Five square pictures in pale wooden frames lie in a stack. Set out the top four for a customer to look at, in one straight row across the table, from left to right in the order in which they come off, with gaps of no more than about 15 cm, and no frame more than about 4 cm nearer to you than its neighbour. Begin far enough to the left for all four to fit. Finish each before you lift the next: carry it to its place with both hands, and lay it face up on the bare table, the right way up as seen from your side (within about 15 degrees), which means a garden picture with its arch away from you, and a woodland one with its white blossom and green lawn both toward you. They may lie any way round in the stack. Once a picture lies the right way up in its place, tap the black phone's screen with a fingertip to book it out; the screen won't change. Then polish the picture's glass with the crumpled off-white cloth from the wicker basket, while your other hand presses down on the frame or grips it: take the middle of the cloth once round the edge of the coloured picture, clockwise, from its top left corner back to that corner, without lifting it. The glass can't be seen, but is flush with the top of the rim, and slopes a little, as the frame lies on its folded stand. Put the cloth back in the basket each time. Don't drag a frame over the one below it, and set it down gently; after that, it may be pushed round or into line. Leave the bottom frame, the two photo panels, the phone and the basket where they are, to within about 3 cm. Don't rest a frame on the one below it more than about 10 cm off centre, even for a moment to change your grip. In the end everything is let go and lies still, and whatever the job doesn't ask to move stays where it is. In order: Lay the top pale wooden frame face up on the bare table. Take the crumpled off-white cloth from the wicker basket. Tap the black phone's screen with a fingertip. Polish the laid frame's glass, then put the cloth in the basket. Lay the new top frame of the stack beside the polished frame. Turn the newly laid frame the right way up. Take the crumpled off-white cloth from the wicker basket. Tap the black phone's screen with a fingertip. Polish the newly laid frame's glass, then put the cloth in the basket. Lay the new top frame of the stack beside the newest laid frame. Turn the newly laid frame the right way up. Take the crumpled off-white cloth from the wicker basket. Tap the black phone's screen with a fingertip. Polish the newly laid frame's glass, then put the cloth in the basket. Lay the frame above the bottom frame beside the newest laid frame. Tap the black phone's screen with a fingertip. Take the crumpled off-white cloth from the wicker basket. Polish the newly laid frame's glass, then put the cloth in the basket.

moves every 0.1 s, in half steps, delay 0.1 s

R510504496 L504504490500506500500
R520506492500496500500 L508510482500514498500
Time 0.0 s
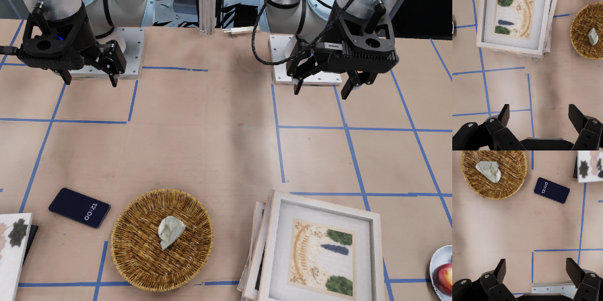C560 R438620354497600504400497498088 L550607342499600494400499506088

R530510488 L512514472500522498500
R538510484500494500500 L514516464498526498500
R542512484500494500500 L516518460498528498500
R542512484500494500500 L514516460498528498500
R544512484498492498500 L516516458500528498500
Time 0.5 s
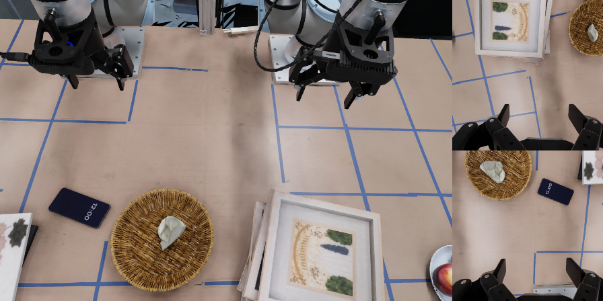C560 R442621352497600504400497496088 L552609338499600494401500516088

R544512482498492498500 L516518458500530498500
R546512482498492498500 L516518458500530498500
R544512482500494500500 L516518460500528498500
R544512484500494500500 L516518460498528496500
R544512484500494500500 L516518460498528496500
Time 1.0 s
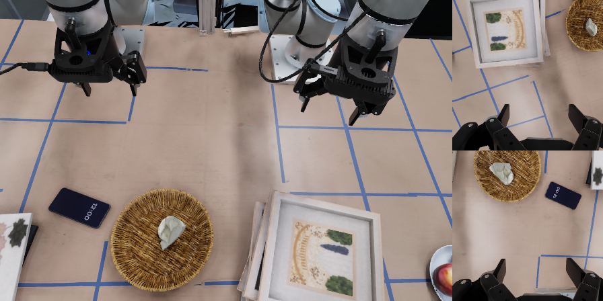C560 R448623350497600504400498492088 L554611333499600494405501531088

R544512482500492500500 L516518458498530496500
R542512484500492500500 L516518460500528498500
R544512482500492500500 L516518458500530498500
R544512482500494498500 L516518458500530498500
R546512482498494498500 L516518458500530498500
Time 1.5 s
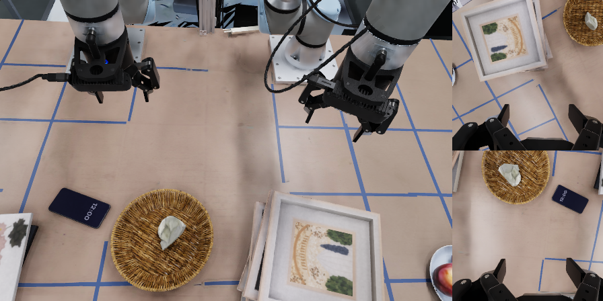C560 R454625348497600504401498489088 L556614327499600494411502545088

R544512484498494498500 L514516460498528498500
R544512484498494500500 L516518460498528498500
R544512484500492500500 L516518460498528498500
R544512482500492500500 L516518458500530496500
R542512482500494500500 L516518460500528496500
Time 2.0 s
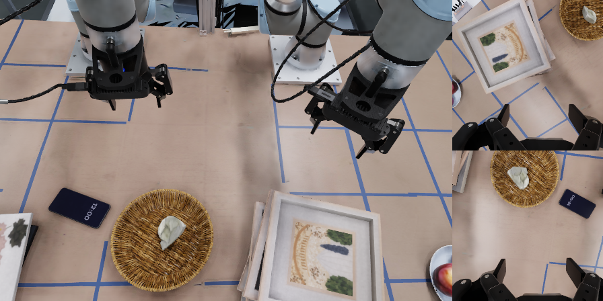C560 R461627345498600503401498485088 L558617321499600493418503558088

R542512482500494500500 L516518458500530496500
R544512482500494500500 L516518458500530498500
R546512482498492498500 L516518458500530498500
R544512484498492498500 L516518460500528498500
R544512484498492498500 L516518460498528498500
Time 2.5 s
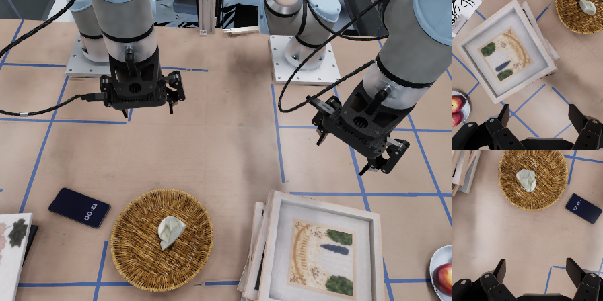C560 R467629343498600503402498482088 L561620315500600494428504570088

R544514484500492500500 L516518458498528498500
R546514484500494500500 L516518458498530498500
R544512484500494500500 L516518460500528496500
R544512484500494500500 L516518460500528496500
R544512482500494500500 L516518458500530496500
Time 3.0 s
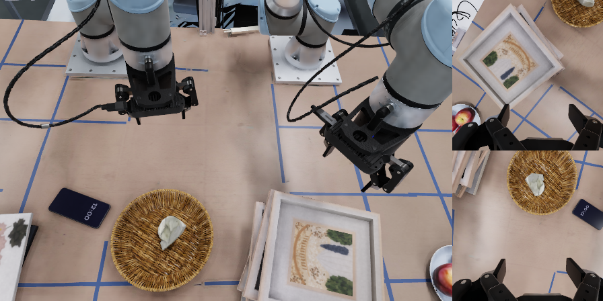C560 R473631341498600503402499478088 L563623309500600493440505579088

R544514482500492500500 L516518458500530496500
R542512484500494500500 L516518460500528498500
R544512484498492498500 L516518460500528498500
R544512484498492498500 L516518458500530498500
R546514482498492498500 L516520458500530498500
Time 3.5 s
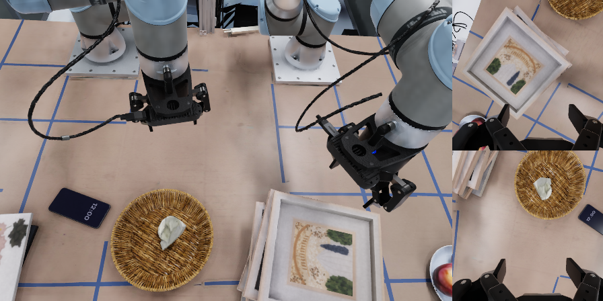C560 R479633338498600503403499475088 L565625303501600493452506588088

R544512484500494500500 L516518460500528498500
R544514484500494500500 L516518460500528498500
R544512484500494500500 L516518458498528498500
R544514484500494500500 L516518458498530496500
R542512484500494500500 L516518460498528496500
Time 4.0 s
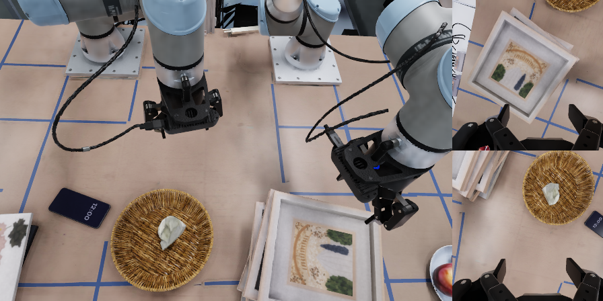C560 R486634336498600502404499472088 L568628297501600493466507594088

R544514484500492500500 L516518460500530496500
R544514484500492500500 L516518460500530496500
R546514482500492500500 L516520458500530498500
R544512484500492498500 L516518460500528498500
R544512484498494498500 L516520460500528498500
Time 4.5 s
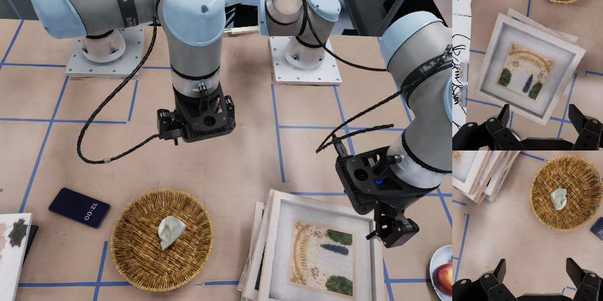C560 R492636333498600502405499468088 L570631292501600493481507598088

R544512484498494498500 L516518458500528498500
R546514484498494500500 L516520458500530498500
R544514484500494500500 L516518460500528498500
R544514484500492500500 L516520460500530496500
R544514484500492500500 L516520460500530496500
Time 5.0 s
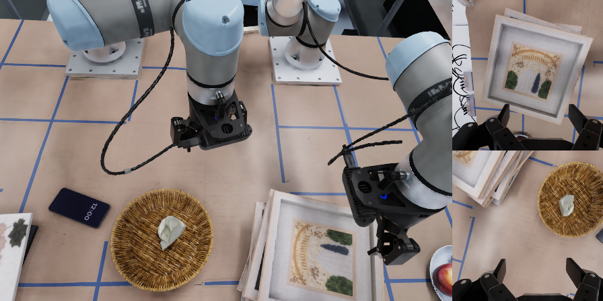C560 R499638331499600502406499465088 L572634286501600493496507600088

R544514484500492500500 L516520458500530496500
R544512484500492500500 L516518460500528496500
R544512484500492500500 L516518460500528498500
R544514484500492500500 L516518460500528498500
R546514484500494500500 L516520460500530498500
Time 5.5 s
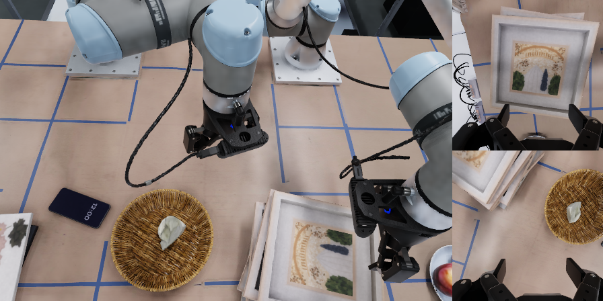C560 R505640329499600501408499462088 L575636280502600492511507599088

R544514486500494500500 L516520460500528498500
R544514486500494500500 L516520460500530498500
R544514484500494500500 L516520460500530496500
R544514484500492500500 L516520460502530496500
R542514484500492498500 L516520462502528496500
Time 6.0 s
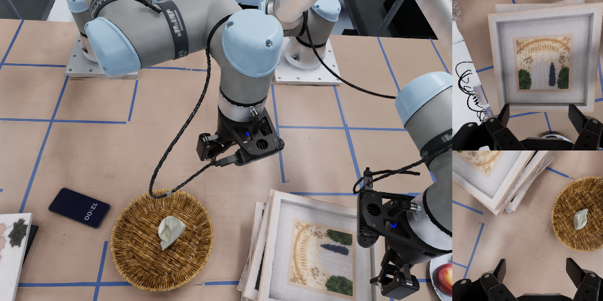C560 R511642326499600501409499459088 L577639274502600492526507596088

R544514484500492498500 L516520460502528496500
R544514484500492498500 L516520460500528498500
R546514484500492500500 L516520460500530498500
R544514486500494500500 L516520462500528498500
R544514486498494500500 L516520460500528498500
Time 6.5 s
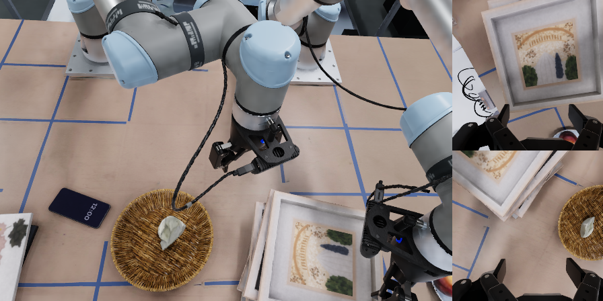C560 R518644324499600501411500455088 L579642268502600492540506591088

R544514486498494500500 L516520460500530496500
R544514484498492500500 L516520460502530496500
R542514486500492500500 L514520462502528496500
R544514484500492500500 L516520462502528496500
R544514484500492500500 L516520460500528498500
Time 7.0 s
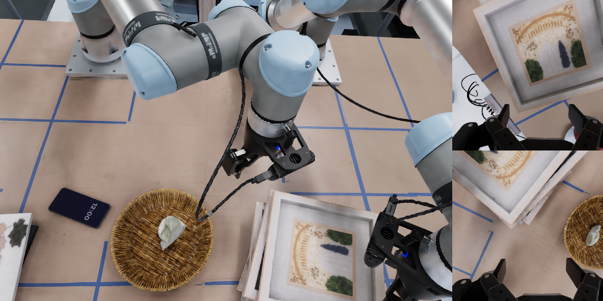C560 R524646322500600500412500452088 L581645262503600492554505584088

R544514484500494500500 L516520460500530498500
R544514486500494500500 L516520462500528498500
R540514486500494500500 L514518464500528498500
R538512488500494500500 L514518466502526498500
R534512490 L512516468502522498500
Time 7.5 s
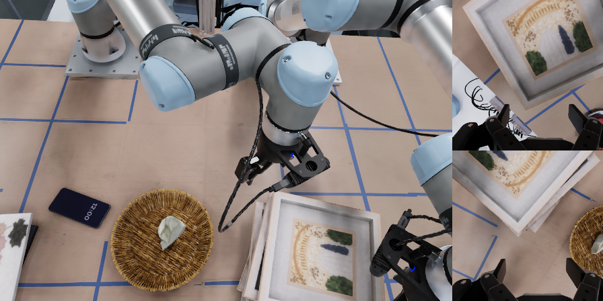C560 R530648319500600500414500450088 L584647256503600492566504575088

R532510490500494500500 L512514472502520498500
R530510492 L510514474500518498500
R526508492 L510512478500516498500
R522508494 L508510482500514498500
R520508494500496500500 L508510484500512498500
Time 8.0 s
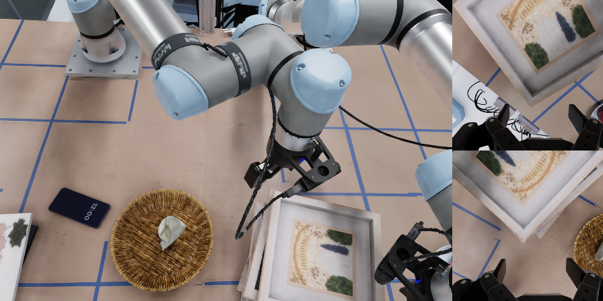C560 R534649318500600500415500448088 L585649252503600492573503568088

R518506494 L506510484500512498500
R518506494 L506508486500512498500
R516506496 L506508486500510498500
R516506496 L506508488500510500500
R514506496500498500500 L506508488502508500500
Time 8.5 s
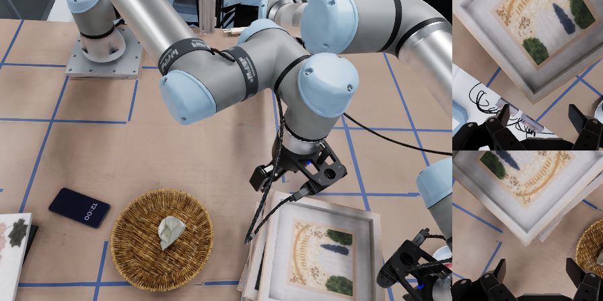C560 R537650317500600500416500446088 L586650250503600492577503564088

R514506496 L506506490502508500500
R512504498 L504506490502506500500
R512504498 L504506490500506500500
R510504498500498500500 L504506492
R510504498 L504506492500506500500
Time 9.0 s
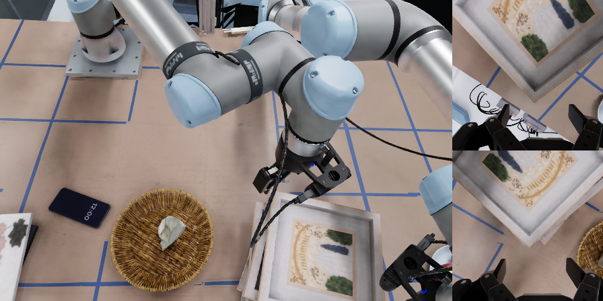C560 R539650316500600500416500446088 L587651249503600492580502561088

R510504498 L502506492
R510504498 L502504492500506498500
R510504498500498500500 L502506492500506498500
R510504498 L502506492500506498500
R510504498 L502506492
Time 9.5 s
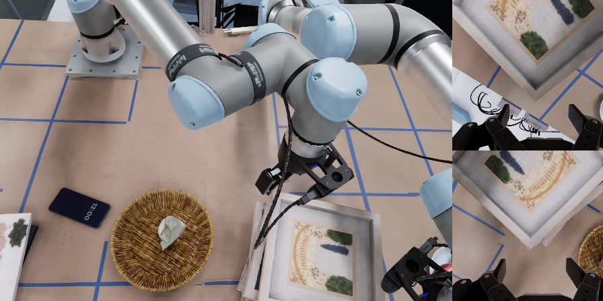C560 R540650316500600500416500445088 L587652247503600492581502558088

R510504498 L502506494500506500500
R508504498 L502504494
R506504500 L502504496
R504504500 L502502496
R504504500
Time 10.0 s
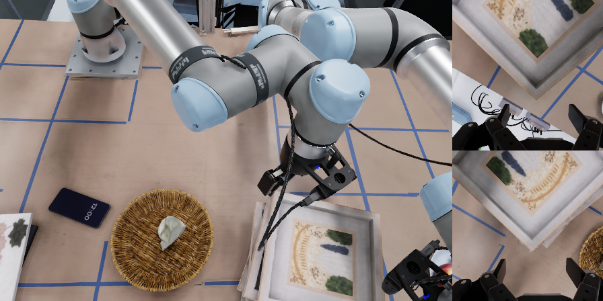C560 R541651315500600500416500445088 L588652246503600492583502556088

hold
hold
hold
hold
hold
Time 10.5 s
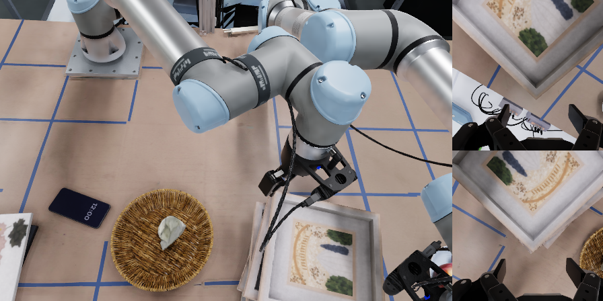C560 R541651315500600500417500445088 L588652246503600492583502556088

hold
R500510500 L498512500
R500522500 L498524500
R500534500 L498534500502502500500
R500544500498498498500 L498540500
R500548498 L498540500502502502500
R500544498 L498538500
R500540498 L498540500
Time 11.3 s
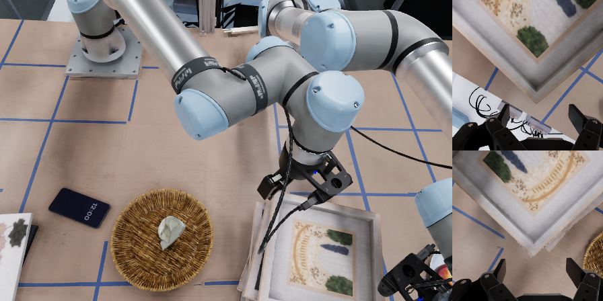C560 R542657315500600500417500445088 L588657246503600492583502556088

R500538498 L500542498
R500540498 L500544498502500502500
R500544498498502498500 L500546498
R502546498 L500548498502502504500
R500544498 L500542500
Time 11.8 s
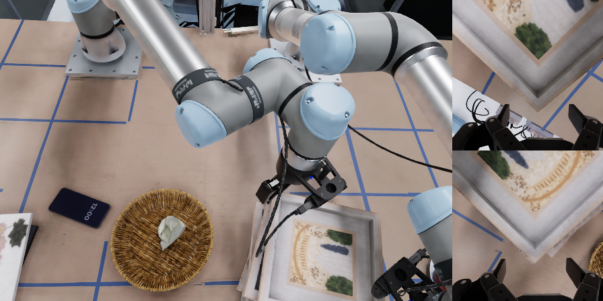C560 R542663315501600499417500444088 L588663246502600493583502555088

R500544498 L500538500
R500542498 L500532500
R500534498 L500524500
R500528498 L500520500
R500522498 L500518500
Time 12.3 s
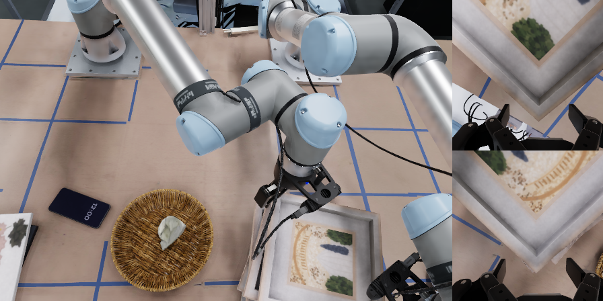C560 R542669315501600499417500445088 L588668246500600494584503555088

R500516498500502500473 L500514500500500500474
R498512498500502500473 L500510500500500500474
R498508500500500500473 L500506500500500500474
R498504500
R498502500500500500488 L498502500500500500483
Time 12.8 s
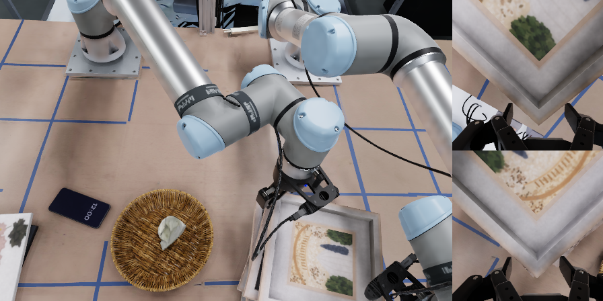C560 R542671315501600499416500445067 L588670246500600494584503555072

hold
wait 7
R502498498 L500498502
R502498496 L498498504
R502498496500500500460 L498500504500500500460
R502500496500500500460 L498498504500500500460
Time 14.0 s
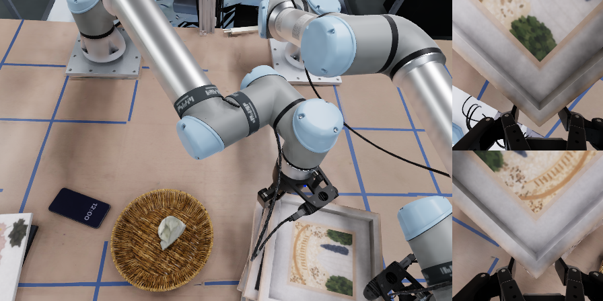C560 R542671315501600498416500445061 L587671246500600494584503555062

R502502498500500500460 L500494502500500500460
R502506500 L500494500
R502506498500500500460 L500494502
R502506498500500500460 L500494502
R502506498500500500460 L498496502
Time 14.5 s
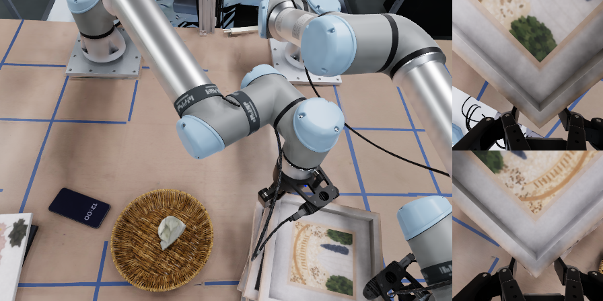C560 R542671314501600499416500445059 L587671246500600494584503555061

R502506498
R502506498
R502504498
R502504498
R502504498
R502504498
R502496498 L498488502
R502488498 L498480502
R502480498 L498472502
R502472498 L498466502
R502466498 L498462500
R502462498 L498460500
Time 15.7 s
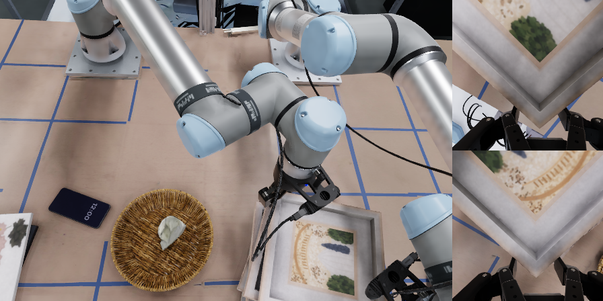C560 R542669315501600499416500445059 L588669246500600494584503555061

R502458498 L498458500
R502460498 L498460502
R502468498 L498470502
R502478498 L498482502
R502486498 L498488502
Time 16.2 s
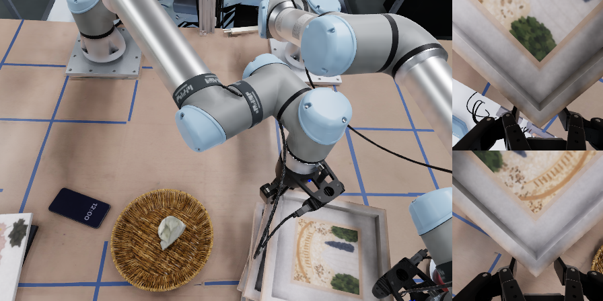C560 R542664315501600499416500445059 L588663246500600494584503555060

R502490496 L498494502
R504494496
R504494496
R504496496
R504496496
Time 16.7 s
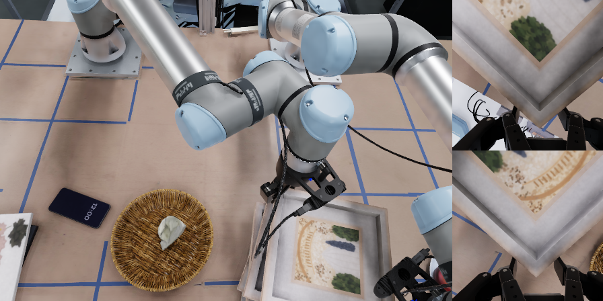C560 R542663315501600499416500445058 L588662246500600494584503555060

R502498496
R502498496
R502498496
R504498496
R504498496
R504498496
R502498496
R502500496
R502500496
R502500500498496500490 L504500510500496500490
R502500504498494500490 L512500520500494500490
R502500508500490500490 L520500528500490500490
R502496510498488500490 L524496536500488500490
R502496512498486498490 L528496538500486502490
R502496512498486498490 L528496540500486502490
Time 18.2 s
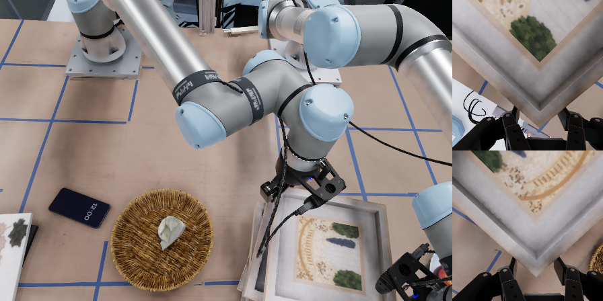C560 R542663316500600500418500442058 L590662249501600494582503558060

R502496512498484498490 L528496542500486502490
R502496510500486498490 L524496538500488502490
R502498510500486500490 L524496538500488500490
R502498510500486500490 L524496538500488500490
R504498512500486500490 L524498540502486500490
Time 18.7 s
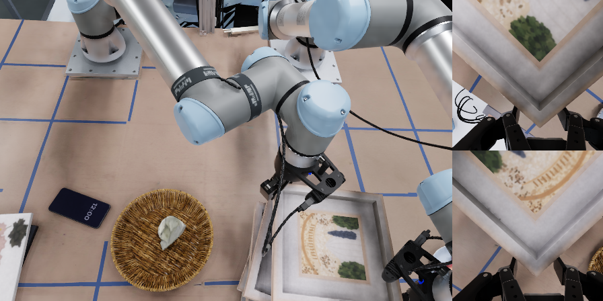C560 R541663317501600500423500437058 L594663254501600494577503563060

R504498512500486500490 L524498542502486500490
R504498512498486498490 L526498542502486500490
R504496512498486498490 L526498542500486502490
R504496512498484498490 L526498542500486502490
R504496510498486498490 L524498538500488502490
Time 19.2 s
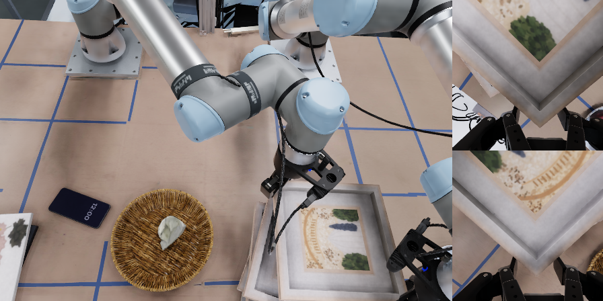C560 R541663319500600500427500431057 L599663260501600495572503569059

R504496510500486500490 L522496538500488502490
R506498510500486500490 L522496540500488500490
R506498512500486500490 L522496540500486500490
R506498512500486500490 L522496542500486500490
R506498512500486498490 L524498544500486500490
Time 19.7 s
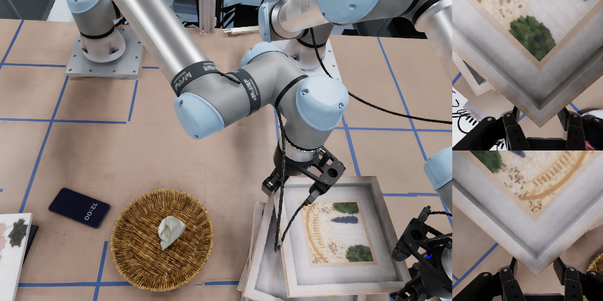C560 R541663321500600500432500426057 L603663266501600495567503574059

R506498512500484498490 L524498544500486500490
R506498512500484498490 L524498544500486500490
R506498510498486498490 L522498540500488500490
R508498510498486498490 L522498540500488500490
R508498510498486498490 L522496540500488502490
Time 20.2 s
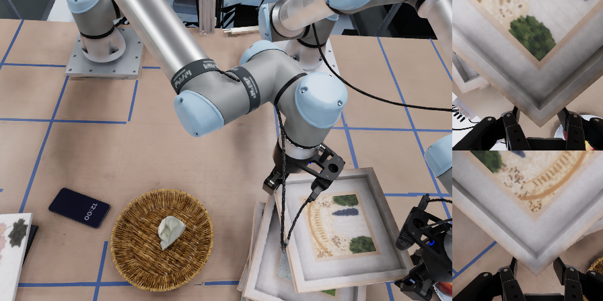C560 R541663322500600501438501422057 L606663272502600495562503578059

R508498510500486500490 L522496542500486502490
R508498510500486500490 L522496542500486502490
R508498510500486500490 L522498542500486500490
R508498510500486500490 L522498544500486500490
R508498510500484498490 L522498544500486500490
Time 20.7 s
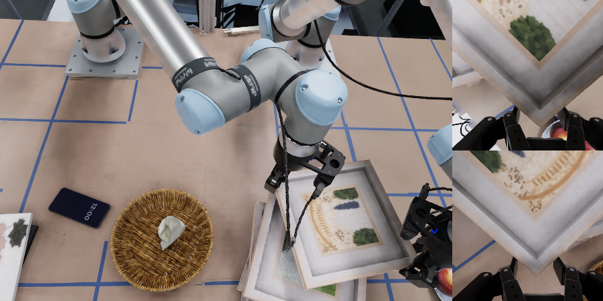C560 R541663324500600501443501418057 L610663278502600496556503583058

R508498510500486498490 L520498540500488500490
R508498510500486498490 L518498540500488500490
R510498510498486498490 L520498540500488500490
R510498510498486498490 L520496542500486500490
R510498510498486498490 L520496544500486500490
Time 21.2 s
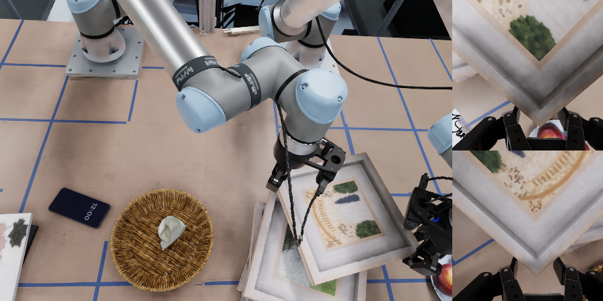C560 R541663325500600501449501414057 L614664284502600496551502586058

R510498510500484500490 L522496544500486500490
R510498510500484500490 L522498546500486500490
R512498510500484500490 L522498546500486500490
R510498510500486500490 L518498542500488500490
R512498510500486498490 L518498540500488500490
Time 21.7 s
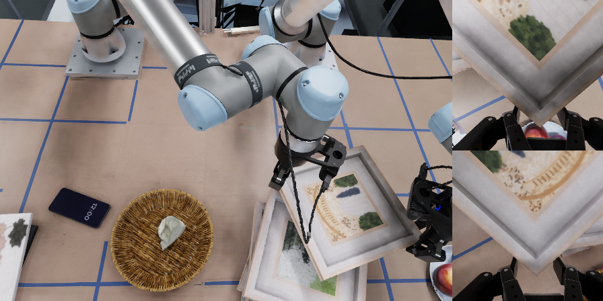C560 R542663326500600501456501410056 L617664291503600496544502590058

R512500510500486498490 L518498542500488502490
R512500510500486498490 L518498542500486502490
R512500510500486498490 L518498544500486502490
R512498510500486500490 L518498544500486500490
R512498510500486500490 L518498546500486500490
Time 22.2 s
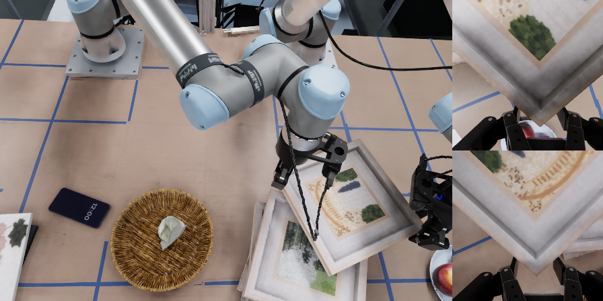C560 R543663327500600501462501408056 L620664297503600497538502593058

R512498510500484500490 L520498546500486500490
R512498508500486500490 L518496542500488500490
R512500508500486498490 L518498542500488500490
R514502508500486498490 L516496542500488500490
R514504508500486498490 L518498544500486500490
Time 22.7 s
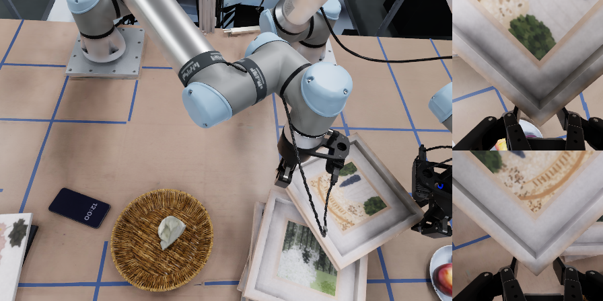C560 R544663328500600501469501405056 L623664304503600497531502595057

R516504510500486498490 L516498544500486500460
R516504510500484500490 L516498546500486500460
R516504510500484500490 L516498546500486500460
R516504510500484500490 L516498546500486500490
R514504508500486500490 L514498542500488500490
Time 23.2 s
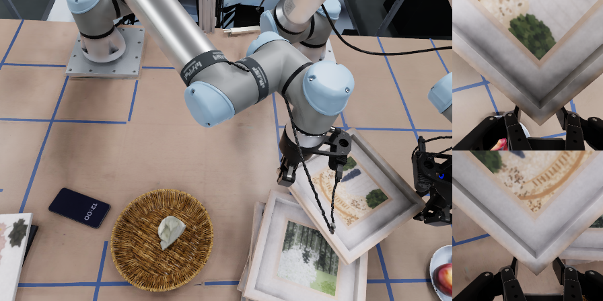C560 R545663329500600501475501403055 L626664310503600498524501597056

R516504508500486500490 L514498542500488500490
R516504508500486500490 L514498542500488500490
R516504510500486500490 L514498544500486500490
R518504510502486498490 L514498546500486500490
R518504510502484498490 L514498548500486500490
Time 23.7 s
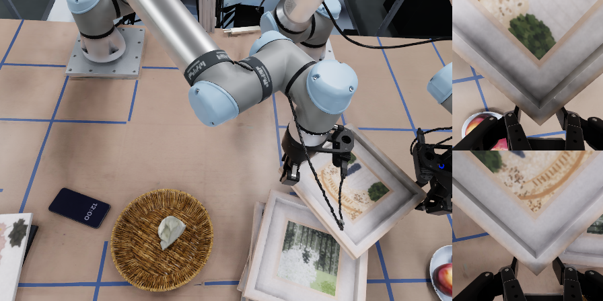C560 R546663330500600501482501402055 L629664317504600498518501598055

R518504510502484498490 L516498548500486500490
R518504510502484498490 L516498548500486500490
R518504510500486500490 L514498542500488500490
R518506510500486500490 L514498542500488500490
R518506510500486500490 L512498542500486500490
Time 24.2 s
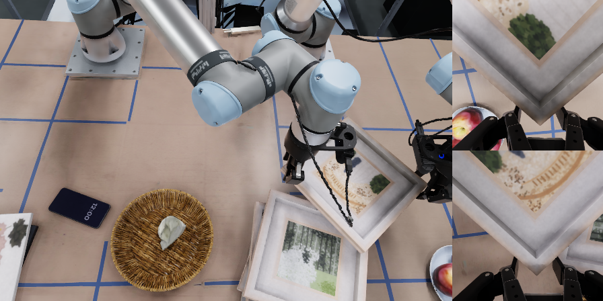C560 R548663331501600502489502401054 L631664324504600499510501599055

R518506510500486500490 L512498544500486500490
R518506510500484500490 L512498546498486500490
R520504510502484500490 L512498548498486500490
R520504510502484500490 L514498548498486500490
R520504510502484500490 L514498548500486500490
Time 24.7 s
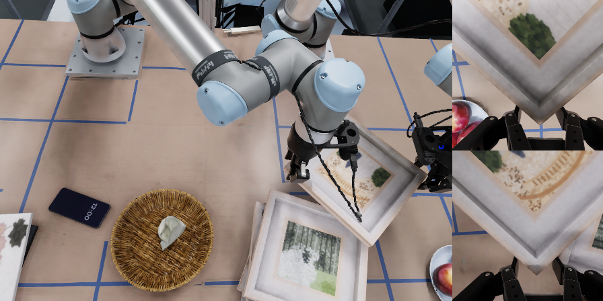C560 R549663332500600502496502400054 L633664330504600499503501600055

R520506510502486498490 L512498542500486500490
R520506510500486498490 L510498544500486500460
R522506510500486498490 L510498544500486500460
R522506510500486498490 L510498546500486500460
R524504510500484498490 L510498546500486500490
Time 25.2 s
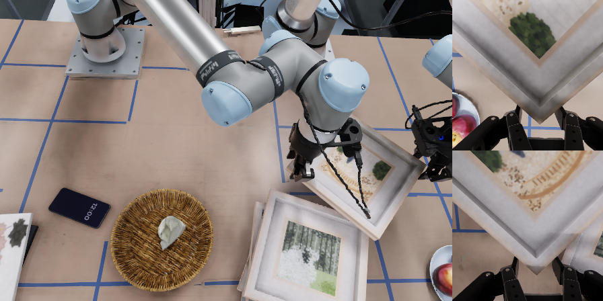C560 R551663333500600502504502400053 L635664337504600500496501600052

R524504510500484500490 L510500548500486500490
R524504510502484500490 L510500548500486500490
R524506512502484500490 L510500548500486500490
R522506510502486500490 L510498544500488500490
R522506512502486498490 L508498544500488500490
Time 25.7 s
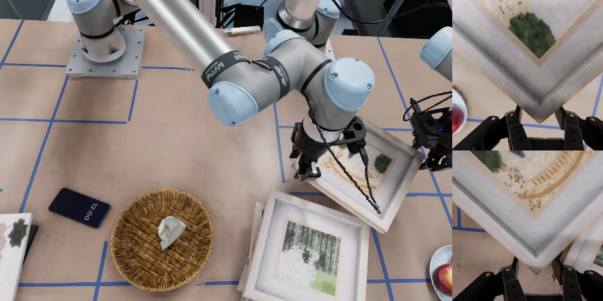C560 R554663333500600502511502401053 L637665344504600500488500599052

R524506512502486498490 L508498544500486500490
R524506512500484498490 L508498546500486500490
R526506512500484500490 L510500546500486500490
R526506512500484500490 L510500548500486500490
R526506512500484500490 L510500548500486500490
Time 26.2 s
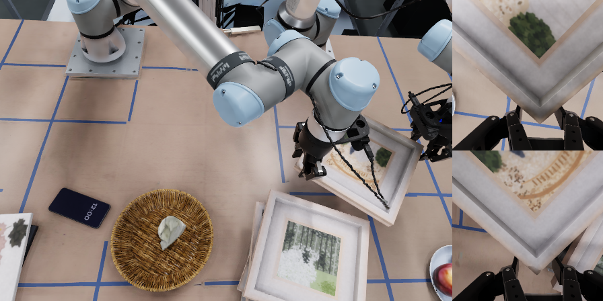C560 R556664334500600503518503402053 L639665351504600501482500598052

R526506512502484500490 L508500548500486500490
R524506512502484500490 L508500544498486500490
R524508512502484498490 L506500544498486500490
R526510512502484498490 L506502544498486500490
R528512512502484498490 L506504544500486500460
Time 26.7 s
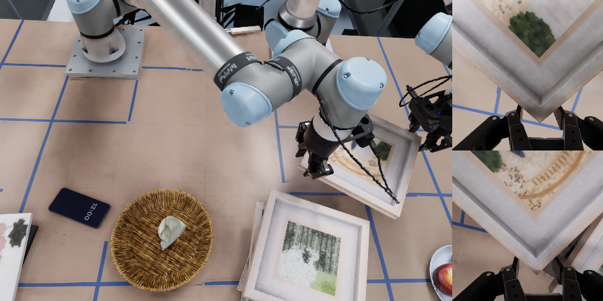C560 R559664335500600503525503403052 L640665358505600501474500597049

R530514514502484498490 L506504546500486500460
R530514514502484500490 L506506546500486500460
R530514516500484500490 L506506548500484500460
R530514516500484500490 L506506548500484500490
R528512514500486500490 L504506542500486500490
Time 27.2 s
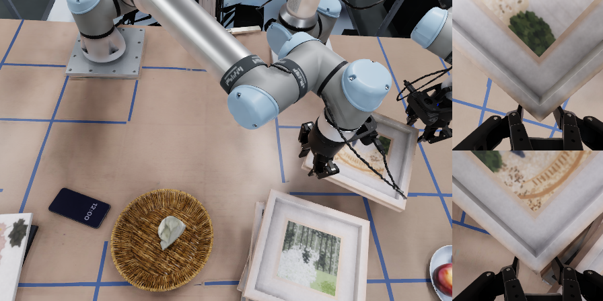C560 R562665336500600503532503405052 L641666364505600502468500595048

R528516514502486498490 L504508542500486500490
R528520514502486498490 L504512542500488500490
R528522514502484498490 L504516542500486500490
R530526516502484498490 L504518544500486500490
R530526516502484500490 L504520544500486500490
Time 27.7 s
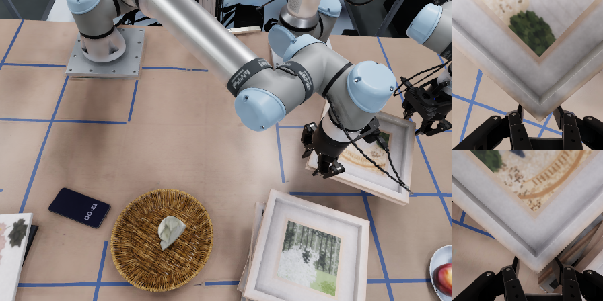C560 R565667337500600504539503408052 L642668372504600503460499592048

R528526514500486500490 L504518540500488498490
R528528514500486500490 L502520540500488498490
R528530514500486500490 L502522538500488498490
R530532514502486498490 L502524538498488500490
R530532514502486498490 L502526540498488500490
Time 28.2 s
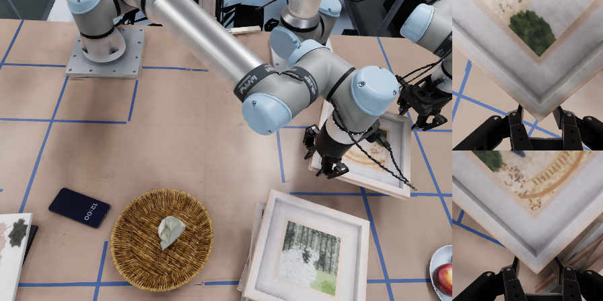C560 R568671338500600504546503411052 L643671378505600503454499589047

R530534516502486498490 L502526540498486500490
R530534516502486498490 L502526540500486500490
R530534516502486500490 L502526540500486500490
R528532516500486500490 L502524536500488500490
R530532516500486500490 L502524536500488500490
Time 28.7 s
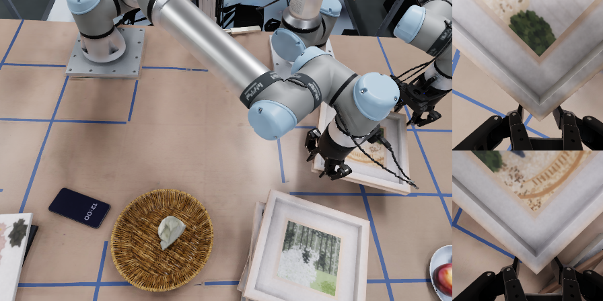C560 R571675339500600504551504414051 L644675384505600504448499585047

R530532516500486500490 L500524536500488500490
R530534516500486498490 L500526538500488500490
R532534516502486498490 L500526538500488500490
R532534518502484498490 L500528540500486500490
R534534518502484498490 L500528540500486498490
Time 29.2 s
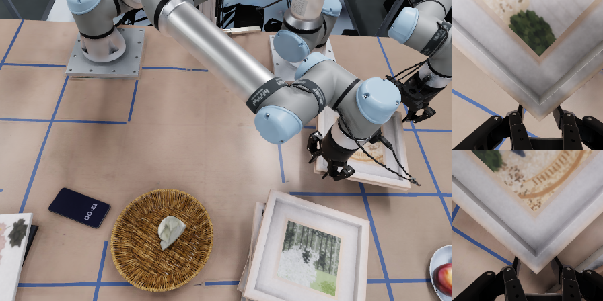C560 R575679340500600504557504418051 L644679390504600504443499582047

R534534518502484498490 L500528540500486498490
R530532518502486500490 L500524536500488498490
R530534518502486500490 L500524534498488500490
R530534520502486500490 L500526534498488500490
R532536520502486500490 L500526534498488500490
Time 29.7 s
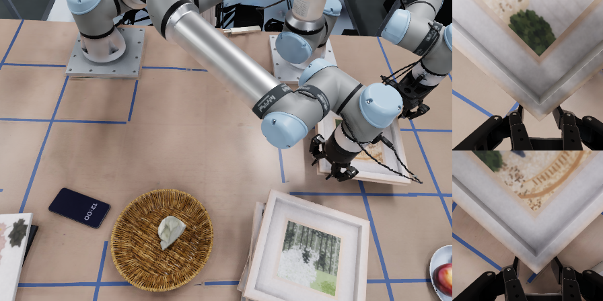C560 R578683341500600504563504422051 L644683396505600505437499578046

R530536520502486498490 L500526534498488500490
R530534520502488498490 L500526532500488500490
R528532518502488498490 L498524530500490500490
R528530518502490498490 L498522528500490500490
R526528516500490500490 L498522526500490500490
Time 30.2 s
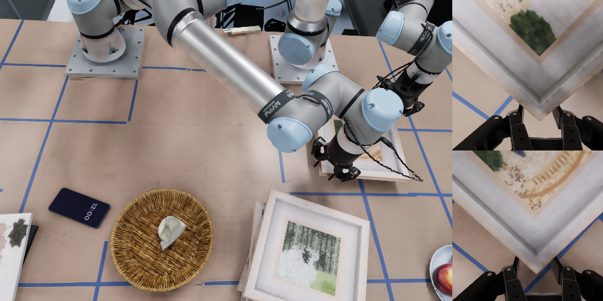C560 R582688343500600505567504426050 L644687401505600505433499574046

R524526516500490500490 L498520524500492500490
R522524516500490500490 L498518522500492500490
R518520516502492500490 L498514518500494500490
R516520514502494500490 L498514514
R516520514502494500490 L498514512
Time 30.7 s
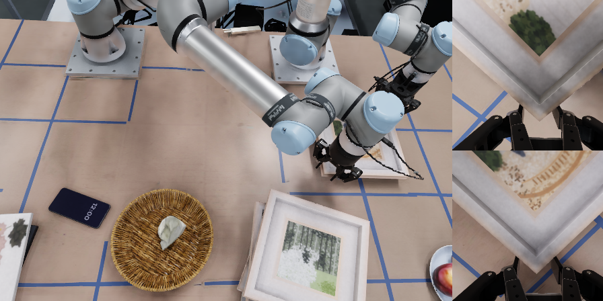C560 R584690344500600505570503429050 L644689404505600506429499571046

R514520514 L498514510500496500490
R514520514 L498514508
R512518514 L498514508
R512518512502496500490 L498512506
R512514512 L500510504
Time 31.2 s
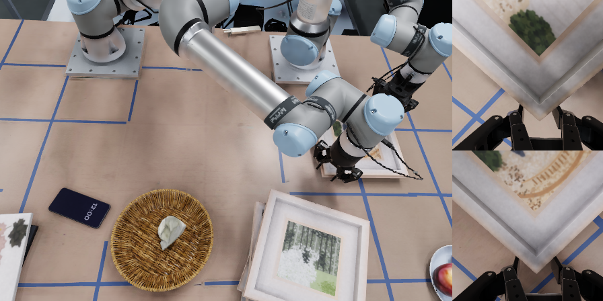C560 R585693344500600505571504430050 L644691406505600506428499570046

R510514512 L500510504
R510514512 L498508502498498500490
R508514512 L498508502
R508514512 L498508502
R508514512 L498508500
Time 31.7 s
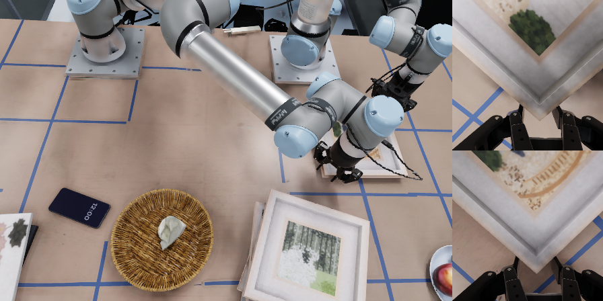C560 R586694344499600505572504431050 L644693407505600506428499569045

R508514510500496498490 L498510500
R508516512 L498510500
R508516512 L498510500
R508512512 L498508500
R510508510 L498508500
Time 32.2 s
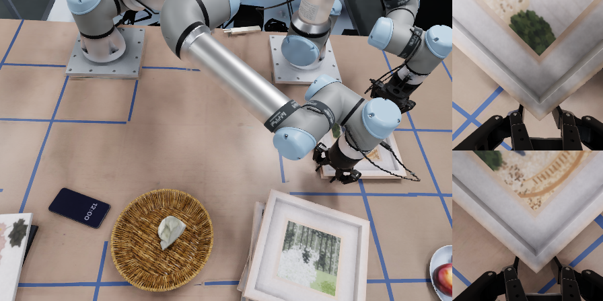C560 R586696345500600505572504431049 L644694407505600506427500569045

R510506510 L498508500
R510506510 L498508500
R510506510 L498506500
R508506510 L498504500
R508506512
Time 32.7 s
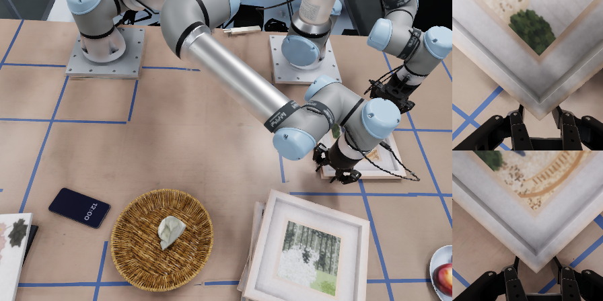C560 R586696345500600505573503431049 L644695407505600506427500569045

R508506512
R508506512
R508506512
R508504512
R508504512
R506504512
R506504512
R506506512
R508504512
R508504510
R508502510
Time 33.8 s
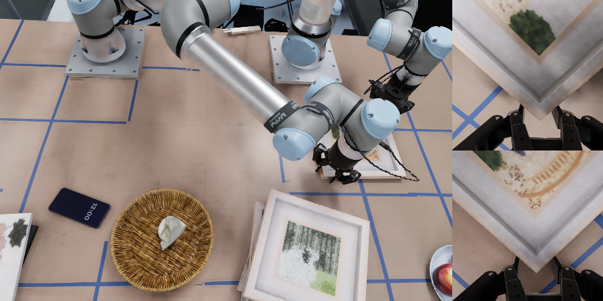C560 R586697345500600505573503431049 L644695408505600506427500569044

R508502510
R508504510
R508504512
R506504512
R506508510 L498502498
R504512510 L500502500
R504516508 L500504500
R504518506 L502504502500498500490
R504514506 L502504502
R502512506
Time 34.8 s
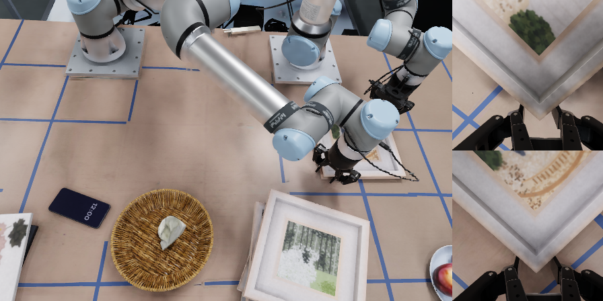C560 R586697345500600505573503432048 L645695408505600506427500569044

R502512506502498502525 L500502500500500500528
R502510508502498502526 L500502500500500500529
R502510508502498502526 L498500498500500500530
R502510508502500500526 L498500498500500500530
R502508506502500500520 L500500500500500500531
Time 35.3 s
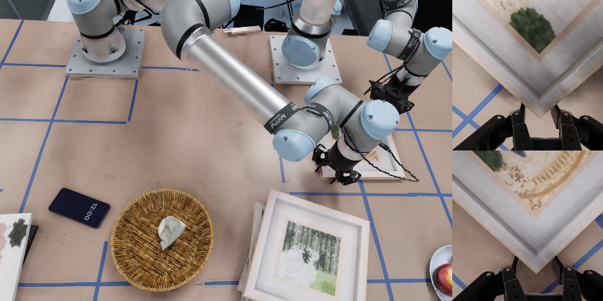C560 R586698345500600505573504432061 L645696408505600506427499568050

R502506504 L500500500500500500513
R500506502
R500504502
hold
hold
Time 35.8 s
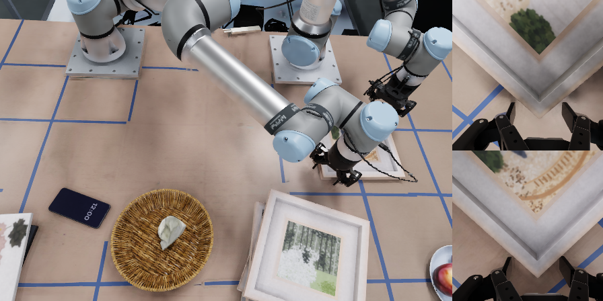C560 R587699346500600506573504432072 L644696408505600506427499568072

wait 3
R500488498 L500488500
R500476498 L500478500
R498466498 L496466498
R498456498 L494458494
R496448498 L492454492
R496450496 L490456492
R490454496498500500460 L482462488500502500516
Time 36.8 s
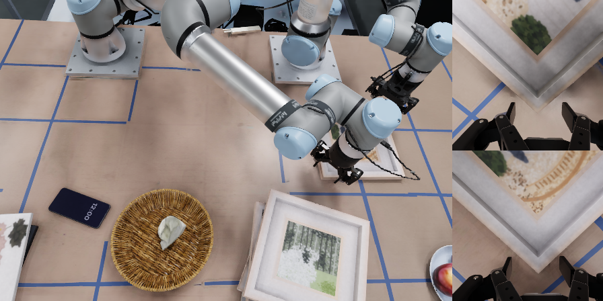C560 R586695346500600506573505432072 L644691407504600506427499568072

R482456494498500500460 L476470484500502500516
R476460492498500500460 L468476478500502500516
R472464492 L466480476500502500516
R466470490500502500460 L464484476500502500508
R462474490500502500460 L462488474
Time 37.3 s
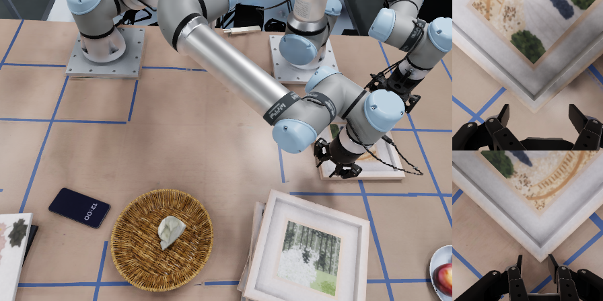C560 R584690346499600506573504432037 L640687405504600506428499569088

R458478488500502500468 L462490474
R458480488498502500468 L460490472
R456482490498502500481 L460492472
R456482490 L460492472
R454484490 L458492472498502500500
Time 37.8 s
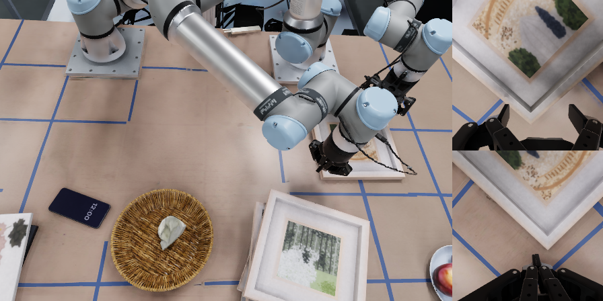C560 R578687345499600506572504431001 L634686401504600506428499569088

R458484490 L462492474
R458484490 L462492474
R458484488500502498500 L462492474
R456486488 L460492474
R456486488 L460492472
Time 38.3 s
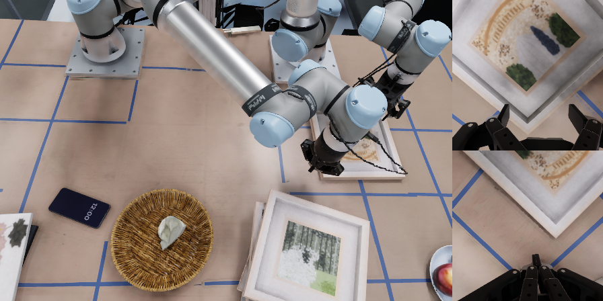C560 R572686344499600505572504431001 L628685398504600505428499570088

R456486490498502500500 L458492472500502500500
R456486490 L458492472
R454484490 L458492472
R458486490498502500500 L462492474
R458488490 L462492474498502500500
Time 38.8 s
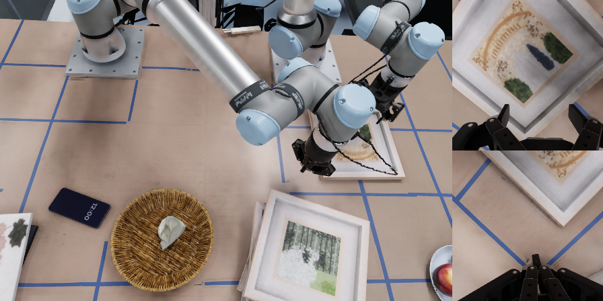C560 R566685343499600505571504430001 L622684394504600505429499570088

R458488490 L462494474
R456490490500504500500 L460494474
R454490488 L460492474498502502500
R454492488 L458492472
R454492488 L458492472
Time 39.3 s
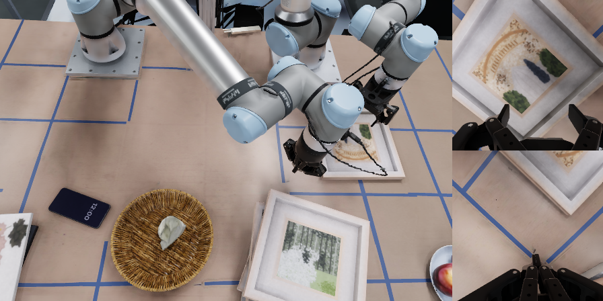C560 R559684342499600505571504429001 L616683390504600505430499571088

R454492490 L458494472500502500500
R458492490 L462494474
R458492490498502498500 L462494474
R456492490 L462494474
R456494490 L460494474500502500500
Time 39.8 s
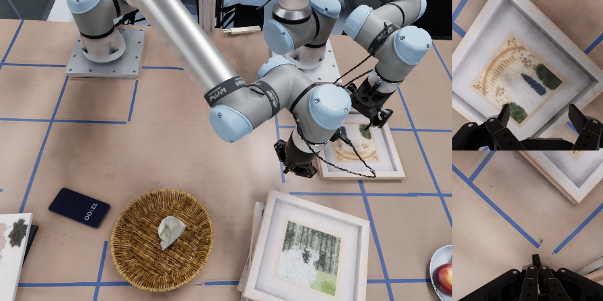C560 R553683340499600505570504429001 L610682386504600505430499572088

R454494490 L458494474
R454494490498502500500 L458492474
R454494490 L458492474500502502500
R454494490 L458492472
R456494490 L462494474
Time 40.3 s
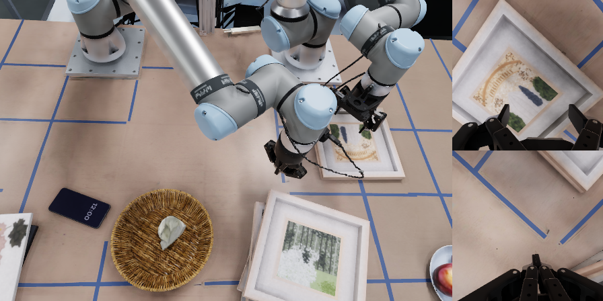C560 R546683339500600505569503428001 L605681382504600505431499572088

R456494490500502500500 L460494474500502500500
R456494490 L460494474
R456494488 L458494474498502500500
R454494488498504500500 L458494474
R454496490 L458492474
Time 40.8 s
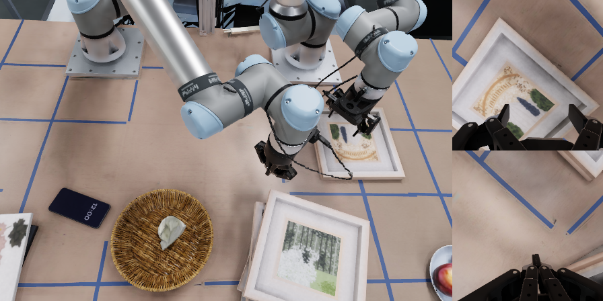C560 R540683338500600505569504427001 L599680378503600505431499573088

R454496490 L458492472500502500500
R452496490 L458492472
R458494490 L462494474500502500500
R458494490 L460494474
R456494490 L460494474500502500500
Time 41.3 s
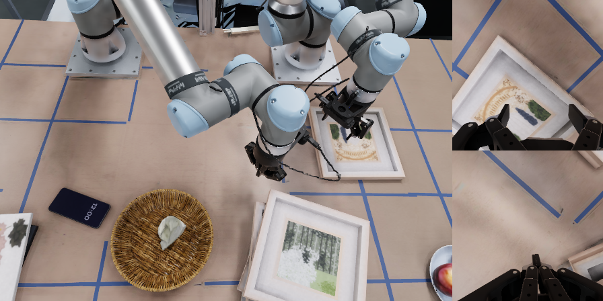C560 R534683337500600504568503427001 L593679375503600504432499573088

R456494490500502500500 L460494474
R454496490 L458494474500502502500
R454496488 L458494474
R452496488498502500500 L456494472498502502500
R452494488 L456492472
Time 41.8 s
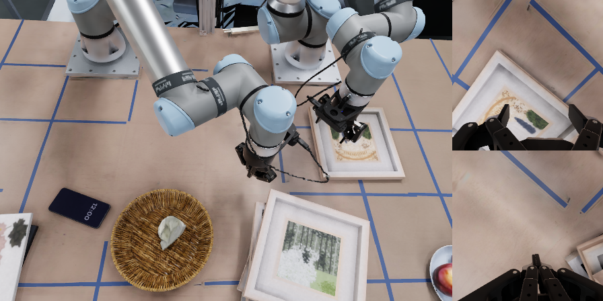C560 R527683336500600504567504426001 L587679371503600504433499574088

R456494490 L460494474
R458494490498502500500 L460494474500502500500
R458494490 L460494474
R456496490 L460494474
R454496490500504500500 L458492474500502500500
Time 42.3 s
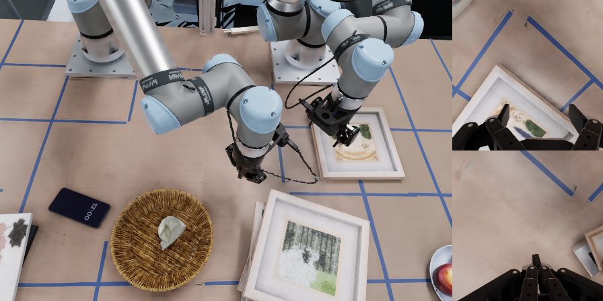C560 R521683335500600504567503426001 L581678367503600504433499575088

R452496490 L458492474
R452496490 L458492474
R452494490 L458492472498502500500
R458494490 L460494476
R458494490 L460494474
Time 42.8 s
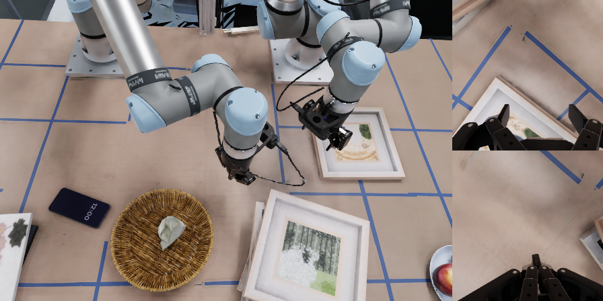C560 R514683334499600504566503425001 L575677363503600504434499575088

R458496490498502498500 L460494474500502502500
R456496490 L458494474
R454496490 L458494474
R454496490 L456494474500502500500
R454496490498502500500 L456494474
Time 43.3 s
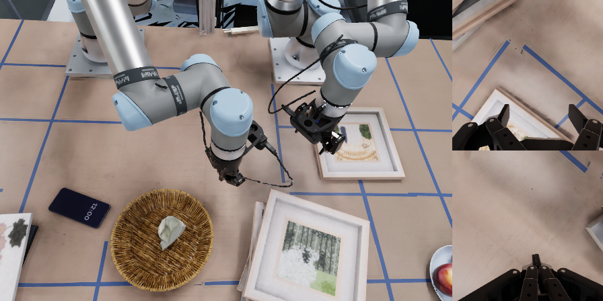C560 R508683333500600504565503424001 L569676359502600503435499576088

R454496490 L456492472
R458496492 L460494476500502500500
R456494492 L462494474
R456494492500502500500 L460494474
R454494490 L460494474498502500500
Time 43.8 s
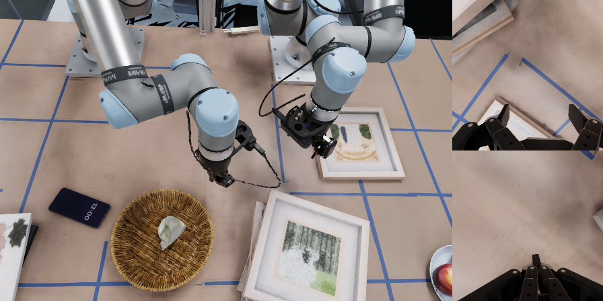C560 R501683332500600503565502424001 L563675355503600503435499576088

R454496490500504500500 L458494474
R454496490 L456494474498502502500
R454496490 L456492474
R454496490 L456492472500502502500
R458496490 L460494476
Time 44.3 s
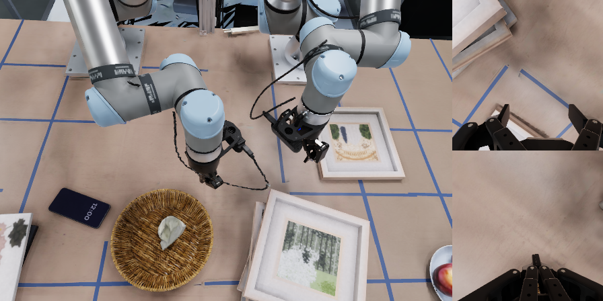C560 R495683331500600504563503423001 L557674352502600503436499577088

R456496490 L460494476
R456496490498502500500 L460494476500502500500
R454496490 L458494474
R454496490 L458494474
R454496490 L456494472500502500500
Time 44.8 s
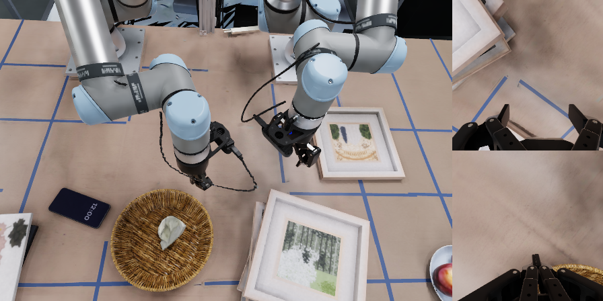C560 R489683330500600503563503422001 L551673348502600503437499577088

R452496490498502500500 L456492472
R452496490 L456492472
R456496492 L460494476500502500500
R456496492 L460494476
R456496492498502500500 L460494476
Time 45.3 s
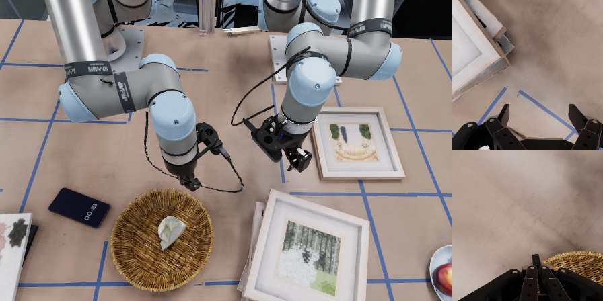C560 R482683329500600503562502422001 L545672344502600503437499578088

R456496490 L458494476500502500500
R454496490 L458494474
R454496490500504500500 L456494474498504502500
R452496490 L456494474
R452496490 L456494474
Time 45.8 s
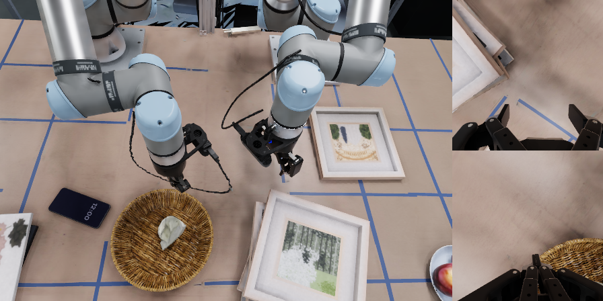C560 R476683328500600502562502421001 L539671340502600503438499579088

R456496492 L460496476
R456496492 L460496476
R456496492 L460498474
R456496490498502500500 L458500474
R454496490 L456500474
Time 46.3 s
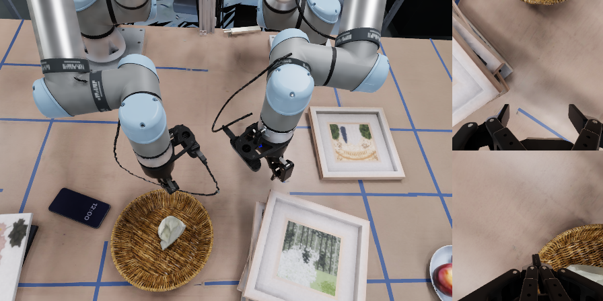C560 R469683327500600503561502421001 L533671336501600502439499579088

R454496490 L456500474500502500500
R452496490 L456500474
R452496490498502500500 L456500474
R456496492 L460502476
R456496492 L460502476
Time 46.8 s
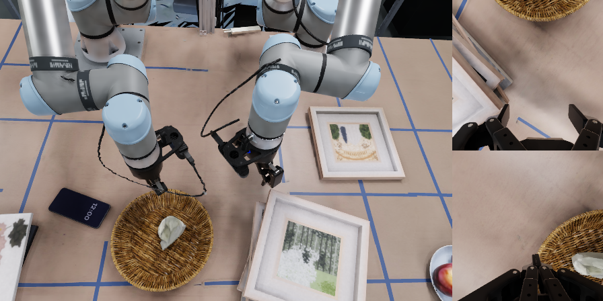C560 R463683326500600502560502420001 L527671332501600502439499580088

R456496492 L460502476500502500500
R454496492498502500500 L458502474
R454496490 L456502474
R452496490 L456504474500502500500
R452498490500504500500 L456504474
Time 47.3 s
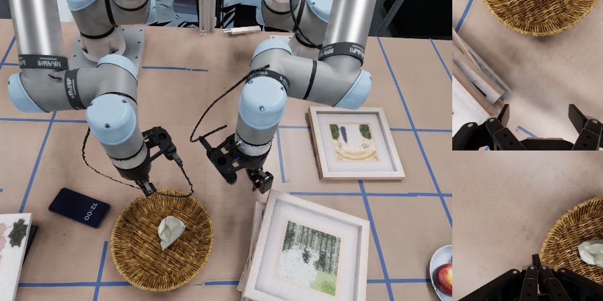C560 R456683325500600502559501420001 L521671329501600502440499580088

R452498490 L456504474500502502500
R456498492 L460502476
R456498492 L460502476
R456496492 L460502476500502500500
R456496492 L458504474
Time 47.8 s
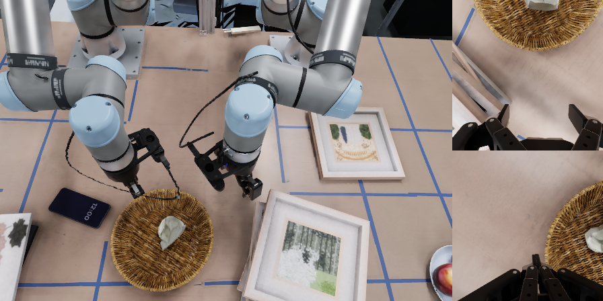C560 R450683324500600502558501419001 L515672325501600502441499581088

R454496492498502500500 L456504474500502500500
R454498492 L456504474
R452498492 L456504474498502500500
R452498490 L456504474
R456498492 L460502476
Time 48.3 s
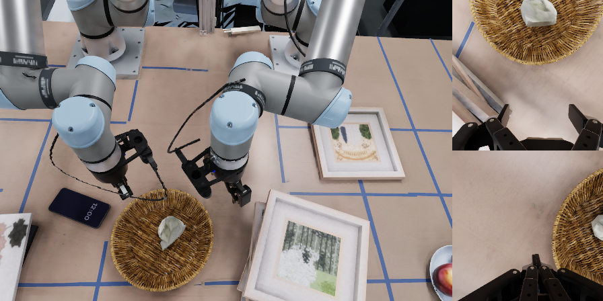C560 R443683323500600502558501418001 L509672321501600502442499581088

R456496492498502500500 L460502476500502500500
R456496492 L460502476
R454496492 L458504474
R454496490500504500500 L456504474500502502500
R452498490 L456504474
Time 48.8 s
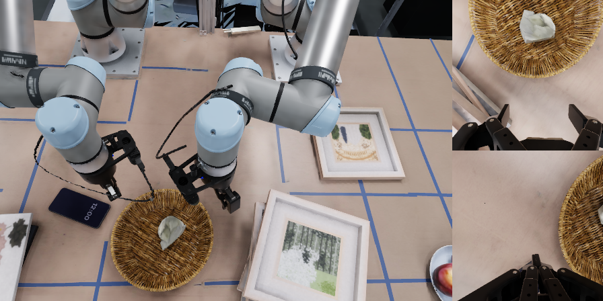C560 R438683322500600501557501418001 L504673317501600501442500582088

R452498490 L456504474
R452498492 L456504474500502500500
R456498492 L460504476
R456498492 L458504476500502500500
R456498492498502500500 L458504476
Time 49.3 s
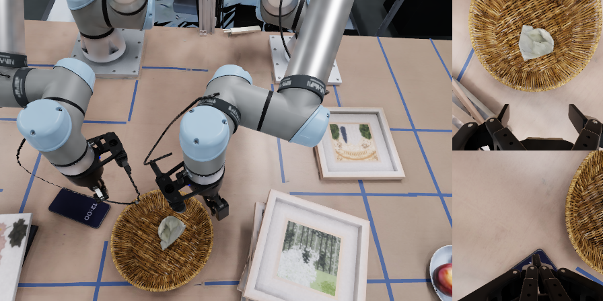C560 R430684320500600501556501417001 L497673313501600501443499582088

R456498492 L458504476
R454498492 L456502476498502500500
R454496492 L456502476
R452496492498502500500 L456502474
R454496492 L456504474500502500500
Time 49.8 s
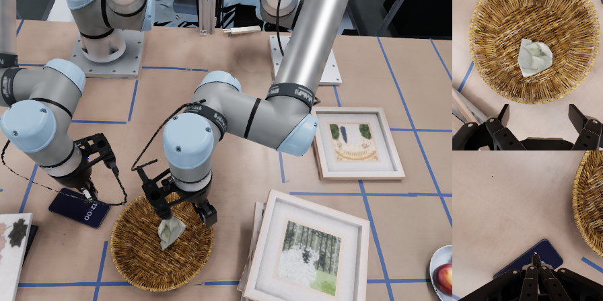C560 R424684319501600501555500417001 L491674309501600501444500583088

R456498492 L460504476
R460498492 L462504478
R462498492500502500500 L464504480500502500500
R464498494 L468504482
R468498494 L470502484
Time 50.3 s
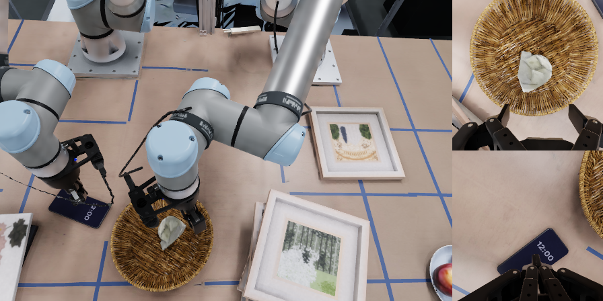C560 R418684318501600501555500416001 L486674306501600501444500583088

R470498494 L472502484
R472498494 L474502486
R474498494500502500500 L476502488500502502500
R476500496 L478502488
R478500496 L480502490
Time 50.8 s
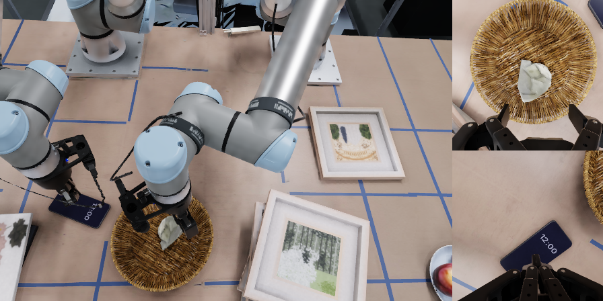C560 R414684318501600501554500416001 L482675303501600500445500583088

R480500496 L482502492
R482500496 L484502492
R484500496 L486502494
R486498496 L486502494
R488498496 L488502494
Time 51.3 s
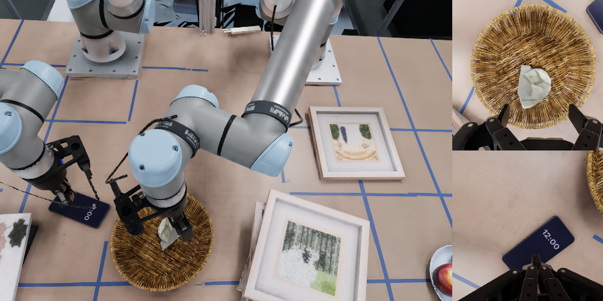C560 R412684317501600501554500416001 L480675302500600500445500584088

R488498496 L488502496
R488500496 L488500496
R488500496 L490500496
R488500498 L490500496
R490500498 L490502496
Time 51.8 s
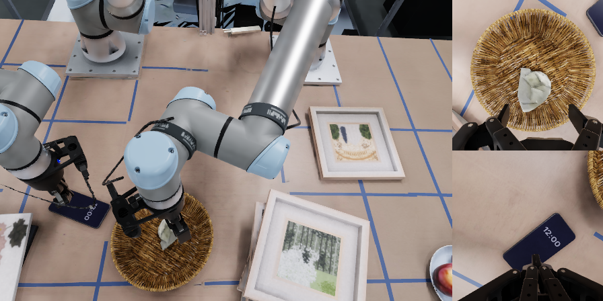C560 R410684317501600501554500416001 L478675301500600500445500584088

R490498498 L490502496
R490498498498502500500 L490502496
R490498496 L490502496
R490500496 L490500498
R490498498 L490500498
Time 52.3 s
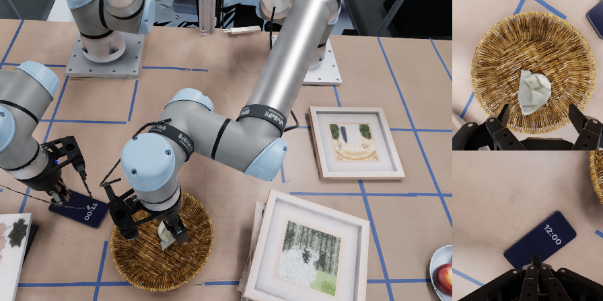C560 R409684317501600500553500416001 L477675300500600500445500584088

R490498498 L492500498
R492498498 L492500498
R494498498 L494502500
R496498498 L496502500
hold
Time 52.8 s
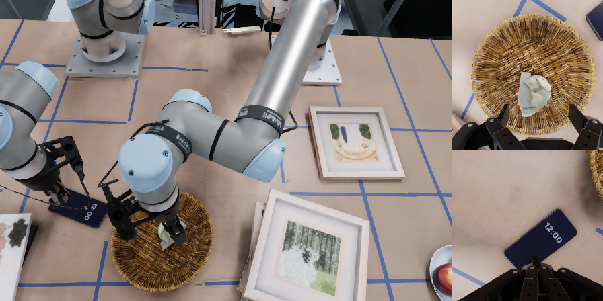C560 R408684317501600500553500415001 L477675300500600500445500584088

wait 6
L500512500
L500522500
L502534500
L502542500
L502546500
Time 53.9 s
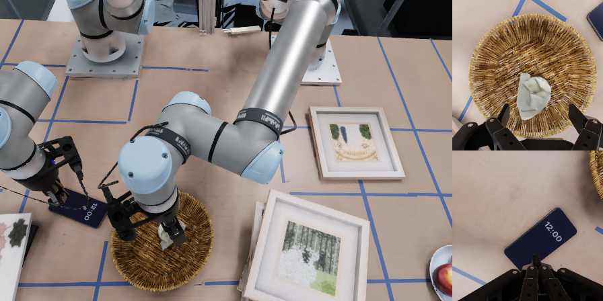C560 R408684317501600500553499415001 L476677300500600500445499584088

L502548500500498500500
L504550498
L504550498
L504552498
L504548498500498498500
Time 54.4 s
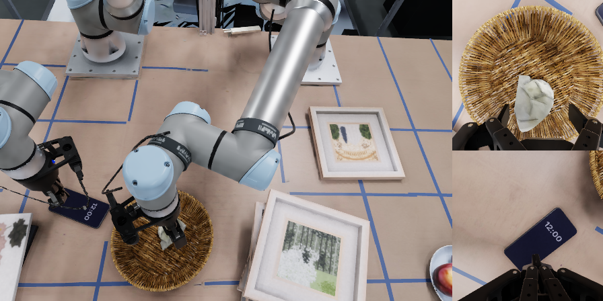C560 R408684317501600500553499415001 L476684300500600500445499583088

R500512500 L504546500
R500522500 L504546500500496498500
R500522500 L504536500
R502530504 L502532500
R502532502 L502528500
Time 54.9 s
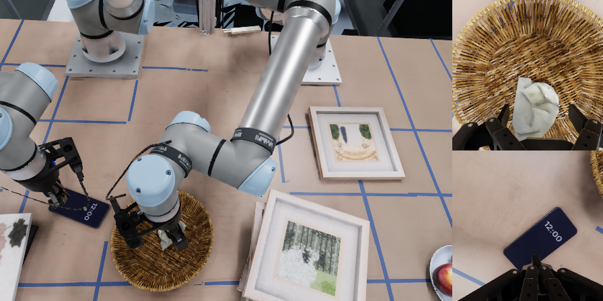C560 R408685316501600499553499415001 L476691299500600500444500583088

R502532502 L502524500
R502534502 L502520500
R500532502 L502516500
R500532502 L502514500
R500528502 L502510500
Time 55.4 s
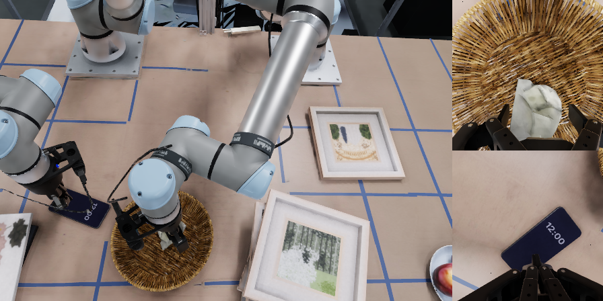C560 R408689316501600499553499415001 L476694299500600500443500582088

R500526502 L502508500500500500460
R500524504 L502506500500500500460
R500522504 L502504500500500500460
R500522504 L502504500
R500520502 L502502500500500500460
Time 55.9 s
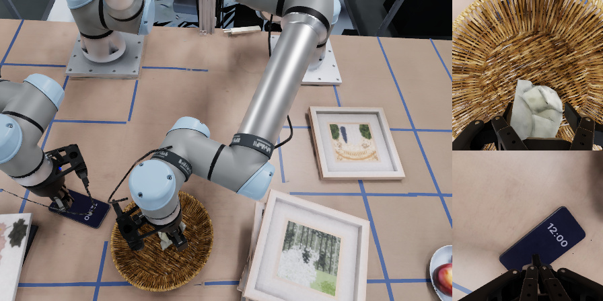C560 R408692316501600499553499415001 L476695299500600500443500582072

R500518502 L502502502500500500460
R500518502 L502502502500500500460
R500516502502500502500 L502502502500500500460
R500516502 L502500502500500500460
R500514502
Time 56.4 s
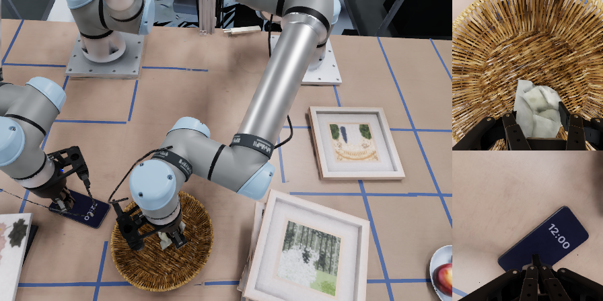C560 R408694316500600499553499415001 L476695299500600500443500582060

R500514502
R500512502
R500512502
R500512502
R500512502
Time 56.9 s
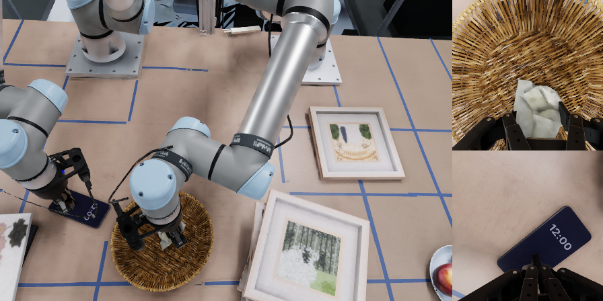C560 R408695316500600500553500415001 L476695299500600500443500582060

R502514502
R502514502
R502512502
R500510502
R500508502
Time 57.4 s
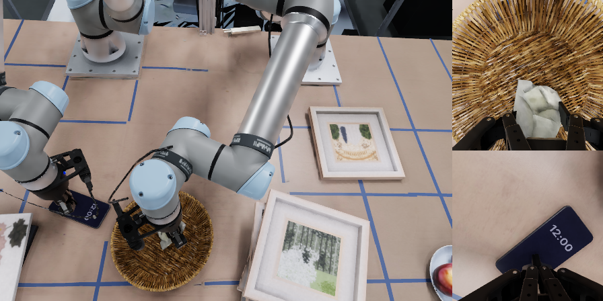C560 R408697316500600500553500415001 L476695299500600500443500582060

R500506504
R500506504
R500504502
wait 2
R502490502 L502490500
R502480502 L502478500
R510470504 L502466500
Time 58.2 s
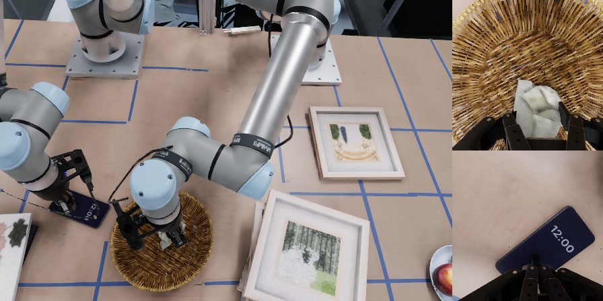C560 R408697316500600500553500415001 L476695299500600500443500582060

R518462504502500498500 L502456500
R524458500 L502446498
R526460500500500496500 L500446498
R534466502500502494500 L504446500
R538472502 L506446500
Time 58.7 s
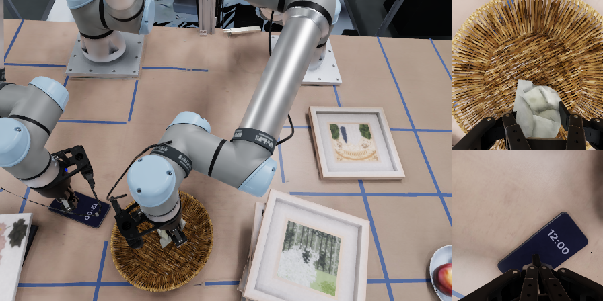C560 R410693317500600501553501415001 L477690300500600501443500582060

R544476504500502494500 L508446500498504500490
R546480504 L510446502
R548480504502502494500 L512446502
R544482504 L512448502500504500490
R546482504502502494500 L518456504500508500490
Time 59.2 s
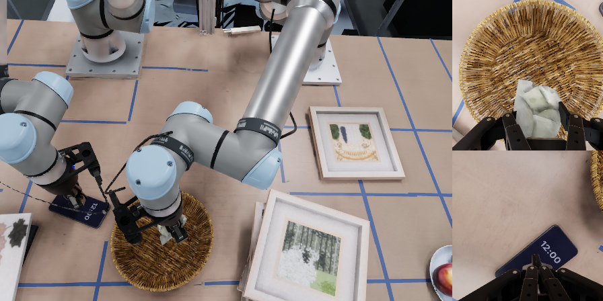C560 R417691318503600502552500415001 L478683300500600500444500583060

R546484504 L526462508500512500490
R548484504502500494500 L532464510500514500490
R548484504502500494500 L536468514500516500490
R550484504502500494500 L540470514500518500490
R550482506500502494500 L540470514500518500490
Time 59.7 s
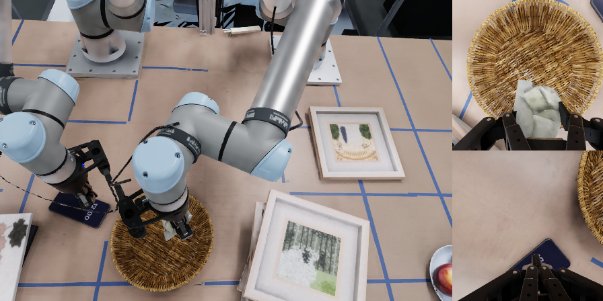C560 R424689320506600504552500414001 L481678301500600501449500586060

R550482506500502494500 L540470514500518500490
R544484504 L536472512500516500490
R544484504500502494500 L538474512500516500490
R546484504 L538474512498516500490
R546484504502502494500 L540474514498516500490
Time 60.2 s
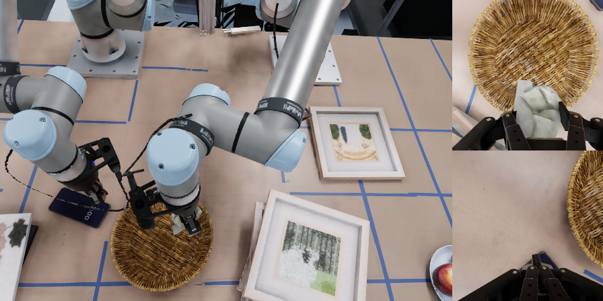C560 R430688321508600504551499414001 L487675303501600501457499590060

R548484504502502494500 L542474514498518502490
R550484504502502494500 L542474514500518502490
R550484504502502494500 L542474514500518502490
R550484506502500494500 L542474514500518500490
R546484504 L538476514500516500490
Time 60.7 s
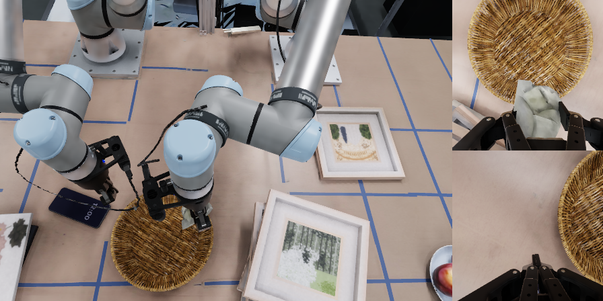C560 R438687322512599506550499414001 L493672306500600501466499594060

R546484504500500494500 L538476514500518500490
R546484504500502494500 L540476514500518500490
R546484504500502494500 L540476514498518500490
R548484506502502494500 L542476514498518500490
R548484506502502494500 L542474514498518500490
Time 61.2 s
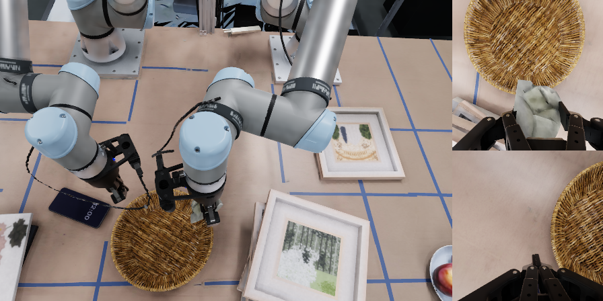C560 R444685323514599507550498413001 L499669308500600501475499597060

R550484506502502494500 L544474514500518500490
R550484506502502494500 L544474514500518500490
R546486504 L540476514500516500490
R546488504502500494500 L540478514500516500490
R546488504 L540478516500518500490
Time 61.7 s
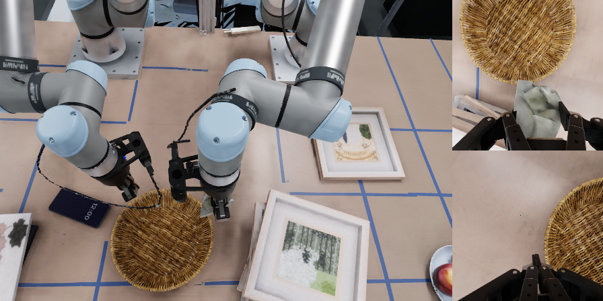C560 R451684324517598508549498413001 L505666310500600501484499599060

R548490506502500494500 L542478516500518500490
R548492506502502494500 L542478516500518500490
R550492506502502494500 L544478516500518500490
R546492506502502494500 L540480514500518500490
R548492506502502494500 L542482514500518500490
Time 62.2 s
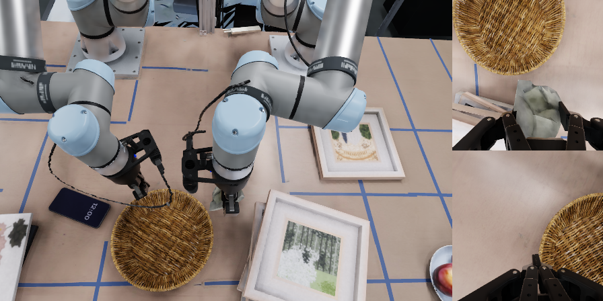C560 R458683325520598509549498413001 L511664312500600502493498600060

R548494506502502494500 L542484516500518500490
R548494506502502494500 L544486516500520500490
R550494506502502494500 L544488516500520502490
R550494506502502494500 L546488516498520502490
R548494506 L542490516498518502490
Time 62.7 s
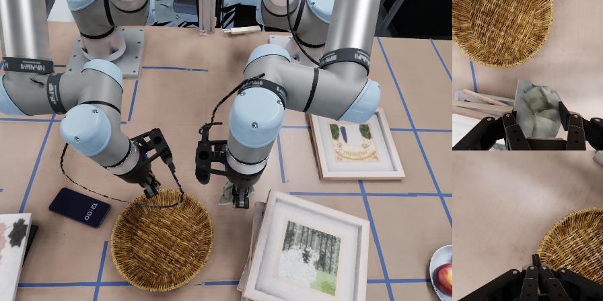C560 R465682326523597510548498412001 L517662315500600502503498600060

R548494506502500494500 L542492516498518500490
R548494506502500494500 L542492516500518500490
R548494506502500494500 L544494516500520500490
R550494506502502494500 L546494516500520500490
R550494506502502494500 L546494516500520500490
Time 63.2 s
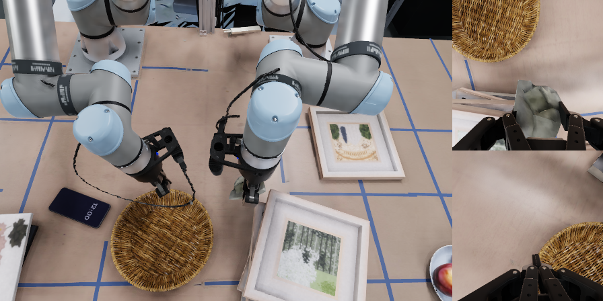C560 R472682327525596511547497412001 L524662317500600502513498599060

R546494506502502494500 L544494514500518500490
R548494506502502494500 L544494516500518500490
R548494504502502494500 L544494516500518500490
R550494506502500494500 L544494516498520500490
R550494506502500494500 L546494516498520500490
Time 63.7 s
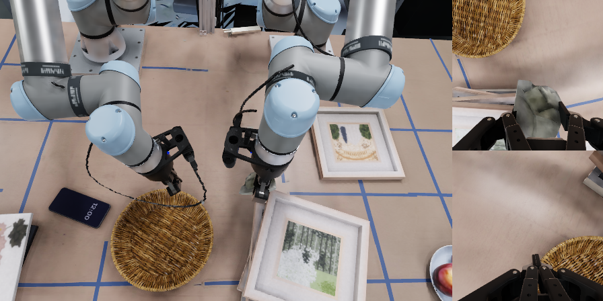C560 R479682329528595512546497411001 L530662320500600502522498597060

R550494506502500494500 L546494516498520500490
R546494504 L544494516500518500490
R548494504502502494500 L544494516500518500490
R548494504502502494500 L544496516500518500490
R550494506502502494500 L544496516500520502490
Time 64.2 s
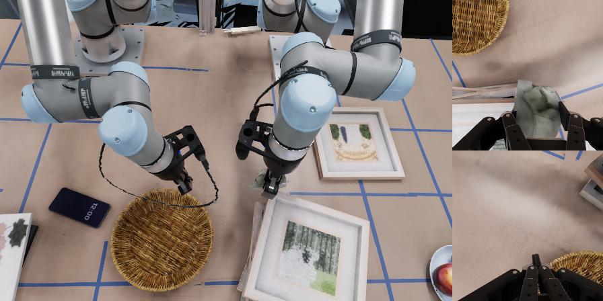C560 R487681330531594513546497411001 L537662322500600502532498595060

R550494506502502494500 L546496516500520502490
R550494506502502494500 L546494516500520502490
R546494506502502494500 L542494516500518500490
R548494506502502494500 L542494516500518500490
R548494506502500494500 L542496516498520500490
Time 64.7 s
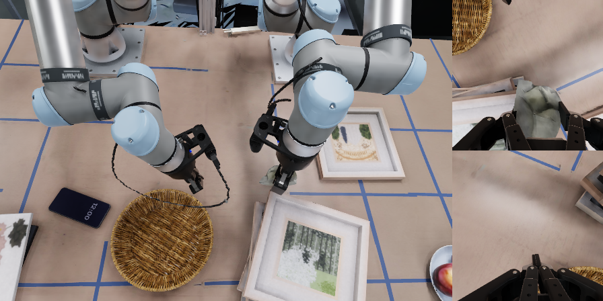C560 R494681331534593514545497411001 L543662325500600503541498591060

R550494506502500494500 L544496516498520500490
R550494506502500494500 L546496516498520500490
R550494504502502494500 L546496516500520500490
R548494504502502494500 L544494516500518500490
R548494504502502494500 L544494516500518500490
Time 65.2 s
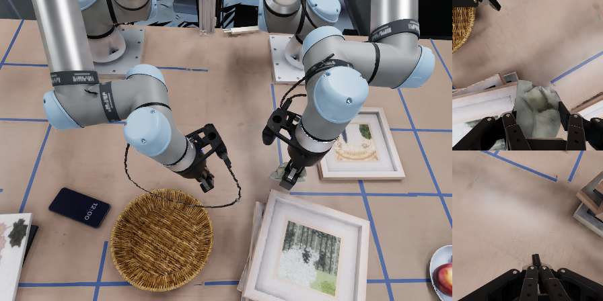C560 R501681332536592515545497411001 L550662327500600503550498586060

R548494506502502494500 L544494516500518500490
R550494506504502494500 L544496516500520500490
R550494506504500494500 L546496516500520500490
R550494506504500494500 L546496516500520500490
R548494506 L544496516500518500490
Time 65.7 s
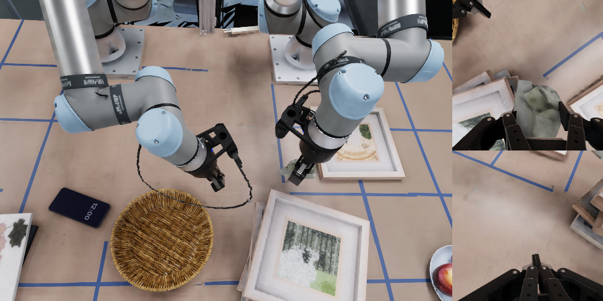C560 R508680333539591516544497410001 L556661330500600503559497581060

R548494506502502496500 L544496516500518502490
R548494506502502494500 L544496516500520502490
R548494506502502494500 L544496516498520502490
R550494506502502494500 L544496516498520500490
R550494506502502494500 L546496516498520500490
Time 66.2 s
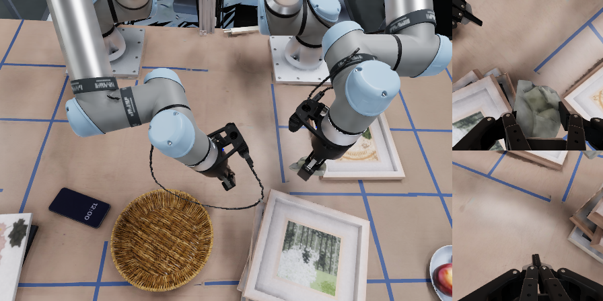C560 R515680334541589517543497410001 L563661332500600503567498575060

R548494506 L542496516500518500490
R548494506502500494500 L544496516500518500490
R548494506502500494500 L544496516500518500490
R550494506502500494500 L544496516500520500490
R550494506502502494500 L546496518500520500490
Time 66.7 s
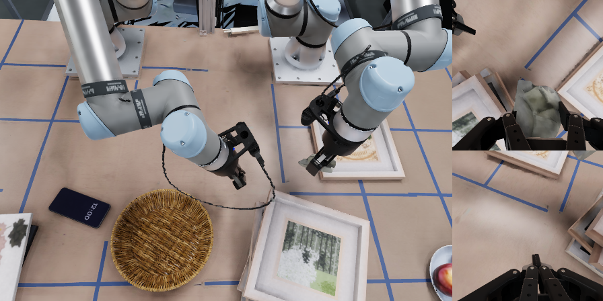C560 R522680336544588518543497410001 L569661335500600503574498568060

R550494506502502494500 L546496516500520500490
R548494504502502494500 L542496516500518500490
R548494504502502494500 L542498516500518500490
R548494504502500494500 L542502516500518500490
R550494506502500494500 L544504516500520500490
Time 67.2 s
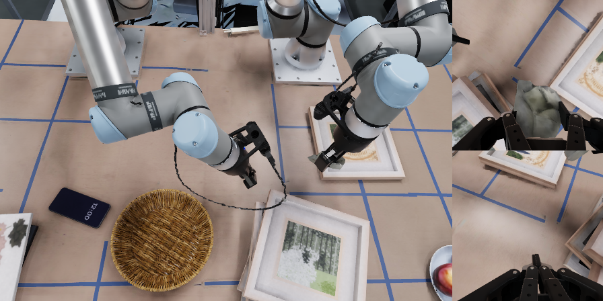C560 R529680337546587519542497409001 L575662337500600504580498560060

R550494506504500494500 L546504516500520500490
R552494506504502494500 L546506516498520502490
R548494506504502494500 L542504516498518502490
R548494506502502494500 L542506516498518502490
R548494506502502494500 L542508516500518500490
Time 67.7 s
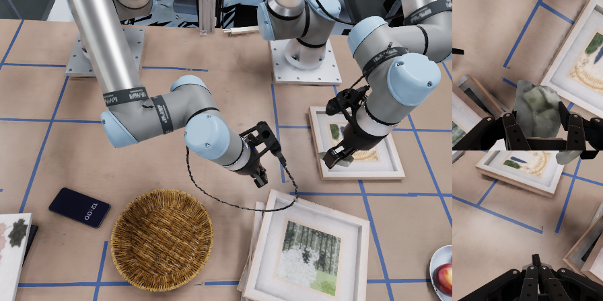C560 R536679338549585520541498409001 L582663339500600504586498551060

R548494506502500494500 L542510516500518500490
R550494506502500494500 L542512516500518500490
R550492506502500494500 L544512516500518500490
R548492506 L540512514500518500490
R548492506502502494500 L540512514500518500490
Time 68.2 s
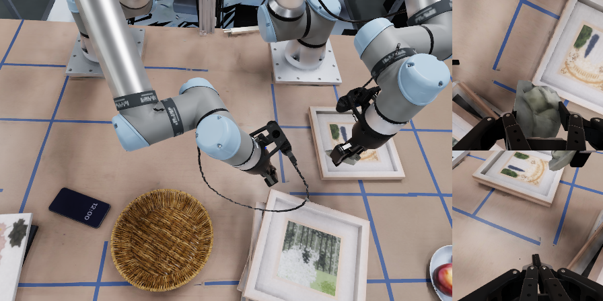C560 R543679339551583521541498409001 L588665342499600504590499543060

R548494506502502494500 L542512514500518500490
R550494506504502494500 L542512516500518500490
R550494506504502494500 L544512516500518500490
R552494506504500494500 L544512516500518500490
R548494506502500494500 L540512516500518500490
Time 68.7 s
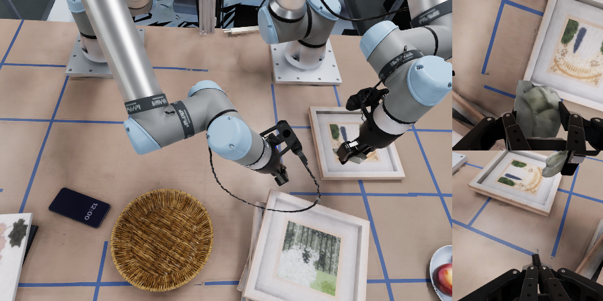C560 R550679340553582522540498408001 L594667344500600504594499535060

R548494506 L540512516500518500490
R548494506502502494500 L540512516498518500490
R548494506502502494500 L542512516498518500490
R550492506504502494500 L544512516498518500490
R550492506504502494500 L544512516500518502490
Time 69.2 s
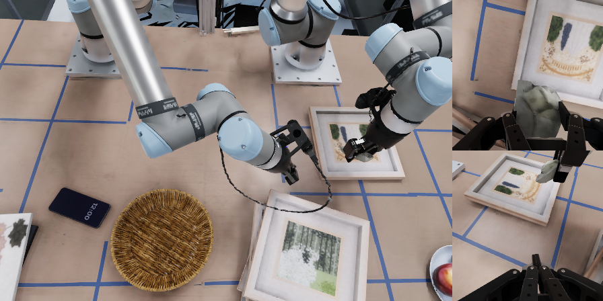C560 R557679341556580523540499408001 L600669347500600504597499526060

R548492506502500494500 L540512514500518502490
R548494506502500494500 L540512514500518502490
R548494506502500494500 L540514514500518500490
R550494506502500494500 L542516516500518500490
R550494506502502494500 L542516516500518500490
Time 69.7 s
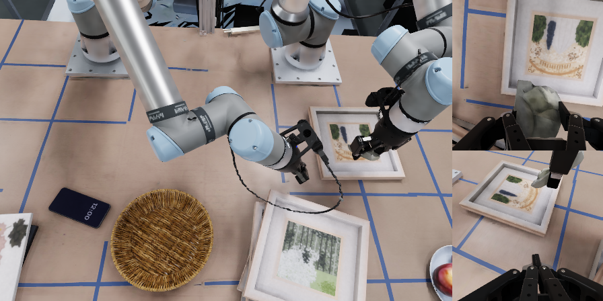C560 R564678342558578524539499408001 L606671349499600504599500516060

R552494508504502494500 L544516516500518500490
R548494506504502494500 L540514516500518500490
R548492506504502494500 L540514516500518500490
R548492506502500494500 L540514516500518500490
R548492506502500494500 L542516516500518500490
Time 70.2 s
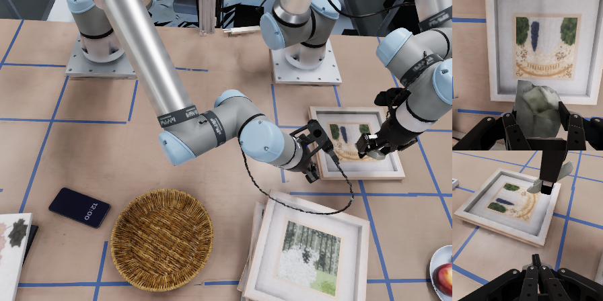C560 R571678343560576525538500408001 L612674351500600504600500507060

R550494508502500494500 L542516516500518502490
R550494508502500494500 L544516516500518502490
R548494506 L540514514500518502490
R546498506502502494500 L540514514500518500490
R546500506504502494500 L540516514500518500490
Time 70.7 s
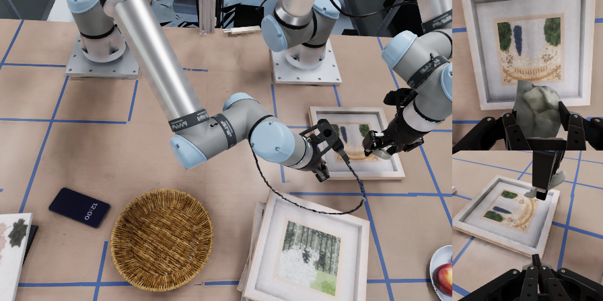C560 R579678344562574525538500408001 L619676353499600504600501497060

R546504506504502494500 L542516516500518500490
R546506506504500494500 L544518516502518500490
R546506506 L544516518502518500490
R542506506 L540516516502518500490
R534512504 L536518514500516500490
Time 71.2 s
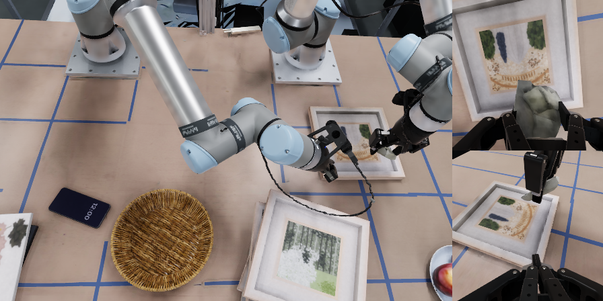C560 R585679346564572526538500407001 L625679356500600505599501488060

R524518504 L530518512500514500490
R516522502500502498500 L526520510500512500490
R510524500 L522520508500510502490
R506524500 L520518508500508500490
R504524500 L518518508500508500490
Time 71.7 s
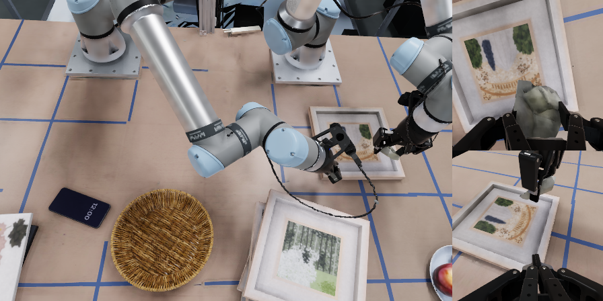C560 R589682346565571526537500407001 L629682357500600505598501481060

R504520502 L516514506500506500490
R502518502 L512514504
R502516500 L508514504
R502514500 L506514502
R502514500 L504514502
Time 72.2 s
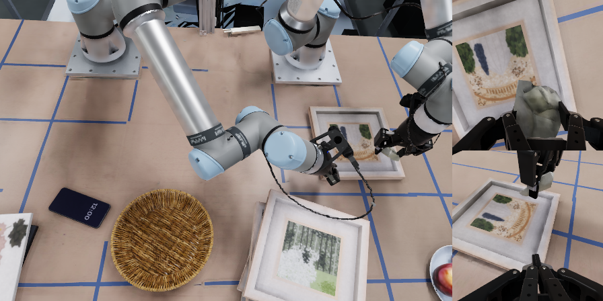C560 R589685346565571526537500407001 L631684358500600505598501478060

R502512500 L504514502
R502510500 L502512502
R502510500 L502512502
R500508500 L502510500
R500508500 L502510500
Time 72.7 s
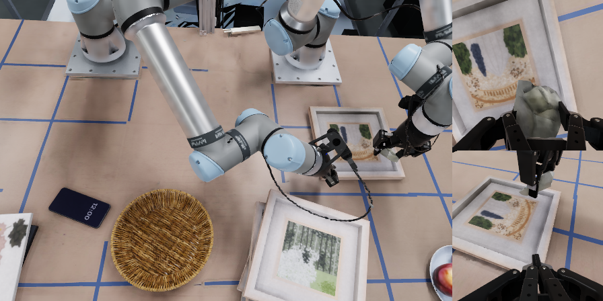C560 R589687346565571526537500407001 L631686358500600505598502478060

R500506500 L502508500
R500506500 L502508500
R500506500 L502508502
R500506500 L502508502
R500506500 L502508502
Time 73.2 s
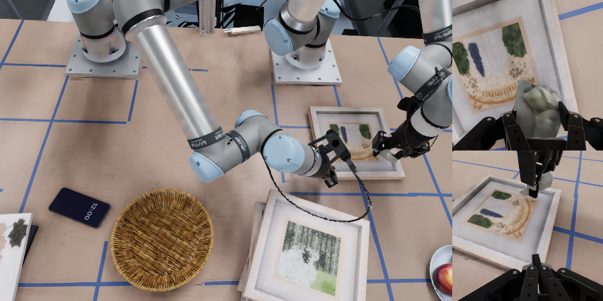C560 R589689346565571526537500407001 L631688358500600505598502478060

R500506500 L502508500500502500490
R500506500 L502508500
R502506500 L502506500
R502506500 L502506500
R502504500 L502504500
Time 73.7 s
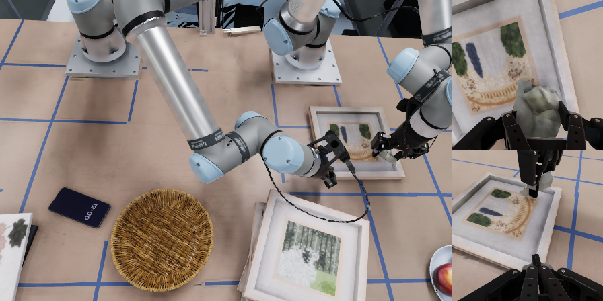C560 R589690346565571526537500407001 L632689358500600505597502477060

hold
hold
hold
hold
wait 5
R498502500 L500502502
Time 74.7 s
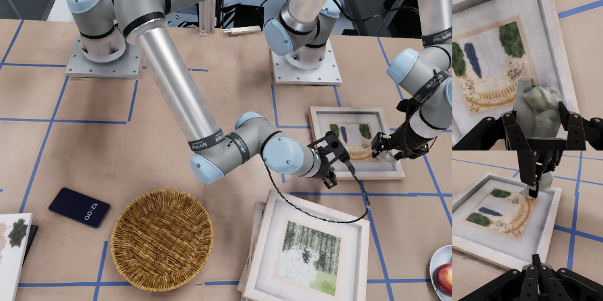C560 R589690346565571526537500407001 L632689358500600505597502477060

R498504500 L500504502
R498506500 L500504500
R498508500 L500506500
R498510500 L500506500
R498512500 L500508500
R498512500 L498508500
R498512500 L498508500
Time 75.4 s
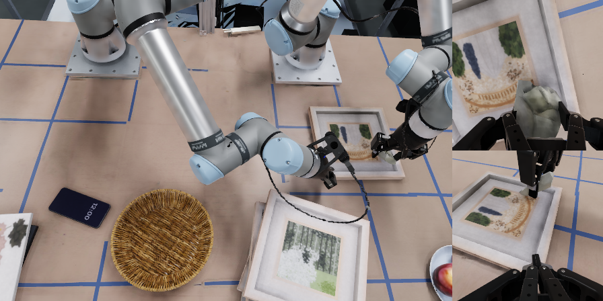C560 R589691346565571526537500407001 L632690359500600505597501477060

R498512500 L498508500
R498512500 L500508500
R498510500 L500506500
R498508500 L498506500
R498506500 L498504502
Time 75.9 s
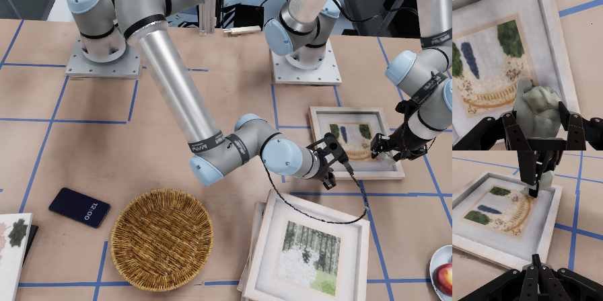C560 R589692346565571526537500407001 L632691358500600505597501477060

R498506500 L498504502
R498506500 L498504502
R498506500 L498504502
R498506500 L498504502
R498506500 L498504502
R498506500 L498504502
R498504500 L498504502
R498504500 L498504502
R498506500 L498504502
R498504500 L498504502
R498504500 L498504502
R498504500 L498504502
R498504500 L498502502
R498506500 L498502502
R498506500 L498502502
R498506500 L486502502
R498504500 L474502502
R498504500 L462504500
R498504500 L452504500
R498504500 L448504500
R498504500 L450504500
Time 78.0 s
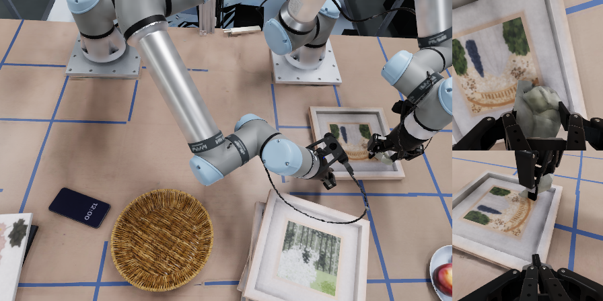C560 R589692346566571526537500407001 L629691358500600505597501477060

R498506500 L448504502
R498506500 L448502502
R498504500 L446502502
R498504500 L446502502
R498504500 L444502500
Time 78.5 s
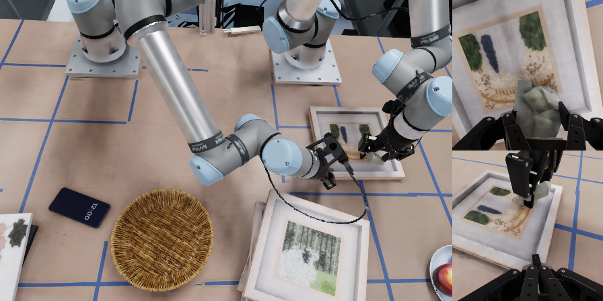C560 R589692346566571526537500407001 L622691358500600505597501477060

R498504500 L444504500
R498504500 L444504500
R498504500 L450504500
R498504500 L450502500
R498504500 L450502502
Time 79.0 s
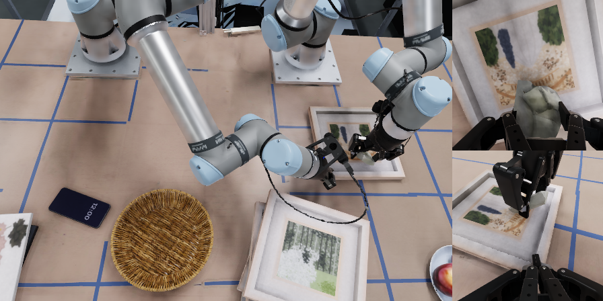C560 R589692346566571526537500407001 L615691357500600505597501477060

R498504500 L448502502
R498504500 L446502502
R498504500 L446502500
R498504500 L446502500
R498504500 L446502500
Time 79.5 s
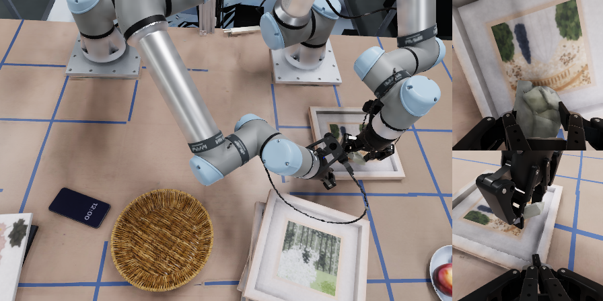C560 R589692346566571526537500407001 L608691357500600505597501477060

R498504500 L452502500
R498504500 L454502506
R498504500 L456502510
R498504500 L464502522
R498504500 L472500532
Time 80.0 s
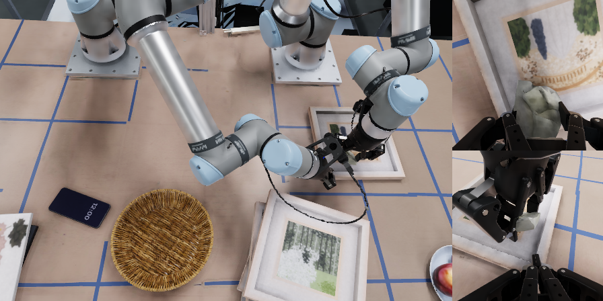C560 R589692346566571526537500407001 L601691357500600505597501477060

R498504500 L482500542
R498504500 L488500548
R498504500 L492500550
R498504500 L494500552
R498504500 L494500552
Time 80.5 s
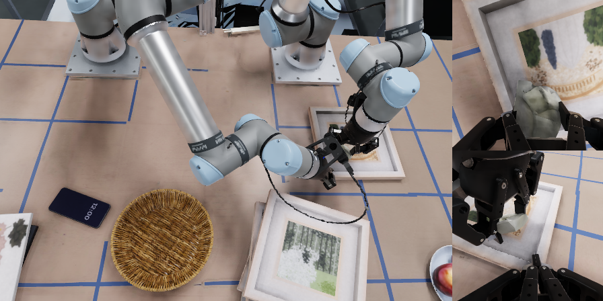C560 R589692346566571526537500407001 L599691363500600505597501477060

R498504500 L494500548
R498504500 L494500548
R498504500 L494500548
R498504500 L496500550
R498504500 L496500552
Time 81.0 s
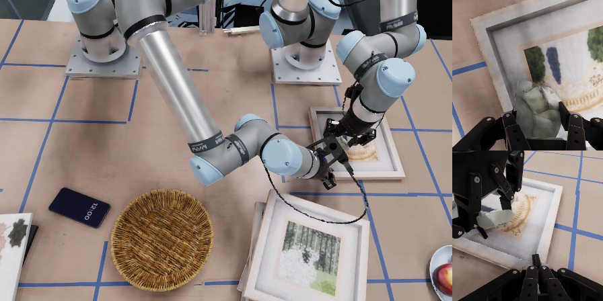C560 R589692346566571526537500407001 L598690370500600505597501477060

R498504500 L496500552
R498504500 L496500548
R498504500 L496500548
R498504500 L496500550
R498504500 L496498550
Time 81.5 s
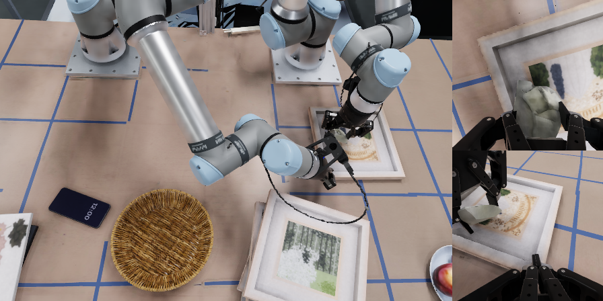C560 R589692346566571526537500407001 L598690376500600504597501477060

R498504500 L496498552
R498504500 L496498554
R498504500 L496498554
R498504500 L496500554
R498504500 L496500546
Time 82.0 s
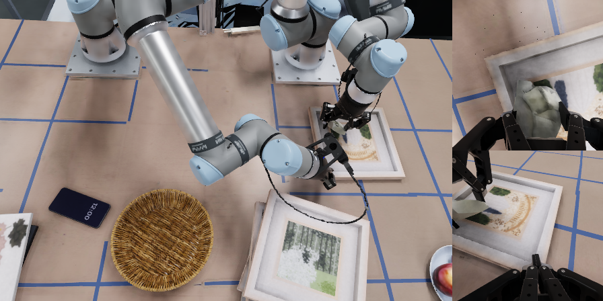C560 R589692346566571526537500407001 L597690384500600505597501477060

R498504500 L504500540
R498504500 L512500536
R498504500 L524500526
R498504500 L534500520
R498504500 L542500514
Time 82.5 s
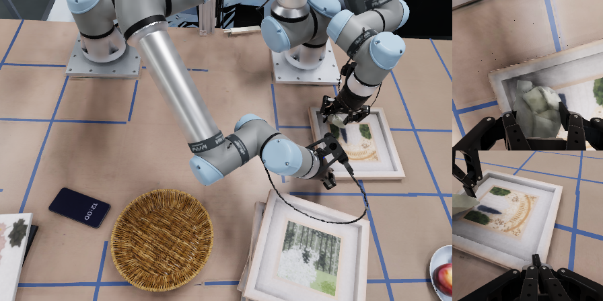C560 R589692346566571526537500407001 L599689389500600505597501477060

R498504500 L546500510
R498504500 L548502508
R498504500 L544502506
R498504500 L544502504
R498504500 L546502504
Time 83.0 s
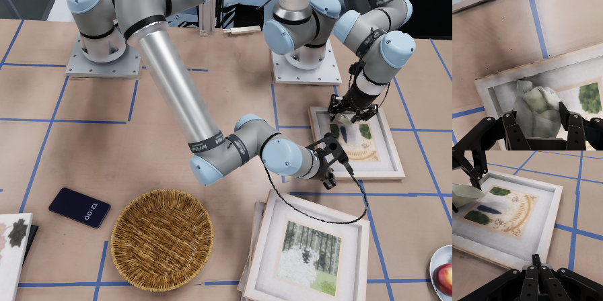C560 R589692346566571526537500407001 L605689391500600505597501477060

R498504500 L548502504
R498504500 L548502504
R498504500 L550500504
R498504500 L544500504
R498504500 L546502504
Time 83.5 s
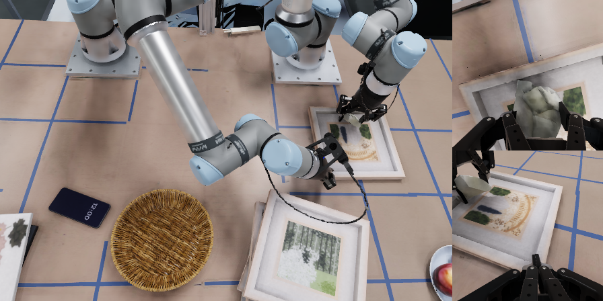C560 R589692346566571526537500407001 L612689391500600505597501477060

R498504500 L546502504
R498504500 L548502502
R498504500 L548502504
R498504500 L550502504
R498504500 L550500504
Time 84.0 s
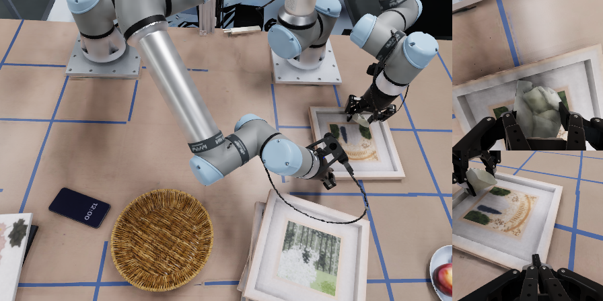C560 R589692346566571526537500407001 L619689391500600505597501477060

R498504500 L550500504
R498504500 L544500504
R498504500 L542502502
R498504500 L542502498
R498504500 L536502488
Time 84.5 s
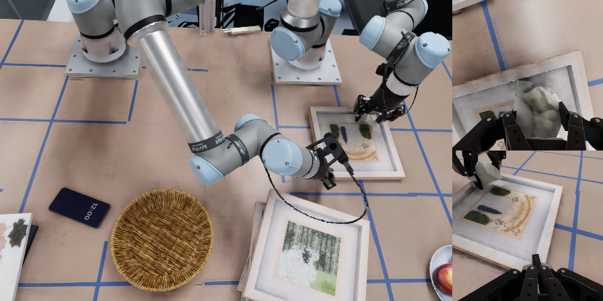C560 R589692346566571526537500407001 L626689392500600505597501477060

R498504500 L528502478
R498504500 L520502468
R498504500 L512504460
R498504500 L506504454
R498504500 L504504452
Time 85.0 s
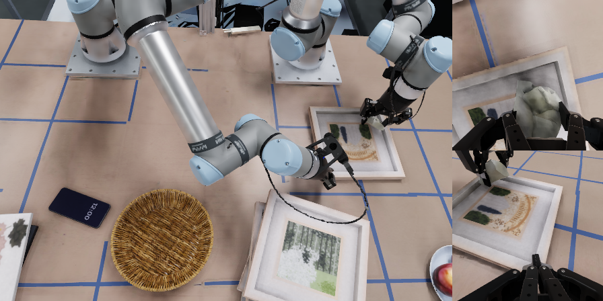C560 R589692346566571526537500407001 L630690388500600505597501477060

R498504500 L502504450
R498504500 L500504454
R498504500 L500504454
R498504500 L500504454
R498504500 L500504452
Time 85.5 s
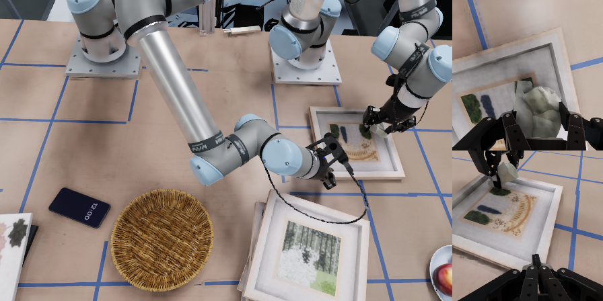C560 R589692346566571526537500407001 L631690381500600505597501477060

R498504500 L498504450
R498504500 L498504450
R498504500 L498504454
R498504500 L498504454
R498504500 L500504454
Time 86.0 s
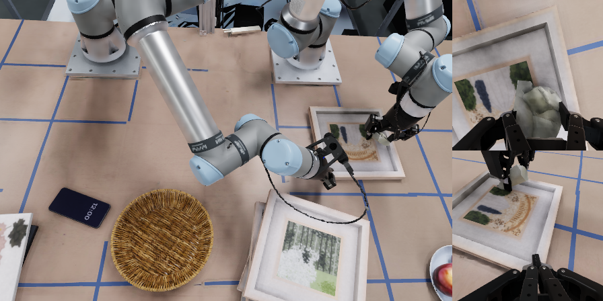C560 R589692346566571526537500407001 L631690374500600505597501477060

R498504500 L500504452
R498504500 L500504452
R498504500 L498504450
R498504500 L498504450
R498504500 L498504452
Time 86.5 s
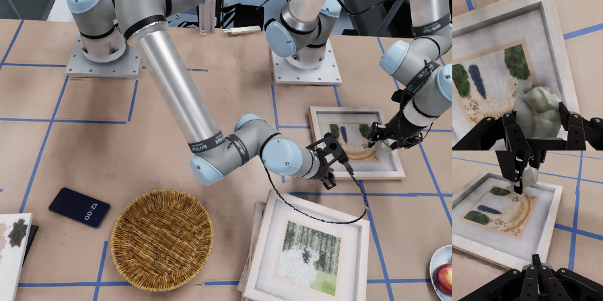C560 R589692346566571526537500407001 L632691367500600505597501477060

R498504500 L498504456
R498504500 L498504468
R498504500 L498504470
R498504500 L498504472
R498504500 L498504480
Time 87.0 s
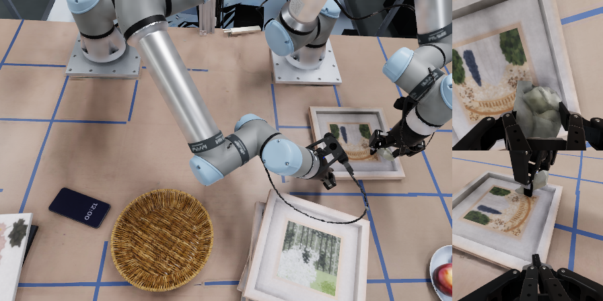C560 R589692346566571526537500407001 L632691361500600505597501477060

R498504500 L498504482
R498504500 L498502484
R498504500 L498496488
R498504500 L498492492
R498504500 L498486494
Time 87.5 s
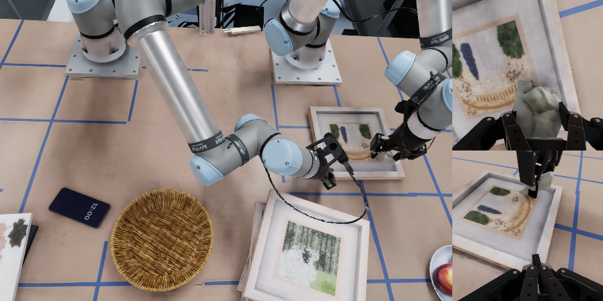C560 R589692346566571526537500407001 L632691359500600505597501477060

R498504500 L498486496
R498492500 L500478496
R498480500 L500470496
R498470500 L500464498
R498466498 L500466498
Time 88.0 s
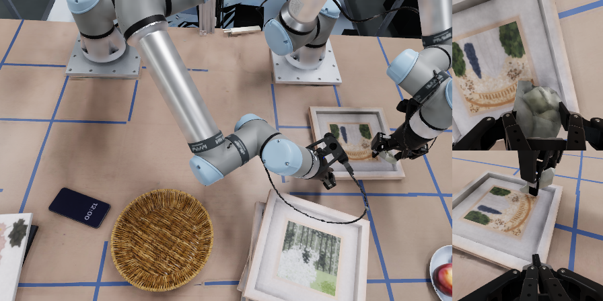C560 R589692346565571526537500407000 L632689358500600505597502477060

R500466498 L500474498
R500472496 L500482498
R500480496 L500490498
R502484496 L500494498
R502486496 L500496498
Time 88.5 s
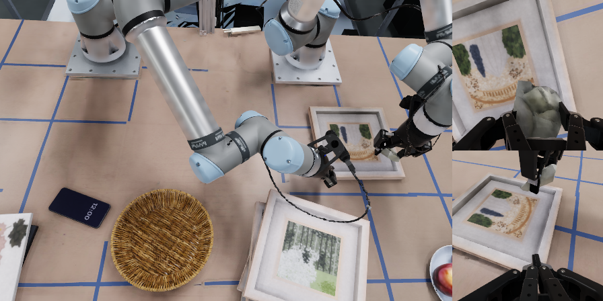C560 R589690347565571527537501407000 L632686358500600505597502477060

R502488496
R502488496
R500492498
R500494498
hold
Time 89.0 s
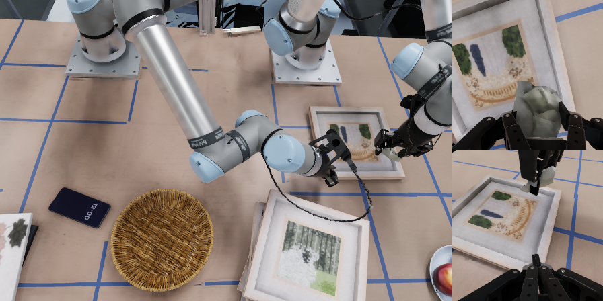C560 R589688346565571526537500407000 L632685358500600505597502477060

hold
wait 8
R498492502 L490494496
R496480504 L482486492
R496468504 L472480490500498500490
R494458504 L468472486
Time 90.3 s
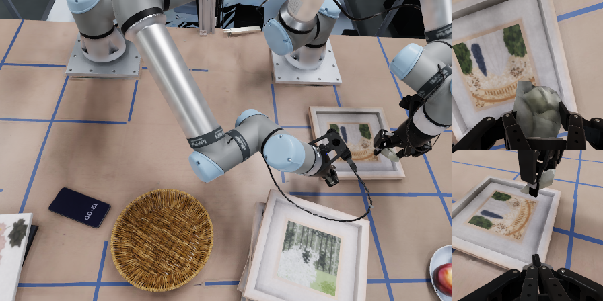C560 R589687346565571526537500407000 L631685358499600505597502477060

R494452504 L466468484
R494454504 L468470484
R488462508 L466472484498496500490
R480472514 L464474482
R474480518 L462474482
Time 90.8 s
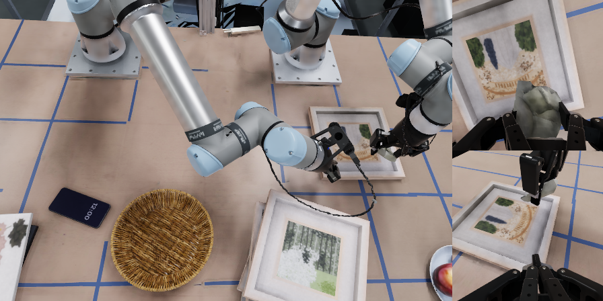C560 R588681347565571526537500407000 L626682356499600505598502478060

R468484520 L460476482
R466486522 L458476482
R466486522 L458476480500498500490
R466486524 L458476480
R470488522 L462478482500496498490
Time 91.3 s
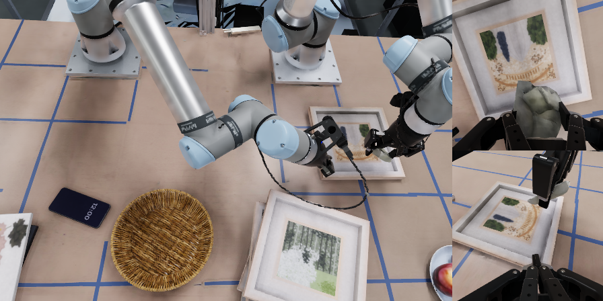C560 R583679350565571526537500407000 L620679354499600505598502479060

R468492522 L462478482
R466496522 L462478482
R464500524 L462476482
R462502526 L460476482498498500490
R462502526 L460476482
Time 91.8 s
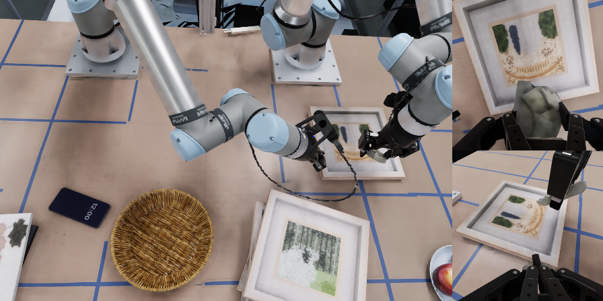C560 R579679353565571526537500407000 L614676351500600505598501481060

R462504526 L460476482498496500490
R462504526 L458476482
R466502524 L462478484
R466502524 L462478482
R466502524 L462478482
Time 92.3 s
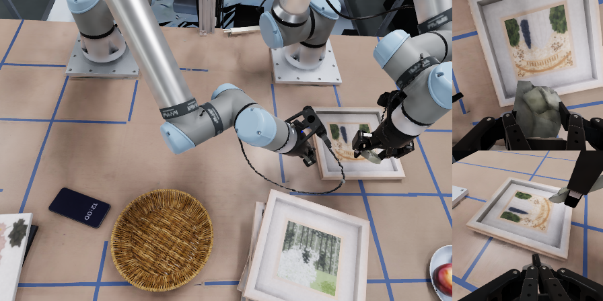C560 R573680357565571526537500407000 L608673349499600505598501482060

R464504524 L460478482498498500490
R462504526 L460476482
R462504526 L458476482498496500490
R460504526 L458476480
R460504526 L458476480
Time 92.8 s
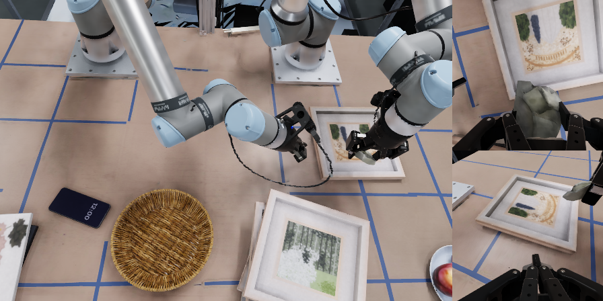C560 R567681361565571526537500407000 L602670346499600504599501483060

R466504524 L462478482
R466504524 L462478482500498500490
R466504524 L462478484
R464504524 L460478482500496500490
R462504524 L458478482
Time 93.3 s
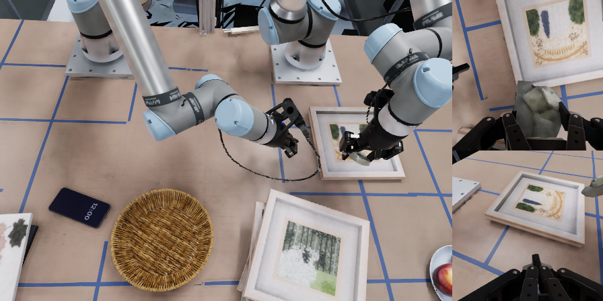C560 R562682364565571526537500407000 L596667344499600504599501485060

R462504526 L458478482
R462504526 L458478482
R462504526 L458480482498498500490
R466502524 L462482484
R474502518 L462484484498496500490
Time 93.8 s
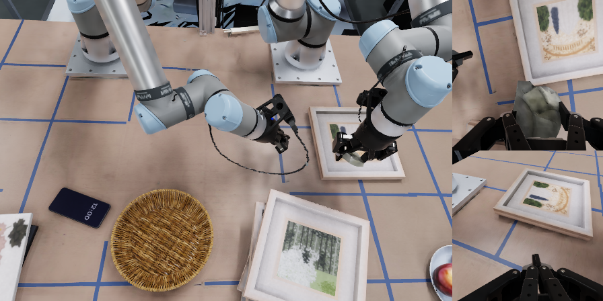C560 R556684368565571526537500407000 L590665341499600504599501486060

R484500512 L460484482
R492498506 L458484482
R496498502 L456486480
L456486480500498500490
L460488482
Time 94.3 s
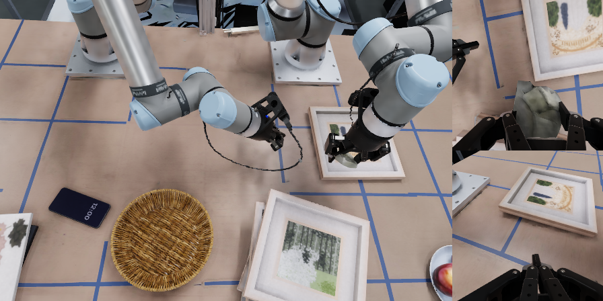C560 R553684370565571526537500407000 L584663339499600504599501488060

L458490482500496500490
L458492482
L456494482
L454494482
L454496480500496500490
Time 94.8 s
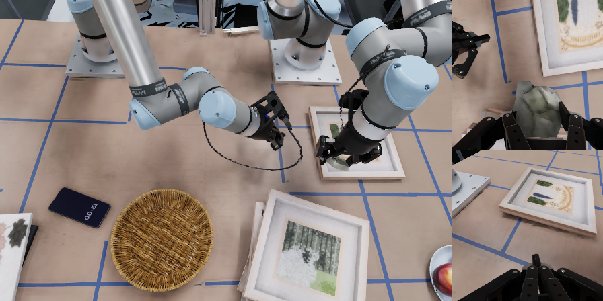C560 R553684370565571526537500407000 L577661336499600504599501489060

L458496482
L458496482
L458498482
L456498482498498500490
L454498480
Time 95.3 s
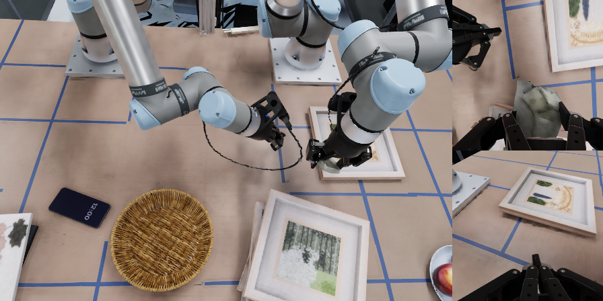C560 R553684370565571526537500407000 L571661333499600504600501491060

L454498480498496500490
L454498478
L454498478
L458498482
L458498482
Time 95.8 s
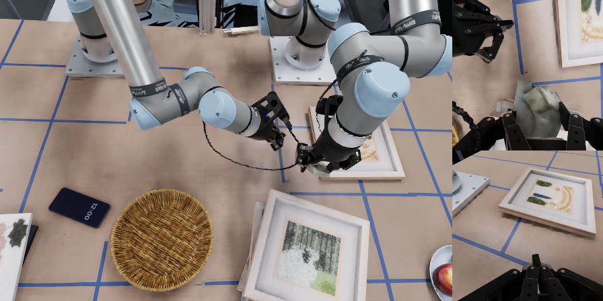C560 R553683370565571526537500407000 L564661331499600503600501492060

L458498482500498500490
L456498482
L456498480500496500490
L454498480
L454498480
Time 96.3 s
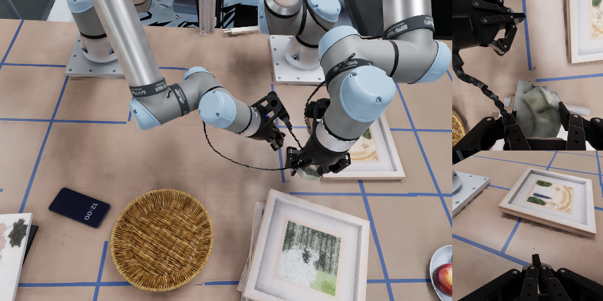C560 R553683370565571526537500407000 L558661328499600503600501493060

L454498480498496500490
L458498482
L458498482
L458498482
L456496480500496500490
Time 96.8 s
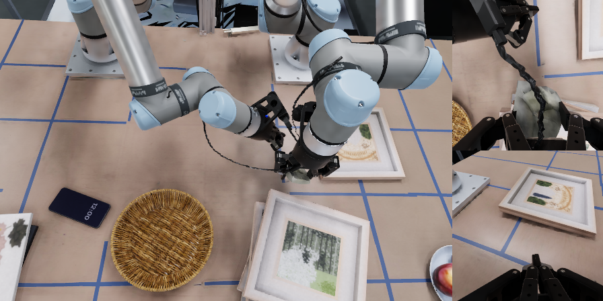C560 R553684370565571526537500407000 L551661325499600503600501495060

L454498480
L454498480
L454498480
L454498480500498500490
L458498482
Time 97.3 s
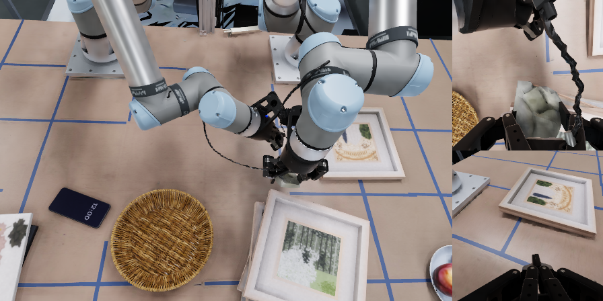C560 R553684370565571526537500407000 L545661322499600503600501496060

L458498484498496500490
L458498484
L456498482
L456498480
L454498480500498500490
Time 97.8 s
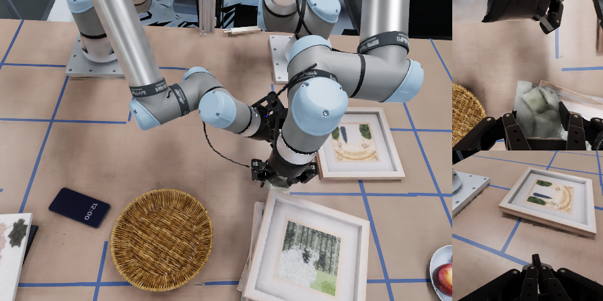C560 R553684370565571526537500407000 L538661320499600502600501498060

L454498480
L454498480500496500490
L458498482
L458498482
L458498482
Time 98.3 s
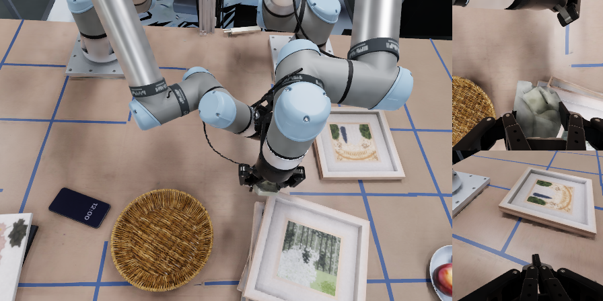C560 R553684370565571526537500407000 L531661317499600502600501499060

L456498482500496500490
L456498482
L454498482
L454498480
L454498480498498500490
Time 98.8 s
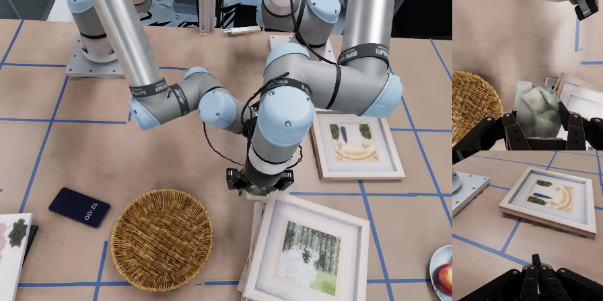C560 R553684370565571526537500407000 L525661314499600502600501501060

L458498482
L458500482498496500490
L458502482
L458504482
L456506482
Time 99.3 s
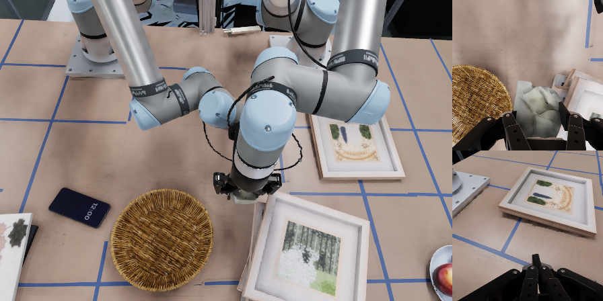C560 R553684370565571526537500407000 L518662312499600502600501502060

L456506482500498500490
L454506482
L454506482500496498490
L460504482
L460506482
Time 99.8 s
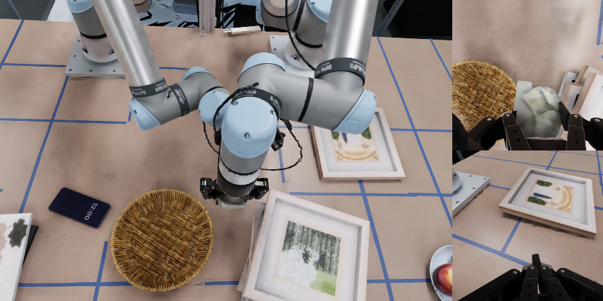C560 R553684370565571526537500407000 L512663309500600501600500504060

L460510482
L460512482500498500490
L458514482
L458516482500496500490
L456516482
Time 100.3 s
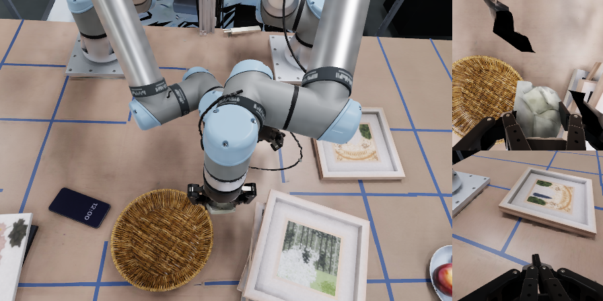C560 R553684370565571526537500407000 L506664307500600502600500505060

L456516482
L460514484
L462514484498498500490
L462514484
L460516484
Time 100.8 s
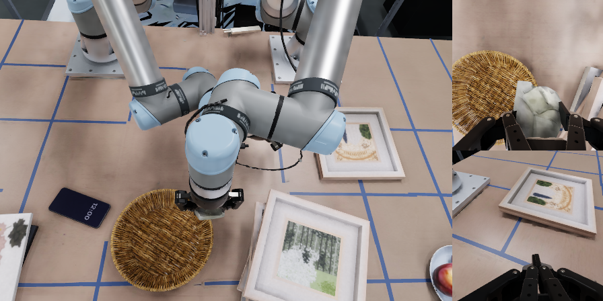C560 R553684370565571526537500407000 L500667304500600501600500506060

L458516482498496500490
L456516482
L456516480
L456516482
L462514484
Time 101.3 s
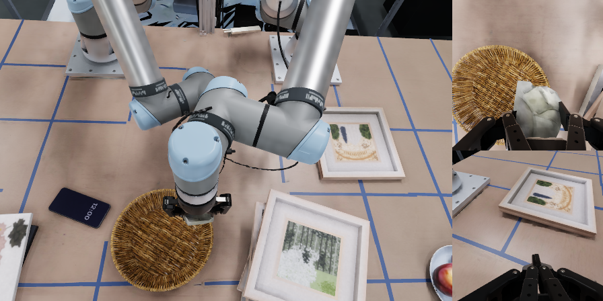C560 R553684370565571526537500407000 L494670302500600501600500508060

L462514484500498500490
L462514484
L460516482500496500490
L458516482
L458518482
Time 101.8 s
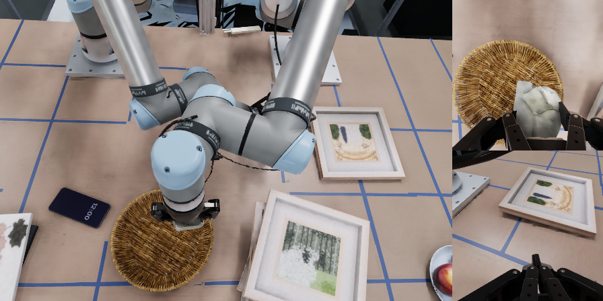C560 R553684370565571526537500407000 L488672299500600501600500509060

L456518482
L456518482500496500490
L462514484
L464518484
L464520486
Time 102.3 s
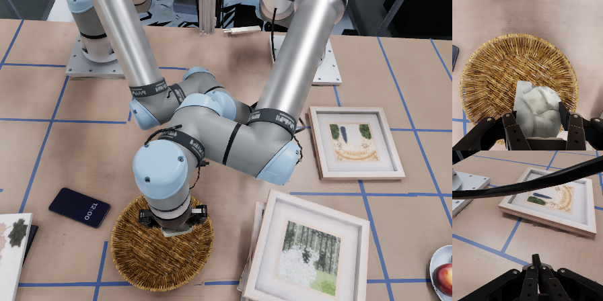C560 R553684370565571526537500407000 L481675297500600501599500511060

L464524486
L462526486498498500490
L462528484
L462528484
L462528484498498500490
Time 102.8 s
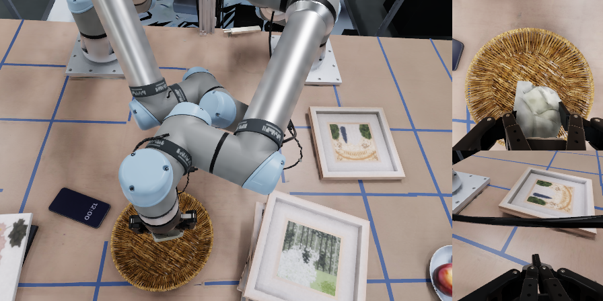C560 R553684370565571526537500407000 L476679295500600500599500512060

L470522486
L478524490
L488528494
L492530496
L496532496
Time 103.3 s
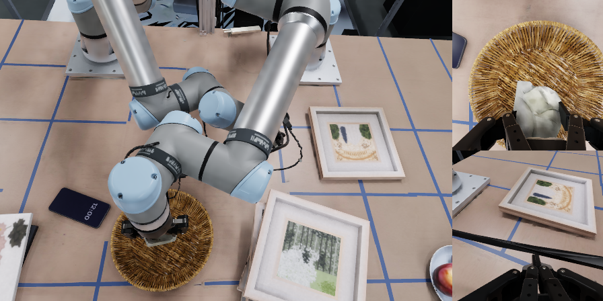C560 R553684370565571526537500407000 L472683293500600500599500512060

L496530498
L498530500
L498528500
L500526500
L500524500
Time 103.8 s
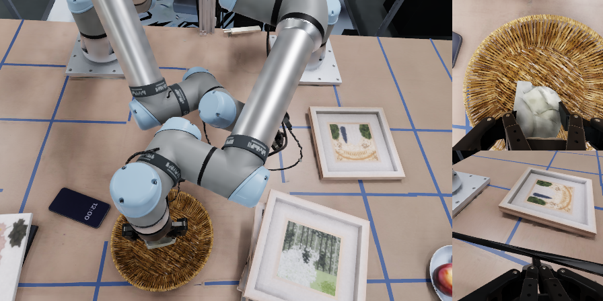C560 R553684370565571526537500407000 L471687293500600500599500513060

L500520500
L500518498
L500516498
L500516498
L500514500
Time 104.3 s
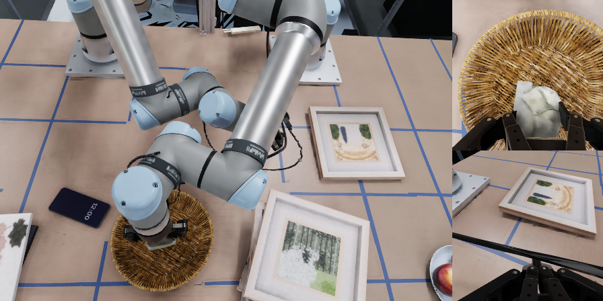C560 R553684370565571526537500407000 L471690292500600500599500513060

L500512500
L500512500
L500510500
L500508500
L500508500
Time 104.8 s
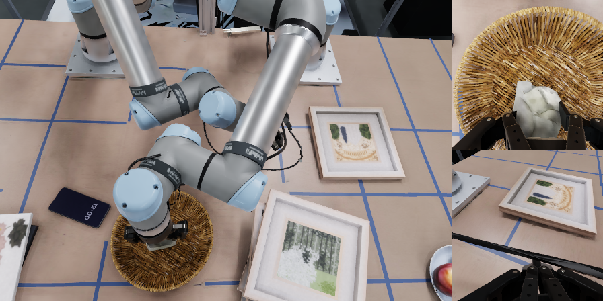C560 R553684370565571526537500407000 L471692292500600500599500513060

L500508500
L500508500
L500508500
L500508500
L500508500
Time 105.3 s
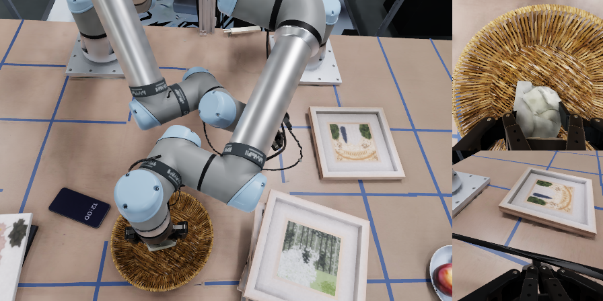C560 R553684370565571526537500407000 L471693292500600500599500513060

L500508500
L500508500
L500506500500498500528
L500504500500498500528
L500502500500500500528
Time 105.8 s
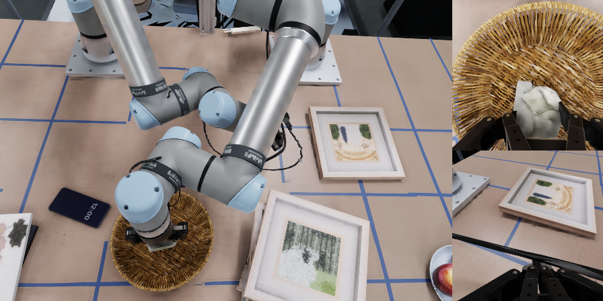C560 R553684370565571526537500407000 L471695293500600500599500513060

L500500500500500500528
L500500500500500500527
L500498498500500500513
hold
hold
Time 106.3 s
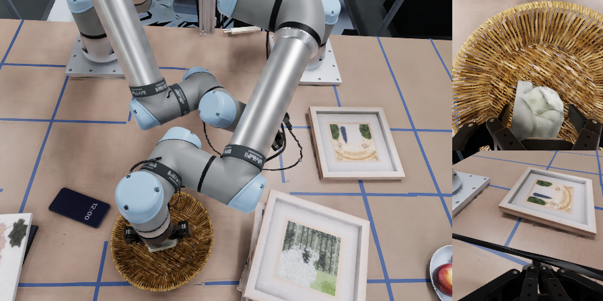C560 R553684370565571526537500407000 L471695292500600500599500513087

hold
hold
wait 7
R498496496502502502540 L500490502
R498494492504504504540 L500478502
R496492486506508508540 L500466502
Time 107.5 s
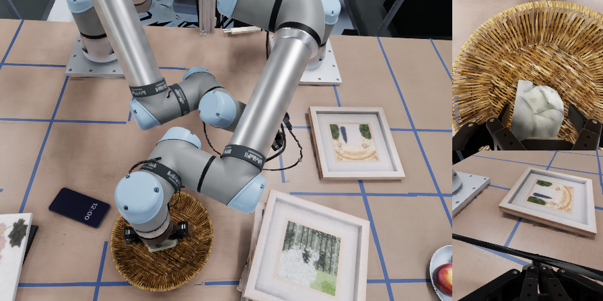C560 R553684370565571526537500407001 L471694292500600500599500513087

R496490482506510510540 L500454500
R496490480506510510540 L498444498
R494490480506512510540 L498442498
R494488480506512510540 L498442498
R496490482506510510540 L500448498
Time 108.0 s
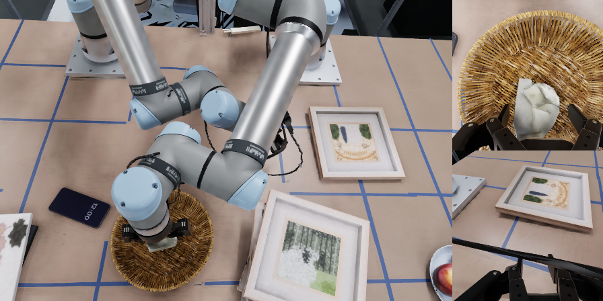C560 R553683368563573526533505406047 L471689293500600500599500513087

R496490480506510510534 L506450496
R494490478506512512519 L514454492
R494488478506512512509 L520454490500498500500
R494488478506514512508 L526454486
R494486478506514512500 L528454486
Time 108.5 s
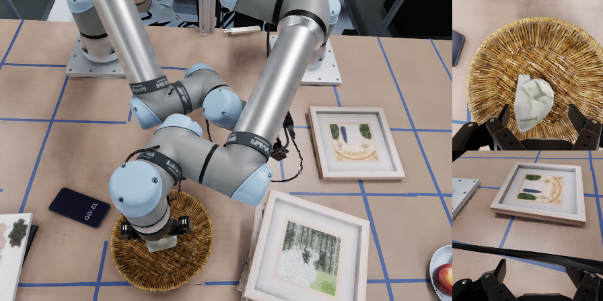C560 R552681365560576525527510404088 L473683292500600500599500513087

R494488478506514512500 L530454486498496500500
R496488478506512512500 L528458486
R496488480506512512500 L532464484
R496488480506512512500 L534470484498496500500
R496488480504512510500 L538474482
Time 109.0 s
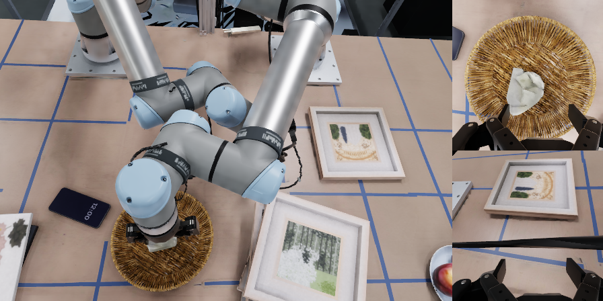C560 R551680362557579523519515403089 L477678290501600500599499515087

R496488480504512510500 L542478482498496500500
R496488480504512510500 L544480482
R496488480504512510500 L544482480498496500500
R496488480506512512500 L544482480
R496490482504512510500 L538482482498496502500
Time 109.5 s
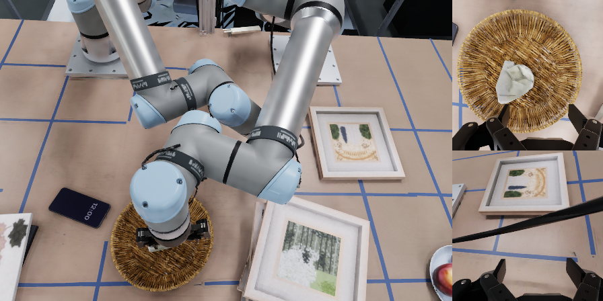C560 R551679359554581522512518402089 L483675287501600500599499517087

R496490482504512510500 L538482482
R496490482504512510500 L538482482498496502500
R496490482504512510500 L540482482498496500500
R496488482504512510500 L542482480498494500500
R496488482504512510500 L542482480
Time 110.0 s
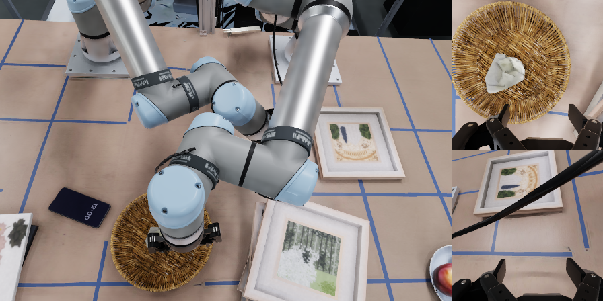C560 R550677356551584521505521402089 L489674284500600499598500519087

R496488480504514510500 L544482480
R496490480504514510500 L544482482500496500500
R496490482504512510500 L540484484
R496492482504512510500 L540484484500496500500
R496492484504512510500 L540482482
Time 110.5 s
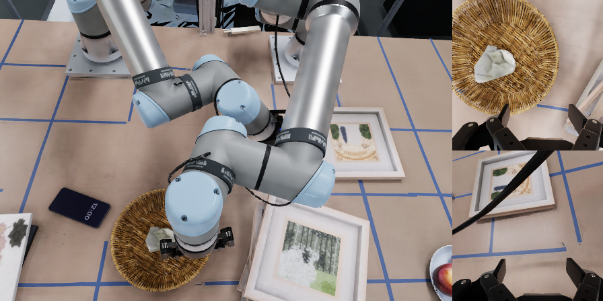C560 R549676353548586519497523403089 L496672282501600499598500521087

R496492482504512510500 L540482480498496500500
R496494482504512510500 L542482480
R494494482504514510500 L542482480498496500500
R494494482504514510500 L544482480498494500500
R494494482504514510500 L544482480
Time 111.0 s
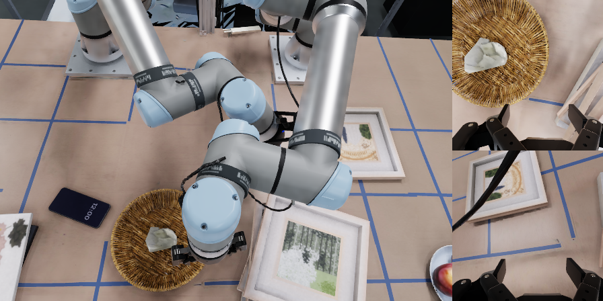C560 R549674351544588518490525404089 L502671279501600499597500523087

R496494484504512510500 L540484482
R496494482504512510500 L540484480498496500500
R496494482504512510500 L540486480
R496494482504514510500 L542486480498496500500
R496494482502514510500 L542486480
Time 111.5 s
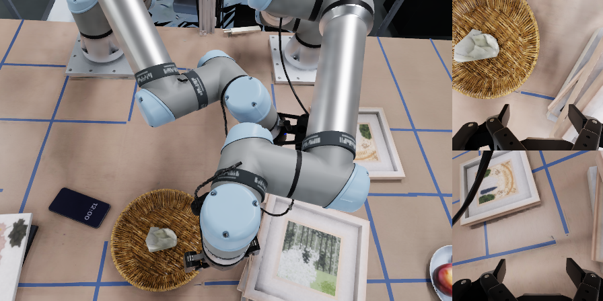C560 R548673348541590517482526405089 L508669276501600498597500525087

R496494482502514510500 L544486480498496500500
R496494482502514510500 L544486480498496500500
R494494480504514510500 L546486480498494500500
R496496482504512510500 L540486482
R496496482504512510500 L540486482
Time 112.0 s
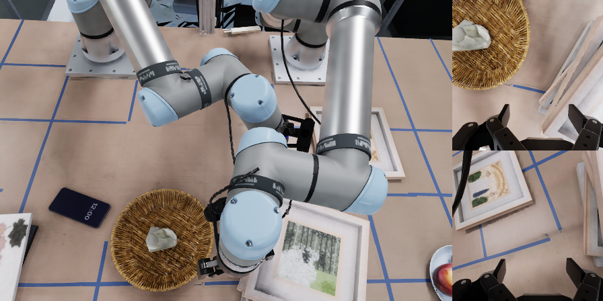C560 R547671346538591515475526407089 L514669274501600498596500527087

R496496482502512510500 L540486480498496500500
R496494482502514510500 L542486480
R494494482502514510500 L544488480498496500500
R494494482502514510500 L544490480
R494494482502514510500 L544490480498496500500
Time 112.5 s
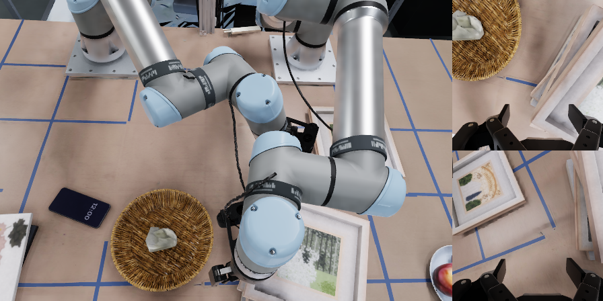C560 R546670343534593514467525409089 L521667271501600497596500529087

R496494482502514510500 L544490480
R496496484502514508500 L540492482498496500500
R496496484502514508500 L540494482
R496494482502514508500 L540494482498496500500
R496494482502514510500 L542494480498494500500
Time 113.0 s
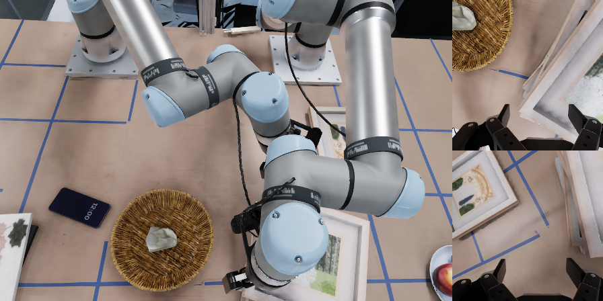C560 R546669340531594512459525412089 L527666268501600497595500531087

R496494482502514510500 L544494480
R496494482502514510500 L544494478
R496494482502514510500 L544494478500496500500
R494494480502514510500 L544494480500496500500
R496496482500514508500 L540494482
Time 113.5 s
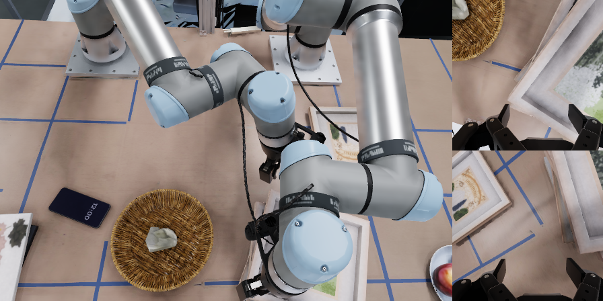C560 R545667337527596511452523416089 L534665265501600496594500533087

R496496482500514508500 L540494482500496500500
R496494482500514508500 L540494482
R496494482500514508500 L542494482498496500500
R496494482500514510500 L542494480
R494494482500514510500 L544494480498494500500
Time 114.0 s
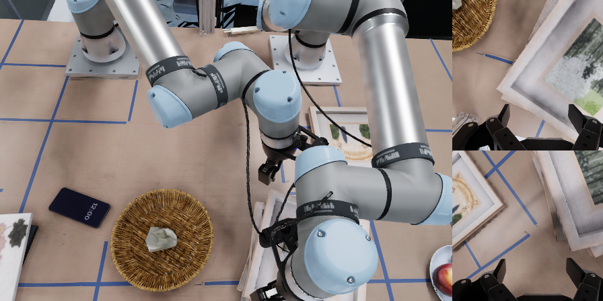C560 R544666335523597509445521419089 L540664262501600496594500535087

R494494482500514510500 L544494480
R494494482502516510500 L544494480
R496496484502514508500 L540496482
R496496482500514508500 L540496482500496500500
R496494482500514508500 L540494482
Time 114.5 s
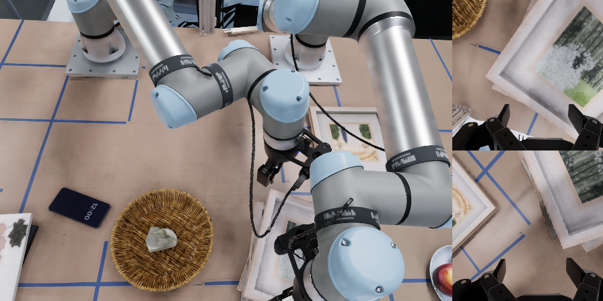C560 R544665332519598508438518424089 L547664259501600495593501537087

R496494482500514508500 L542494482500496500500
R496494482500514508500 L542494480500496500500
R496494482500514508500 L544494480498494500500
R496494482500516508500 L544494480
R496494480500516510500 L544494480
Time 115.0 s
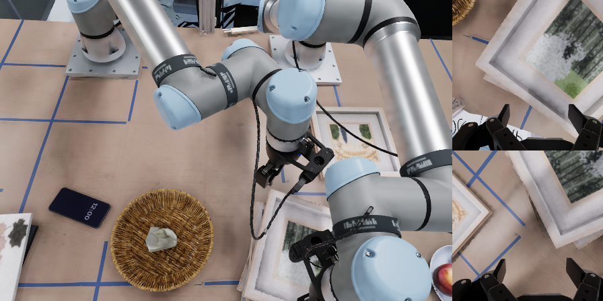C560 R543663329516599506432516429089 L553663256502600495592501539087

R496496482500514508500 L540494482
R496496482500514508500 L540494482500496500500
R496496482498514508500 L540494482
R494494482498514508500 L542494482500496502500
R494494482498514508500 L542494480500496502500
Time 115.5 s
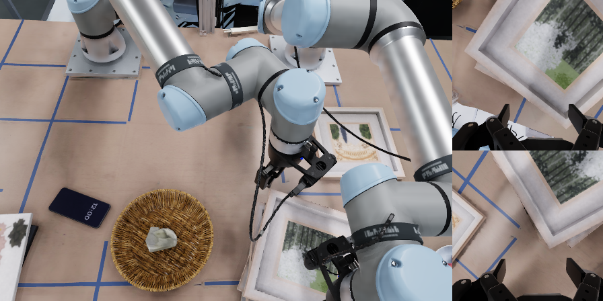C560 R542662327512599505426512434089 L559662254502600494591501541087

R494494482498514508500 L544494480498496502500
R496494482498516508500 L544494480498494500500
R496494482498516508500 L544494480
R496494484500514508500 L538496482
R496496484500512508500 L536496484
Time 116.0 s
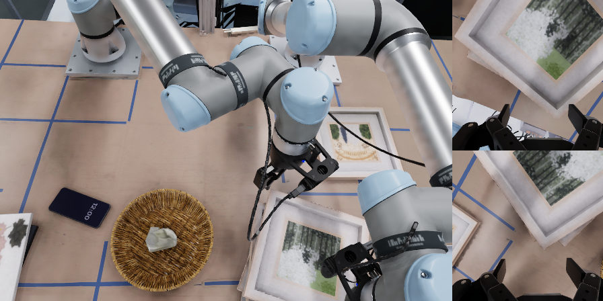C560 R542661324509600503421509440089 L566661251501600494590501543087

R496496486500512508500 L534496486500496500500
R496498486498510506500 L532496486
R498498488498510506500 L530496488
R498498488498510504500 L526496488
R498498490498508504500 L524496488
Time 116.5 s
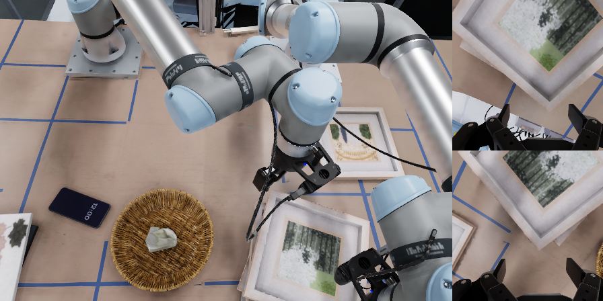C560 R541660322505600502417505445089 L571661249502600494590501545087

R498498490500508504500 L522498490500498500500
R498500490500506504500 L520498490
R498500492500506504500 L518498492
R498500492500506504500 L516498492
R498500494500506504500 L514498494498498500500
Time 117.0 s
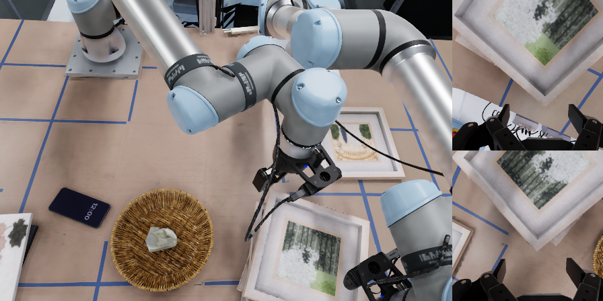C560 R541659320503600501415503448089 L574660247502600494589501545087

R498500494 L512498494
R498502494 L512498496
R500502496500504502500 L510498496
R500502496 L508496496
R500502496 L508496496
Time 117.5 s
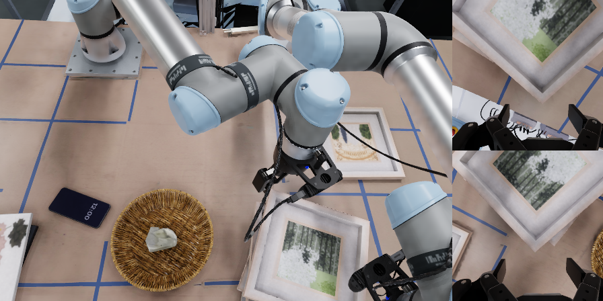C560 R540658320502600501413502450089 L576660246502600493589501546087

R500502496 L508496496
R500502496498502502500 L508498496
L508500496
R498500498498504502500 L506500496500498500500
R500500498 L506500496
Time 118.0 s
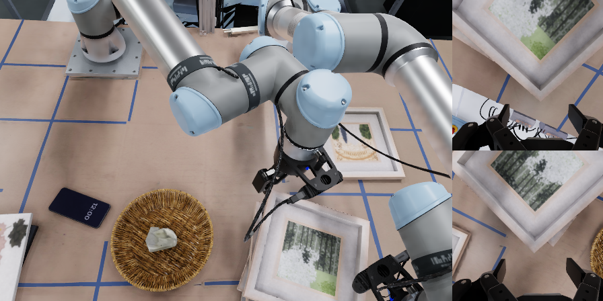C560 R540659319501600501413501451089 L578660246502600493589502546087

R500498496 L506498496
R500498496 L508498496
R500498496500502502500 L508498496
L506498498
L504500498
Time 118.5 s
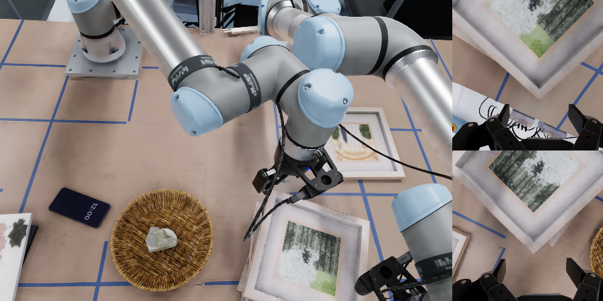C560 R540658318501600500412500453089 L579660245502600493588502547087

hold
hold
hold
hold
R500512500 L500512500500500502500
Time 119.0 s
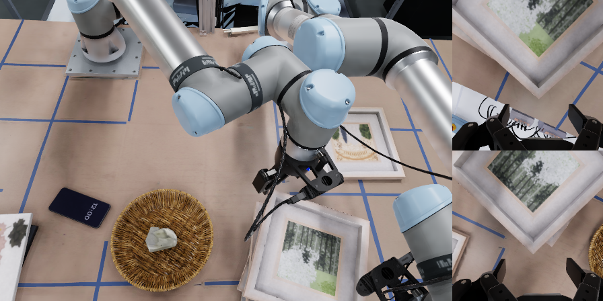C560 R540658318500600500412500453089 L579660245502600493588502547087

R500524500 L500524502
R500534500 L500534502502500504500
R500544500500500502500 L500542502
R500546500 L500540500502500504500
R500542498 L500536500
R500542498 L502540500502500504500
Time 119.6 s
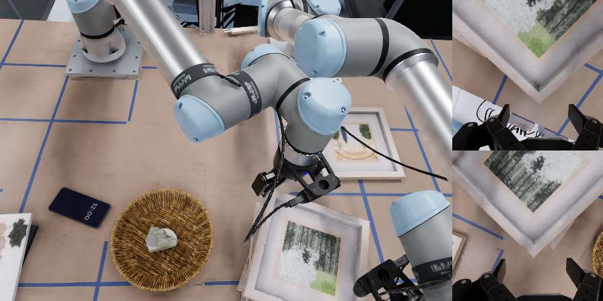C560 R540663318499600500412500453089 L579665245500600494588503547087

R500544498500500502500 L502546502
R500546500 L502548502502500504500
R500548500500500504500 L500550502504500504500
R500548500 L500550502
R500542500 L500544502502500504500
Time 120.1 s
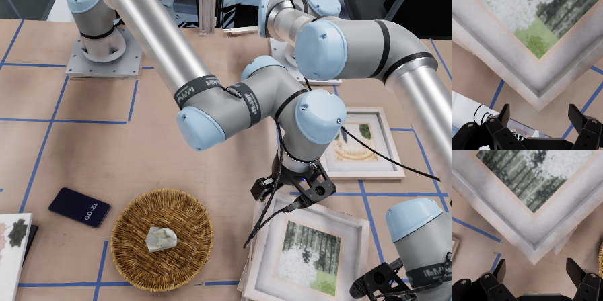C560 R540669318498600500412499453089 L580671245499600495588504547087

R500538500 L500540502
R500536500 L500536502502500504500
R500530500 L500532502
R500526500502500502500 L500526500
R500518500502500502473 L500520500502500502474
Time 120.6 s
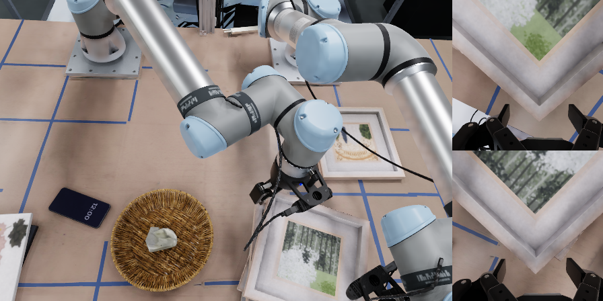C560 R540675318497600500412498453089 L580677246497600496588505547088

R500512500500500502473 L500512500500500502474
R500506498500500500473 L500508500500500500474
hold
R500502498500500500488 L498502500500500500483
hold
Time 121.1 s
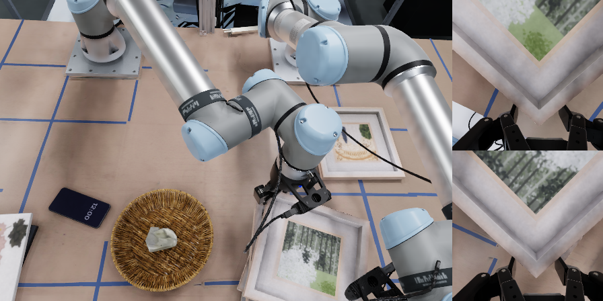C560 R540676318497600501412497453061 L580679246496600497588505547064

hold
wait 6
R500500498 L500500502
R502500496 L498500504
R502500496500500500460 L498500504500500500460
R502500498500500500460 L500500504500500500460
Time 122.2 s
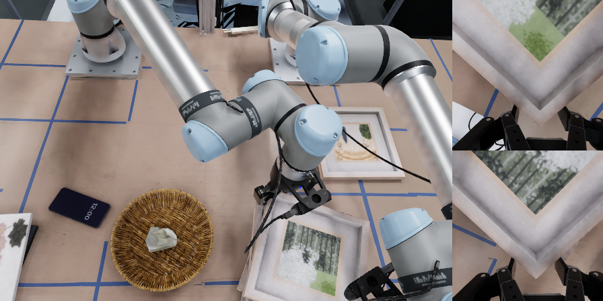C560 R540677318496600501412497453061 L580679246496600497588505547061

R500500498500500500460 L500496502500500500460
L500496502
R502498498498500500460 L500496502
R502498498498500500460 L500496502
R502498498498500500460 L500496502
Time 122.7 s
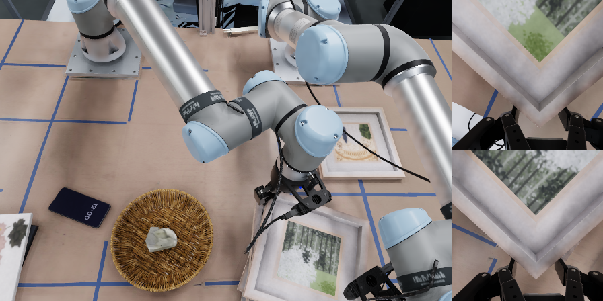C560 R540677318496600501412497453060 L580679246496600497588505547061

L500496502
L498496502
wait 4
R502490498 L498488502
R502482498 L498480502
R502472498 L498472502
R502464498 L498464502
R502458498 L498462502
R502454498 L498460502
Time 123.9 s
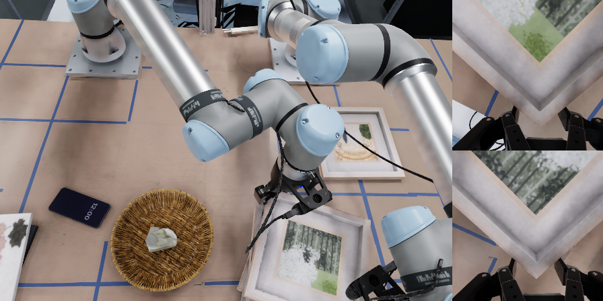C560 R540675318496600501412497453060 L580677246496600497588505547061

R502454498 L498460500
R502454496 L498460500
R502462496 L498468500
R502470498 L498478500
R502478498 L498488502
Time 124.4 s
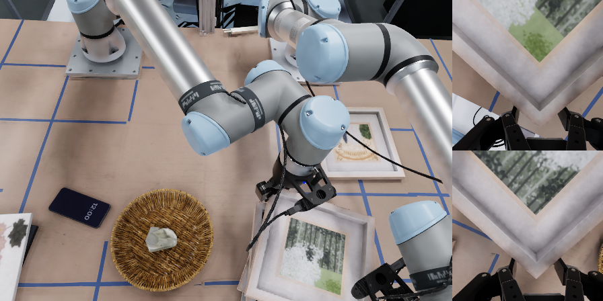C560 R540670318496600501412497453060 L580671246496600497588505547061

R502484498 L498494502
R502488498
R502488498
R502490498
R502490498
R502490498
R502490498
R502490498
R502490498
R502490498
R502490498
R502490498
R496490502500496498490 L502498512500494500490
R488490506500492498490 L506498524500490500490
R482492510500486498490 L510498534500486500490
R476492512498484498490 L514498542500484500490
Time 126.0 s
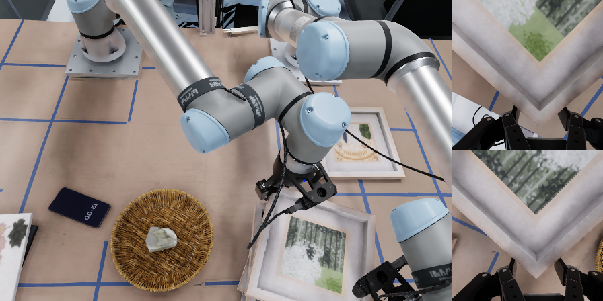C560 R540669318496600501413497451059 L580671247496600497587505549061

R474492514498482498490 L514498546500482500490
R474492512498482498490 L514498544500482500490
R474492512498482496490 L512498546500482500490
R474492512498482496490 L512498546502482498490
R476492512498482496490 L512498546502482498490
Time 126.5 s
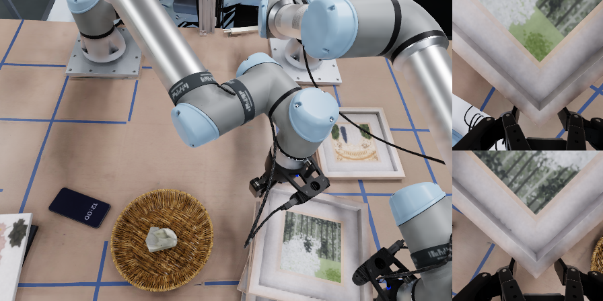C560 R536669321496600501417497444059 L582671253497600496582505556060

R476492512498482498490 L512498548502482498490
R476492512498482498490 L514498548500482500490
R478492510498484498490 L512500546500484500490
R478492510498484498490 L512500546500484500490
R478492510498484498490 L510498546500484500490
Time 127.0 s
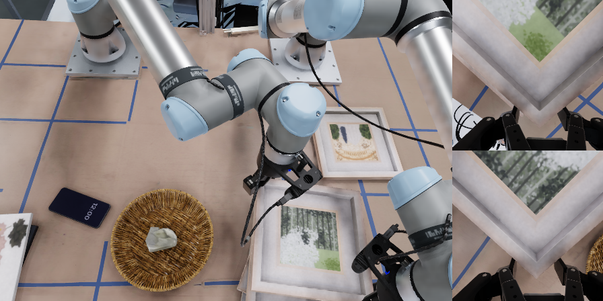C560 R532669323497600501423498436059 L584671260498600496577504564060

R478492510500484498490 L510498548500484500490
R478492510500482498490 L510498548502482500490
R476492510500482496490 L510498550502482500490
R480492508498484496490 L510498546502484500490
R480492508498484496490 L508498546500484500490
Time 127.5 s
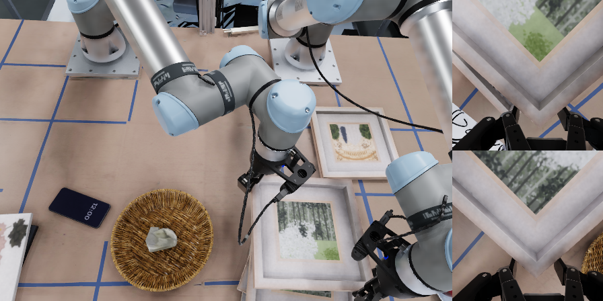C560 R528669325497600502429499430059 L586671267499600497571503570060

R480492508498484498490 L508498546500484498490
R480494508498484498490 L508498548500484498490
R480494508498482498490 L508500548500482498490
R480494508498482498490 L508500550500482500490
R482494508498484498490 L508500546500484500490
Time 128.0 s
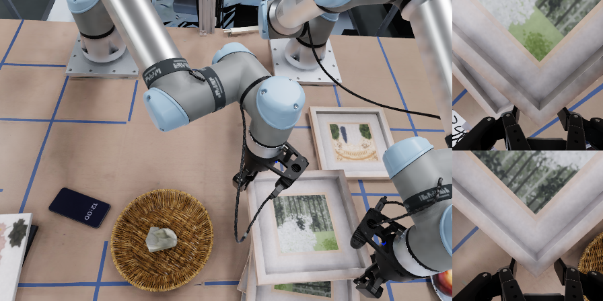C560 R524669326497600501435499424058 L588670274500600497565503576060

R484492508498484498490 L506498546500484500490
R484492508498484496490 L506498546500484500490
R484494506498484496490 L506498548500484500490
R484494506500484496490 L506498550500484500490
R484494508500482498490 L506498550500484500490
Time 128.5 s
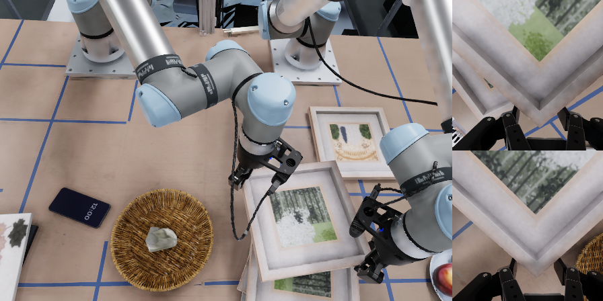C560 R521670328498600501442500419058 L589671281500600497558503582060

R484494508500482498490 L506498550500484500490
R486494508498482498490 L506498550500484500490
R488494506498484498490 L504498544500486500490
R488494506498486498490 L504498544500484498490
R488494506498486498490 L504498546500484498490
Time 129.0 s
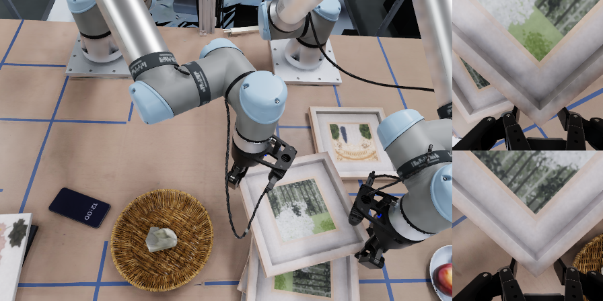C560 R518670329498600501449500414058 L590670288501600497551502586059

R488494506498484496490 L504498548500484498490
R488494506498484496490 L502498550500484500490
R488494506498484496490 L502498550500484500490
R488494506498484498490 L502498550500484500490
R488494506500484498490 L502500550500484500490
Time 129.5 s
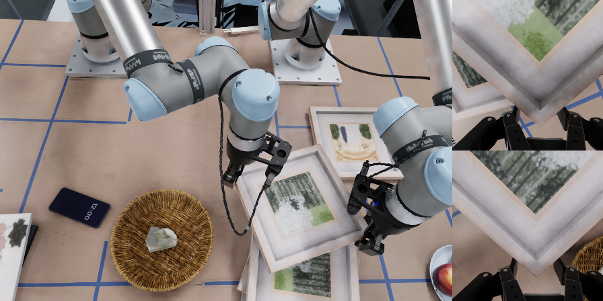C560 R516670330499600501456500410057 L591670295502600497543502590059

R490494506500484498490 L502500544500486500490
R490494506500484498490 L502500544500486500490
R492494506498484498490 L500498544500486500490
R492496506498484498490 L500498546500484500490
R492496506498484498490 L500498548500484500490
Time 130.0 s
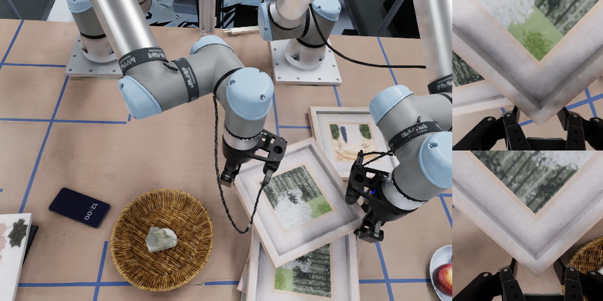C560 R514670331499600501464501407057 L592670302502600497536502593059

R492496506498484496490 L500498550500484500490
R490494506498484496490 L500498550500484500490
R492494506498484496490 L500498550500484500490
R492494504500486498490 L500498544500486500490
R494494504500486498490 L500498544500486498490
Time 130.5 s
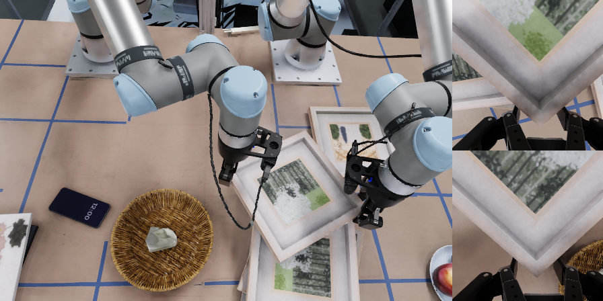C560 R512670331500600501472501404057 L592670309503600498528502596058

R494496504500484498490 L498498544500486498490
R494496506500484498490 L498498548500484498490
R494496506498484498490 L498498548500484500490
R494496506498484498490 L498498550500484500490
R494496506498484498490 L498498550500484500490
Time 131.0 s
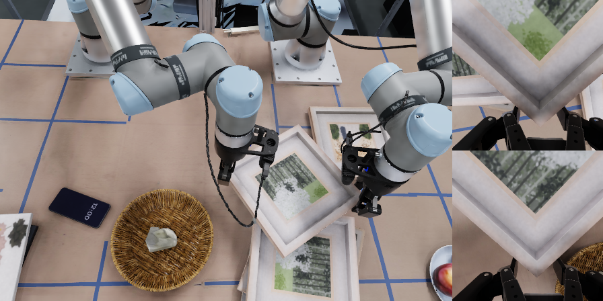C560 R510670332500600501478501402056 L592670315504600498521501598058

R494496506498484498490 L498498550500484500490
R496496504498486498490 L498500544500486500490
R496496504500486498490 L496500544500486500490
R496496504500486498490 L496498544500486500490
R496496506500484496490 L496498546498486500490
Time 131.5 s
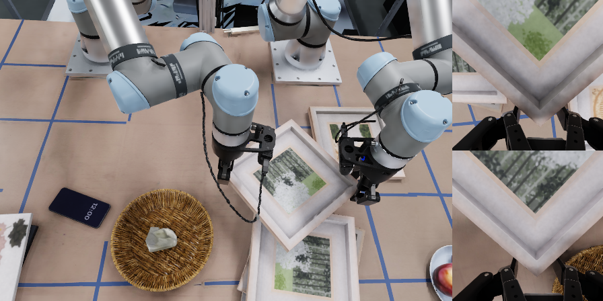C560 R509671333500600501487501401056 L592670323504600499513501599058

R496496506500484496490 L494498548498484500490
R498496506498484496490 L494498548498484500490
R498496506498484498490 L494498548500484500490
R498496506498484498490 L494498548500484498490
R498494506498484498490 L496498544500486498490
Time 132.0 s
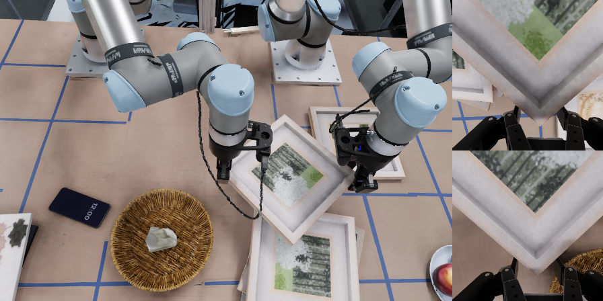C560 R508671333501600501495501400055 L591670330504600498505501600057

R500494506498484498490 L494500544500486500490
R500496506498484498490 L494500544500486500490
R500496506500484498490 L494500546498486500490
R500496506500484498490 L492500546498486500490
R500496506500484498490 L492500548498484500490
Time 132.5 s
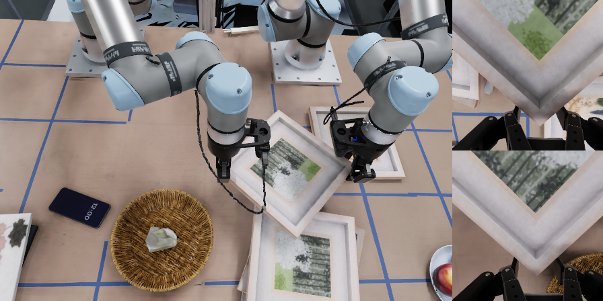C560 R507671334501600501503501400054 L590670337505600499497501600056

R500498506500484498490 L492500548498484500490
R500498506500484498490 L492500548500484500490
R502498506498486498490 L492500542500486500490
R502498506498486496490 L492500542500486500490
R502498506498486496490 L492500544500486498490
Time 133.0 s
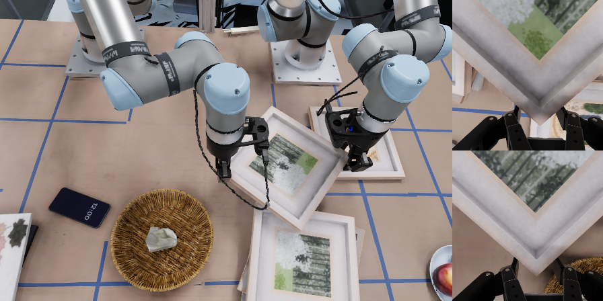C560 R506672334501600501511501401054 L589670344505600499489502599056

R502498506498486496490 L490500546500486498490
R504498506500484498490 L490500546498486498490
R502498506500484498490 L490502546498484500490
R504498506500484498490 L488502546498484500490
R504500508500484498490 L488502548498484500490
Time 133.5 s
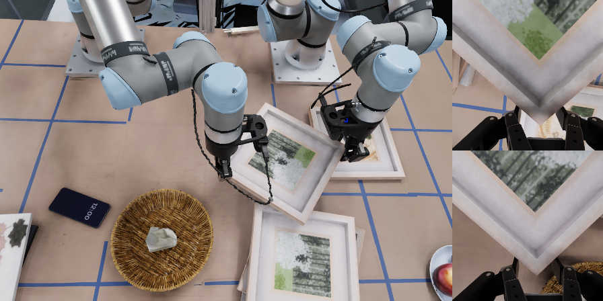C560 R506672335502600501518501402052 L588670351506600499481502598055

R504500508500486498490 L490502542498486500490
R504500508498486498490 L490500542498486500490
R504500508498486498490 L490500542500486500490
R506500508498484498490 L488502544500486500490
R506500508498484498490 L488502546500486500490
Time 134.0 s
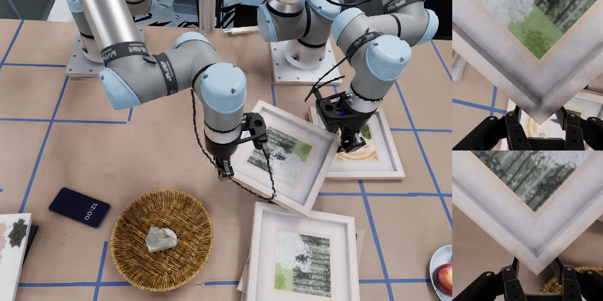C560 R506673335502600501526500403052 L587671358507600499474502597054

R506500508500484498490 L486502548500484500490
R508498510500484498490 L486502548498484500460
R508500510500484498490 L486502548498484500460
R508500510500486498490 L488502542498486500460
R508500510500484498490 L488502540498486500490
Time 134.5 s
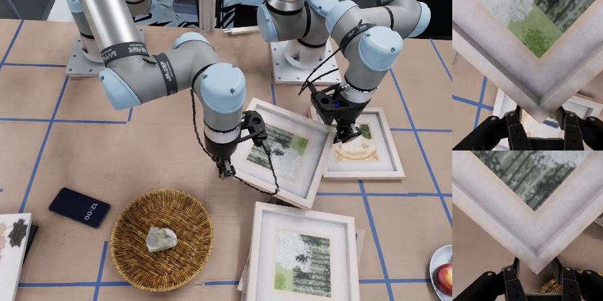C560 R506673336502600501533500406050 L585671365507600500466502594052

R510500510498484498490 L486502540500486500490
R510500510498484498490 L486502542500486498490
R510500512498484498490 L484504544500486498490
R512500512498484498490 L482504546500486500460
R512500512500484498490 L482504546498484500460
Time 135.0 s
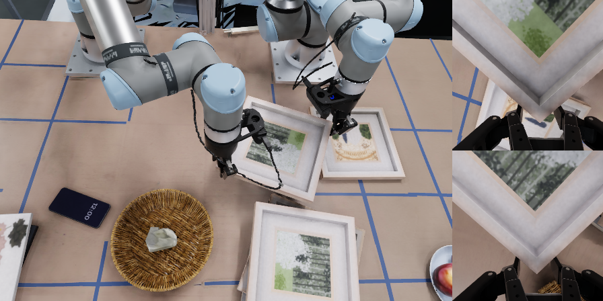C560 R506674337502600501540500408049 L583672372508600500459503591050

R512500512500484496490 L482504546498484500460
R512498512500484496490 L484502540498486500490
R512500512500484496490 L484504540498486500490
R512500512500484498490 L484504540498486500490
R512502514498484498490 L482504542500486500490
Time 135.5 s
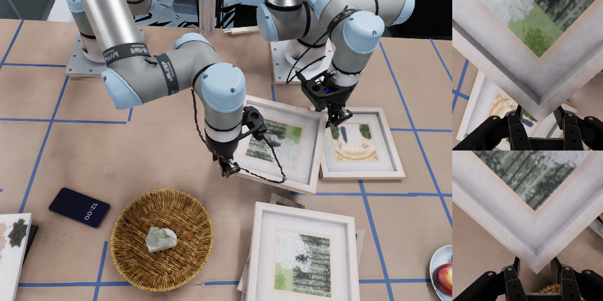C560 R507675337503600501547499412049 L581672379508600500452503588050

R514502514498484498490 L482506544500486500490
R514504514498484498490 L480506544500484500490
R514504514498484498490 L480506544498484500490
R514504514500482498490 L480506544498484500490
R514502514500484498490 L482506540498486500490
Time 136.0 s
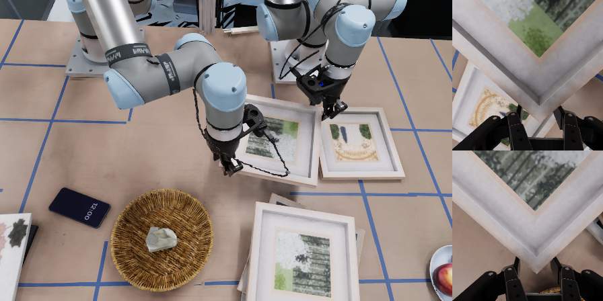C560 R508676338503600500554499416049 L579673385508600501445504584049

R514506514500484498490 L482510538498486500490
R514512514500486498490 L482512538498486500490
R514516514500486498490 L482516538500486500490
R514518514500486498490 L482516536500488500490
R514524514500486498490 L484522534500488500490
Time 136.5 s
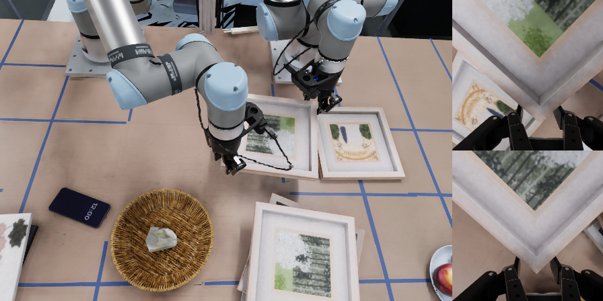C560 R509677339504600500560498420048 L576675392508600501439504579049

R514528514500486498490 L484526530498490500490
R512534514500488498490 L486532528498490500490
R512536514500488498490 L486534526498490498490
R512538514500488498490 L486536526498490498490
R512536514500490500490 L488534524498490498490
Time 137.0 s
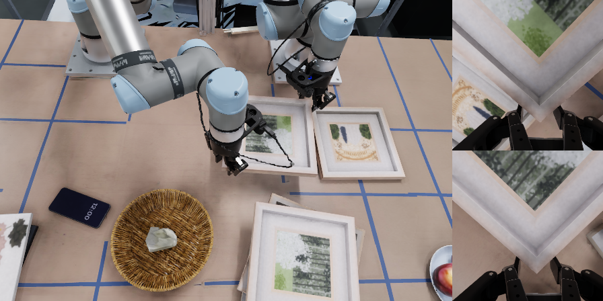C560 R510681340504600500565497424048 L574679397508600502435504576049

R512536514500490500490 L488534522498490500490
R512536514500490500490 L488534520498492500490
R510536512500490500490 L488532518498492500490
R510534512500492498490 L488532518498492500490
R510532512502492498490 L490530516498494500490
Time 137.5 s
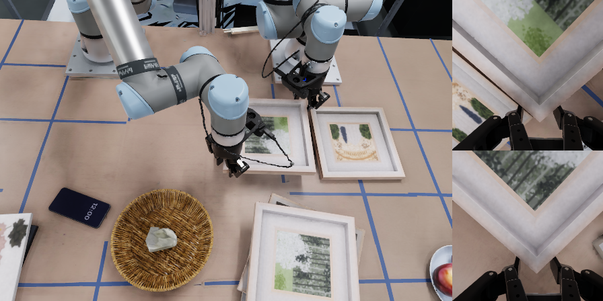C560 R511686341504600500568497427048 L572684400509600502431505573048

R510530512502494498490 L490528514500494500490
R510526512502494498490 L492524512
R508524510500494500490 L492522510500496500490
R508520510 L494518508
R508518510 L494518506498496500490
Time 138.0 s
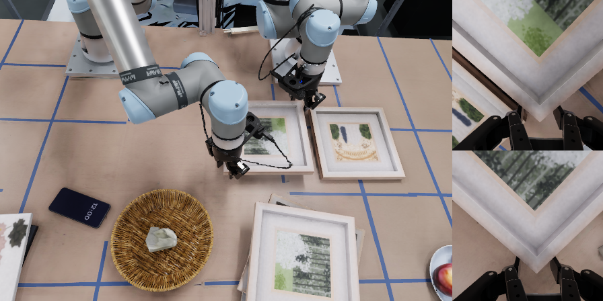C560 R511690342505600500571497429048 L571688403509600502429505570048

R508518510 L496516504
R506518510500496500490 L496516504
R506516510 L496514502
R506516510 L496512502
R506514508 L496512500
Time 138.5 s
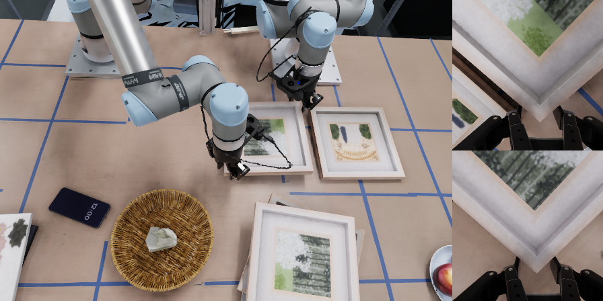C560 R512693342504600500572497430047 L570691404509600502428505569048

R506512508 L498510500500498500490
R506512508 L498508498
R506510508 L498508498
R506510508 L498508498
R506510508 L498508498
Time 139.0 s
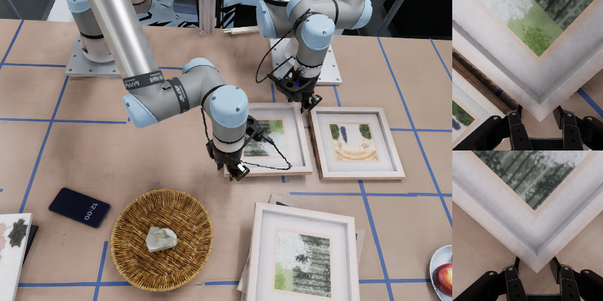C560 R512694342504600500572497431047 L570693405509600502428505569048

R506510508502498498490 L498506498
R506510508 L498506498
R506510510 L498506498
R506510508 L500506498
R506510508 L498508496
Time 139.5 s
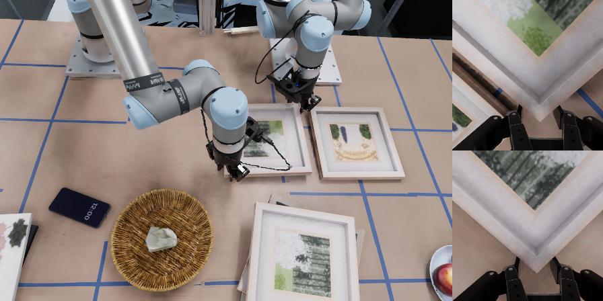C560 R512696342505600500572497431047 L570694405509600502428505569048

R506510508 L498508496
R506508508 L498508496
R506508508 L498506496
R506506508 L498504496
R506504508 L498502496
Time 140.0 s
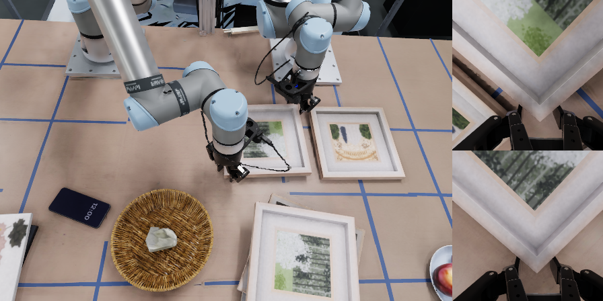C560 R512697342505600500572497431047 L570695405509600502428505569048

R506502508
R506502508 L500498496
R506502508 L500498496
R506502508 L500498496
R506502508 L500498496
R504500508 L498498496
R504500508 L498498496
R504500508 L498498496
R504500508 L498498496
R504500508 L498498496
R504500508 L498498496
R504502506 L500500496
R504504506
R502506504 L502500498
R502508504 L502500498
R502508504
R502506504
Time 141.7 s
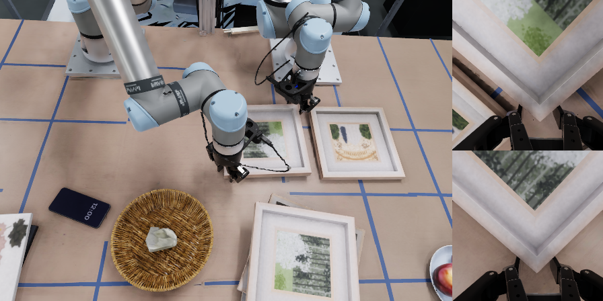C560 R512698342505600500572497431046 L570695405509600502428505569047

R502504504500498500527 L502500498498498502526
R502502504500498500528 L500500496498498502527
R502502506500498500528 L500500496498498502528
R502502506500498500528 L500498496498500500529
R502502506500498500520 L500498498498500500530
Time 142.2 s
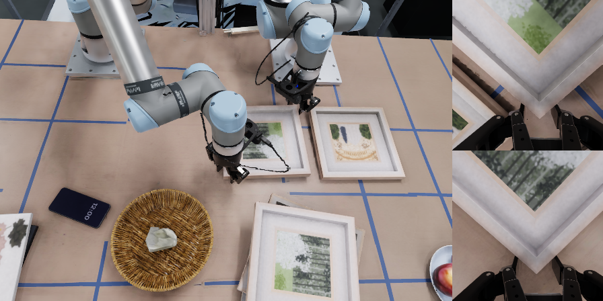C560 R512698342505600500573497431061 L570696405509600502427505568051

L502500498500500500513
L502500500
hold
hold
hold
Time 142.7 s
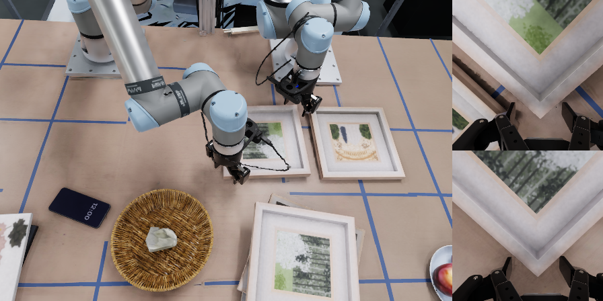C560 R512698343505600500573497432073 L570695405509600502427505568072

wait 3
R500486498 L498488500
R500476498 L500478498
R498464500500502500500 L500466496498502500500
R498458502500504500500 L500458494
R496454504500506500500 L502454492498506500500
R496456504500506500500 L502454492
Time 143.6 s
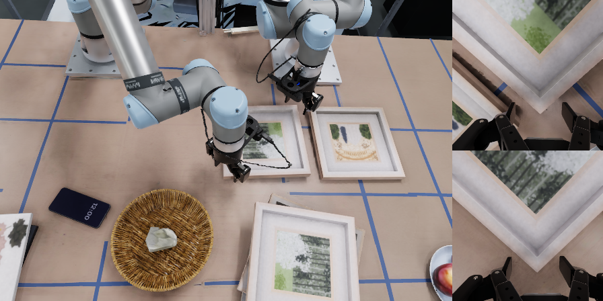C560 R512695343505600500573497432073 L570692405509600502427505569072

R494460510502512500500 L504458486500510500500
R492464518502516500500 L508464480502516500500
R490470526502522500516 L510472472502522500516
R486478534502526500516 L512478466502528500516
R486484540502530500516 L514484460502530500516
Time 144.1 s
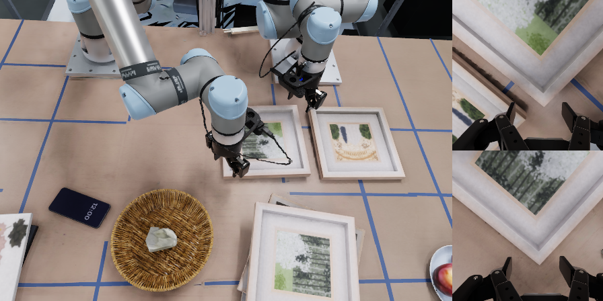C560 R511689345505600501568497427073 L571687403509600502432505573072

R486490544502534500516 L514488458502534502516
R486492544502536500500 L516490454502534502508
R486494542502534500500 L514492456502534502500
R488494544502534500500 L514494454502534502500
R488494544502534500500 L512494454502534500500
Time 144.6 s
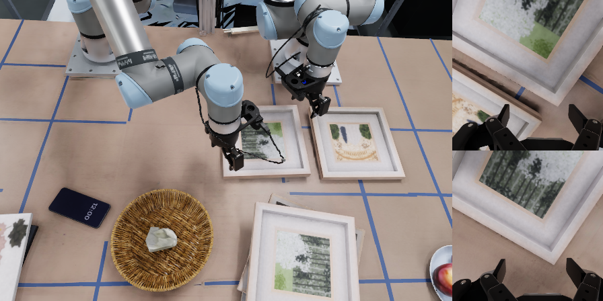C560 R509687351505600501555498416089 L573685397508600502446503584088

R488496546502534500500 L512494452502534500500
R488496544502532500500 L510496454502532500500
R490496544502532500500 L510496454502532500500
R490496546502534500500 L510496454502534502500
R492496546502534500500 L508494452502534502500
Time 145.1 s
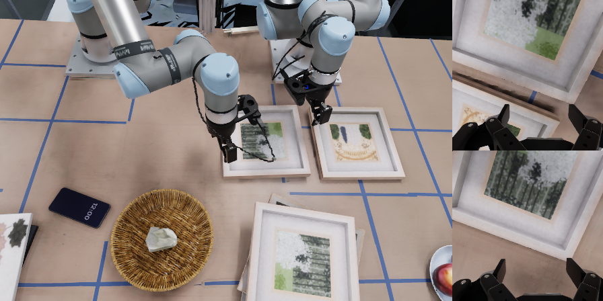C560 R507687358505600501539499408089 L575684390508600502461502592088

R492496544502532500500 L508494454500532502500
R494496546502532500500 L506494452500532502500
R494496546502534500500 L506496452500532502500
R494496548502534500500 L506496450502534500500
R494496544500532500500 L504496454502532500500
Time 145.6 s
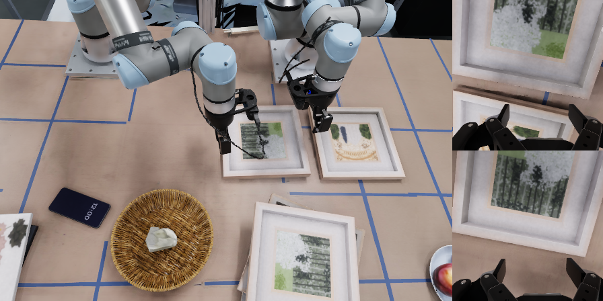C560 R506686365505600501523500403089 L576683383507600501477500597088

R496496546500532500500 L504496454502532500500
R496496546502532500500 L502494452502534500500
R498496548502534500500 L502494452502534502500
R498496546502532500500 L502494454500532502500
R500496546502532500500 L500496454500532502500
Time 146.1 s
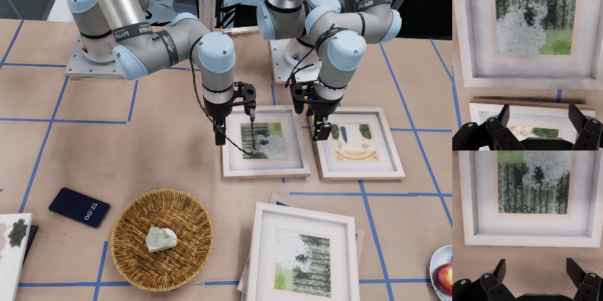C560 R505685371506600501506500400089 L576683376507600501494499600088

R500496546502534500500 L498496454502534502500
R502496548502534500500 L498496452502534500500
R502496544502532500500 L496496452502532500500
R502496546502532500500 L496496454502532500500
R504496546502534502500 L494496454502532500500
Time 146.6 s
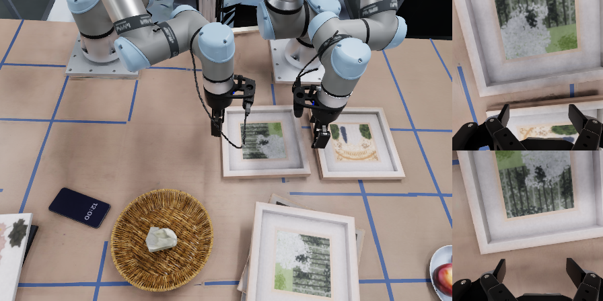C560 R505685378506600501489501401089 L576682369507600501511498599088

R504496548502534502500 L494496452502534502500
R504496544502532500500 L494496454500532502500
R504496546502532500500 L494496454500534502500
R506496546502534500500 L492494454500534502500
R508496546502534500500 L490494454502534500500
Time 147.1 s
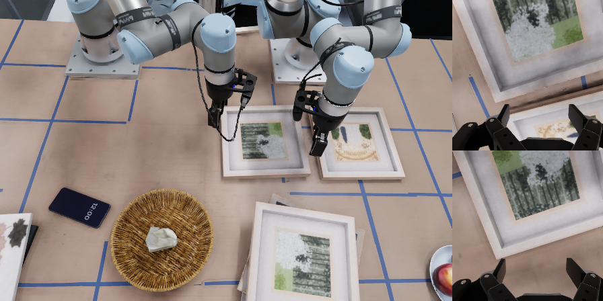C560 R506684385506600501472502404089 L576682363506600501528498596088

R508496544502532500500 L490494456502532500500
R508498542500530500500 L490496458502530500500
R508498538500528500500 L490496462502528500500
R508498534500526500500 L490496464500526500500
R508498532502524500500 L492496468500524500500
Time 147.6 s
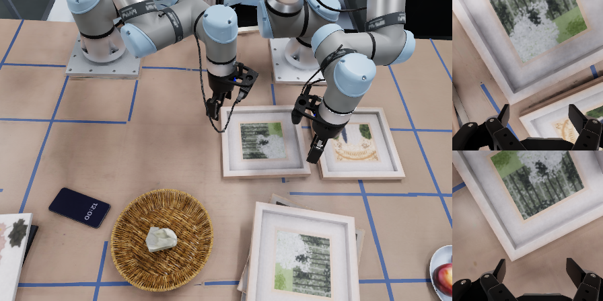C560 R507683391506600501457503410089 L574681356506600501543497590088

R506498528502522500500 L492498470500522500500
R506498526502520500500 L492498474500520502500
R504498522502516500500 L494498478500518502500
R504498520502516500500 L494498480500516502500
R504498520500514500500 L494498482502514500500
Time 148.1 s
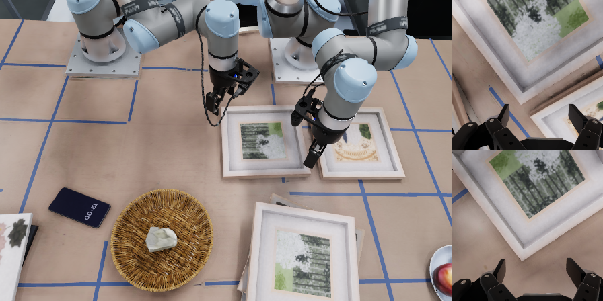C560 R508683395506600501447504415089 L573681352506600500553497585088

R504500518500514500500 L494498484502512500500
R504500516500512502500 L494498484500512500500
R504500514500510502500 L494498486500510500500
R504500514500510500500 L494498488500510500500
R504500512502508500500 L494498488500510500500
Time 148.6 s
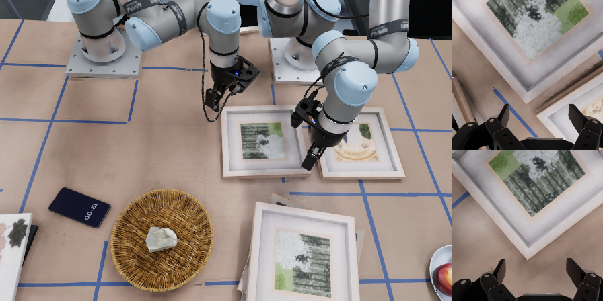C560 R509683398506600500441503419089 L573680350505600500558497581088

R504498512502508500500 L496500490500508500500
R504500510502508500500 L496500490500508500500
R502500510500508500500 L496500490500508500500
R502500510500506500500 L496498490500506500500
R502500510500506500500 L496498490500506500500
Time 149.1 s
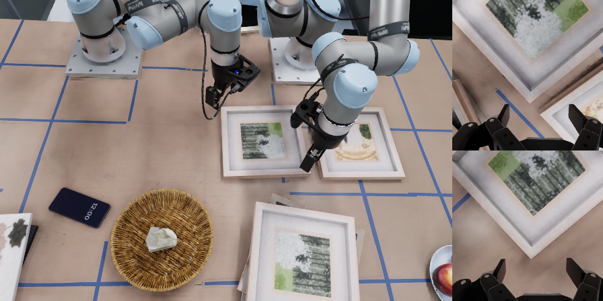C560 R509683399506600501438504422089 L572680348505600500562496578088

R502500508500506500500 L496498492500506500500
R502500508500506500500 L496498492500506500500
R502500508500506500500 L496500492500506500500
R502500508500506500500 L496500492500506500500
R502500508500506500500 L496500492500508500500
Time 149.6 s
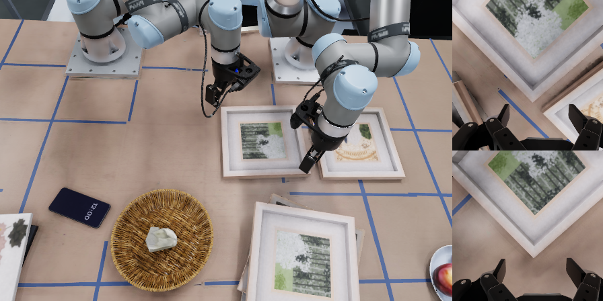C560 R510682401506600500436504424089 L572680347505600500564496577088

R502500508500506500500 L496500492500506500500
R502500506 L496500494
R502500504 L498500496
hold
hold
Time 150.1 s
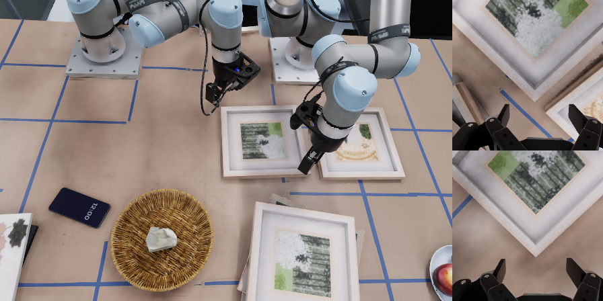C560 R510682402506600500434504425089 L571680346505600500566496575088

hold
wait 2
R500512500 L500510500
R498524498 L500522500
R498536498 L500534500
R498540498 L500538502
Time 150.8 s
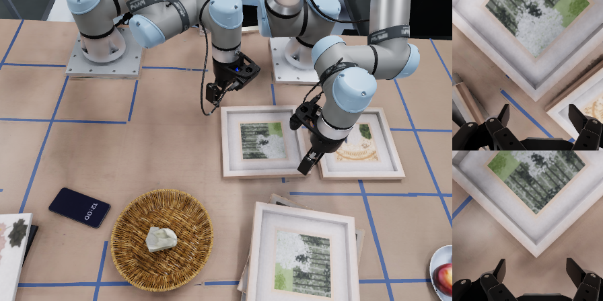C560 R510683402506600500433504426089 L571681345505600500566496575088

R498544498 L498544502
R498546496 L498546502
R498548496 L498548502
R498548496 L500546502
R496546496 L500544502
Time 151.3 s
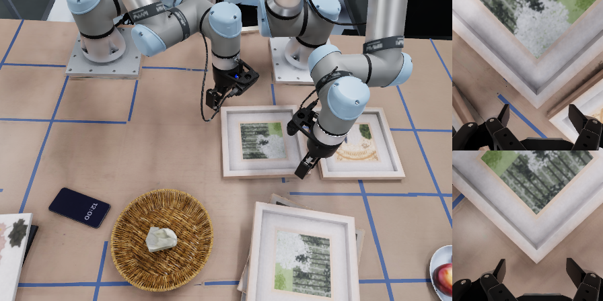C560 R510689401506600500433504426089 L571687345505600500567496575088

R496542498 L500542502
R496534498 L500534502
R498532498502500502500 L500530502
R498530498 L500528502
R498526498 L500524502
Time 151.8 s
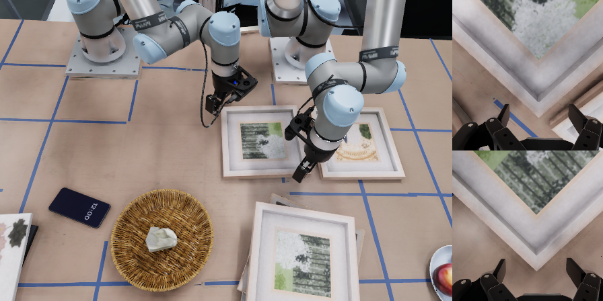C560 R510695401506600500433504426089 L571693345505600500567496575088

R498524498 L500522502
R498520496 L500520502
R498516498500500502472 L500514502502500500473
R498512498500500502472 L500510502502500500473
R498508498500500500472 L500506502502500500473
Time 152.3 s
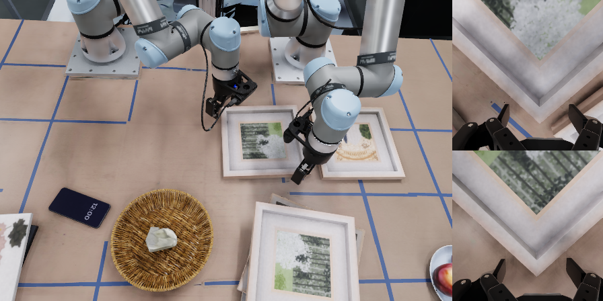C560 R510698401505600501433504426089 L571696345505600500567496575088

R498504500
R500504500500500500488 L500502500500500500482
hold
hold
hold
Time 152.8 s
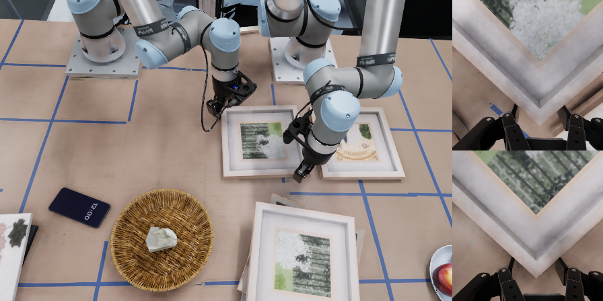C560 R510699401505600500433504426061 L571696346505600501567496575061

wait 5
R502498496 L498500502
R504498496 L496500504
R504498496500500500460 L496498504500500500460
R502500496500500500460 L496498504500500500460
R502500498500500500460 L498498502500500500460
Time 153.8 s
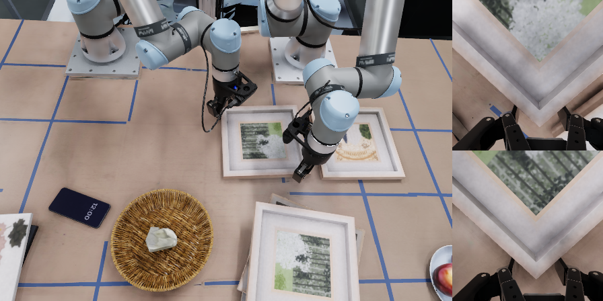C560 R510699401505600501433504426061 L571697346505600501567496575061

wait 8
R502488498 L496488502
R502476498 L496476502
R502464498 L496464502
R502460496 L496464502
R504468496 L498472500
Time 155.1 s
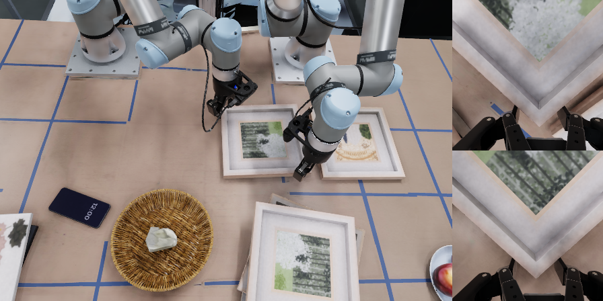C560 R510697401504600501433504426059 L571694346506600500566496575060

R504476496 L498480500
R504484496 L498488500
R504490496 L498494500
R504492496 L498496502
R504494496
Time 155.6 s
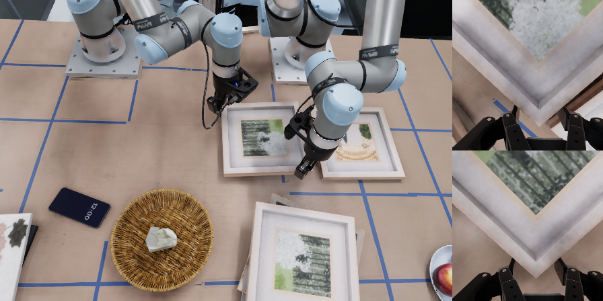C560 R510694401504600501433504425059 L571692346506600500566496575060

R504494496
R502494496
R502494496
R502494496
R502494496
R502494496
R502494498
R502494498
R502496498
R496490490498494498490 L504494510500494502490
R490484482498486498490 L510488518500486502490
R484478474498480500490 L516482526500480502490
R480474470500476500490 L518480528500476502490
R480472468500474500490 L520478532500474502490
R480470464500472500490 L520476534500472502490
R480468464498472498490 L520476536500472502490
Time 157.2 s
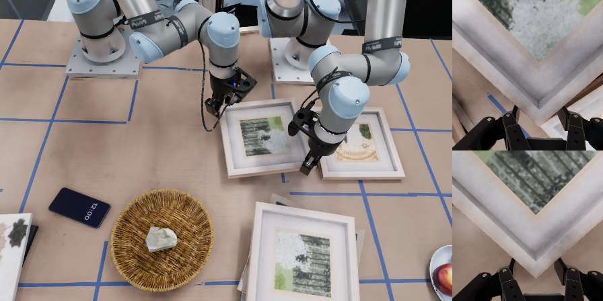C560 R507692398504600501441503419059 L574689349505600500559497581059

R482470464498472498490 L518476536500472502490
R484470464498472498490 L518476536500472502490
R484470462498472498490 L516476538500472502490
R484468462498472500490 L516476538500472502490
R486470462498472500490 L514476538500472502490
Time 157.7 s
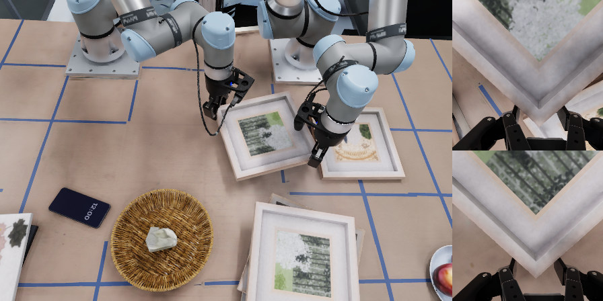C560 R504688392503600502454503411059 L577685354505600501546497589059

R486468462500472500490 L514476538500472502490
R488470460500472500490 L512476540500472502490
R488468460500472498490 L512476540500472502490
R490470460498472498490 L510476540500472502490
R492470460498472498490 L508476540500472502490
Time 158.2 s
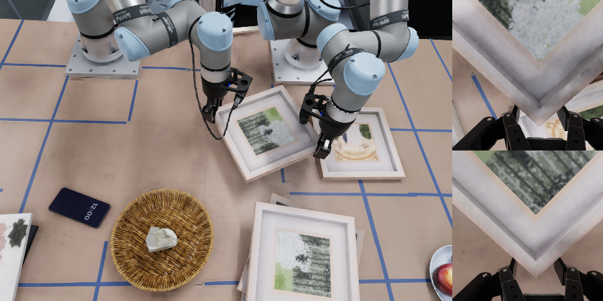C560 R502684387502600502467503406058 L579682360504600501533497594059

R492470460498472498490 L508476540500472502490
R494470458498472498490 L506476542500470502490
R494470460500472498490 L506476540500472502490
R496472458500472498490 L504476542500472502490
R498472458500470500490 L504478542500470502490
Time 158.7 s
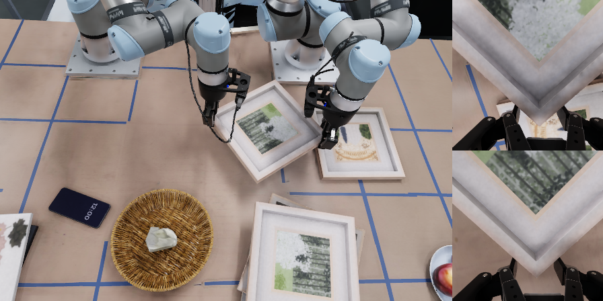C560 R500681381502600502481503402058 L581678366504600502519498598059

R498474458500470500490 L502478544500470502490
R500476460500470500490 L502480542500470502490
R500478458500470500490 L498480544500470502490
R502480456500470498490 L498482544500470500490
R502482456500468498490 L496484546500468500490
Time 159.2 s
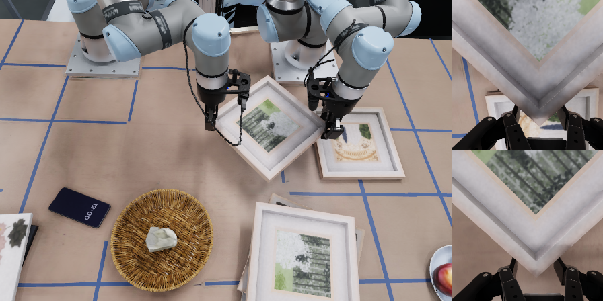C560 R499677375502600503497503400058 L582675372503600502503498600059

R504484456500470498490 L496486544500470500490
R506488456500468498490 L494490546500468502490
R508492456500468500490 L492492546500468502490
R510494456500468500490 L492494548500468502490
R510496456500468500490 L490496546500468502490
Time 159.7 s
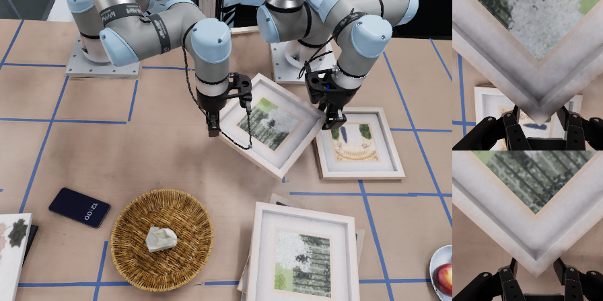C560 R500675368502600503513503401057 L581673379503600503487498599058

R512500456500468500490 L488500546500468502490
R512504456500468500490 L486504546502468500490
R514508456500468498490 L484508546502468500490
R514510458500468498490 L484510544502470500490
R516516462502470498490 L484514542500470500490
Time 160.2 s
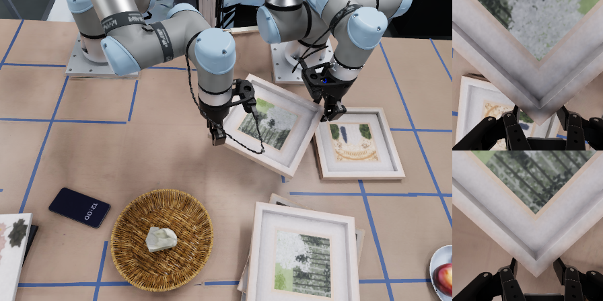C560 R501675361501600503529503404057 L580674386502600504470497595057

R518520464502470498460 L482518540500472502460
R520524464502472500460 L482522538500472502460
R518526468502472500460 L482522534500472502460
R520528470500474500490 L482526532500474500490
R520530470500474500490 L482528530500474500490
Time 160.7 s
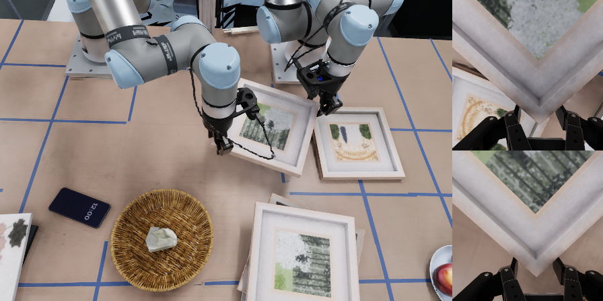C560 R503678356500600504544504410056 L578676392501600505457496590055

R520532472500476498490 L480530528500476500490
R522534472500476498490 L480532528500476500490
R522534472500476498490 L480532528500476500490
R520532474502478498490 L482530526498478500490
R522534476502478498490 L480530524498478500490
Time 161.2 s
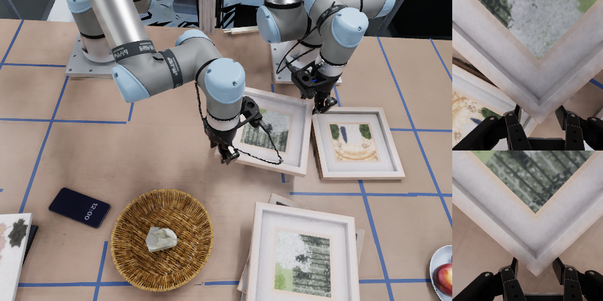C560 R506683351500600504555503416055 L575681397501600505445496584054

R522532480502478498490 L480530522498480500460
R522532482502480500490 L480528520500480500460
R520530484500480500490 L482526518500482502460
R520528486500482500490 L482526516500482502490
R518526488500484500490 L484524514500484502490
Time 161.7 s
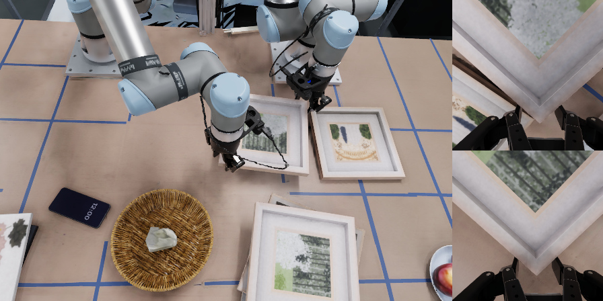C560 R508688347500600505563504423053 L573686401501600505437497577053

R518524488500486498490 L484522512500486500490
R516522490500486498490 L486520510500488500490
R516518492500488498490 L488516510500490500490
R514518494500490498490 L490514508498492500490
R514516496502492500490 L492514506498492500490
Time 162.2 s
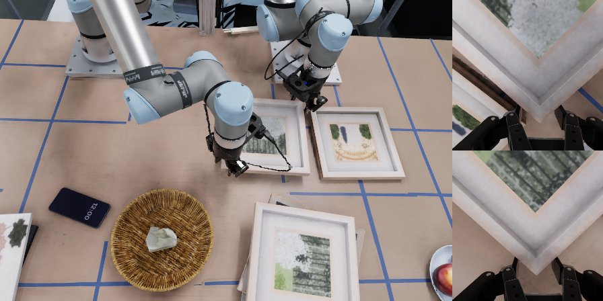C560 R510691345500600505569504427052 L571689403500600506431496572052

R512516498502494500490 L492512504498494500460
R510516500 L492512502500494502460
R510514502502494500490 L492512502500496502460
R508514502 L494510500500496502460
R508512502 L494510500
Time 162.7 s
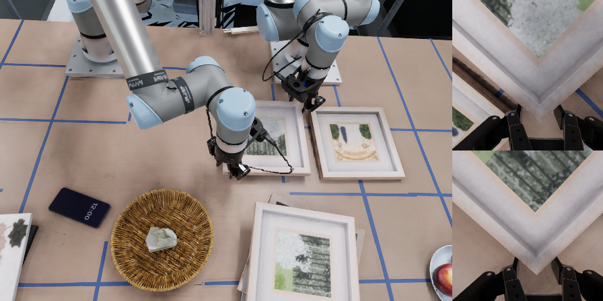C560 R511693344499600505571504429051 L570691404500600506429496570050

R508510504 L494508500
R508510504 L496508498
R508508504 L496508498
R508508504500496498490 L496506498498498500490
R508508504 L496506498
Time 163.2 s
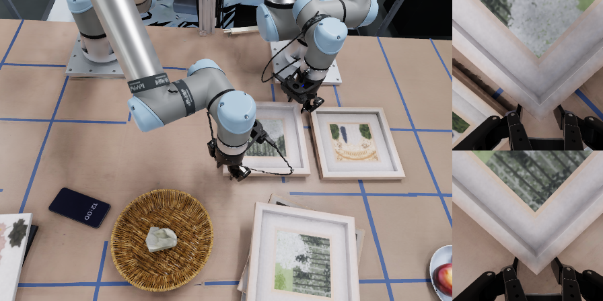C560 R511695344499600505572504430051 L569693405500600506428496569050

R508508504 L496506498
R506510506 L496506498
R506510506 L496508498
R506512506 L496508498
R506510506 L498508498500498500490
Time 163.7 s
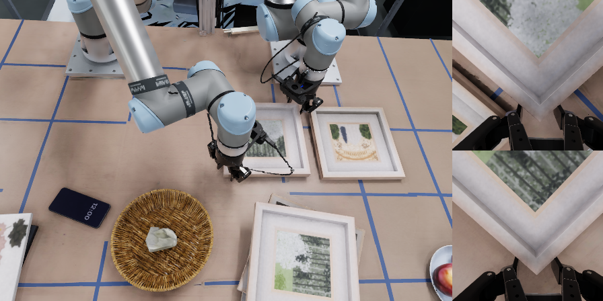C560 R512696343500600505572504431051 L569694405500600505428496569050

R506510506 L498506498
R506508506 L498504498
R506506506 L498502498
R506506506 L498500496
R506504506 L498500496
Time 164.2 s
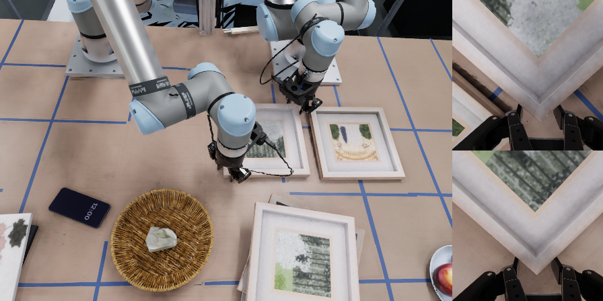C560 R512697343500600505572504431051 L569695405500600506427496568050

R506502506 L498500496
R506502506 L498500496
R506502506 L498498496
R506502506 L498498496
R506502506 L498498496
R506500506 L498498496
R506500506 L498498496
R506500506 L498498496
R506500506 L498498496
R506500506 L498498496
R504504506 L500500496
R504506506 L500502498
R502508504
R502510504 L502504500
R502510504
R502508504
R500506504502498500523 L500500498498500502524
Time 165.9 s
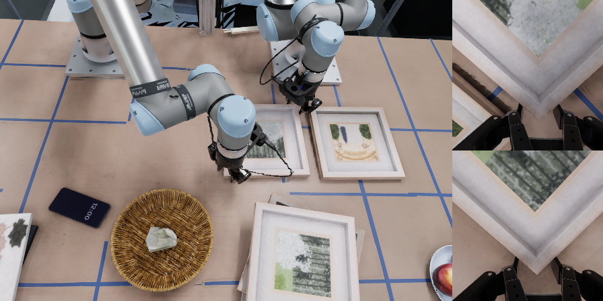C560 R512698343500600505573503431050 L569695405500600506427496568047

R502504504502498500523 L500500496498500502526
R502504504502498500524 L498500496498500502526
R502504506502498500524 L498498496498500502526
R500502504500500500518 L500500498500500500526
L500500500500500500511
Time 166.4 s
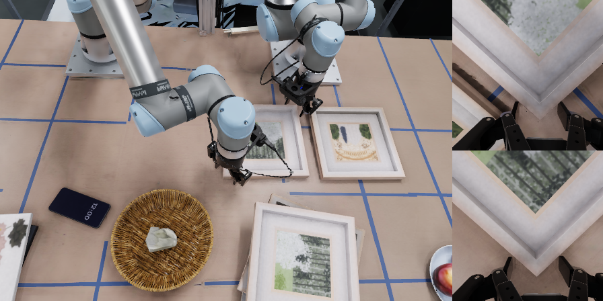C560 R512698343500600505573504432072 L569696405500600505427496568067

hold
hold
hold
hold
hold
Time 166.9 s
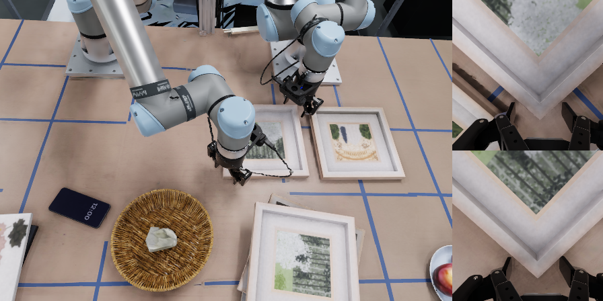C560 R512699343500600505573504432073 L569696405500600505427496568072

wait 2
R500490498 L500488500
R500484498 L500476498
R500476498 L498466498
R500470498 L498458496
R498466498 L494456492500498500500
R498466498 L490456488
R496466498 L484464482500496500516
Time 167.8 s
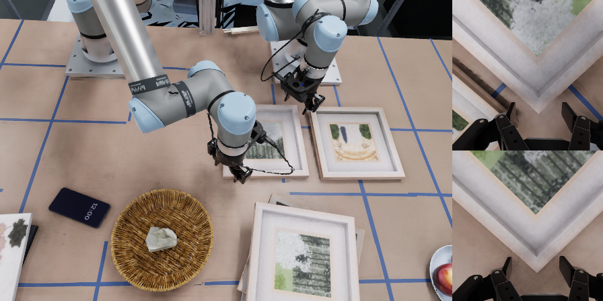C560 R512695343500600505573504432073 L569691405500600505427496568072

R492466496 L480470476500494500516
R486470496 L474478470500492500516
R480474492 L472484468500492500516
R474480492500502500460 L470488466500492500508
R470486492500502502460 L468492464500492500500
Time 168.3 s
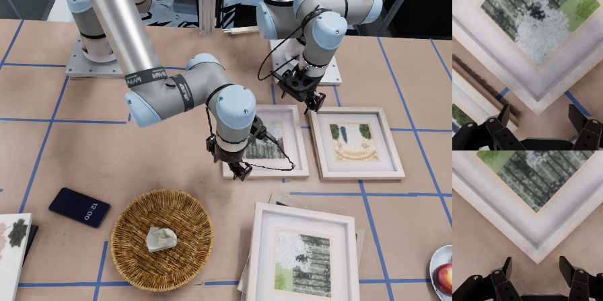C560 R511690343500600505573503432073 L566687401500600505425496566088

R466490492500502502460 L468494462498492500500
R464492490 L466494460498492500500
R464494490500502500460 L466496460498492500500
R466494490500502500460 L468496464498492500500
R466496490500504500468 L468496464500492500500
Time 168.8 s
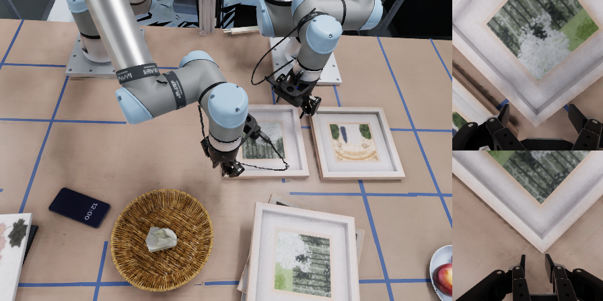C560 R506688342499600505572504431033 L561686396500600505422497563088

R466496490500504500468 L468496464500492500500
R464498490500504500481 L468494462500492500500
R462498490 L468494462500492500500
R462498490 L468494462498492500500
R464500490 L470496464498492500500
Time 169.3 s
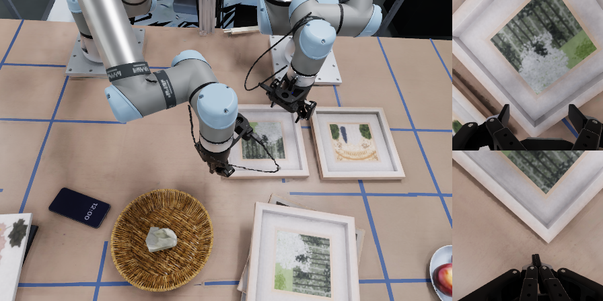C560 R502688341499600505571504430001 L557685391500600505420497560088

R464500490 L468496464498492500500
R464500490500502500500 L468496464498492500500
R464498490 L468496462500492500500
R464498490 L466496462500492500500
R462498490500504500500 L466496462500492500500
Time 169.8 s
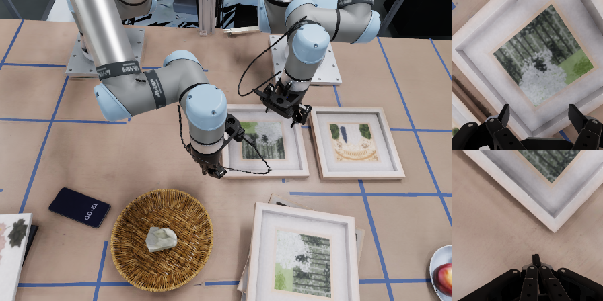C560 R496687339500600505571504429001 L552685385500600504417497556088

R462498490 L466496462500492500500
R462500490 L466496462500492500500
R466500490 L470496466500492500500
R466500490500502500500 L470496466500492500500
R466500490 L470496466500492500500
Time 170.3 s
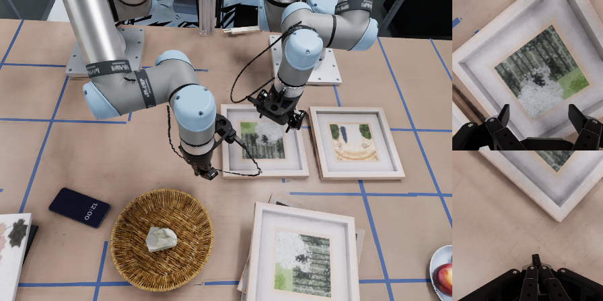C560 R491687338500600504570504428001 L547684380500600504415497552088

R464498490498504500500 L468496464500492500500
R464498490 L468496464500492500500
R462498490 L466496462498492500500
R462498490 L466496462498492500500
R462500490 L466496462498492500500
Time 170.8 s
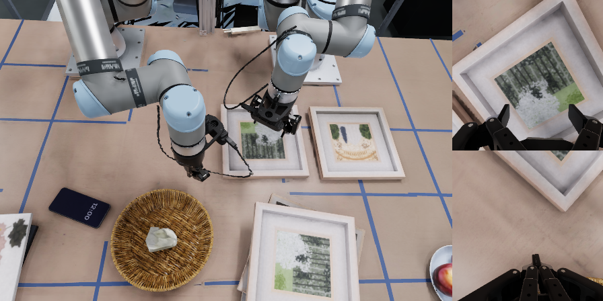C560 R486687337500600504568503427001 L543684374500600504413498549088

R466500492500502500500 L470496466500492500500
R466500492 L470496466500492500500
R466500492 L470496466500492500500
R464498490500504500500 L468496466500492500500
R462498490 L466496464500492500500
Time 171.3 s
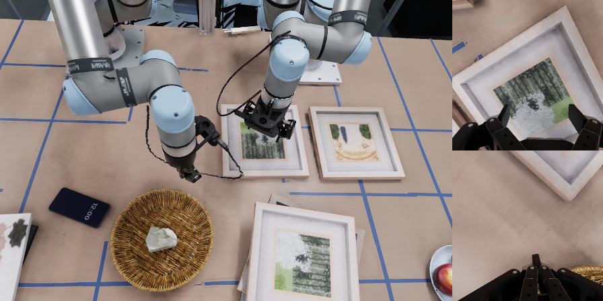C560 R481686335500600504568503427001 L538683369500600504411498545088

R462498490 L466496462500492500500
R462498490 L466496462500492500500
R462498490500504500500 L466496462500492500500
R466500490 L470496466500492500500
R466500490 L470496466500492500500
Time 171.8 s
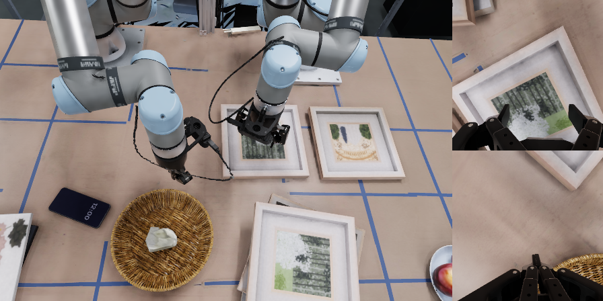C560 R476686334500600503567503426001 L533683363500600503409498541088

R466500490 L470496466500492500500
R464500490 L468496466500492500500
R462500490500502500500 L468496464500492500500
R462498490 L466496464500492500500
R462498490 L466496462500492500500
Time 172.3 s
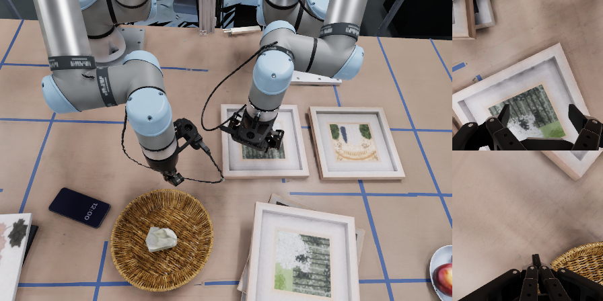C560 R471686333500600503566503425001 L529682358500600503407499537088

R462498490500504500500 L466496462500492500500
R466500492 L470496466500492500500
R466500492 L470496466500492500500
R466500492 L470496466500492500500
R464500490500502500500 L468496466498492500500
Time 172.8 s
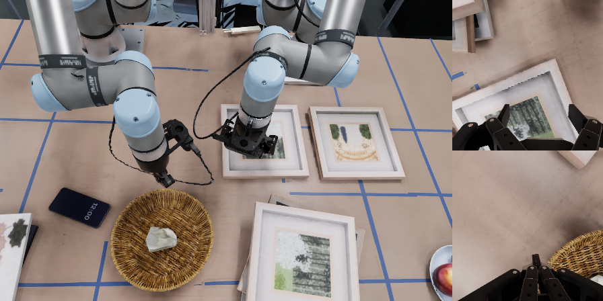C560 R466685331500600503565503424001 L524681353500600503406499533088

R462500490 L468496464498492500500
R462500490498504500500 L466496464500492500500
R462500490 L468496462500492500500
R462500490 L468496462500492500500
R466500492 L470496466500494500500
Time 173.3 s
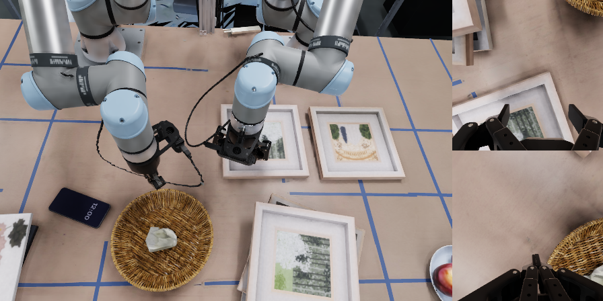C560 R460685330500600503564502423001 L519681347500600503404499529088

R466500492 L470496466500492500500
R466500492500502500500 L470496466500492500500
R464500490 L468496466500492500500
R462500490 L468496464500492500500
R462500490500504500500 L466496464500492500500
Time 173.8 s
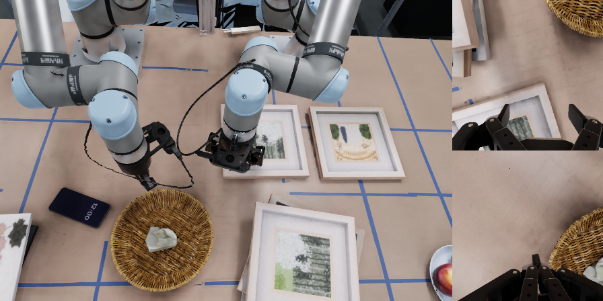C560 R456685329500600502563502422001 L515680342500600502403499526088

R462500490 L466496464500492500500
R462500490 L466496462500492500500
R466500492 L470496466500492500500
R466500492 L470496466500492500500
R466500492500502500500 L470498466500492500500
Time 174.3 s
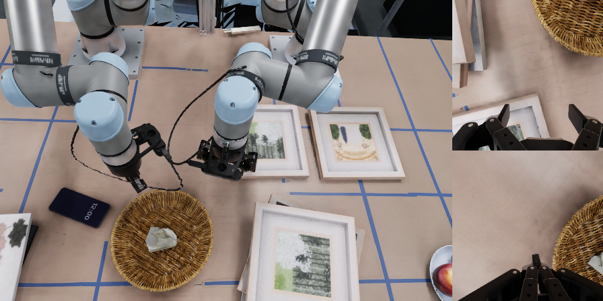C560 R450685328500600502562502421001 L510680337500600502402499521088

R464500490 L468498466500492500500
R462500490500504500500 L468498464500492500500
R462500490 L468496464500492500500
R462500490 L466496462500492500500
R462500490 L466496462500492500500
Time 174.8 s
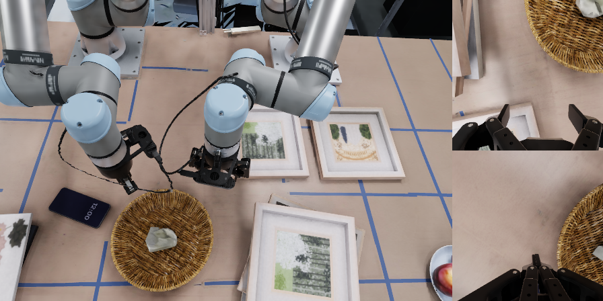C560 R445685326500600502561502421001 L505679331500600502402499517088

R466500492500502500500 L470496466500492500500
R466502492 L470496466500492500500
R464502492500504500500 L470496466500492500500
R464502492 L470496466500492500500
R462500490 L468496464498492500500
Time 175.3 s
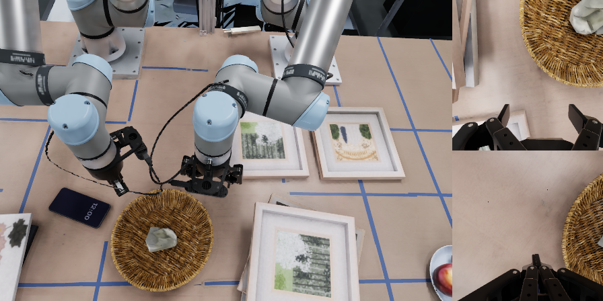C560 R440685325500600502560501420001 L501678326500600502401500513088

R462500490 L468496464498492500500
R462500490498502500500 L466498464500492500500
R462500490 L466498464500492500500
R466500492498502500500 L470498466500492500500
R466500492 L470498466500492500500
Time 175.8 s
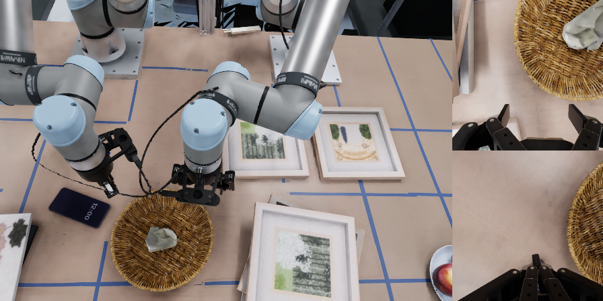C560 R435684323500600501559501419001 L496678321500600501400500509088

R464500492500504500500 L470496466500492500500
R464500492 L470496466500492500500
R462500490 L468496464500492500500
R462500490 L468496464500492500500
R462500490500502500500 L468496462500492500500
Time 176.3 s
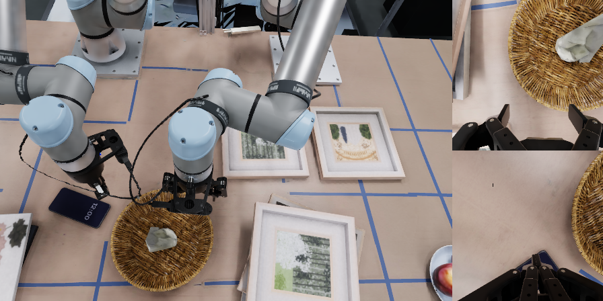C560 R430684322500600501558501418001 L491677315500600501400500505088

R462500490 L466496462500492500500
R466500492500504500500 L470498466500494500500
R466500490 L470498466500494500500
R466500490 L470498466500492500500
R464500490 L470498466500492500500
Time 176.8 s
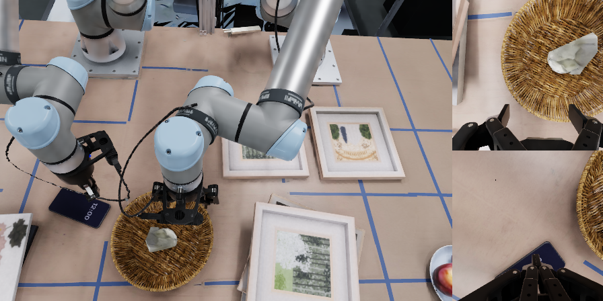C560 R425684321500600501557501418001 L487677310500600501400500501088

R462500490 L468496464500492500500
R462502490500502500500 L468496464500492500500
R462502490 L468496464500492500500
R462502490500504500500 L468496464500492500500
R466502492 L470498466500492498500
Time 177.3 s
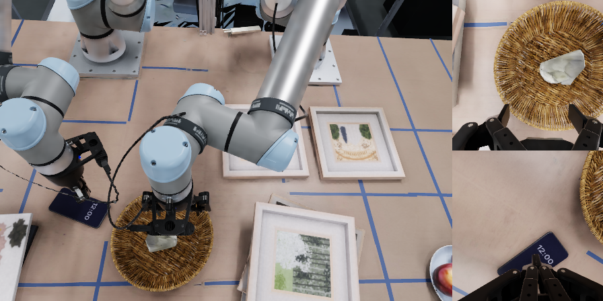C560 R420684320500600500556500417001 L482676305500600501400500497088

R466504492 L472498468500492498500
R470504492 L474498472500494500500
R472504492 L476498474500494500500
R474504492 L478498476
R476502494500502500500 L480498478500494500500
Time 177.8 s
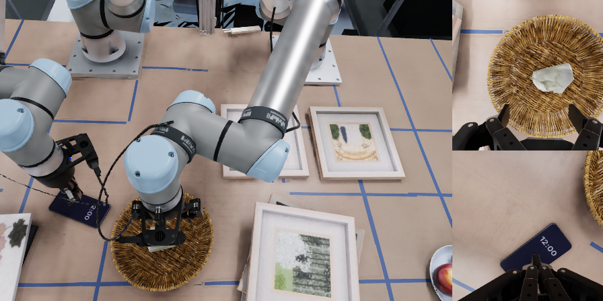C560 R415684319500600500555500416001 L478676300500600501400500493088

R478502494 L482498480
R480504496 L484500482
R480504494 L486500484
R482504496 L486500486500496500500
R484504496 L488500486
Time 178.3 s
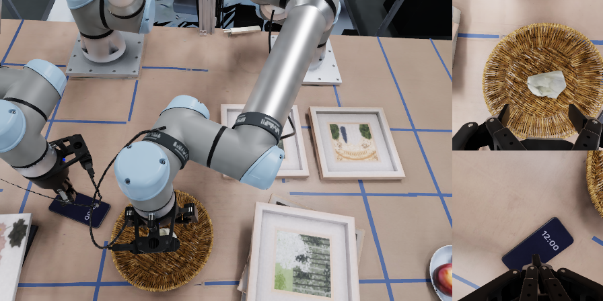C560 R412683318500600500554500416001 L475675297500600500400500491088

R486504496 L490500488
R486502496 L490500490
R488502496 L492500490
R488504496 L492500492
R490504498500502500500 L492500492500498500500
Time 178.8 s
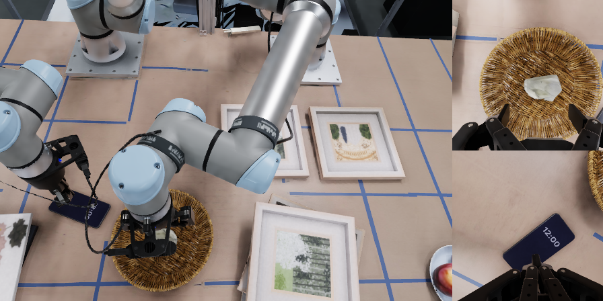C560 R411683317500600500554500416001 L474675295500600500401500489088

R490504498 L494500492
R492504498 L494500494
R492504498 L494500494
R492504498 L494500494
R492504498 L494500494500498500500
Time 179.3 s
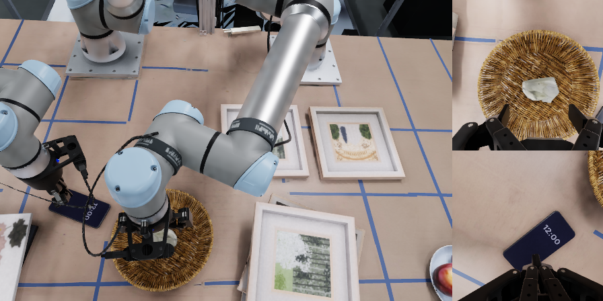C560 R410683317500600499554500416001 L473675294500600500401500489088

R492504498 L494500494
R492504498 L494500494
R492504498 L494500494
R492504498 L496500494
R494504500 L496500494
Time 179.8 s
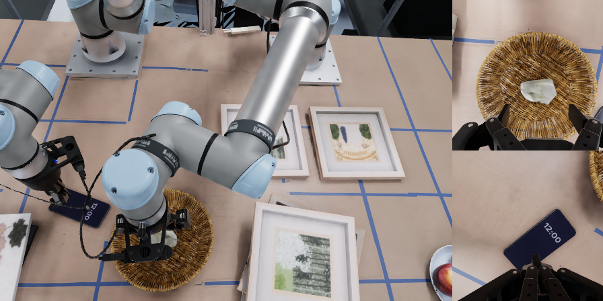C560 R408683317500600500553500415001 L472675293500600500401500488088

R496502500 L498502496
hold
hold
hold
hold
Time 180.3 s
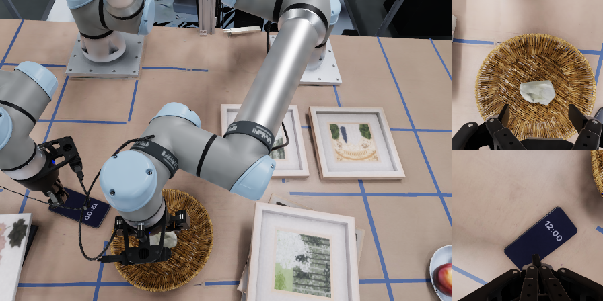C560 R407684316500600500553500415001 L471675292500600500401500488088

L500512500
L500524500500498500500
L500534498
L500540498
L500544498
L502546498
L502548498
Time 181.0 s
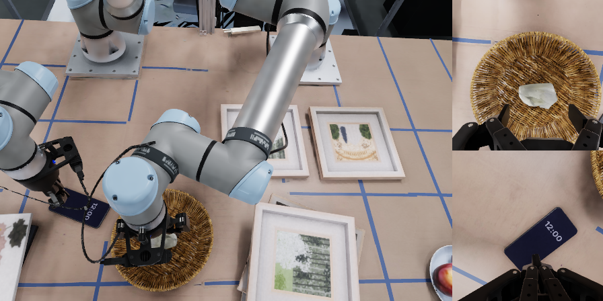C560 R408684317500600500553500415001 L471680292500600500401500487088

L502550498
L502550498500498500500
L502546498
R500512500 L502544498
R500522500 L502542500
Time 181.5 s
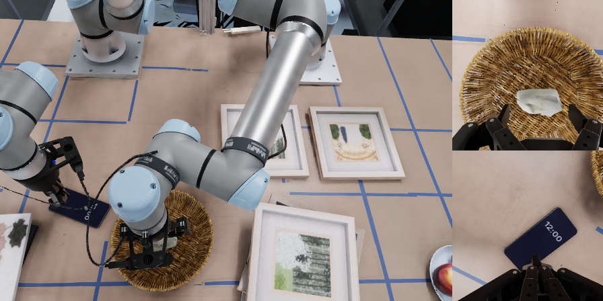C560 R408684317500600500553500415001 L471687292500600500401500487088

R500530500 L502540500
R500536500 L504538500
R500536500 L504536498
R500534500 L504528498
R500532500 L502522498
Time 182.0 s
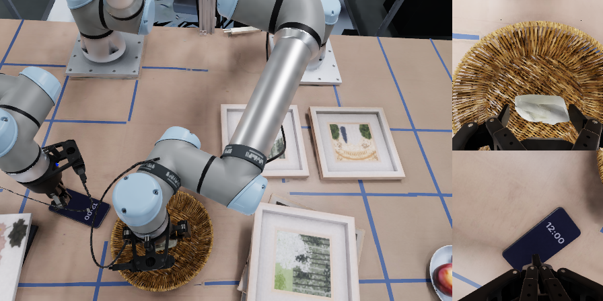C560 R408688317500600500553500415001 L471692292500600500401500486088

R502530500 L502516498
R502526500 L502514500
R502524500 L502510500500498500460
R500522500 L502506500500498500460
R500520500 L502504500500498500460
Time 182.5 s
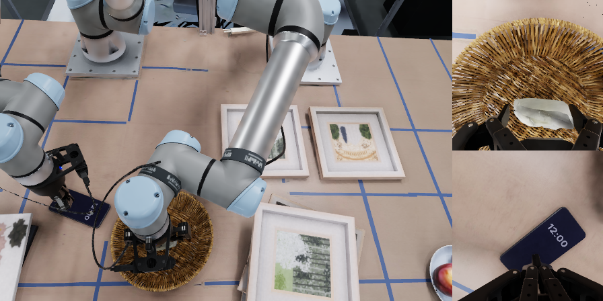C560 R408692317500600500553500415001 L472695292500600500401500486088

R500520500
R500518500 L502502500500500500460
R500516500 L502502500500500500460
R500514500 L502502500500500500460
R500514500 L502502500500500500460
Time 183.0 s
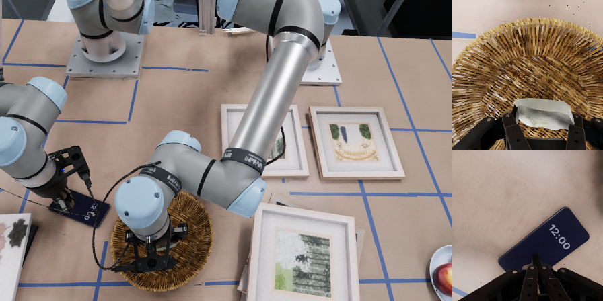C560 R408694317500600500553500415001 L472695292500600500401500486060

R500512500 L502500500500500500460
R500512500
R500512500
R500510500
R500510500
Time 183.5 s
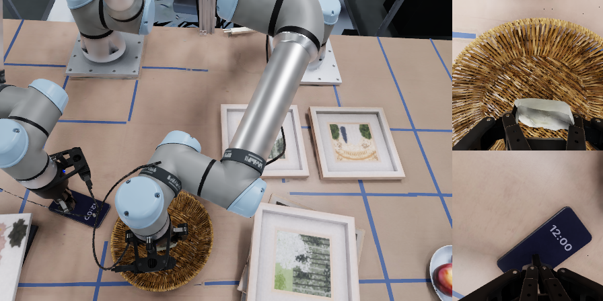C560 R408696317500600500553500415001 L472695292500600500401500486060

R500510500
R500510500
R500510500
R500510500
R500510500
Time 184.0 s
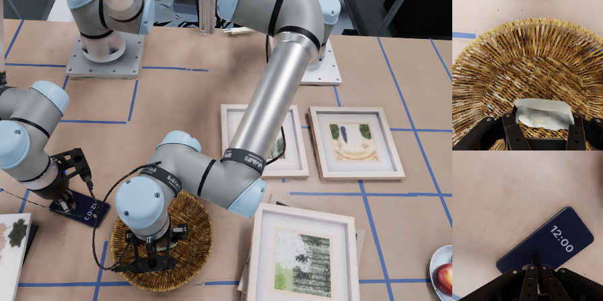C560 R408697317500600500553500415001 L472695292500600500401500486060

R500508500
R500506500
R500506500
R500506502
R500506502
R502506502
R502506502
R502506502
R502506502
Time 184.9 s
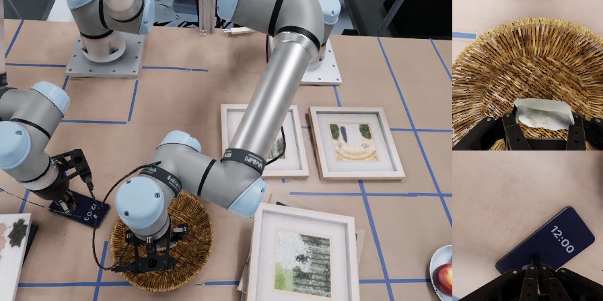C560 R408697316500600499553499415001 L472695292500600500401500486060

R500506504
R500506504
R500506504
R500506504
R502496504 L500488500
R504486504 L500478500
R508476504504502498500 L500466502
R512468506 L500456500
R516464502502502496500 L500448498
R522466502502502494500 L500444498
R528472504502502492500 L500444500
R534476506502502492500 L502442500
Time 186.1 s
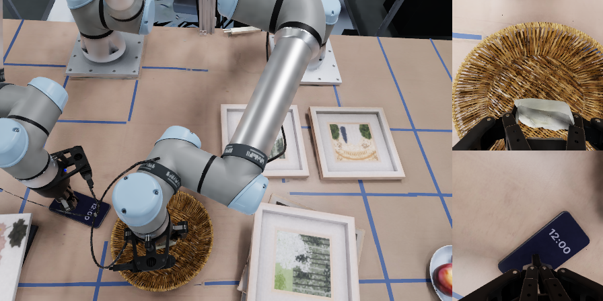C560 R410694318501600501553501415001 L472690292500600501401500485060

R538480506502502492500 L502442500
R536482506502502492500 L504444500
R538486506502502492500 L508448504
R538488506502502490500 L514450508
R540488506502502490500 L522458514
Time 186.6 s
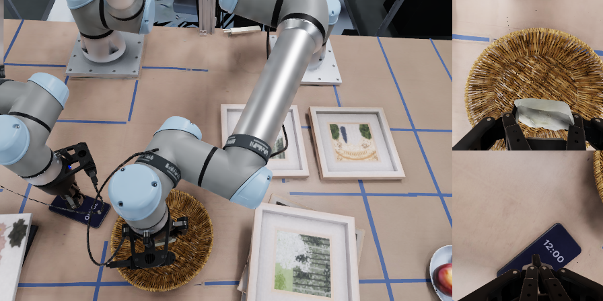C560 R415692319506600503552500414001 L472683292500600500401500485060

R540490508502502490500 L528468522500498500490
R542490508504502490500 L534474526
R542490508504502490500 L536478526
R544490508504502490500 L538478528
R538490506502502492500 L534480524
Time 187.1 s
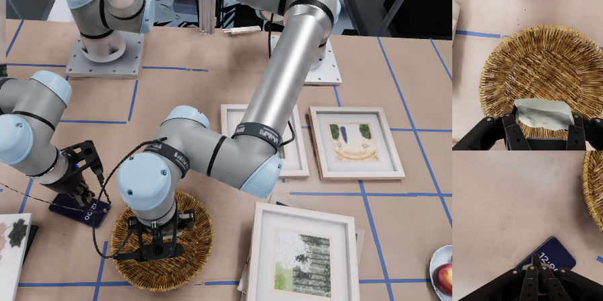C560 R421691321511599505551499414001 L477680295500600501401500485060

R540490506502502492500 L534482524500498500490
R540490508502502492500 L534484526
R540490508502502490500 L536484526
R542490508504502490500 L538484528
R542490508504502490500 L540484528
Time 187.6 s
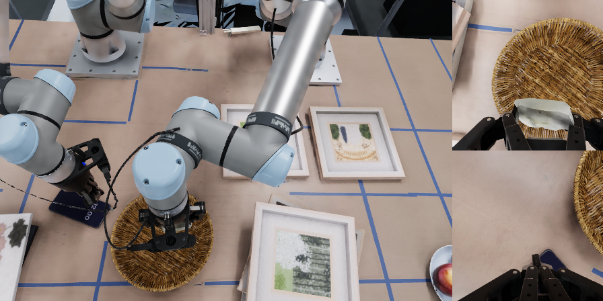C560 R427690322515599507550498413001 L482678299500600501401501484060

R538490508504502492500 L536486526500498500490
R538490506502502492500 L536486526
R540490508502502492500 L536486526
R542490508502502490500 L536486526
R542490508504502490500 L538486528500498502490
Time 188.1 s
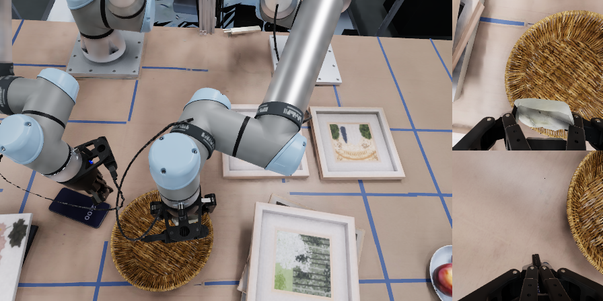C560 R433689323520598509549498413001 L487677304501600502401501483060

R544490510504502490500 L538486528
R544490510504502490500 L540486528
R544490508504502490500 L540484528
R538492506502502492500 L534486524500498500490
R538492506502502492500 L534486524
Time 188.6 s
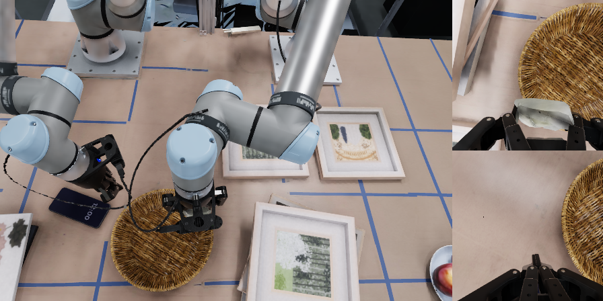C560 R440689325525596511548497412001 L493676308500600502402500482060

R538492506504502492500 L534486526
R540492508504502490500 L536486526
R542490508504502490500 L538486528500498500490
R542492508504502490500 L538486528
R542492508504502490500 L540486528
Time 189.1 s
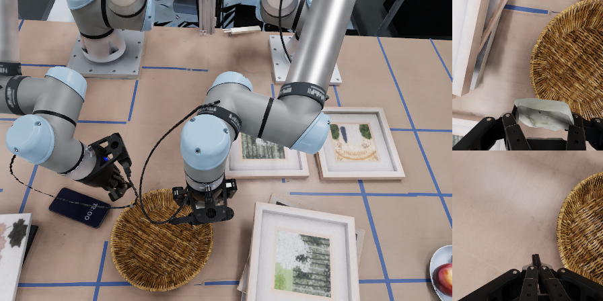C560 R445688327530595512547497412001 L498675312500600502402501481060

R542492508504502490500 L540486528
R538494508504502492500 L534486524
R538494508504502492500 L534486524500498500490
R538494508504502492500 L534488526
R540494508504502490500 L536488526
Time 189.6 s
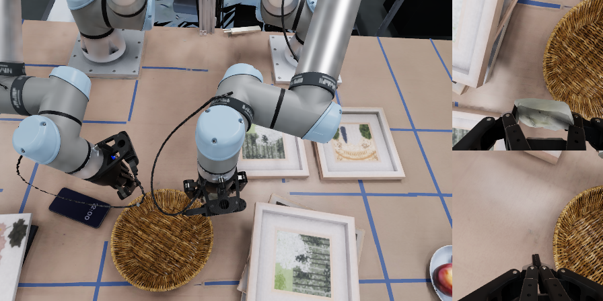C560 R451687328534593514546497411001 L504673316500600503402501480060

R542494510504502490500 L538488528
R542494510504500490500 L538486528500498502490
R544494510504500490500 L538486528
R544494510504502490500 L538486528
R538496508504502492500 L534488526500498500490
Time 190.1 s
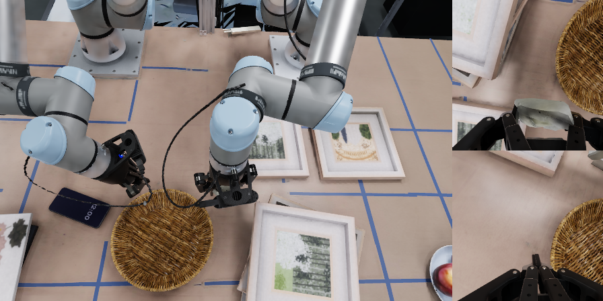C560 R458686330539591516545496411001 L510672320500600503402501479060

R538496508504502492500 L534488526
R538498508504502492500 L534490526
R540498508504502490500 L538490526498498500490
R542498508504502490500 L538490528
R542496508506502490500 L540492528
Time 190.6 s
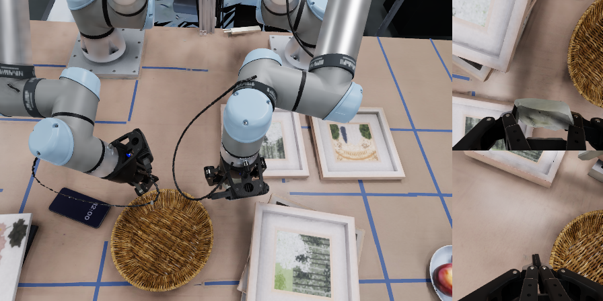C560 R463686331543589517544496410001 L515671324500600503402501478060

R544496510506502490500 L540492530500498500490
R544496510506502490500 L540492530
R538498508504502492500 L534492526
R538498508504502492500 L534494524
R538498508504502492500 L534494524500498500490
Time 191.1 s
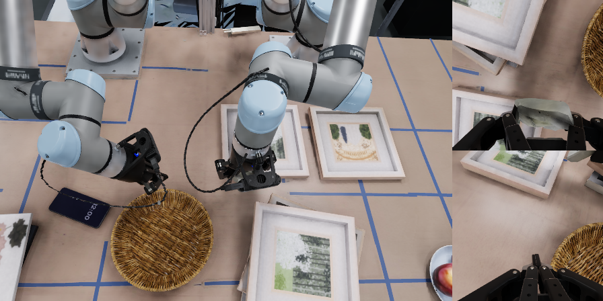C560 R470685333547586519543497410001 L521671329500600504403501477060

R540498508504502492500 L536496526
R542498508504500490500 L538496528
R544498508504500490500 L540496528
R544498508504502490500 L540496530500498500490
R544498508504502490500 L540498530
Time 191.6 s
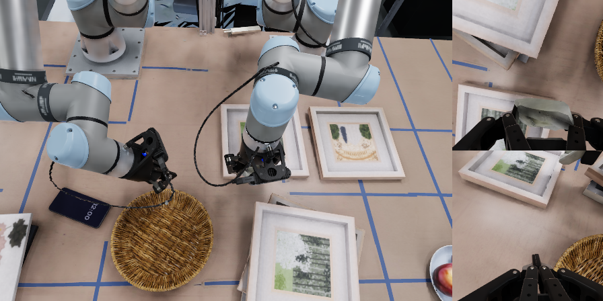C560 R476685334551583521542497409001 L526671333500600504403501476060

R538498508504502492500 L536498526
R538500508504502492500 L534500524
R538500508504502492500 L534502524500498500490
R540500508506502490500 L536504526
R542498510506502490500 L538506526
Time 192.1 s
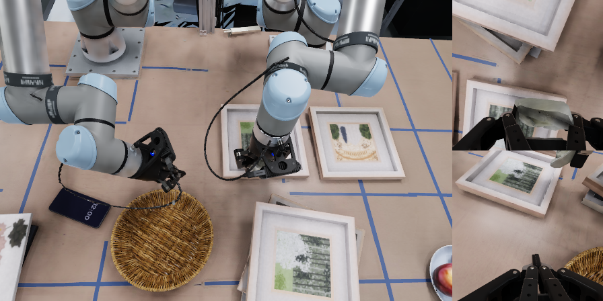C560 R481685336555580522541497409001 L532672337500600504403501475060

R542498510506502490500 L538508528500498500490
R544498510504502490500 L538508528
R544498510504502490500 L538508528
R538498506504500492500 L534506524498498500490
R538500508504500492500 L534508524
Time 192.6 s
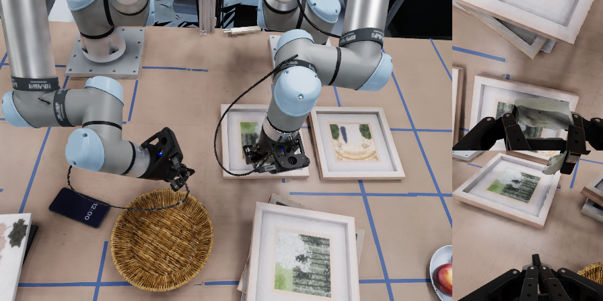C560 R488685337559577524540497408001 L537673341500600505403501474060

R538500508504500492500 L534510524
R540498508504502492500 L536510526500498500490
R542498508506502490500 L536512526
R544498508506502490500 L536512526
R544498510506502490500 L538512526
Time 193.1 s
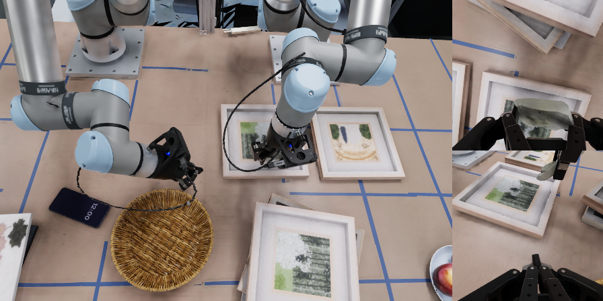C560 R494685339563574525539498408001 L542675345500600505404501473060

R544498508504502490500 L538512526500498500490
R538498508504502492500 L534510524
R538498508504502492500 L532512524
R538498508504500492500 L532512524
R540498508504500492500 L534514524
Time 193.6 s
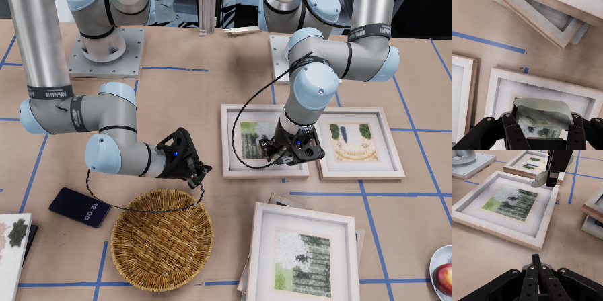C560 R500685341566570527538499408001 L548678349500600505404502472060

R542498508504500490500 L536514526500498500490
R542498508504502490500 L536514526
R540500508504502490500 L534514524
R538500508504502492500 L532514522
R536500508504502492500 L530512520
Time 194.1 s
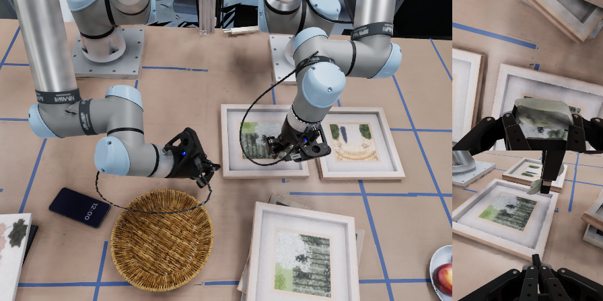C560 R506684342570566528538499407001 L553680353500600506404502472060

R530500506504500494500 L524510518
R528502506504500494500 L520510514500498500490
R526502504504500494500 L516512512
R524504504504500494500 L514514510
R522504504 L512514508
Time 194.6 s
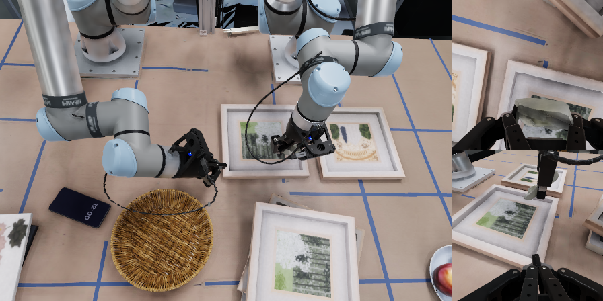C560 R510685343572563529538500407001 L556682355500600506404502471060

R518506502 L510514506
R516508502 L506514504
R514510500 L504516502
R512510500500502498500 L504514502
R510510500 L502514502
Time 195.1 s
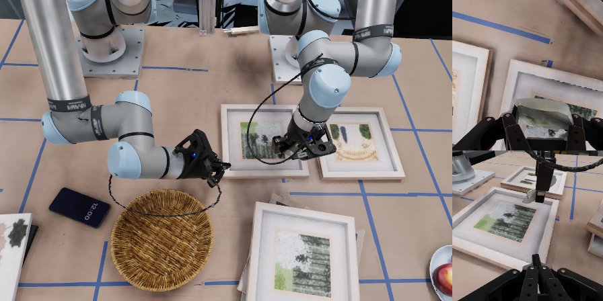C560 R513686344573561530538500407001 L557685356500600506404502471060

R508510500 L502512502
R506508502 L502510500
R506508502502500498500 L502508500
R504508500 L502508500
R504508500 L502508500
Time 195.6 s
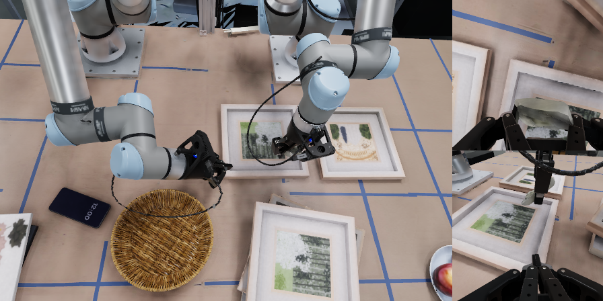C560 R514687344574561529537500407001 L558687357500600506404502471060

R502508500 L500508500
R502508498 L500508500
R502508498 L500508500
R502508498 L500508500
R502508498 L500506500
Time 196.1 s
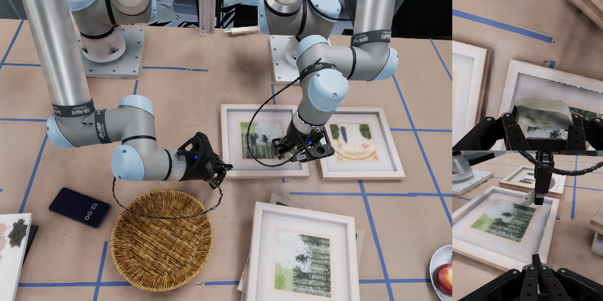C560 R514689344574560530537501407001 L558688357500600506404502471060

R502508498 L500506500
R502506498 L500506500
R502506498 L500508500
R502506500 L500506500
R502504500 L500504500
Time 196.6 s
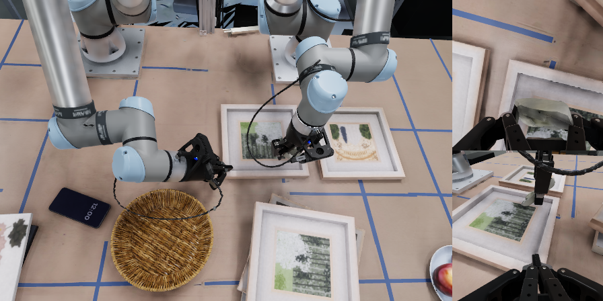C560 R514690344574560530537501407001 L558689357500600506404502471060

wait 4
R500502498 L500502500
R500504498 L500502500
R500506498 L502504500
R500506498 L502506500
R500506498 L502506500
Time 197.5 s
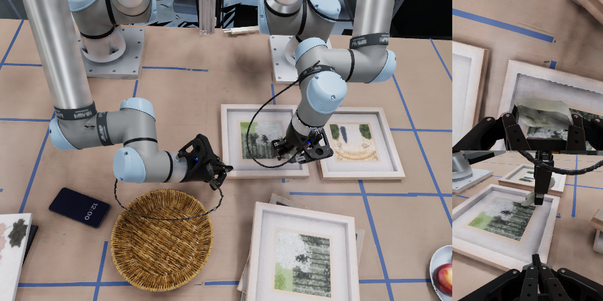C560 R515691344574560530537501407001 L558690357500600506404502471060

R498506498 L502508500
R498506498 L500508500
R498506498 L500508500
R498508498 L500508500498500502490
R498506498 L500506500
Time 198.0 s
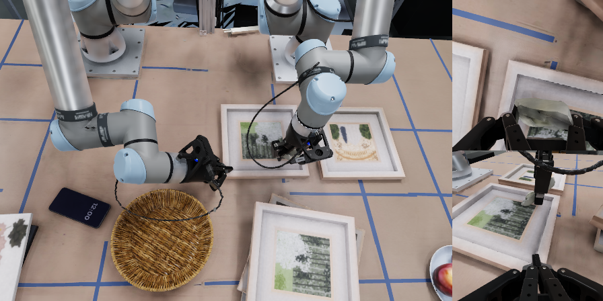C560 R515692344574560530537501407001 L558691357500600506404502471060

R498504498 L500504500
R498504498
R498504500
R498504500
R498504500
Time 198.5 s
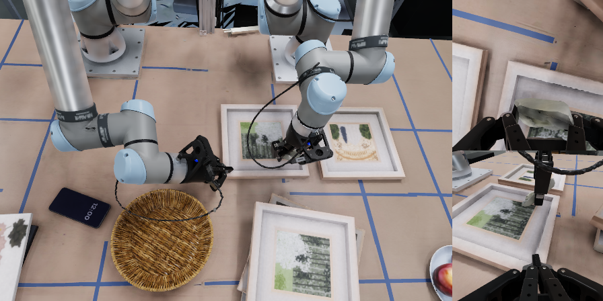C560 R515692344574560530537500407001 L558691356499600504404501471060

R496504500
R496504500
R496504500
R496504500
R496504500
R496504500
R496504500
R496504500
R496504500
R496504500 L500502502
R496504500
R496504500
R496504500
R496504500
R496504500
R496504500
R496504500
R496504500
R496504500
R496504500
R496504500
R496504500
R496504500
R496504500 L488502502
R496504500 L476502500
R496504500 L464502500
R496504500 L454502500
R496504500 L450504500
R496504500 L454504500
R496504500 L452504500
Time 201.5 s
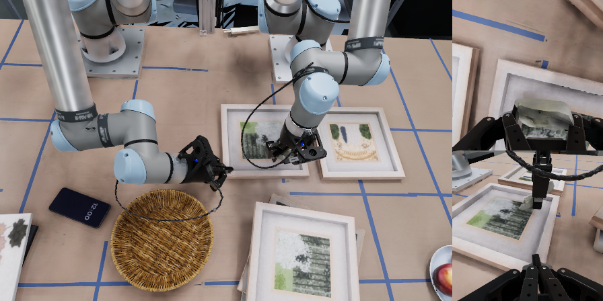C560 R515692344574560530537500407001 L554691356500600504404501471060

R496504500 L452504502
R496504500 L450502502
R496504500 L448502502
R496504500 L446502502
R496504500 L446504502
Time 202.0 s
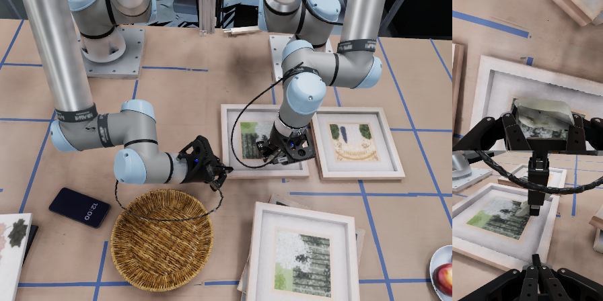C560 R515692344574560530537500407001 L547691355500600504404501471060

R496504500 L446504502
R496504500 L452504502
R496504500 L452502502
R496504500 L452502502
R496504500 L450502502
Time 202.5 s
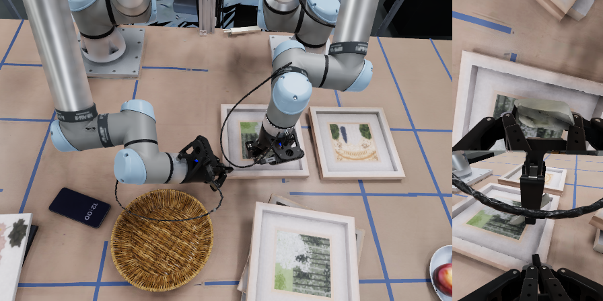C560 R515692344574560530537500407001 L540691355500600504404501471060

R496504500 L450502502
R496504500 L448504502
R496504500 L448504502
R496504500 L448504502
R496504500 L454502502
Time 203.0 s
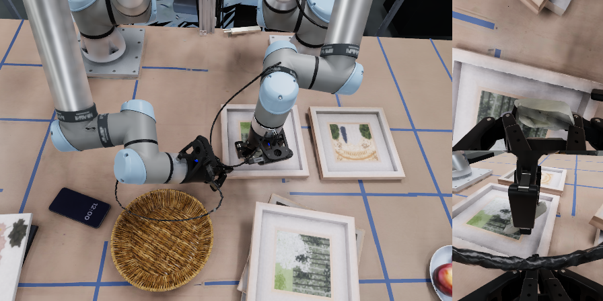C560 R515692344574560530537500407001 L532691355499600504404501471060

R496504500 L456502506
R496504500 L458502510
R496504500 L466502522
R496504500 L476502534
R496504500 L484500542
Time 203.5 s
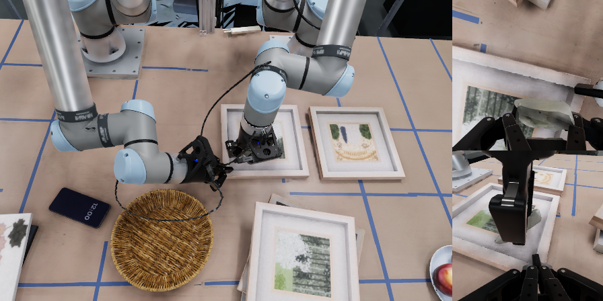C560 R515692344574560530537500407001 L526691355499600504404501471060

R496504500 L488500550
R496504500 L492500554
R496504500 L494500550
R496504500 L496500550
R496504500 L496500552
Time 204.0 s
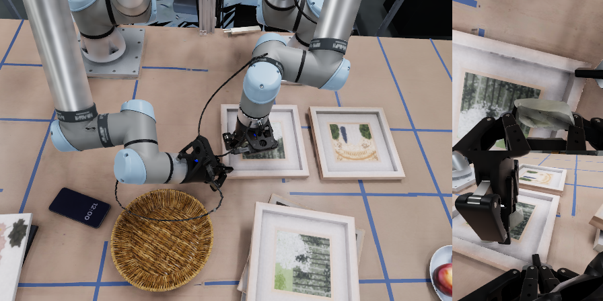C560 R515692344574560530537500407001 L525691361499600504404500471060

R496504500 L496500552
R496504500 L496500554
R496504500 L496500556
R496504500 L496500556
R496504500 L496500556
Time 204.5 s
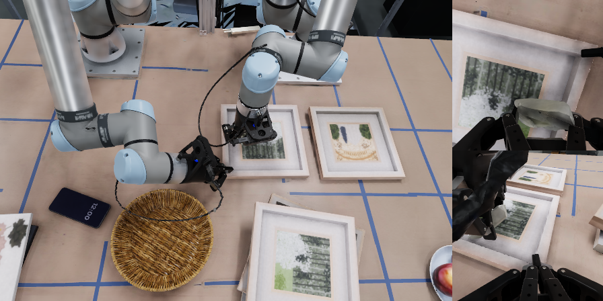C560 R515692344574560530537500407001 L524691368499600504404500471060

R496504500 L498500550
R496504500 L498500550
R496504500 L498500550
R496504500 L498500552
R496504500 L496500554
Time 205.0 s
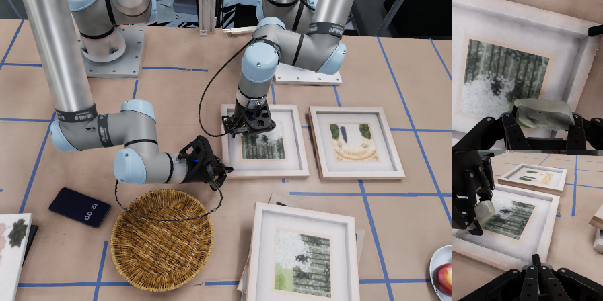C560 R515692344574560530537500407001 L524690375499600504404500471060

R496504500 L496498554
R496504500 L496498556
R496504500 L498498556
R496504500 L498500550
R496504500 L506500542
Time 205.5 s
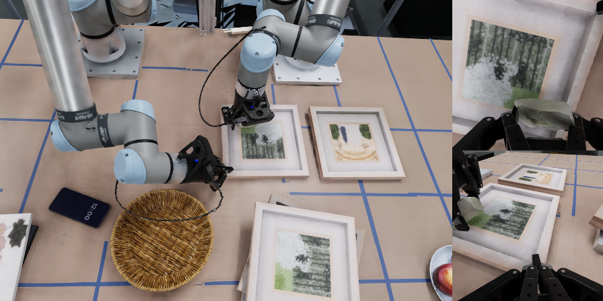C560 R515692344574560530537500407001 L523690383499600504404501471060

R496504500 L514500538
R496504500 L526500528
R496504500 L536500522
R496504500 L544500514
R496504500 L548502510
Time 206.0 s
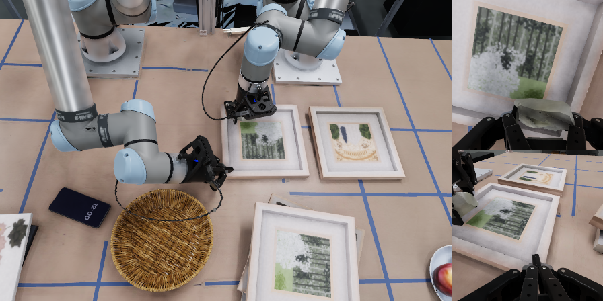C560 R515692344574560530537500407001 L526690388499600504404500471060

R496504500 L550502508
R496504500 L546502506
R496504500 L546502506
R496504500 L546502506
R496504500 L548502506
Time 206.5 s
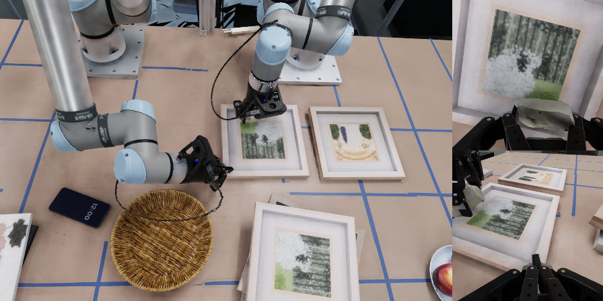C560 R515692344574560530537500407001 L532690388499600504404500471060

R496504500 L550502506
R496504500 L552502506
R496504500 L548502506
R496504500 L548502506
R496504500 L548502506
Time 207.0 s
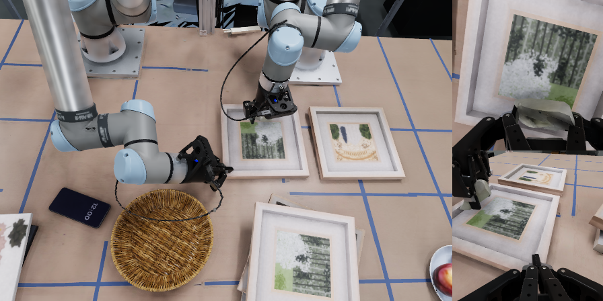C560 R515692344574560530537500407001 L540690388499600504404500471060

R496504500 L550502508
R496504500 L550502508
R496504500 L550502508
R496504500 L552502508
R496504500 L552502508
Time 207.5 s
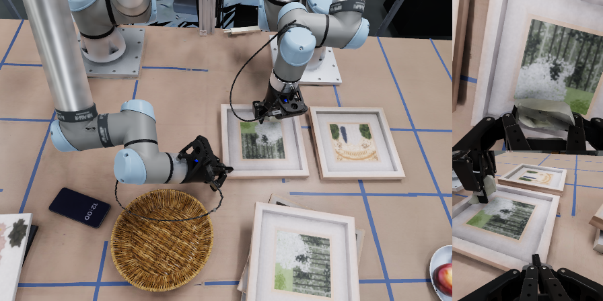C560 R515692344574560530537500407001 L547690389499600504404500471060

R496504500 L546502506
R496504500 L544502504
R496504500 L544502504
R496504500 L536502492
R496504500 L530502482
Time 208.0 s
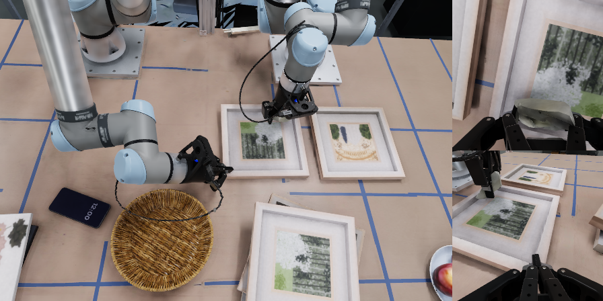C560 R515692344574560530537500407001 L553690389499600504404500471060

R496504500 L520502472
R496504500 L514504462
R496504500 L508504456
R496504500 L506504454
R496504500 L504504452
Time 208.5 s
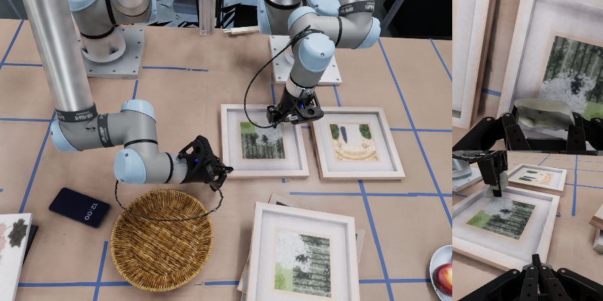C560 R515692344574560530537500407001 L557690385499600505404501471060

R496504500 L502504456
R496504500 L502504456
R496504500 L502504454
R496504500 L502504454
R496504500 L502504452
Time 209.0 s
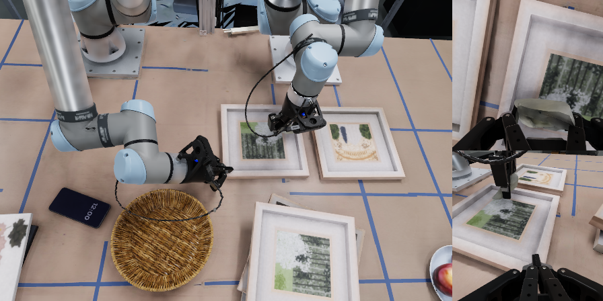C560 R515692344574560530537500407001 L557690378499600505404501471060

R496504500 L502504452
R496504500 L502504456
R496504500 L502504456
R496504500 L502504454
R496504500 L502504454
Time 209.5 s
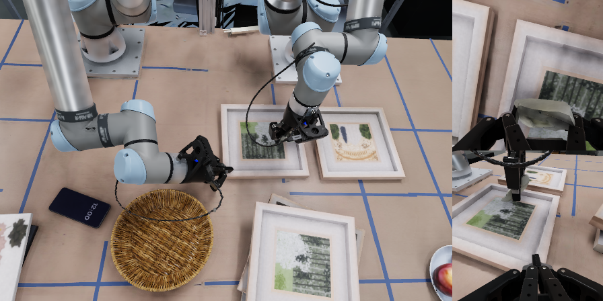C560 R515692344574560530537500407001 L558691371499600504404501471060

R496504500 L500504452
R496504500 L500504452
R496504500 L500504452
R496504500 L500504456
R496504500 L502504458
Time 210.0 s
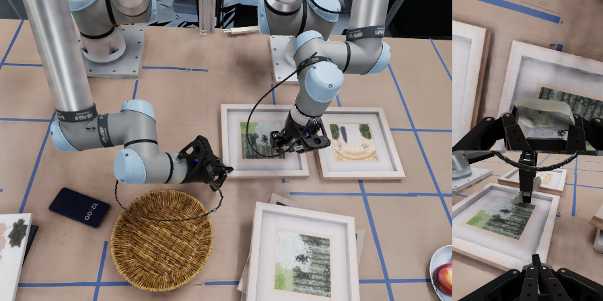C560 R515692344574560530537500407001 L558691363499600504404501471060

R496504500 L500504470
R496504500 L500504472
R496504500 L500504474
R496504500 L500502482
R496504500 L500502484
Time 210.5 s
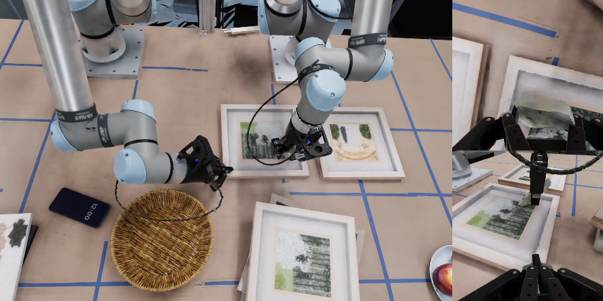C560 R515692344574560530537500407001 L558691358499600504404501471060

R496504500 L500502486
R496504500 L500496490
R496504500 L500492492
R496504500 L500486496
R496504500 L500486498
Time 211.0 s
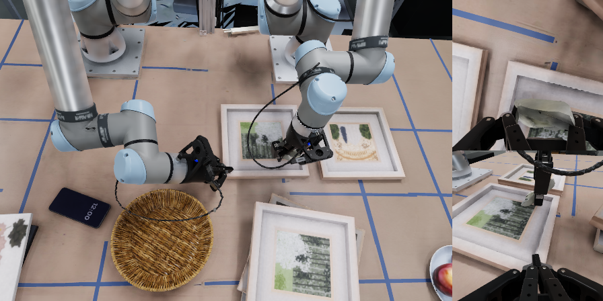C560 R515692344574560530537500407001 L558691356499600505404501471060

R496492500 L500478498
R496480500 L500470498
R496468500 L500464498
R498464498 L500466498
R498468496 L500474498
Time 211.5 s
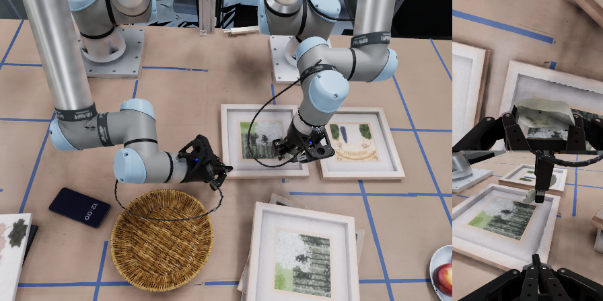C560 R515691345574560530537501407000 L558688356499600505404501471060

R498478496 L500482498
R498486496 L500488498
R498490496 L500492498
R498494496 L500494498
R498494496
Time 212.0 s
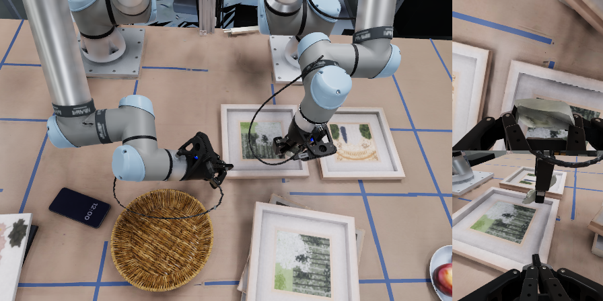C560 R515688345574560530537501407000 L558686356499600505404501471060

R498496498
R498496498
hold
hold
hold
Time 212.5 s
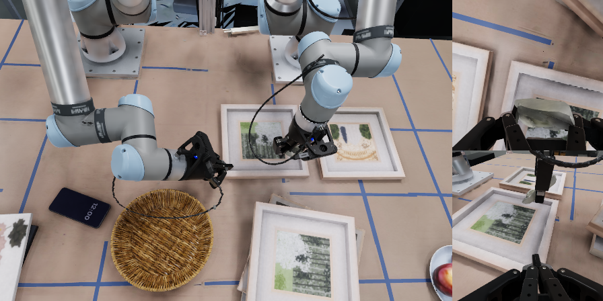C560 R514687344574560530537501407000 L558685356499600505404501471060

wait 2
R500500504 L492496494500504500490
R498496506 L482490490500508500490
R496494510 L474482484500512500490
R494490510 L470478480500514500490
R492490512 L468474478500514500490
R492488512 L466474478500516500490
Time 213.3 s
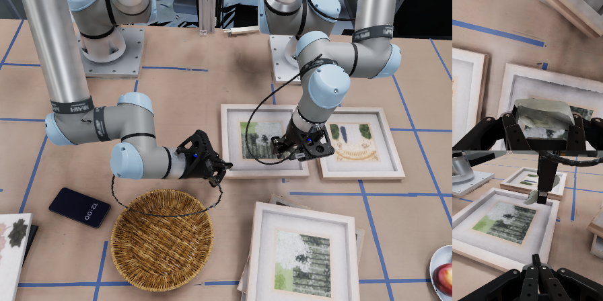C560 R514687345574560530537501407000 L556684354499600504403500475060

R492488512 L466474476500516500490
R494490510 L470476480500514500490
R492492510 L470478480500514500490
R492494510 L468482478500514500490
R492496512 L466482476500516500490
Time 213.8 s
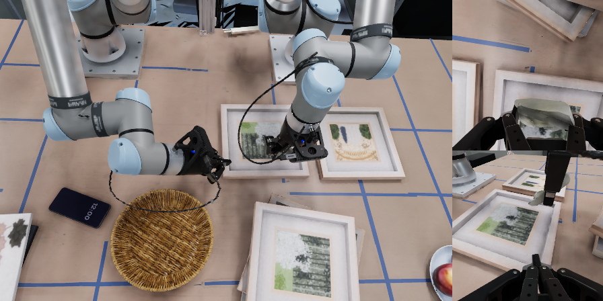C560 R513685347574560530537501407000 L551680351499600504402500482060

R490496514 L462484474500516500490
R490496514 L462484474500518500490
R490496514 L462484474500518500490
R490496514 L462484474500518500490
R492496512 L466484476500516500490
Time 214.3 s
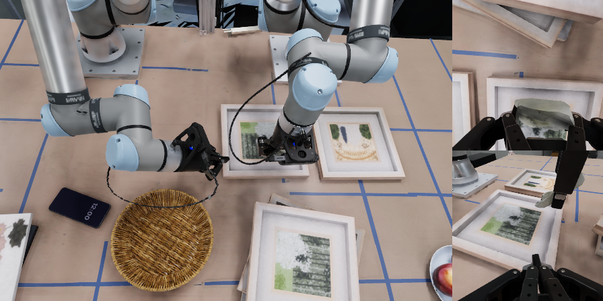C560 R511684349574560530537501407000 L546677347500600504400500490060

R492496514 L464484476500516500490
R492498514 L464484476500516500490
R490498514 L464484476500516500490
R490498514 L462484476500516500490
R490498514 L462484474500518500490
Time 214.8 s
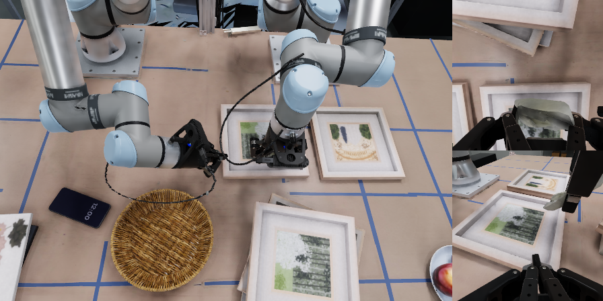C560 R510684351574560530537501407000 L540675343500600504400500498060

R490500514 L462484474500518502490
R490500514 L460484474500518502490
R490500514 L464486476500516502490
R490500514 L464488476500516500490
R490498514 L464490476500516500490
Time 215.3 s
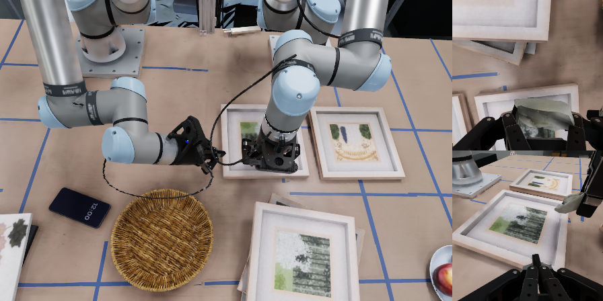C560 R509684353574560530537501407000 L535673339499600503400499507060

R490498514 L462492474500518500490
R490498514 L460494474500518500490
R490498514 L460494474500518500490
R490500514 L460494472500518500490
R490500514 L460494472500518500490
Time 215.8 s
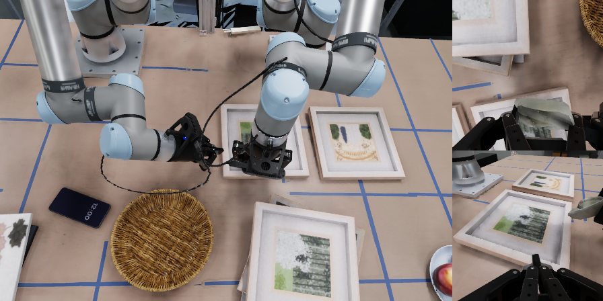C560 R507684355574560530537501407000 L530671335500600503401499515060

R492500512 L464494476500516500490
R492500512 L464496476500516500490
R492498512 L464500476500518500490
R490498514 L462502474500518500490
R490498514 L460504474500518500490
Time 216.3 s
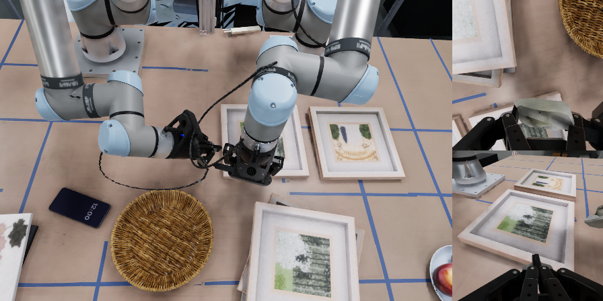C560 R506684357574560530537501407000 L524671331500600503403499524060

R490500514 L460504472500518500490
R490500514 L458504472500518500490
R490500514 L458506472500518500490
R490500514 L462504476500518500490
R490498514 L464506476500518500490
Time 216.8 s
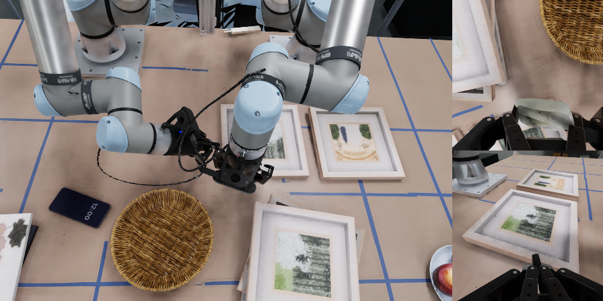C560 R504684359574560530537501407000 L518671327500600503406499533060

R490498514 L464506476500518500490
R490498514 L462506474500518500490
R490500514 L460506474500518500490
R490500514 L460508472500518500490
R490500514 L460508472500518500490
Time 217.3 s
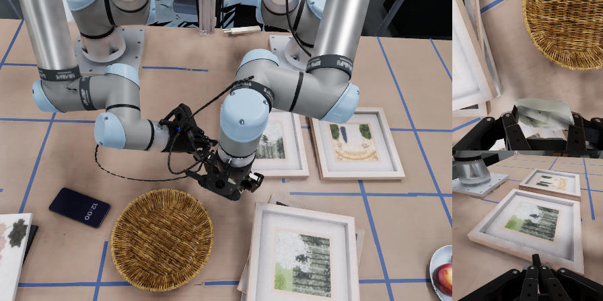C560 R503683361574560530537501407000 L512672323500600502409499542060

R490500514 L460508472500518500490
R492500514 L464506476500516500490
R494500510 L464506476500516500490
R496500506 L462506476500516500490
R498500504 L462508474500518500490
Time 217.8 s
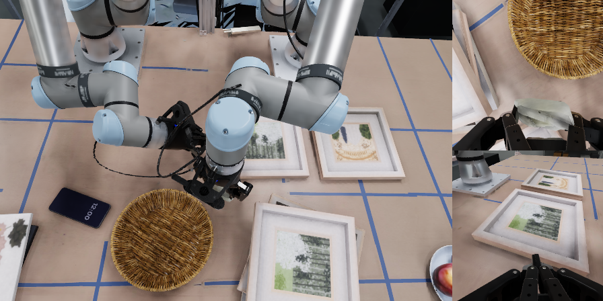C560 R502683363574560530537501407000 L507673319500600502413499550060

L460508474500518500490
L460508474500518500490
L460508474500518500490
L458508472500518500490
L464506476500518500490
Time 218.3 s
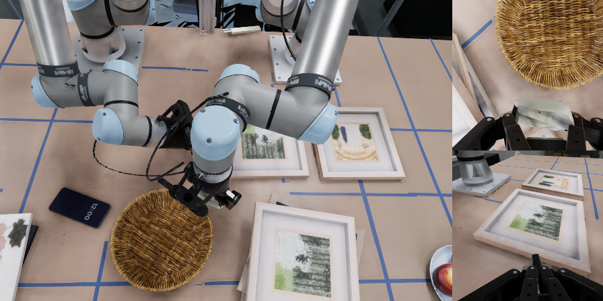C560 R501683364574560530537501407000 L501674314500600502418499557060

L462506476500518500490
L462506476500518500490
L462508474500518500490
L460508474500518500490
L460508472500518500490
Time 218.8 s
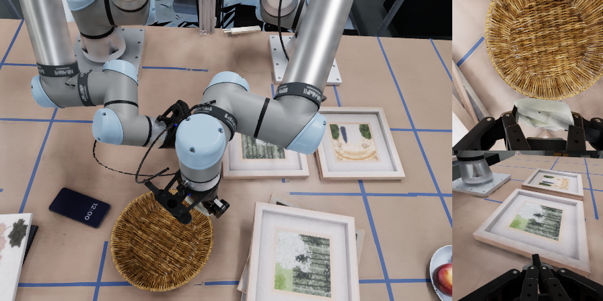C560 R501683364574560530537501407000 L495675310500600502424499565060

L460508472500518500490
L460508472498518500490
L464506476498516500490
L464506476500516500490
L462506476500518498490
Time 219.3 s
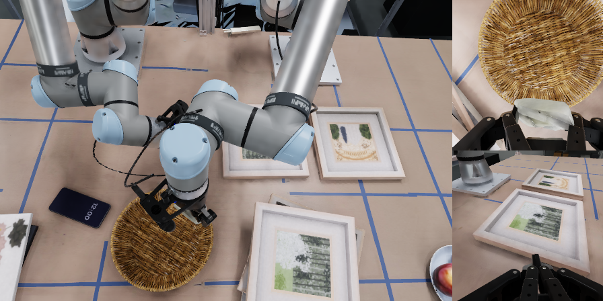C560 R501683364574560530537501407000 L489676306499600501430499571060

L462508476500518498490
L460508474500518498490
L460508474500518500490
L460508474500518500490
L460508474500518500490
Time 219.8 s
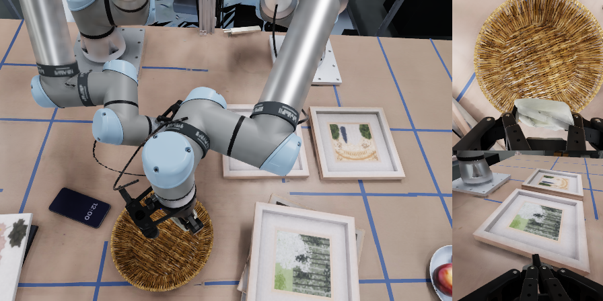C560 R501683364574560530537501407000 L484677302500600501436499577060

L462508476500516500490
L464512476500516500490
L464514476500516500490
L464518476500516500490
L464520476500518500490
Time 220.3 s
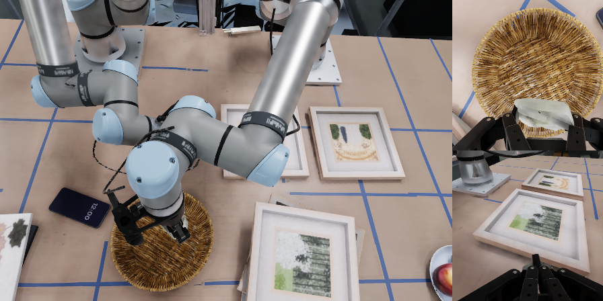C560 R501683364574560530537501407000 L478678298500600500443499582060

L462522476500518500490
L462522476500518500490
L462522476500518500490
L472518482500514498490
L480524488500510498490
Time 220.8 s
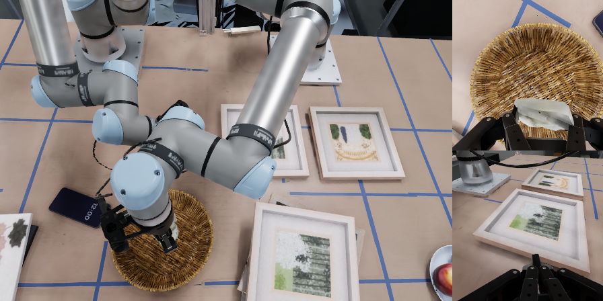C560 R501683364574560530537501407000 L473681294500600500451500587060

L488528494
L494532498
L496534500
L496534500
L498534502
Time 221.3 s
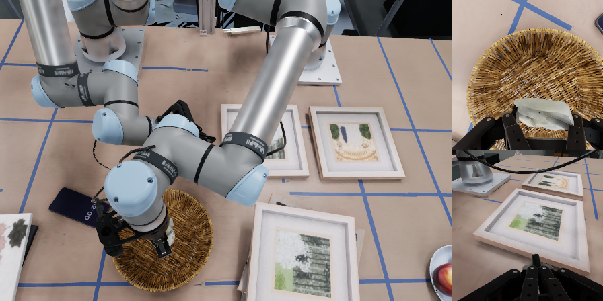C560 R501683364574560530537501407000 L471685293500600500454500589060

L498532502
L498528502
L498526502
L500524502
L500522502
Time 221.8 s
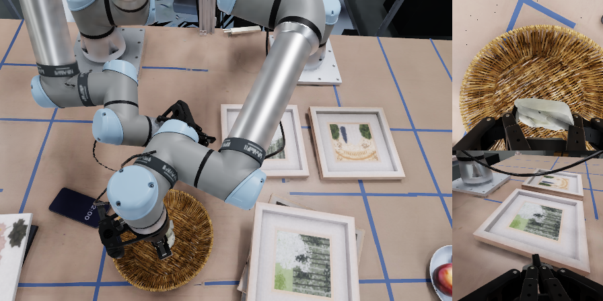C560 R501683364574560530537501407000 L471689293500600500454500589060

L500520502
L500518502
L500516502
L500514502
L500514502
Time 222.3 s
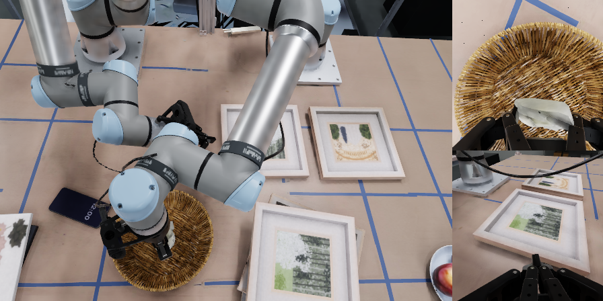C560 R501683364574560530537501407000 L471691293500600500454500589060

L500514502
L500512502
L500512502
L500510502
L500510502
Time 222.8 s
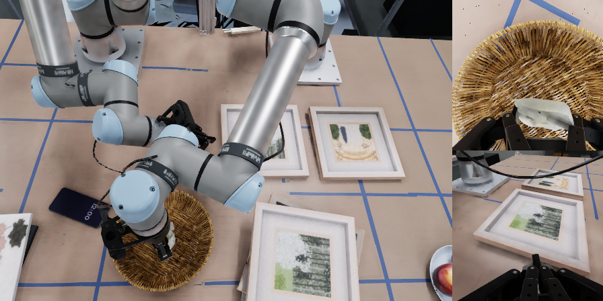C560 R501683364574560530537501407000 L471693293500600500454500589060

L500512502
L500512502
L500512502
L500512502
L500512502
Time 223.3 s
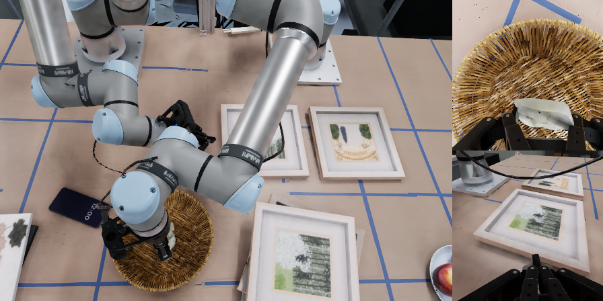C560 R501683364574560530537501407000 L471694293500600500454500589060

L500510502500500500528
L500508502500500500528
L500506502500500500528
L500504502500500500528
L500502502500500500527
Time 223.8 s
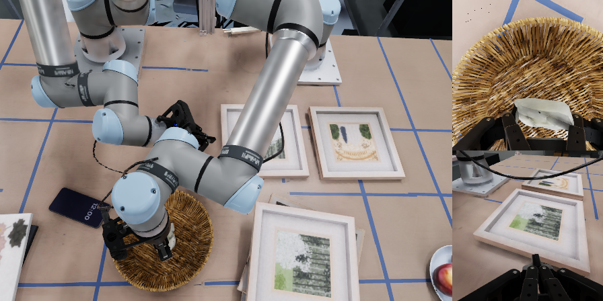C560 R501683364574560530537501407000 L471695293500600500454500589068

L500502500500500500513
hold
hold
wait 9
R502498494500502502540 L500488502
R504496490502504504540 L500476502
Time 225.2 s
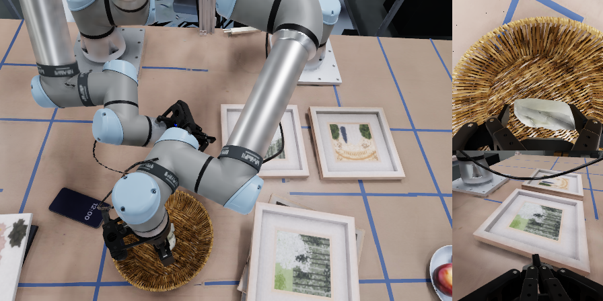C560 R501683364574560530537501407000 L471695293500600500454500589088

R508496486504506508540 L500464502
R510494482504508510540 L500454500
R510494480506508512540 L498444498
R510494482504508512540 L498448498
R510494482506508512540 L502448498
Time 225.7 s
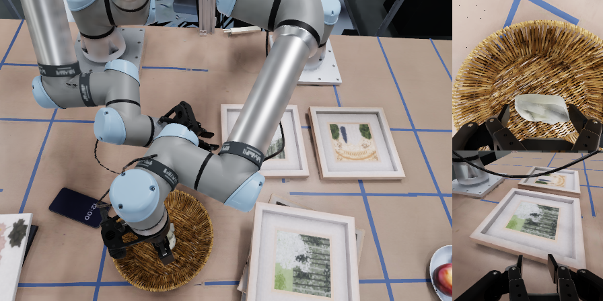C560 R502683362573562529534504406041 L471691293500600500454500589088

R510494482504508512540 L504448496500502500500
R512494480506508512535 L508446496
R512494480506508512519 L510444494500504500500
R512494480506508514509 L512444494
R510496482504508512508 L510450494
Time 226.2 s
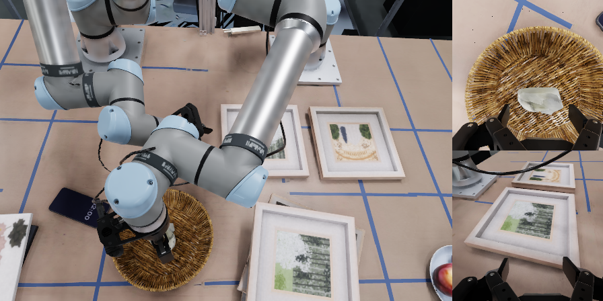C560 R504682359570566528530509405084 L471684293501600501454500589088

R510496482504508512500 L518460490498506500500
R510496482504508512500 L526468486498510500500
R510496482504508512500 L534474484498514500500
R510496480506508512500 L540478482498514500500
R510494480506510512500 L544482482500516500500
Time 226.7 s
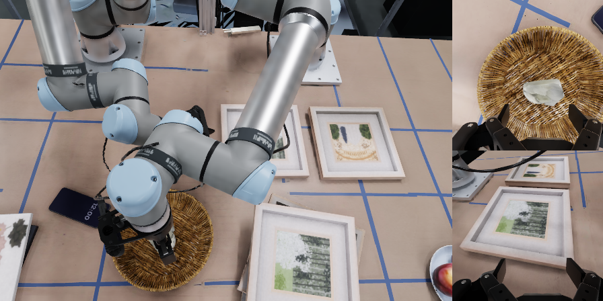C560 R506681357567570526525513404089 L474679291501600500458500591088

R510496482504508512500 L542486484500514500500
R510496484504508512500 L542486482500514500500
R510496482504508512500 L544488482500514500500
R512494482504510512500 L544488482498514500500
R512494480504510512500 L546490482498516500500
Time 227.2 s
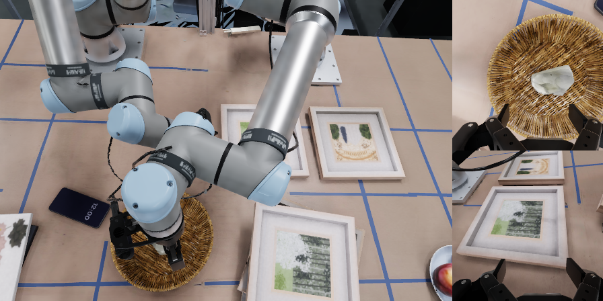C560 R507680354563573525520516403089 L480678289501600500465500594088

R512494480504510512500 L546490480498516500500
R512494480504510512500 L546488480498516500500
R510494480504510512500 L548488480498516500500
R510496482504510510500 L542490482500514500500
R510496482504510510500 L542490482500514500500
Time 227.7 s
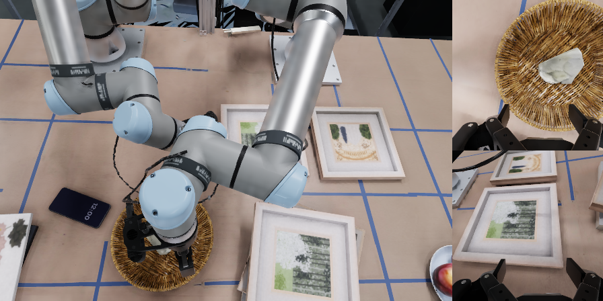C560 R509679351560576524514519403089 L487677286501600500473500596088

R510496484504510510500 L542490482500514500500
R510496482504510512500 L544490482500514500500
R510496482504510512500 L546488480498516500500
R510494480504510512500 L546490480498516500500
R510494480504510512500 L548490480498516500500
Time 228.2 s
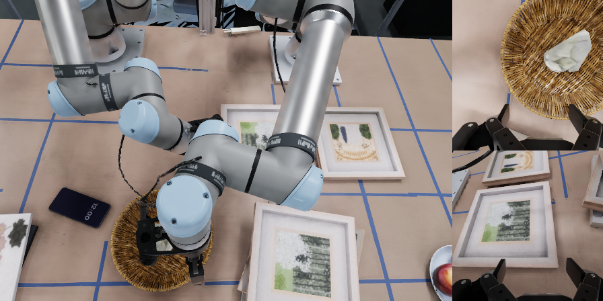C560 R510679349557579522507522403089 L493677284501600500480500598088

R512494480504510512500 L548488480498516500500
R510496484504510512500 L542490482498514500500
R510496484504510512500 L542490482500514500500
R510496484504510512500 L542490482500514500500
R510496482504510512500 L544490480500514500500
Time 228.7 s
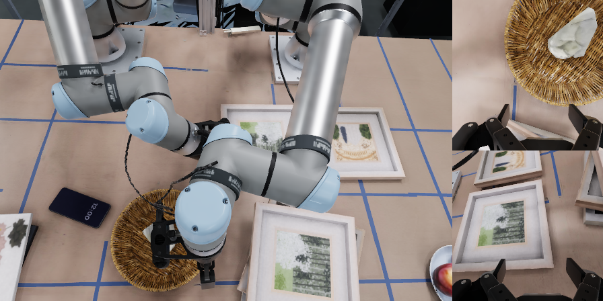C560 R512678346553582521501524403089 L500676281501600500488500599088

R510496482504510512500 L544488480498516500500
R510494480502510512500 L546488480498516500500
R512494480502512512500 L546488480498516500500
R512494480502512512500 L548488480498516500500
R510496484502510510500 L542490482498514500500
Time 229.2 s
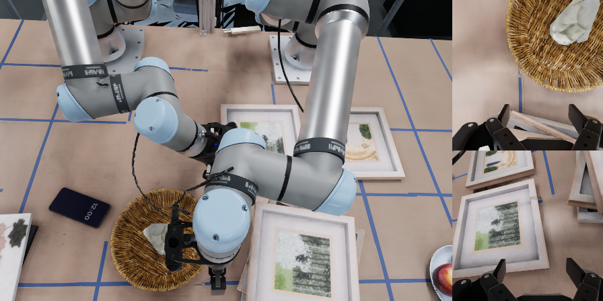C560 R513677343549585519494526404089 L506675278501600500496500600088

R510496484502510510500 L542490482498514500500
R510496484504510510500 L542490482500514500500
R510496482504510510500 L544490480500516500500
R510496482504512510500 L546488480500516500500
R510494480502512512500 L546488480500516500500
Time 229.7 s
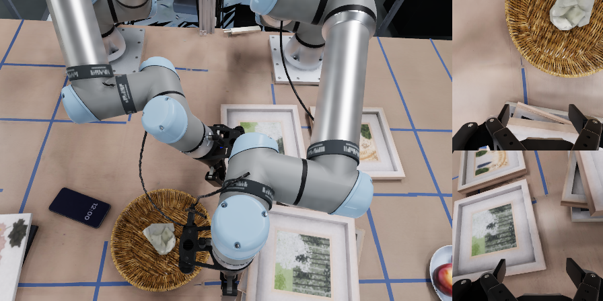C560 R515676341546587518487527404089 L513674276501600499504501600088

R510494480502512512500 L546492480500516500500
R512494480502512512500 L546492480498516500500
R510496482502510510500 L542494482498514500500
R510496484502510510500 L542494482498514500500
R510496484502510510500 L542494482498514500500
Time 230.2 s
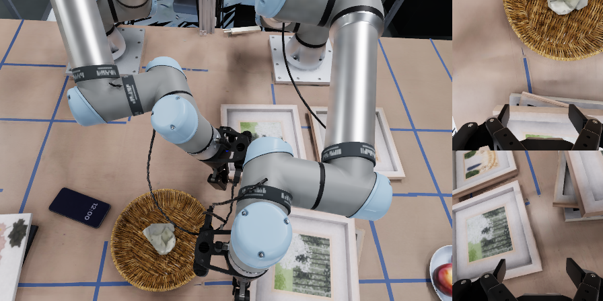C560 R517675338542589516480527406089 L519673273501600499512501599088

R510496482502512510500 L544492482500514498500
R510494482502512510500 L546492480500516498500
R510494480502512512500 L546490480500516498500
R512494480502512512500 L548494480500516500500
R512494480502512512500 L548496480500516500500
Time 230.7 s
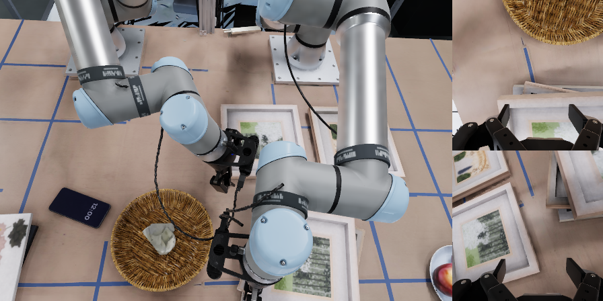C560 R518675335538591515473526407089 L525672270501600499520501598088

R510496484500510510500 L542496482500514500500
R510496484500510510500 L540496482500514500500
R510496484500512510500 L540496482500514500500
R510496482500512510500 L544496482500514500500
R510494482500512510500 L546494482500516500500
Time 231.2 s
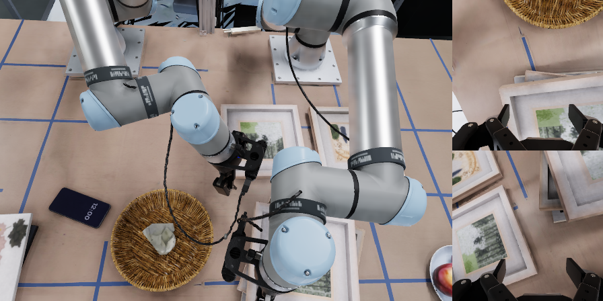C560 R520674333534593513467525409089 L532672267501600499528501596088

R510494480502512510500 L546494482500516500500
R510494480502512510500 L546494482500516500500
R512494480502512510500 L546494480500516500500
R510496484500512510500 L542496482500514500500
R510496484500512510500 L542496482500514498500
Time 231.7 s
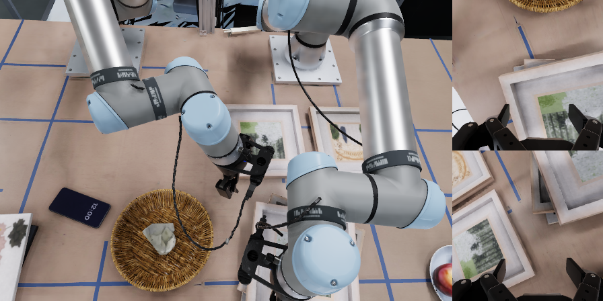C560 R521673330530595512460524412089 L539671265501600499536501593088

R510496484500512510500 L542496482500514498500
R510496482500512510500 L544496482500514498500
R510494482500512510500 L546496482500516500500
R510494480500512510500 L546496482500516500500
R512494480500512510500 L546496480500516500500
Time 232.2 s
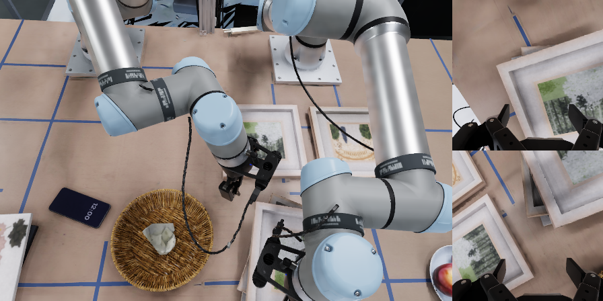C560 R523672328526596510454522414089 L544670262502600499542501591088

R512494480500514510500 L546494480498516500500
R510496482500512510500 L542496482498514500500
R510496484500512510500 L542496484500514500500
R510496484500512510500 L542496482500514500500
R510496482498512510500 L544494482500514500500
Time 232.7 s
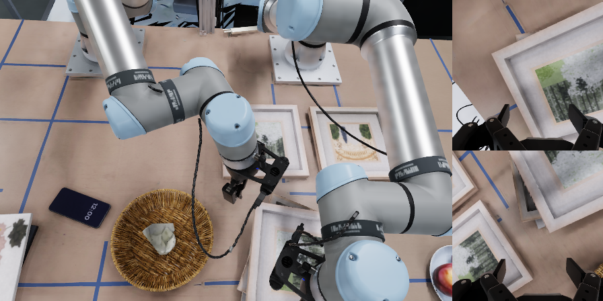C560 R524671325522597508447519418089 L551669259501600498550501587088

R510494482498512510500 L546494482500516500500
R510494482498512510500 L546494480500516500500
R510494480498514510500 L546494480500516498500
R510494480500514510500 L546496480500516498500
R510496482500512510500 L542496484500514498500
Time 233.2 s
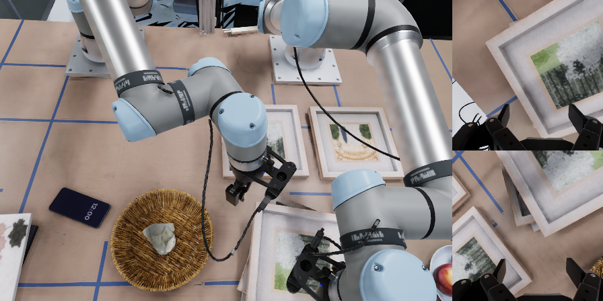C560 R526670322517598506441515421089 L558669257501600498557501582088

R510496484500512510500 L542496484500514500500
R510496484498512510500 L542496484500514500500
R510494482498512510500 L544496482500514500500
R510494482498512510500 L546496480500516500500
R510494482498512510500 L546494480500516500500
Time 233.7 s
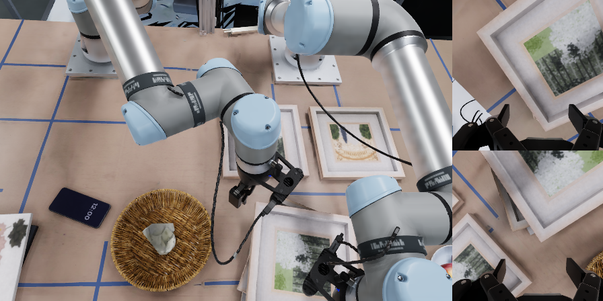C560 R527670319513599505435512425089 L564668254502600498563500578088

R512494482498512510500 L546494480500516500500
R512494482498512508500 L546494482500516500500
R510496484498512508500 L542496484500514500500
R510496484498512508500 L538496484500512500500
R508496484498510508500 L536496486500512498500
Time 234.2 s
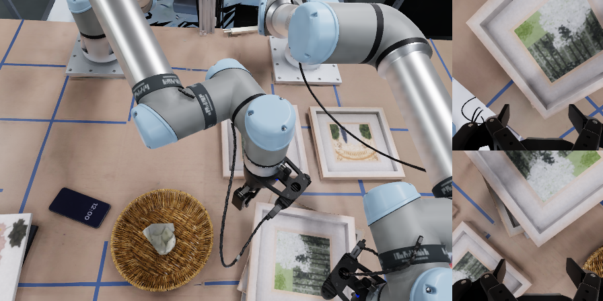C560 R529669317508600503430508429089 L571667251502600498569500573088

R508496486498510506500 L534496486500512498500
R506496488498508506500 L532498488500510498500
R506498488498508506500 L530498488500510500500
R506498490498508506500 L526498490500508500500
R506498490498506504500 L524498490500508500500
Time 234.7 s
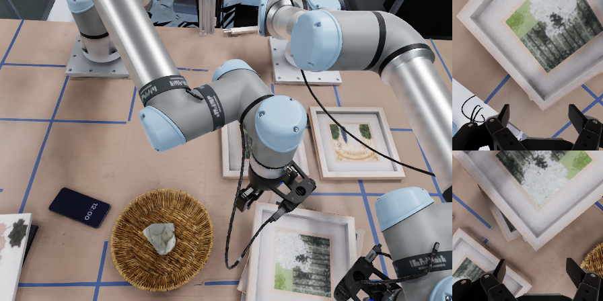C560 R530668315505600502426505433089 L575667249502600498573500568088

R506498492498506504500 L522498492500506500500
R504498492498506504500 L520498492500506500500
R504498494500506504500 L518498492
R504498494 L516498494500506500500
R502500494 L514498494
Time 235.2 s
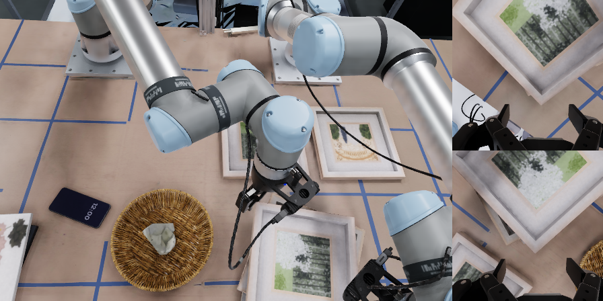C560 R531668314503600501424503435089 L579666248502600498575500566088

R502500494500504502500 L512500494
R502500494 L512500496500504500500
R502500496 L510500496
R502500496498502502500 L510500496
R502500496 L510498496500504500500
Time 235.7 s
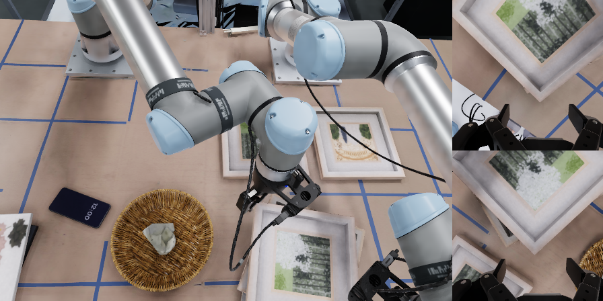C560 R531667313502600501423502436089 L580666247502600498577500564088

R502500496498502504500 L510498496
R502500496 L510498496
R502498498 L510500496
R502498498500502502500 L508500496500502500500
L508500498
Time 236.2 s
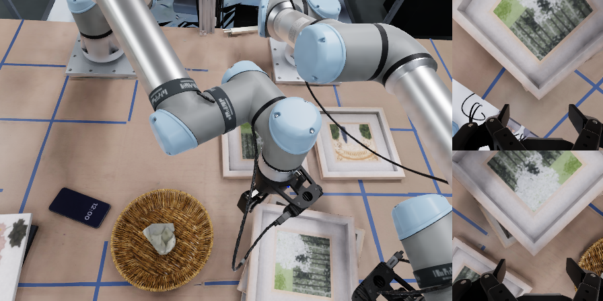C560 R532667312501600500422501437089 L581666247502600498578500563088

R502500498 L508500498500504500500
R502500498500502502500 L508500498
L508500498
L506500498
L504500498
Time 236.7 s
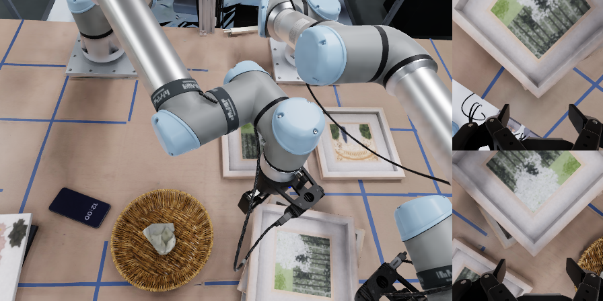C560 R532667312500600500422500438089 L582666246502600498579500562088

hold
hold
hold
R500510500 L502512500
R500520500502500500500 L502524502
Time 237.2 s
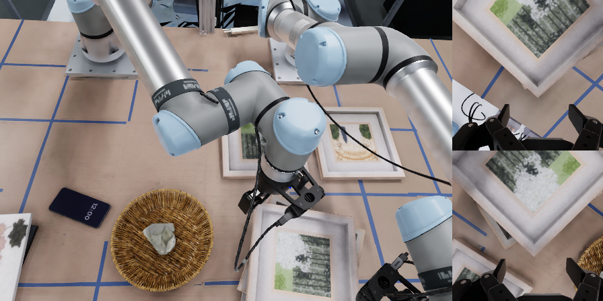C560 R532667312500600500421500438089 L583666246502600498579500562088

R500528500 L502534502
R500536500504500502500 L500542502502500502500
R500540500 L500540502
R500538498 L500536502
R500538498504500502500 L500542502
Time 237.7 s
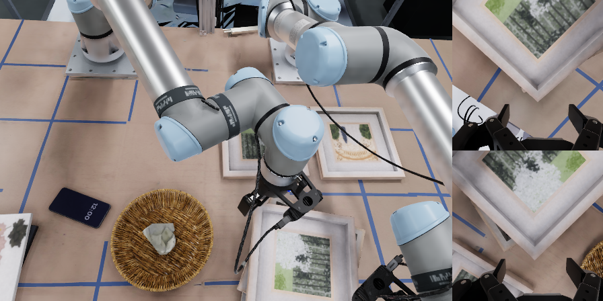C560 R532671312499600501421500438089 L583671246502600498579500562088

R500538498 L500546502502500502500
R500538498504500502500 L500548502
R500538498 L502550502504500502500
R500540498504500502500 L502552502
R500536498 L502548502
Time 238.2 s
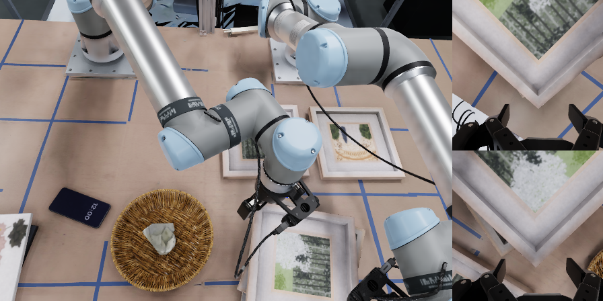C560 R532677312498600503421500438089 L583678247501600499579500562088

R500534498 L500546502
R500530498504500502500 L500544502
R500524498 L500536502
R500518498 L500530502502500500500
R500516500 L500524502
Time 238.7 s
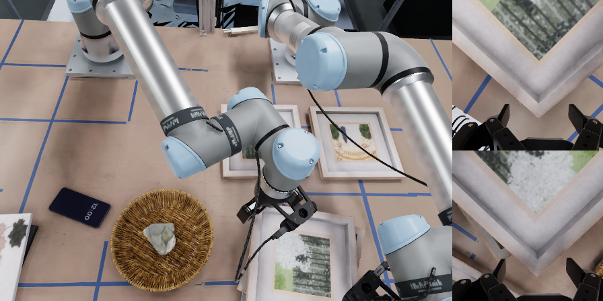C560 R532682312497600504421500438089 L583684247500600500579500561088

R500510500502500500473 L500516502502500500474
R500508500500500500473 L500510500502500500474
R500504498500500500473 L500506500500500500474
hold
R500502498500500500488 L500502500500500500483
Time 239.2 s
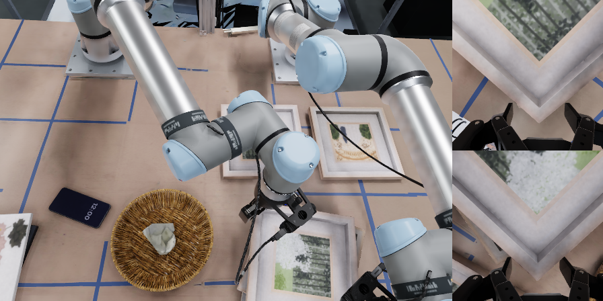C560 R532683312497600505421500438067 L583687247500600501579499561072

hold
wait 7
L498500502
R502500498 L496500506
R502500498500502500460 L496500506500500500460
R502500498500500500460 L496498504500500500460
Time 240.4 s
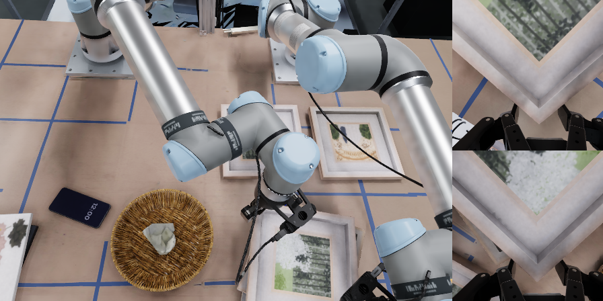C560 R532684312497600505421500438061 L583687247500600501579499561062

R502500498500500500460 L496496502500500500460
L496496500
R502500498500500500460 L496498502500500502460
R502500498500500500460 L496498502500500502460
R502500498500500500460 L496498502500500502460
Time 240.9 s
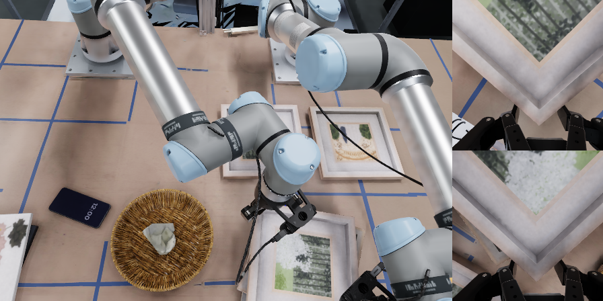C560 R532684312496600506421500438059 L584687247500600501579499562061

L496498502
L496498502
L496498502
L496498502
L496498502
L496498502
R502490498 L496490502
R502482498 L496480502
R502474498 L496472502
R502466498 L496464502
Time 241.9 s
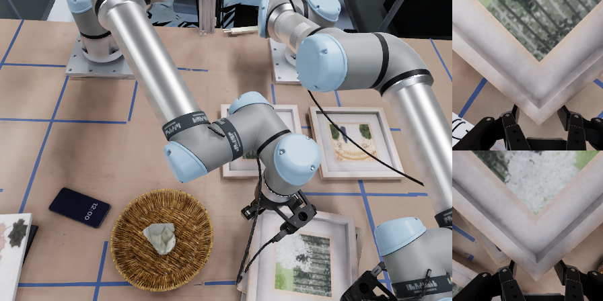C560 R532683312496600506421500438059 L584687248500600501579499562061

R502460496 L496460500
R502454496 L496458500
R504454496 L496458500
R502454496 L496458500
R502462496 L496466502
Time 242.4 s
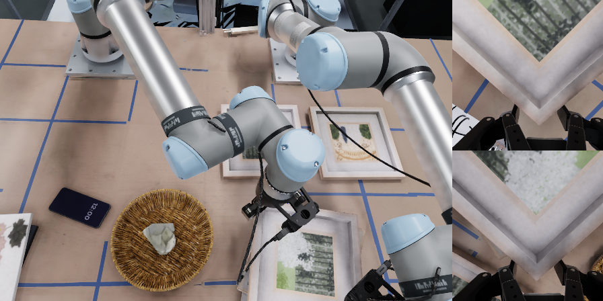C560 R532679312496600506421501438059 L584682248500600501579499562060

R502470498 L496476502
R502478498 L496484502
R502484496 L496488502
R504488496 L496492500
R504490496 L496492500
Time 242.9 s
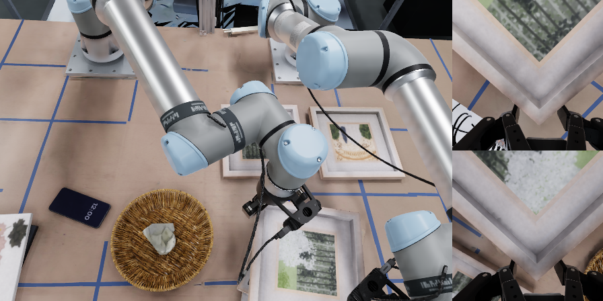C560 R532676312496600506421501438059 L584679248500600501579499562060

R504490496 L496494500
R504492496 L494494500
R502492498 L494496502
R502492498 L494498502
R502492498 L494498502
R502492498 L494498502
R502492498 L494498502
R502492498 L494498502
R502492498 L494498502
R502492498 L494498502
R504492498 L494498502
R494492504 L488498510
R486492514 L480496518
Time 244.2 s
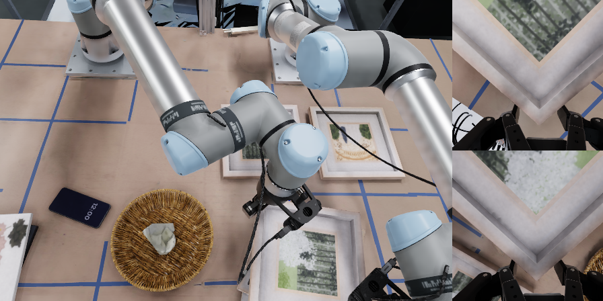C560 R532676312496600506421500438058 L584679248500600501579500562060

R478492520 L472496526
R470492526 L466494532500498500490
R468492528 L464494536
R466492530496498498490 L462494538
R466492530 L462494538
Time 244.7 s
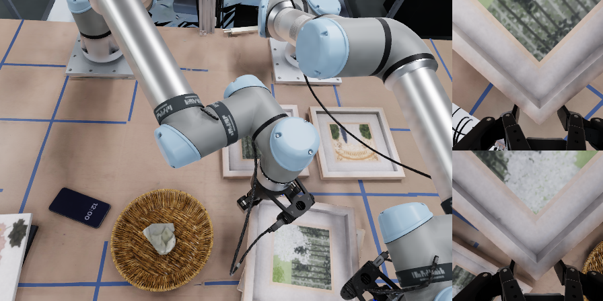C560 R529676315496600506421501438058 L581679251500600501578499562060

R470492526 L464496534
R470492526 L464496534
R468492526 L464496534
R468490528 L464496536500498500490
R466490528 L462496538
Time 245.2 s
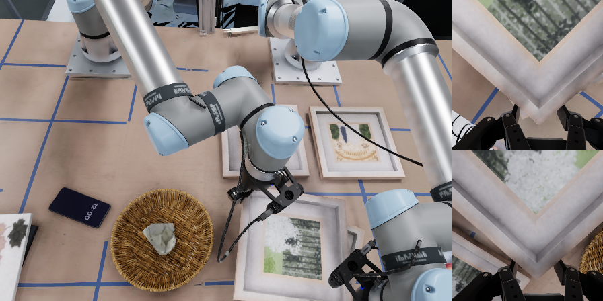C560 R523676320496600506422500437058 L576678256500600501578499563060

R466490530498498498490 L462494538
R466492530 L462494538
R466492530 L462494538
R470492526 L466496534498498500490
R470492526498498500490 L466496534
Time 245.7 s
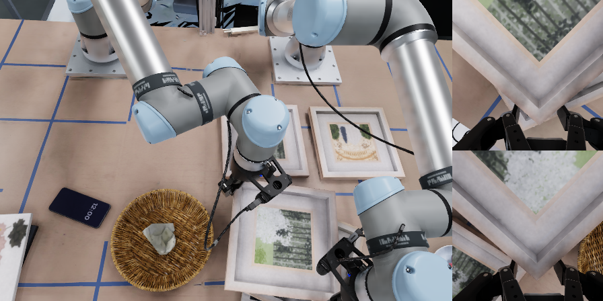C560 R518675325496600505422500437057 L571678261500600501577499564060

R470492526 L464496534
R468492528 L464496536
R466492530496498498490 L462496538
R466492530 L462496538
R466492530 L462496538
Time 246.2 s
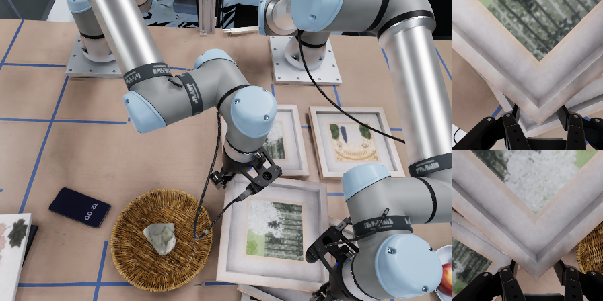C560 R513675329496600505423500436057 L567678266500600500577500564059

R466492530 L462496538500498502490
R470492526498498500490 L466496534
R470494526 L466496534
R470494528 L464496536
R468494528 L462496536
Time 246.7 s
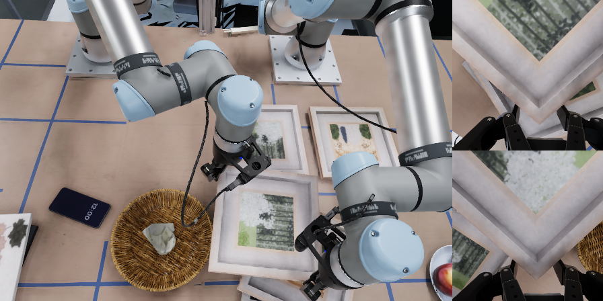C560 R508675334496600505423500436057 L562678271500600500576500565059

R466494530498498498490 L462496538
R466492530 L460496538498498500490
R466492530 L460496538
R466492530496498498490 L460496540
R472492526 L466496534
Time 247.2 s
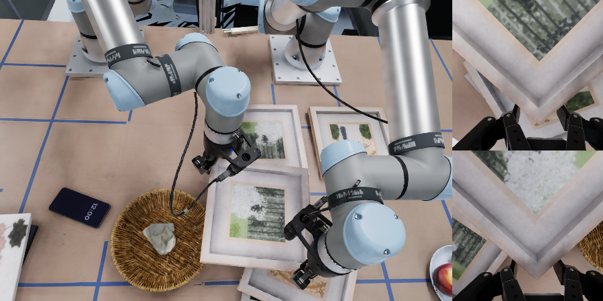C560 R502675339496600505424500435057 L557677277500600500576500566059

R472494526 L466496536
R470494526 L466496536
R468494528 L464496538
R466494530498498500490 L462496538500498502490
R466492530 L462496540
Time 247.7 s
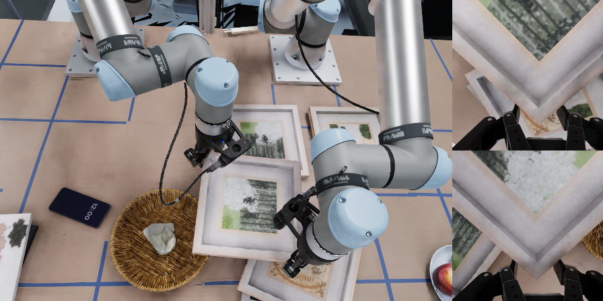C560 R497675343496600504424500434056 L553677281500600499575500566059

R466492530 L460496540
R466494530 L460496540
R470494526498498498490 L464496534
R470494526 L464496534
R470494526 L464498536
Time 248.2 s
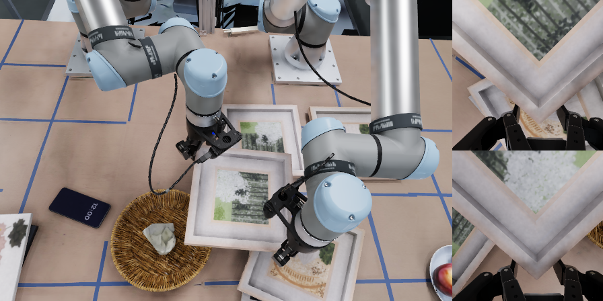C560 R492675348495600504425499434056 L548677287500600499574501567058

R470494528496498498490 L462498536500498500490
R468494530 L462498538
R468494530 L462498540
R466494530 L462498540
R466494530498498500490 L460498540
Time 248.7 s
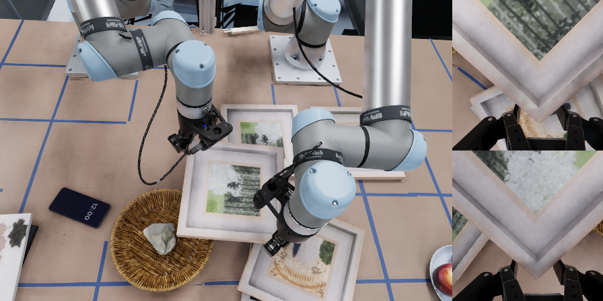C560 R487675353496600504426499433056 L543677292500600499574501567058

R470494526 L464498536498500502490
R470496526 L466498536
R470496526 L464498536
R468496528496498498490 L462498538500498502490
R468496528 L462498540
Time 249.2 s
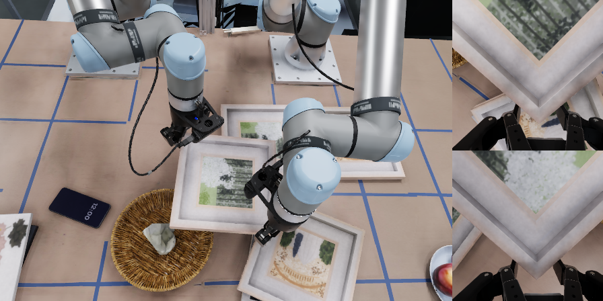C560 R482675357495600504426499433056 L539677297500600499574501568057

R466496528 L460500540
R466496530498498500490 L460500540
R466498530 L460500540500498500490
R470496526 L464500536
R470498526498498500490 L466500536
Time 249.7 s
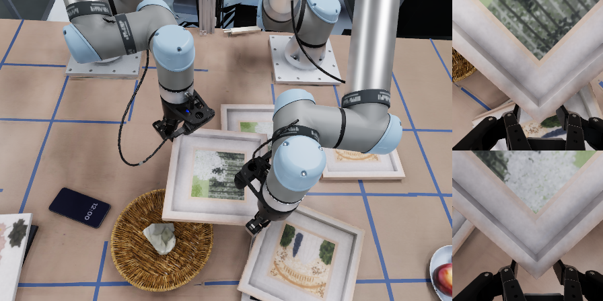C560 R476675362495600503427499432056 L534677302499600499573501569057

R472500526 L466502536
R470502526 L464504538
R468502528496498498490 L462506540498500502490
R468504528 L462506540
R466502528 L462506540
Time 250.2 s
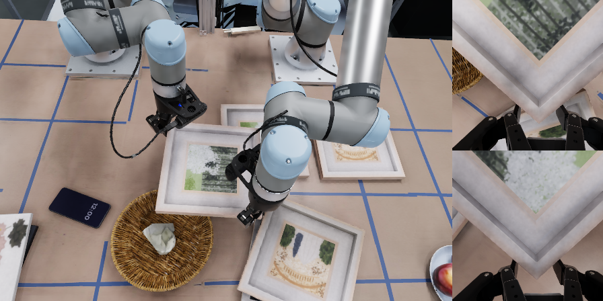C560 R471676367495600503427498431055 L529677307500600498572501569057

R466504530 L460506540500498502490
R472502526498498498490 L464506536
R472504526 L464506536
R472504526 L464508536
R470506526498498500490 L464508538
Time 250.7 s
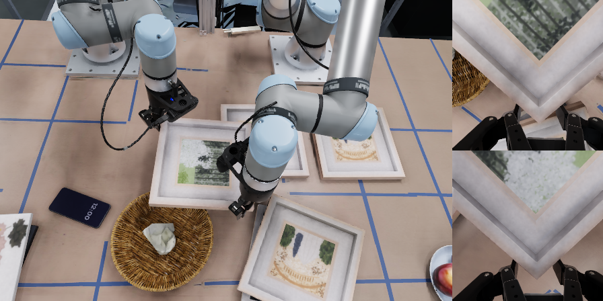C560 R466677371495600503428498431055 L525679312499600498572502570056

R470506528 L462510540
R468508528496498500490 L462510540498498500490
R468508528 L462510540
R468508528 L462510540
R472506524 L466510536
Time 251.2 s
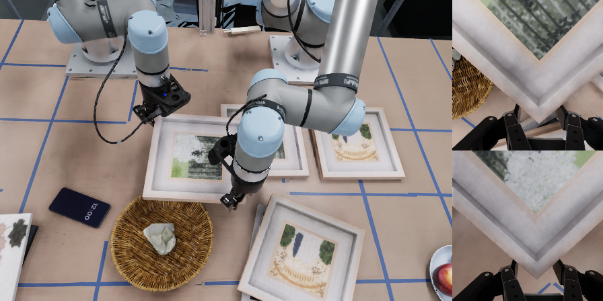C560 R461679376494600502428498430055 L520680317500600498571502570056

R472506524498498498490 L466510536
R472508524 L466510536
R470508526 L464512538
R470510526496498498490 L462512540500500502490
R470510528 L462512540
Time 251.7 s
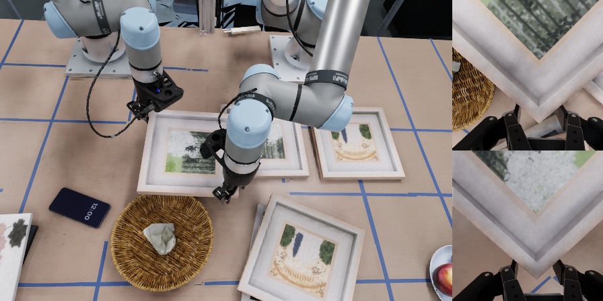C560 R456680381495600502429498430055 L516682322500600497571502571056

R470510528 L462512540
R468510528 L462514540500498502490
R472510524498498498490 L466512536
R472510524 L466512536
R472510524 L464512536
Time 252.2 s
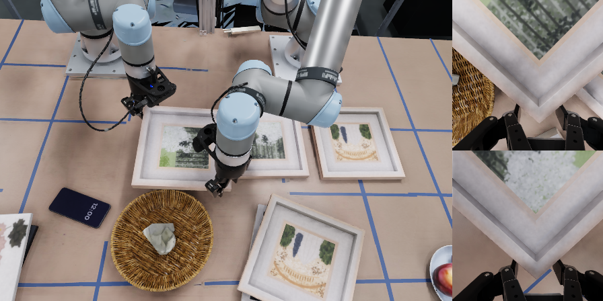C560 R451682385495600501430497429055 L511684327500600497570502571056

R472510526498498500490 L464512538
R470512528 L462512540
R470512528 L462512540500498502490
R468512528 L462514540
R468512526496498498490 L462514540
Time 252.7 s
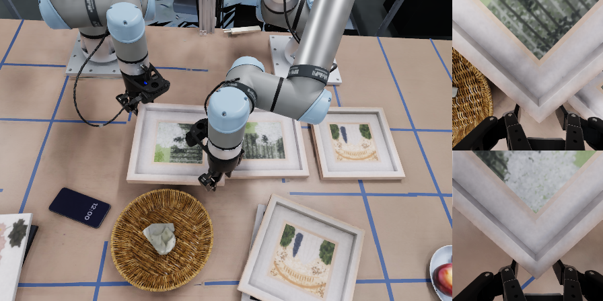C560 R446685390494600502430497429055 L507686332499600497569503572055

R472510522 L466512536
R474512522 L466514536
R476514520 L468516534
R478514520 L470518532
R480516518498498500490 L472518530
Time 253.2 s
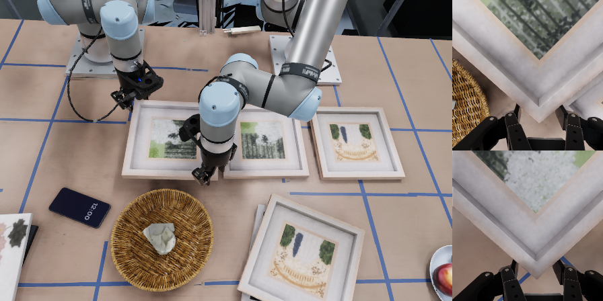C560 R441687394495600501431497428055 L502688336499600497569503573055

R482514516 L474520528500500502490
R484514514 L476520528
R484512512 L476518526
R486512512 L478518524
R488510510 L480514522
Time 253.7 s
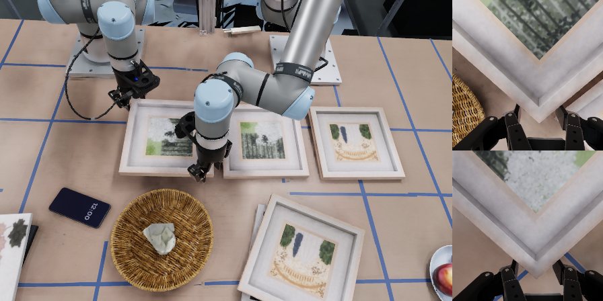C560 R438690397494600501431497428054 L499691340499600496568503573055

R492510506 L482516518
R494510504 L484516516
R496510502 L486516516
R496510502 L486516514
R496508502 L488516514
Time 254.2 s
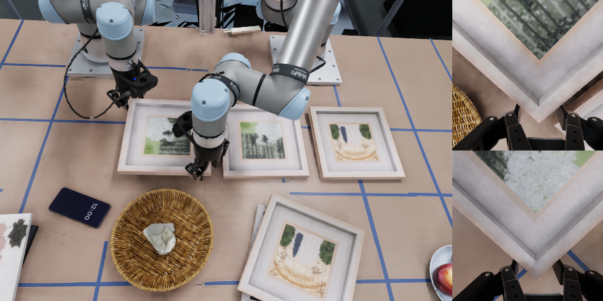C560 R436691399494600501431497427054 L498692341499600496568504573055

R498508500 L488514514500500500490
R498506500 L490512512
R500506498 L490512510
R500506498 L490512510
R502506496 L492512510
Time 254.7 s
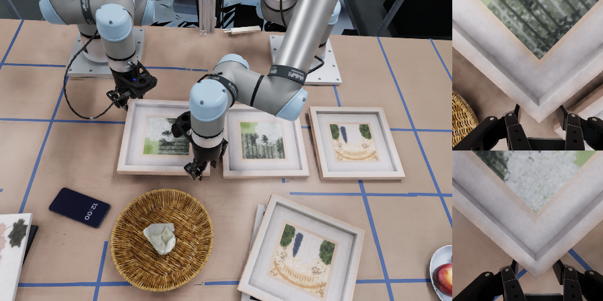C560 R436693399494600501431497427054 L497694342499600496568504573055

R502506496 L492512510
R502506496 L492512510
R502506496 L492510510
R502506496 L492510510
R502506496 L492510510
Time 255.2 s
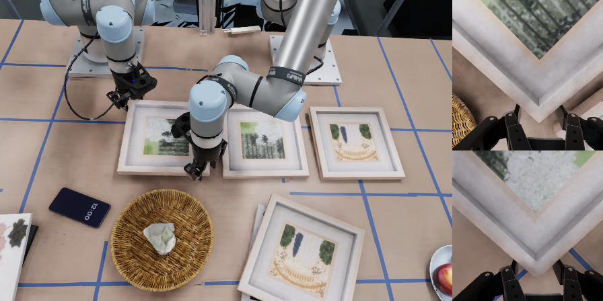C560 R435694400494600501431497427054 L497695342499600495568504573055

R502506496 L492512510
R502504496 L492512510
R502504496 L492512508
R502502496 L492510508
R502502496 L492508508
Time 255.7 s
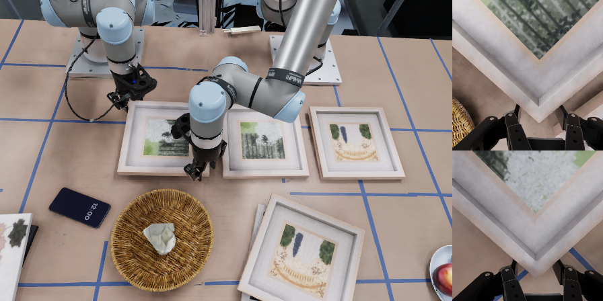C560 R435695400494600501431497427054 L497696343499600495568504573055

R502500496 L492506508
R504500496 L494504508
R504498496 L494504508
R504498494 L494504508
R504498494 L494504508
R504498494 L494504508
R504498494 L494504508
R504496494 L494502508
R504496494 L494502508
R504496494 L494502508
R504496494 L494502508
R504496494 L494502508
R502498496 L494506506
L496508506
R500500498 L496510504
L498512504
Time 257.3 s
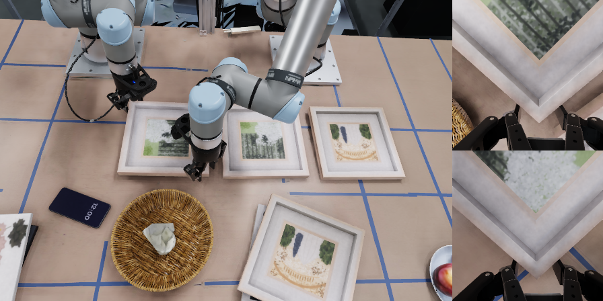C560 R435696400494600501431497427054 L496697343499600496568504573055

L498510504
L498508504
R502500498496498498519 L498506502500500502518
R502500498498498498519 L498504502500500502518
R502498498498498498519 L498504502500500502518
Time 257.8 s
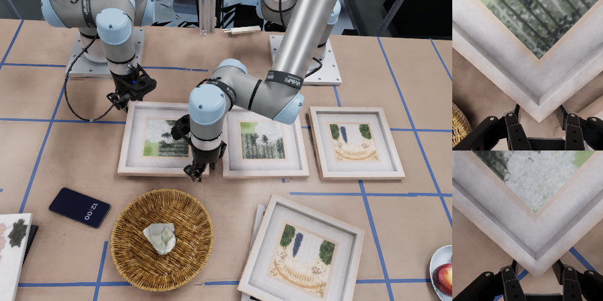C560 R435696400494600501431496427053 L496698343499600496568504573054

R502498498498500498520 L498502504502500500519
R500498498498500500516 L498502504502500500519
hold
hold
hold
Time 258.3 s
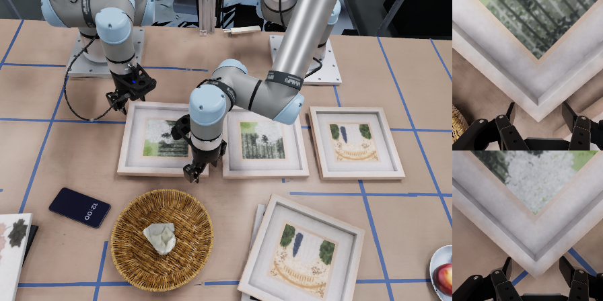C560 R435696400495600500432496427073 L496699343499600496568504573072

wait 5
R500490500 L500490500
R500478500 L500478500
R500466498 L502466502
R500458496500496500500 L502456502498496500500
R498454494 L502450504
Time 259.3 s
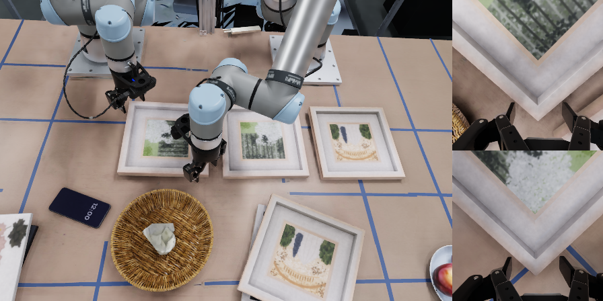C560 R435694400495600499432496427073 L496697343499600497568503573072

R498456494500494500500 L502452504498494500500
R496460486500488500500 L504456512500490502500
R494464480502484500500 L506462518500484502500
R490472470502478500516 L510468526500478502516
R488478464502474500516 L512476534500472502516
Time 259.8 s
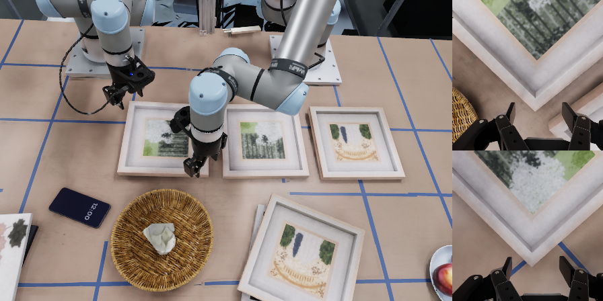C560 R434688398494600499435496424073 L496691345499600496565504576072

R488484458502468500516 L514482540502468502516
R486488456502466500516 L514486544502466502516
R486492454502464500500 L514488546502464502508
R488494456502466498500 L512490544502466502500
R488496454502466498500 L510492544500466502500
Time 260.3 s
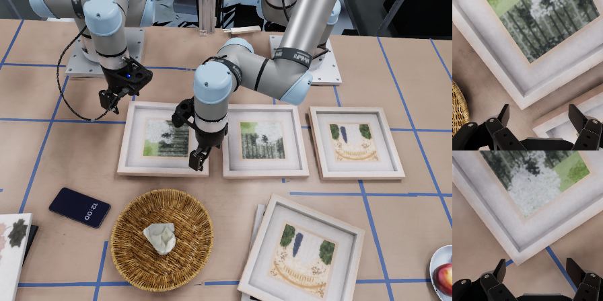C560 R433685393494600499448496414089 L498688350498600497552504586088

R490496454502466498500 L510492546500466502500
R490496452502466500500 L510492546500466502500
R492496454502468500500 L508494544500468502500
R492496452502468500500 L508494544502466502500
R492496452502466500500 L506494546502466502500
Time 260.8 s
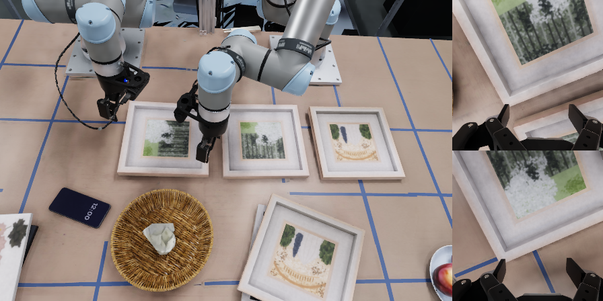C560 R431685386495600499464498407089 L500687357498600497536503593088

R492496450502466500500 L506492548502466502500
R494496454502468500500 L504492544502468502500
R496496454502466500500 L504492546500468502500
R496496452502466500500 L504492546500466502500
R496496452502466500500 L502494548500466502500
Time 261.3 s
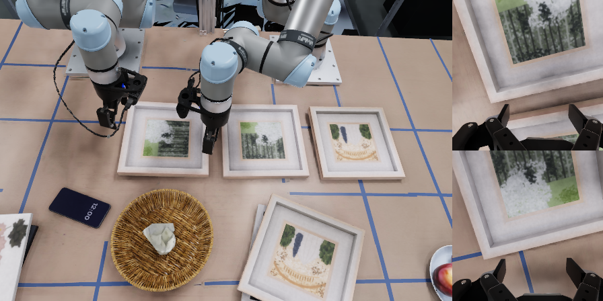C560 R431684379495600499481498402089 L501686364498600498519503598088

R498496454502468500500 L502494544500468502500
R498496454502468500500 L500494546502466502500
R500496452502468500500 L500494546502466502500
R500498452502466500500 L500492548502466502500
R500498454502468500500 L500494546502468502500
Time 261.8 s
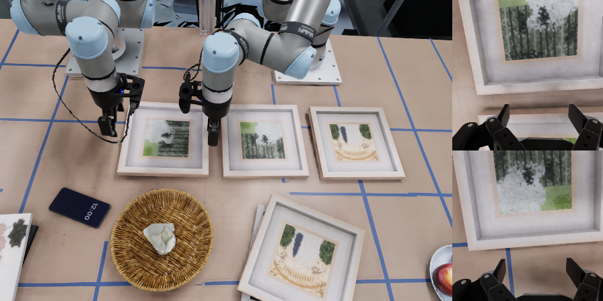C560 R430683372495600499498499400089 L501686371497600498501502600088

R502498454502466500500 L498494546502468502500
R502498454502466498500 L496494546502466502500
R504496452502466498500 L496494548502466502500
R504496454502468498500 L496494544502468502500
R506496454502468500500 L494492546502468502500
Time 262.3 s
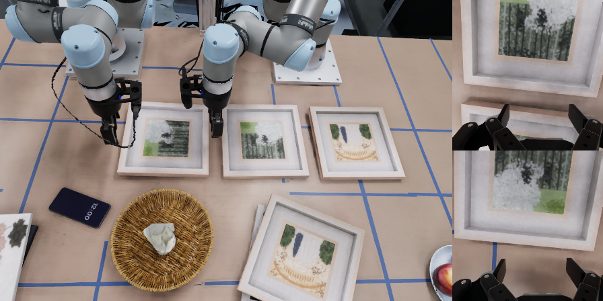C560 R431683365495600499516500401089 L501685378497600499484501599088

R506496454504466500500 L494492546500466502500
R508498452504466500500 L492492548500466502500
R508498456502468500500 L492494544500468502500
R508498454502466500500 L492494544502466502500
R510498454502466500500 L490494544502466502500
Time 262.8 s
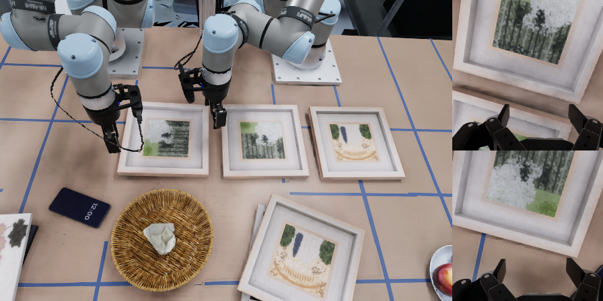C560 R432682359495600500533501405089 L500684384496600499467500594088

R510496454502466500500 L490494546502466502500
R512496456502466500500 L490494544502468500500
R512498460502468500500 L490494542502468500500
R512498462502470500500 L490494540502470500500
R510498466502474500500 L490496536502474500500
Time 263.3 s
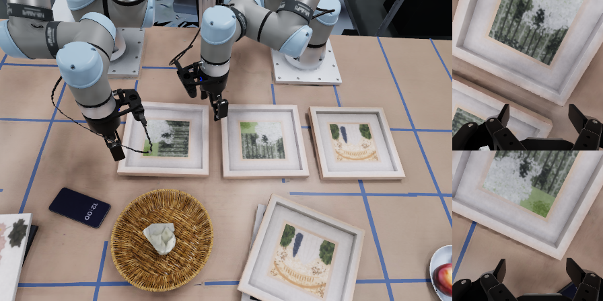C560 R433682352495600500548502413089 L498683391496600499451499587088

R510498468502476500500 L490496532502476500500
R508498472502478500500 L492496530502478502500
R508498474502480500500 L492496526502480502500
R506500478502484500500 L494496522502484502500
R506500482502484500500 L494496520500486500500
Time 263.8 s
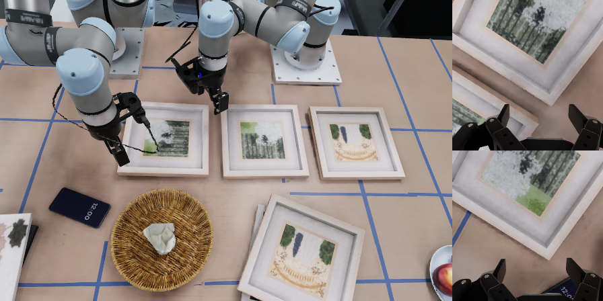C560 R435681347495600500559503419089 L496683395495600500441498581088

R506500482502486500500 L494498518500486500500
R506500484502486500500 L494498518500488500500
R506500484500488500500 L496498516500488500500
R506500486500488500500 L496498514500488500500
R506500488500490500500 L496498512500490500500
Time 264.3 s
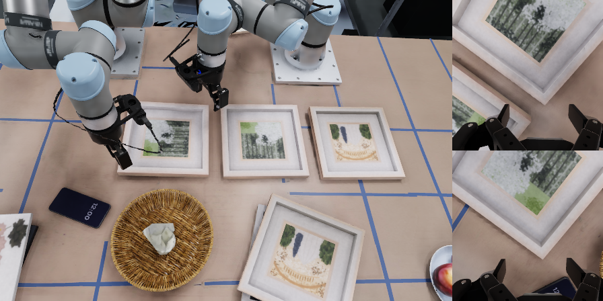C560 R436681345495600500565503424089 L495683398495600500435497576088

R504500488500490500500 L496498512500490500500
R504500490500492500500 L496498510500492500500
R504500490502492500500 L496498510500492500500
R502500490502494500500 L498498510500494500500
R502500492502494500500 L498498508500494500500
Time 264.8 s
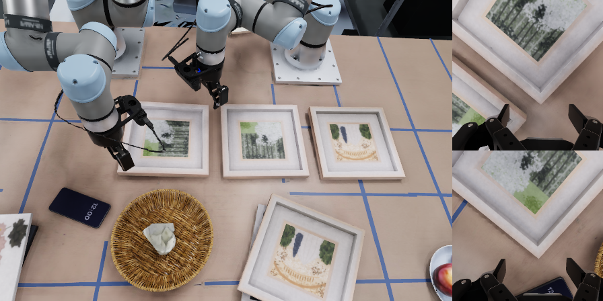C560 R437681343495600500568503427089 L495683399495600500432497573088

R502500492502494500500 L498498508500494502500
R502502492500494500500 L498498508500494502500
R504502492500494500500 L498498508500494502500
R504502492500492500500 L496496508500494500500
R504500490500492500500 L496496508500494500500
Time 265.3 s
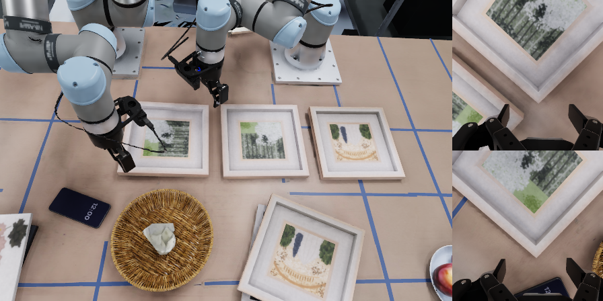C560 R437681342495600500570504429089 L494682401495600500429497571088

R502500490500492500500 L496498510500494500500
R502500492 L498498508500494500500
R502500494 L498498506
R500500496 L500498504
hold
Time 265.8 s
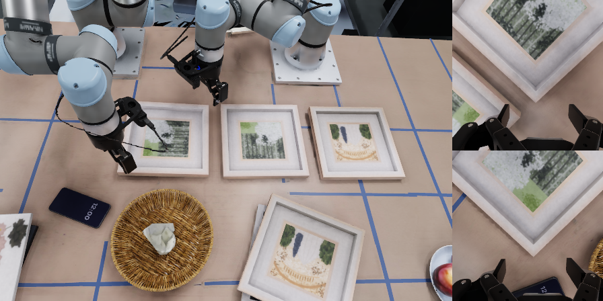C560 R437681341495600500573503432089 L494682402495600500427496569088

hold
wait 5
R500512500 L500512498
R500524502 L498524498
R500536502 L498536498
R498538504 L498540498
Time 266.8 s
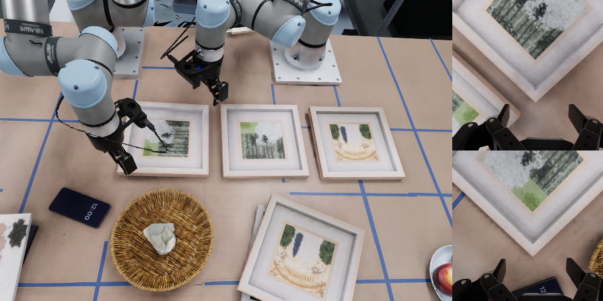C560 R437682341495600500573503432089 L494683402495600499427497568088

R498542504 L500544498
R498544504 L500546498
R498544504 L500548498
R498544502 L500548498
R498542502 L500546498
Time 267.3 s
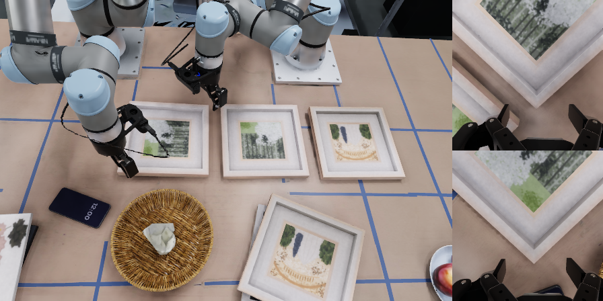C560 R437688341495600500573503432089 L494689402495600499427497568088

R500540502 L500542500
R500532502 L500534500
R500530504 L500532500
R500528504 L500530500
R500524504 L500526500
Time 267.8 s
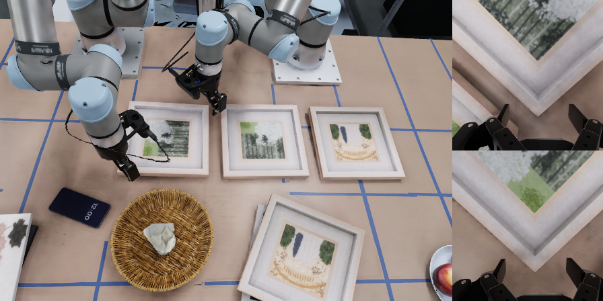C560 R437693341495600500573503432089 L493695401495600499427497568088

R500522502 L500524500
R500518502 L500522500
R500514502498500500473 L500516500500500500473
R500510502498500500473 L500512500500500500473
R500506502500500500473 L500508500500500500473
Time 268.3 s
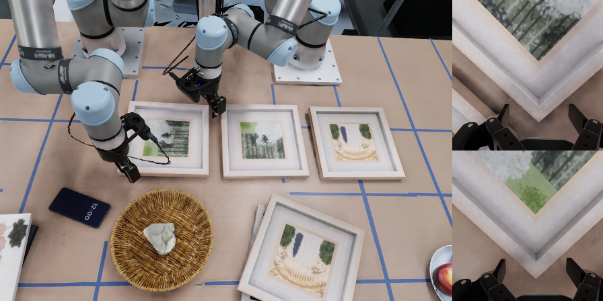C560 R437696342495600500573503432089 L493698401495600499427497568088

L500504500
R500502500500500500488 L500504500500500500482
hold
hold
hold
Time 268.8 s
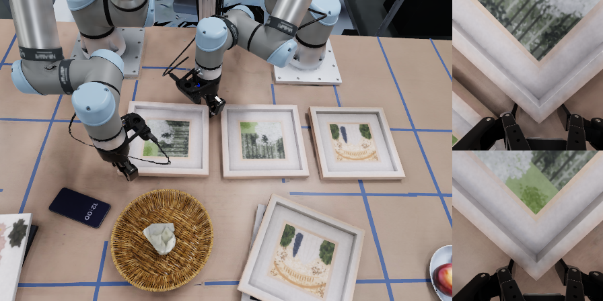C560 R437697342495600499573503432061 L493699401495600499427497568061

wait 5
R502500502 L498498498
R504500506 L496498496
R504500504500500500460 L496498496500500500460
R504498504500500500460 L496498496500500500460
R504498502500500500460 L498500496500500500460
R502498502
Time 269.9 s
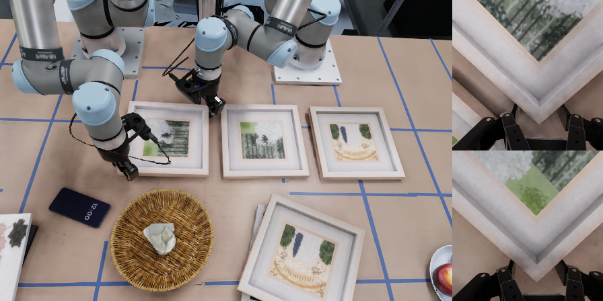C560 R437697342495600499573503432059 L493699401495600499427497568061

R504498504500500500460 L498500496500500500460
R504498504500500500460 L498500496500500500460
R504498504500500500460 L498500496500500500460
R500500500 L500500500
hold
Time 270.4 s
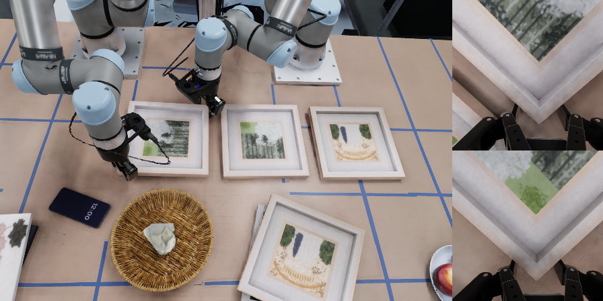C560 R437697342495600499573503431058 L493699401495600500427497568060

L500498500500500500460
L500498500500500500460
R500488500 L500486500500500500460
R502478500 L500474500
R502466502500500500460 L498462498498500502460
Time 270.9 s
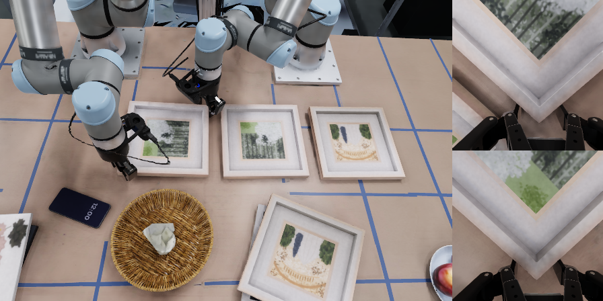C560 R436697342494600499573503431055 L494699402496600500427497568055

R502462500500500500460 L496458496498500502460
R502470502500500500460 L496466494498500502460
R504480502 L496476494498500502460
R504488502 L496484496498500502460
R504494502 L496490496
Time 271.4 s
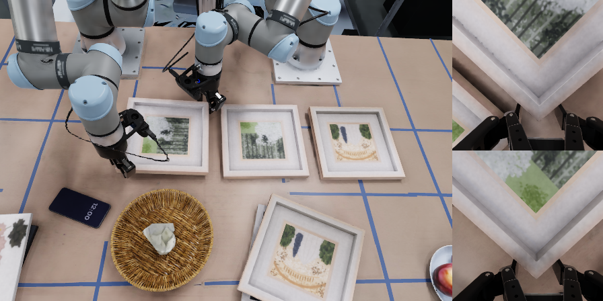C560 R436693342494600499573503431054 L494694402496600500427497568053

R504496502 L496492496
R504496502 L496494496
R504498502 L496494496
R504498502 L496496496
R504498502 L496496496
R504498502 L496496496
R504498502 L496496496
R504498502 L496496496
R504498502 L496496496
R504498502 L496496496
R504498502 L496496496
R498492508500506498490 L504490488498506500490
R490486516500514498490 L510482480498514500490
R484482524500520498490 L518476474498520500490
R482480526500522498490 L520474470498524500490
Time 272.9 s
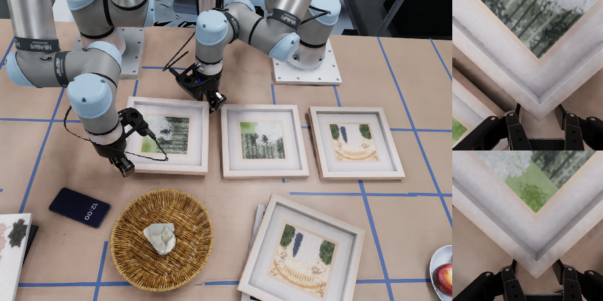C560 R436691342494600499571503430054 L494693401496600500429497570053

R480480530500526498490 L522474468498526500490
R480480532500526498490 L522474466498528500490
R480478534500528498490 L524472462500528500490
R480480534500528498490 L522474464500526500490
R482482536500528498490 L522474462500528502490
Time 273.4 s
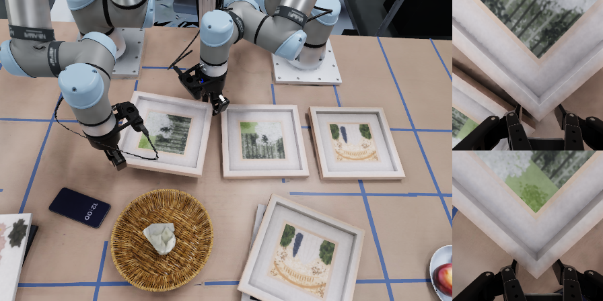C560 R432689346495600499561503421054 L498690397497600501439497579052

R482482536500530498490 L520476460498528502490
R482484538500530498490 L520478458498530502490
R484484536500528498490 L518480460498528502490
R484486540500530498490 L516480458498530500490
R486488540500530498490 L516482458498530500490
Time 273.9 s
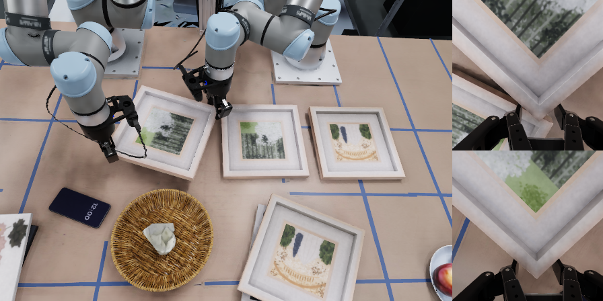C560 R429686351495600500550502413053 L502688392497600501450497586052

R486488542500532498490 L516482456498532500490
R488490542500530498490 L514484458498530500490
R488492542502530498490 L514486456500530502490
R490492544502530498490 L512488454500532502490
R492492546500532498490 L512488452500532502490
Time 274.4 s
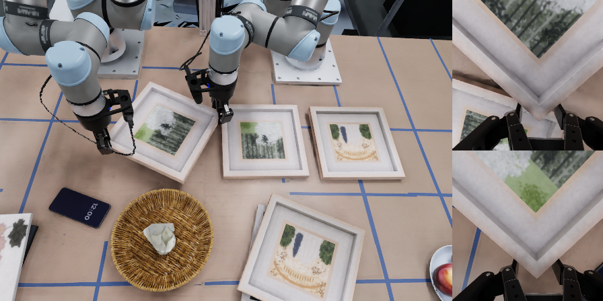C560 R426685357495600501534502406053 L505685386497600502465498594052

R492494544500530498490 L510490454500530500490
R494494544500530498490 L508492454500532500490
R496496546500530498490 L506492454500532500490
R498496546500532498490 L506494452500532500490
R498496544500530498490 L504494454500530500490
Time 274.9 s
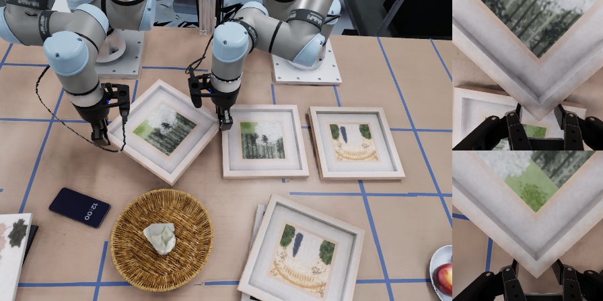C560 R424684364496600502518502402053 L507684379498600502481497598051

R500498546500532498490 L502496454500532502490
R502498546500532498490 L500498452500532502490
R502500548500532498490 L500498452500532502490
R504500544500530498490 L498500454500530502490
R506502544500530498490 L496502454500532500490
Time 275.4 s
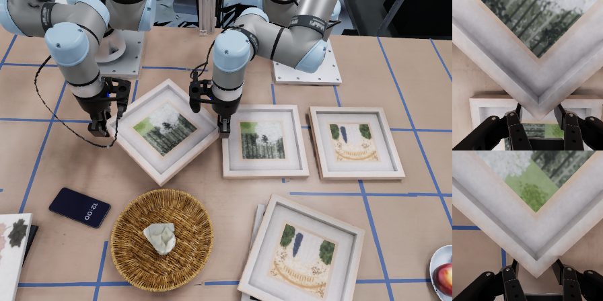C560 R423684371496600502502502400053 L507684372498600503498497600051

R506504546500532498490 L494502454500532500490
R508504546500532498490 L494504452500532500490
R508504544500530498490 L494504454500530500490
R510504544500530498490 L492506454500532502490
R512506544500532498490 L490506454500532502490
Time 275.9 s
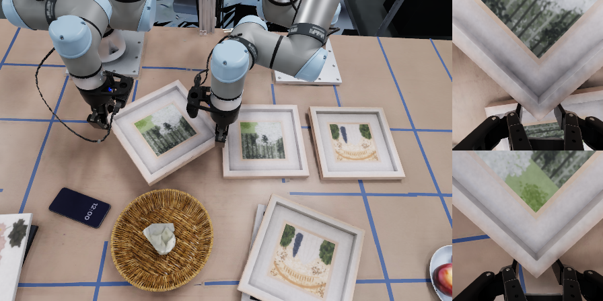C560 R424684378497600503485503401053 L507684365499600503514497599051

R514506544500532498490 L488508454502532502490
R514506542500530500490 L486508458502530500490
R518508540500530500460 L484508458502530500460
R520508540500530500460 L482510460502530500460
R520508542500530500460 L482512458500532502460
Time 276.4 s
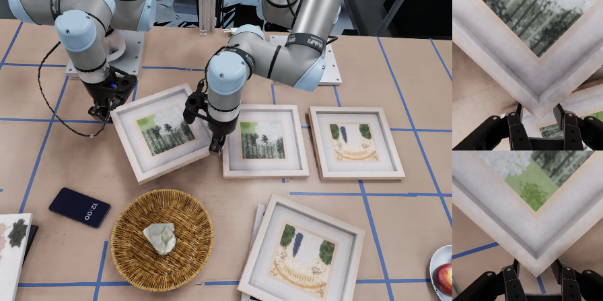C560 R425686384498600504470503405050 L506685359500600504530497595049

R520508538500530498490 L480512462500530502490
R522510538500530498490 L478514462500530502490
R524510536500530498490 L478514462502530502490
R524512536500530500490 L476516462502530502490
R524512534500528500490 L476516464502530502490
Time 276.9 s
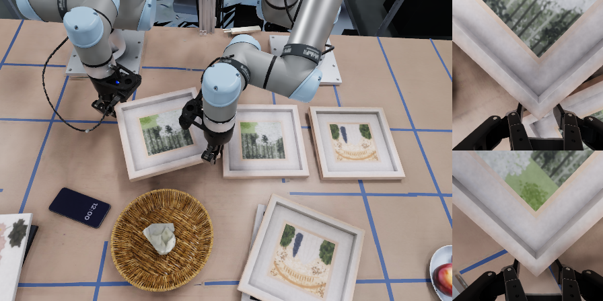C560 R428687390498600505455504411050 L504687352500600504544497590049

R524512530500526500490 L476518468502528502490
R522512526500524500490 L478518472502524500490
R520512524498520500490 L478518476500522500490
R520512520498518500490 L480516480500520500490
R518512518498516500490 L482516482500518500490
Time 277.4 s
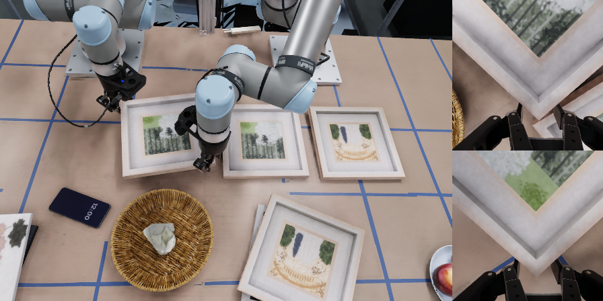C560 R430689395499600506443504418050 L501690347500600505556496583049

R518510516498516498490 L484514484500516502490
R514508512500512498490 L486512488502514502490
R514508510500510498490 L486512490502512502490
R512508508500510498490 L486512492502510502490
R512508506500508500490 L488512494502508502490
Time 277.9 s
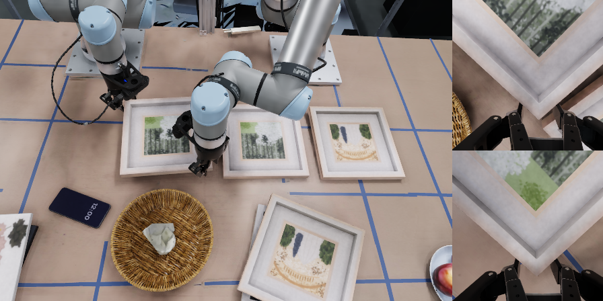C560 R432691398499600506437504422049 L499692345501600505562496578048

R512510506498508500490 L488512494500508500490
R510508504498506500490 L488512496500508500490
R510508504 L488510496500508500490
R508506502498504500490 L490508498500506500490
R508506500 L490508500
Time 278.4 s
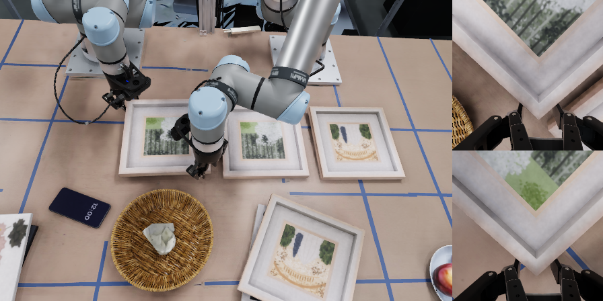C560 R433693399499600506434504425048 L498693343501600505565496576047

R506504500 L492508500
R506504498500504498490 L492508500502504502490
R506504498 L492510500
R506506498 L492510500
R506506498 L492510502
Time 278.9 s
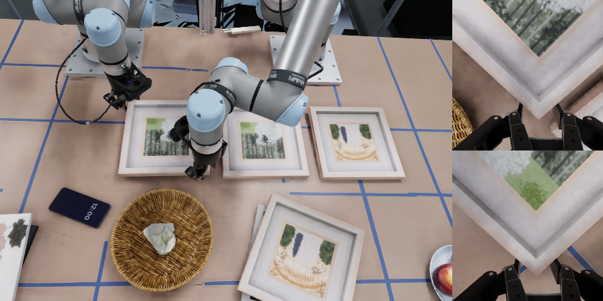C560 R434694400499600506433504426048 L498695343501600505567496574047

R506506498 L492508502
R506506498498502500490 L492508500500504502490
R506504498 L492508500
R506504500498504500490 L492508500
R506504500 L492508500
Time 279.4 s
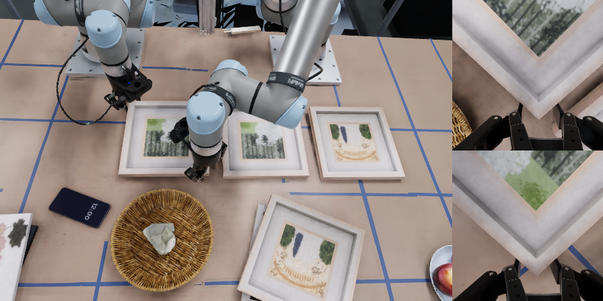C560 R434695400499600506432504427048 L497696342501600505567496574047

R506504498 L492506502
R504502498 L492504502
R504500496 L494504504
R504500496 L494502504
R504498496 L494502504
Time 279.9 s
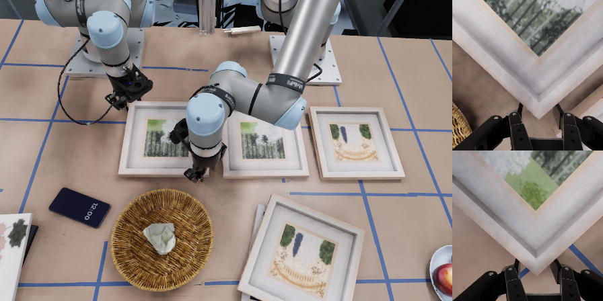C560 R435696401499600506431504428048 L497697342501600505568496573047

R504498496 L494502504
R504498496 L494502504
R504498496 L494502504
R504498496 L494502504
R504498496 L494502504
R504498496 L494500504
R504498496 L494500504
R502498496 L494500504
R502498496 L496504504
R500500498 L496506502
L498510502
R500500500 L498512500
R500500498 L498510500
L498508502502502500460
R500498496498500498527 L498506502502502500528
R502498496498500498528 L498504504502502500528
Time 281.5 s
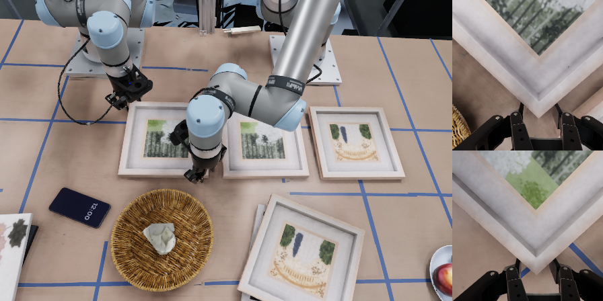C560 R434696401499600506431504428045 L497698342501600505568496573044

R502498498498500498528 L498504504502500500528
R502498498498500500528 L498504504500500500528
R500498498500500500521 L498502502500500500528
R500500500500500500505 L500502502500500500512
hold
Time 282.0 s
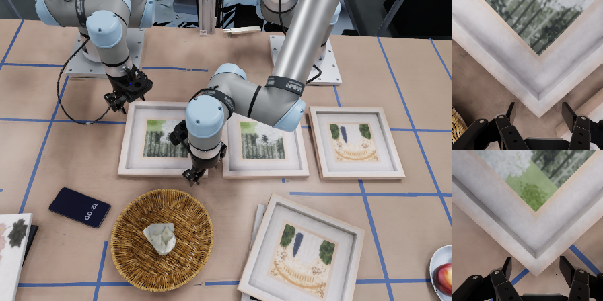C560 R435696401500600505431504428073 L497698342501600505568496573072

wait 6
R500488498 L500492498
R500476498 L500484498
R500466496 L500476498
R500460496 L500470496
R498458492500496500500 L498464496
R496458486 L498464494498498500500
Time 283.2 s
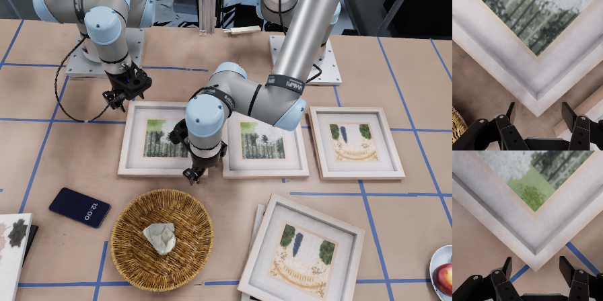C560 R435693400500600506431504428073 L497697342501600506569495573072

R492464478500492500500 L496464492498496500500
R490468470500492500500 L496464490498494500500
R488476464498490500460 L494464488498492500500
R486482460498488500460 L492466484498490500500
R484488458498488500460 L490468480498486500516
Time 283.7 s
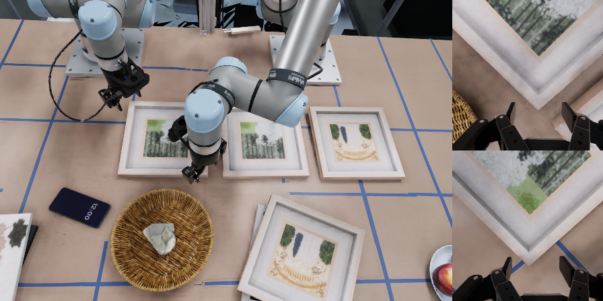C560 R434687397500600505434504425073 L496692341501600505567496574072

R484492456500486498490 L488472478500484500516
R484494454500486498460 L488474476500482500516
R484496456500486498460 L488476476500484500516
R486498456500486500468 L486482476500482500508
R486498456500486500468 L486484474498482500500
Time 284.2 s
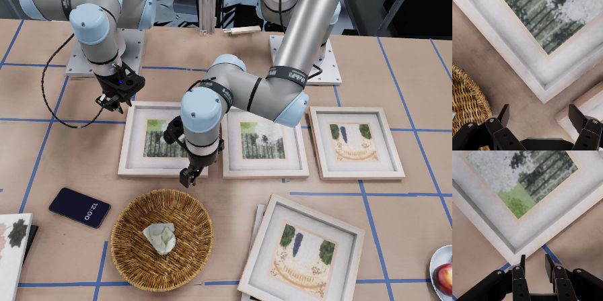C560 R431686390500600505439504421026 L495688338500600505561496579088

R484498454498486500481 L484484474498482500500
R484498452498486500500 L484484472498480500500
R484500452498486500500 L484484472500480500500
R484500456500488500500 L486486474500482500500
R484500456500488500500 L486486474500482498500
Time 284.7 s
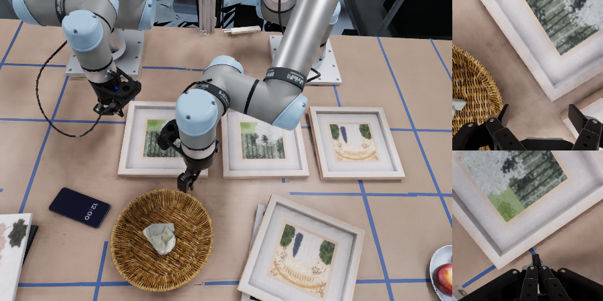C560 R429686384500600504445503416001 L493686334500600504553496585088

R484500456500488500500 L486486474500482498500
R484500454500488498500 L486486472498480498500
R484500452498486498500 L486486472498480500500
R484500452498486498500 L484486472498480500500
R486500456498488500500 L486486474500482500500
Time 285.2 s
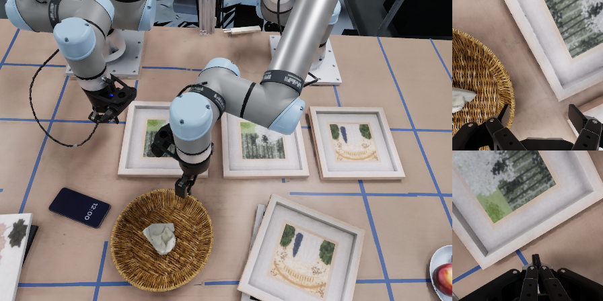C560 R427686377500600504451503413001 L491684331500600504545496589088

R486500456500488500500 L486486474500482500500
R484498456500488500500 L486486474500482500500
R484498454500486500500 L484486474500480500500
R484500454500486500500 L484486472498480500500
R484500452500486500500 L484486472498480500500
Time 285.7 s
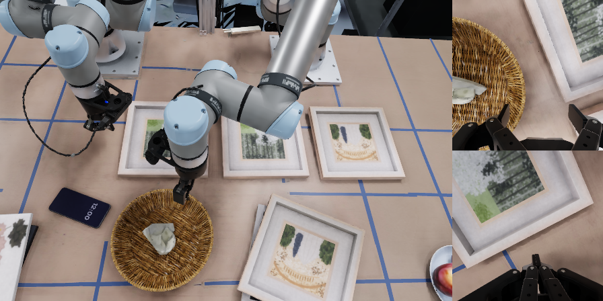C560 R425685370500600504457503410001 L489682327500600504536497593088

R484500456500486500500 L486486474498482498500
R484500456500488500500 L486486474500482498500
R484500456500486500500 L486486474500482498500
R484500456500486500500 L486486472500480500500
R484500454498486500500 L484486472500480500500
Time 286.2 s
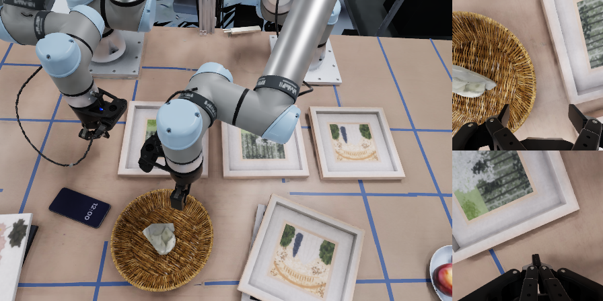C560 R423685364499600503464503407001 L486680323500600503527497596088

R484500454498486500500 L484486472498480500500
R484500458498488498500 L486488474498482500500
R484500456500488498500 L486488474498482500500
R484500456500488498500 L486490474500480500500
R484500454500486500500 L484490472500480500500
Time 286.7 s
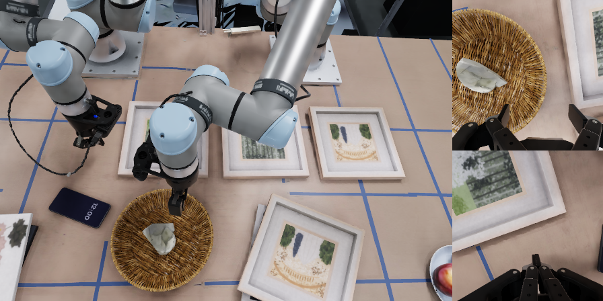C560 R421685357500600503470502404001 L484679319500600503517497599088

R484500454500486500500 L484490470500478500500
R484500452500486500500 L484490470500478500500
R484500458500488500500 L484490472500480500500
R484500456500488500500 L484492472500480500500
R484500456500488500500 L484492472498480500500
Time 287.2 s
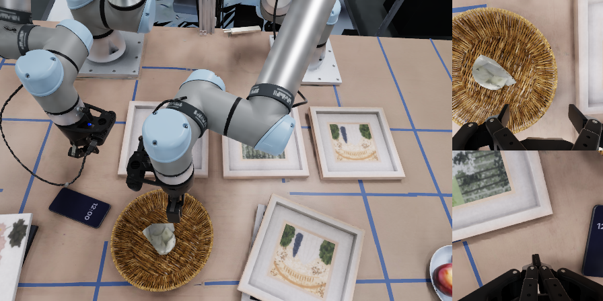C560 R418685350500600502477502403001 L482677314500600503506498600088

R484500456500486500500 L484494472498480500500
R484500454498486500500 L484494472498480500500
R484500454498486500500 L484496470500478498500
R484502458498486500500 L486496472500480498500
R484502456500486500500 L486496472500480498500
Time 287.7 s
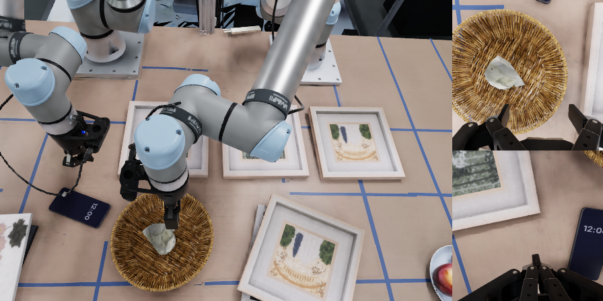C560 R416684344500600502484502401001 L480677310500600502496498600088

R484500456500486500500 L486496472500480500500
R484500454500486500500 L484496472498480500500
R484500454500486500500 L484496470498478500500
R484500454500486500500 L482496470498478500500
R486502458500488500500 L484496472500480500500
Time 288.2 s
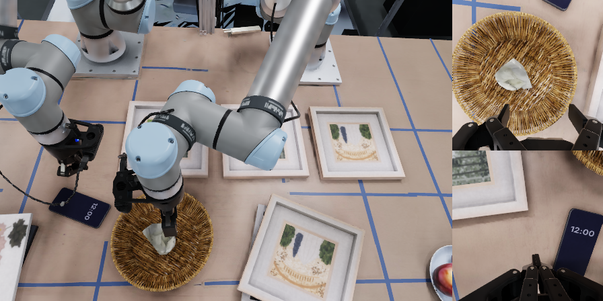C560 R414684337499600501492501400001 L478676306500600501485499599088

R484502458500488500500 L484496472500480500500
R484502456500488500500 L486496472500480500500
R484500456500488500500 L484496472500480500500
R484500456500488500500 L484498472498480500500
R486500460500488500500 L486498474498482500500
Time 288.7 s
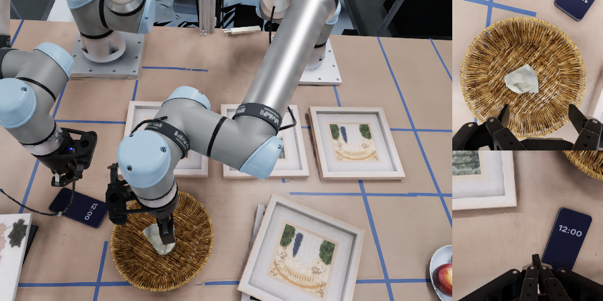C560 R412684330499600501498501400001 L475676302500600501475499597088

R486500462500488500500 L486498476498482500500
R488502468500490498500 L488498478500484500500
R488502470500490498500 L490498480500486500500
R490502472500492498500 L490496482500488500500
R490502474500492500500 L492496484500488500500
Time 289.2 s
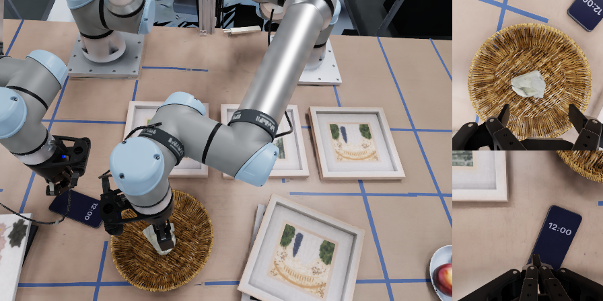C560 R410684325500600501504501400001 L473676298500600501466499594088

R492502476500494500500 L492498486500490500500
R492502478500494500500 L492498486500490500500
R492502482 L492498488500490500500
R492502484500494500500 L494498488500492500500
R494502486 L494498490500492500500
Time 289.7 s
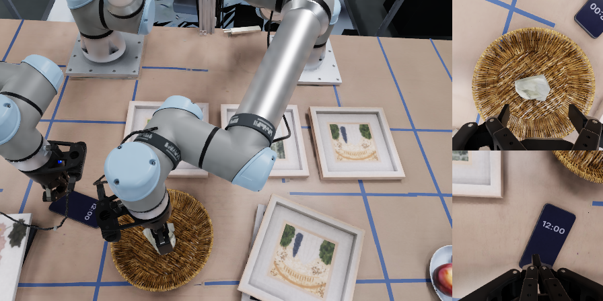C560 R409684321500600501508501400001 L472676296500600501461499592088

R494502486 L494498490500494500500
R494502488 L496498492500494500500
R496502488500496500500 L496498492
R496502490 L496498494500494500500
R496502490 L496498494
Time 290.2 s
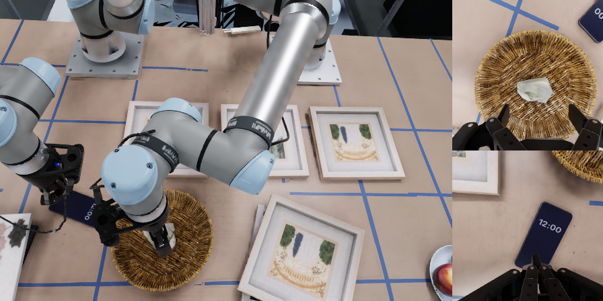C560 R408684319500600500510500400001 L472675295500600501459499591088

R496502490 L496498494
R496502492 L496498494500496500500
R496502492500498500500 L496498494
R496502492 L496498496500496500500
R496502492 L498498496
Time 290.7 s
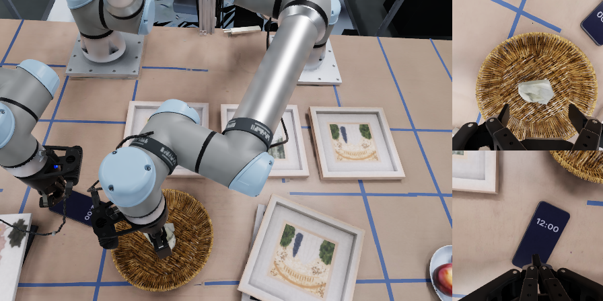C560 R408684318500600500511500401001 L471675294500600500457500590088

R496502492500496500500 L498498496500496500500
R496502492 L498500494
R496502492 L498500494500496500500
R496502494 L498500494
R496502496 L498498496
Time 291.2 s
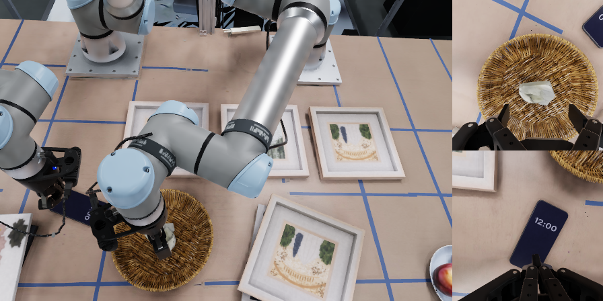C560 R408684317500600500513500401001 L471675293500600500455500589088

R498502496
hold
hold
hold
hold
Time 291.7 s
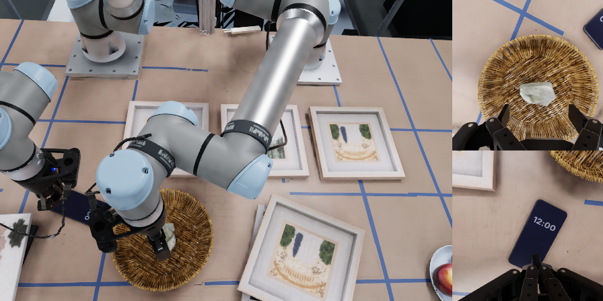C560 R407684316500600500513500401001 L471675293500600500454500589088

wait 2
L500514500
L500526500
L500536500
L500542500
L500544500
L500546500
L500550500
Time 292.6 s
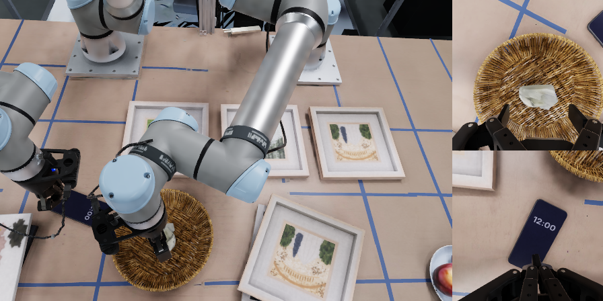C560 R407684316500600500513500401001 L470680293500600500454500589088

L500550500498502500500
L502552500
L502546500
R500512502 L502546500
R500522502 L502544500
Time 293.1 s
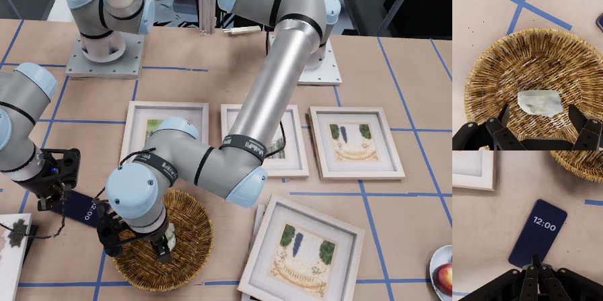C560 R407684316500600500513500401001 L470687293500600500455500589088

R500530502 L500542500500502500500
R500536502 L500540500
R500536502 L500536500
R502534502 L502530500
R502532502 L502522500
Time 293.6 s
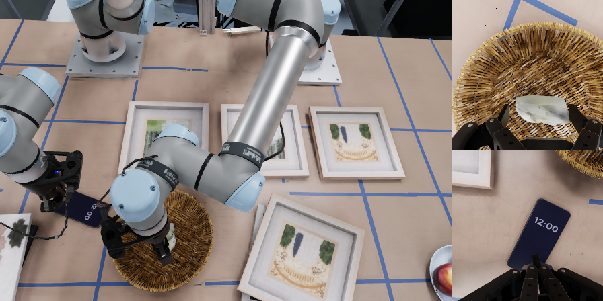C560 R407688316500600500513500401001 L470693293500600500455500590088

R502530500 L502518500
R502526500 L502514500
R502524500 L502510500500502500460
R502522500 L500506500500502500460
R502522502 L500504500500502500460
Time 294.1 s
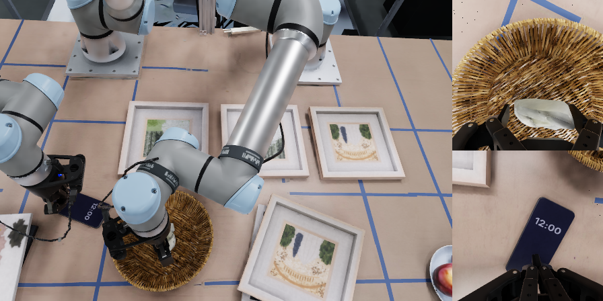C560 R407691316500600500513500401001 L470695293500600500456500590088

R502520502
R502518502 L502502500500500500460
R502516502 L502502500500500500460
R502516500 L502502500500500500460
R502514500 L502502500500500500460
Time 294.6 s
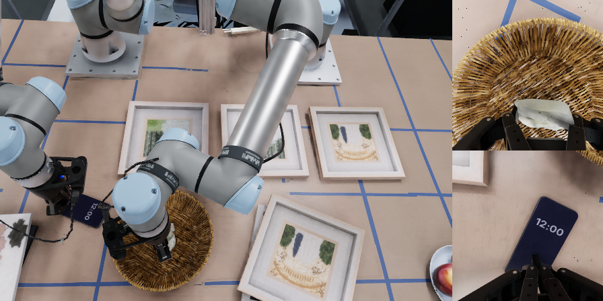C560 R407694317500600500513500401001 L470695293500600500456500590060

R502514500 L502502500500500500460
R502512500
R502512500
R502512500
R502512502
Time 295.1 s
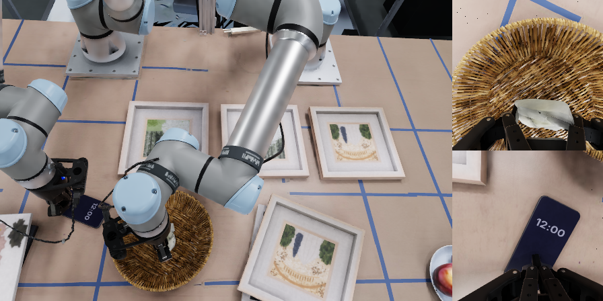C560 R407695317500600500513500401001 L470695293500600500456500590060

R502512502
R502510502
R502510500
R502510500
R502510500
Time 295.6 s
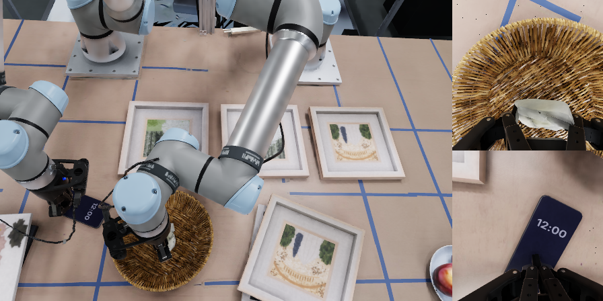C560 R407697317500600500513500401001 L470695293500600499456500590060

R502508500
R502508500
R502506500
R502504502
R502504502
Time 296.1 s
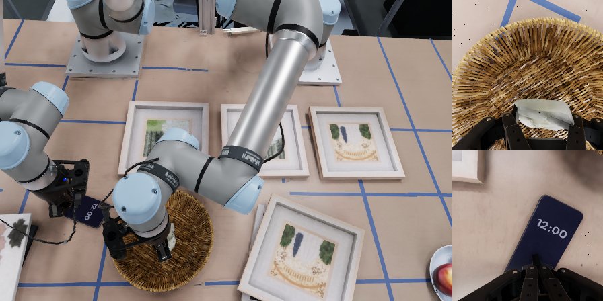C560 R407697317500600500513500401001 L470695293500600499456500590060

R502504502
R502504502
R502504502
R502504502
R502504502
R502504502
R502504504
R502504504
R502498504 L502488500
R502492504502498498500 L502476500
R504486504 L502464500
R504482506 L502456500
R506478504502496496500 L500448498
R506474502502496496500 L500444500
R508474504504494494500 L500442500
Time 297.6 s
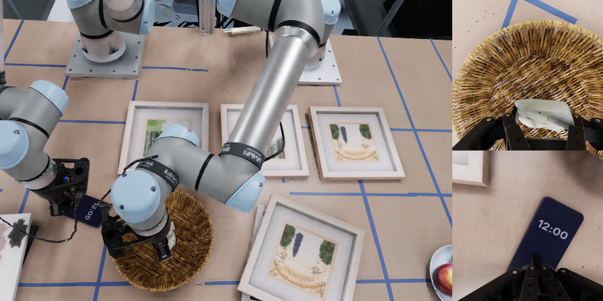C560 R408696317501600501514501401001 L471692293500600500456500590060

R508474506504494494500 L500442502
R508474506504494492500 L500440502
R508476506504494494500 L500446502
R510478506504494492500 L502450510500504500490
R512480508506494492500 L502454516
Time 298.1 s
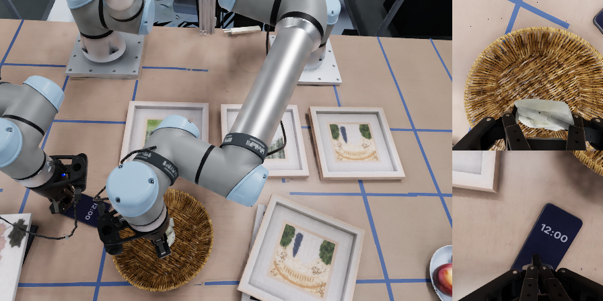C560 R410693319504600504517503401001 L471685293500600500456500590060

R514482510506492490500 L504462526500510500490
R516484512508492488500 L506472536500512500490
R516486512508490488500 L506480544500514500490
R518488514508490488500 L508484546500514500490
R518488514508488488500 L508486548500514500490
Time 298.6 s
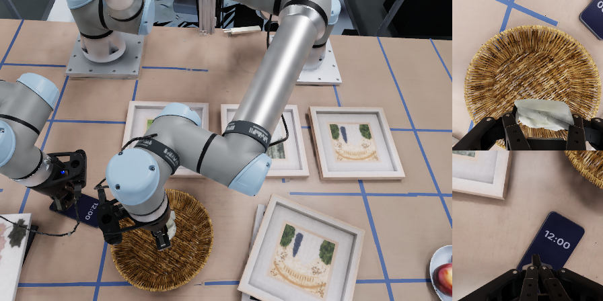C560 R412692321509599508521506402001 L472681297500600501461499592060

R516488512508490488500 L508488544500514500490
R516488512508490488500 L508490544500514500490
R516488512508490488500 L508490544500514500490
R516490512508490486500 L508492546500514500490
R518490514508490486500 L508492546500514500490
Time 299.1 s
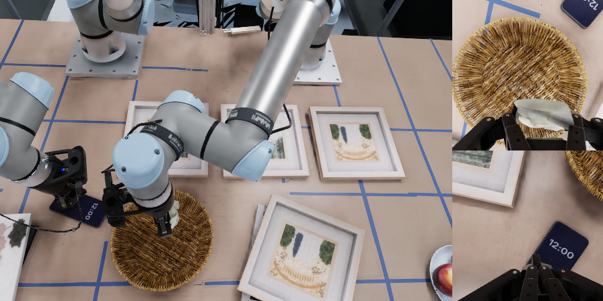C560 R415690323514598513527509404001 L473680304500600501468499595060

R518492514508490486500 L508492548500514500490
R516494514508490488500 L506492544500514500490
R516494514508490486500 L506492544500514502490
R516494514508490486500 L508492544500514502490
R518494514508490486500 L508492546500514502490
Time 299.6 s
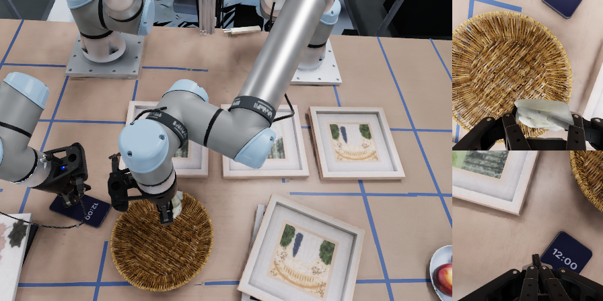C560 R418690325520596518533511406001 L474680311500600502475498597060

R518492514508490486500 L508492548500516502490
R518492514508490486500 L508492548500516500490
R516494512506490486500 L506492544500514500490
R516494514506490486500 L506492544500514500490
R516494514506490486500 L508492544500514500490
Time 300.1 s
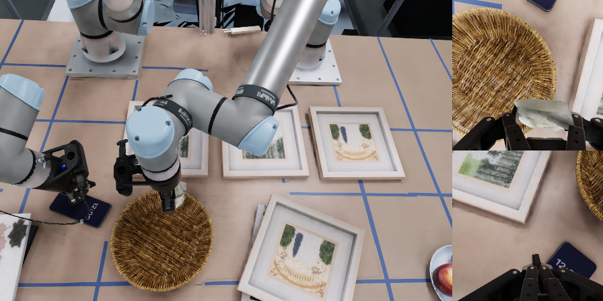C560 R421689328526594524539512409001 L475680318500600502482498598060

R518494514506490486500 L508492546500514500490
R518492514508490486500 L508494546500514500490
R518492514508490484500 L508494548500514500490
R516492512506492486500 L508494544500514502490
R516494514506492486500 L508494544500514502490
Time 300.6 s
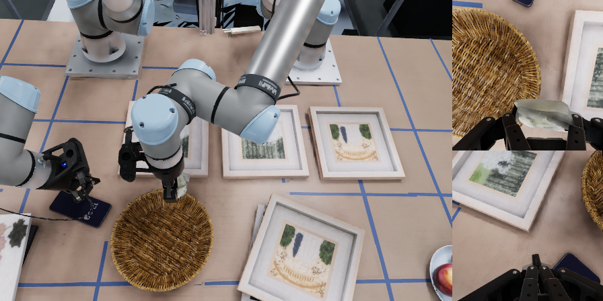C560 R424688330531591528544513411001 L476680325500600503490497599060

R516494514506492486500 L508494544500514502490
R518494514506492484500 L508494546500514502490
R518494514506490484500 L508494548500514500490
R518492514506490484500 L508496548502516500490
R516492512506492486500 L508496544500514500490
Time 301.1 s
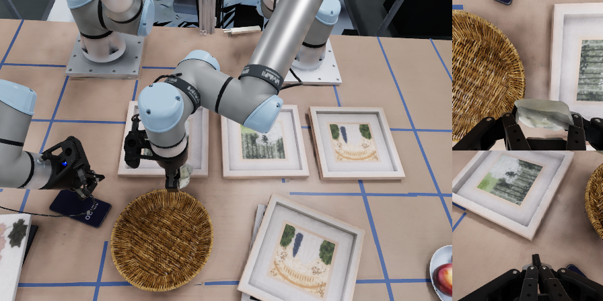C560 R426687332536587533549512413001 L478680331500600503496497600060

R516492512506492486500 L508498544500514500490
R516494514506492484500 L508498544500514500490
R518494514506492484500 L508500546500514502490
R518494514506492484500 L508500546500514502490
R518492514506492484500 L508500548500514502490
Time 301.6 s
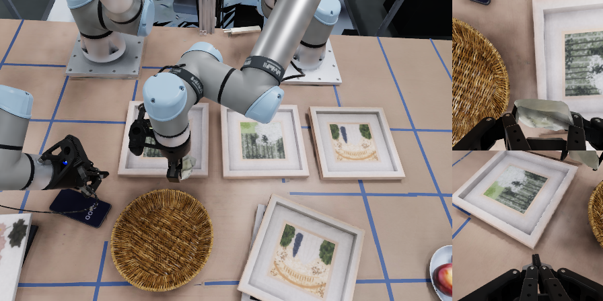C560 R429687335542583538554511416001 L479680339500600504504496600060

R516494512504492484500 L506500544500514502490
R516494512504492484500 L506502544500514500490
R518494514504492484500 L506502544500514500490
R518494514504492484500 L508504544500514500490
R518494514504492484500 L508504542500514500490
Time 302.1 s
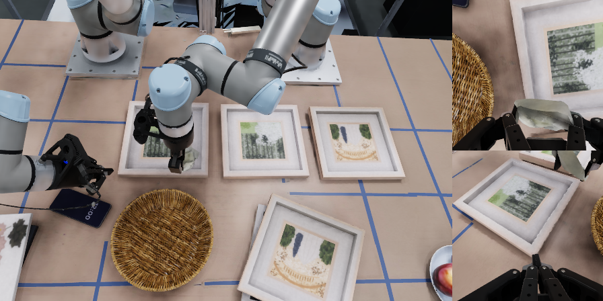C560 R432686337547578542558508419001 L480681346500600505512495599060

R516494512504492484500 L508504540500512502490
R514496512504494486500 L506504536500512502490
R512496510504494488500 L506502532500510502490
R514498510504494486500 L504506528500508500490
R514498510504494486500 L504508524500508500490
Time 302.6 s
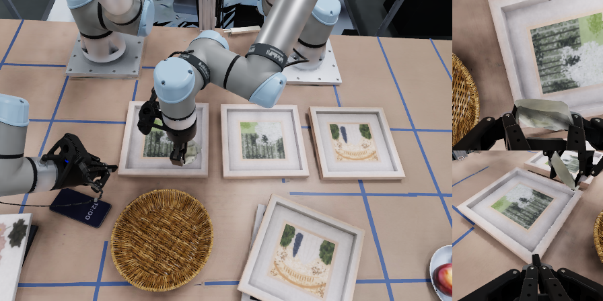C560 R435685339551573545562506422001 L481682351500600505518495598060

R516500512504494484500 L502510520500506500490
R514500512504494486500 L502510516
R512504510504494488500 L502510512
R510506508502496490500 L502510508
R508508506502496492500 L500510506
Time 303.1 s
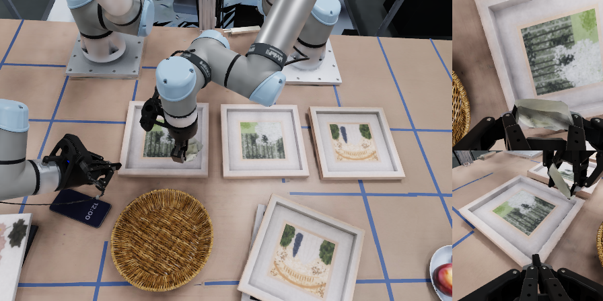C560 R437686341554568549565503424001 L482685354500600505521495598060

R508510504502498492500 L500510504500502500490
R506510504502498492500 L500510502
R506508502502498494500 L500512502
R504506502 L500510502
R502506500 L500510502
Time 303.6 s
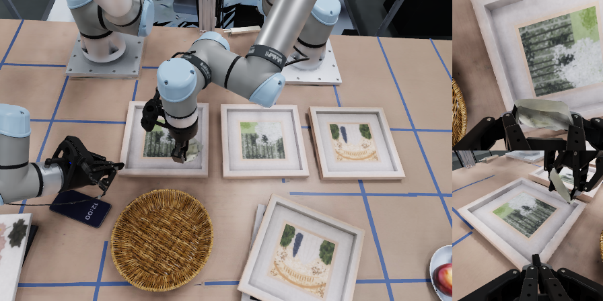C560 R438687342556566550566501425001 L482686355500600505522495597060

R502506500 L500508502
R502506500 L500508502
R502506500500500498500 L500508502
R502508500 L500508502
R502508500 L500508500
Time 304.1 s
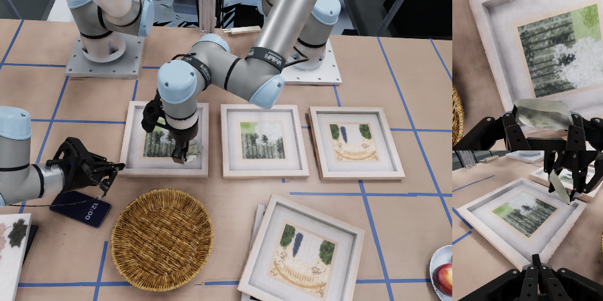C560 R438688342557565551566501425001 L482688355500600505522495597060

R500508500 L500508500
R500508500 L500508500
R500508500 L500508500
R500508500500498498500 L500508500
R500508500 L500508500
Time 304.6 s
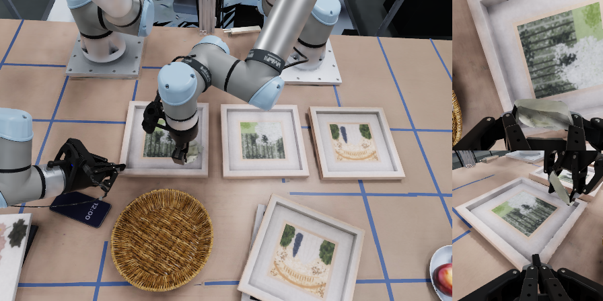C560 R439689342557565551566501425001 L482689355500600505522495597060

R500506500 L500506500
hold
hold
hold
hold
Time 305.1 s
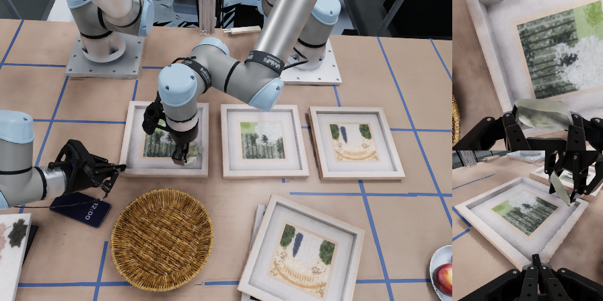C560 R439690342557564551567500426001 L482690355500600505522495597060

hold
R500500500 L500500500
R500502500 L500502500
R500504500 L498504500
R500506500 L498506500
R500508500 L498508500
R500508500 L500508500500502500490
R500508500 L500508502
R500508500 L500508502
R502508502 L500508502
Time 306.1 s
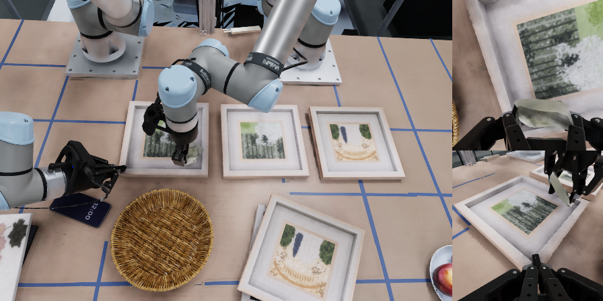C560 R439691342557564551567500426001 L482691355500600505522495597060

R502506502 L500506500
R502504502 L500506500
L500504500
L500504502
hold
hold
hold
hold
hold
hold
hold
hold
hold
hold
R500502500
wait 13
L488504502
L476504502
L464504500
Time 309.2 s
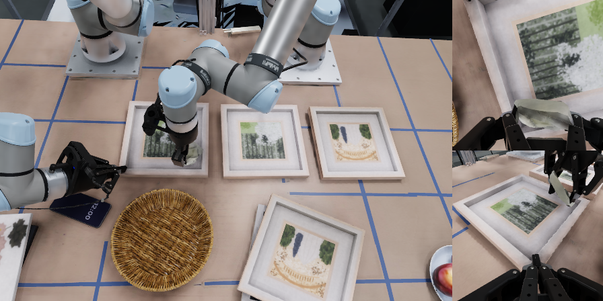C560 R439692342557564551567500426001 L482691355500600505523495597060

L458504502
L454504502
L456504504
L454504504
L454504504
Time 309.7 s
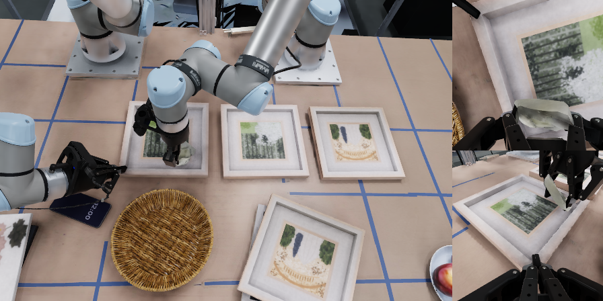C560 R439692342557564551567500426001 L476691354500600505523495597060

L452504504
L450504502
L450504502
L448504502
L448504502
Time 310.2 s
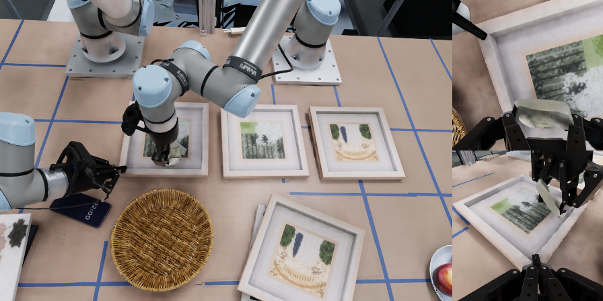C560 R439692342557564551567500426001 L469691354500600505523495597060

L454504504
L456504504
L456504504
L454504504
L450504504
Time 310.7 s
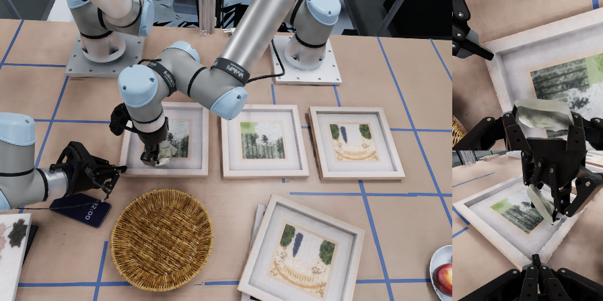C560 R439692342557564551567500426001 L462691354500600505523495597060

L450504504
L448504504
L450504502
L456504502
L458504506
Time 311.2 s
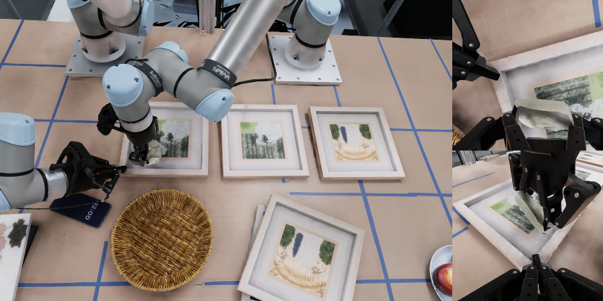C560 R439692342557564551567500426001 L454692354500600505523495597060

L460504512
L468504524
L478504534
L486502544
L492502550
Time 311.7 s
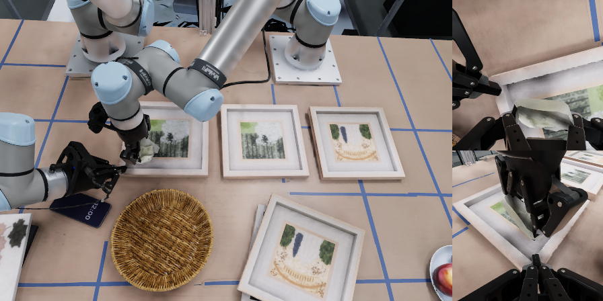C560 R439692342557564551567500426001 L449691355500600505523496597060

L496502556
L498502552
L498502552
L498502552
L498502554
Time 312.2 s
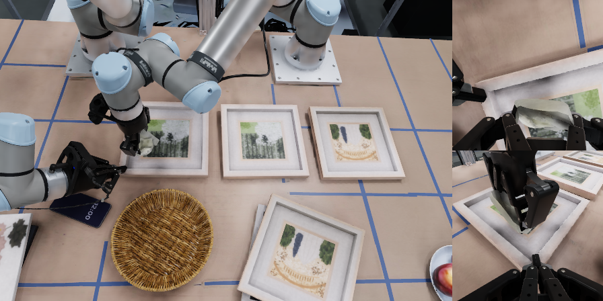C560 R439692342557564551567500426001 L448691362500600504523496597060

L500502556
L500502558
L500502558
L500500558
L500502552
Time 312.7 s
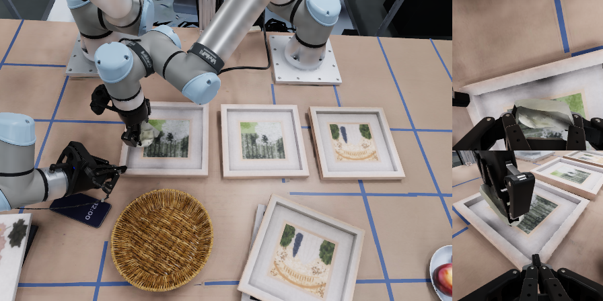C560 R439692342557564551567500426001 L448691369500600504523496597060

L500502552
L500502552
L500500554
L502500556
L502500556
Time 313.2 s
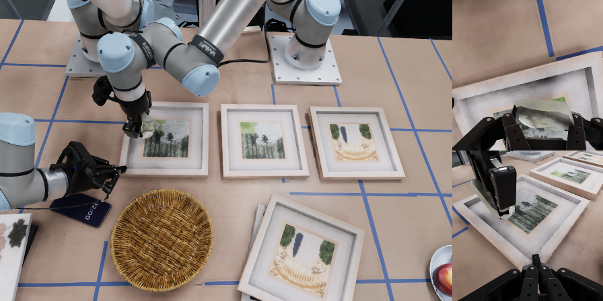C560 R439692342557564551567500426001 L448690376500600504523496597060

L502500556
L500500556
L500500550
L508502544
L516502538
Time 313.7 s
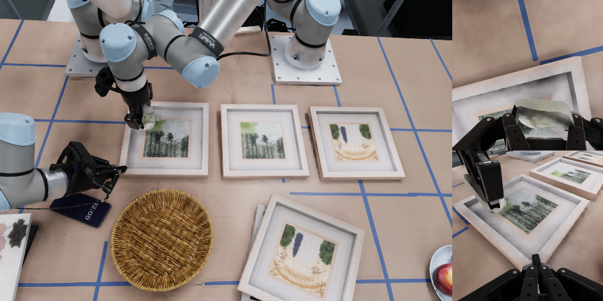C560 R439692342557564551567500426001 L447690383500600505523496597060

L528502530
L538502522
L546502516
L550502510
L554502506
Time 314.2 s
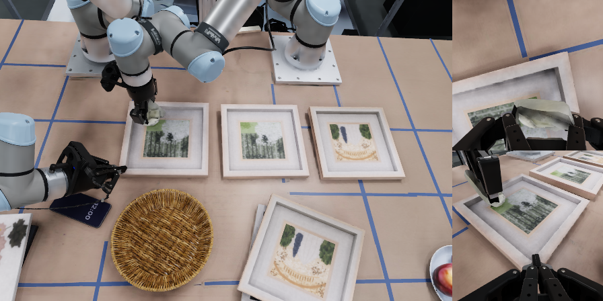C560 R439692342557564551567500426001 L451690387499600505523495597060

L550502504
L550502504
L550502504
L552502504
L552502504
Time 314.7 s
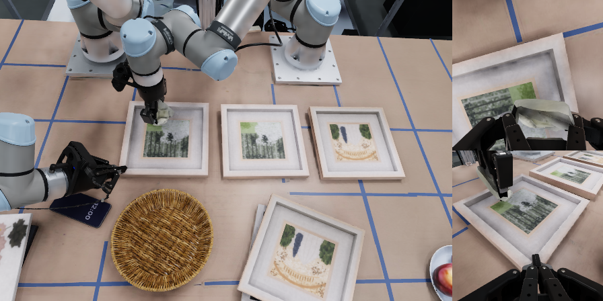C560 R439692342557564551567500426001 L458690388499600505523495597060

L554502502
L550502502
L550502502
L550502502
L552502504
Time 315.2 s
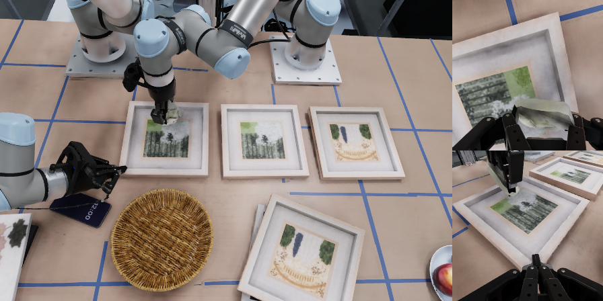C560 R439692342557564551567500426001 L465690388499600505523495597060

L554502504
L554502504
L554502504
L554502504
L548502502
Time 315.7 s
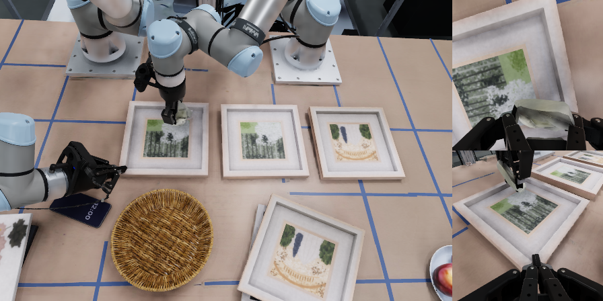C560 R439692342557564551567500426001 L472690388499600505523495597060

L548502500
L546502500
L540504488
L532504480
L524504468
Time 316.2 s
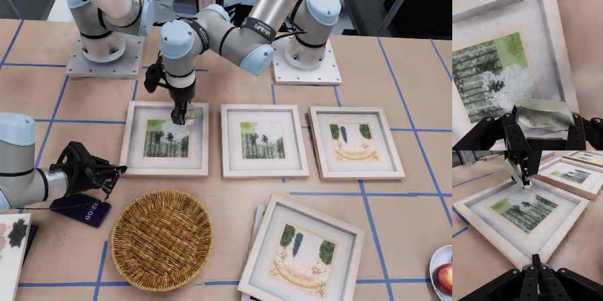C560 R439692342557564551567500426001 L478690388499600505523495597060

L516504460
L512504456
L506506452
L506506450
L504506454
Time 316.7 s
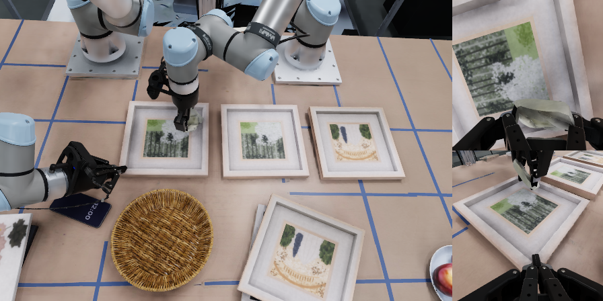C560 R439692342557564551567500426001 L481690382500600505523495597060

L504506454
L504506454
L504506454
L504506452
L506506452
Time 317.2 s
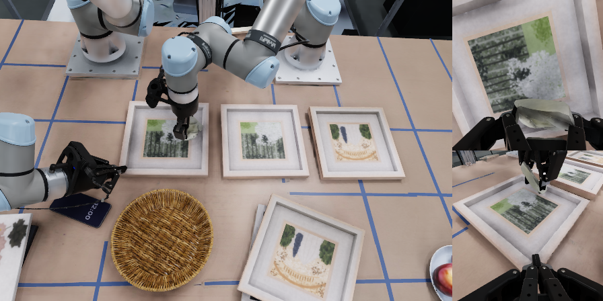C560 R439692342557564551567500426001 L481691375500600505523495597060

L506506456
L506506454
L504506454
L504506452
L504506452
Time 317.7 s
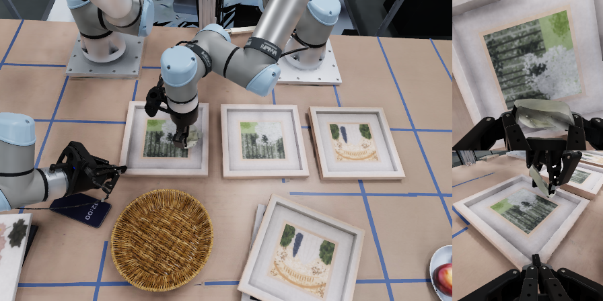C560 R439692342557564551567500426001 L481691368500600505523495597060

L504506450
L504506452
L504506454
L504506456
L504506468
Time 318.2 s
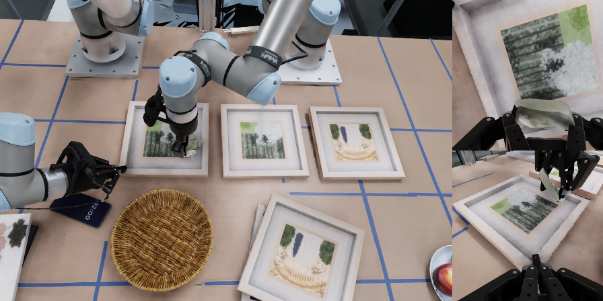C560 R439692342557564551567500426001 L481691361500600505523495597060

L504504472
L504504474
L504504480
L504504482
L504504484
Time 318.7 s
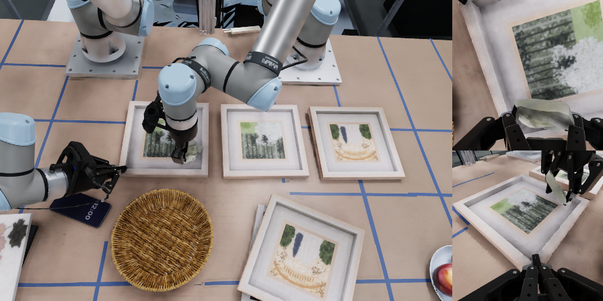C560 R439692342557564551567500426001 L481692357500600505523495597060

L504498488
L504494492
L504488494
L502488496
R498490500 L500478498
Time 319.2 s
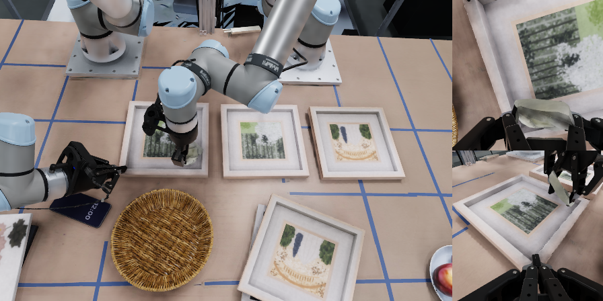C560 R439692342557564551567500426001 L482691355500600505523495597060

R498478500 L500470498
R498466500 L500462498
R498462500 L500464498
R498468498 L500470498
R498478498 L500480498
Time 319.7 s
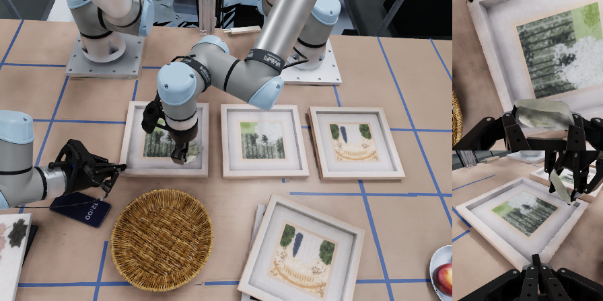C560 R439690343557564552567500426001 L482688355500600506523494597060

R498486498 L500486498
R498490496 L500490496
R498494496 L500492496
R498496498 L500494496
L500494498
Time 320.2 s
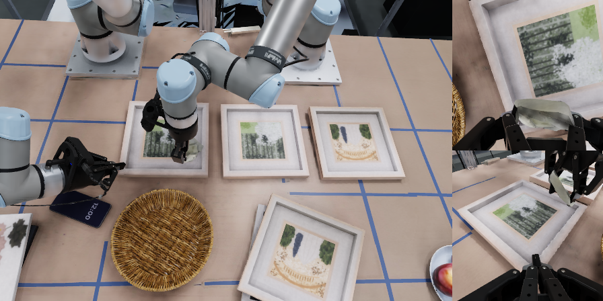C560 R439687342557564552567500426001 L482686355500600506523494597060

L500496498
hold
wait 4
L498494492500502500490
L496488482500504500490
L494480472498506502490
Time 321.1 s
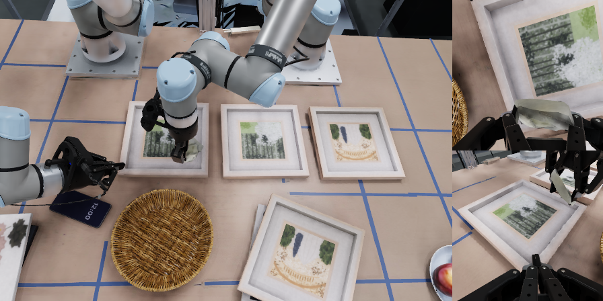C560 R439687342557564551567500426001 L482685354500600505523495597060

L492478466498508500490
L492476464500508500490
L494480468500508500490
L494484466500508500490
L494488462500508500490
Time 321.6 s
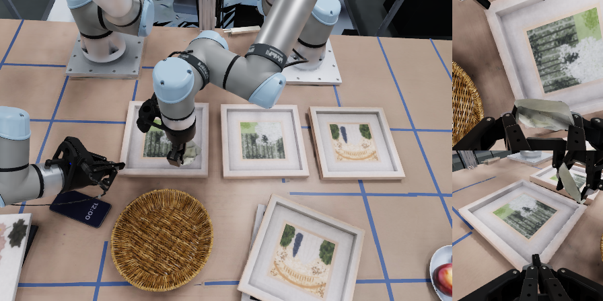C560 R439687342557564551567500426001 L481682350500600504527496596060

L492492458500510500490
L492494456500510500490
L492496454500510500490
L492496454500510500490
L490496452500510500490
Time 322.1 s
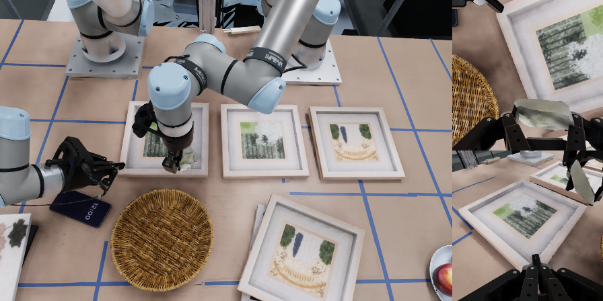C560 R439687342557564551567500426001 L480680343500600504531496595060

L492496458500510500490
L492498458500510500490
L492500458500510500490
L492502456500510500490
L492502454498510500490
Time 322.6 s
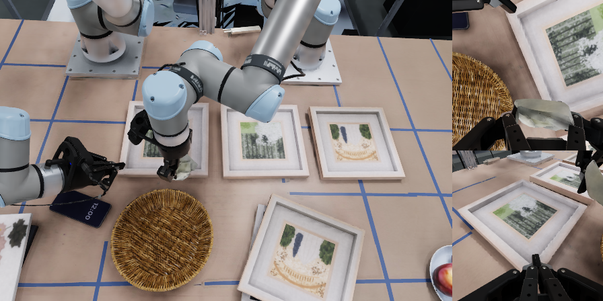C560 R439687342557564551567500426001 L478679337500600504536497593060

L492502452498510500490
L490502452498512500490
L490502452500512500490
L492502458500510500490
L492504456500510500490
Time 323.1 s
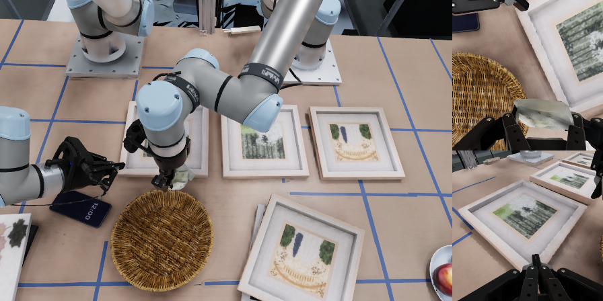C560 R439687342557564551567500426001 L477678329500600503541498591060

L492504456500510500490
L492506454500510500490
L492506454500510500490
L492506452500510500490
L490506452500510500490
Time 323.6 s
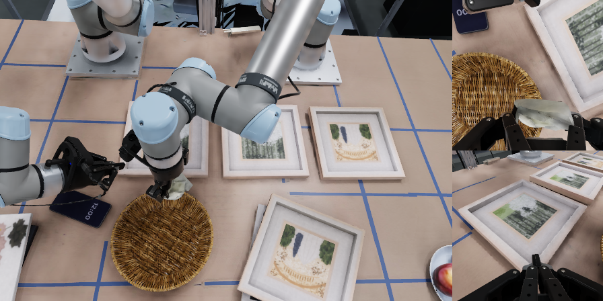C560 R439687342557564551567500426001 L476678323500600502546498589060

L490506452500510500490
L492506458500510500490
L492506458500510500490
L492506458500510500490
L492506456500510500490
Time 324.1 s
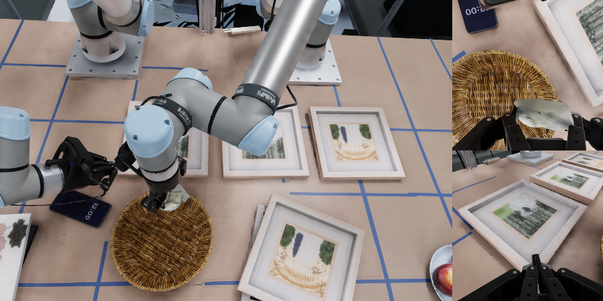C560 R439687342557564551567500426001 L474678316499600502551499586060

L492506454498510500490
L492506452498510500490
L492506452498512500490
L490506452500512500490
L492506458500510500490
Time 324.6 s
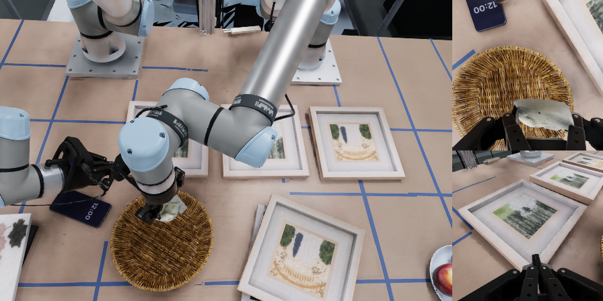C560 R439687342557564551567500426001 L473678309499600501555500583060

L492510458500510500490
L492514458500510500490
L492518456500510498490
L492520456500510498490
L492522456500510498490
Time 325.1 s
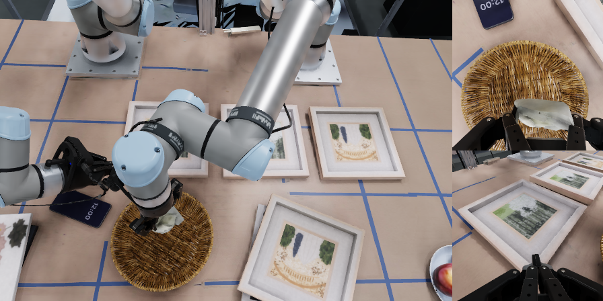C560 R439687342557564551567500426001 L472679302499600500560500580060

L492522456500510500490
L492522456500510500490
L494528466500508500490
L496534478
L498538488
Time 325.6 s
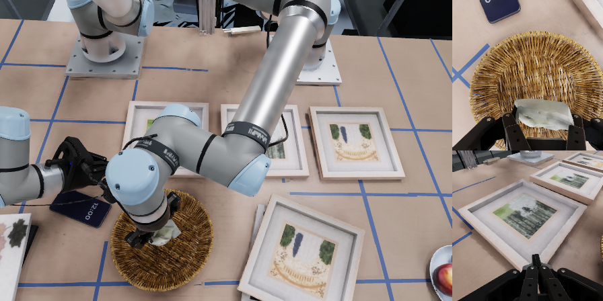C560 R439687342557564551567500426001 L471682295500600500564500577060

L498540494
L498538496
L500536498
L500534500
L500532500
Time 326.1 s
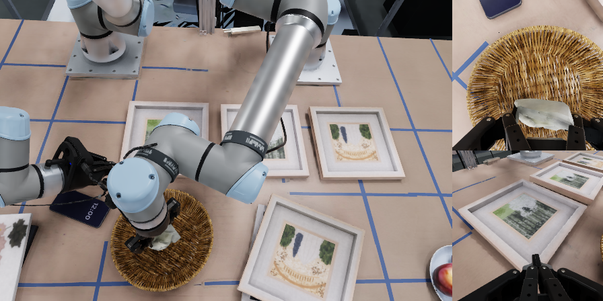C560 R439687342557564551567500426001 L470686294500600500565500576060

L500530500
L500528500
L500526502
L500526502
L502524502
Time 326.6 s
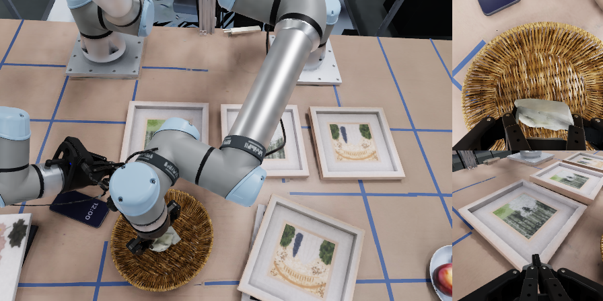C560 R439687342557564551567500426001 L470689294500600500565500576060

L500522502
L500520502
L500518500
L500518500
L502516502
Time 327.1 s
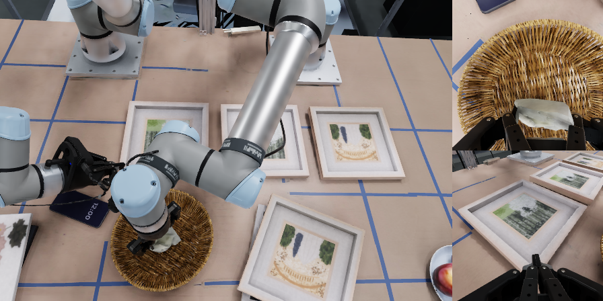C560 R439687342557564551567500426001 L470691294500600500565500576060

L502516502
L502516502
L500516502
L500516502
L500516502
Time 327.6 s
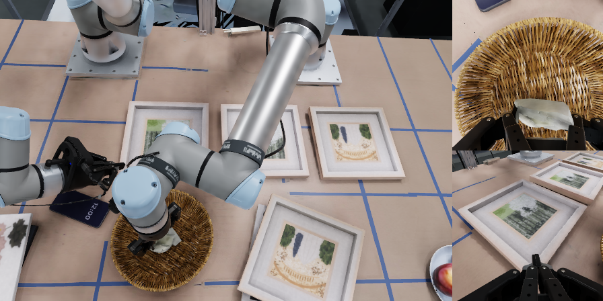C560 R439687342557564551567500426001 L470692294500600500565500576060

L500516502
L500516502
L500516502
L500514502500500500528
L500512502500500500528
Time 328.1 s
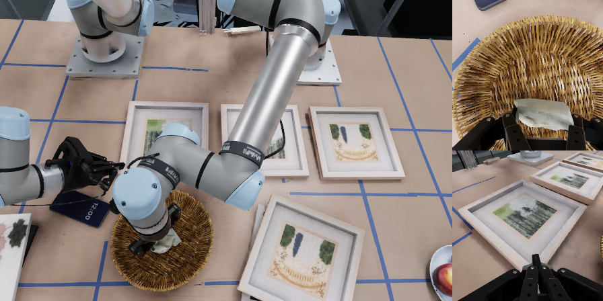C560 R439687342557564551567500426001 L470694294500600500565500576060

L500510502500500500528
L502510502500500500528
L502508502502500500527
L500506502502500500513
L500506502
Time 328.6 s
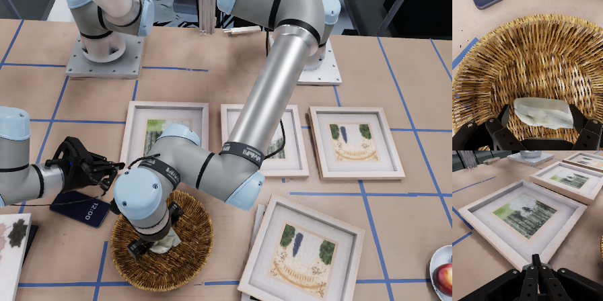C560 R439687342557564551567500426001 L470695294500600500565501576088

L500504502
hold
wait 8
L500488498
L500476498
L500464498
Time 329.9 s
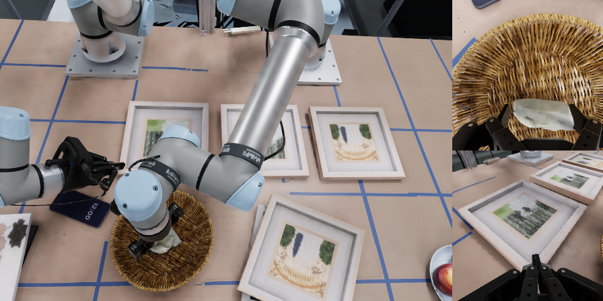C560 R439687342557564551567500426001 L470695294500600501565500576088

L500454498
L500446498
L500450500
L502450498
L506450498
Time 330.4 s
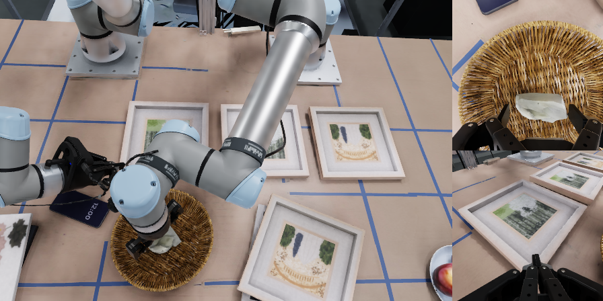C560 R439687342557564551567500426001 L470690294500600501565500576088

L508448496
L510448494
L512446494
L510454494
R504498498500502502500 L518464490498502500500
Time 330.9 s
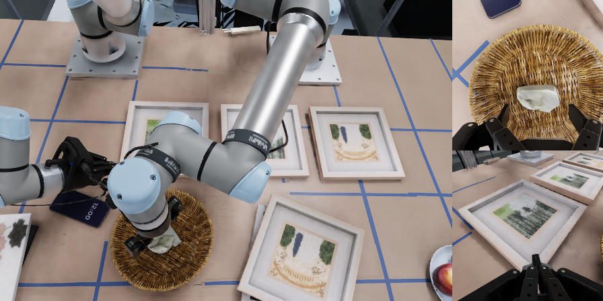C560 R439687342557564551567500426001 L472683294500600501565500576088

R508498498500504504500 L526472486498504500500
R512498498500506504500 L534480484
R516496498502506506500 L540484482498506500500
R516496496502506506500 L542488482500506500500
R514496496502504506500 L540488482500506500500
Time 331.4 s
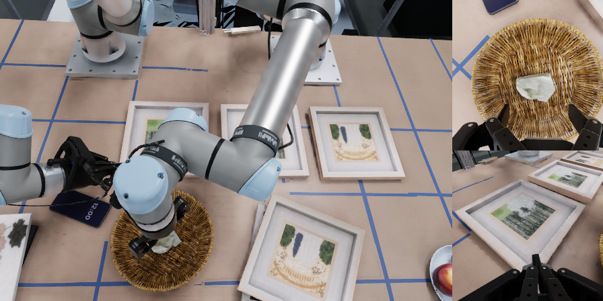C560 R440687342557565550565501424001 L476679292500600500566500575088

R522494496502508508540 L540490480
R530492494504510512540 L540492480500506500500
R538490492504512516540 L542494480
R540490492504514516540 L542494482500506500500
R542488492506514518540 L542494482
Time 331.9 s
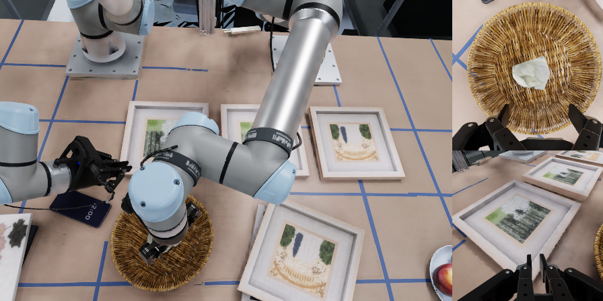C560 R443686341555567549562506422024 L482678289500600500568500573088

R544488492506516518540 L542494480498506500500
R546488492506516518540 L544494480498506500500
R544488492504516518540 L542494480498506500500
R544488492504516518534 L542494480
R544488490504516518519 L542494480500506500500
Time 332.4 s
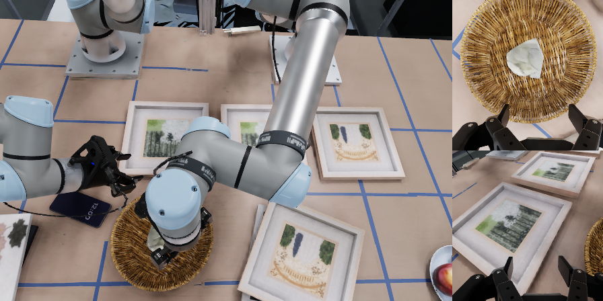C560 R450684340553571547555514417074 L488678286500600500570500571088

R546488490504518518509 L544496480
R544488490504516518508 L542496480500506500500
R546488490504518518500 L542494480
R546490492504518518500 L542494480498506500500
R546490490504518518500 L544494480
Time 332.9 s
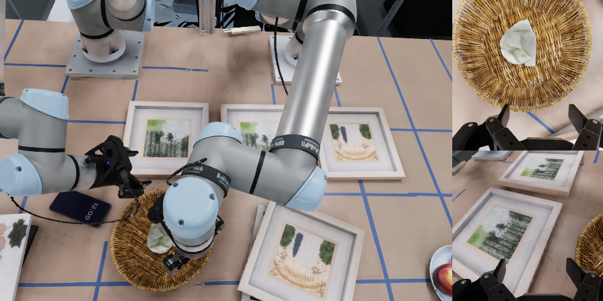C560 R456682339550575544546520413089 L494678283500600500572500569088

R544492492504518518500 L542494480498506500500
R544492492504518518500 L542494480
R544492490504518518500 L542494480500506500500
R546494490504518518500 L544494480
R544494490504518516500 L542494480500506500500
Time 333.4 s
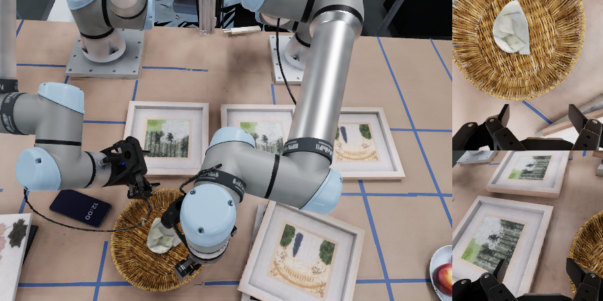C560 R463681338546579541535526410089 L501677280500600499574501567088

R546494490504518516500 L542494480
R546496488502518516500 L542496480500506500500
R546496488502520518500 L542496480
R544496488502518518500 L542496480500506500500
R544496488502520518500 L542498480
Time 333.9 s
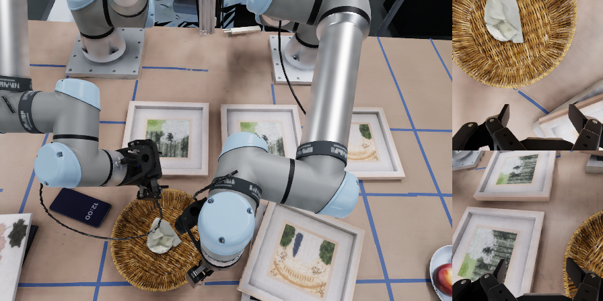C560 R470681336543582538524530408089 L507676277500600499576501565088

R546496490502520516500 L542498480500506498500
R546496490502520516500 L544500480
R546496490502520516500 L542500482500506498500
R546496490502520516500 L542500480
R546498490502520516500 L542500480500506500500
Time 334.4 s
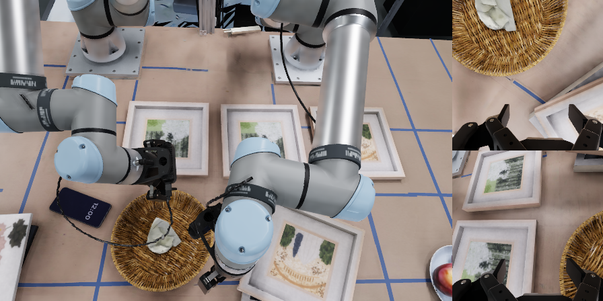C560 R477680335540585535512533406089 L513676274500600499578500563088

R546498490502520516500 L544500480
R544500490502520516500 L542500480500506500500
R544500490502520516500 L542500480
R546500490502520516500 L542500480500506500500
R546500490502522516500 L542500480500506500500
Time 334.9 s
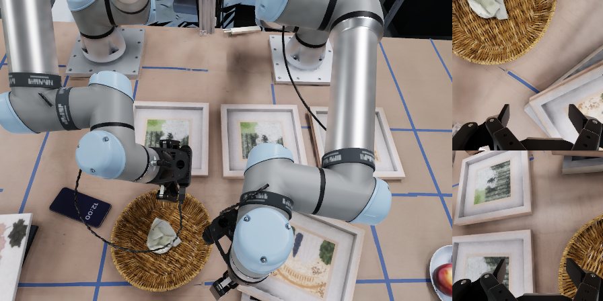C560 R483679333536588531499534406089 L520675271500600499579500561088

R546500490502520516500 L540500482
R546500490500522514500 L542502482500506500500
R546500490500522514500 L542502480
R546500490500522514500 L544500480500506500500
R544500490500520514500 L542500480
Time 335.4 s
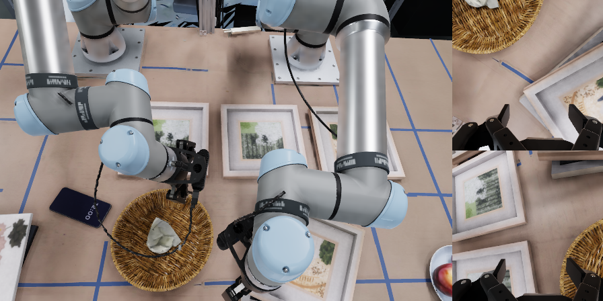C560 R490678332532590528486534407089 L526675268501600498581501558088

R546500490500520514500 L542500480500506500500
R546500490500522514500 L542500480
R548500490500522516500 L542500480500506500500
R544500490500522514500 L540500482
R546500490500522514500 L542500480500506500500
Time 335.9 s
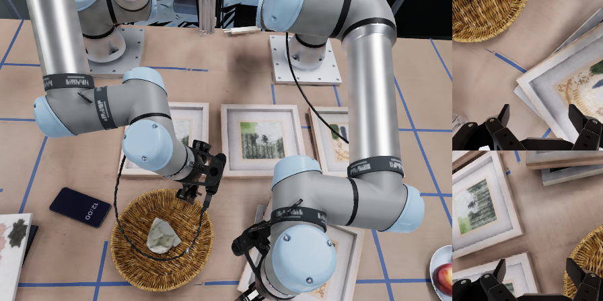C560 R497678331528593525473532409089 L532675265501600498583501556088

R546500490500522514500 L542500480
R546500488500522514500 L544502480500506500500
R544500490500522514500 L542502482
R546500490498522514500 L542502482500506500500
R546500490498522514500 L542500480
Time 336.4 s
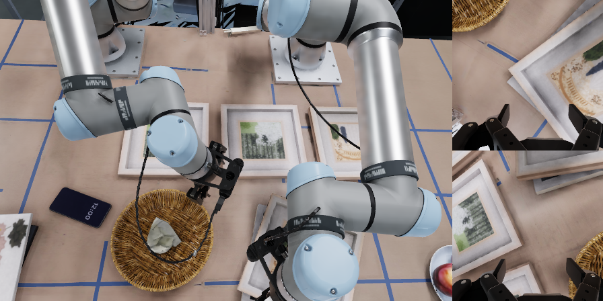C560 R504677329524595521461530413089 L539675262501600498584501554088

R548500490498524514500 L542500480500506500500
R544500490498522512500 L540500480
R546500490498522512500 L542500480500506500500
R546500490498522512500 L542500480500506500500
R546500490498524512500 L544500480500506500500
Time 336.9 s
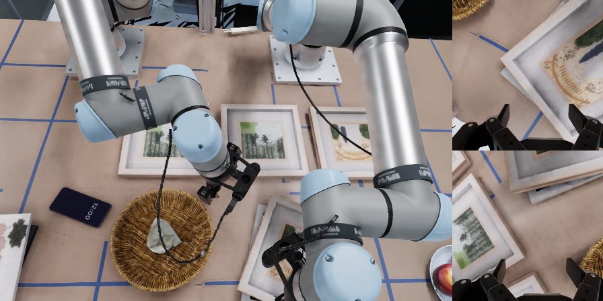C560 R511677328520596518449526418089 L545674259501600498586501551088

R544500490498522512500 L542500482
R544500490498522512500 L542500480500506500500
R546500490498522512500 L542502480
R546500490496524512500 L542502480500506500500
R544500492496522512500 L540502480
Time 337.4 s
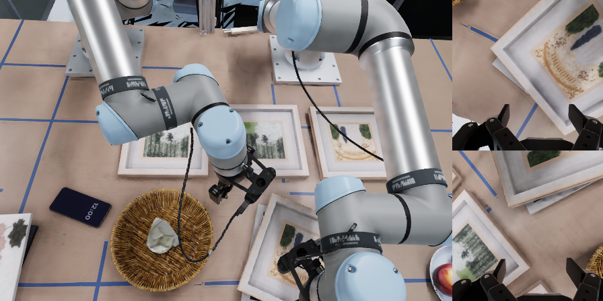C560 R517676326516598514438521424089 L551674256501600497587501549088

R546500492496524510500 L542500480500506500500
R546502492496524510500 L542500480
R548502490496524510500 L542500480500506500500
R544502490496522510500 L542500482
R546500490496522510500 L542500482500506500500
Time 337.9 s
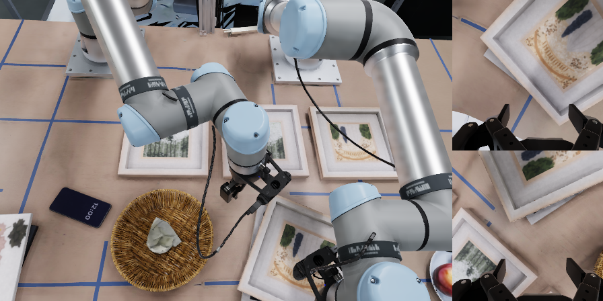C560 R524675325512599510428516432089 L558674253501600497589501547088

R546500490496524512500 L542500482
R546500492496524510500 L542500480500506500500
R544500492496524510500 L540502480
R542502492496522510500 L538502482500506500500
R538502492496520508500 L536502484
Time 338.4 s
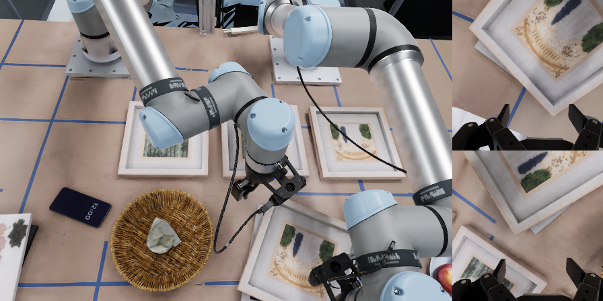C560 R531675323508599506420510441089 L564673250501600497590501544088

R536502492496518508500 L534502486
R532502494496516508500 L530502486502504500500
R530502494498516506500 L528502488
R526504496498514506500 L524502488502504500500
R522504496498512504500 L520502490
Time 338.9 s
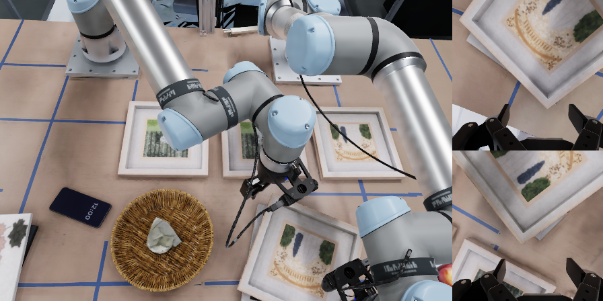C560 R536674322505600504414506449089 L569673248501600497591501542088

R520504496498510504500 L518502492
R518504496498508504500 L516502492
R516504496498508504500 L516502494500502500500
R516504498498508504500 L514502494
R514504498498508504500 L514502494
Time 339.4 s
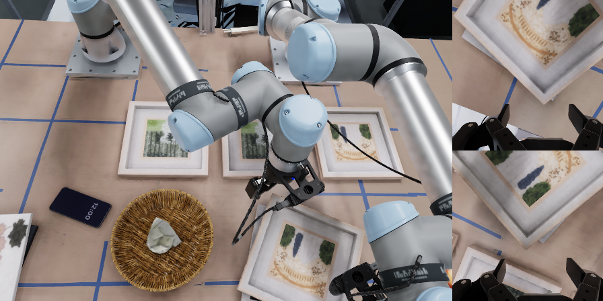C560 R539674322503600502412503453089 L572673246501600497591500541088

R512504498498508504500 L512502494
R512504498500506502500 L510502496
R510504498500506502500 L510502496500502500500
R510504498 L508502496
R510504498500504502500 L508502496
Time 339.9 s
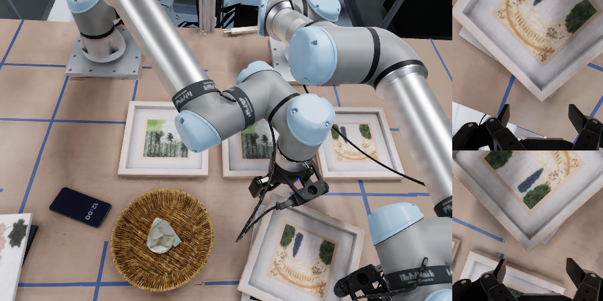C560 R541674321502600501410502457089 L574673245501600497591501540088

R508504498 L508502496
R508506498498504502500 L508502498
R508506498 L508502498
R508506500498504502500 L508502498
R510504498498504502500 L508502498
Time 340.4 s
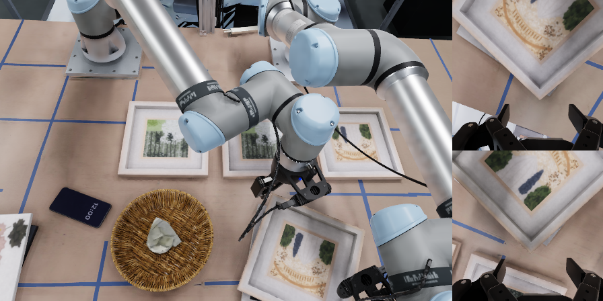C560 R542674321501600501409501458089 L575673245501600497592501540088

R510504498500506502500 L506502496500502500500
R510504498 L506502496
R508504500 L506502496
R506506500 L504504498
R504506500 L504504500
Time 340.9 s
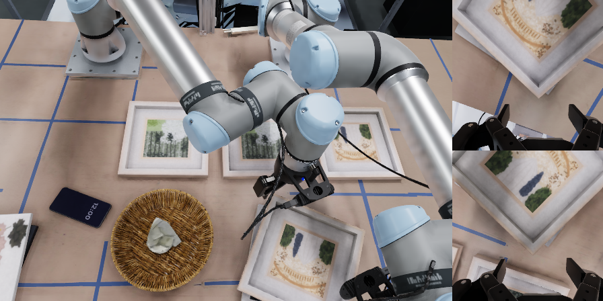C560 R544674321500600500408500460089 L576673244501600497592501539088

R502506500
R500506500
R500506500
R500504500
hold
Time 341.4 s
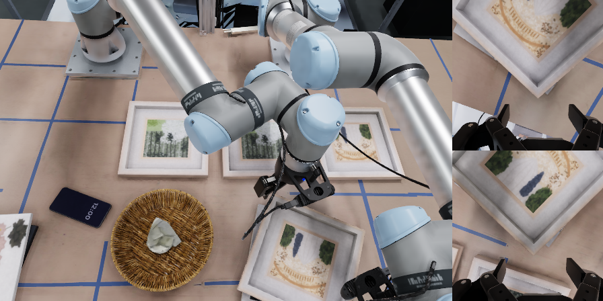C560 R544674321500600500408500461089 L576673244501600497592500539088

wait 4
R500510500 L500510500
R500520500 L500522500
R500530500 L500532500502500498500
R500538500502500500500 L502540500
R500542500 L502544502
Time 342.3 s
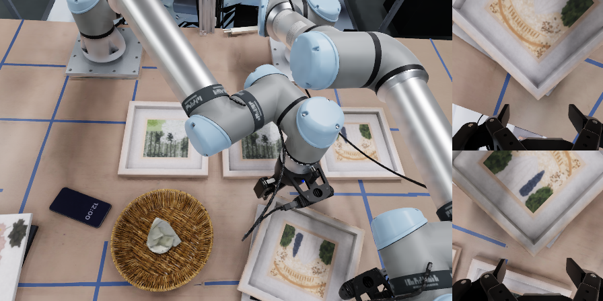C560 R544676321500600500408500461089 L576675244501600497592500539088

R500540500504500500500 L500550502
R500540500 L500550504504500500500
R500542500506500498500 L500550502
R498542500 L500552502
R498544498 L500554502
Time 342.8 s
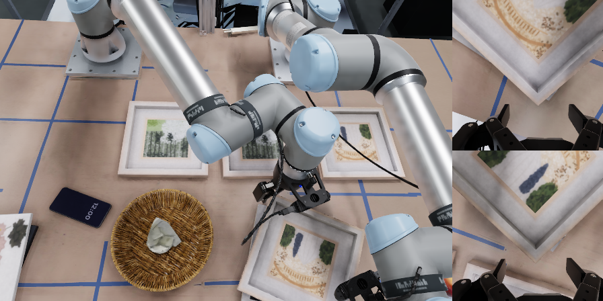C560 R544682321500600502408501461089 L577682245501600498592500539088

R498544498504500498500 L502554502504500498500
R498540498 L502552504
R498536498504500498500 L502546504
R498534500 L500542504
R498528500 L500536502
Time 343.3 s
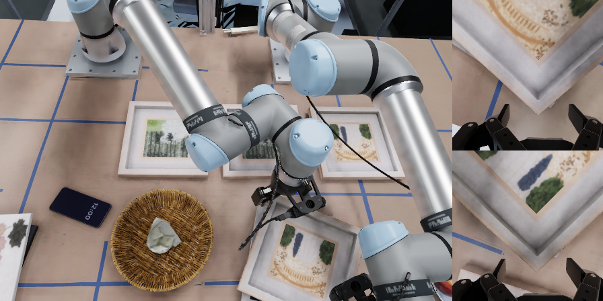C560 R544688321501600504408502461089 L577688245502600499592499539088

R498524500 L500532502
R498518498502502500473 L500524502502500500474
R498512498502502500473 L500518502502500500474
R498508498502502500473 L498512502502500500474
R498504498 L498508500
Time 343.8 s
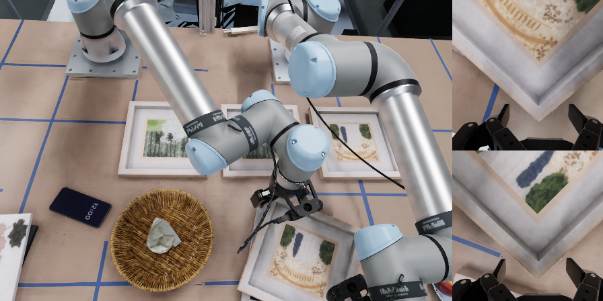C560 R544691321501600505408503461081 L577692245502600500592498539083

R498500498500500500488 L500504500500500500483
hold
hold
hold
hold
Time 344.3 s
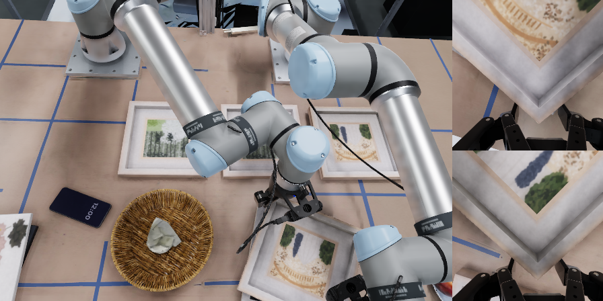C560 R544691321501600505408503461061 L577693245502600500592498539062

hold
hold
L500496500
L500494500
R502498498 L498494502
R504498496 L498496504
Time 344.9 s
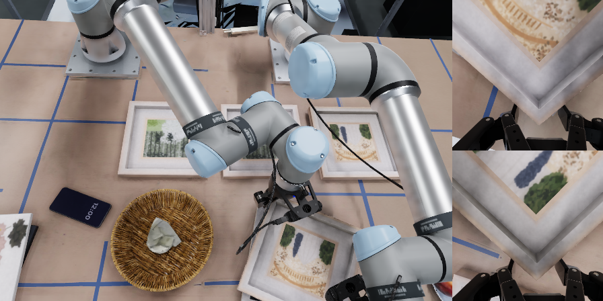C560 R544692321501600505408503461061 L577693245502600500592498539062

R504498496500500500460 L498498504500500500460
R504498496500500500460 L498500504500500500460
R502502498502500500460 L498502502502500500460
R502504498
R502504498500500500460 L498504502
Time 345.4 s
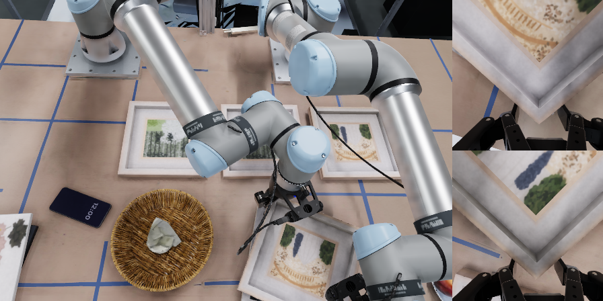C560 R544691320501600505408503461059 L577692245502600500592498539061

R502504498500500500460 L498506504
R500502498500500500460 L498510504
R500502498 L498510504
R500502498 L498510504
R500502498 L498510504
R500502498 L498510504
R500502498 L498510504
R502502498 L498510504
R502494496 L498500504
R502486496 L498492504
R502476496 L498484504
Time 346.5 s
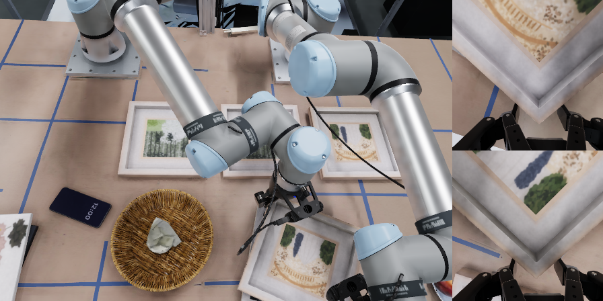C560 R544691321501600506408503461058 L577692245502600500592498539060

R502470496 L498476504
R502464496 L498472504
R502458496 L498466502
R502456496 L498464502
R502456496 L498464502
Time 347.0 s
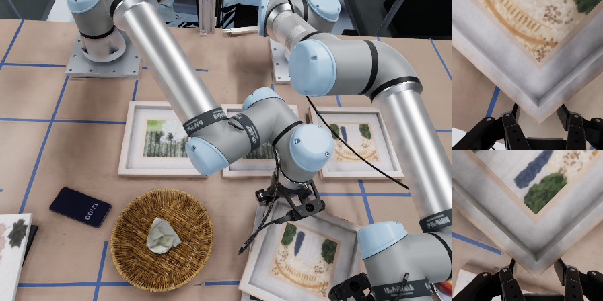C560 R544688321500600506408503461058 L577688245502600500592498539060

R502466496 L498474502
R502476496 L498482502
R502484496 L498490502
R502488496 L498494502
R502492496 L498498502
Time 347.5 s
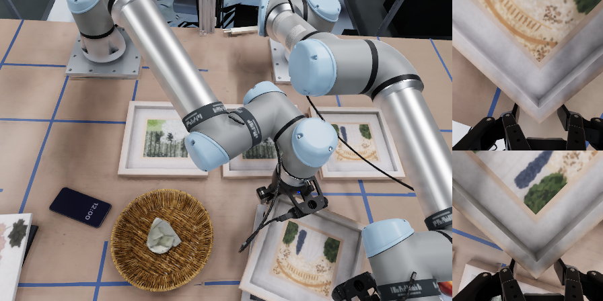C560 R544684321500600506408503461058 L577685245502600500592498539060

R502492496
R502494496
R502494496
R502494496
R502494496
R502494496
R502494496
R502494496
R502494496
R492490500 L488498508
R480488506 L480494514
R470486510 L470492518500498500490
R462486512498498498490 L464492522
R458486512 L462492524
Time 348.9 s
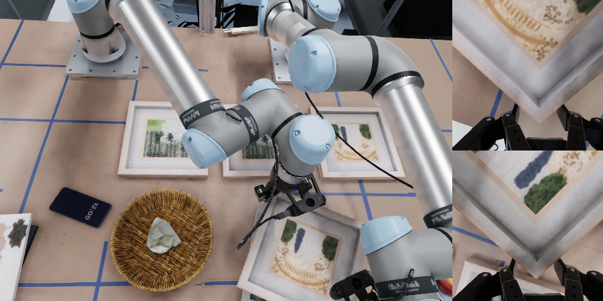C560 R542683322500600506408503461058 L575684246502600500592498539060

R460486512 L464492522
R460486512 L464492524500498500490
R460484514498498498490 L464492524
R460484514 L462492524502496500490
R458484514498496498490 L460492524
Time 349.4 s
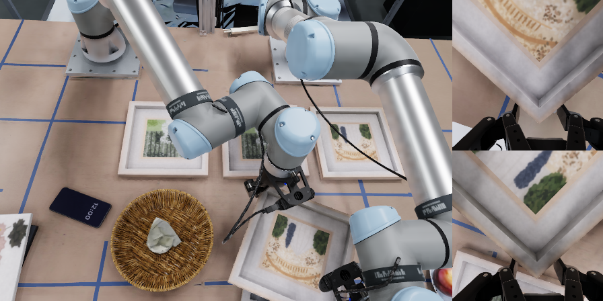C560 R536681324501600506409503460058 L570682249502600500591498540060

R458484514 L460492526
R460486514 L462492524
R460486514 L462492524500498502490
R460486514498498500490 L462492524
R458486514 L460490524500496502490
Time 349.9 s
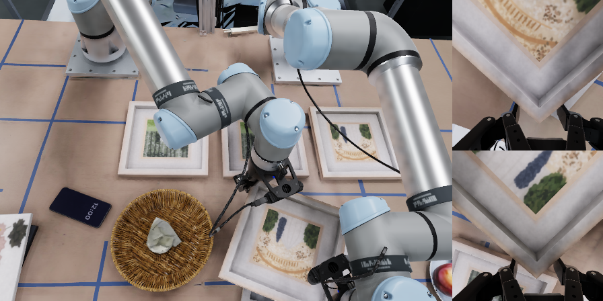C560 R530680327501600506409503458057 L565680253502600500591498542060

R458484514500496500490 L460490524
R458484514 L458490526
R460486512 L462492524
R460486512 L460492524
R460486512 L460492524502498500490
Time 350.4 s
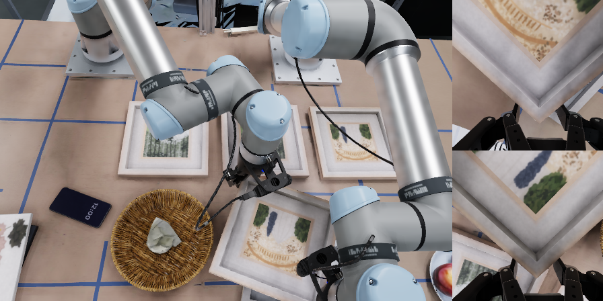C560 R523678330500600506410503457057 L560679256502600500590498543059

R460486514498498498490 L460492524
R458484514 L458492526
R458484514 L458492526502496500490
R458484514498496498490 L458492526
R458484514 L458492526
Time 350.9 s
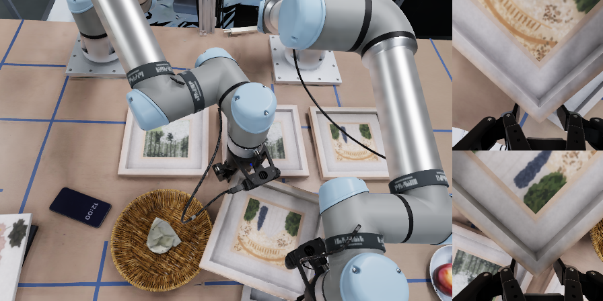C560 R517676333500600506410503456057 L554677259502600500590498544059

R462486512 L462492524
R462486512 L462492524
R462486512498498500490 L462494524500498500490
R460486514 L460494526
R458486514498496500490 L460494526500496500490
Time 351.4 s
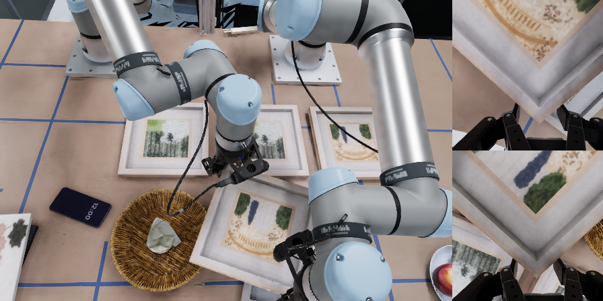C560 R511675335500600506411503455057 L549675262502600500589498546059

R456488514 L458494526
R456488514 L458494526
R456488514 L458494526
R462488512 L462494524
R462490512498498498490 L462496524502498500490
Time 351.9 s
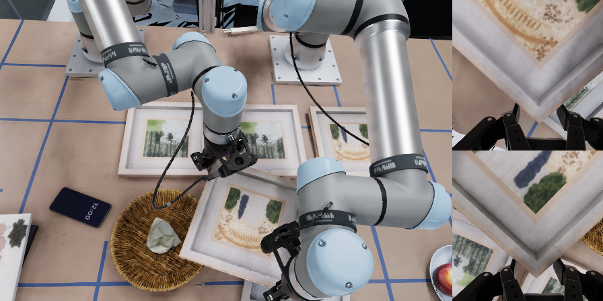C560 R504673338500600506412503453056 L544674265502600500588498547059

R460492512 L462498524
R458494514498496498490 L460500526502496500490
R458494514 L458500526
R458494514 L458500528
R458494514 L458500528
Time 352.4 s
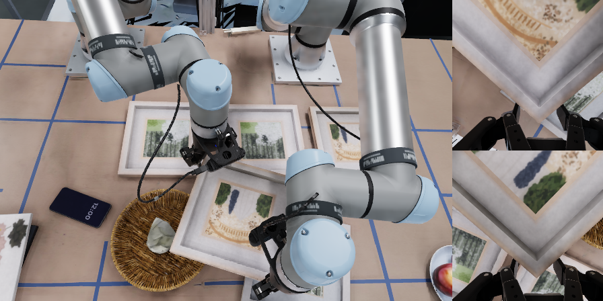C560 R497673341500600506412503452056 L539674269503600500587498548059

R458496516498496498490 L456500528500498502490
R462496514 L460502526
R460496512 L460502524502498502490
R460496512 L460502524502496502490
R460496514 L458502526
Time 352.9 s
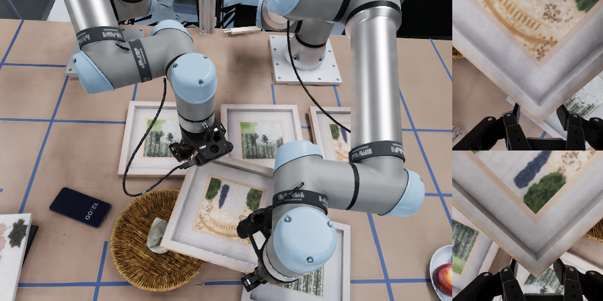C560 R491673343500600506413503450056 L533673272502600500587498550058

R458496514498498500490 L456502526
R458496516 L456502528
R456496516498496500490 L456502528500498500490
R456496516 L456502528
R460496512 L460502526
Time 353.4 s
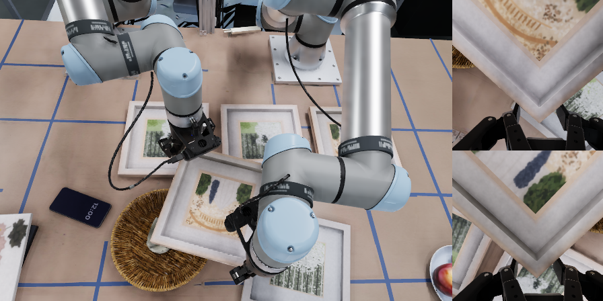C560 R484672346500600506414503449056 L528673275502600500586498551058

R460496512 L460502526502498500490
R460498512498496498490 L460502526
R460498512 L458504526502496500490
R458498514 L458504528
R458496514 L456504528
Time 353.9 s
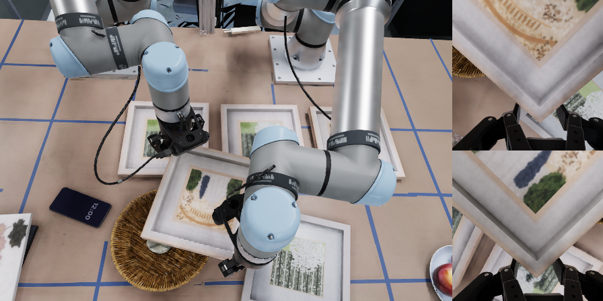C560 R478672349500600506415503448056 L522673279502600500585498552058

R458496516500498498490 L456502528
R458496514500498500490 L456502528502498500490
R462496512 L460502526
R462496512498496500490 L460502526502498500490
R460496514 L458502526
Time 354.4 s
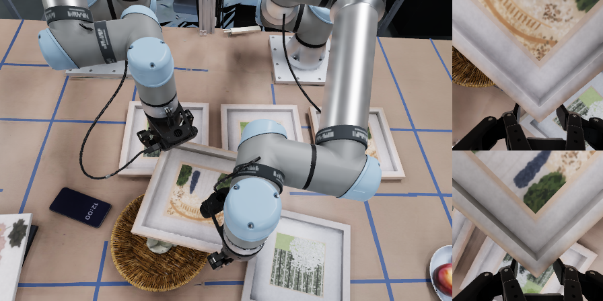C560 R471672352500600506415503447056 L517673282503600500584498554058

R458496514 L458504528500498500490
R458496514 L456504528500496502490
R458498514498498498490 L456504528
R458498514 L456502528
R458498514498496498490 L456502528
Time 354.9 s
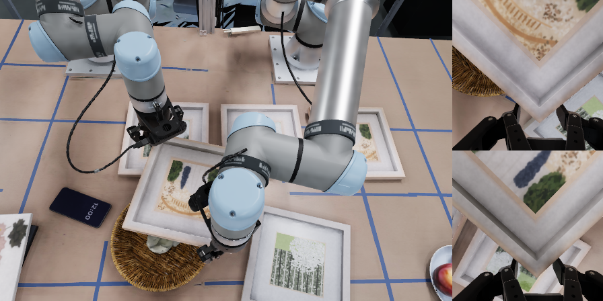C560 R465672355500600506416503446055 L511673285503600500584498555057

R462498512 L458502526502498500490
R462496514 L458502526
R462496514 L458502526
R460496514 L458502528502498500490
R458498514498496498490 L458502530
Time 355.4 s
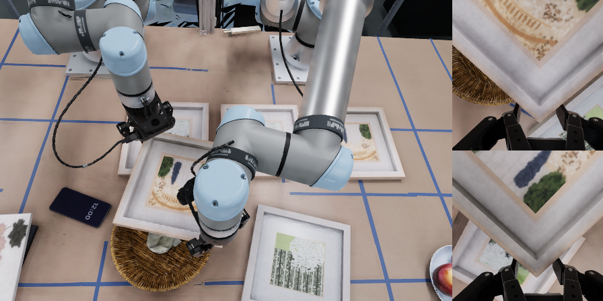C560 R458672357500600506417503444055 L506673289502600500583498556057

R458498514 L456502530502496500490
R458498514 L456502530
R458498514 L456502528
R462496512498498500490 L460502526
R462496514 L460504528502498502490
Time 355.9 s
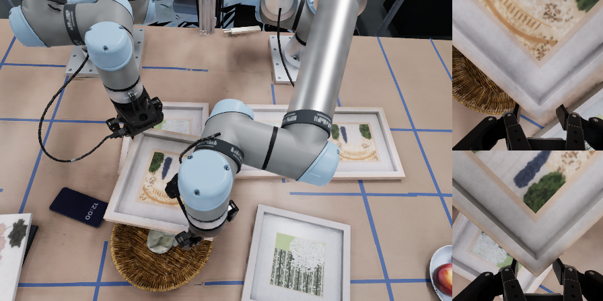C560 R451672360500600506418503443055 L500673292503600500582498557057

R462496514498496500490 L458504528
R458498514 L458504528500498502490
R458498514 L456502528
R456498514 L454502528500498500490
R456498514500496498490 L454502530
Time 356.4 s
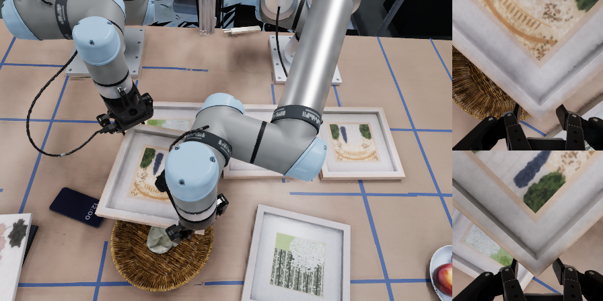C560 R445672363500600505419503442054 L495673296502600500581498558057

R456498514 L454502530502496500490
R462498512 L458502528
R462498514 L458502528
R462498514498498498490 L458502528
R462498514 L456502528
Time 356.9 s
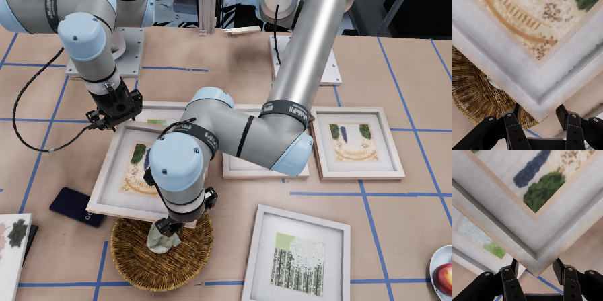C560 R438672365500600506420503441054 L489673299503600500580498560057

R460498516498496500490 L454502530502498502490
R458498514 L454502530
R458498514 L454502530502496502490
R456498514 L454504530
R462498514 L458504528
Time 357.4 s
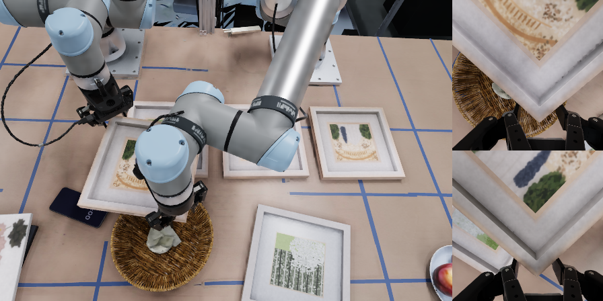C560 R432672368500600506421503439054 L484673302502600500579498561056

R462498514498498498490 L458504528
R462498514 L456504528502498500490
R460500516500496498490 L456506530
R458500516 L454506530
R458500516 L454508530502498500490
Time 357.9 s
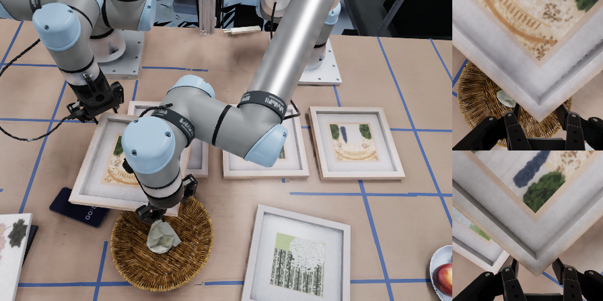C560 R425672371499600505421503438054 L478673306502600500578498562056

R458500516498496498490 L454508530
R458500516 L454508532502498500490
R462500514 L458508528
R462502514498496500490 L458512528502498500490
R462504512 L458514528
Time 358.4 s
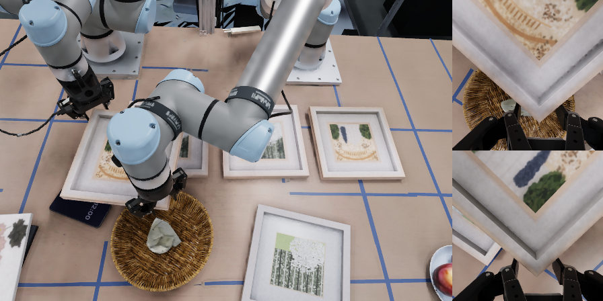C560 R419673374500600505422503437054 L472673309502600500577498563056

R462506514 L456516528502498500490
R460508514 L456516530
R458508514498496498490 L454516530500496500490
R458508514 L454516530
R458508514 L454516530
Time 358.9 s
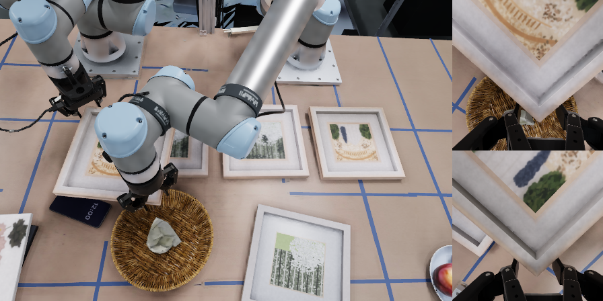C560 R412674376499600505423503436053 L467674313503600500576498564056

R464508512 L458516528
R464508512500498498490 L458518528
R464508512 L458518528502498502490
R462510512500496500490 L456518530
R460510514 L454518530
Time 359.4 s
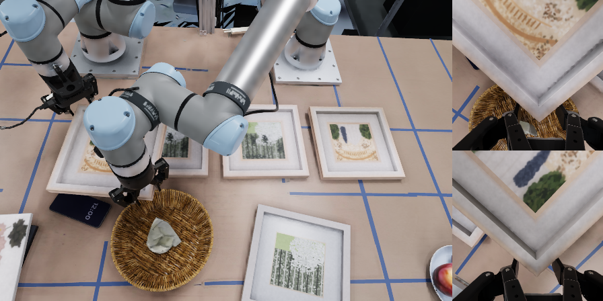C560 R406675379500600506424503435053 L462676316503600499575498566056

R458510514 L452518530502498502490
R458510514 L452518532
R458510514498496498490 L452520532502498500490
R462510512 L456518528
R462510512 L456518528
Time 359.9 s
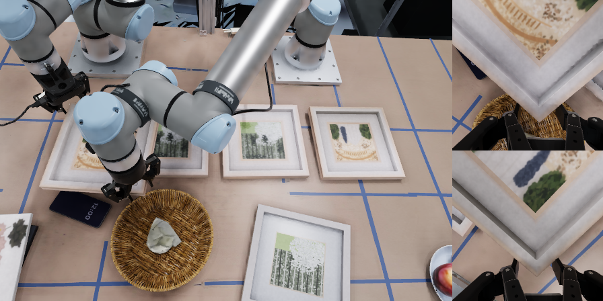C560 R399677382499600506425503434053 L456678319502600499575499567056

R464510512 L456518528502498500490
R462510514498496498490 L456518530
R462510514 L456518532
R460512514 L456520532502498500490
R460512514 L454520532
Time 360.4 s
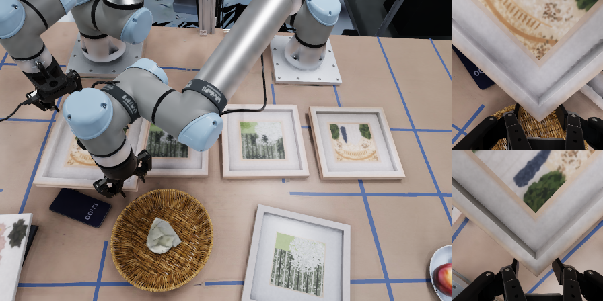C560 R393679384500600506426504433053 L450679323503600499574498568056

R460512514498496500490 L454520532502498500490
R462510512 L458518530
R462510512 L458518530502498500490
R462510512 L456518530
R460510512 L456518532502498500490
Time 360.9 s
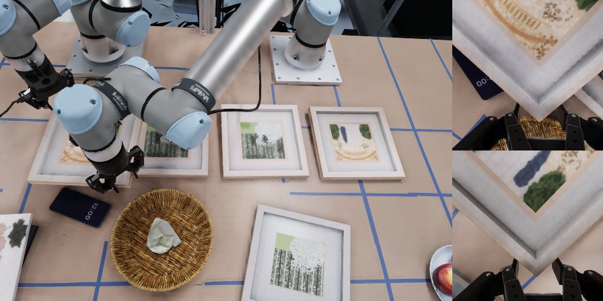C560 R387681387499600506427503432053 L445681326503600499573498569056

R460510514498498498490 L454520532
R460510514 L454520534502496502490
R460512514498496498490 L454520534
R460512514 L454520534
R464510512 L456518530
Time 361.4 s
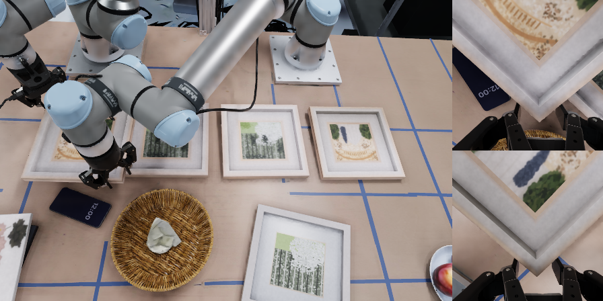C560 R380682389499600505428503431053 L440683330503600499571498570056

R464512512 L456518530
R464512512498496498490 L456518530502498500490
R462514514 L454518530
R462514514 L454520532
R460514514 L454520532
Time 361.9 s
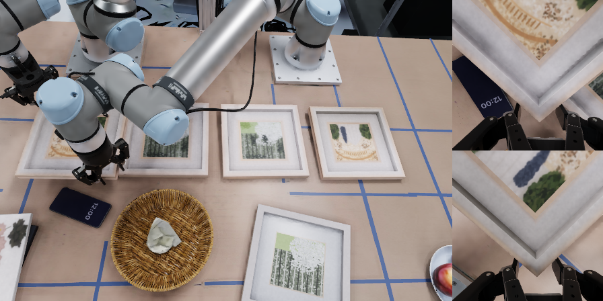C560 R374684392499600505429503430052 L434685333502600499570499571056

R460516514500496498490 L454520534502498500490
R462514514 L456520532
R464514514 L458520532
R468516512 L460522530502498500490
R472518510 L464522528
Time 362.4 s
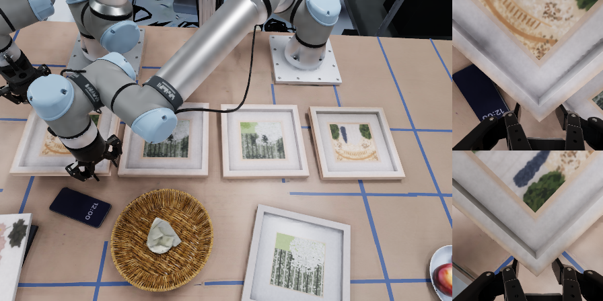C560 R367686394499600505430503429052 L429687336503600499569498572055

R476520510498498500490 L466524526
R480520508 L470524524
R482518506 L472524522
R484518506 L474522520
R488514504 L476520518
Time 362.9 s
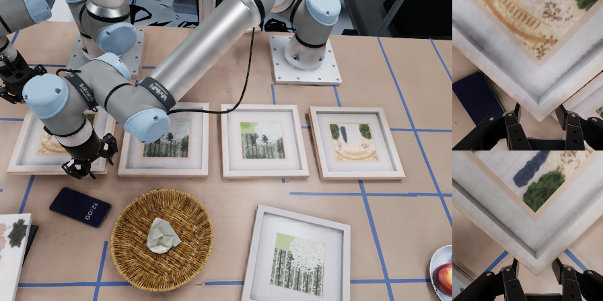C560 R363688396499600505431503428052 L425689339503600500569498573055

R492514502500498498490 L480520516502500502490
R494516500 L482520516
R496516500 L484520514
R498516500 L486522514
R500516500 L486522514
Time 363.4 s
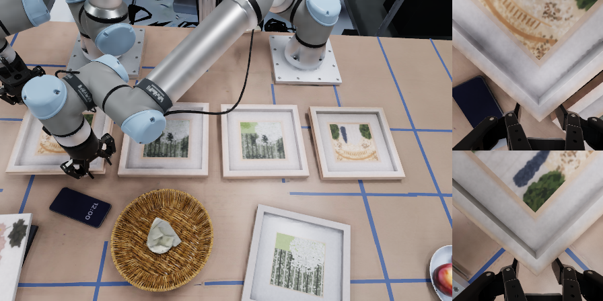C560 R361690397498600505431503428052 L423691339503600500568499573055

R500514500 L486520514
R500512500 L488518514
R502512500 L488518512
R502512500 L490516512
R504512498 L490516512
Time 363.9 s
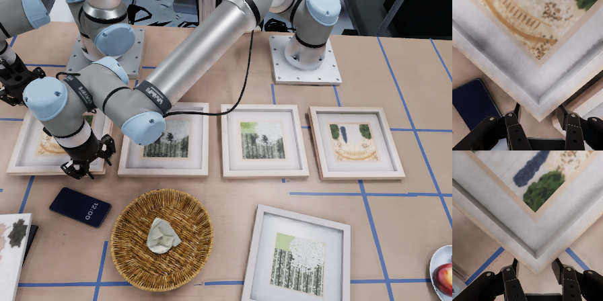C560 R360692397499600505431503427052 L422693340502600500568499573055

R504512498 L490516512
R504510498 L490516510
R504510498 L490516512
R504510498 L490516512
R504510498 L490516512
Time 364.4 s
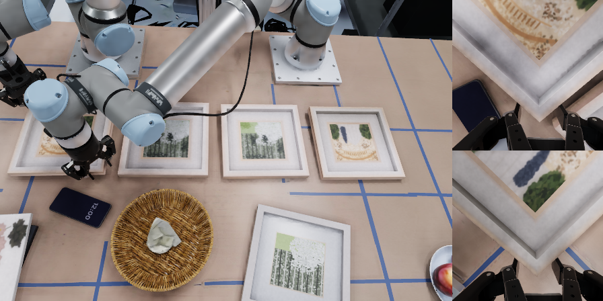C560 R360693397499600505431503427052 L422694340502600500568499573055

R504510498 L492516512
R504510498 L492516512
R504510498 L492516512
R504510498 L490516510
R504508498 L490514510
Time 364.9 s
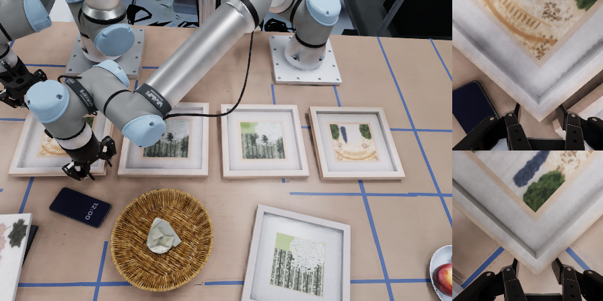C560 R360694397499600505431503427052 L422695340502600499568499573055

R504506498 L492512510
R504504498 L492510510
R504502496 L492508510
R506502496 L492506510
R506502496 L492506510
R506502496 L492506510
R506502496 L492506510
R506502496 L492506510
R506502496 L492506510
R506502496 L492506510
R506502496 L492506510
R506502496 L492506510
R504504498 L492510510
R504504498 L494512508
R504506498 L494516508
R502508500 L494518508
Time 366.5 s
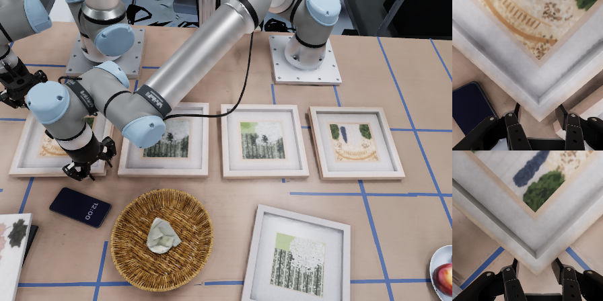C560 R360695397499600505431503427052 L422696340502600500568499573055

R502508500 L496520506
R502508500 L496520506
R502506500 L498518506
R502504500 L498516506
R504504500498500498521 L498514506502500500517
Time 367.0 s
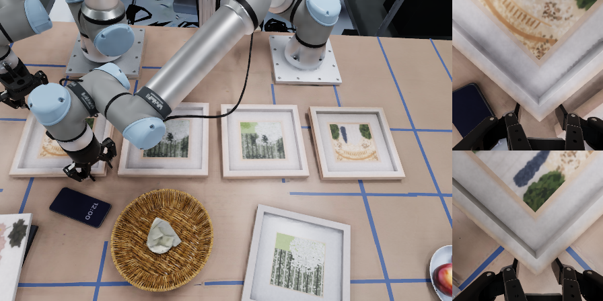C560 R360696398499600505431503427051 L422698340502600500569499573055

R504504498498500498522 L498512506502500500518
R504502498498500498522 L498510506502500500518
R504500500500500498523 L498510506502500500518
R504500500500500498517 L498510504502500500519
L500510500
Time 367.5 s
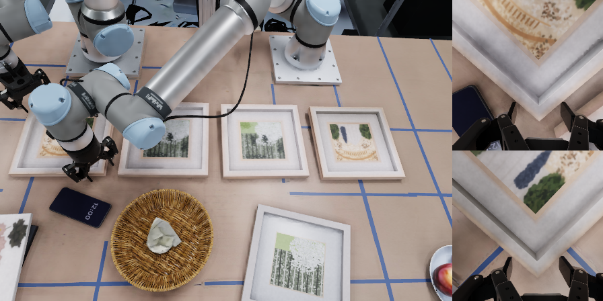C560 R360696398499600505431503427072 L421698341502600500569499573071

L500508500
L500506500
hold
hold
hold
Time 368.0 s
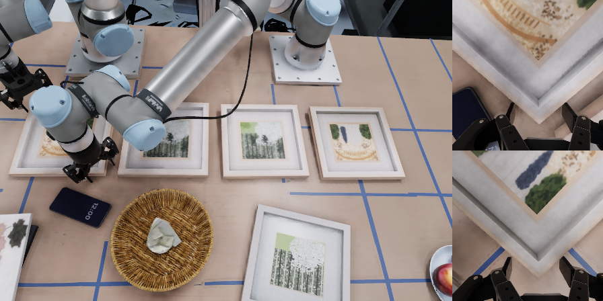C560 R360696398500600505431503427073 L421699341502600501569498573072

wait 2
R500488500 L500492500
R500478500 L500486500
R500468498 L500480500
R502460498 L500476500
R504458492 L500470498
R508458488 L500468498
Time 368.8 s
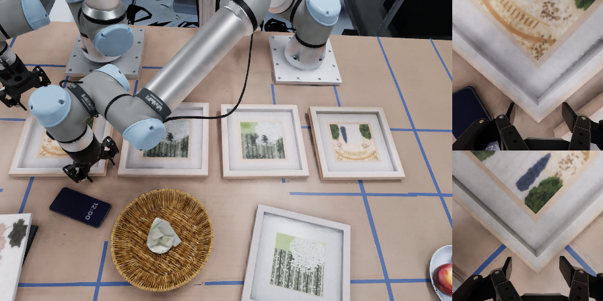C560 R360692398500600505431503427073 L422698341502600501569498573072

R512464480 L500468498
R516468474 L500468500
R520476468498498500460 L502468500
R522482464498498500460 L502468502500498502500
R524488460498498500460 L504468502500498504500
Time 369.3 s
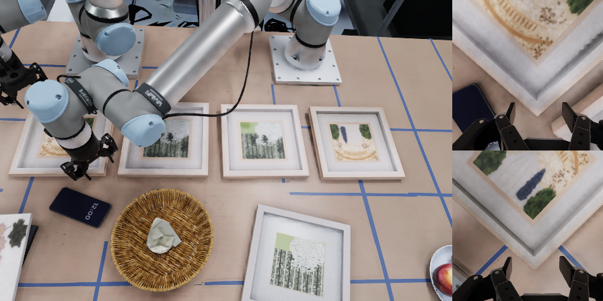C560 R362687395500600505431503427073 L422695341502600501569498573072

R526490458 L504470504500496506500
R526494458500500500460 L506470506500496506500
R524496462500500500460 L506474504500498506500
R524496462500500500468 L508474506502496506460
R526498462500500500468 L510478508502496508460
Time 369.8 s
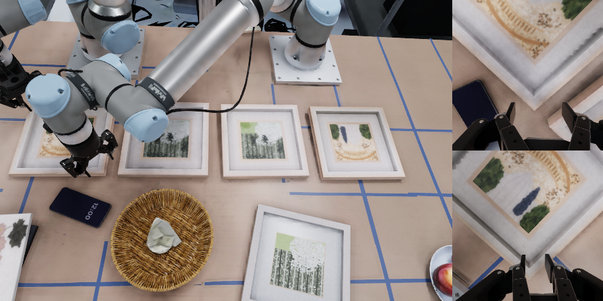C560 R365686389499600504432502427026 L423691342500600501567499574072

R526498460500500500482 L512478510502496510460
R528500458 L512480512502494512490
R526500458 L514480512504494512460
R524500460 L512482510504494512460
R524500460 L514484512504494512466
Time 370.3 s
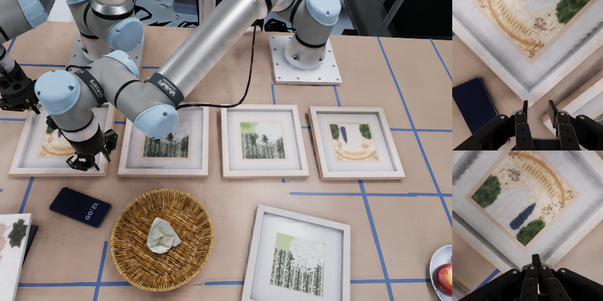C560 R369685383499600504432502427001 L424688343495600503565501576033

R524500460 L516486512504494514468
R526500458 L518486514504494514473
R526500458498498500500 L518488514504494514485
R526500458 L518488516504494516500
R524500462 L516490514504494514500
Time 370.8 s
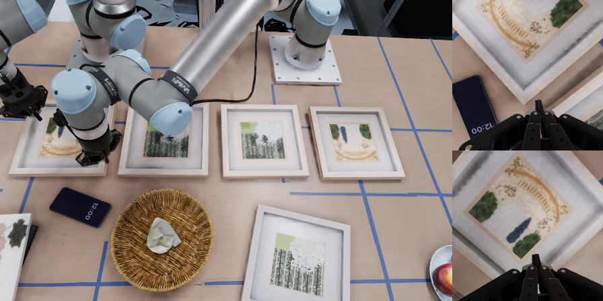C560 R372685377499600503432502427001 L427687345488599505563503578000

R524500460 L516490514504494514500
R524500460 L518490514506492514500
R526500458 L518492516506492514500
R526500458 L520492516506492516500
R526500458 L520492516506492516500
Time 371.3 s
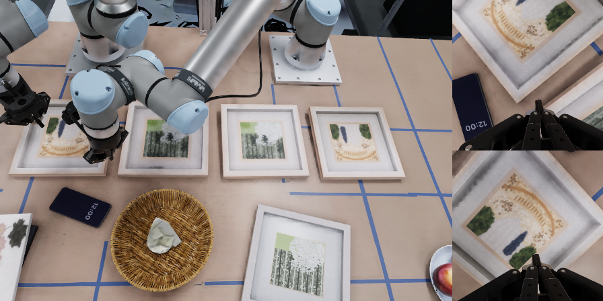C560 R376685371499600503432502427001 L429686347481598507560506580000

R524502462 L518492514506494514500
R524502462 L518492514506494514500
R526502460 L518492516506494514500
R526500460 L518492516506494514500
R528500458 L518492516506492514500
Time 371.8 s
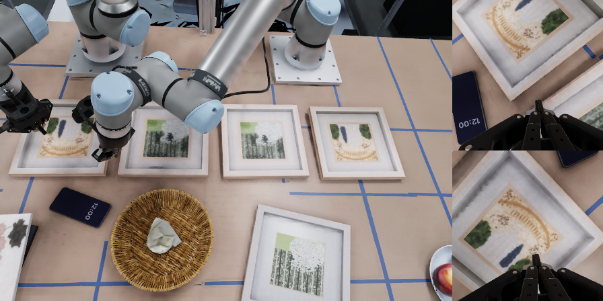C560 R379685365499600503432501426001 L432686350473596510556507582000

R528500458 L518494516506492516500
R528500458498498500500 L518494516506492516500
R528502458 L520494516506492516500
R524502462 L518494514506494514500
R524502462 L518492514506494514500
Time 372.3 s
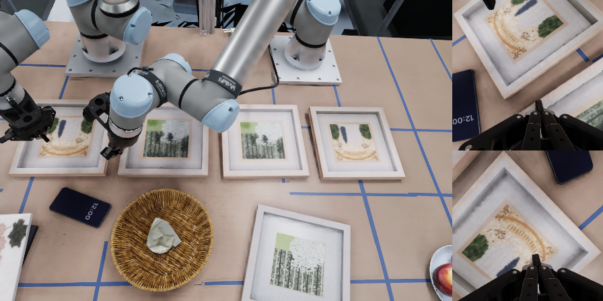C560 R383684358499600502433501426001 L435685352466593512552508585000

R524500462 L518492514506494514500
R524500460 L518492516506494514500
R526500458 L518492516508494514500
R526502458 L518492516508494514500
R528502458 L520494516508494514500
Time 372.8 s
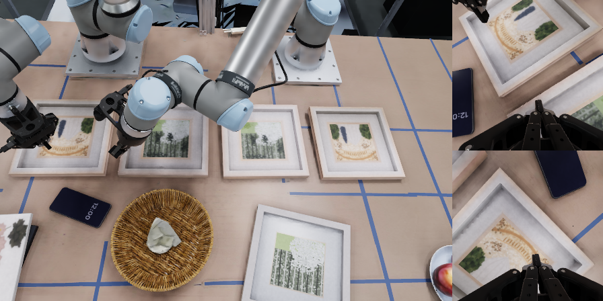C560 R386684352499600501433501426001 L438685354459590514549509587000

R528502458 L520494516508494514500
R524502464 L518494514506494514500
R524502462 L518494514506494514500
R524502462 L518492514506494514500
R526500460 L518492516508494514500
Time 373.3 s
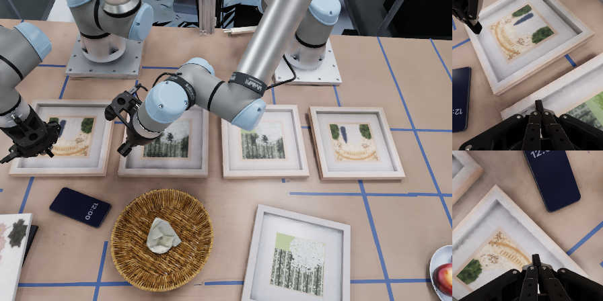C560 R390684346499600501433501426001 L441684356452586517546508589000

R528500460 L518492516508494514500
R528500458498498500500 L518492516508494514500
R528502458 L520492516508494514500
R528502458 L520494516508494514500
R524502462 L518494514508494512500
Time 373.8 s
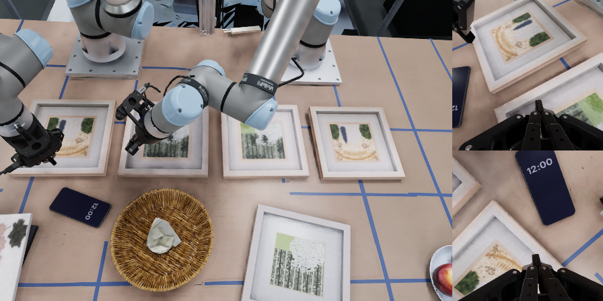C560 R394684340499600501433500426001 L443684359446582519542507590000

R524502462 L518494514508494512500
R524502462 L518494516508494514500
R526502462 L518492516508494514500
R526502460 L518492516508494514500
R528502460 L518492516508494514500
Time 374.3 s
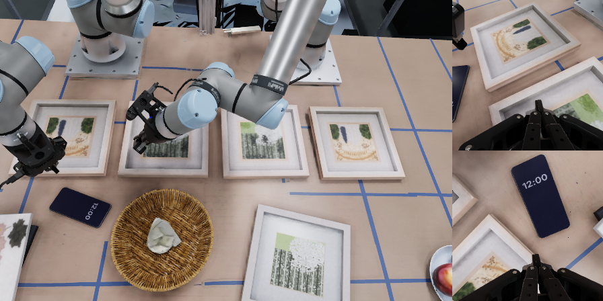C560 R397684334499600500433500425001 L446684361440577520539506592000

R528502458 L520494516508494514500
R526502460 L520494516508494514500
R524502464 L518494514508496514500
R522502466 L516494514508496512500
R522502468 L514494512506496512500
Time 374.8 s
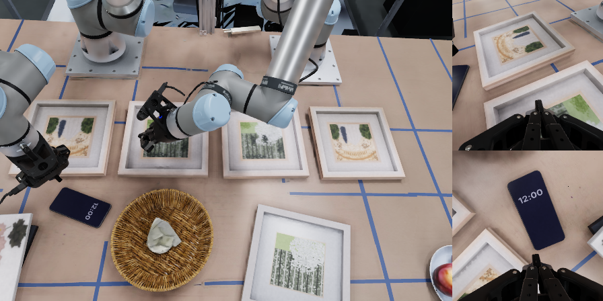C560 R401683328499600500433500425001 L449683363434572522536504593000

R520502470 L514494512506496510500
R518502472 L512494512506496510500
R518502476 L512494510506498508500
R516502478500498500500 L512494510504498508500
R514502480 L510494508504498506500
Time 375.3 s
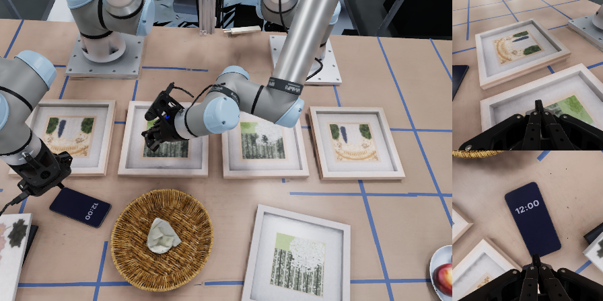C560 R403683324499600500433500425001 L451683365430567523534503594000

R514502482 L510496508504498506500
R512502484 L508496506504498506500
R512502486 L508496506502498506500
R510504488 L506496506
R510504488 L506496506502498504500
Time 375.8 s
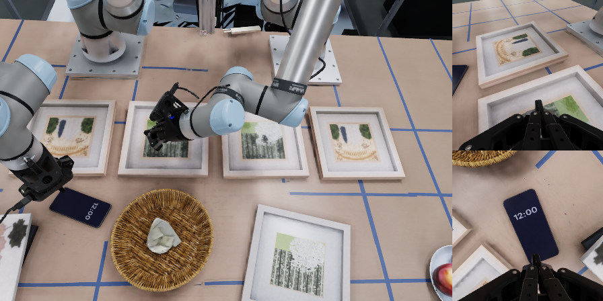C560 R405683321499600500434500425001 L452682366427564524532501595000

R510504490 L504494506
R508504490 L504496504502500504500
R508502492 L504496504
R508502494 L504496504
R508502494 L504496504502500504500
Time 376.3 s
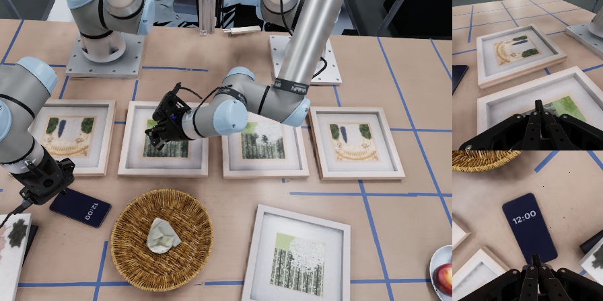C560 R406683319499600500434500425001 L453682367426563524532501595000

R508502494 L504496504
R506504494 L504496504
R506504494 L504496504
R506504494 L504496504502498502500
R506504494 L504496504
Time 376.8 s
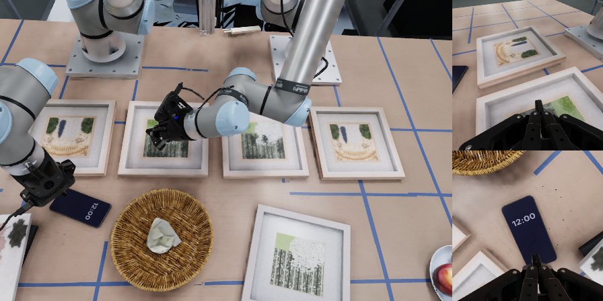C560 R407683318499600500434500425001 L454682367425562525532500595000

R508504494 L504498504
R508502494 L504496504502498504500
R506502494 L502496502
R504502496 L502496502
R504504498
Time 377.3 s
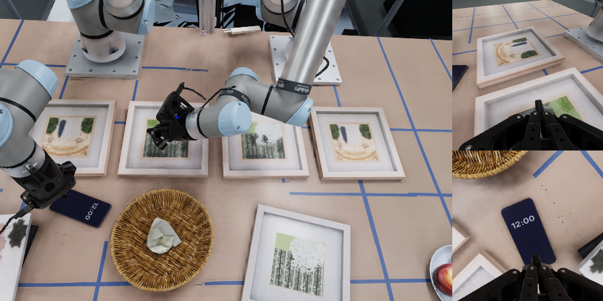C560 R407683317499600500434500425001 L454682367424560525531500595000

R504504500
R504504500
R502504500
hold
hold
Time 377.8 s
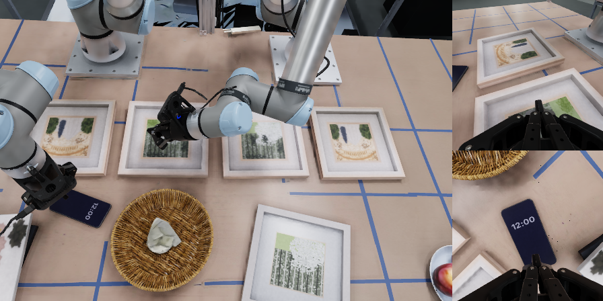C560 R408683317499600500434500425001 L454682368424560525531500595000

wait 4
R500510500
R500520500498500500500
R500530498
R500536500
R500536500
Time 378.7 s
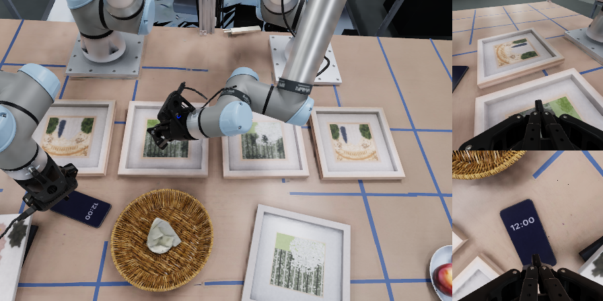C560 R408685316499600500434499425001 L454682368424560525531500595000

R500534500
R500530500
R500528500
R500526500
R502524500
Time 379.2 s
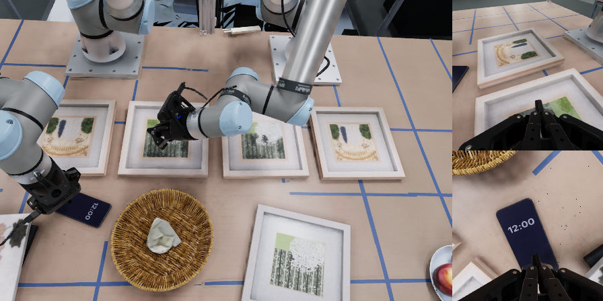C560 R408690316499600499434499425001 L454682368424560525531500595000

R502522500
R502520500
R502518500
R502518502
R502516502
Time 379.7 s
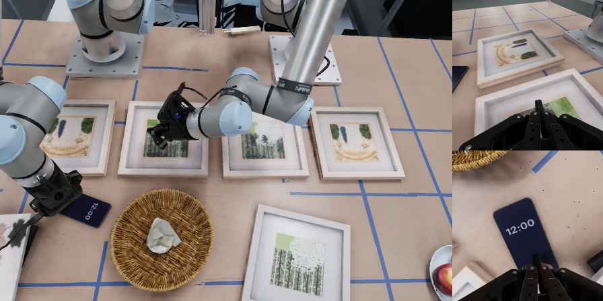C560 R408693316499600499434499425001 L454682368424560525531500595000

R502514502
R502514502
R500512502
R500512502
R500510502
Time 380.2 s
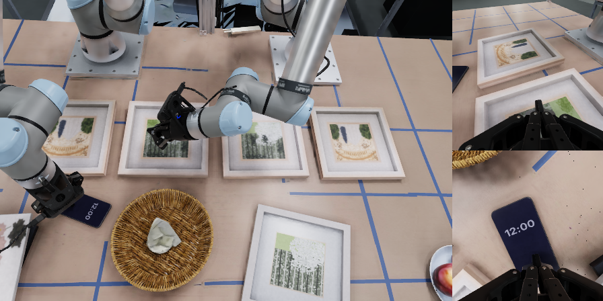C560 R408695316499600499434499425001 L454682368424560525531500595000

R500510502
R500510500
R502510500
R502510500
R502510500
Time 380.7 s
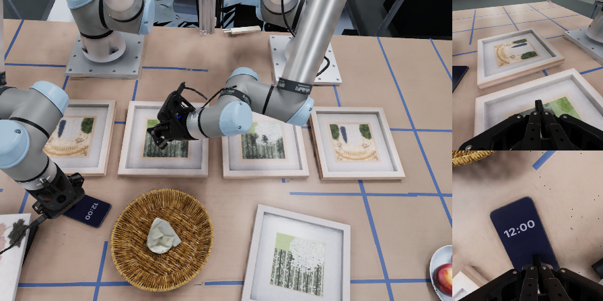C560 R408696316499600499434499425001 L454682368424560525531500595000

R502510502
R502510502
R500508502
R500506502
R500504502
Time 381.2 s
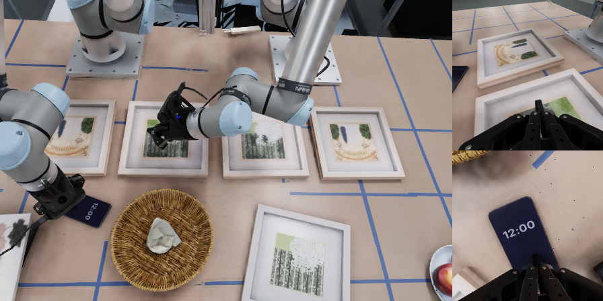C560 R408697315499600499434499425001 L454682368424560525531500595000

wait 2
R502504502
R502504502
hold
R502502502
R500502502
R500502502
R500502502
R500502504
R502502504
R502492502
R502480502
R504470502
R506458498
R514454494
R520454492
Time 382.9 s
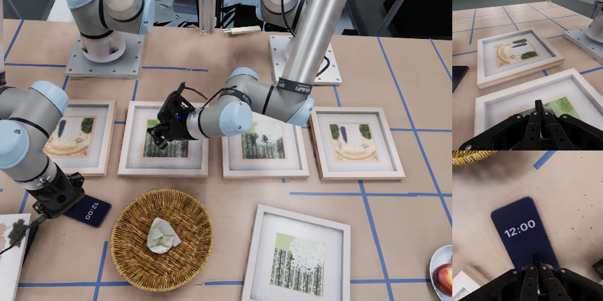C560 R408695316499600500434500425001 L454682368424560525531500595000

R528462488498500498540
R536468486498500498540
R540472484498500498540
R544476484498500500540
R546478482500500500540
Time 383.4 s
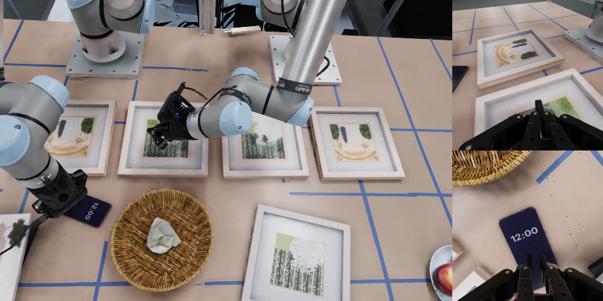C560 R412691314500600500434500425023 L454682368424560525531500595000

R542480484500500500540
R542482484500500500540
R542484484500500500540
R544486484500500500535
R546486484500500500519
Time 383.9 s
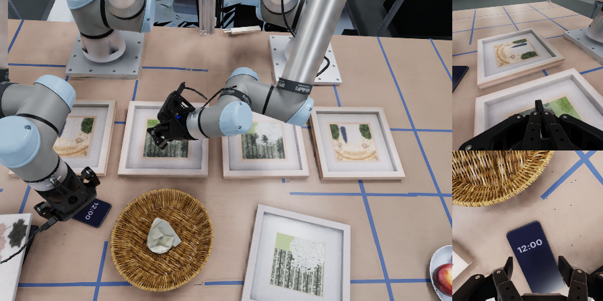C560 R418688312500600499434500425075 L454682368424560525531500595000

R546486484500500500509
R546486484500500500508
R546486484
R542488486
R542488486
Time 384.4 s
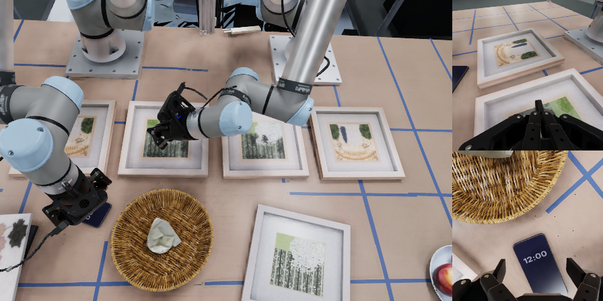C560 R425686310500600499434500425089 L454682368424560525531500595000

R542486484
R544486484
R544486484
R546486484
R546486484
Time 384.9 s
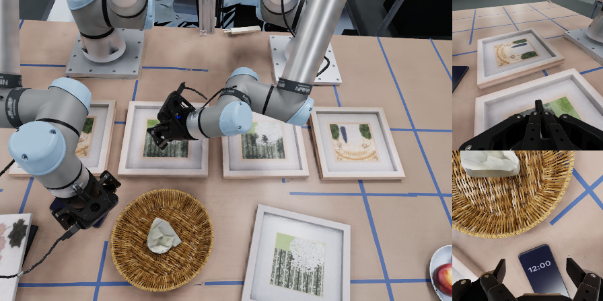C560 R432684308500600499434500425089 L454682368424560525531500595000

R546486484
R542488486
R542488486500498500500
R542488484
R544486484
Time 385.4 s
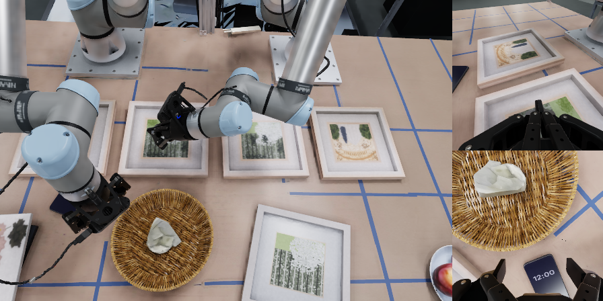C560 R438683305500600499434500425089 L454682368424560525531500595000

R546486484
R546486484
R546486484
R546486484
R542488486
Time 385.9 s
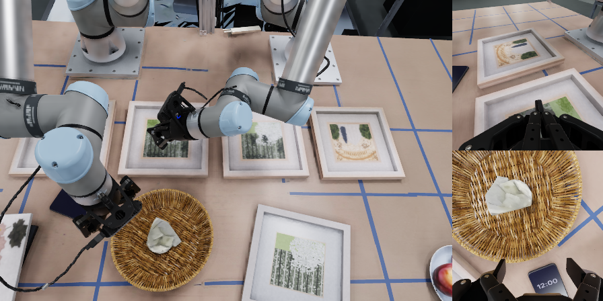C560 R445681303500600499435500424089 L454682368424560525531500595000

R542488486
R542488486
R544488484
R546488484
R546488484
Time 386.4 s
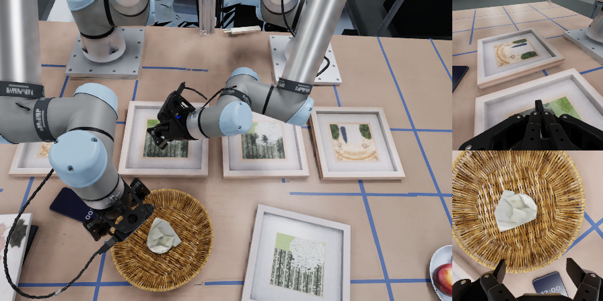C560 R451679301500600499435500424089 L454682368424560525531500595000

R546486484
R546486484
R542488486
R540490486
R538492488
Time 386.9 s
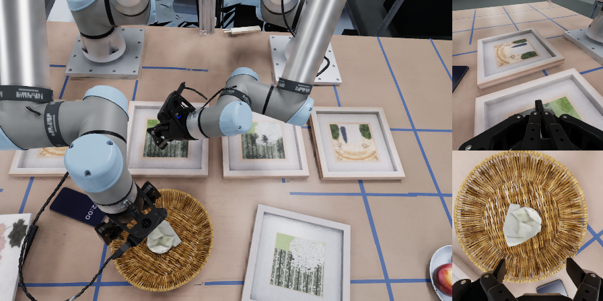C560 R458678299500600499435500424089 L454682368424560525531500595000

R534492488
R532492488
R530494490
R526494490
R524494492
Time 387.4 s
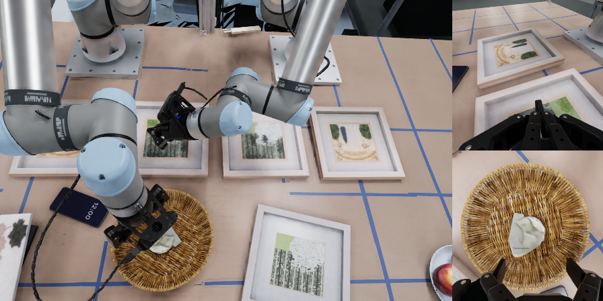C560 R463677297500600499435500424089 L454682368424560525531500595000

R522496492
R520496494
R518496494500498500500
R516496494
R514496496
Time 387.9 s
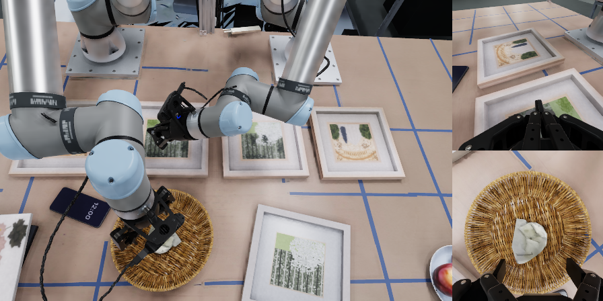C560 R466676296500600500435500424089 L454682368424560525531500595000

R514496496
R512496496
R512496496
R510496496
R510496498
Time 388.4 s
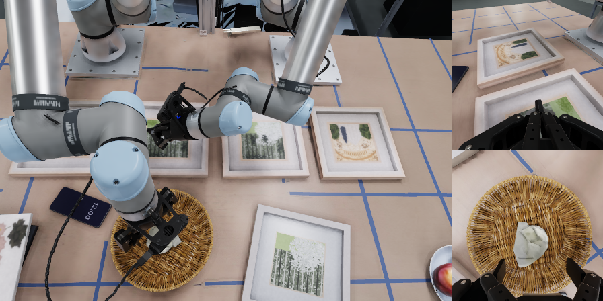C560 R468676295500600500435500424089 L454682368424560525531500595000

R510496498
R510498498
R510498498
R508498496
R508496496
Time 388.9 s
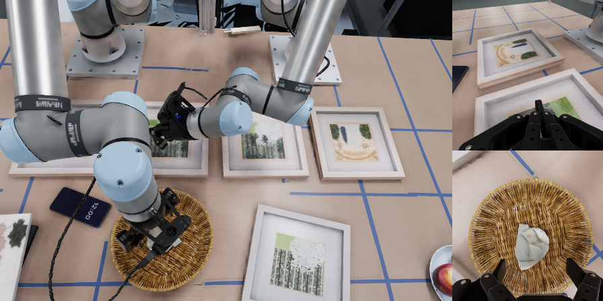C560 R469676295500600500435500424089 L454682368424560525531500595000

R508496496
R510496498
R508498498
R506498498
R504498500
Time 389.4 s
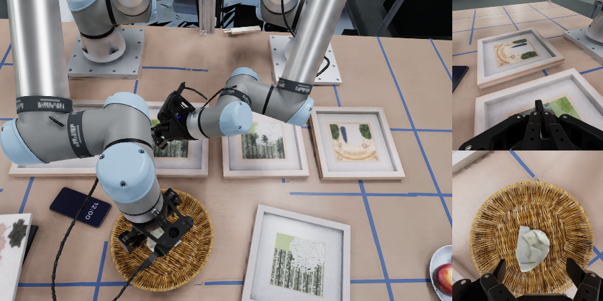C560 R470676294500600500435500424089 L454682368424560525531500595000

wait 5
R500510498
R498522498
R498534498
R498546500
R496550500
R496546500
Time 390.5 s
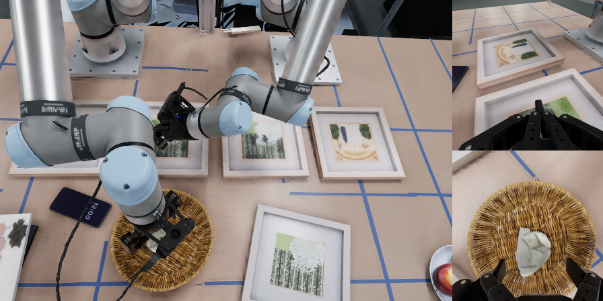C560 R471679294500600499435500424089 L454682368424560525531500595000

R496544500
R496542500
R496540500
R496538500
R496536500
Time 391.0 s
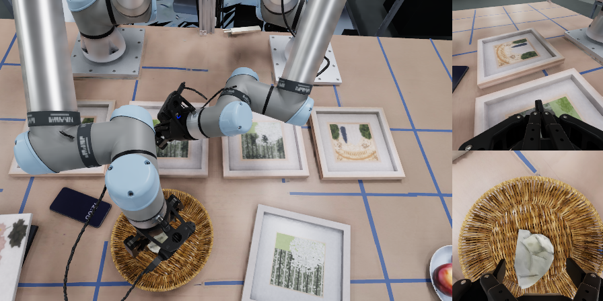C560 R471685294500600499435500424089 L454682368424560525531500595000

R496532500
R494530500
R494528500
R494524500
R496522500
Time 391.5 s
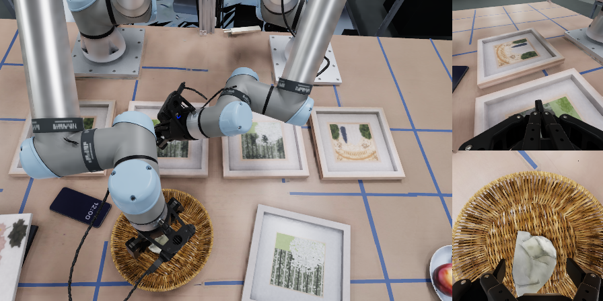C560 R470689294500600499435500424089 L454682368424560525531500595000

R496520500
R496520500
R496518500
R496516500
R496516500
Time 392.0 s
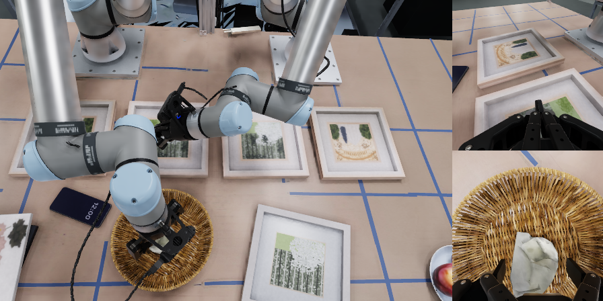C560 R470691294500600499435500424089 L454682368424560525531500595000

R496514500
R496514500
R496514500
R496512500
R496512500
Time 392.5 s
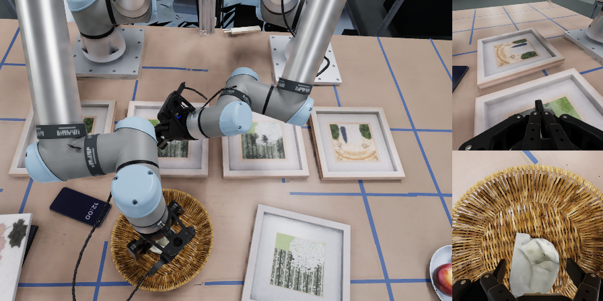C560 R470693294500600499435500424089 L454682368424560525531500595000

R496512500
R496512500
R494512502
R494512502
R494512502
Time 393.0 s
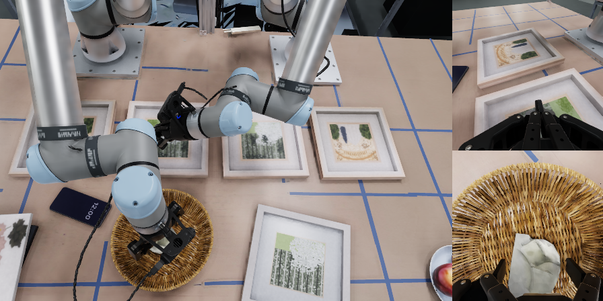C560 R470694294500600499435500424089 L454682368424560525531500595000

R496510500500500500460
R496508500500500500460
R496506500500500500460
R496506500
R496506500500500500460
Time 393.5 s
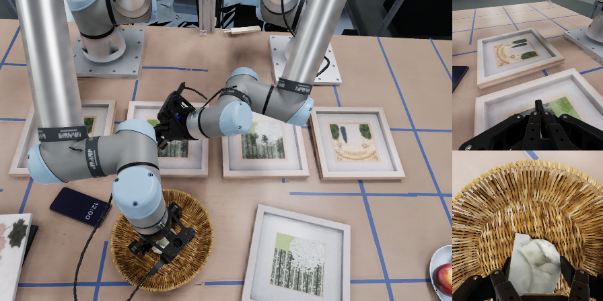C560 R470695294500600499435500424067 L454682368424560525531500595000

R496506502500500500460
R498504502500500500460
R498504502500500500460
R498502502
hold
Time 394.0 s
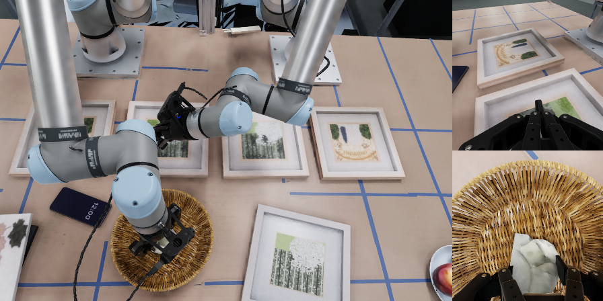C560 R470695294501600499436499424060 L454682368424560525531500595000

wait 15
R498490502
R498478502
R498466502
R498458500
R500450498
R500444496
R498444498
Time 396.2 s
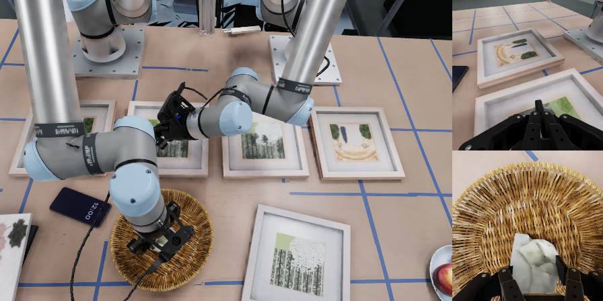C560 R470692294500600500436500424060 L454682368424560525531500595000

R498442498
R498442500
R498446500
R494450504
R490452508
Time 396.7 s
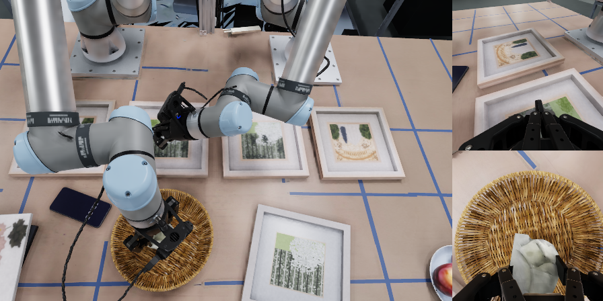C560 R469685295500600500436500424060 L454682368424560525531500595000

R482462516
R476470522500500500490
R470480528
R468484532
R466486532
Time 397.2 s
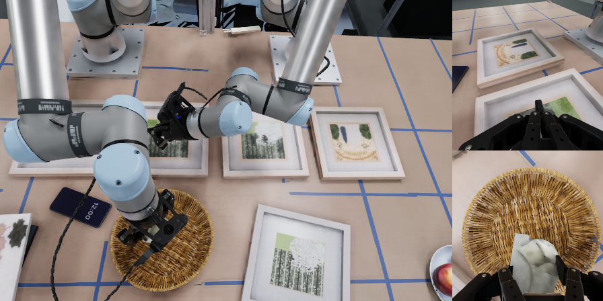C560 R466680297500600500435500424060 L454682368424560525531500595000

R470486530500502500490
R468488530
R468490530
R468492532
R466492532
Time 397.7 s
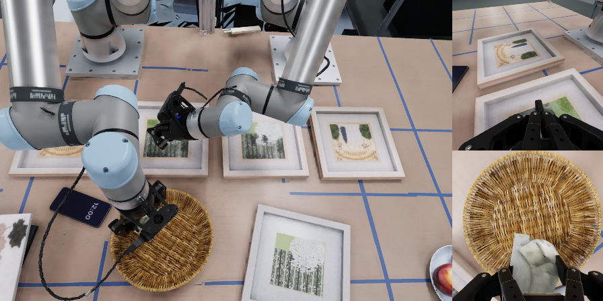C560 R461680302500600500435500424060 L454682368424560525531500595000

R466492532
R468492530500500500490
R468492530
R468492530
R468494532
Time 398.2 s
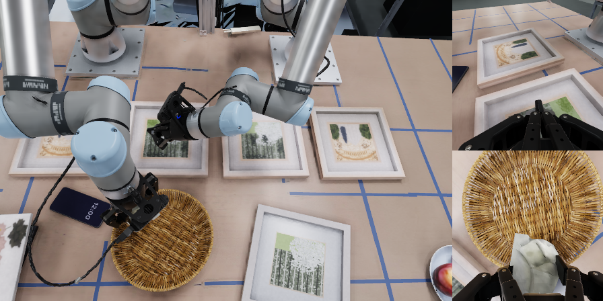C560 R456679307500600501435500424060 L454682368424560525531500595000

R466494532500502500490
R466494534
R466492534
R466492534
R470492528
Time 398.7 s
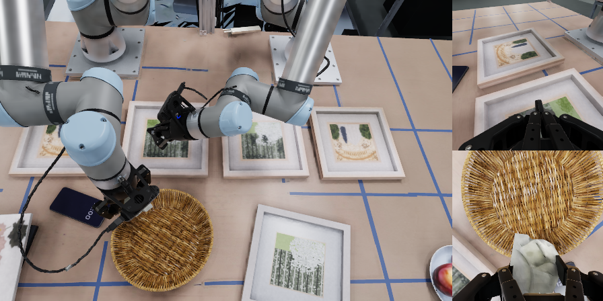C560 R451679312500600501434501425060 L454682368424560525531500595000

R470494528
R468494528500500500490
R468494530
R466494532
R466494534502502500490
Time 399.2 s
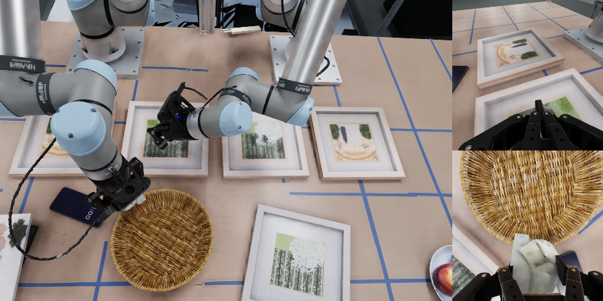C560 R446679317500600501434501425060 L454682368424560525531500595000

R466494534
R466494534
R470494528
R470496528
R468496528
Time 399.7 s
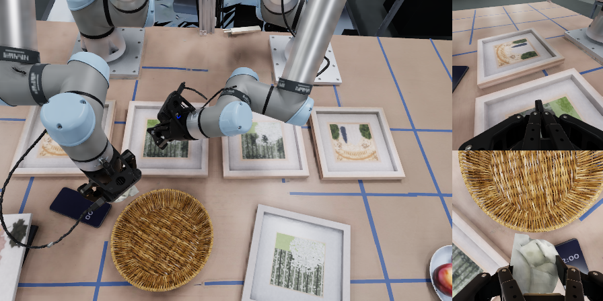C560 R441679322500600503434502425060 L454682368424560525531500595000

R468496530
R466496532
R466498534
R466498534
R466498534
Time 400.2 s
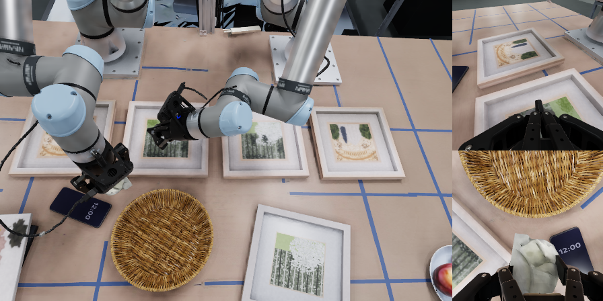C560 R436680327500600503434502425060 L454682368424560525531500595000

R470498528
R470498528500502500490 L490502492
R468498528 L482502486
R468498530 L472502478
R466498532 L466504476
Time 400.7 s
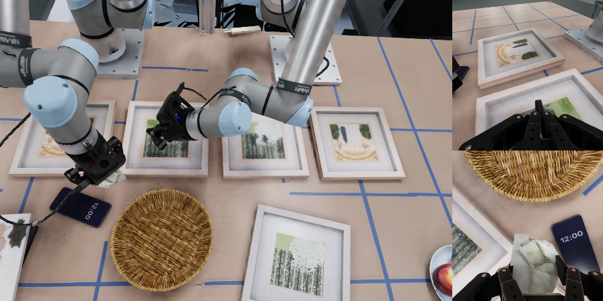C560 R431680331500600503433502426060 L453682367424560525531500595000

R466498532 L462504472
R468496530 L464504474
R468496530 L464504474
R468498530500502500490 L464504474
R466498532 L464504472
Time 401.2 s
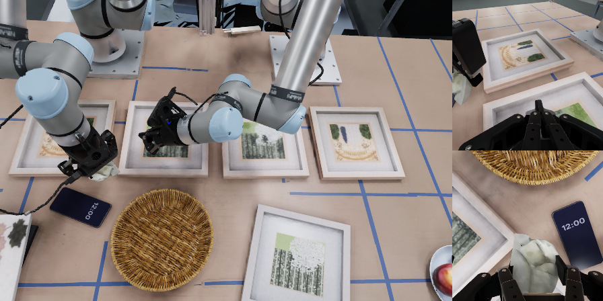C560 R426681336500600503433502426060 L448682363424560525531500595000

R466498532 L462504472
R464498532 L462504472
R464498532 L460506472
R464498534500500500490 L460506472
R468498530 L466506474
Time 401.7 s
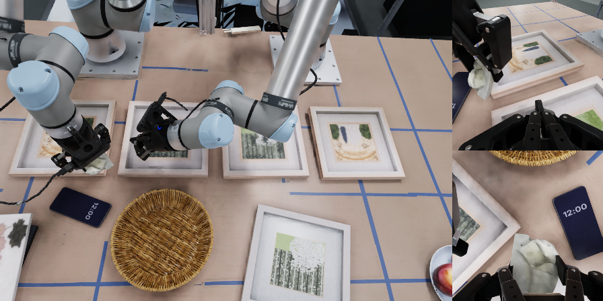C560 R421681341500600504432503426060 L443682359424560525531500595000

R468500530 L466504474
R468500530502500502490 L466504474
R468502530 L464504474
R466502530 L462506472
R466502532 L460506472500502498500
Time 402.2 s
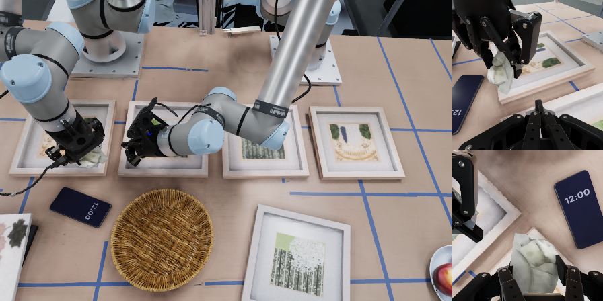C560 R416682346500600505432503426060 L437683355424560525531500595000

R464502532 L460506472
R464502532500502500490 L460506472
R470502528 L466504476
R478500520 L466506476
R486498512 L466506474
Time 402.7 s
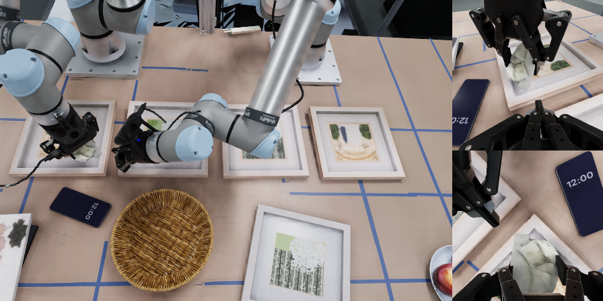C560 R411683351500600505432504427060 L432683350424560525531500595000

R492496506 L464506474
R496496502 L464506474
R498496500 L466506476
L468506478
L472506480
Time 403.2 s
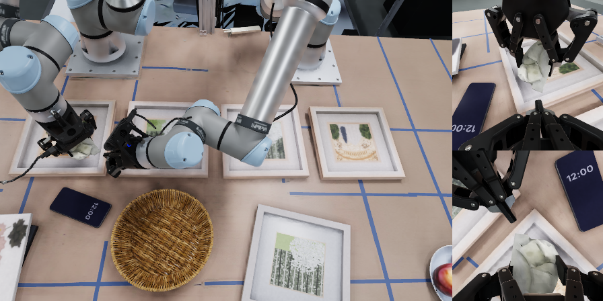C560 R409682352500600505432503427060 L427684346424560525532500595000

R500504500 L476506482
R496510504 L478508484
R494514506 L480508486
R492518508 L482508488
R494520508 L486510490
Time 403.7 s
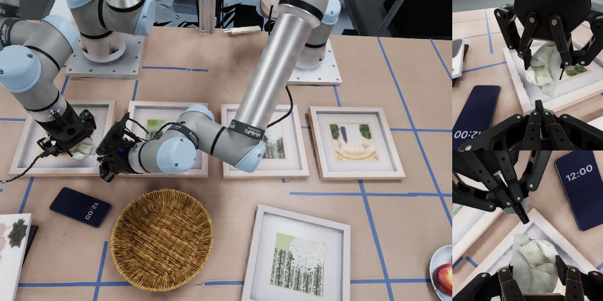C560 R409683352499600505432503427060 L423684344424560525532500595000

R496520506 L488512492
R498520504 L490514494
R498518504 L490514494
R498518502 L492514496
R498516502 L492512496
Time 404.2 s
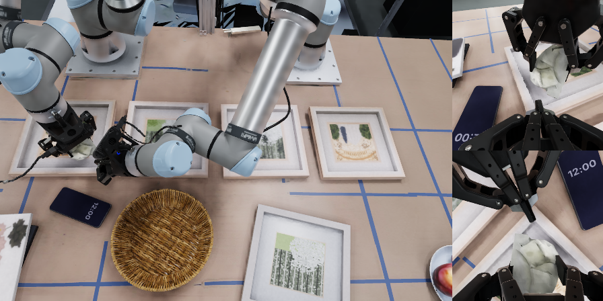C560 R408685353499600505432503427060 L421686342424560525532500595000

R500514502 L494510496
R500514502 L496510498
R500514502 L496510498
R500514502 L498510500
R500512502 L498510500
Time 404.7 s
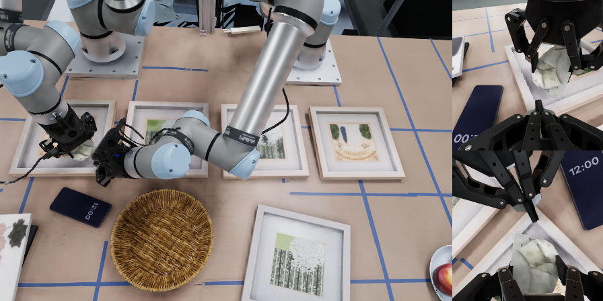C560 R408687353499600505432503427060 L421687342424560525532500595000

R500512502 L498510500
R500512502 L498510500
R500512502 L498510498
R500512502 L498510498
R500512500 L498510498
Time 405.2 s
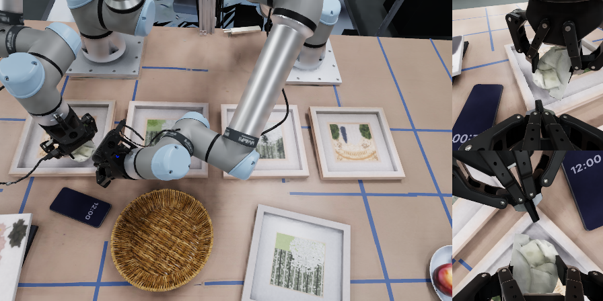C560 R408688353499600505432503427060 L420688342424560525532500595000

R500512500 L498510500
R500512500 L498510500
R500510502 L498508500
R500508502 L498506500
R500506502 L498504500
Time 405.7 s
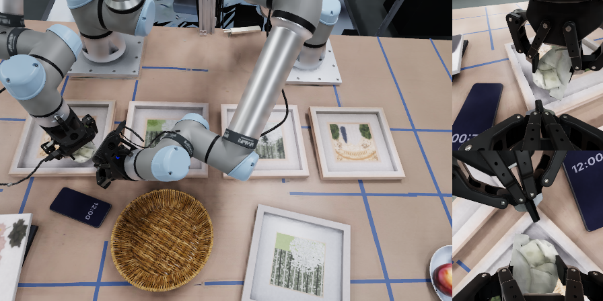C560 R408689353499600505432503427060 L420690341424560525532500595000

R500506502
R502504500
R502504500
hold
hold
hold
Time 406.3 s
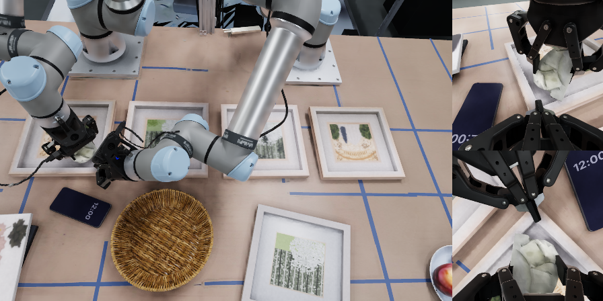C560 R408690353500600505432503427060 L420690341424560525532500595000

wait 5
R498502502 L500502500
L500504500
R498504502 L500506500
R498506502 L500508500
R498508502 L500510500
R498508502 L500510500
R498508502 L500510500
R498508502 L500510500
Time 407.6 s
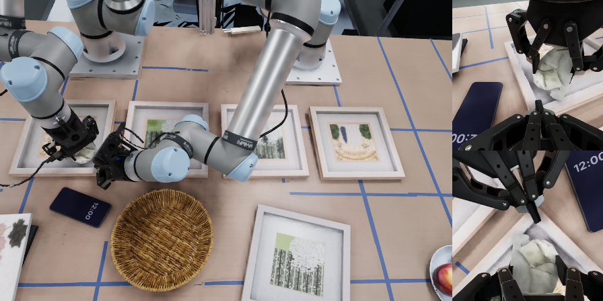C560 R408690353499600505432503427060 L420691341424560525532500595000

R498508502 L502510500
R498510502 L502510500
R498508502 L502508500
R500508504 L502508500
R500508504 L502508500
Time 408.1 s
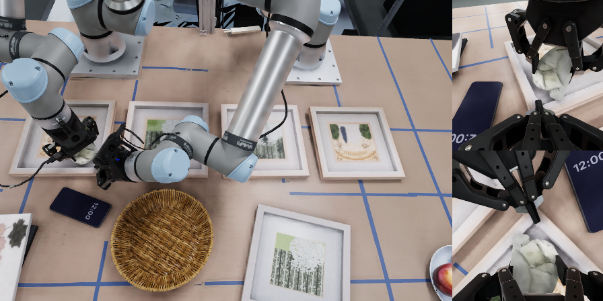C560 R408691353499600504432503427060 L420692341424560525532500595000

R500506504 L502508500
R500506504 L502508500
R500506504 L502508500
R500506506 L502508500
R500506504 L502508502
R500506504 L502508502
R500506504 L502508502
R500504504 L502508502
R500504506 L502508502
R500504506 L502508502
R500504506 L502508502
R500504506 L502508502
R500502504 L502508502
R500502504 L502508502
R500502504 L502508502
R488502504 L502508502
R476502504 L502508502
R464502504 L502508502
R454502502 L502508502
R450504504 L502508502
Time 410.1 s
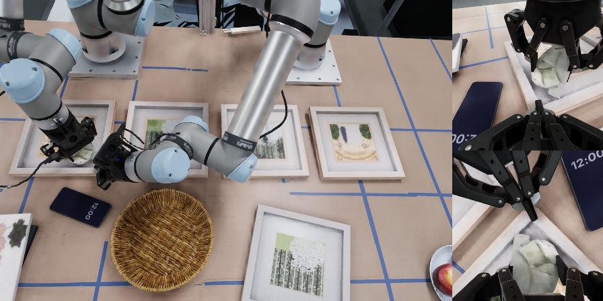C560 R406691353500600504432503427060 L420692341424560525532500595000

R454504504 L502508502
R452504504 L502508502
R452504504 L502508502
R450504502 L502508502
R448504502 L502508502
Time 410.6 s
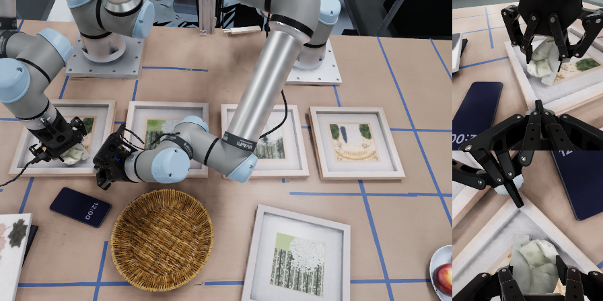C560 R399691352500600504432503427060 L420692341424560525532500595000

R448504502 L502508502
R448504502 L502508502
R448504502 L502508502
R454504502 L502508502
R454504502 L502508502
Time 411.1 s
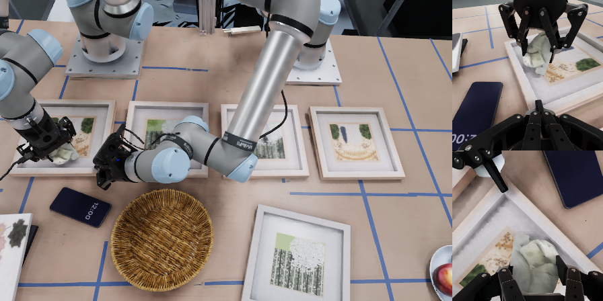C560 R392691352500600504432503427060 L420692341424560525532500595000

R454504504 L502508502
R452504504 L502508502
R450504504 L502508502
R448504502 L502508502
R448504502 L502508502
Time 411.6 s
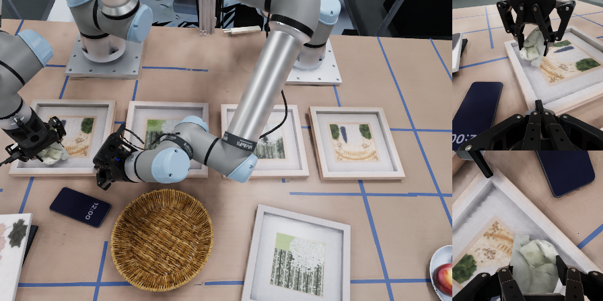C560 R385691352499600504432503427060 L420692341424560525532500595000

R448504502 L502508502
R454504502 L502508502
R456504508 L502508502
R458504512 L502508502
R468502524 L502508502
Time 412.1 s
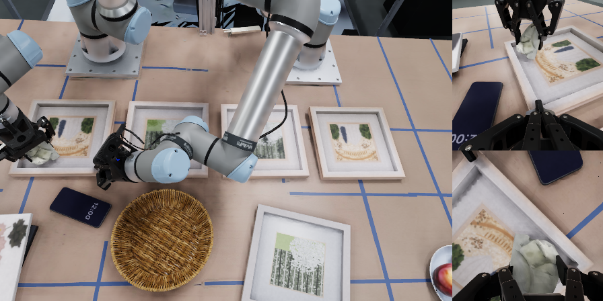C560 R378691352499600504432503427060 L420692341424560525532500595000

R476502534 L502508502
R484502544 L502508502
R490502550 L502508502
R494502554 L502508502
R496500556 L502508502
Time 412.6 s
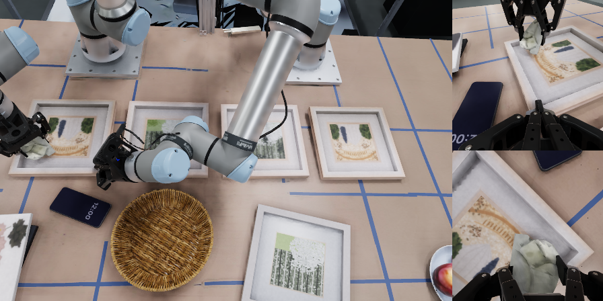C560 R374691356499600504432503427060 L420692341424560525532500595000

R498500556 L502508502
R498502550 L502508502
R498502550 L502508502
R498502550 L502508502
R498500552 L502508502
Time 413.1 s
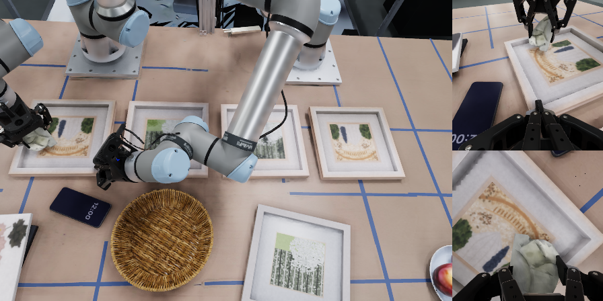C560 R374691363499600504432503427060 L420692341424560525532500595000

R498500554 L502508502
R500500556 L502508502
R500502552 L502508502
R500502552 L502508502
R500502552 L502508502
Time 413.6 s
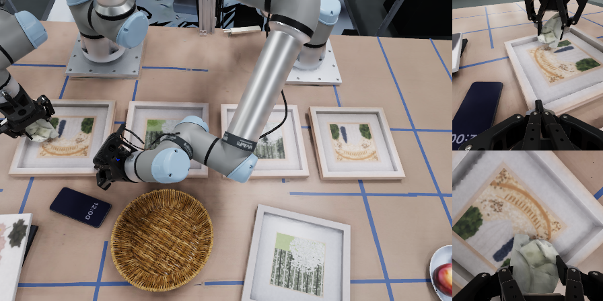C560 R373690370499600504432503427060 L420692341424560525532500595000

R500502552 L502508502
R500500554 L502508502
R500500556 L502508502
R500500556 L502508502
R500500556 L502508502
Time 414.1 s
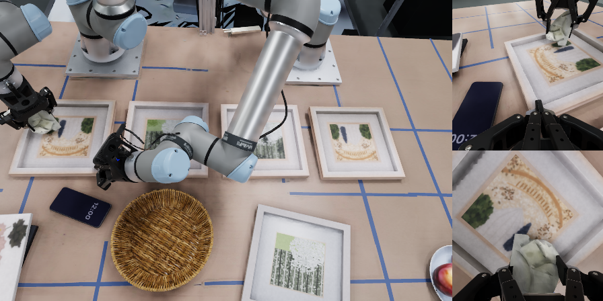C560 R373690377499600504432503427060 L420692341424560525532500595000

R500502550 L502508502
R508502544 L502508502
R516502538 L502508502
R528502530 L502508502
R538502522 L502508502
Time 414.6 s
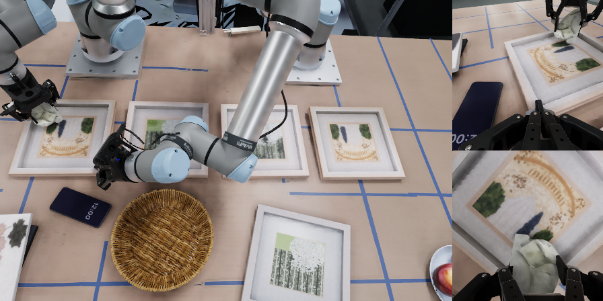C560 R373690383499600504432503427060 L420692341424560525532500595000

R544502516 L502508502
R550504512 L502508502
R552504510 L502508502
R550504508 L502508502
R550504508 L502508502
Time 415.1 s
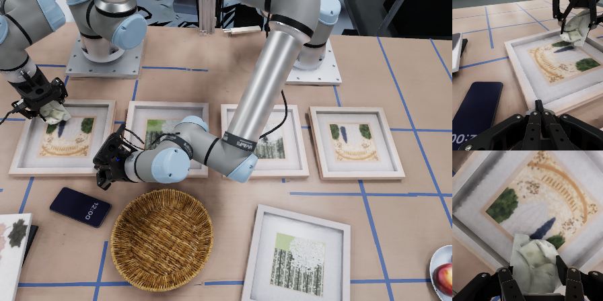C560 R379689385499600504432503427060 L420692341424560525532500595000

R550504506 L502508502
R552504506 L502508502
R554504506 L502508502
R554504508 L502508502
R550504508 L502508502
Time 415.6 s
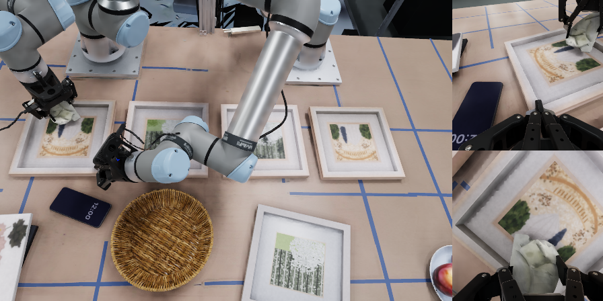C560 R386689385499600504432502427060 L420692341424560525532500595000

R550504508 L502508502
R552504508 L502508502
R552504508 L502508502
R554502508 L502508502
R554502508 L502508502
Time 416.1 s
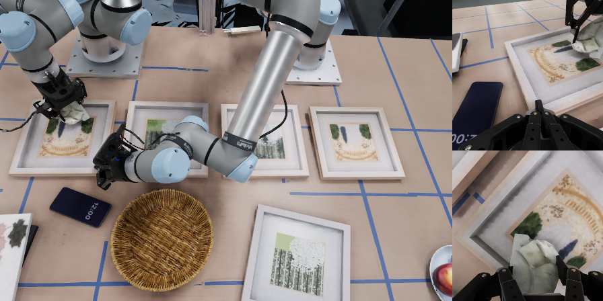C560 R393690386499600504432502427060 L420692341424560525532500595000

R554502508 L502508502
R554504506 L502508502
R548504506 L502508502
R546504504 L502508502
R546504502 L502508502
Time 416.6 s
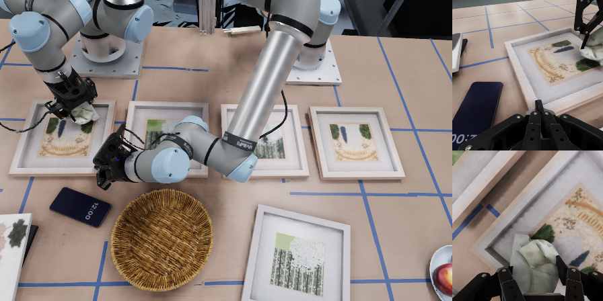C560 R401689386499600505432503427060 L420692341424560525532500595000

R538504492 L502508502
R532504482 L502508502
R522504470 L502508502
R516504462 L502508502
R510506456 L502508502
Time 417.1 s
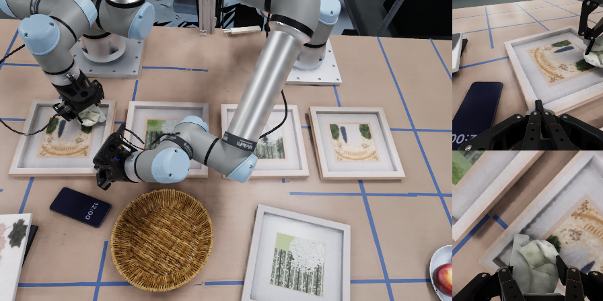C560 R406690384499600505432503427060 L420692341424560525532500595000

R508506454 L502508502
R506506452 L502508502
R504506458 L502508502
R504504458 L502508502
R504504456 L502508502
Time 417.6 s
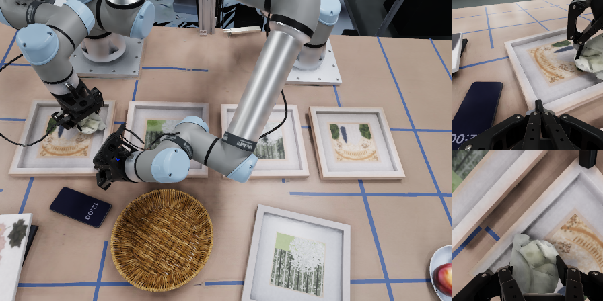C560 R406690377499600505432503427060 L420692341424560525532500595000

R504504454 L502508502
R504506452 L502508502
R504506452 L502508502
R504506456 L502508502
R504506456 L502508502
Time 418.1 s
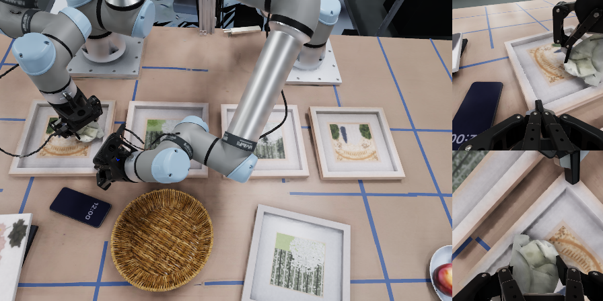C560 R407690370499600505432503427060 L420692341424560525532500595000

R504504456 L502508502
R504504456 L502508502
R504506454 L502508502
R504506454 L502508502
R504506454 L502508502
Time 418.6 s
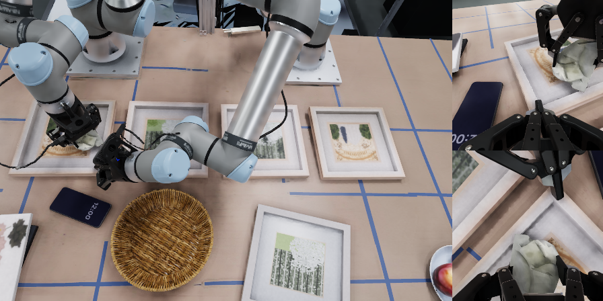C560 R407691363499600505432503427060 L420692341424560525532500595000

R504506456 L502508502
R502506458 L502508502
R502504470 L502508502
R502504474 L502508502
R502504476 L502508502
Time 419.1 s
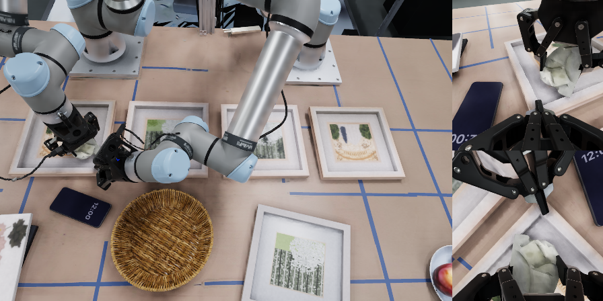C560 R407691357499600505432503427060 L420692341424560525532500595000

R502504482 L502508502
R502504484 L502508502
R502504486 L502508502
R502498490 L502508502
R502492494 L502508502
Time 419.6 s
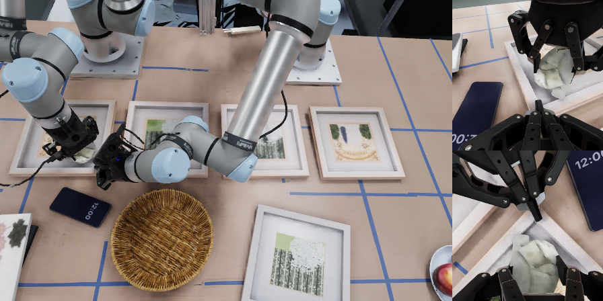C560 R408691354499600505432503427060 L420692341424560525532500595000

R502488496 L502508502
R502486498 L502508502
R500478498 L502496502
R500472500 L502484502
R500466500 L502472502
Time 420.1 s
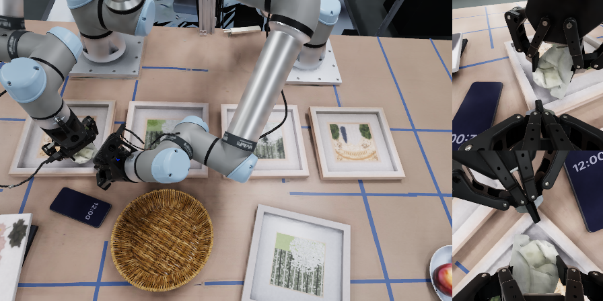C560 R408690353499600505432503427060 L420692341424560525532500595000

R500468500 L502468502
R500476500 L500470500
R500484500 L500480500
R500490500 L500488500
R500494500 L500492500
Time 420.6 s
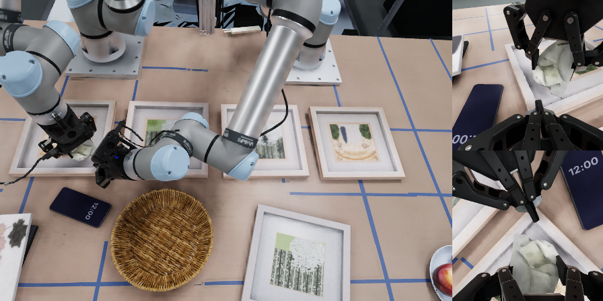C560 R408686353499600505432503427060 L420689341424560525532500595000

L500494500
L500494500
hold
hold
hold
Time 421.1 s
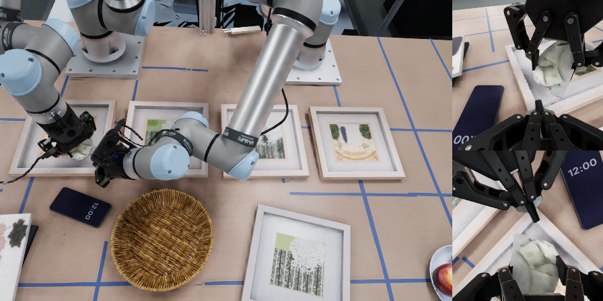C560 R408685353500600505432503427060 L420688341424560525532500595000

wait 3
L508498506
L516494512
L526490518500500500540
L532486522500500500540
L536484524498500500540
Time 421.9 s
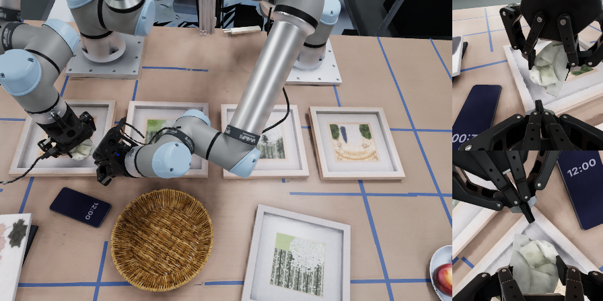C560 R408685353500600505432503427060 L421687343425560525532499595000

L534484522498500500540
R508494494 L534482522498500500540
R514486488 L534482522500498500540
R520478480 L534482524500498500540
R524474476 L532482522500500500540
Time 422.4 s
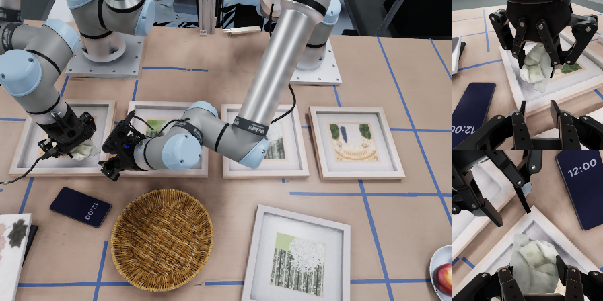C560 R408685353500600505432503427060 L427685347425561525531500595043

R528478472 L534482524500500500540
R532482470 L534482524500500502531
R534486468 L534482524500500502517
R536490466 L536482526500500500509
R538492466 L536482524500500500505
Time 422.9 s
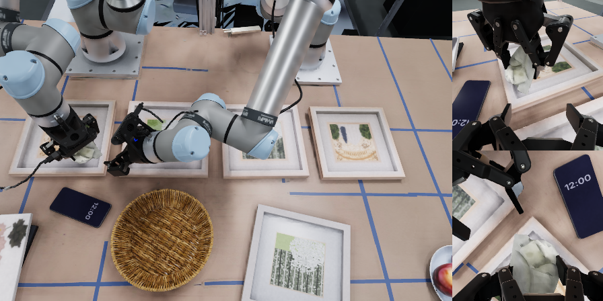C560 R412682349499600505432503427060 L432682351425561525531499595085

R538492466 L536482524
R538492464498500500490 L536482526
R536492468 L532484522
R536494468 L532484522
R536494468 L532484524
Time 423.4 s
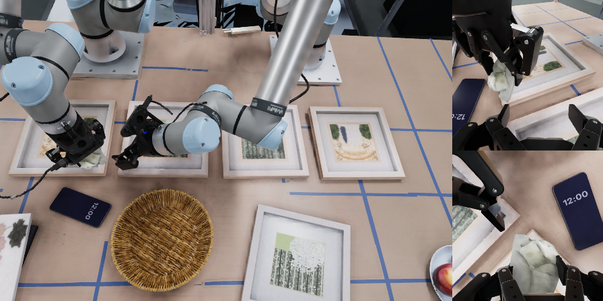C560 R418681344499600505432503427060 L437680354425561525531499595088

R536494466 L534484524
R538494466 L536482526
R538494464 L536482526
R538494464 L536482526
R538494464498500498490 L536482526
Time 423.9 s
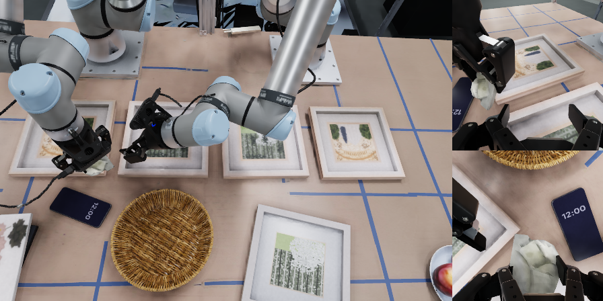C560 R423681339499600504432503427060 L442677358425561525531499595088

R536496468 L532484522
R536496468 L532484522
R536496468 L532484522
R536494466 L534484524
R538494466 L534482524
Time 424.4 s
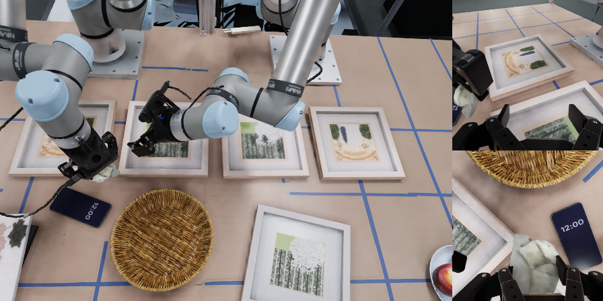C560 R428680334500600504431503427060 L447675362425561525531499595088

R538494466 L536482526
R538494466 L536482526
R538494464 L536482526
R536496468 L532484524
R536496468498500500490 L524488516
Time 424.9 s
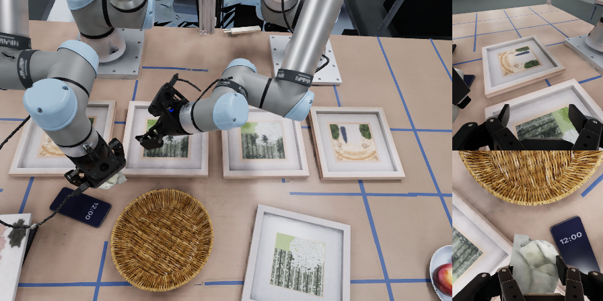C560 R433680329500600504431503427060 L452672366425561525531499595088

R536496468 L516492510
R538496466 L508496504
R538496466 L504498502
R538496464
R536496468
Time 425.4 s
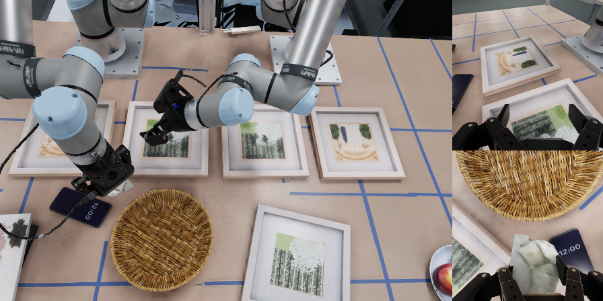C560 R438679324500600503431502427060 L454671368425561525531499595088

R536496468
R536496468
R538496466
R538498466498500500490
R538498464
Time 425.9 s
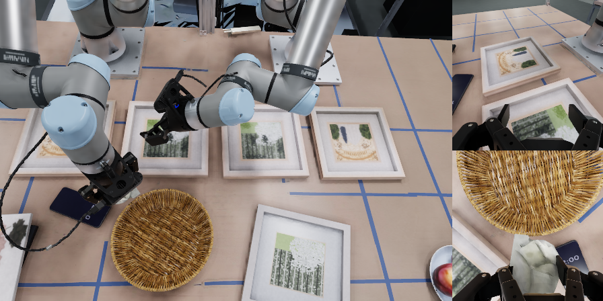C560 R443679319500600503431502427060 L454671368425561525531500595088

R536498468
R536498468
R538498468
R538498466
R538498466
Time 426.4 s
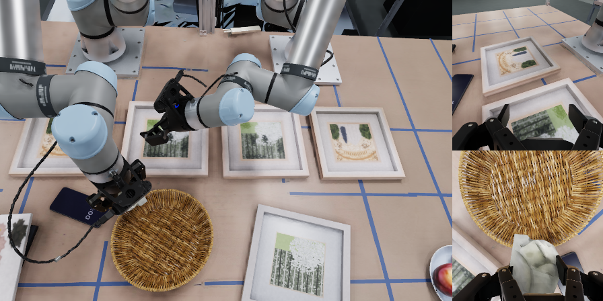C560 R448679315500600502431502427060 L454671368425561525531500595088

R538498464
R536498468
R536498468498500500490
R536498468
R538498466
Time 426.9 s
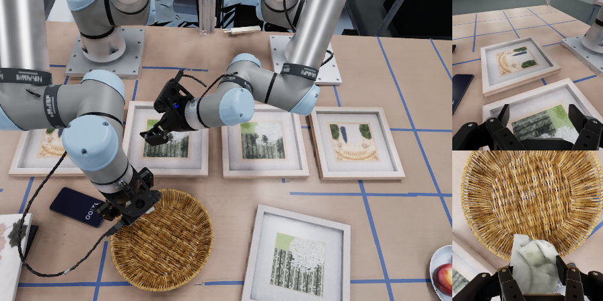C560 R454679310500600502431502427060 L454671368425561525531500595088

R538498466
R538500466
R538500466
R540500466
R536498468
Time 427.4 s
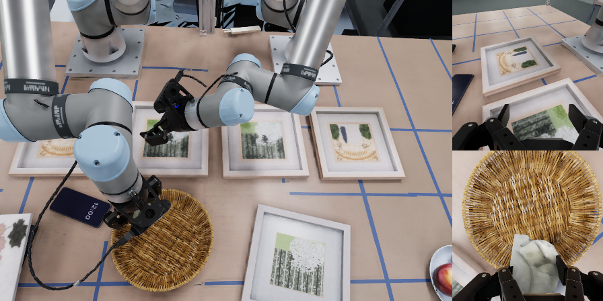C560 R459679305500600501431501427060 L454671368425561525531500595088

R536500468498500500490
R536500468
R536502468
R538504466
R538504466
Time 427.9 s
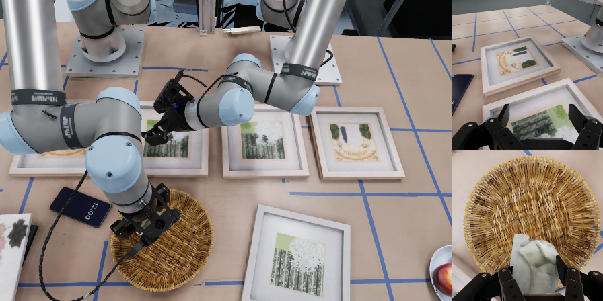C560 R464679300500600501431501427060 L454671368425561525531500595088

R536504468
R532512472
R528520476
R520528484
R514532490
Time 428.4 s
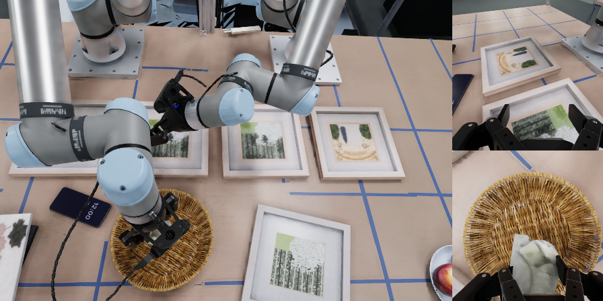C560 R469681295500600501431501427060 L454671368425561525531500595088

R510534492
R506534496
R506532496
R504530498
R504528500
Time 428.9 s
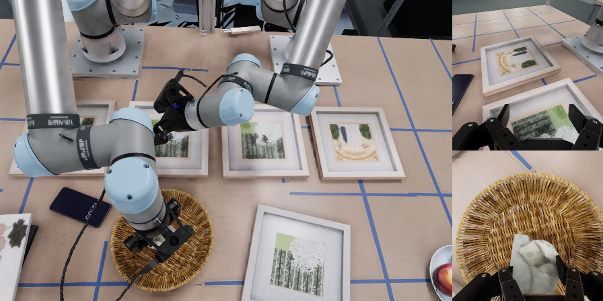C560 R470686294500600501431501427060 L454671368425561525531500595088

R504526500
R504522500
R504520500
R504516500
R502514500
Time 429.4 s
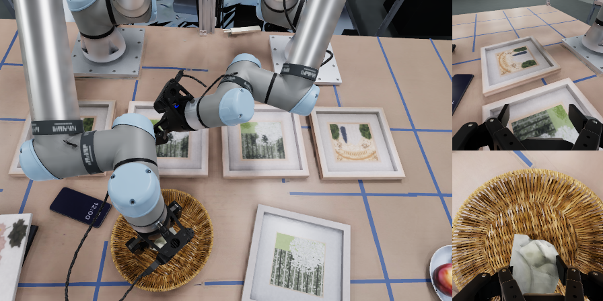C560 R470690294500600501431501427060 L454671368425561525531500595088

R502514500
R502512500
R502512502
R502512502
R502510502
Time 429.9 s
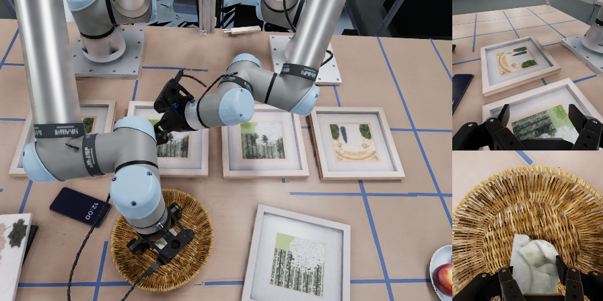C560 R470692294500600501431501427060 L454671368425561525531500595088

R502510500
R502508500
R502508500
R502508500
R502508500
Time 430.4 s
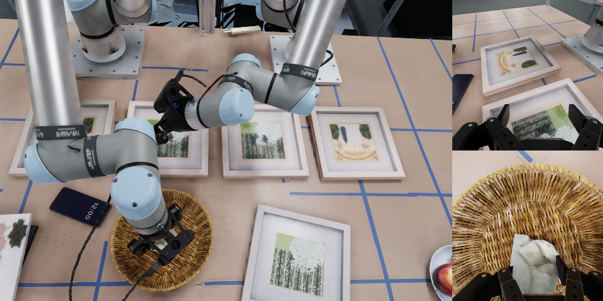C560 R470693294500600501431501427060 L454671368425561525531500595088

R502508500
R502506500
R502506500
R502506500
R502506502
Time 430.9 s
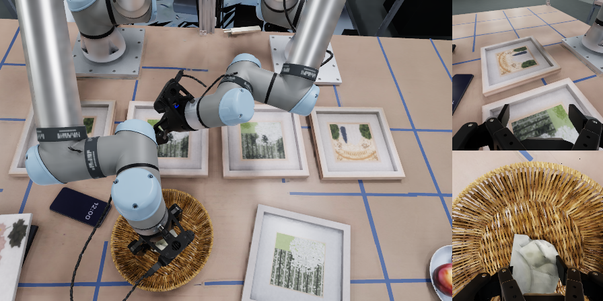C560 R470694294500600501431501427060 L454671368425561525531500595088

R502508502
R502506502498498500529
R502504500498498500529
R502502500498498500529
R502500500500500500529
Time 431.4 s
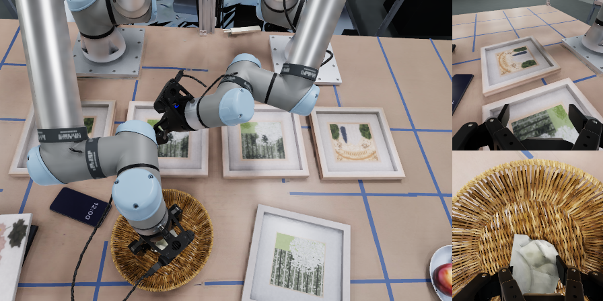C560 R470695294500600500431500427063 L454671368425561525531500595088

R502500500500500500522
R502498500500500500507
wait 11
R500488500
R500476500
R500464500
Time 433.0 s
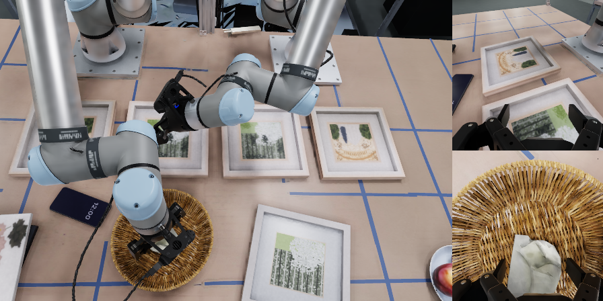C560 R470695294500600500432500427089 L454671368425561525531500595088

R500454500
R500450500
R500454500
R500454500
R500454498
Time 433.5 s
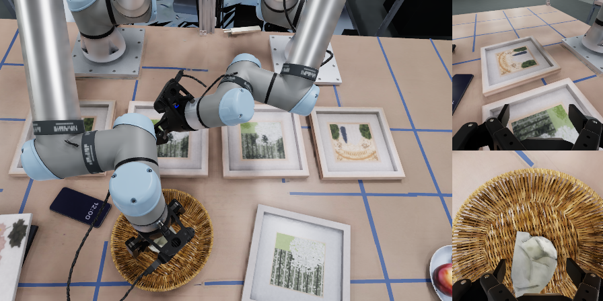C560 R470689294500600500432500427089 L454671368425561525531500595088

R500452498
R500450498
R500448500
R500452500
R500452500
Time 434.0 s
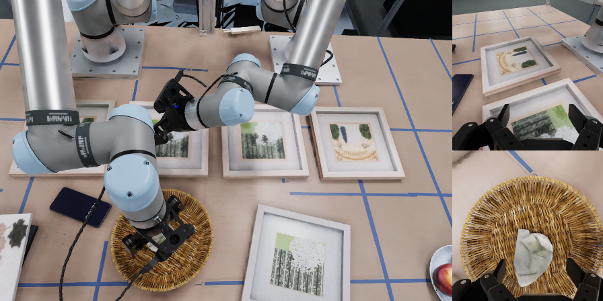C560 R470682294500600500432500427089 L454671368425561525531500595088

R500452500
R500450500
R500448500
R500448500
R500448500
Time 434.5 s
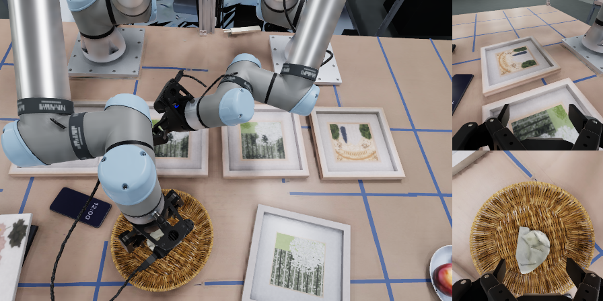C560 R470676294500600500432500427089 L454671368425561525531500595088

R502448500
R502454498
R502466498
R502478500
R500486500
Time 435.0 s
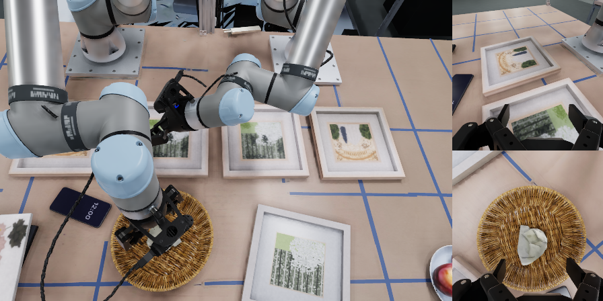C560 R470669294500600500432500427089 L454671368425561525531500595088

R500492500
R500494500
hold
hold
hold
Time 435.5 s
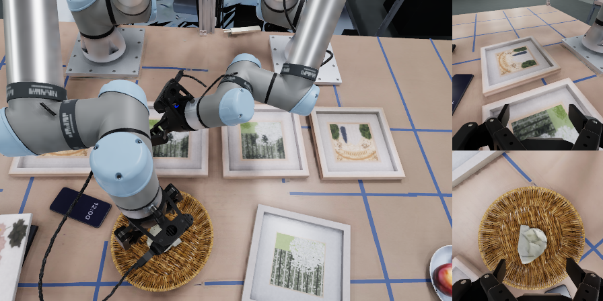C560 R470668294500600500432500427089 L454671368425561525531500595088

hold
hold
hold
hold
hold
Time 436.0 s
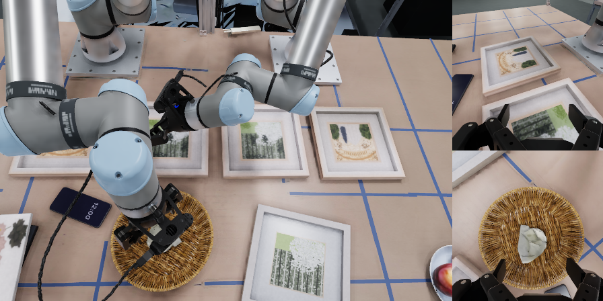C560 R470668294500600500432500427089 L454671368425561525531500595088

hold
hold
hold
hold
hold
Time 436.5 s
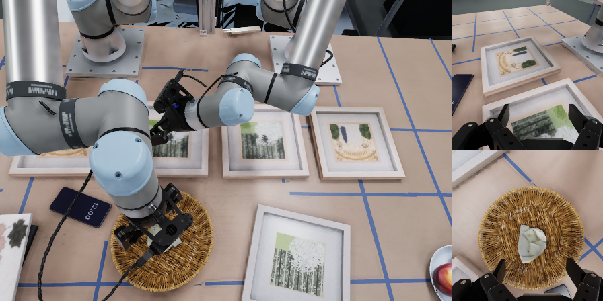C560 R470668294500600500432500427089 L454671368425561525531500595088

hold
hold
hold
hold
hold
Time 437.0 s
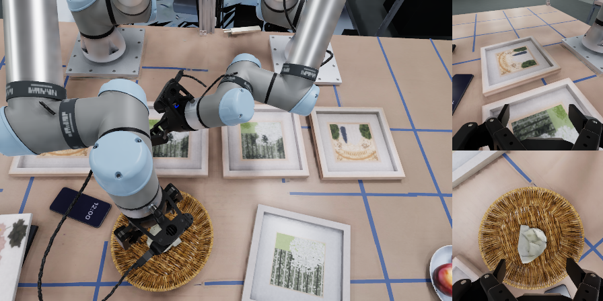C560 R470668294500600500432500427089 L454671368425561525531500595088

done
